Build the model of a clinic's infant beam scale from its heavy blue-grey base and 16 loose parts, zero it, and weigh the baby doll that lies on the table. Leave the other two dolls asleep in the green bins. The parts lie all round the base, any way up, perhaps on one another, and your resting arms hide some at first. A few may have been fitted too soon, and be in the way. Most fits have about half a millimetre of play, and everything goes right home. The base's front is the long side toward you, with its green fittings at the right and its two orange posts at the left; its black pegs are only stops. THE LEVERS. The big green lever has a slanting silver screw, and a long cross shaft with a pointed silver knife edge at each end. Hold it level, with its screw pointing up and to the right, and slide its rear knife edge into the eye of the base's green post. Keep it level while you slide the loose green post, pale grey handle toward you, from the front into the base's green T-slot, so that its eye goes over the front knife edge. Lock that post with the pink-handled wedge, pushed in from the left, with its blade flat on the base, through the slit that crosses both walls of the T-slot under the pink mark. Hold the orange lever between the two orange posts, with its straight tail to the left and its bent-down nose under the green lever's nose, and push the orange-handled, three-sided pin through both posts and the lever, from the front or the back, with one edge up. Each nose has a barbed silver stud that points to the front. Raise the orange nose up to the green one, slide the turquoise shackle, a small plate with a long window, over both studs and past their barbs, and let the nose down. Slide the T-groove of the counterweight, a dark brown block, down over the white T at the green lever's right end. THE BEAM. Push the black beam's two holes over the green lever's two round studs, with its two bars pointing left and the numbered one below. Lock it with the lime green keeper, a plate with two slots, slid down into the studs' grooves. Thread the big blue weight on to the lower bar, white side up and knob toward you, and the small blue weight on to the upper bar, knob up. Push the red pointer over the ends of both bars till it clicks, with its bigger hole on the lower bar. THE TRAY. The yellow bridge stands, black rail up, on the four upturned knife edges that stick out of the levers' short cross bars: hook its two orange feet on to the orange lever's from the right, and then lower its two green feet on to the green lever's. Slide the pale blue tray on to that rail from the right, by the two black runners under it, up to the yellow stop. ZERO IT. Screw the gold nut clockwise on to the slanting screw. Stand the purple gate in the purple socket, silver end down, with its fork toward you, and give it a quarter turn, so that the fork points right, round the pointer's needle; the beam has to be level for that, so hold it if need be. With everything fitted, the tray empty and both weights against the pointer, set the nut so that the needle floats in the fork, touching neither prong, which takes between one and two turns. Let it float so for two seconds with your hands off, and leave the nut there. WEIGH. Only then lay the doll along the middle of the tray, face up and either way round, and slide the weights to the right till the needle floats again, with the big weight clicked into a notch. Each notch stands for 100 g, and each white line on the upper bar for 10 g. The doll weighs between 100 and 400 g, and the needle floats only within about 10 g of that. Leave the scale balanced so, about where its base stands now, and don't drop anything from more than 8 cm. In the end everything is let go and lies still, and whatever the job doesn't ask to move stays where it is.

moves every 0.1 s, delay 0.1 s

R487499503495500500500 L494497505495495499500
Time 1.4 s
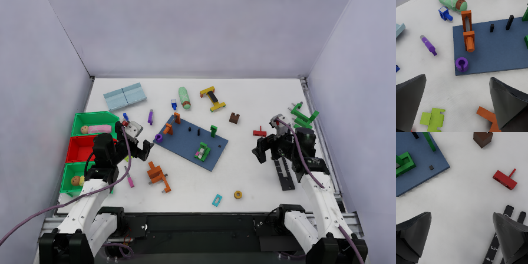C559 R562708354453553570585506553087 L448706361550528582583511445087

R475498506490500501500 L489494511490490498500
R462496509486500501500 L486490514488486498500
R459491512486502500500 L486483515489485498500
R459491512487505499500 L485484513489485498500
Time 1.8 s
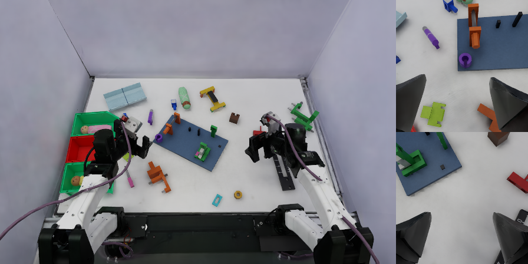C559 R552710355449562560582513556087 L444705363542536583588507453087

R460492508489506498500 L485487510489486498500
R460491508490507497500 L485489509488485497500
R460494507491507497500 L485489508489485497500
R460496505492508496460 L485487507489485498500
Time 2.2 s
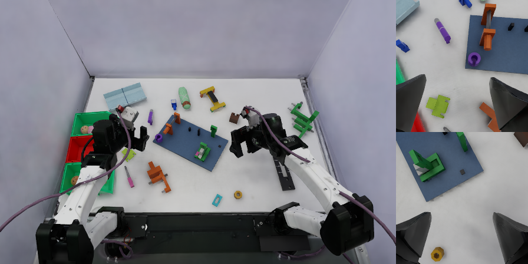C559 R539709356450569552582517555087 L441704366533545583592502462087

R459497502493508496460 L485486506490485498500
R459497500495508495460 L485486505490485499500
R459497499496507495484 L485486504490485499500
R460498497498507495488 L484486503490484499500
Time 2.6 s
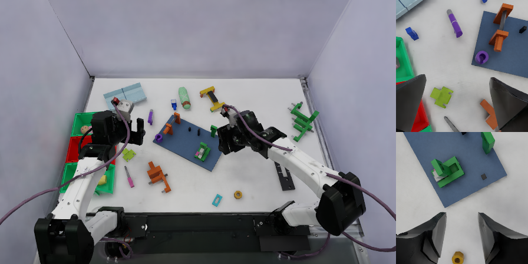C559 R522711354455577546583517553036 L436701367521554581597498476087

R460499496498507495500 L484486502490484499500
R461500494500507496500 L484485500490484500500
R460500493501507496500 L484485499490484500500
R461501492502507496500 L484485498491484501500
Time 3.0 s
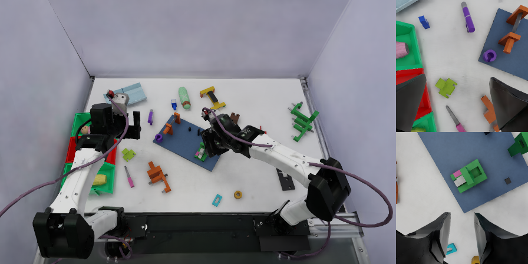C559 R509714349460581543584514552033 L432698368509562578599497490087

R461500490502507496500 L483485497491484501500
R461501489503506497500 L483485496491484502500
R463502488504506496500 L482484495491484502500
R464504486505506497500 L487488496494487501500
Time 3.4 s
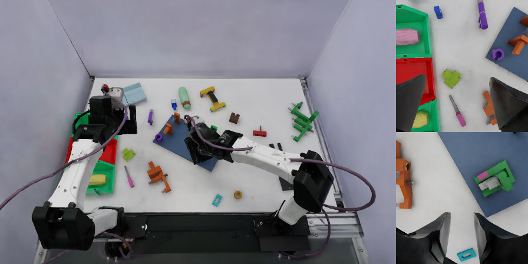C559 R498716344463583543585511552033 L428695368500569573600499501087

R464504485505506497500 L492492496497491500500
R465505484506506497500 L496495497499495500500
R466506484506506498500 L498494500500497500500
R467507483507505499500 L499492502
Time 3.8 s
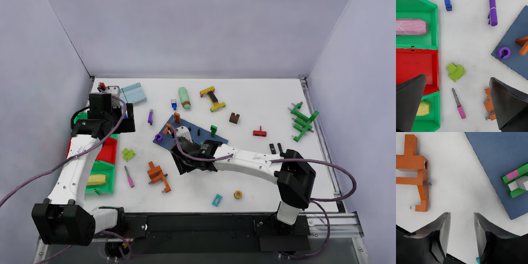C559 R486720336466583544585507552033 L426694366494572569600500509087

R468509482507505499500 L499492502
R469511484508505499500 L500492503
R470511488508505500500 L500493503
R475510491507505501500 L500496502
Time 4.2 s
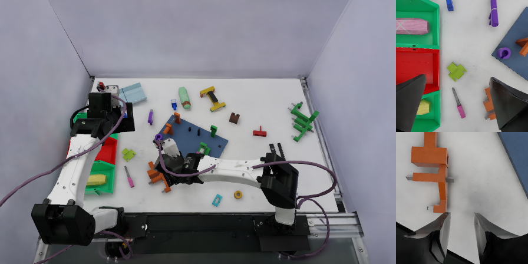C559 R476727327469583547585502553033 L425693366493572569599500510087

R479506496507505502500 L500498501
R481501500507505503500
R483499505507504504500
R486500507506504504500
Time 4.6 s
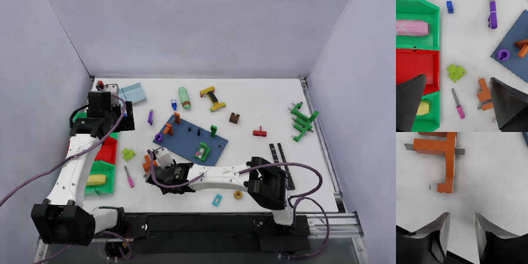C559 R473732324471583548585499552033 L425692367493571570599500511087

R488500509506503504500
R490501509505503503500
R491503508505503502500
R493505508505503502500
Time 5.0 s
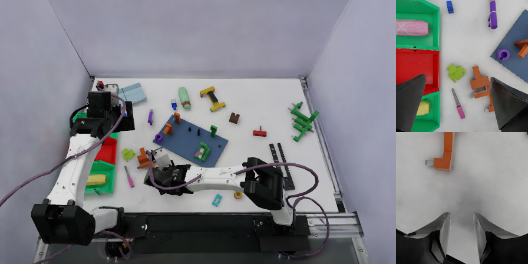C559 R470734324470581550586500551033 L425692367493571570599500511087

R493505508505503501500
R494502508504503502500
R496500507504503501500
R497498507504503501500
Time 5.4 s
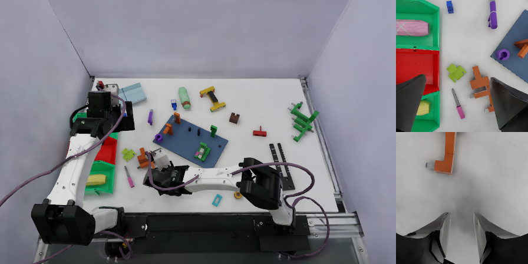C559 R469736324470581550586500551033 L425692367493571570599500511087

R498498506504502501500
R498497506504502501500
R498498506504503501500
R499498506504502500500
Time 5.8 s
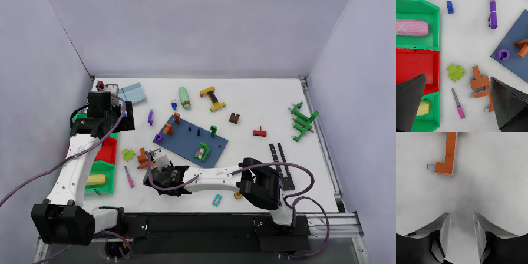C559 R469736325469581551586501551033 L425692367493571570599500511087

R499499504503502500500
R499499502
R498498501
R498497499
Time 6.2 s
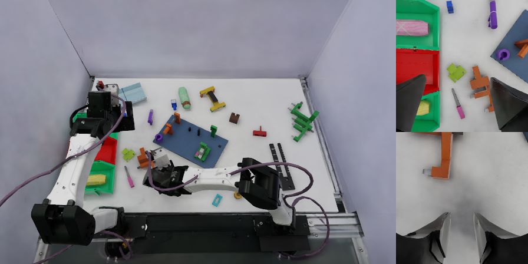C559 R469736326471579554587499549033 L425692367493571570599500511087

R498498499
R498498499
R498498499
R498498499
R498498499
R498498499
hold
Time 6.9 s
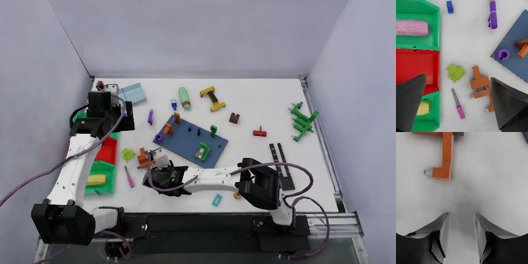C559 R468735326470579554587499549033 L425692367493571570599500511087

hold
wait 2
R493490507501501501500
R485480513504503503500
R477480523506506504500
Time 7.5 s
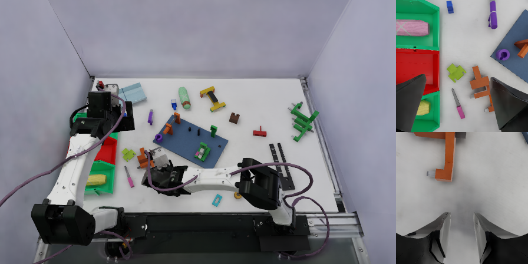C559 R465733327468578555587501549033 L425692367493571570599500511087

R479488529507508503500
R485499530507508500500
R492506527506508498500
R498505524505507497500
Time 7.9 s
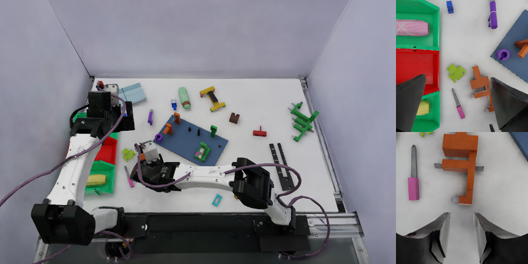C559 R456729332466572561589504545033 L425692367493571570599500511087

R502506520504505498500
R504508517503504498500
R505510515502503498500
R503512515502503498500
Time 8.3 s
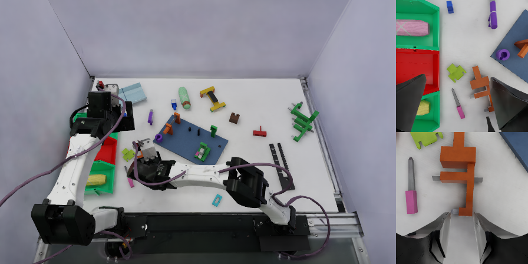C559 R454730335468571563590502543033 L425692367493571570599500511087

R502512515502502499500
R501510515
R500508515
R501507513
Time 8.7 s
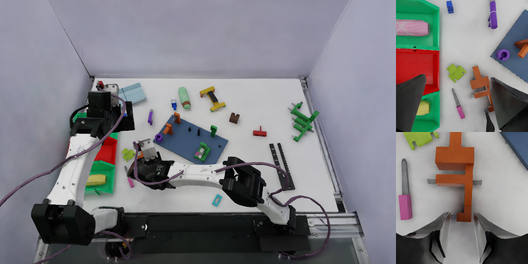C559 R454733337469571564591502541033 L425692367493571570599500511087

R502506511
R503505509
R504503509
R504502509
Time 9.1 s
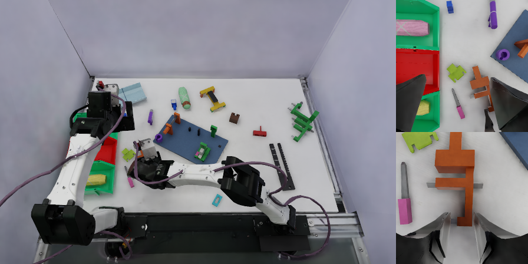C559 R453734338469570564591503541033 L425692367493571570599500511087

R504502509
R504503508
R504503505
R503503502
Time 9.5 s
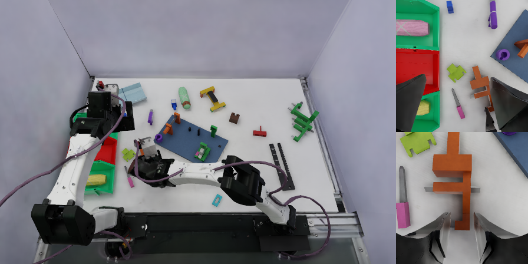C559 R454734340470570565591502541033 L425692367493571570599500511087

R502503499
R502502499
R502502498
R502503498
R502503498
R502503498
R501502498
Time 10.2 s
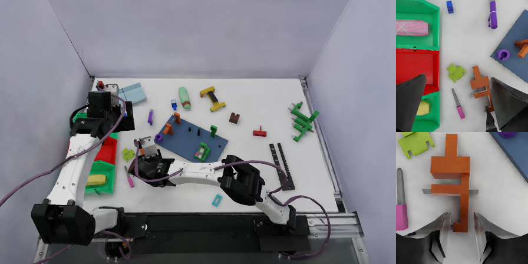C559 R454734340470570565591501541033 L425692367493571570599500511087

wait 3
R500505503
R500510505500501499500
R500510505
R499511506
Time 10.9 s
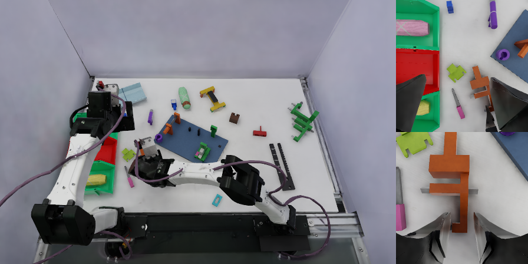C559 R454737340471570565591500541033 L425692367493571570599500511087

R498508507
R497505508
R496505509
R496505509
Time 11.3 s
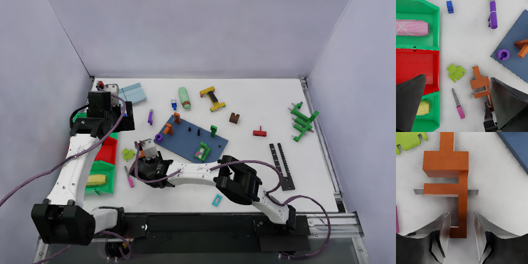C559 R454740341472570565592499540033 L425692367493571570599500511087

R496506508
R497504507
R497501506
R497499504
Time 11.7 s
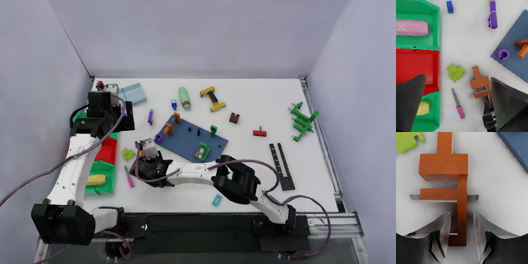C559 R454742342472570565592499540033 L425692367493571570599500511087

R498499503
R498499503
R498499503
R498499503
R498499502
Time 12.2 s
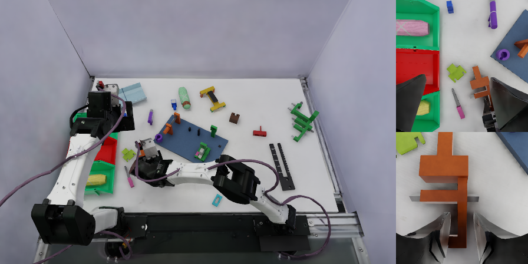C559 R454742343472570566592499540033 L425692367493571570599500511087

R498499501
R497498500
R497497499
R497497499
R497497499
R497497499
R497497499
R498498499
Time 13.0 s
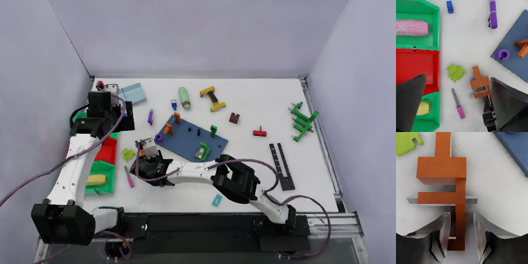C559 R454742344472570566592499540033 L425692367493571570599500511087

R498499499
hold
hold
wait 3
R501500500500500500468
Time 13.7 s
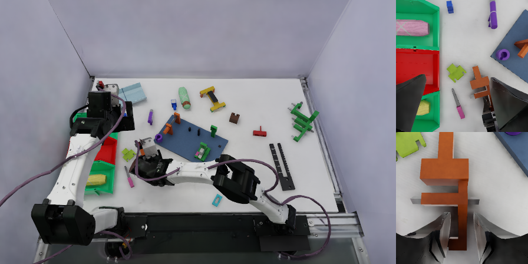C559 R453742343471570566592500540033 L425692367493571570599500511087

R501500500500500500468
R501500500500500500479
R501500500500501500490
R501500500500501500490
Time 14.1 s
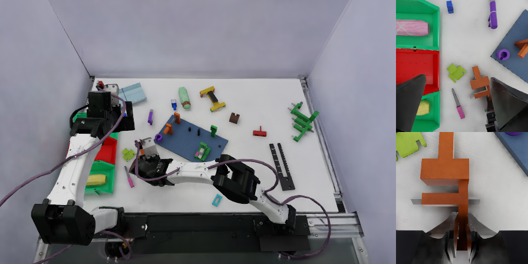C559 R453742343471570565592500540011 L425692367493571570599500511087

R501500500500501500490
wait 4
R501491500
R501481500
R509469497499499500490
R516458495498497502490
R520453493498496504490
R529448497496493506490
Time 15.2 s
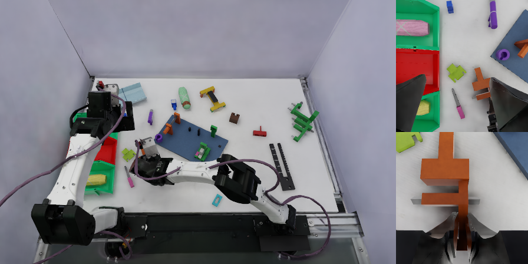C559 R457738342473573563591499541011 L425692367493571570599500511087

R534449502495490506490
R540458505493487505490
R528470504495488505490
R522473509495484506490
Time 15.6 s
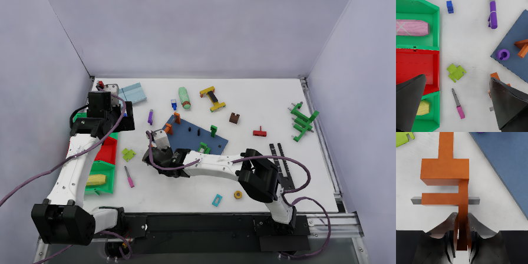C559 R469727344468576556589504546011 L425692367493571570599500511087

R516474514496480507490
R517474517496479507490
R515468527498479509490 L505504504499503498500
R511464531501478510490 L510508507498505496500
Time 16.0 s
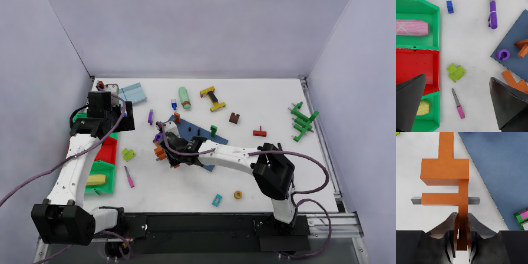C559 R477724350460579546583509556011 L425692367493571570599500511087

R507464532502476511490 L515511510496508495500
R500468522503479510490 L514508509497508495500
R497464525505480511490 L518507512498510494500
R494460529507480512490 L521504514499512492500
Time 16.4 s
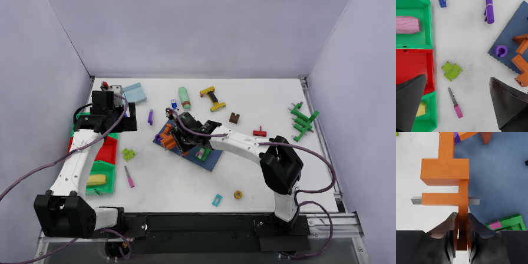C559 R483721361452579538575514565011 L428698368499576565600497506087

R496459536508480512490 L526506517499515491500
R497466531507483510490 L522502517500513492500
R502477533507484508490 L524498518502513491500
R503486531506483507490 L525496519503514490500
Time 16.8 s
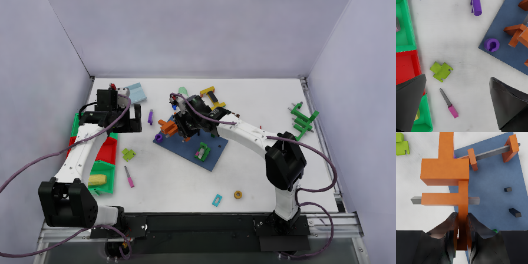C559 R484711372441571537566516574011 L433704370510581558599490497087

R504488535507482507490 L528497521503515489500
R501487529507485507490 L523497518502513491500
R502492531508486507490 L526499518502514489460
R500499530508486507490 L528499518502515488460
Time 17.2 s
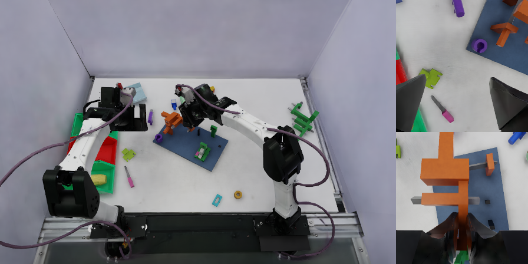C559 R487712382436569534559516579011 L438708372521581554598482489081

R498503532509486507490 L530500518502516487461
R494510524508488507490 L535505519501519484487
R493512515507491507490 L540508519500521482492
R489501507507492507490 L542509518501521480500
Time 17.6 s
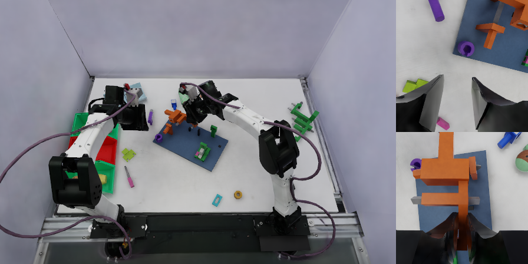C559 R489718389434568531554515583011 L445713375536581547593471479036

R489496502506493507490 L540507516502519481500
R490495500505493506490 L536503512503516483500
R491496499504494505490 L529496511504513486500
R492498498503494504490 L524496510505510489500
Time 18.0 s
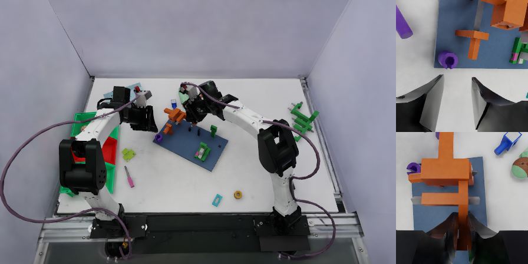C559 R488718391431565532552513585011 L455721378555576536583455468036

R493498498503494504490 L520495510505508491500
R494498498502495504490 L518495509506506493500
R496498498502497503490 L516497507505505494500
R497497499 L514499506504505495500
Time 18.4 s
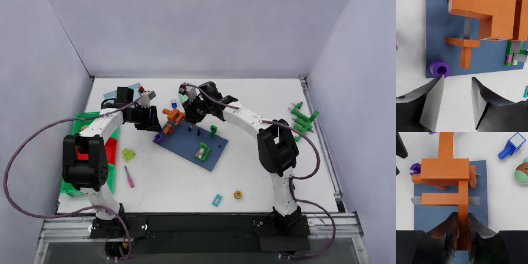C559 R487718390428563530548513587011 L458721380559572536580453463036

R498496500 L513502503502504495500
R500495501 L513506501500504495500
R501496501 L512505500500503495500
R501496500 L511503499500503495500
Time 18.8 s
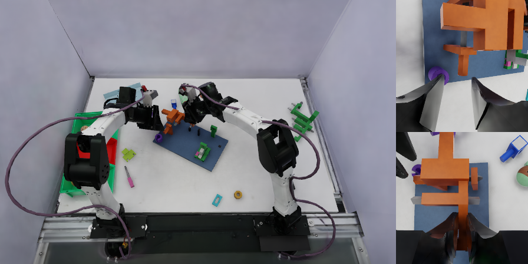C559 R486718391427562530547513587011 L460723381560571536579453461036

R501497500 L509501498500503496500
R500497500 L507500498499502496500
R501497500 L507499498499502496500
R501497500 L507499498499502496500
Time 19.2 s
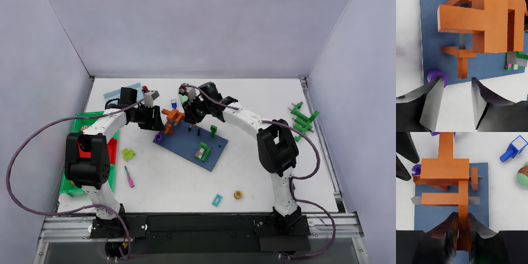C559 R486718391427562530547513587011 L461723382561571536579453460036

R501497500 L506500498499502496500
R501497500 L504499498499501497500
R501497500 L502499499
R501497500 L501500499
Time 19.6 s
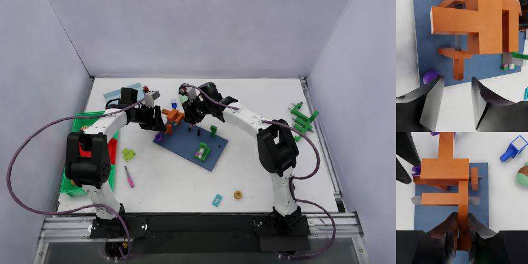C559 R486718391427562530547513587011 L462723381564569535576450459036

R501497500
R501497500
R501497500
R500497500
R500498500
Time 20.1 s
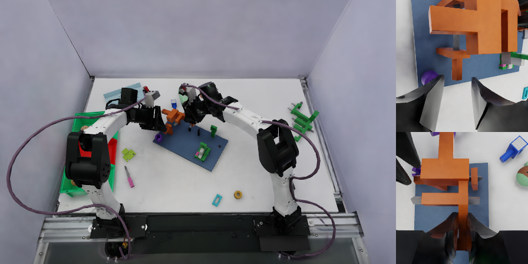C559 R486718391427562530547513587011 L462723381564569535576449459036

hold
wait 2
L503505501
L506509502
L506510503500501500500
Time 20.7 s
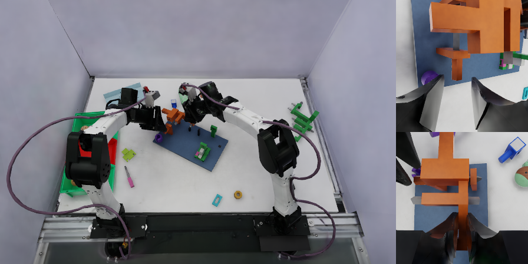C559 R486718391427562530547513587011 L463724381564568534576449459036

L506510503
L504508504
L505506503
L505506503
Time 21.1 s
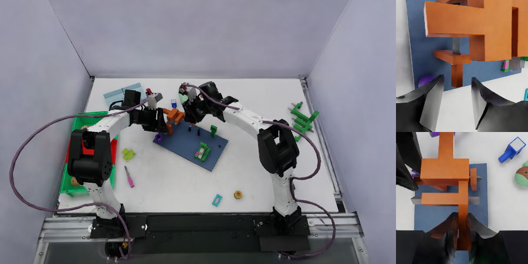C559 R486718391427562530547513587011 L465727381565569533575449459036

L506507503
L505508504
L503506503
L500504503
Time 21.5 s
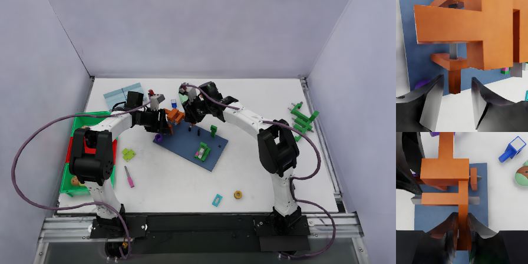C559 R487718391428562530547513587011 L467729381566568533575448458036

L499501503
L498500504
L498500503
L498501503
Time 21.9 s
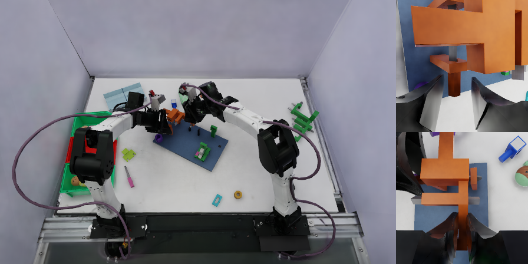C559 R487718391428562530547513587011 L467729381566568533575448458036

L498501503
L498501502
L499500502
hold
hold
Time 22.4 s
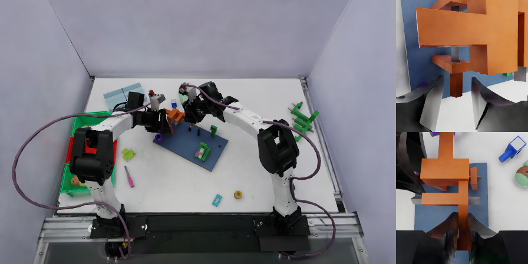C559 R487718391428562530547513587011 L467729382564569534576449459036

hold
hold
L500499500500500500464
L500499500500500500464
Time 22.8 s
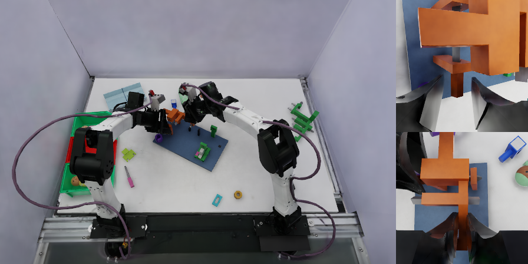C559 R487718391428562530547513587011 L467729382564569534576449459024

L500499500500500500477
L499500501501500501486
L499500501501500501486
L499500501501500501486
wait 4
L499498499
L498496497502500500490
L496496494
L495496492
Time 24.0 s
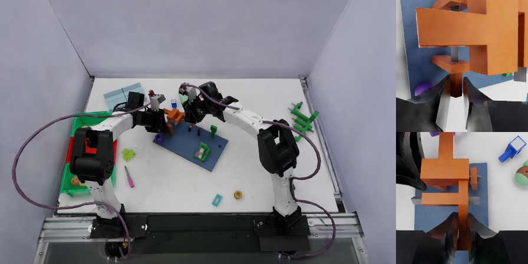C559 R487718391428562530547513587011 L467729382565568534575449459015

L495496491
L495496487
L494496485
L493496483
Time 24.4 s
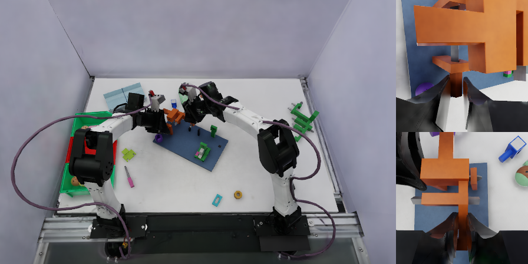C559 R487718391428562530547513587011 L467729382564568536576451458015

L500500500500500500490
L500500500
hold
hold
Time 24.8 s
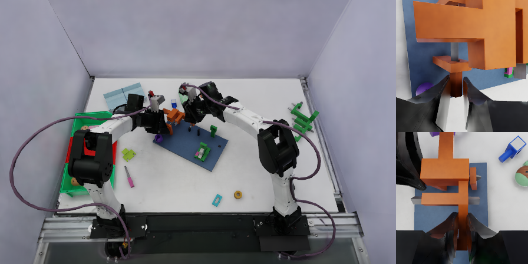C559 R487718391427562530547513587011 L467729381564567537576451458015

L500500498498500499490
L501500495496500499490
L500500492495500498490
L499500489495500498490
L498500489495500498490
L498501486495501499490
L497501483495501499490
L496501482495500498490
L495501479495500498490
L493501477495501499490
L500500500500500500490
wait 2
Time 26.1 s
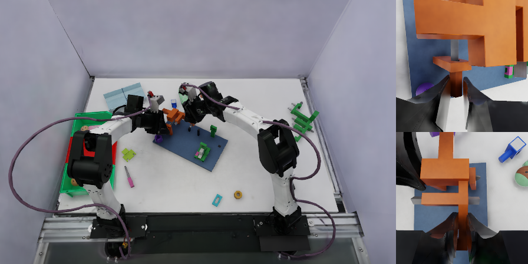C559 R486718391427562530547513587011 L467729381564567538576451458015

hold
L500500500
L501499499498500499490
hold
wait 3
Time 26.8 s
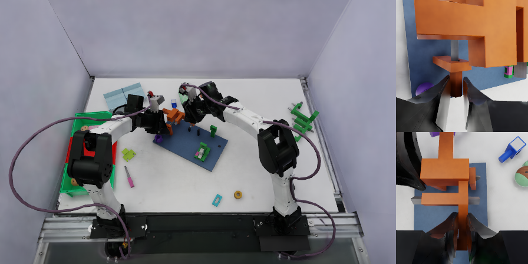C559 R486718391427562530547513587011 L467729381564567538576451458015

L500500496
L498500494
L497500491
L495500489
L495500487
L494500485
L492500482
L492500482
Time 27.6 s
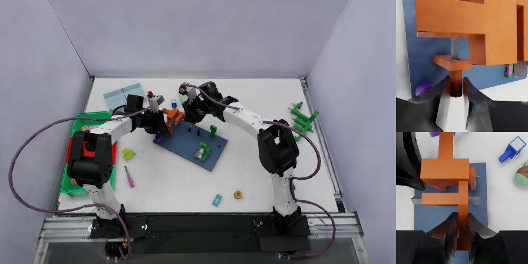C559 R486718391427562530547513587011 L466729380564567538577451458015

L492500482
L492500482
L492500483
L492500482
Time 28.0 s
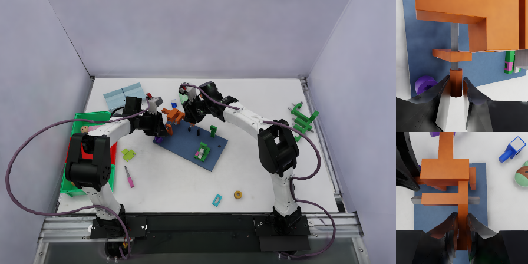C559 R486718391427562530547513587011 L465729378564567538577451459015

L492500482
L492500482
L492500482
L492500481
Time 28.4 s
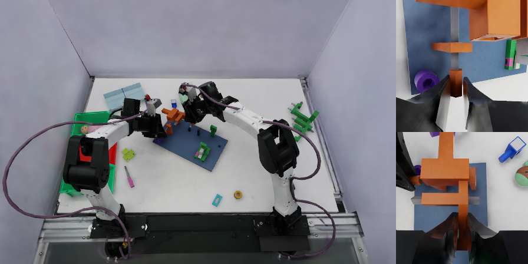C559 R486718391427562530547513587011 L464729376564567538577451459015

L492500482
L492500481
L492500482
L492500482
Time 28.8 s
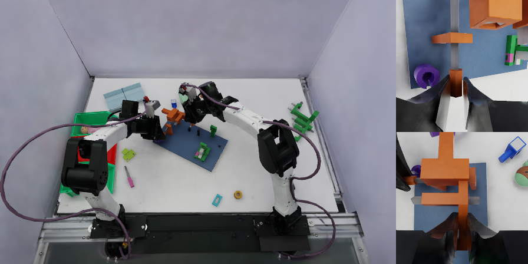C559 R486718391427562530547513587011 L463729374564567538577451459015

L492500482
L492500481
L492499482
L492499482
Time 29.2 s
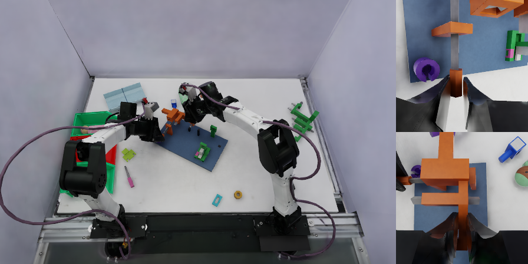C559 R486718391427562530547513587011 L462729372564567538577451459015

L492499482
L493499483
L493499482
L492499482
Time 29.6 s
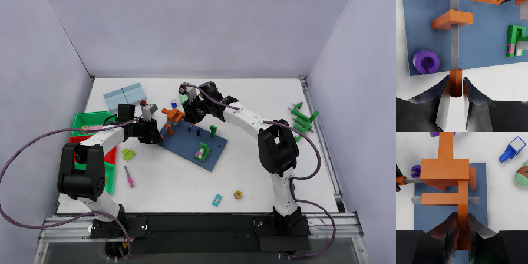C559 R486718391427562530547513587011 L460729370564567538577451459015

L493499483
L493499482
L493499482
L493499483
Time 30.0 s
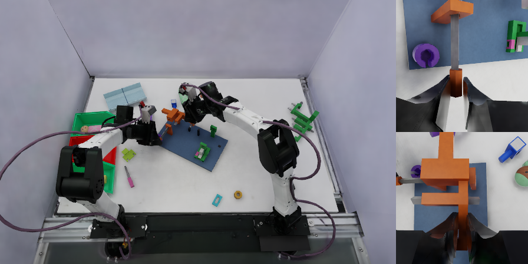C559 R486718391427562530547513587011 L459729367563567538577451459015

L494499485
L496499488
L497499489
L497499489
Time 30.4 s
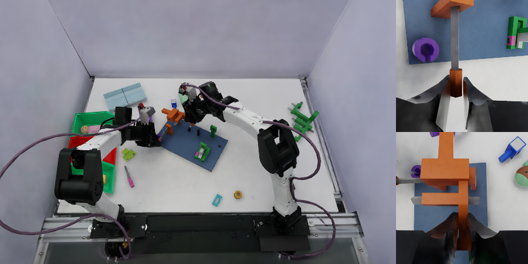C559 R486718391427562530547513587011 L458729366563568538577451459015

L497499489
L498499491
L499499495
L501499498
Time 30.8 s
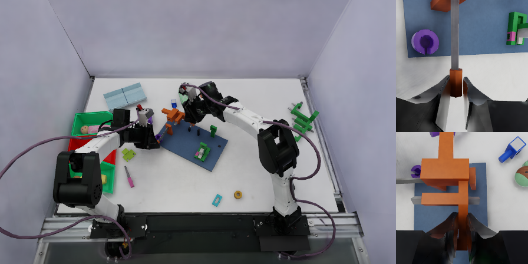C559 R486718391427562530547513587011 L457729364563568538577451459015

L502499500
L502499500
L502499500
L502499500
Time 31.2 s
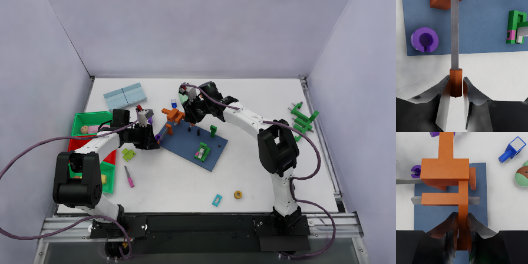C559 R486718391427562530547513587011 L457729363564567537576450459015

L502499501
L501499501
L501499502
L501499502
L501499502
L501499502
L501499502
L501499501
L501499501
L501499502
L501499501
L500499501
L500499502
R500502500 L500499502
R500504500 L501499501
R499507499 L500499501
R499509499
R499511500500499500490 L500499502
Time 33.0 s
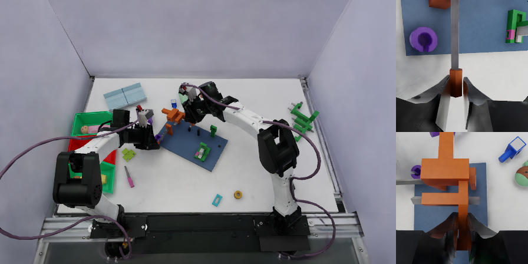C559 R486717391427562530547513587011 L457729363564567537576450459015

R500514499
R500517498
R499519498
R500522497
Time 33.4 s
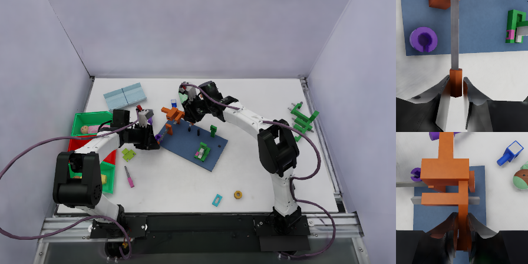C559 R486717392427560532547512587011 L457729363564567537576450459015

R500525496497499499490
R501525495497499499490
R501525495497499498490
R502522495497499498490
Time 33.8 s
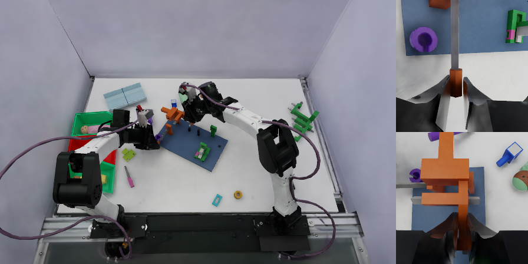C559 R486718392427560532547512587011 L457729363564567537576450459015

R502520497497499499490
R502519498497499499490
R503519499497499499490
R502519498497498499490
R502518499497498499490
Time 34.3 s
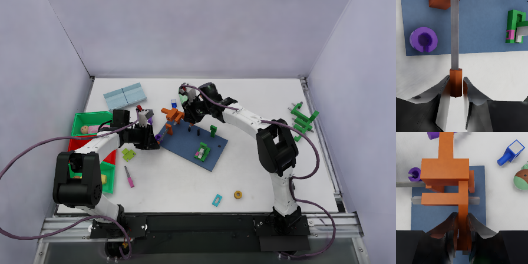C559 R486719392427560531547512587011 L457729363564567537576450459015

R502516499498498499490
R502515499
R502513499500499499490
R502514499501499498490
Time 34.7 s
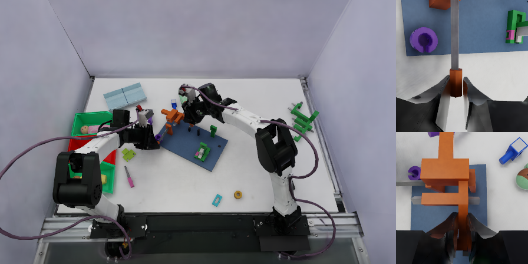C559 R485720392426561530547513588011 L457729363564567537576450459015

R502514499503499498490
R502515498503499498490
R502514498504500497490
R501510499505500498490
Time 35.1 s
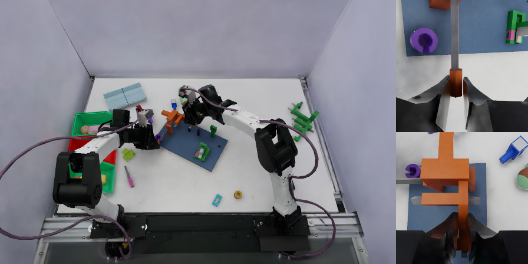C559 R486723391426561531546511588011 L457729363564567537576450459015

R501506501506501498490
R502505502507502498490
R502503502507502498490
R501501501508502498490
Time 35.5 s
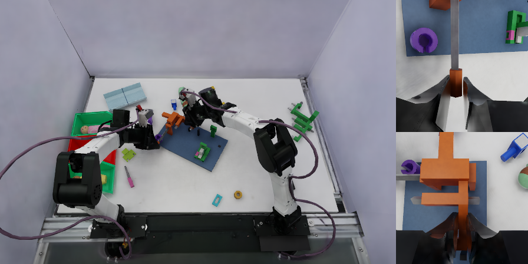C559 R486725391426560532545508589011 L457729363564567537576450459015

R501501501508502499490
R501502501508502499490
R501503501508502500490
R501504500507503500490
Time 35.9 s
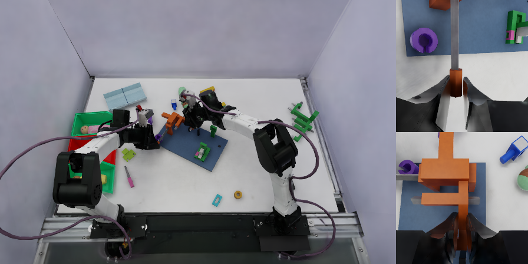C559 R486726391425557534544505589011 L457729363564567537576450459015

R501504500507503500490
R502504500506503500490
R501503500506503501490
R500501502506502502490
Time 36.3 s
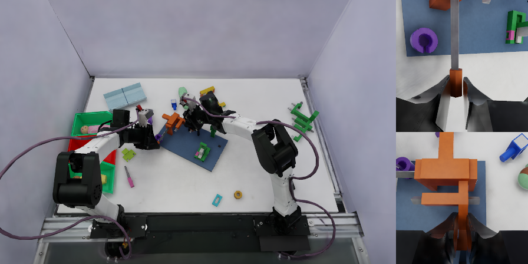C559 R486729391425555537545502589011 L457729363564567537576450459015

R498500503505502503490
R497500503505502504490
R498499503504502503490
R498499502503502502490
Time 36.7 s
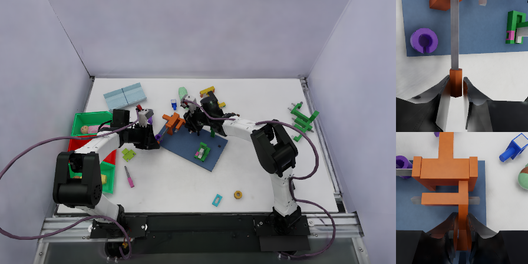C559 R486730391424552538545501589011 L457729364564567537576450459015

R499499502502502501490
hold
hold
hold
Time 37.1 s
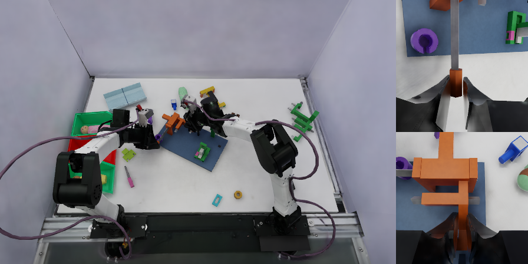C559 R486730391424552539545500589011 L457729364564567537576450459015

L500502502499499501490
L500504504498498502490
L501504506498498502490
L501504508498498502490
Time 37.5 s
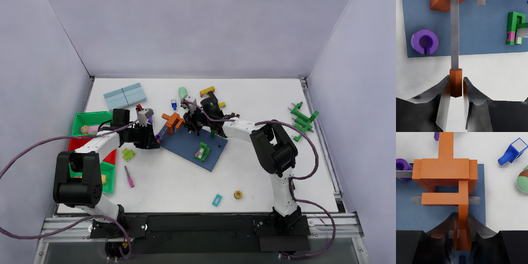C559 R485730391423550540546500589011 L458729365564567537576450459015

L501504507
L501504507
L501504508
L501504507
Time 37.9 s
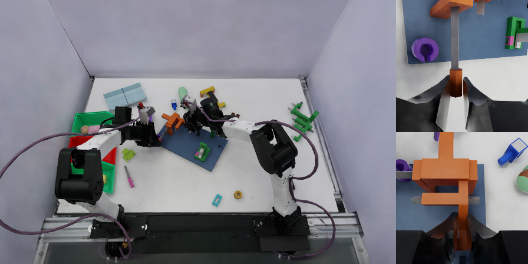C559 R485730391424550540546500589011 L459729366564567537576450459015

L501504508
L501504508
L501504508
L502505508
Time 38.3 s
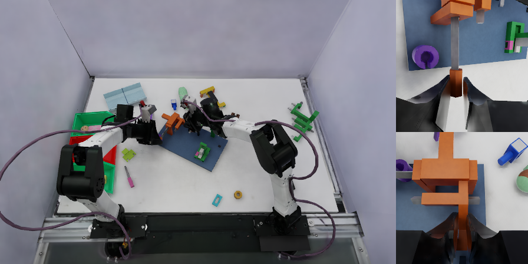C559 R485730391424550540546500589011 L460729369564567537576450459015

L502504508
L502504508
L502504508
L502504508
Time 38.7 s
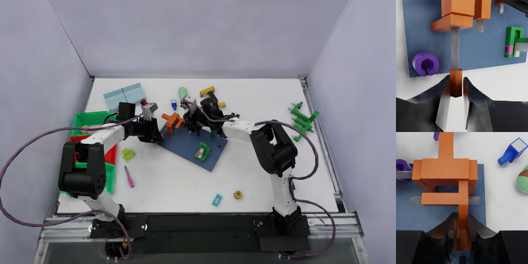C559 R485730391424551540546500589011 L461729371564568537576450459015

L501505508
L502504508
L502504508
L502504508
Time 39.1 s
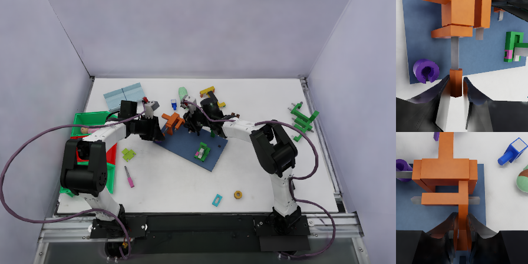C559 R485730391424551540546500589011 L462729373564568537576450459015

L502504508
L502504508
L501504508
L502504508
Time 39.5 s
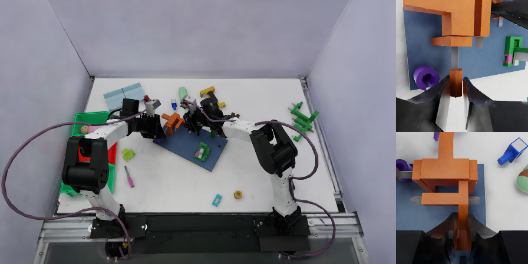C559 R485730391424551540546500589011 L464729376564568537576450459015

L502504508
L501504508
L502504508
L502504508
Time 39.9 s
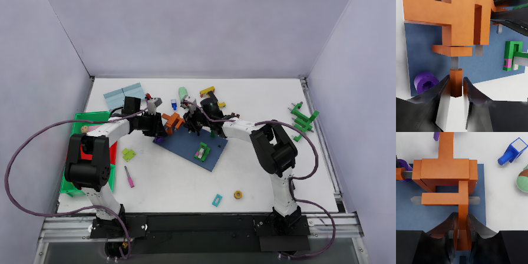C559 R485730391424551540546500589011 L465729378564568537576450459015

L502504508499498502490
L502504508499498502490
L500500500500500500490
hold
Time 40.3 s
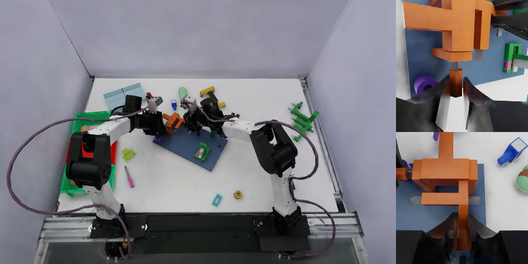C559 R485730392424551540547500588011 L465729379564568536576449460015

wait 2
L501501502
L502501505
L503501507
L504501510
L505500511
L500500500
L500500500500500500490
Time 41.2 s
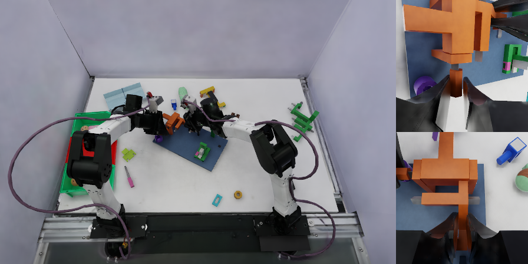C559 R485730392424551541547499588011 L466729380564568536576449459015

L499500498
L499500498
L500501500
L500501502501500501490
L501501504
L502501507
L502501507
L502500507
L501500505
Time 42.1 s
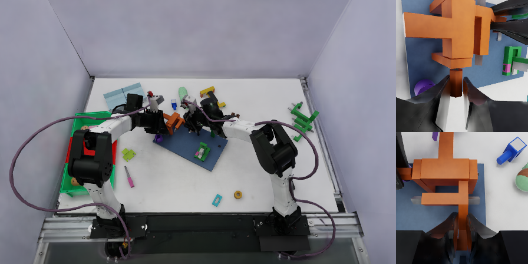C559 R485730392424551541547499588011 L466729381565568535576449459015

L500500504
L500501504
L500500504
L500500504
L500500503
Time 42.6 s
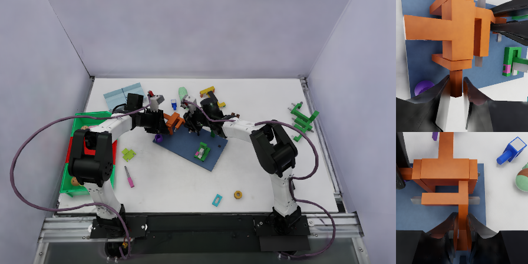C559 R485730392424551541547499588011 L467729381565568536576449459015

L499500502
L499500502
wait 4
L499501500
hold
R500500499500500500515 L499502500500499500515
R500500499500500500515 L499502500500499500515
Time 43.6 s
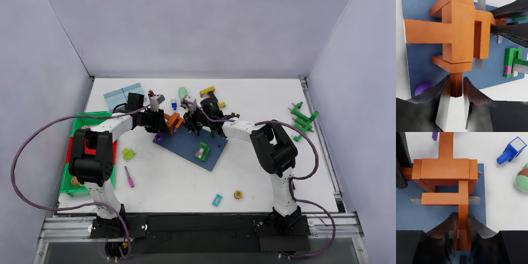C559 R485730392424551541547500588012 L467729382564568536576450459015

R500500500500500500514 L499502500500499500514
R499498501 L499504495
R499497502 L498507490495500501500
R499497502 L498508489495500501500
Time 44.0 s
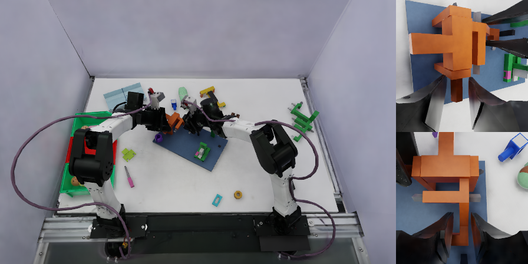C559 R486731391425552540547500588025 L467728384565565539576451457029

R499497502 L498508489495500501500
R499497502 L498508489495500501500
R498497502 L498507490495500501500
R498497502 L499507491496500501500
R499497501 L499506493497500500500
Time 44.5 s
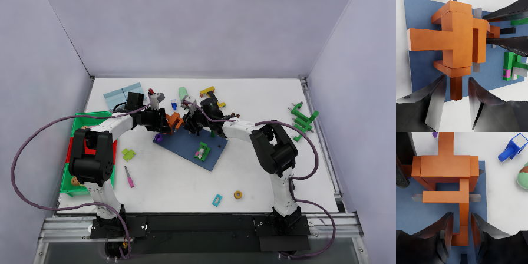C559 R486731391425552540547500588025 L467728383564567537576450458029

R499497502 L499504495
R499497501 L499502498
R499498501
hold
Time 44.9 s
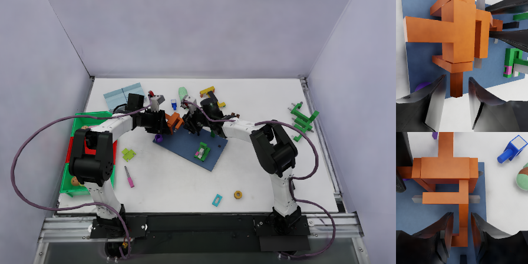C559 R485730391424551541547500588025 L467730381564568536576450459029

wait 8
R506492497 L495491500
R512485494 L490484500
R523472494500502500500 L479471499501498502500
R532465496498505499500 L469457499503496504500
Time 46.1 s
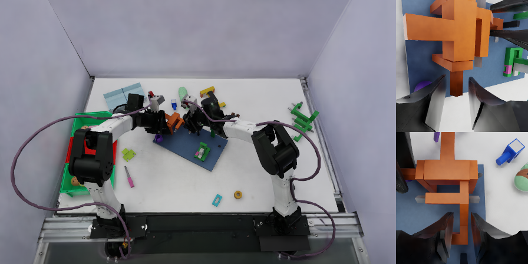C559 R487725390424549542547498588025 L465730380564569535577449461029

R542473505496509498500 L467451501506493507510
R547486512494513497500 L468454501508492510510
R548502514491515496500 L469465499506490513507
R537513509490512496500 L474478499504492512500
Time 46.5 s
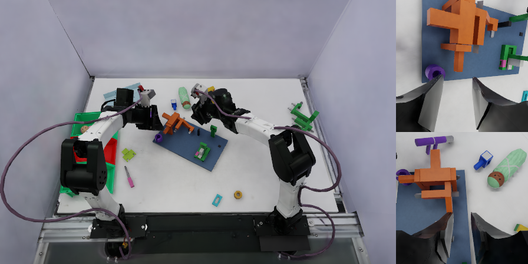C559 R498712395427547550555497583025 L458717379558570543582455464038

R538514509490514497516 L472481500503490512500
R539509510491515498516 L470479500504489513500
R545505514492517498512 L467475499506487514500
R538505511493515499500 L472476500506489511500
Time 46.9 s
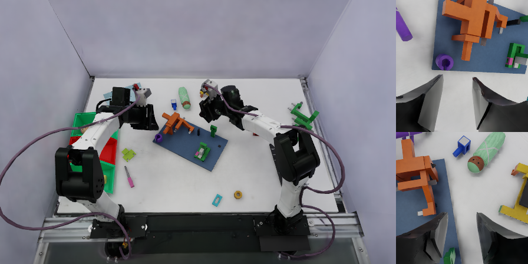C559 R508713400435550557565499576041 L452713378547574548588464470038

R540508510493515499500 L471476499506488511500
R540509509492516499500 L470480497504486511500
R546509510492517499500 L467480494503484512500
R539510507492515499500 L471483495503487510500
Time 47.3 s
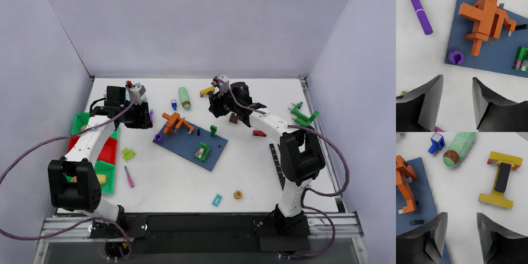C559 R520712404444552564575501566041 L447707377535575556593474476038

R540510507492515499500 L470483494503486510500
R541510506492516499500 L469484492503485511500
R547510507492518499500 L466483490503484512500
R539509505494515500500 L471485491503486510500
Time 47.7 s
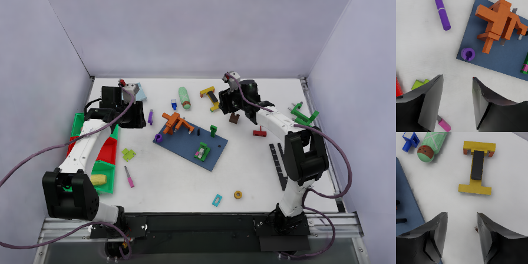C559 R531712408453555570584502555041 L441702375523575562597482485038

R541508505494516500500 L470486489503486510500
R541508503494516500500 L469487488502485510500
R547510503493518500500 L466487485502483511500
R539511501493515500500 L471490488502485509500
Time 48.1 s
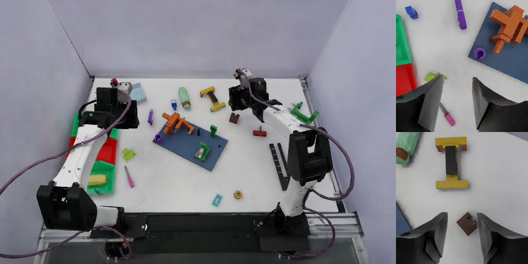C559 R541711411462555574590503544041 L436697372513573567599489493038

R541512500494516500500 L472492488502486508500
R541512499494516501500 L474494489501487507500
R548511499494519501500 L473494488501487507500
R539511498494515501500 L477495490500489506500
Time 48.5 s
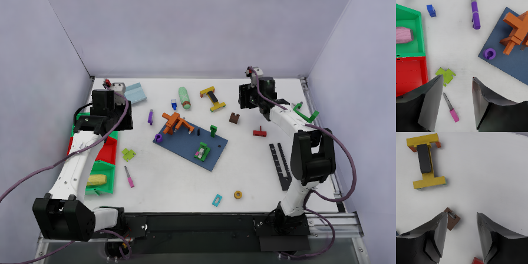C559 R554712413474557578596504529041 L430693369501571570600495503038

R541511497494516501500 L482498493500491505500
R540512495494516501500 L486501496499494504500
R547513494493519501500 L489503498498495503500
R539513494494516501500 L490503498498496503500
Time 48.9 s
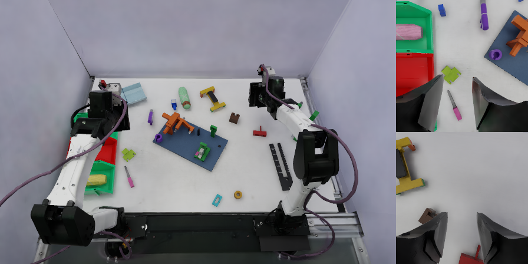C559 R566712414485557580599504515041 L428691367497570571600498507038

R541513492494516501500 L490502498499496502500
R541513491494517501500 L492502499499496502500
R548513490494519501500 L494502500499497501500
R539513491494516501500 L497501500
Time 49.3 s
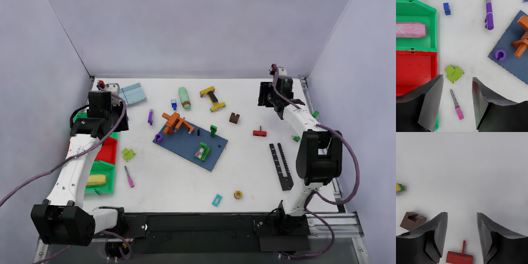C559 R578712414497559581600505500041 L426692367493571570600500510038

R540513489494516501500
R539514488494516501500
R546514486495519501500
R538513488495516501500
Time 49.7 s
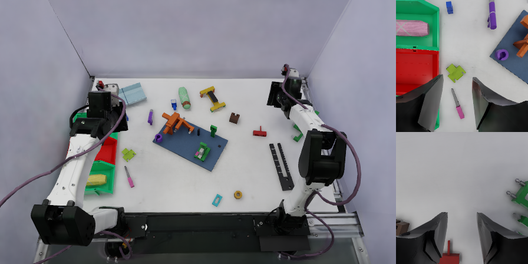C559 R587713413506560580599505488041 L426692367493571570599500511038

R540514485495517501500
R539513485495517501500
R546515482495519502500
R537514484495516501500
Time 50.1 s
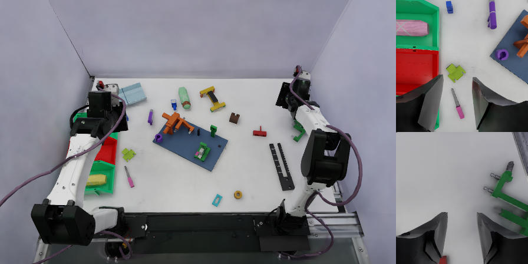C559 R600714411519560577596505472041 L426692367493571570599500511038

R539516482495517501500
R537517481495517501500
R543519479495519502500
R535517482495515502500
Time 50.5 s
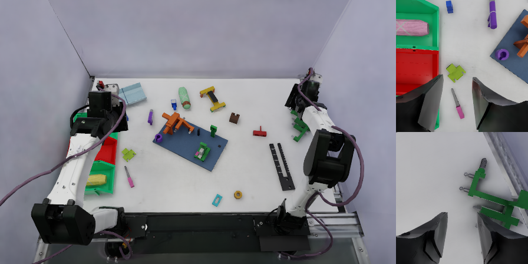C559 R611715408530561574591505459041 L426692367493571570599500511038

R538519481496516502500
R534522481495515501500
R533524481495516502500
R532523483496515501500
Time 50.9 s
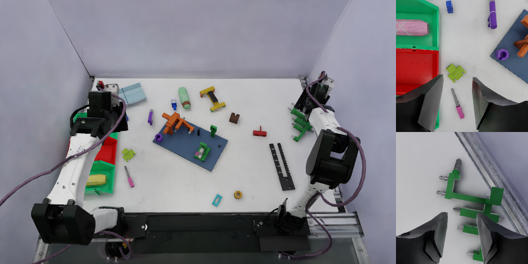C559 R621715405538561569586505449041 L426692367493571570599500511038

R527523486496513501500
R520527491496510501500
R515530495496507502500
R512532497495506502500
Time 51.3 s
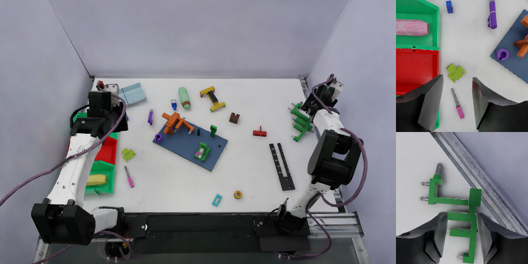C559 R628716402545560566580505441041 L426692367493571570599500511038

R511534497495505502500
R510534497495505502500
R510531497496505502500
R511531497496505502500
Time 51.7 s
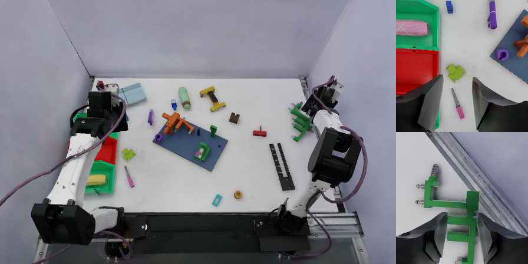C559 R629719403545561565580505440041 L426692367493571570599500511038

R510530496495505502500
R508528496495504502500
R506526495495504501500
R505523496496504501500
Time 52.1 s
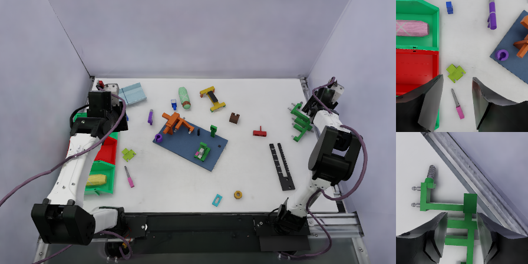C559 R631721403546561564579505439041 L426692367493571570599500511038

R505522496496504501500
R505523495495503502500
R504522495495503502500
R503516495496502501500
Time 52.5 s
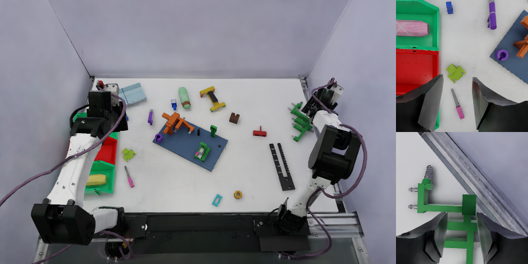C559 R632725403547563562578504437041 L426692367493571570599500511038

R501507496
hold
R500497500
R500497500
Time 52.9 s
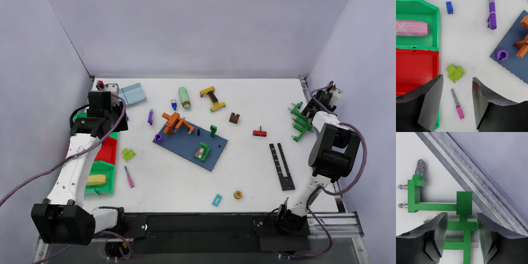C559 R632727402547564560577503436041 L426692367493571570599500511038

R499497500
R499497500
R499497501
R499497500
R499498500
R499498500
R500497500
R499498500
R500498500
R500498500
R500498500
R499498500
R500498500
R500498500
R502500501
R505503502501501500500
R506507504
R507510505
R507512507
R506512507
R506515508
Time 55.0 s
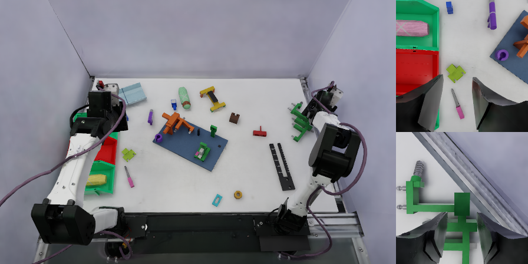C559 R633728402548564560576503435041 L426692367493571570599500511038

R507516508
R507517509
R507516510
R506513510
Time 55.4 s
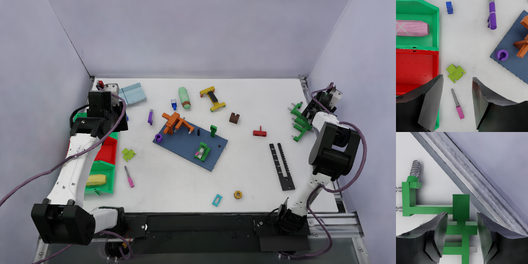C559 R634731402548565559576503435041 L426692367493571570599500511038

R506509509
R505506509
R505505509
R505505508
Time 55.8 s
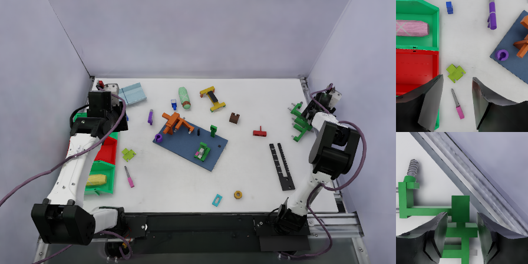C559 R634732402548565559576503435041 L426692367493571570599500511038

R505505508
R504504507
R503501506
R501497505
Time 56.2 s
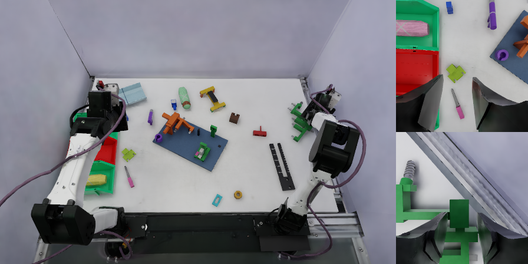C559 R635734403548565559576503435041 L426692367493571570599500511038

R500496504
R499498502
hold
hold
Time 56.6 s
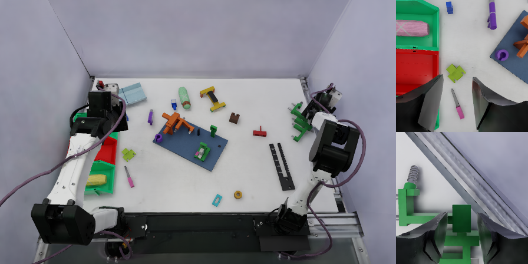C559 R635733405548564560576504435041 L426692367493571570599500511038

hold
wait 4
R499501499499500500460
R500501499499500500460
R499501499499500500472
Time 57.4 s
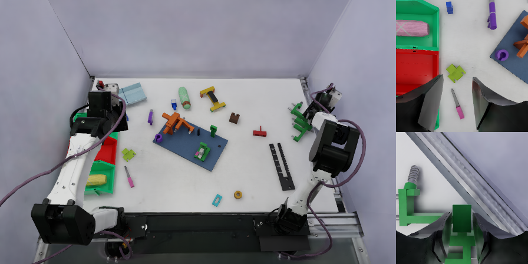C559 R635733405548564560576504435025 L426692367493571570599500511038

R500501499499500500481
R500501499499500500481
R500501498499500500481
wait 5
R500491499 L504483501501501499500
R500482499 L507466502502502498500
R492468502501499501490 L523452509503504491500
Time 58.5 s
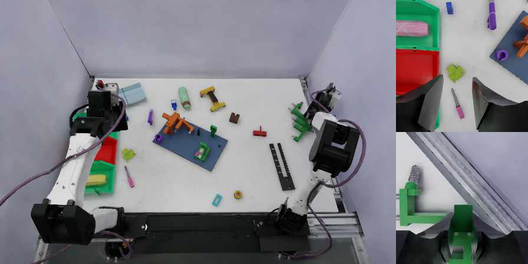C559 R635732404548564560576504435020 L426690367493571570599500511038

R484456506503497501490 L538452513502507485500
R473451511506494501490 L548471513499509481500
R463446517510492502490 L552489511496511481500
R457444524514490502490 L551499509495511481500
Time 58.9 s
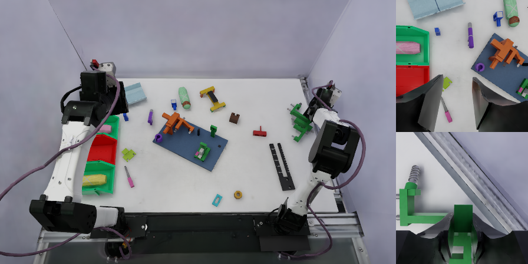C559 R630728404544569558578502438020 L434672375505564576599486505038

R467452522514493502490 L539501505496508485500
R467454521514494503490 L540498507497508485500
R466455520515494503490 L542496508498508484500
R459452521515492504490 L549493513499510483500
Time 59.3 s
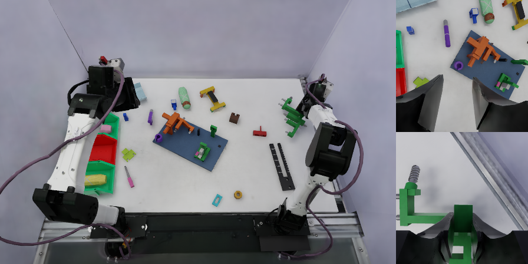C559 R620723407538568563583505444020 L444672378518565574596474500038

R465453520516493503490 L540496510500509486500
R463451518516493504490 L542496511500509485500
R463452517516493505490 L544494511501509484500
R457451516516492506490 L551492513501510482500
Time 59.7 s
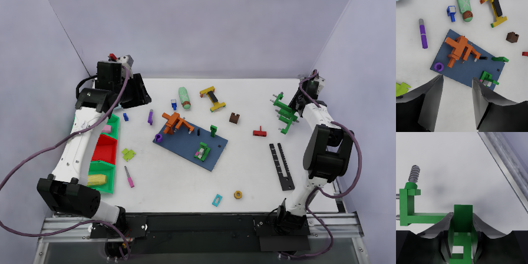C559 R610718410531565569587510451020 L453672381530564571592462496038

R463456515515493505490 L543493511501509486500
R461455513515493506490 L544493510500510485500
R461456511514493506490 L545492509500510484500
R455454511515492507490 L552493509500512482500
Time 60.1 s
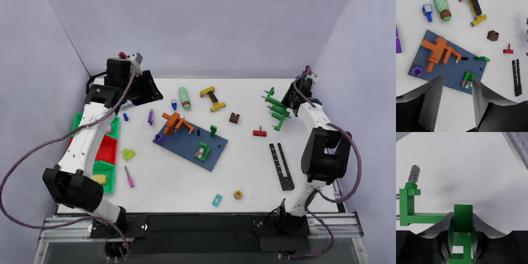C559 R601714412524563574590515458020 L463672384541561568587452491038

R461457510514493506490 L543495507500510486500
R460456508514492507490 L546495504500511486500
R459456506514492507490 L547494504499511485500
R454455505514491508490 L553494504499512483500
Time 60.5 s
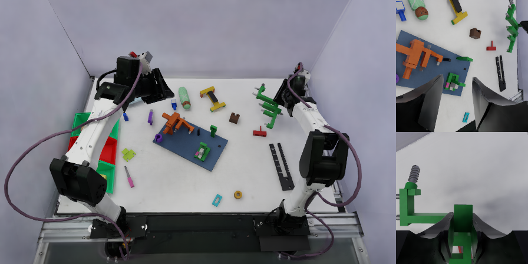C559 R589709413515561578592520467020 L474673386553557563579441487038

R461458505513493507490 L544495503499510486500
R459458503513492508490 L546498500498511486500
R459459500512492509490 L548498498498512486500
R454457499513491509490 L555499498497513484500
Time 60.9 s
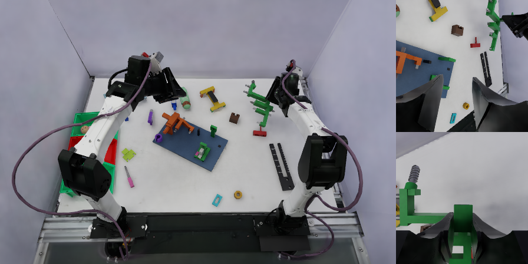C559 R578705412507558581593525475020 L485674388564552557571431483038

R460459499512492508490 L545499498498511487500
R459458497512492509490 L546501496498511488500
R459460496512492509490 L546500495498510488500
R455459494512491510490 L552503495498511488500
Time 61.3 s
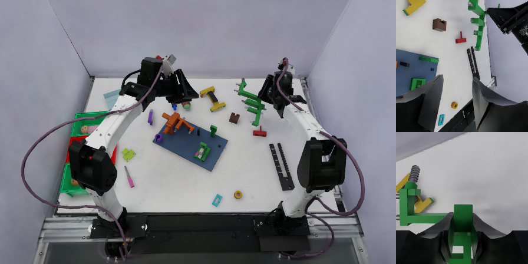C559 R568700411498556583594529483020 L496677388572549550563425482038

R461461495511492509490 L544504495498510490500
R459461492511491510490 L539505495499508492500
R460461490511491511490 L532502497501506494500
R454460487511490511490 L531501499502504494500
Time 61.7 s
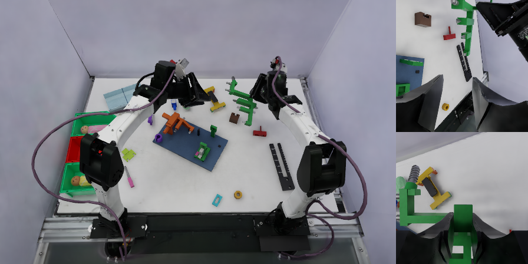C559 R557695409488553584594534492020 L508681387578545543557420481038

R461464488510491510490 L526502499502504495500
R460465486509490510490 L519501499502503497500
R464468485508491510490 L513498498502503498500
R464469485508491510490 L509496498502502498500
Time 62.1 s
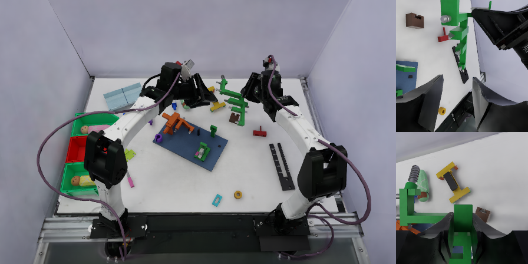C559 R547690405478549584592539501020 L513682388580544542555419480038

R464469484508491510490 L508496498502502498500
R472472487507493510490 L508498498502502498500
R478474489507495509490 L506499499
R481476490506496509490 L505500498
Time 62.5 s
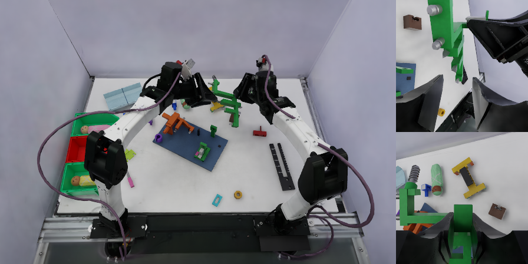C559 R539687402471547583590542508020 L513681388580541543553418478038

R481476490506496508490 L503502498
R481476490507495508490 L501503498
R483476490507496508490 L500503498
R484476491507496508490 L499503498
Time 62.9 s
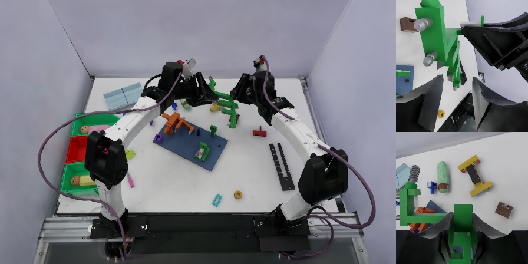C559 R536686400468546583589543511020 L514680388581541542553418477038

R484475491507496508490 L499503498
R484475492507496508490 L499503498
R486475493507496508490 L500503499
R489476494507497507490 L499504499
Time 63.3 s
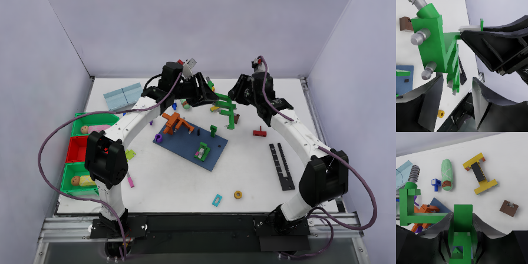C559 R534685399466546582589544512020 L515680388581540542553418477038

R491477495507498507490 L499503499
R491478496507498507490 L499504499
R492478496507498507490 L500503499
R492478496506498507490 L500503499
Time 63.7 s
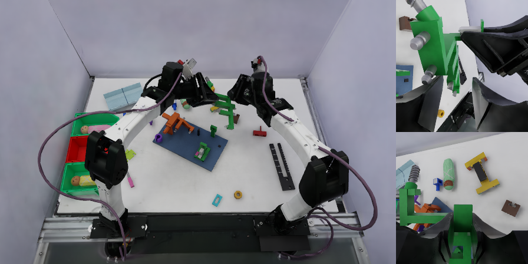C559 R533685398465546582588545513020 L515681388581541542552418477038

R492478497507498506490 L500502500
R492478500507498506490 L499502501
R492479501506498505490 L498503502
R491480502506498505490 L498504502
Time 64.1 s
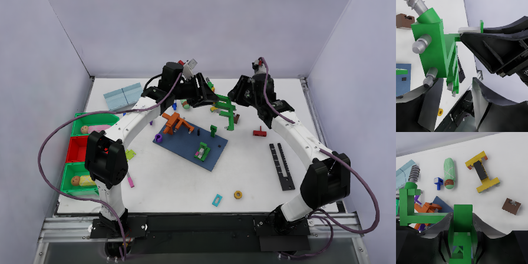C559 R533685397465545582588546513020 L515680387583540540551417477038

R492481502506498505490 L498504503
R492481502505498505490 L498504502
R492483501505498504490 L498504501
R493484500504498504490 L498506500
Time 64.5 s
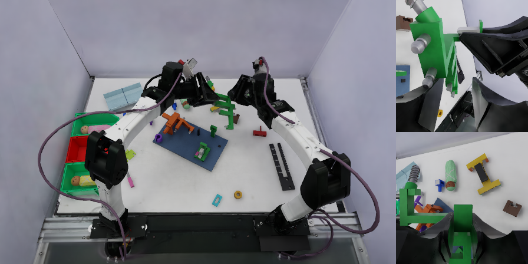C559 R533684398464543583588546513020 L515679387583538540550417476038

R493485500504498504490 L497506500498499503500
R494487499503498503490 L497507500498499503500
R495489499503498503490 L497509501498498503500
R495491500502498502490 L497510501498499503500
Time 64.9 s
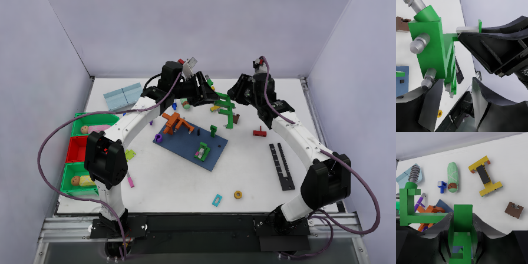C559 R533682398464542584587547514020 L515678387584537540549417475038

R495492500502498502490 L497511501497498504500
R496494500 L497513501497498504500
R496495499 L497514501497498504500
R496495499 L496514502497498504500
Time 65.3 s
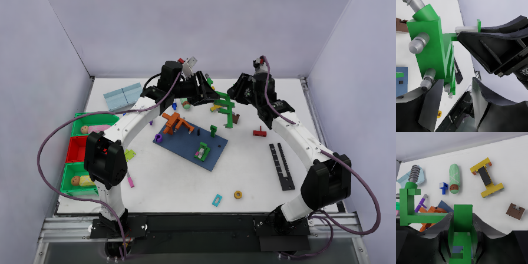C559 R532682398463540584587548515020 L516677387584536541549417474038

R497496499 L496514502496498504500
R497496499 L497515501496498505500
R498497499 L497515501496498505500
R498497499 L501520503497499504500
R498497499 L504524505497499504500
R498497499 L505524505497499504500
R498497499 L507527506497499504500
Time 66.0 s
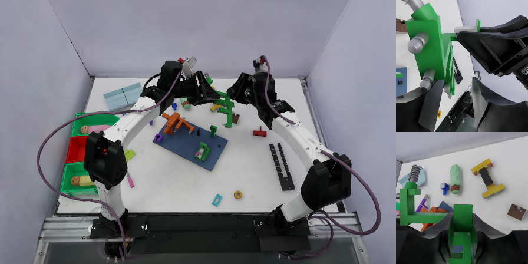C559 R532680398462539584586549516020 L516677386584535540548416473038

L507530509497499504500
R500503499 L508532510496498505500
R500503499 L508532510496498505500
R498503499 L509533510496498505500
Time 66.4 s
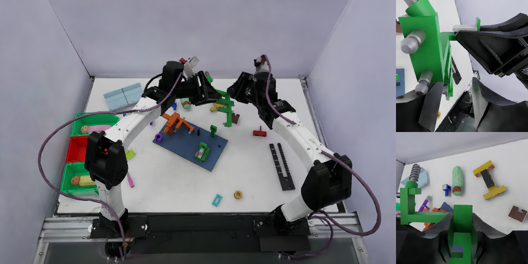C559 R532680398463538584586549516020 L517677387585535540547416472038

R497503498 L510534509496498505500
R496503498 L512535509496498505500
R495503497 L512536509496498506500
R494502497 L511535508496498506500
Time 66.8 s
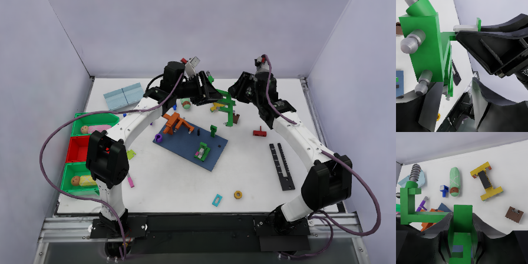C559 R533680399464538585587547516020 L519677387585534540546416472038

R493502497498498502490 L509534508496497506500
R491502496498498502490 L508533507496497506500
R491501496498498502490 L508533507496497506500
R491501496498498502490 L508533507496497506500
R491501496498498502490 L508533507496497506500
R491501496498498502490 L508533507496497506500
R491501496498498502490 L508533507496497506500
R491502496498498502490 L508533507496497506462
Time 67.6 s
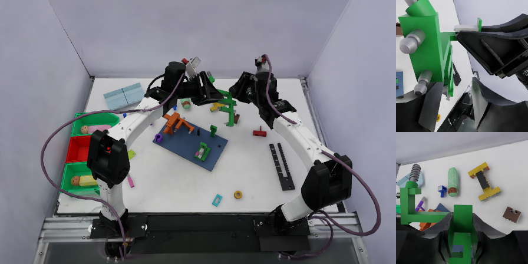C559 R534680399465539585587546515020 L519678387586534539546416472038

R491501496498498502490 L508533507496497506462
R490503496497497502490 L509530505496498505475
R486506495496496503490 L509524502497500504500
R486506495497496503490 L509524502497500504500
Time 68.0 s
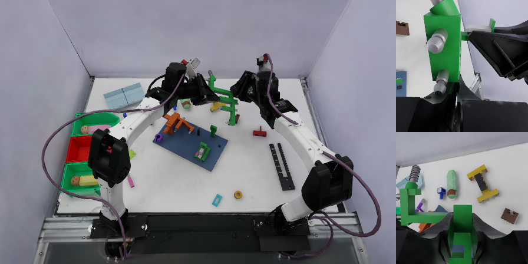C559 R535679399466538586588546515020 L519680389584536541548416474000

R486506495496496503490 L510524502498500504500
R486506495496497503490 L509524502498500504500
R486506495496496503490 L509524502497500504500
R486506495496496503490 L510524502497500504500
R486506495496496503490 L509524502498500504500
R486506495497496503490 L509524502498500504500
R486506495496496503490 L509524502497500504500
R486506495496496503490 L509524502497500504500
R486506495496496503490 L509524502498500504500
R486506495496496503490 L509524502498500504540
R486506495496496503490 L510524502498500504540
R486507495496496503490 L510523502497500504534
R486504496497497504490 L504532506495497507505
R486504496497497504490 L503532507495497507500
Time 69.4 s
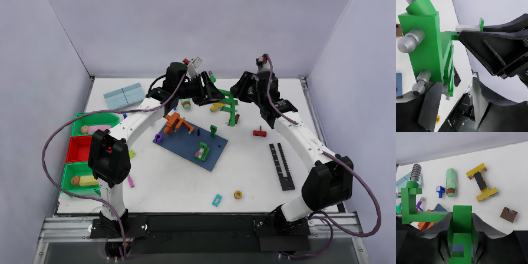C559 R535679399466539586588545515021 L520678387586533539545416471039

R486504496497497504490 L503533507495497507500
R486504496497497504490 L503533507495497507500
R486504496497497504490 L503533507495497507500
R486504496497497504490 L503533507495497507500
R486504496497497504490 L503533507495497507500
R486504496497497504490 L503533507495497507500
R486504496497497504490 L503533507495497507500
R486504496497497504490 L503533507495497507500
R486504496497497504490 L503533507495497507500
R486504496497497504490 L503533507495497507500
R486504496497497504490 L497529506495497507500
R486504496497497504490 L490525506495497507500
R486504496497497504490 L484521505495497507500
R486504496497497504490 L479518504495497507500
R487504497497497504490 L481518502495497507500
R489504497497497503490 L484519503496497507500
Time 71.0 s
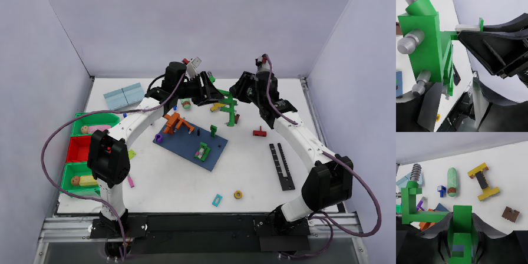C559 R534679398464538585587546516021 L519677387586534539546416472039

R492505498497498502490 L488521504496497507500
R494507499497499501490 L489523505496497506500
R495507499 L490523505496497506500
R495507499 L490523505496497506500
R495507499 L490524505496497507500
R495507499 L490524505496497507500
R496507499 L490519504496498506500
R496507499 L489514502497498505500
R496507499 L488510500497498504500
R496507499 L488506499497498503500
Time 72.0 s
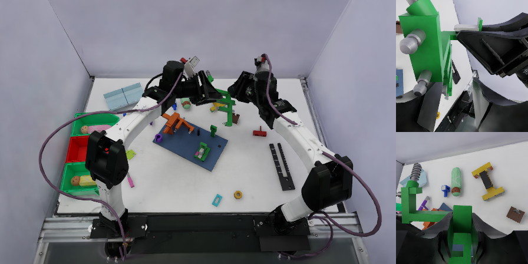C559 R532678398463538585586548517021 L518676386586534539546416472039

R497507500 L487503498498499502500
R499509500 L487501497
R501511501 L483501496498499502500
R503512501497501498490 L479501495498499502500
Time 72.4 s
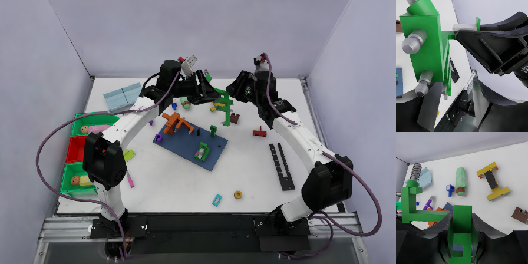C559 R530677397460537584585550518021 L516674386586533539545415472040

R505512502498501497490 L476499495498499502500
R508513503498503497490 L474498495498499502500
R512513505498504495490 L476504502499499503500
R515515505498506495490 L479509506499498504500
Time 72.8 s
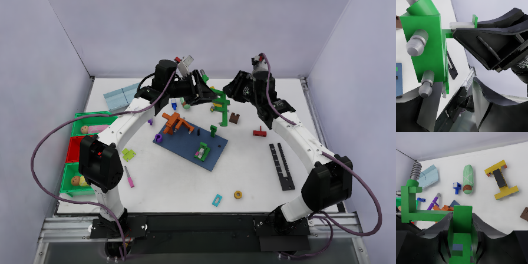C559 R527676396455535582582553523021 L512672383587532537544414472040

R517516506497506494490 L481513510500498505500
R517516506497507494490 L482513511500497505500
R516515505497506494490 L482515513499497505500
R513515504497506495490 L482517515499496505500
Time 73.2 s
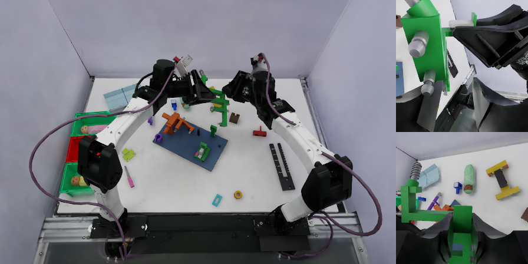C559 R527676396455535582582552523021 L511672383588532536543415470040

R511514504497505496490 L483519516499496505500
R509512503497504497490 L485520516499497505500
R505511501497502499490 L487518514499498505500
R501511499497500499490 L491511508499499503500
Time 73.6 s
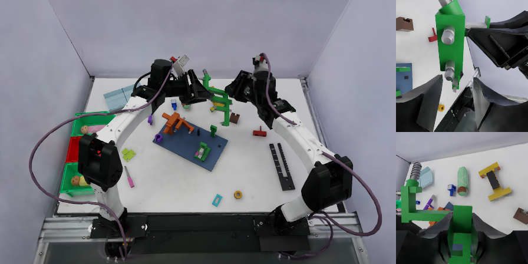C559 R530677397460536584585550519021 L508678388585536539548416473040

R500511499497500499490 L494502503
R500511499497500499490 L495496501
R500510499497500499490 L495495501
R499510499 L495495501
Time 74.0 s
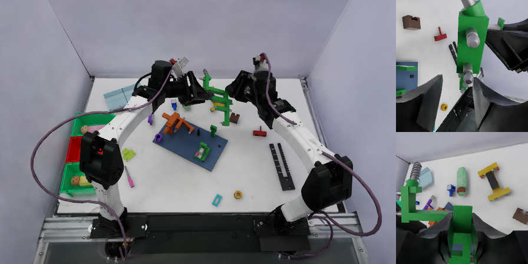C559 R530677397460536584585549519021 L507680388584537539549417474040

R500507499 L496495501
R500504499 L497495500
L499494499
L500494498
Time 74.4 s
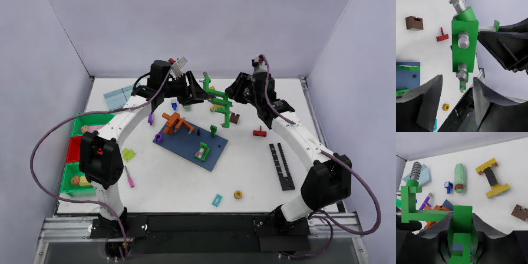C559 R530680397460539583585549518021 L506680389584538539550417474040

R499498499 L501494498
R499498499 L501494499
L501494499
L501494499
L501494499
L501494499
L501494499
L500494499
L500495499
L500497499
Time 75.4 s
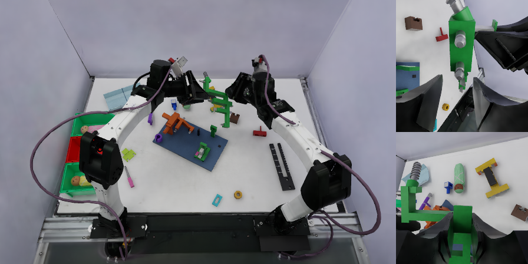C559 R530680397461539583585549518021 L506679389584538539549417474040

L500498499
L500498499
L500498499
hold
L500498499
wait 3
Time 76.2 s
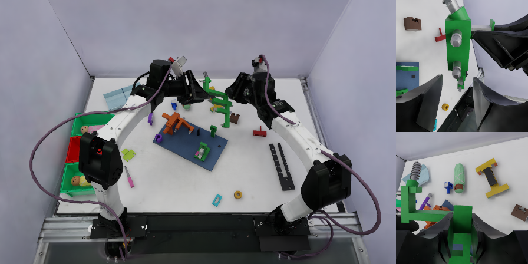C559 R530680397461539583585549518021 L506678388584537539549417473040

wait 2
L506503500500501501500
L512505499500502501500
L518508500
L521513502
L525520503
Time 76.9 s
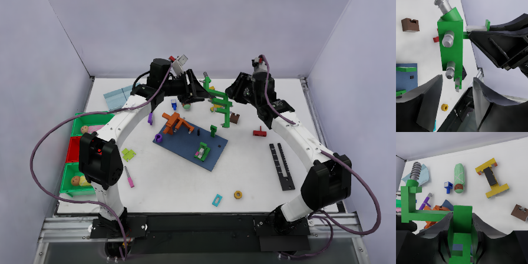C559 R530680397461539583585549517021 L508677387585536538548417471040

L524524507
L519523511
R499498500 L517523512
R497496500 L518522511
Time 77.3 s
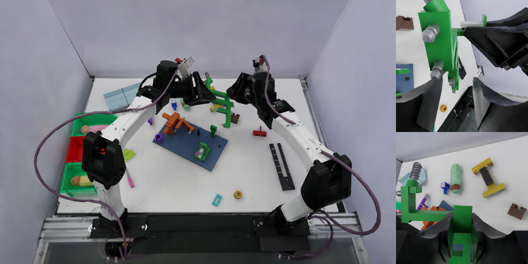C559 R532681398464540584587548514021 L512679387585536537548418470040

R495495500502497502490 L518522511
R494495499502497502490 L518522510
R492495498501497502490 L518523509
R491494498502496502490 L519524508
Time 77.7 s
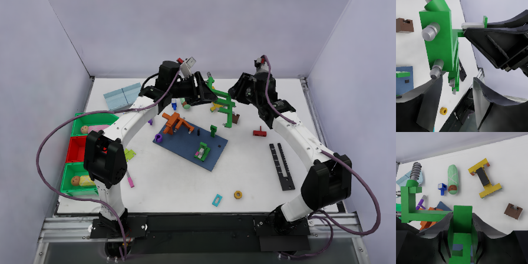C559 R534682398465541584587547513021 L514679387585536538548418471040

R490493498502496502490 L521524508
R490493498502496503490 L522525508
R490493498501496503490 L521524508
R489493497501496504490 L520523507
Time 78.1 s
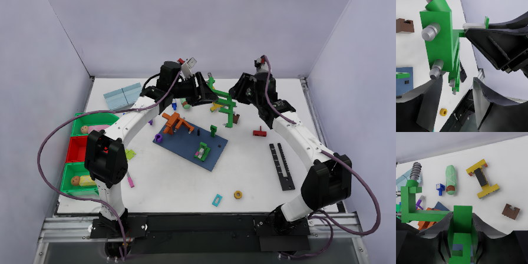C559 R534682398466541585588546513021 L514680388585537538549418471040

R488493497501496504490 L519523507
R487493497501496504490 L518523506
R487493497501496504490 L518523506
R487492497501495504490 L518523506
R487493497501495504490 L518523506
R487493497501495504490 L518523506
R487493497501495504490 L512519506
R487493497501495504490 L507516505
R487493497501495504490 L502513505
R487493497501495504490 L496509504
R487493497501495504490 L491506504
R487493497501496504490 L489503501
R489493497501497504490 L485501502
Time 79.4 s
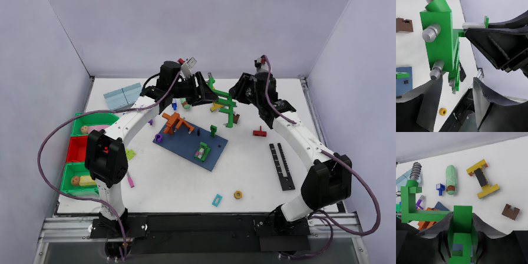C559 R533681398464540584587547515021 L513679387586536537548417472040

R493495498501498503490 L483500503
R498497499 L485504505501499503511
R502500500 L488507506501499503511
R507502501499503498490 L489510506501499503509
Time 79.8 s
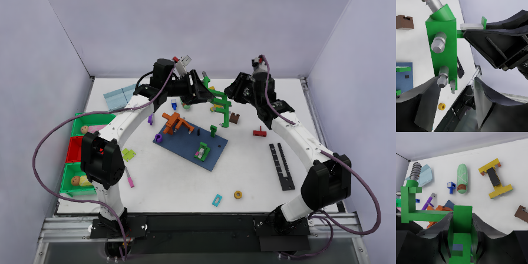C559 R526679396454537581582553522021 L509677387586536537548417472051

R518505507500507495490 L491509505
R522506510500509494490 L493508504
R520507509500509494490 L496508502
R519507508499508494490 L498508501
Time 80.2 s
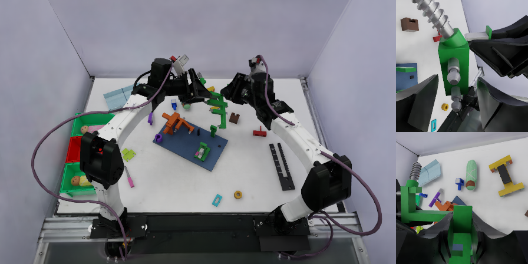C559 R526678395453536580581553523021 L508677388585537538549417471052

R515506506499507495490 L498508501
R510506504499504496490 L498508501
R504503502499502498490 L498507501
L498507501
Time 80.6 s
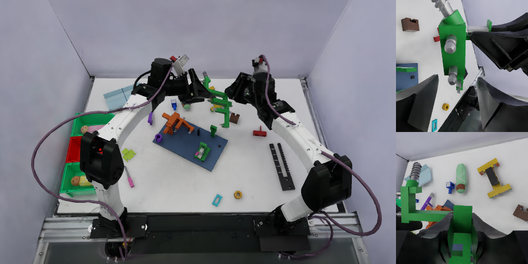C559 R530680397460538583585549518021 L507677388585537538549418471052

L498507501
L499506500
R498500501 L500506500
R498500501 L500506500
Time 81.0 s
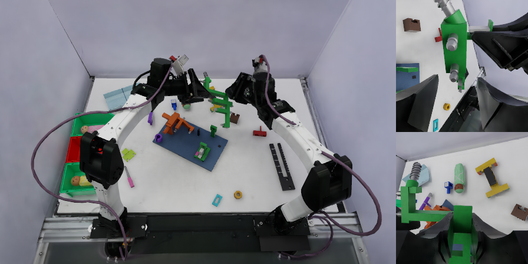C559 R530679397461539583585549517021 L507678388585537538549418471052

R498501501 L501505500
R498501501 L501504500
R498502500 L501503500
R499503500 L501503500
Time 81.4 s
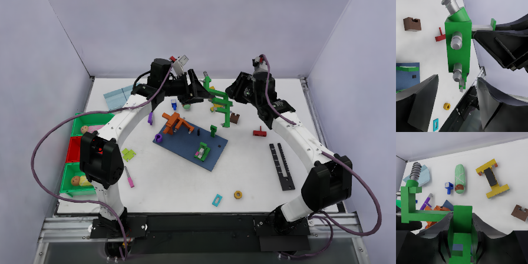C559 R530679397461538584585549518021 L507678388585537538549418471052

R499503500 L500503500
R499503500 L501502500
R499503501
R499503501
R499503501
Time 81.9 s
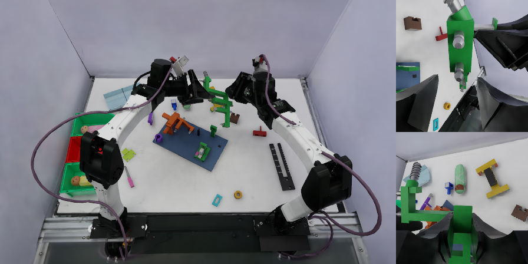C559 R530679397461539583585549518021 L507679388584538538550418471052

R500501500
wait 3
L502502501
L503503501
L505504501
L506505501
L507507501
L507507502
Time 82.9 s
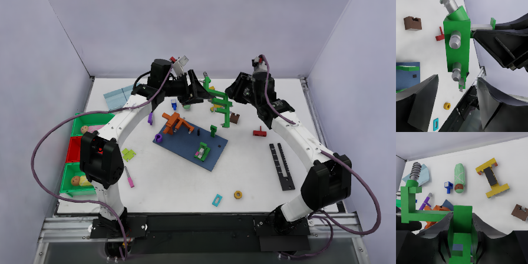C559 R530680397460539583585549517021 L507679388584538538550418472052

L508507503
L509505504
L510504504
L511505504
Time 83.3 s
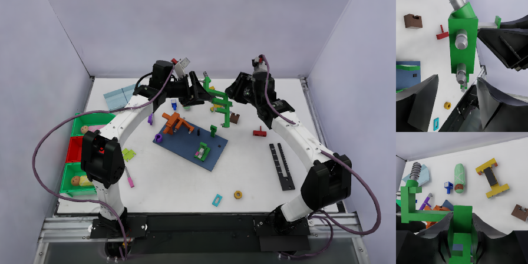C559 R530680397460539583585549518021 L508681388584539537550418472052

L509503504
L510504505
L511504505
L510503505
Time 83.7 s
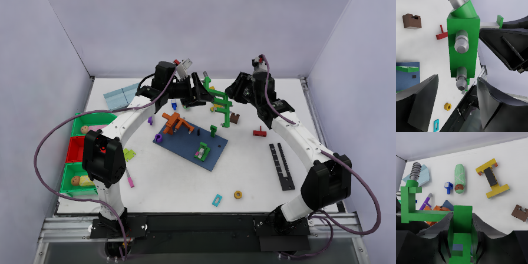C559 R530680397460539583585549518021 L510682388584539537550418472052

L511503505
L511502505
L509502505
L510502505501498499500
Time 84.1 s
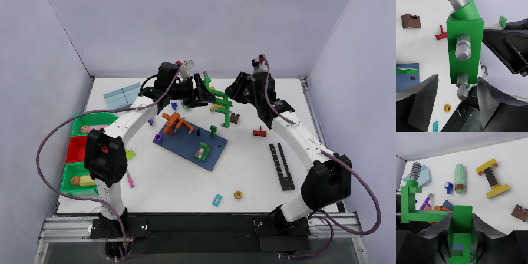C559 R530680397460539583585549518021 L512684388584539536550418472052

L511501505
L510501505
L511501505
L512499505
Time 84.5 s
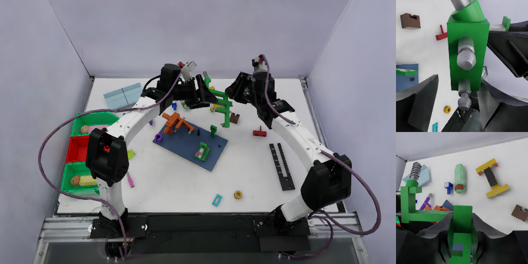C559 R530680397460539583585549518021 L514685388584540536551418473052

L511497506
L512497505
L512496506502499498500
L511494506502499498500
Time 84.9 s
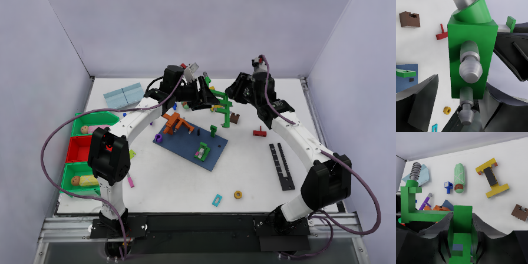C559 R530680397460539583585549517021 L515687388584541536551418474052

L512494507503498498500
L513491507504498497500
L512490507504498497500
R499498500 L510489507504498497500
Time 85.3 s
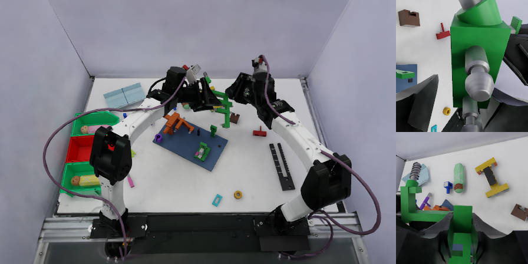C559 R530680397461539583585549517021 L518689387584541535551418474052

R500498500 L507488507504498497500
L506488508504498498500
L506488507504498498500
R499498500 L506488507504499498500
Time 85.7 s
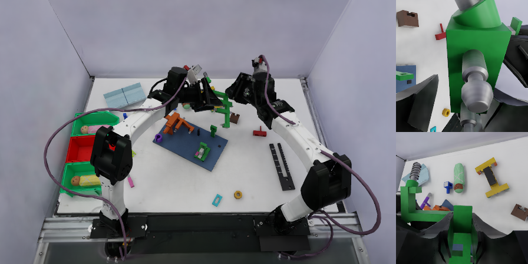C559 R530680397461539583585549517021 L518689388584541536551418475052

L505488506504499498500
L504490505503499498500
L503493502
L501497501
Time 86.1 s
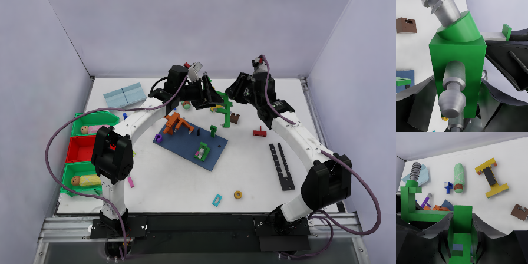C559 R530680397461539583585549517021 L519687389584539538550418473052

hold
hold
hold
hold
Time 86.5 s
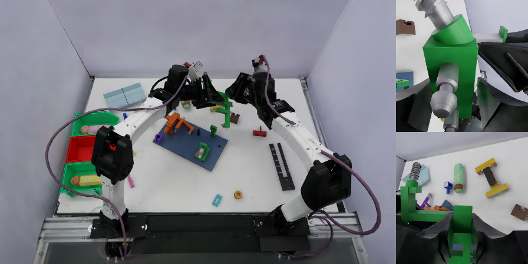C559 R530680397461539583585549517021 L519686390584538538550418473052

hold
L500501499500501500460
L500501499500501500460
L500501499500501500460
L499502500500500500477
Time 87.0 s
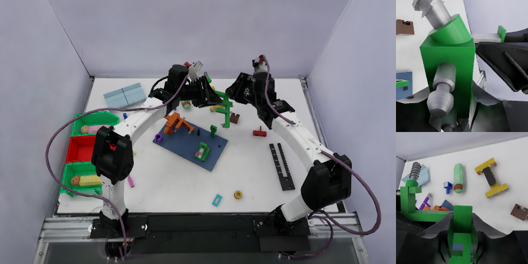C559 R531680397461539583585549517021 L520686389584538538549418472024

L499502499500500500477
L500502499500500500477
L500502499
L500502499
L499502500
L499502499
L500502499
L500502499
L499502499
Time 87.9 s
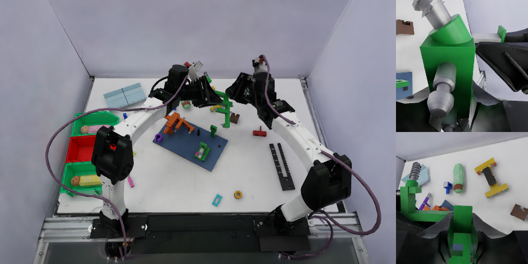C559 R531680397461539583586549517020 L520686390585538538549417472024

L499502499
L499502499
L499502499
L499502499
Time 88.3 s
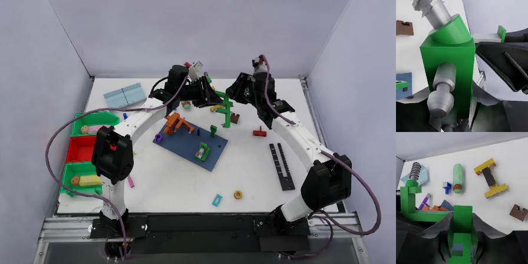C559 R531680397461539583586548517020 L520686390585537538549417472024

L499502499
L499502499
L499502499
L499502499
L499501499
L499501499
L499501499
L499501499
L499501499
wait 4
R500498500500500500527
R500498501501500500527
R500498501501500500525
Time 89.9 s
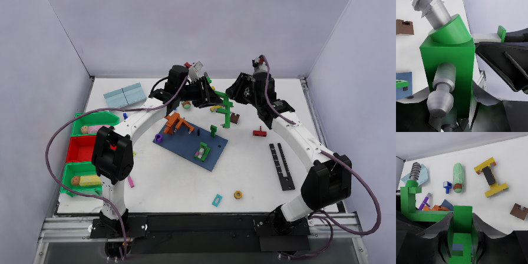C559 R530678398459537584584552518044 L519688389584540538551418473024

R504509500500501496500 L502493501
R505510499499500495500 L502492501
R505510499499500495500 L502492501
R505510499499500495500 L502492501
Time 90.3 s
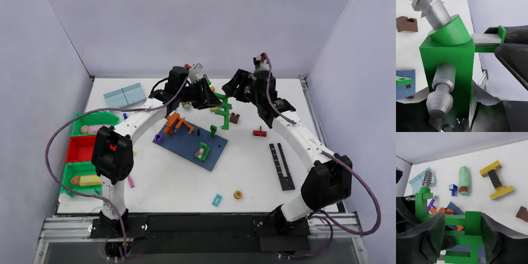C559 R530677398459537584583552518047 L519688389584540538551418473024

R503510499499500496500 L502493501
R503510498499500496500 L502493501
R503511498498501497500 L502493502
R503511498497501498500 L502493501
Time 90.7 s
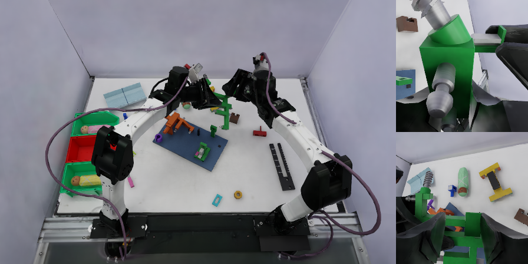C559 R530677398459536584584550520047 L519688389584540538551418473024

R502511498497501499500 L502493501
R503510499497501499500 L502493501
R502509499497501499500 L501493502
R501505499 L501494502
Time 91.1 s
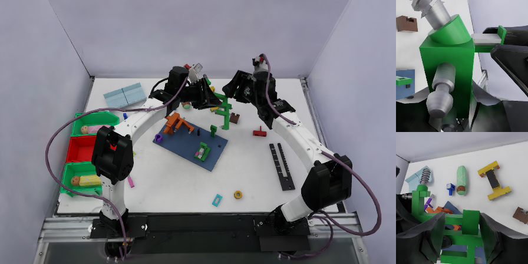C559 R530679397459537584585550519047 L519688389584540538551418474024

R501504499 L501494502
R501504499 L502494501
R501503500 L502495500
R500503499 L501496500
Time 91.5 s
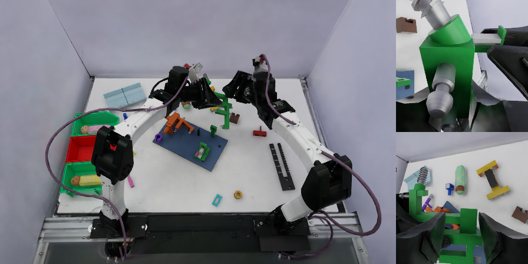C559 R530679397460538584585549518047 L519687389584539538550418473024

L501496500
L500497500
L501497499
L500498500
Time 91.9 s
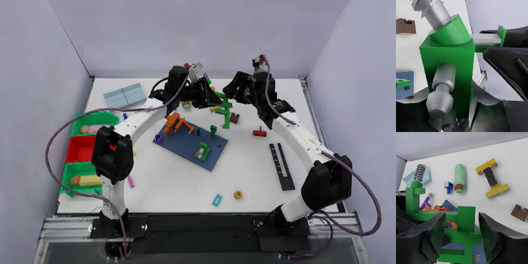C559 R530680397460539583585549518047 L520687389584538538550418473024

hold
R504494496
R508489491
R511484485
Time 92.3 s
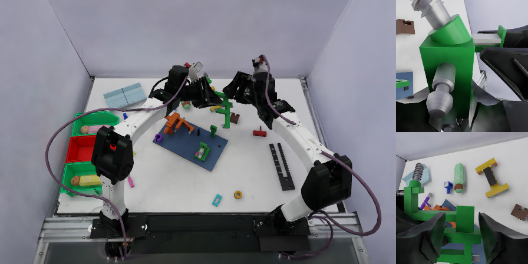C559 R531680397460540583585549517047 L520686389584538538549418472024

R513478482
R514476480
R513479480
R508487486
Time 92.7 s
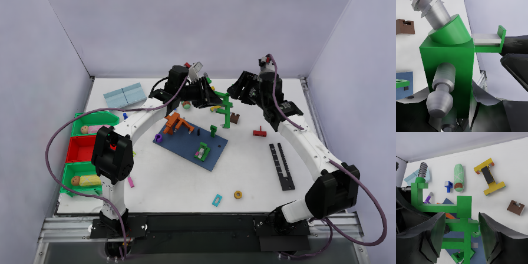C559 R535674392462538584585549516047 L520686389584538538549418472024

R503493491
R500498496
R499498498
R499496499
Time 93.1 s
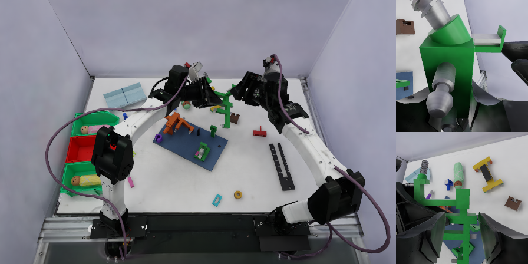C559 R537673390462539584586549515047 L520686389584538538549418472024

R499496499
R499496499
R499495500
R499495500
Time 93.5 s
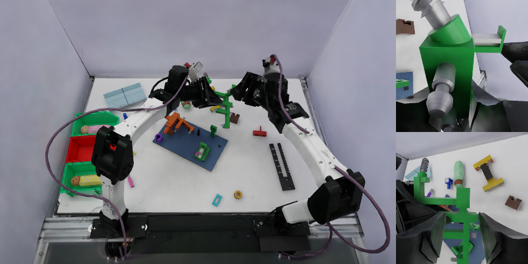C559 R536673390461540583585549517047 L520686389584538538549418472024

R500495500
R500495501
R500495501
R500496501
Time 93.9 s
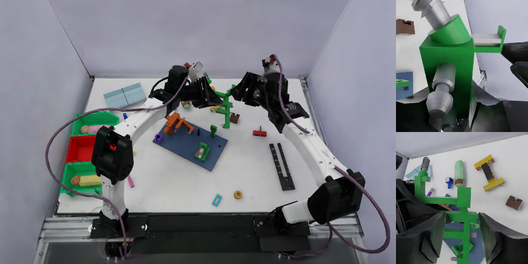C559 R536673390460539583585549518047 L520686389584538538549418472024

hold
hold
hold
L496497505505502503490
L492492510511503506490
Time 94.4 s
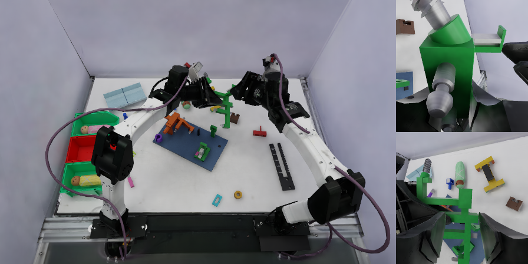C559 R536672390460539583585549518047 L520686389584538538550418472024

L490496511517505510490
L487506511520506513490
L484520509521506516490
L483526508521505518490
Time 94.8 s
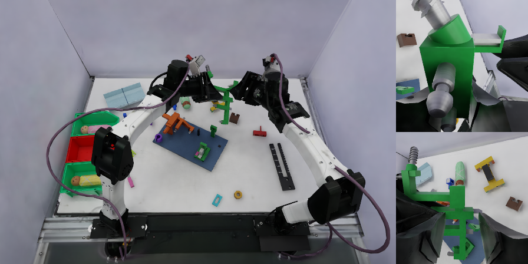C559 R536672390460539583585549518047 L519681391585536539552428454024

L483526506522505518490
L482526504522505519490
L482526499522505520490
L483521495523505520490
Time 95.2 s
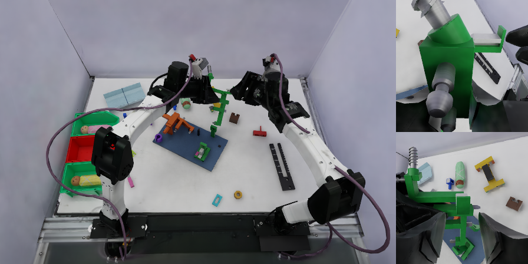C559 R536672390460539583585549518047 L517687392582540540557446438024

L484515490524506520490
L484511487525506520490
L486510484524507520490
L485512483524506520490
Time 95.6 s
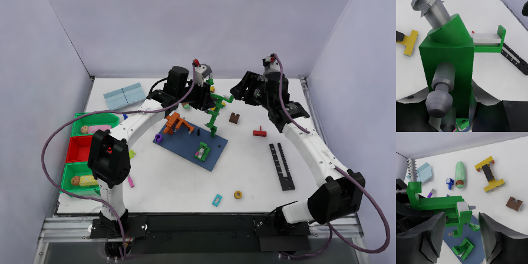C559 R536672390460539583585549518047 L514689389579544543558470425024

L484513483523506521490
L482514482523506521490
L483511481523506521490
L481511478523506522490
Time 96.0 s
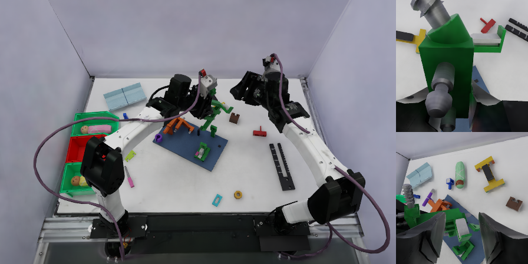C559 R536672390460539583585549518047 L512691382575548546554495416024

L480510476523506522490
L479511475522506522490
R492508495499495499500 L477512473522506523490
R484517490497489498500 L475514472521505523490
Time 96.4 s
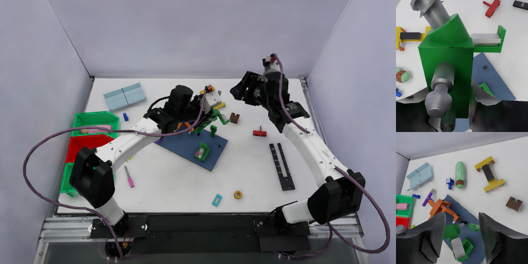C559 R536672390460539583585549518047 L509691373571551549545521413024

R475526483496483497500 L474515472520505523490
R470536478494479496500 L473516472519504523490
R471537478494480496500 L475515480515503520490
R470538475494478496500 L472518479515502520490
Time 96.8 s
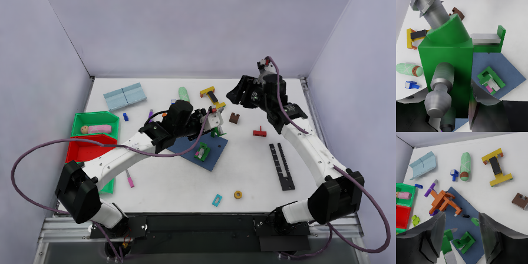C559 R531676386451541577583549527047 L506692363567553552533541415024

R470538474494477497500 L470520477514502520490
R474536476495479497500 L471522479512501519490
R473539473494478497500 L470520477513501519490
R472540470494477497500 L469521475515501520490
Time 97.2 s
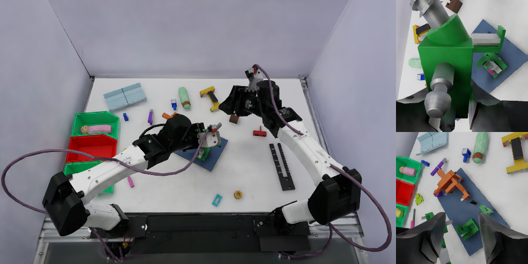C559 R524683379437544564577549541047 L501693354563555555521556420024

R475538473494479497500 L469524478513500519490
R475540470493478498500 L466526477513501519490
R476539469493478499500 L464527479514500519490
R478538469494479499500 L463530481513499518490
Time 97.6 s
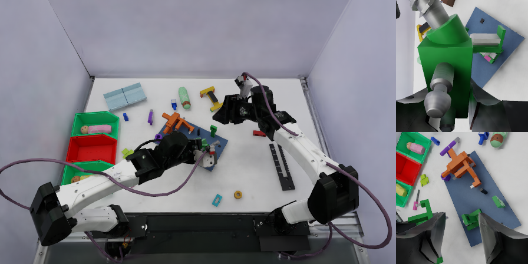C559 R518690372427546550569550553047 L495697344560556558509567426024

R477539464493477500500 L467533484512498517490
R477538460493476500500 L472535489511498515490
R480535464494478500500 L476534495509496513490
R481535460494477501500 L481526501507496509490
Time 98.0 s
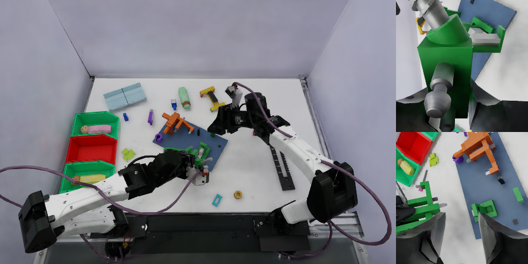C559 R513696364420547536559552562047 L489704338556557560499573432024

R481535458493477502500 L488513505506495506490
R484533461493479502500 L491506507506495503490
R484533459493479503500 L492506506505496503490
R486530461494480503500 L491508506504496504490
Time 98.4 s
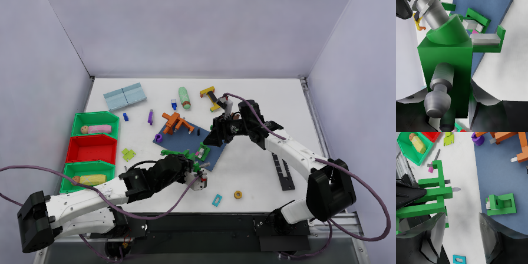C559 R507703353413546518544556570047 L487706337554557562497575434024

R487529462494481503500 L491509505503496504490
R488526465494483502500 L491509504502497504490
R492521474494487501500 L494507503502498503490
R492521479495491501500 L497504502
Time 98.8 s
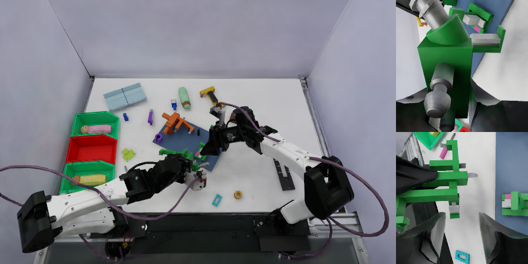C559 R504706346410544506533558574047 L486708338551557565497576435024

R492521482495493500500
R492523482495494500500
R492522483494494499500
R493522484494495499500
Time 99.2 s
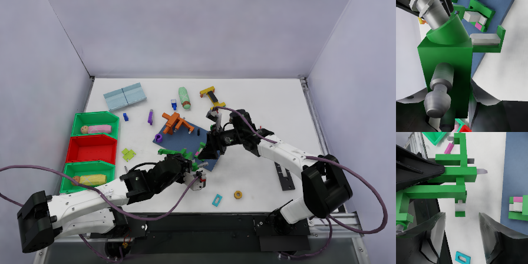C559 R502709344409542501528558577047 L485708338550556566497577437024

R494521485493496499500
R494521484493496498500
R495521485493497498500
R497519487493497498500
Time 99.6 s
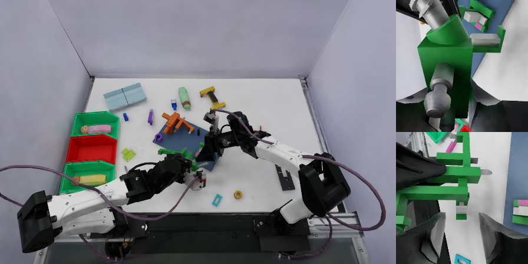C559 R500710342409541499526558577047 L485708338550556566497577437024

R499518488493498498500
R501517490493498497500
R501517489493498497500
R501517489493498497500
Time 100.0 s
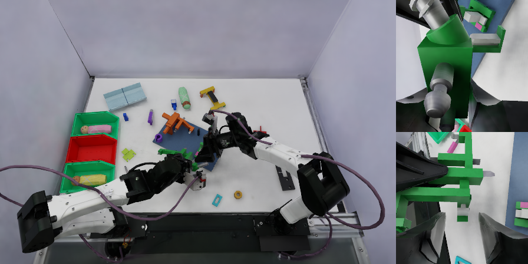C559 R499710342409541499525558578047 L485708338550556566497577437024

R502517489493498497500
R502516489493498497500
R501510492495498498500
R501504494497499499500
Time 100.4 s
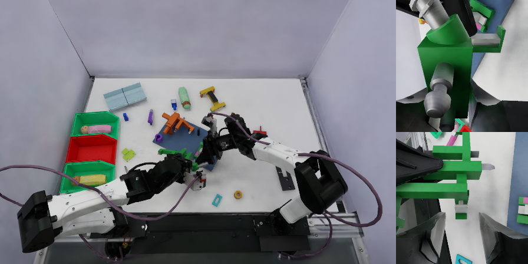C559 R499714340410543497526560575047 L485708338550556566496577437024

R501501496
R501500498
hold
hold
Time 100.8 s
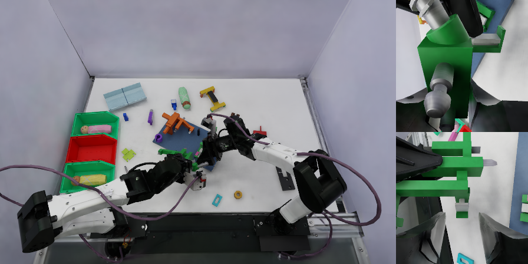C559 R499715339410543495526562574047 L485708338550556566496577437024

hold
hold
hold
R500498501
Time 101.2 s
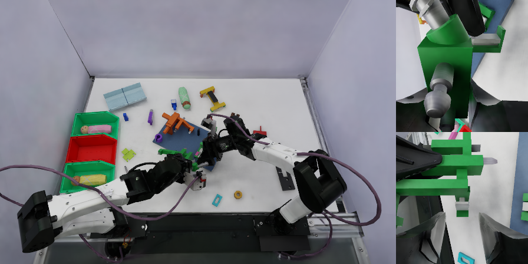C559 R500715339410544495526562574047 L485708338550556566496577437024

R500498501
R500498501
R500498501
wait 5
R497501500
R493503499501500501500
R490506498
R487509498
R487513499
R489516501
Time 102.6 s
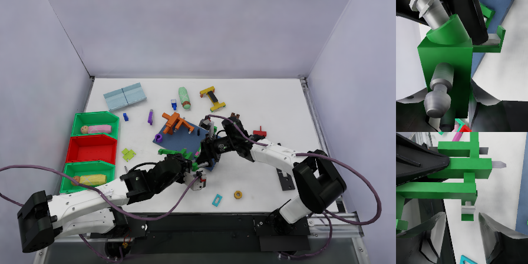C559 R497715337409542493523562575047 L485708338550556566496577437024

R490517502
R494515504501503499500
R493514504501503499500
R493514504501503499500
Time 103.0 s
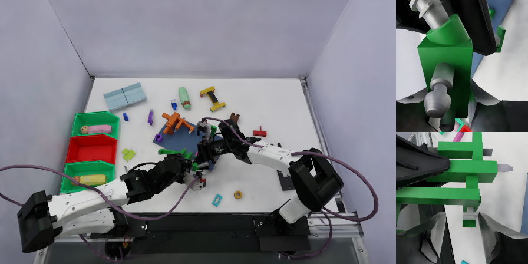C559 R494716336409541493523562575047 L485708338550556566496577437024

R492515503
R492515502
R495513503
R497512504
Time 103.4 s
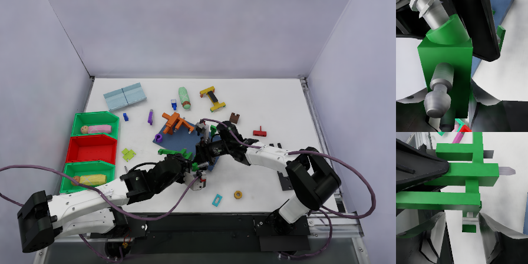C559 R492718336409541493523563575047 L485709338550556566496577437024

R498511505
R499511504
R499511504
R499511504
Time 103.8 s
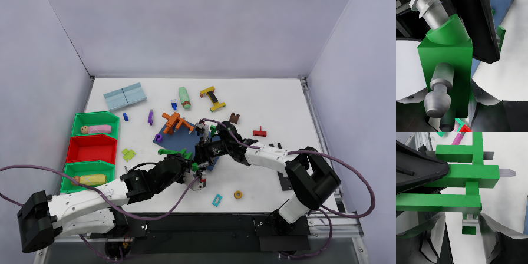C559 R492718336409541494523562575047 L485709338550557566496577437024

R499510503
R500506502
R500502501
hold
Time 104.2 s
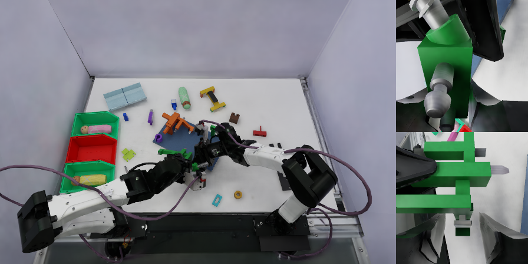C559 R492721337410543495525562574047 L485709338550557566496577437024

hold
R500499500500500501460
R500499500500500500460
R500499499500500500465
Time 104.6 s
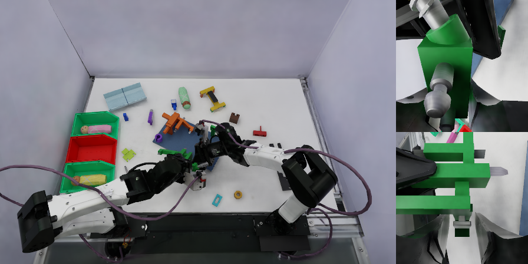C559 R492721337409542495525562574020 L485709338550557566496577436024

R501500500500500500482
R501500500500500500481
R500500500500500500481
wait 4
L500499500500500500527
L500499500500500500527
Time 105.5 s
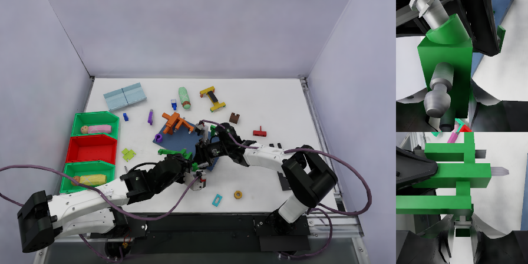C559 R492721337409542495525562574020 L485709338550557566496577436024

L500499500500500500525
R499498500
R499496500
R499496500
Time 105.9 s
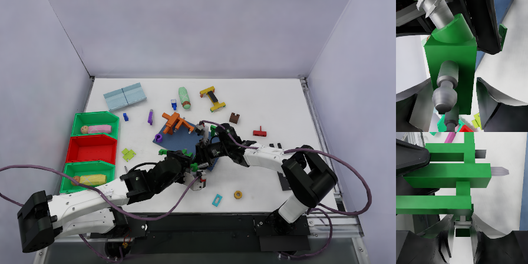C559 R492722337410543496526562574020 L485709338550557566496577437050

R499496500
R499496500
R499497500
R499497500
R499497500
R499497500
R499497500
R499497500
R499497501
R499498501
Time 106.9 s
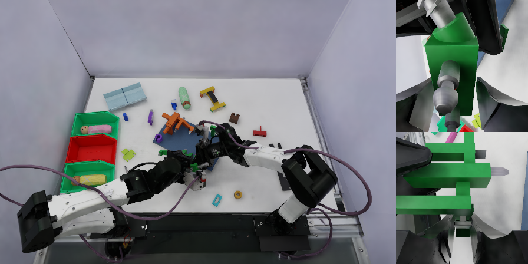C559 R492721336410543495526562574020 L485708338550556566496577437050

R499498501
R499498501
R499498502
R499498502
R499498502
R499498501
R499498501
R499498501
R499498501
R499498502
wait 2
L498494492
L496488485
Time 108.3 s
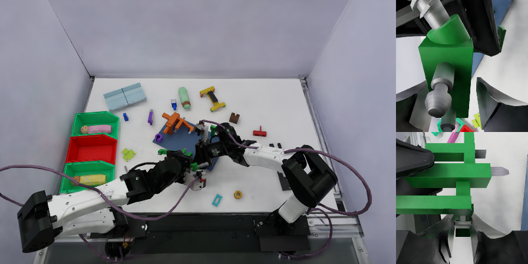C559 R492721337410542495525562574020 L485708338550557566496577436050

L494482478
L491480477
L488483478498496500500
L485487478497495501500
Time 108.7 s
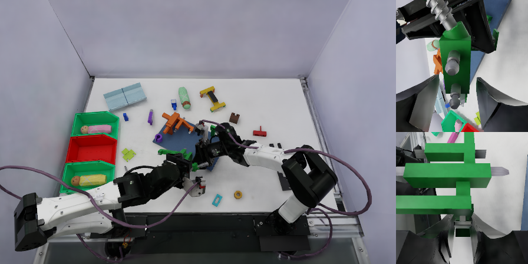C559 R492721337410542495525562574020 L486701331554555564495578438050

L484488478497495502500
L484488478498495502500
L485493486499494502500
L487500494499494502500
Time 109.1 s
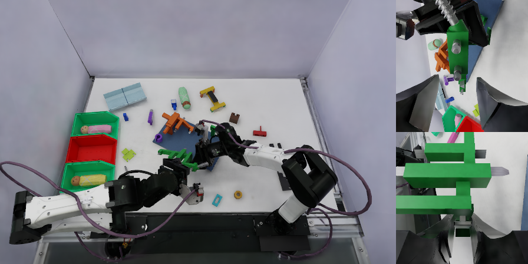C559 R492721337410542495525562574020 L485695323555555563494577437050

L488505501499494502500
L491505504499494502500
L494503503499495501500
L495502503500496500500
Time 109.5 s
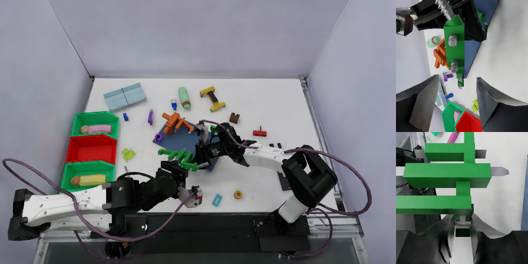C559 R492721337410542495525562574020 L483696322552557564494577436050

L496502503500497500500
L498502502
L499502502
L499502501
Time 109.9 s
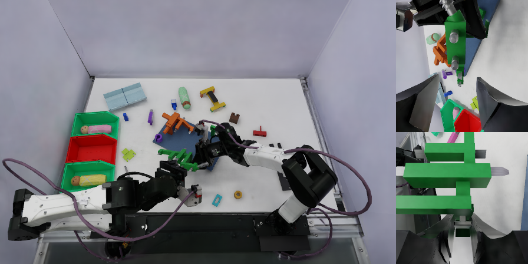C559 R492721337410542495525562574020 L482695323551557565496577436050

L499502501
L500502500
L500502500
L500502500
L500502500
L500502500
L501502499
L501502499
L501502499
L501502499
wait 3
R508493508505502500490
R516486516510503501490
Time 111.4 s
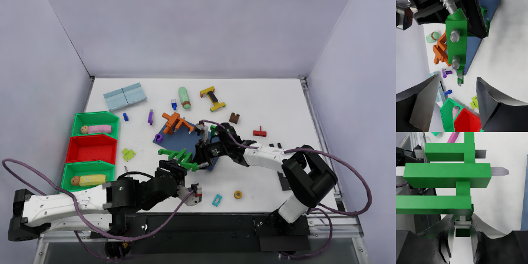C559 R492721337410542495525562575020 L482696323550557565496577436050

R525479524515505500490
R532473529519507500490
R530474524518506500490
R532478523519506498490 L507505504498496495500
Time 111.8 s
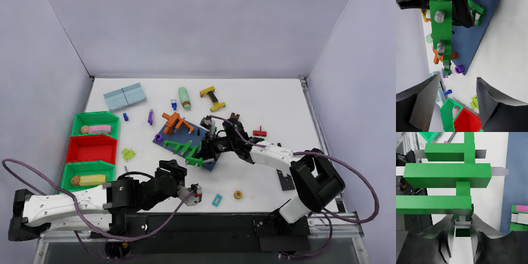C559 R499714345409540507528550582020 L482696323550557565496577436050

R534483522518506497490 L515511508496492489500
R532489518515506496490 L517512509495491487500
R535491519516507495490 L520511512495488483500
R537493519517508494490 L522508515494487478500
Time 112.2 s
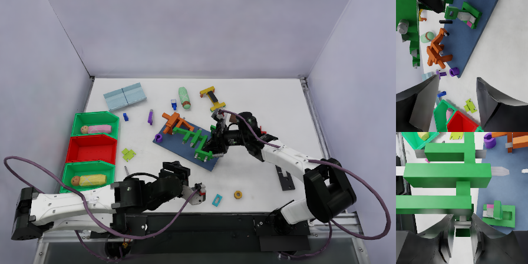C559 R507708352409537519532535588020 L485701324549557566503575433050

R533498515514507494490 L521505513495488479500
R536506517514508493490 L520507515495487478500
R538515517514508492490 L522506514495487477500
R534519514512507492490 L519504514495488479500
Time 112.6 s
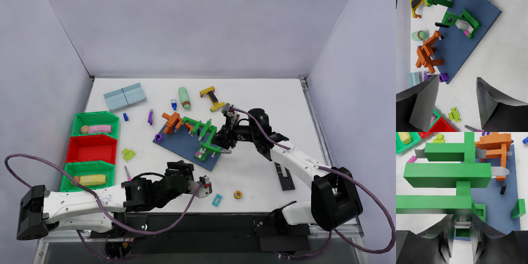C559 R516705359412536531539518590020 L490706328550553569521570431050

R530526516512506492490 L517504514495488479485
R524530517512505493490 L515502515496488478485
R522535518512505494490 L515504515496488478489
R519545516508505495490 L516508517495487476500
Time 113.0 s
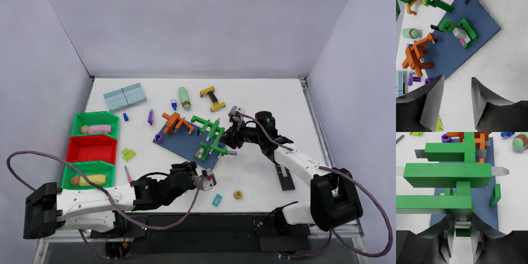C559 R524711364416537539544506590020 L494711331550549571537562431035

R514550512505504496490 L517510519494486473500
R508535507504502497490 L516510521494484470500
R505518504504502498490 L516508522494484468500
R504503503504502499490 L516505522494484467500
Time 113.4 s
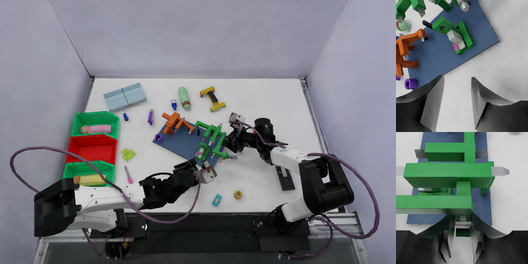C559 R526724366418540540545503589020 L496718335549546574554552433035

R504500502504502500490 L515503523495485466500
R504503500 L513502523495485466500
R504504498 L510503523496485466500
R505506497 L510501523496486466500
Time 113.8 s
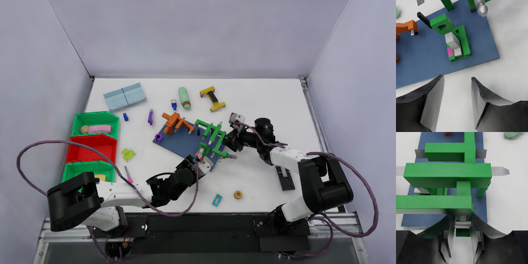C559 R526723368417538542545499589020 L498725341547539579575530441035

R504504498 L509499523497488467500
R502501500 L508494520498490471500
R501498501 L510491518500493477500
R500498500 L512489515501496482500
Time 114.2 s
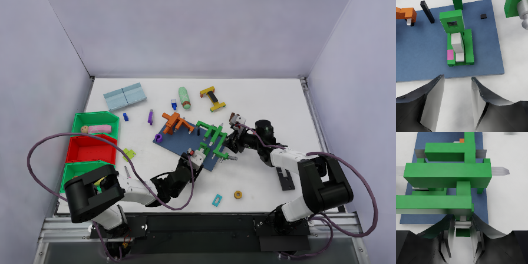C559 R527725367418539543546500589020 L497729346544533583585513449035

R500498500 L512491514501498487500
R499498499 L510492513501499490500
L510492513501499491500
L511491513502500491500
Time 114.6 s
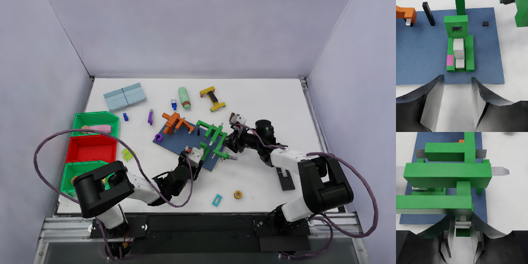C559 R527724367418538543546499589020 L498731349544530585588507452035

L512491513502500491500
L512489512502500492500
L512486510502500492500
L511483509502500492500
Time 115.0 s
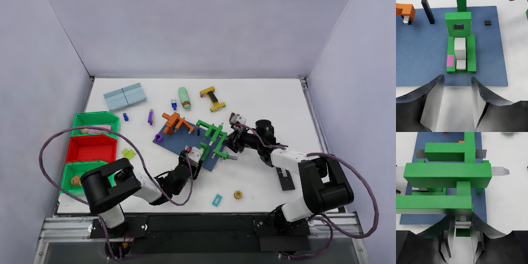C559 R527724367418538543546499589020 L498733350544530584588505452035

L511483509502500493500
L511483509502500493500
L511483509503500493500
L509485507502500494500
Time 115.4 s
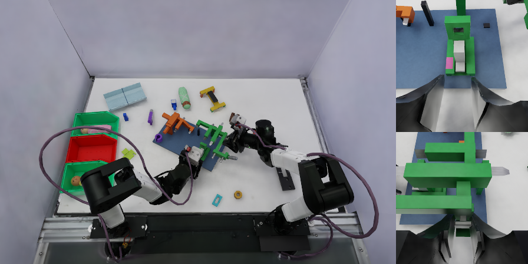C559 R527724367418538543546499589020 L500731351545528585588503453035

L506491504502500496500
L502497501
hold
hold
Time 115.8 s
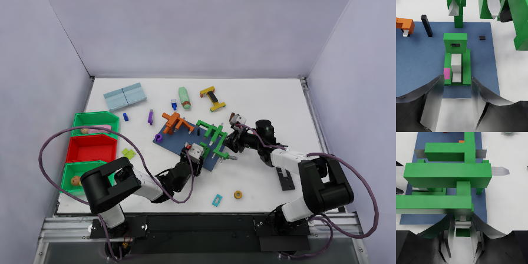C559 R527724367418538543547499588020 L501729352546525585588500453035

hold
L499502500
L499502500
L499502500
L499502500
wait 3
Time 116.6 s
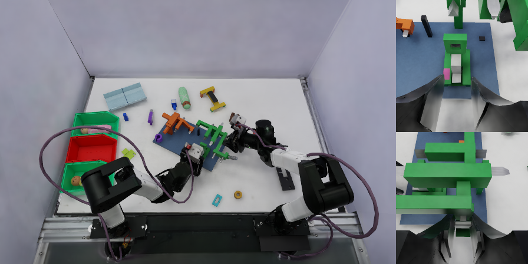C559 R527724367418538543547499588020 L501729352546525585588500453035

hold
L501505504
L502508507499500501500
L502508508
L505504508
L507500508
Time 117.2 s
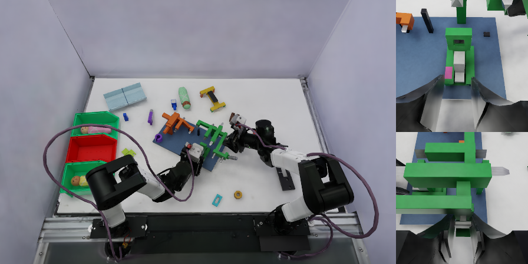C559 R527724367418538543547499588020 L501732354545528585588501453035

L508500507
L507501507
L507500507
L507500508
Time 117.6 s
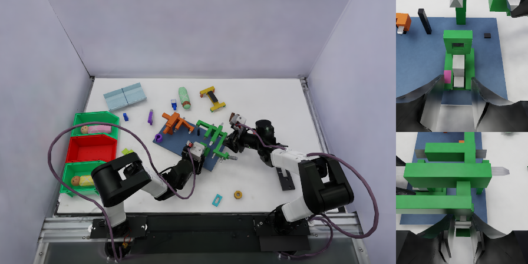C559 R527724367418538543547499588020 L502734356545528585588501453035

L506498506
L504497504
L503495502
L503496502
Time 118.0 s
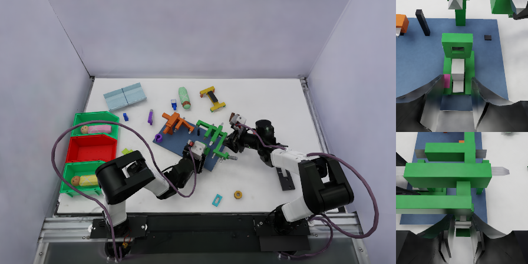C559 R527724367418538543547499588020 L503735357545527585588500453035

L503496501
L503496501
L502497501
L501498501
hold
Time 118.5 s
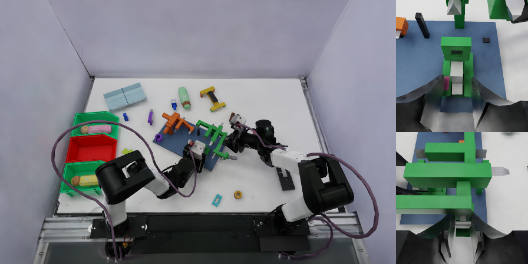C559 R527724367418538543547499588020 L504734358545526585588500453035

hold
hold
L500500500500500501465
L500500500500500500465
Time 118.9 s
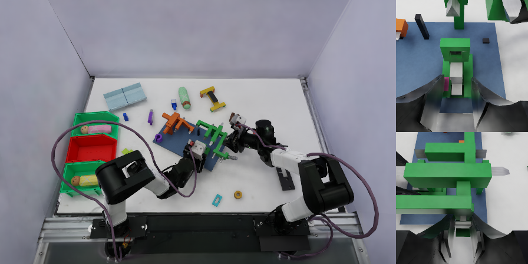C559 R527724367418538543547499588020 L504734358546526585588500453023

L500500500500500500477
L499501500500500500487
L499501500500500500487
L499500500500500500487
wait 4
L499500497
L499500494
L499500494
L498500491
L496500488
L495500488
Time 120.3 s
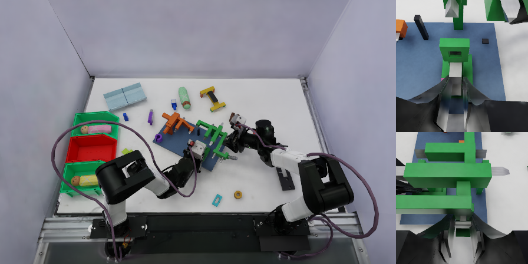C559 R527724367418538543547499588020 L504734358546526585588500452014

L493500486
L493500485
L492500485
L492500485
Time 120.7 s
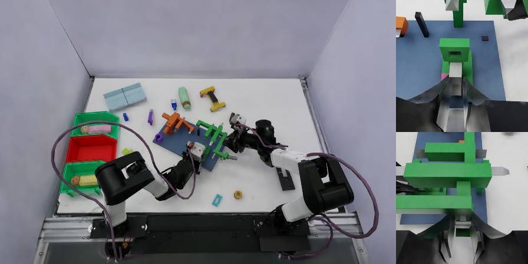C559 R527724367418538543547499588020 L503734356546526585588501452014

L492500485
L493500486
L492500485
L492500485
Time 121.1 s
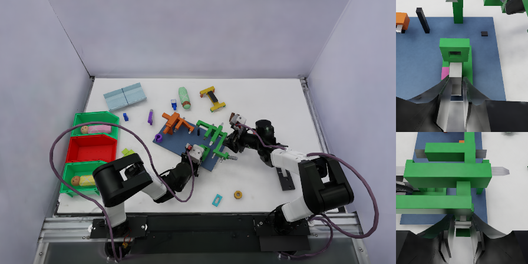C559 R527724367418538543547499588020 L502734353546526585588501452014

L492500485
L492500486
L492500485
L492500486
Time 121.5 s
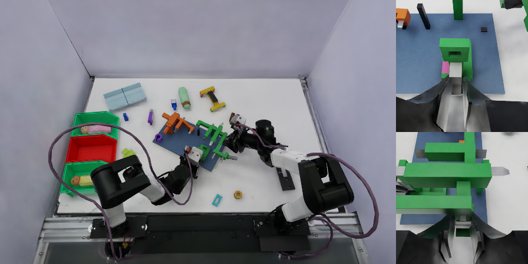C559 R527724367418538543547499588020 L501734351546526585588502452014

L492500485
L492500485
L492500485
L493500487
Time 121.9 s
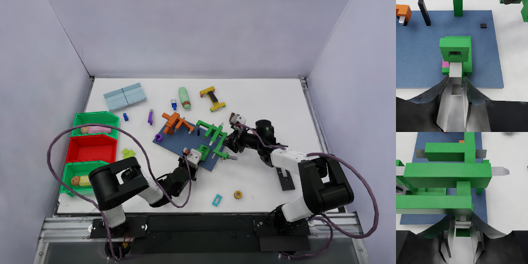C559 R527724367418538543547499588020 L499734349546526585588502452014

L500500500500500500490
L500500500
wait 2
L501502497499501501490
L500504496
L498504493
L497504491
L497504491
L496505492
L496505492
L496505492
L496505492
L497505492
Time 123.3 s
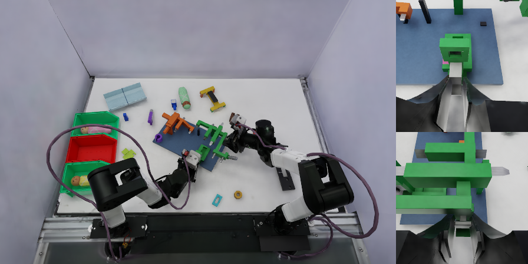C559 R527724367418538543547499588020 L499734348546525585588501452014

L497505493
L497504494
L498504495
L498504496
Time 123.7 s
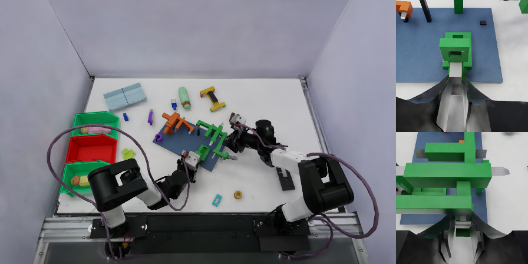C559 R527724367418538543547499588020 L498734347546525585588501452014

L498504497499501503490
L498504498
L499504499
L499504500
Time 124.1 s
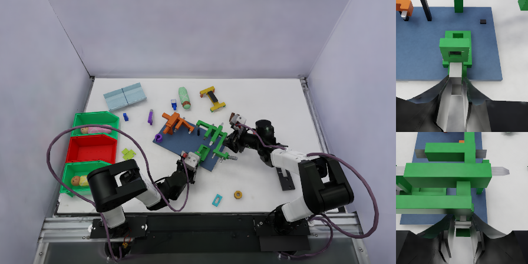C559 R527724367418538543547499588020 L498734346546525585588501452014

L499504500
L500504500
L500503500
L500503500
L500503500
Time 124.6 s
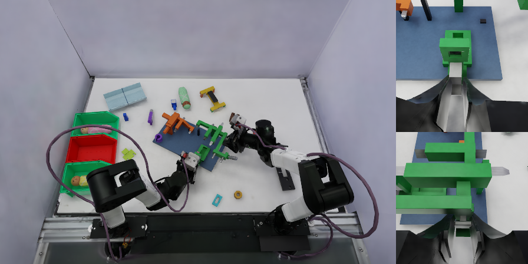C559 R527724367418538543547499588020 L498734346546525585588501452014

L500503501
L500503501
L500503501
L500503500
L500503500
L500500500500500500490
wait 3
R494504497 L500499500
R487508494 L500497500
R483512493 L500497500
R479513493 L500497500
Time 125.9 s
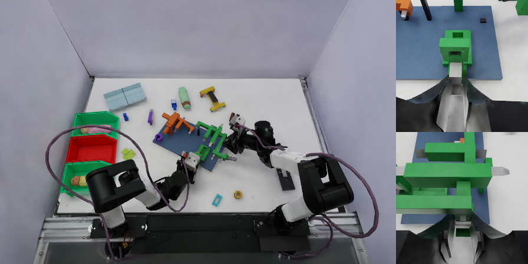C559 R525726365418539542546500589020 L498734346546526585588502452014

R484512499 L500498500
R489509504502502502490 L500498500
R492507508503502502490 L500498500
R492507508503502502490 L500497500
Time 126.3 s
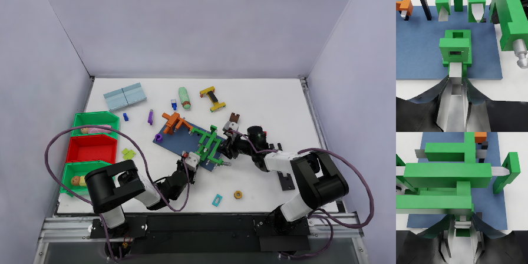C559 R522731363419541542546501589020 L498734346546526585588502452014

R492507506504501502490 L500498500
R492507505503501502490 L500498500
R493504505503501502490 L500498500
R492501507504501502490 L500498500
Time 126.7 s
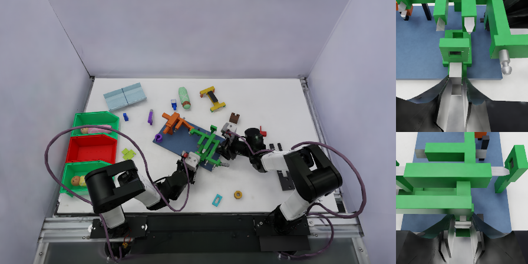C559 R520735364419541542547502588020 L498734346546526585588502452014

R491500507504500502490 L500498500
R490500507504500502490 L500498500
R489500507503500502490 L500498500
R491497507503500502490 L500498500
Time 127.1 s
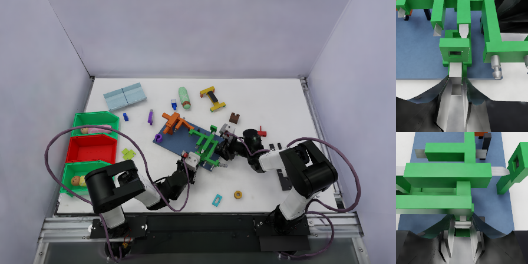C559 R519737364419541542547501588020 L498734346546526585588502452014

R492494508504501502490 L500498500
R494493508504501502490 L500498500
R494493508504501502490 L500498500
R495493507503500502490 L500498500
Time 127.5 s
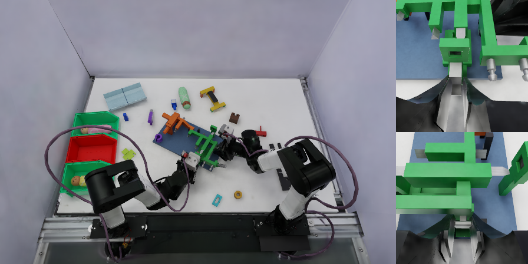C559 R518738364419541543547501588020 L498734346546526585588502452014

R495493507503500502490
R495493506503500502490 L500498500
R495493506503500502490 L500498500
R496493505 L500498500
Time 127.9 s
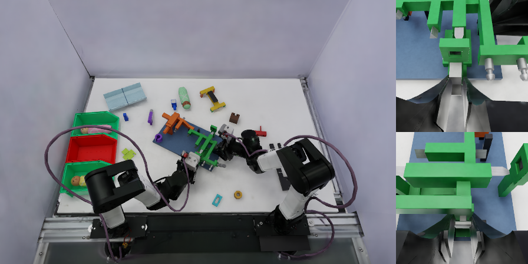C559 R518738365419540543547501588020 L498734346546526585588502452014

R498494505 L500498500
R499497503
L500498500
L500498500
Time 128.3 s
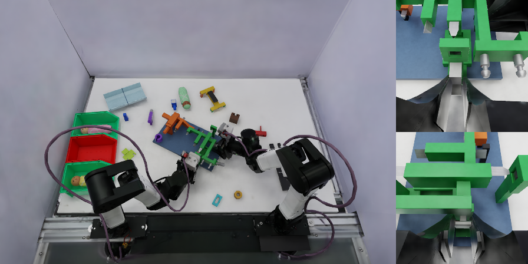C559 R517736366418538544547499588020 L498734346546526585588502452014

L500498500
L500498500
L500498500
L500498500
L500498500
L500498500
L500498500
L500498500
L500498500
L500498500
L500498500
R501502499499499499490 L500498500
R502502501 L500498500
R503502503 L500498500
R503502503 L500498500
R501501502 L500498500
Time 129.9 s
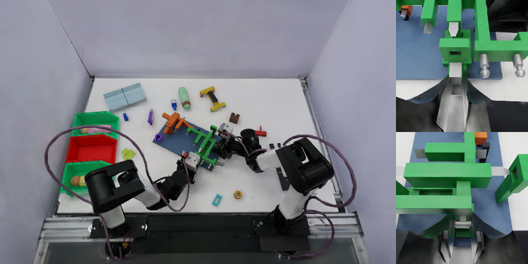C559 R517736366419538544547500588020 L498734346546526585588502452014

L500498500
L500498500
L500498500
L500498500
L500498500
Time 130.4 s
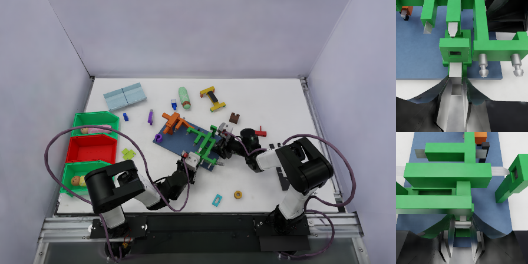C559 R517737366419539544547500588020 L498734346546526585588502452014

L500498500
L500498500
L500498500
L500498500
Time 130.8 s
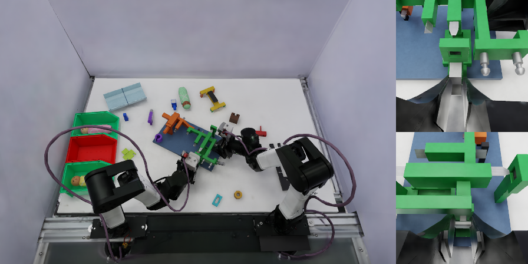C559 R517737366418539543546500589020 L498734346546526585588502452014

L500498500
hold
L500498500
R501499502 L500498500
R502499503 L500498500
R502499504 L500498500
R503500503 L500498500
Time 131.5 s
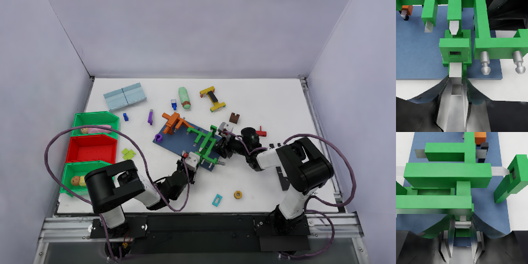C559 R517736367418539543546500589020 L498734346546526585588502452014

R503501503 L500498500
R503501502
R503500504
R503500505
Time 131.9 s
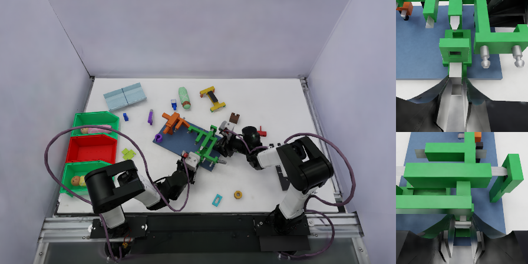C559 R518736368418539543547500589020 L498734346546526585588502452014

R503500505 L500498500
R503500506 L500498501
R504499506 L500498500
R503499505 L500498500
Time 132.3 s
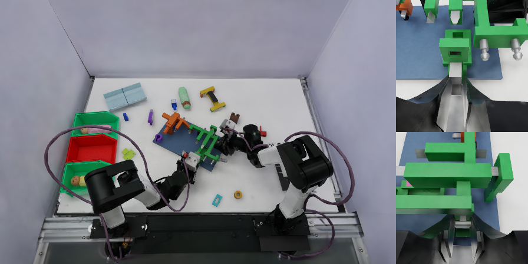C559 R519736370418539543547500588020 L498734346546526585588502452014

R502499503
hold
hold
hold
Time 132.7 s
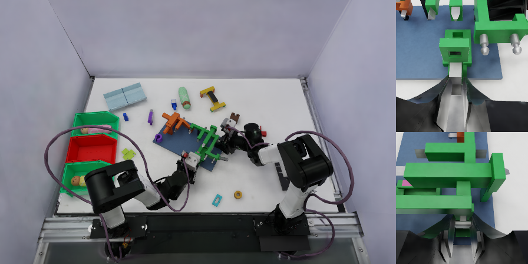C559 R520736371418539543547500588020 L498734346546526585588502452014

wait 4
L502496501501500498490
L503494503501500497490
L505494505501500497490
L506494508501500497490
L507494509501500497490
L509494511501500497490
L511493513501500497490
L512493515501500497490
L500500500500500500490
L500500500
L499499500
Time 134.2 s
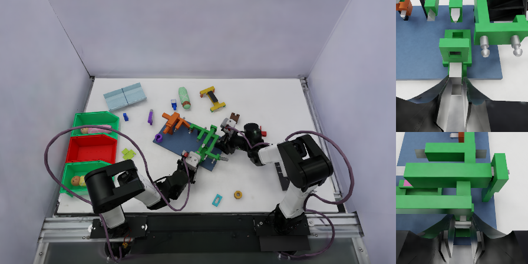C559 R520736371418539542546500589020 L498734347546527585588502452014

L498499501
L499497502501499499490
L499494503501499497490
L501493506501498497490
L502493508501498497490
L503493507501499497490
L505493509501499497490
L506492512501499497490
L507492513501499497490
L508492515502499497490
L500500500500500500490
hold
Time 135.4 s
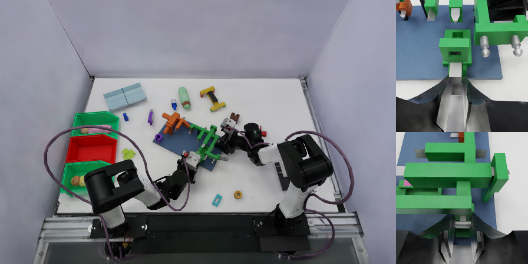C559 R520736371418539542546500589020 L498734347546527585588502452014

hold
L499500502
L500499504
L502497506500499499490
L504497507
L505497510
L506497511
L500500500500500500490
hold
hold
hold
L501498502500500499490
L502496504501500498490
L504496506
L505496509
L506496510
L500500500500500500490
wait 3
L498500498
L497500495
L497500495
L495501493
L494501491
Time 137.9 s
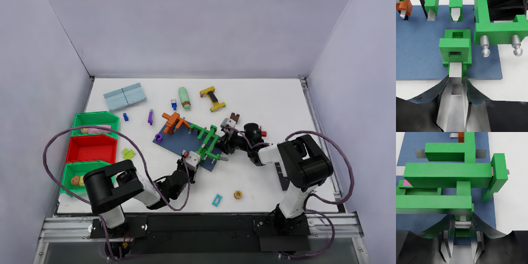C559 R520736371418539542546500589020 L498734346546527584587502452014

L494501491
L494500490501499498490
L500500500500500500490
L500500500
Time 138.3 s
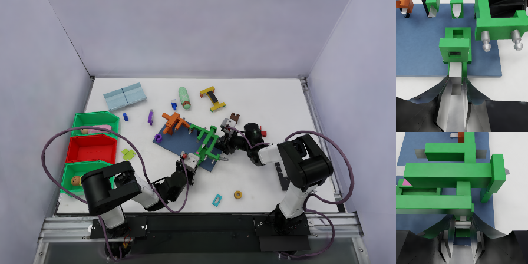C559 R520736371418539542546501589020 L497734344546527584587502451014

L501500503
L501500502
L501498503500500498490
L499497503500500496490
L499497503500500496490
L500497503500500496490
L500497504501500497490
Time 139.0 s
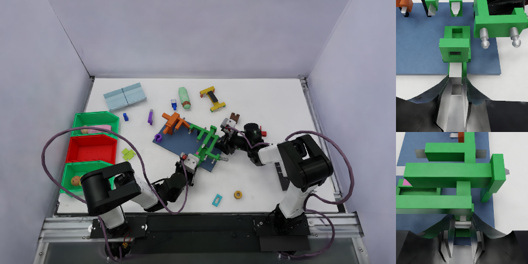C559 R520736371418539542546501589020 L497734344547527584587502451014

L501497505501499497490
L503497507501499497490
L504497509501499497490
L506497511501499497490
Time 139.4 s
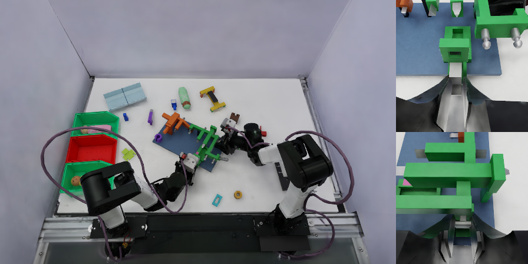C559 R520736371418539542546501589020 L497734345547527584587501451014

L508497512
L508497512
L509497513
L509497514
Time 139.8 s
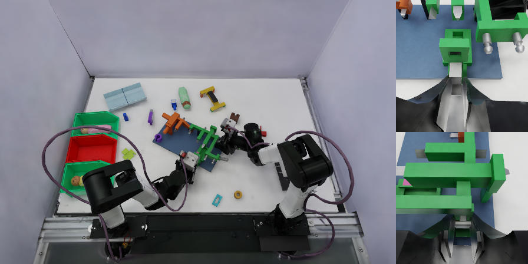C559 R520736371418539542546501589020 L497734346548527584587500451014

L509497513
L509498513
L509498513
L509498513
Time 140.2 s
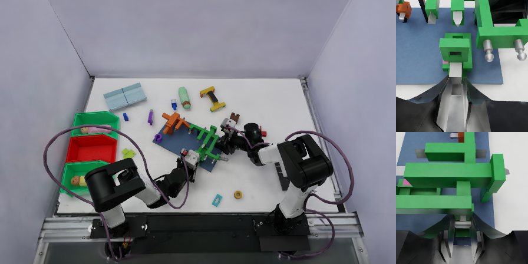C559 R520736371418539542546501589020 L499734348548526584587500451014

L509498514
L509498514
L508498513
L509498513
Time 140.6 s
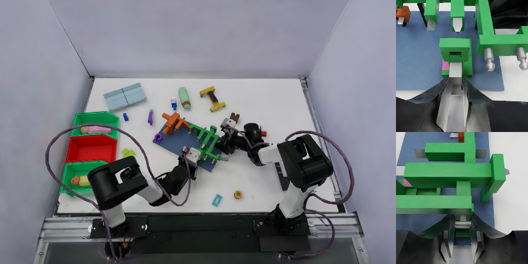C559 R520736371418539542546501589020 L500734351547526584587500451014

L509498513
L508498513
L509498514
L509498514
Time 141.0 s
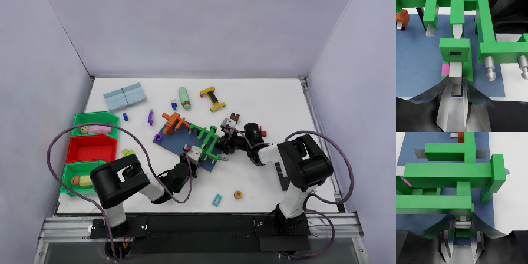C559 R520736371418539542546501589020 L501734353548526584587500451014

L509498513
L507499511
L506499508
L505499507
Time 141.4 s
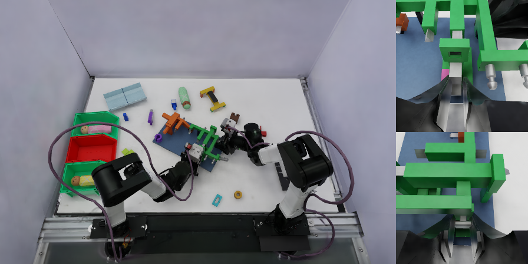C559 R520736371418539542546501589020 L502734354547526584587500451014

L505499507
L505499507
L504499506
L500500500500500500490
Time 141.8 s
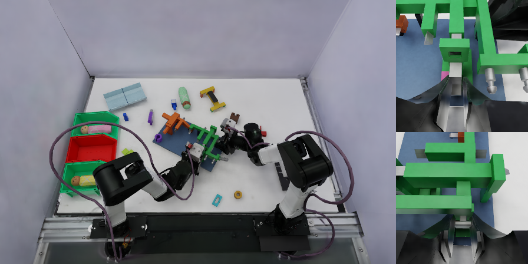C559 R520736371418539542546500589020 L503734355547526584587500451014

L500500500
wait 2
R499501499
R499502498 L500499499
R499501498500501500522 L500499499500500500514
R499501498500501500522
R499501498500501501520
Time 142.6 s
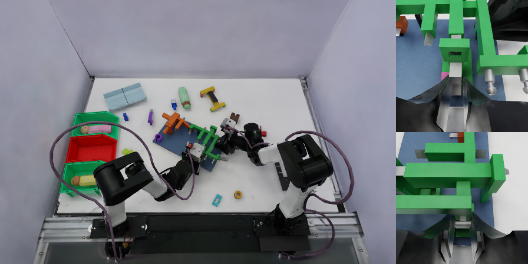C559 R520734373418536545547497588039 L502734355547527584587501451025

R501509492495500499500 L501497500501500499489
R501511491494499499500 L501495500501500498488
R501511491495499499500 L501495500501500498491
R501511491495499499500 L501495500
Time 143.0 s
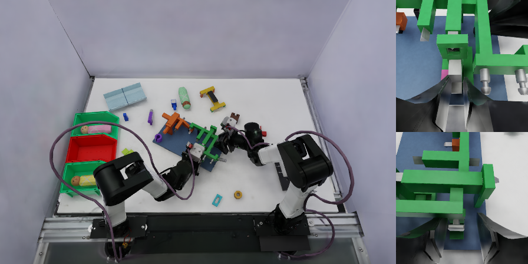C559 R520734373418536545547497588041 L502735355547528584587501451015

R501510491495499499500 L501495500
R502510492495499498500 L501495501
R502509493495499498500 L501495500
R502509493496499498500 L501496500
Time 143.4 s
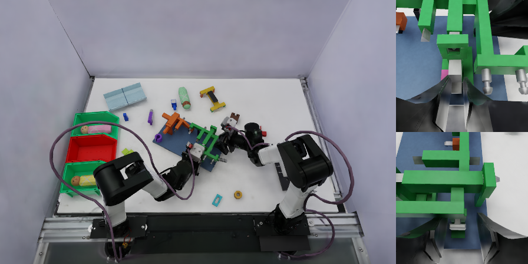C559 R520734373418536545548497588041 L502735355547528584587501451015

R501508494496499499500 L501495500
R501506495497499499500 L501496500
R500504496 L501496500
R500503497 L501497500
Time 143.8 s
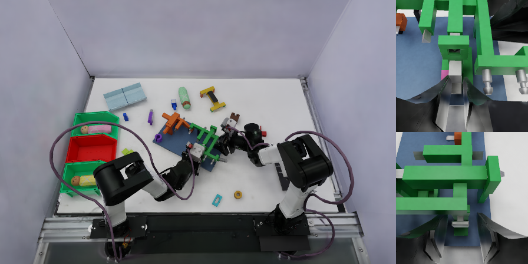C559 R520736372419538544547500588041 L502734355547527584587501451015

R500501499 L501498500
hold
hold
L501500502
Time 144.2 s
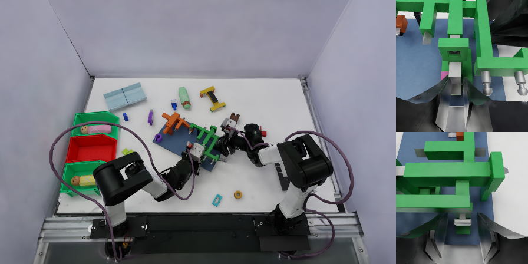C559 R520737371418539543547501588041 L503734355547526584587500451015

L502500504
L503500506
L504500508
L505500511
L507500512
L507502512
L506506510
L505509510498500503500
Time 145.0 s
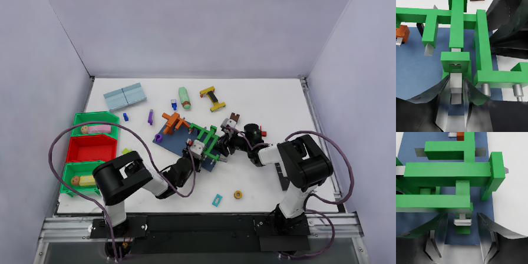C559 R520737371418539543547501588041 L504731358547524585587499451015

L505510511498500503500
L504510509498500503500
L502512506498500504500
L501513504498500504500
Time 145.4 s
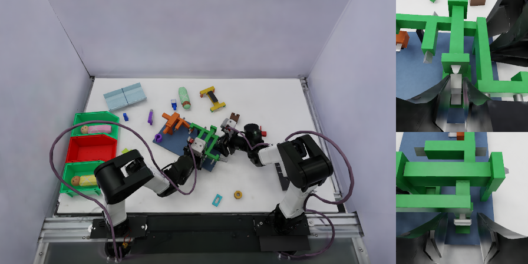C559 R520737371418539543547500588041 L505731360547523585588498452015

L501513504498500504500
L501513503498500504500
L501512504498500504500
L501509503498500503500
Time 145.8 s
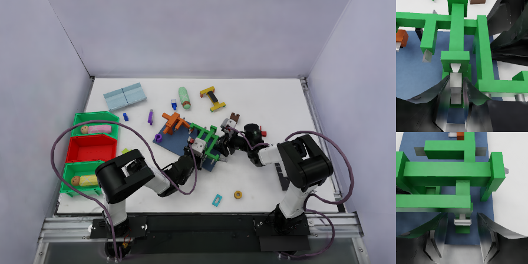C559 R520737371418539543547500588041 L505732360547524585588499452015

L500500500500500500500
L500500500500500500500
hold
hold
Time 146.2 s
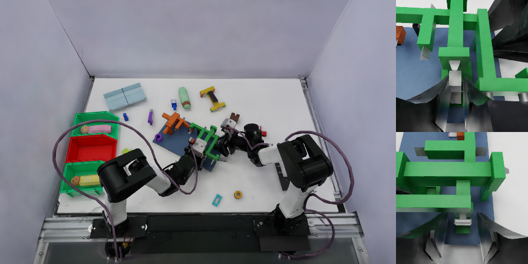C559 R520737371418539543547500588041 L505733360547526585587500452015

L498499497500500499507
L497499495500500500507
L497499495500500500506
L497499495
L497499495
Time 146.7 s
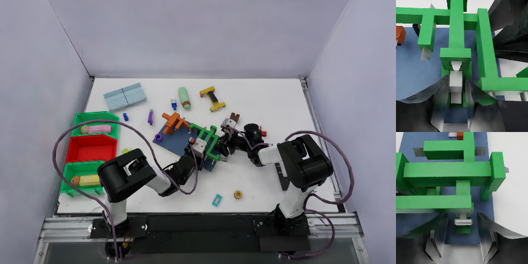C559 R520737371418539543547500588041 L505733360547526585588500452022

L497499495
L497499495
L497499495
L497499495
L498499495
L498499497
L499499498
hold
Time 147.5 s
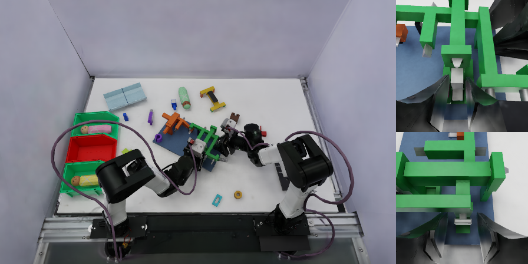C559 R520736371418539543547500588041 L504733359547526585588500452022

hold
hold
hold
R505494497 L497493493
R511489493 L492488485
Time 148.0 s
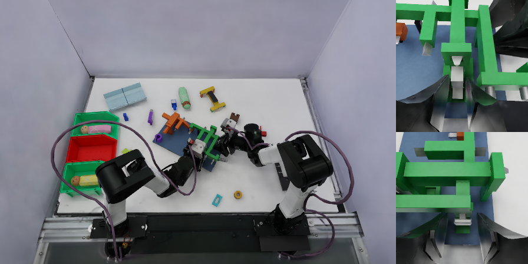C559 R520736371418539543547500588041 L504733359547526584587500451022

R521480492499503499500 L482483481498497500500
R530473491497505499500 L472483481495494501500
R533478496492511497500 L460495493489489504513
R532487500487514496500 L451509502484485507513
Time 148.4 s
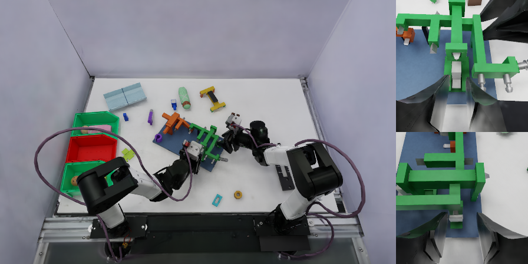C559 R526726372420535548550497586041 L500722352548522585588496452025

R526498503486514495500 L455522506482486509509
R525498507485517495500 L450530507480484510500
R527494509485519495500 L449528504479484509500
R525492508487518496500 L456520503482486507500
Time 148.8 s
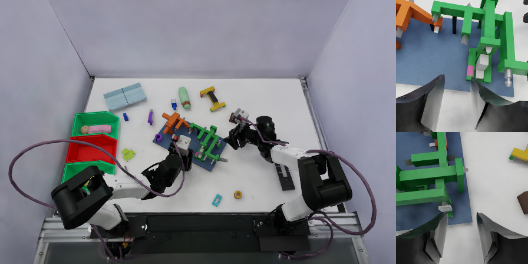C559 R532724374428544553560503580041 L487725354534537587593495465035

R528488509488520496500 L455515501482485505500
R530488507488521496500 L456513498481484504500
R528491505488520496500 L462511498483486503500
R529487504489521496500 L460508495483485502500
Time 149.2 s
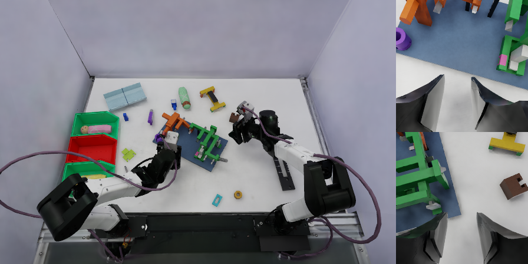C559 R539719378438550561572505569041 L473727355520549585598494480035

R531486503489522496500 L458508491482485502500
R529488501489520497500 L462507491483486502500
R532484500490521497500 L460506487483485502500
R533484497490522497500 L459506483482484501500
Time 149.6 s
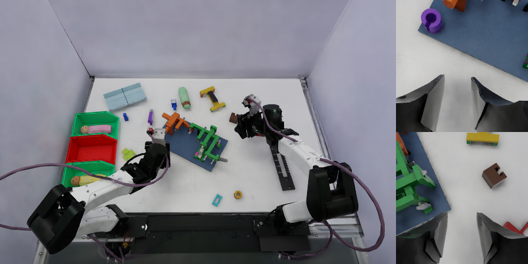C559 R545714380450556566583507556041 L462728353509559580600493494035

R530485495490520497500 L463507482483485501500
R532482493491521496500 L461505479483484501500
R534481492491522496500 L461504475483483500500
R532484491491521496500 L464504476484484500500
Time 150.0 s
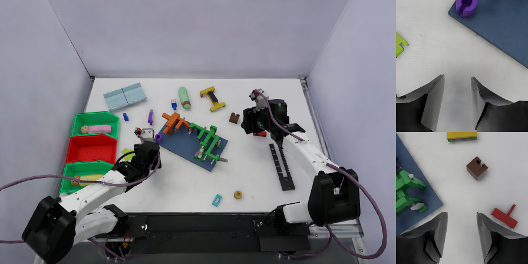C559 R552708380463561570590508542041 L451729348498569573599493510035

R534482488492522496500 L463503472484483500500
R535481485492523496500 L464503469483483500500
R533483485492521496500 L468503470484484500500
R533482484493521496500 L470503469484484500500
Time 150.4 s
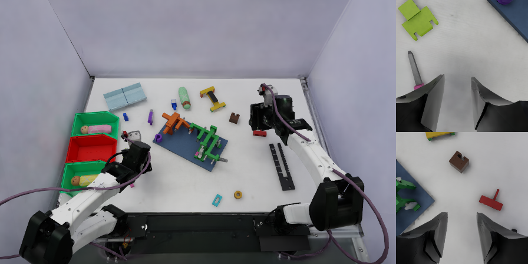C559 R560702379477565572596506526041 L440729341488576564596494526035

R530484483494519496500 L474504470485486500500
R528487482494518496500 L476504471486486499500
R526488483494517496500 L479502474487488499500
R521490487496514497500 L485501480489490499500
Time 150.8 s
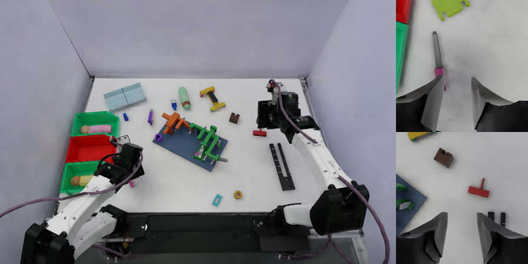C559 R565698376487568572599504514041 L434730334482581556593495537035

R519491488496512497500 L490504485491493500500
R518493488497511497500 L493506490493495500500
R517491489497510498500 L493508492494495500500
R517490490498510498500 L493510492494495500500
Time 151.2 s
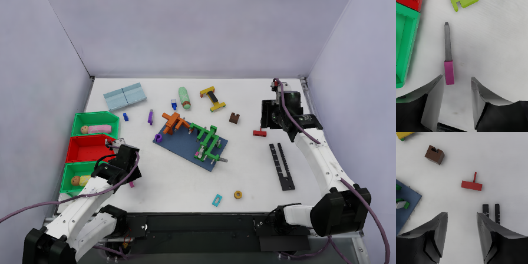C559 R568696374493570571600503507041 L432731331480584551591496541035

R516489490498510498500 L493513492494495501500
R515490490499510498500 L493515491493496501500
R514491490499509498500 L493515492494496501500
R513493491499508498500 L494512494495496500500
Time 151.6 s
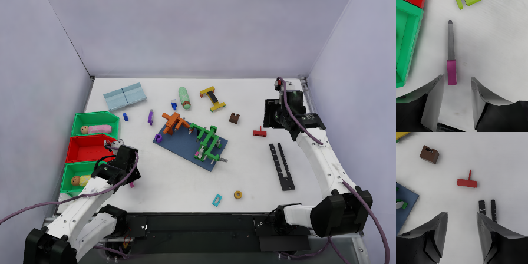C559 R570694373497571570600502502041 L431732330479584549590497543035

R511494493499507498500 L495510495495497500500
R510495494499506498500 L496507496495497500500
R509495495499505498500 L497507496495498501500
R508495495500505499500 L497507495495498501500
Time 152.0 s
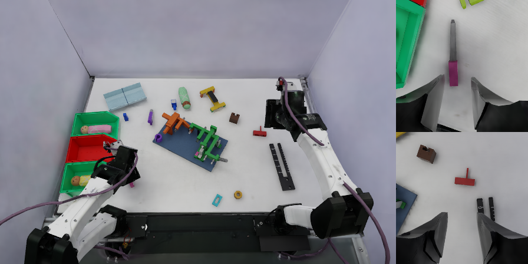C559 R571694372499571570600501500041 L430733330479585549589497545035

R508495496500505499500 L497506495495498501500
R507496496500504499500 L497505496496498501500
R505497497500503499500 L497503497
R503499499 L498502497
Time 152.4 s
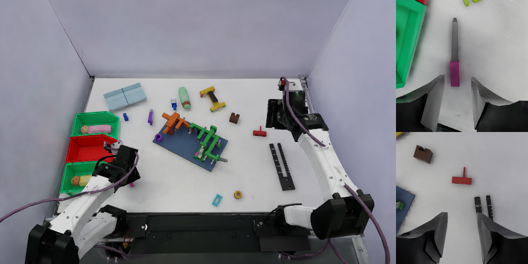C559 R573693371502571570600500497041 L430735330478586546589499545035

L499501497
L499500498
L499500498
L499500498
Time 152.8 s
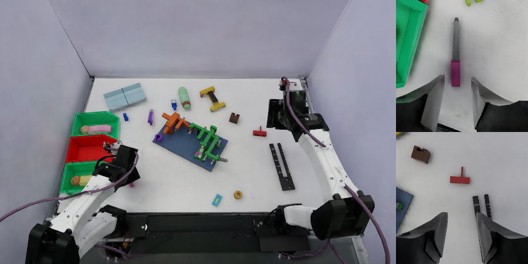C559 R574692371503571570600500496041 L430735330478586545589499546035

hold
hold
hold
hold
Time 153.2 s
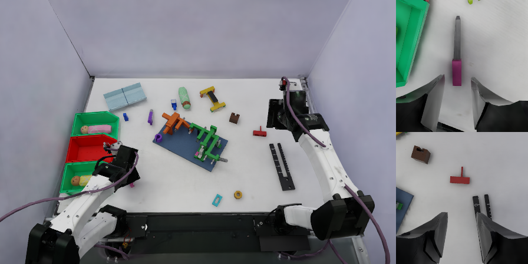C559 R574692371503571570600500496041 L430735329477587544589499546035

hold
L499504502
L498509503
L498509503
L499512503
L501510505
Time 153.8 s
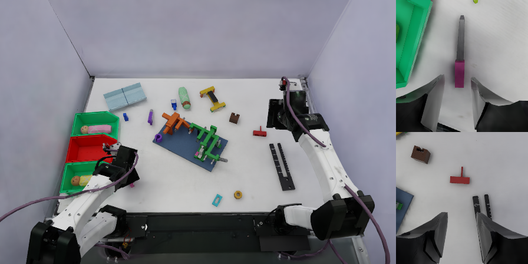C559 R574692371503571570600500496041 L429737329476587543588500548035

L501511506
L501511507
L501510507502502501500
L501510507502502500500
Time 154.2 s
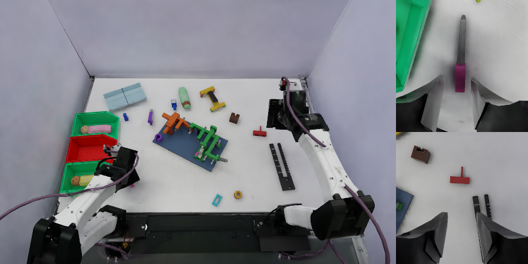C559 R574692371503571570600500496041 L428740329476587542588501548035

L501508507503502500500
L501505506503502500500
L501502505503502500500
L501501505502502500500
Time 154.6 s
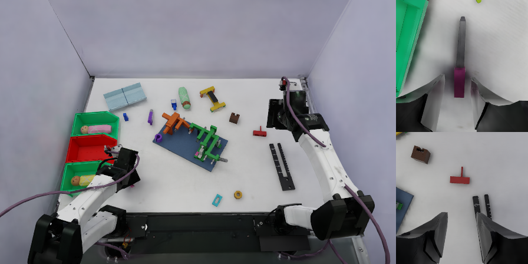C559 R574692371503571570600500496041 L428742329476587543587500549035

L501501504502502501500
L501501504502502501500
L501502503
L501501501
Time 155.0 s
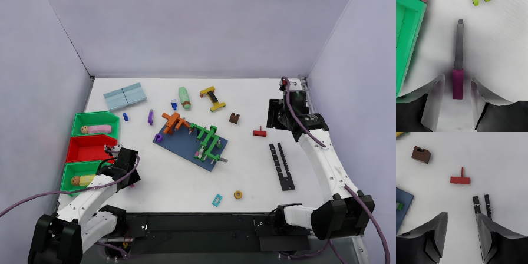C559 R573692371503571570600500496041 L429742330476587544588499548035

L500501501
hold
hold
hold
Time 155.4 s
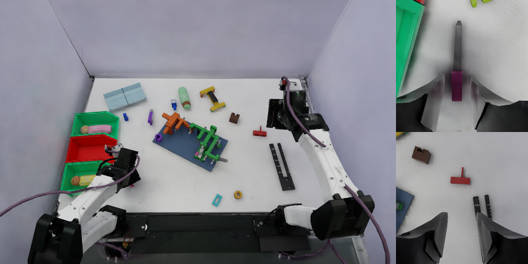C559 R573692371503571570600500496041 L429742331477586545588499547035

hold
hold
L499500499499500500465
L500500499499500500465
L500500499500500500478
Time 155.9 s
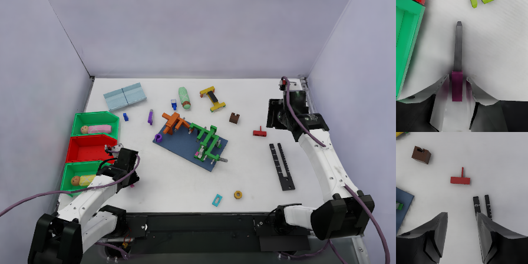C559 R573692371503571570600500496041 L428742331476586545588500547014

L501500499500500500487
L500500499500500500487
L500500499500500500487
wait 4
L500490499
L500480499
L506467502498505500490
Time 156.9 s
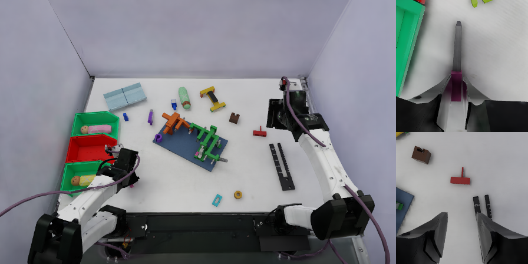C559 R573692371503571570600500496041 L428742330476586544588500547014

L512454509497511500490
L519455514495518501490
L523464511491523501490
L524477506487526502490
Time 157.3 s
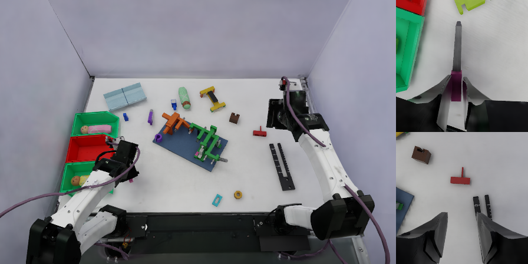C559 R573692371503571570600500496041 L432730334480587545593503536014

L524482505487528502490
L524482507489528501490
L525482508490529500490
L525483509491529500490
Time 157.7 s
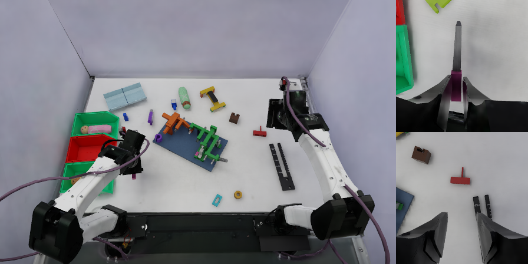C559 R573692371503571570600500496041 L437727335486591539599508515014

L526484510491530500490
L525485510491530500490
L525486511491530499490
L525487511492530498490
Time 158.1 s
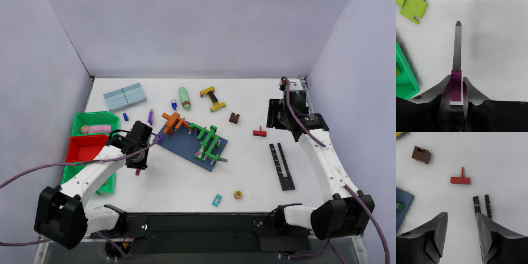C559 R573692371503571570600500496041 L443724338494594532599511488014

L525488511492531498490
L525489511492531497490
L525490512492531497490
L525492512492531496490
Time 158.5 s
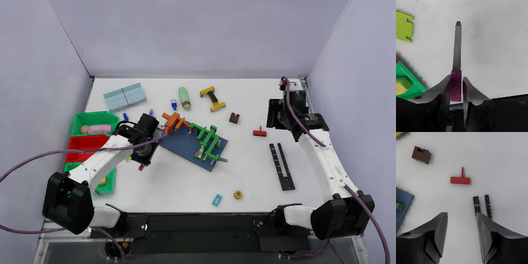C559 R573692371503571570600500496041 L448723341500597525592510461014

L525493511493531496490
L525494511493532495490
L525494512493532495490
L526494513494532494490
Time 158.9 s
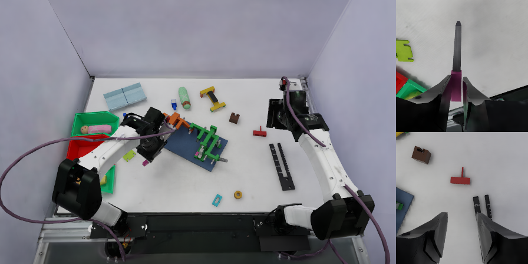C559 R573692371503571570600500496041 L454723345507598516576505435014

L526496513494532493490
L526497512494532492490
L525498512494532491490
L525499513494532490490
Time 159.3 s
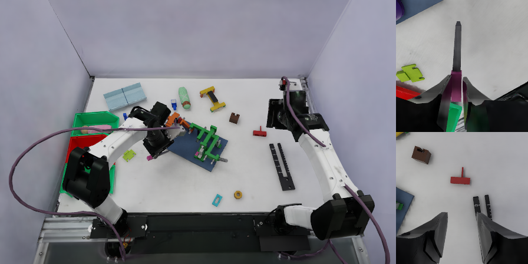C559 R573692371503571570600500496041 L459724350513599508555499416014

L526499513495532490490
L526500513495531489490
L526501513496531488490
L525502514496531487490
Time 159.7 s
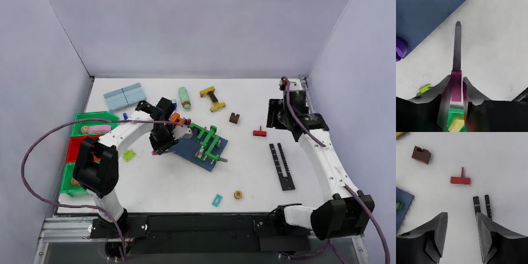C559 R573692371503571570600500496041 L464726355519598500530494405014

L525502513496531486490
L525502514496531485490
L524503515497530484490
L522504515497529483490
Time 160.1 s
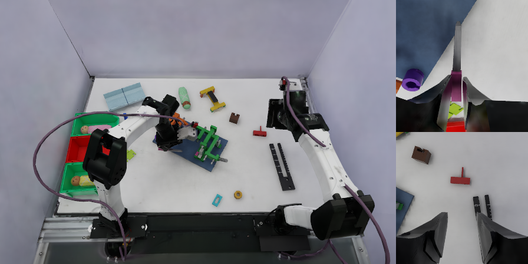C559 R573692371503571570600500496041 L470729360526596492501491400014

L520504515498529482490
L519504516499528481490
L519504516499528480490
L520505514500525480490
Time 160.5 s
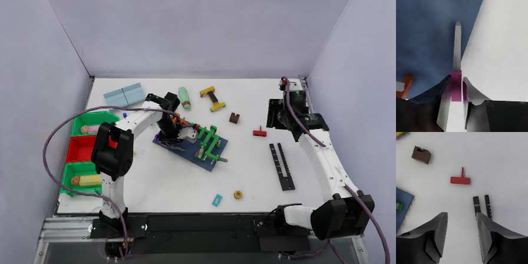C559 R573692371503571570600500496041 L473733365533593484474493404014

L519505512500522481490
L517503507500518483490
L517500504499512485490
L517498500499507488490
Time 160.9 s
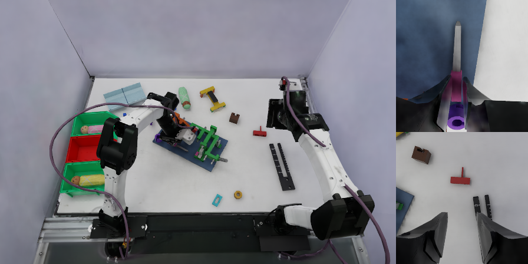C559 R573692371503571570600500496041 L476737368538590479456497410014

L517497499498503490490
L517499498498501491490
L517501496497500492490
L517503494497500493490
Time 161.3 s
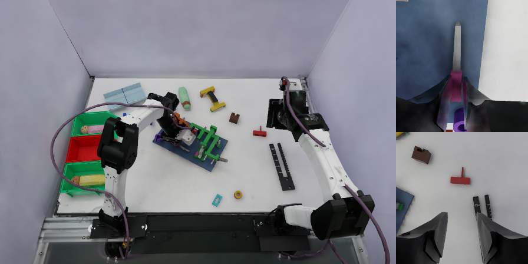C559 R573692371503571570600500496041 L477737369540589480454501411014

L515503492496500493490
L514502491495500494490
L511500493495499494490
L510499493494499494490
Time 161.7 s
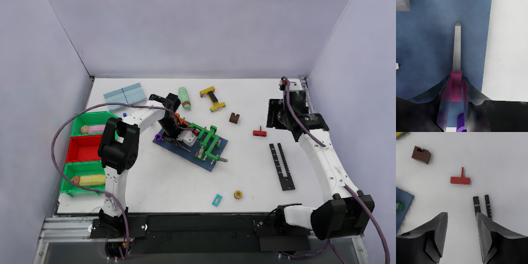C559 R573692371503571570600500496041 L479738369541589480453502412014

L509499493494499494490
L509499493494499494490
L509499495495499495490
L507498496496499496490
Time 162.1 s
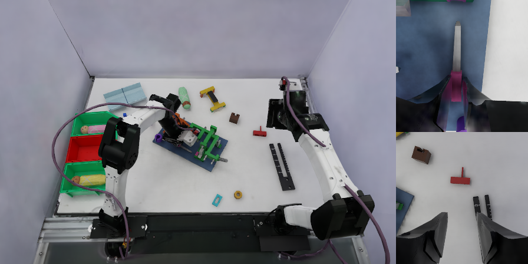C559 R573692371503571570600500496041 L480739368543587478453501412014

L505497498498499497490
L502496499
L501496500
L501497501
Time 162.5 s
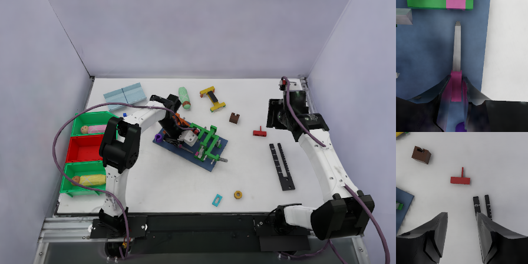C559 R573692371503571570600500496041 L481739367545586476454500411014

L501497500
L501497500
L501497501
L500497501
L500497501
L500498501
L500498501
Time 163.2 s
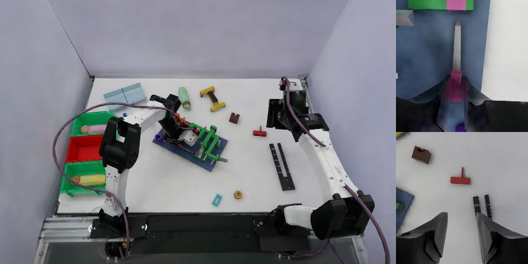C559 R573692371503571570600500496041 L481739367546586476454500411014

L500498501
L500498501
L500498501
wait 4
L501499500
L503500499502501501490
L505500498
L506499497
L505499498
L502499500
L499499502
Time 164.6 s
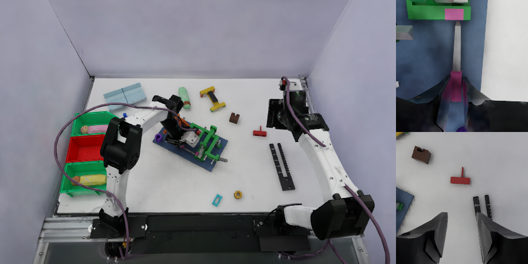C559 R573692371503571570600500496041 L483739366545586475452499412014

L499499503
L499499502
L498501501
L498503500
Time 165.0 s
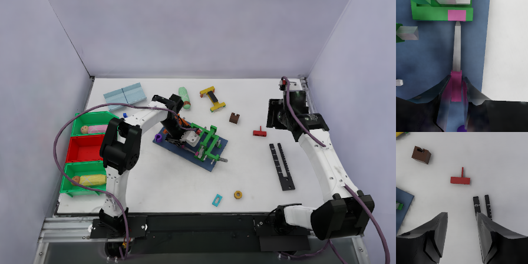C559 R573692371503571570600500496041 L484737366546586476453501412014

L497505498
L497505498
L497505498
L498503499
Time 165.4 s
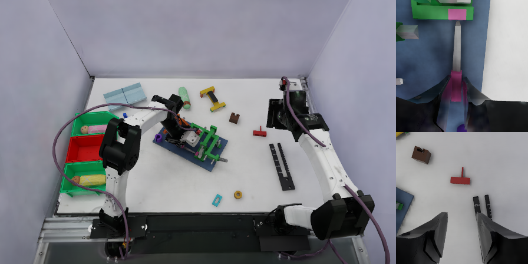C559 R573692371503571570600500496041 L483738366545586477453501412014

L499503499
L500502499
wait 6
L500504500
L501506500
L501506500
L501505500
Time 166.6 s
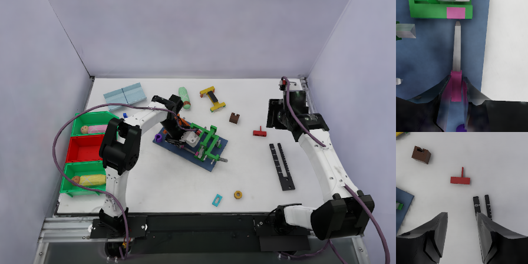C559 R573692371503571570600500496041 L483738366545586477453501412014

L501505500
L500505499
L500505499
L500505499
L500504499
L500504499
L500504499
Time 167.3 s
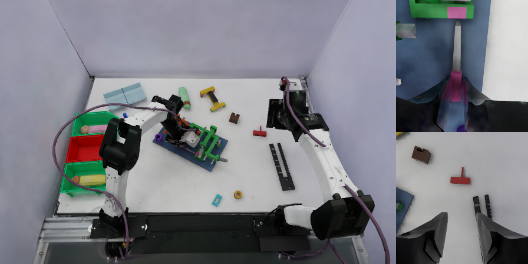C559 R573692371503571570600500496041 L483739366545586477453501412014

L500502499
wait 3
L502500499501500500490
L503501498
L504501498
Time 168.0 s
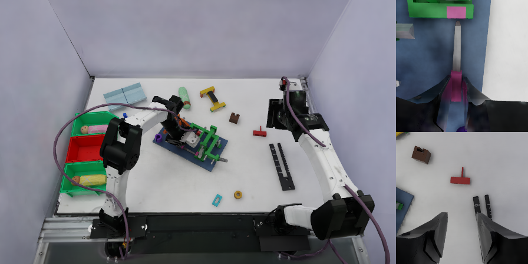C559 R573692371503571570600500496041 L483739366545586477453500412014

L500500500500500500490
hold
hold
hold
L498500501
L495499503501501500490
L494499503
L496499503
L497499503
L498499502
L500498501
L501498500
L503498499
L502498500
L501498501
L500498500
L500498500
L500498500
L500498500
L500498500
L500498500
L500498500
L500498500
L500498500
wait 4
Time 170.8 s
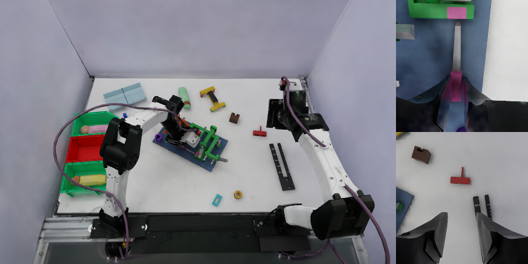C559 R573692371503571570600500496041 L483739366545586477453501412014

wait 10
L501499500
L502499499
L504499498
L505499497
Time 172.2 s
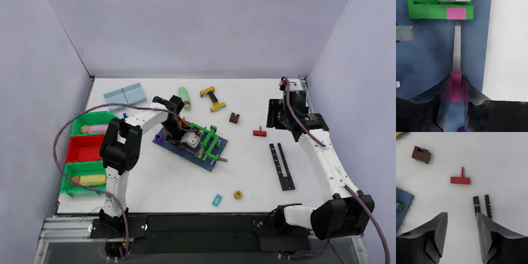C559 R573692371503571570600500496041 L483739366544587478453502412014

L507500495
L509500494
L508500495
L509500495499498499490
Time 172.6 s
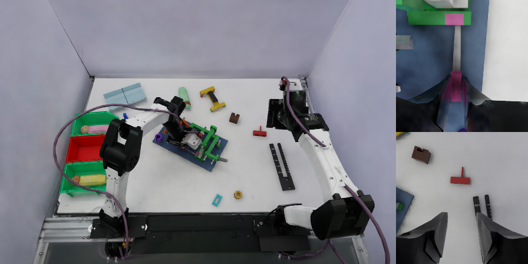C559 R573692371503571570600500496041 L485739365544587478451503413014

L509500494
L508500494
L510501494
L510501494
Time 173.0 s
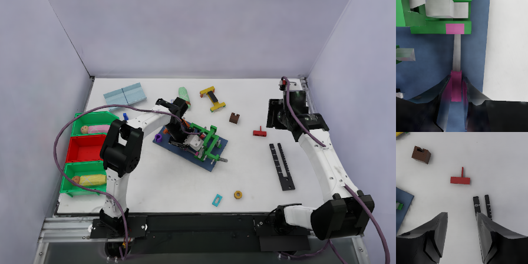C559 R573692371503571570600500496041 L487739364544587479451503413014

L509501494
L509501493498498499490
L509501493498498499490
L509501493498498500490
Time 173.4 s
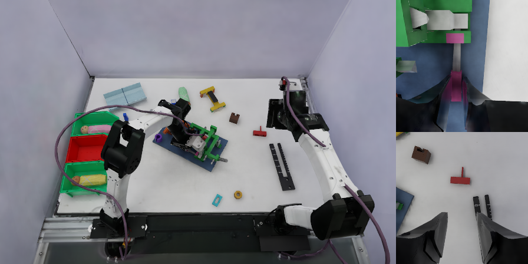C559 R573692371503571570600500496041 L489739363544587479451504413014

L510501492497498500490
L510501492497498500490
L509501493497497500490
L509501493497497500490
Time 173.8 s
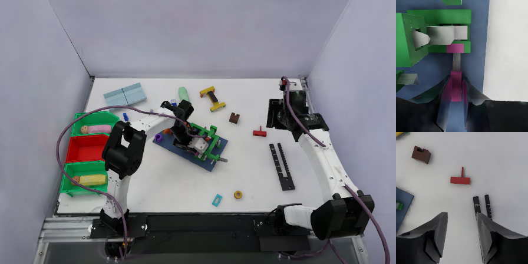C559 R573692371503571570600500496041 L492739361544587479451504413014

L509501493497497500490
L509501493497498499490
L511501492498498499490
L513502491498499499490
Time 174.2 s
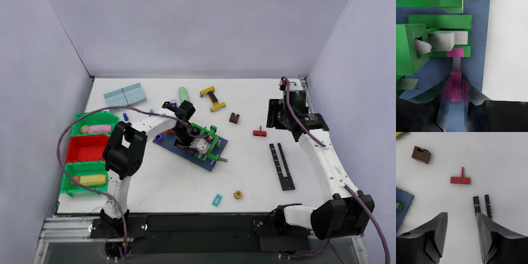C559 R573692371503571570600500496041 L492739361544588479452503412014

L515502490
L500500500500500500490
L500500500500500500490
hold
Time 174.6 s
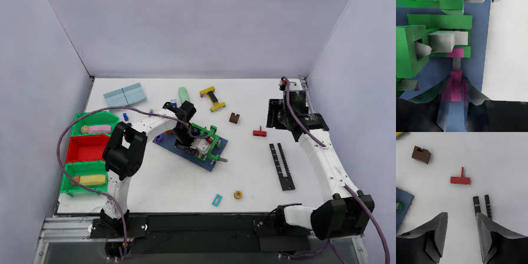C559 R573692371503571570600500496041 L492739361542588480453503412014

hold
L504499499499501498490
L506497498499501496490
L508497497499501496490
L511497496499501496490
L512497495499501496490
L514497494499501496490
L517497492499501496490
L518497492499501496490
L520497491499501496490
L522497489498501496490
L523497489498501495490
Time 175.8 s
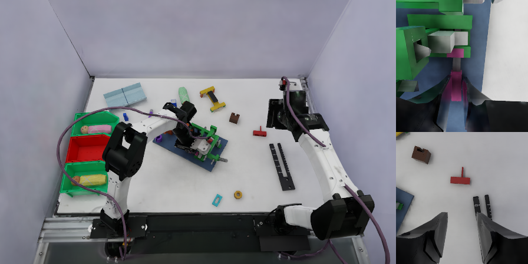C559 R573692371503571570600500496041 L492739361541589481453504412014

L523497489498501495490
L500500500500500500490
hold
hold
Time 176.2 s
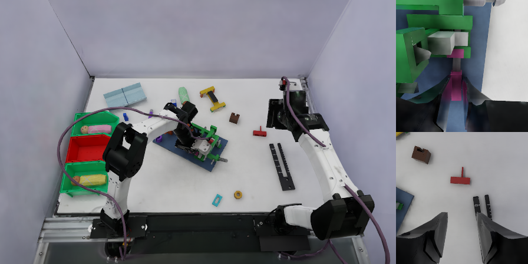C559 R573692371503571570600500496041 L492739361540590482453504412014

L502500499
L504498500500501498490
L506497500500501496490
L508496499500501495490
L511495499500502495490
L513495497499502495490
L515495496499501495490
L516495496499501495490
L518495494499501495490
L521495493499502495490
L521495493499502495490
L524495491499501495490
L526495490499501495490
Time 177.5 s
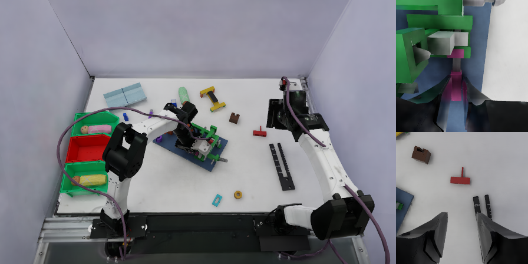C559 R573692371503571570600500496041 L492739361540590483453504412014

L500500500500500500490
L500500500500500500490
hold
L502500499
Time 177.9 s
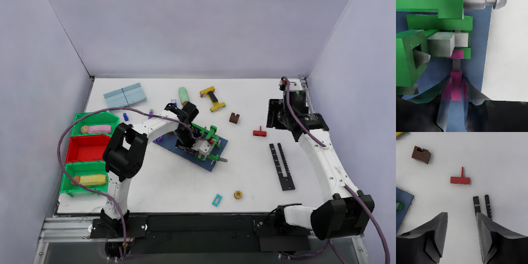C559 R573692371503571570600500496041 L493739361538591484453504412014

L505499498
L507498497499501497490
L507498497
L510498496
L513498495
L514498494
L516498492
L519498491
L520498490
L523498489499501497490
L525498487498501496490
L500500500500500500490
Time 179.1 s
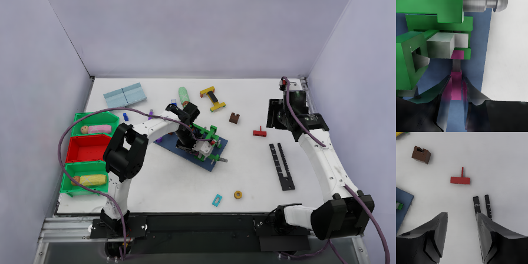C559 R573692371503571570600500496041 L493739361536592485453504412014

L500500500
L496500502
L498500500
L500499499
L503498498499499498490
L504498498
L506498497
L509498496
L510498495
L511498495
L514498493
L515498493
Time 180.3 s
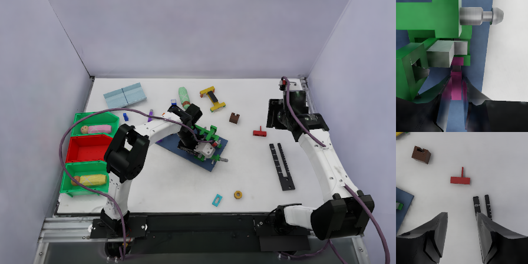C559 R573692371503571570600500496041 L494739360536592486453505412014

L515498493
L515498493
L515498493
L515498493
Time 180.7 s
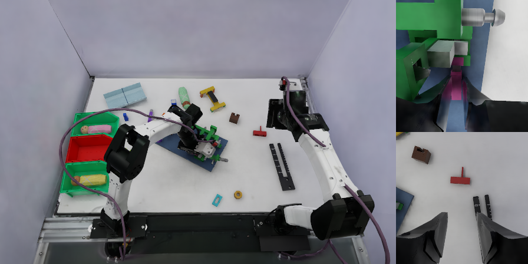C559 R573692371503571570600500496041 L494739360536592486454505412014

L515498493
L500500500500500500490
hold
hold
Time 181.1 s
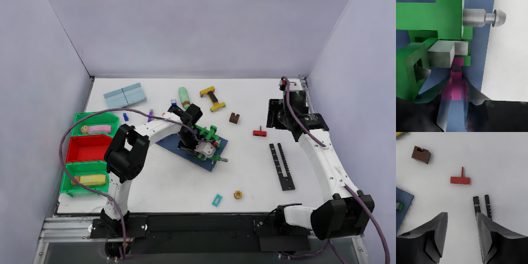C559 R573692371503571570600500496041 L494739360536592486454504411014

hold
L500500500
L499500501
L499500501500500500514
L499500501500500500514
L499500501500500500513
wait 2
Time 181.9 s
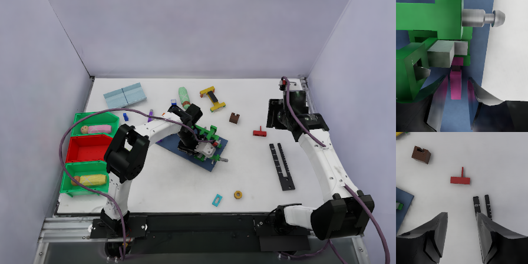C559 R573692371503571570600500496041 L494739360536592486454504411026

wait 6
L498493501
L497485501
L492477505498499499500
L488470509497497499500
L483477514494494497500
L478489514492492497500
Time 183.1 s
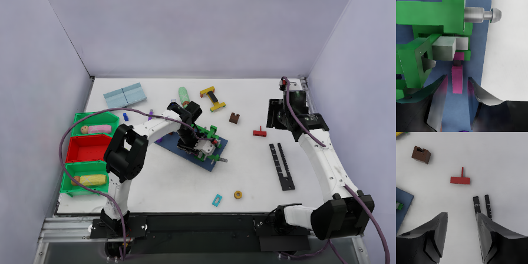C559 R573692371503571570600500496041 L493734362537592485455504411027

L478501510490493497500
L482507507490494498500
L489509505491496498500
L492512503491496498473
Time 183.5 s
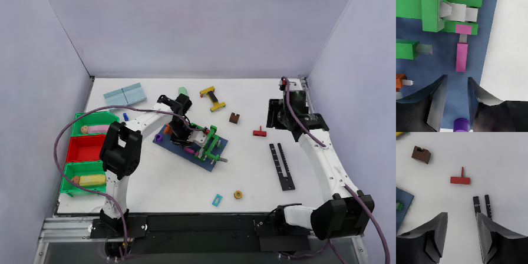C559 R573692371503571570600500496041 L487733365541590483461501408027

L493512502492496498473
L494512503492496498483
L494512504492496498500
L494513504492496498500
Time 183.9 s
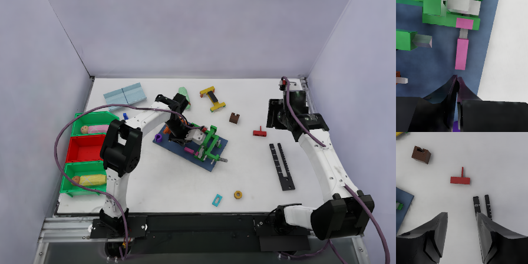C559 R573692371503571570600500496041 L485736366543588480464497407000

L494511503493496499500
L495508502494497499500
L497505501496498499500
L498504501496498500500
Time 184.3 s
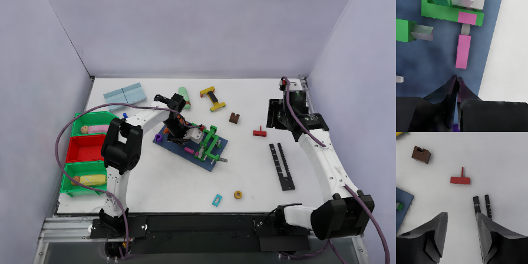C559 R573692371503571570600500496041 L484738366545587478465495406000

L498505501496498500500
L498505501496498500500
L498505501496498500500
L498504501497498500500
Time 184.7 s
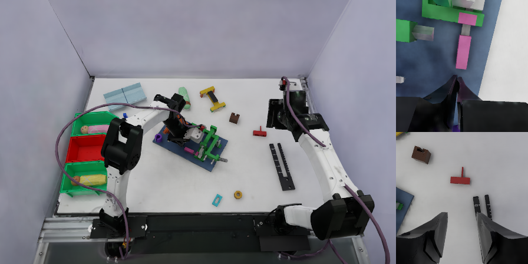C559 R573692371503571570600500496041 L485738367545586478466494406000

L498503500
hold
hold
hold
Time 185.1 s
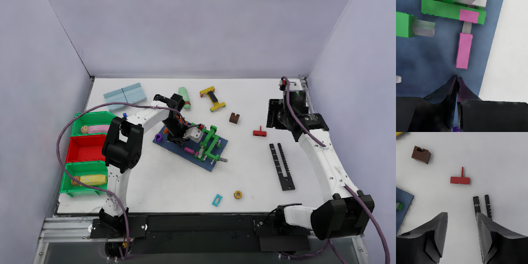C559 R573692371503571570600500496041 L484739367545586477466492406000

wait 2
L502500498499498501500
L504500496498497501500
L505500495497496501500
L508500494498498501500
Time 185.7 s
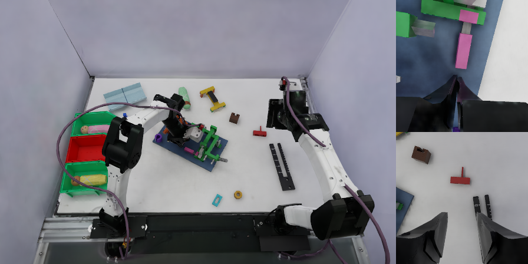C559 R573692371503571570600500496041 L484739366545586476469490405000

L510500494
L512500493501501500500
L513500493
L514500494502503499500
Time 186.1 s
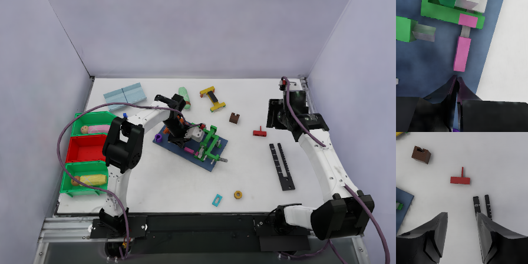C559 R573692371503571570600500496041 L485739365545586476470489405000

L513500494502503499500
L510500496502502499500
L508500497
L506500499
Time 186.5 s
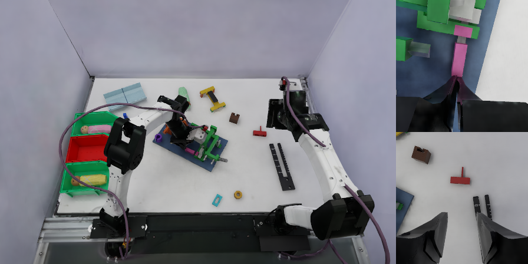C559 R573692371503571570600500496041 L487739364545586475469488406000

L505500499
L505500499
L505500499
L505500498
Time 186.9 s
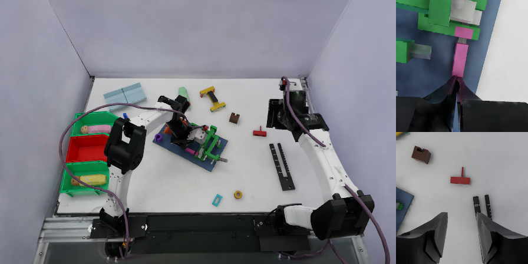C559 R573692371503571570600500496041 L488739364545586475469489406000

L503500498
L501499497
L500499498
L500498498
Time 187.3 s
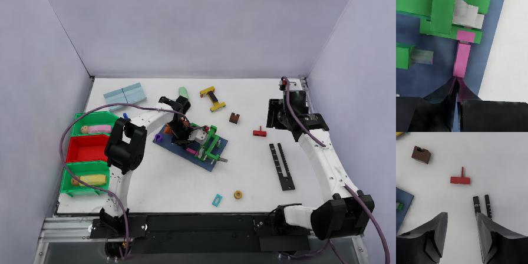C559 R573692371503571570600500496041 L488739364545586476468490406000

L500497498
L500497498
L500497498
L501497499
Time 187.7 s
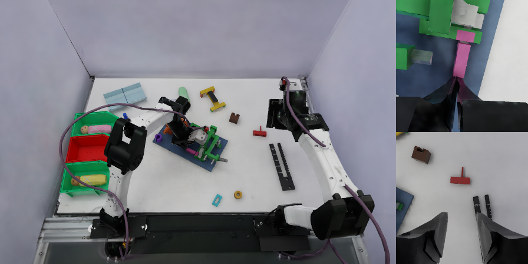C559 R573692371503571570600500496041 L488740364545586476468491406000

L501497499
L501497500
L501498500
L501498500
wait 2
R491498491497500503500 L493496504
R482496483494499505500 L486493508
R475504474491498507505 L481479509501497501500
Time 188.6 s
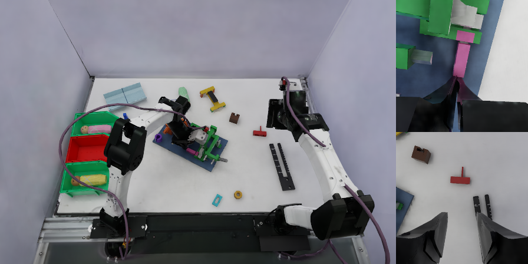C559 R573693370503573569600501495041 L488739364545586476468491406000

R470509469490498509505 L477466510502495501500
R469515465490498510500 L474454514503493502500
R477513469491500509500 L477459515504493502500
R478520466489500509500 L474465513503490504500
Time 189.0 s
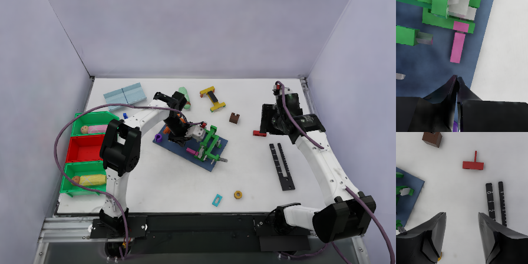C559 R565696362496578562600507498045 L485728366547586480471493405000

R478524466488501509500 L469473509502486506500
R474530462486500509500 L463473509501482508500
R478524468488500507500 L467477512503484507500
R479522468488501508500 L467479512503484507539
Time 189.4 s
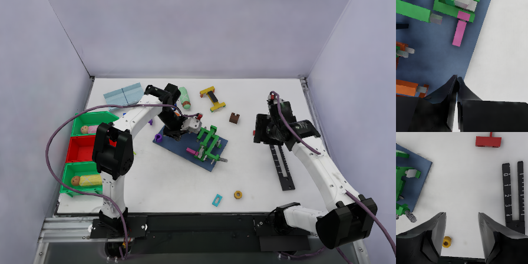C559 R559703354490584553599513497045 L480719365547587485482493402000

R480523466487502508500 L468481513503483508539
R477528460484502509500 L466481513503481508532
R481522466487501507500 L469485514504483507500
R482521466485502507500 L469484514505482507500
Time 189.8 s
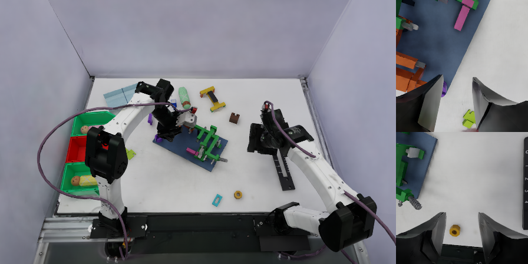C559 R553710346485589544598519495045 L474713366546589492495494400039

R481521464484503507500 L468485513505481507500
R479525459482503507500 L466486512504479507500
R478527454479504506500 L463487511504477507500
R478527453477505506500 L461489511503475507500
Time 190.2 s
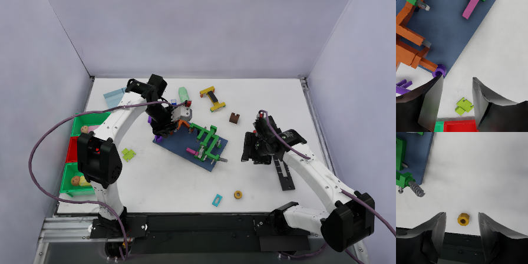C559 R548716337481593532597523491045 L469707367544590502510498401039

R482522459479506505500 L464494510503477507500
R481523458476507504500 L464494511503475507500
R480523456474509503500 L463494512504472506500
R484518463478507501500 L468496514505477506500
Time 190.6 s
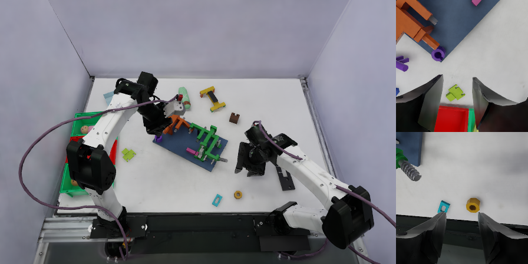C559 R543722329478596519595525484045 L463703366541591510527499404039

R484518462476508500500 L466494515506475505500
R482516462475510500500 L466493515507473505500
R478517461472511499500 L463493515507469504500
R475517460470512498500 L460491515508467503500
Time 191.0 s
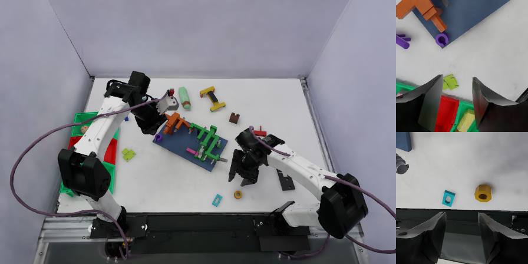C559 R536727320478598500594521472045 L456698365535591522549502413039

R471517465470514496500 L461490516509466502500
R467515470470515496500 L461492517509466502500
R465517479475514497500 L463493517510466501500
R463517487481513498500 L463493517510466500500
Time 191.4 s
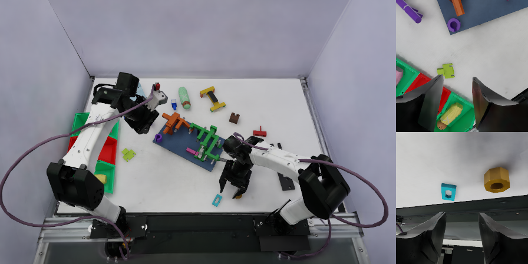C559 R528735312483595475591505458045 L449694364528589536571506429039

R472509493488510500500 L463494517510466500500
R482501495493506501500 L463492518511466499500
R490494498496504502500 L464493518512466499500
R494492498497503501500 L464494517512466498500
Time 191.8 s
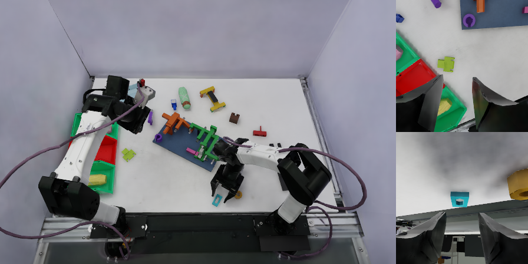C559 R522740311481593469588501452045 L442692363520586547587506451039

R496493497497502500500 L464494517513466497500
R497493496497502500500 L463494518513466497500
R498494495497501500500 L464495519514466496500
R500496494497500499500 L466496519513468496500
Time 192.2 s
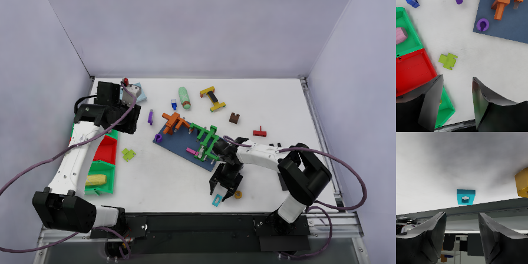C559 R521738311479593469587503450045 L436690362511581558597504476039

R502497494497499499500 L470497519512473498500
R502498496 L473499520511478499500
R502500498 L475502520510481500500
R502500499 L475505519509483500500
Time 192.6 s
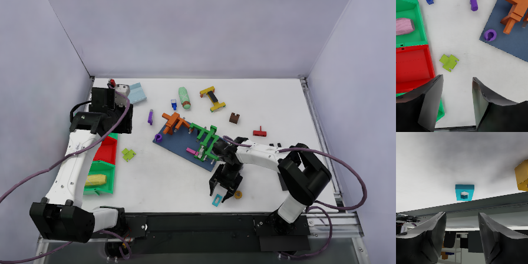C559 R521738310480592467587501450045 L432690363505577564600500493039

L476506518508483501500
L476504518509483501500
L478502518508486502500
L479500518507488503500
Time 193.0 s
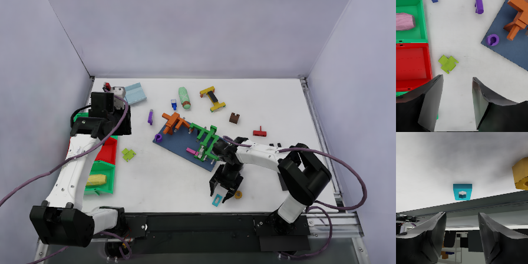C559 R521738310481592466587500450045 L431693362501575566600497502039

L480497518507490503500
L481498517506491504500
L481499516505492504500
L482499516505492504500
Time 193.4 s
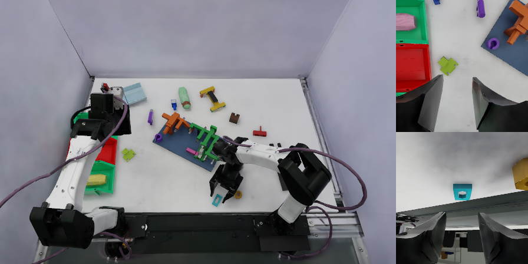C559 R521738310481592466587500451045 L430693363500574568600496505039

L484499514504493504500
L489500511503495503500
L495502508
L498503504
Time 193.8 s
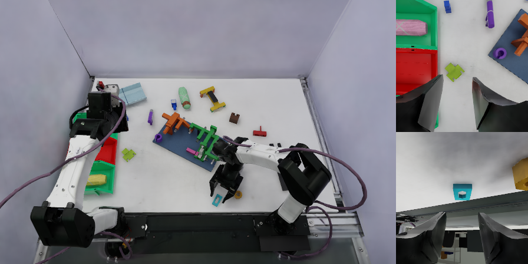C559 R521738310481592466587500451045 L426692367493571570599499510039

L500502501
hold
hold
hold
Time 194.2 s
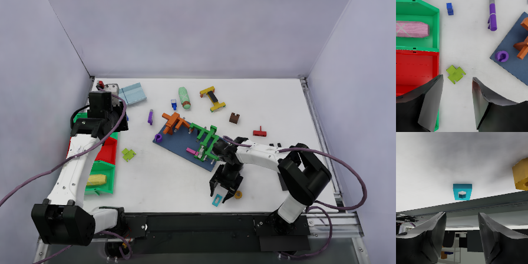C559 R521738310481592466587500451045 L425692367492570570599500511039

hold
R499506498
R498511497500501500500
R498512497
R498514494
R500515492
R501516490
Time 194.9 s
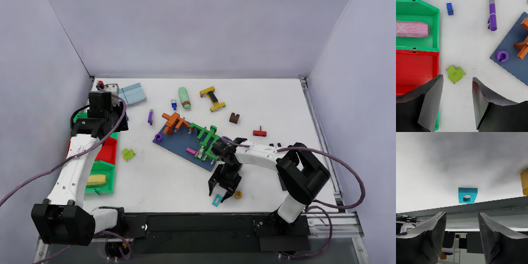C559 R520739310479592468587503451045 L425692367492570570599500511039

R501516491
R501516491
R500515491
R501513492
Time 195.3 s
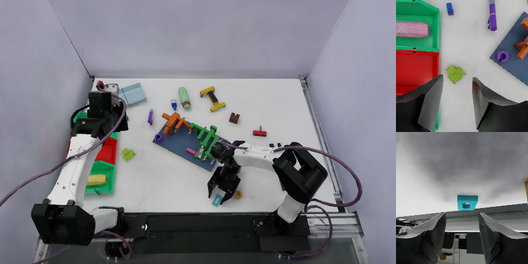C559 R519742309480592468587502451045 L425692367492571570599500511039

R502510492
R502508493
R503507493
R504506493498502498500
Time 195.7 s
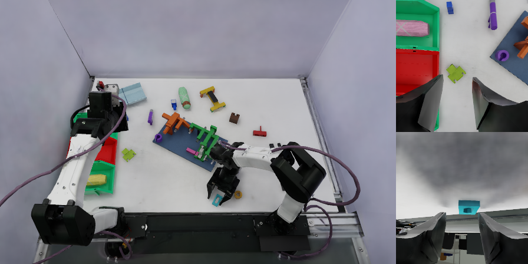C559 R518744309479592468587503451045 L425693367492571570599500511039

R504506492498501498500
R504505493498501498500
R502503496
hold
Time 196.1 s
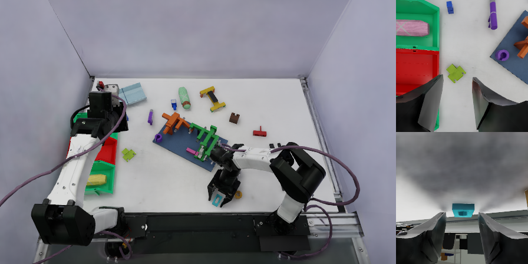C559 R520745307481592467587501450045 L425693367492571570599500511039

hold
hold
hold
R500500500500500500460
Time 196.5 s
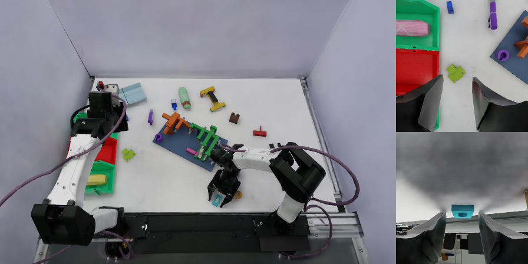C559 R520745307480592467587501450045 L425693367492571570599500511039

R500500500500500500460
R500500500500500500466
R500500500500500500478
R500500500500500500478
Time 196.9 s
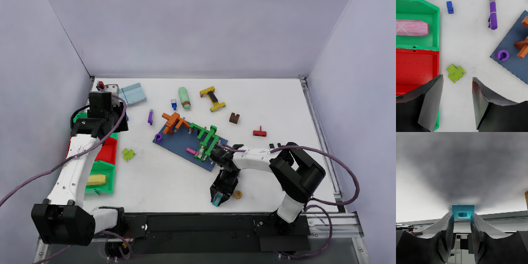C559 R520745307480592467587501450023 L425693367492571570599500511039

R500500500500500500478
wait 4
R500489500 L509499511497500496500
R500479500 L519498522494500491500
R508469504502501499490 L529500532490500488500
R515459509505501498490 L536505535488501485500
R520453515509501497490 L540509531486501484500
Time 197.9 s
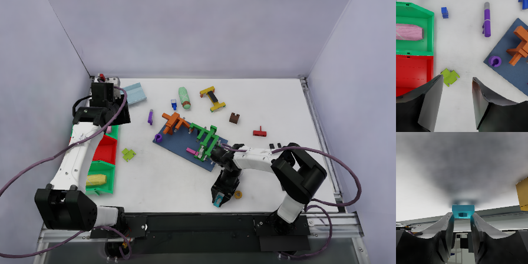C559 R521741306481592466586499450024 L430692376496575566599493513039

R524456518512501494490 L540513526486500484461
R527461518514501490490 L540515525485499484461
R529465518515501487490 L541518523484498485475
R523474514512500489490 L532514514488499488500
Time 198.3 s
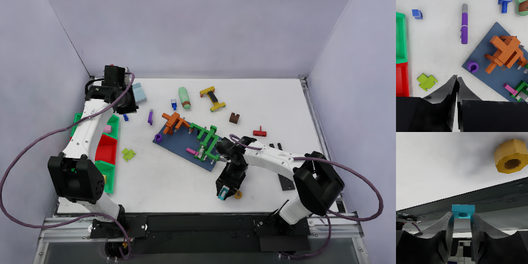C559 R526730311484596477585501448024 L439695387506582556597481517000

R522475516513501489490 L532517511488499489500
R521476517514502489490 L532520509487498489500
R522471520516503488490 L538521517486498488500
R517474518515503491490 L532521513487499490500
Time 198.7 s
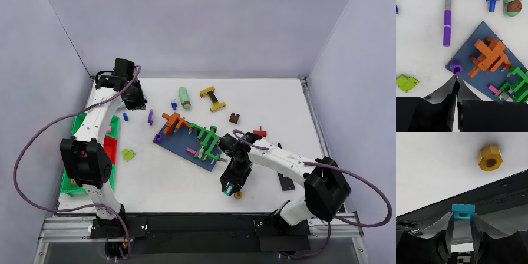C559 R530725314493599486585499447024 L447699393513586549594474522000

R517473518515503490490 L532527508486499490500
R518473518515504489490 L531529505485498491500
R518470521517504488490 L535530509486497490500
R515473518515503490490 L530527507488498492500
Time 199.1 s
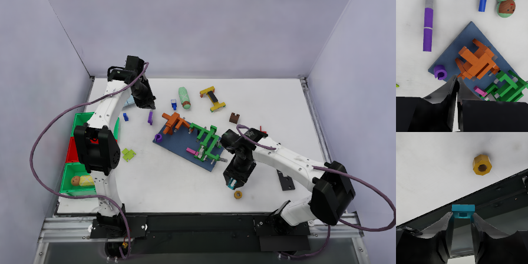C559 R533720318499600496583498445024 L454706398518590541591469527000

R518467521519504488490 L525534500489499493500
R520461525522505486490 L518535497491500495500
R517465522519504488490 L513525497494500496500
R517461526521504487490 L510522497496501497500
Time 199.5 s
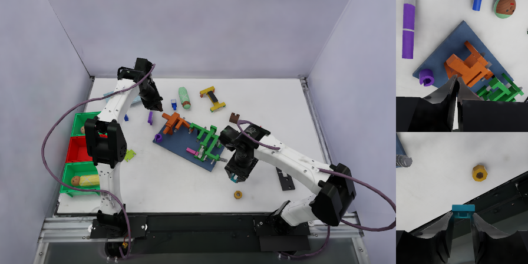C559 R535711323508599511581500442024 L459715400522592534589467532000

R518460527522505485490 L508518497496501498500
R516465524520504487490 L508513497497502498500
R512463528522504486490 L507511497497502498500
R512463530522505484490 L507511497497502498500
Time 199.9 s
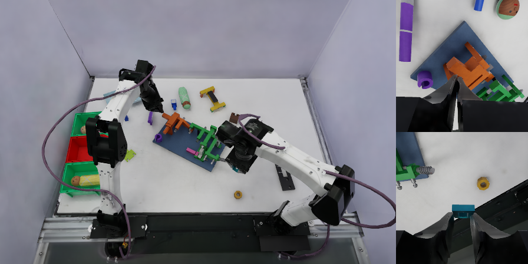C559 R537703328517595526580502440024 L460716399523592533588466533000

R509466528520504486490 L506510497498502499500
R502465532522504488490 L505509497
R499466533523504489490 L503505497
R495466534523503490490
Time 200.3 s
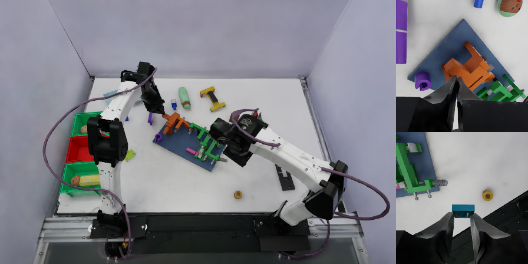C559 R534696335526589539578505438024 L462719399524592530588466532000

R487468536524502492490
R484470536524502493490
R479469538525502494490
R485473532521502495490
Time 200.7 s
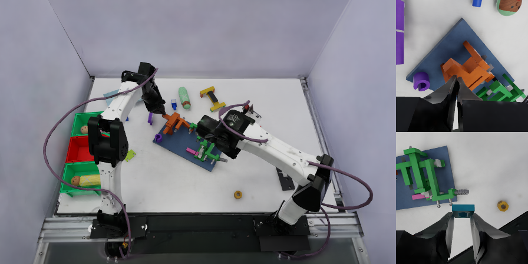C559 R526691343529580553578512439024 L462719399524592531588466532000

R483476531520501495490
R480478530520501495490
R471478533522500495490
R477481527519500495490
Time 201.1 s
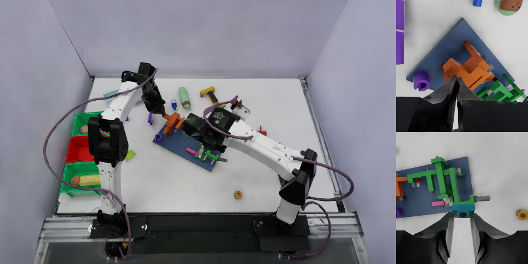C559 R517689350530573562578518441024 L462719399524592530588466532000

R477486526518500494490
R476488526518500494490
R469489529520499494490
R476491524517499494490
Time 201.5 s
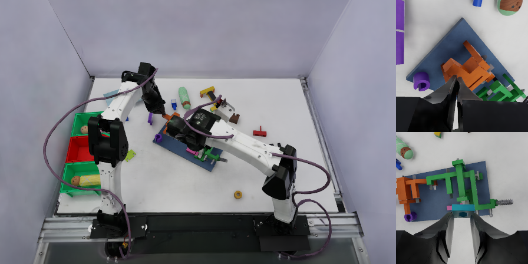C559 R507690355532565569580521444024 L462719399524592530588466532000

R477496522516499493490
R476498522516499494490
R471500525517498493490
R477499520514498494490
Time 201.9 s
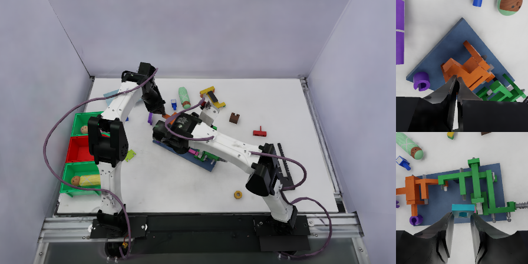C559 R498696359534559573582519446024 L462719399524592530588466532000

R479504520513498492490
R481506519513498492490
R479509521513497491490
R485507517511498491490
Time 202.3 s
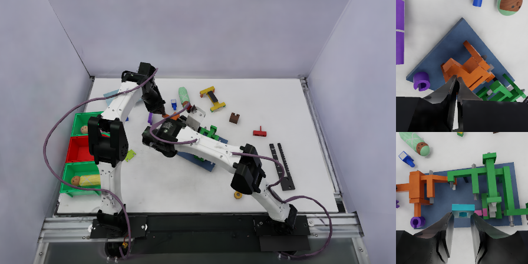C559 R491705362536554576584516449024 L462719399524592530588466532000

R488511517510497490490
R491511518509497489490
R492516520509496487490
R492510518509496488490
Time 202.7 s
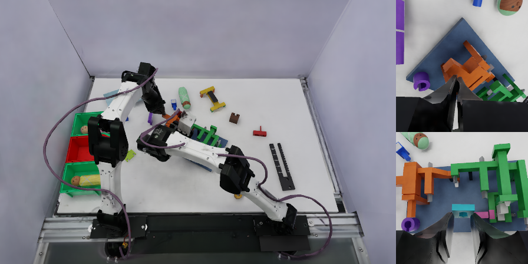C559 R487715364539550577586509450024 L462719399524592530588466532000

R499513520506497486490
R504509521506497486490
R508506522505497485490
R510505520504497484490
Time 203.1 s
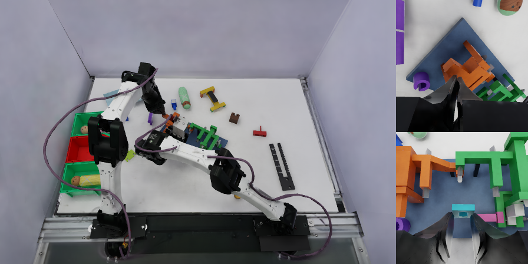C559 R485724366542547577588500452024 L462719399524592530588466532000

R509498519505498488490
R509493522506498490490
R510488521506498492490
R509485522507498493490
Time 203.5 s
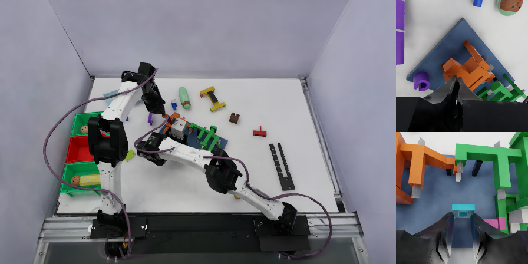C559 R486731369545546577588491453024 L462719399524592530588466532000

R509488522507499493490
R509488521507499493490
R508489520507499493490
R507490520507499494490
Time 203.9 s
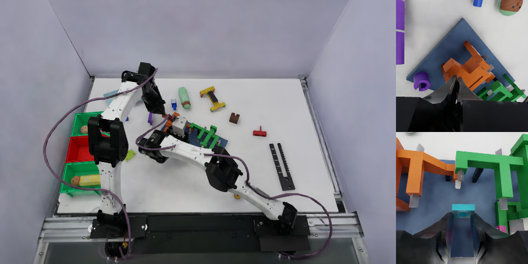C559 R488732371547545576588488453024 L462719399524592530588466532000

R506489520507499495490
R505486518507499495490
R504485516508499495490
R504484514508499496490
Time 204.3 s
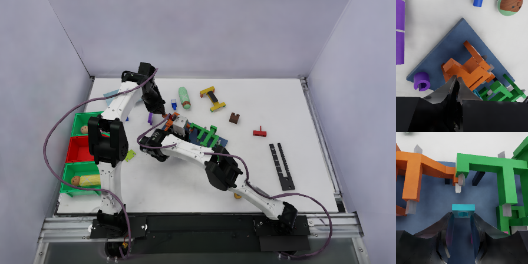C559 R489733373547545576587487453024 L462719399524592530588466532000

R504483513508499495490
R504482512507499496490
R505481512507499496490
R506483511506499495490
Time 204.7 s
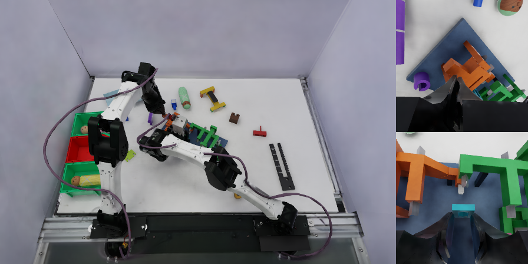C559 R488733374547543577588488453024 L462719399524592530588466532000

R505486509505499496490
R503488506504499498490
R501492502503499499490
R499494500
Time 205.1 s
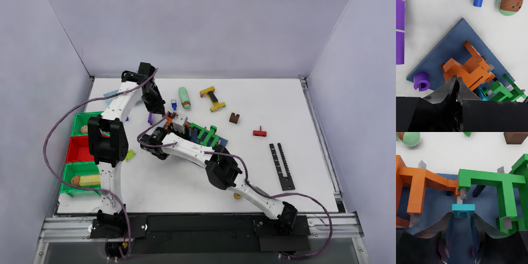C559 R490731377548538579587485454024 L462719399524592530588466532000

R499496499
R497495499
R498496499
R497494499
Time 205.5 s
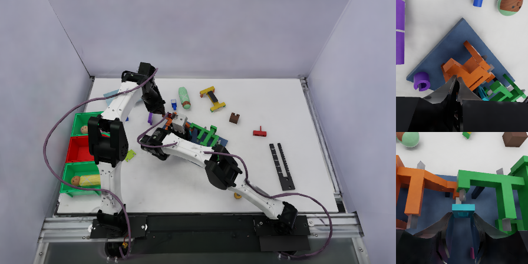C559 R490731377549537579587485454024 L462719399524592530588466532000

R497494499
R498496499
hold
hold
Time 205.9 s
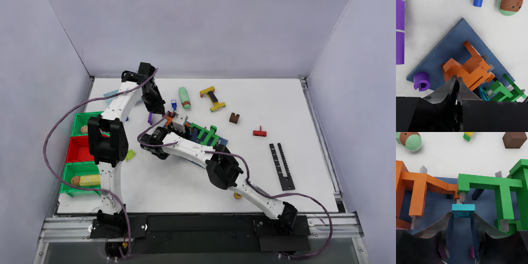C559 R490729377548537580588487453024 L462719399524592530588466532000

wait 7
L500503500
L500506500
L500506501
L501505503
L501503505
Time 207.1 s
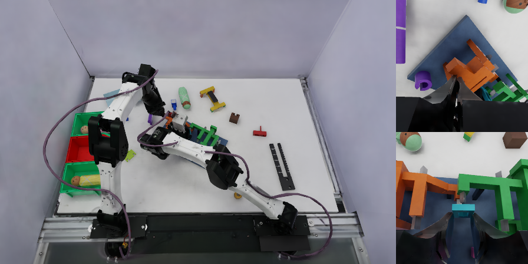C559 R490729377548537580588487453024 L461721397524593528589467533000

L501504505
L501504505
L502503506
L502503507
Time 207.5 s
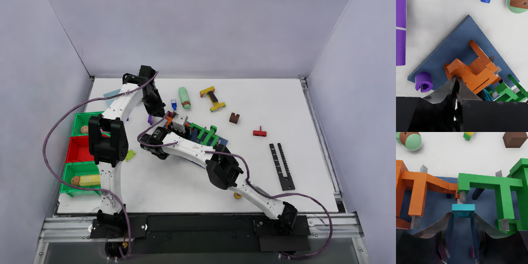C559 R490729377548538579588487453024 L461723397524593528589468533000

L501503507
L501503507
L501502507
L502501506
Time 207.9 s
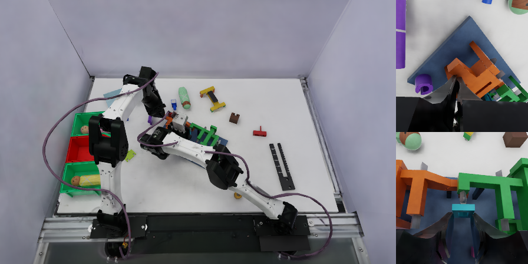C559 R490729377548538579588487453024 L461724397524593528589467533000

L502501507
L501501506
L501500507
L501501507
L502501506
L502500506
L501500506
L501501506
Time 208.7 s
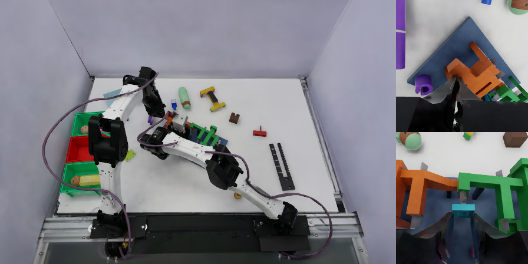C559 R490729377548538579588487453024 L461724397524593529589467532000

L501501505
L500500500500500500500
L500500500
hold
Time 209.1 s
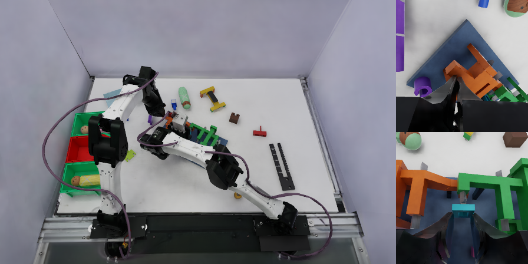C559 R490729377548538579588487453024 L462724398524592530589466532000

L500501498
L500501498
R501500502 L499501498
R503501504499500498490 L499501498
R503501504 L499501498
R502501503 L500501498
R502501503 L500501498
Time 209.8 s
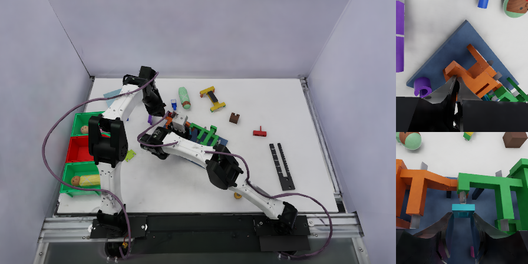C559 R490729377548538579588486454024 L462724398524592531589466532000

R501501503 L500501498
R501501503
R501501503
R501501503 L500501498
R501501503 L499501498
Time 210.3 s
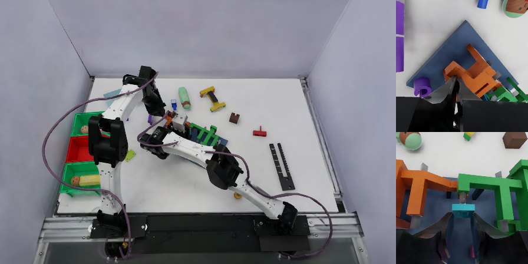C559 R490729377548538579588486454024 L462723399524592531589466532000

R501502502 L499502498
R500503500 L499503498
R500504499 L500503497
R500504499 L500503498
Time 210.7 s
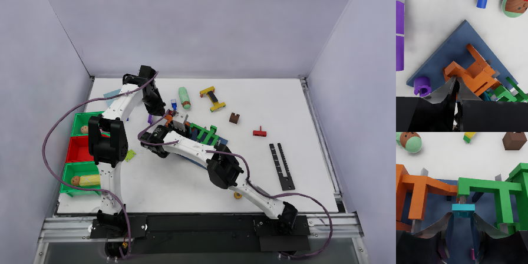C559 R490728378548538579588486454024 L462723398524592530589466532000

R500504499 L500503498
R500504499 L500502499
R500504499
R500504499
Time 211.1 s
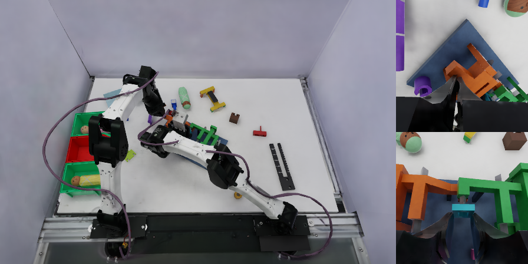C559 R490728378548538579588486454024 L462724398524592530589467532000

R500503499
R500502499
hold
hold
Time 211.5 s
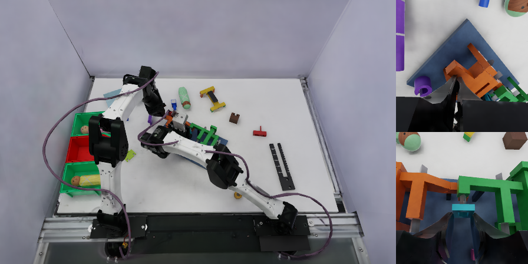C559 R490729378548538579587485454024 L462724398524592530589467532000

hold
R501500501501500500490
R502501503501501501490
R503501504
R503501505502500502490
R504500506
R504496508502500502490
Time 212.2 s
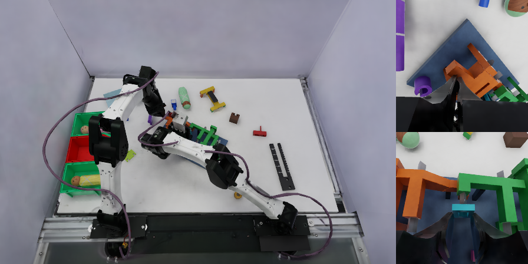C559 R492735377549538578587481454024 L462724398524592530589467532000

R500481512504501506490
R499476513505501507490
R500475512504501506490
R501475514504501506490
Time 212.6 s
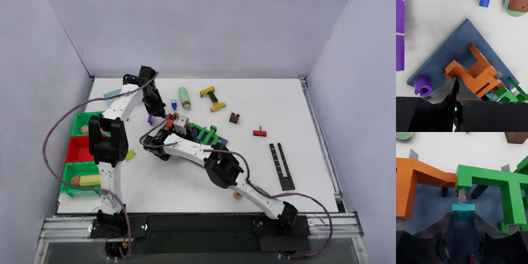C559 R492736378549538578587481454024 L462724398524593529589467532000

R502475513504501506490
R500500500500500500490
R500500500
hold
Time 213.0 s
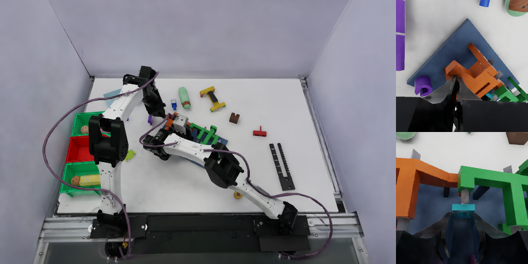C559 R492736378549538579587481455024 L462724398524593529589467532000

hold
R499499498
R498499495
R497499494
R498497495
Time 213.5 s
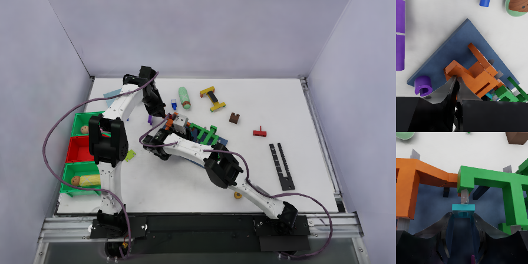C559 R492736378550538578587481454024 L462724398524593529589467532000

R497494495501500501490
R496491495501500502490
R495489496502500503490
R495488497502500503490
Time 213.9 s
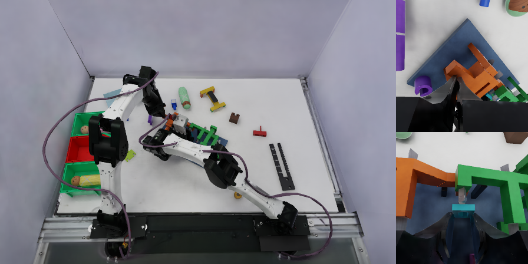C559 R492736378550538578586480454024 L462724398524593529589467532000

R495486498502500504490
R495485498503500504490
R496486498502500504490
R495483498503500504490
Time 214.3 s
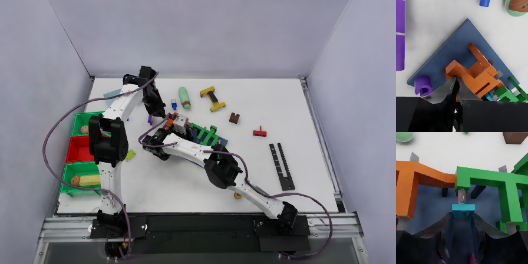C559 R492735378550538578586482453024 L462724398524593529589467532000

R495480498503500505490
R494479498503500505490
R495482498503500504490
R495482498503500504490
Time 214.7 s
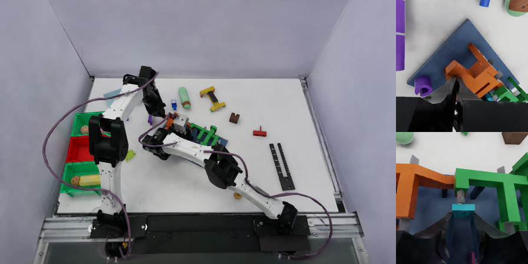C559 R492733378550538578586484452024 L462724398524593529589467532000

R496486498502500503490
R496488498502500503490
R496489498502499502490
R497492498
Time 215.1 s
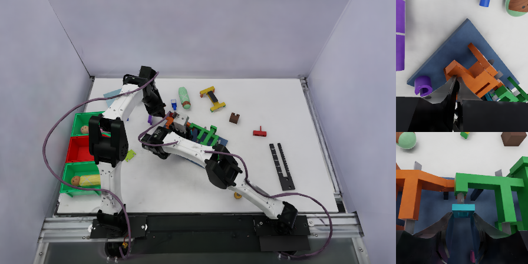C559 R491731378550538578587486452024 L462724398524593529589467532000

R498494498
R499494500
R500493501
R500493502
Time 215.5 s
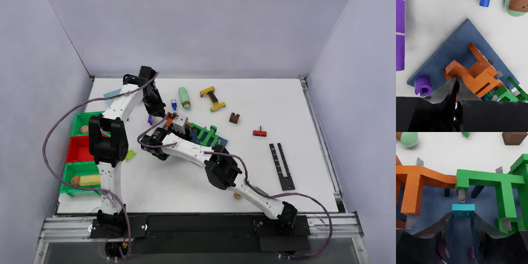C559 R490731377549538579587485453024 L462724398524593529589467532000

R500493502
R499494502
R500497502
hold
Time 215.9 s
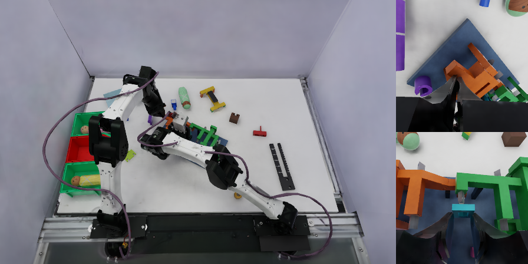C559 R490730377549538579587487453024 L462724398524593529589467532000

hold
hold
hold
R502500503
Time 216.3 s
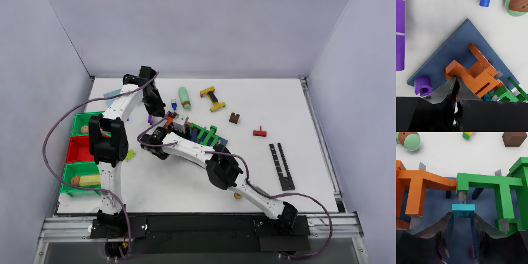C559 R490730377548537579587488453024 L462724398524593529589467532000

R503501505
R502501504
R501499503
R500497503
R501497502
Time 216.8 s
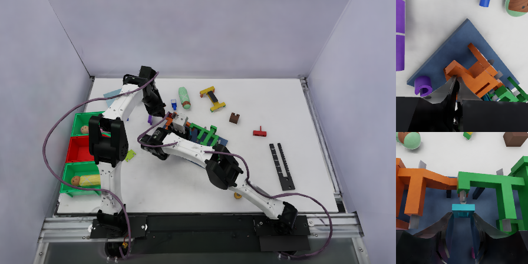C559 R490730377548537579587487453024 L462724398524593529589467532000

R502497502
R501497502
R501497502
R501498502
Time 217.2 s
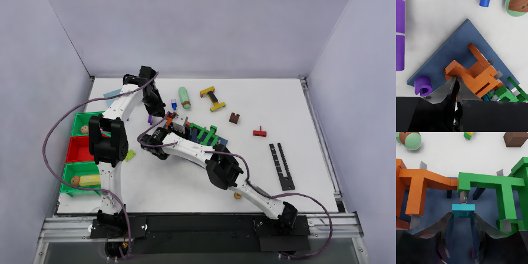C559 R490730377548537580588487453024 L462724398524593529589467532000

R501498502
R500498501
hold
hold
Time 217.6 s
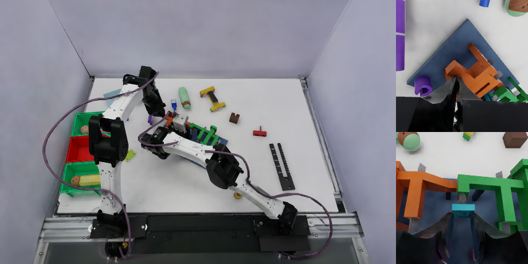C559 R490730378548537579587487453024 L462724398524593529589467532000

hold
hold
hold
R501502499
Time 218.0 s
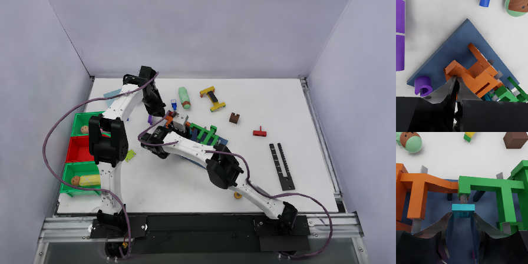C559 R490729378548537579587488453024 L462724398524593529589467532000

R501502499
R501501500
R502501502
R502500503500500500490
R503500504
R503500505
R503499506
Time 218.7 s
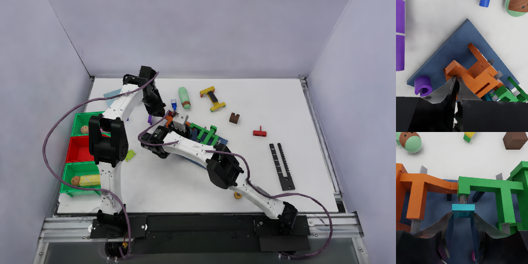C559 R490729378548537579587487453024 L462724398524593529589467532000

R503500507
R503501507
R504501507
R504501509
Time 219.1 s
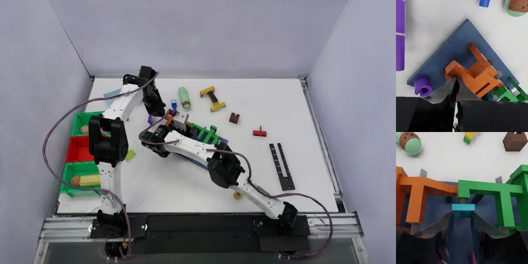C559 R491729379548537580588487454024 L462724398524593529589467532000

R505501510
R506501512
R500500500500500500490
hold
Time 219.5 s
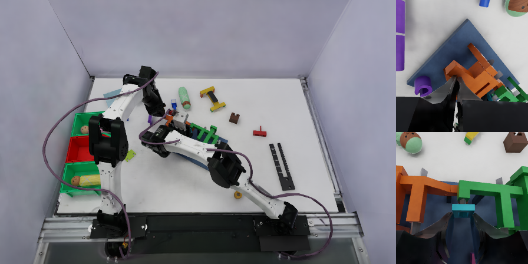C559 R491729379547537580588485455024 L462724398524593529589467532000

hold
hold
hold
R500502501
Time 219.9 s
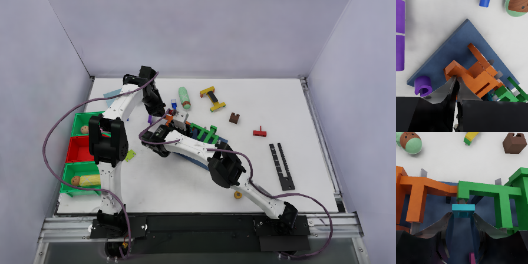C559 R491728379547537580588485455024 L462724398524593529589467532000

R500502501
R500503501
R500503501
R500503501
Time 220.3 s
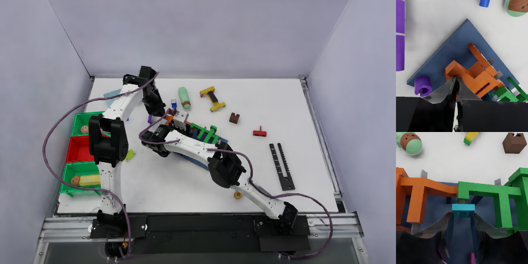C559 R491728379547537580588486455024 L462724398524593529589467532000

R500503501
R499503498
R497503496
R497504494
R497508493500501500490
R498514492499502500490
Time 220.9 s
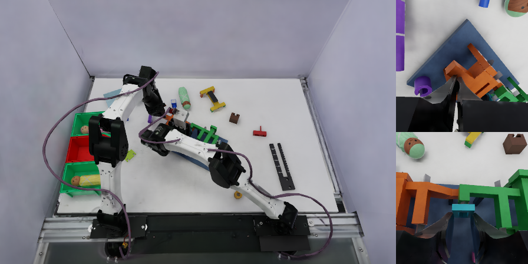C559 R490726379547537580588489454024 L462724398524592530589467532000

R500516496
R503515499
R504513498498500497490
R502513496497499497490
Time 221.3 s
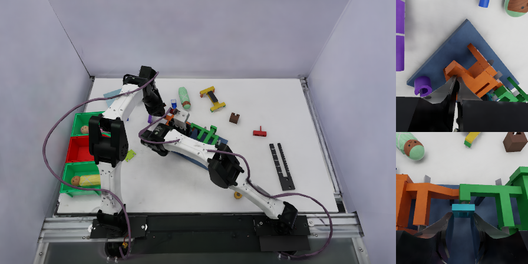C559 R490726379548537580587492452024 L462724398524592530589467532000

R501512496497499497490
R501511495497499498490
R501511495496500498490
R501511495496500498490
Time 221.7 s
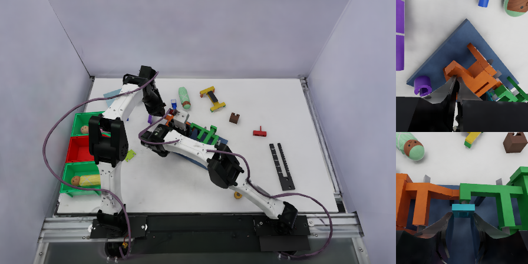C559 R490727379548535580587491452024 L462723398524592530589466532000

R501509495496500499490 L499502499
R501509496496500499490 L499502499
R501509496496500499490
R501509496496500499490
R501509496496500499490 L500502499
R501509496496500499490 L500502499
R501508496497500499490 L500502499
R501508497497500499490 L499502499
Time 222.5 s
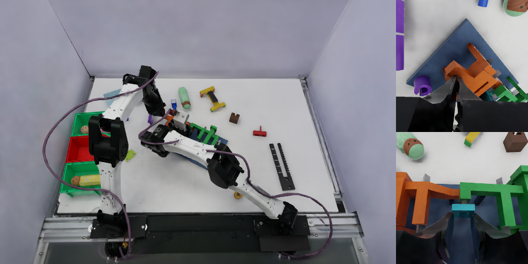C559 R490728379548537579587490452024 L462723398524592530589466532000

R501504499 L499502499
R499497502 L499503498
R499493503503499500490 L499503497
R499492503504499500490 L499502497
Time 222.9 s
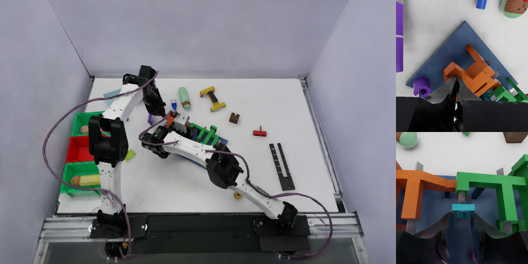C559 R491731377549540578587487452024 L462723399525592531588466532000

R499492503504499500490 L499502497
R497488505505500502490 L499501497
R496486506505500502490 L499501497
R497486505505500502490 L499501497
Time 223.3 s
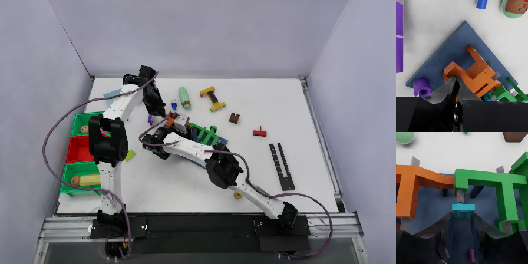C559 R491732377549540578587486452024 L462723399525592531588466532000

R498489503504500501490 L499501497
R501496501 L499501497
R501498500 L499501497
L499501497
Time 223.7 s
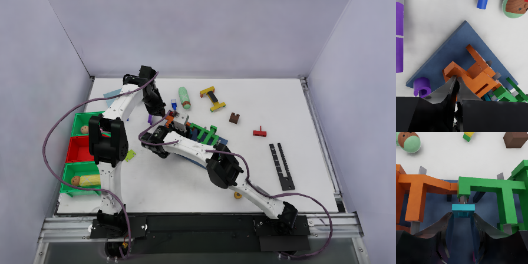C559 R491730378549537579587488452024 L462723399524592531589466532000

L499501497
L499501498
L499500498
L499500498
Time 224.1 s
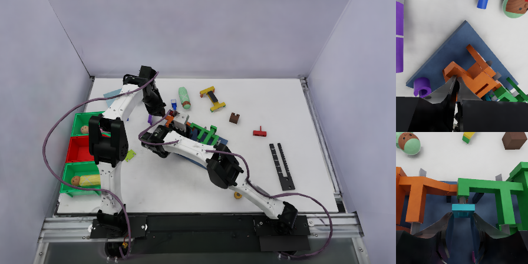C559 R491729378549537579587488452024 L462723399524592530589466532000

R500502500 L499500498
R500503500 L499500498
R501502501 L499501498
R501502502 L500500498
R502502503 L500500498
R503502504 L500500498
R503502505
R505502506
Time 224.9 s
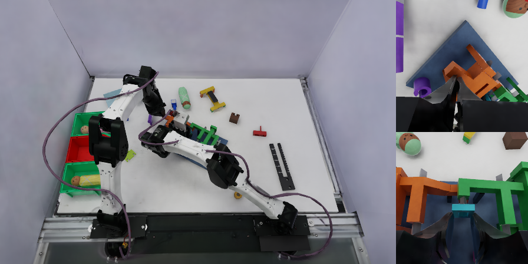C559 R491729379549537579587489452024 L462724399524592530589466532000

R505499508
R505497508
R504494509
R505494510
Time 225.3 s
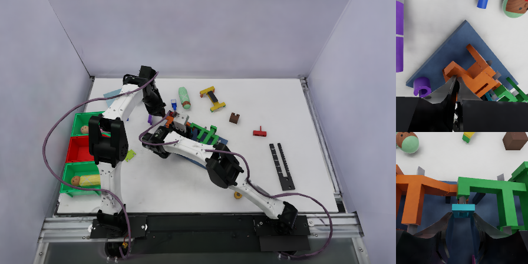C559 R491731379549536579587486453024 L462723399524592530588466532000

R505494510500500503490
R500500500500500500490
hold
hold
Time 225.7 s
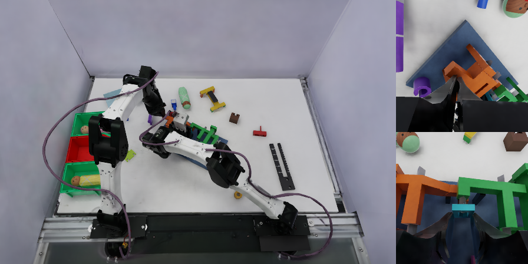C559 R491730379548536580587486453024 L461724397524593528589467533000

R502503500 L501499504
R502504500 L502498507504500499500
R501503500 L502498507504500499500
R502503500 L502498507504500499500
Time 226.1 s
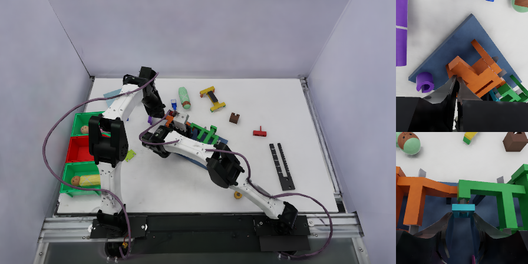C559 R491730379549536580587486453024 L461724396523594527589468533000

R501503500 L502497508504500499500
L502496508504500499500
L502496507504500499500
R502503502 L502496507504500499500
R503505503499500500490 L502496507504500499500
R504505505 L501496507504500499500
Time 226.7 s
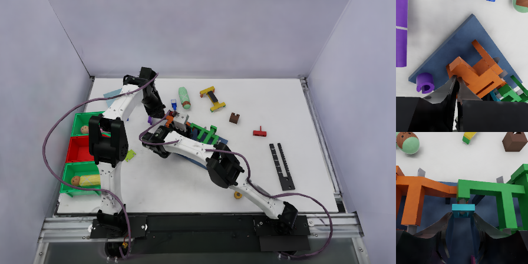C559 R492730379549535580587485453024 L461725396523594527589468533000

R504505506 L501496507504500499500
R505503506 L501497507504500499500
R505500507 L502498507503500499500
R500500500500500500490 L502498507503500499500
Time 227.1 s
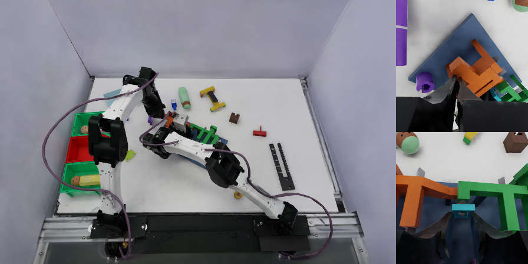C559 R492732380549533581587484454024 L461724396523593527589468533000

R500500500 L502498507503500499500
L502498507503500499500
L502498507503500499500
L502499507503501499500
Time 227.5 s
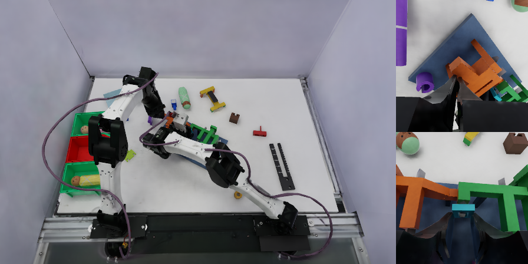C559 R492732380549533581587484454024 L461724396523593527589468533000

R500500500499500502490 L502499507503500499500
R500499500499501504490 L502499506503500499500
R499499500499501506490 L502499506503500499500
R499498500499501508490 L502499506503500499500
R499498499498501510490 L502499506503500499500
R498497499498502512490 L502499506503500499500
R498497499497502511490 L502499506503500499500
R498497499497501509490 L501499506503500499500
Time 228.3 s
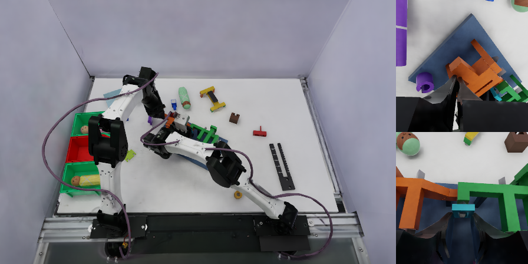C559 R492732381548534581587488453024 L461724396523593527589468533000

R498497500497501508490 L502499506503500499500
R499497501497501507490 L502499506503500499500
R500497502497501507490 L502499506503501499500
R500497502497500507490 L502499506
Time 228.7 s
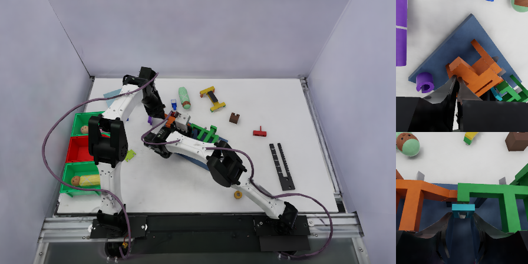C559 R492732381548535580587489453024 L461724396523593527589468533000

R500497503497500506490 L502499506
R500497502497500506490 L502498506
R500497502497500505490 L502499506
R500496502497500505490 L502499506
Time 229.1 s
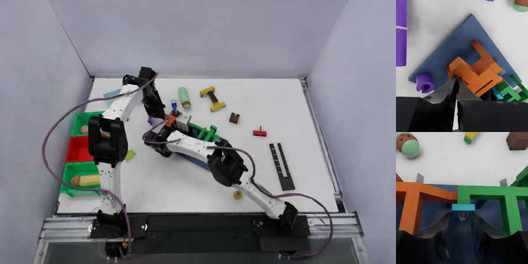C559 R492732381548536580587490452024 L461724396524593527589468533000

R500495502497500505490 L502499506
R500496501497500505490 L502499506
R500496501498501505490 L502499506
R500496502498501506490 L502499506
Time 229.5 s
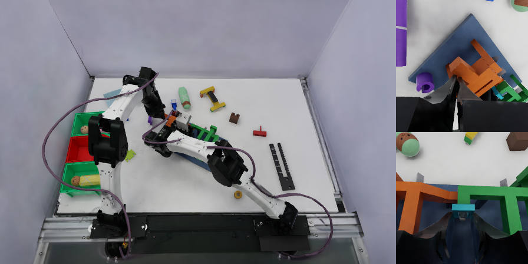C559 R492732381547536580588490453024 L461724396524593527589468533000

R500496501498501505490 L502499506
R499496501499500504490 L502499506
R499496501 L502499506
R500496501 L502499506
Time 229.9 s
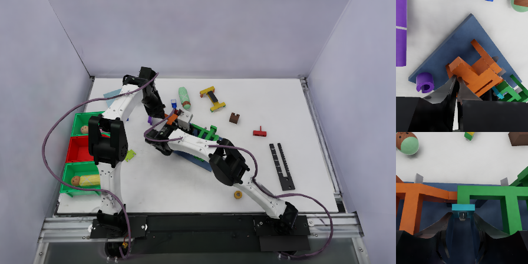C559 R492732381546541579588493452024 L461724396524593527589468533000

R500496501 L502499506
R500496501 L502499506
R500496501 L502499506
R500496501 L502499505
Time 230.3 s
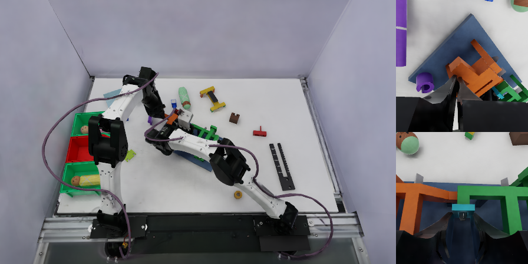C559 R492732382546541579588493453024 L461724396524593528589468533000

R500496501 L503499505
R500496501 L502499505
R500496501 L502499505
R500497501 L502499505
R500497501 L502498505
R500498501 L502498505
R500498501 L502498505
R500498501 L502498505
R500498501 L502498505
R500498501 L502499505
L502498505
L502499505
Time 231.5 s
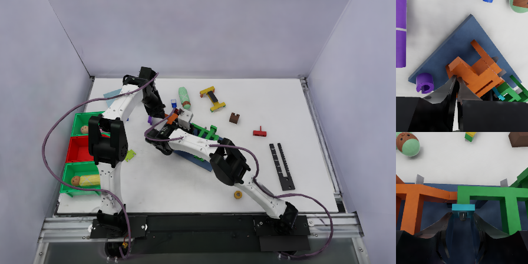C559 R492732382546540579588493453024 L461724397524593528589467532000

L501499502
R499502499 L500501498
R499503499 L499503491495500501500
R499503499 L498505485493500501500
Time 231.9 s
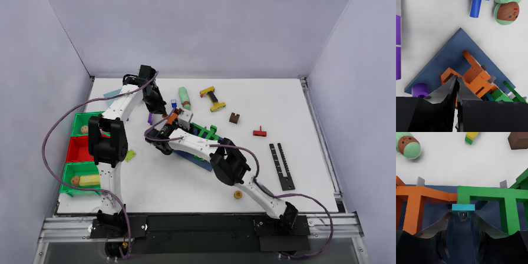C559 R492731382546539580588493453024 L462723402525590536588463529000

R499502499 L497505484492500502500
R499502499 L497505485493500501500
R499502499 L497504486493500501500
R499502499 L498503490495500501500
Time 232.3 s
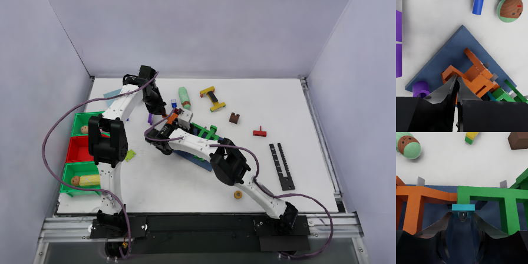C559 R492731382546539580588493453024 L462723400525591533588465530000

R499502499 L499502492496500501500
R499502499 L500501495
R499502499
R500503498
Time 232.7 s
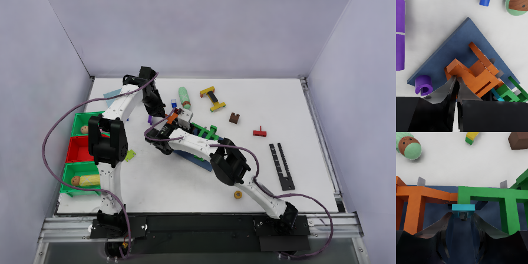C559 R492730382546539580588494453024 L461724397524593529589467532000

R500503497499500500515 L500499503
R500504498499500500515 L500499504
R500504498499500500515 L500499504
R500504498 L501499504
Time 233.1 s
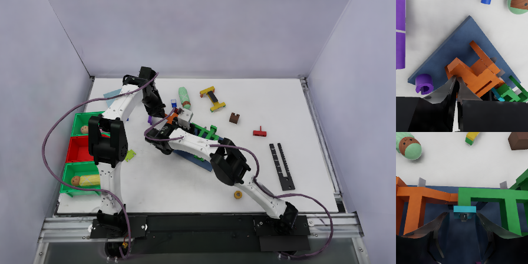C559 R492730382546539580588494453038 L461724397524593529589467532000

R500503498 L501499503
R500503498 L501499503
R500503498 L500499504
R500503498 L500499504
R500503498 L500499503
R500503498 L501500503
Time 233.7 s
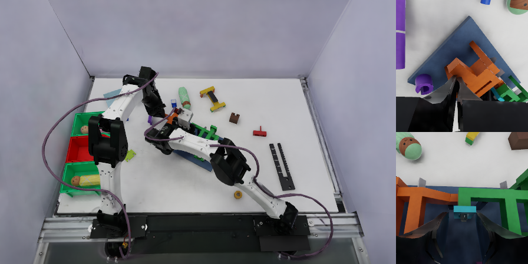C559 R492730382546539580588494452038 L461724397524593529589467532000

R500503498 L501500502
R500503498 L500500502
R500503499 L500500502
R501502499
R501502500
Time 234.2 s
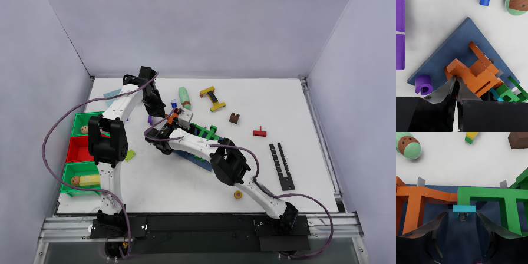C559 R492731382546540579588494452038 L462724398524592530589467532000

R501502500
R501502500
R501502499
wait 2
R499492501
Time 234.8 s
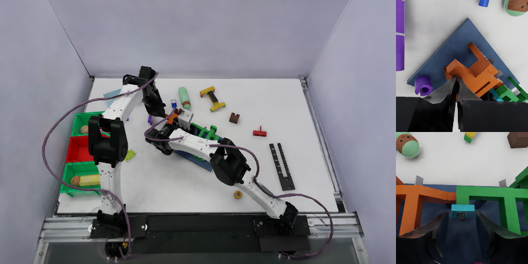C559 R493731382546540579588493452038 L462724398524592530589466532000

R499483501
R499475501 L499498500
R498470501 L499496500
R498474501 L500495500
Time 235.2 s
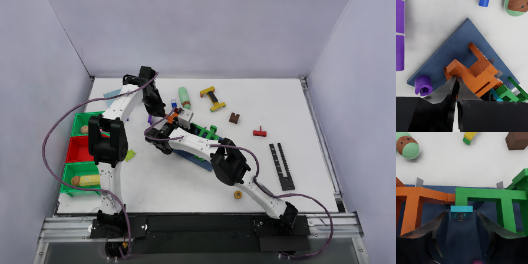C559 R493728382546540579588493452038 L462723398524592530589466532000

R499482500 L500494499
R500488500 L500493497
R499491500 L499493495
R498491501 L498492494
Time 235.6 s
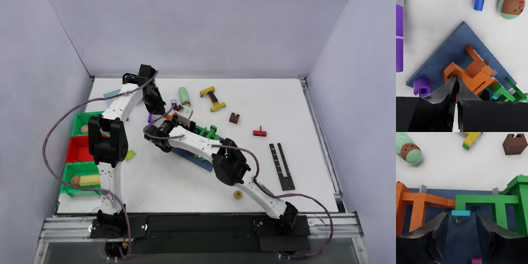C559 R493725381547540579588492452038 L462721400525591533589465531000

R497491501 L498492492497500501500
R498492502 L498490492497500501500
R499496501 L498490491496500501500
L498490491496500501500
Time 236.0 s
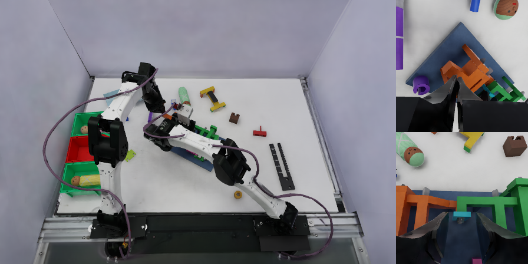C559 R492723382546540579588493452038 L462719400525591533589465530000

L498491490496500501500
L498495489495500501500
L497498489495500501500
L497499490496500501500
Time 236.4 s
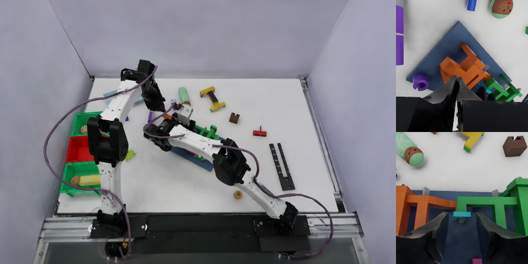C559 R492723382546540579588493452038 L462716400525591533589465531000

L498500491496500501500
L498500491496500500500
L498500491496500500500
L499500493497500500500
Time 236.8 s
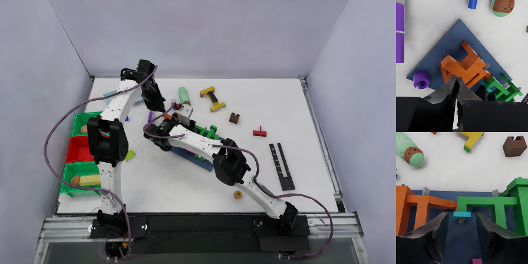C559 R492723382546540579588493452038 L462716400524592532589466531000

L500499495
L501499497
hold
L501498500
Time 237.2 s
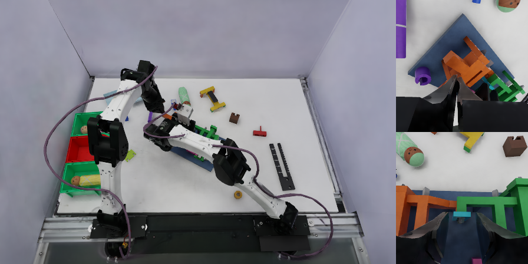C559 R492723382546540579588493452038 L462717398524593529589467532000

hold
L501498500
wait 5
R501487500 L498487499502500501500
R503476501 L495475498503500501500
R516463508494500502500 L479460489509502505539
R530456513488501502500 L464446482516504509539
R542466518484502503523 L456447474518505512532
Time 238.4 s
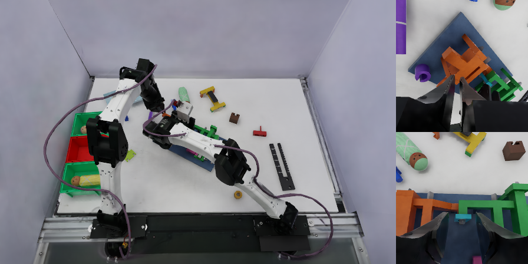C559 R493719383545541579588493453038 L461712397524592531589467530021

R546471520483502505523 L451453474520504514500
R543482517483501506517 L452466480519504515500
R525493508486499505500 L465486490513503513500
R520505508486497506500 L466493490512502514500
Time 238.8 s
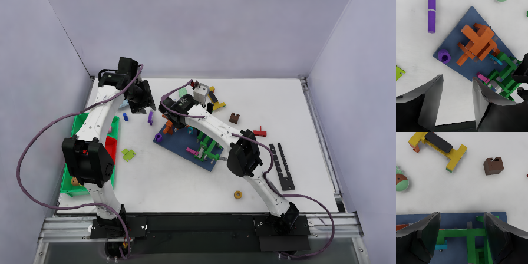C559 R509709391548555568585488449061 L449696385517587546594471520039

R521512509486496507500 L464494488513502514500
R526512512485496509500 L459491480514502516500
R532507518487497513500 L455484478517501517500
R534505521488497515500 L455483479519501518500
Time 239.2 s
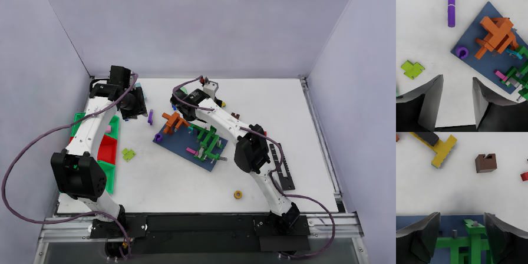C559 R518715394545567559587483453061 L441694377510584553597480515039

R532509519488495515500 L457490478518501518500
R527514516490493515500 L461496482515501517500
R525517515491491516500 L465499486513500516500
R524518514492491516500 L468500490512499515500
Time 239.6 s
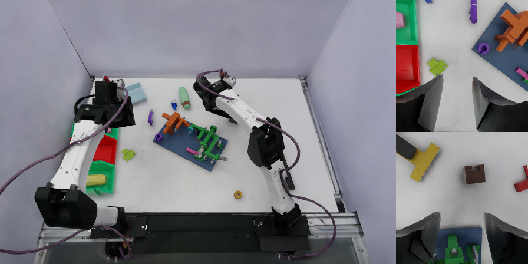C559 R531718398539577550588485455061 L433692368502578563599489511039

R521517515495491516500 L476501497509499512500
R516516515498491515500 L482500503506499508500
R511516512500491513500 L487499508504498506500
R505512512502492512500 L489501508503498504500
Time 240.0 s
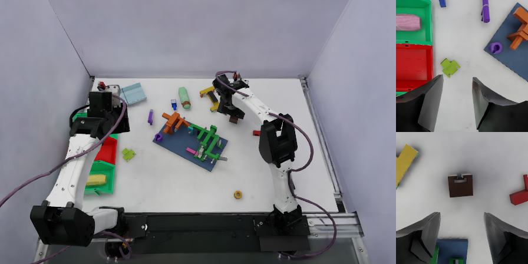C559 R541726400529585543591489459061 L428692365497573568600496509039

R501506512503493511500 L490502507502498504500
R497504512504495509500 L491502507502498504500
R495502511505496507500 L492503506502498503500
R494502509505497506500 L495503504
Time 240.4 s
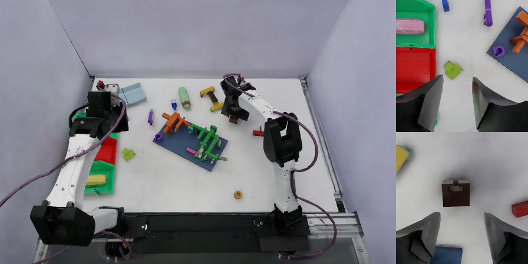C559 R544732402522588543593494464061 L426691366494571570600499509039

R495503508504498505500 L497503502
R496503508504499505500 L499501501
R497503508504499505500
R498506507503499504500 L501502500
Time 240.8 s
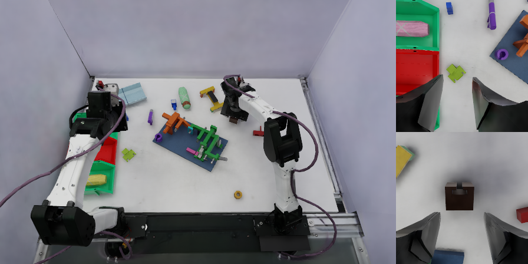C559 R544734403520587544594496465061 L426691367493571570599500510039

R499505505502499504500 L501502499
R498502506502499504500 L501502499
R497501505502500504500
R497501504502500503500
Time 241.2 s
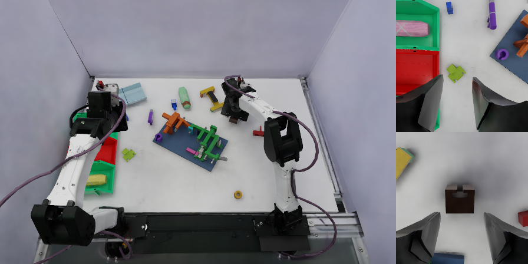C559 R544734404519587545594497466061 L426692367493571570599500510039

R497502503502500503500
R497501504502500503500
R498501503502500503500
R498500503
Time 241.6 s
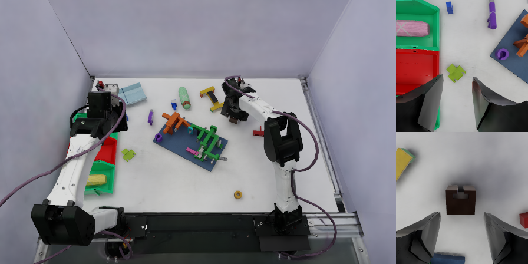C559 R543735404518587546594498466061 L426692367493571570599500510039

hold
R500497501
R499497501
R500497500
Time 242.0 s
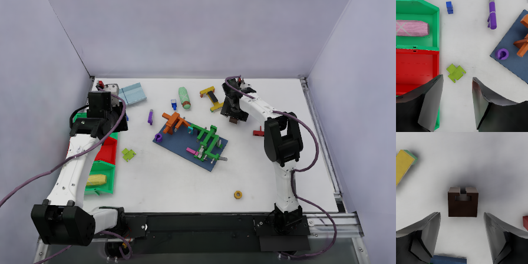C559 R543736405517587546594500466061 L426692367493571570599500510039

R500497499
R500497499
R500497499
R500498500
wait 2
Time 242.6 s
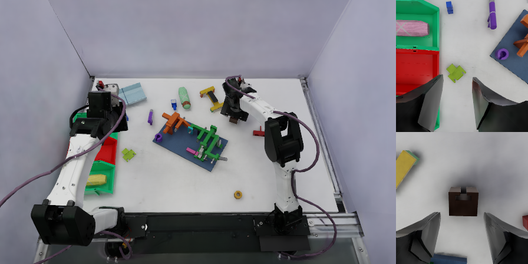C559 R543735405517587547594500466061 L426692367493571570599500510039

hold
R502504500
R502508501499501499500
R503512502
R503514503
R503517504
R503517503
R503520502
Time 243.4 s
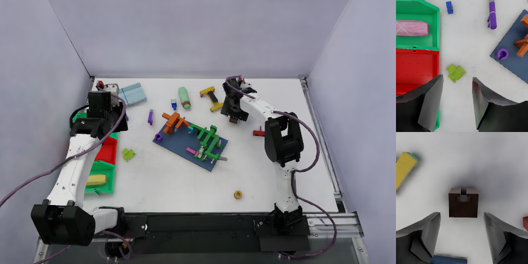C559 R543735405516586548594501466061 L426692367493571570599500510039

R502522502
R503525502
R503525502
R503525501497500498500
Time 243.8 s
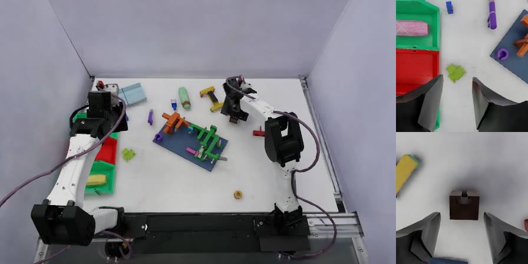C559 R543736406516586549594502465061 L426692367493571570599500510039

R503525500497500498500
R503524499496500498500
R503523499496500498500
R503522499496500498500
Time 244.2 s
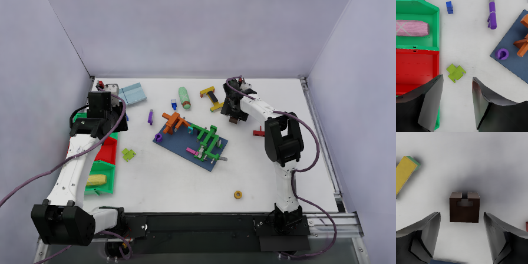C559 R543736406516586549594503465061 L426692367493571570599500510039

R503522499496500498500
R502520499497500498500
R502512499
R501503500
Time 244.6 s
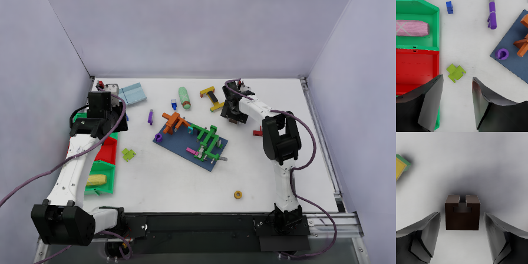C559 R544743406517587546594500465061 L426692367493571570599500510039

R500497501
R500497501
R500497500
R501497500
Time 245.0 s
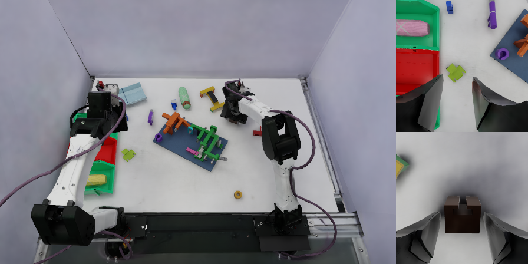C559 R544743406517587546594500465061 L426692367493571570599500510039

R501497500
R501498500
R501498499
R501498500
R500497500
R500496501
R499496501
R499496501
R499496501
R499496501
R499497501
R499497501
R499497501500500501460
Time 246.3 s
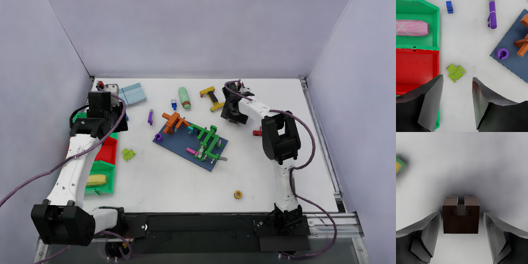C559 R544743406518587546594499465061 L426692367493571570599500510039

R499497501500500501460
R499497501500500500460
R499497501500500500461
R499497501500500501461
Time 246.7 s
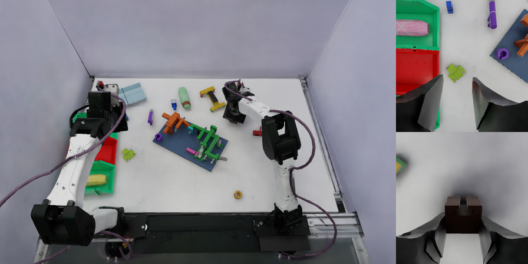C559 R544743406518587546594499465040 L426692367493571570599500510039

R499497501500500501461
R499497501
R499497501
R499497502
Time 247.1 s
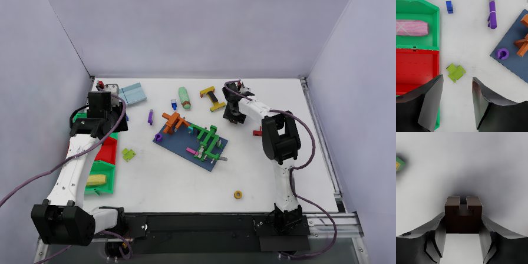C559 R544743405518587545594499465040 L426692367493571570599500510039

R498497503
R498497503
R498497504
R498498504
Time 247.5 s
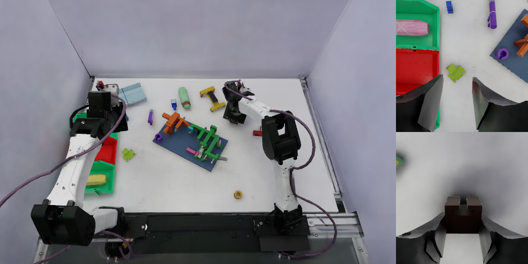C559 R544743405518588544594498465040 L426692367493571570599500510039

R499498504
R499498504
R499498504
R499498504
R499498504
R500498503
R500499502
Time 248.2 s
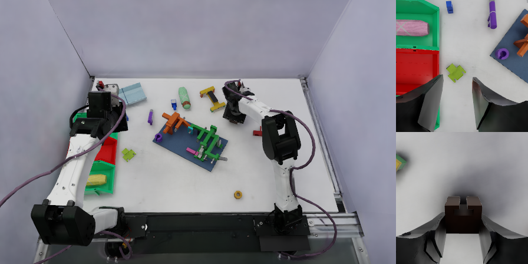C559 R544742405517588545594499465040 L426692366493571570599500510039

hold
hold
hold
hold
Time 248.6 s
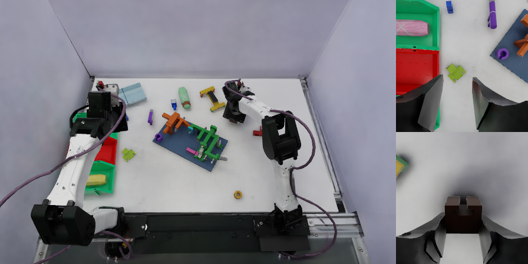C559 R544742406517587546594500465040 L426692366493571570599500510039

R500490499
R500480499
R499464497500498499490
R499452494499497499490
R495450483496489499490
R491452473494481498490
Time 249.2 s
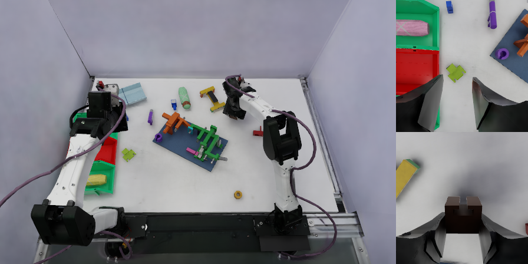C559 R543732408516586548594501466040 L426692366493571570599500510039

R488463465492474498490
R488473461490471497490
R484483460490469497490
R483490458489467497490
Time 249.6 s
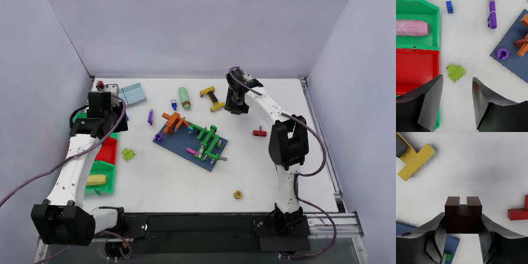C559 R542720403507587549599501484040 L426692366493571570599500510039

R483496456490467497490
R485499456490466497490
R486500457491467497490
R485499459492466497490
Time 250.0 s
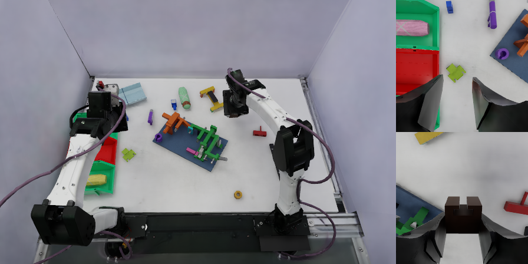C559 R538715393494589544599499515040 L426692366493571570599500510039

R485499460493466498490
R485501459494466499490
R486503459494466499490
R486504459495466499490
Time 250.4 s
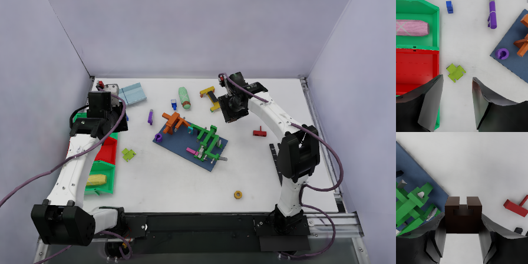C559 R534713385483590540591498542040 L426692366493571570599500510039

R485505461496466500490
R484508461496466500490
R484510462497466501490
R484512463498465502490
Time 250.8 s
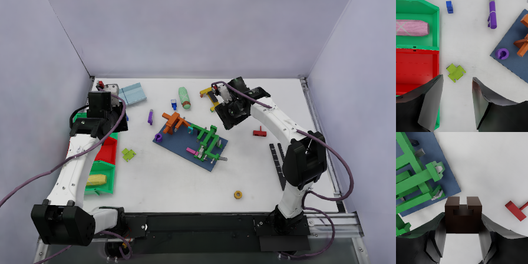C559 R532711378475590535578497563040 L426692366493571570599500510039

R485520467498469503490
R485524473499473503490
R485526479499478503490
R486523483499482503490
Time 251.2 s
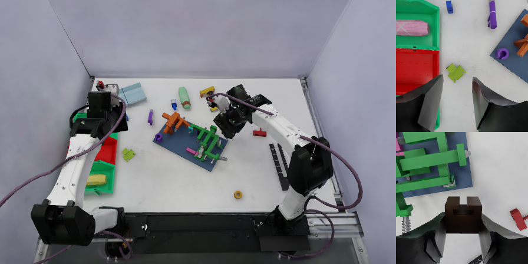C559 R531715371467590528560497580040 L426692366493571570599500510039

R488520487499487503490
R490517490498491503490
R491516491498493503490
R491516490497494503490
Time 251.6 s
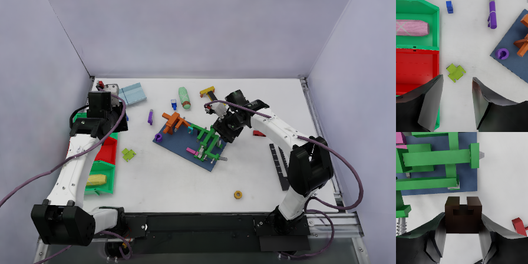C559 R529719370464590526552496585040 L426692366493571570599500510039

R492519489497495503490
R493520488496495502490
R493518488496496502490
R493514488496496502490
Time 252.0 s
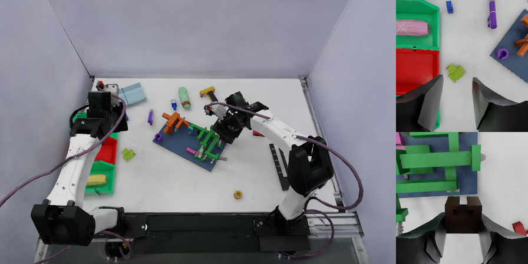C559 R529721370464589526552496585040 L426692366493571570599500510039

R492513489496496502490
R493512488495496502490
R493512487495496502490
R493513487495496502490
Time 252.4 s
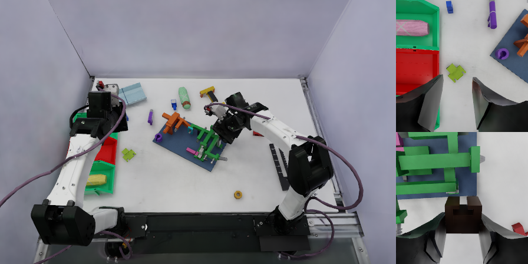C559 R529722370463589527552496586040 L426692366493571570599500510039

R494512488495496501490
R496508491496497501490
R497504496
R500503498
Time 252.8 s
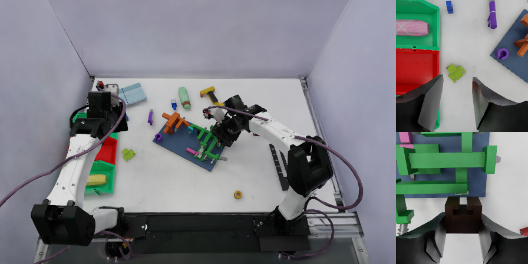C559 R527723367460589523549499587040 L426692366493571570599500510039

R501504499
R502504500
R502504500
R502503500
R502503500
R502503500
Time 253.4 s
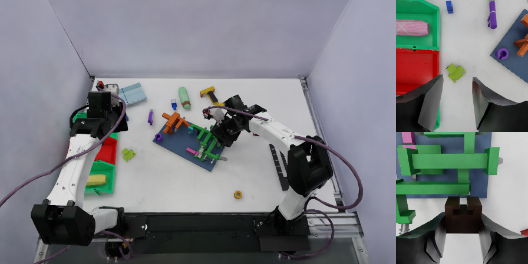C559 R527724367460589522548500588040 L426692366493571570599500510039

R502502500
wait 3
R499501500
R498503501
R497504502501500499490
R496505503
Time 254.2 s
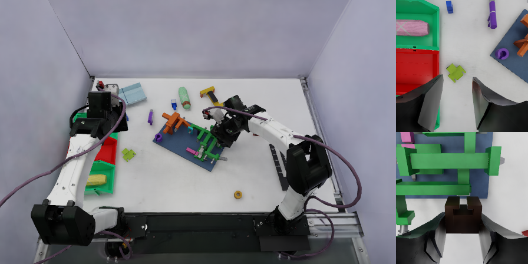C559 R527725367461590521548501588040 L426692366493571570599500510039

R497503504
R497501504
R497502504
R498504503
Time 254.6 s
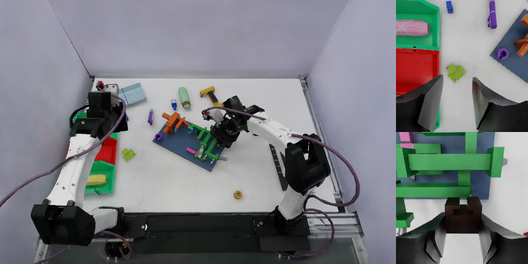C559 R527726367461590520548501588040 L426692366493571570599500510039

R498505503
R498507503
R498504503
R498502504
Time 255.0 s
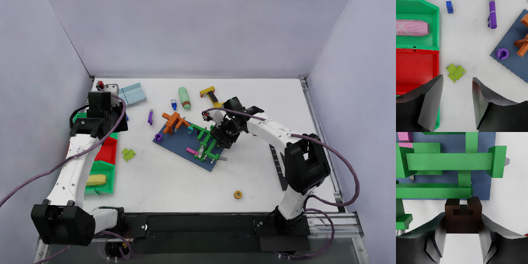C559 R527728367461590520548501588040 L426692366493571570599500510039

R498501504
R498500504
R498500503
R498500502
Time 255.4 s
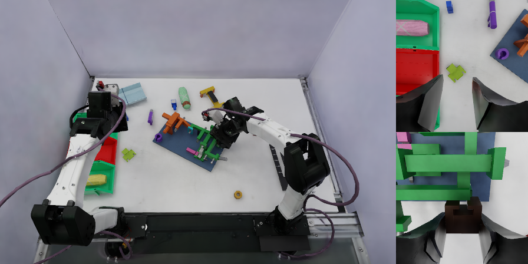C559 R526728368461590521548500588040 L426692366493571570599500510039

R499501502
hold
hold
hold
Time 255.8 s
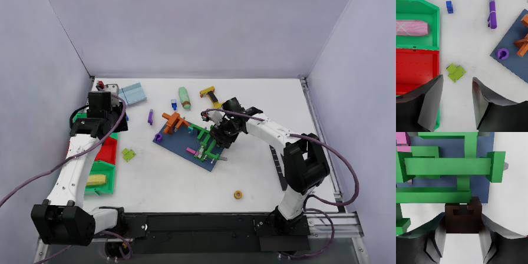C559 R526728368461589522548499588040 L426692366493571570599500510039

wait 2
R500501499
R500503499
R500504499
R500505499
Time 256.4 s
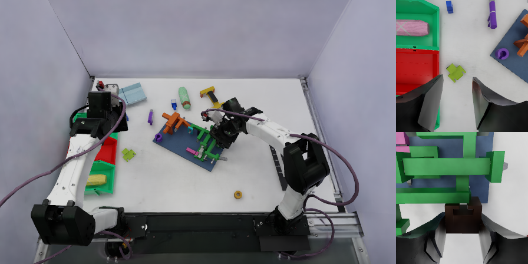C559 R526728368461589522548499588040 L426692366493571570599500510039

R499505500
R499506500
R499508499
R499509499500499501490
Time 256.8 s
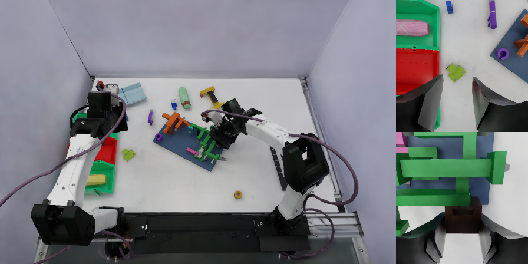C559 R526729368461589523548499587040 L426692366493571570599500510039

R500512499
R500513499501499502490
R500500500500500500490
R500500500
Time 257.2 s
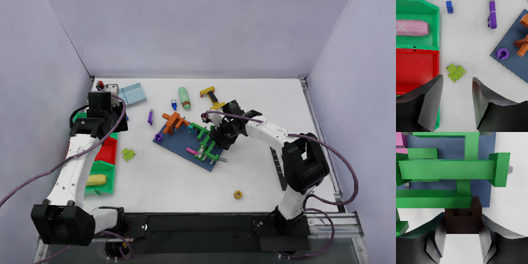C559 R526732368460589523548499587040 L426692366493571570599500510039

R499494501
R499494501
R499494501499500499490
R499493502498500498490
R499493502497499496490
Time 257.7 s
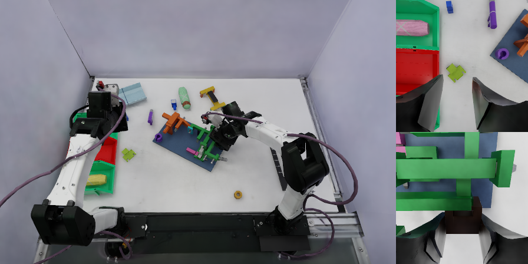C559 R526732368461589523548499587040 L426692366493571570599500510039

R499493502497499496490
R499494501498499497490
R499494502
R499496502
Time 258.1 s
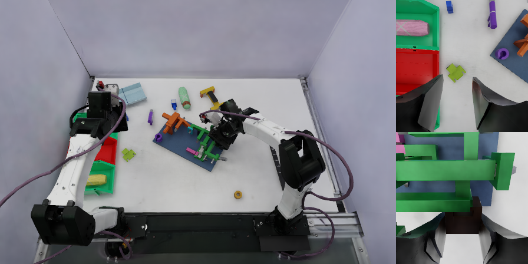C559 R526732368464591520549500587040 L426692366493571570599500510039

R498499502502499501490
R498501502
R497503502502499502490
R497505502503499503490
R497506502503499503490
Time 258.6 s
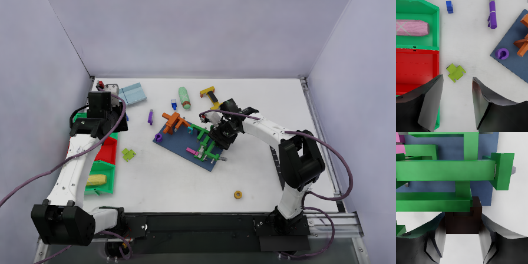C559 R526732368464591519549500587040 L426692366493571570599500510039

R497507503503499503490
R500500500500500500490
hold
hold
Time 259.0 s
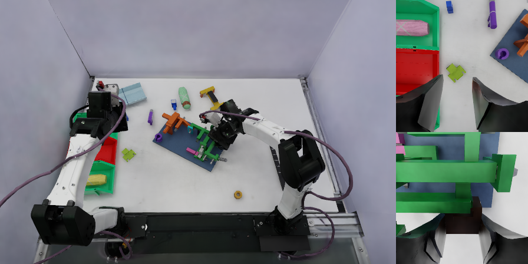C559 R526732368463591520548501588040 L426692366493571570599500510039

hold
hold
R500500501501500501490
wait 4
R500503501
R500505501
R500508501
R500511501501499502490
R500513501
R500515501502499502490
R500516501
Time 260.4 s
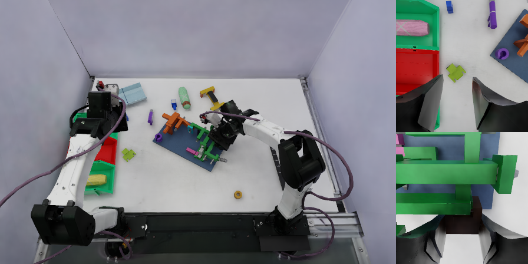C559 R526734368462590521548500588040 L426692366493571570599500510039

R499514501501499502490
R499512501
R499513501501499503490
R498510501501498502490
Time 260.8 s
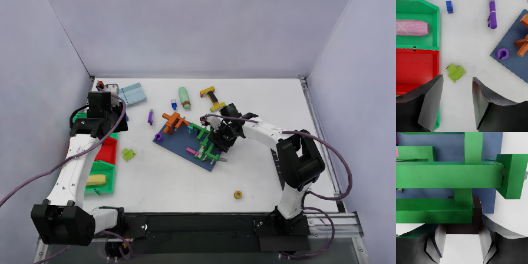C559 R525737368462590522548499588040 L426692366493571570599500510039

R500500500500500500490
R500500500
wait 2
R501500501500500500516
R501500501500500500516
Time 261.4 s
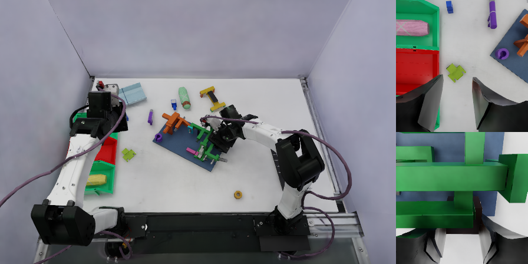C559 R525738368461589522548499588040 L426692366493571570599500510039

R501500500500500500515
hold
hold
hold
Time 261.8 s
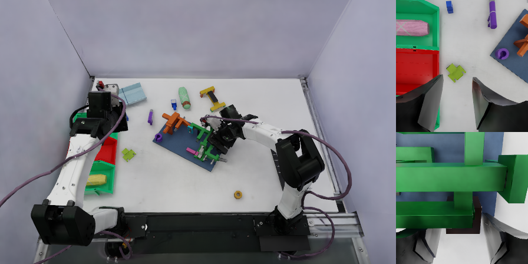C559 R525738368461589522548499588055 L426692366493571570599500510039

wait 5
R502490498
R504481497
R517468496500503500500
R528457496501507501500
R541460496501511501517
R547469495500514500517
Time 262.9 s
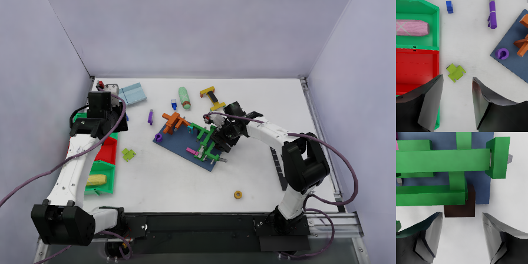C559 R531729368462589526553498585059 L426692366493571570599500510039

R548482492498515500512
R538495488496511499500
R539502482495513499500
R541505479495514499500
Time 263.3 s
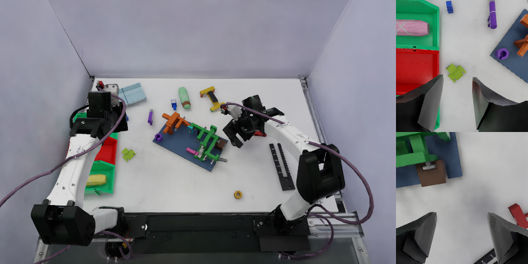C559 R544722370464587534564497577071 L426692366493571570599500510039

R547504478495517499500
R537502483496514499500
R536503482497514499500
R536507479496515499500
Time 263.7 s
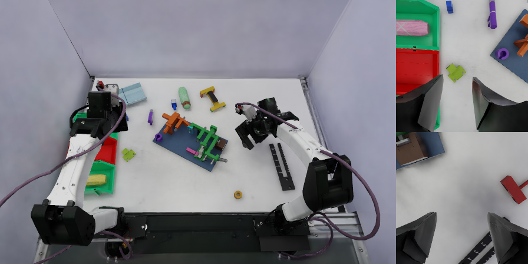C559 R556721367469587538574497567071 L426692366493571570599500510039

R542509475496517500500
R546508475497520500500
R545509473497521500500
R539511473497519500500
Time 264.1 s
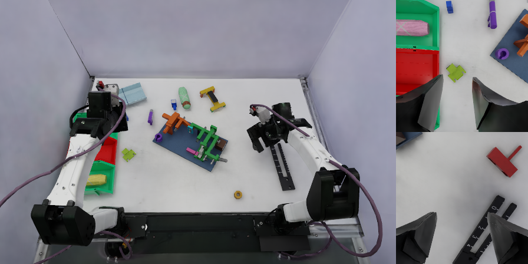C559 R568721362475587543585498553071 L426692366493571570599500510039

R538514471497520500500
R538515470497520500500
R533515472497519500500
R530517474498518500500
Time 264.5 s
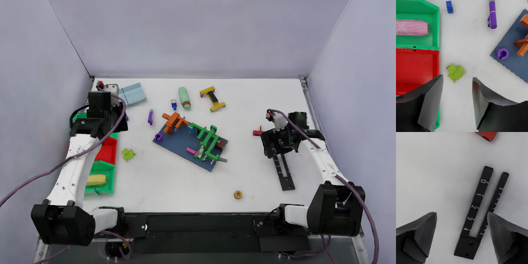C559 R579723356482587546593499537071 L426692366493571570599500510039

R525519476498517500500
R523521477498516500500
R520517481498514500500
R513512488499509500500
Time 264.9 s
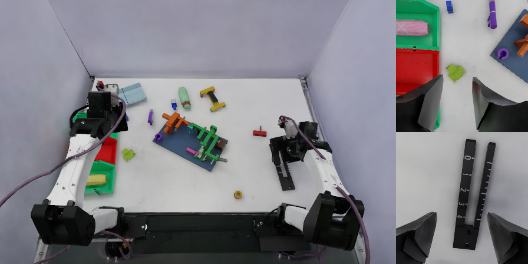C559 R588727348490587547598500520071 L426692366493571570599500510039

R509514493499506500500
R505517495499504500500
R504519495499504500500
R504519495498504500500
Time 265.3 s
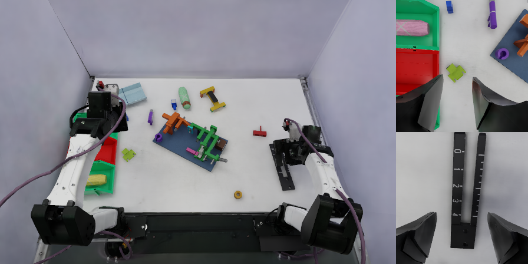C559 R590729347492587548599500517071 L426692366493571570599500510039

R504518496499504500500
R504518496498504500500
R504519495498504500500
R504517495498504500500
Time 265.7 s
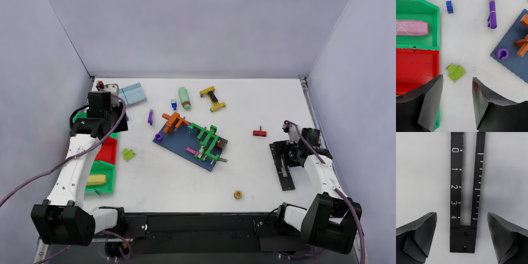C559 R590732348493587549599500515071 L426692366493571570599500510039

R503514495498503500500
R503512495498503500500
R502510495497503500500
R502511495497503500500
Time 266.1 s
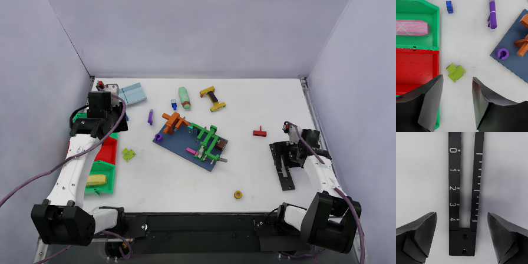C559 R590733348493586550599499514071 L426692366493571570599500510039

R502511494497502500500
R501510494497502500500
R501506496
hold
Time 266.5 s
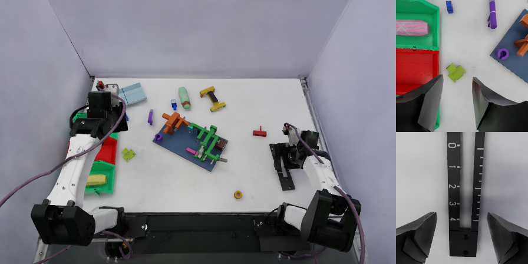C559 R591735346494588548599500512071 L426692366493571570599500510039

hold
hold
hold
hold
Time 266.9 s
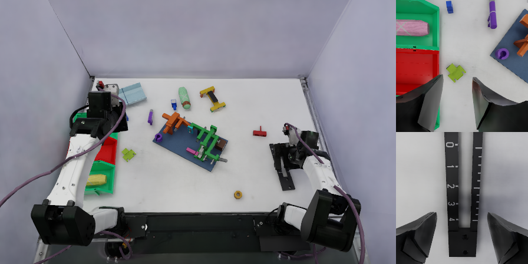C559 R591735346494588548599500512071 L426692366493571570599500510039

R500505501
R501510503
R501510502501500500500
R501509503
R502506505
R502506506
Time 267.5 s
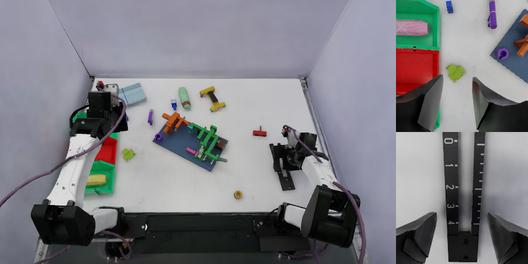C559 R591739346494588547599500512071 L426692366493571570599500510039

R501507505
R500508504
R500507505
R500505505
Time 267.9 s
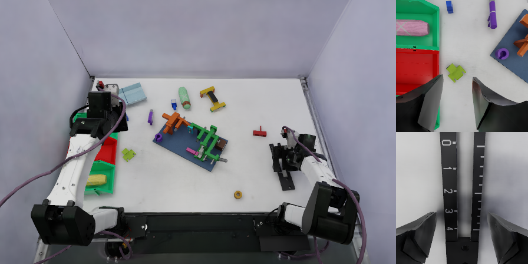C559 R591742347494588548599500511071 L426692366493571570599500510039

R500502504
R500500503
R500499502
hold
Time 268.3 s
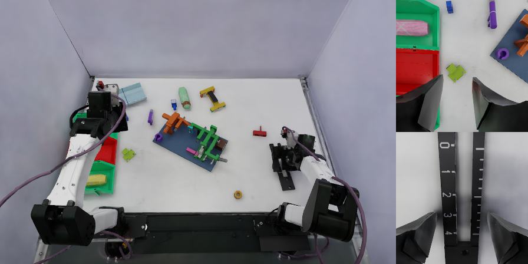C559 R591743348495587548599500511071 L426692366493571570599500510039

hold
hold
R499499501500500500460
R500499500500500500460
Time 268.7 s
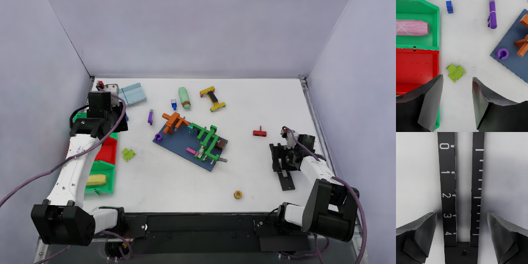C559 R591743348495587549599500511061 L426692366493571570599500510039

R500499500500500500460
R500499500500500500460
R500499500500500500460
R500499500500500500460
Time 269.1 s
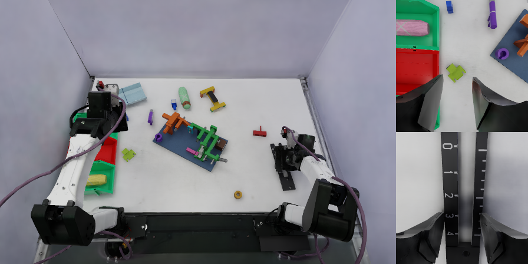C559 R591743348495587549599500511050 L426692366493571570599500510039

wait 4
R500490500
R500480500
R500465506501497497490
R501452515504494493490
R500453526506489488490
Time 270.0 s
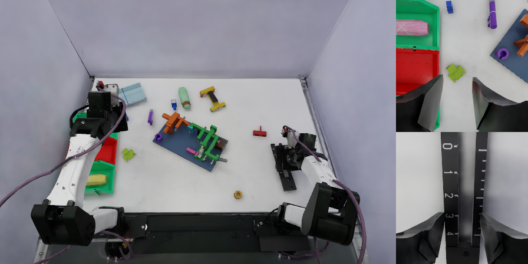C559 R591739347495588548599499511050 L426692366493571570599500510039

R498462529507485484490
R496473531506483481490
R497477534507483479490
R496477540509484478490
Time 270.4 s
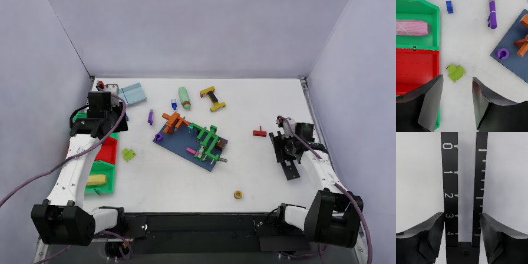C559 R588728356499585553595484527050 L426692366493571570599500510039

R495474546512484477490
R492471550515484477490
R489468553517484477490
R485466554518485477490
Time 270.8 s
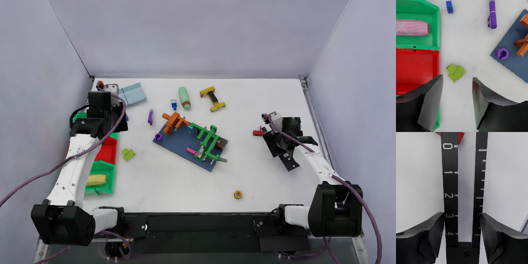C559 R584725365505581559584465541050 L426692366493571570599500510039

R482464554519485477490
R488468543516490483490
R485467541517491483490
R482466541518491483490
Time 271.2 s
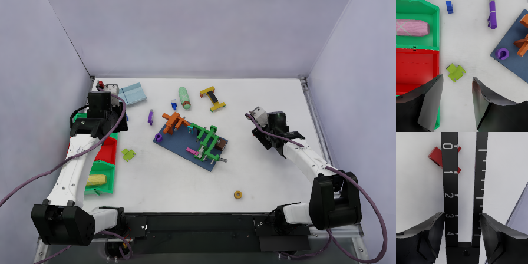C559 R578721374508573567571448548050 L426692366493571570599500510039

R482469538516492485490
R475467538517491486490
R474464538518492486490
R475465535518493487490
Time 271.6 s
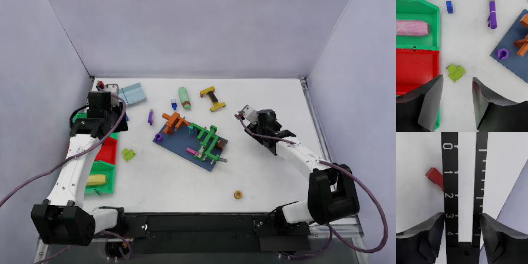C559 R571718381510566574558435550050 L426692366493571570599500510039

R467464534519493487490
R466464531519494487490
R467464529519494487490
R463463527520494488490
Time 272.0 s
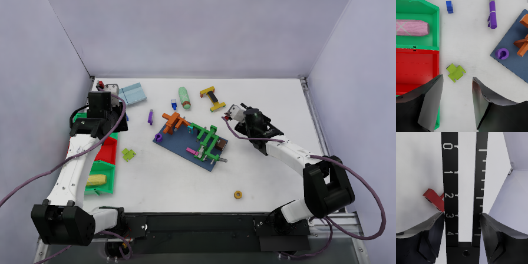C559 R559715386508557582544424548050 L426692366493571570599500510039

R462462524521495488490
R459461522521496489490
R455461518521496490490
R455461514521497491490
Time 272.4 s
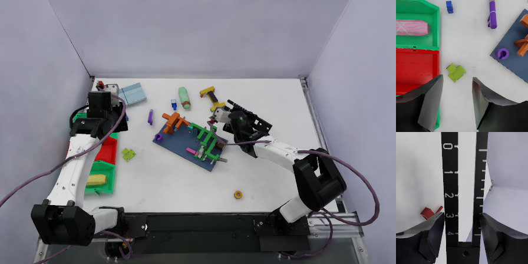C559 R547711389506546588530415543050 L426692366493571570599500510039

R455462511521497492490
R468466509518499494490
R468468505517500495490
R467469501517501496490
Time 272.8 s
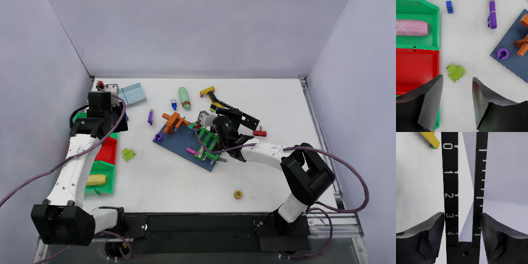C559 R535708389503536593519408534050 L426692366493571570599500510039

R459469497518500496490
R465473498515500498490
R467474495515501498490
R468474492515502499490
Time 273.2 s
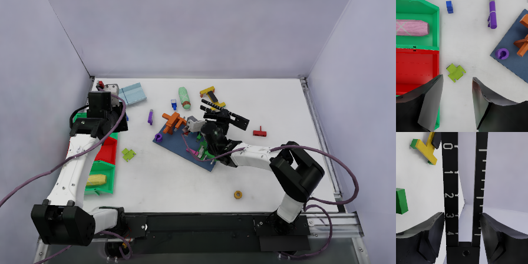C559 R523706386500527596512404527050 L426692366493571570599500510039

R462475487516502499490
R468479489513501500490
R470481485513501500490
R473481483513503501490
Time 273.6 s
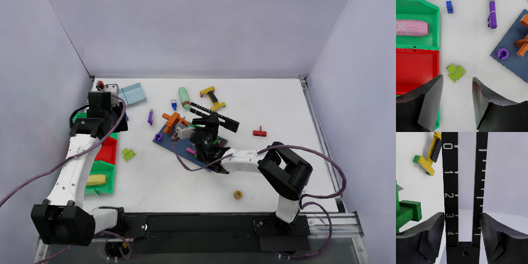C559 R513705381498519598507402519050 L426692366493571570599500510039

R468483478513503501490
R472485482511502501490
R473488479510502502490
R477489477510503503490
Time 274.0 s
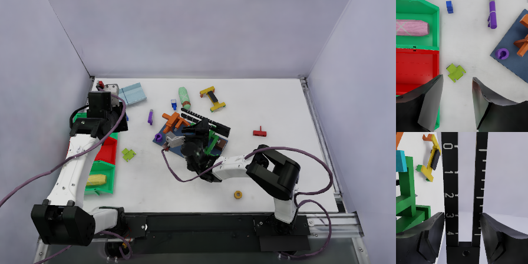C559 R503705374496511599502401511050 L426692366493571570599500510039

R474492472510504503490
R478492477508503503490
R479495474507503503490
R482497473506504504490
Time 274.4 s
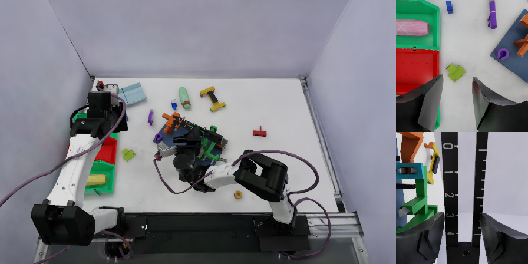C559 R496707365495506600500400506050 L426692366493571570599500510039

R480501468507504504490
R484502474505503503490
R485507472504502503490
R489509473504503504490
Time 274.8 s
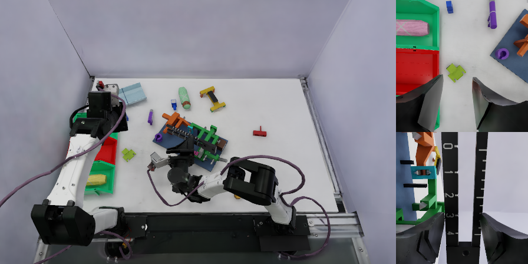C559 R491710358495502600500400502050 L426692366493571570599500510039

R487514468504503504490
R489512475503503503490
R492515480502502503490
R497513488502503505490
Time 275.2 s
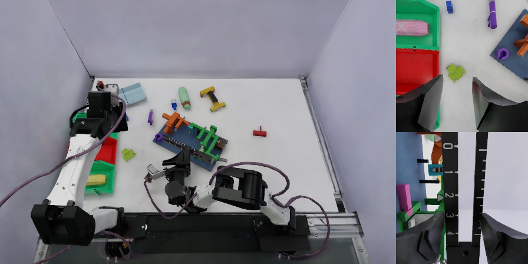C559 R488716349495500600498400500050 L426692366493571570599500510039

R498515492501503506490
R498518493501503504490
R498515493501502503490
R498510496501501505490
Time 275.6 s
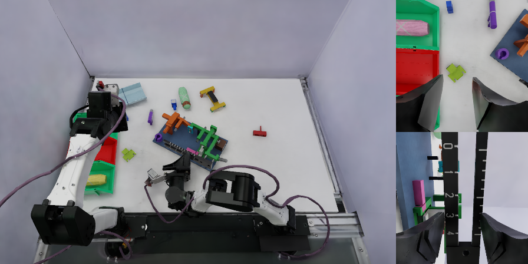C559 R488723347497499600499400499050 L426692366493571570599500510039

R498506500501501504490
R500503503501501504490
R501503505501501504490
R501504506
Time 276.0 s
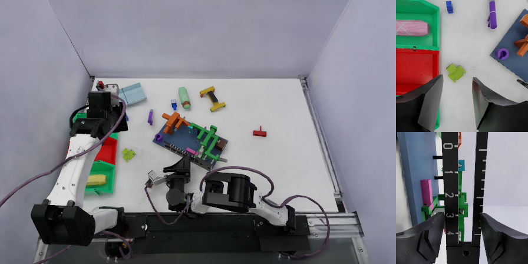C559 R489725347497499600501400499050 L426692366493571570599500510039

R501505507
R501504507
R500503506
R499502504
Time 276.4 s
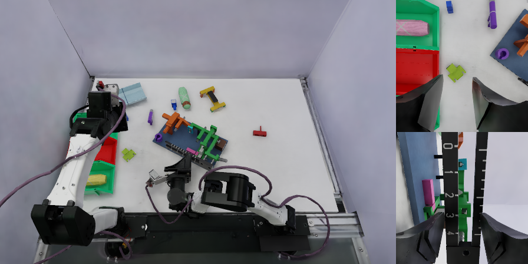C559 R490726348498499600502400499050 L426692366493571570599500510039

R498501502
R498501502
R498501502
R498500502
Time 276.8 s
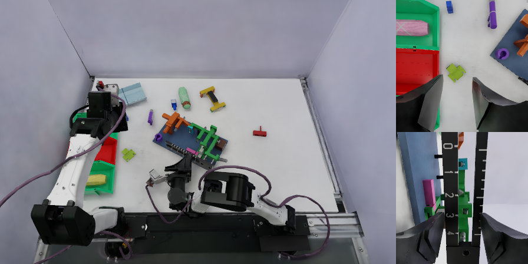C559 R490726348498499600503400499050 L426692366493571570599500510039

R498499502
R498498501
R498498500
hold
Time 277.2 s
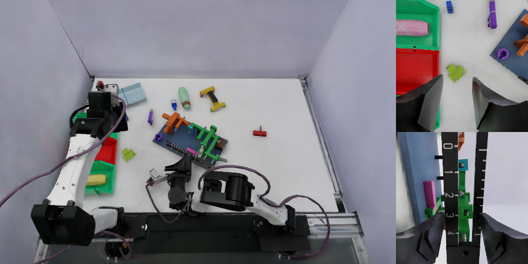C559 R489726349498498600503400498050 L426692366493571570599500510039

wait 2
R499501500
R499503499
R500503502
R502503504
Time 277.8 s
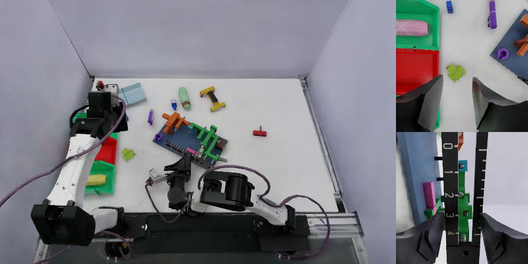C559 R489726349498498600503400498050 L426692366493571570599500510039

R503502503
R503501503
R502501501
R502502500
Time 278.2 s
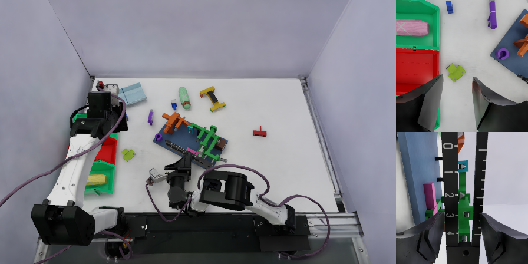C559 R489726349498498600503400498050 L426692366493571570599500510039

R502501500
R502501500
R502502500
R502502500
R502502500
R502502500
R502502500
R502502500
R502502500
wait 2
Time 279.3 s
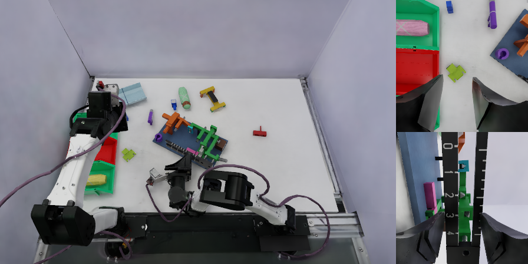C559 R490727349498498600503400498050 L426692366493571570599500510039

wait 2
R501500502
R502500503
R502501504
R502501504
R501501504
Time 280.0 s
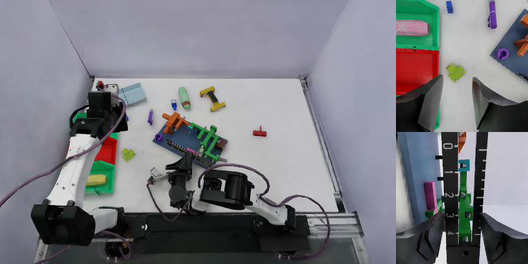C559 R490727351498498600503400498050 L426692366493571570599500510039

R501502503
R502501504
R503500505
R503500504
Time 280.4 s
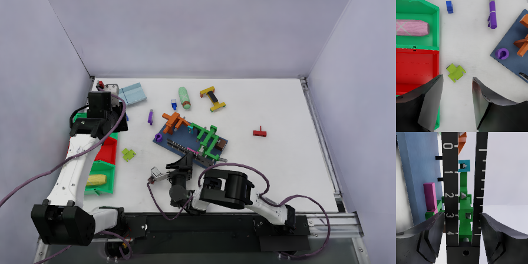C559 R490727351498498600503400498050 L426692366493571570599500510039

R502500504
R502500504
R502500504
R502500504
R502500504
R502500504
R502500503
R502500503
R502498503
R502496504
R503496505
R503496507
R504496509
R506496510
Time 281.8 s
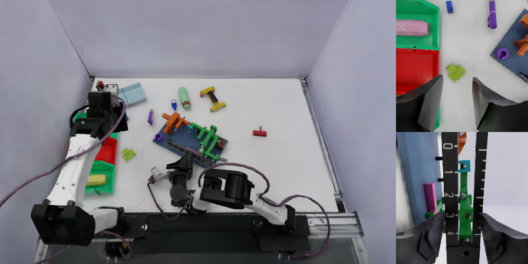C559 R490727351497498600503400498050 L426692366493571570599500510039

R505496510
R503496506
R501496503
R501496502
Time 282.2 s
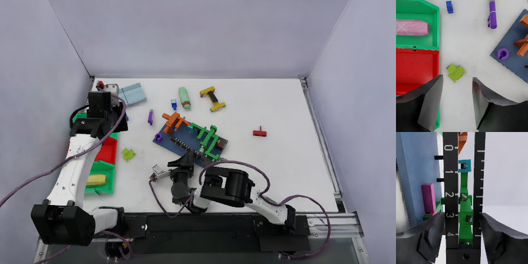C559 R492727353498498600502400498050 L426692366493571570599500510039

R500496502
R500496501
R500496502
R500496501
R499496499500497500490
R498497497501494501490
R497497495501492501490
R496498493501491501490
R495498492501490501490
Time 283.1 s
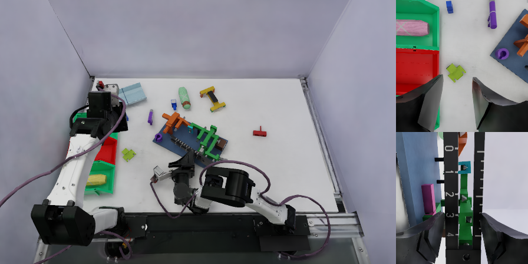C559 R492727353492498600502400498050 L426692366493571570599500510039

R494499490501490501490
R494499491501492501490
R494499492500495501490
R495500494500497501490
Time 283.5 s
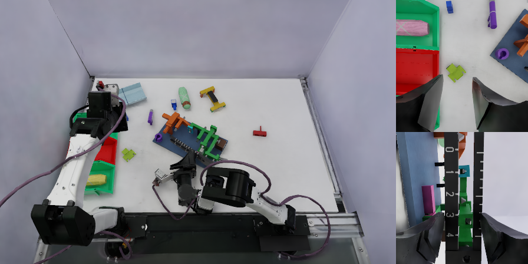C559 R492727353486496599503400497050 L426692366493571570599500510039

R497500496
R498500497
R498500499
R499500501
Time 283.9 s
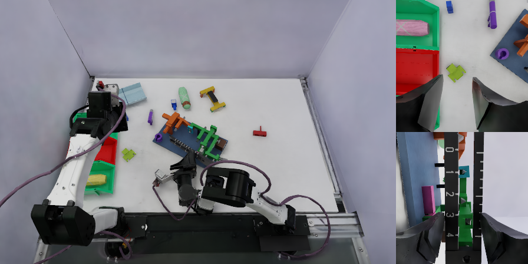C559 R492727353485496599503400497050 L426692366493571570599500510039

R500500502
R501500504
R503500506
R504500507
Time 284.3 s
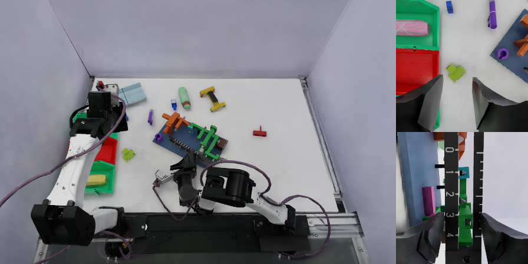C559 R492727353484496599503400497050 L426692366493571570599500510039

R504500508499500500490
R504500507
R504500507
R503500507
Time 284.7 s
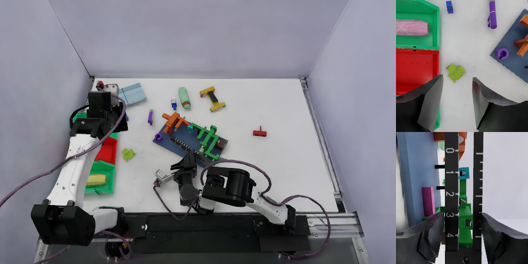C559 R492727353483496598503400497050 L426692366493571570599500510039

R503500506
R503500506
R503500505
R502500505
R502500505
R501500503499498500490
R500500501499496500490
R499500499499494500490
R498500497499493500490
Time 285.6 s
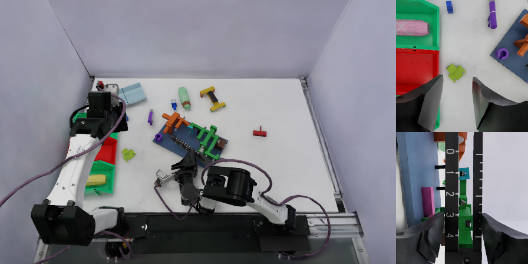C559 R492727353480497598503400497050 L426692366493571570599500510039

R497500495500492501490
R496500494500492501490
R495500493500492501490
R494499492498493501490
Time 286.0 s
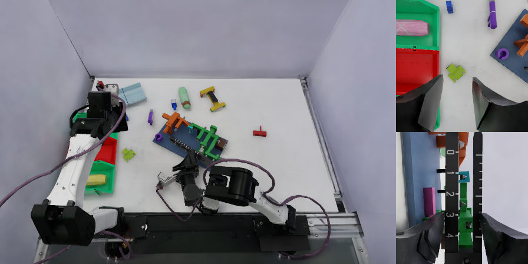C559 R492727353473497596503400498050 L426692366493571570599500510039

R495499493499494501490
R495499494499496501490
R496499494
R496499495
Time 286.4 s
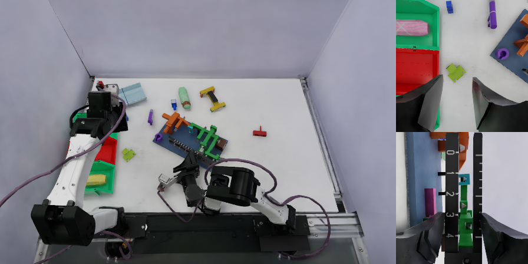C559 R491727352470498595503400499050 L426692366493571570599500510039

R496499495
R496499495
R496499495
R497500496
R498500497
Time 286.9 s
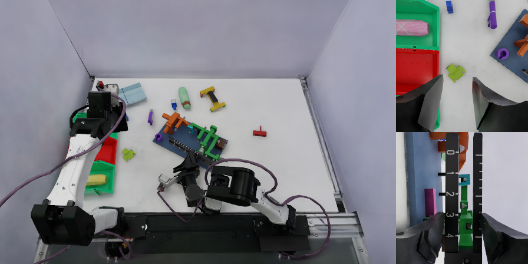C559 R491727352470498595504400499050 L426692366493571570599500510039

R498500497
R498500498
R498500498
R499500498
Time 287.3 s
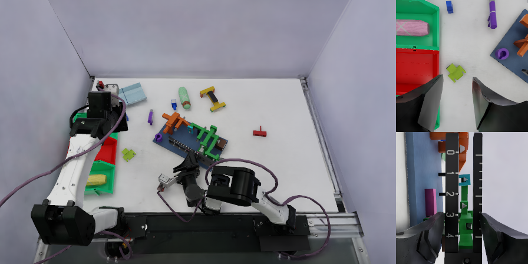C559 R491727352470498595504400500050 L426692366493571570599500510039

R499500498
R499500498
R499500498
R499500498
hold
hold
hold
R500500500
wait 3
R501499501
R502498502
R503498503
R503498504
R504498506
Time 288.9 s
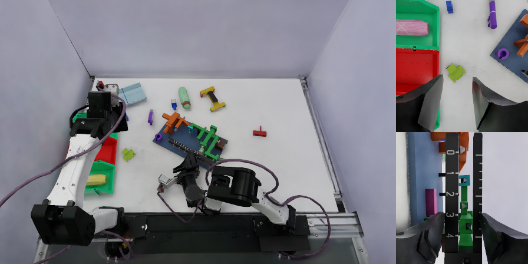C559 R491727352469499595503400500050 L426692366493571570599500510039

R504498507
R505498508
R506498509
R505498509
R505498508
R504498507
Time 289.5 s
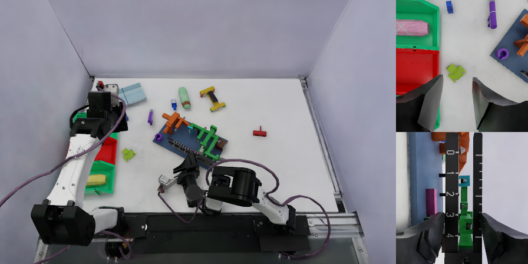C559 R491727351468499595503400500050 L426692366493571570599500510039

R504498507
R504498507
R504498507
R504498507
R504498506
R500500500500500500490
hold
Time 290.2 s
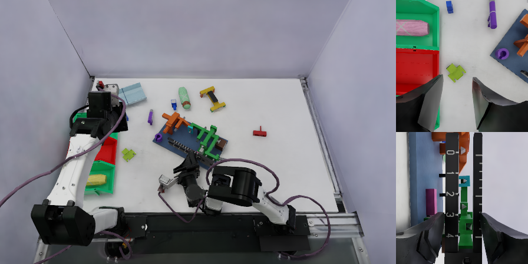C559 R491727352468499595503400500050 L426692366493571570599500510039

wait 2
R500500501500500500516
R500500501500500500516
R500500500500500500516
hold
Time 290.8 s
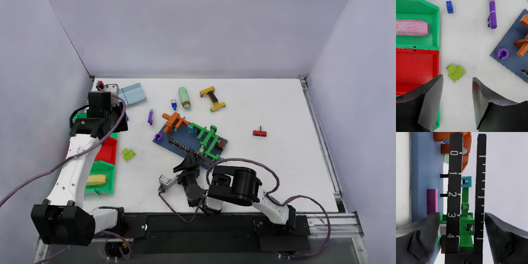C559 R491728352467501594500400501065 L426692366493571570599500510039

R500497498
R500497498
R500497498
R500497498
R500497499
R501497500
R501498500
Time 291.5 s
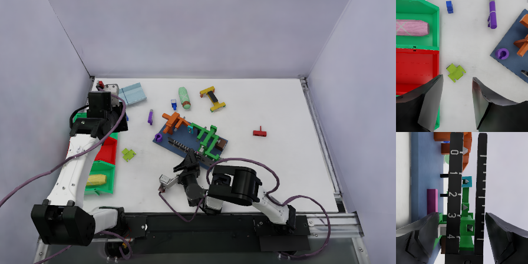C559 R491728352467500594501400500065 L426692366493571570599500510039

hold
hold
hold
R496497492
R491496483
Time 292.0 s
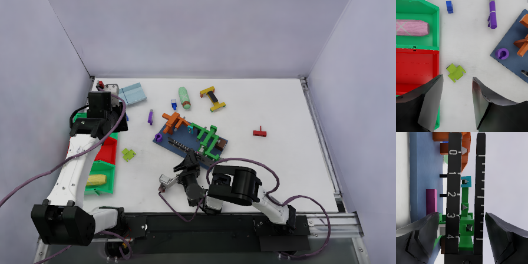C559 R491727352468500595502400500065 L426692366493571570599500510039

R487483478
R484470476
R487467484
R491460495499502502500
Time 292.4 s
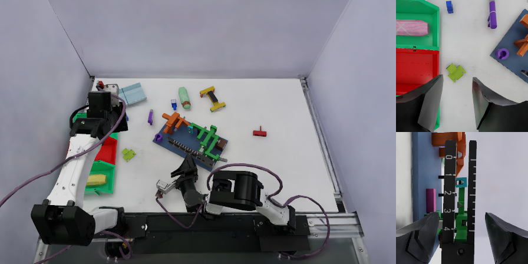C559 R489723346466499594503400500065 L426692366493571570599500510039

R494461503498503500500
R494460507497503499500
R494468506498502499500
R496470512496502500500
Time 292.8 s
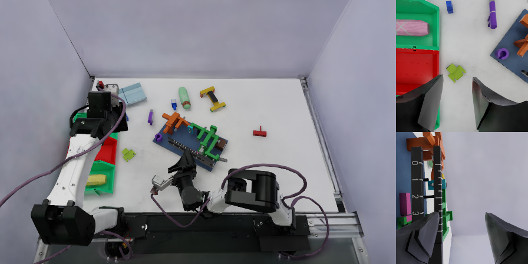C559 R487709345468497595509400500065 L426692366493571570599500510039

R500473519495502500500
R501469525494503500500
R499472521495501502500
R499473522494500503500
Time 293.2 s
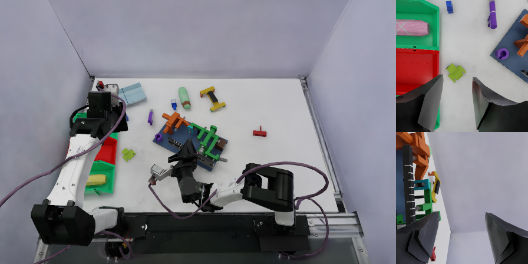C559 R489697351473499596514401502065 L426692366493571570599500510039

R501478524493499502500
R505476530492500503500
R503478525493500503500
R506478524492500505500 L510503501500502500500
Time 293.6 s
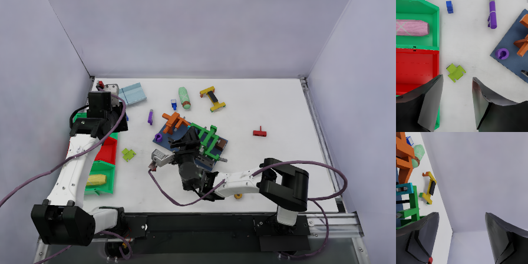C559 R492690357475502597518402506065 L426692366493571570599500510039

R509482525491500505500 L521506501501504499500
R514481529489501506500 L530509501502506499500
R513483525491501505500 L526509501502505498500
R515483523491501506500 L528510500503505498500
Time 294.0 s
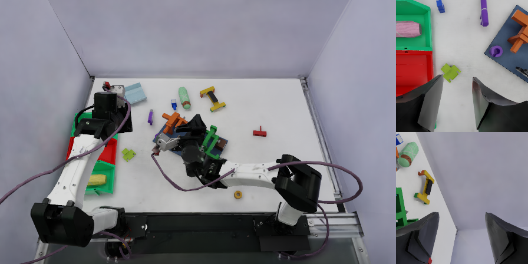C559 R497682367479506598527404512065 L433695366498572569600500503039

R517486522490501507500 L532508500504505497500
R522485526488502508500 L540510499505506497500
R519486522490502507500 L534507500504505497500
R522486518490502509500 L533507499505505496500
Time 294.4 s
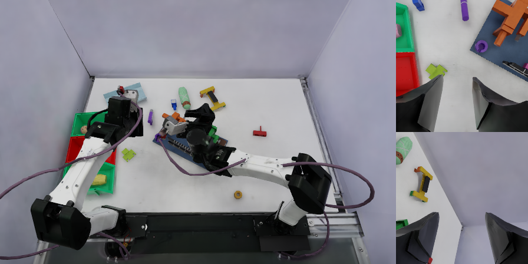C559 R503678373482511598533407517065 L442698365504571570600499496039

R523490515489502509500 L533507497505505496500
R529490518487503510500 L540511494505506496500
R524490515489502509500 L533507495505505496500
R526491511489503510500 L532506495505504495461
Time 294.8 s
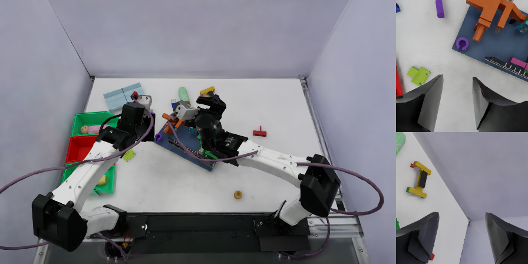C559 R514673380486518597544413522065 L455702362513570570599496485039

R525494507489502510500 L532506493505504495461
R529494508488503511500 L538509490505506494474
R524494507490503509500 L533507491505505495500
R526493505490504510500 L531507490505505495500
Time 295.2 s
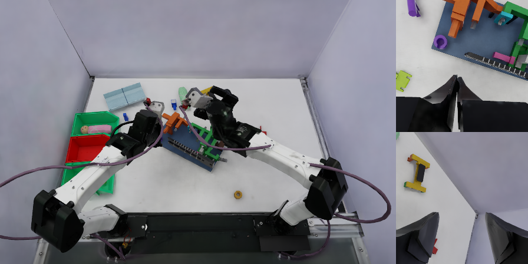C559 R523671384490525596553420527065 L466706359521568570597494477000

R524495502489504511500 L531506489505504494500
R530496502488505512500 L536508485505506494500
R525496501490504510500 L530506488504505494500
R525497497491505511500 L529506487504504494500
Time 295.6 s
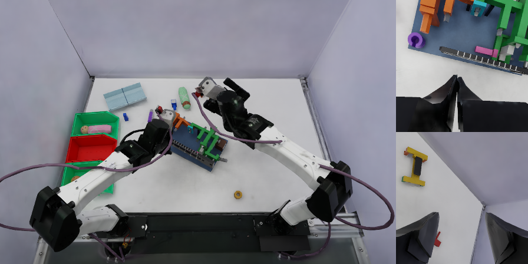C559 R532669386493532595563428529065 L476709354529566569595492469000

R523498495490504511500 L530506485504505493500
R528498495489506513500 L534510480503506493500
R524496497491505511500 L528508483502505494500
R523497494491505511500 L527507484503505493500
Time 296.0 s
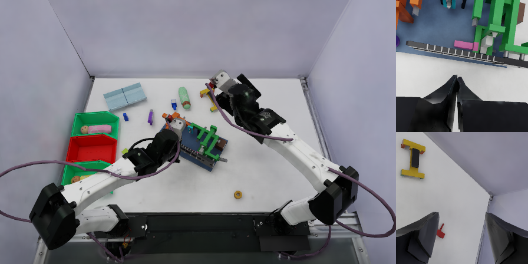C559 R540668386496538592571436529065 L485712347537564568591488461000

R521499491491505511500 L528509483503505493500
R525500490490506513500 L533514478502506493500
R521499492492506511500 L528511482501505494500
R520499490492506512500 L529512485501505494500
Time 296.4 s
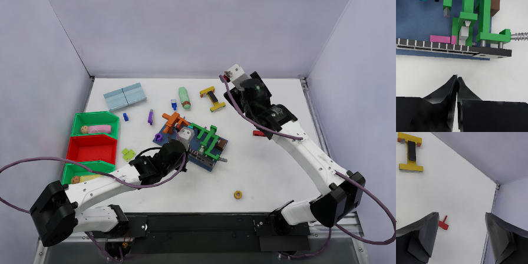C559 R548669384499544590579445528065 L494715340546561565587485453000

R519500488491506512500 L530516486501505494500
R522502487490507513500 L534521483501507494500
R519500489492506511500 L528517485500506495500
R521502485491508514500 L525515502501503495500
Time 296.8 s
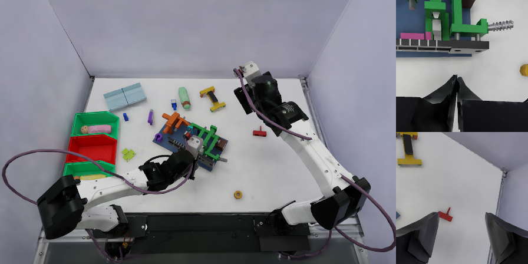C559 R554669383501549587585454525065 L501720336551560561583483447000

R523504482490510516500 L524513517501500495500
R529508479488513519500 L518510518501499496500
R531510476487515521500 L512504513501500496500
R526516475487515522500 L511490509502500494500
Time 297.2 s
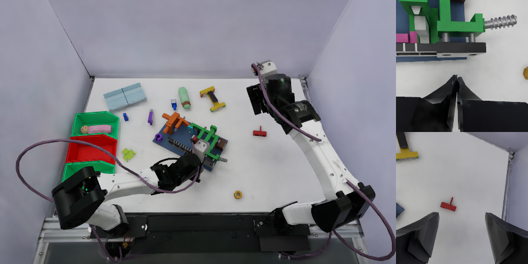C559 R564671379505557582594470515065 L505728338551561560583483447000

R522521475487515523500 L510486507503501494500
R516530478488513521500 L508489506502500495500
R511538481489511518500 L507490505502500496500
R506543484489509515500 L506491505502500497500
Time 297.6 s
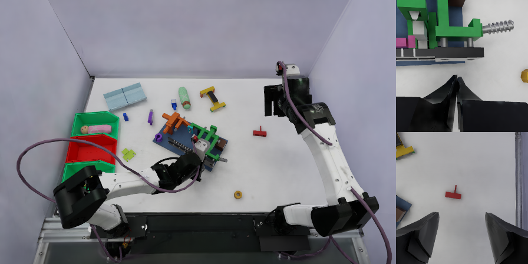C559 R573676373506564577599489501065 L506726339553559561582481447000

R502536489491506512500 L505493504
R500527495494504509500 L503495503
R498520498497502507500 L501498501
R498516500498501505500
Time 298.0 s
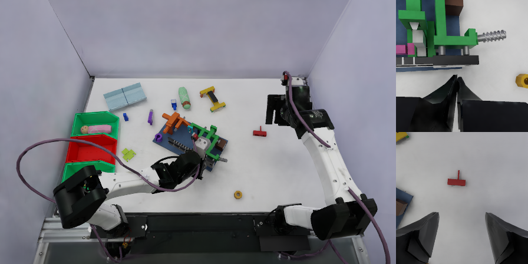C559 R574686370505570571600497496065 L508724340555556562582479446000

R498514500499501504500
R499512501499501503500 L499502499
R499512500499501503500
R499512500
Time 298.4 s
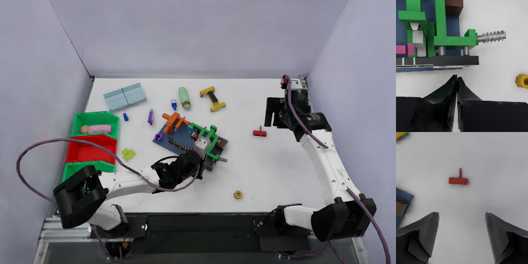C559 R574689370505570571600498495065 L508724340555556562582479446000

R500512500
R500510500
R500507500
R499504500
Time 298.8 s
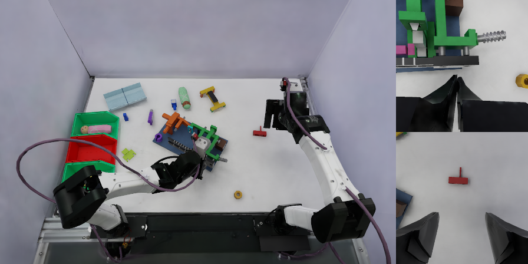C559 R574692370505570571600499495065 L508724340555556562582480446000

R499503500
R499504499
R499504499
R499504499
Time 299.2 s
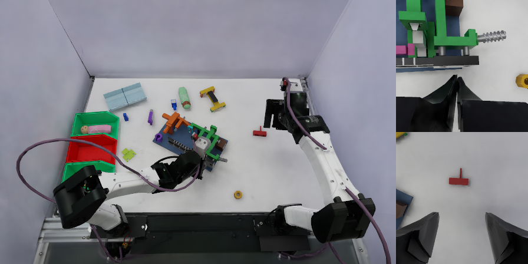C559 R574692371504570572600500495065 L508724340555556562582480446000

R500504499
R500504499
R500503499
R500503499
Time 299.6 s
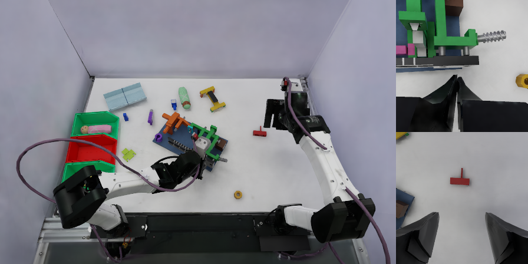C559 R574692371503570572600501495065 L508724340555556562582480446000

R500503499
R500503499
R500503499
R500503499
R500502499
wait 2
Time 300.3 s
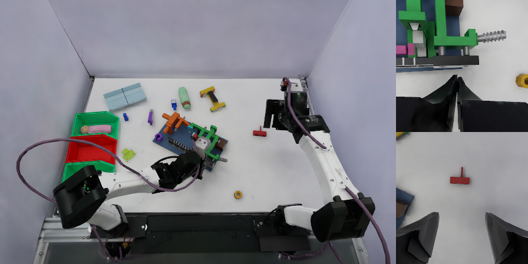C559 R574693370503571571600501495065 L508724340555557562582480446000

hold
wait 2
L501501503501501499500
L502501505
L502501507502502498500
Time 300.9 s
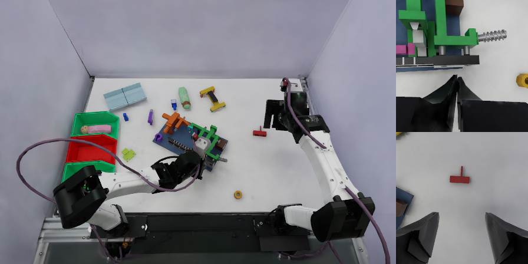C559 R574693370503571570600501495065 L508725340555557561582480446000

L504500510502501498500
L506497512502501497500
L506497509502500497500
L507494510502500497500
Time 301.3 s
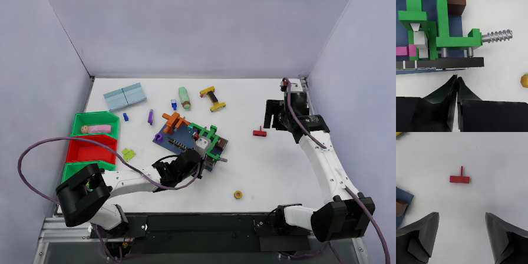C559 R574693370503571570600501495065 L507727341554558561582481445000

L510490511502500496500
L511489514502499496500
L512489515502499496500
L511490514501499497500
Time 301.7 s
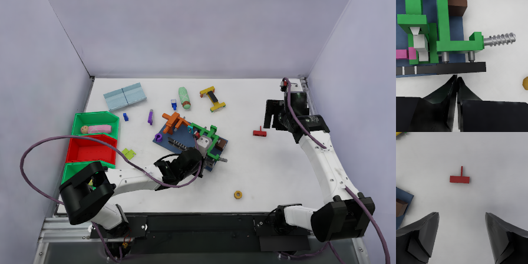C559 R574693370503571570600501495065 L508727343554558561582481446000

L510491514501499497500
L508490512501499497500
L507489510502499496500
L506488510502499496500
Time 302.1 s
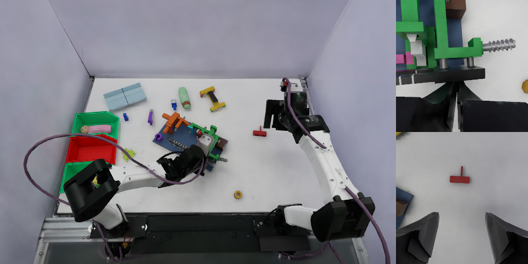C559 R574693370503571570600501495065 L510728344554560559581481445000

L506488510503499496500
L506488510503499496500
L506488510503498496500
L506488510503498496500
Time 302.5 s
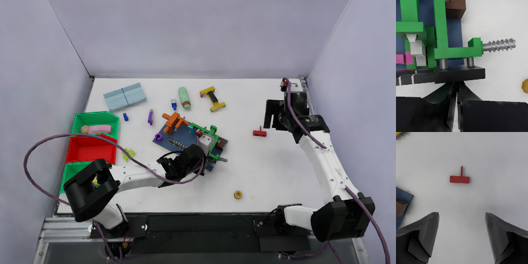C559 R574693370503571570600501495065 L510728344554560558581481445000

L500500500500500500500
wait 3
L499497499501499499500
L498494498502498498500
L498493497502498497500
L497491496503498496500
L496489495503497495500
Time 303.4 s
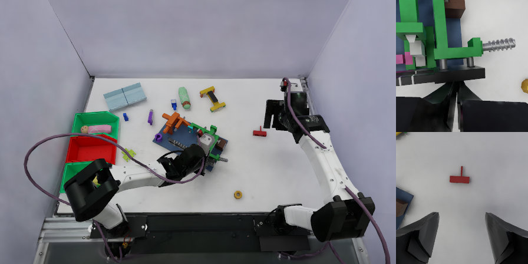C559 R574693370503571570600500495065 L510728344554561558581481445000

L495488494504497495500
L497491495503497495500
L498497496501498497500
L499502499
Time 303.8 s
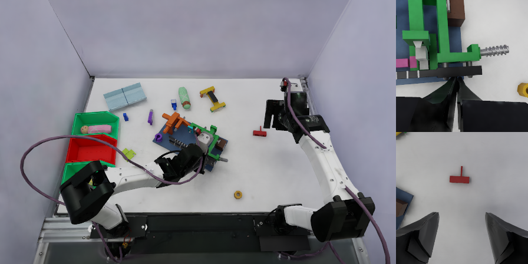C559 R574693370503571570600500495065 L510724345555556562581480446000

L500503500
L502503501
L503503503500499499500
L504503505
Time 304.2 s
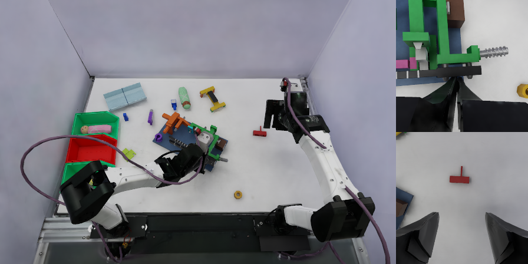C559 R574693370503571570600500495065 L510724345555556562581480446000

L505502507
L504500505
L503499503
L502498502
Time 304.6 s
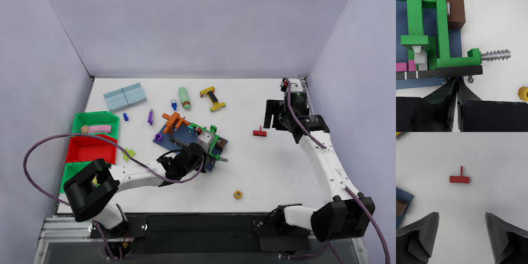C559 R574693370503571570600500495065 L511725346555556562582480446000

L502498503
L502498502
L502498503
L502498502
L502498502
L498497495
L494495488
L482488483499496500500
L470482477498493501500
L466484476497492502500
L455499482492487505540
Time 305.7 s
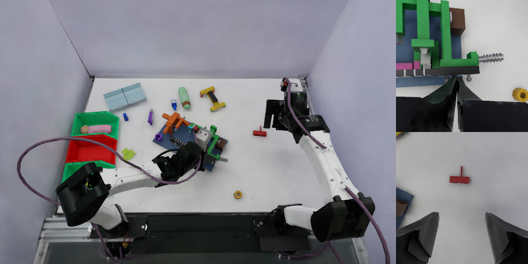C559 R574693370503571570600500495065 L509717346555552566583478448000

L448516489488483509540
L451527491487485511540
L447526497487482511536
L445522501487480509531
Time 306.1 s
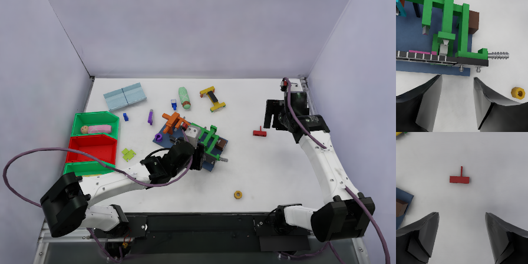C559 R574693370503571570600500495065 L499713346545555570589476461053

L454520499489483508519
L452517501489481507500
L452514501489480507500
L460511499491484506500
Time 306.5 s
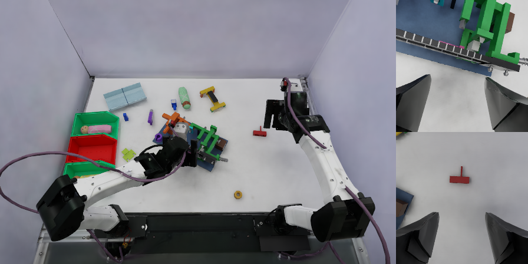C559 R574693370503571570600500495065 L487717349529563572596478480072

L457508501491481505500
L455508500491480505500
L462507498492484504500
L457508499492481505500
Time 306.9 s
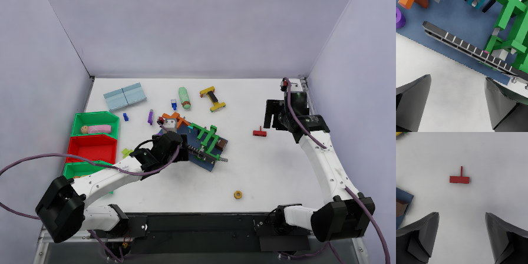C559 R574693370503571570600500495065 L478718353517567572598480496072

L455509497491480505500
L462507496492483505500
L457508496492481505500
L455511494491480506500
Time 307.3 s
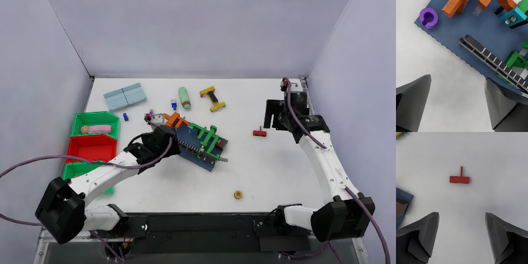C559 R574693370503571570600500495065 L468718356504570571597481514072

L462512492491483505500
L457513492491481506500
L455515491490480506500
L462515489490483506500
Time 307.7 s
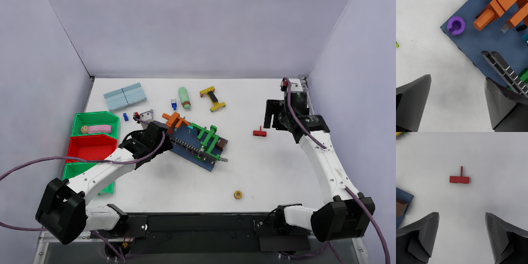C559 R574693370503571570600500495065 L456718358490573568593483533072

L457515489490481506500
L456515488490480506500
L463514487491483505500
L459516486490481506500
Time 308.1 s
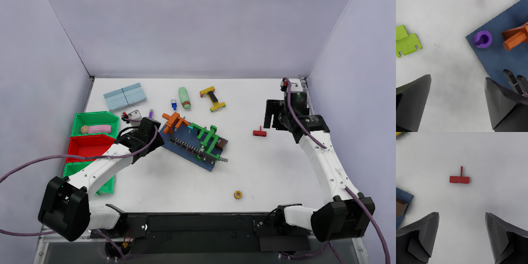C559 R574693370503571570600500495065 L447720360478575562587485548072

L458518485489480506500
L463516485490483505500
L462520485490484505500
L468521484491486505500
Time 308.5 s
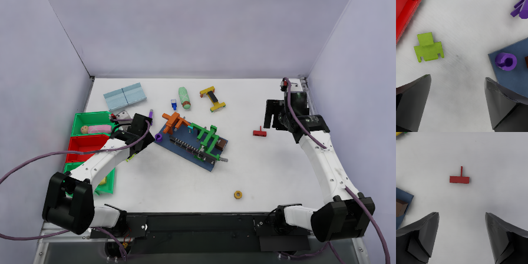C559 R574693370503571570600500495065 L435723360466578553576489564072

L469524484491487505500
L471525484491487505500
L480520483492491504500
L485520484493494504500
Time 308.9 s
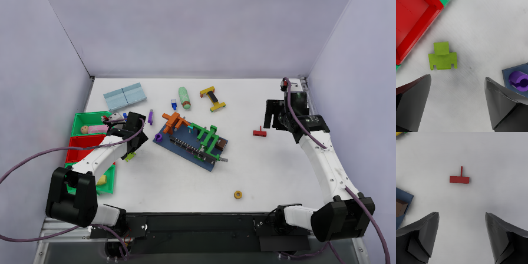C559 R574693370503571570600500495065 L428726361460579547569492572072

L490521484494496504500
L490523484494497504500
L490525483493497504500
L489525482493497503500
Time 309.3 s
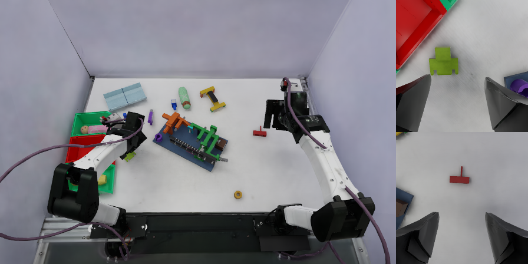C559 R574693370503571570600500495065 L427729362458579546567493574072

L490523482493498503500
L490523481493498503500
L492521481493499504500
L494520480492499503500
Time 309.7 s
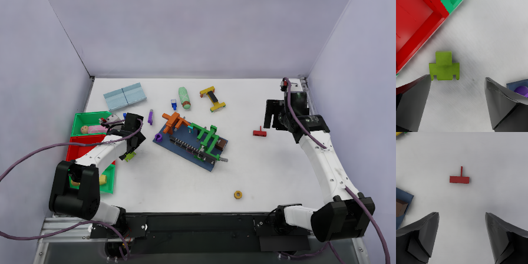C559 R574693370503571570600500495065 L425731363458578546566492575072

L494518479492500504500
L494516478492500504500
L494515478492500504500
L494515477491500504500
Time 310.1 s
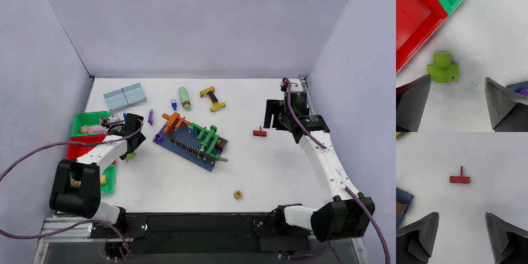C559 R574693370503571570600500495065 L425733363457578546566492575072

L495513479492500503500
L496508485494500503500
L498504489496500502500
L499502494
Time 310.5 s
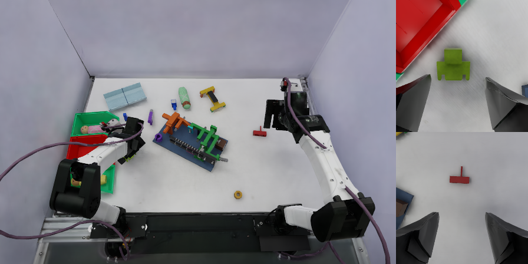C559 R574693370503571570600500495065 L424736358455580541565498576072

L500500497
hold
hold
hold
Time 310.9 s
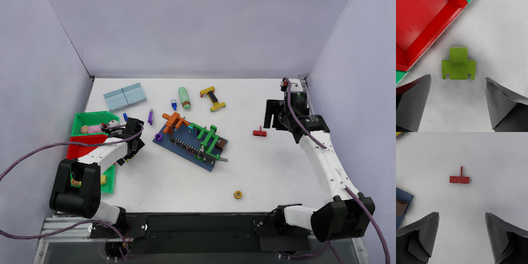C559 R574693370503571570600500495065 L423736357455580540565499576072

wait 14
L500505503
L499509504
L499509505
L499512505
L498513505
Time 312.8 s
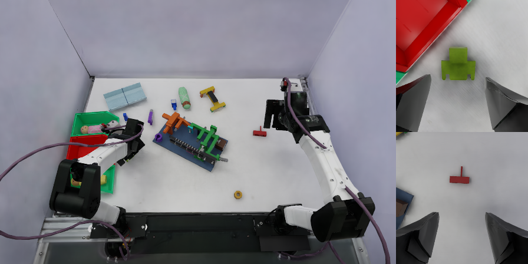C559 R574693370503571570600500495065 L423736358455579541565498576072

L498515504
L497515505
L496514505
L496514505
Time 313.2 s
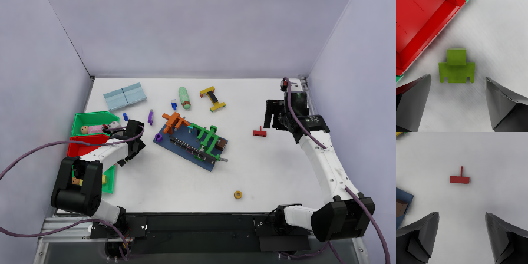C559 R574693370503571570600500495065 L423739358455579541566499575072

L496512504
L497510504
L498508503
L499507503
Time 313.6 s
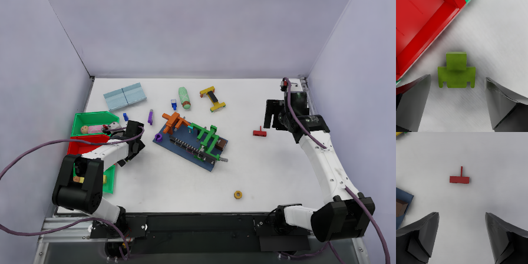C559 R574693370503571570600500495065 L423741359455579541566498575072

L499507502
L498507501
L499506501
L500503501
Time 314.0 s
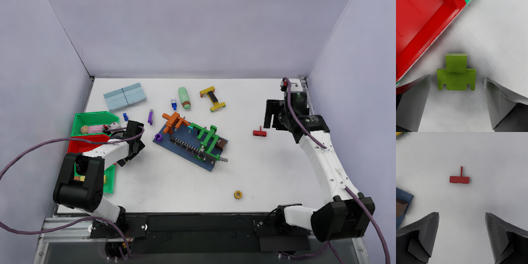C559 R574693370503571570600500495065 L422742359454579540565499576072

hold
hold
hold
hold
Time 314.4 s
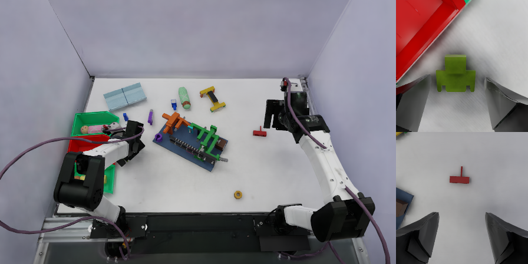C559 R574693370503571570600500495065 L422742360455580540566499576072

hold
L500500500500500501460
L500499500500500501460
L500500500500500501460
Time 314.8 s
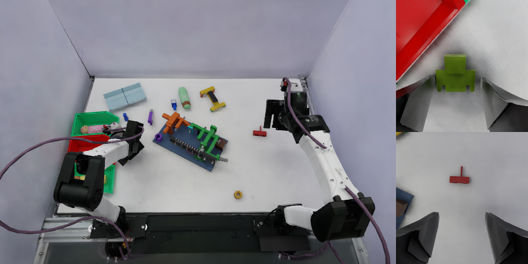C559 R574693370503571570600500495065 L422743359455580540566499575052

L500499500500500501460
L500499500500500501460
L500499500500500501460
hold
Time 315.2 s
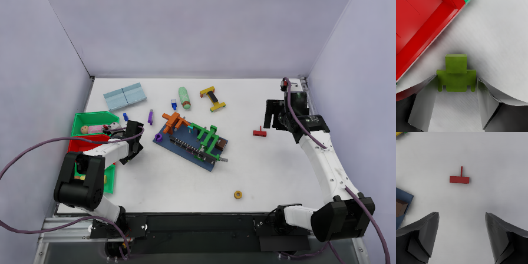C559 R574693370503571570600500495065 L422743359455580540566499576052

hold
hold
hold
hold
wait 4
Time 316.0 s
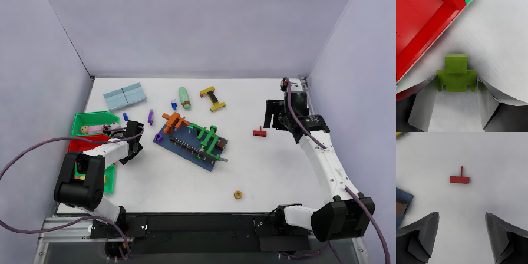C559 R574693370503571570600500495065 L422743359454579540565499576052

hold
L500490500
L500481500
L507468503501503499490
L514456508504507498490
L518453511506508497490
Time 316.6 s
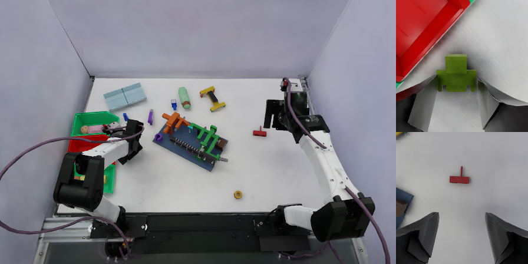C559 R574693370503571570600500495065 L423738359454580539566501575052

L526457511506512496490
L533464509505515496490
L536469508504517495490
L541468509505519494490
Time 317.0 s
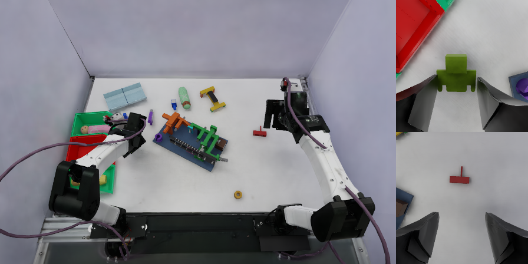C559 R574693370503571570600500495065 L429729362459578547573497568052

L543465510507520493490
L540467510507519493490
L543467508508520493490
L545467507508520493490
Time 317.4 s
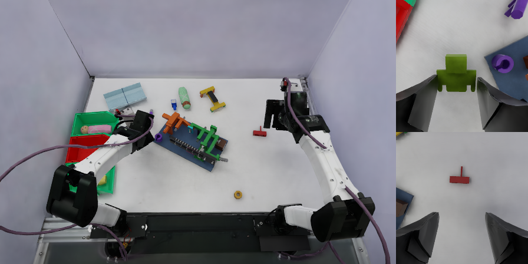C559 R574693370503571570600500495065 L441722364472577557584492553052

L542468506508519493490
R493503500498497503500 L545466506508520492490
R486506501497494506500 L546464505509520491490
R482508501496493507500 L543465505509518492490
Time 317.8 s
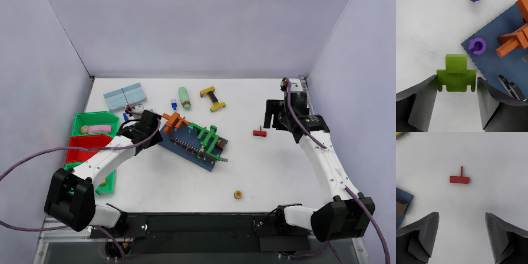C559 R573693370502571570600501496065 L451717365484576563592488538052

R474510500494490510500 L546464503510520491490
R468510499493488513500 L549463502511521491490
R468509498494488513500 L545464502510519491490
R464510495492487515500 L548461501511520490490
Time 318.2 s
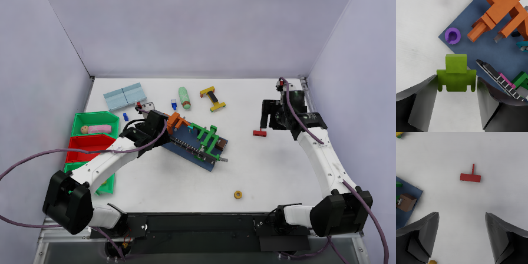C559 R568696372491574566600509503065 L462713363497574567597485521052

R461510493492486516500 L550459500512521489490
R464508492492487516500 L546462500512519489490
R462508490491486517473 L549460497512521489490
R461506489491486518473 L551459496513521488490
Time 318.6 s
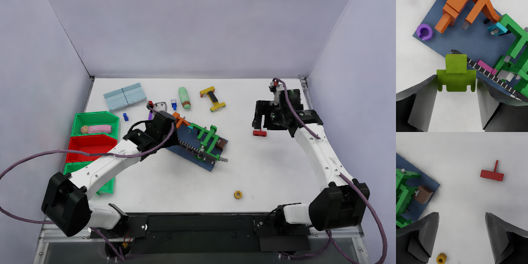C559 R560699371476576560597521512059 L473708361510571570598481505052

R464504489491487516480 L547460497512520488490
R462504487490487517500 L550460494513521488490
R461502485490486518500 L551459492513521487490
R465501485491487516500 L547460493513519488490
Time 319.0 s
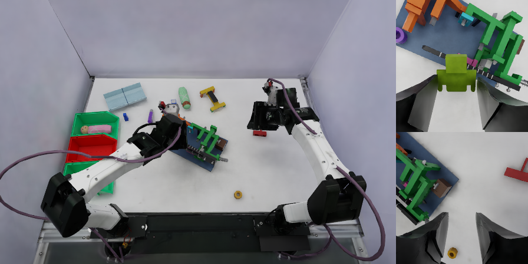C559 R553700370462576553592533520039 L482705358523568570597479489052

R464500483490487517500 L550461489513521487490
R463499482489486518500 L552462487513522486490
R466498483490488517500 L547464489512520486490
R466498482489488518500 L548473487512520486490
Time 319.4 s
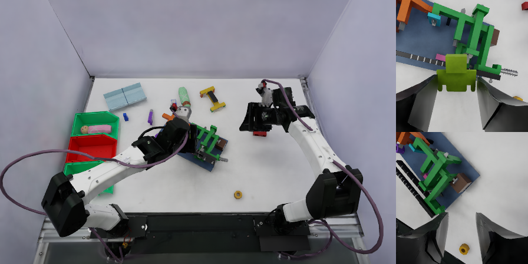C559 R544701368445573542584548527039 L495702353539562569592475470052

R467496480488488518500 L548484485512520487490
R468495481489488518500 L546492484511519488490
R465494479488486520500 L538508487509517490490
R464492477487486521500 L531515492507513491490
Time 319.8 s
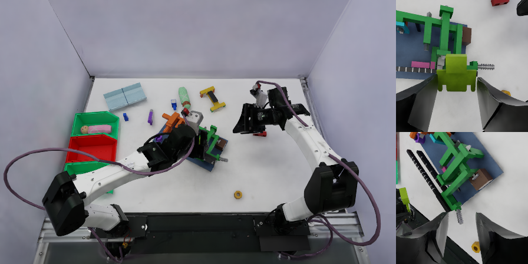C559 R538701365435568532576559529039 L504701349551555566586473457052

R469491480489488518500 L524512497505510492490
R469490479489488518500 L519501500505507492490
R471489480490488518500 L517488501505506491490
R471490481490489518500 L514484500505505491490
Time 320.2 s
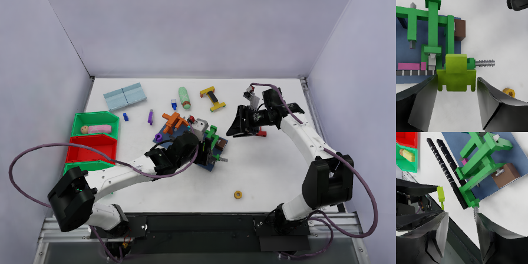C559 R530701361424561520564571529039 L508709348554554564584473452052

R477492484492491514500 L512487498504505493490
R480495485493493511500 L511489498503505494490
R483498486494494509500 L510490497503505494490
R484502486494495507500 L509491498503505495490
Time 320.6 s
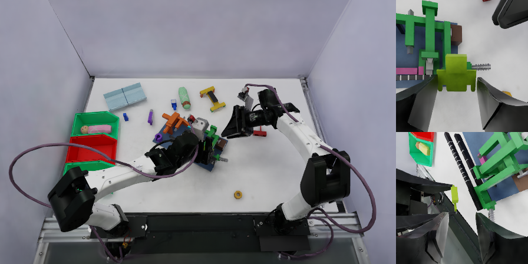C559 R525699359417554513555578530039 L509707349557551565582472450052

R485505486494496506500 L507492498502504496490
R486508485493496505500 L505493499501502497490
R487509485493496505500 L502494500
R487508485493496505500 L500496500
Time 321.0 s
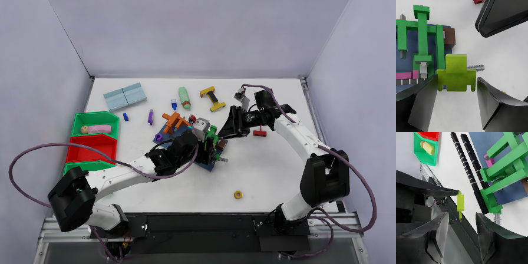C559 R521699358416552511553579530039 L511706348561548563579470447052

R490508486494497504500 L499497500
R493507487494497504500 L499497500
R495506488494497504500 L499497500
R496504488494497503500 L499497500
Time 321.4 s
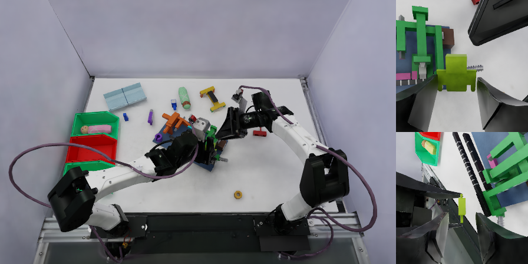C559 R520700358415551511552580530039 L511706348561548563579470447052

R496505487494497503500 L499498500
R497505487494497503500
R497505488494497503500
R498502492496497502500
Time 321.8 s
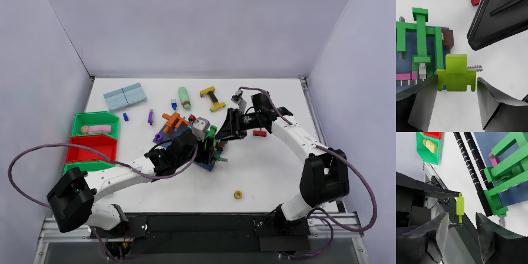C559 R519701356414551508551582528039 L511705348561547564579470447052

R498500495498498501500
R499500497
hold
hold
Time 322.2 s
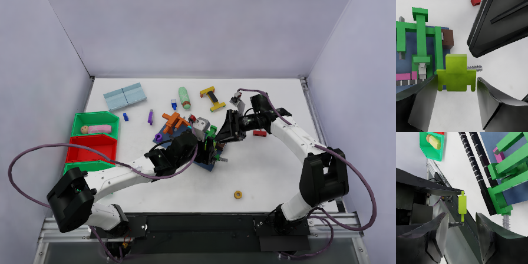C559 R518701355413549506549583528039 L511705348561547563579470447052

hold
hold
hold
hold
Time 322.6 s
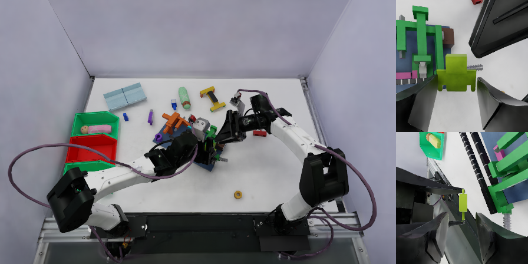C559 R519701354413550505549583526039 L511706348561548563579470447052

hold
R501499502 L501499501
R498501502
R496503501
R493505501 L501498501
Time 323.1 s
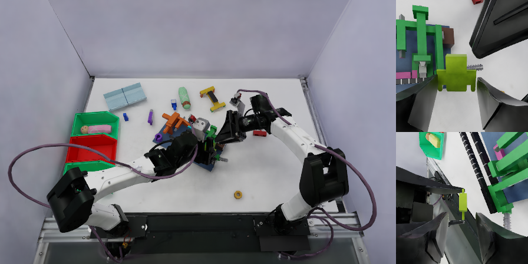C559 R519701354413550505549583527039 L511706348561548563579470447052

R491507501502501500500
R490509501
R491510501
R492508502
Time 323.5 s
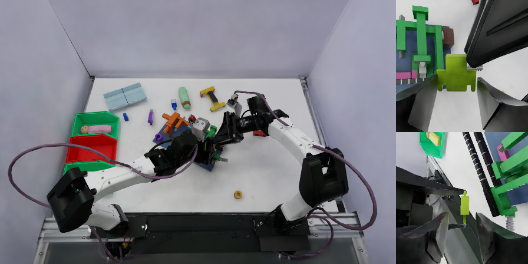C559 R516703353413549503548583528039 L511706348561548563579470447052

R493507504501503500500
R493507503501503500500
R493507503501503499500
R495506503501503499500
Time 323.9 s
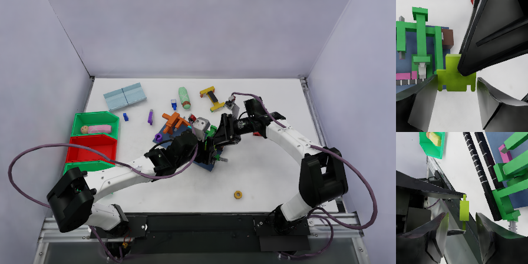C559 R514704352413549503548583528039 L511705348561548563579470447052

R497505504501503499500
R500505505501503499500
R500505504501503499500
R500505504
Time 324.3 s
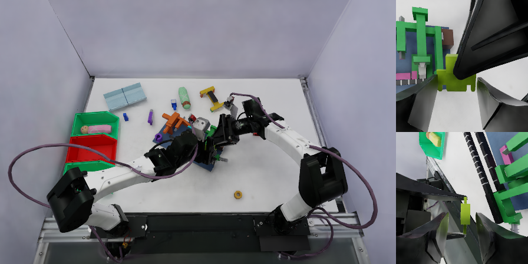C559 R513704352413549504548583529039 L511705348561548563579470447052

R501505504
R500503503
R500501502
hold
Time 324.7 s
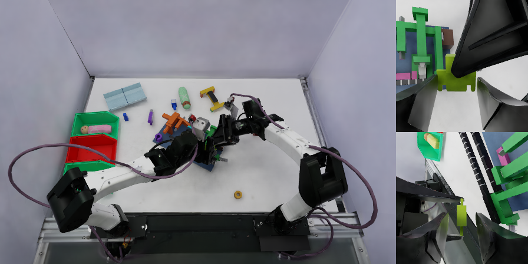C559 R513706353413550506549583528039 L511705348561548563579470447052

hold
hold
hold
hold
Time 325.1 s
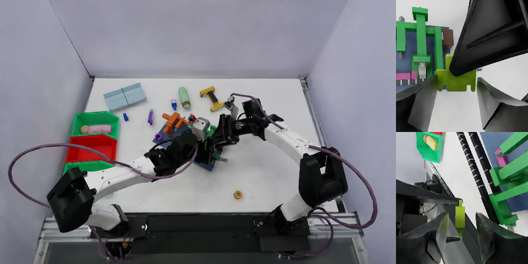C559 R513706353413550506549582528039 L511705348561548563579470447052

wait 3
R500499499500500500462
R500499499500500500462
R500499499500500500474
R502500501501500500490
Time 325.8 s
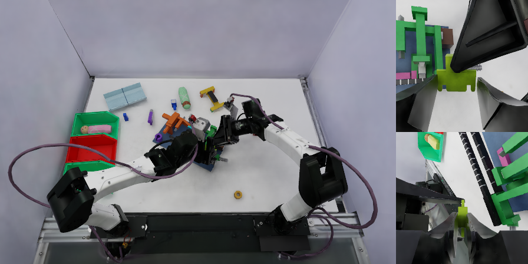C559 R512706353413549506549583528012 L511705348561548563579469447052

R502500501501500500490
R501500501501500500490
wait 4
L500500500501500500527
L500500500501500500527
L500500500501500500525
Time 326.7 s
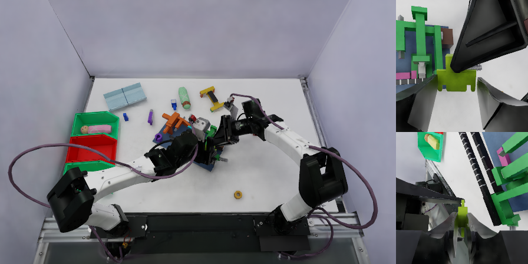C559 R513706353413549506549582528012 L511705348561548563579470447075

hold
hold
hold
hold
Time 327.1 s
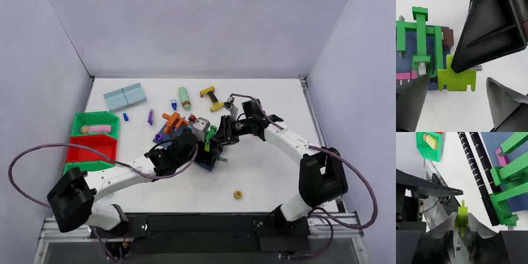C559 R513706353413550506549582529012 L511705348561548563579470447078

hold
hold
L499502500
L499502500
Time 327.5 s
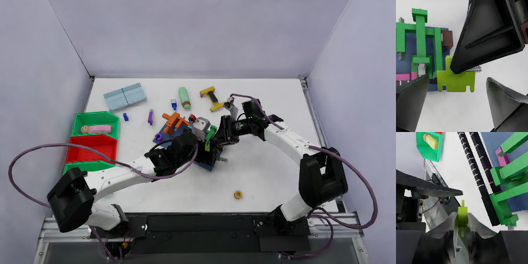C559 R513706353413550506549582529012 L511705348561547564579469447078

L499502500
L499503499
L499502499
L499502500
L499502500
L499502499
L499502499
L499503499
L499502499
L499502499
L499502499
L499502500
L499502500
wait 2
L495495496
L490488492
L485482489
L482479486
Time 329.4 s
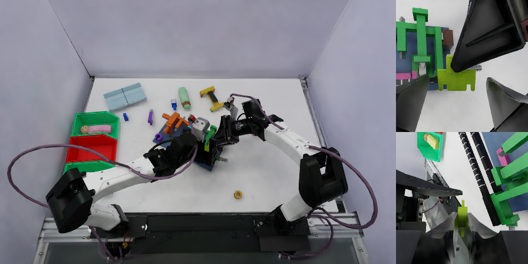C559 R513706353413549506549583528012 L510704347561547564579470447078

L486486490
L490497493498500502500
L494504496497500503500
L496505497497500503500
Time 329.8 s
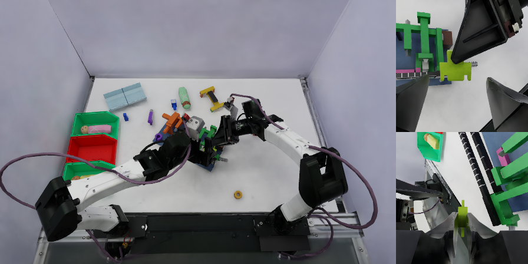C559 R513706353413549506549583528012 L507698345562545564578469446078

L498503497498500502500
L498502498
hold
hold
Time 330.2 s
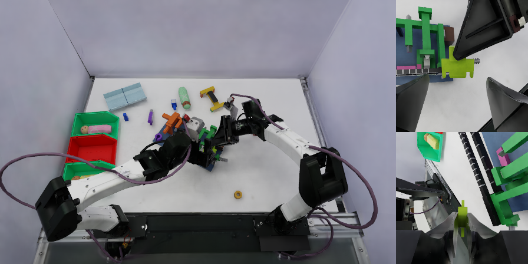C559 R513706353413549506549583528012 L506700344561547564579470447078

L501498500
L501497500
L501496501
L501496501
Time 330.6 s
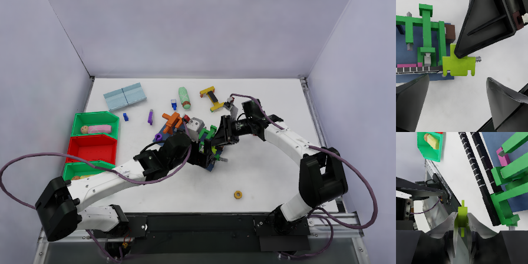C559 R513706353413549506549583528012 L506700344561548563579470447078

L501496501
L502496500
L501496501
L501496501
L501496501
L502496500
L502496500
L501497501
L500498501
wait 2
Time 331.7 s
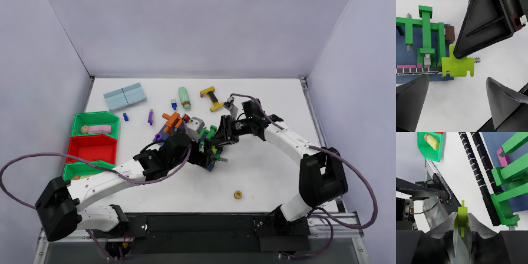C559 R513706353413549506549583528012 L506699344561547564579470447078

L490498510500497502500
L478497521500494504500
L477498522500493504500
L468500526500492506500
L465503524499492508500
L459503527499491510500
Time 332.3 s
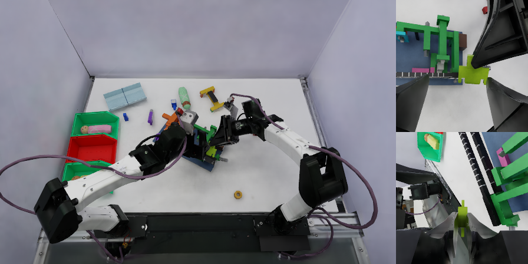C559 R513706353413549506549583528012 L499697352554548569584472454078

L467503521499493508500
R499502498504499498490 L466504518498494509500
R498504495509498497490 L464505516497494509500
R497505494514497495490 L457504519497492510500
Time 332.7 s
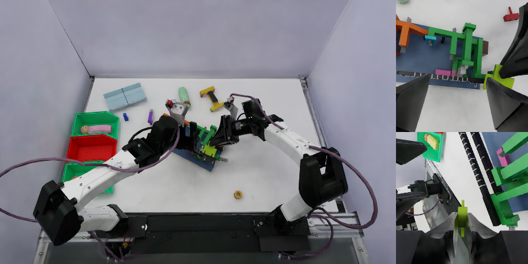C559 R512705353413549506549582530012 L489696359544551573590476463078

R497507494513497495490 L464504515497494508500
R499513492513497494490 L464504512497494508500
R501519493512498492490 L462504510496494508500
R501523492514498491490 L455503513496492509500
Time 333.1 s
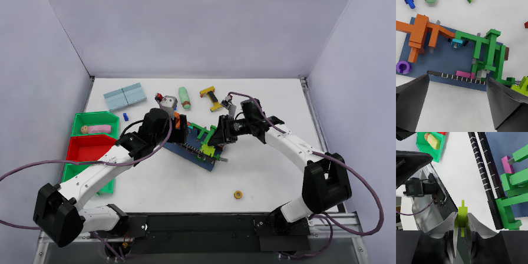C559 R511703351413549510548576543012 L478696365535555576594480472078

R501519494512498492490 L463503510496494507500
R501517495513498493490 L462503507496494508500
R502517496514499493490 L461505504495494508500
R502519494516498492490 L454504505494493508500
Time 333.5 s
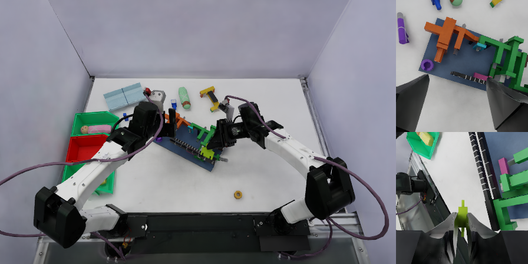C559 R510705349415551513549568554012 L467694368524558578597485481078

R502518495513499493490 L462503503495494507500
R502515498514499493490 L462503501495494507500
R502516499514499493490 L461504498494494507500
R502518497516499492490 L452503499493492507500
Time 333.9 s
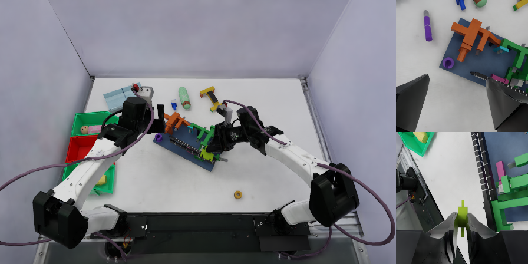C559 R509705348416551517549559564012 L455693370515561578599489490078

R503517497513499493490 L460503498494494506500
R503515498514500493490 L462503495493494506500
R504515500515500493490 L462504491493495506500
R503516499516500493490 L458504491492494506500
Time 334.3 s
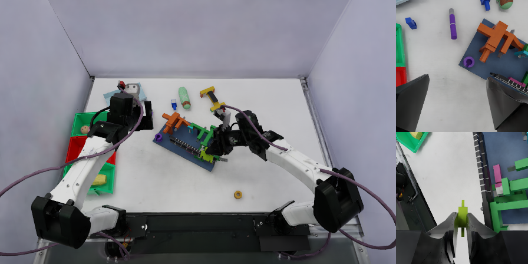C559 R509706346417551522549548573012 L443692371505564577600493500078

R504515499513500494490 L462504492493494505500
R504514501514500494490 L469504491493496504500
R504514502513501494490 L476505490493497504500
R504515501513500494490 L478505490493498503500
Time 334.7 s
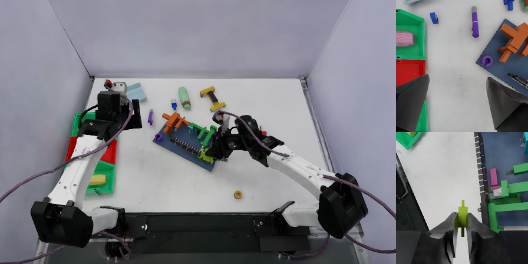C559 R508706345418550526548538579012 L432691370497567574600496508078

R504514501512501494490 L480505490494498503500
R505513502510501495490 L483505491495498503500
R504513502508501495490 L486505492495499502500
R505513501514501494490 L491505494496500502500
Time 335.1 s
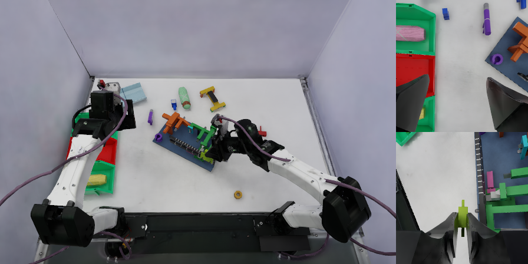C559 R508707344418549529547530583012 L427691368493568573599498511078

R505514499520500493490 L493505495496500501500
R506517498523500492490 L496505496497501501500
R507516502524500493490 L497505496497501501500
R507516507521502494490 L497505497497501501500
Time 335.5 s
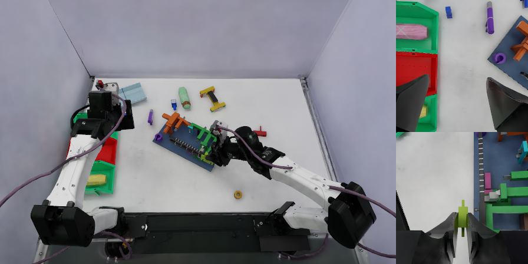C559 R508708341418546534544513589012 L426691368492569572599499512078

R507515509515503495490 L497505497497501501500
R505511509509503496490 L497505497
R504508508506503497490 L498504498
R504509505504503497490 L500503499
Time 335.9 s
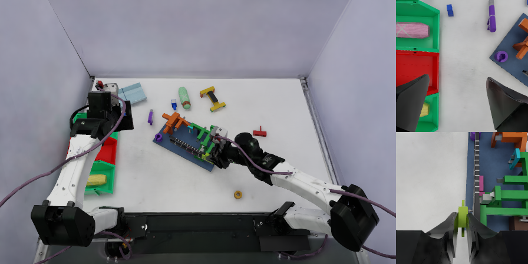C559 R509709342419544538544502590012 L425692367492570571599500511078

R504510504503503497490 L500502500
R504511503501503497490
R503509501
R502505501
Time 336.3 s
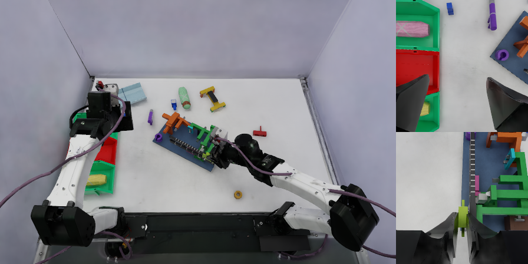C559 R510711344421544542546499589012 L425692367493570571599500511078

R500504500
R500504499
R500504499
R500503499
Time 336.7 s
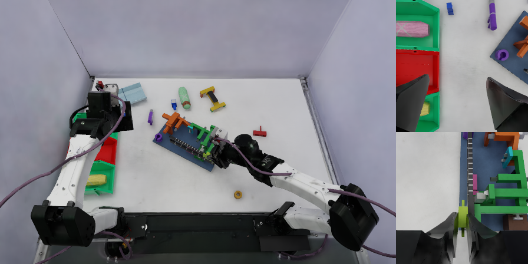C559 R510711344421545542547499588012 L425692367493570571599500511078

hold
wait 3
R501500502
R503501505499500501490
R503501505
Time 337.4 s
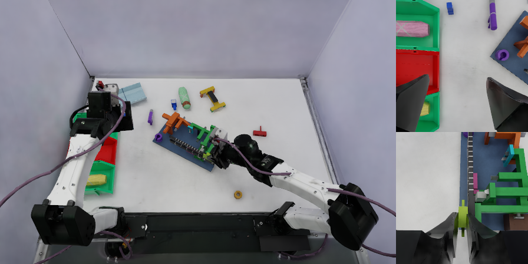C559 R510712344422546542547499588012 L425692367493571570599500511078

R502499504
R501498502
R500499501
R500501502
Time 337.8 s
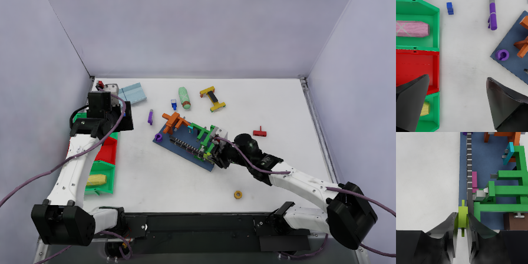C559 R510713344422546542547500588012 L425692367493571570599500511078

R500503502
R500504502
R500502502
hold
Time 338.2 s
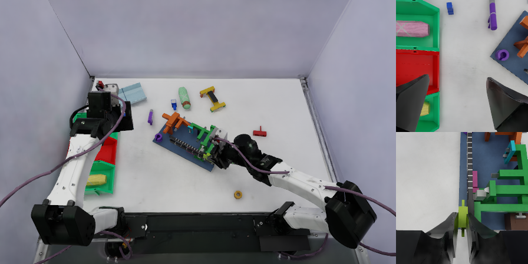C559 R510714344422546541547500588012 L425692367493571570599500511078

R500498502
R500498501
hold
hold
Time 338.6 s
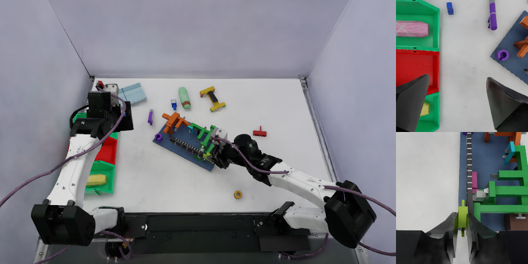C559 R510714345421545541546500589012 L425692367493571570599500511078

hold
hold
R502500501
R503500502
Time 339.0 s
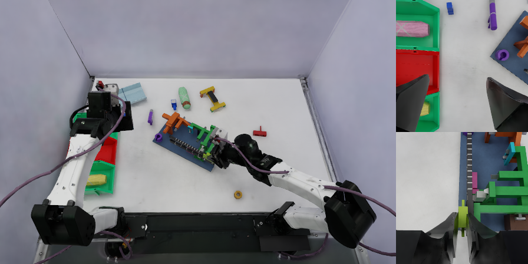C559 R510714345421545541546500589012 L425692367493571570599500511078

R502500502
hold
hold
hold
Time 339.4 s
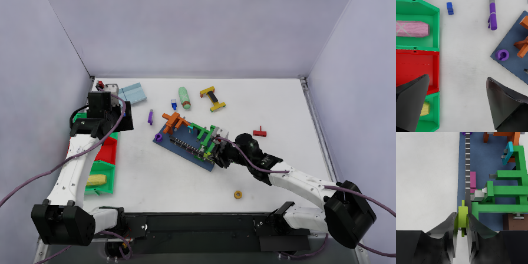C559 R511714345421545541546500589012 L425692367493571570599500511078

R500501500
R500502500
R500504500
R500505500
R499506500
R499505501
R499505501
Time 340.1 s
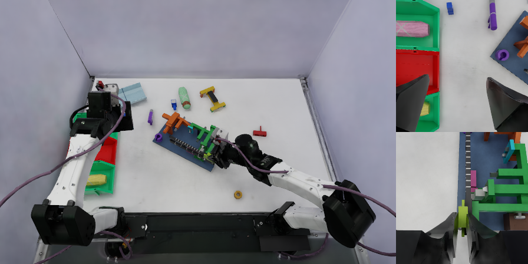C559 R511715345421545541546500589012 L425692367493571570599500511078

R499506500
R499507500
R499508500
R499506500
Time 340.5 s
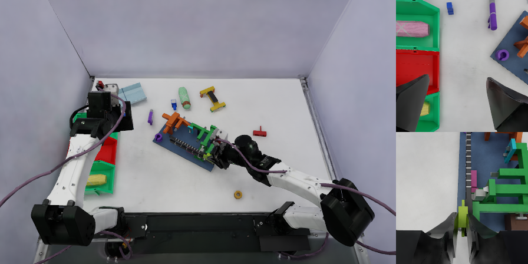C559 R510717345420545541546500589012 L425692367493571570599500511078

R500504500
hold
hold
R501501499498500498490
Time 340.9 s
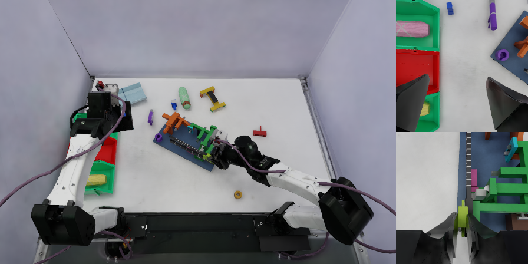C559 R510717345420545541546500589012 L425692367493571570599500511078

R502501498497500497490
R502501498497500497490
R502502497497500496490
R502502497497500496490
R502502497497500496490
R503502498497501497490
R503502499497501497490
R503502499497501497490
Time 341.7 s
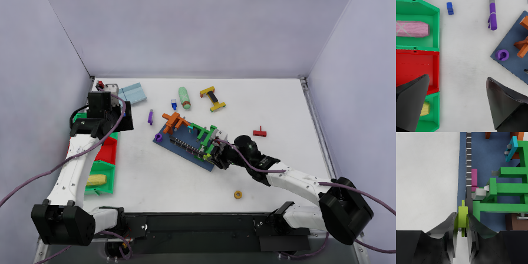C559 R511717345421546540546500589012 L425692367493571570599500511078

R503503498497501498490
R500500500500500500490
hold
hold
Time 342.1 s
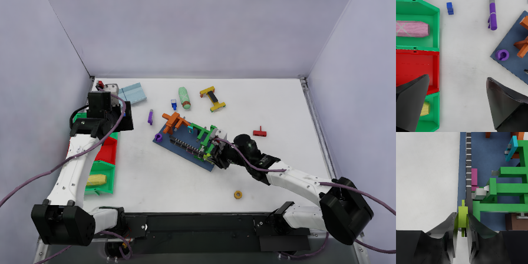C559 R510717345421547540546500589012 L425692367493571570599500511078

hold
R499500500
R498501501
R498501501500500500516
R499501501500500500516
R499500501500500500514
R498498502
R497496503
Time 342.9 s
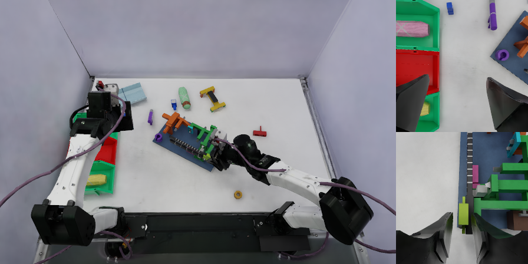C559 R511718345422549539546501589027 L425692367493571570599500511078

R497496504
R497495504
R497494504502500502500
R497494503502500502500
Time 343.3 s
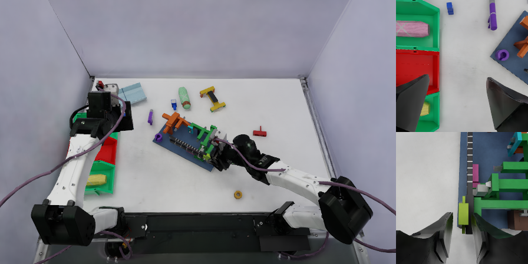C559 R511718345422549539546501589027 L425692367493571570599500511078

R497494503
R498495502
R498497502
R499498501
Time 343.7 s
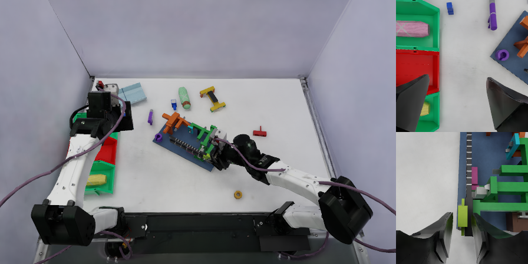C559 R510718345421547540546501589027 L425692367493571570599500511078

R499498501
hold
hold
hold
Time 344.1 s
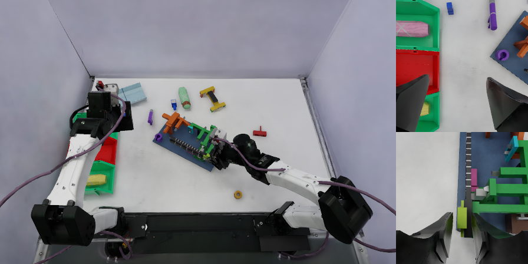C559 R510717346421547540546500589027 L425692367493571570599500511078

hold
hold
R507494496 L506500512499499499500
R513487492 L512499524498499499500
R521480494499503499500 L519501536497499498500
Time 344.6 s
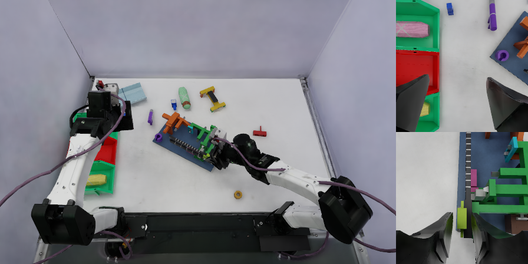C559 R510717346421547540546500589027 L425692368492571570599500511078

R526475498498506499500 L524504539496498498500
R528478501497507498500 L525506536496498498500
R530489505494510496513 L525507535497497498500
R531497508491513494513 L525509533497497498500
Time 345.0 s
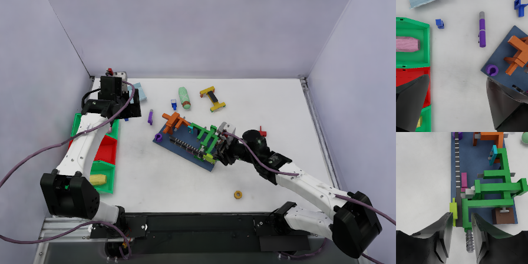C559 R517706348424544547552499585029 L432693383494573568599499511078

R531500512490515494510 L526512532496497498500
R532499515490517495500 L528515531496497499460
R533500516490519495500 L528518530496497499460
R533502515489519495500 L528520526496496499469
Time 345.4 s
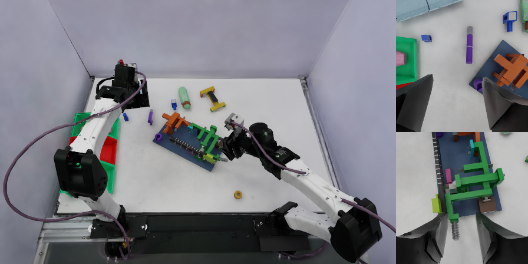C559 R524703353431548554562501578039 L439695394494574567599498512053

R534503514489520495500 L529522525496496499495
R535503514489520495500 L529524524496496500500
R535502513490520496500 L530524523496497500500
R536502512490520496500 L530527521496497500500
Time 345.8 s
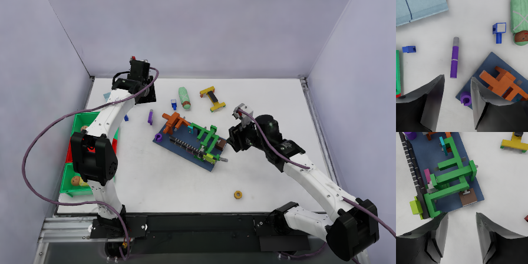C559 R534700360445554564577503564039 L448702405493576565599497514035

R536502510490520496500 L530529518496497500500
R536502509490520496500 L529530517496496501500
R537501508491520496500 L530532515496497501500
R538501507491521497500 L530534515496497501500
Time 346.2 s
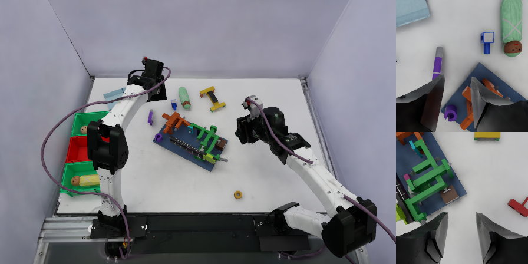C559 R543697365459559570587504549039 L457711414493577563599497515035

R539501505491520497500 L529535512496497501500
R539501504491521497500 L527537511496497501500
R539501503491521497500 L526538509496497501500
R538501502491520497500 L526538509497497501500
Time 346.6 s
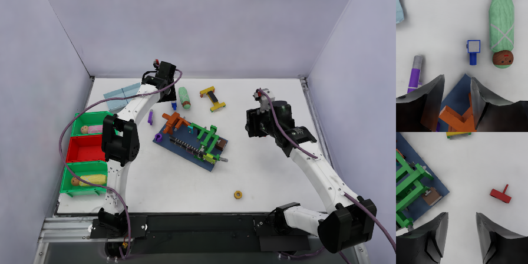C559 R553695369473562574595504531039 L465721419492579561599497516035

R528503499492515497500 L518527504498497501500
R529503497493515497500 L512523502499497501500
R528503496493515497500 L506517502
R530502496493516498500 L505515504
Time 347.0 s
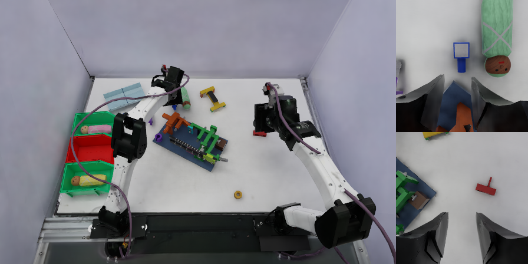C559 R561693371485565574598503518039 L470729421492580560599498517035

R529501497493515498500 L505519503
R521504496494511498500 L504517501
R518505494494509498500 L503512499
R515505494495508498500 L503507498
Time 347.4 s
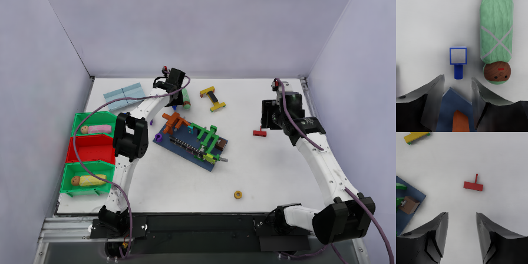C559 R567692372493567574600502508039 L470732422491580560598498517035

R516504494495508498500 L503504497
R516503495495509499500 L503504497
R516503495495508499500 L502505496
R515503495495508499500 L502505496
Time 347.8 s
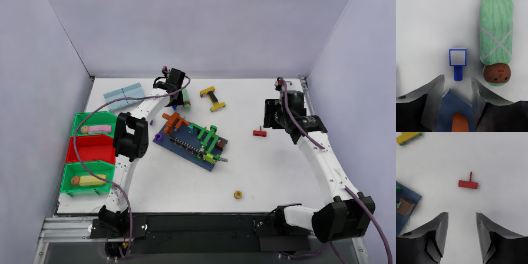C559 R570691372497568573600502502039 L470732423491579561598497518035

R513504494496507498500 L500505497
R510505494496506499500 L501505497
R508506493496504499500 L501505497
R507505494496504499500 L501504497
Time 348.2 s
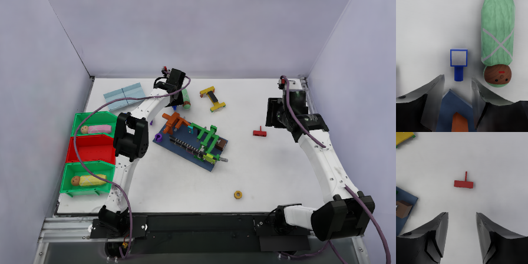C559 R572691372501569572600501498039 L470733423490579561598498519035

R506505494497503499500 L500503497
R505505494497503499500 L499502498
R505505495497503499500 L499501498
R504505495497503499500 L499501498
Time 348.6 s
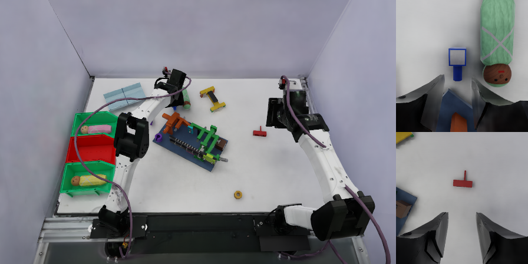C559 R573691372502570572600501497039 L470733423490579560598498519035

R503504496498502499500 L499501498
R502503497 L499501498
R501502499 L499501498
L499501498
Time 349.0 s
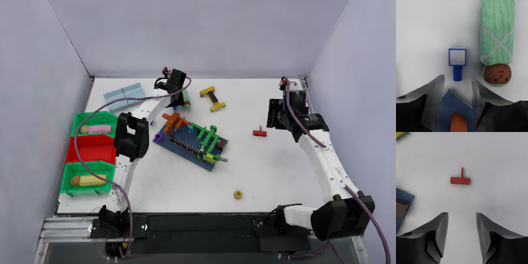C559 R573692371504571571600500495039 L470733423490579560598498519035

L499501498
L499501498
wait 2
L500506500499500501500
L501510502
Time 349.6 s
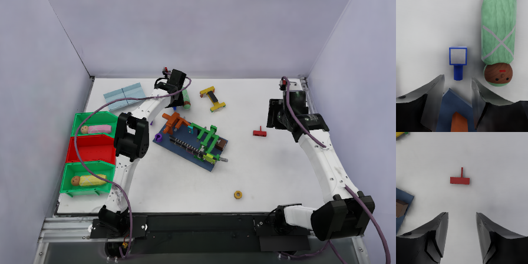C559 R573692371504571571600500495039 L470734422490580560598499519035

L501510502
L501511504
L501509505
L501507507
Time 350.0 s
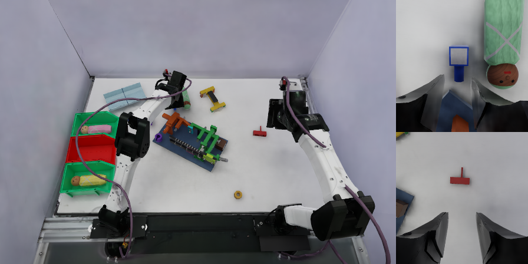C559 R573692371504571571600500495039 L470737422489581558598500519035

L501507508
L501508509
L502507510
L502504510503500499500
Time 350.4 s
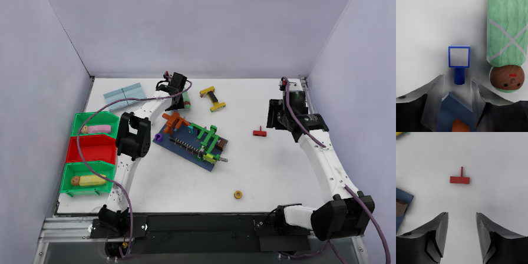C559 R573692371504571570600500495039 L470740422488582557598501519035

L502502510503501499500
L503500509503501499500
L503497509503501499500
L503496509504501499500
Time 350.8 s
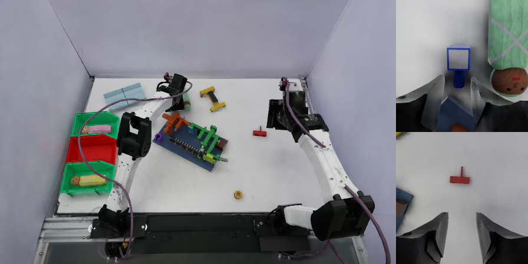C559 R574692371504571570600500495039 L470742422488582556598501519035

L503495509504501499500
L503495509504501499500
L502496507
L502497505
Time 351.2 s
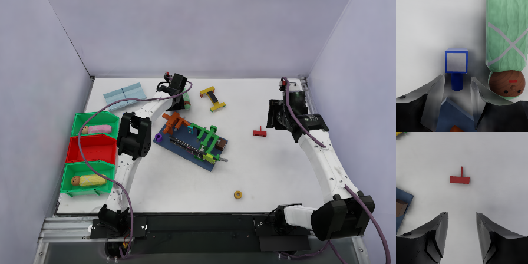C559 R573692371504571570600500495039 L470742423489581558598500519035

L501497503
L501497502
L500497501
L500497501
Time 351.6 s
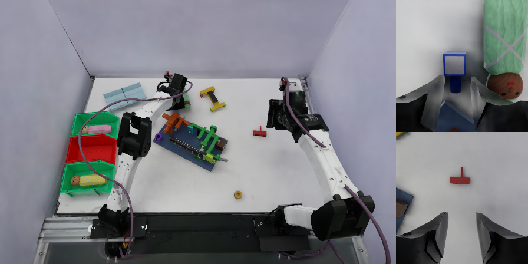C559 R573692371504571570600500495039 L471741424489580559598500518035

hold
hold
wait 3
L500499499499499500465
L500499499499500500465
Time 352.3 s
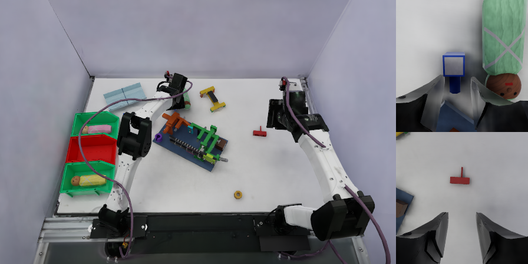C559 R573692371504571570600500495039 L471741424489580559598500518023

L500500499499500500478
L499503497499499500487
L499503498499499500487
L499502498499499500487
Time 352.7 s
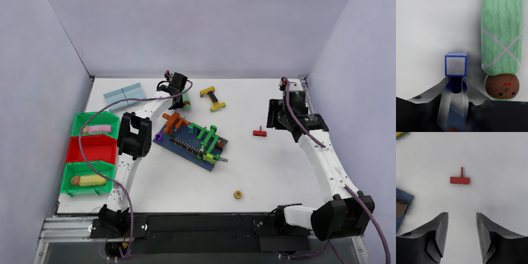C559 R573692371504571570600500495039 L471740424489580559598500518014

L499502498
hold
hold
hold
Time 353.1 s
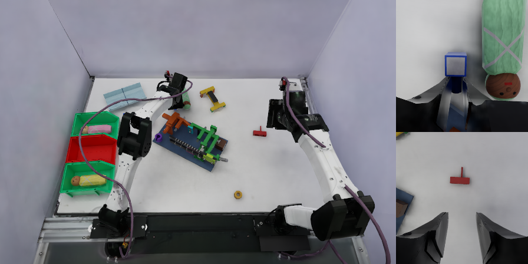C559 R573692371504571570600500495039 L471741424489580559598500518014

L500491499
L499481499
L497463494500502500490
L496447491501504500490
L492435479500509500490
L488417470501514500490
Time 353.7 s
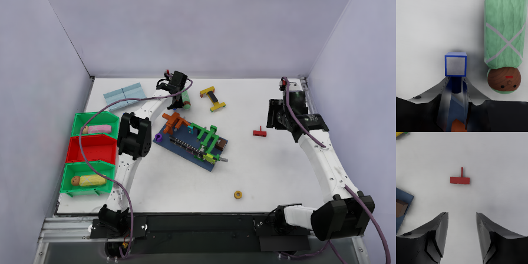C559 R573692371504571570600500495039 L470738421488583555598502517014

L491420478505512498490
L486422470505515498490
L483436462503517500490
L482455454499519502490
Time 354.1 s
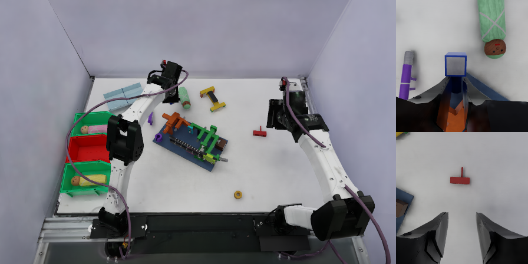C559 R573692371504571570600500495039 L468718414496581558600500507014

L483459454500519501490
L486459457502518500490
L490468469503514500490
L491474469503515500490
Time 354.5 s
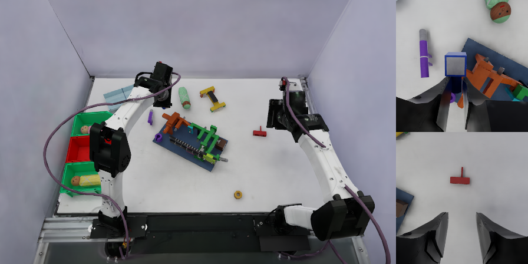C559 R573692371504571570600500495039 L463707400503583556600503491014

L491480465503516500490
L489484456502518500490
L492481469505515499490
L495484472507516498490
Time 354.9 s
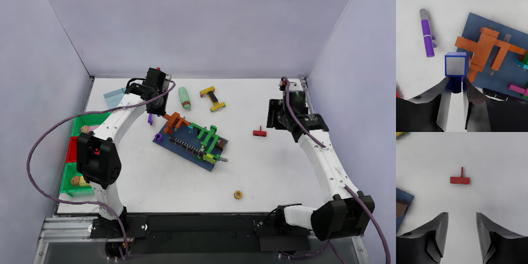C559 R573692371504571570600500495039 L459705387508585553598504479014

L497494472508517498490
L496507464506519499490
L498503475506515498490
L502506486508513497490
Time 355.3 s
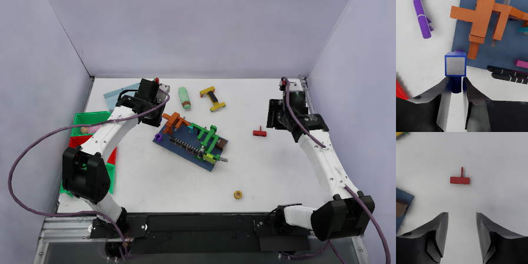C559 R573692371504571570600500495039 L457709375514585550594504466014

L506514493509512496490
L506528489508512497490
L506520492507511497490
L510515500508509496490
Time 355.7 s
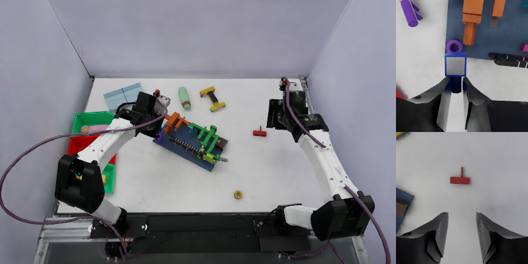C559 R573692371504571570600500495039 L456719369517586548591505459014

L514508507510507495490
L514511507510506495490
L513513503508506496490
L512510503507506496490
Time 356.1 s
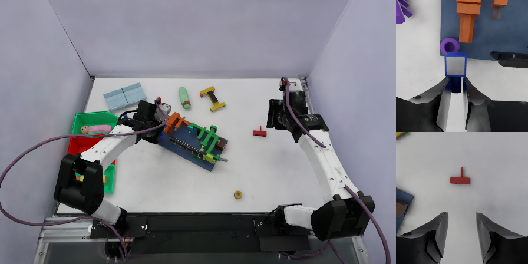C559 R573692371504571570600500495039 L457725369519584550590505458014

L512503505507505496490
L513501504507505496490
L514501502506504497490
L515503500505504497490
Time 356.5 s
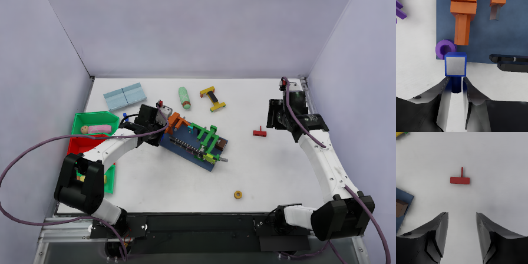C559 R573692371504571570600500495039 L458727369521583552590505456014

L514503499504503497490
L512503500504502497490
L511504500503501498490
L509503500503501498490
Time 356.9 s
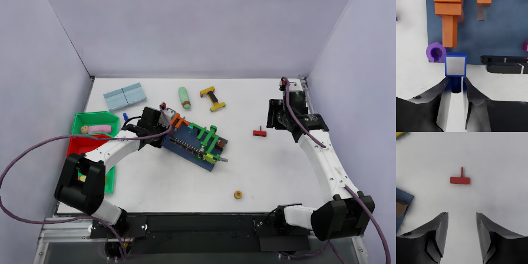C559 R573692371504571570600500495039 L461728368522582553589505454014

L507502501503501498490
L505503501503500498490
L504503501502500498490
L504502501502500498490
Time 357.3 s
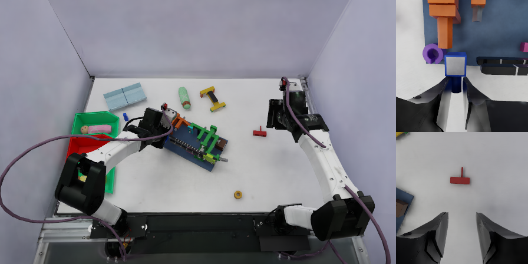C559 R573692371504571570600500495039 L462728368522582553589506454014

L504501501502501498490
L504501501
L503500501
L503499501
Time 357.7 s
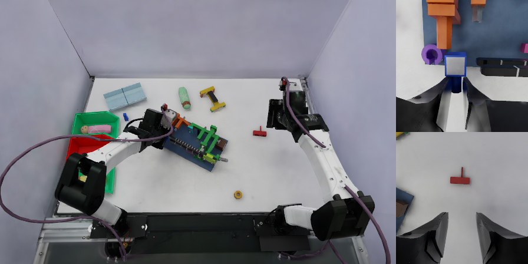C559 R573692371504571570600500495039 L462729368523581554589506454014

L502498501
hold
hold
hold
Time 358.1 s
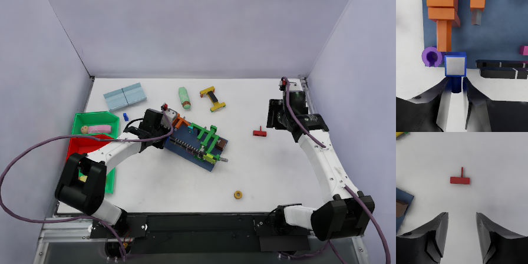C559 R573692371504571570600500495039 L463729369523580555589506454014

hold
hold
hold
hold
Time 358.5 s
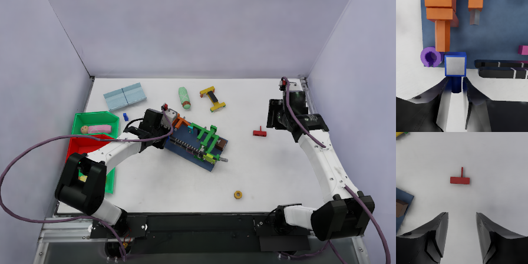C559 R573692371504571570600500495039 L463729368524580554588505453014

L501501498
L503502497501501500490
L505502496
L507501496
L505498499
L503496502
L500496503
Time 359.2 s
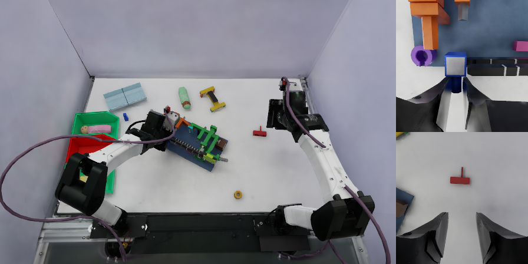C559 R573692371504571570600500495039 L465730367525581553587505451014

L500497503
L500496503
L500496503
L500497502
L499497502
L499498501
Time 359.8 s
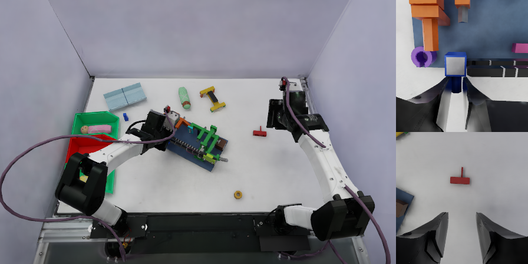C559 R573692371504571570600500495039 L465730367525580554588505452014

L498498501
L499498500
hold
hold
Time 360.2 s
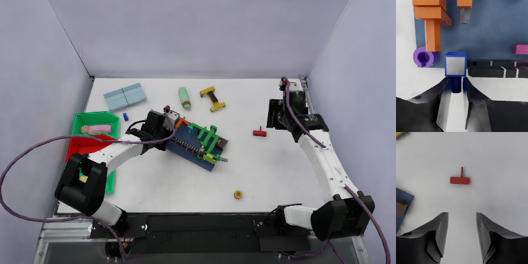C559 R573692371504571570600500495039 L465729367525580555588505453014

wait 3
L501501499
L502501498
L504501497
L505502497
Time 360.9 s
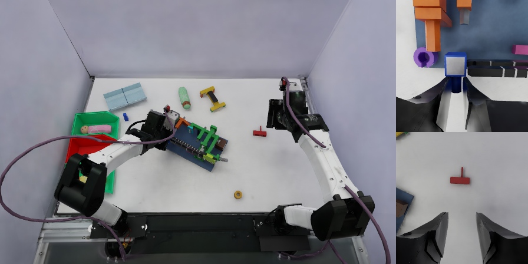C559 R573692371504571570600500495039 L465729367525580555588505453014

L506502496499500499490
L507502496499501498490
L508501496
L509501496
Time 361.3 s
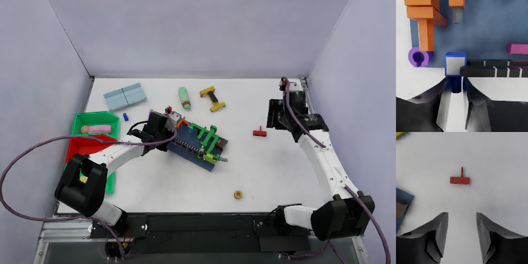C559 R573692371504571570600500495039 L467730366525580555588505452014

L510501495
L510501496
L509501496
L509501495
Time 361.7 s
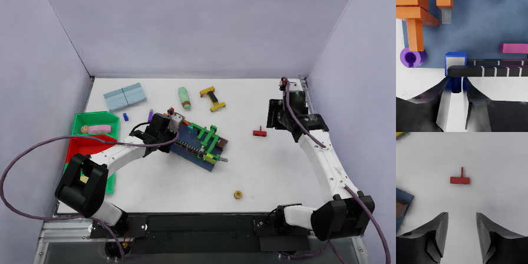C559 R573692371504571570600500495039 L470730365526580554587504451014

L509501496
L510501495499500498490
L510501495
L509501496
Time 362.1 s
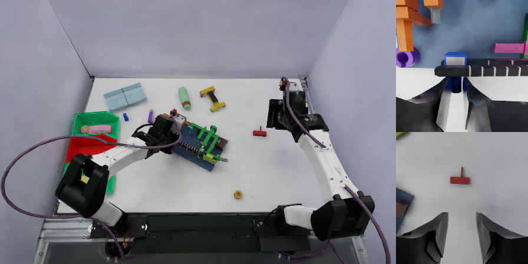C559 R573692371504571570600500495039 L472730364526580554587504451014

L507501497
L505501498
L503501499
L502501500
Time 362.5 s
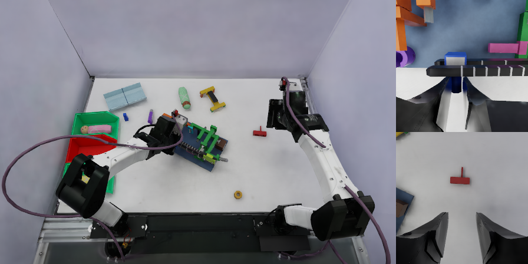C559 R573692371504571570600500495039 L474730363527580554587503452014

L502501500
L502501500
L502501500
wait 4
L501502500499501499490
L501503499498501498490
L501503499498501498490
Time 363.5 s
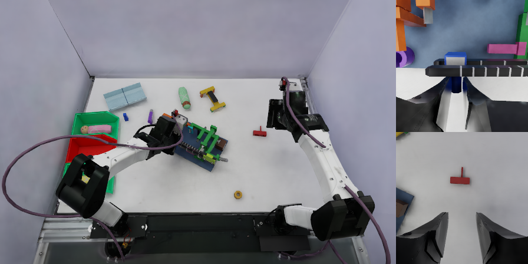C559 R573692371504571570600500495039 L474730363527579554588503452014

L500503498
L501503498
L501504498
L501503499
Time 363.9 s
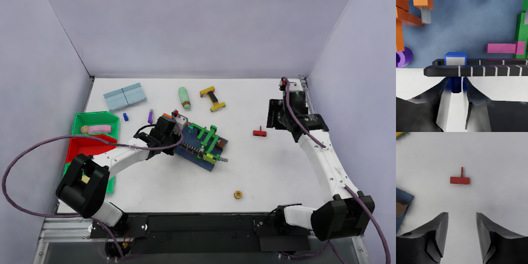C559 R573692371504571570600500495039 L474730362528580554587502451014

L501503499
L501502499
L501502499
L501502499
L501502499
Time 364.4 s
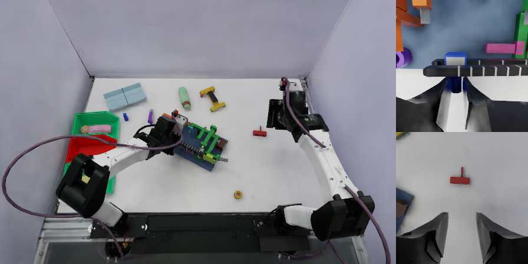C559 R573692371504571570600500495039 L474730362529580553587501451014

L500502499
hold
hold
hold
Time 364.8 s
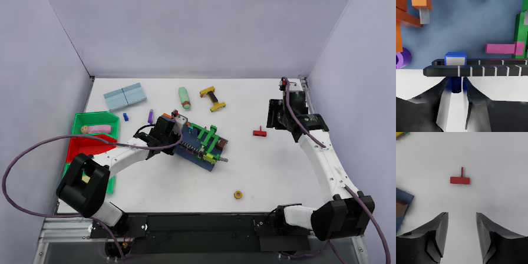C559 R573692371504571570600500495039 L474730363529580553587501451014

hold
L500501499499501501515
L500501499499501501515
L500500499499501501514
L497500500
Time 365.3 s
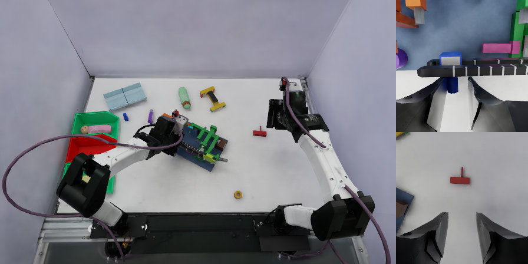C559 R573692371504571570600500495039 L476731362532580551586498449028

L495500501501498503500
L495500501501498503500
L496500501501498503500
L496500501
L496499501
L497500501
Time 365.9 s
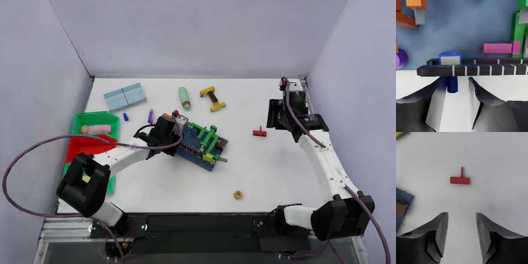C559 R573692371504571570600500495039 L475731362530580552587500450028

L498499500
hold
hold
hold
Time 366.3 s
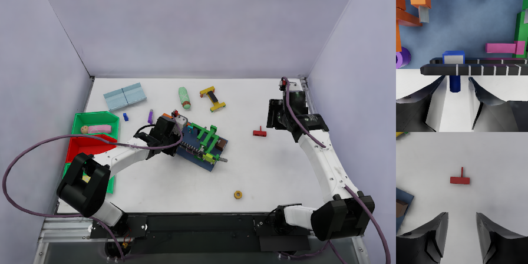C559 R573692371504571570600500495039 L474731362529580552587501451028

hold
L501498501
L501498501
L502498501
L500488498
L499479495
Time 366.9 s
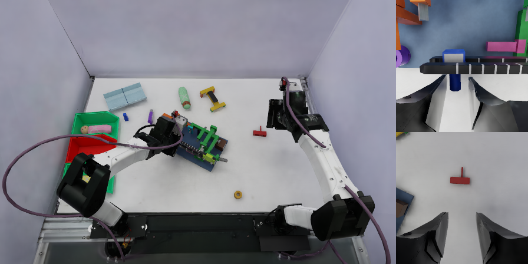C559 R573692371504571570600500495039 L474731362528581552587501451028

L493461494501499499500
L489445493502497498500
L479447503503492498500
L471459512502488498500
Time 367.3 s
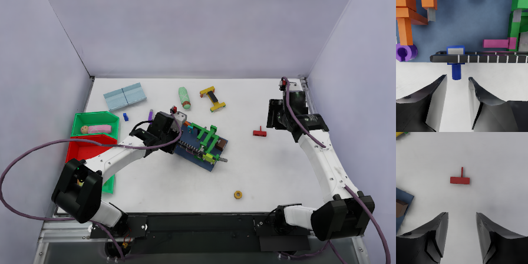C559 R573692371504571570600500495039 L474717362530578555587501451028

L462476519500484500500
L467490514498486501500
L470494518499486500500
L470498522500485499500
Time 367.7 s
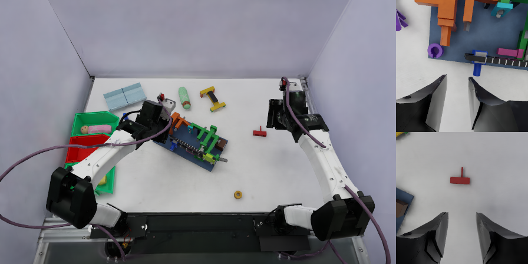C559 R573692371504571570600500495039 L464710367522577560593502463028

L465499530501483499500
L470499526501485499500
L471500527503485498500
L470500529504485498500
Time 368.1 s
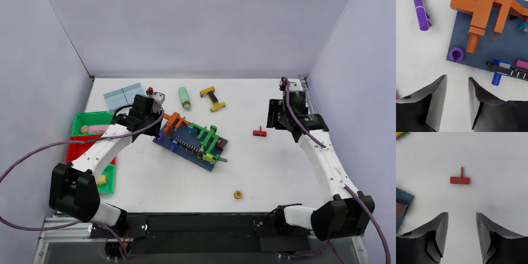C559 R573692371504571570600500495039 L455711374514578562597502476028

L464501534505484498500
L469499532505486498500
L469499532506486498500
L469499532507486498500
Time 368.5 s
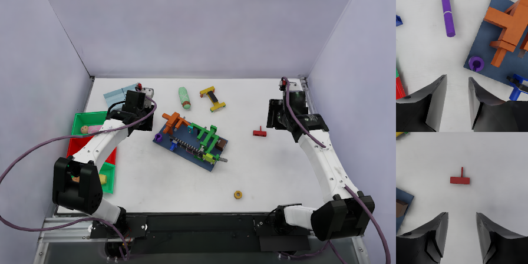C559 R573692371504571570600500495039 L446712380506578563599502488028

L464501535507485498500
L468501531507486498500
L467503530507487499500
L466504530507487499500
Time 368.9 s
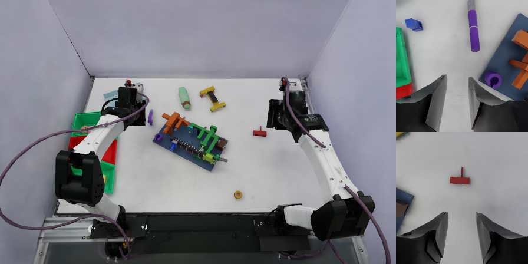C559 R573692371504571570600500495039 L435715387498576565600502502028

L461506533507486499500
L466505529507487499500
L467508528507488499500
L471509526507490499500
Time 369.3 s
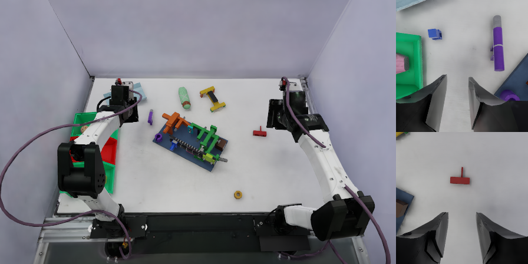C559 R573692371504571570600500495039 L426719393490575565599502513028

L471511527507490499500
L471511525507490499500
L477506521507492499500
L484503520507494499500
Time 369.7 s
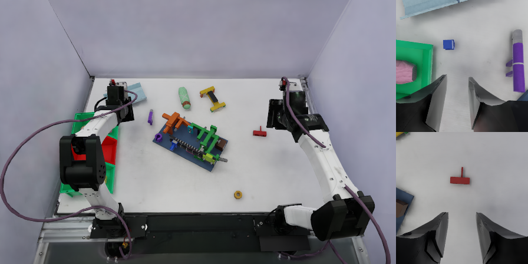C559 R573692371504571570600500495039 L418725397486575565598502520028

L489503519507496500500
L491504517506497500500
L491505515505497500500
L491505513505497500500
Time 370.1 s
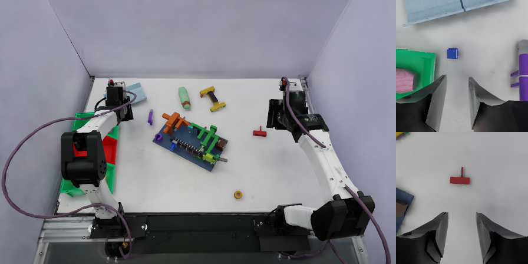C559 R573692371504571570600500495039 L417727400485573566598501521028

L490504513505497500500
L490504513504497500500
L490505512504497500500
L491502510504497500500
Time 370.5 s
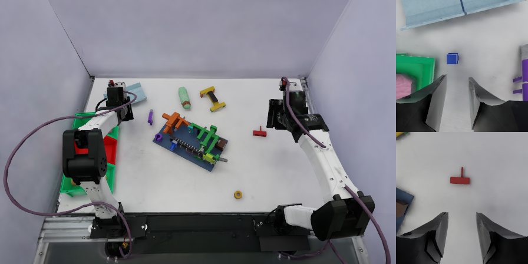C559 R573692371504571570600500495039 L416730402485573566598501521028

L492499509504497500500
L493496508504497500500
L492497507504497500500
L493497507504497500500
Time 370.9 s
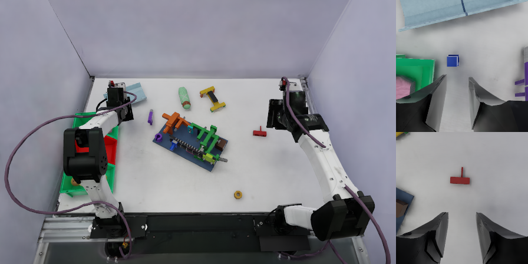C559 R573692371504571570600500495039 L416730402484573567598501522028

L493497507504497499500
L494497506503498499500
L495499504
L498500502
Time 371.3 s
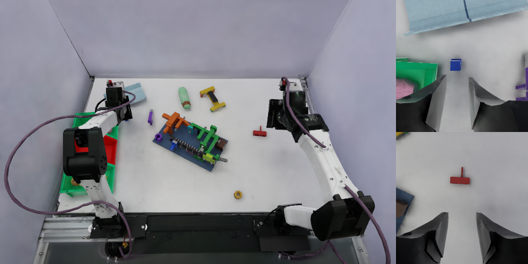C559 R573692371504571570600500495039 L415730403483571568597501523028

hold
L502499501
hold
hold
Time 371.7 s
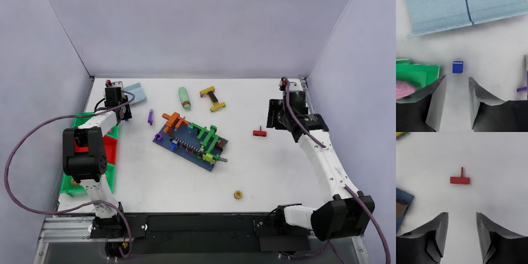C559 R573692371504571570600500495039 L414730404483571569597500524028

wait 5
L500506502
L499510504499502500500
L499511504
L498510505
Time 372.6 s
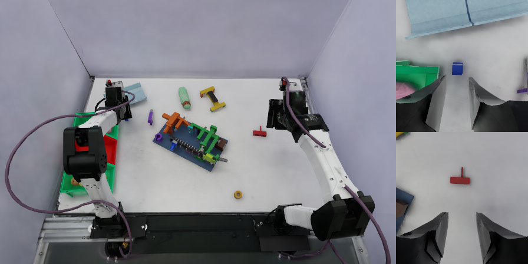C559 R573692371504571570600500495039 L414732405483572568597500524028

L498507506
L497505507
L497506508
L497506508
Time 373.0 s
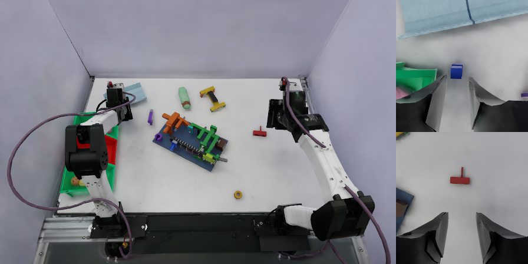C559 R573692371504571570600500495039 L414735405483572567597500524028

L498506508
L498504506
L498501505
L498499504
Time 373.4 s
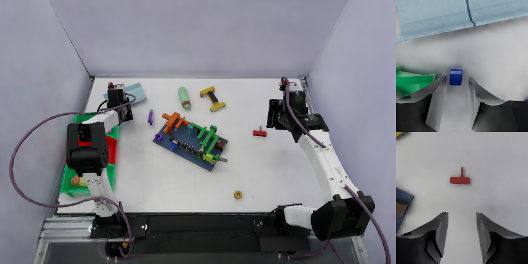C559 R573692371504571570600500495039 L414737407483572567597500524028

L498498503
L498498503
L498499502
L498499502
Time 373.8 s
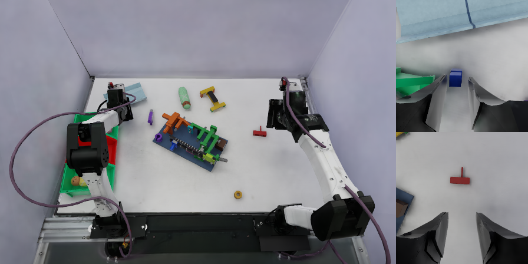C559 R573692371504571570600500495039 L413737407484572568597500524028

hold
hold
hold
hold
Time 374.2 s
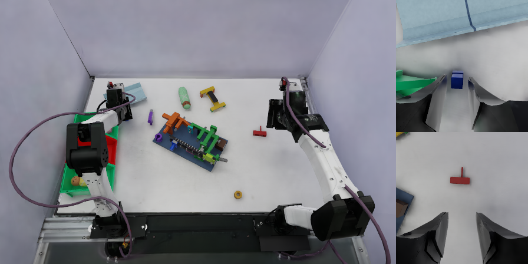C559 R573692371504571570600500495039 L413736408484571569597500523028

hold
L501501499500500499472
L501500499500500499472
L500500499500499499482
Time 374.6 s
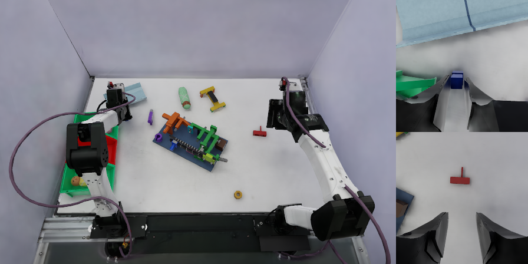C559 R573692371504571570600500495039 L413736408484571569597500522014

L500501499500499500487
L500501499500499500487
L500501499500499500487
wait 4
L500491499
L500481499
L511463495499504500490
L521445491500508500490
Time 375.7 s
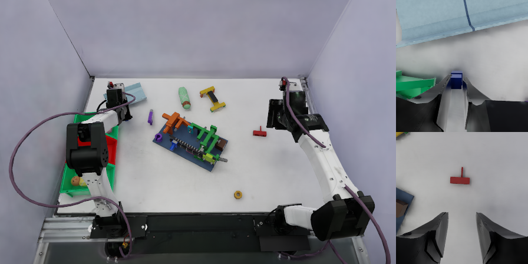C559 R573692371504571570600500495039 L413736407485571568597500522014

L539434483501515501490
L554429476502521501490
L548448479501519501490
L544464477499519501490
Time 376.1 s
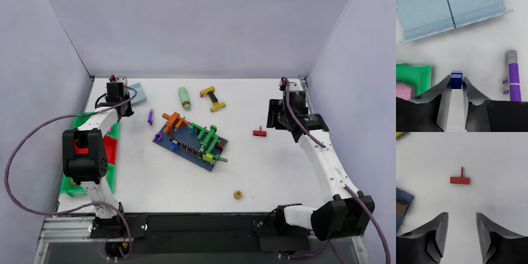C559 R573692371504571570600500495039 L424719404493570571599500510014

L537477475497518502490
L537480471496519502490
L533479474498517502490
L538478471499518501490
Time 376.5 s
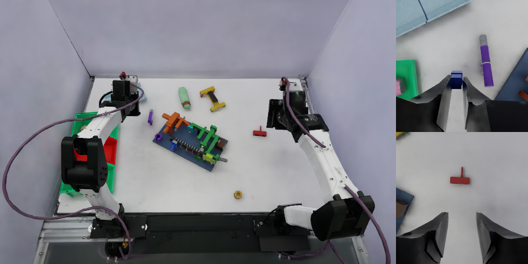C559 R573692371504571570600500495039 L434714400502571571600501497014

L537482467499519502490
L540486462498521502490
L531491466497517502490
L533493465497518502490
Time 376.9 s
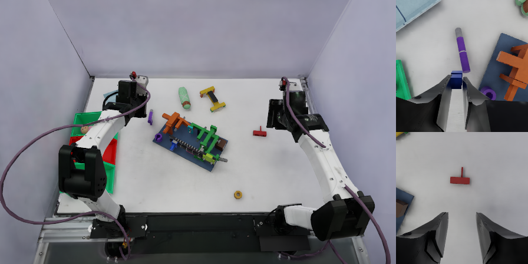C559 R573692371504571570600500495039 L444709393512569571598502481014

L533496463497518502490
L537498457497520502490
L529497464498517502490
L529501466498516501490
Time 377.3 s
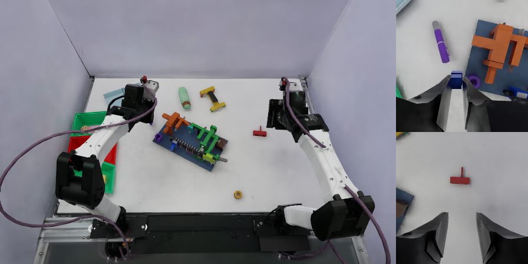C559 R573692371504571570600500495039 L454708386521570568594503467014

L524506470498514501490
L523512469498512502490
L522509472499512501490
L521504478501511500490
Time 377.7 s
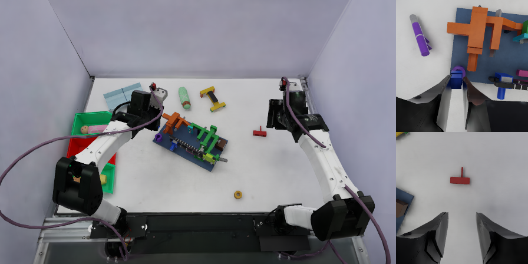C559 R573692371504571570600500495039 L459711380526572564591503460014

L514497486502508500490
L512497490503506499490
L511499491502505499490
L511501490502504499490
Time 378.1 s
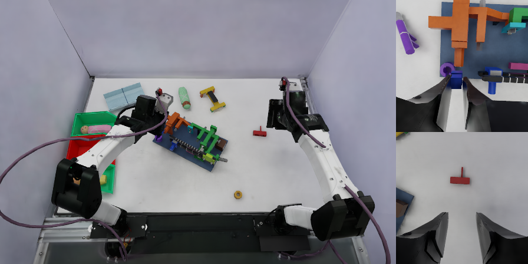C559 R573692371504571570600500495039 L463713376529573562589503455014

L512501490502503500490
L511501491502503500490
L509500492
L506499493
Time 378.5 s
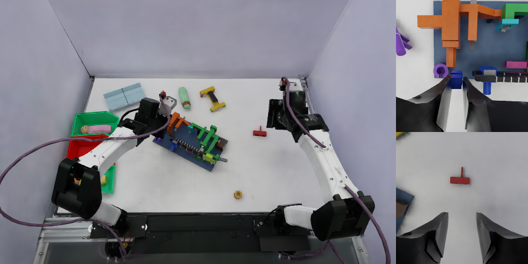C559 R573692371504571570600500495039 L466715375531573562588504452014

L504498494
L503497494
L502497495
L502497495
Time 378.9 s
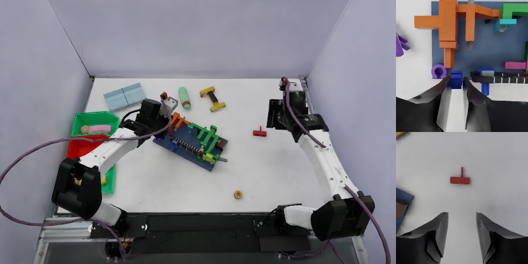C559 R573692371504571570600500495039 L467715375531572562588504452014

L502497494
L502497495
L501496497
L500498499
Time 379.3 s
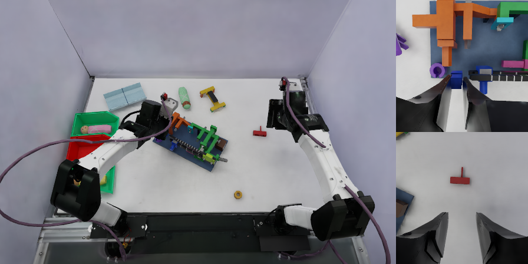C559 R573692371504571570600500495039 L467714373531571563588504452014

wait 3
L501503500
L503505500499501499490
L505505498
L508504497
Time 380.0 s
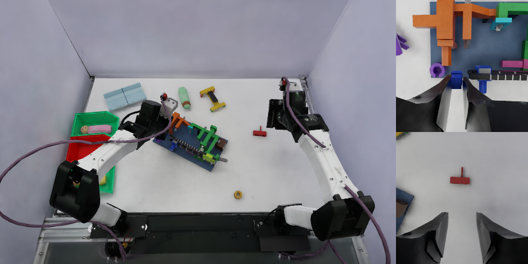C559 R573692371504571570600500495039 L467714373531571563588504452014

L507503498
L505502499
L502502501
L501502501
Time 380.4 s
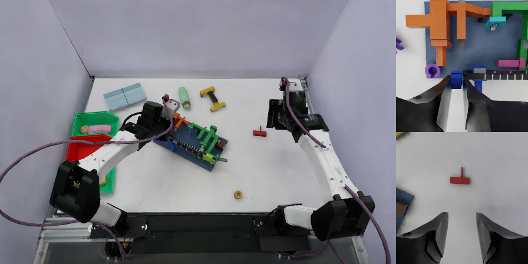C559 R573692371504571570600500495039 L469715372533571562587503451014

L501502501
L501502501
L501502501
L501502501
L500502500
L500502500
L500502500
L501502500
L501502500
L500502500
hold
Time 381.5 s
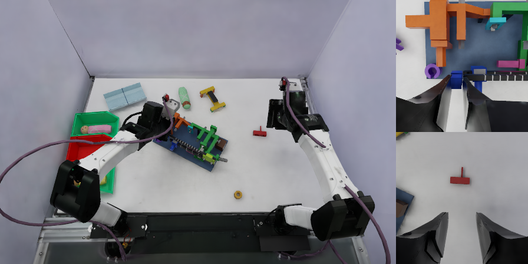C559 R573692371504571570600500495039 L469715372532572562587503451014

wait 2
L502500499
L503500499
L504500498
L505500498501499500490
L506501497500499499490
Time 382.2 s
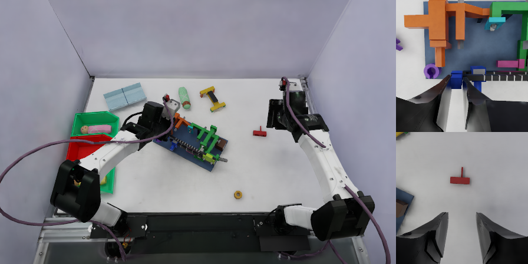C559 R573692371504571570600500495039 L470715372533571562587502451014

L506501497
L506501496
L506501496
L507501496
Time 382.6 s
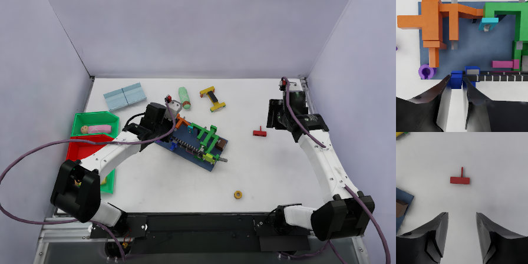C559 R573692371504571570600500495039 L472715371534571562587502451014

L506501496500499500490
L506501496
L505501496
L506501496
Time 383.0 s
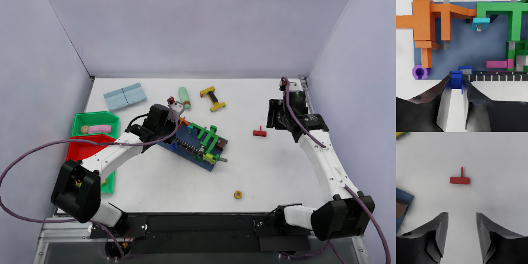C559 R573692371504571570600500495039 L475715370534571561587501450014

L506501496
L503501498
hold
hold
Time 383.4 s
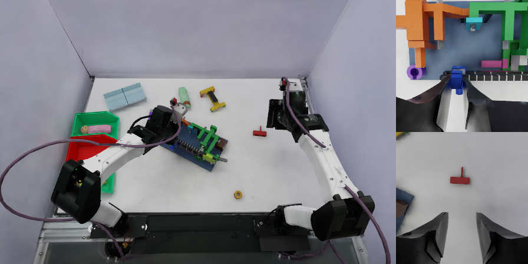C559 R573692371504571570600500495039 L477716368534571561587501450014

hold
hold
L499501500500500500516
L499501500500500500515
L500500500500500500514
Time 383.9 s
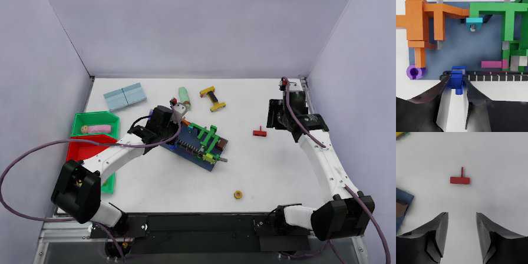C559 R573692371504571570600500495039 L477716369534571561587501451021

L499501499
hold
hold
hold
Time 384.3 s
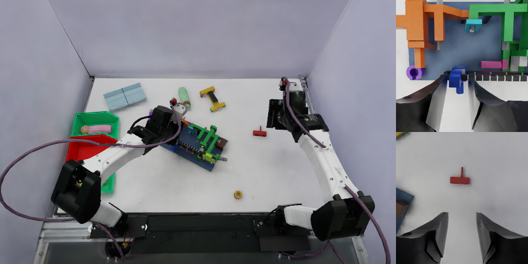C559 R573692371504571570600500495039 L477716369534571561587501451028

hold
hold
hold
hold
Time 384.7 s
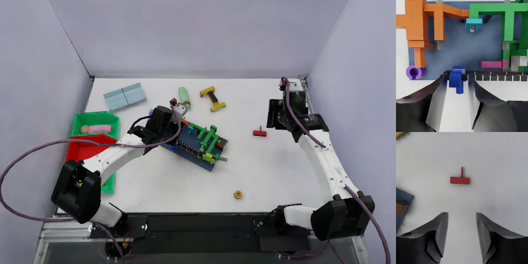C559 R573692371504571570600500495039 L477716369534571561587501451028

hold
hold
hold
hold
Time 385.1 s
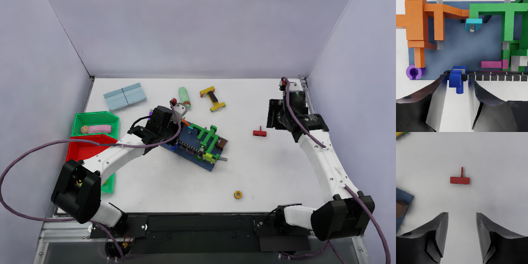C559 R573692371504571570600500495039 L477716369534571561587501451028

hold
hold
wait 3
R500505502496493497500 L498492496
R499510504492487494500 L497484493
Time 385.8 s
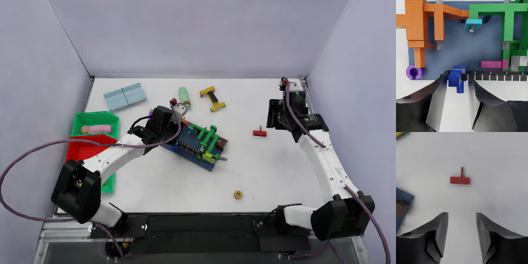C559 R573692371503571570600499496039 L477716368534571561587501451028

R499515506489480491500 L489472490500498500500
R498517508487477490500 L483459489501496499500
R497514507488476491500 L472456496502492499511
R497511505490477492500 L464458504502488498511
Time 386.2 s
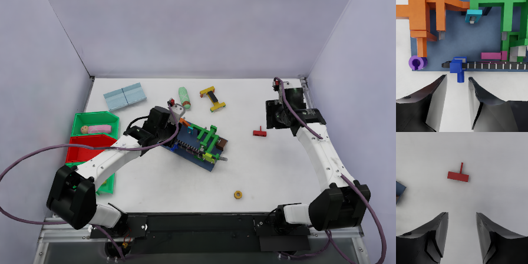C559 R574697373499577564599492510039 L474711365533572561587501451029

R497509504491479494500 L456468510501484499508
R497510503492479495500 L452476510499482500500
R497511504492479495500 L453478508499483500500
R497512504492479496500 L455476507500483499500
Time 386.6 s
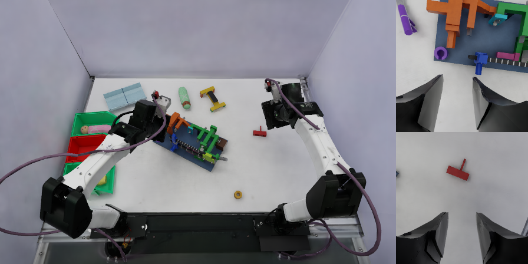C559 R573700375494582557595487529039 L462704367524572565593501464039

R497512505492479496500 L454474506502483499500
R496511506492478497500 L453474505502482499500
R496511505493479497500 L455475504502483499500
R495512504493478498500 L454475502502482499500
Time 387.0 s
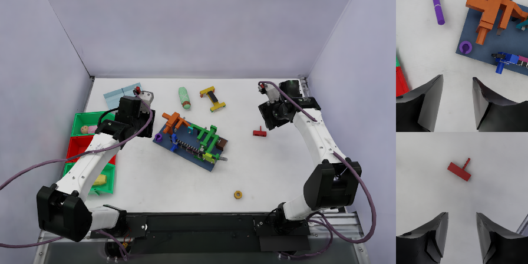C559 R573704377488587549586485548039 L446700368511572568599500483039

R496513504493478499500 L454476500502482499500
R496512504493479499500 L456477498502483499500
R495515506493476500500 L457477497503483499500
R493518505492473501500 L459478496503484499500
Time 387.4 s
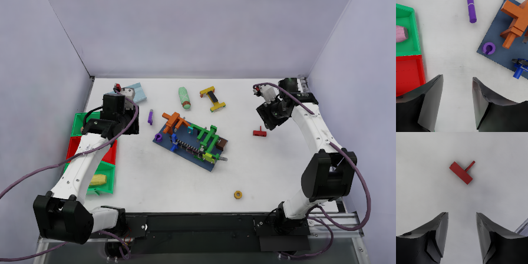C559 R573708379482589541576486563039 L433697368500572569600500501039

R492520506492470502500 L472481497503489499500
R492522506492469503500 L484483499502493500500
R491523505493468505500 L494485501502497500500
R490523505494468506500 L497486502
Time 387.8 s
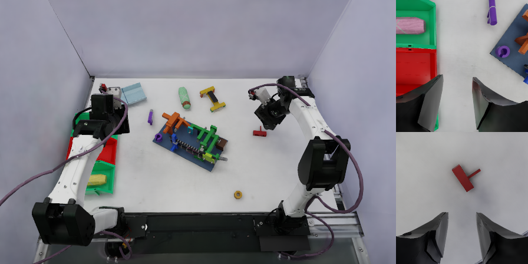C559 R572715383473592529557491581039 L426695366494572569600500509039

R488524505495468508500 L498487502
R487524505496468509500 L498488502
R486526504497469510500 L498489503
R486525503498472511500 L498494502
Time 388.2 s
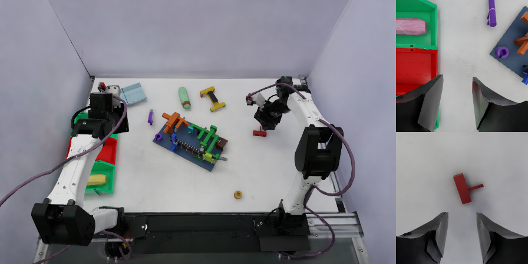C559 R571723387463591518533494594039 L426693367493571570600500510039

R486521500498476511500 L498498500
R487517499498482510500
R487513497498488508500
R488510496498492507500
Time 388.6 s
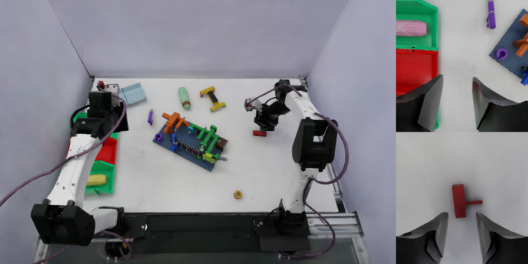C559 R569729389457589511517496598039 L426692367493571570599500510039

R490510495497494506500
R490512495497495506500
R490514495496496506500
R490515494496497505500
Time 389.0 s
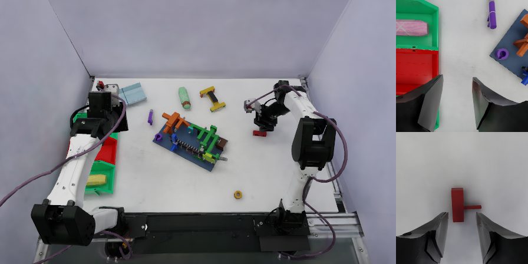C559 R569731389455589510512495599039 L426692367493571570599500511039

R490514493496497505500
R490512492496498505500
R491511490495498505500
R491510489494498505500
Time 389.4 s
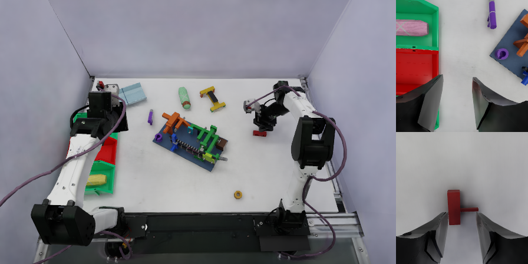C559 R568732390454588512512493599039 L426692367493571570599500511039

R491509489494498505500
R491509489494498505500
R493508489494498504500
R495505490495499503500
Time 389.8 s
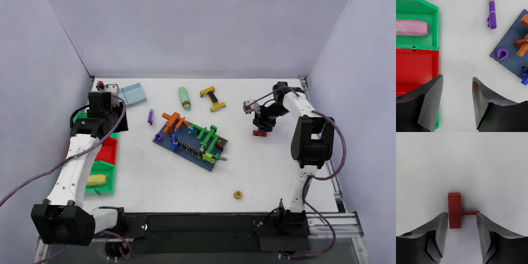C559 R567734390452587510511495599039 L426692367493571570599500511039

R497502492496500502500
R498500494
R500500497
hold
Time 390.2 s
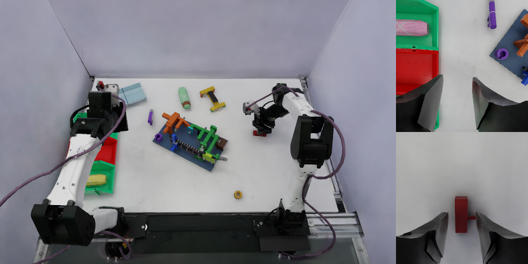C559 R566735388450587506510499599039 L426692367493571570599500511039

hold
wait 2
R499505501
R498510501
R498510501
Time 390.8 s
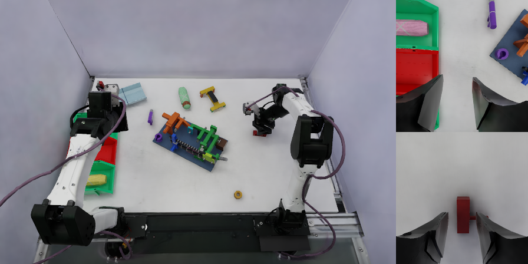C559 R566735387450587505510500599039 L426692367493571570599500511039

R499511504
R498510506
R498510507
R497511507
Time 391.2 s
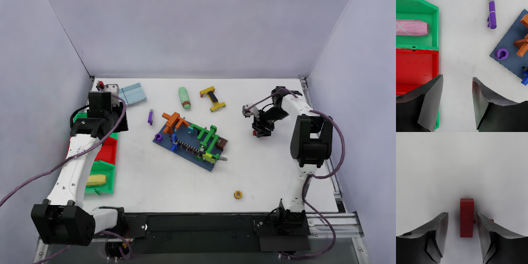C559 R566738386450587504510501599039 L426692367493571570599500511039

R497511507
R496511506
R496509506
R497506506
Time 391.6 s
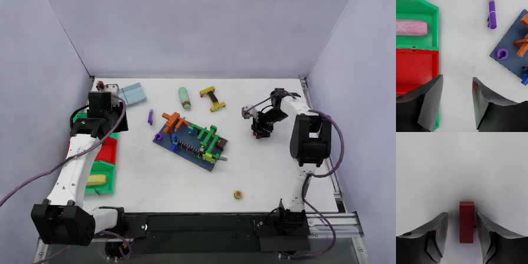C559 R566741386450587504510501599039 L426692367493571570599500511039

R497503507
R498502506
R498501505
R498502505
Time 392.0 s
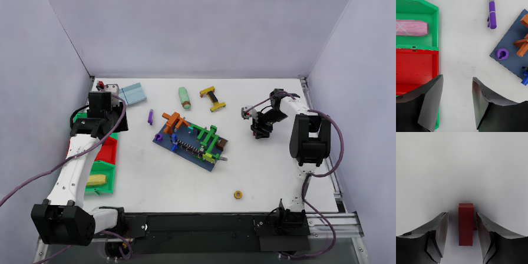C559 R566742387450587505510500599039 L426692367493571570599500511039

R498502504
R499502503
hold
hold
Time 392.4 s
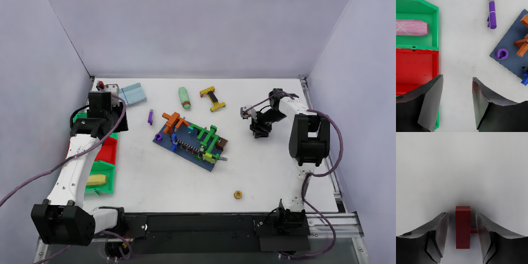C559 R565742388450586506511499599039 L426692367493571570599500511039

hold
hold
hold
R501500499500499499461
R501500499500499499461
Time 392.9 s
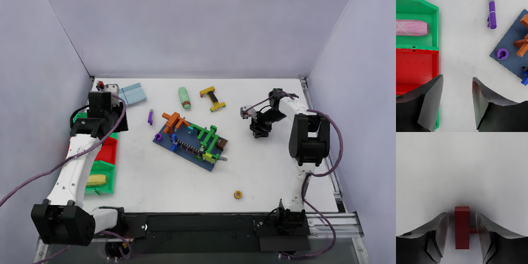C559 R565742388450586506511499599027 L426692367493571570599500511039

R501500499500500499474
R501499499500499499482
R501500500500499499482
R501500500500499499482
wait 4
R501490500 L509489496498503502500
R501480500 L518477492496505504500
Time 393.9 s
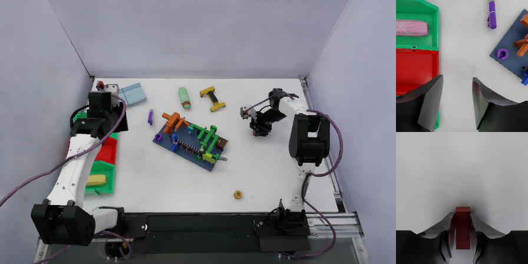C559 R565742388450587506511499599019 L426692367493571570599500511039

R494467498497504500490 L528473485493510508500
R485455500496508501490 L535476479489513511500
R482454501497510502490 L528492476486511511500
R474454497494515502490 L523501472484510515500
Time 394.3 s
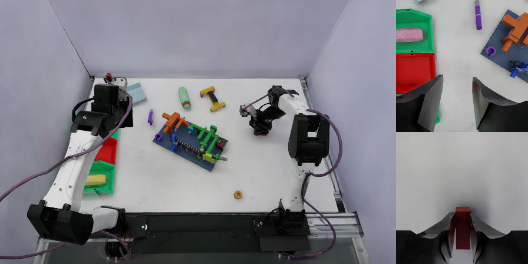C559 R563736387452588503512504599019 L436681365497572570600505499039

R469454493492520503490 L520502470484511517500
R474459495494519503490 L514501474487509516500
R469458495494521503490 L514499475488511517500
R468458495493524503490 L512500475489512519500
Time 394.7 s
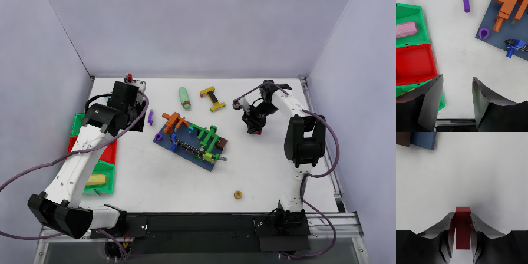C559 R554730384453588500525513596019 L444681359496578563598516486039

R474462498495521503490 L508500479490510517500
R469461496494522503490 L511500478491512518500
R466461494493524503490 L510499479491512520500
R472464496495521503490 L506499482493510518500
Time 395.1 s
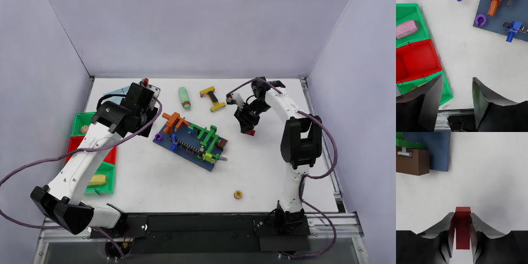C559 R546726382454589499542523588019 L449680355492581559593527474039

R467462494495521504490 L509499483493512519500
R466461492494523504490 L507500482494513520500
R472463495496521504490 L503498486495510518500
R467461494496522505490 L507498485496512519500
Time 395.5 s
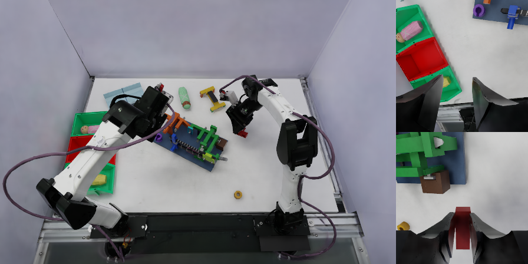C559 R537722378454589498556530577019 L455680351489582557584538461039

R464460492495523505490 L507498486496513521500
R470463495496520505490 L504498488497511519500
R466462493496521505490 L507498488497513520500
R464461491494523505490 L507497489497513521500
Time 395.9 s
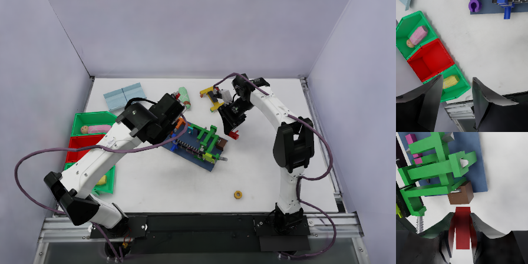C559 R528718374454589498567537565019 L460680348486581557573547450039

R470464493496521505490 L504496491498511519500
R466461492496522506490 L507497490499513520500
R464462490495523506490 L508498490499514522500
R470464493496521506490 L505497491500512520500
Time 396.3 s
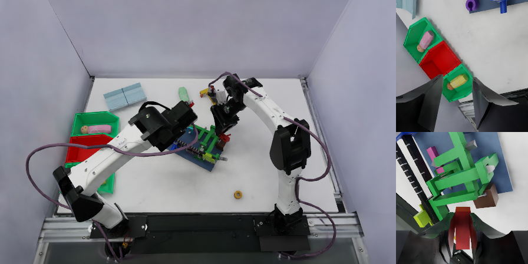C559 R519714369454589497577542548019 L464680346483579559560556442039

R465462491495521506490 L508498492500513521500
R463461489494523506490 L510498492501514522500
R470463493496520506490 L506497493501512520500
R466464489495521507490 L509497493502513521500
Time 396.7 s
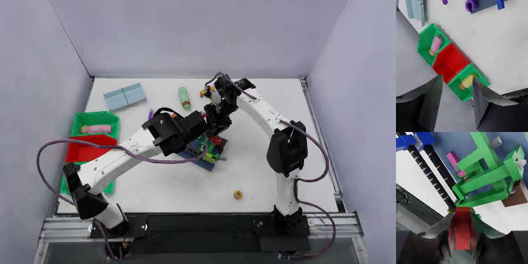C559 R511711365454588496583545533019 L469681344481577561545562436039

R465465488494523507490 L511497493502515522500
R471466492496520507490 L508496494502512520500
R465465489496521508490 L511498494503514521500
R461465489495523508490 L514499493504515522500
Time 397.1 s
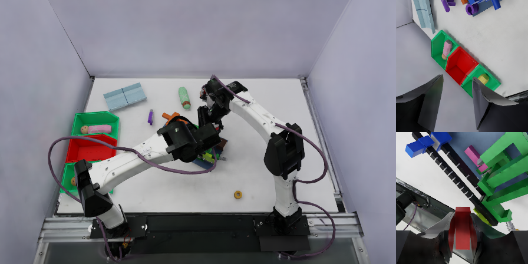C559 R502708358454588494588547512020 L476683342479573565526568431039

R468467495497520508490 L510497494504513519500
R469475495497519508490 L514501493504514522500
R472482498498518508490 L516504493505515523500
R478483502500515508490 L521507492506517526500
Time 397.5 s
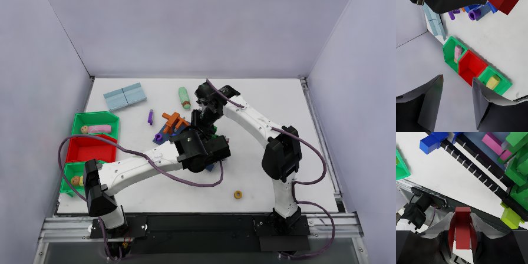C559 R494707354453588494588547494020 L482683340479569570508572431039

R485483503502510507490 L524510490507519528500
R490480505504506507490 L525514490507520528500
R493479507505505507490 L524516491508520528500
R495480506505504507490 L515511495507514522500
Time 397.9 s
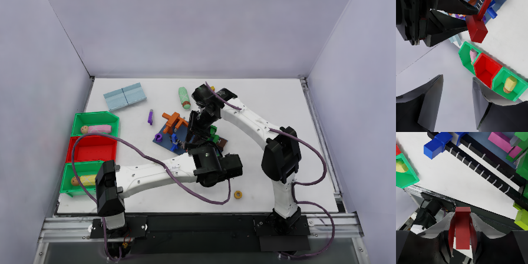C559 R491708353452588495587547487020 L491688337481562576480573435039

R495480506505503507490 L513510496507513520500
R496481505505502506490 L510510497507511519500
R497486504503501504490 L509512497507511519500
R498494503 L508512497506510518500
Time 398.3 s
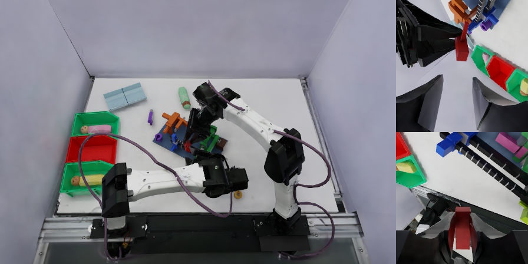C559 R490703354448585500585552487020 L495692336482557580465573441039

R499500502 L504509500505508515500
R499501501 L500506504505506512500
R498501500 L496504507505504511500
R498501500 L495504507504504510500
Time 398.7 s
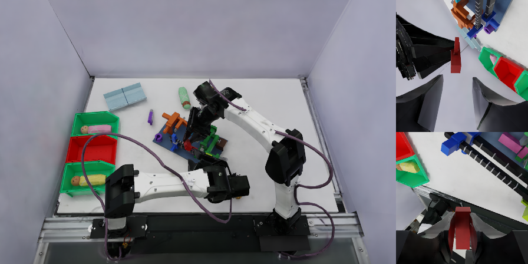C559 R490702354447585500584552487020 L497696335484555582457571444039

R498501500 L493502508504503510500
L492501509504503509500
R499502501 L491498507504502508500
R500503500 L492495505504501507500
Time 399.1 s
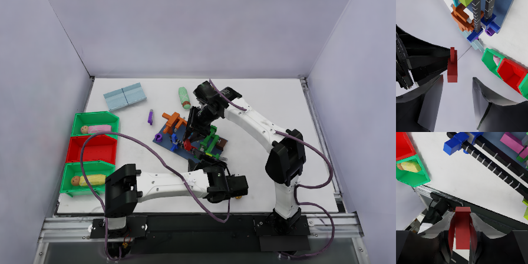C559 R490701354447584501584553488020 L497699337484554583453569446039

R500505500 L493492503504501506500
R500505499 L492491502504501506500
R501504499 L492491502504501506500
L491491501503500506500
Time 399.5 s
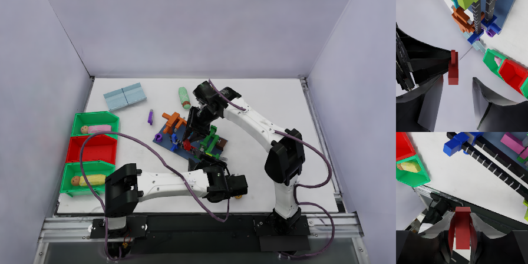C559 R489702354447585500584553487020 L498699338484553583452569447039

L491492501503500505500
L492494500502500504500
L494495500501500503500
L496497500
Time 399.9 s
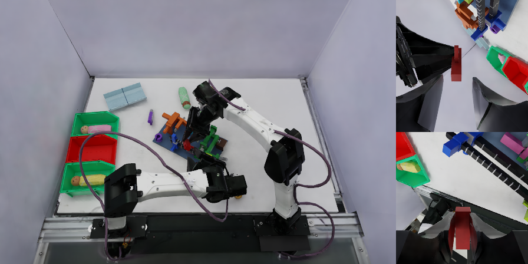C559 R489702354447585500584553487020 L496697338483550585450570449039

hold
hold
hold
hold
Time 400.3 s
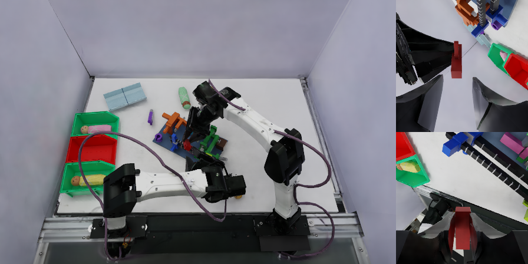C559 R489702354447585500584552487020 L495697338482550585449569449039

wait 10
L499501502
L498501505500500499500
L496501507
L494501509501500498500
L494502509
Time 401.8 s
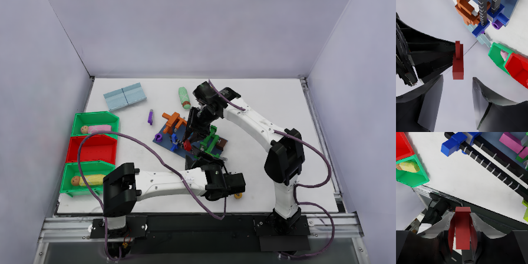C559 R490703354447585499584552487020 L494697340481550585449569448039

L495503508
L497504508
L497505507
L496505507
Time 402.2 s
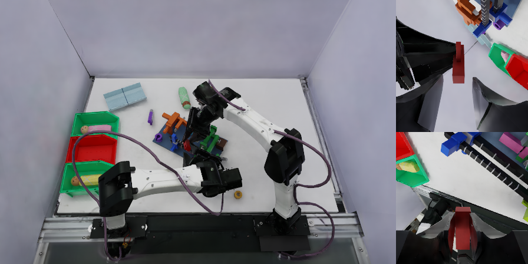C559 R490703354447585499584552487020 L493697342481550585449569448039

L496504507
L498503505
L500502503
L500502500
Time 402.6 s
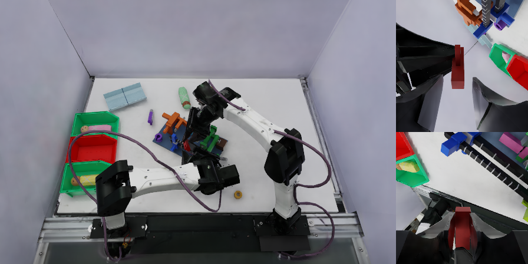C559 R490703354447585499584552487020 L492698344481549585449569448039

L500502499
L499502499
L499503499
L499502499
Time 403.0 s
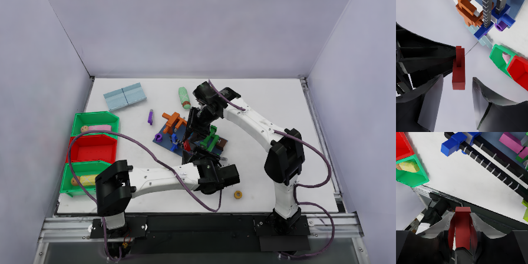C559 R490703354447585499584552487020 L492698345482549585449569449039

hold
hold
L501500500500501500461
L501501500500501500461
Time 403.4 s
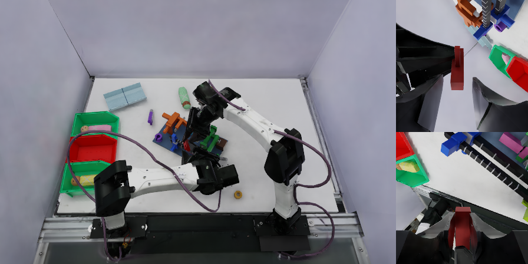C559 R490703354447585499584552487020 L492698345482549585450570449026

L500501500500500500475
L500500500500500500485
L500499500500500500485
L500499500500500500485
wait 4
R499499500500500501527
R499499500500500501527
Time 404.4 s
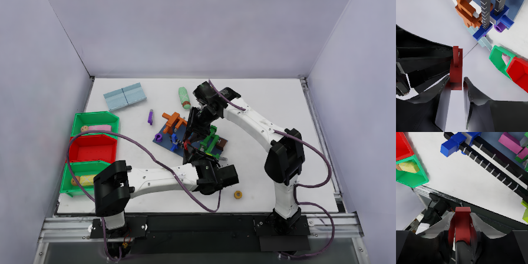C559 R490703354448585500584552487020 L492699345483550585449570449016

R499499500500500501525
hold
hold
hold
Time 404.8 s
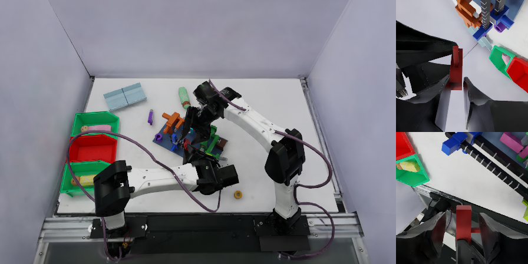C559 R490703354447585499584552487046 L492699345483550585449570449016

hold
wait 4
R504494504
R509487506
R514480508
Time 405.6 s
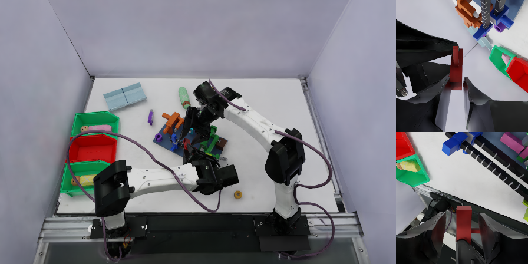C559 R490702354447585499584553487046 L492699345483550585449570449016

R517474510
R513480508
R509491502
R505500497498498497500
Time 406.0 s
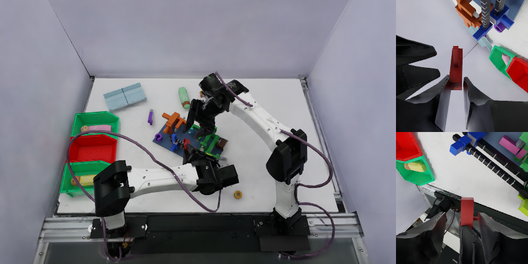C559 R493695357445584502583555487046 L492699345483550585449570449016

R503502497498498497500
R502502499
hold
R500502501
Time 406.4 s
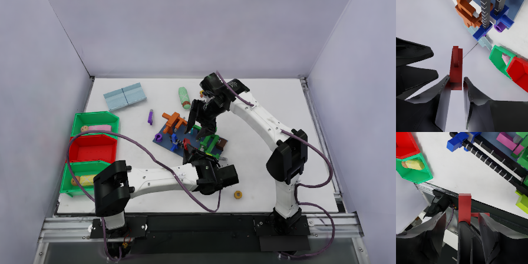C559 R494694356446584501583554487046 L492699345483550585449569449016

R500505501
R500507501
R500505501
R500502501
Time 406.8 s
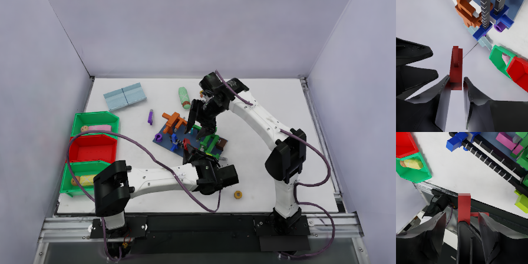C559 R494696356447585499584552487046 L492699345482550585449569449016

hold
R500498501
R500498501
R500498501
R500498501
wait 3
R512498508506501499500
R525497515511502498500
R538496521516502497500
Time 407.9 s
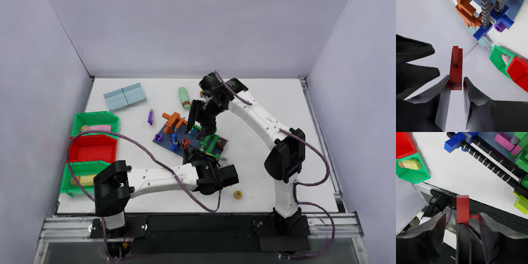C559 R495696358448585501585552488046 L492698345483550585449570449016

R547494523519503496500
R548491523521502495500
R546492521521501494500 L499490500
R546496519520501492500 L498480501500499499490
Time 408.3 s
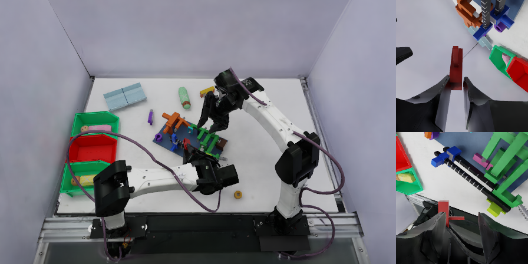C559 R509694364451586517586550493046 L492698345483550585449569449016

R547499518519501491500 L496471501
R549500517519502490500 L489468503498495495490
R550498516519502490500 L482470505496492494490
R551498515519502489500 L477472507495489492490
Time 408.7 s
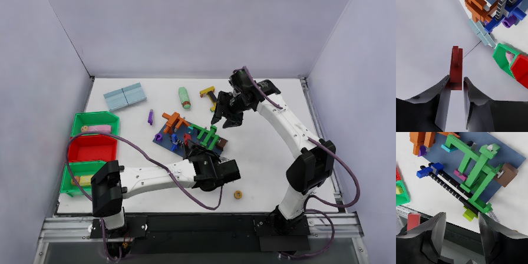C559 R521694368458586529590545498046 L492689345484550585453572449016

R536498512515501492500 L482484504495491494490
R536499511514502491500 L483494503494491493490
R538501509514502490500 L484501502494490492490
R547502508515503488500 L483502504493487490490
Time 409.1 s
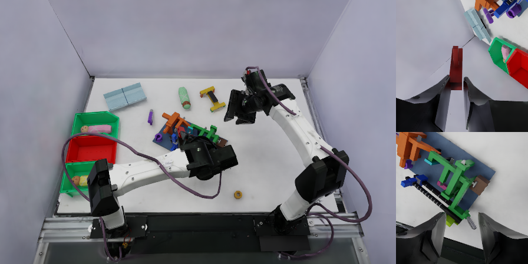C559 R534693371466584543593537502046 L486681348480554582465574443016

R539500507512503490500 L487502503495490491490
R539497507513503490500 L489505503495489491490
R539499506513503488500 L489510502494489491490
R548503504513504486500 L488510504494487489490
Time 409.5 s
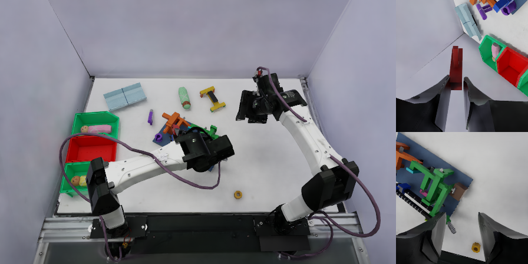C559 R545692372475581552596528503046 L482679349477558578478575437016

R539501504511504489500 L492510503495489491490
R539499503511504488500 L493513503495489491490
R540500502511504487500 L494515502494488491490
R548504499511506485500 L493516504494486489490
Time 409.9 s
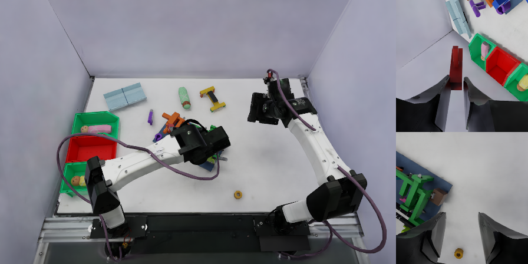C559 R557692372485578560598517502046 L478679350475562574492575434016

R553502497511507484500 L491518506493482487490
R552500496512507483500 L490522506493480486490
R536499499509505487500 L491526506492478485490
R522501502507503491500 L491528506492477484490
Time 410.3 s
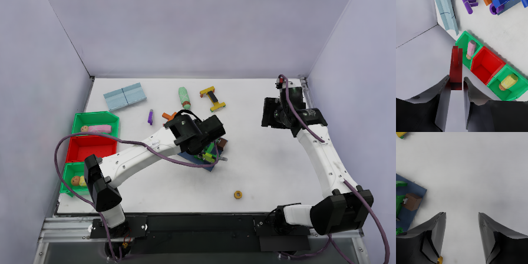C559 R571692369499574567600504496046 L473680353472568567514573433016

R510502505504501495500 L493528505492476484490
R506505505503501497500 L495529505493476484490
R505505503502501498500 L496529504493476484490
R505505503 L497530504493476484490
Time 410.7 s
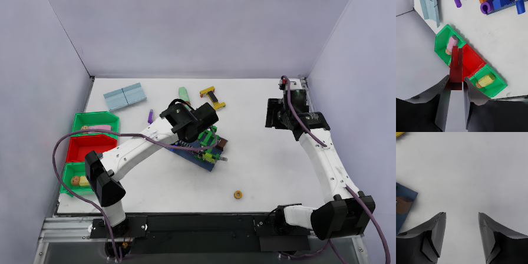C559 R572691370501572569600501497046 L469684355469575558540566437016

R504503502 L498529504493475484490
R503500502 L499529504493474484490
R502499501 L500530504493474484490
R501499500 L500530504493474484490
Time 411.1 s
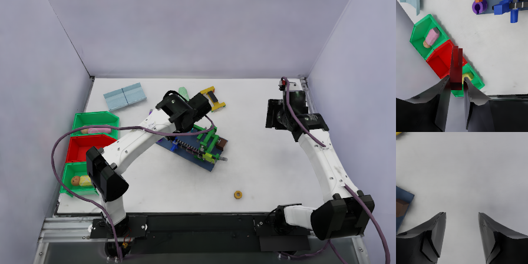C559 R573692371503571570600500496046 L466688357468581549564556447016

L500529504494474484490
L501528505494473485490
L502528505494473485490
L503529506494473485490
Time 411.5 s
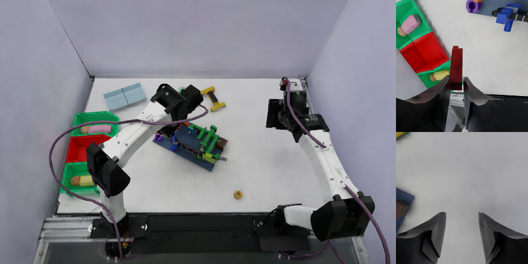C559 R574692371503571571600500495046 L464692359470587539582545465016

L502529505494473485490
L503528506494473486490
L504528507494473486490
L505528508494472486490
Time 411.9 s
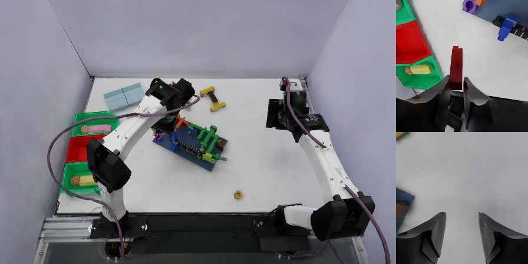C559 R574692371503571571600500495046 L462696361472591530593533486016

L505528508494472486490
L505527509494472486490
L505526510494472486490
L505526511494472486490
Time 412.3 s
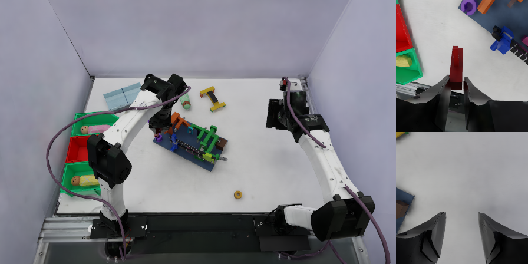C559 R574692371503571571600500495046 L460701364476595521597522510016

L505526511494471486490
L506526512495471486490
L507526513495471487490
L507526514495471487490
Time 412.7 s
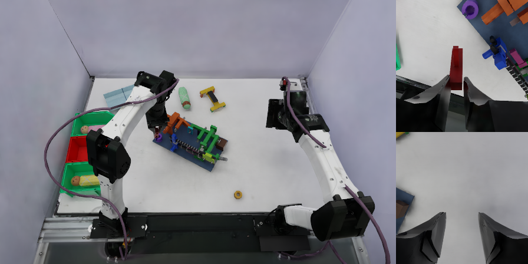C559 R574692371503571571600500495046 L459704366481597514594513532016

L507527515495471487490
L507527516495471487490
L507527517495471487490
L507528516494471487490
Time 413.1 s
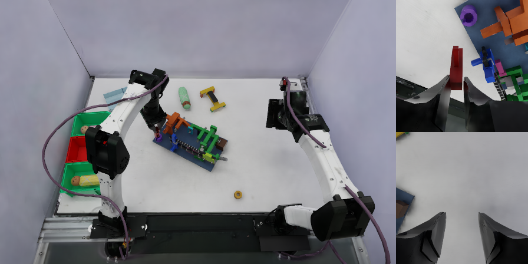C559 R574692371503571571600500495046 L457708370489599508581504559016

L507530515493471487490
L507531514493470487490
L512535510492473488490
L516538504492477490490
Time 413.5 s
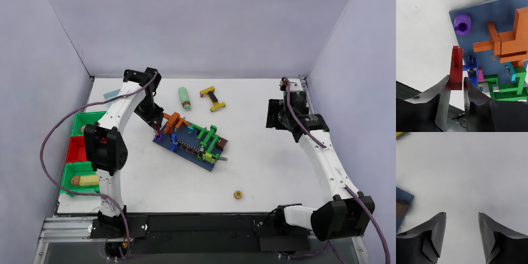C559 R574692371503571570600500495046 L457711375497600505563498578016

L518539501491481492490
L516534499492486493490
L516529498494491495490
L515527495494495496490
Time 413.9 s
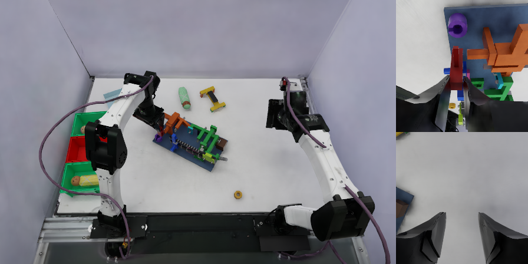C559 R574692371503571570600500495046 L459717375501600502551497586016

L515526494494497497490
L515524493495498497490
L516524492495499498490
L516524490495499498490
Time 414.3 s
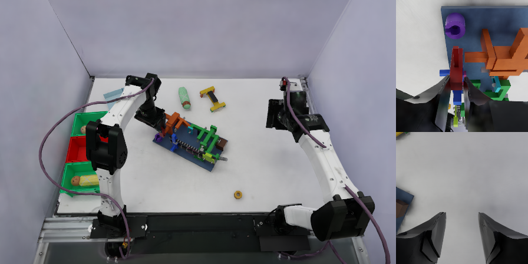C559 R574692371503571570600500495046 L461719375502600502549497587016

L514521492495499498490
L510519493495499498490
L508516494495499498490
L507516494495499498490
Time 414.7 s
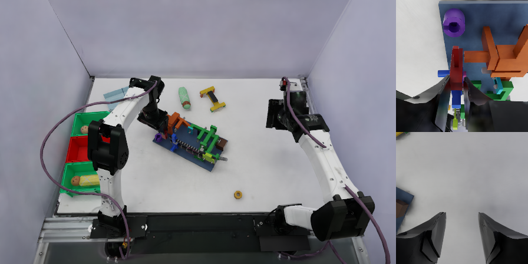C559 R574692371503571570600500495046 L462721375502600502549497587016

L507516493495499498490
L507515493495499498490
L506514494495499498490
L505510496496500498490
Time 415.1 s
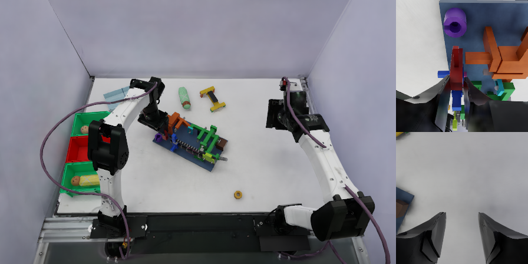C559 R574692371503571570600500496046 L463722373503600500548499588016

L503508498
L501505498
L500502499
hold
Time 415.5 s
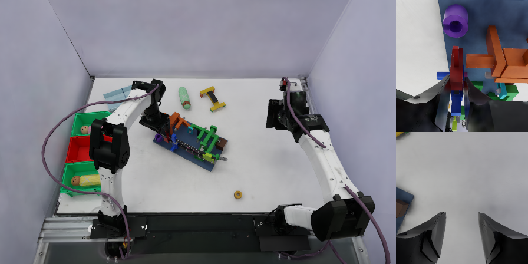C559 R574692371503571570600500496046 L464725373504600497548500588016

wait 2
L501501499
L502502499501500501490
L504502497
L506501497
L504499498
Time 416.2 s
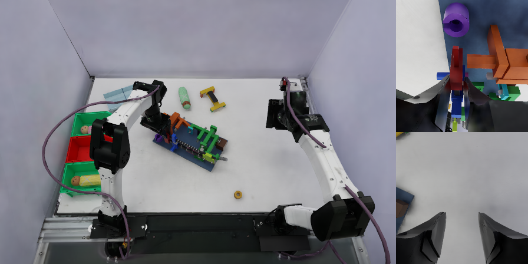C559 R574692371503571570600500496046 L466726372504600497549501587016

L502497500
L499497501
L499496501
L499496501
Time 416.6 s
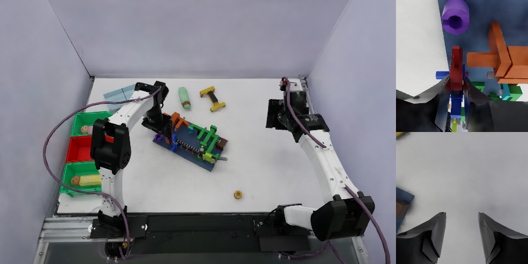C559 R574692371503571570600500496046 L466726372504600497548501588016

L499496501
L499496501
L499496501
L499496501
L500496500
L500496500
L499497500
L499497500
L500497500
L500497500
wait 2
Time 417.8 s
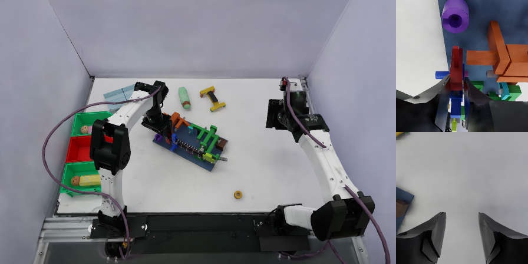C559 R574692371503571570600500496046 L466725372504600498548500588016

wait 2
L499498500500500502490
L499495500501500503490
L499495501
L499494502
L498494502
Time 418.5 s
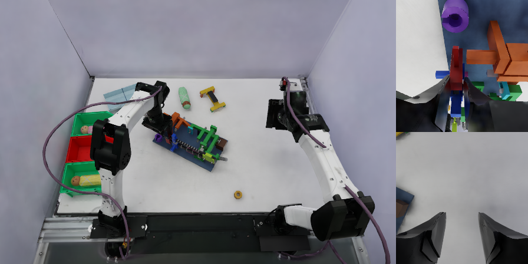C559 R574692371503571570600500496046 L467725372502600499549500587016

L498494503
L499494502
L499494502
L499494502
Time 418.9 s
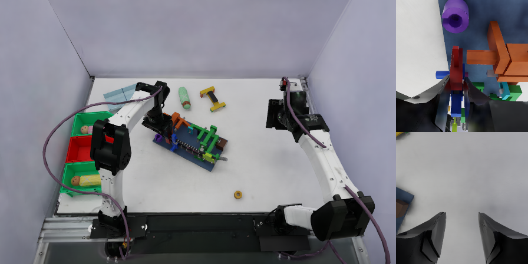C559 R574692371503571570600500496046 L466725372502600499548500587016

L499495502
L499497501
hold
hold
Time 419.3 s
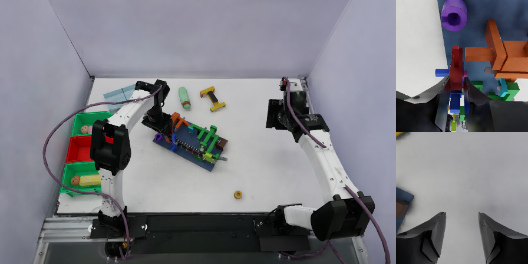C559 R574692371503571570600500496046 L466724372502600499548500587016

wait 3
L500503500500501499490
L499506499499501498490
L499506499
L500506499
L499506499
L499506498
L499506498
L498506498
L498506498
L499505498
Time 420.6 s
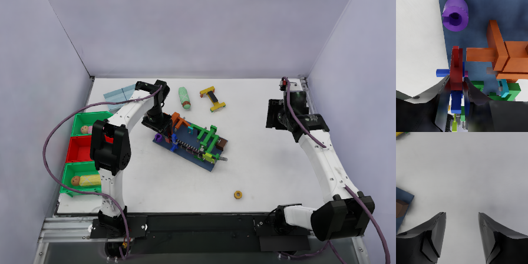C559 R574692371503571570600500496046 L466724372502600499549500587016

L499503500
hold
hold
hold
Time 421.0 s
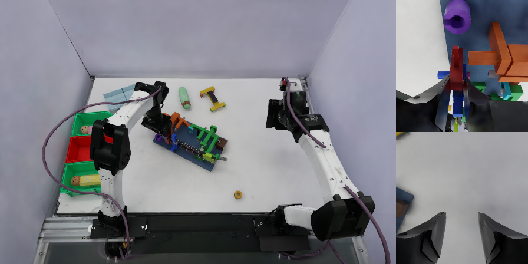C559 R574692371503571570600500496046 L466725371502600498549500587016

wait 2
L502500499
L503500499
L504499499500499499490
L506499499
L507499499
L508499498500500498490
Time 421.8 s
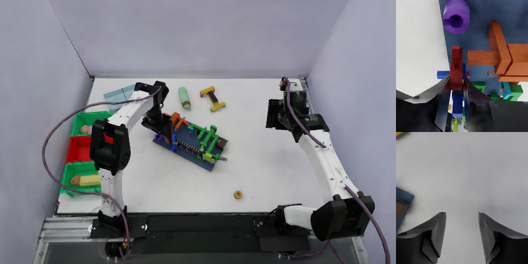C559 R574692371503571570600500496046 L466725371503600498549500587016

L509499497
L510499496
L511499496
L511498496
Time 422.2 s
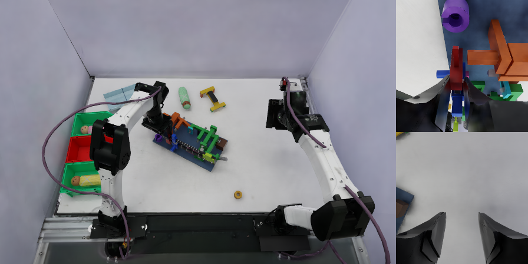C559 R574692371503571570600500496046 L467726371504600498549500587016

L512498495
L512498494
L510499495
L508499496
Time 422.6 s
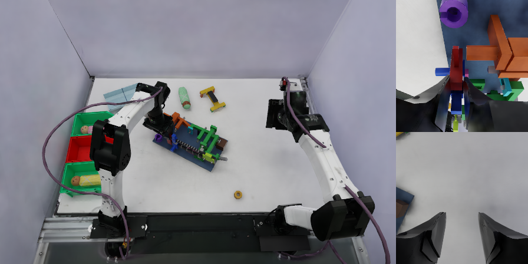C559 R574692371503571570600500496046 L468725371505600499550499587016

L507499497
L507499497
L507499497
L507499497
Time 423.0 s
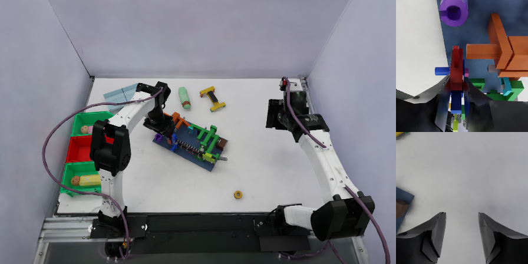C559 R574692371503571570600500496046 L469725371505600499549499587016

L505499497
L503499498
hold
hold
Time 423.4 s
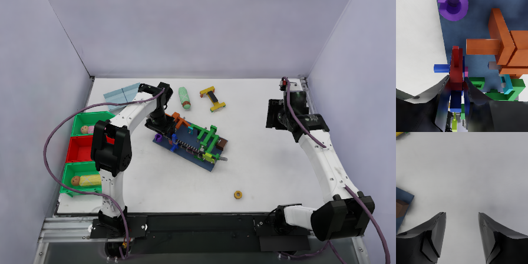C559 R574692371503571570600500496046 L470725370504600498549499587016

L500500500499500499515
L500500500499500499515
L500500500499500499514
L499500502
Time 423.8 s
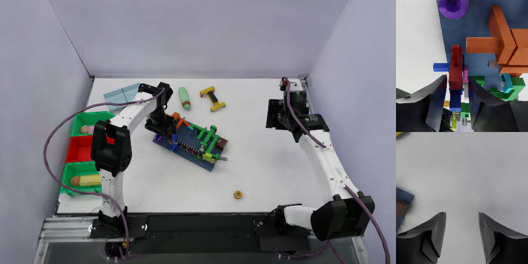C559 R574692371503571570600500496046 L471725370506600498549499587030

L498500502
L498500502
L498500502
L499500502
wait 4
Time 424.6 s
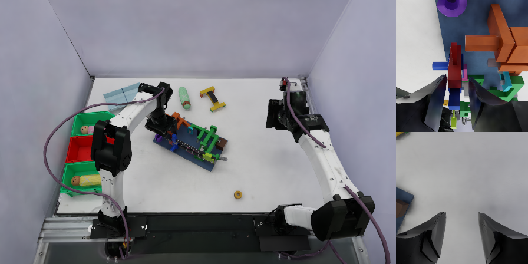C559 R574692371503571570600500496046 L471724370507600498549498587030

L499502500
L499502499
L499503499
L500502499
L500503499
L500502499
L499502500
L499502500
L500502500
L500502500
hold
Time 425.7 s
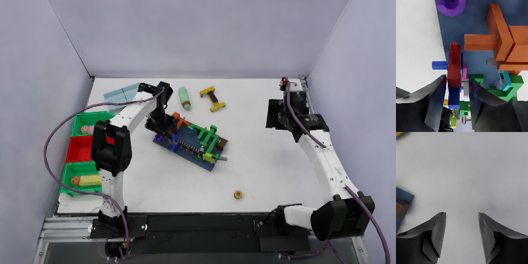C559 R574692371503571570600500496046 L471724370506600498549499587030

hold
hold
hold
R493503513502497501500 L497492501
R486507526503494501500 L494484503
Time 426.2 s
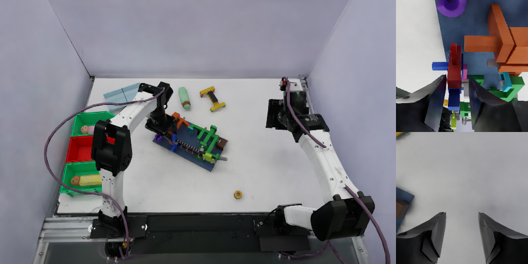C559 R574692371503571570600500496046 L471725370506600498549499587030

R484507528504494501500 L494483503
R480508534506492501500 L489481503502501500500
R475505537508490502500 L484481501502502501500
R472505542510488502500 L481477502503503501500
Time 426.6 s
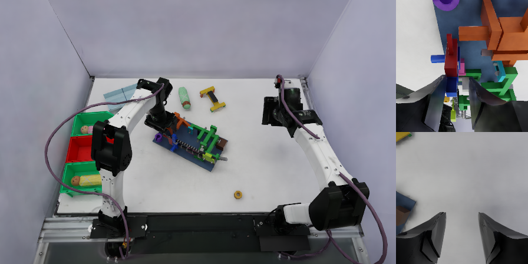C559 R570696378500571571600501499046 L471720371507600499550497586030

R476505535508490502500 L483476504504503500500
R474504535509490501500 L482475503507506500509
R472503536511489502500 L480476501509508500509
R468505541512488502500 L478474500512511500507
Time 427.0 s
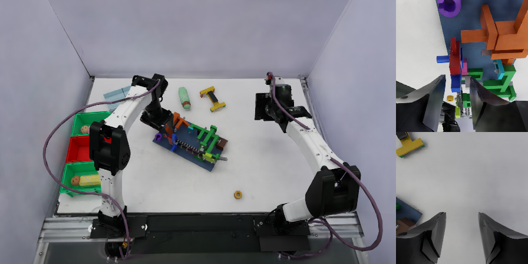C559 R563701388492567574600503508046 L466716373506600501555496583038

R473504534510489502500 L481475500512509499500
R472506533510489502500 L480478499512509500500
R470504533511488502500 L480483501513510501500
R465507537512487502500 L479485503514511501500
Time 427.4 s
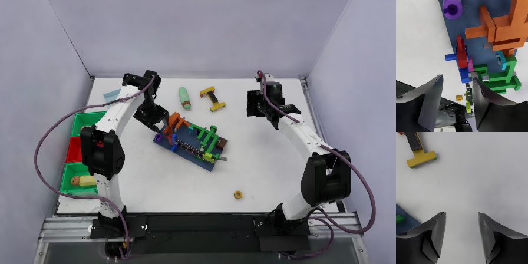C559 R557705397485562577599503517046 L462710371507599508563489577039

R469506531510489501500 L482487504513509501500
R469506530510489501500 L482485505514509501500
R468505530511489502500 L482485505515510502500
R464506534513488502500 L480485504515511503500
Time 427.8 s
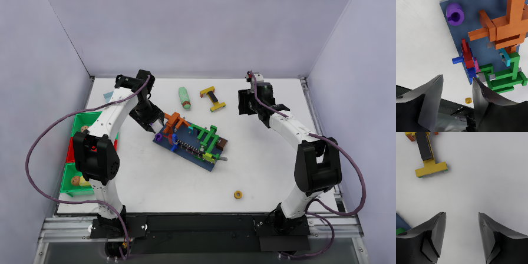C559 R550711404478559578597503525046 L458708371507599515569485571039

R469506527511489502500 L482486505514509502500
R468509525511489502500 L481486506515509503500
R467508526511489502500 L480487505515510503500
R463510530513488502500 L479487505516511504500
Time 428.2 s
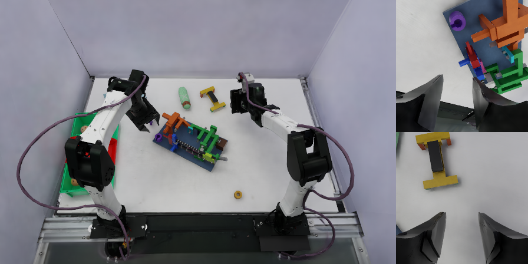C559 R541717412470553579594503534046 L453705370506597523577481561039

R467509524510490502500 L482487506515509503500
R468512522510490502500 L482486506516509504500
R469511523510491502500 L482487506516509505500
R466512528511491502500 L479487505516510506500
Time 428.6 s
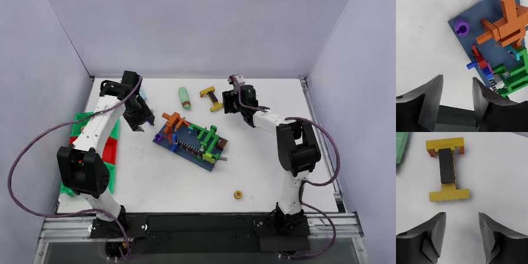C559 R534724418464550579592502540046 L449703370506595531583478552039

R470511522509492502500 L482488506515507505500
R473514521508493502500 L477486506517509507500
R476513524507495502500 L474485505520512509500
R482505521507496501500 L468483504522514512500
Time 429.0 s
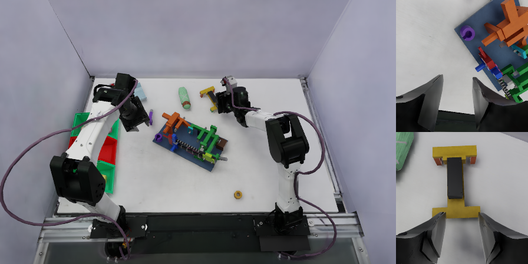C559 R526732425459545579589501545046 L443701368503592540589479540039

R486501513505497501500 L466480504524515514500
R491496502504497500500 L475482508520511511500
R492491502504497501500 L478485509519510511500
R492492501504497501500 L479488509517509511500
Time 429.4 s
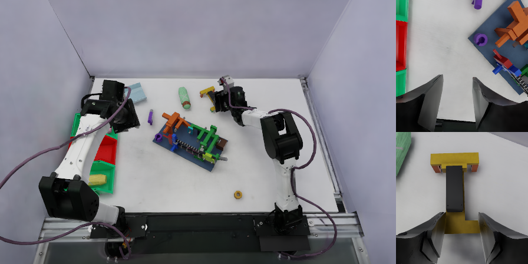C559 R525734428459544580589500546046 L436696367500585553595484526039

R492493501503497501500 L478490507516508511500
R493493501503498500500 L482488507514506509500
R495495500 L485486509514505508500
R497497500 L487489508513504507500
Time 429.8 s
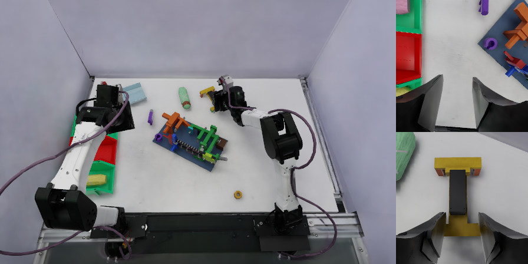C559 R523733428457542580588500548046 L431695366497581559598491517039

R500497501 L487492506512503507500
R501498501 L486491506512503506500
R502499501 L486488507513503506500
L486488507513503506500
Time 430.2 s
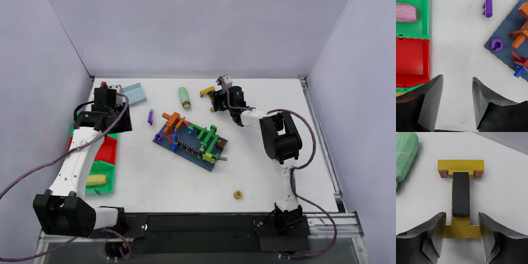C559 R522732428456541580588499548046 L428695365495578563599496512039

L489490507512502505500
L492491508510501503500
L494492509509500502500
L495493509508499501500
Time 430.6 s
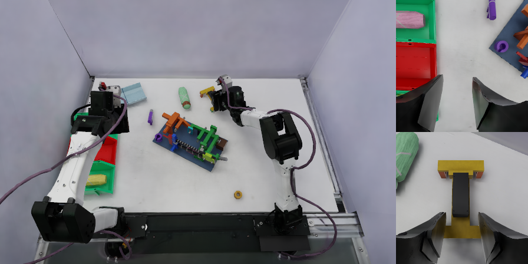C559 R522732428456541580588499548046 L427694365494575565600500509039

L496494508508498500500
L496494508507498500500
L496494507507499500500
L497492507506499500500
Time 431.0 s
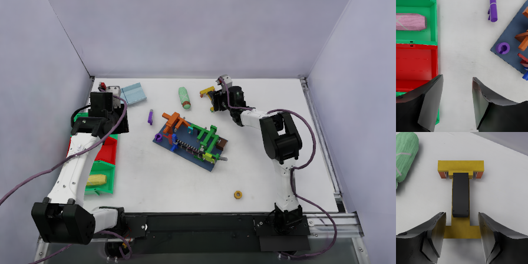C559 R522732428456541580588499548046 L426693365493573568600500510039

L499494506504499500500
L501497503
hold
hold
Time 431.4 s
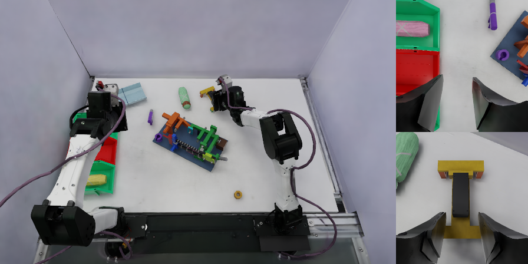C559 R522732428456541580588499548046 L425692367492570571599500511039

L502501500
L502501500
L502501500
L502501500
hold
R498503500500500501506
R496505502499500501506
R495508505500500501505
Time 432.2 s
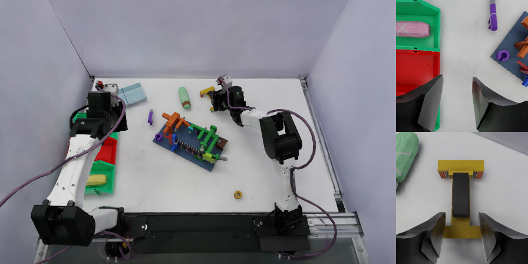C559 R522732428456541580588499548051 L425692367492570571599500511039

R495510507
R495517506
R496520503
R496520503
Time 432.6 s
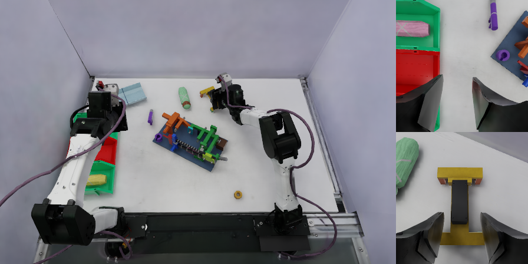C559 R521732431456540581588499548051 L425692367492571570599500511039

R495516504
R494514506
R494515505
R495515503
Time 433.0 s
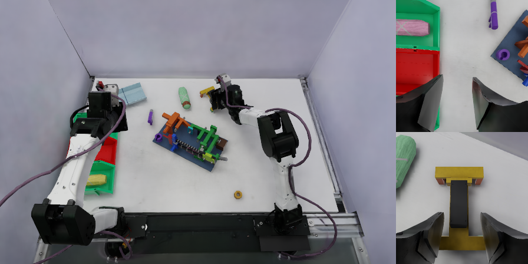C559 R521734433456540581588499548051 L425692367492571570599500511039

R496515500
R496513499
R496511499
R496511499
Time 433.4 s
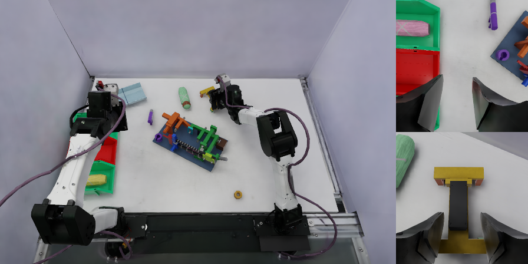C559 R521735433456540580588499548051 L425692367492571570599500511039

R496511499
R496510499
R497506499
R498500500
R499497501
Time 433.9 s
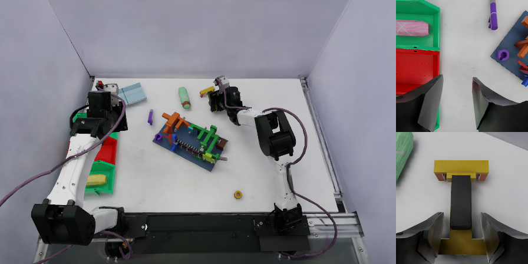C559 R520738432456542579587500549051 L425692367492571570599500511039

R500497501
hold
hold
hold
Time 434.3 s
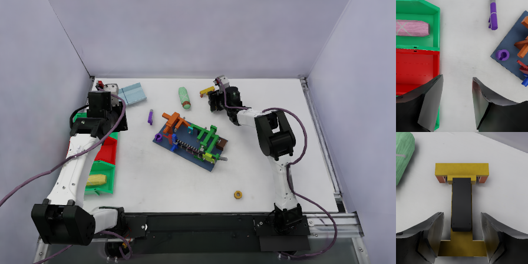C559 R520737433456541580587500548051 L425692367492571570599500511039

R501499500499500500460
R501500500499500499460
R501499500499500499460
R501500500499500499473
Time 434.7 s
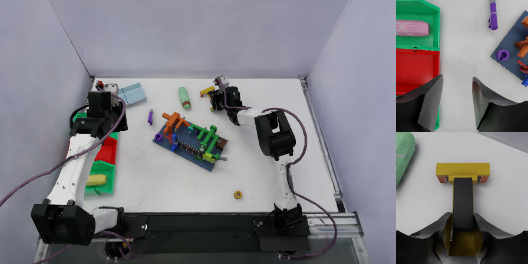C559 R519737433456541580587500549028 L425692367492571570599500511039

R501500500500500499473
R501500500500500499473
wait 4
R501491500
R501483500
R499466497500499500490
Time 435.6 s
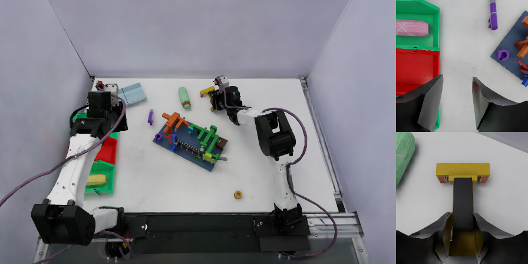C559 R519737433456541580587500549028 L425692367492571570599500511039

R497449494500498500490
R489435482500494499490
R480422473502490499490
R480433477503491500490
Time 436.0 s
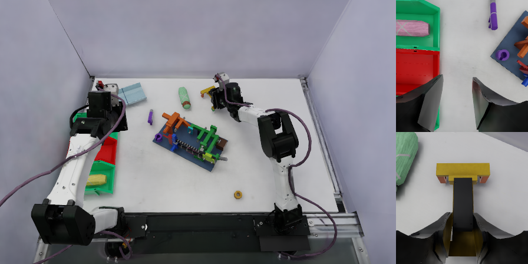C559 R519729429456547577587500550028 L425692367492571570599500511039

R473442467502487500490
R471455459499485498490
R474468452497484497490
R474470448497483497490
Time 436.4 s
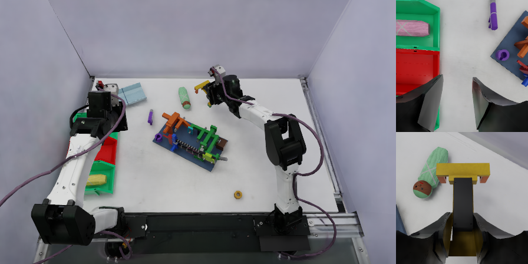C559 R511714420448547571581499559028 L425692367492571570599500511039

R477472449498483498490
R481481448497484498490
R483488447496484497490
R484493446495484497490
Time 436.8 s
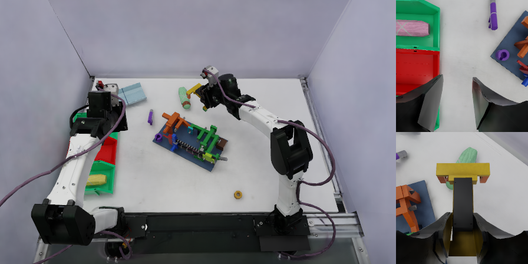C559 R505706407440549563571498570028 L425692367492571570599500511039

R484495445495483497490
R485496444496483497490
R486498445496483498490
R490499458497487499490
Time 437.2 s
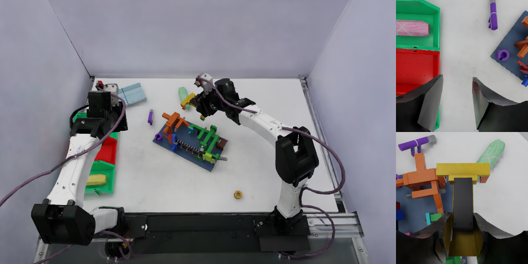C559 R500705393434554552561499579028 L425692367492571570599500511039

R493507465498489499490
R495513472498491500490
R497518473498492500490
R494514476499492501490
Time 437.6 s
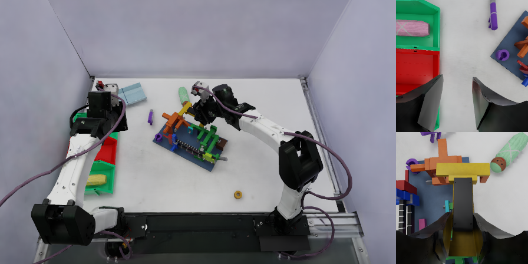C559 R499709385432558544555500584028 L425692367492571570599500511039

R493505481502493502490
R493499488503494503490
R494497492504495504490
R496498495504496504490
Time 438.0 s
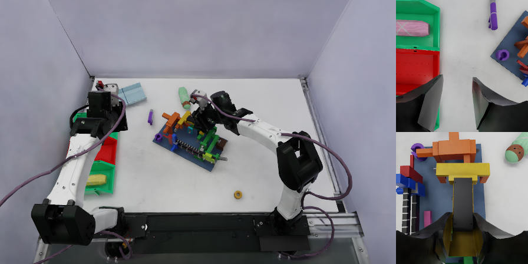C559 R498714382431560541552501586028 L425692367492571570599500511039

R497501495503497504490
R497503495503497504490
R496502495503497504490
R496500495502497504490
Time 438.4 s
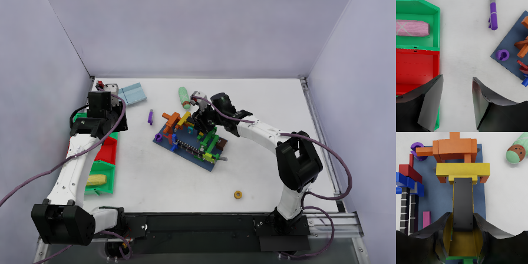C559 R498716382431559541551500586028 L425692367492571570599500511039

R496498496502497503490
R496497496502497503490
R497498495502497503490
R497498495502497503490
R497498495502497503490
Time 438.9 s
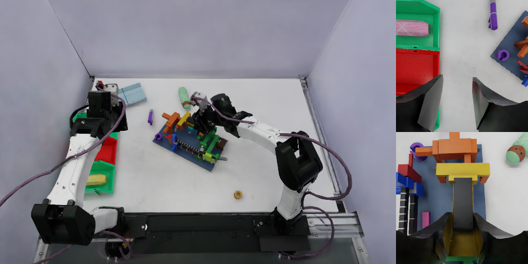C559 R498716382430558541551500586028 L425692367492571570599500511039

R497497495501497502490
R497494497501498502490
R498494498
R499495499
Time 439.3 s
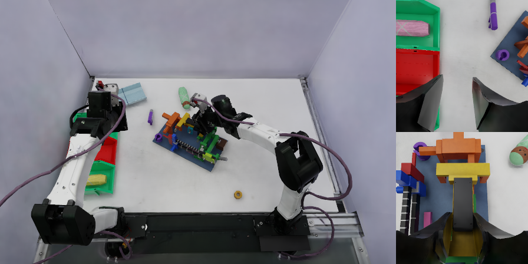C559 R497716381429557540549501587028 L425692367492571570599500511039

R500497499
hold
R501503500
R501503500
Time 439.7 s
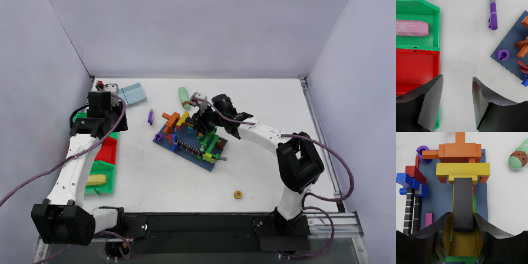C559 R497715380428556540549500587028 L425692367492571570599500511039

R501503500
R501503500
R501502500
R501502500
R501502500
R501502500
R501502500
R501502500
R501502500
R501502500
R501502500
R500502500
R500502500
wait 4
R500504499
R499507498500499500490
R499507498
R499508499
R497507501
R497507502
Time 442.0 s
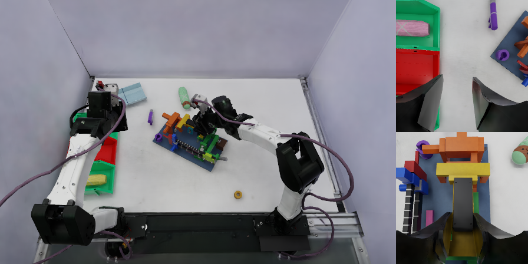C559 R498717379428557539549501587028 L425692367492571570599500511039

R496509502
R496509503
R495510503
R494510503
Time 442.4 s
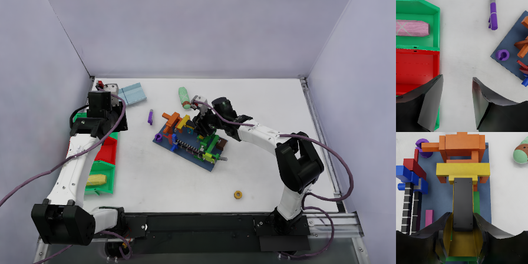C559 R498718379428557539549501587028 L425692367492571570599500511039

R493509502
R494506502
R496505503
R497504503
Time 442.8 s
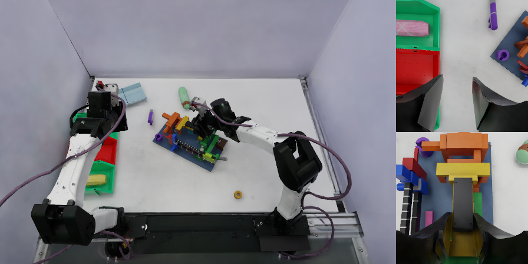C559 R497719379428557539548501588028 L425692367492571570599500511039

R497504503
R496504504
R495504504
R494502504
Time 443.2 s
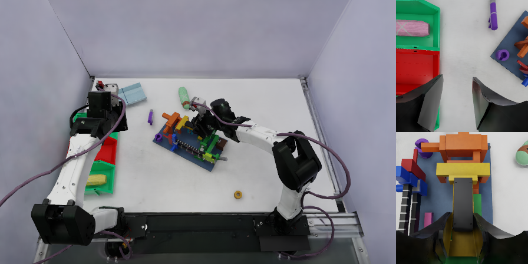C559 R496721379428557539548501588028 L425692367492571570599500511039

R494499504
R493496505
R493496506
R493496506
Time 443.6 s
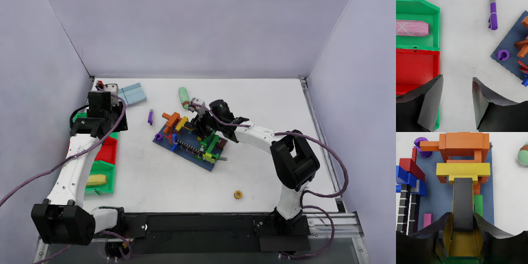C559 R496721380428557539548500588028 L425692367492571570599500511039

R494496505
R495496504
R495496504
R495496504
R495496504
R500500500
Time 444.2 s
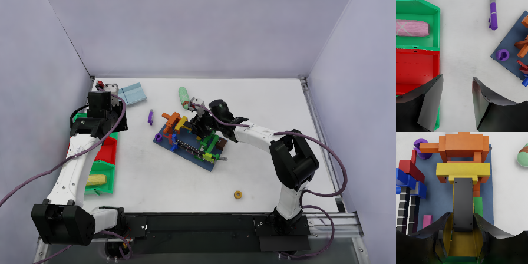C559 R495721380428557539548500588028 L425692367492571570599500511039

R500500500
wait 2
R502500499
R505500497
R505499497
R505497497
R505495498
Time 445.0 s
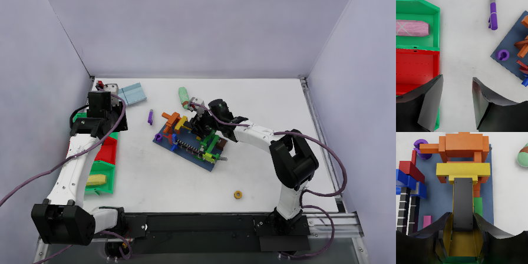C559 R495721380428557539548500588028 L425692367492571570599500511039

R504494498502500501490
R504494498
R504494498
R504494498
R504494498
R503494499
R501493500
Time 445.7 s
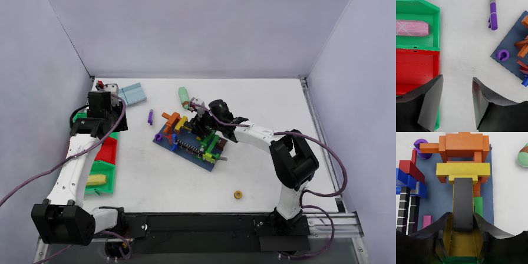C559 R495721380427556540548500588028 L425692367492571570599500511039

R499494502
R498494503
R496495503
R495494504
R495494504
R495494504
R495494504
R495494504
R496495504
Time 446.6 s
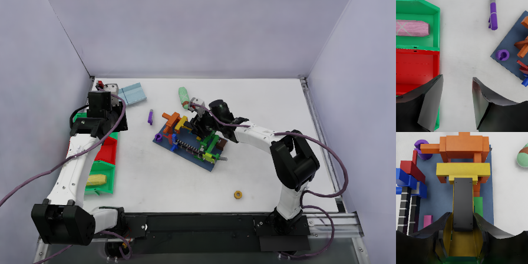C559 R495721380427556540548500588028 L425692367492571570599500511039

R497497503
R499501502
R499502501
R499502501
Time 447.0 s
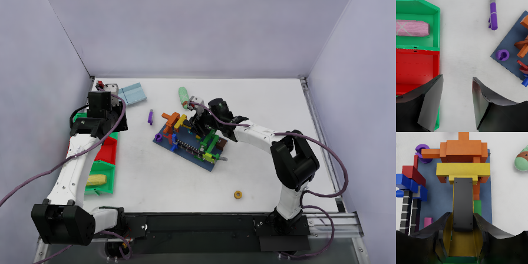C559 R494719380427555540548499588028 L425692367492571570599500511039

R499502501
R499502501
hold
hold
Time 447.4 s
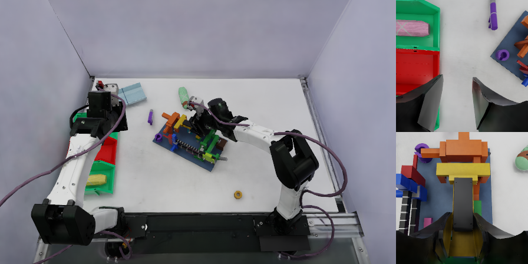C559 R494720381427556540548499588028 L425692367492571570599500511039

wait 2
R499501502
R499502502
R499502502
R499502501
R500502500501500502490
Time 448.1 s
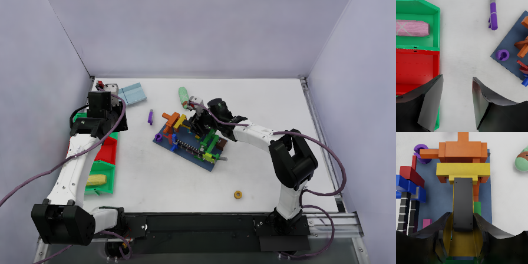C559 R494720381427555540548499588028 L425692367492571570599500511039

R501503500501500503490
R501505499501500504490
R502507498501500504490
R503509497501499504490
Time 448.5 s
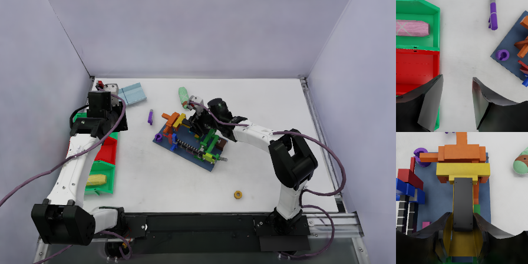C559 R493720382426553541548499588028 L425692367492571570599500511039

R504509497502499505490
R504508497502499505490
R503508496502499505490
R500500500500500500490
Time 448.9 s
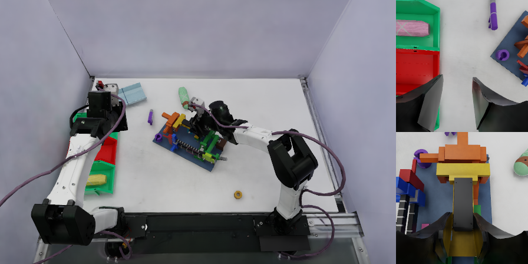C559 R493721382424549542548500588028 L425692367492571570599500511039

R500500500500500500490
R501500500
hold
hold
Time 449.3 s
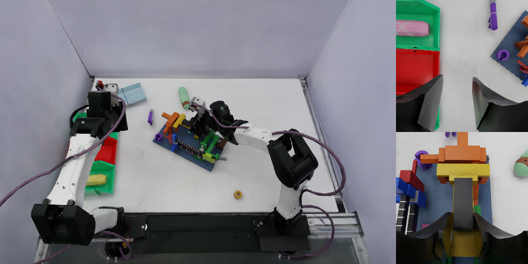C559 R493721382424549542548500588028 L425692367492571570599500511039

R502501499
R502501499
R503502499501500501490
R504502499
R504503498
R505504498
R506504498502500502490
R500500500500500500490
R500500500
hold
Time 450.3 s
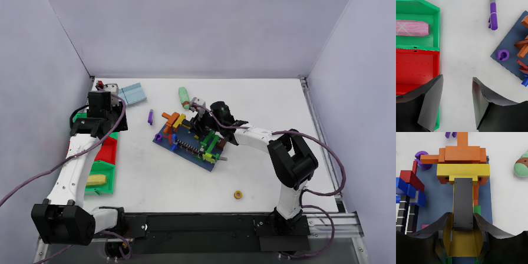C559 R493721382423548542548500588028 L425692367492571570599500511039

hold
R501501500
R502501500500500500490
R503502500
R503502500501500501490
R504503499
R505503499
R505504498501500502490
R505505498
R505505497502499503490
R500500500500500500490
R500500500
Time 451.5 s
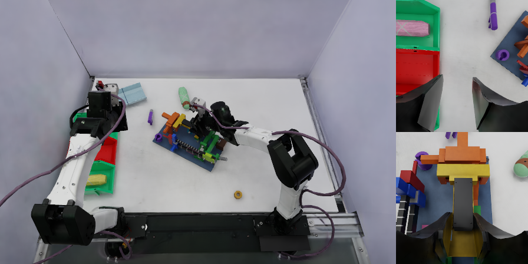C559 R493721382423547542548500588028 L425692367492571570599500511039

hold
R502500502
R502501502
R502501502
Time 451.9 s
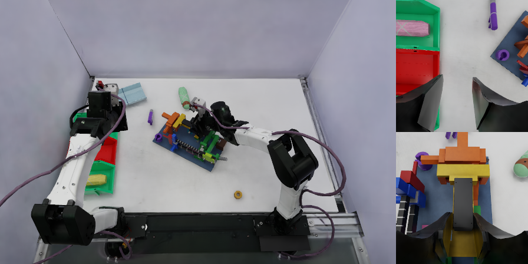C559 R493721382423547542548500588028 L425692367492571570599500511039

R503501501
R503502501501500501490
R503502500
R503503499
R503503498
R504504498502500502490
R505505497502500502490
R505505497502499503490
R500500500500500500490
hold
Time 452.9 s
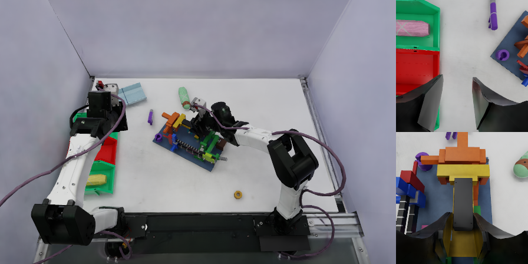C559 R493721382422546542548500588028 L425692367492571570599500511039

hold
hold
hold
hold
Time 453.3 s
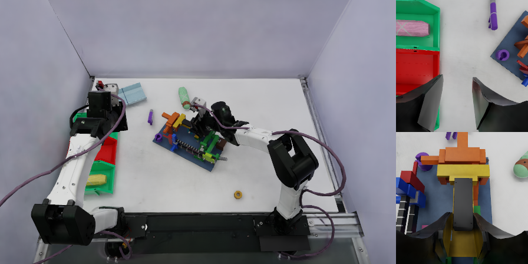C559 R493720382422547542548500588028 L425692367492571570599500511039

R501499500500500499490
R501498499499499498490
R501498499
R502499498499499497490
R502500497
R503500497
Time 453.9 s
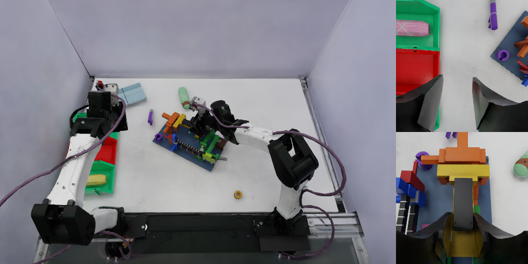C559 R493720382423548542548500588028 L425692367492571570599500511039

R503500497
R503500497
R502500497
R502500497
R502500497
R502500497
R503500497
R502500497
R502500497
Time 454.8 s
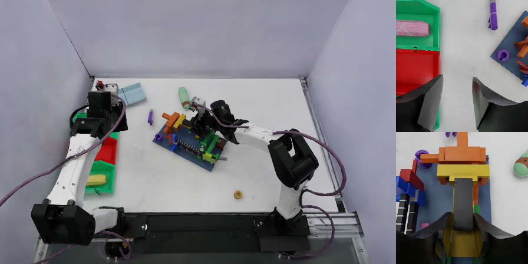C559 R493720382423549541547499588028 L425692367492571570599500511039

R502500497
R502500497
R502500497
R502500497
R501500499
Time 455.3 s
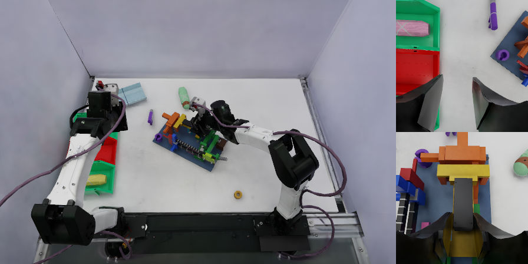C559 R494720381424550541547499588028 L425692367492571570599500511039

hold
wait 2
R500501499500500501490
hold
R500501498501500502490
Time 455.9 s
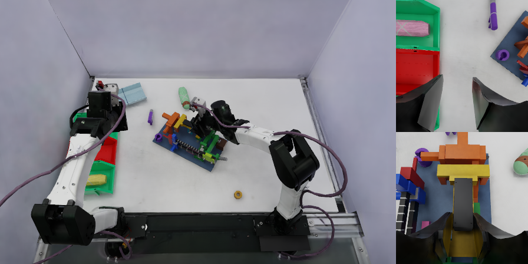C559 R494720381424550542547499588028 L425692367492571570599500511039

R499502498
R499501499
hold
R499501500
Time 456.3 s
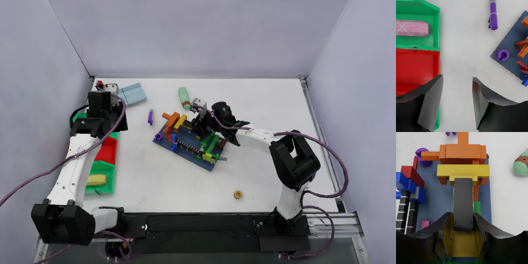C559 R494720381423548542547498588028 L425692367492571570599500511039

R499502500500500502490
R499503500
R499503499500500503490
R499503499
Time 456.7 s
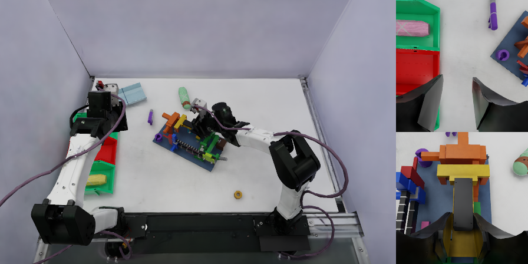C559 R494721381423547543548498588028 L425692367492571570599500511039

R499503499500500503490
R499503499
R499504499500499503490
R499503499
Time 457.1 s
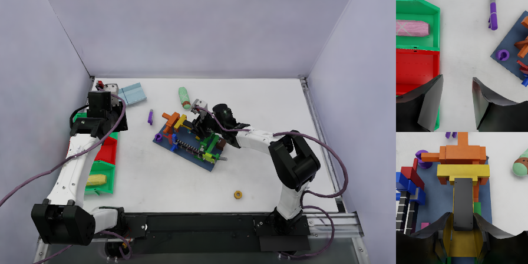C559 R494721381422545544548498588028 L425692367492571570599500511039

R499503499
R500503499
R500503499
R500503499
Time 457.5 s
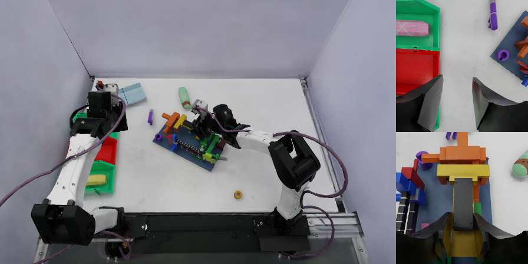C559 R494721381421544544548498588028 L425692367492571570599500511039

R500503499
R500503499
R500503500
R500503500
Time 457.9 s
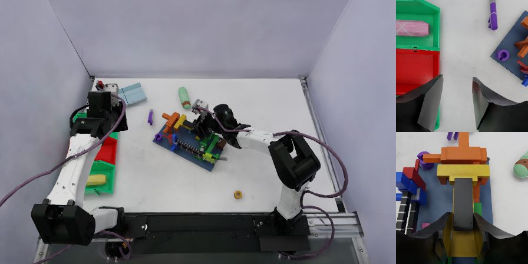C559 R494721381421543543547499588028 L425692367492571570599500511039

R500503500
R500503500
R500503500
R500503500
R500503500
R500503500
R500503500
R500503500
R500503500
R500503500
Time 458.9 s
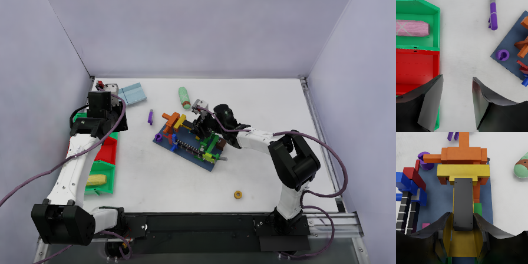C559 R494721381421543543547499588028 L425692367492571570599500511039

R500502500
R500502500
R500502500
R500502500
R500502500
R501502500
R501502500
hold
R500501499
R500500500
R501500500500501499515
R501500500500501499515
R501500500500501499515
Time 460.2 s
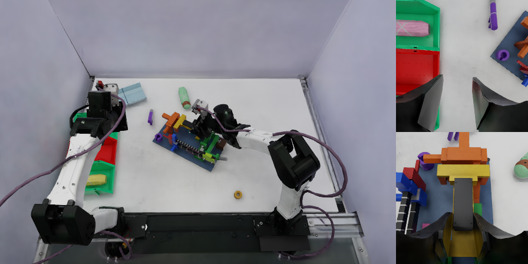C559 R494721381421544542547500588040 L425692367492571570599500511039

R501498500
R501498501
R501498500
R501498500
R501498500
R501498500
R501498500
R501498500
R501498500
R501498500
R501498500
R501498500
R501498500
hold
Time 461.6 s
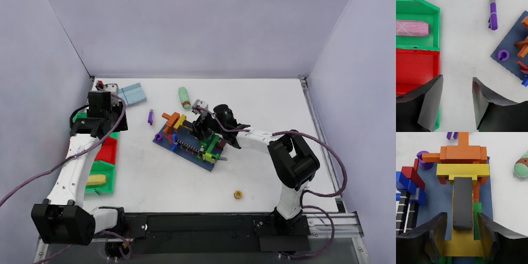C559 R494721381421544543548499588042 L425692367492571570599500511039

hold
hold
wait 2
R505491497 L499502510498506504500
R511484493 L498503521496512509500
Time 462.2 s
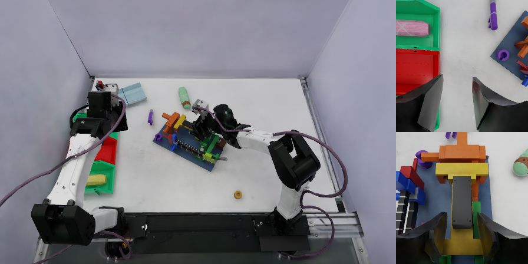C559 R495721381422544543548499588042 L425692367492571570599500511039

R522476493499502500500 L497504530494517513500
R530469495499505501500 L497504533494520514500
R530472500500506501500 L498501525496518512500
R534479504498510500500 L498502523496518511500
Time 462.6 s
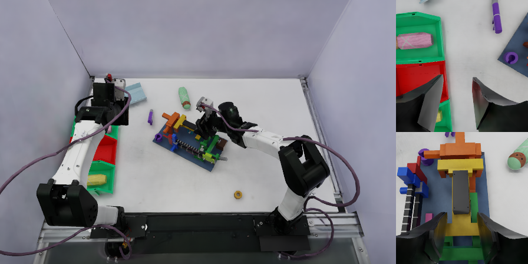C559 R502713379424546546552500585042 L425695376494575566599512496039

R536487506495513498500 L497502523496517511500
R536493507494514498500 L497503524496516511500
R540490508494517498500 L496509524495517511485
R541485509495519499500 L495511524494518511485
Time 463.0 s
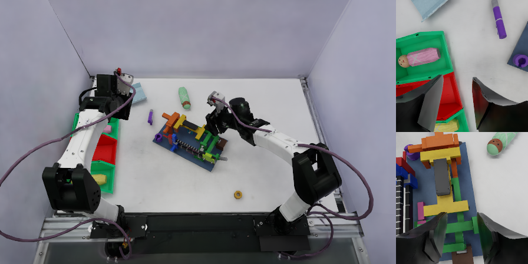C559 R514710380433552553563502578042 L424696384495577564596522481035

R536483509496517500500 L496509523495517510489
R538480509497518501500 L495510525495518510500
R539479509497519501500 L494513525494519510500
R535478509498518501500 L495512522495517509500
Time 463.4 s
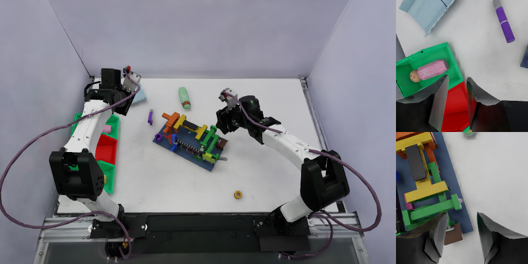C559 R526709381445558560576505565042 L424700392497579561589530465024

R537476508499519501500 L495515523494518509500
R538475507499519500500 L495518523494519510500
R535478505499518500500 L495515523495517509500
R538478503499519500500 L494519524495518509500
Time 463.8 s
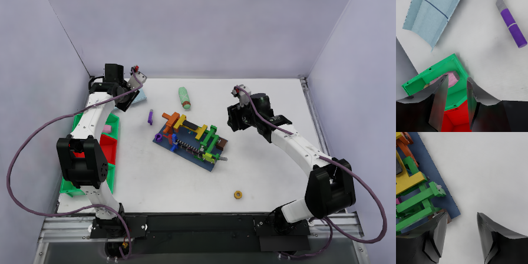C559 R539705381459563566587505550042 L423705400499582558579536450024

R539478501499519500500 L494521524495519509500
R536480501499518500500 L495519522495518508500
R538478499499519500500 L495522523495518508500
R538479497499520500500 L495525524495519508500
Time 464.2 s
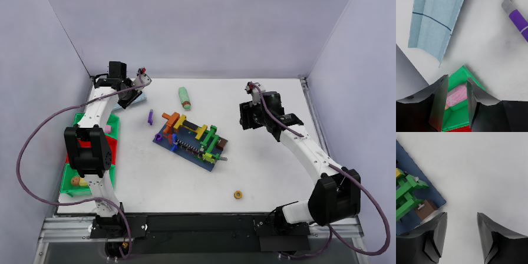C559 R549702379471567569593504536042 L422710407500584555568540439024

R536480496500519500500 L495524522495518507500
R536481494500519499500 L494528522495518506500
R533481494501517499500 L495528519495517505500
R530482495501516500500 L495526518496516505500
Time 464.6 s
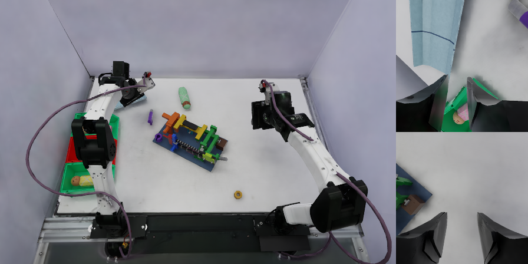C559 R562698375487571569599502517042 L421719415502586551553542426024

R526483497501514500500 L496523515496514504500
R517486502502510501500 L497515509497511502500
R512487503503508501500 L496512507498508501500
R510488504503507501500 L496510504499505500500
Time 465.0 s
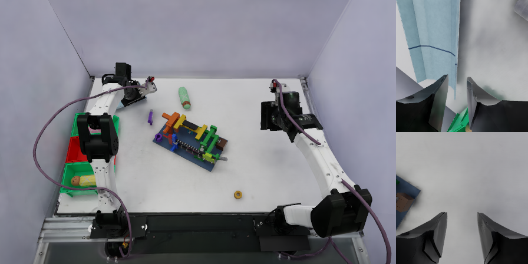C559 R568697372495573568600501506042 L420725419504588548542542420024

R511487504504507501500 L495511505499504499500
R510485505505507501500 L495513506499503498500
R509485506505507501500 L495513506499503498500
R508485507505506500500 L495512507
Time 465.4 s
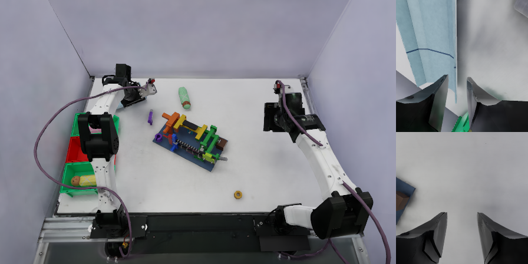C559 R571696369499574567600500501042 L419729420504588547540541418024

R509486507505506500500 L496509508
R508487508505505501500 L497507508
R506487509506504501500 L497504506
R503487510506503501500 L497503505
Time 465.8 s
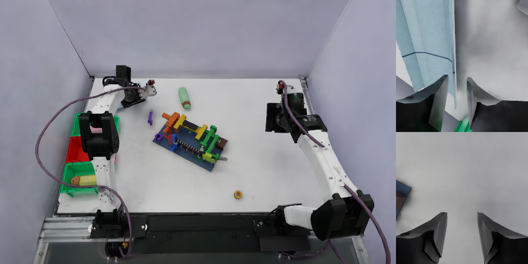C559 R573696368502575566600499498042 L419731421504588546539541418024

R501488512506502501500 L497502504
R501488512506502502500 L498502503
R500488512506502502500 L498502503
R500489512506502502500 L498502503
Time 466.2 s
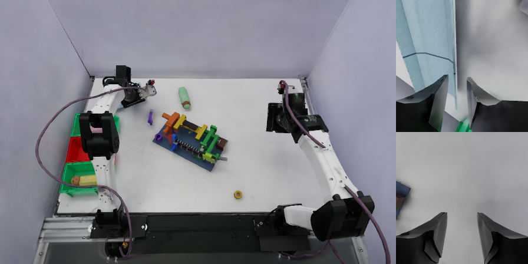C559 R574695368503574567600499497042 L419731421505588547539542418024

R499492510505501501500 L498502502
R500496508503501501500 L499501501
R500498506
R500500504
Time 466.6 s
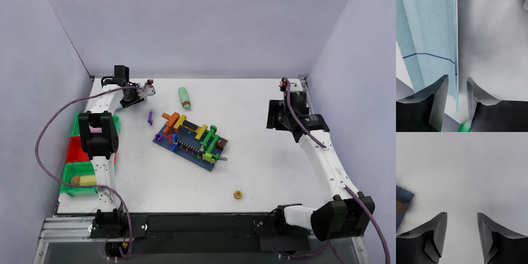C559 R574692370503571570600500496042 L418731422506588547540541418024

R500502502
R500504500
R500503499
R500503499
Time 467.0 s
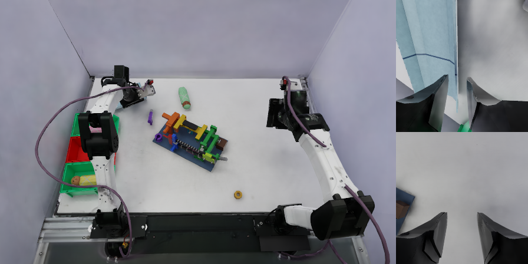C559 R574692371503571571600501495042 L418731422507588547540541418024

R500502499
R500502499
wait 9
L499503502
L498507505499500500500
L497510506
L497513506
L496514502
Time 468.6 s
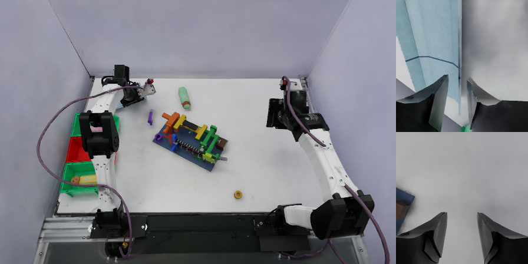C559 R574692371503571570600501495042 L418733423507588547540541418024

L496512502
L495509504
L494508505
L494507505
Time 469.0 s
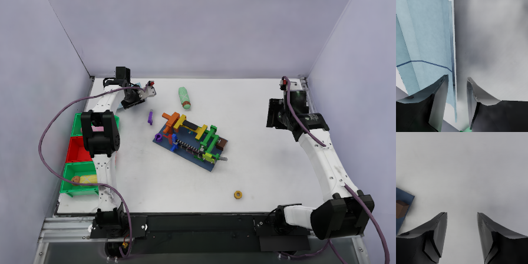C559 R574692371503571570600501495042 L418736423507589546539540417024

L494505504
L494503504
L494501503
L494501503
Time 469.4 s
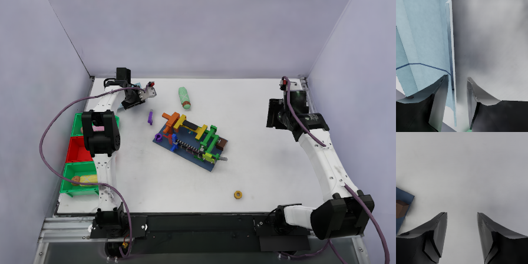C559 R574692371503571570600501495042 L418737424507589546539540417024

L494501502
L494501502
L495501502
L497501501
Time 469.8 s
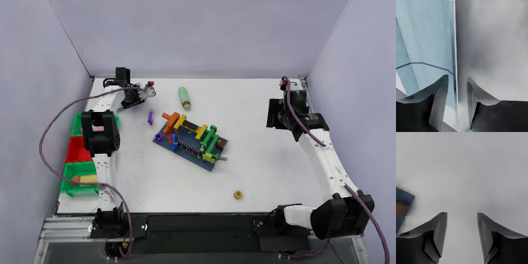C559 R574692371503571570600501495042 L417737424506589546540540417024

hold
L502500501
L502500500
hold
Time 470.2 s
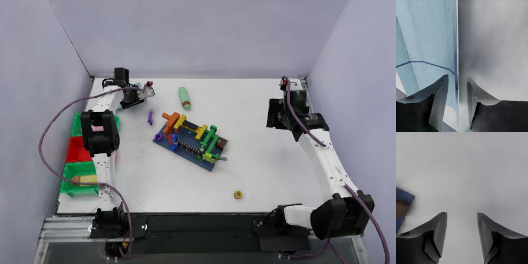C559 R574692371503571570600501495042 L416738424507588546540540417024

hold
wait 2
L501500499499500500476
L501500499499500500476
L501500499499500500485
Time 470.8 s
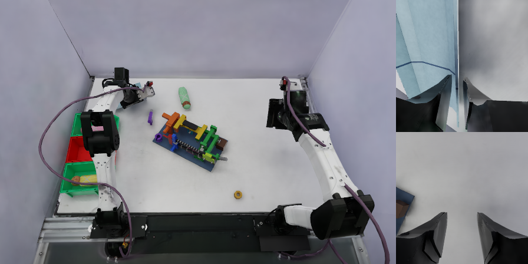C559 R574692371503571570600501495042 L416738425507588546540540417003

hold
hold
hold
hold
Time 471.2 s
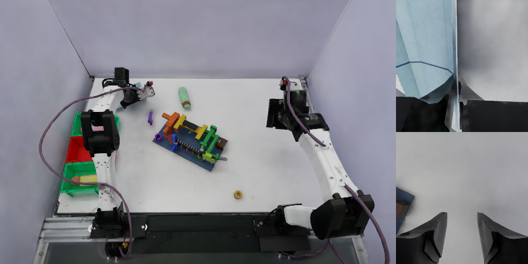C559 R574692371503571570600501495042 L416738425507588546540540417003

hold
hold
hold
hold
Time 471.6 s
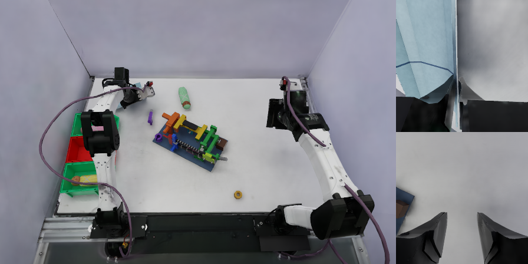C559 R574692371503571570600501495042 L416738424507589546540540417003

L500489500
L500479500
L507461500501502501498
L514447500502504501498
L531443493501509501498
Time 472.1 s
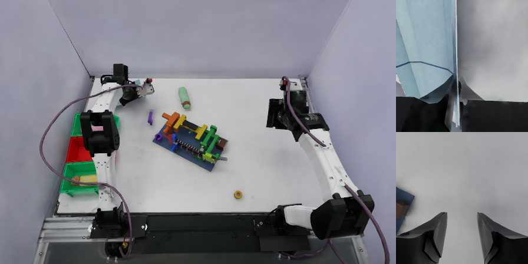C559 R574692371503571570600501495042 L417730425507588546539540417003

L547443487501513501498
L553453480500515501498
L551457477500515500498
L544453479502513500498
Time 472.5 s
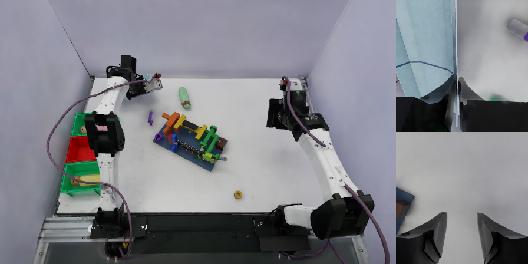C559 R574692371503571570600501495042 L432722423512590542528538412003

L529454486505510499498
L526455486506509499498
L528457484506509499498
L536458480505511499498
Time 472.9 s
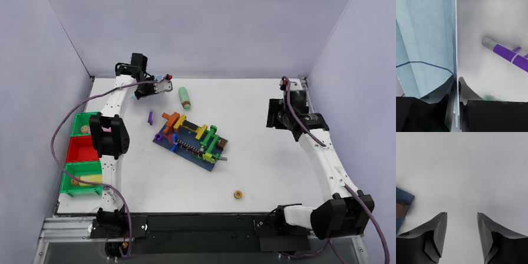C559 R574692371503571570600501495042 L441715419517590541520538410003

L532464482504510499498
L535468479503511499498
L534470477503511499498
L535468475504511499498
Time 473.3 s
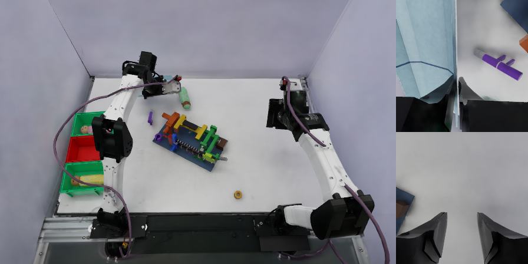C559 R574692371503571570600501495042 L453710415521589539510538408003

L527469478504509499498
L529471475504509499498
L531476473503510499498
L534480469502511500498
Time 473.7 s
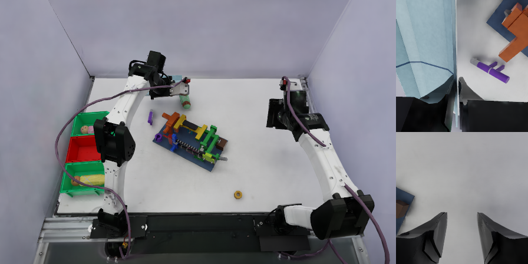C559 R574692371503571570600501495042 L463705410525589539502540408003

L527481474502509499498
L528480472502510499498
L527481470502510499498
L529482465502511499498
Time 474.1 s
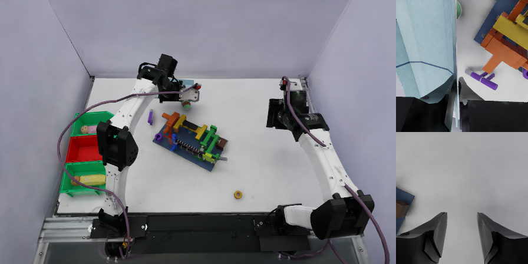C559 R574692371503571570600501495042 L473703404528589537494540408003

L522483470502509499498
L525483469502510499498
L526484468502510498498
L528487463502511499498
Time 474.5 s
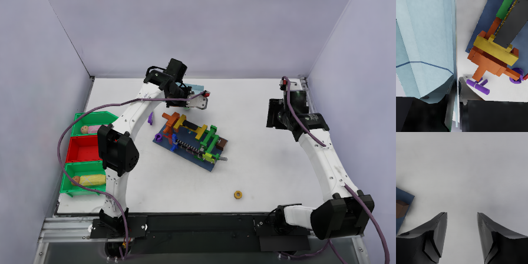C559 R574692371503571570600501495042 L482701396532589533485539409003

L521488469502509499498
L523487468503509498498
L523488468503509498498
L524491463503510498498
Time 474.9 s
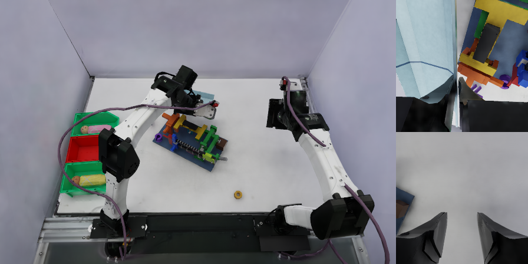C559 R574692371503571570600501495042 L491701384534590528474537411003

L520489472503508497498
L521491471504509497498
L521494470504509496498
L521499464503510497498
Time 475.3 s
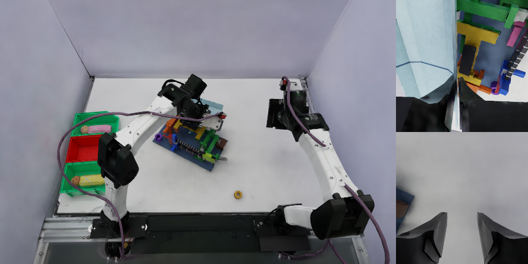C559 R574692371503571570600501495042 L498702375536590524466536413003

L517496471504508496498
L516500476504507496498
L511505482504506495498
L507510485504505496498
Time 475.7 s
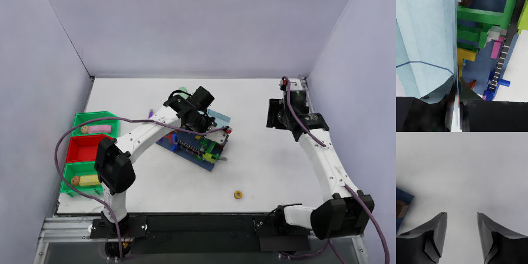C559 R574692371503571570600501495042 L503705365537591520458535416003

L506509487504504496498
L508504489504504495498
L508496494505503495498
L505495498505502494498
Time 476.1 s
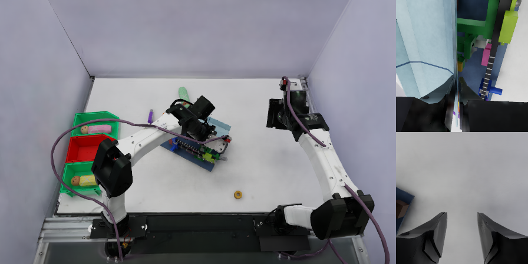C559 R574692371503571570600501495042 L503711362537591518456534417003

L502496501505501495498
L499499501504501495498
L499499501504501496498
L499499502504501496498
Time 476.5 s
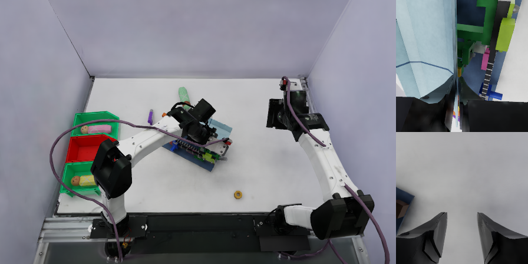C559 R574692371503571570600501495042 L504713361538591518455535418003

L498498502504501496498
L497498502503501496498
L497498501503501497498
L497497501502501497498
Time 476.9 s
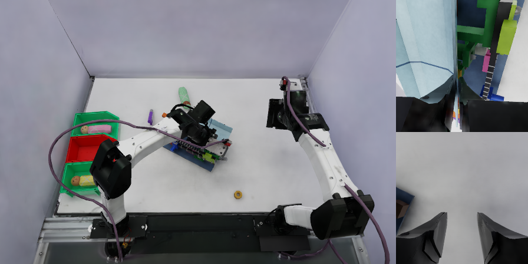C559 R574692371503571570600501495042 L504714362539590520455537419003

L496497500502500497498
L496497500
L496497500
L496497500
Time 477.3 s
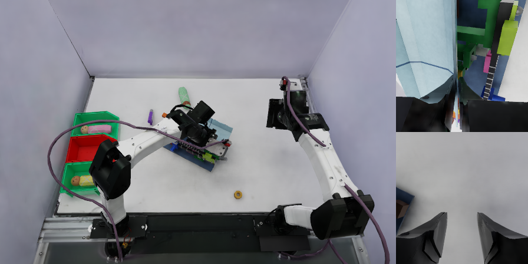C559 R574692371503571570600501495042 L504714362540589520455539419003

L497497500
L499497501
L501497501
L502497501
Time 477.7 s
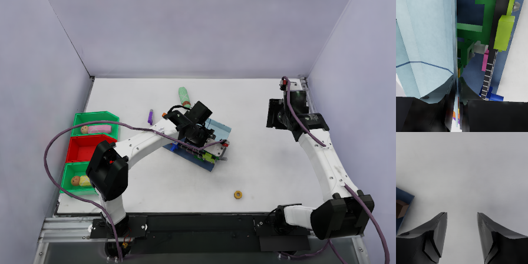C559 R574692371503571570600501495042 L503714361541589520456539419003

L501498501
L501498501
hold
hold
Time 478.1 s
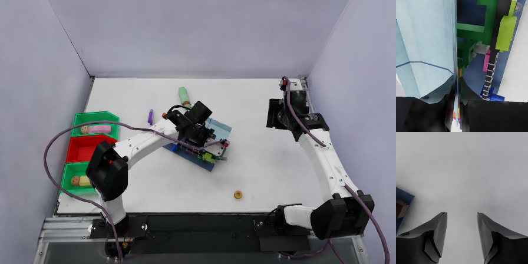C559 R574692371503571570600501495042 L503713362541589521456540419003

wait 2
L499501501
L498502502
L497502503
L494503504
L495503503
L496503501
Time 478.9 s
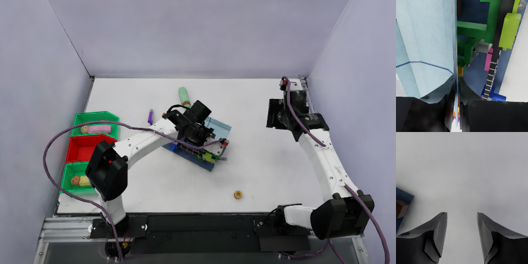C559 R574692371503571570600501495042 L502713363542588522457540419003

L499502500
L499502499
L499502499
L499502499
L499502499
hold
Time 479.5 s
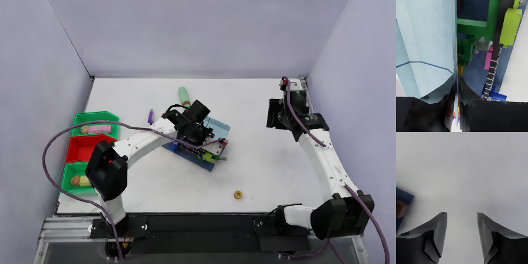C559 R574692371503571570600501495042 L502714363542588521456540419003

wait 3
L499500501
L497500502
L496500502
L496500502
L496500502
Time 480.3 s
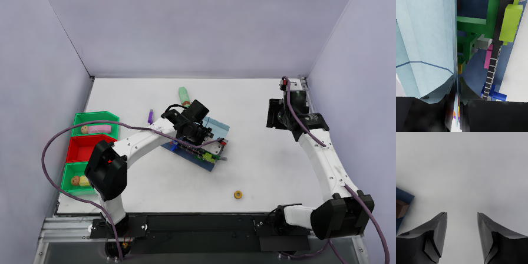C559 R574693371503571570600501495042 L501714363541588521456540419003

L496500501
L495500502
L493501503
L494500503
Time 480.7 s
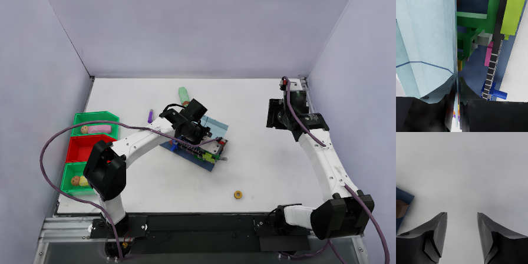C559 R574693371503571570600501495042 L500714364542588521456540419003

L493500503
L494500503
L494501502
L493501503
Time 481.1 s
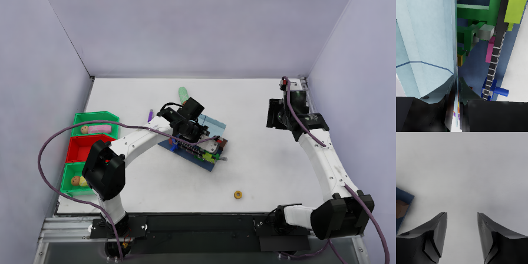C559 R574693371503571570600501495042 L498714366542588521457540419003

L493501503
L494500503
L493501502
L492501503
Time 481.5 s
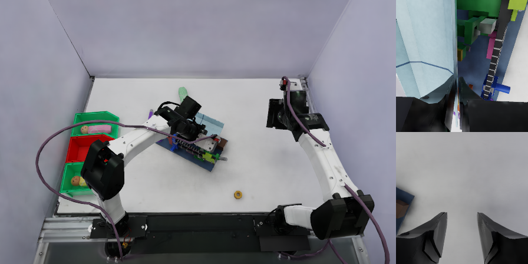C559 R574693371503571570600501495042 L496714367542588521457540419003

L492501503
L492501503
L493501502
L492501503
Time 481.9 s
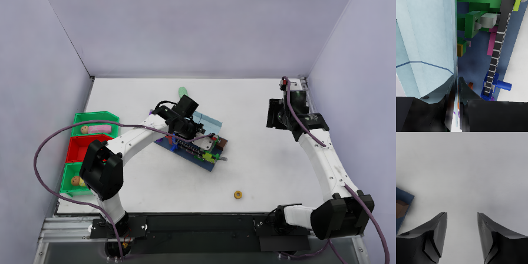C559 R574693371503571570600501495042 L494714368543588521457540420003

L491501504
L490501504
L490502504
L489502504
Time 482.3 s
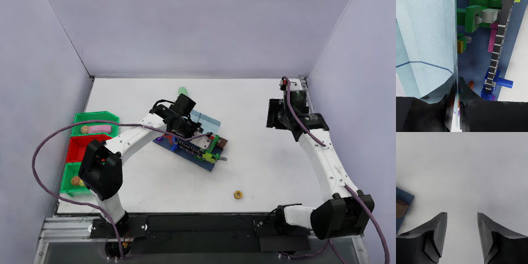C559 R574693371503571570600501495042 L492714369543588521457541420003

L489502504
L491502503
L491502503
L491502503
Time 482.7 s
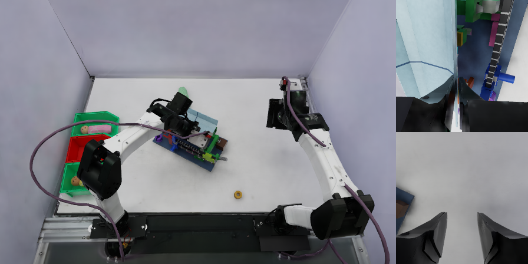C559 R574693371503571570600501495042 L490714370543588521457541420003

L491502503
L493502502
L496502501
L497502500
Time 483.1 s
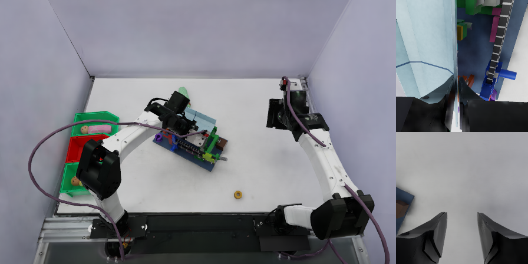C559 R574693371503571570600501495042 L488714371543588521457541420003

L497502500
L498502500
L498502500
L498501499
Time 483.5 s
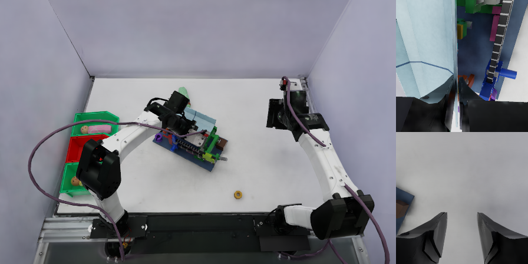C559 R574693371503571570600501495042 L488714371543588521456541420003

L499502499
L499502499
hold
hold
hold
hold
hold
hold
L500501499500500501498
L501501499
L501501499
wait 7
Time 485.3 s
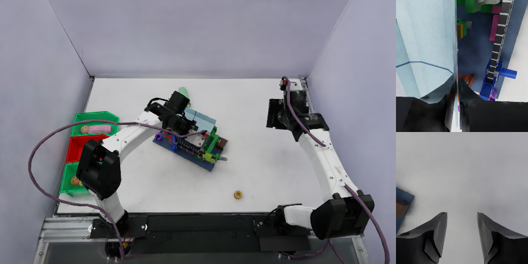C559 R574693371503571570600501495042 L488714371542588522456541420003

L500501500500500500516
L500501500500500500516
L501501500500500500514
L502500500
L503500500
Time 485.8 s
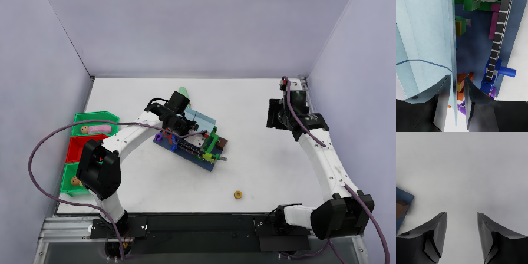C559 R574693371503571570600501495042 L487714371541589522456540420018

L502500500
L503500500
L502500500
L502500500
L502500500
L502500500
L502500500
L502500500
L502500500
L502500500
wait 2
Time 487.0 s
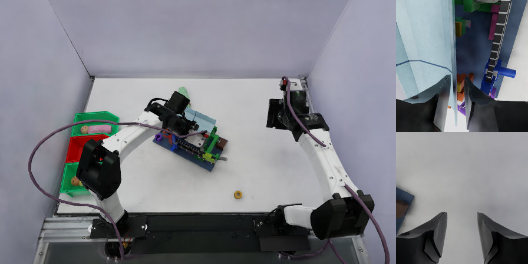C559 R574693371503571570600501495042 L487714371542588522456540420018

hold
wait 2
R491506495498493496500 L498492496
R483512490495486493500 L497484492
R477517485493480490500 L491474490500496499500
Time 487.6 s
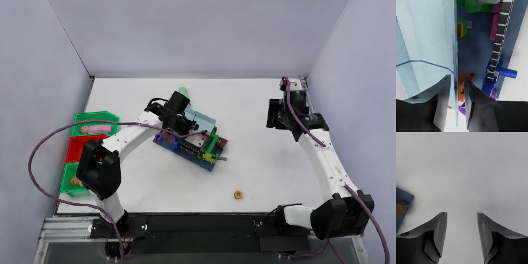C559 R573694371502572569600499498042 L488714371542588522456541420018

R473519482491476489500 L484463488499492499500
R474519480491475488509 L476460492499485497500
R475520478490474488509 L470462496499479496500
R476521476490473488506 L463473499498474496521
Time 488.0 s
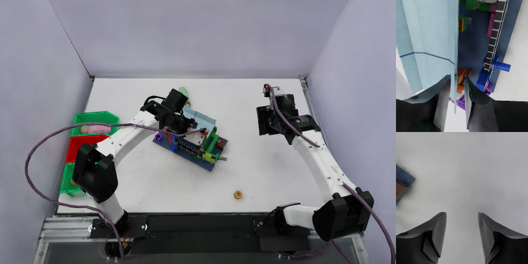C559 R565698367496576565598490518048 L486707369543587523461541417018

R476521475490473488500 L458482502497470496521
R477521475490473488500 L457486503497469497515
R478520474490473489500 L457490501496469497500
R480520474490473489500 L458493500496469496500
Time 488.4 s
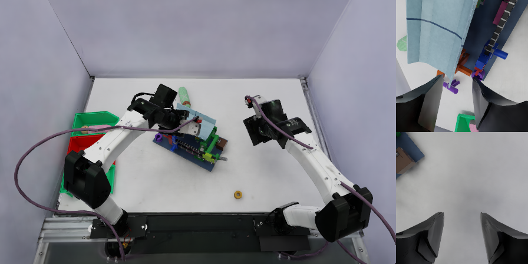C559 R558703361490581558589481542051 L477701370541585532484541410039

R481521473490472489500 L458495499496468496500
R482521472490472488500 L459495498496468495500
R482521471490472488500 L461493499498468495500
R483520471490472488500 L462493500499469494500
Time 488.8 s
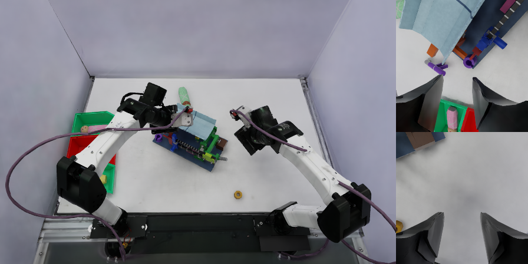C559 R551708354485586548571475566051 L467700370536585539514537408039

R485520471490472489500 L463493501499469494500
R487520470490472489500 L464492501500469493500
R488520470490472489500 L464492502501468493500
R489519469490472489500 L465493500501468492500
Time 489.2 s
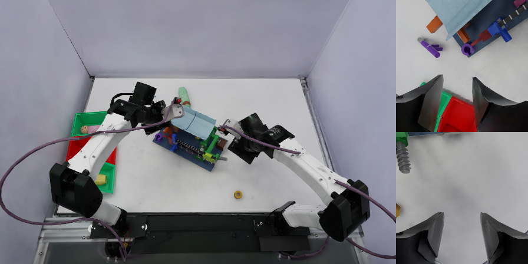C559 R547712347483590540549472583051 L458698370530583546540533415039

R489519469490472489500 L465492500502468492500
R491519469490472489500 L466492501502469492500
R492519468490471489500 L467492501503469492500
R494518468490471489500 L467493501503469491500
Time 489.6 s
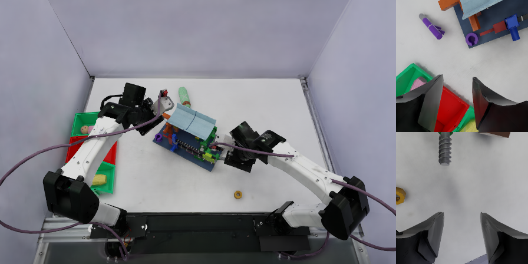C559 R543716340483594531523473594051 L450697370524581553564528428039

R495517467491471489500 L467493500503469491500
R496517467491471489500 L468493500504469491500
R497518467490471489500 L468492500504469491500
R499517468490472489500 L469493499505469491500
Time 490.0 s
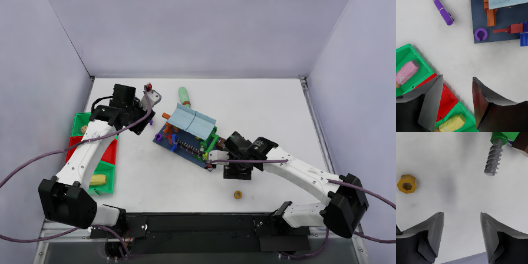C559 R540720333485596522494477597051 L443696369517579559582521448039

R500517468490472489500 L469492499505469490500
R502517467490472489500 L469493499505469490500
R503517467490471489500 L469492499506469490500
R504517467490471489500 L469493499506469490500
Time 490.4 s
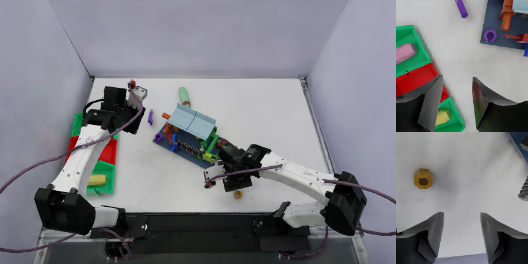C559 R538724327488598516471481594051 L437695368510577563594514468039

R505518467490471489500 L470493498507469490500
R506519468490472489500 L471492499507470490500
R507518470490475489500 L472493499507472491500
R508516475491479491500 L476493500506477493500
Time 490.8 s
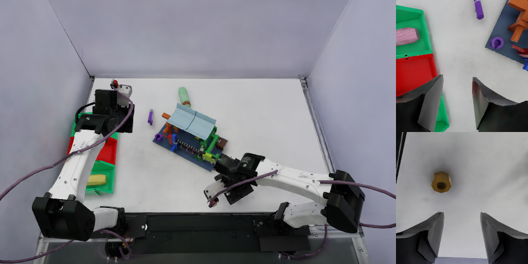C559 R537729319493599509443489582051 L430693367501574567600503495039

R508515480492486493500 L481495501505483496500
R508514484493491494500 L486496501504489499500
R506513487494494495500 L489497501504492500500
R504513489494495496500 L489497501503493501500
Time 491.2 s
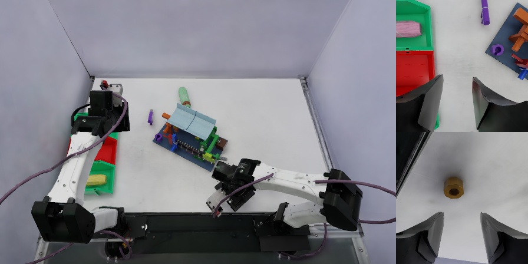C559 R539732317497600505435494576051 L428693367498573568600498504039

R504513490495495497500 L489497501503494502500
R504513490495496498500 L489496501503494502500
R504512490495496498500 L490496501503495502500
R503509490495496498500 L493497501502497502500
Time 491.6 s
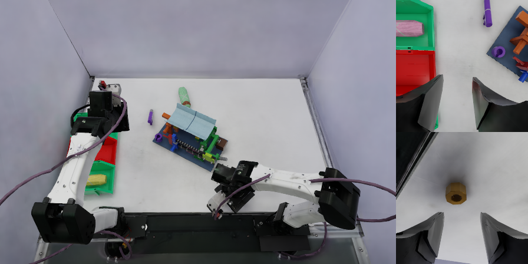C559 R539735316498600505433495574051 L426692367495572570600499509039

R502506491495497498500 L497499501
R503504491495497498500
R503503491495498498500
R504503490495498498500 L501502500
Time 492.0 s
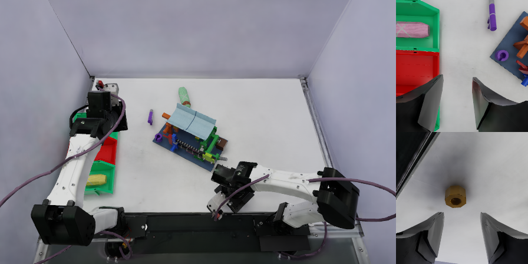C559 R539736316498600505432495573051 L425692367493570571599500511039

R504503490495498498500
R504503491496498498500
R505502493497499497500
R505502495498499497500
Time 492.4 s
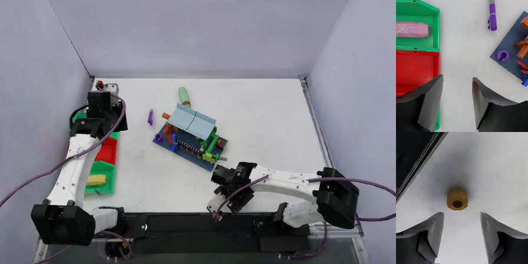C559 R538737314498600502431497572051 L425692367492570571599500511039

R505501497
R503500499
R502499500
hold
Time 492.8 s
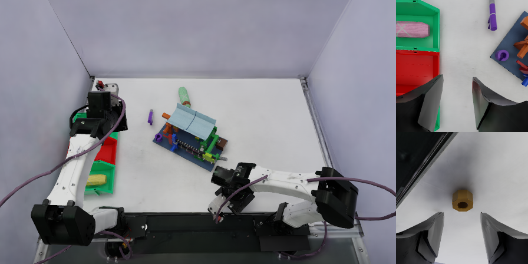C559 R539737314500600500431500572051 L425692367492570571599500511039

hold
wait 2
R499505501
R498510500501498500500
R498510500
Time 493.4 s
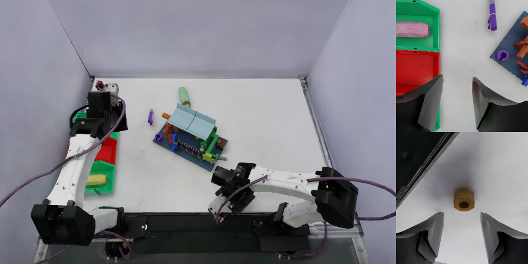C559 R540738313501600500431501572051 L425692367492570571599500511039

R496511501
R494510504
R494511504
R494511504
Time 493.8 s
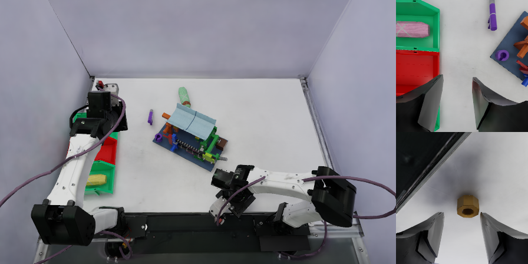C559 R541740312502600499430502571051 L425692367492571570599500511039

R494511504
R494511504502500502500
R494509504502500502500
R494506504502500502500
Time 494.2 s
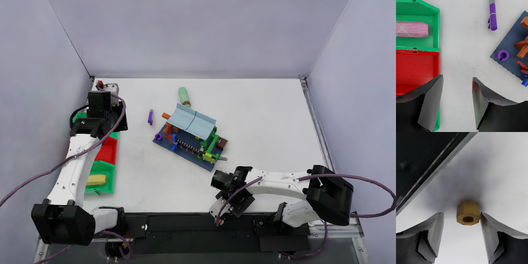C559 R541744312503600499430503571051 L425692367492571570599500511039

R494503504502500503500
R495502504502500502500
R496502503
R496501503
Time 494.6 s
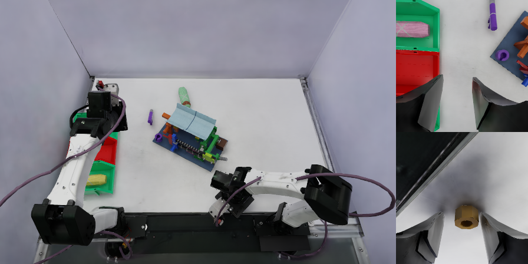C559 R540744313501600500430501571051 L425692367492571570599500511039

R497500503
R499500502
hold
hold
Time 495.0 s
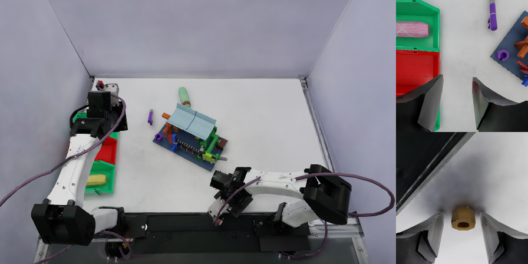C559 R539745313500600500429500571051 L425692367492571570599500511039

hold
R500500500500500500460
R500500500500500500460
R500500500500500500460
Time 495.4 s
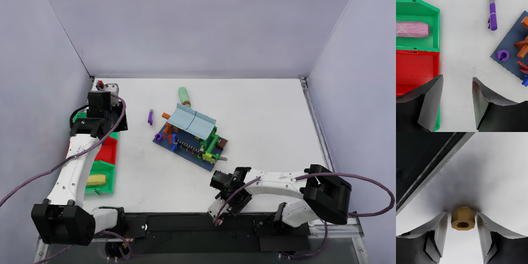C559 R539745313500600500429500571030 L425692367492571570599500511039

R500500500500500500472
R500500500500500500471
R500500500500500500471
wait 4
R500491500
R500481500
R499469503500500505490
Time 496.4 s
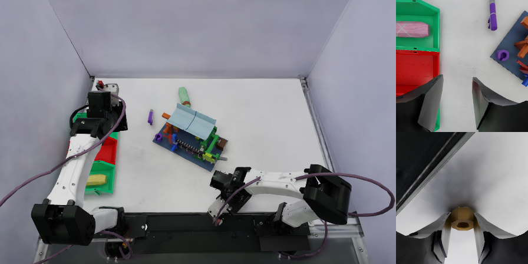C559 R540745313501600500429501571030 L425692367492571570599500511039

R496458506500499510490
R493458512502498518490
R493463514502496522490
R492472514503494524490
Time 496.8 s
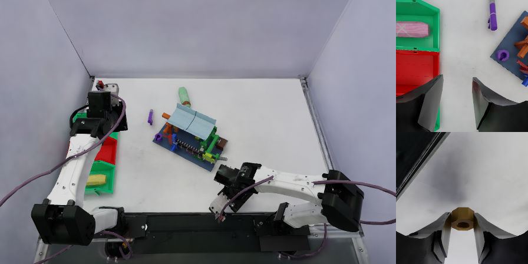C559 R539734316488599504430489571030 L425692367492571570599500511039

R491477514504492525490
R490481513506490525490
R488481515509490525490
R485479518513489525490
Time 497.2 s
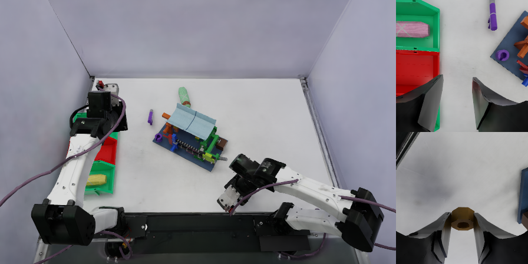C559 R539728321468594508432471567030 L425692367492571570599500511039

R483476520516489525490
R484475521518489524490
R484472522520489524490
R484471523522489523490
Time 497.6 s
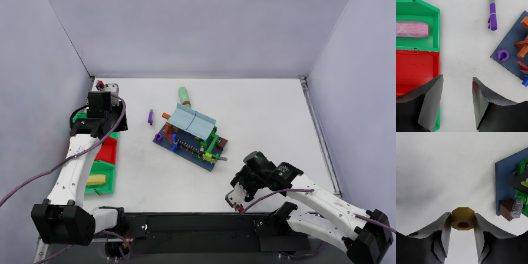C559 R539724326450585518436450558030 L425692367492571570599500511039

R485469523524489521490
R485469523526488520490
R486468523528489518490
R483475524527490516490
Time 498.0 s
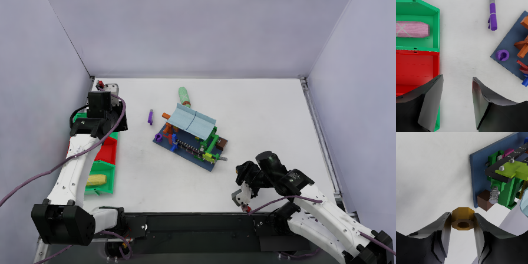C559 R538720331436571529442431542030 L425692367492571570599500511039

R480481523525490514490
R480483522522492512490
R481485519517494510490
R482482517513496509490
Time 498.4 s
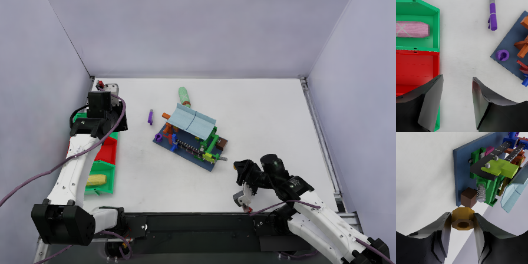C559 R536720335430562535444422528030 L425692367492571570599500511039

R483483514511497508490
R484485512509497507490
R485488510508497506490
R486489510507498506490
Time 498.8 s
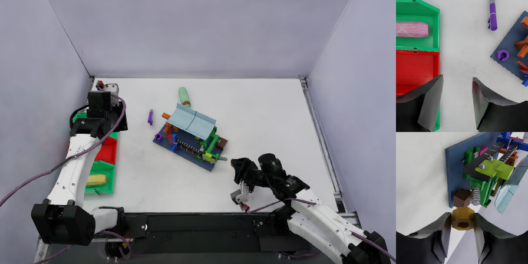C559 R533721337428559537446419523030 L425692367492571570599500511039

R488488510506499506490
R491486509506500506490
R493484508506500506490
R494484507506500505490
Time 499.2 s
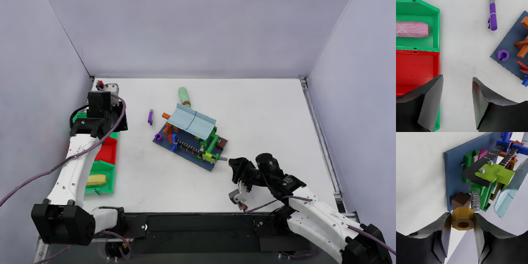C559 R532722338427559536446419522030 L425692367492571570599500510039

R494486506505500505490
R494487506505500505490
R495488505504500505490
R496491504503500504490
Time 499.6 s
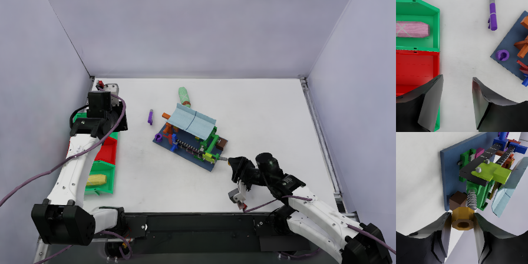C559 R531720339426557537447418521030 L425692367492571570599500510039

R498494501
R499497500
hold
hold
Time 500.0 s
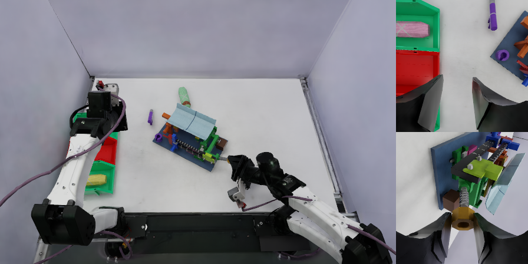C559 R530718340425554539450416519030 L425692367492571570599500510039

R500501498
hold
hold
hold
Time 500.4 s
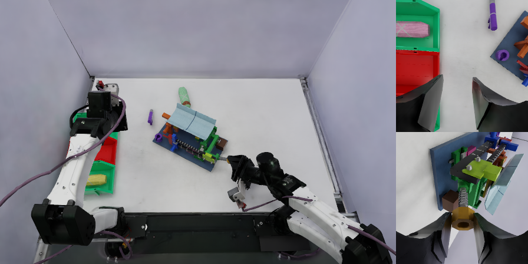C559 R530718340425553539450415518030 L425692367492571570599500510039

R500502499
R500502499
R501502500
R501502500
R501502500
R500502499
R500502500
R501502500
R501502500
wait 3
R498501500501501499490
R496502500501502498490
R495503501501502498490
R495502505502503499490
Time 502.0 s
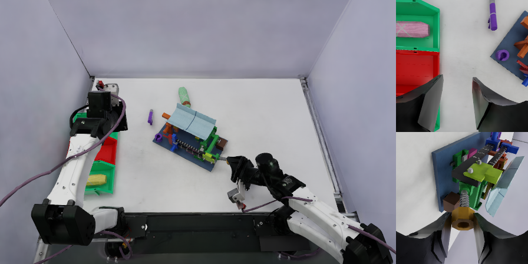C559 R529719338425554537449416519030 L425692367492571570599500510039

R498499507502503500490
R499497508503503501490
R499493507504502502490
R500500500500500500490
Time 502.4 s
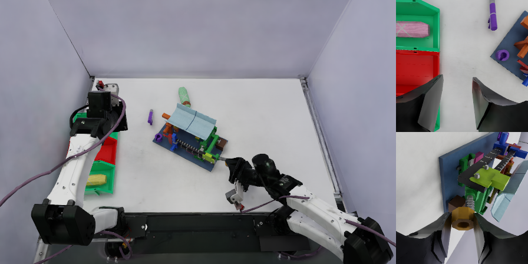C559 R529722338426557536447418521030 L425692367492571570599500510039

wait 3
R502497500
R504495499501500501490
R503493500503501503490
R501490502505501505490
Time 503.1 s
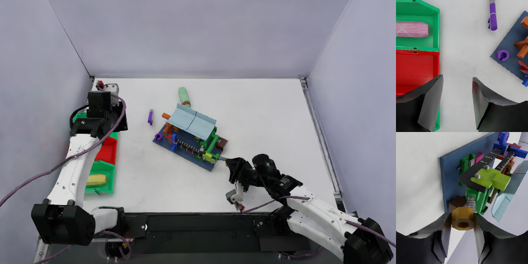C559 R529721338426557537447418521030 L425692367492571570599500510039

R500500500500500500490
R500500500
R499498501
R499494502
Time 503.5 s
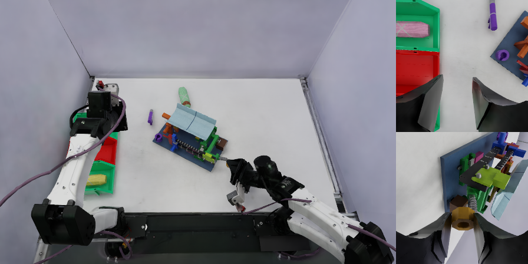C559 R530722337426557537447418521030 L425692367492571570599500510039

R499493502
R499493503
R498492503
R498493503
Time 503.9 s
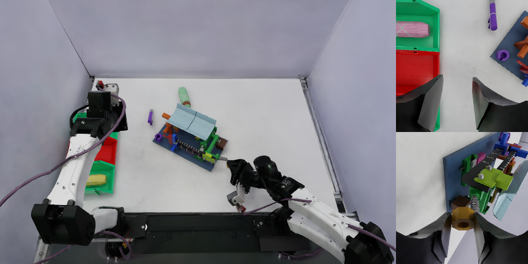C559 R530722337426557536447418522030 L425692367492571570599500510039

R498493503
R498489504504500502490
R497487505504501503490
R498487506504501502490
R498487506504501502490
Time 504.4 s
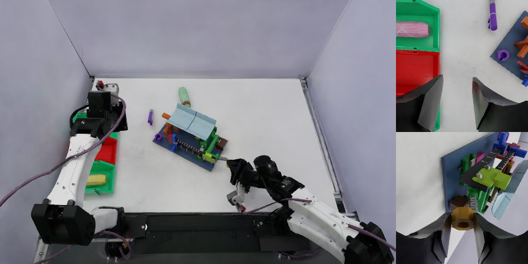C559 R530722337426557537447418521030 L425692367492571570599500510039

R498485508505501503490
R498487507505502502490
R499489506504501502490
R499489506504501502490
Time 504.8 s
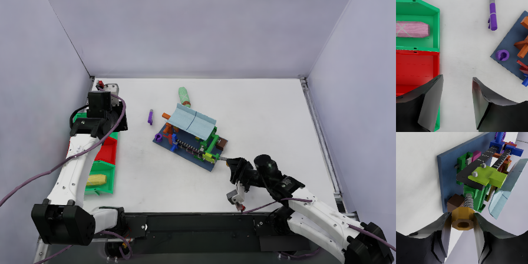C559 R529720338426556537448417521030 L425692367492571570599500510039

R499489506504502502490
R499491505504501502490
R499491505504501502490
R500492505504502502490
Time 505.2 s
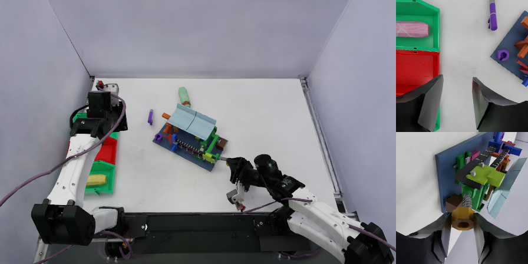C559 R529719338425555538449416520030 L425692367492571570599500510039

R500494504503501501490
R500496503
R500499502
hold
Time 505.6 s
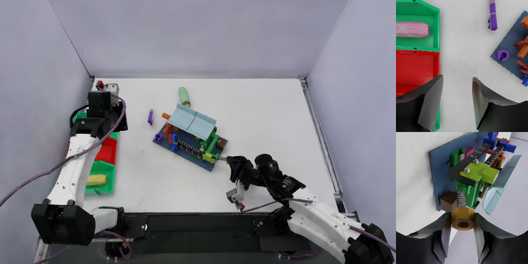C559 R529717339425553540450415518030 L425692367492571570599500510039

hold
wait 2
R500503499499501499490
R501505499499502499490
R501505499
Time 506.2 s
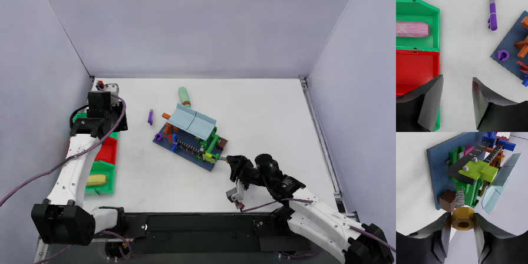C559 R529717339426552541450415518030 L425692367492571570599500510039

R501504499
R499506499
R498507499
R496507500
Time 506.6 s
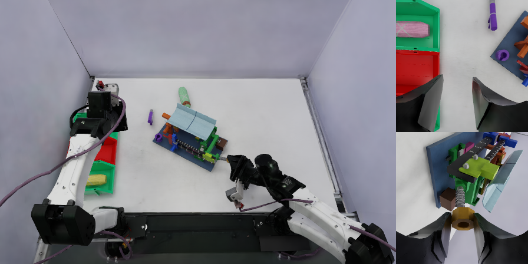C559 R529717340426552543450415518030 L425692367492571570599500510039

R496508500
R497507499
R498505498
R499505497
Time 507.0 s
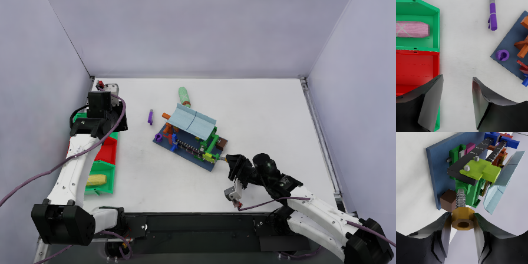C559 R529718341427553542450416519030 L425692367492571570599500510039

R499504497
R500504497
R500505497
R501506497
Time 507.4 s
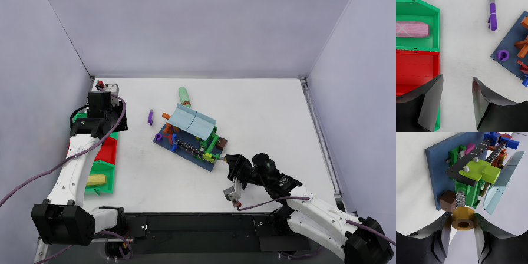C559 R528718341427553542450416519030 L425692367492571570599500510039

R501506497
R502506497
R502506498
R502505498
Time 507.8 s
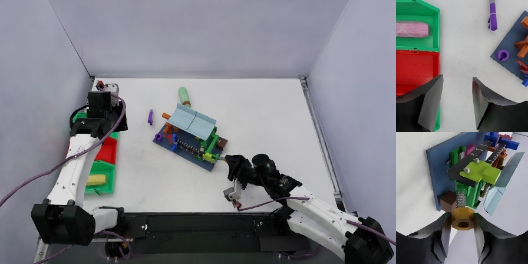C559 R528719340426553542450416519030 L425692367492571570599500510039

R501503499
hold
hold
hold
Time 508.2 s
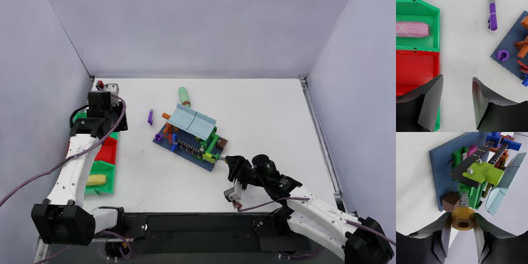C559 R528719340427554542450416519030 L425692367492571570599500510039

R498501500
R497502501499499500490
R496503502
R496502503499498501490
R496500504
R496499504
R494499504
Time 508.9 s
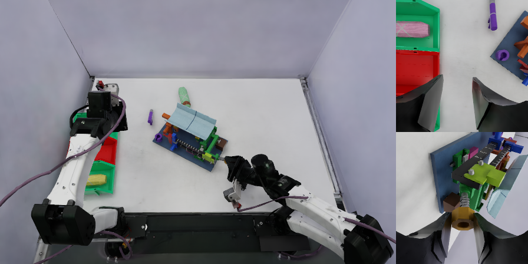C559 R528720340426554541449416520030 L425692367492571570599500510039

R500500500500500500490
R500500500
R502503498
R503504499
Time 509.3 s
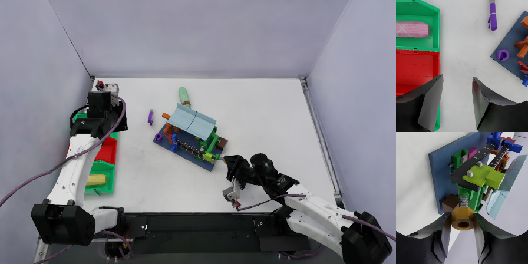C559 R527720341426553541450416519030 L425692367492571570599500510039

R503505499
R503505499
R502507499
R500508500497500498490
R499509500
R498508500498500499490
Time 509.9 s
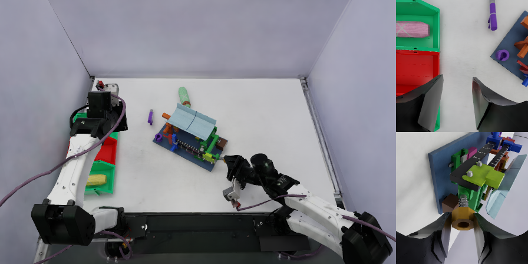C559 R527721341426554541450416520030 L425692367492571570599500510039

R500500500
R500500500
hold
hold
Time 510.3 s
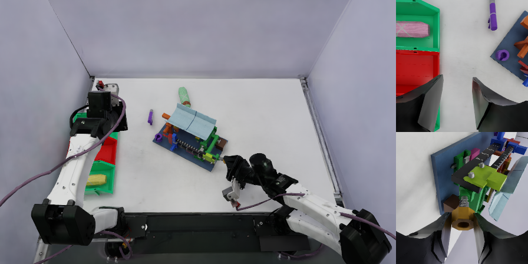C559 R527722341426554540449416520030 L425692367492571570599500510039

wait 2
R500501499499501502490
R499501499499501505490
R499501499491507509490
R499500500484511513490
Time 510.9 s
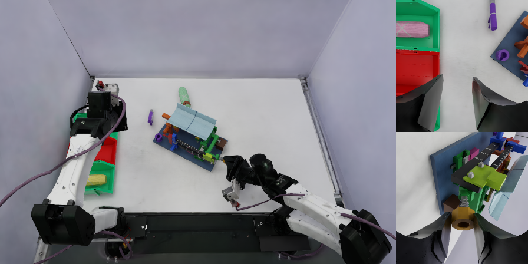C559 R527722341426553541452415522030 L425692367492571570599500510039

R498498500476516517490
R498497501471520519490
R497496501467522521490
R497496502464523521490
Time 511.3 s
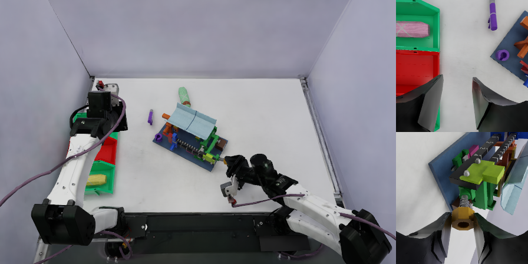C559 R527722341425551541471418548030 L425692367492571570599500510039

R497495503467521519490
R497495502469519518490
R497495502465522520490
R497495502460525523490
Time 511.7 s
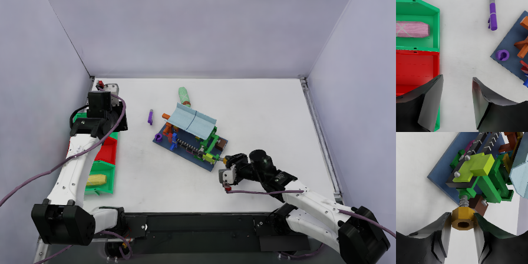C559 R527722342424551541493431572030 L425692367492571570599500510039

R497496502459526524490
R500500500500500500490
R500500500500500500490
R501500500505497497490
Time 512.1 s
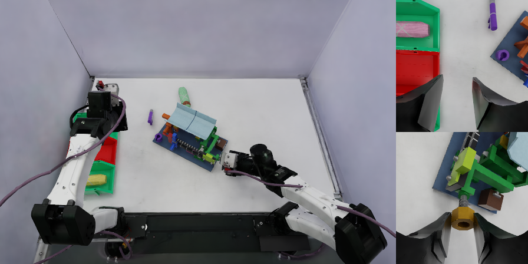C559 R527722342424551541513450585030 L425692367492571570599500510039

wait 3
R500499501500501502490
R499498501500502505490
R499498501492506509490
R499497501485510513490
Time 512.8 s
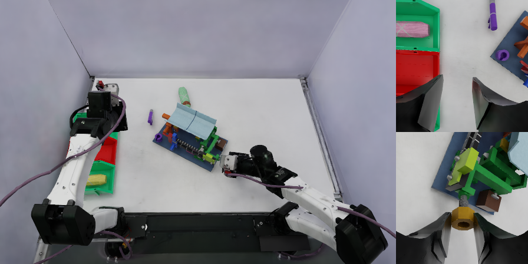C559 R527722342424549542516451586030 L425692367492571570599500510039

R499497501477515516490
R499498502472517519490
R498498502468519520490
R498498502466520520490
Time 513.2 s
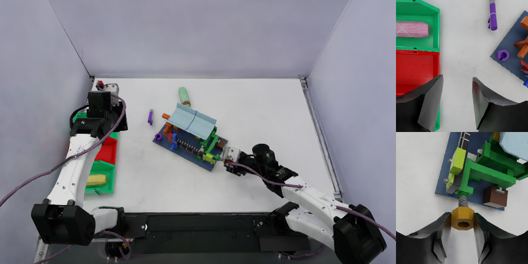C559 R527722343423547543532470590030 L425692367492571570599500510039

R499498501465521520490
R499498501465521520490
R499498502467519519490
R500498503470517517490
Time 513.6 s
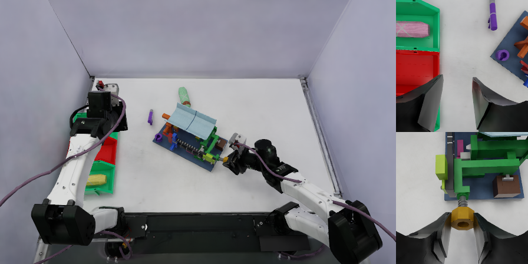C559 R527722344423547544554511583030 L425692367492571570599500510039

R500498502466519519490
R499498502462522522490
R499498502461523522490
R499498501462523522490
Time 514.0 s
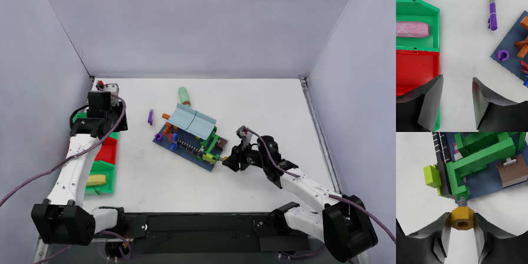C559 R528722344423547544564547562030 L425692367492571570599500510039

R499498501464522521490
R499498501465521521490
R499499501468518519490
R499499501471516518490
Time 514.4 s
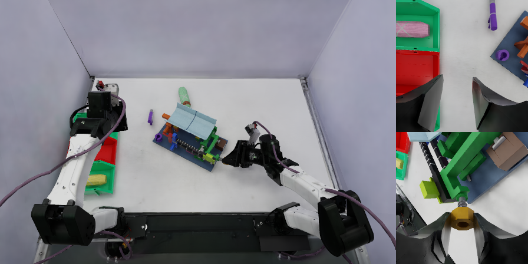C559 R528723345425549544563573526030 L425692367492571570599500510039

R499499501469519520490
R499499501465522523490
R499499500464522523490
R499498500466521523490
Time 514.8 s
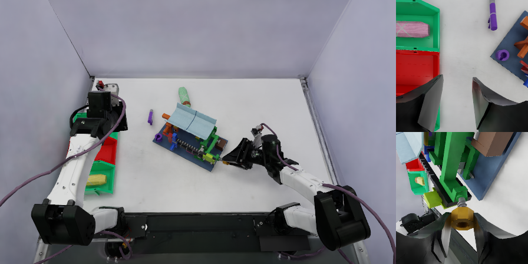C559 R529724345425550543550586488030 L425692367492571570599500510039

R499499500470518520490
R499500500473517517490
R499499500482511512490
R499498501490506508490
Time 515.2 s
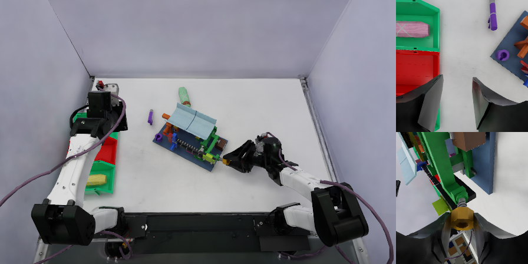C559 R529724344425550543531584457030 L425692367492571570599500510039

R499498501496502505490
R499498501499500503490
R499498501
R499497501
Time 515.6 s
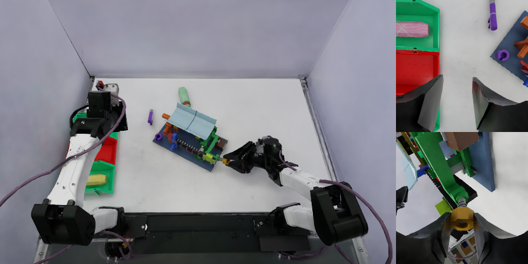C559 R529724344425550543528583452030 L425692367492571570599500510039

R499498501
hold
hold
hold
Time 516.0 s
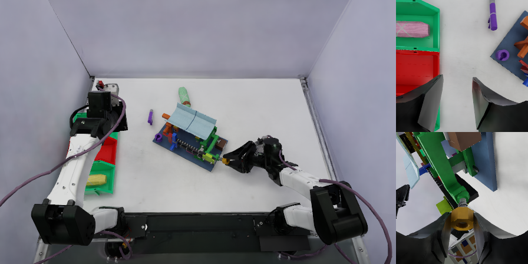C559 R528724344424549542527584453030 L425692367492571570599500510039

hold
hold
R500499500501500500527
R500499500501500500527
R500499500500500500526
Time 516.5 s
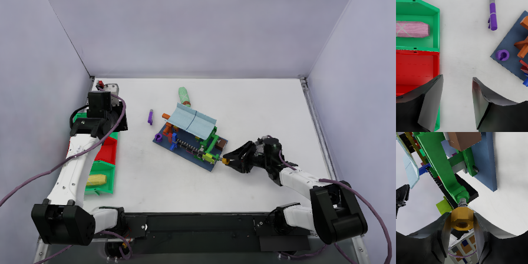C559 R528724345424548543527584453042 L425692367492571570599500510039

hold
R500502498
R500502498
R500502498
R500502498
R500502498
R500502499
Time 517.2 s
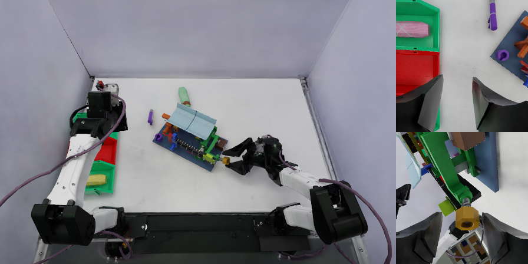C559 R528724345423548543527584454056 L425692367492571570599500510039

R500501499
hold
hold
hold
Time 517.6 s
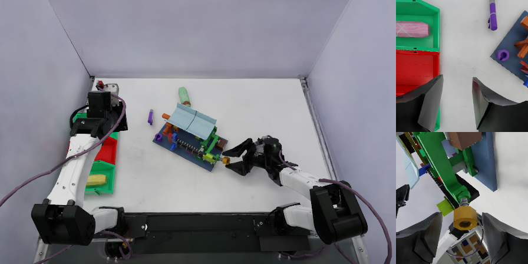C559 R528724344424549542527584453056 L425692367492571570599500510039

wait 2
R499500499503499500500
R498501496506497500500
R497502496506496500500
R498501497517490493500
R498499499528484487500
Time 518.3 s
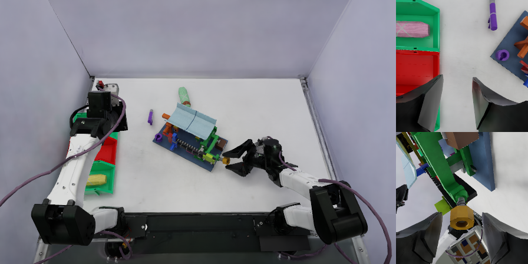C559 R528725344424548543528584455056 L425692367492571570599500510039

R498498499538477481500
R497496501545473477500
R498494503549471474500
R498492506551471473500
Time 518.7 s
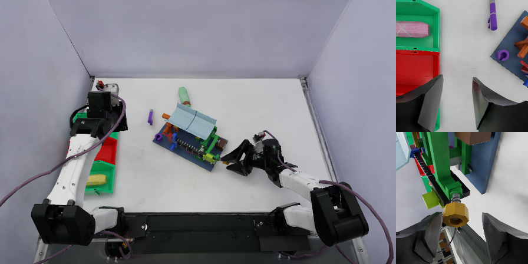C559 R528726342423548541546587485056 L425692367492571570599500510039

R500494506551471472500
R501495507551471472500
R501496507551472471500
R501496507551472471500
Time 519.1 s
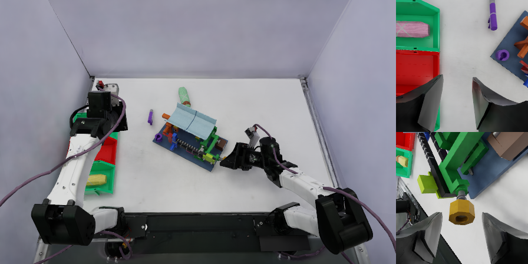C559 R528725342422548541562566542056 L425692367492571570599500510039

R501495508552472472500
R501494509552472472500
R502494510551472472500
R502496508551472471500
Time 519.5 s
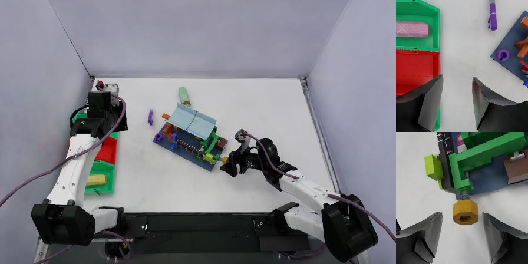C559 R527724342422547541556522580056 L425692367492571570599500510039

R502497507550472471500
R502498506550472471500
R503501505549473471500
R504504503549473471500
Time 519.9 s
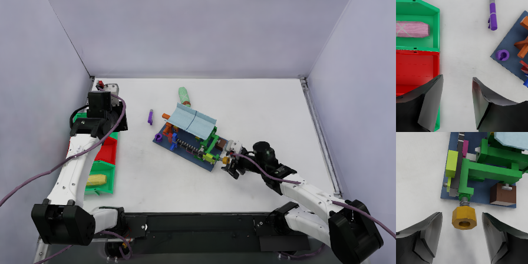C559 R527723343422546542531471591056 L425692367492571570599500510039

R504503504549473471500
R503500505550473472500
R501495506547475475500
R499494506544476478500
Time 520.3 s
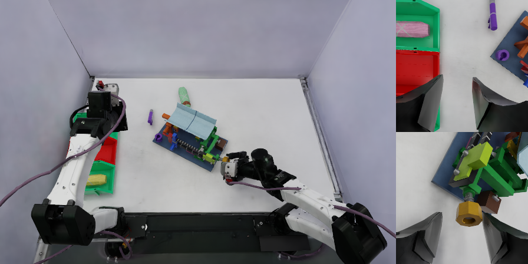C559 R528725342423549541496433574056 L425692367492571570599500510039

R498492506532483485500
R498493505521490491500
R498494504513495496500
R498495503508497498500
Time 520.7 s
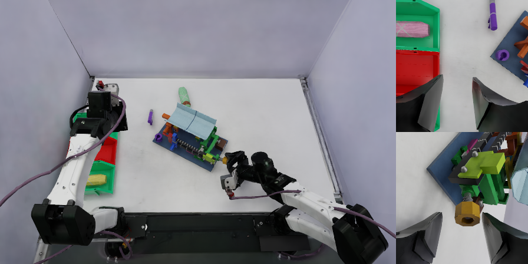C559 R528724343423549542479420556056 L425692367492571570599500510039

R498496502506498499500
R498497502504499500500
R498497501503499500500
hold
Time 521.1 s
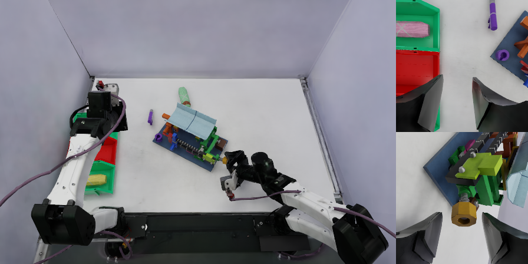C559 R527723344423548543477417551056 L425692367492571570599500510039

hold
hold
hold
hold
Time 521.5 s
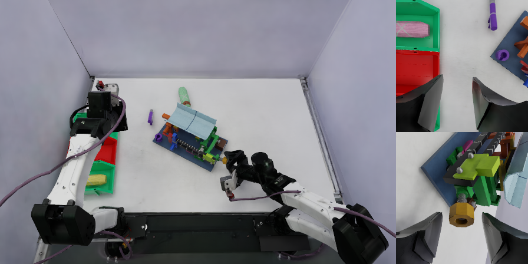C559 R527723344423547543477416550056 L425692367492571570599500510039

hold
R500501499500500500483
R499501499500500500483
R499501499500500500487
hold
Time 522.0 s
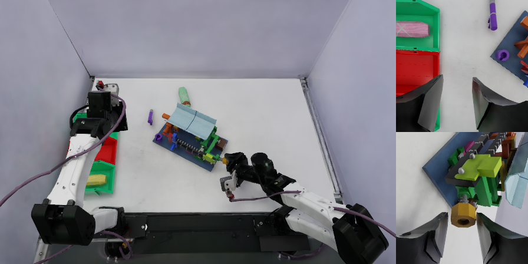C559 R527723343423547543477417550039 L425692367492571570599500510039

hold
hold
hold
hold
R500500500499500501461
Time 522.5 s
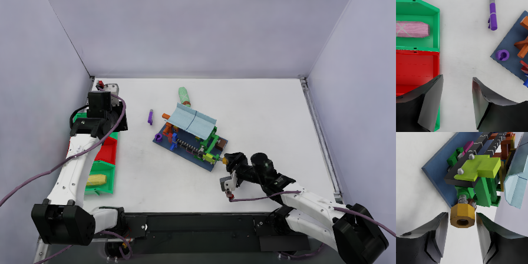C559 R527723343423547543477416550039 L425692367492571570599500510039

R500500500499500501461
R500500500499500501471
R500499500500500500471
R500499500500500500471
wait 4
R499500500
R498501501
R497501502
R496502502
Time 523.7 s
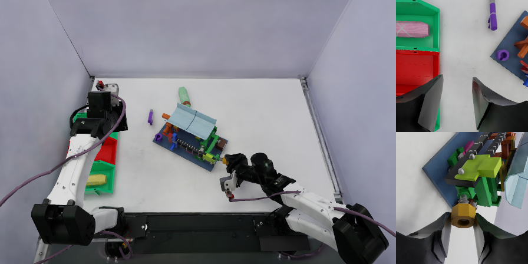C559 R527723343423547543477417550030 L425692367492571570599500510039

R500500500
R500500500
R501500499
hold
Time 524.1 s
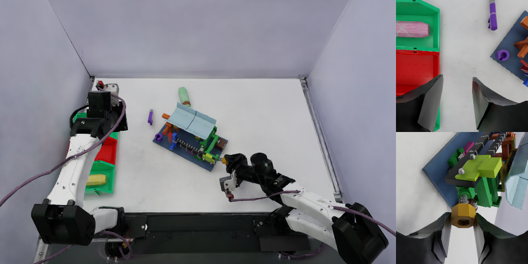C559 R527723343423547543477417550030 L425692367492571570599500510039

R501499499497502501490
R500498499493503502490
R500499499485508507490
R499499499477512511490
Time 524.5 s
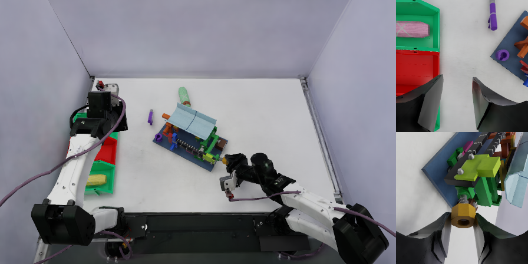C559 R527723343423547544479417552030 L425692367492571570599500510039

R499499500470516516490
R498500499466518518490
R498501499463520520490
R498500499462521521490
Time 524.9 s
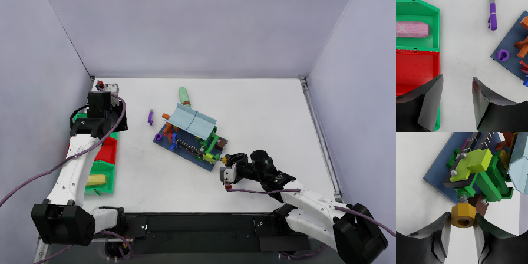C559 R527723343423547543498431572030 L425692367492571570599500510039

R498499499462521522490
R497498499462522522490
R497498499462522522490
R497498499462522521490
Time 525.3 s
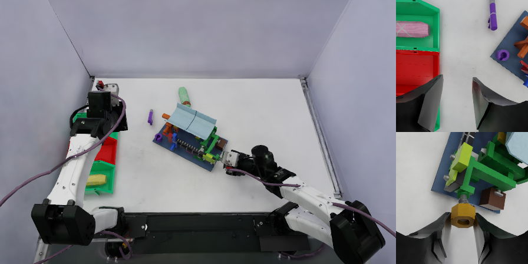C559 R527724344423547543529466589030 L425692367492571570599500510039

R497498499462521521490
R497498499462521522490
R497498499462522522490
R497498499462522522490
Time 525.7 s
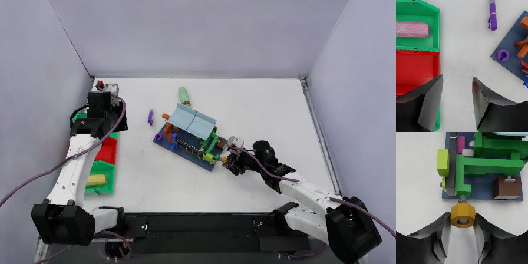C559 R527724344423547543549500587030 L425692367492571570599500510039

R497498499462522521490
R497497500462521521490
R497497500463521521490
R497497500463521521490
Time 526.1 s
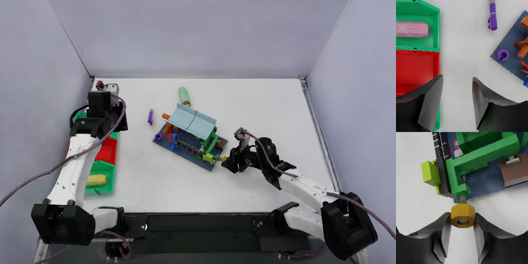C559 R527724344423548543563543565030 L425692367492571570599500510039

R498497500463522521490
R498497500463522522490
R498497500463522522490
R498498500463521522490
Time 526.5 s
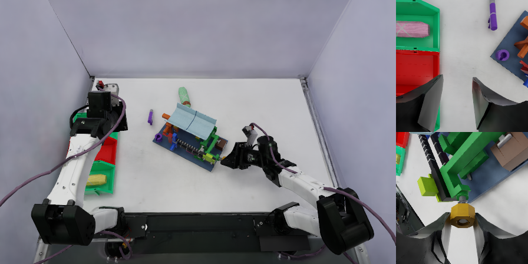C559 R527724344424548543563569535030 L425692367492571570599500510039

R498499500464521522490
R498500500464521522490
R498500500465522522490
R498499500465522522490
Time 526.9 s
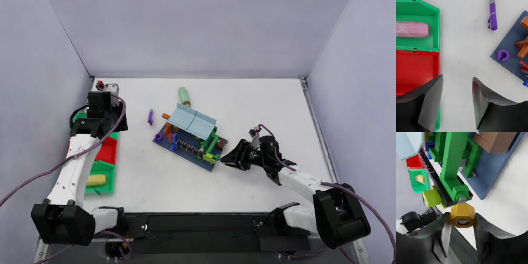C559 R527724344424549542552585495030 L425692367492571570599500510039

R499499500465522522490
R499499500464522522490
R499500500464521522490
R499500500465521521490
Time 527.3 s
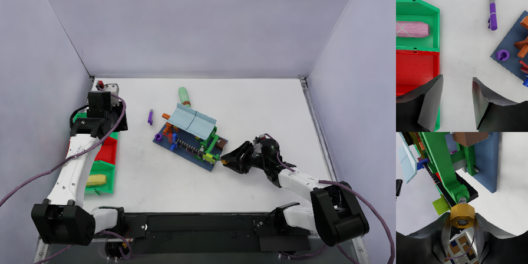C559 R526724343424548543526584452030 L425692367492571570599500510039

R499500500468518519490
R499500501471517517490
R499501500480511512490
R500502500488507507490
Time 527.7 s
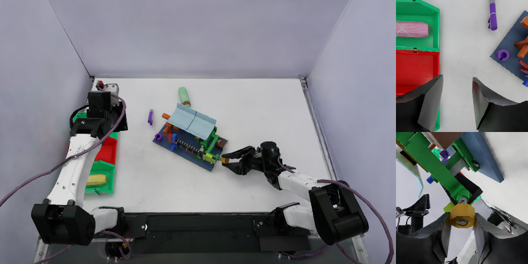C559 R526724343423548542504569428030 L425692367492571570599500510039

R500502501494504504490
R500502500497502502490
hold
hold
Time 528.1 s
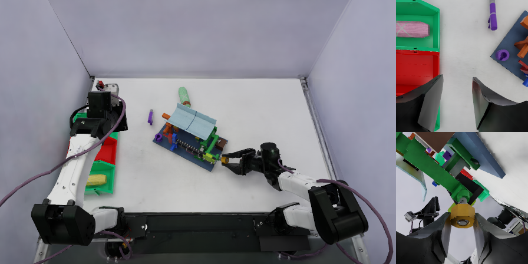C559 R526724344423548542499565424030 L425692367492571570599500510039

R501502501
hold
hold
hold
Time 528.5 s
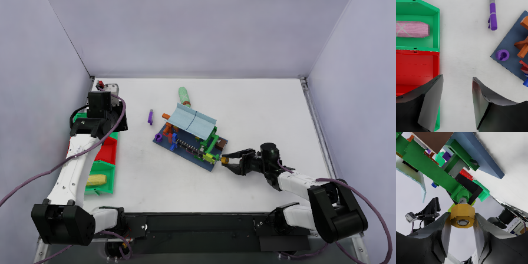C559 R526724343423548542499564424030 L425692367492571570599500510039

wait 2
R500499500501500500527
R500499500501500500527
R500499500501499500526
hold
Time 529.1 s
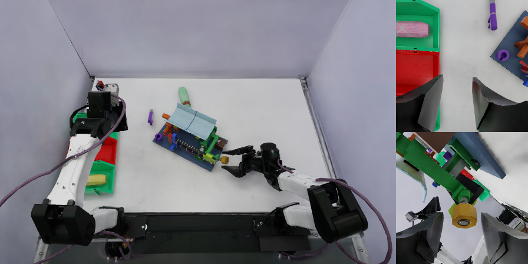C559 R526724344423548543499565424054 L425692367492571570599500510039

R500502498
R500502498
R500502498
R500502498
R500501498
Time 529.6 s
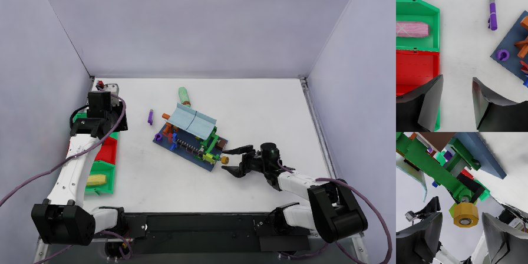C559 R526724344423547543499566425056 L425692367492571570599500510039

hold
hold
R501503499504498498500
R503505499509495497500
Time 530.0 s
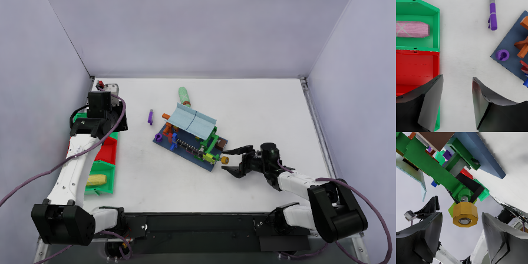C559 R526724343423547542500566425056 L425692367492571570599500510039

R503504499521488490500
R502502500532482484500
R499497501542476478500
R498494503547473475500
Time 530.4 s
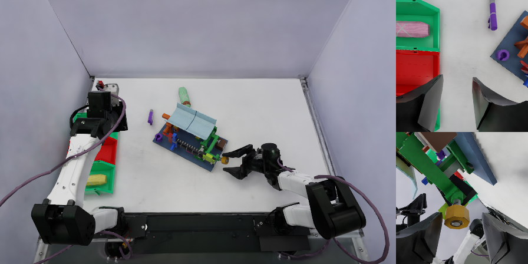C559 R527727342423548541517578440056 L425692367492571570599500510039

R497491506550471474500
R498491506551471473500
R498492505551470472500
R498493504552470472500
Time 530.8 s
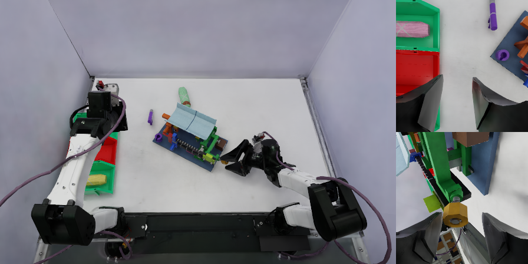C559 R527727342422547541546588487056 L425692367492571570599500510039

R499493506552471471500
R500494508553472471500
R501493509553472471500
R501492510553473472500
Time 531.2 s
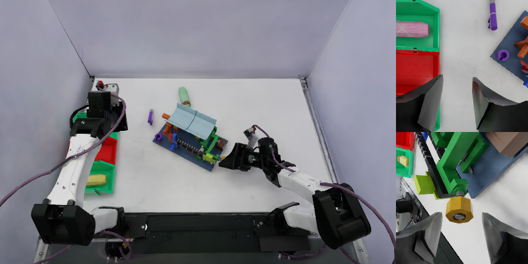C559 R527727341421548539561568540056 L425692367492571570599500510039

R501491511553473472500
R501490512553473472500
R501490512553473472500
R501490512553473472500
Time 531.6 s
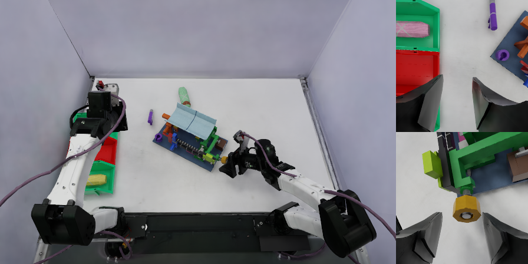C559 R526727342422548539555525580056 L425692367492571570599500510039

R501491511553473473500
R502492509552473472500
R503495507551474472500
R503497506551474472500
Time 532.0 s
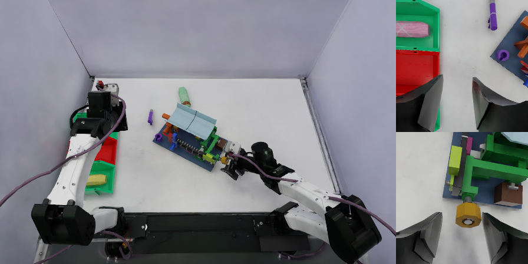C559 R526725343421547540533478592056 L425692367492571570599500510039

R503498506551474472500
R503496507552474472500
R501492508553473473500
R500489508553473474500
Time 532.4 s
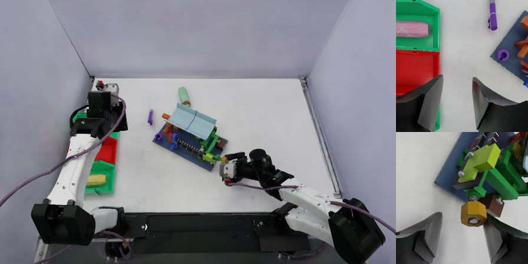C559 R527727342423550539497436576056 L425692367492571570599500510039

R499488508549475477500
R498489506545477479500
R497489505532484486500
R497489505521490492500
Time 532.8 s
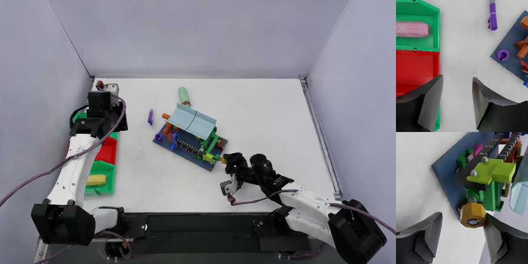C559 R527727343423549541463414535056 L425692367492571570599500510039

R497490504512496497500
R498491504508498499500
R498492503505500500500
R499493503504501501500
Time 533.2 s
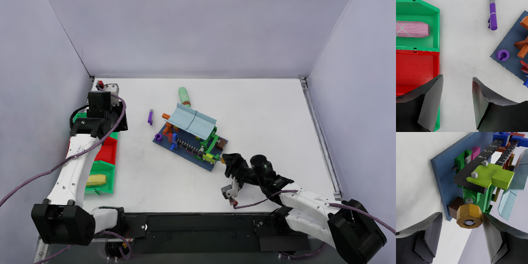C559 R526725343423549541458413526056 L425692367492571570599500510039

R499494503503501501500
R499495502
R500498501
hold
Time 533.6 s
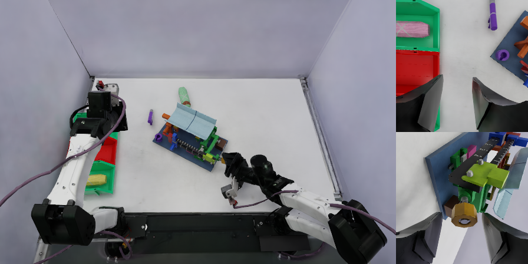C559 R526724344423547543459412524056 L425692367492571570599500510039

hold
hold
hold
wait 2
R500501499501499500483
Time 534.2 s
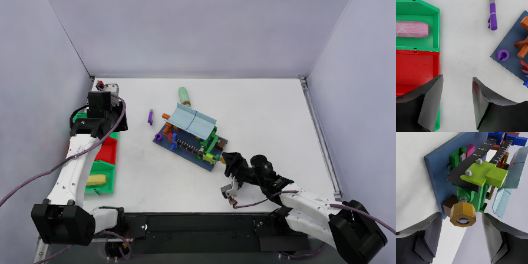C559 R526724344423547543459412523056 L425692367492571570599500510039

R499500498503498499483
R499500499503498499487
R498498500503498499500
R498497501
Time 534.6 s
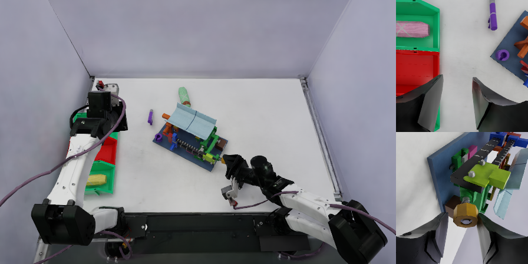C559 R526725343423547543459412523039 L425692367492571570599500510039

R499498500
R499498500
hold
hold
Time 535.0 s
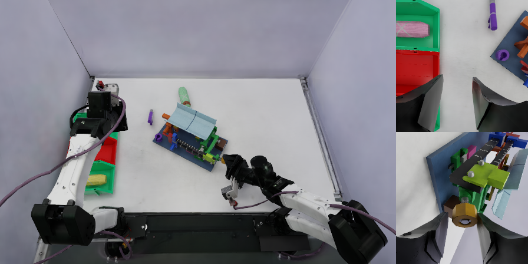C559 R526724343423547543458412521039 L425692367492571570599500510039

hold
R499499500500500500461
R499499500500500500461
R500500500499500500469
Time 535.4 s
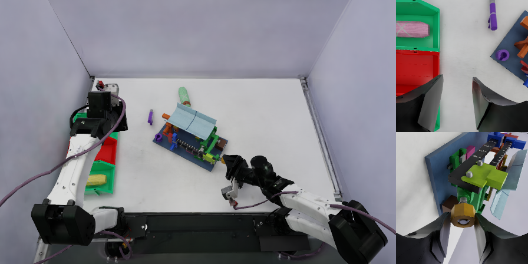C559 R526724343423546543458411520032 L425692367492571570599500510039

R500501500499500500469
R500501500499500500469
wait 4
R500499499497501501490
R500497498495501501490
R500497498487506506490
R500497499479510511490
R500500499472515515490
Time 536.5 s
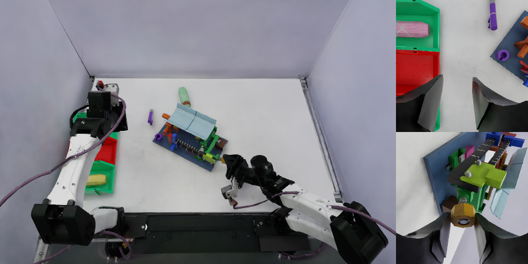C559 R526723343423547543461412527032 L425692367492571570599500510039

R500500499467518518490
R499500499464520520490
R500500499463522521490
R499501498462522521490
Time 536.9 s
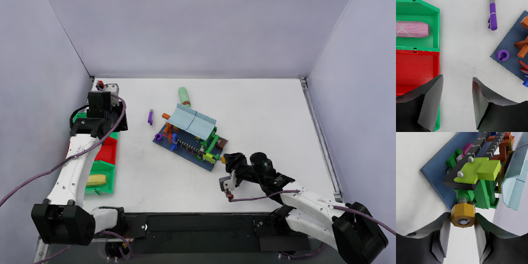C559 R526723344423547543482419556032 L425692367492571570599500510039

R499501499462522522490
R500500500500500500490
R500500500500500500490
R500500500505497497490
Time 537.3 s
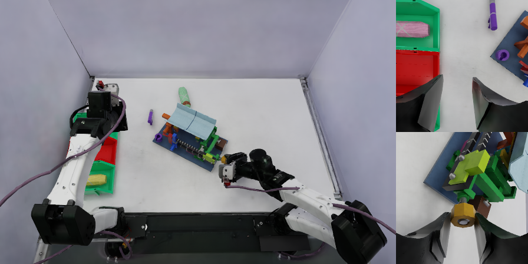C559 R526723344423547543497431572032 L425692367492571570599500510039

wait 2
R501499500497503502490
R500498500493505504490
R500498500484511509490
R500498501476515514490
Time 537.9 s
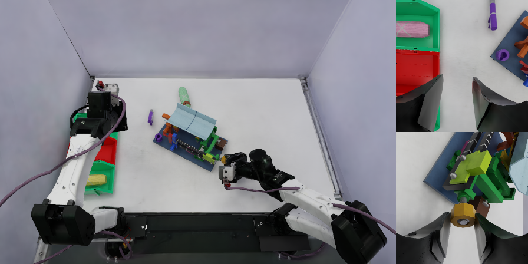C559 R526723344423547543499432573032 L425692367492571570599500510039

R500498501469519518490
R499499500465521521490
R500498501463523522490
R500498501462523522490
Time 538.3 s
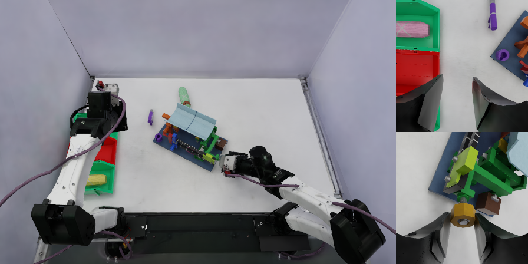C559 R526723344423547543522456587032 L425692367492571570599500510039

R500498501461524523490
R499498501461524523490
R499498501462524523490
R500498501462524522490
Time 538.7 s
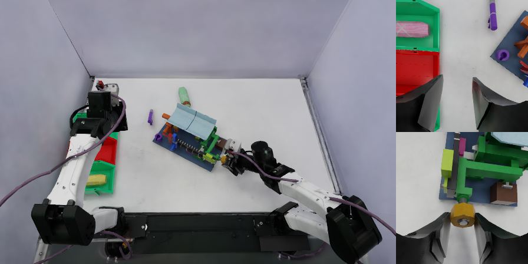C559 R526724344423548543547495588032 L425692367492571570599500510039

R500497501462524522490
R499496501462524523490
R499497501462524523490
R499497501462524523490
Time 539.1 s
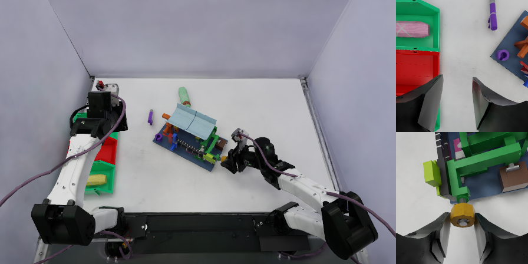C559 R526724344424548544561529574032 L425692367492571570599500510039

R499497501463523523490
R499496501462524523490
R500497501462524523490
R499497501462524523490
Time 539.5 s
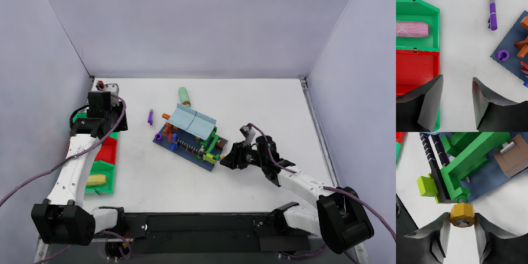C559 R526724345424548544564566538032 L425692367492571570599500510039

R499498501462523523490
R500499501463524523490
R501500501463524523490
R500500501464524522490
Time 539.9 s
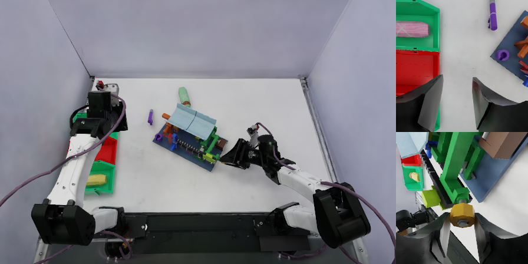C559 R526724344424549543553585498032 L425692367492571570599500510039

R500500501463524522490
R501500501463524522490
R501500501464524523490
R501501500465523522490
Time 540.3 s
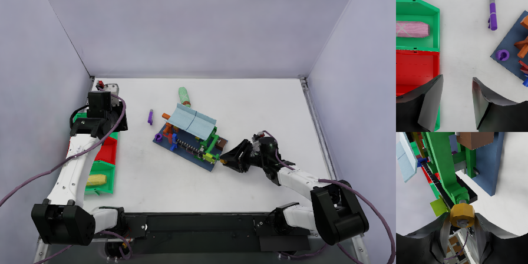C559 R526724344425550543532585458032 L425692367492571570599500510039

R501501501468521520490
R501500501471519518490
R501500501480513513490
R501501501488508509490
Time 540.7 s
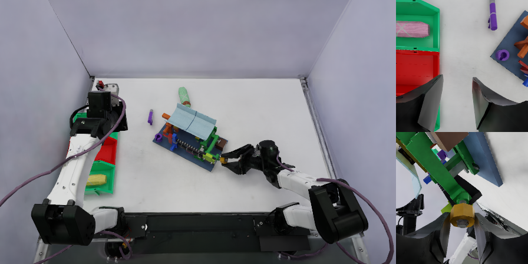C559 R526724344424550543509572432032 L425692367492571570599500510039

R501501500494505505490
R501501500497503503490
hold
hold
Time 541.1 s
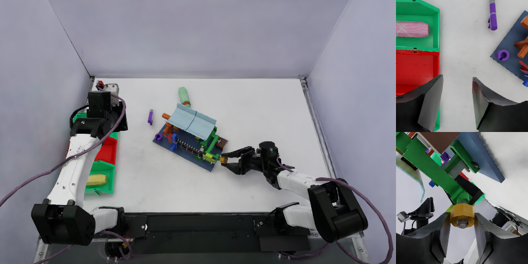C559 R525724344424549542504569428032 L425692367492571570599500510039

hold
hold
hold
hold
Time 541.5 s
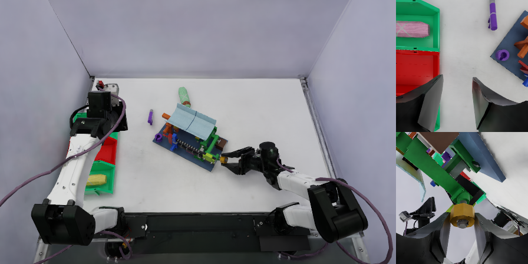C559 R525724344424549543503569427032 L425692367492571570599500510039

hold
hold
R501501500500500499525
R501501500500500499525
R501501500500500499524
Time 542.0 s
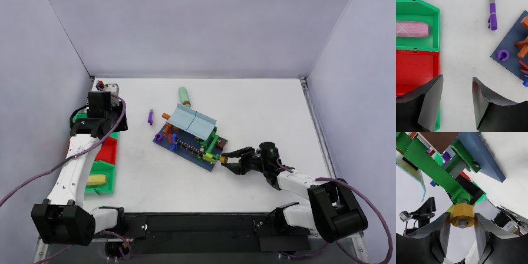C559 R526724344424549543503569427054 L425692367492571570599500510039

hold
hold
hold
hold
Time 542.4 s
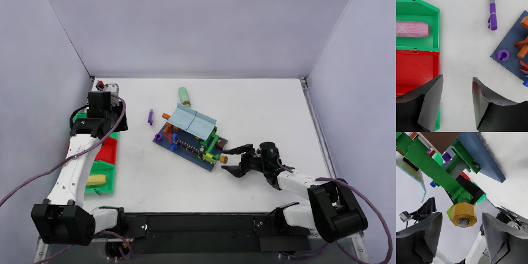C559 R526725344424549543503569427056 L425692367492571570599500510039

hold
hold
hold
hold
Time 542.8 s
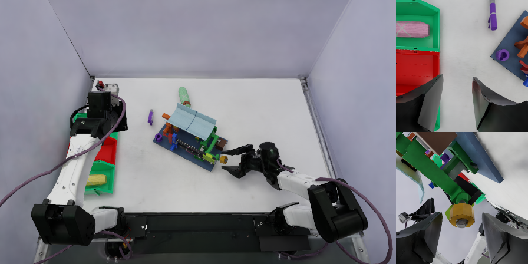C559 R526725344424550543504568427056 L425692367492571570599500510039

R500498501
R499498501
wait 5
R500499501508495497500
R500499501515490493500
R499500501527482486500
R498499502535477481500
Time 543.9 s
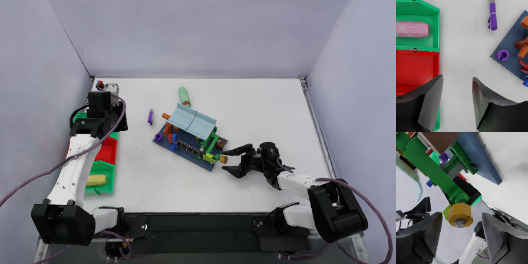C559 R526725344425549543509573432056 L425692367492571570599500510039

R497498503541473477500
R497499501543471475500
R498501500544470473500
R499502499544470472500
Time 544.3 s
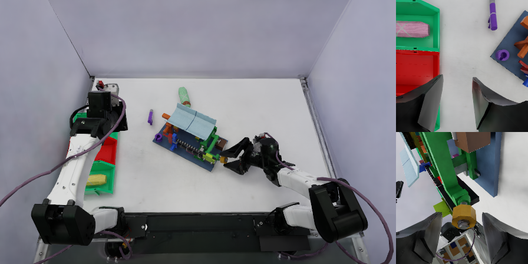C559 R526725345424548544540588473056 L425692367492571570599500510039

R499501499545470472500
R499499500546470472500
R500499501547470472500
R500499503547470472500
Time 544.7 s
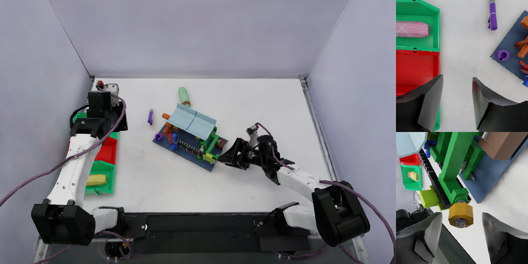C559 R526725344424549542561576523056 L425692367492571570599500510039

R501499504547471472500
R501498504547471472500
R501497505547471473500
R500496505547471473500
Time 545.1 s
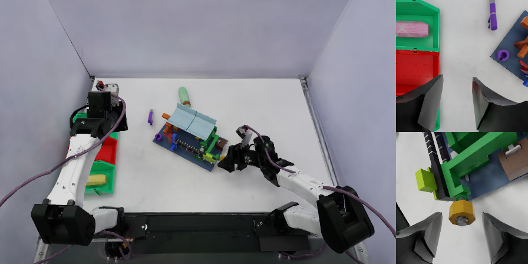C559 R526725344424549542563541566056 L425692367492571570599500510039

R501497506543474475500
R500498505539476477500
R501499505527484484500
R501500503517490490500
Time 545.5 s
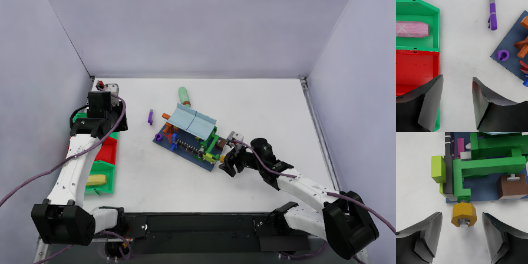C559 R525724345424549542550503587056 L425692367492571570599500510039

R502502502508496495500
R501502500504498497500
R500502499
R499502498
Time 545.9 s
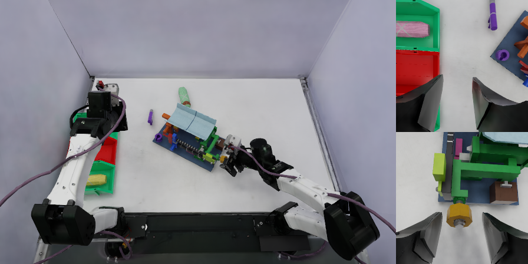C559 R526723346424549544545491589056 L425692367492571570599500510039

R499502498
R500502498
R500502498
R500502499
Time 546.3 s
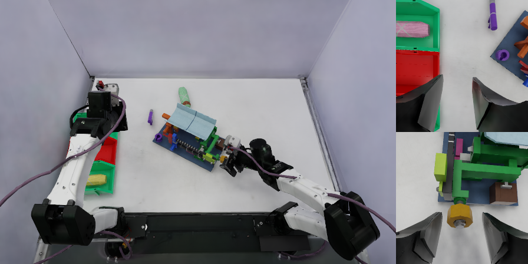C559 R526724345424549543544490589056 L425692367492571570599500510039

R500502499
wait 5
R500500500503498499483
R500500500506496497483
R500500500508494496487
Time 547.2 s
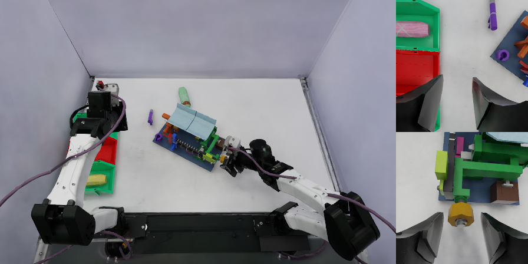C559 R526725345425550543544489589040 L425692367492571570599500510039

R499498501511493495500
R499497502512493494500
R499496502513493494500
R499495503513493494500
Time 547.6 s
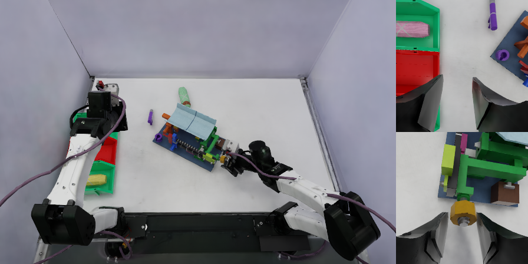C559 R525725345424550542537480591040 L425692367492571570599500510039

R500495503513493494500
R500496503513493494500
R500496502513493494500
R500497502510495496500
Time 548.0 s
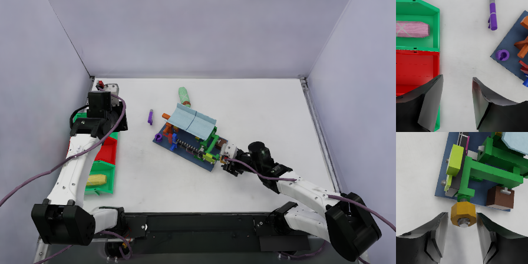C559 R525725345424550542530469590040 L425692367492571570599500510039

R500496502507497498500
R500496503505498499500
R499495503504499500500
R499495503503499500500
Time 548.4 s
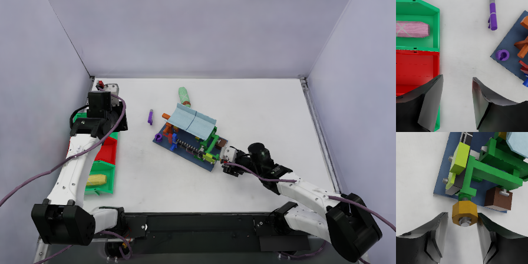C559 R526725344424550542527465590040 L425692367492571570599500510039

R499495503
R499496502
R499496502
R499497502
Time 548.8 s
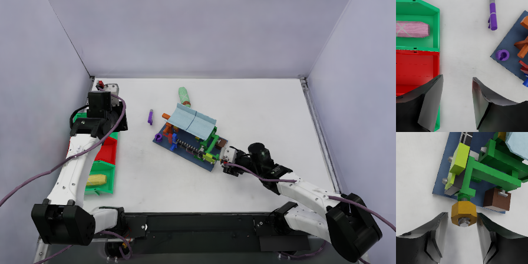C559 R526725345424550542526464589040 L425692367492571570599500510039

R499497501
R500498501
hold
R500499501500500500461
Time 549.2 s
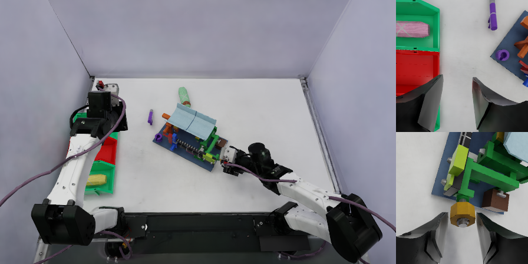C559 R525724345424549543526463589040 L425692367492571570599500510039

R500499501500500500461
R500499501500500500472
R500499501500501500471
R500499501500501500471
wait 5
R500499500497504502490
R501498500493507504490
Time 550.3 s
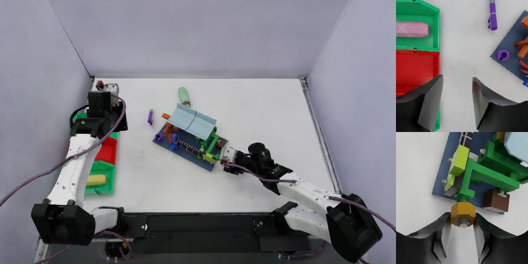C559 R525724345424549542526463589030 L425692367492571570599500510039

R501498500484512509490
R500499500477516513490
R500500499470519517490
R499502499466521519490
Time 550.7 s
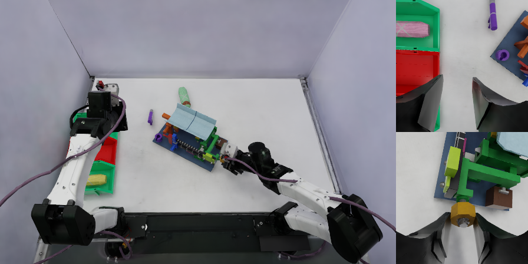C559 R525724345425549544539479590030 L425692367492571570599500510039

R500502499464522521490
R499501498463522522490
R499500499463522522490
R499500499463523522490
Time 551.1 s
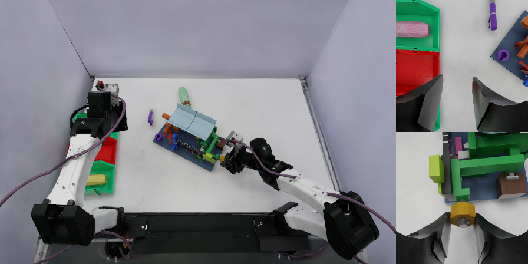C559 R525724345425550544557516580030 L425692367492571570599500510039

R499501498462523522490
R498500499463523522490
R498500499463523522490
R498499499463522523490
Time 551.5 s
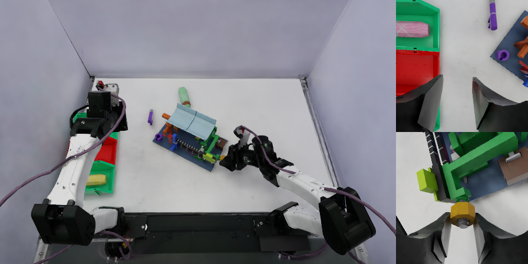C559 R525725345425551543566551555030 L425692367492571570599500510039

R498498499463522523490
R498498499463522523490
R498499499464522522490
R498499499465522522490
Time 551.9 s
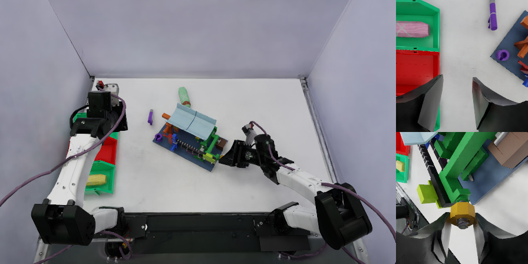C559 R525724344425551542562576518030 L425692367492571570599500510039

R499500499468520520490
R500502499471518519490
R500502499480512514490
R500503499487508509490
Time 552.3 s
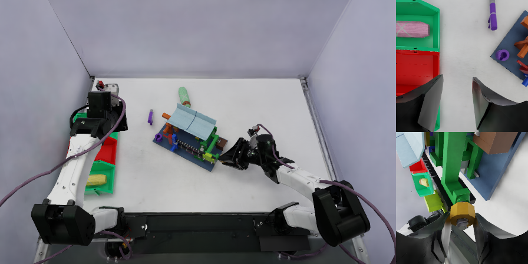C559 R524724344425551542550586485030 L425692367492571570599500510039

R501502499494504505490
R501502499497502503490
R501503499498501503490
R501503499
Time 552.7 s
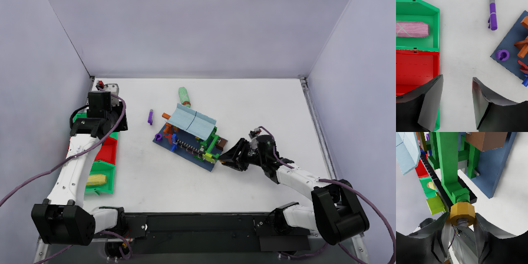C559 R524724344425551542547586480030 L425692367492571570599500510039

R501502499
hold
hold
hold
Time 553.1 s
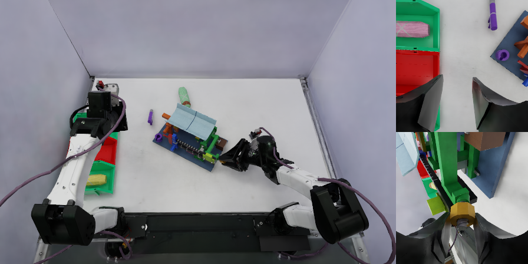C559 R524724344424550542545587479030 L425692367492571570599500510039

hold
hold
R500501500500500500527
R500501499500500499527
R500501499500500499526
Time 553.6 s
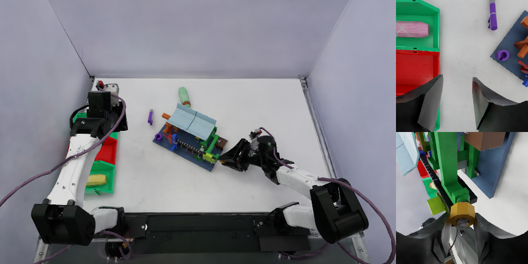C559 R525724345424549542544587479053 L425692367492571570599500510039

R500503498
R500503497
R500503497
R500503497
R500503498
R501502499
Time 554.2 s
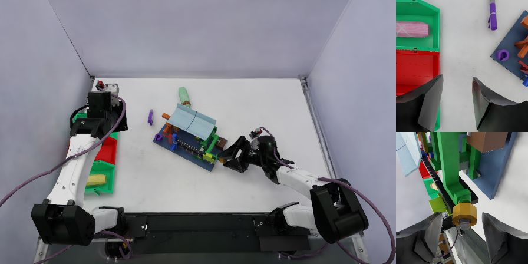C559 R525724345424549542544587479056 L425692367492571570599500510039

hold
hold
hold
hold
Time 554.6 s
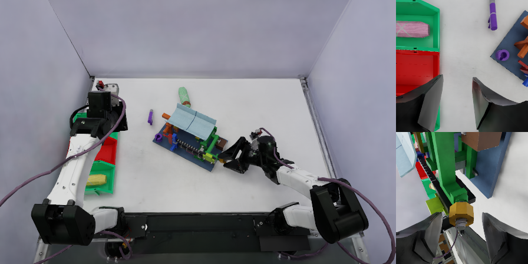C559 R525725344424551542545586477056 L425692367492571570599500510039

R500498501
R499498501
R499498501
R499498501
R499498501
R499498501
R499498501
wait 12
L513502501500505500500
L525504503500509500500
L538507503500514500500
L546509504501518499500
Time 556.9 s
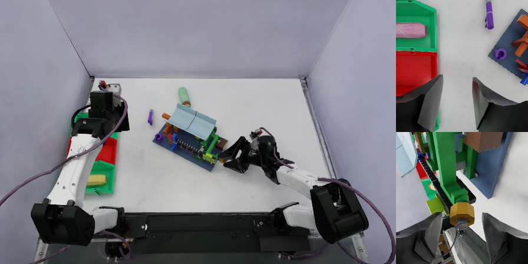C559 R525725345425550542545586478056 L430692367497571571600500504039

L543511504500517499500
L543513503500518499488
L545513502500518500488
L545513500501518500491
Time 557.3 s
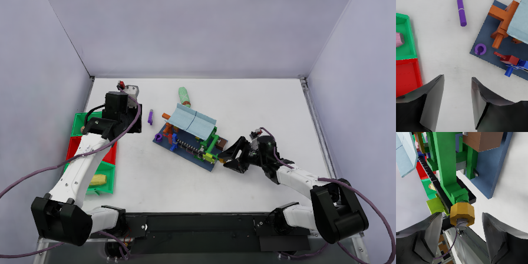C559 R525725345424550542545586478056 L443694368509571570599500487028

L546514498501518500500
L546514496501518499500
L545514496501518499500
L544515495501518499500
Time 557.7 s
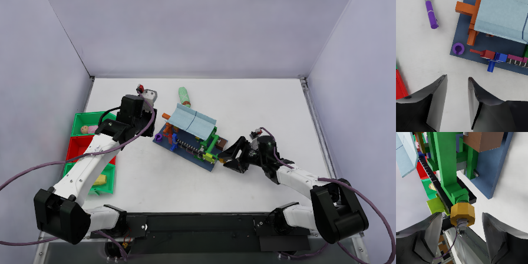C559 R525724345424550542545586478056 L457698366521571568595500470027

L540516495501516499500
L536516496501514499500
L531514497501512499500
L524511498501510499500
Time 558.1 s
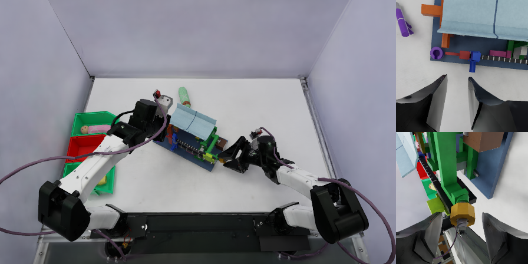C559 R525724345424550542545586478056 L468702364530571564590500457027

L518512501501507499500
L513512502501505499500
L510514503500504499500
L509514503500504499500
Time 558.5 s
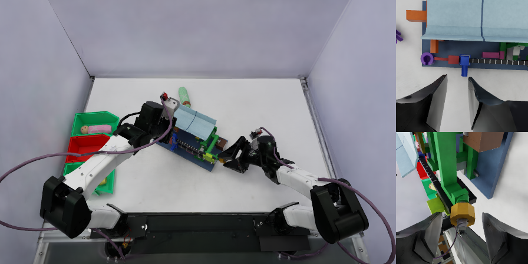C559 R525724345424550542545586478056 L471704364533570563589500454027

L509513503500504499500
L509512503500504499500
L509512503500503500500
L508510501500503500500
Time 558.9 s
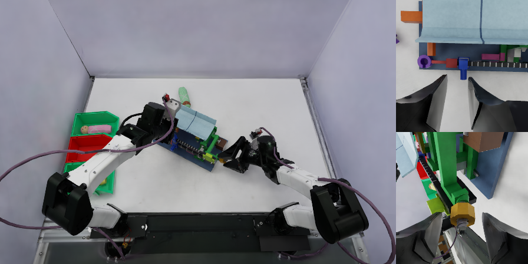C559 R525724345424550542545586478056 L473707366534570563588500453027

L507508500500503500500
L504506500
L503505500
L503506500
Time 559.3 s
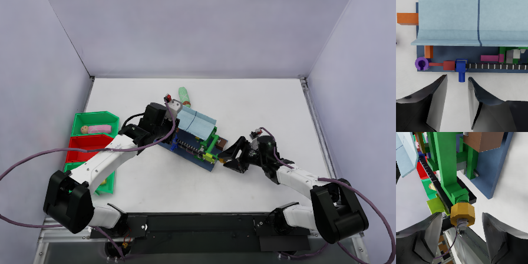C559 R525724345424550542545586478056 L474707366535570563588500452027

L503506499
L503505499
L502504499
L502501499
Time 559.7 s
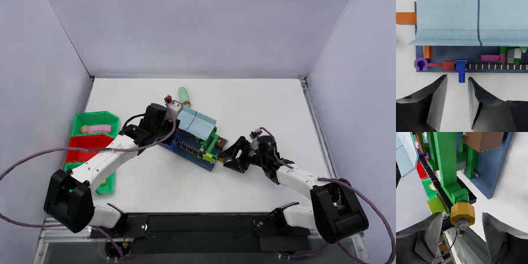C559 R525724345424550542545586478056 L474709366535570562587500451027

hold
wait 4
L502504502500501500500
L504507503
L504508503500502500500
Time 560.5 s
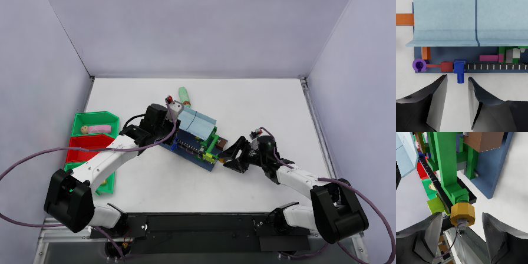C559 R525724345424550542545586478056 L475709366536570562587500450027

L504509504
L503507504
L503506505
L503507505
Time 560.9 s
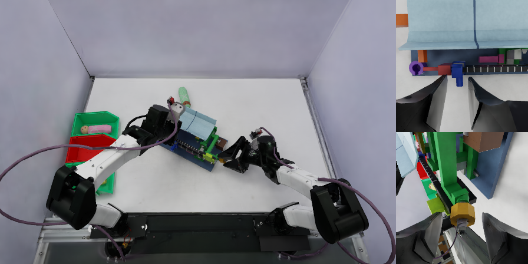C559 R525724345424550542545586478056 L476712367537570561586499449027

L502507506
L502508506
L502505504
L501503503
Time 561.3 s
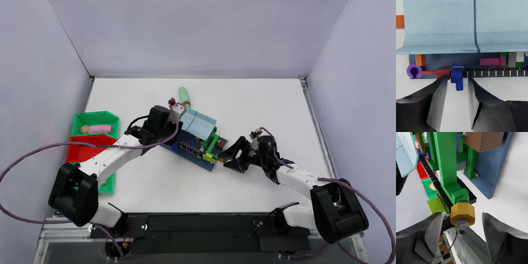C559 R525724345424550542545586478056 L476715368537571561586499449027

L501500502
L500500502
hold
L498500502
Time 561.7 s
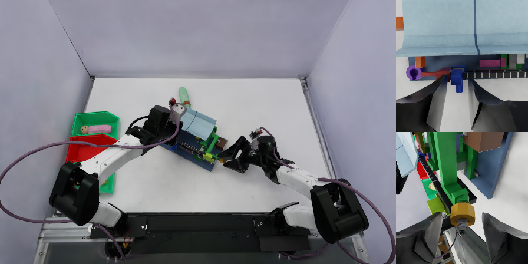C559 R525724345424550542545586478056 L477715368537570561586500449027

L497501502
L497501502499499500500
L497501502
L495501503
L494500504500498500500
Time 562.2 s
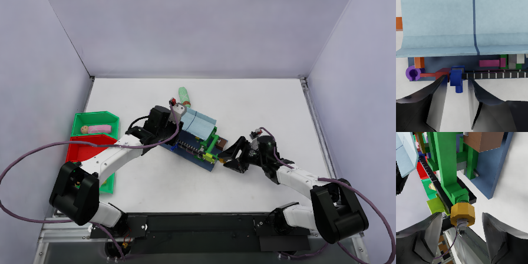C559 R525724345424550542545586478056 L477715368538570561585499448027

L493500505
L492500505
L493500505
L494500504
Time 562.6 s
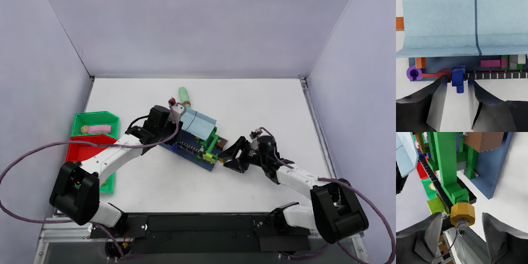C559 R525724345424550542545586478056 L476715369537570561586499448027

L495500503
L496500502
L495500503
L496500502
L497500502
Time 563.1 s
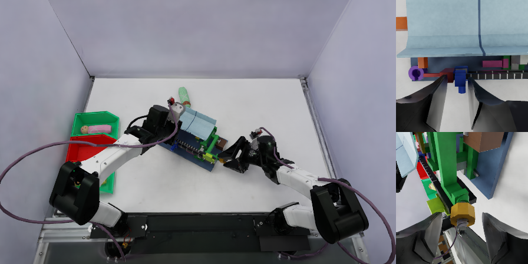C559 R525724345424550542545586478056 L475715369537570561586499449027

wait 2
L503500498
L505499497
L506499496
L506499496
L504499497
L504499498
L503499498
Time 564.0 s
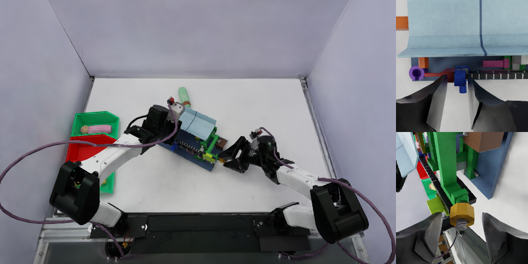C559 R525724345424550542545586478056 L475715369537570561586500449027

L503499498
L502499498
hold
hold
hold
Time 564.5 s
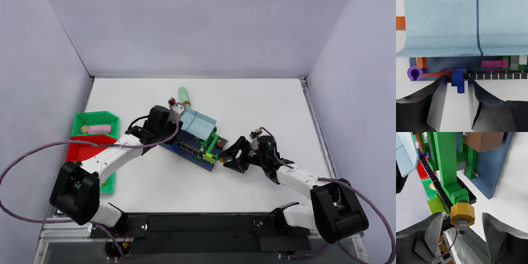C559 R525724345424550542545586478056 L476715369536570561586500449027

hold
hold
R507496496 L498491496
R515491491 L495482492
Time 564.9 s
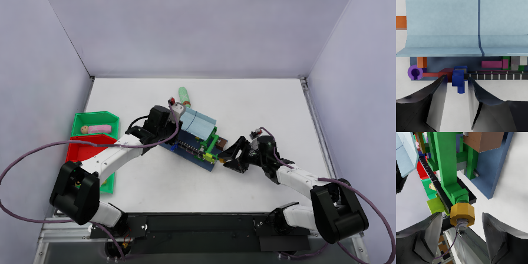C559 R525724345424550542545586478056 L476715369536570562587500450027

R523486490501500499500 L489469488501498500500
R528486490501500496500 L484456486503497500500
R526492490499499495500 L484452489505496499500
R524495499500500489500 L477455499510491498510
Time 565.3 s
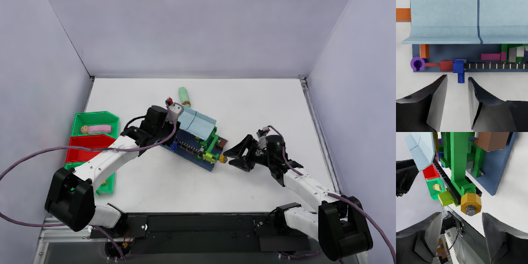C559 R532717345426547548545588483056 L473708365535569563587500451027

R525497507503501484500 L469464506512486498510
R527497516505502479500 L462476516515481497507
R531497522508504475500 L457486524516478497500
R534499523507505473500 L459496531518476496500
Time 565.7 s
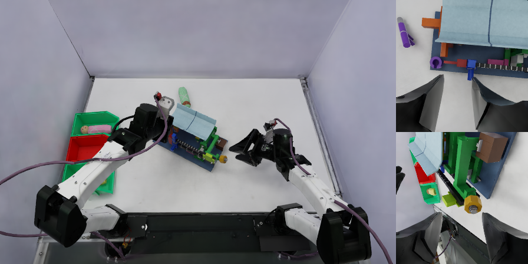C559 R537711350433552553556582490056 L465700366527560575593503463037

R536502522506505472500 L462497537519476495500
R537505520504506472500 L465498542521477494500
R537505518503505473500 L467499545522478494500
R532506512501504477500 L474499541519482495500
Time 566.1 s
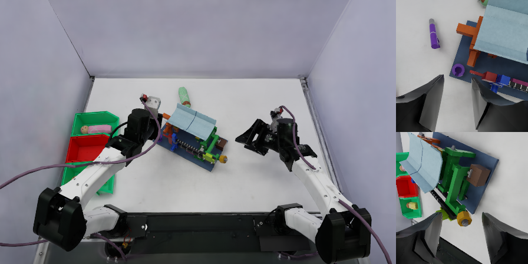C559 R545706357448559562573569496056 L454703375511549587599505485037

R530506510500504479500 L479507539516485495500
R529505509500504479500 L481510538515487496500
R530503510500504479500 L481516539515487496500
R525504508499503483500 L484512531512490496500
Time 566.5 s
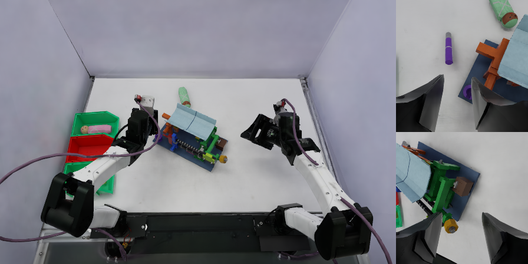C559 R550704361459563566583556497056 L449711384501540591600504498037

R526503507499503483500 L487514528511492497500
R527503506498503483500 L490514527511494497500
R530500507499504481500 L490522528510494497500
R526500506499503484500 L490522521507495498500
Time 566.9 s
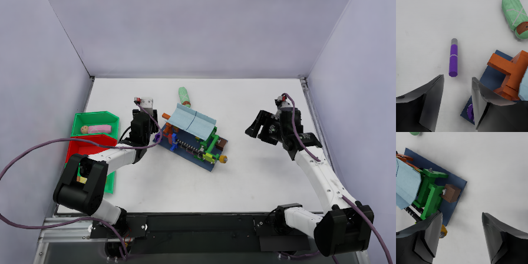C559 R555701365469566569590545498056 L447720391496536593600502503037

R530498506499504480500 L491518523506496498500
R534496507498504478500 L493511525507497498500
R531497507498504480500 L494506523507498498500
R531497505497503480500 L495498519506499498500
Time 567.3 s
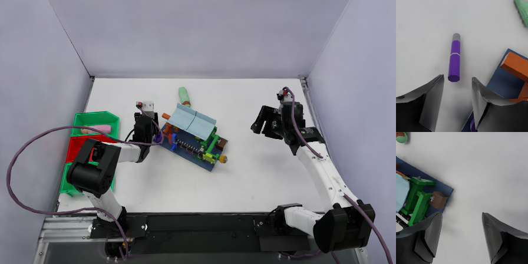C559 R561696368480567572595530498056 L445732395493537592600503506037

R531500502496504481500 L497485517508499498500
R530500501496504481500 L499479516508499498500
R528499501496504483500 L499481514507500498500
R523503499496503487500 L499484512506500499500
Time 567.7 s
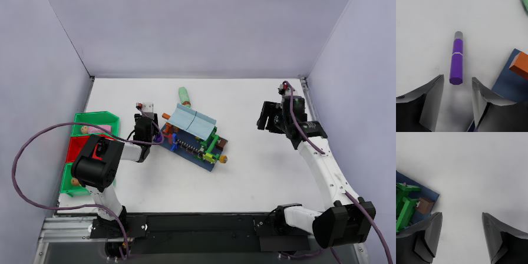C559 R565694369489568573598519498056 L445732396493536593600502507037

R520504499495503489500 L499485511506500499500
R519504499495503490500 L498487510505500499500
R519503499496503490500 L499491507503500499500
R519501500496503490500 L499497503
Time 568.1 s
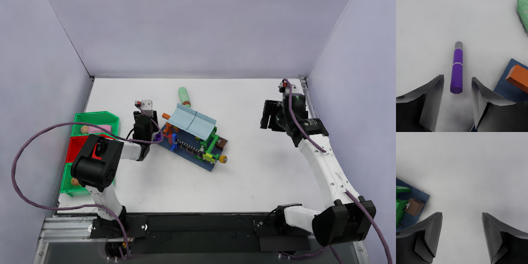C559 R568692370495568573599511497056 L444728398493531595600500508037

R519502499496503490500
R519501499496503490500 L501503499
R516504499496503492500 L501503499
R514506498496503494500 L500502499
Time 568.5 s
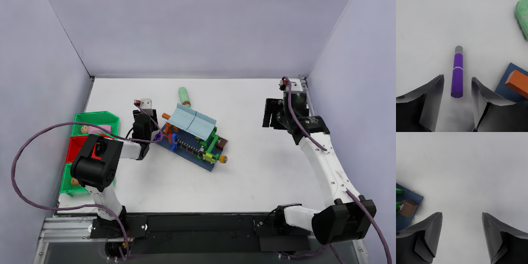C559 R571690371499568573600504497056 L444727399493530595600500507037

R512507498496503495500 L500502499
R511507498496503496500 L500502499
R511507498496503496500 L500502499
R510507498496503497500 L500502499
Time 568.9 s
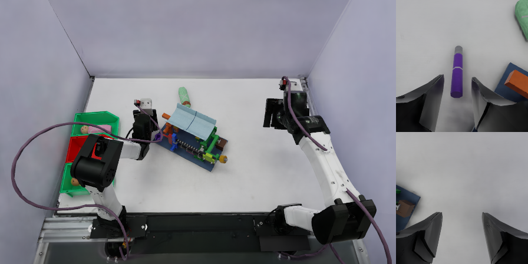C559 R572690371500569573600502497056 L444727399493530595600500507037

R509506498497503497500 L500502499
R506504498498502498500 L500502499
R503501499 L500502499
L500502499
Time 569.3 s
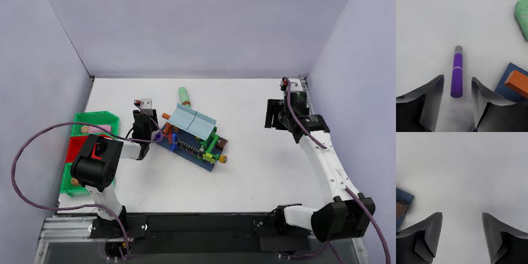C559 R574692370504571571600500495056 L444727399493530595600500507037

L500502499
L500502499
L500502499
hold
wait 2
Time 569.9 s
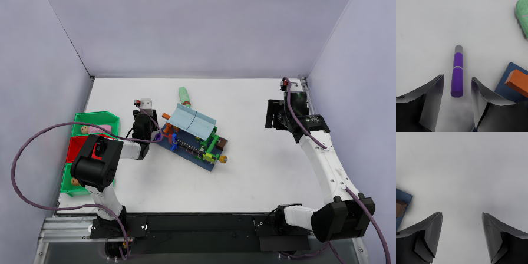C559 R574692370504571571600499494056 L444728399493531595600500507037

L499504503
L499507506501500501500
L499509510
L499505512
L499497514505500499500
L499490513506500499500
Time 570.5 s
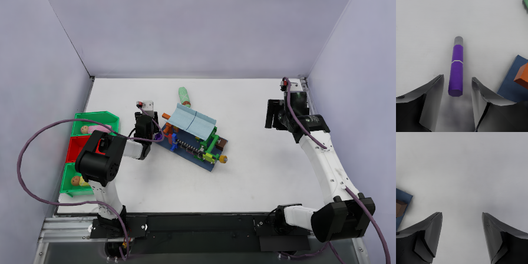C559 R574692370504571571600499494056 L444734400493535593600502507037

L499490513506500499500
L499492513505500499500
L499495513505500499500
L498496512505500499500
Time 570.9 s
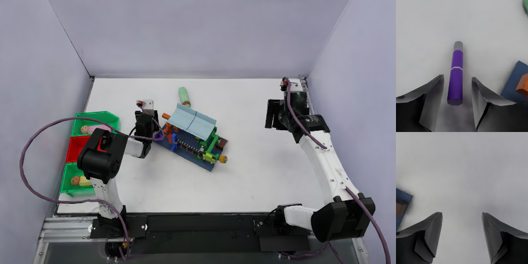C559 R574692370504571571600499494056 L444734402492534594600501508037

L499494510505500499500
L499491508505501499500
L500488507505501499500
L500488507505501499500
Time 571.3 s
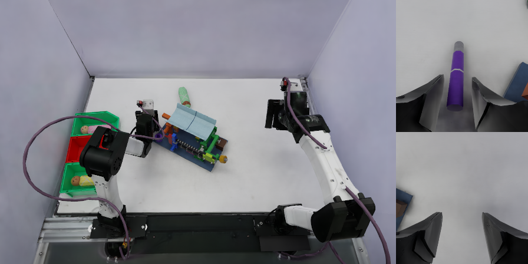C559 R574692370504571571600499494056 L444736403492534594600501508037

L500488506505500500500
L500488506505500500500
L499490505504500500500
L499492504
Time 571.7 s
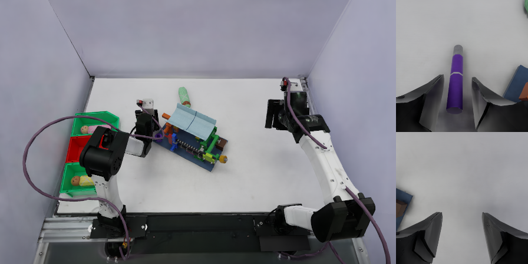C559 R574692370504571571600499494056 L444734404493532595600501507037

L499495502
L500497501
hold
hold
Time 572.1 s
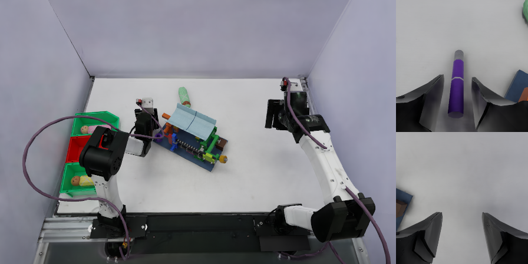C559 R574692370504571571600499494056 L443733405492530595600501508037

hold
L500499499500500500463
L500500499500500500463
L500500499500500500477
L500500499500500500485
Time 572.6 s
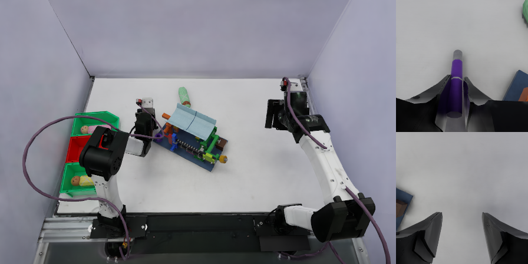C559 R574692370504571571600499495056 L444733405493530595600501508016

L500500499500500500485
L500500499500500500485
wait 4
L500491499
L500482499
L497466505496501502490
L494452511493503504490
L492453516486505507490
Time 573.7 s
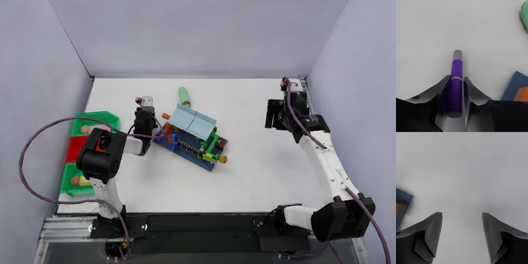C559 R574692370504571571600499495056 L443725406493531595600502507016

L490464515480507509490
L492487504472510511490
L495504493466511512490
L499511482463513511490
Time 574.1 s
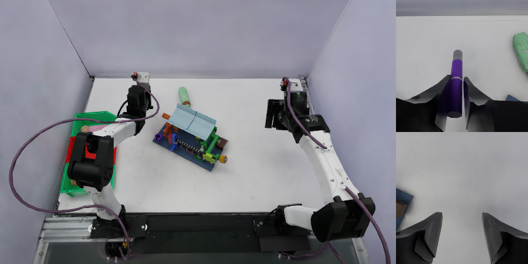C559 R574692370504571571600499495056 L441708415496540592600509501016

L502512477463513510490
L505515470463513508490
L506521465461513508490
L508523457460513507490
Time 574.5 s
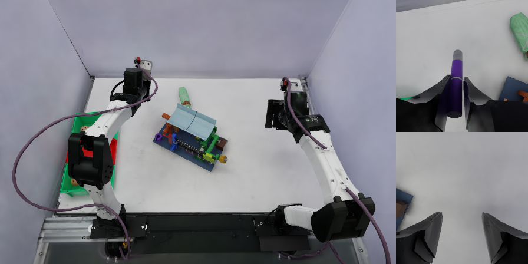C559 R574692370504571571600499495056 L442701413502560580598514487016

L510519453461513506490
L513517447462512505490
L517516442462513505490
L519517438462512505490
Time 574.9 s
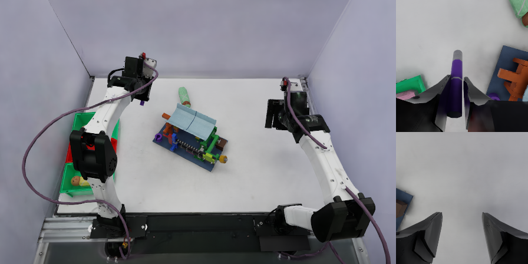C559 R574692370504571571600499495056 L444699405506579562596513474016

L523518435462513505490
L524522433461512505490
L522524433462512506490
L515522446469508505490
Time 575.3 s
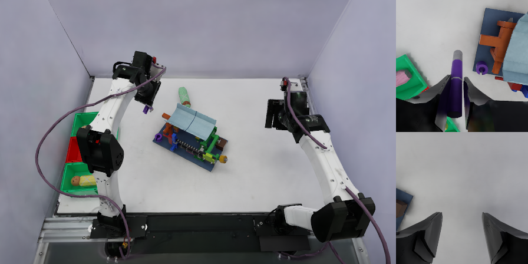C559 R574692370504571571600499495056 L452700393509592538592507461016

L510529455474506505490
L506531465479504504490
L506533472482504504490
L505536475483503504490
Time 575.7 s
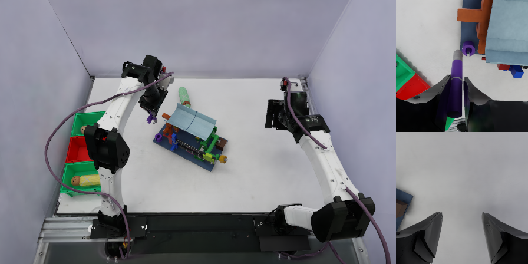C559 R574692370504571571600499495056 L455704385508596525590504456016

L504535476484503504490
L504532479486503503490
L503528483489502502490
L503525487491502502490
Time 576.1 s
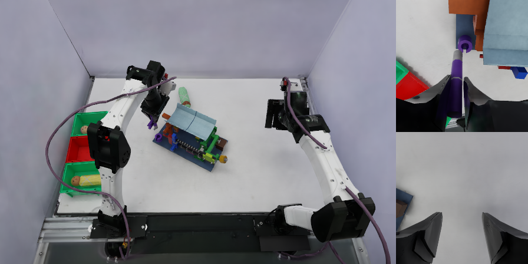C559 R574692370504571571600499495056 L456710382507598518589502454016

L503524489492501501490
L503523489492501501490
L503523489492501501490
L502520488492501501490
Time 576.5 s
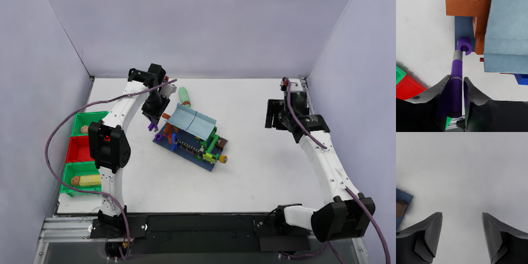C559 R574692370504571571600499495056 L456713382506598517589502454016

L502517488492501501490
L502515488492501501490
L502515487492501501490
L502515487492501501490
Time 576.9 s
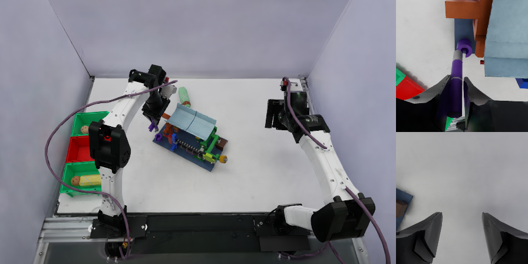C559 R574692370504571571600499495056 L456714383507598518589502454016

L502515486492501501490
L502513488493501501490
L501509490494501501490
L500506493496501501490
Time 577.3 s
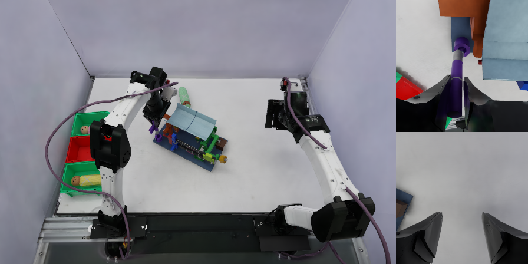C559 R574692370504571571600499495056 L457717381507599514588501453016

L499502494497500501490
L498500495
L499499497
L499499499
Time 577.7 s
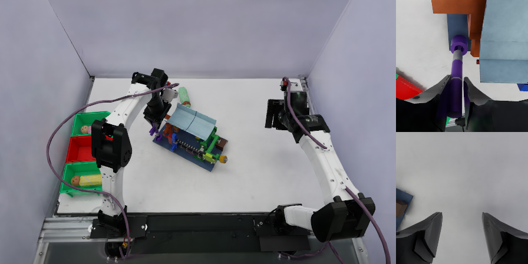C559 R574692370504571571600499495056 L456718379506599511588500453016

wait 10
L501500501
L502502502502501500490
L502502502
L502502502
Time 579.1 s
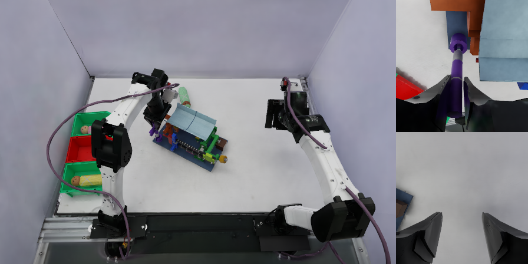C559 R574692370504571571600499495056 L457718379506599510588500453016

L500503502
L500505502
L499506502
L500504503
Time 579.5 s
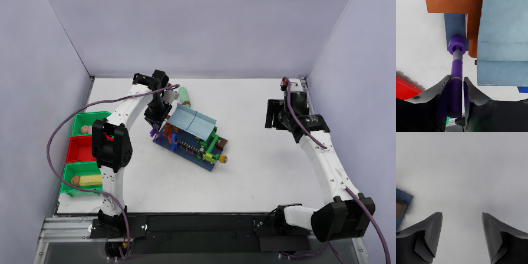C559 R574692370504571571600499495056 L457719379506599510588500452016

L500502503
L500500503
L499500502
hold
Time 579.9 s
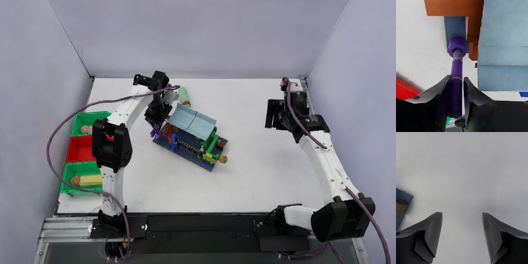C559 R574692370504571571600499495056 L457720379506599511588500452016

hold
L499498501
L499497501
L499496500
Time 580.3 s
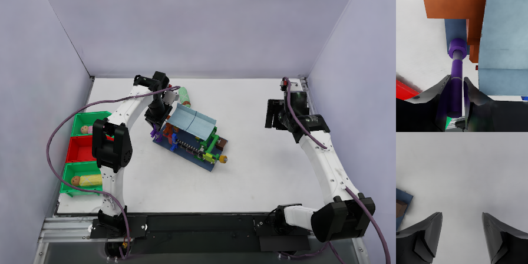C559 R574692370504571571600499495056 L457721379506599511588500452016

L499496500
L500496500
L500496500
L500496500
L499496500
L500497500
L500498500
hold
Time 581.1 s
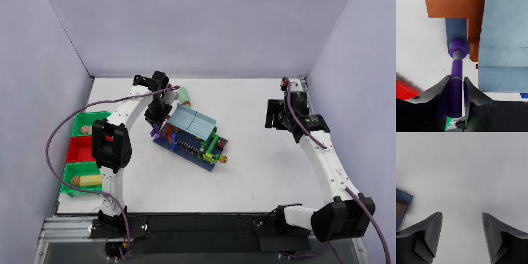C559 R574692370504571571600499495056 L457720380506599512588500452016

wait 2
L500502500
L500503500
L500505499
L500506500
L500508500
L500508501
L500510501
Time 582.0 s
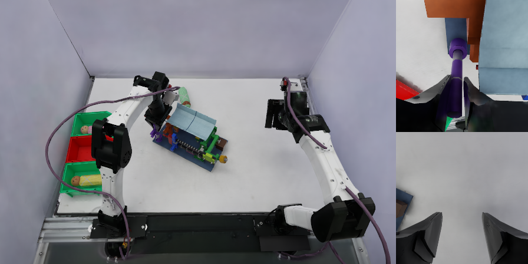C559 R574692370504571571600500495056 L457722379506599512588500452016

L500511500
L500511500
L500512500
L500515500
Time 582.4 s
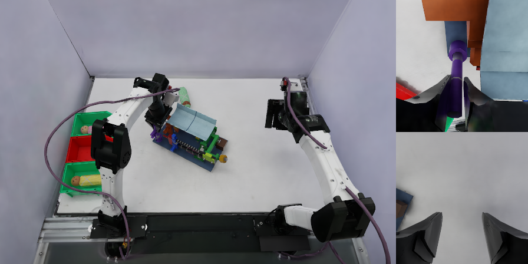C559 R574692370504571571600500495056 L457723379506599513588501452016

L500518501
L500500500500500500490
L500500500
hold
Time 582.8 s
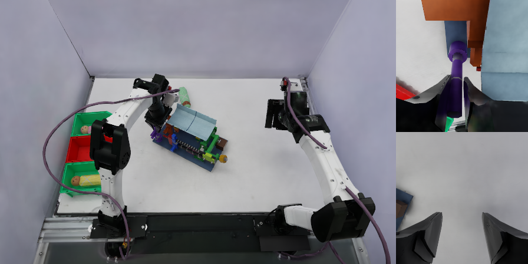C559 R574692370504571571600500495056 L457723379507599514588501452016

hold
L500503500
L501505500
L501508500
L501511500
L500513500
L500516500
L500515500
L500515501
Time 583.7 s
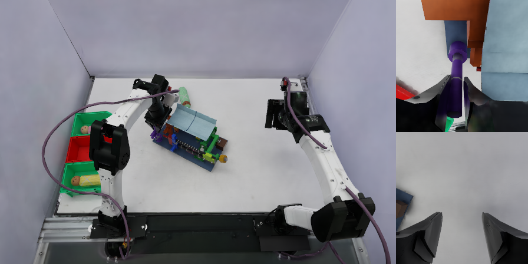C559 R574692370504571571600500495056 L457723379507599514588501452016

L500500500500500500490
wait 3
L499503500
L498505499499499500490
L498507499
L499509499
L499511499
L500514499
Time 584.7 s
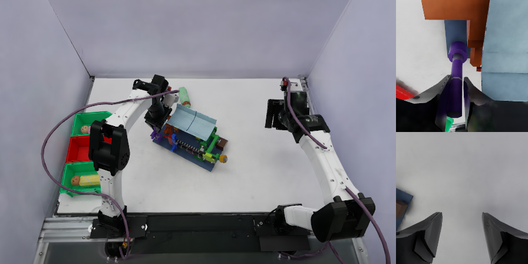C559 R574692370504571571600500495056 L457723379507599515588501452016

L500516499
L500518499
L500518499
L500517499
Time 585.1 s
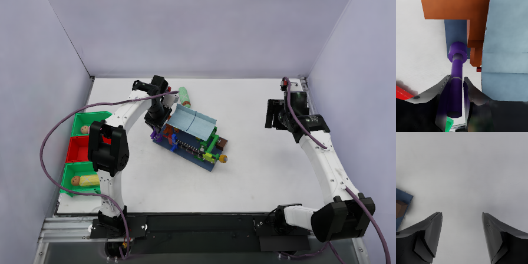C559 R574692370504571571600500495056 L457724379507598516588501452016

L500517499497500501490
L500517499497500501490
L500517499497499501490
L499516500497499501490
L500500500500500500490
L500500500
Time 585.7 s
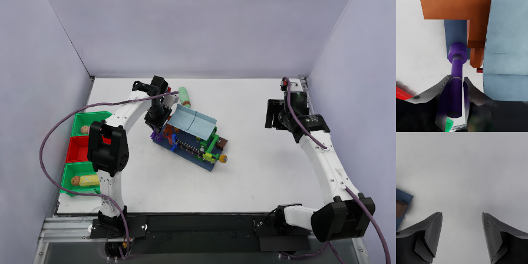C559 R574692370504571571600500495056 L457724379507598516588501452016

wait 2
L500500501498500500490
L500500502496500501490
L501500503494500501490
L501500503493500502490
L500500502494500501490
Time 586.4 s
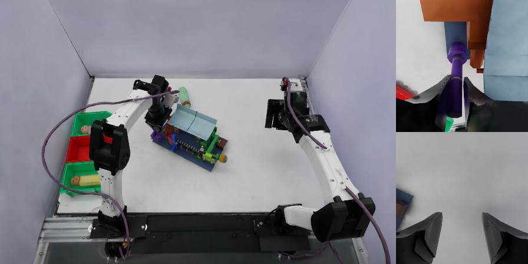C559 R574692370504571571600500495056 L457724379507599513588501452016

L500498501497500500490
L500498501
L500499501
L500501501
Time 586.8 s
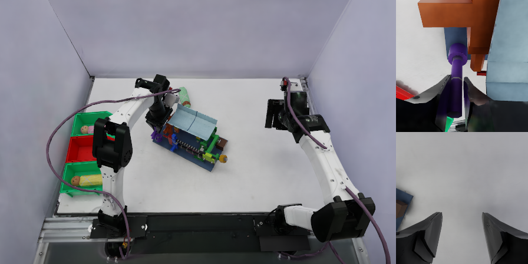C559 R574692370504571571600500495056 L457725380506599511588500452016

L500503500
L500504501
L500506501
L500507501
L500509501
L500508501
L500507501
L500506501
L500506500
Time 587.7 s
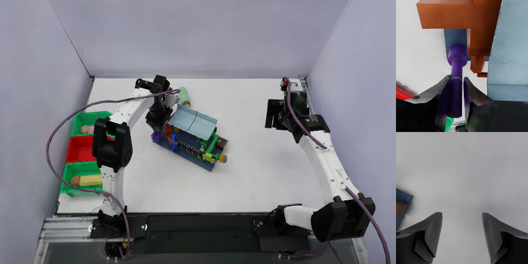C559 R574692370504571571600500495056 L457726380506599511588500452016

L500506501
L500505501
L500504500
L500504500
L500503500
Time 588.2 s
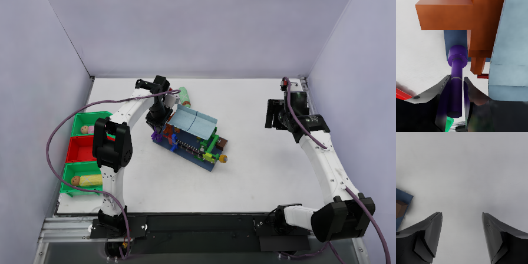C559 R574692370504571571600500495056 L457727380506599511588500452016

L500502500
hold
hold
hold
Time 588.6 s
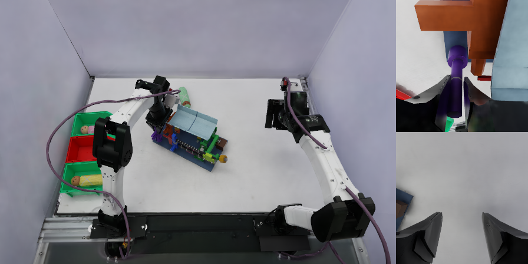C559 R574692370504571571600500495056 L457727380506599510588500452016

hold
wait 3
L500501500499494500490
L500501501499489500490
L499501501499484500490
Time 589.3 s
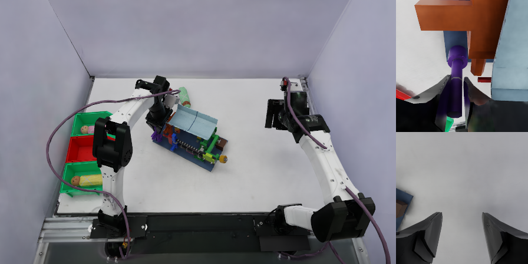C559 R574692370504571571600500495056 L457727380506599510588500453016

L499501501499480500490
L499501501499477500490
L499500501499476500490
L499500501499476500490
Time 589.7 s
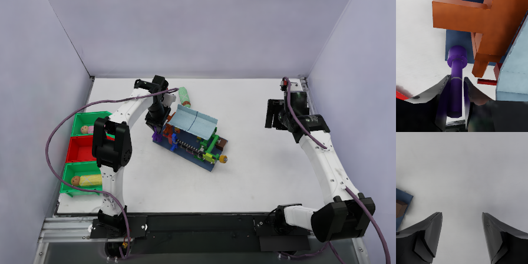C559 R574692370504571571600500495056 L456727380505599511595499468016

L499500501499476501490
L499500501499475501490
L499500501499475501490
L499500501499475501490
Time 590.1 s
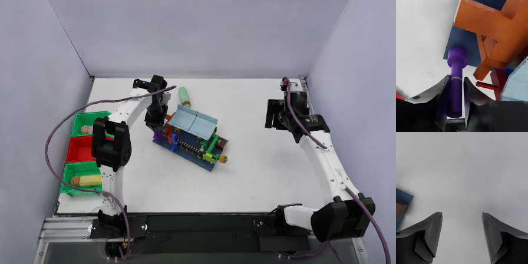C559 R574692370504571571600500495056 L456727380503599512599499487016

L499500501499475500490
L499500501500475500490
L499500500500475501490
L499500500500475501490
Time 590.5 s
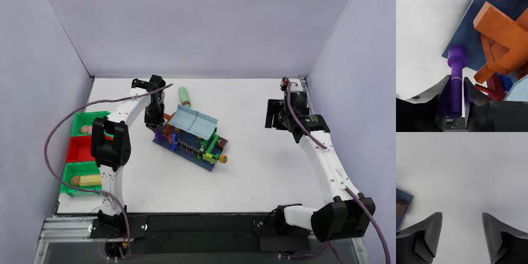C559 R574692370504571571600500495056 L455727380501599511600499506016

L499500500500475501490
L499498500500475500490
L499496500500475500490
L499494500500475500490
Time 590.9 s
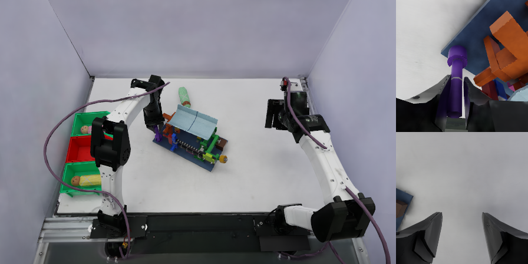C559 R574692370504571571600500495056 L455727380498599511597499523016

L499494500500475501490
L499494500500475501490
L499494500500475501490
L499494500501475500490
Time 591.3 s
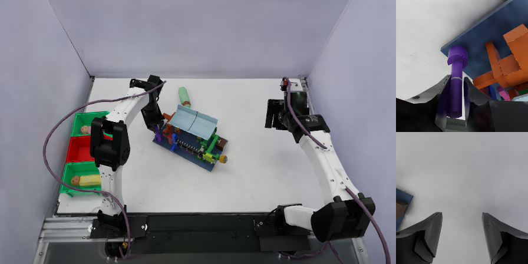C559 R574692370504571571600500495056 L454727380496599510591500541016

L499494500501475500490
L499494500502475501490
L499494500503475501490
L499493500504475501490
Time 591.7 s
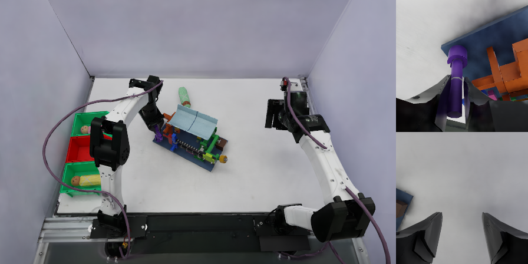C559 R574692370504571571600500495056 L454727380493599508581501559016

L498493500505475501490
L498493500505475501490
L498493500504475500490
L499493500504475500490
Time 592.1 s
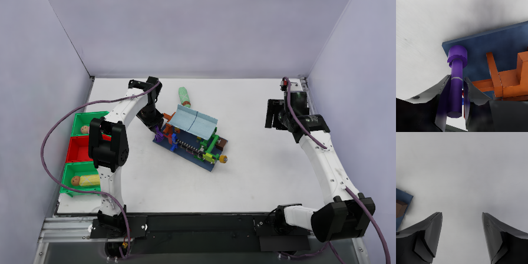C559 R574692370504571571600500495056 L454727379491599508568500573016

L499493500503475500490
L499493500503475500490
L499493500503475500490
L499493500503480500490
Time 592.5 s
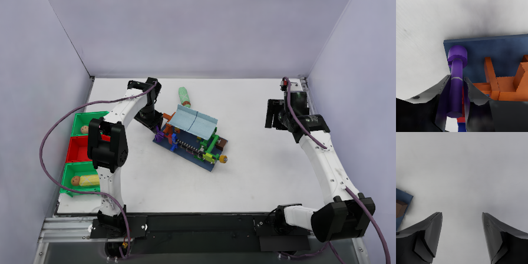C559 R574692370504571571600500495056 L453727379489599506553500585016

L499493501503486500490
L500493501503491500490
L500493501503493500490
L500493501503494500490
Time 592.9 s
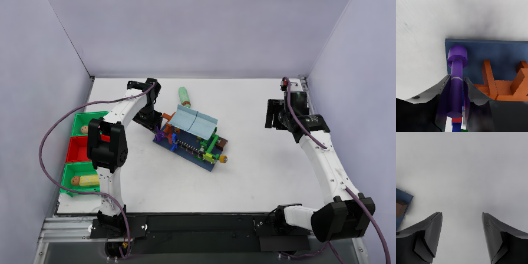C559 R574692370504571571600500495056 L453727379489599505546500589016

L500493502503494501490
L500493502504494501490
L500493502503494501490
L500491501503494500490
L499490501503494500490
L499490501503495500516
L499490501503495500516
L499490501504495501514
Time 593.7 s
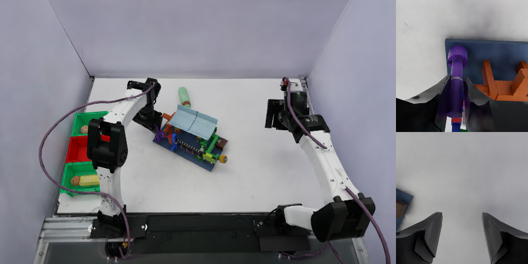C559 R574692370504571571600500495056 L454727379490599506545499589029

L498489499503495501500
L497489498502496501500
L497488499502497501500
L497488499502498501500
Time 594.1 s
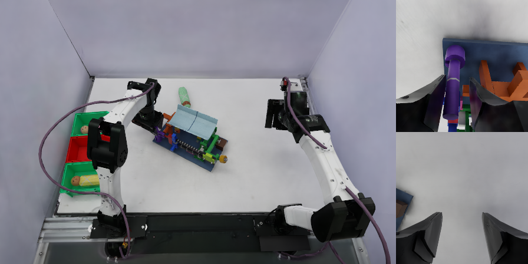C559 R574692370504571571600500495056 L454727379490599506543499590031

L498489499
L498489500
L498493499
L498497499
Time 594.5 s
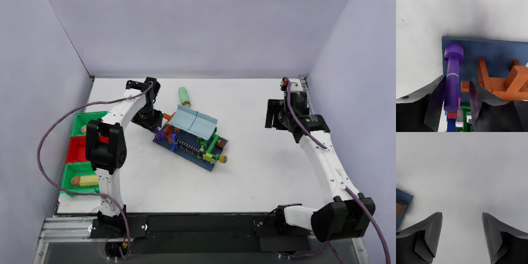C559 R574692370504571571600500495056 L453724379490599508541497591031

hold
hold
hold
L501500502
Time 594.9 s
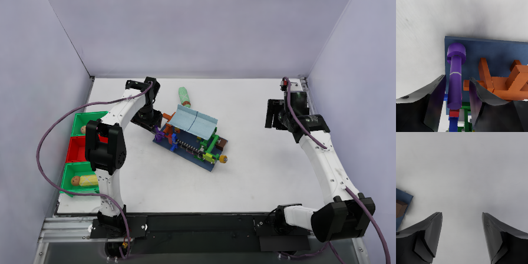C559 R574692370504571571600500495056 L453724379489599508541497591031

L501500502
L501501502
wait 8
R489500503500495498500 L499492501
R478499505500490496500 L497482501
R464499508501484494500 L492469501502504500500
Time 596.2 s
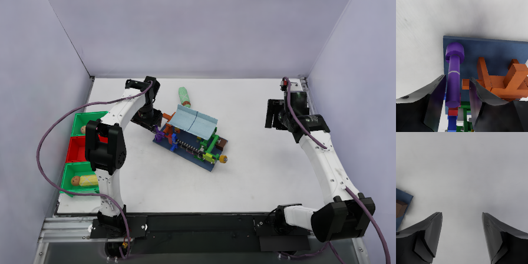C559 R573692370503571570600499496056 L453722380490599510541495591031

R455496510502479492500 L487465497502507501500
R465493510503483493500 L487473494501508501500
R466490511504483492500 L484471492504512501508
R464490510505482492500 L482470490508516501508
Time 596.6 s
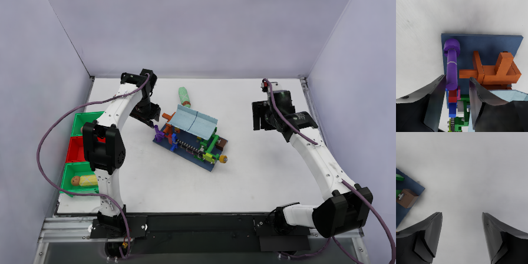C559 R561693371494572569599494515056 L451715381490599512547494588032

R466491509505484493500 L484472490508516501506
R461493507505482493464 L482475488509517502500
R461493507505482492464 L483480491510519502500
R464492506505484493473 L485489493509517503500
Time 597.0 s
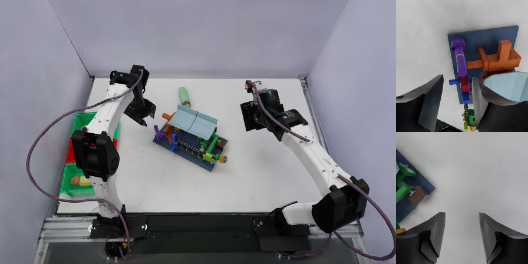C559 R551693372487572569594488531035 L447706378491597521558488581038

R460493505506483493500 L485488495510518503500
R459493503506483493500 L485486497512519504500
R462493503506484493500 L486488497512518504500
R458493502507483494500 L485488497513518504500
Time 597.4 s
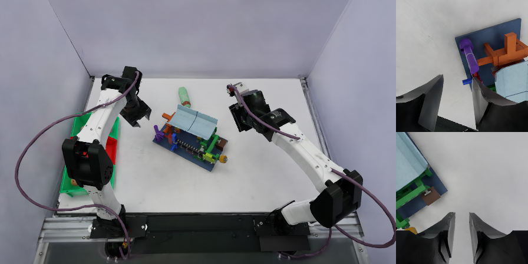C559 R537694371477571567585481549020 L442703375492595530572485568038

R458494500507483493500 L485487498513518505500
R461494499507484494500 L487489499512517505500
R457495498507483494500 L487489499513517506500
R457496497507483494500 L487491499513518507500
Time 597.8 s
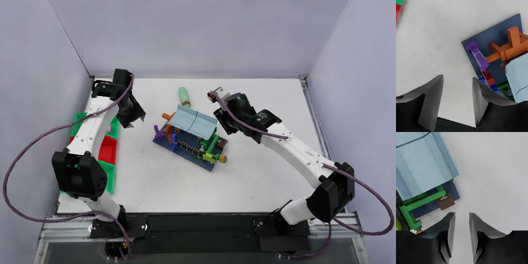C559 R525694369470571564574475562020 L438699373493591540582483555038

R458496497507484495500 L487492498513517507500
R455497495507483495500 L486491500514516508500
R455498494508483495500 L486490500514516508500
R455498494508483496500 L487491501514516508500
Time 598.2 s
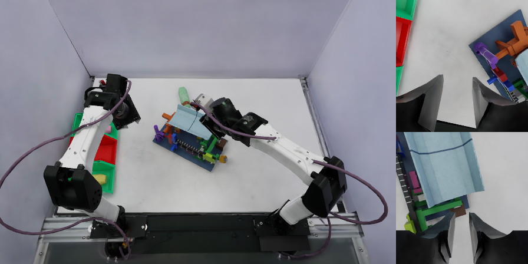C559 R512696366463571561561469573020 L434697370493587549590485540038

R455503495508484496500 L487491501514515509500
R458505497507486497500 L488493502513514509500
R462506499507487497500 L490494503512513508500
R466504500507489498500 L492495504511511507500
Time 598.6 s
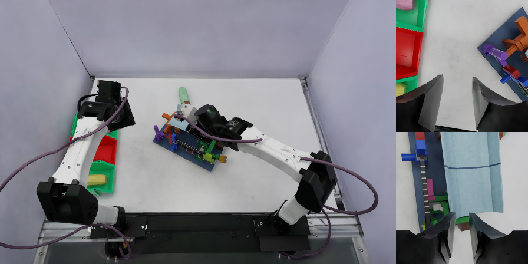C559 R502700363458571557549464580020 L431695367492582557595489529038

R474499501506492499500 L494496506509509505500
R480498504506494501500 L495496505509508505500
R485499507505496502500 L494497505509508505500
R488501508504497502500 L494498504508507505500
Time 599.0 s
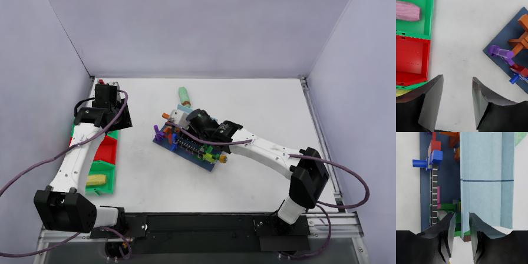C559 R495703363455569556541461582020 L428694367492578562598494520038

R489505507503498501500 L494496504508507504500
R491508506 L495496505508506504500
R492509505 L495497504508506504500
R493509505 L496498504508506504500
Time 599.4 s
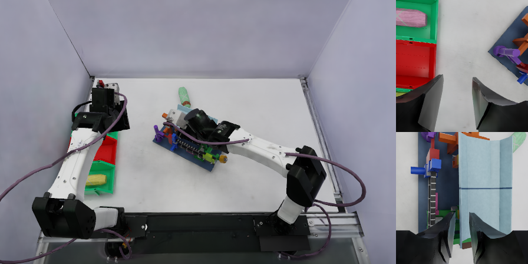C559 R493704365454568557541460582020 L426693366491575565599499515038

R493507504 L497497504508505503500
R495506502 L498498506507504502500
R496505500 L500499507506503500500
R497504500 L500500507505502500500
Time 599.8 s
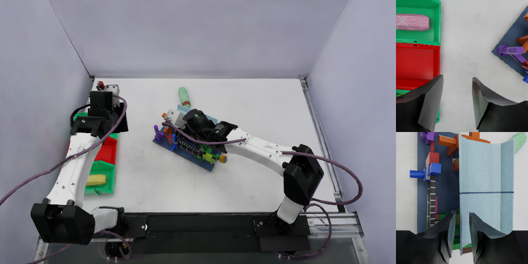C559 R492705366453568557541459582020 L426692365491573568599502512038

R497504499 L500500507504501499500
R498504499 L501500506504501499500
R498505499 L501499506504501499500
R499505499 L502499505503501499500
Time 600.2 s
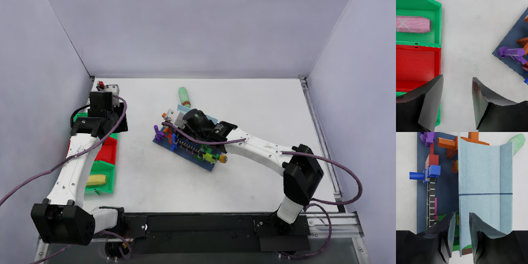C559 R491705366453567558541459581020 L425693366491572569599501512038

R500505499 L502498503
R501504498 L501498502
R501502499
hold
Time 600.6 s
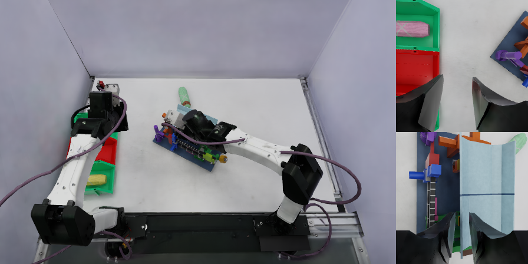C559 R492706366453568557540459582020 L426692367492570570599500511038

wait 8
R499503502501499500500
R498507504
R497509506
R497512506
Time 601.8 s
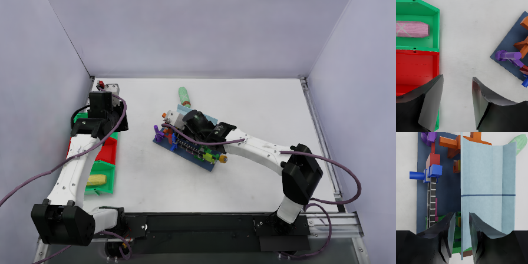C559 R491707366452567557539458582020 L426692367492570571599500511038

R497511505
R499511505
R500510506
R500509505
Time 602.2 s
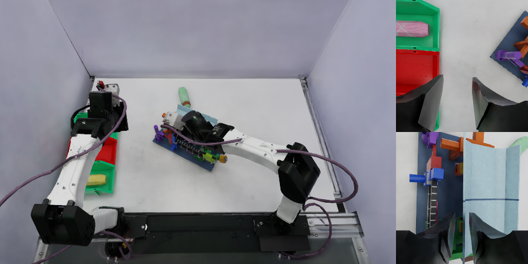C559 R490709367452567557539458582020 L426692367492571570599500511038

R501511506
R501512506
R501510506
R501508505
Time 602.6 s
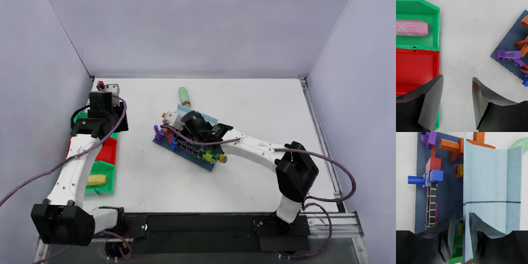C559 R489710368452567557539458582020 L426692367492571570599500511038

R501506503
R502504503
R502504503
R502505502
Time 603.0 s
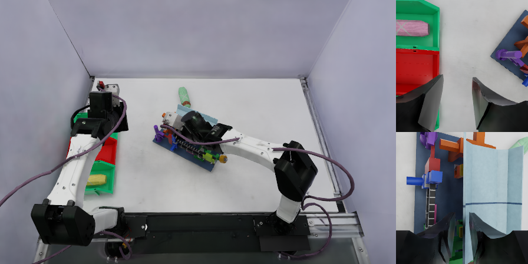C559 R489711369452567557539458582020 L426692367492571570599500511038

R502504501
R501503500
hold
hold
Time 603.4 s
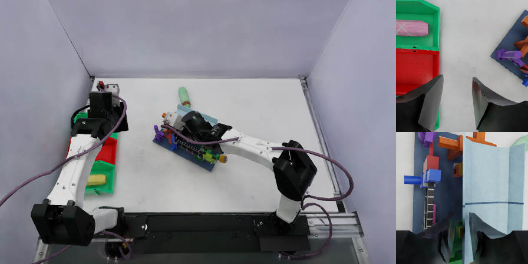C559 R490712369452567557539458582020 L426692367492571570599500511038

hold
R500499500500500500480
R500500500500500499480
R500500500500500500488
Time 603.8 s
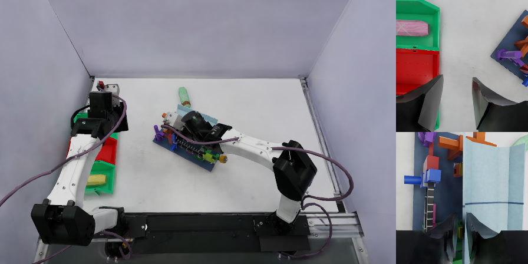C559 R490712369452567557539458582003 L426692367492571570599500511038

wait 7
R500498500
R499497500499501500498
R498496501498502500498
R498495501498503500498
R497495501498503500498
R497495501498503500498
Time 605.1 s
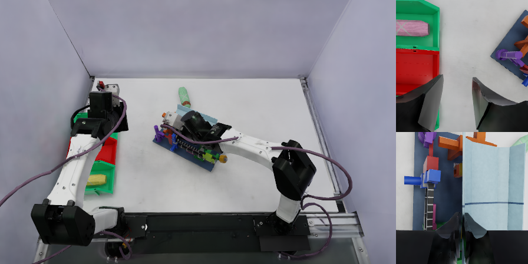C559 R489712370453568556539459582003 L426692367492571570599500511038

R496495501499503500498
R496495501
R495495501
R495496503
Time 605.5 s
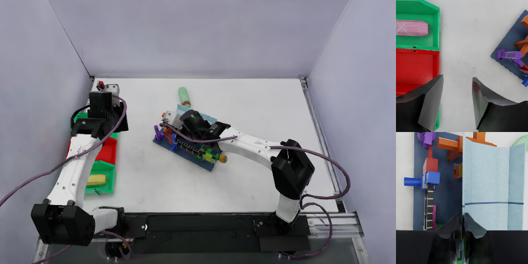C559 R489712370454569556539459582003 L426692367492571570599500511038

R494496503
R494496504
R493496504
R500500500500500500498
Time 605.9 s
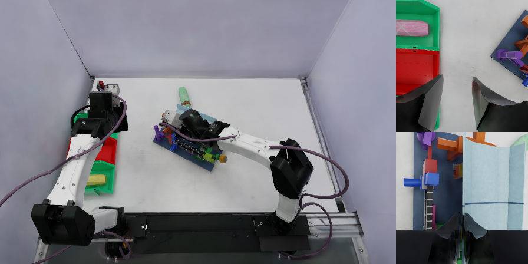C559 R489712370454569556540459582003 L426692367492571570599500511038

R500500500
hold
R498500498
R498500498
R498499497500501501498
R498498497500501502498
R499497497500502503498
R500497498500502502498
R500497498500502502498
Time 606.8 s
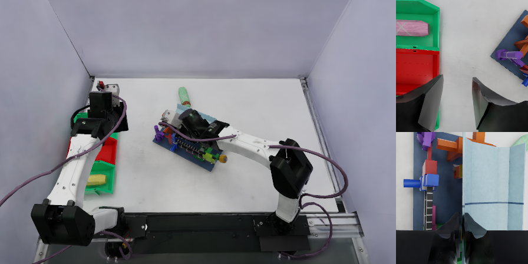C559 R488712370454569556540459582003 L426692367492571570599500511038

R500497498
R500497498
R500497498
R500497498
R500497498
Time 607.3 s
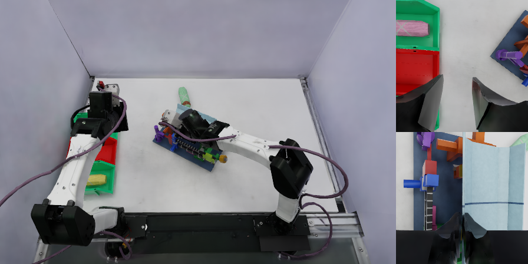C559 R489712370454569556541460582003 L426692367492571570599500511038

R500497498
R500497498
R500497498
R500497499
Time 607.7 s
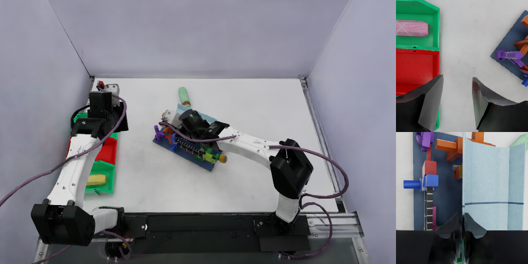C559 R488712370454568557542460582003 L426692367492571570599500511038

R500497499
R500497499
R499495501
R498495501
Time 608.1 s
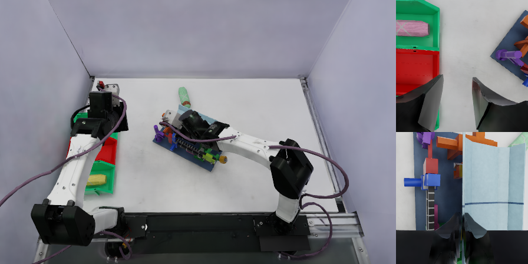C559 R489713370455569556543461582003 L426692367492571570599500511038

R498495501
R498495501
R498495501
R498495501
R498495501
R498495501
R498495501
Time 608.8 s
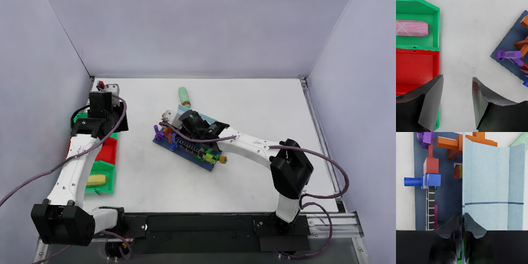C559 R489713370455569556542461582003 L426692367492571570599500511038

R498496501
R498495501
R499496502
R499496502
R499496502
R499497502
R499496502
R499495502
R500494502
R500494501
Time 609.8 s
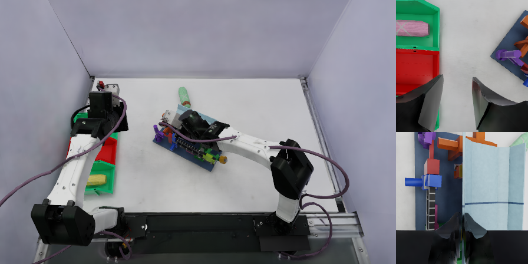C559 R488712370454569556541460582003 L426692367492571570599500511038

R501495501501500501498
R502496501
R502497501
R502499501
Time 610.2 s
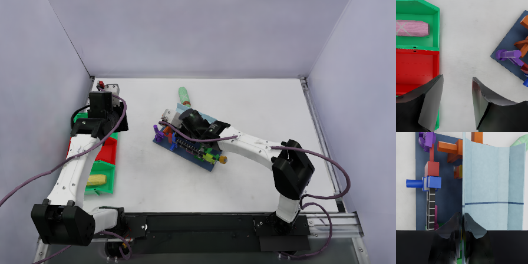C559 R488710369453568556541461582003 L426692367492571570599500511038

R502499502
R502499502
R502499502
R501499502
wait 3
R500501502
R500501502
R500502503
R499502503
R497502503
R497502504
R496502504
R495503505
R495503504
R495502504
R495502505
R495502505
R495502504
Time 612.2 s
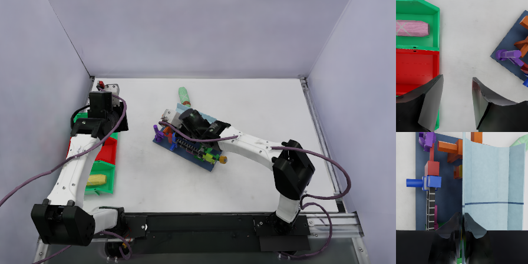C559 R488710369453568556541460582003 L426692367492571570599500511038

R496504504
R496504504
R496503503
R498503502
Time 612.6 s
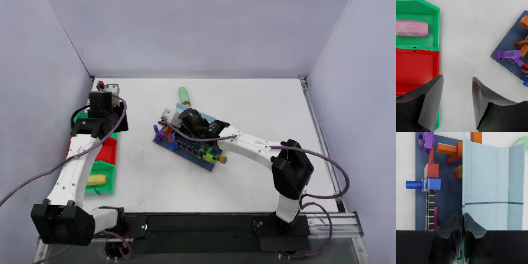C559 R487710370453568556541460582003 L426692367492571570599500511038

R499502501
hold
hold
hold
hold
R501502500
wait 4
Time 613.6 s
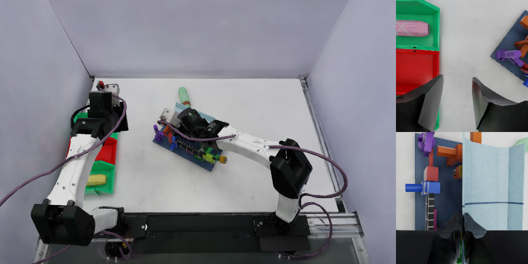C559 R487710371453568557541460582003 L426692367492571570599500511038

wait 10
R501502499
R502502499500501500498
R502503499
R503503498500501501498
R504503498
R504502498501502501498
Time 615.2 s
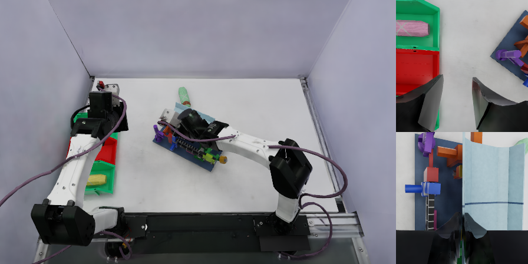C559 R487711371452567557542460582003 L426692367492571570599500511038

R504501497
R504500497501501502498
R500500500500500500498
hold
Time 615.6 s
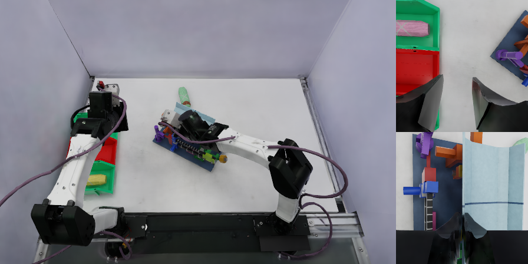C559 R487712371452565559543459581003 L426692367492571570599500511038

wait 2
R500500499
R500500498
R501500498
R501500497
R502500497
R502500496498500500498
R502500496
R502500496
R502500496
R502500496
R502500496
R502500496
R502500496
R502500496
R502500496
R502500496
R502500497
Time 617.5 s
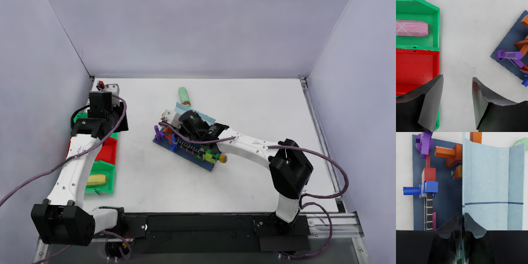C559 R487712371452566558543460581003 L426692367492571570599500511038

R501500498
hold
hold
hold
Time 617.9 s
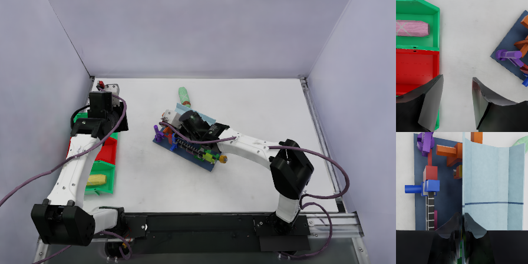C559 R487712370452566558543460581003 L426692367492571570599500511038

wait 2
R501501500500499499518
R500501500500499499518
R500500500500499499516
hold
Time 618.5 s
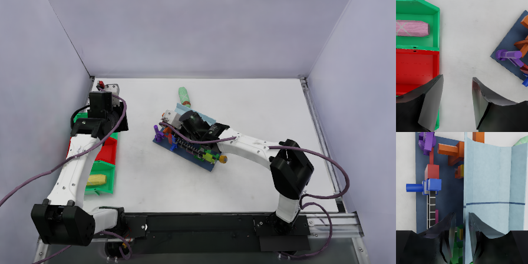C559 R487712370452567557543461581019 L426692367492571570599500511038

R499499502
R499498502
R499498502
R499498502
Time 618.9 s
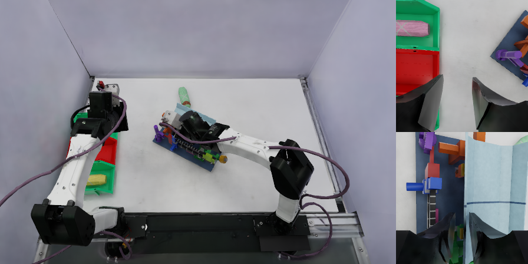C559 R488713370452567557542461582020 L426692367492571570599500511038

R499498502
R499498502
R499498502
R499499502
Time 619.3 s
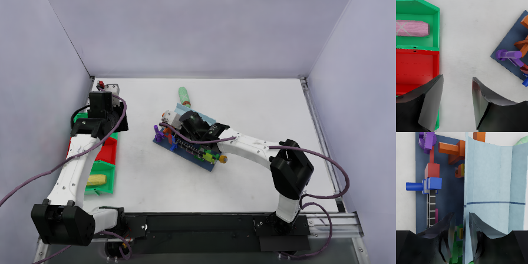C559 R488712370452567557542460582020 L426692367492571570599500511038

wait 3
R501493495 L510505504499508500500
R503485490 L520510507498517500500
R510473485500502501500 L529514510498523501500
R517463481500503501500 L535517512499528500500
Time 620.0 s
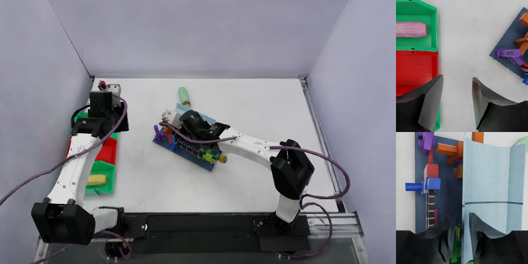C559 R488710369452566557542460581020 L428694368497572569600501504038

R517467484499504501500 L530513510500523500500
R526475490498508501519 L530513507500522500495
R535486497495512501519 L528515505500521500495
R546494501493516500514 L530518505499522500500
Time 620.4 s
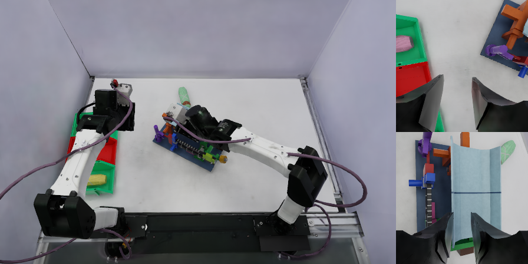C559 R493698367450563560546461579038 L435696371510572569599501485034

R553497505492519501500 L531521504499523500500
R555499507492520501500 L532523503499524500500
R552503505492519501500 L532523502499524499500
R552508502491519501500 L533523502500524499500
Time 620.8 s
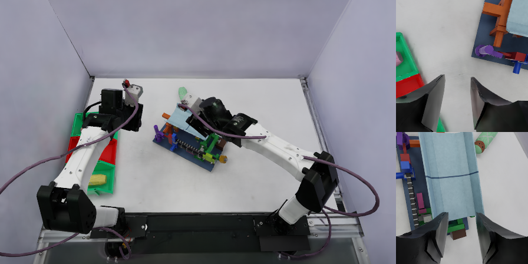C559 R507691372458562566561466571039 L441699373522572566594502467034

R552512501490519501500 L535525502500525499500
R550514499490518501500 L534525500500524499500
R550515498490518502500 L530528502500519498500
R550517496490519503500 L526531503500515498500
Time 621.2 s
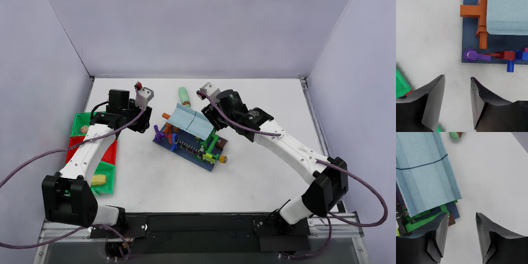C559 R521689375467563570574472561039 L449704375534572561586502450034

R545518495490517503500 L521530503500511498500
R546517493490518503500 L517523501500509498500
R545517492490518504500 L513514499500507498500
R541518491490516504500 L510508497501505498500
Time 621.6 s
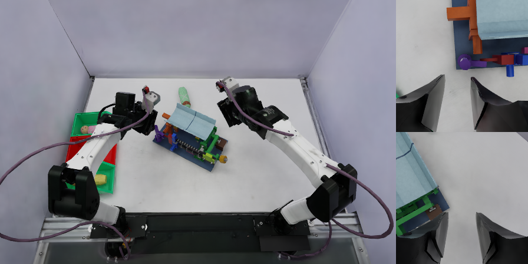C559 R535688377476564573585478547039 L452710377538571559583501445034

R542519489490517504500 L509508496500505499500
R543519488490517505500 L508510494499504499500
R537520487491515505500 L508510493498504499500
R539520486491517506500 L507509493498504499500
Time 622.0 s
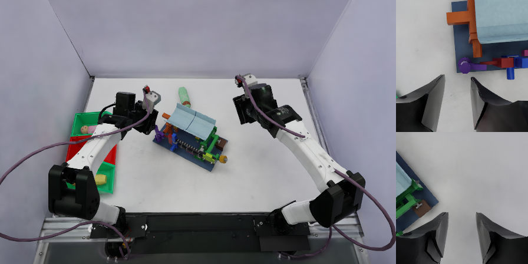C559 R549687378485565575593484532039 L453710377539570559582502443034

R539520485491518506500 L505505496499503499500
R533520486491515506500 L502502498
R532521485491515506500
R527521484491513505500
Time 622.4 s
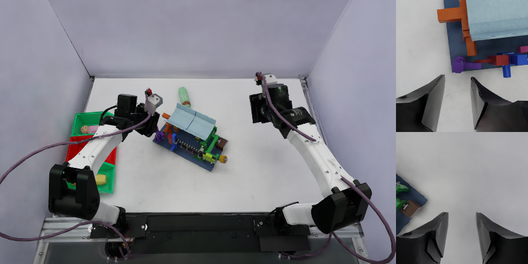C559 R559687377493565575598490519039 L454712376541571558581500441034

R525522484491513505500
R522521484492512505500
R514521486492508503500
R510521487492507503500
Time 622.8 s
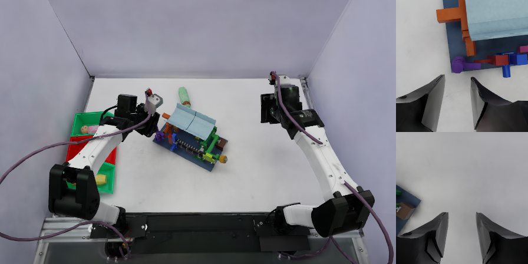C559 R568687375499566575600495506039 L454712376542570557581500441034

R508521488492506503500
R510521488492506503500
R510520488493506503500
R509520487493505502500
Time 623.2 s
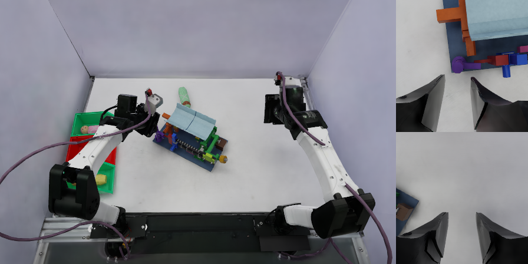C559 R571687374501567574600497501039 L454712376542570557581500441034

R508520487493505502500
R507521488493505502500
R505521489492504502500
R503521490492503502500
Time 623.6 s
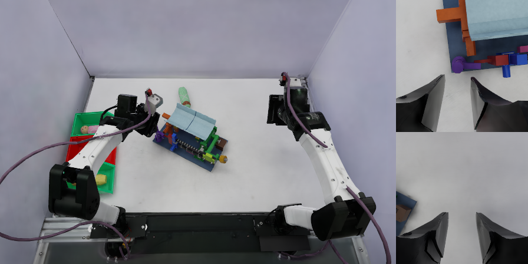C559 R573687373503567574600499497039 L454712376542570557581500441034

R501520491493502501500
R500520492493501501500
R500519492493501501500
R500519492493501501500
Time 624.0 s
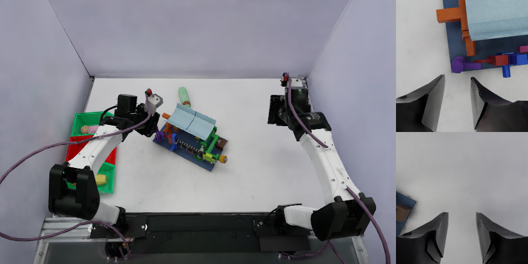C559 R573688373503567574600499496039 L454712376542570557581500441034

R500518493494501501500
R500513495495501500500
R500508497
R500503500
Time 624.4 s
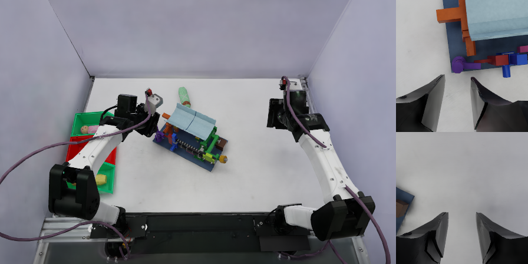C559 R573692370504571570600500495039 L454712376542570557581500441034

hold
hold
hold
hold
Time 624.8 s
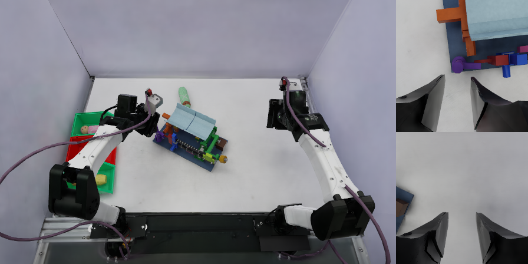C559 R573692371504572570600500495039 L454712376542570557581500441034

hold
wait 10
L501504502
L503509504
L504511505499500500500
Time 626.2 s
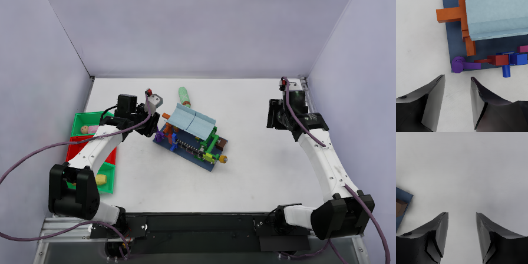C559 R574692371504572569600499495039 L454712376542571557581500441034

L505512507
L504510507
L503510507
L503510507
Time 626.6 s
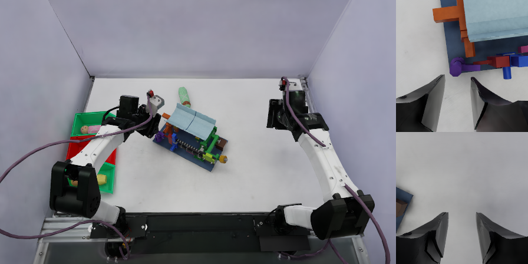C559 R574692371504572569600499495039 L455714376542571557580500440034

L502510507
L503511507
L503512507
L503510507
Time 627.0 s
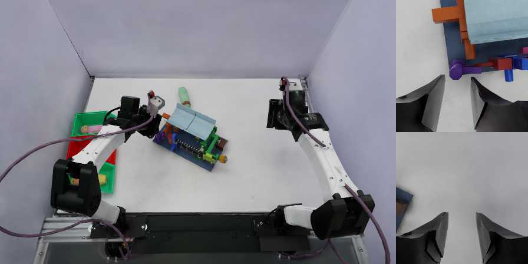C559 R574692371504572569600499495039 L456716377542571557580500440034

L503508506
L502505505
L502504505
L501504504
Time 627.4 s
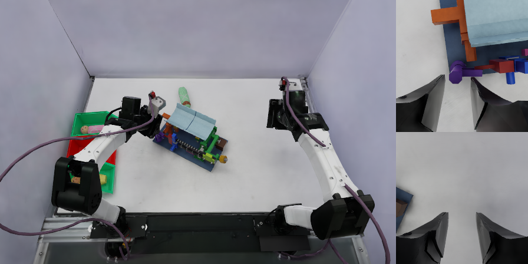C559 R574692371504572569600499495039 L456717378542571557580501440034

L501505504
L501504503
L501502502
hold
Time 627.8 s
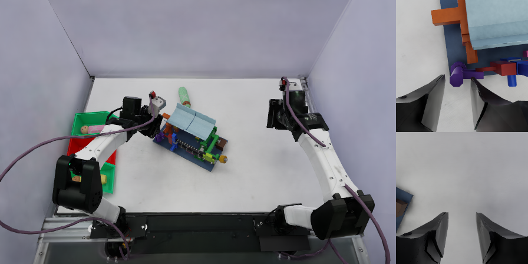C559 R574692371504572569600499495039 L456718378542571557581500441034

hold
hold
hold
L500500500500500500466
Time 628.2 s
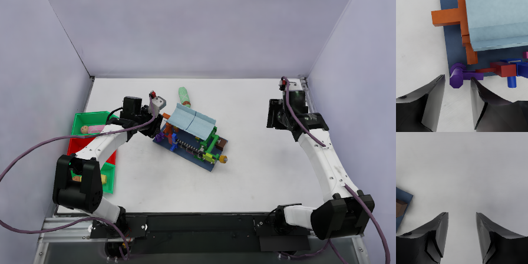C559 R574692371504572570600499495039 L456718378542571557581500441034

L500500500500500500466
L500500500500501500478
L499500500500501500485
L499500500500501500485
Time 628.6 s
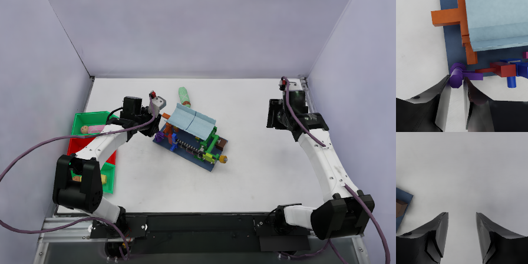C559 R574692371504572570600499495039 L456718378542571557581500441016

L500500500500501500485
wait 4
L501499500500499500490
L501499500500498500490
L501500500500496500490
L499500500500495500490
L499500501500493500490
L498500501500493500490
L498500500500492500490
L498500500501492500490
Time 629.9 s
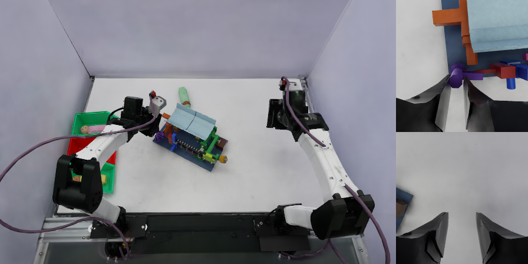C559 R574692371504572570600499495039 L457718379540571558583500444016

L498500500501492500490
L498500500501491500490
L498500500501491500490
L498500500501491500490
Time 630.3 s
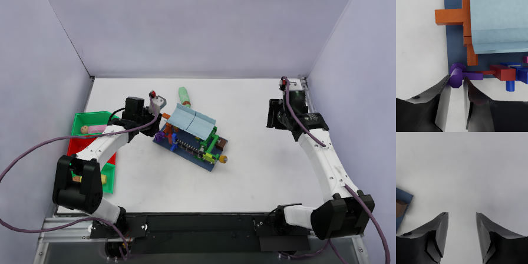C559 R574692371504572570600499495039 L457718379537572559585500447016

L497500500501493499490
L497500500501494499490
L498500500501496499490
L498500500501496500490
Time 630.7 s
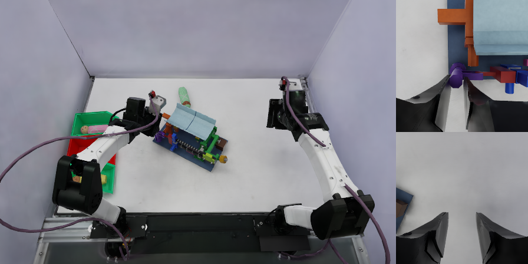C559 R574692371504572570600499495039 L456718379534571561587500451016

L498500500501497500490
hold
hold
hold
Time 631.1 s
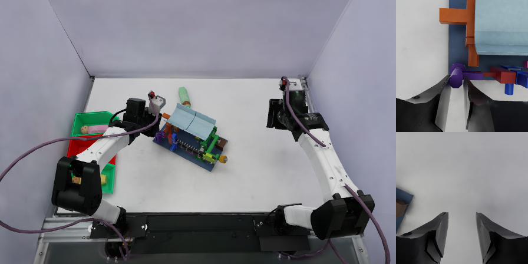C559 R574692371504572570600499495039 L456718378533571562588500453016

hold
hold
L499500501500500500518
L500500500500500500518
L500500500500500500517
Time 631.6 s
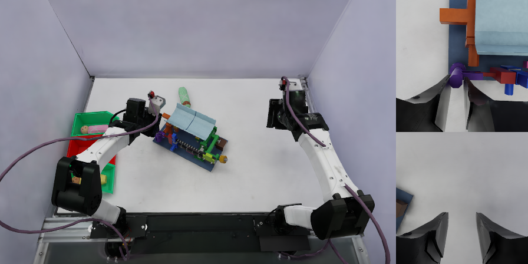C559 R574692371504572570600499495039 L456719379532571563589500454031

hold
hold
hold
hold
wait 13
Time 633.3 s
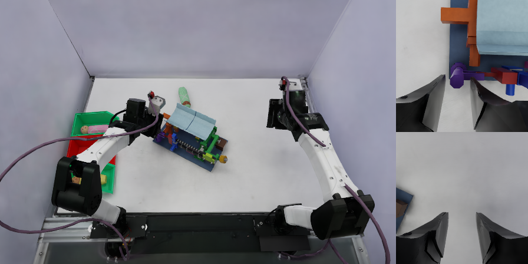C559 R574692371504572570600499495039 L456719378533571562588500453033

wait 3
L500498501
L500498501
L500498501
L500498502
hold
hold
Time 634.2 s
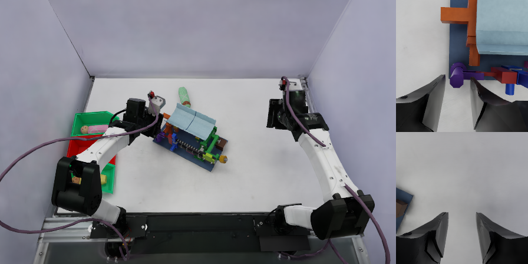C559 R574692371504572570600499495039 L456718379533571562588500453033

hold
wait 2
L498493496
L496484492
L496468494500499500500
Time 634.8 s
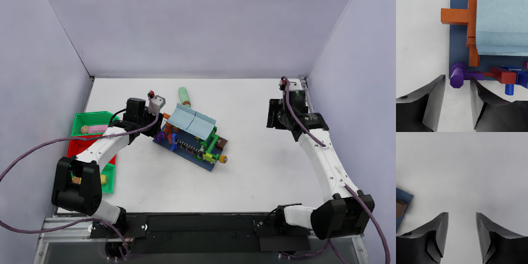C559 R574692371504572570600499495039 L456718378533571562588500453033

L496452497501497499500
L500439513501493498537
L502438524499488497537
L504447535496483496527
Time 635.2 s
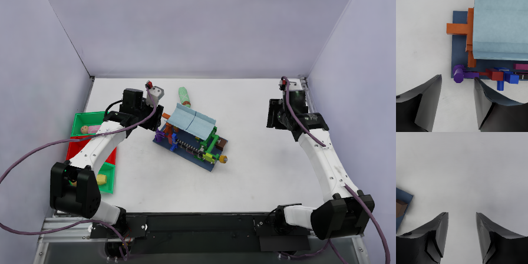C559 R574692371504572570600499495039 L457698383533567566590499456068

L505463541492478497500
L506485538489477497500
L507496534489477497500
L506500530491477497500
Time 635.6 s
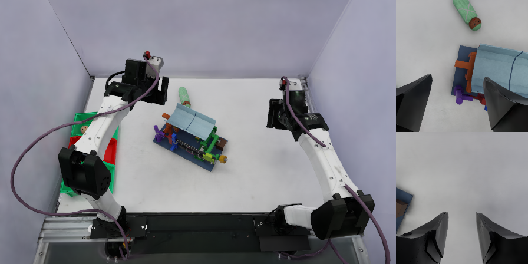C559 R574692371504572570600499495039 L461685399526567570595493471070

L507506531493477496500
L509511534495477496500
L510516535496477496500
L511524534496478496500
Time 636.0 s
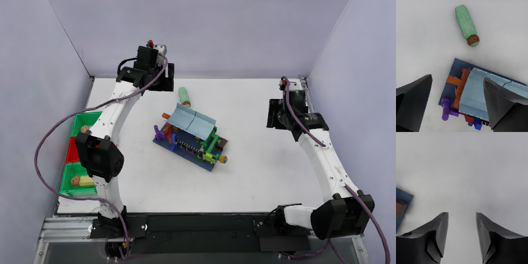C559 R574692371504572570600499495039 L467685410518569571598487488070

L512529532498479497500
L511532530498480497500
L506524522499484498500
L506524522501486498500
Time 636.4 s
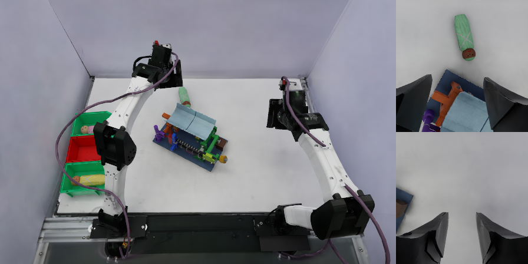C559 R574692371504572570600499495039 L472693418511570570599483501070

L505527521501486499500
L509531525503486498500
L508525524504488499500
L509530522504489499500
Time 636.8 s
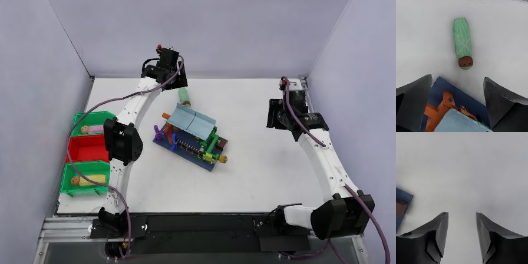C559 R574692371504572570600499495039 L475702423505571570598482511070

L508529521505490499500
L508532525506489498500
L505527521505491499500
L503535517503491500500
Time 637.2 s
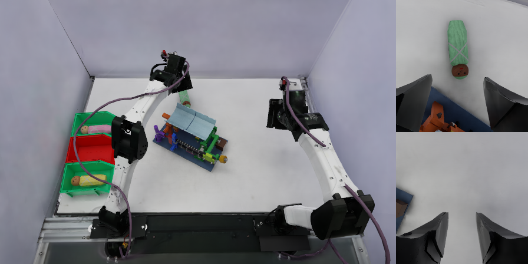C559 R574692371504572570600499495039 L479712428502570571596479517070

L501536514502492500500
L500535513503493500500
L500537511502494501500
L498535509501494502500
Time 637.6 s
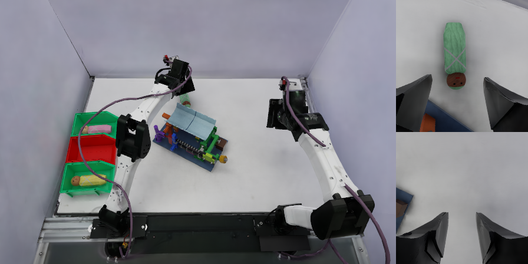C559 R574692371504572570600499495039 L480720431501570572595478520070

L498531509502495502500
L497526507502495502500
L496523506502496502500
L495521506501496502500
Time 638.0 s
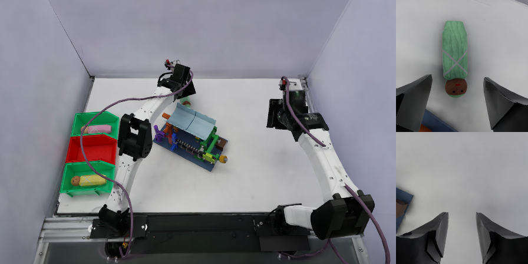C559 R574692371504572570600499495039 L481725432501569572595477521070

L495523506501496503500
L495524505500496503500
L495523505500496503500
L495519505501496502500
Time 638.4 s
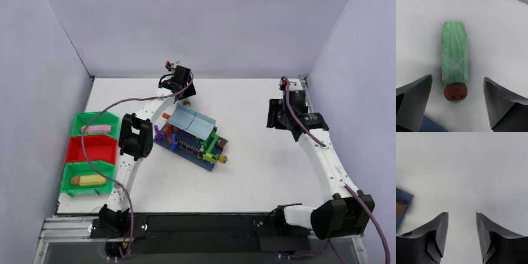C559 R574692371504572570600499495039 L481729433500570572595478521070

L495514504501496502500
L494509504502496502500
L494508503502496502500
L494509503501496502500
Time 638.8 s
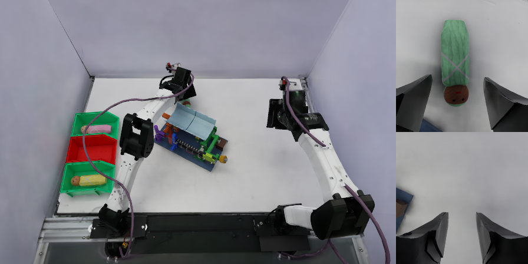C559 R574692371504572570600499495039 L482730434500570572595477521070

L494509503501496502500
L493510502501496503500
L494509502501497502500
L495509500500498502500
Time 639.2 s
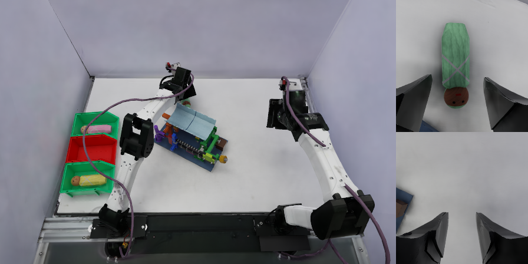C559 R574692371504572570600499495039 L481730434499569573595478523070

L497507500
L499503500
hold
hold
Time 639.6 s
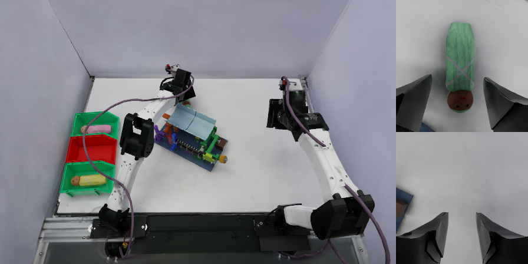C559 R574692371504572570600499495039 L480732434496569573595479524070

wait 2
L502503502
L504507504500502499500
L504510506
L505508508
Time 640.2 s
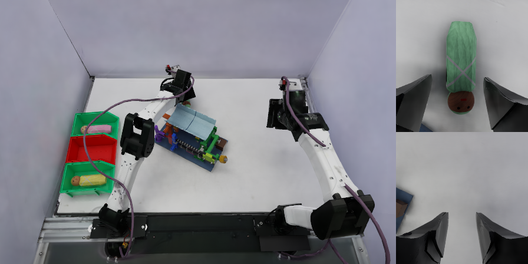C559 R574692371504572570600499495039 L480736434496570572595480525070

L506503509
L507497510502502498500
L507493511503502498500
L507492511503502498500
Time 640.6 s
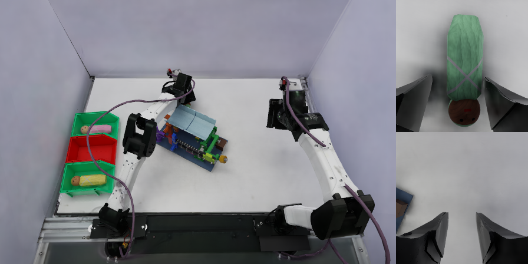C559 R574692371504572570600499495039 L480740435496571571595481525070

L506492508503502498500
L506492507502502498500
L505492505502502498500
L505492505502502499500
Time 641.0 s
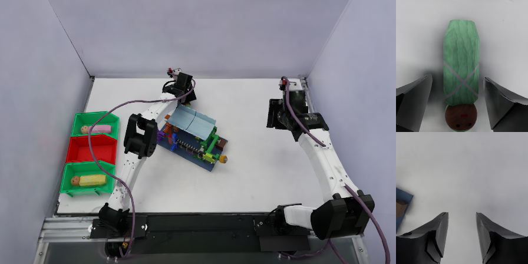C559 R574692371504572570600499495039 L481740436496570571595480525070

L504492504
L504492504502502499500
L504492503
L503493503
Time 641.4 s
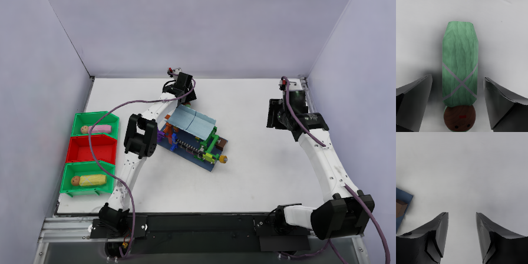C559 R574692371504572570600499495039 L481740437497570572595480524070

L503493502
L501495502
L501498500
hold
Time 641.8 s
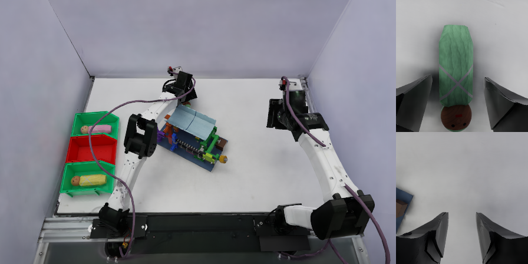C559 R574692371504572570600499495039 L482739437498569573595479523070

hold
L499500500500500500460
L499500500500500500460
L499500500500500500460
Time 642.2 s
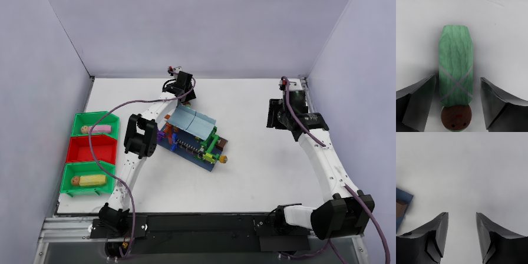C559 R574692371504572570600499495039 L482739437498569573595479523046

L500500499500500500460
L500500499500500500460
L500500499499500500460
hold
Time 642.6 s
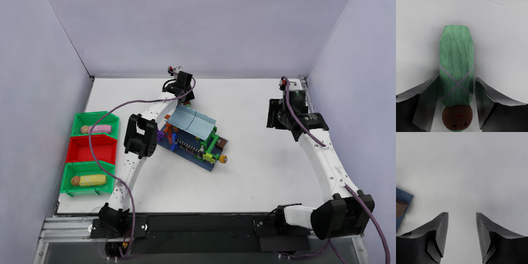C559 R574692371504572570600499495039 L482739437498569573595479522046

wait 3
L499490499
L499481499
L499466499
L499454499
L492443492501498499490
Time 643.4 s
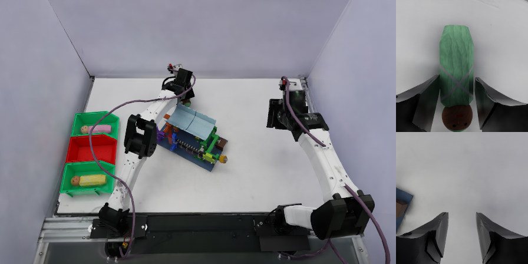C559 R574692371504572570600499495039 L482731438499569573595478522046

L485439484499497500490
L475440473496494501490
L467423468498492500490
L472424478503492498490
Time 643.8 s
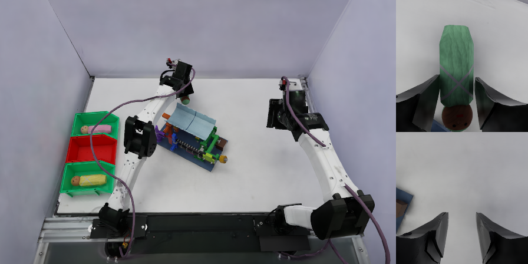C559 R574692371504572570600499495039 L480724432496574567596483524046

L477432488506492497490
L470439482504490498490
L463449471499487499490
L455449456496484500490
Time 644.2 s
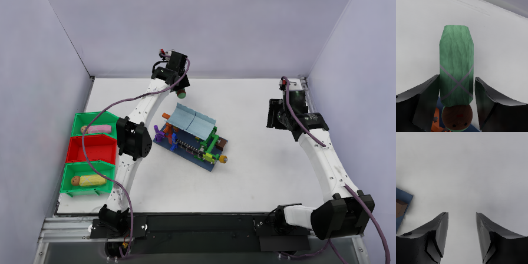C559 R574692371504572570600499495039 L476708427495572569594481528046

L460452464498486500490
L458448459499484500490
L462456460499484500490
L462469454496483500490
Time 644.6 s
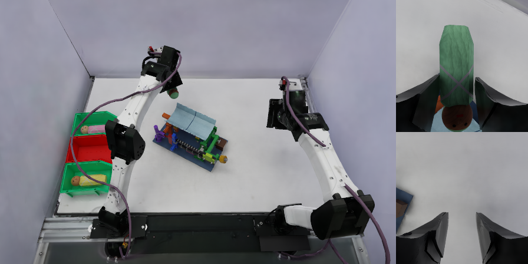C559 R574692371504572570600499495039 L468697418489574566591481536046

L462474452495483501490
L469479464498486501490
L470481464499485501490
L469484461498484502490
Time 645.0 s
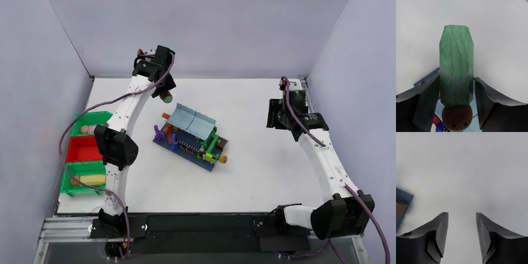C559 R574692371504572570600499495039 L461691406482578560587484547046

L467486453497483502490
L472485463499485502490
L473488460499485502490
L475491458499484503490
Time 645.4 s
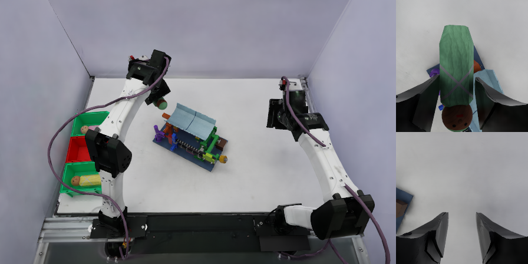C559 R574692371504572570600499495039 L456690397476580555582486556046

L474498450497483504490
L478497460498486504490
L479499460500486504490
L479503459500485505490
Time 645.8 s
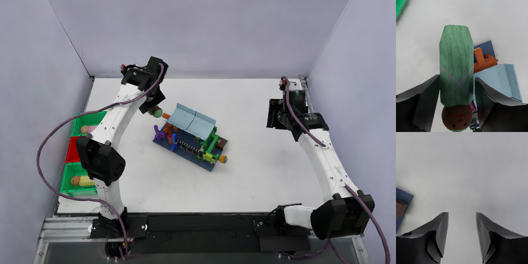C559 R574692371504572570600499495039 L451690385469582549575489566046

L477510452499484506490
L481504463500486505490
L481507464501486506490
L480512464502486507490
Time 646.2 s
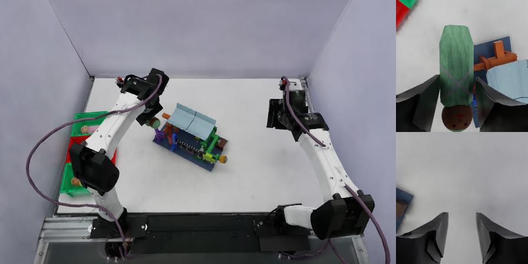C559 R574692371504572570600499495039 L449694375463582543569493572046

L478522457501485509490
L482514467502488508490
L483515473504488508490
L482519476505488508490
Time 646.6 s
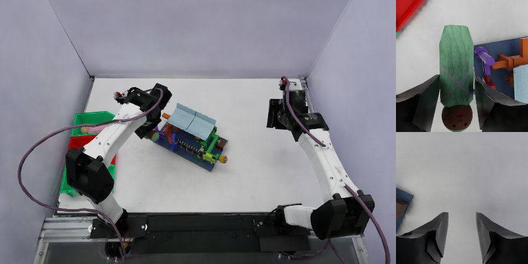C559 R574692371504572570600499495039 L447700365456582538562498578046

L480529470504488510490
L483521477505490508490
L486521483507491508490
L486524487508492507490
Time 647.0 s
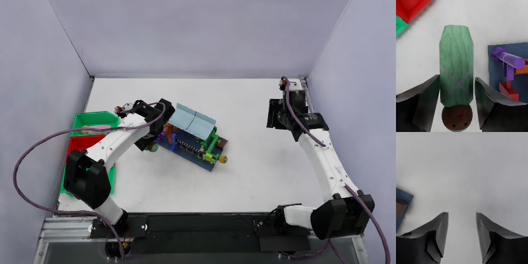C559 R574692371504572570600499495039 L445710357449579533556501583046

L485533484507492509490
L486525488506494508490
L489522494507495507490
L489520498507496506490
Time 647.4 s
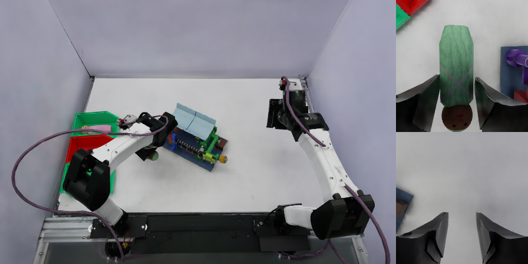C559 R574692371504572570600499495039 L444720352445577532553502585046

L489524497505496506490
L488523496503497507490
L489520497503497507490
L489515497502498507490
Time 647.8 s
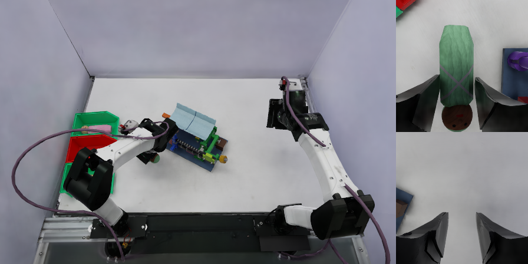C559 R574692371504572570600499495039 L444727352445576534551498586046

L488513496502498507490
L487511496501498507490
L486512495501498508490
L486512494500498508490
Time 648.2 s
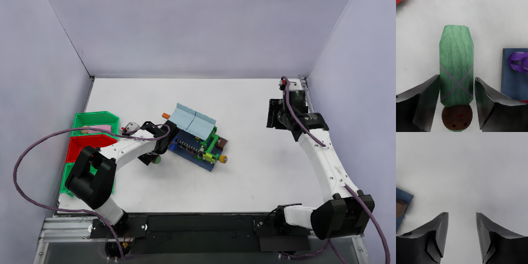C559 R574692371504572570600499495039 L445730353445576535550496586046

L486512494500498508490
L486512494500499508490
L486509494500499508490
L485507493499499508490
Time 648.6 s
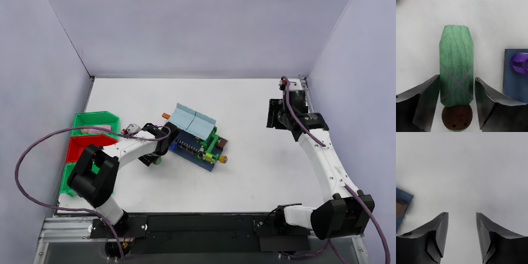C559 R574692371504572570600499495039 L445733353445576535550496587046

L486504493499499508490
L485503493499499508490
L485503492499499509490
L485503492499499509490
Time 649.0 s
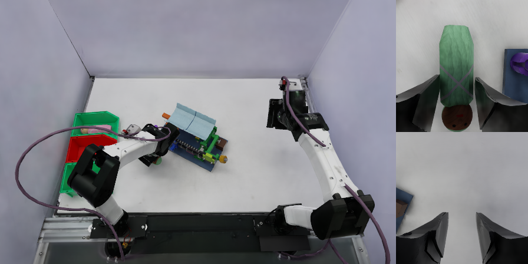C559 R574692371504572570600499495039 L445733353445575536550495587046

L486502492499499508490
L490500495499499505490
L493499496499499503490
L496499497
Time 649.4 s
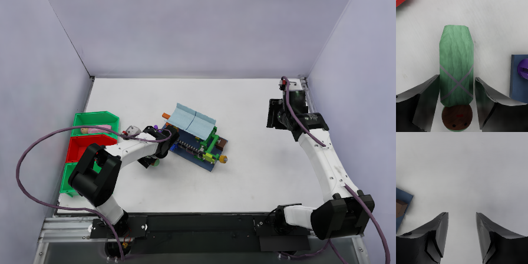C559 R574692371504572570600499495039 L442734352441572536550498587046

L498499497
L499500498
hold
hold
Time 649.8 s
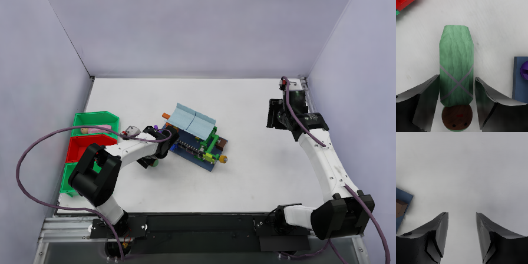C559 R574692371504572570600499495039 L442734352440572535549499587046

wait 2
L501503500
L501506499
L501509499
L502509500501500500490
L503510502
L504510504
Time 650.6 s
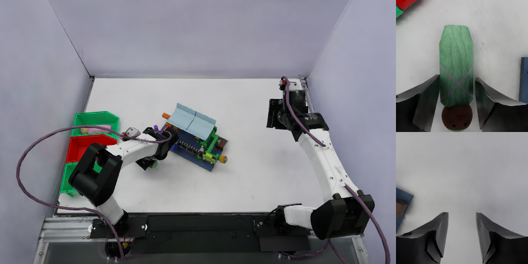C559 R574692371504572570600499495039 L441736350439572533549502587046

L503510505
L503510505
L503507505503500498490
L504504505
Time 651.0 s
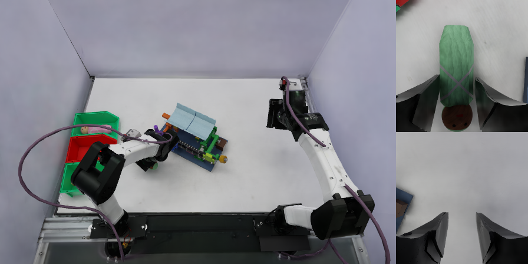C559 R574692371504572570600499495039 L441738350439572533549502587046

L504503505
L504503505
L503503505
L503502504
L503502504
L503502503
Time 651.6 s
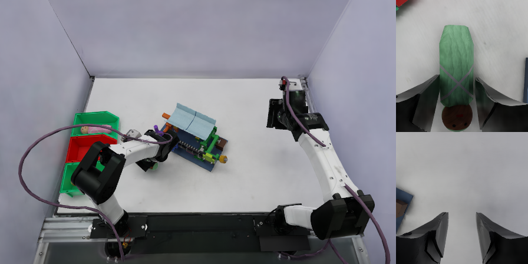C559 R574692371504572570600499495039 L441738350438571534549501587046

L503502502
L502502501
L502502500
L502502500
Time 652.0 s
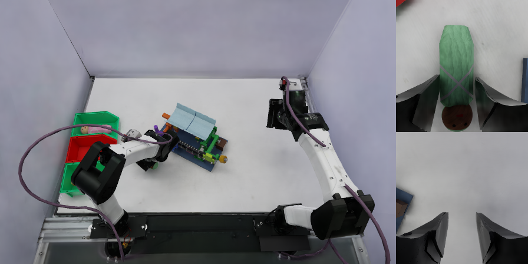C559 R574692371504572570600499495039 L441738351439571535549500587046

L500500500500500500490
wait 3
L500500500500500500522
L500500500500500500522
L500500500500500500521
L499500498
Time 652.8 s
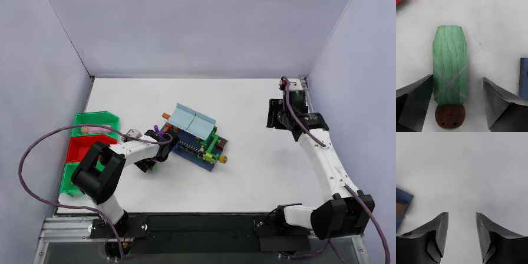C559 R574692371504572570600499495039 L442738352440571536549497587066

L498500496
L498500496
L498499497
L497499497
L497499497
L498499497
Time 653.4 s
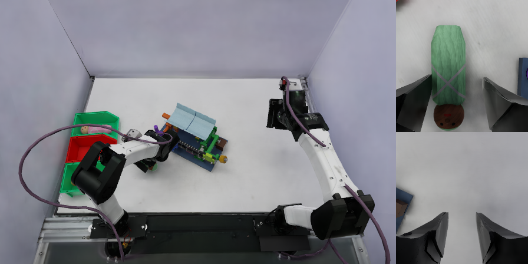C559 R574692371504572570600499495039 L442738352439571536549498587066

L499499498
hold
hold
hold
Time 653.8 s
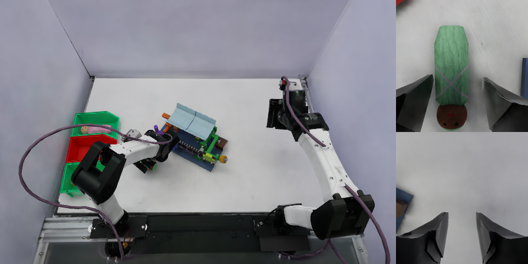C559 R574692371504572570600499495039 L441738351439571535549500587066

hold
R485497504502495500500 L504491499
R470495508503490501500 L508483497
R471495508503490501500 L507483497
R465493510504488501526 L509475501500501497500
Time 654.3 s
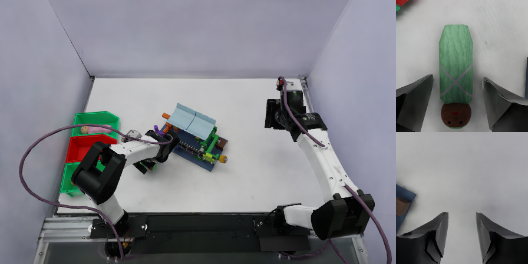C559 R568692371500572570600499501039 L442737349438571534550503587066

R462490512505488501526 L507471502499501495500
R453487513507485501520 L508465502498501493500
R462488512506488501500 L507471502498501494500
R464489510506488501500 L500475502494503493500
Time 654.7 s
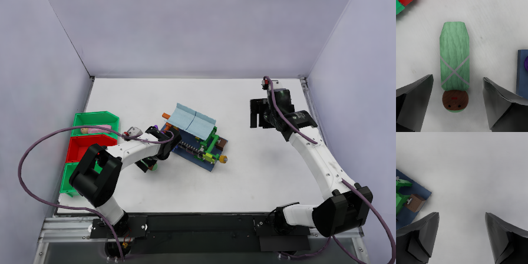C559 R558692372492570571599500512065 L444731350440572534550501586066

R462489509506488501500 L493478503490505492500
R453488508506485502500 L490476505489507489500
R461489507506488502500 L495477506492507490500
R462490506506488502500 L497477507493511489500
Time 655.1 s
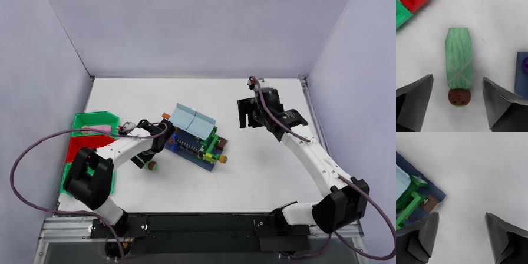C559 R545691373481568571597500525065 L440726350446579528551505586066

R461490505506488502500 L497477507493513489500
R451489504506485502500 L493474510493514487500
R460490504505488502500 L495476510497512489500
R461491503505489502500 L495474511499514489500
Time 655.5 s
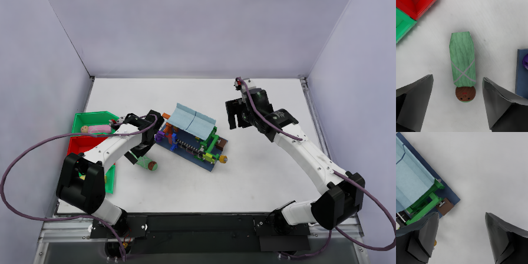C559 R534690373473566570593500536065 L436721351455586525558507581066

R460491501506488503500 L495473510499517489500
R451490499506486503500 L491469513500518488500
R460491500506489503500 L494472514502515490500
R460491500506489503500 L493471513504517491500
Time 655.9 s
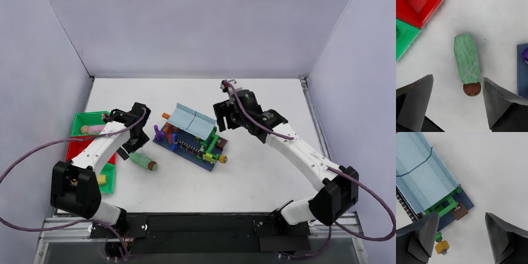C559 R523690372464564568588500547065 L432716352464590525567505574066

R459492498506489503500 L493471513506519492500
R451493495506487504500 L488466515507520491500
R460493497505489503500 L491468517509516493500
R461493497505489504500 L492466518511517494500
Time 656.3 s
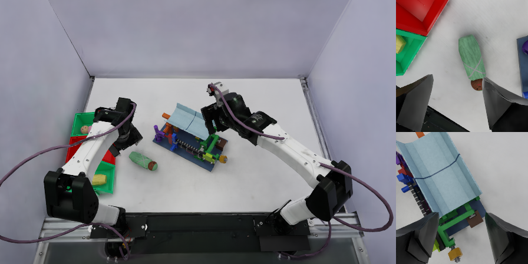C559 R511691369456562565583500556065 L428711352473592528575501566066

R460493496505490504500 L491467517512519495500
R452493493506488504500 L486463518513521495500
R459493493505489504500 L489466519514517496500
R460495493505490504500 L490464520516518498500
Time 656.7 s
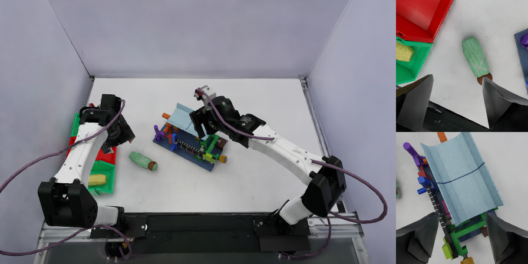C559 R501692366449560562577500564065 L423706352481592534583497556066

R460496493505490504500 L490464520516519499500
R452497491505488505500 L485460520518520500500
R460497492505490504500 L487463521517516500500
R461498491504490504500 L488462520519516502500
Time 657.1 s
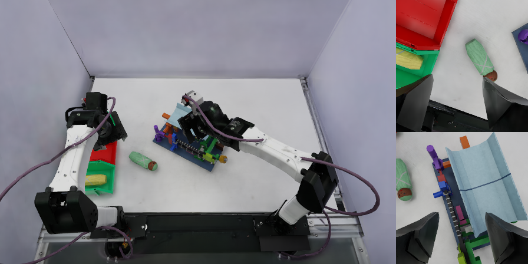C559 R490695363443559557571500571065 L418701352486590540589494546066

R461498491505491505500 L488461520519518503500
R453500488505489505500 L484457520521519504500
R461500490504491504500 L487460520519515504500
R462503490504491504500 L487459520520516506500
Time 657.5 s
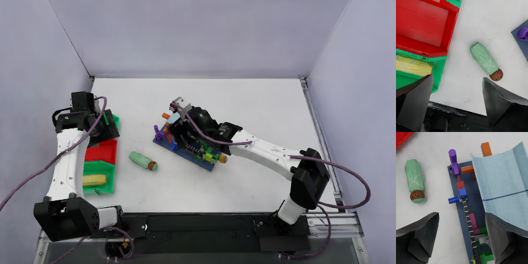C559 R480698359438557553565500576065 L413696352489587548593493535066

R463503491504491505500 L487459519520517507500
R456505488505490506500 L483456517522517508500
R462503489504491505500 L486459518520514507500
R463507489504492505500 L489458518520514508500
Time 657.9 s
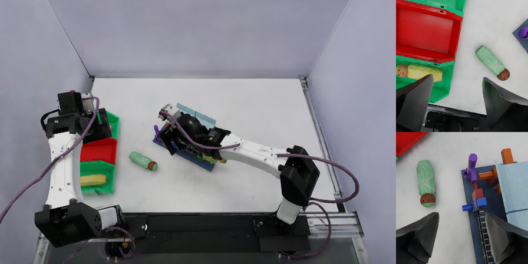C559 R471704355433556549559500581065 L409691352490583555597495525066

R464508491504493506500 L491460518519514508500
R459511490504492506500 L488460517519513509500
R466509491504493505500 L490463516518511507500
R468514492503493504500 L494465517517509506500
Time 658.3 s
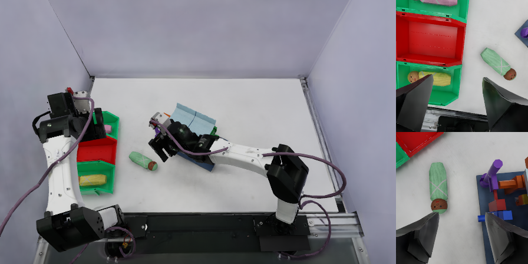C559 R464709352430555546555500583065 L407688352491581559598497518066

R469515494504494505500 L498469518516507504500
R466520494504494506500 L498472518515506503500
R472516494503494505500 L498473518514505503500
R475520495502495504500 L498473517514505503500
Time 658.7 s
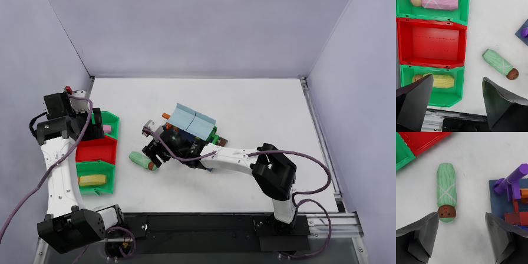C559 R456718349428554543551499586065 L406686352493579561599498514066

R480518498503496504500 L498475516513504503500
R480520499503497504500 L498481513510502502500
R482523496502496503500 L498489509506501502500
R485519496502497503500 L499497505
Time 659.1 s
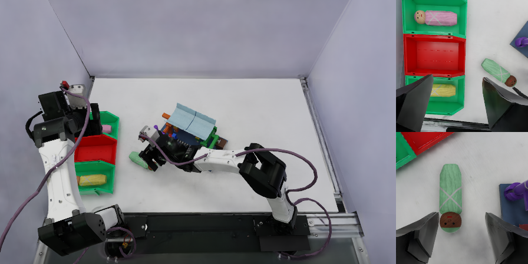C559 R452725350426553542549499587065 L406680356493571570599499511066

R487513497502497503500 L499501502
R489509499502498503500 L500503500
R490509499501498502500 L500504499
R490510499501498502500 L500504499
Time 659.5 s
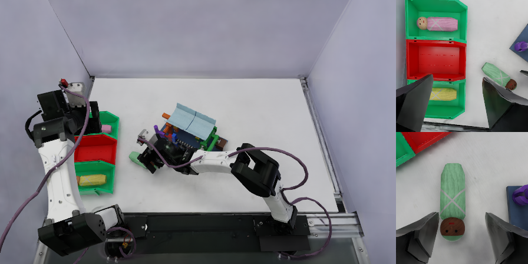C559 R450729350425552542549500587065 L406679356493570571599500510066

R490509499501498502500 L500504499
R489506499501498502500 L500503499
R489504499502498502500 L500503499
R489500499502498503500 L500503499
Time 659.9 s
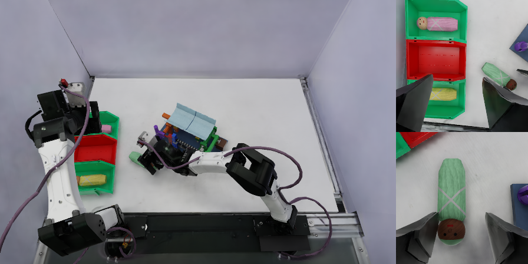C559 R449734350426553542549499587065 L406679356493570571599500510066

R489496499502498503500 L500503499
R490494499502498503500 L500503499
R491494499502498503500 L500503499
R491494499502498503500 L500503499
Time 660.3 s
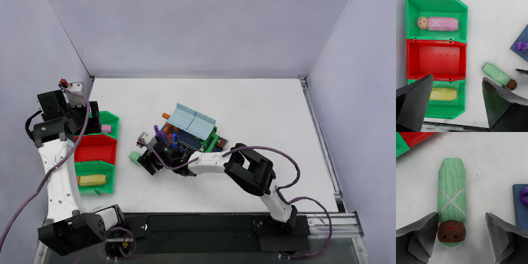C559 R449735350426553542549500587065 L405679357492570571599500511066

R491495499502498503500 L500502499
R492495499501498502500 L500502499
R494496498 L500502498
R497497499 L501501499
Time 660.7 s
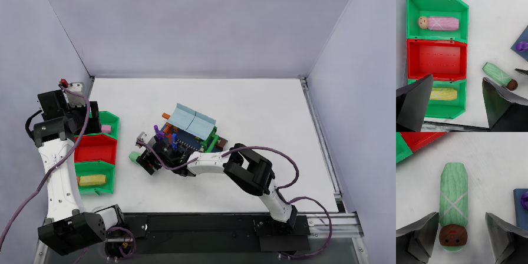C559 R447733350424551541548499588065 L405679357492570571599500511066

L501501499
L501501499
hold
hold
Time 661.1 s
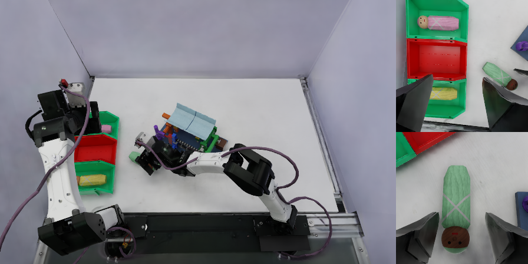C559 R446733350424550541547500588065 L405680356492571570599500511066

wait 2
R496504497500501501500
R492507494
R492507494
R491509497
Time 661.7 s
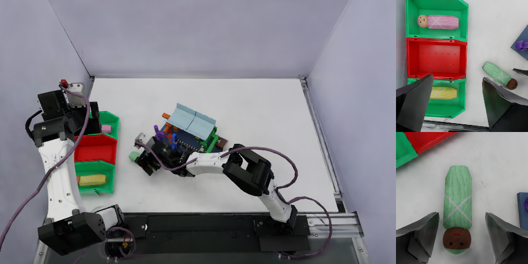C559 R445735348423550540546500589065 L405680356492571570599500511066

R493507503
R493505508501503502500
R495503507501503502500
R496503507501503502500
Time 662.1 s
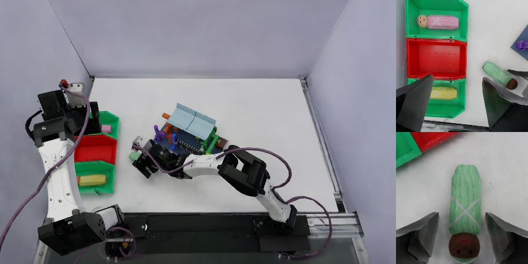C559 R443737348423550539545500589065 L405680356492571570599500511066

R496503507500503501500
R495503508500503501500
R495504508500503501500
R498504506500503501500
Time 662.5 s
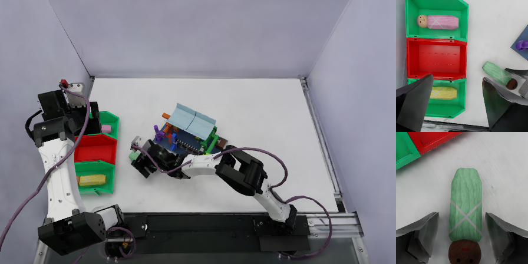C559 R441738349423550539545500589065 L405680356492571570599500511066

R501504505500503500500
R501501505500503501500
R501500505500503501500
R501500505500503501500
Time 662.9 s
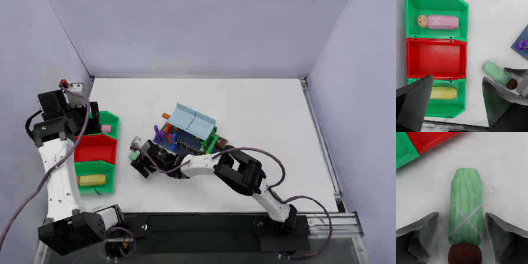C559 R440739349423550539545500589065 L405680356492571570599500511067

R501500505500503501500
R501500504
R501500503
R501500502
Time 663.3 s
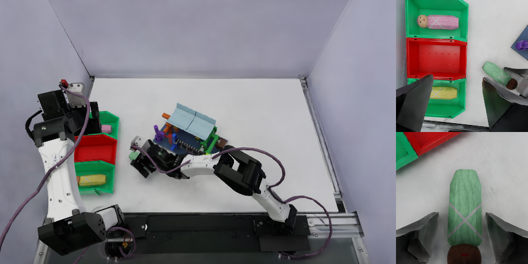C559 R440739349423549540546500589065 L405680356492571570599500511067

hold
hold
hold
R500501500500500499460
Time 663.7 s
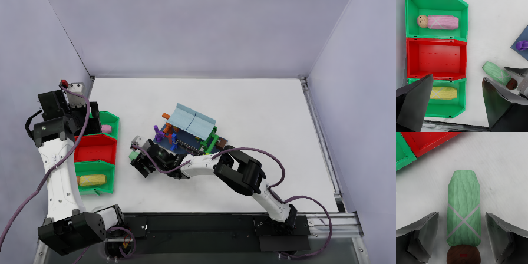C559 R440739350423549541547500588065 L405680356492571570599500511067

R500501500500500500460
R500501500500500499460
R501501499500500499460
R500501499500499499460
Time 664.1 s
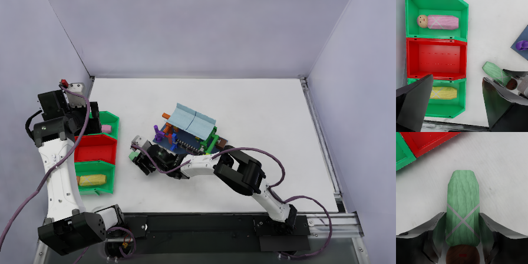C559 R440739350423549541547500588044 L405680356492571570599500511067

R501501500500500499460
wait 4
R501491500
R501481500
R501464500
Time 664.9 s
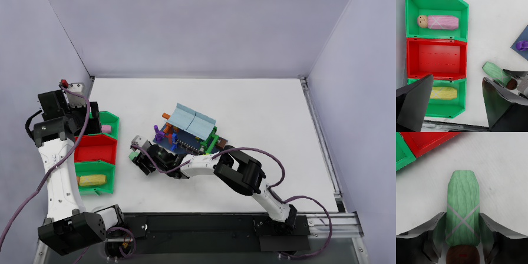C559 R440739350424550541547500588044 L405680356492571570599500511067

R502448500
R507426503
R506428503502499504490
R507411507504499507490
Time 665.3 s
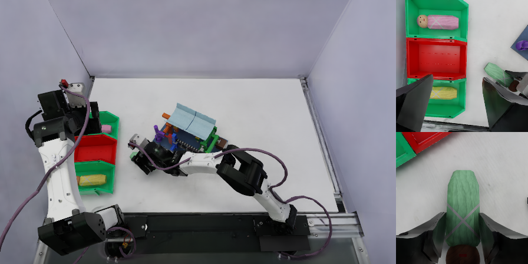C559 R442733349427556540548499588044 L405680356492571570599500511067

R504426508504499508490
R515427514503499506490
R525424518502498505490
R538422525502498503490
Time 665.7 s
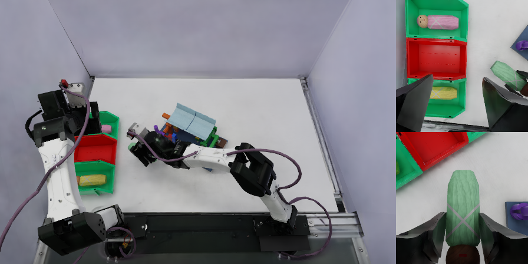C559 R445720353427554541548499587044 L405680356492571570599500511067

R530429520503498505490
R533428522504497506490
R532441517503496505490
R535451516502495503490
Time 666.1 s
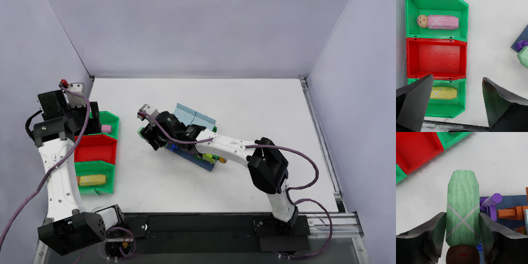C559 R456706363428554544551499586044 L405680356492571570599500511067

R536454517502495503490
R528456513503495504490
R528457513504495506490
R528459512505494506490
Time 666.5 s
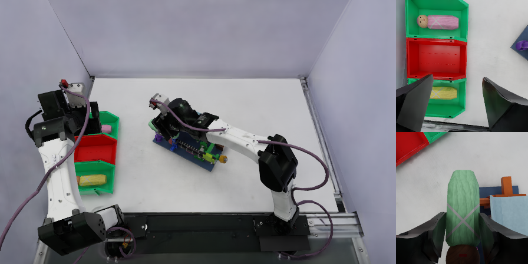C559 R467702371430557543552499586044 L405680356492571570599500511067

R534460514505494506490
R529465510504495506490
R532474510504495505490
R532485508503495504490
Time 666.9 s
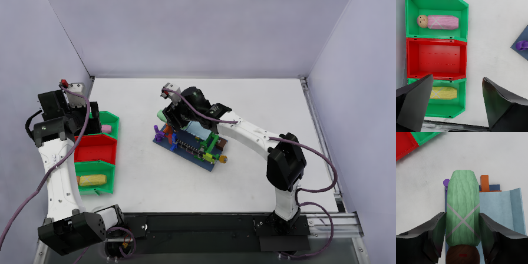C559 R476696378428554544552499585044 L405680356492571570599500511067

R537493509502494503490
R529491507502495504490
R522496505503495504490
R513499500504494505490
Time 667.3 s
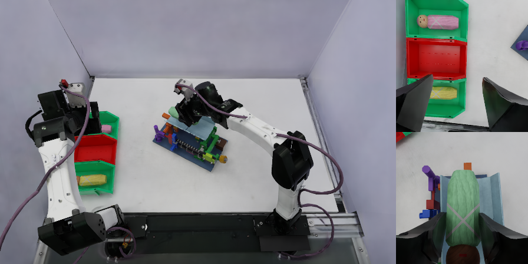C559 R487700384430557543553500585044 L405680356492571570599500511067

R508502497505493505490
R505500497505494506490
R504494501507495507490
R502486502507496507490
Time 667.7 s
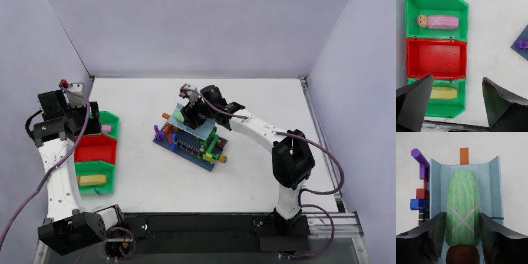C559 R489708383430558540550501586044 L405680356492571570599500511067

R500486501507496507490
R497485499507495507490
R497489497506495506490
R498492497505496506490
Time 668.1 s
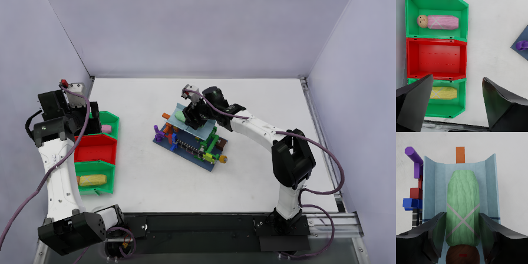C559 R490709384429557541550501587044 L405680356492571570599500511067

R498492497505496506490
R498493498505496506490
R498491498504497505490
R498489498504497505490
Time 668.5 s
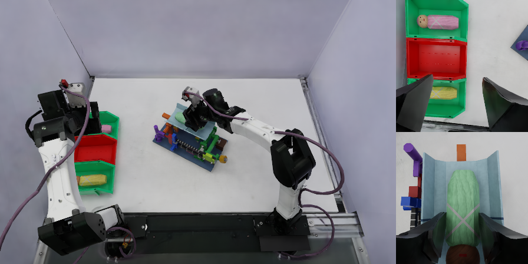C559 R490711384428556541550500587044 L405680356492571570599500511067

R498489498504497505490
R498489498504497505490
R499489497504497504490
R499489497503497504490
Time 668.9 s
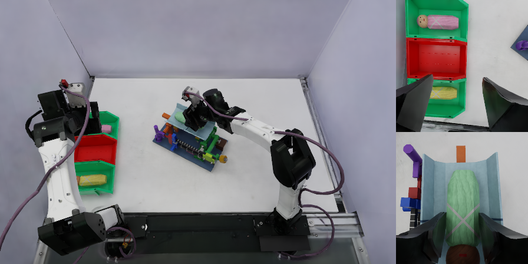C559 R490711384427555541549500587044 L405680356492571570599500511067

R499489497503497504490
R499488497503498503490
R499489498503498503490
R499489499502499502490
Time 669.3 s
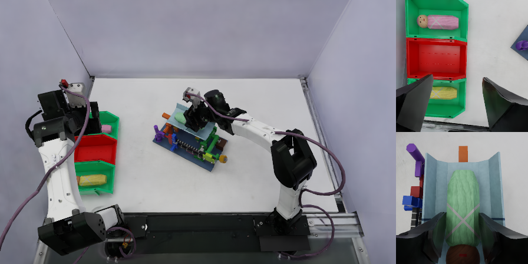C559 R490710383425553540548500588044 L405680356492571570599500511067

R499493500
hold
R501502501
R501502501
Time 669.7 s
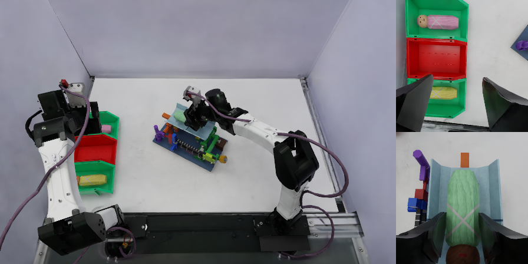C559 R489707383424551541547500588044 L405680356492571570599500511067

R501502501
R500502501
R500502501
R500502501
R500502501
R500502501
R500502501
R500502501
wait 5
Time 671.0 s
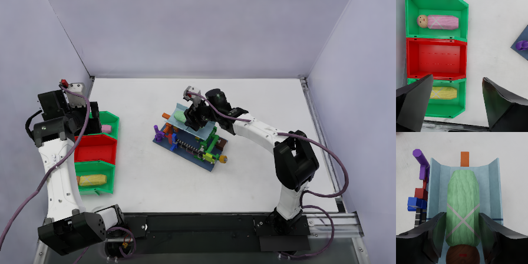C559 R489707383424551540547500588044 L405680356492571570599500511067

R500502501
R500503501
R500503501
R500502500
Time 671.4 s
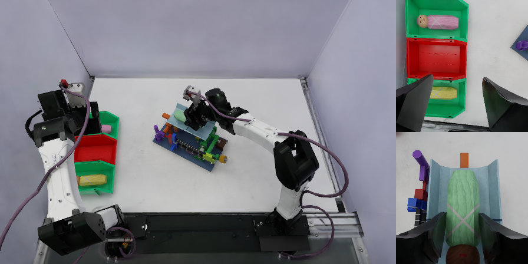C559 R489707383424551541547500588044 L405680356492571570599500511067

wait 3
R500502500
R501504500501500500490
R501506500
R502509501502499501490
R501509501
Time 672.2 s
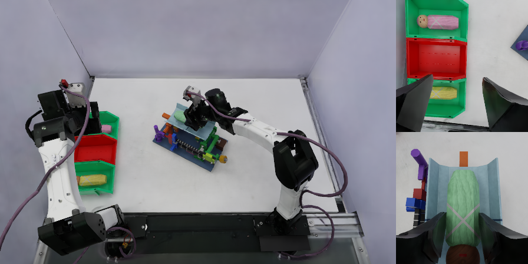C559 R489708383424551541547499588044 L405680356492571570599500511067

R501509500
R501510498
R501511496
R501512496
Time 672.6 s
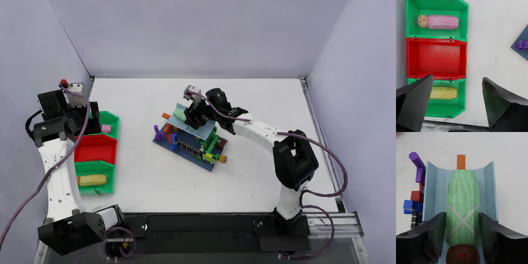C559 R489707384424549542548498588044 L405680356492571570599500511067

R501512496
R500507498
R499503499
hold
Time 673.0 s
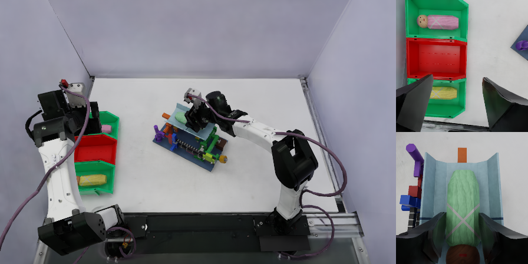C559 R490711384424551542547498588044 L405680356492571570599500511067

R499502499
R499502499
R499502499
hold
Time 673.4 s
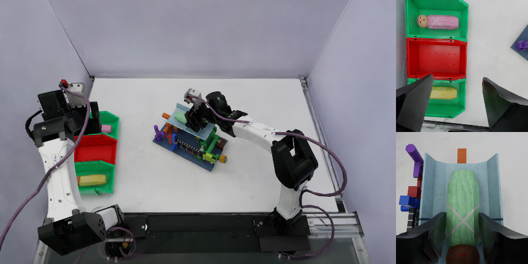C559 R490711384424550542547498588044 L405680356492571570599500511067

hold
hold
hold
hold
hold
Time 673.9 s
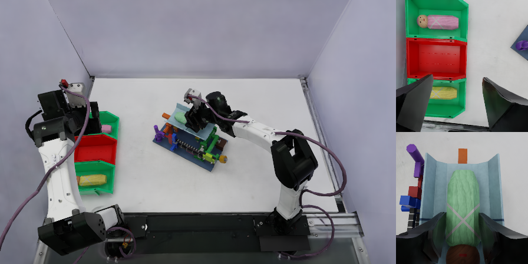C559 R490711384424550541547498588044 L405680356492571570599500511067

hold
hold
R500501499501500500490
hold
hold
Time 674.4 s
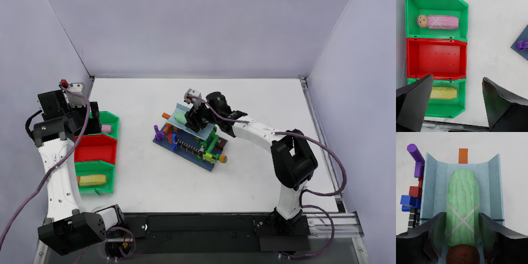C559 R490711384423549541546498589044 L405680356492571570599500511067

hold
hold
hold
hold
R501501499500500499514
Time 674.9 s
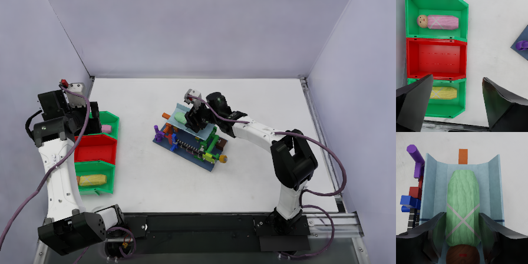C559 R490711384423549541546498589044 L405680356492571570599500511067

R501501499500500499514
R501501499500500499513
hold
hold
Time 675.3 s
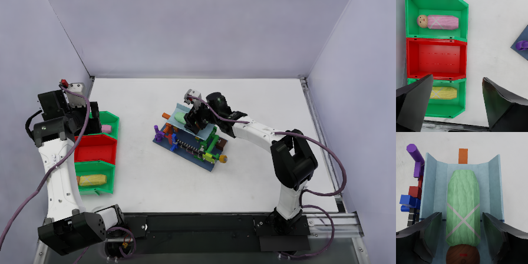C559 R490711384423549541546497589057 L405680356492571570599500511067

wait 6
R505493496 L513506505499504499500
R511486493 L526512510499508499500
R516477491499501500500 L538518513498511498500
R520468492500502500500 L541524514497511498500
R521464494 L538528513496509499500
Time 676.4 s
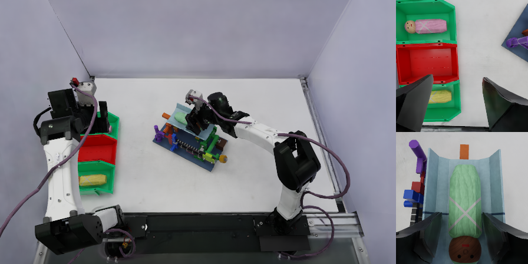C559 R493708382424550542547498588057 L416682359502571570600499499067

R516474495500502500500 L525522510497505500500
R522478498498505499500 L524522509497504500500
R528478502497509499500 L526522508498504501500
R537474504496513499500 L532526507497506501500
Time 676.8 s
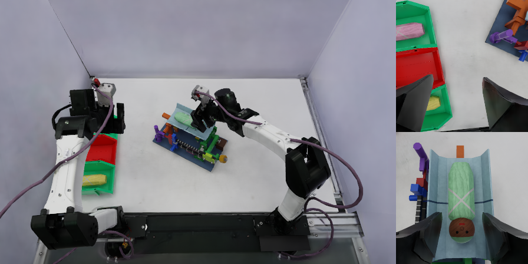C559 R499703380426552543550499587057 L426686362509573568599497489067

R530474505498511500500 L526524506497505501500
R530476505498512500500 L524523504497504501460
R530479505497513500500 L525524504498504501460
R535481505496516500500 L533527502498506501471
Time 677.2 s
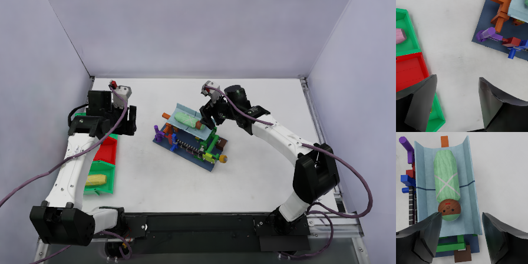C559 R508699381432554549558499581057 L436691363516574565598497480042

R529481506498514500500 L527524501498505501500
R529481504498514501500 L525524501498504502500
R530483503498514500500 L525525500498504502500
R536485503497516500500 L531529498498506502500
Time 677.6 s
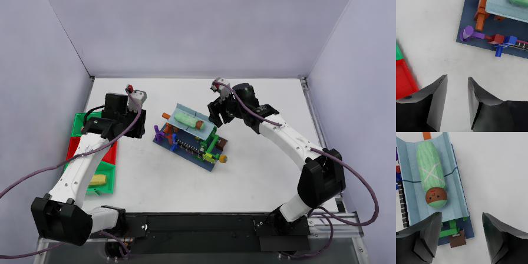C559 R517696382440557555568501573057 L446696363522575562596496471027

R530487503497514500500 L525526498498504502500
R530489501497514500500 L524527497498504502500
R531491499497515500500 L524527498499503502500
R536492499496517500500 L529532495499505502500
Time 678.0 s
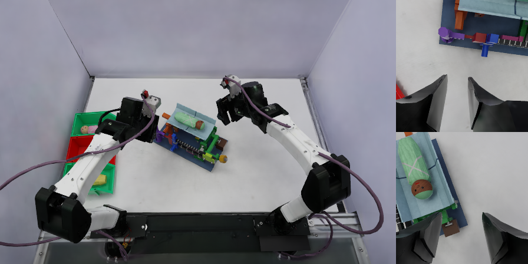C559 R527694382449560561578501563057 L457703361527577558592496462027

R530492499497514500500 L523528495498504502500
R531496497496514500500 L520530497499503502500
R532499495496515500500 L519532500500502502500
R537500494495517499500 L523539498500503502500
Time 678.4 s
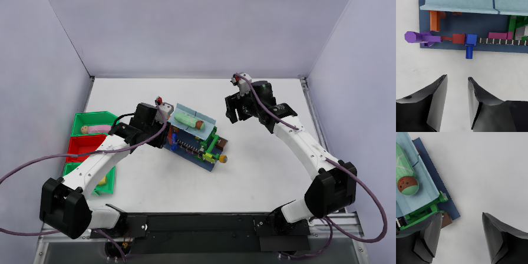C559 R536692382458561566585502553057 L466710360531578554589496455027

R530500495496514500500 L518534497499502502500
R533500493496516499500 L511531503
R538502491495518499500 L505529509502497501500
R537504490495518499500 L502528510502497501500
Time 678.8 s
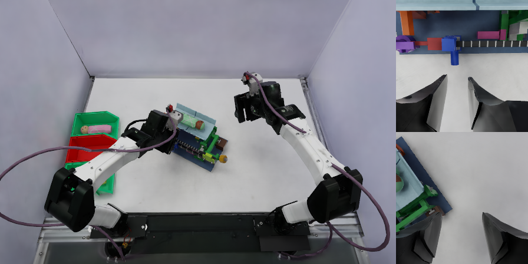C559 R544691381466563570591502542057 L473718358533579551587495450027

R542502488495520499500 L499523506501497502500
R543502486495521499500 L497513504501497501500
R537503487495518499500 L497506503502497501500
R536504487495518499500 L496507501501497501500
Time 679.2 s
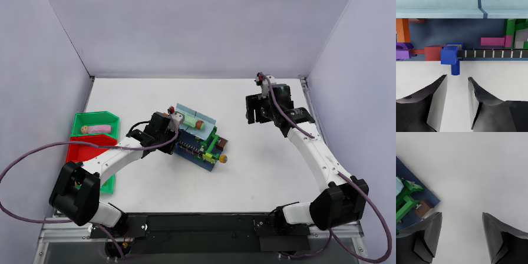C559 R558691378482566573597502523057 L474723360533579552587496451027

R531505487495516499500 L495508499500498502500
R529506487495516499500 L494508498500498502500
R527505488496514499500 L494508498500498502500
R519504492497511499500 L496505499
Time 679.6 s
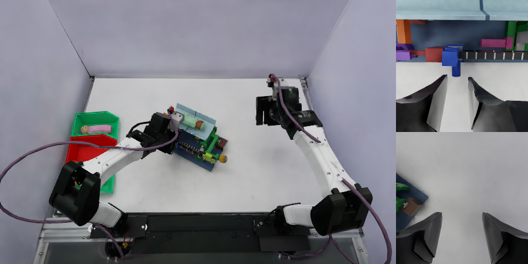C559 R565691375491568572599501512057 L473724360532579552588496452027

R516503493498509500500 L498501500
R514504494498509500500
R514504493498508500500
R514503494498508500500
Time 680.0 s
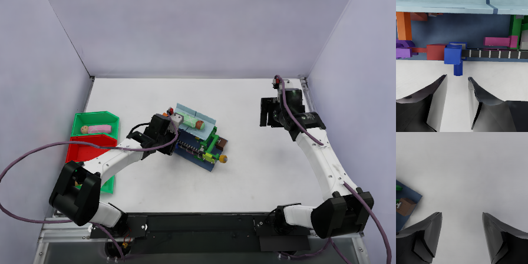C559 R569692373496569572600500505057 L472725360531579553588497453027

R514502494498508500500
R514502494498508499500
R512503495498507499500
R509502496498506500500
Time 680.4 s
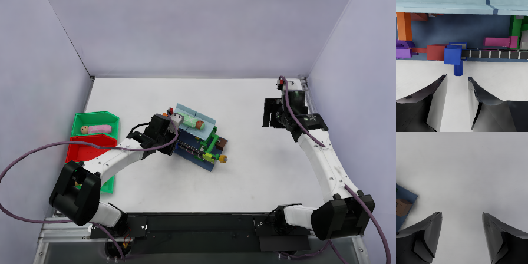C559 R572691372500570571600500500057 L472725360531579553588497453027

R507503497499505500500
R506502498499504500500
R505502499499503500500
R504501500499503500500
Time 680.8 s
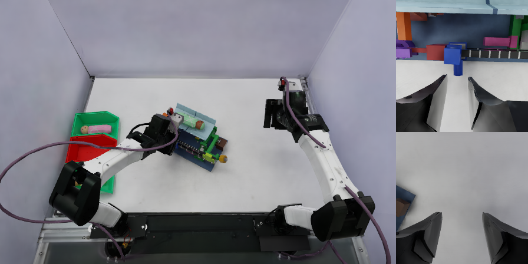C559 R573692371502570571600500498057 L472725360531579553588497453027

R504501500
R502501500
hold
hold
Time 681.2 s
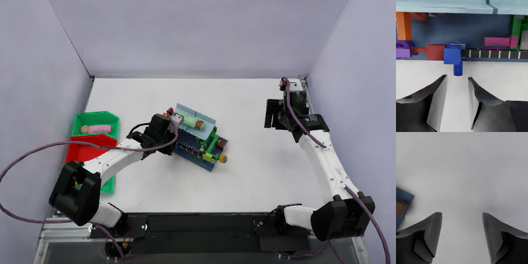C559 R574692371503571570600500496057 L472725360531579553588497453027

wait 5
L501506501
L503510503
L503510503
L504511505
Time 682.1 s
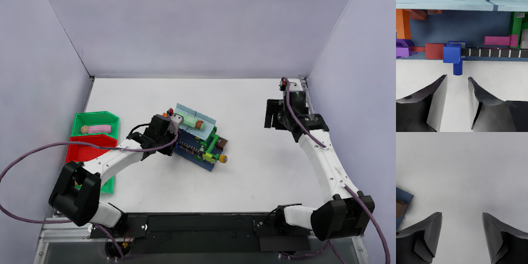C559 R574693371504571570600500495057 L473726360531579553588497452027

R500498501 L504513506
R500498501 L503516506
R500498501 L503516506
R500498501 L503516506
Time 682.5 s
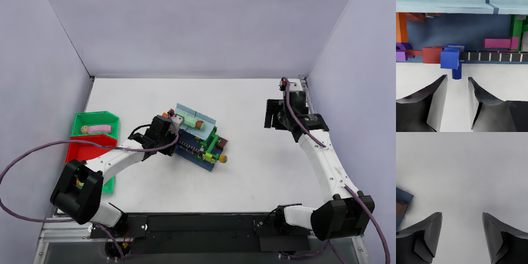C559 R574693371504571570600500495057 L473728361532579553588497452027

R500498501 L504515506
R500498501 L503513505
R500498500 L502510504
R499498500 L502507503
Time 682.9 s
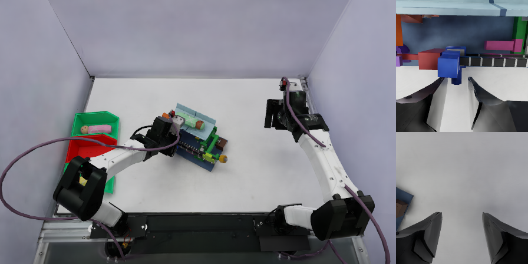C559 R574692371504571570600500495057 L474730361532579553588497452027

L502506503
L501507503
L501507502
L501506502
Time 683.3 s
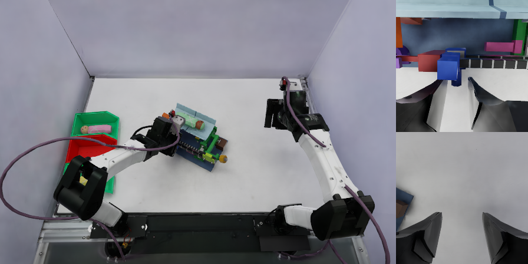C559 R574692371504571570600500495057 L474731362532579553588497452027

L501504501
hold
hold
L502499499498504497500
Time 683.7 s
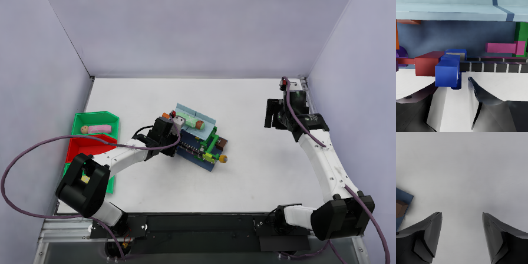C559 R574692371504571570600500495057 L474732362531579553588497453027

L504500497497508494500
L505498497497508495500
L506497496498507497500
L506496496500505499500
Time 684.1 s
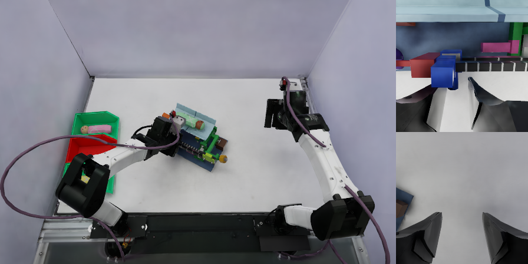C559 R574692371504571570600500495057 L475732361536579550586492450027

L506494495500504501500
L508494494500504501500
L509494494500503501500
L510494493500503500500
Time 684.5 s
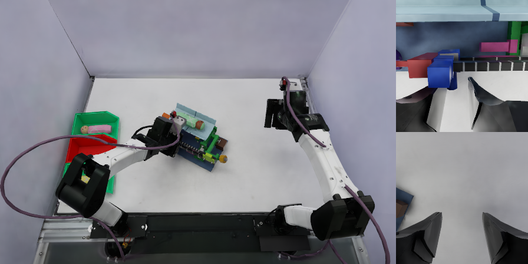C559 R574692371504571570600500495057 L476732361535579551586494450027

L513494492500504499500
L515494491499504498500
L516494490499504497500
L518494489498504496500
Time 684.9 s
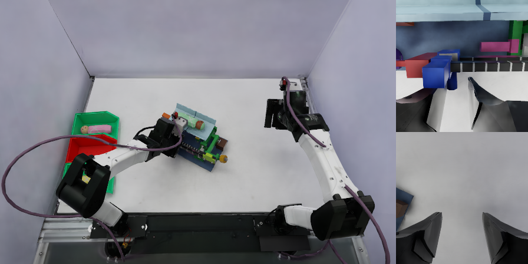C559 R574692371504571570600500495057 L476732361533579552586497450027

L520494488498504496500
L520493488498504496500
L519493489498503496500
L518493491498503496500
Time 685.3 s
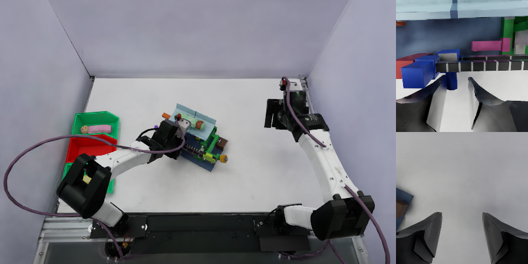C559 R574692371504571570600500495057 L479732359533579552586498449027

L518493491498503496500
L519493490497503495500
L520493490497503495500
L519493491498503496500
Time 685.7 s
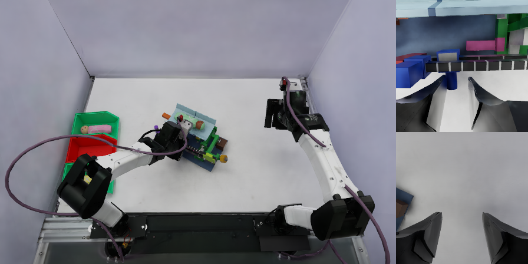C559 R574692371504571570600500495057 L480732358533579552586498449027

L520493490498503496500
L522493489497504495500
L520494491497504495500
L519494492497503495500
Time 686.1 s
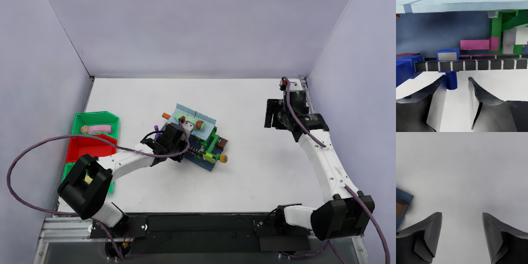C559 R574692371504571570600500495057 L482732357532579552586498450027

L520495492497504495500
L521495491497504495500
L520495491497505495500
L520495491497505494500
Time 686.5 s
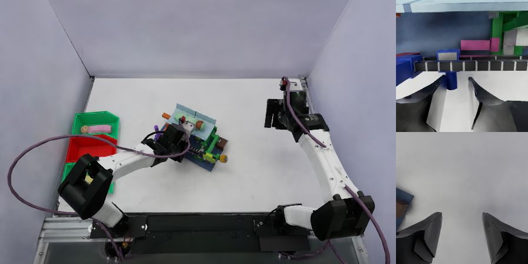C559 R574692371504571570600500495057 L482732357530579554587500451027

L520494491496505494500
L520495491496505494500
L520494491496506494500
L500500500500500500500
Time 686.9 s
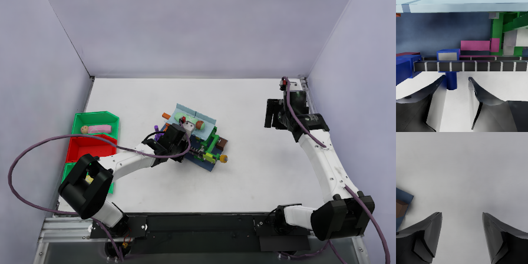C559 R574692371504571570600500495057 L483732356531579553587499451027

L500500500
hold
hold
L497498502499501499500
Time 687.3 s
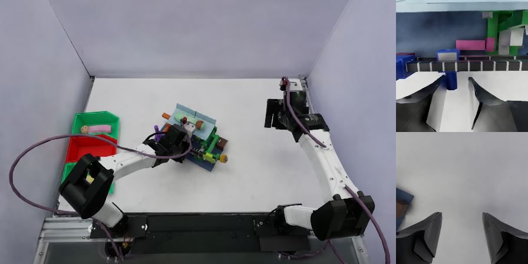C559 R574692371504571570600500495057 L484732356531579553587499451027

L496497504498503497500
L494496505498504496500
L494495505497506495500
L495494505498505497500
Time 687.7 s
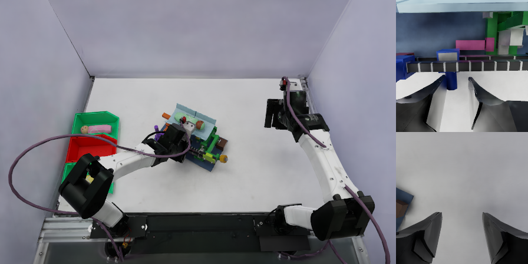C559 R574692371504571570600500495057 L484732356533579551586496450027

L496494504500504498500
L497494504501503500500
L496494504
L496494504
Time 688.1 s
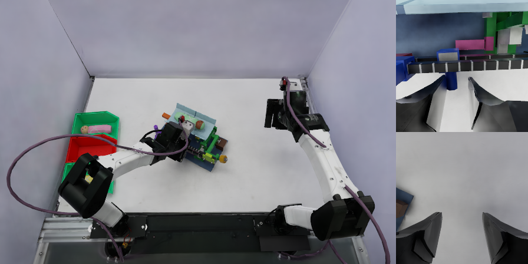C559 R574692371504571570600500495057 L483732356536579549585493448027

L496494504
L496494504
L497494503
L498495503
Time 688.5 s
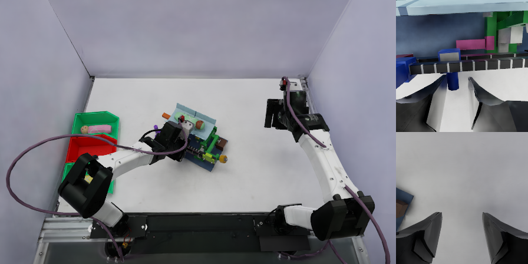C559 R574692371504571570600500495057 L483732357537579548584493447027

L499495502
L499496501
L499497501
L500498500
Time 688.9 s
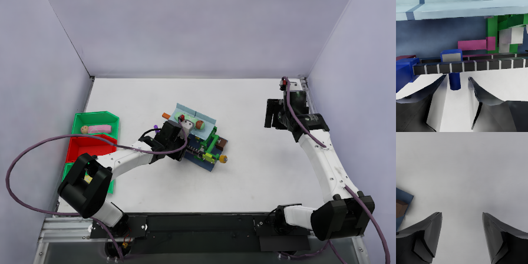C559 R574692371504571570600500495057 L482731357537579548584493446027

L500499500
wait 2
L499500501
L497500502
L496500502501498501500
L495500503
L495500503
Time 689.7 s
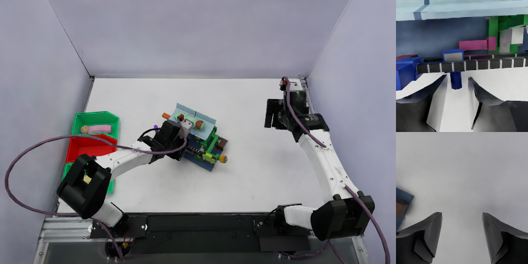C559 R574692371504571570600500495057 L482731357537579549584494447027

L495501503501498502500
L494501503501497502500
L494501502501497502500
L494501502501498502500
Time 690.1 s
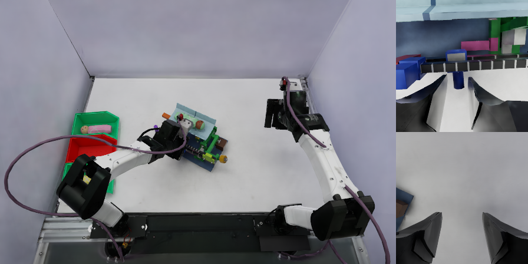C559 R574692371504571570600500495057 L481731358536579550585494448027

L493501503501498502500
L493502503501497503500
L492503503501497503500
L492503502501497503500
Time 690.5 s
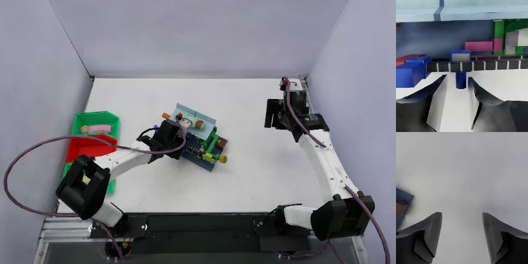C559 R574692371504571570600500495057 L480730358535579551586495449027

L492503503501497503500
L491503503501497503500
L490503504501496504500
L490503503501496504500
L490503503501496504500
L490503504501496503500
L490503503501496504500
L490503503501496504500
L490503503501497503500
L491504502500497503500
L492504502500498503500
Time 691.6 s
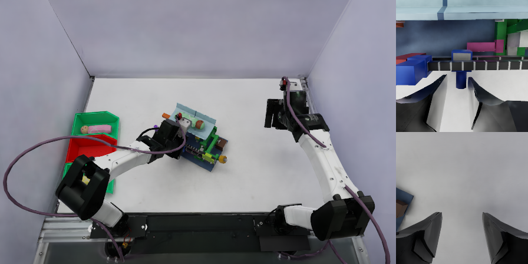C559 R574692371504571570600500495057 L480730359534578552586497450027

L493504501500498502500
L493504501500498502500
L494504501
L495504500
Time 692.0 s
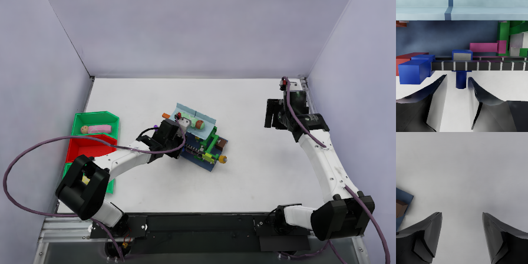C559 R574692371504571570600500495057 L479730359533578553587497450027

L496504499
L497503499
L498504498
L499504498
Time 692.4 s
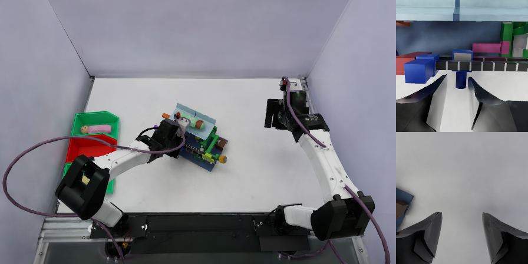C559 R574692371504571570600500495057 L478730360531578554588499452027

L501504497
L501503497
L503503496
L505503495
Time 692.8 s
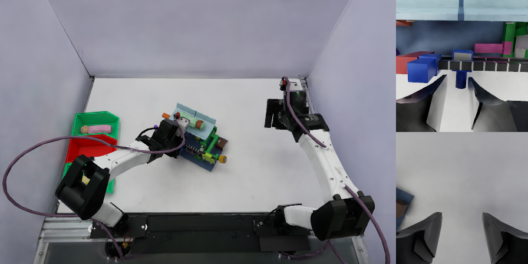C559 R574692371504571570600500495057 L478730360531578554588499452027

L506502494
L508502493
L508502493
L508502493
L508502493
L508502494
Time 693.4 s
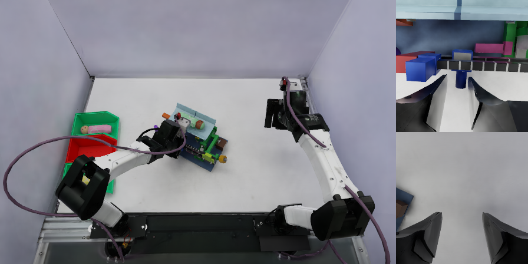C559 R574692371504571570600500495057 L478730360529578555588501452027

L508502494498502499500
L508502493498502499500
L507502494498502499500
L507502494497502498500
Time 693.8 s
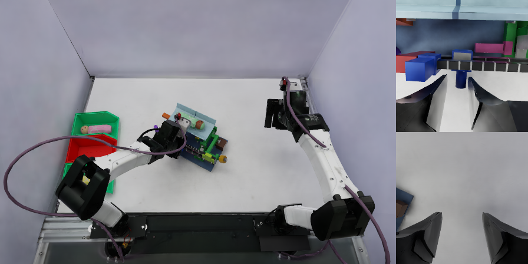C559 R574692371504571570600500495057 L478730360528578555588502453027

L506501496497502498500
L506501496498502498500
L507500498499502497500
L507499499499502497500
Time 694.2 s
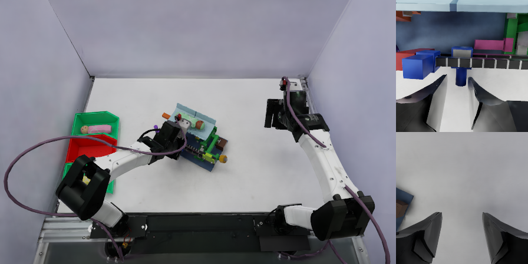C559 R574692371504571570600500495057 L478731359528579554588501453027

L505499501
L505499501
L505498501
L504497502
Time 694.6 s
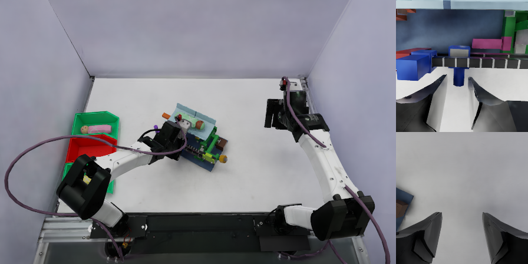C559 R574692371504571570600500495057 L478732358529580553588500452027

L503496502
L502496503
L502496503
L502497503
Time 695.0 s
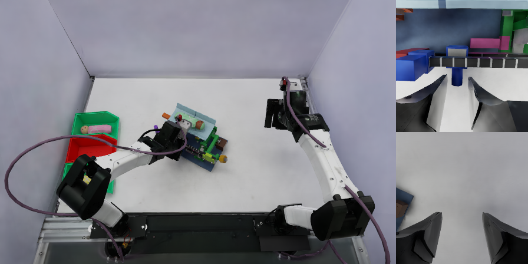C559 R574692371504571570600500495057 L479732358530580552587499452027

L502497503
L502497503
L501497503
L501497503
L501497502
L501498502
L501498501
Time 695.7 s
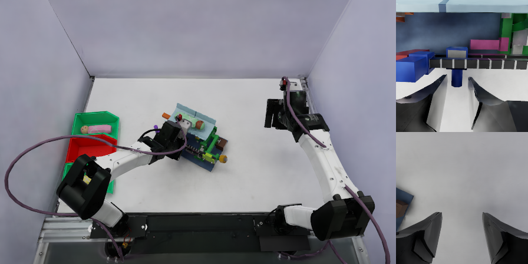C559 R574692371504571570600500495057 L479731358530579553587499452027

L499490499
L497483496
L497469491
L497457485
L505447487503500497500
L511444489505501496500
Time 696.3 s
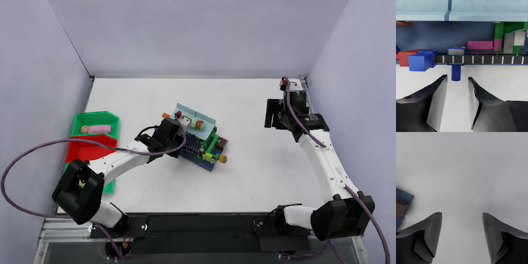C559 R574692371504571570600500495057 L481720358533576555587498451027

L500458501504500497500
L487473510502500499500
L477486515501499500500
L474491515
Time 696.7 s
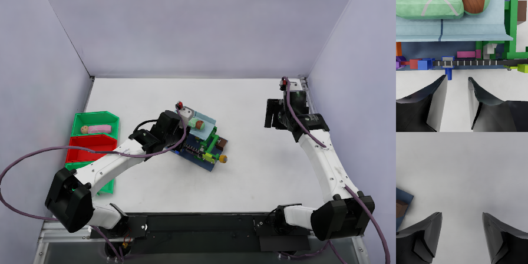C559 R574692371504571570600500495057 L482709360537571560587495451027

L482492510501502501500
L488495507501504501500
L491500505501504501500
L491503505501503501500
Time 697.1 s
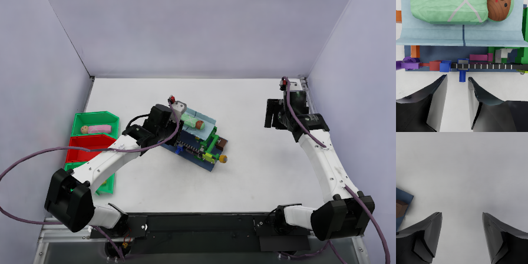C559 R574692371504571570600500495057 L478708364537571560587495452027

L491505506501503501500
L492506506501502501500
L491509506
L491511506501502502500
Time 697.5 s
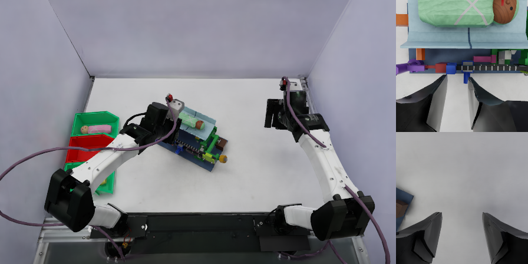C559 R574692371504571570600500495057 L476707365538570561587495451027

L492513503500502502500
L493514501499502503500
L495514498498502503500
L495513498498502503500
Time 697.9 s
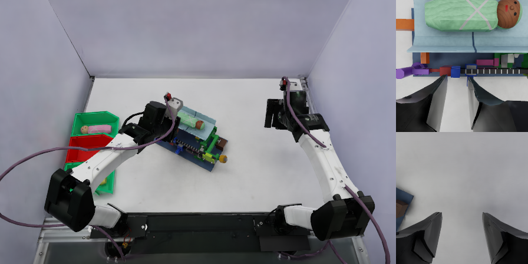C559 R574692371504571570600500495057 L476707367538568562587496451027

L495513498498502503500
L495512498498502503500
L495512498498501502500
L496508498
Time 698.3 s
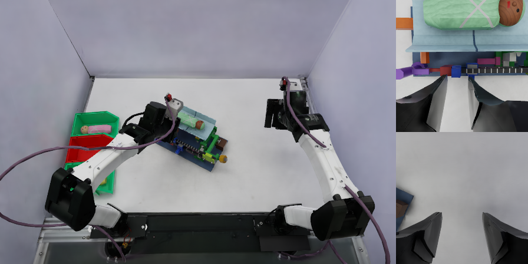C559 R574692371504571570600500495057 L475709367538569561586497450027

L498504499
hold
hold
hold
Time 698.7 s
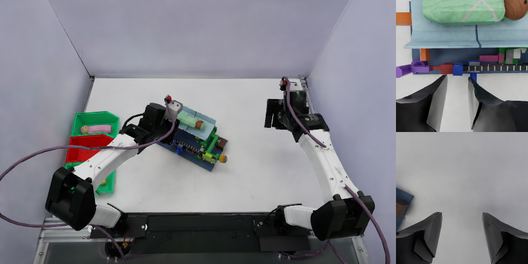C559 R574692371504571570600500495057 L474710367538570560586497449027

L502503502501501501500
L503506504502502503500
L503507504502502503500
L503509503501502503500
L503508502
L504507503
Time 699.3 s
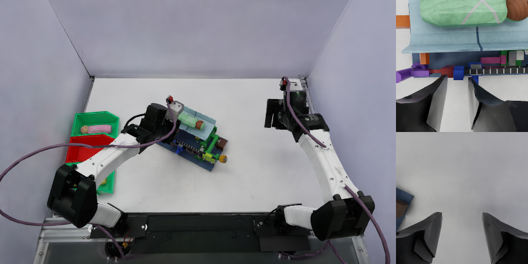C559 R574692371504571570600500495057 L475713368538571560585499448027

L504508502
L504509503
L504508502
L504506502
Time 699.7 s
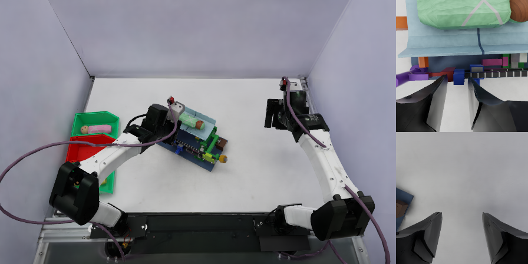C559 R574692371504571570600500495057 L475715369538571560585499448027

L503503500
L502501500
L502501499
L502500499
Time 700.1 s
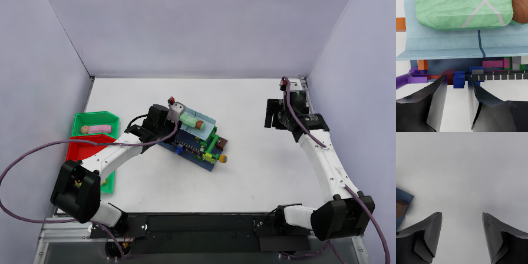C559 R574692371504571570600500495057 L476716369538570560585499448027

L502501498
hold
L503500498501497500500
L505499497501496500500
L506498497500495499500
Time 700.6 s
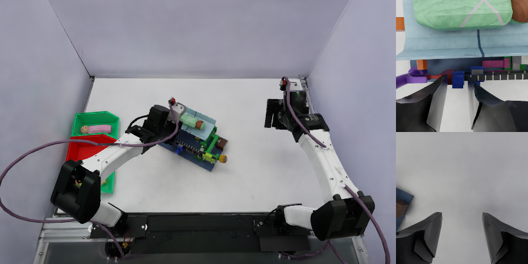C559 R574692371504571570600500495057 L476716369537571561585501448027

L506497497500495498500
L505497498500495498500
L506497497500496498500
L508497496500496498500
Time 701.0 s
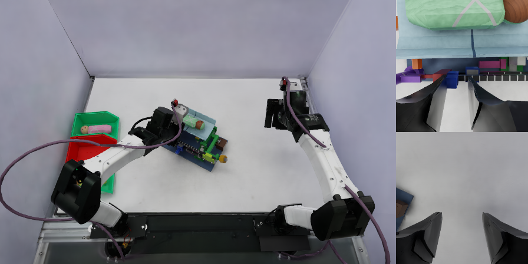C559 R574692371504571570600500495057 L478716368535571562586502450027

L508497496499497498500
L511497494499498497500
L513497493498499496500
L514497492498500496500
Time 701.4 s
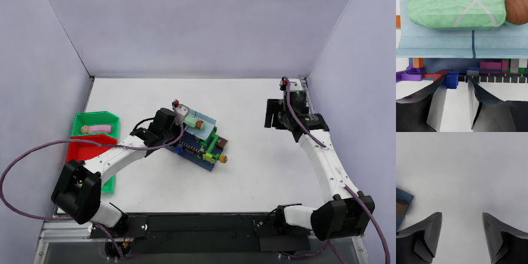C559 R574692371504571570600500495057 L478716368531570564588505452027

L517497491497501495500
L519497490497501495500
L520497489497501494500
L522498488497502494500
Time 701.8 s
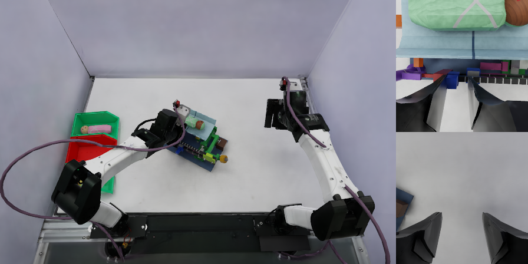C559 R574692371504571570600500495057 L478716368529570566589507454027

L524498487496503493500
L525498486495503493500
L500500500500500500500
hold
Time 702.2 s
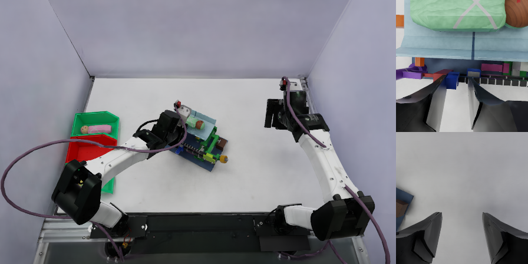C559 R574692371504571570600500495057 L478716368526569567589509456027

hold
L503501498
L501502499497502497500
L499502500496503494500
L498503500494505492500
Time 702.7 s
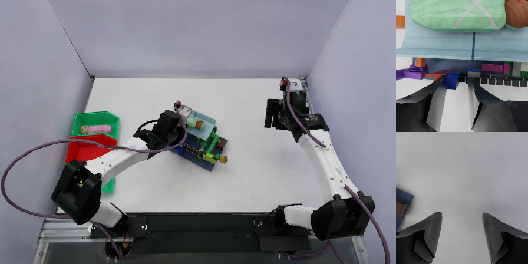C559 R574692371504571570600500495057 L478716368527569567589509455027

L497503501493506491500
L498501500495505493500
L499500500497504496500
L500500499498502498500
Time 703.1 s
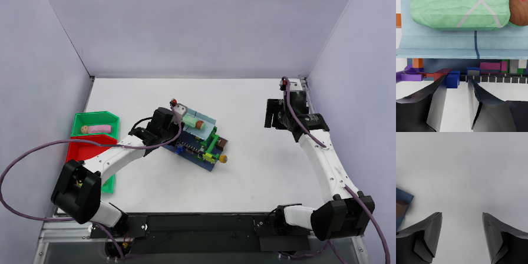C559 R574692371504571570600500495057 L478716368535570562588499452027

hold
L498500501
L497500501
L497500501
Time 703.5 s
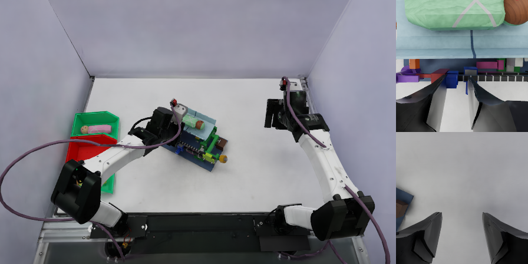C559 R574692371504571570600500495057 L478716368536570561587498451027

L498500501
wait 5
L502498499501500501500
L504496498501500502500
L505495498
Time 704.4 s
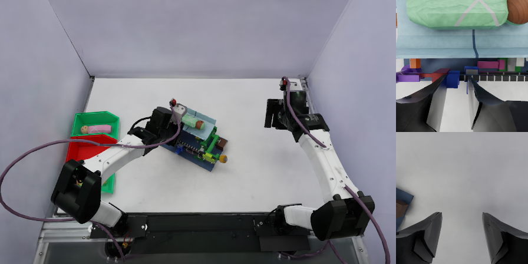C559 R574692371504571570600500495057 L478717368536571561587498451027

L507495497
L509494497
L511493498
L512493498
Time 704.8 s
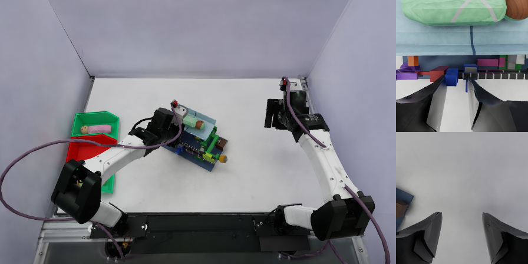C559 R574692371504571570600500495057 L478717367535572560587499450027

L512493498
L512492498
L513492498
L512492498501498498500
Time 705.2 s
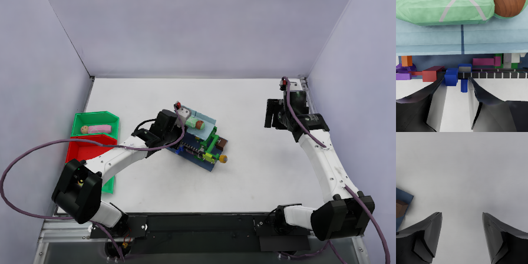C559 R574692371504571570600500495057 L480718365535572560586500449027

L513492498501498498500
L513492498501498498500
L513492498501498498500
L513492498502498498500
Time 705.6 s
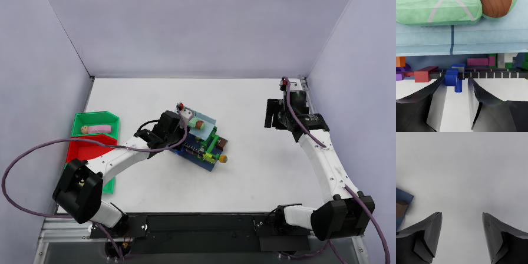C559 R574692371504571570600500495057 L483718364536572559586500448027

L512492498502497498500
L512492498502497498500
L512492498501497498500
L513492498501497498500
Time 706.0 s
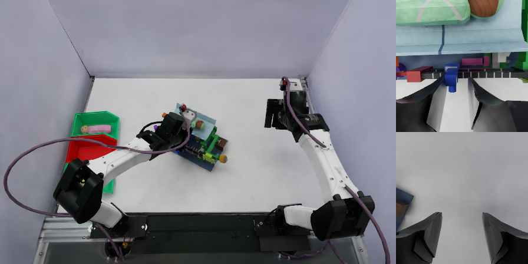C559 R574692371504571570600500495057 L486718362535572560586500449027

L512493499501498498500
L511493499501498498500
L509494499502498498500
L509493500502497498500
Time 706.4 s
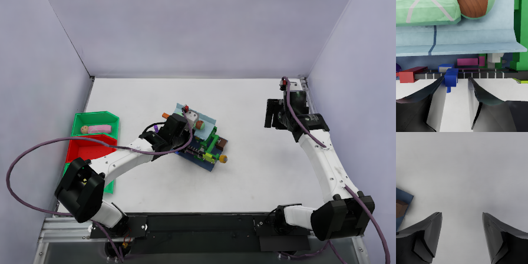C559 R574692371504571570600500495057 L487718362535572559586500449027

L508493500502497498500
L507493501502498498500
L506493502502498498500
L506493502501498498500
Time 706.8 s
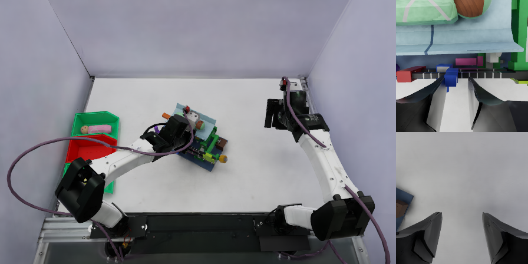C559 R574692371504571570600500495057 L488718361535572560586501449027

L506493502501498498500
L506493502501498498500
L504494501
L502497501
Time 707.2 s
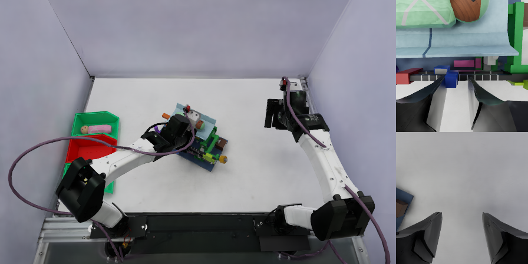C559 R574692371504571570600500495057 L489717361535571560587500450027

hold
hold
L497500502
L494500503
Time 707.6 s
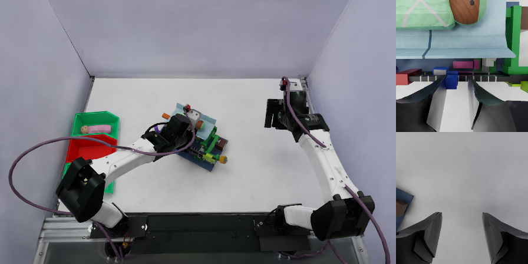C559 R574692371504571570600500495057 L490716362535571561587499451027

L493500504
L494500502
L494500502
L495500502
L496500501
L496500501
L496500501
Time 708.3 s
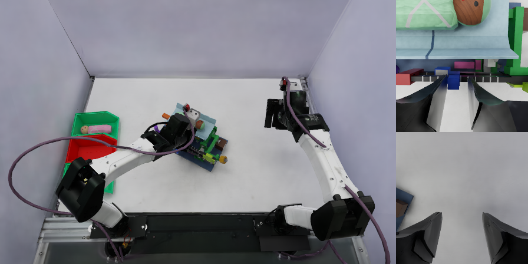C559 R574692371504571570600500495057 L489716362534571561588499452027

L498500500
hold
hold
hold
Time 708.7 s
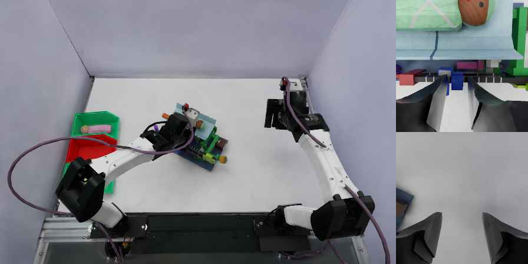C559 R574692371504571570600500495057 L488716363535571561587500451027

hold
hold
L497499500
L494498502501500499500
L492498502
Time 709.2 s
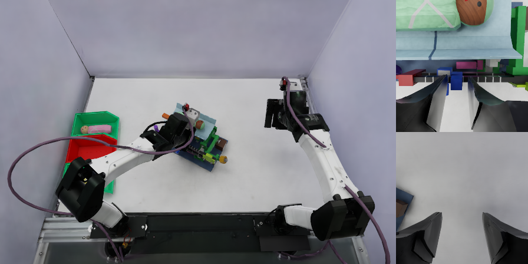C559 R574692371504571570600500495057 L488716363535571561587500450027

L491498503
L492501502
L492503502
L490504504
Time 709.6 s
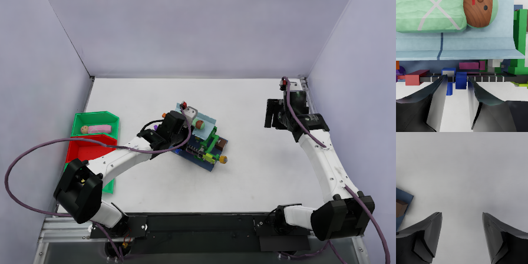C559 R574692371504571570600500495057 L487715364536570561587499450027

L491503503
L493503502
L494504500
L494504500
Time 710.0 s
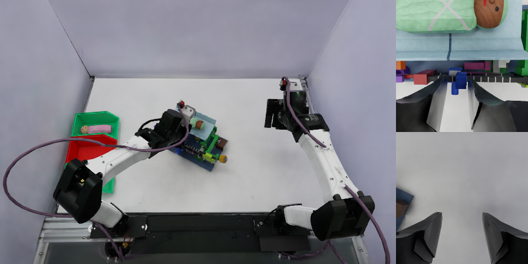C559 R574692371504571570600500495057 L484715365536570561587499450027

L494504501
L495504502
L495504502
L496504501
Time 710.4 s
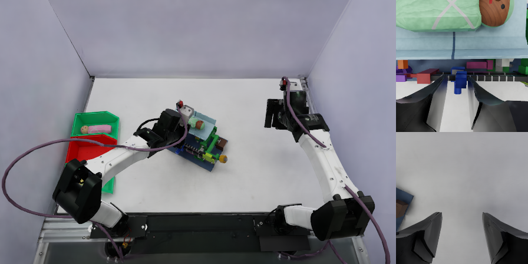C559 R574692371504571570600500495057 L483715365535571561587499450027

L498503500
L499502500
L499502500
hold
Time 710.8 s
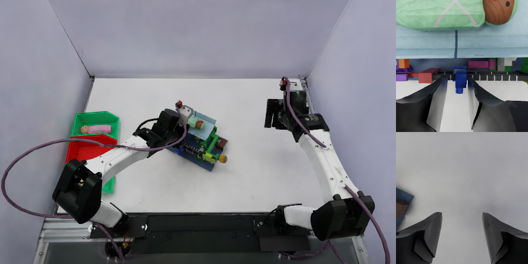C559 R574692371504571570600500495057 L482716365535571561587499450027

hold
L501498502
L501498502
hold
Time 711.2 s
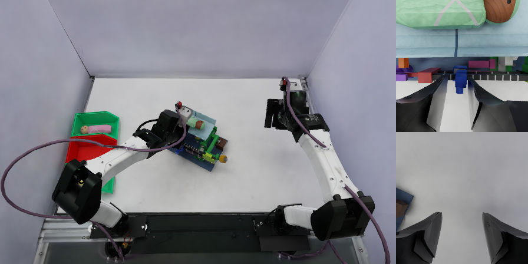C559 R574692371504571570600500495057 L482716365536571561587499450027

hold
L502500499
L505501497
L506500496
L506500496
L504500497
L504501498
L504500498
L504500498
L503501498
L503501498
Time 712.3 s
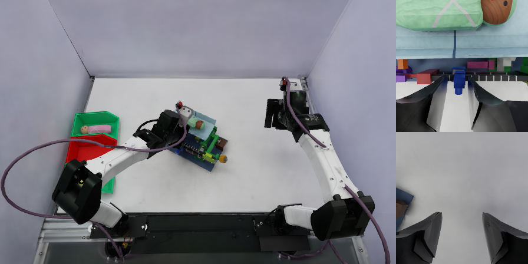C559 R574692371504571570600500495057 L483716365536570561586499450027

hold
hold
hold
hold
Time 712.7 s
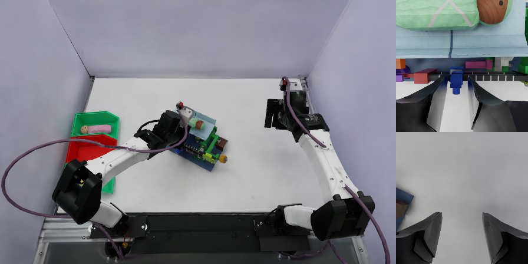C559 R574692371504571570600500495057 L484716365536570562587499450027

L501500500
L503500499
L504500498
L505500498
L505500498
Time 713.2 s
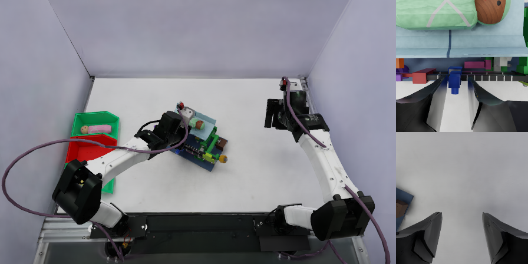C559 R574692371504571570600500495057 L484716364536570562587499450027

L504500499
L504500499
L504500499
L505500499
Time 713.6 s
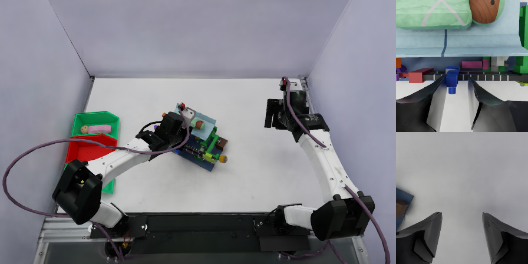C559 R574692371504571570600500495057 L486716363536570562587499451027

L506500499
L506500499
L506500499
L505500500
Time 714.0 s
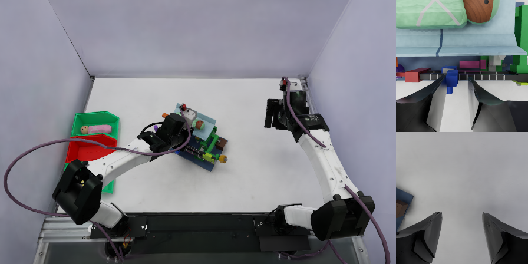C559 R574692371504571570600500495057 L487716363536570562587499450027

L503500501
L502500502
L502500502
L502500502
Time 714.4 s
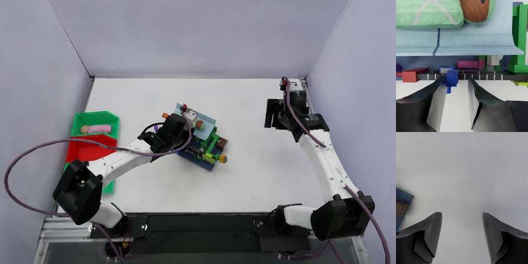C559 R574692371504571570600500495057 L487716362536570562587499451027

L502500502
hold
hold
hold
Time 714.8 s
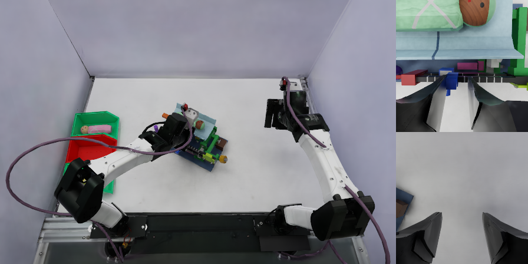C559 R574692371504571570600500495057 L488716363536570562587499451027

L497500500
L494501502
L493500503
L494500502
L494500502
L495500501
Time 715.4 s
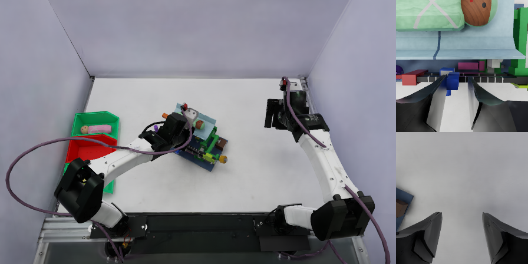C559 R574692371504571570600500495057 L487716363535570562587499451027

L496500501
L496500501
L497500501
L498500500
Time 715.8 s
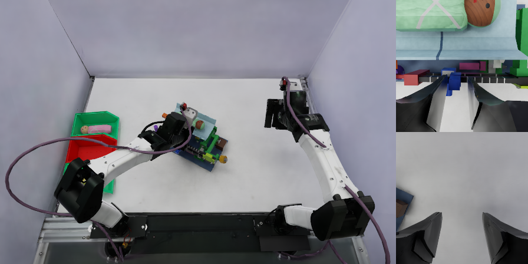C559 R574692371504571570600500495057 L487716364535570562587499451027

hold
hold
hold
hold
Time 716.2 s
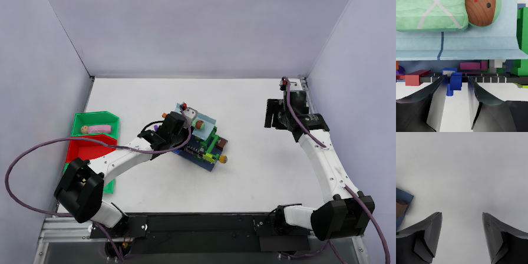C559 R574692371504571570600500495057 L487716364536570562587499450027

L497493496
L495485493
L489473490499500501500
L485461489
L478471482495501503500
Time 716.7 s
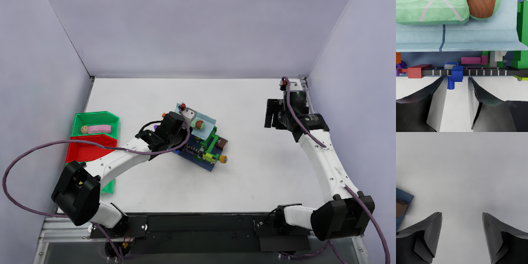C559 R574692371504571570600500495057 L484712361535572561587500450027

L471488474490502507500
L477516476489503508500
L487532484490502507500
L496536492493502504500
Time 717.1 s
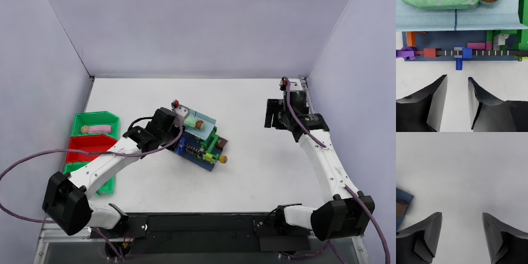C559 R574692371504571570600500495057 L478708357533575557586500450027

L499538496495501503500
L501529500497501502500
L503523504
L504518505
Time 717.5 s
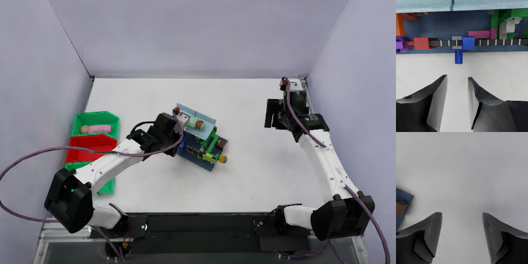C559 R574692371504571570600500495057 L477716355531580552586500448027

L504519505
L503521504
L502520504
L502519504
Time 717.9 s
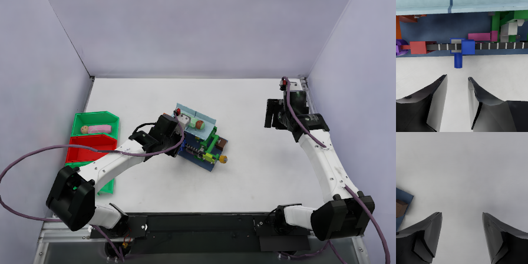C559 R574692371504571570600500495057 L478719356531579552586501448027

L502518504
L502517503
L502514502
L501512501
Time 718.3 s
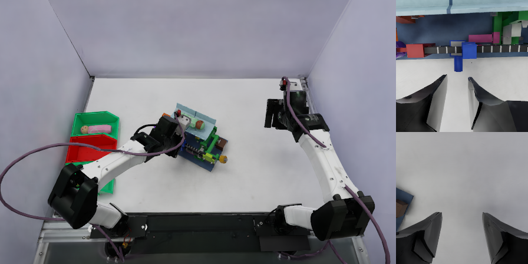C559 R574692371504571570600500495057 L478721356531579553586500448027

L501511501
L501511501
L500511500
L500510500
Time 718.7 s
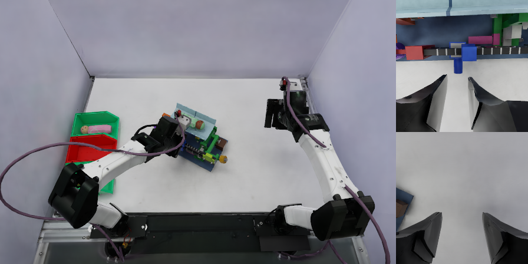C559 R574692371504571570600500495057 L478722357532579553586500448027

L500505500
hold
hold
hold
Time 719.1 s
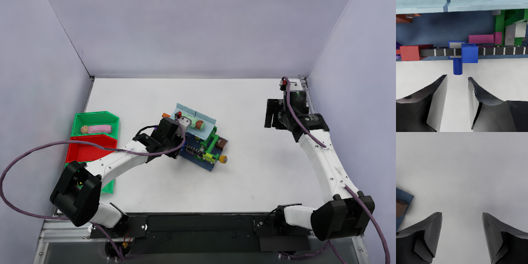C559 R574692371504571570600500495057 L478724357531579552585500448027

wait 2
L501505501
L502510503
L502510503
L502512502
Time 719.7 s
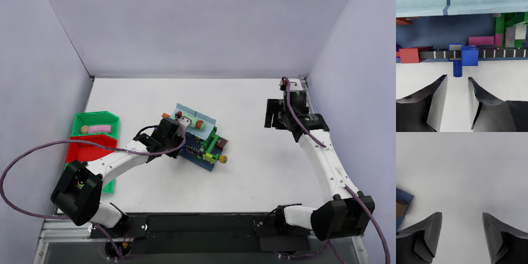C559 R574692371504571570600500495057 L479726357531580552586500448027

L502509503
L502508503
L502509503
L502509503
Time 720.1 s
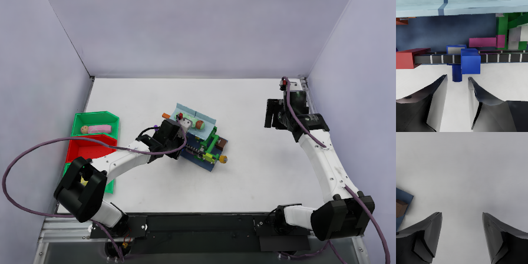C559 R574692371504571570600500495057 L479728358531580552586500448027

L502509504
L502507503
L501504502
L501502501
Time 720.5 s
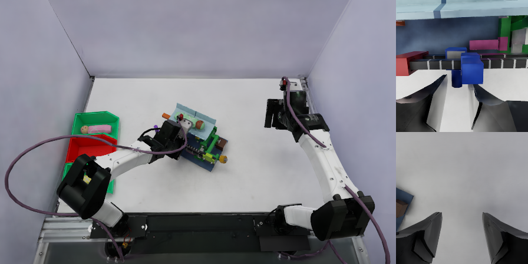C559 R574692371504571570600500495057 L479731359531580552586500448027

hold
hold
hold
hold
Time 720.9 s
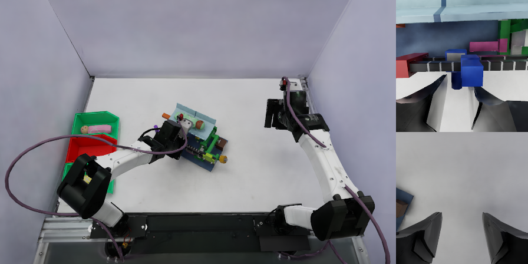C559 R574692371504571570600500495057 L479731359531579552586500448027

L501501499499499500500
L502500498
L503499498
L504498497500498499500
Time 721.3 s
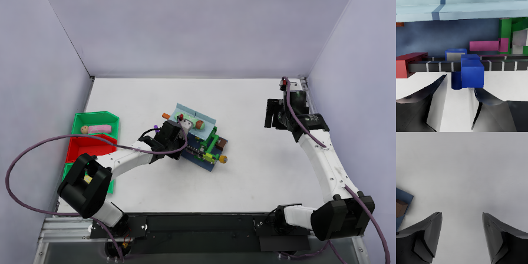C559 R574692371504571570600500495057 L479732359531579552586500448027

L505498497
L506498496
L505498497
L506498496501497500500
L504498497
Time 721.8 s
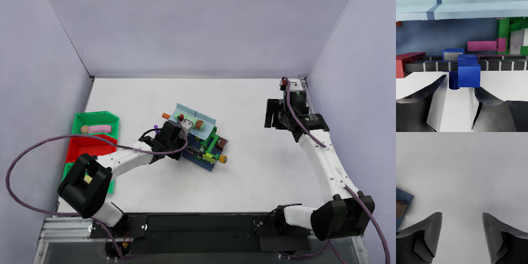C559 R574692371504571570600500495057 L480732358532579552586499449027

L503498498
L502498499
L501498500
L501498500
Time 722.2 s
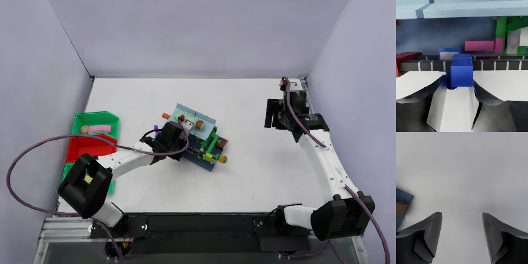C559 R574692371504571570600500495057 L481732358531579552586500449027

L501498500
L501498500
L501498500
hold
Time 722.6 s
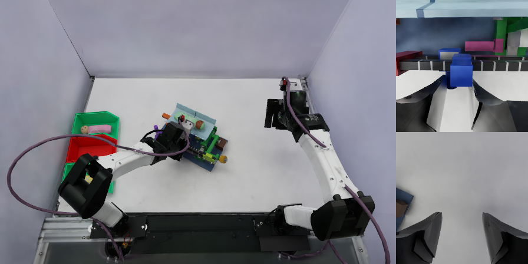C559 R574692371504571570600500495057 L481732358530579553587500451027

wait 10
L498499501
L496499502
L495499503
L494499504
L494499504
L494499503
L496499502
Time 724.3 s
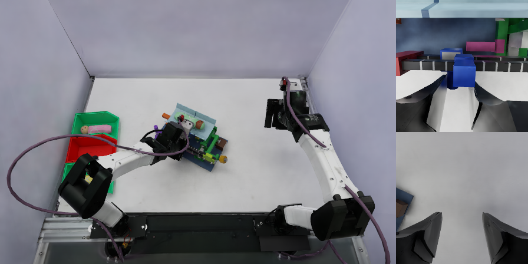C559 R574692371504571570600500495057 L481732358529579553588500452027

L497499502
L497499502
L497499502
L497499501
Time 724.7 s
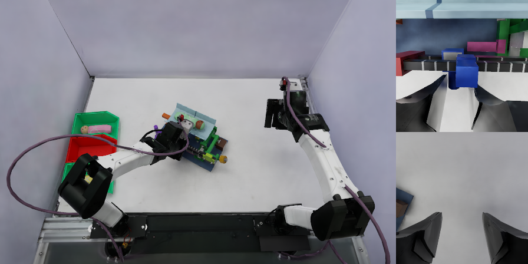C559 R574692371504571570600500495057 L480732358529579553587500451027

L498499501
hold
hold
hold
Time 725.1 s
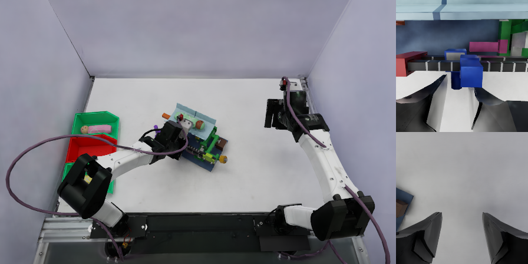C559 R574692371504571570600500495057 L480731359530579553587500451027

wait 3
L501500499
L502500498
L503500498
L504500497
L504500496
L505500496
L505500496
L506500496
L505500496
L504500497
L503500498
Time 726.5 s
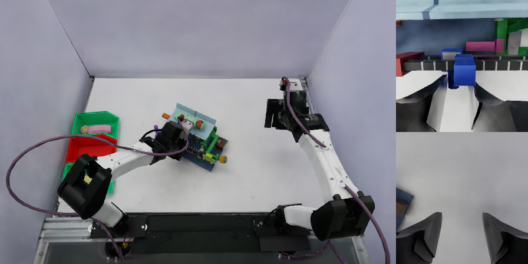C559 R574692371504571570600500495057 L481731358531579553586500450027

L503500498
L503500498
L503500498
hold
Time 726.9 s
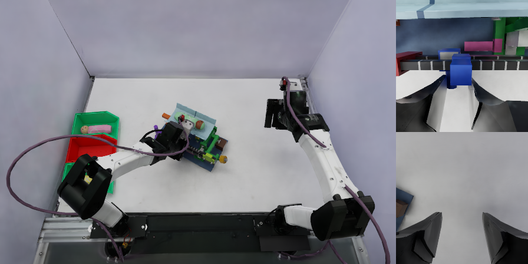C559 R574692371504571570600500495057 L481731358531579553587500450027

hold
L498500501
L496500502
L494500503
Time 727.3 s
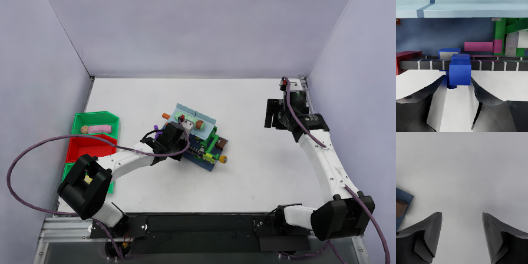C559 R574692371504571570600500495057 L481731358530579554587500451027

L494500503
L493500503
L494500503
L495500502
L496500501
L496500501
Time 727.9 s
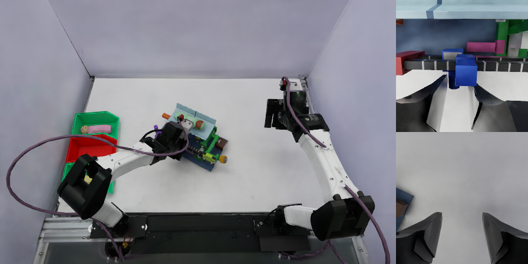C559 R574692371504571570600500495057 L481731358530579554588500452027

L496500501
L497500501
hold
hold
hold
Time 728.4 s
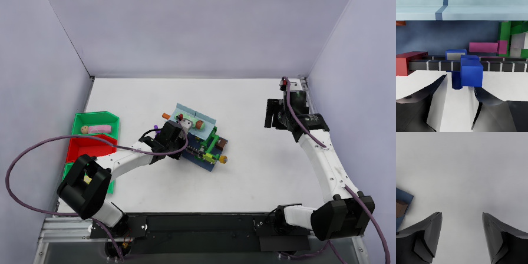C559 R574692371504571570600500495057 L480731359530579554587500451027

hold
hold
hold
L498491497
L496481494
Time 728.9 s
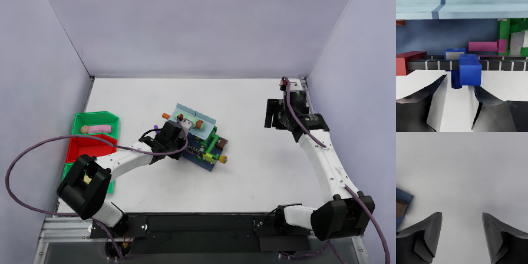C559 R574692371504571570600500495057 L480731358530579553587500451027

L489464493500498499500
L485449494501497499500
L470442505502491498500
L458442513502486498500
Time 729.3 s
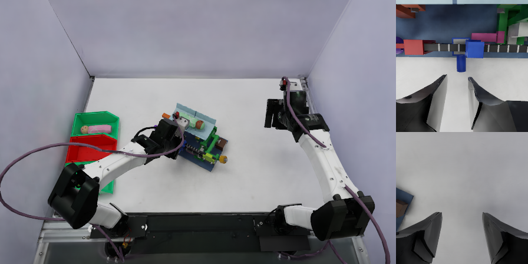C559 R574692371504571570600500495057 L475718357530577556588500453027

L451458514501484500500
L453471512500484501500
L460479510499486501500
L471484508500490501500
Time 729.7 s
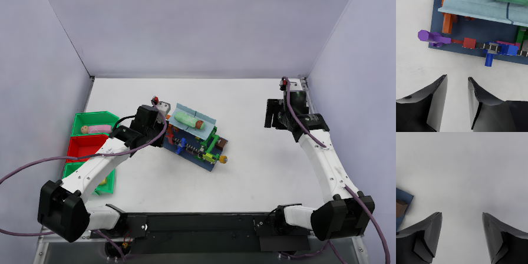C559 R574692371504571570600500495057 L460707361521576561595499469027

L470480511502489500500
L467478511503488500500
L461475513504486500500
L468477513504488500500
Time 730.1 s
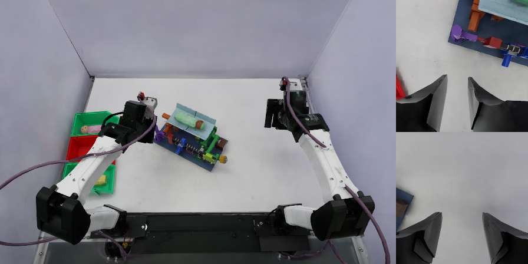C559 R574692371504571570600500495057 L449703363513576564598499482027

L468479511504488500500
L468480509504488501500
L465480509504487501500
L467479509504488501500
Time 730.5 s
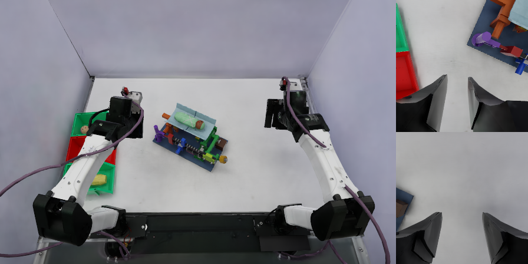C559 R574692371504571570600500495057 L439699365505575566600498494027

L478483508504492501500
L482485506504493501500
L484488505503494501500
L484487505503494501500
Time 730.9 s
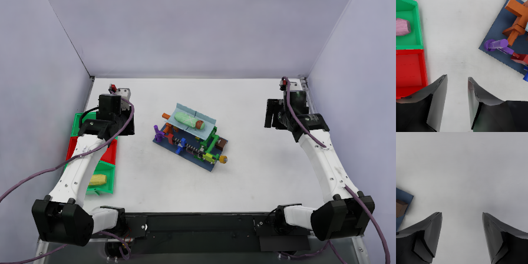C559 R574692371504571570600500495057 L433697365500574568600498501027

L485487506503494501500
L487487506503495501500
L489487506503495502500
L488487506503495502500
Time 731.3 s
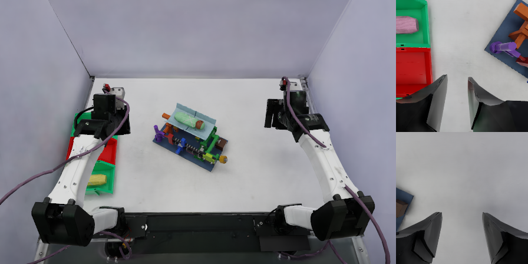C559 R574692371504571570600500495057 L429696365497573568600498506027

L488487506504495502500
L489488506504496501500
L492489506503497501500
L496490506503498501500
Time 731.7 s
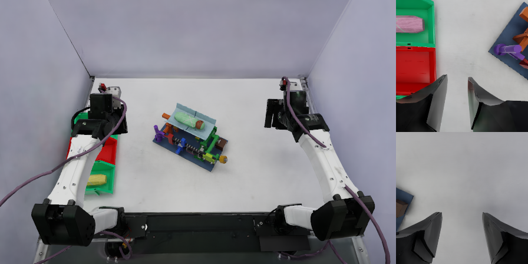C559 R574692371504571570600500495057 L426695365495573568600499509027

L498491506503499501500
L498491506503499501500
L498491506503499501500
L498492506
L499494505
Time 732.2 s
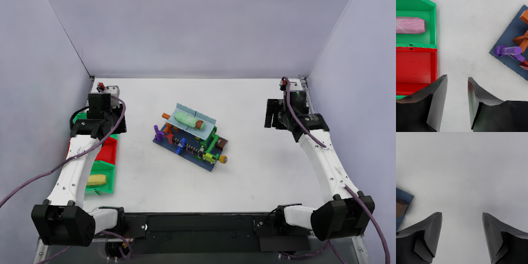C559 R574692371504571570600500495057 L426693366495572569600499509027

L499498503
L499500502
L500501502
L501501502
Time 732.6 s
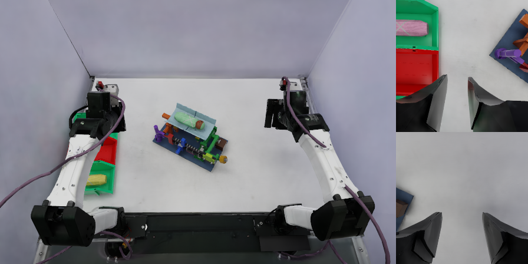C559 R574692371504571570600500495057 L425692366493571570599499510027

L501501502
L501501502
L501501502
L501501502
L501501502
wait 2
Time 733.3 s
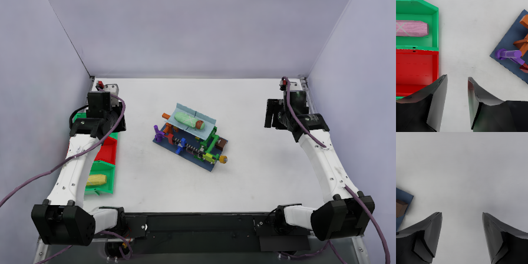C559 R574692371504571570600500495057 L425692367493571570599499510027

hold
hold
hold
hold
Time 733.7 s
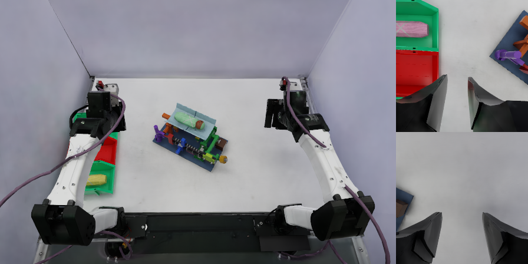C559 R574692371504571570600500495057 L425692367493571570599499510027

hold
hold
hold
hold
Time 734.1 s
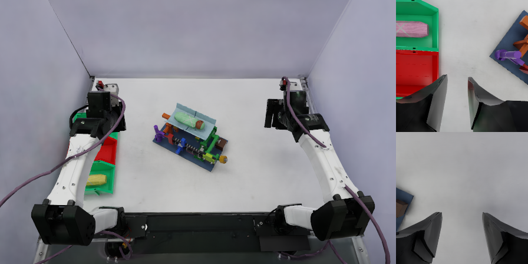C559 R574692371504571570600500495057 L425692367493571570599499510027

hold
hold
hold
hold
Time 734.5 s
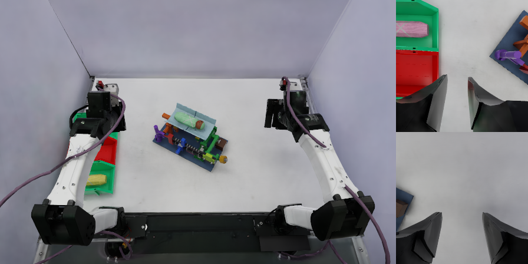C559 R574692371504571570600500495057 L425692367493571570599499510027

done
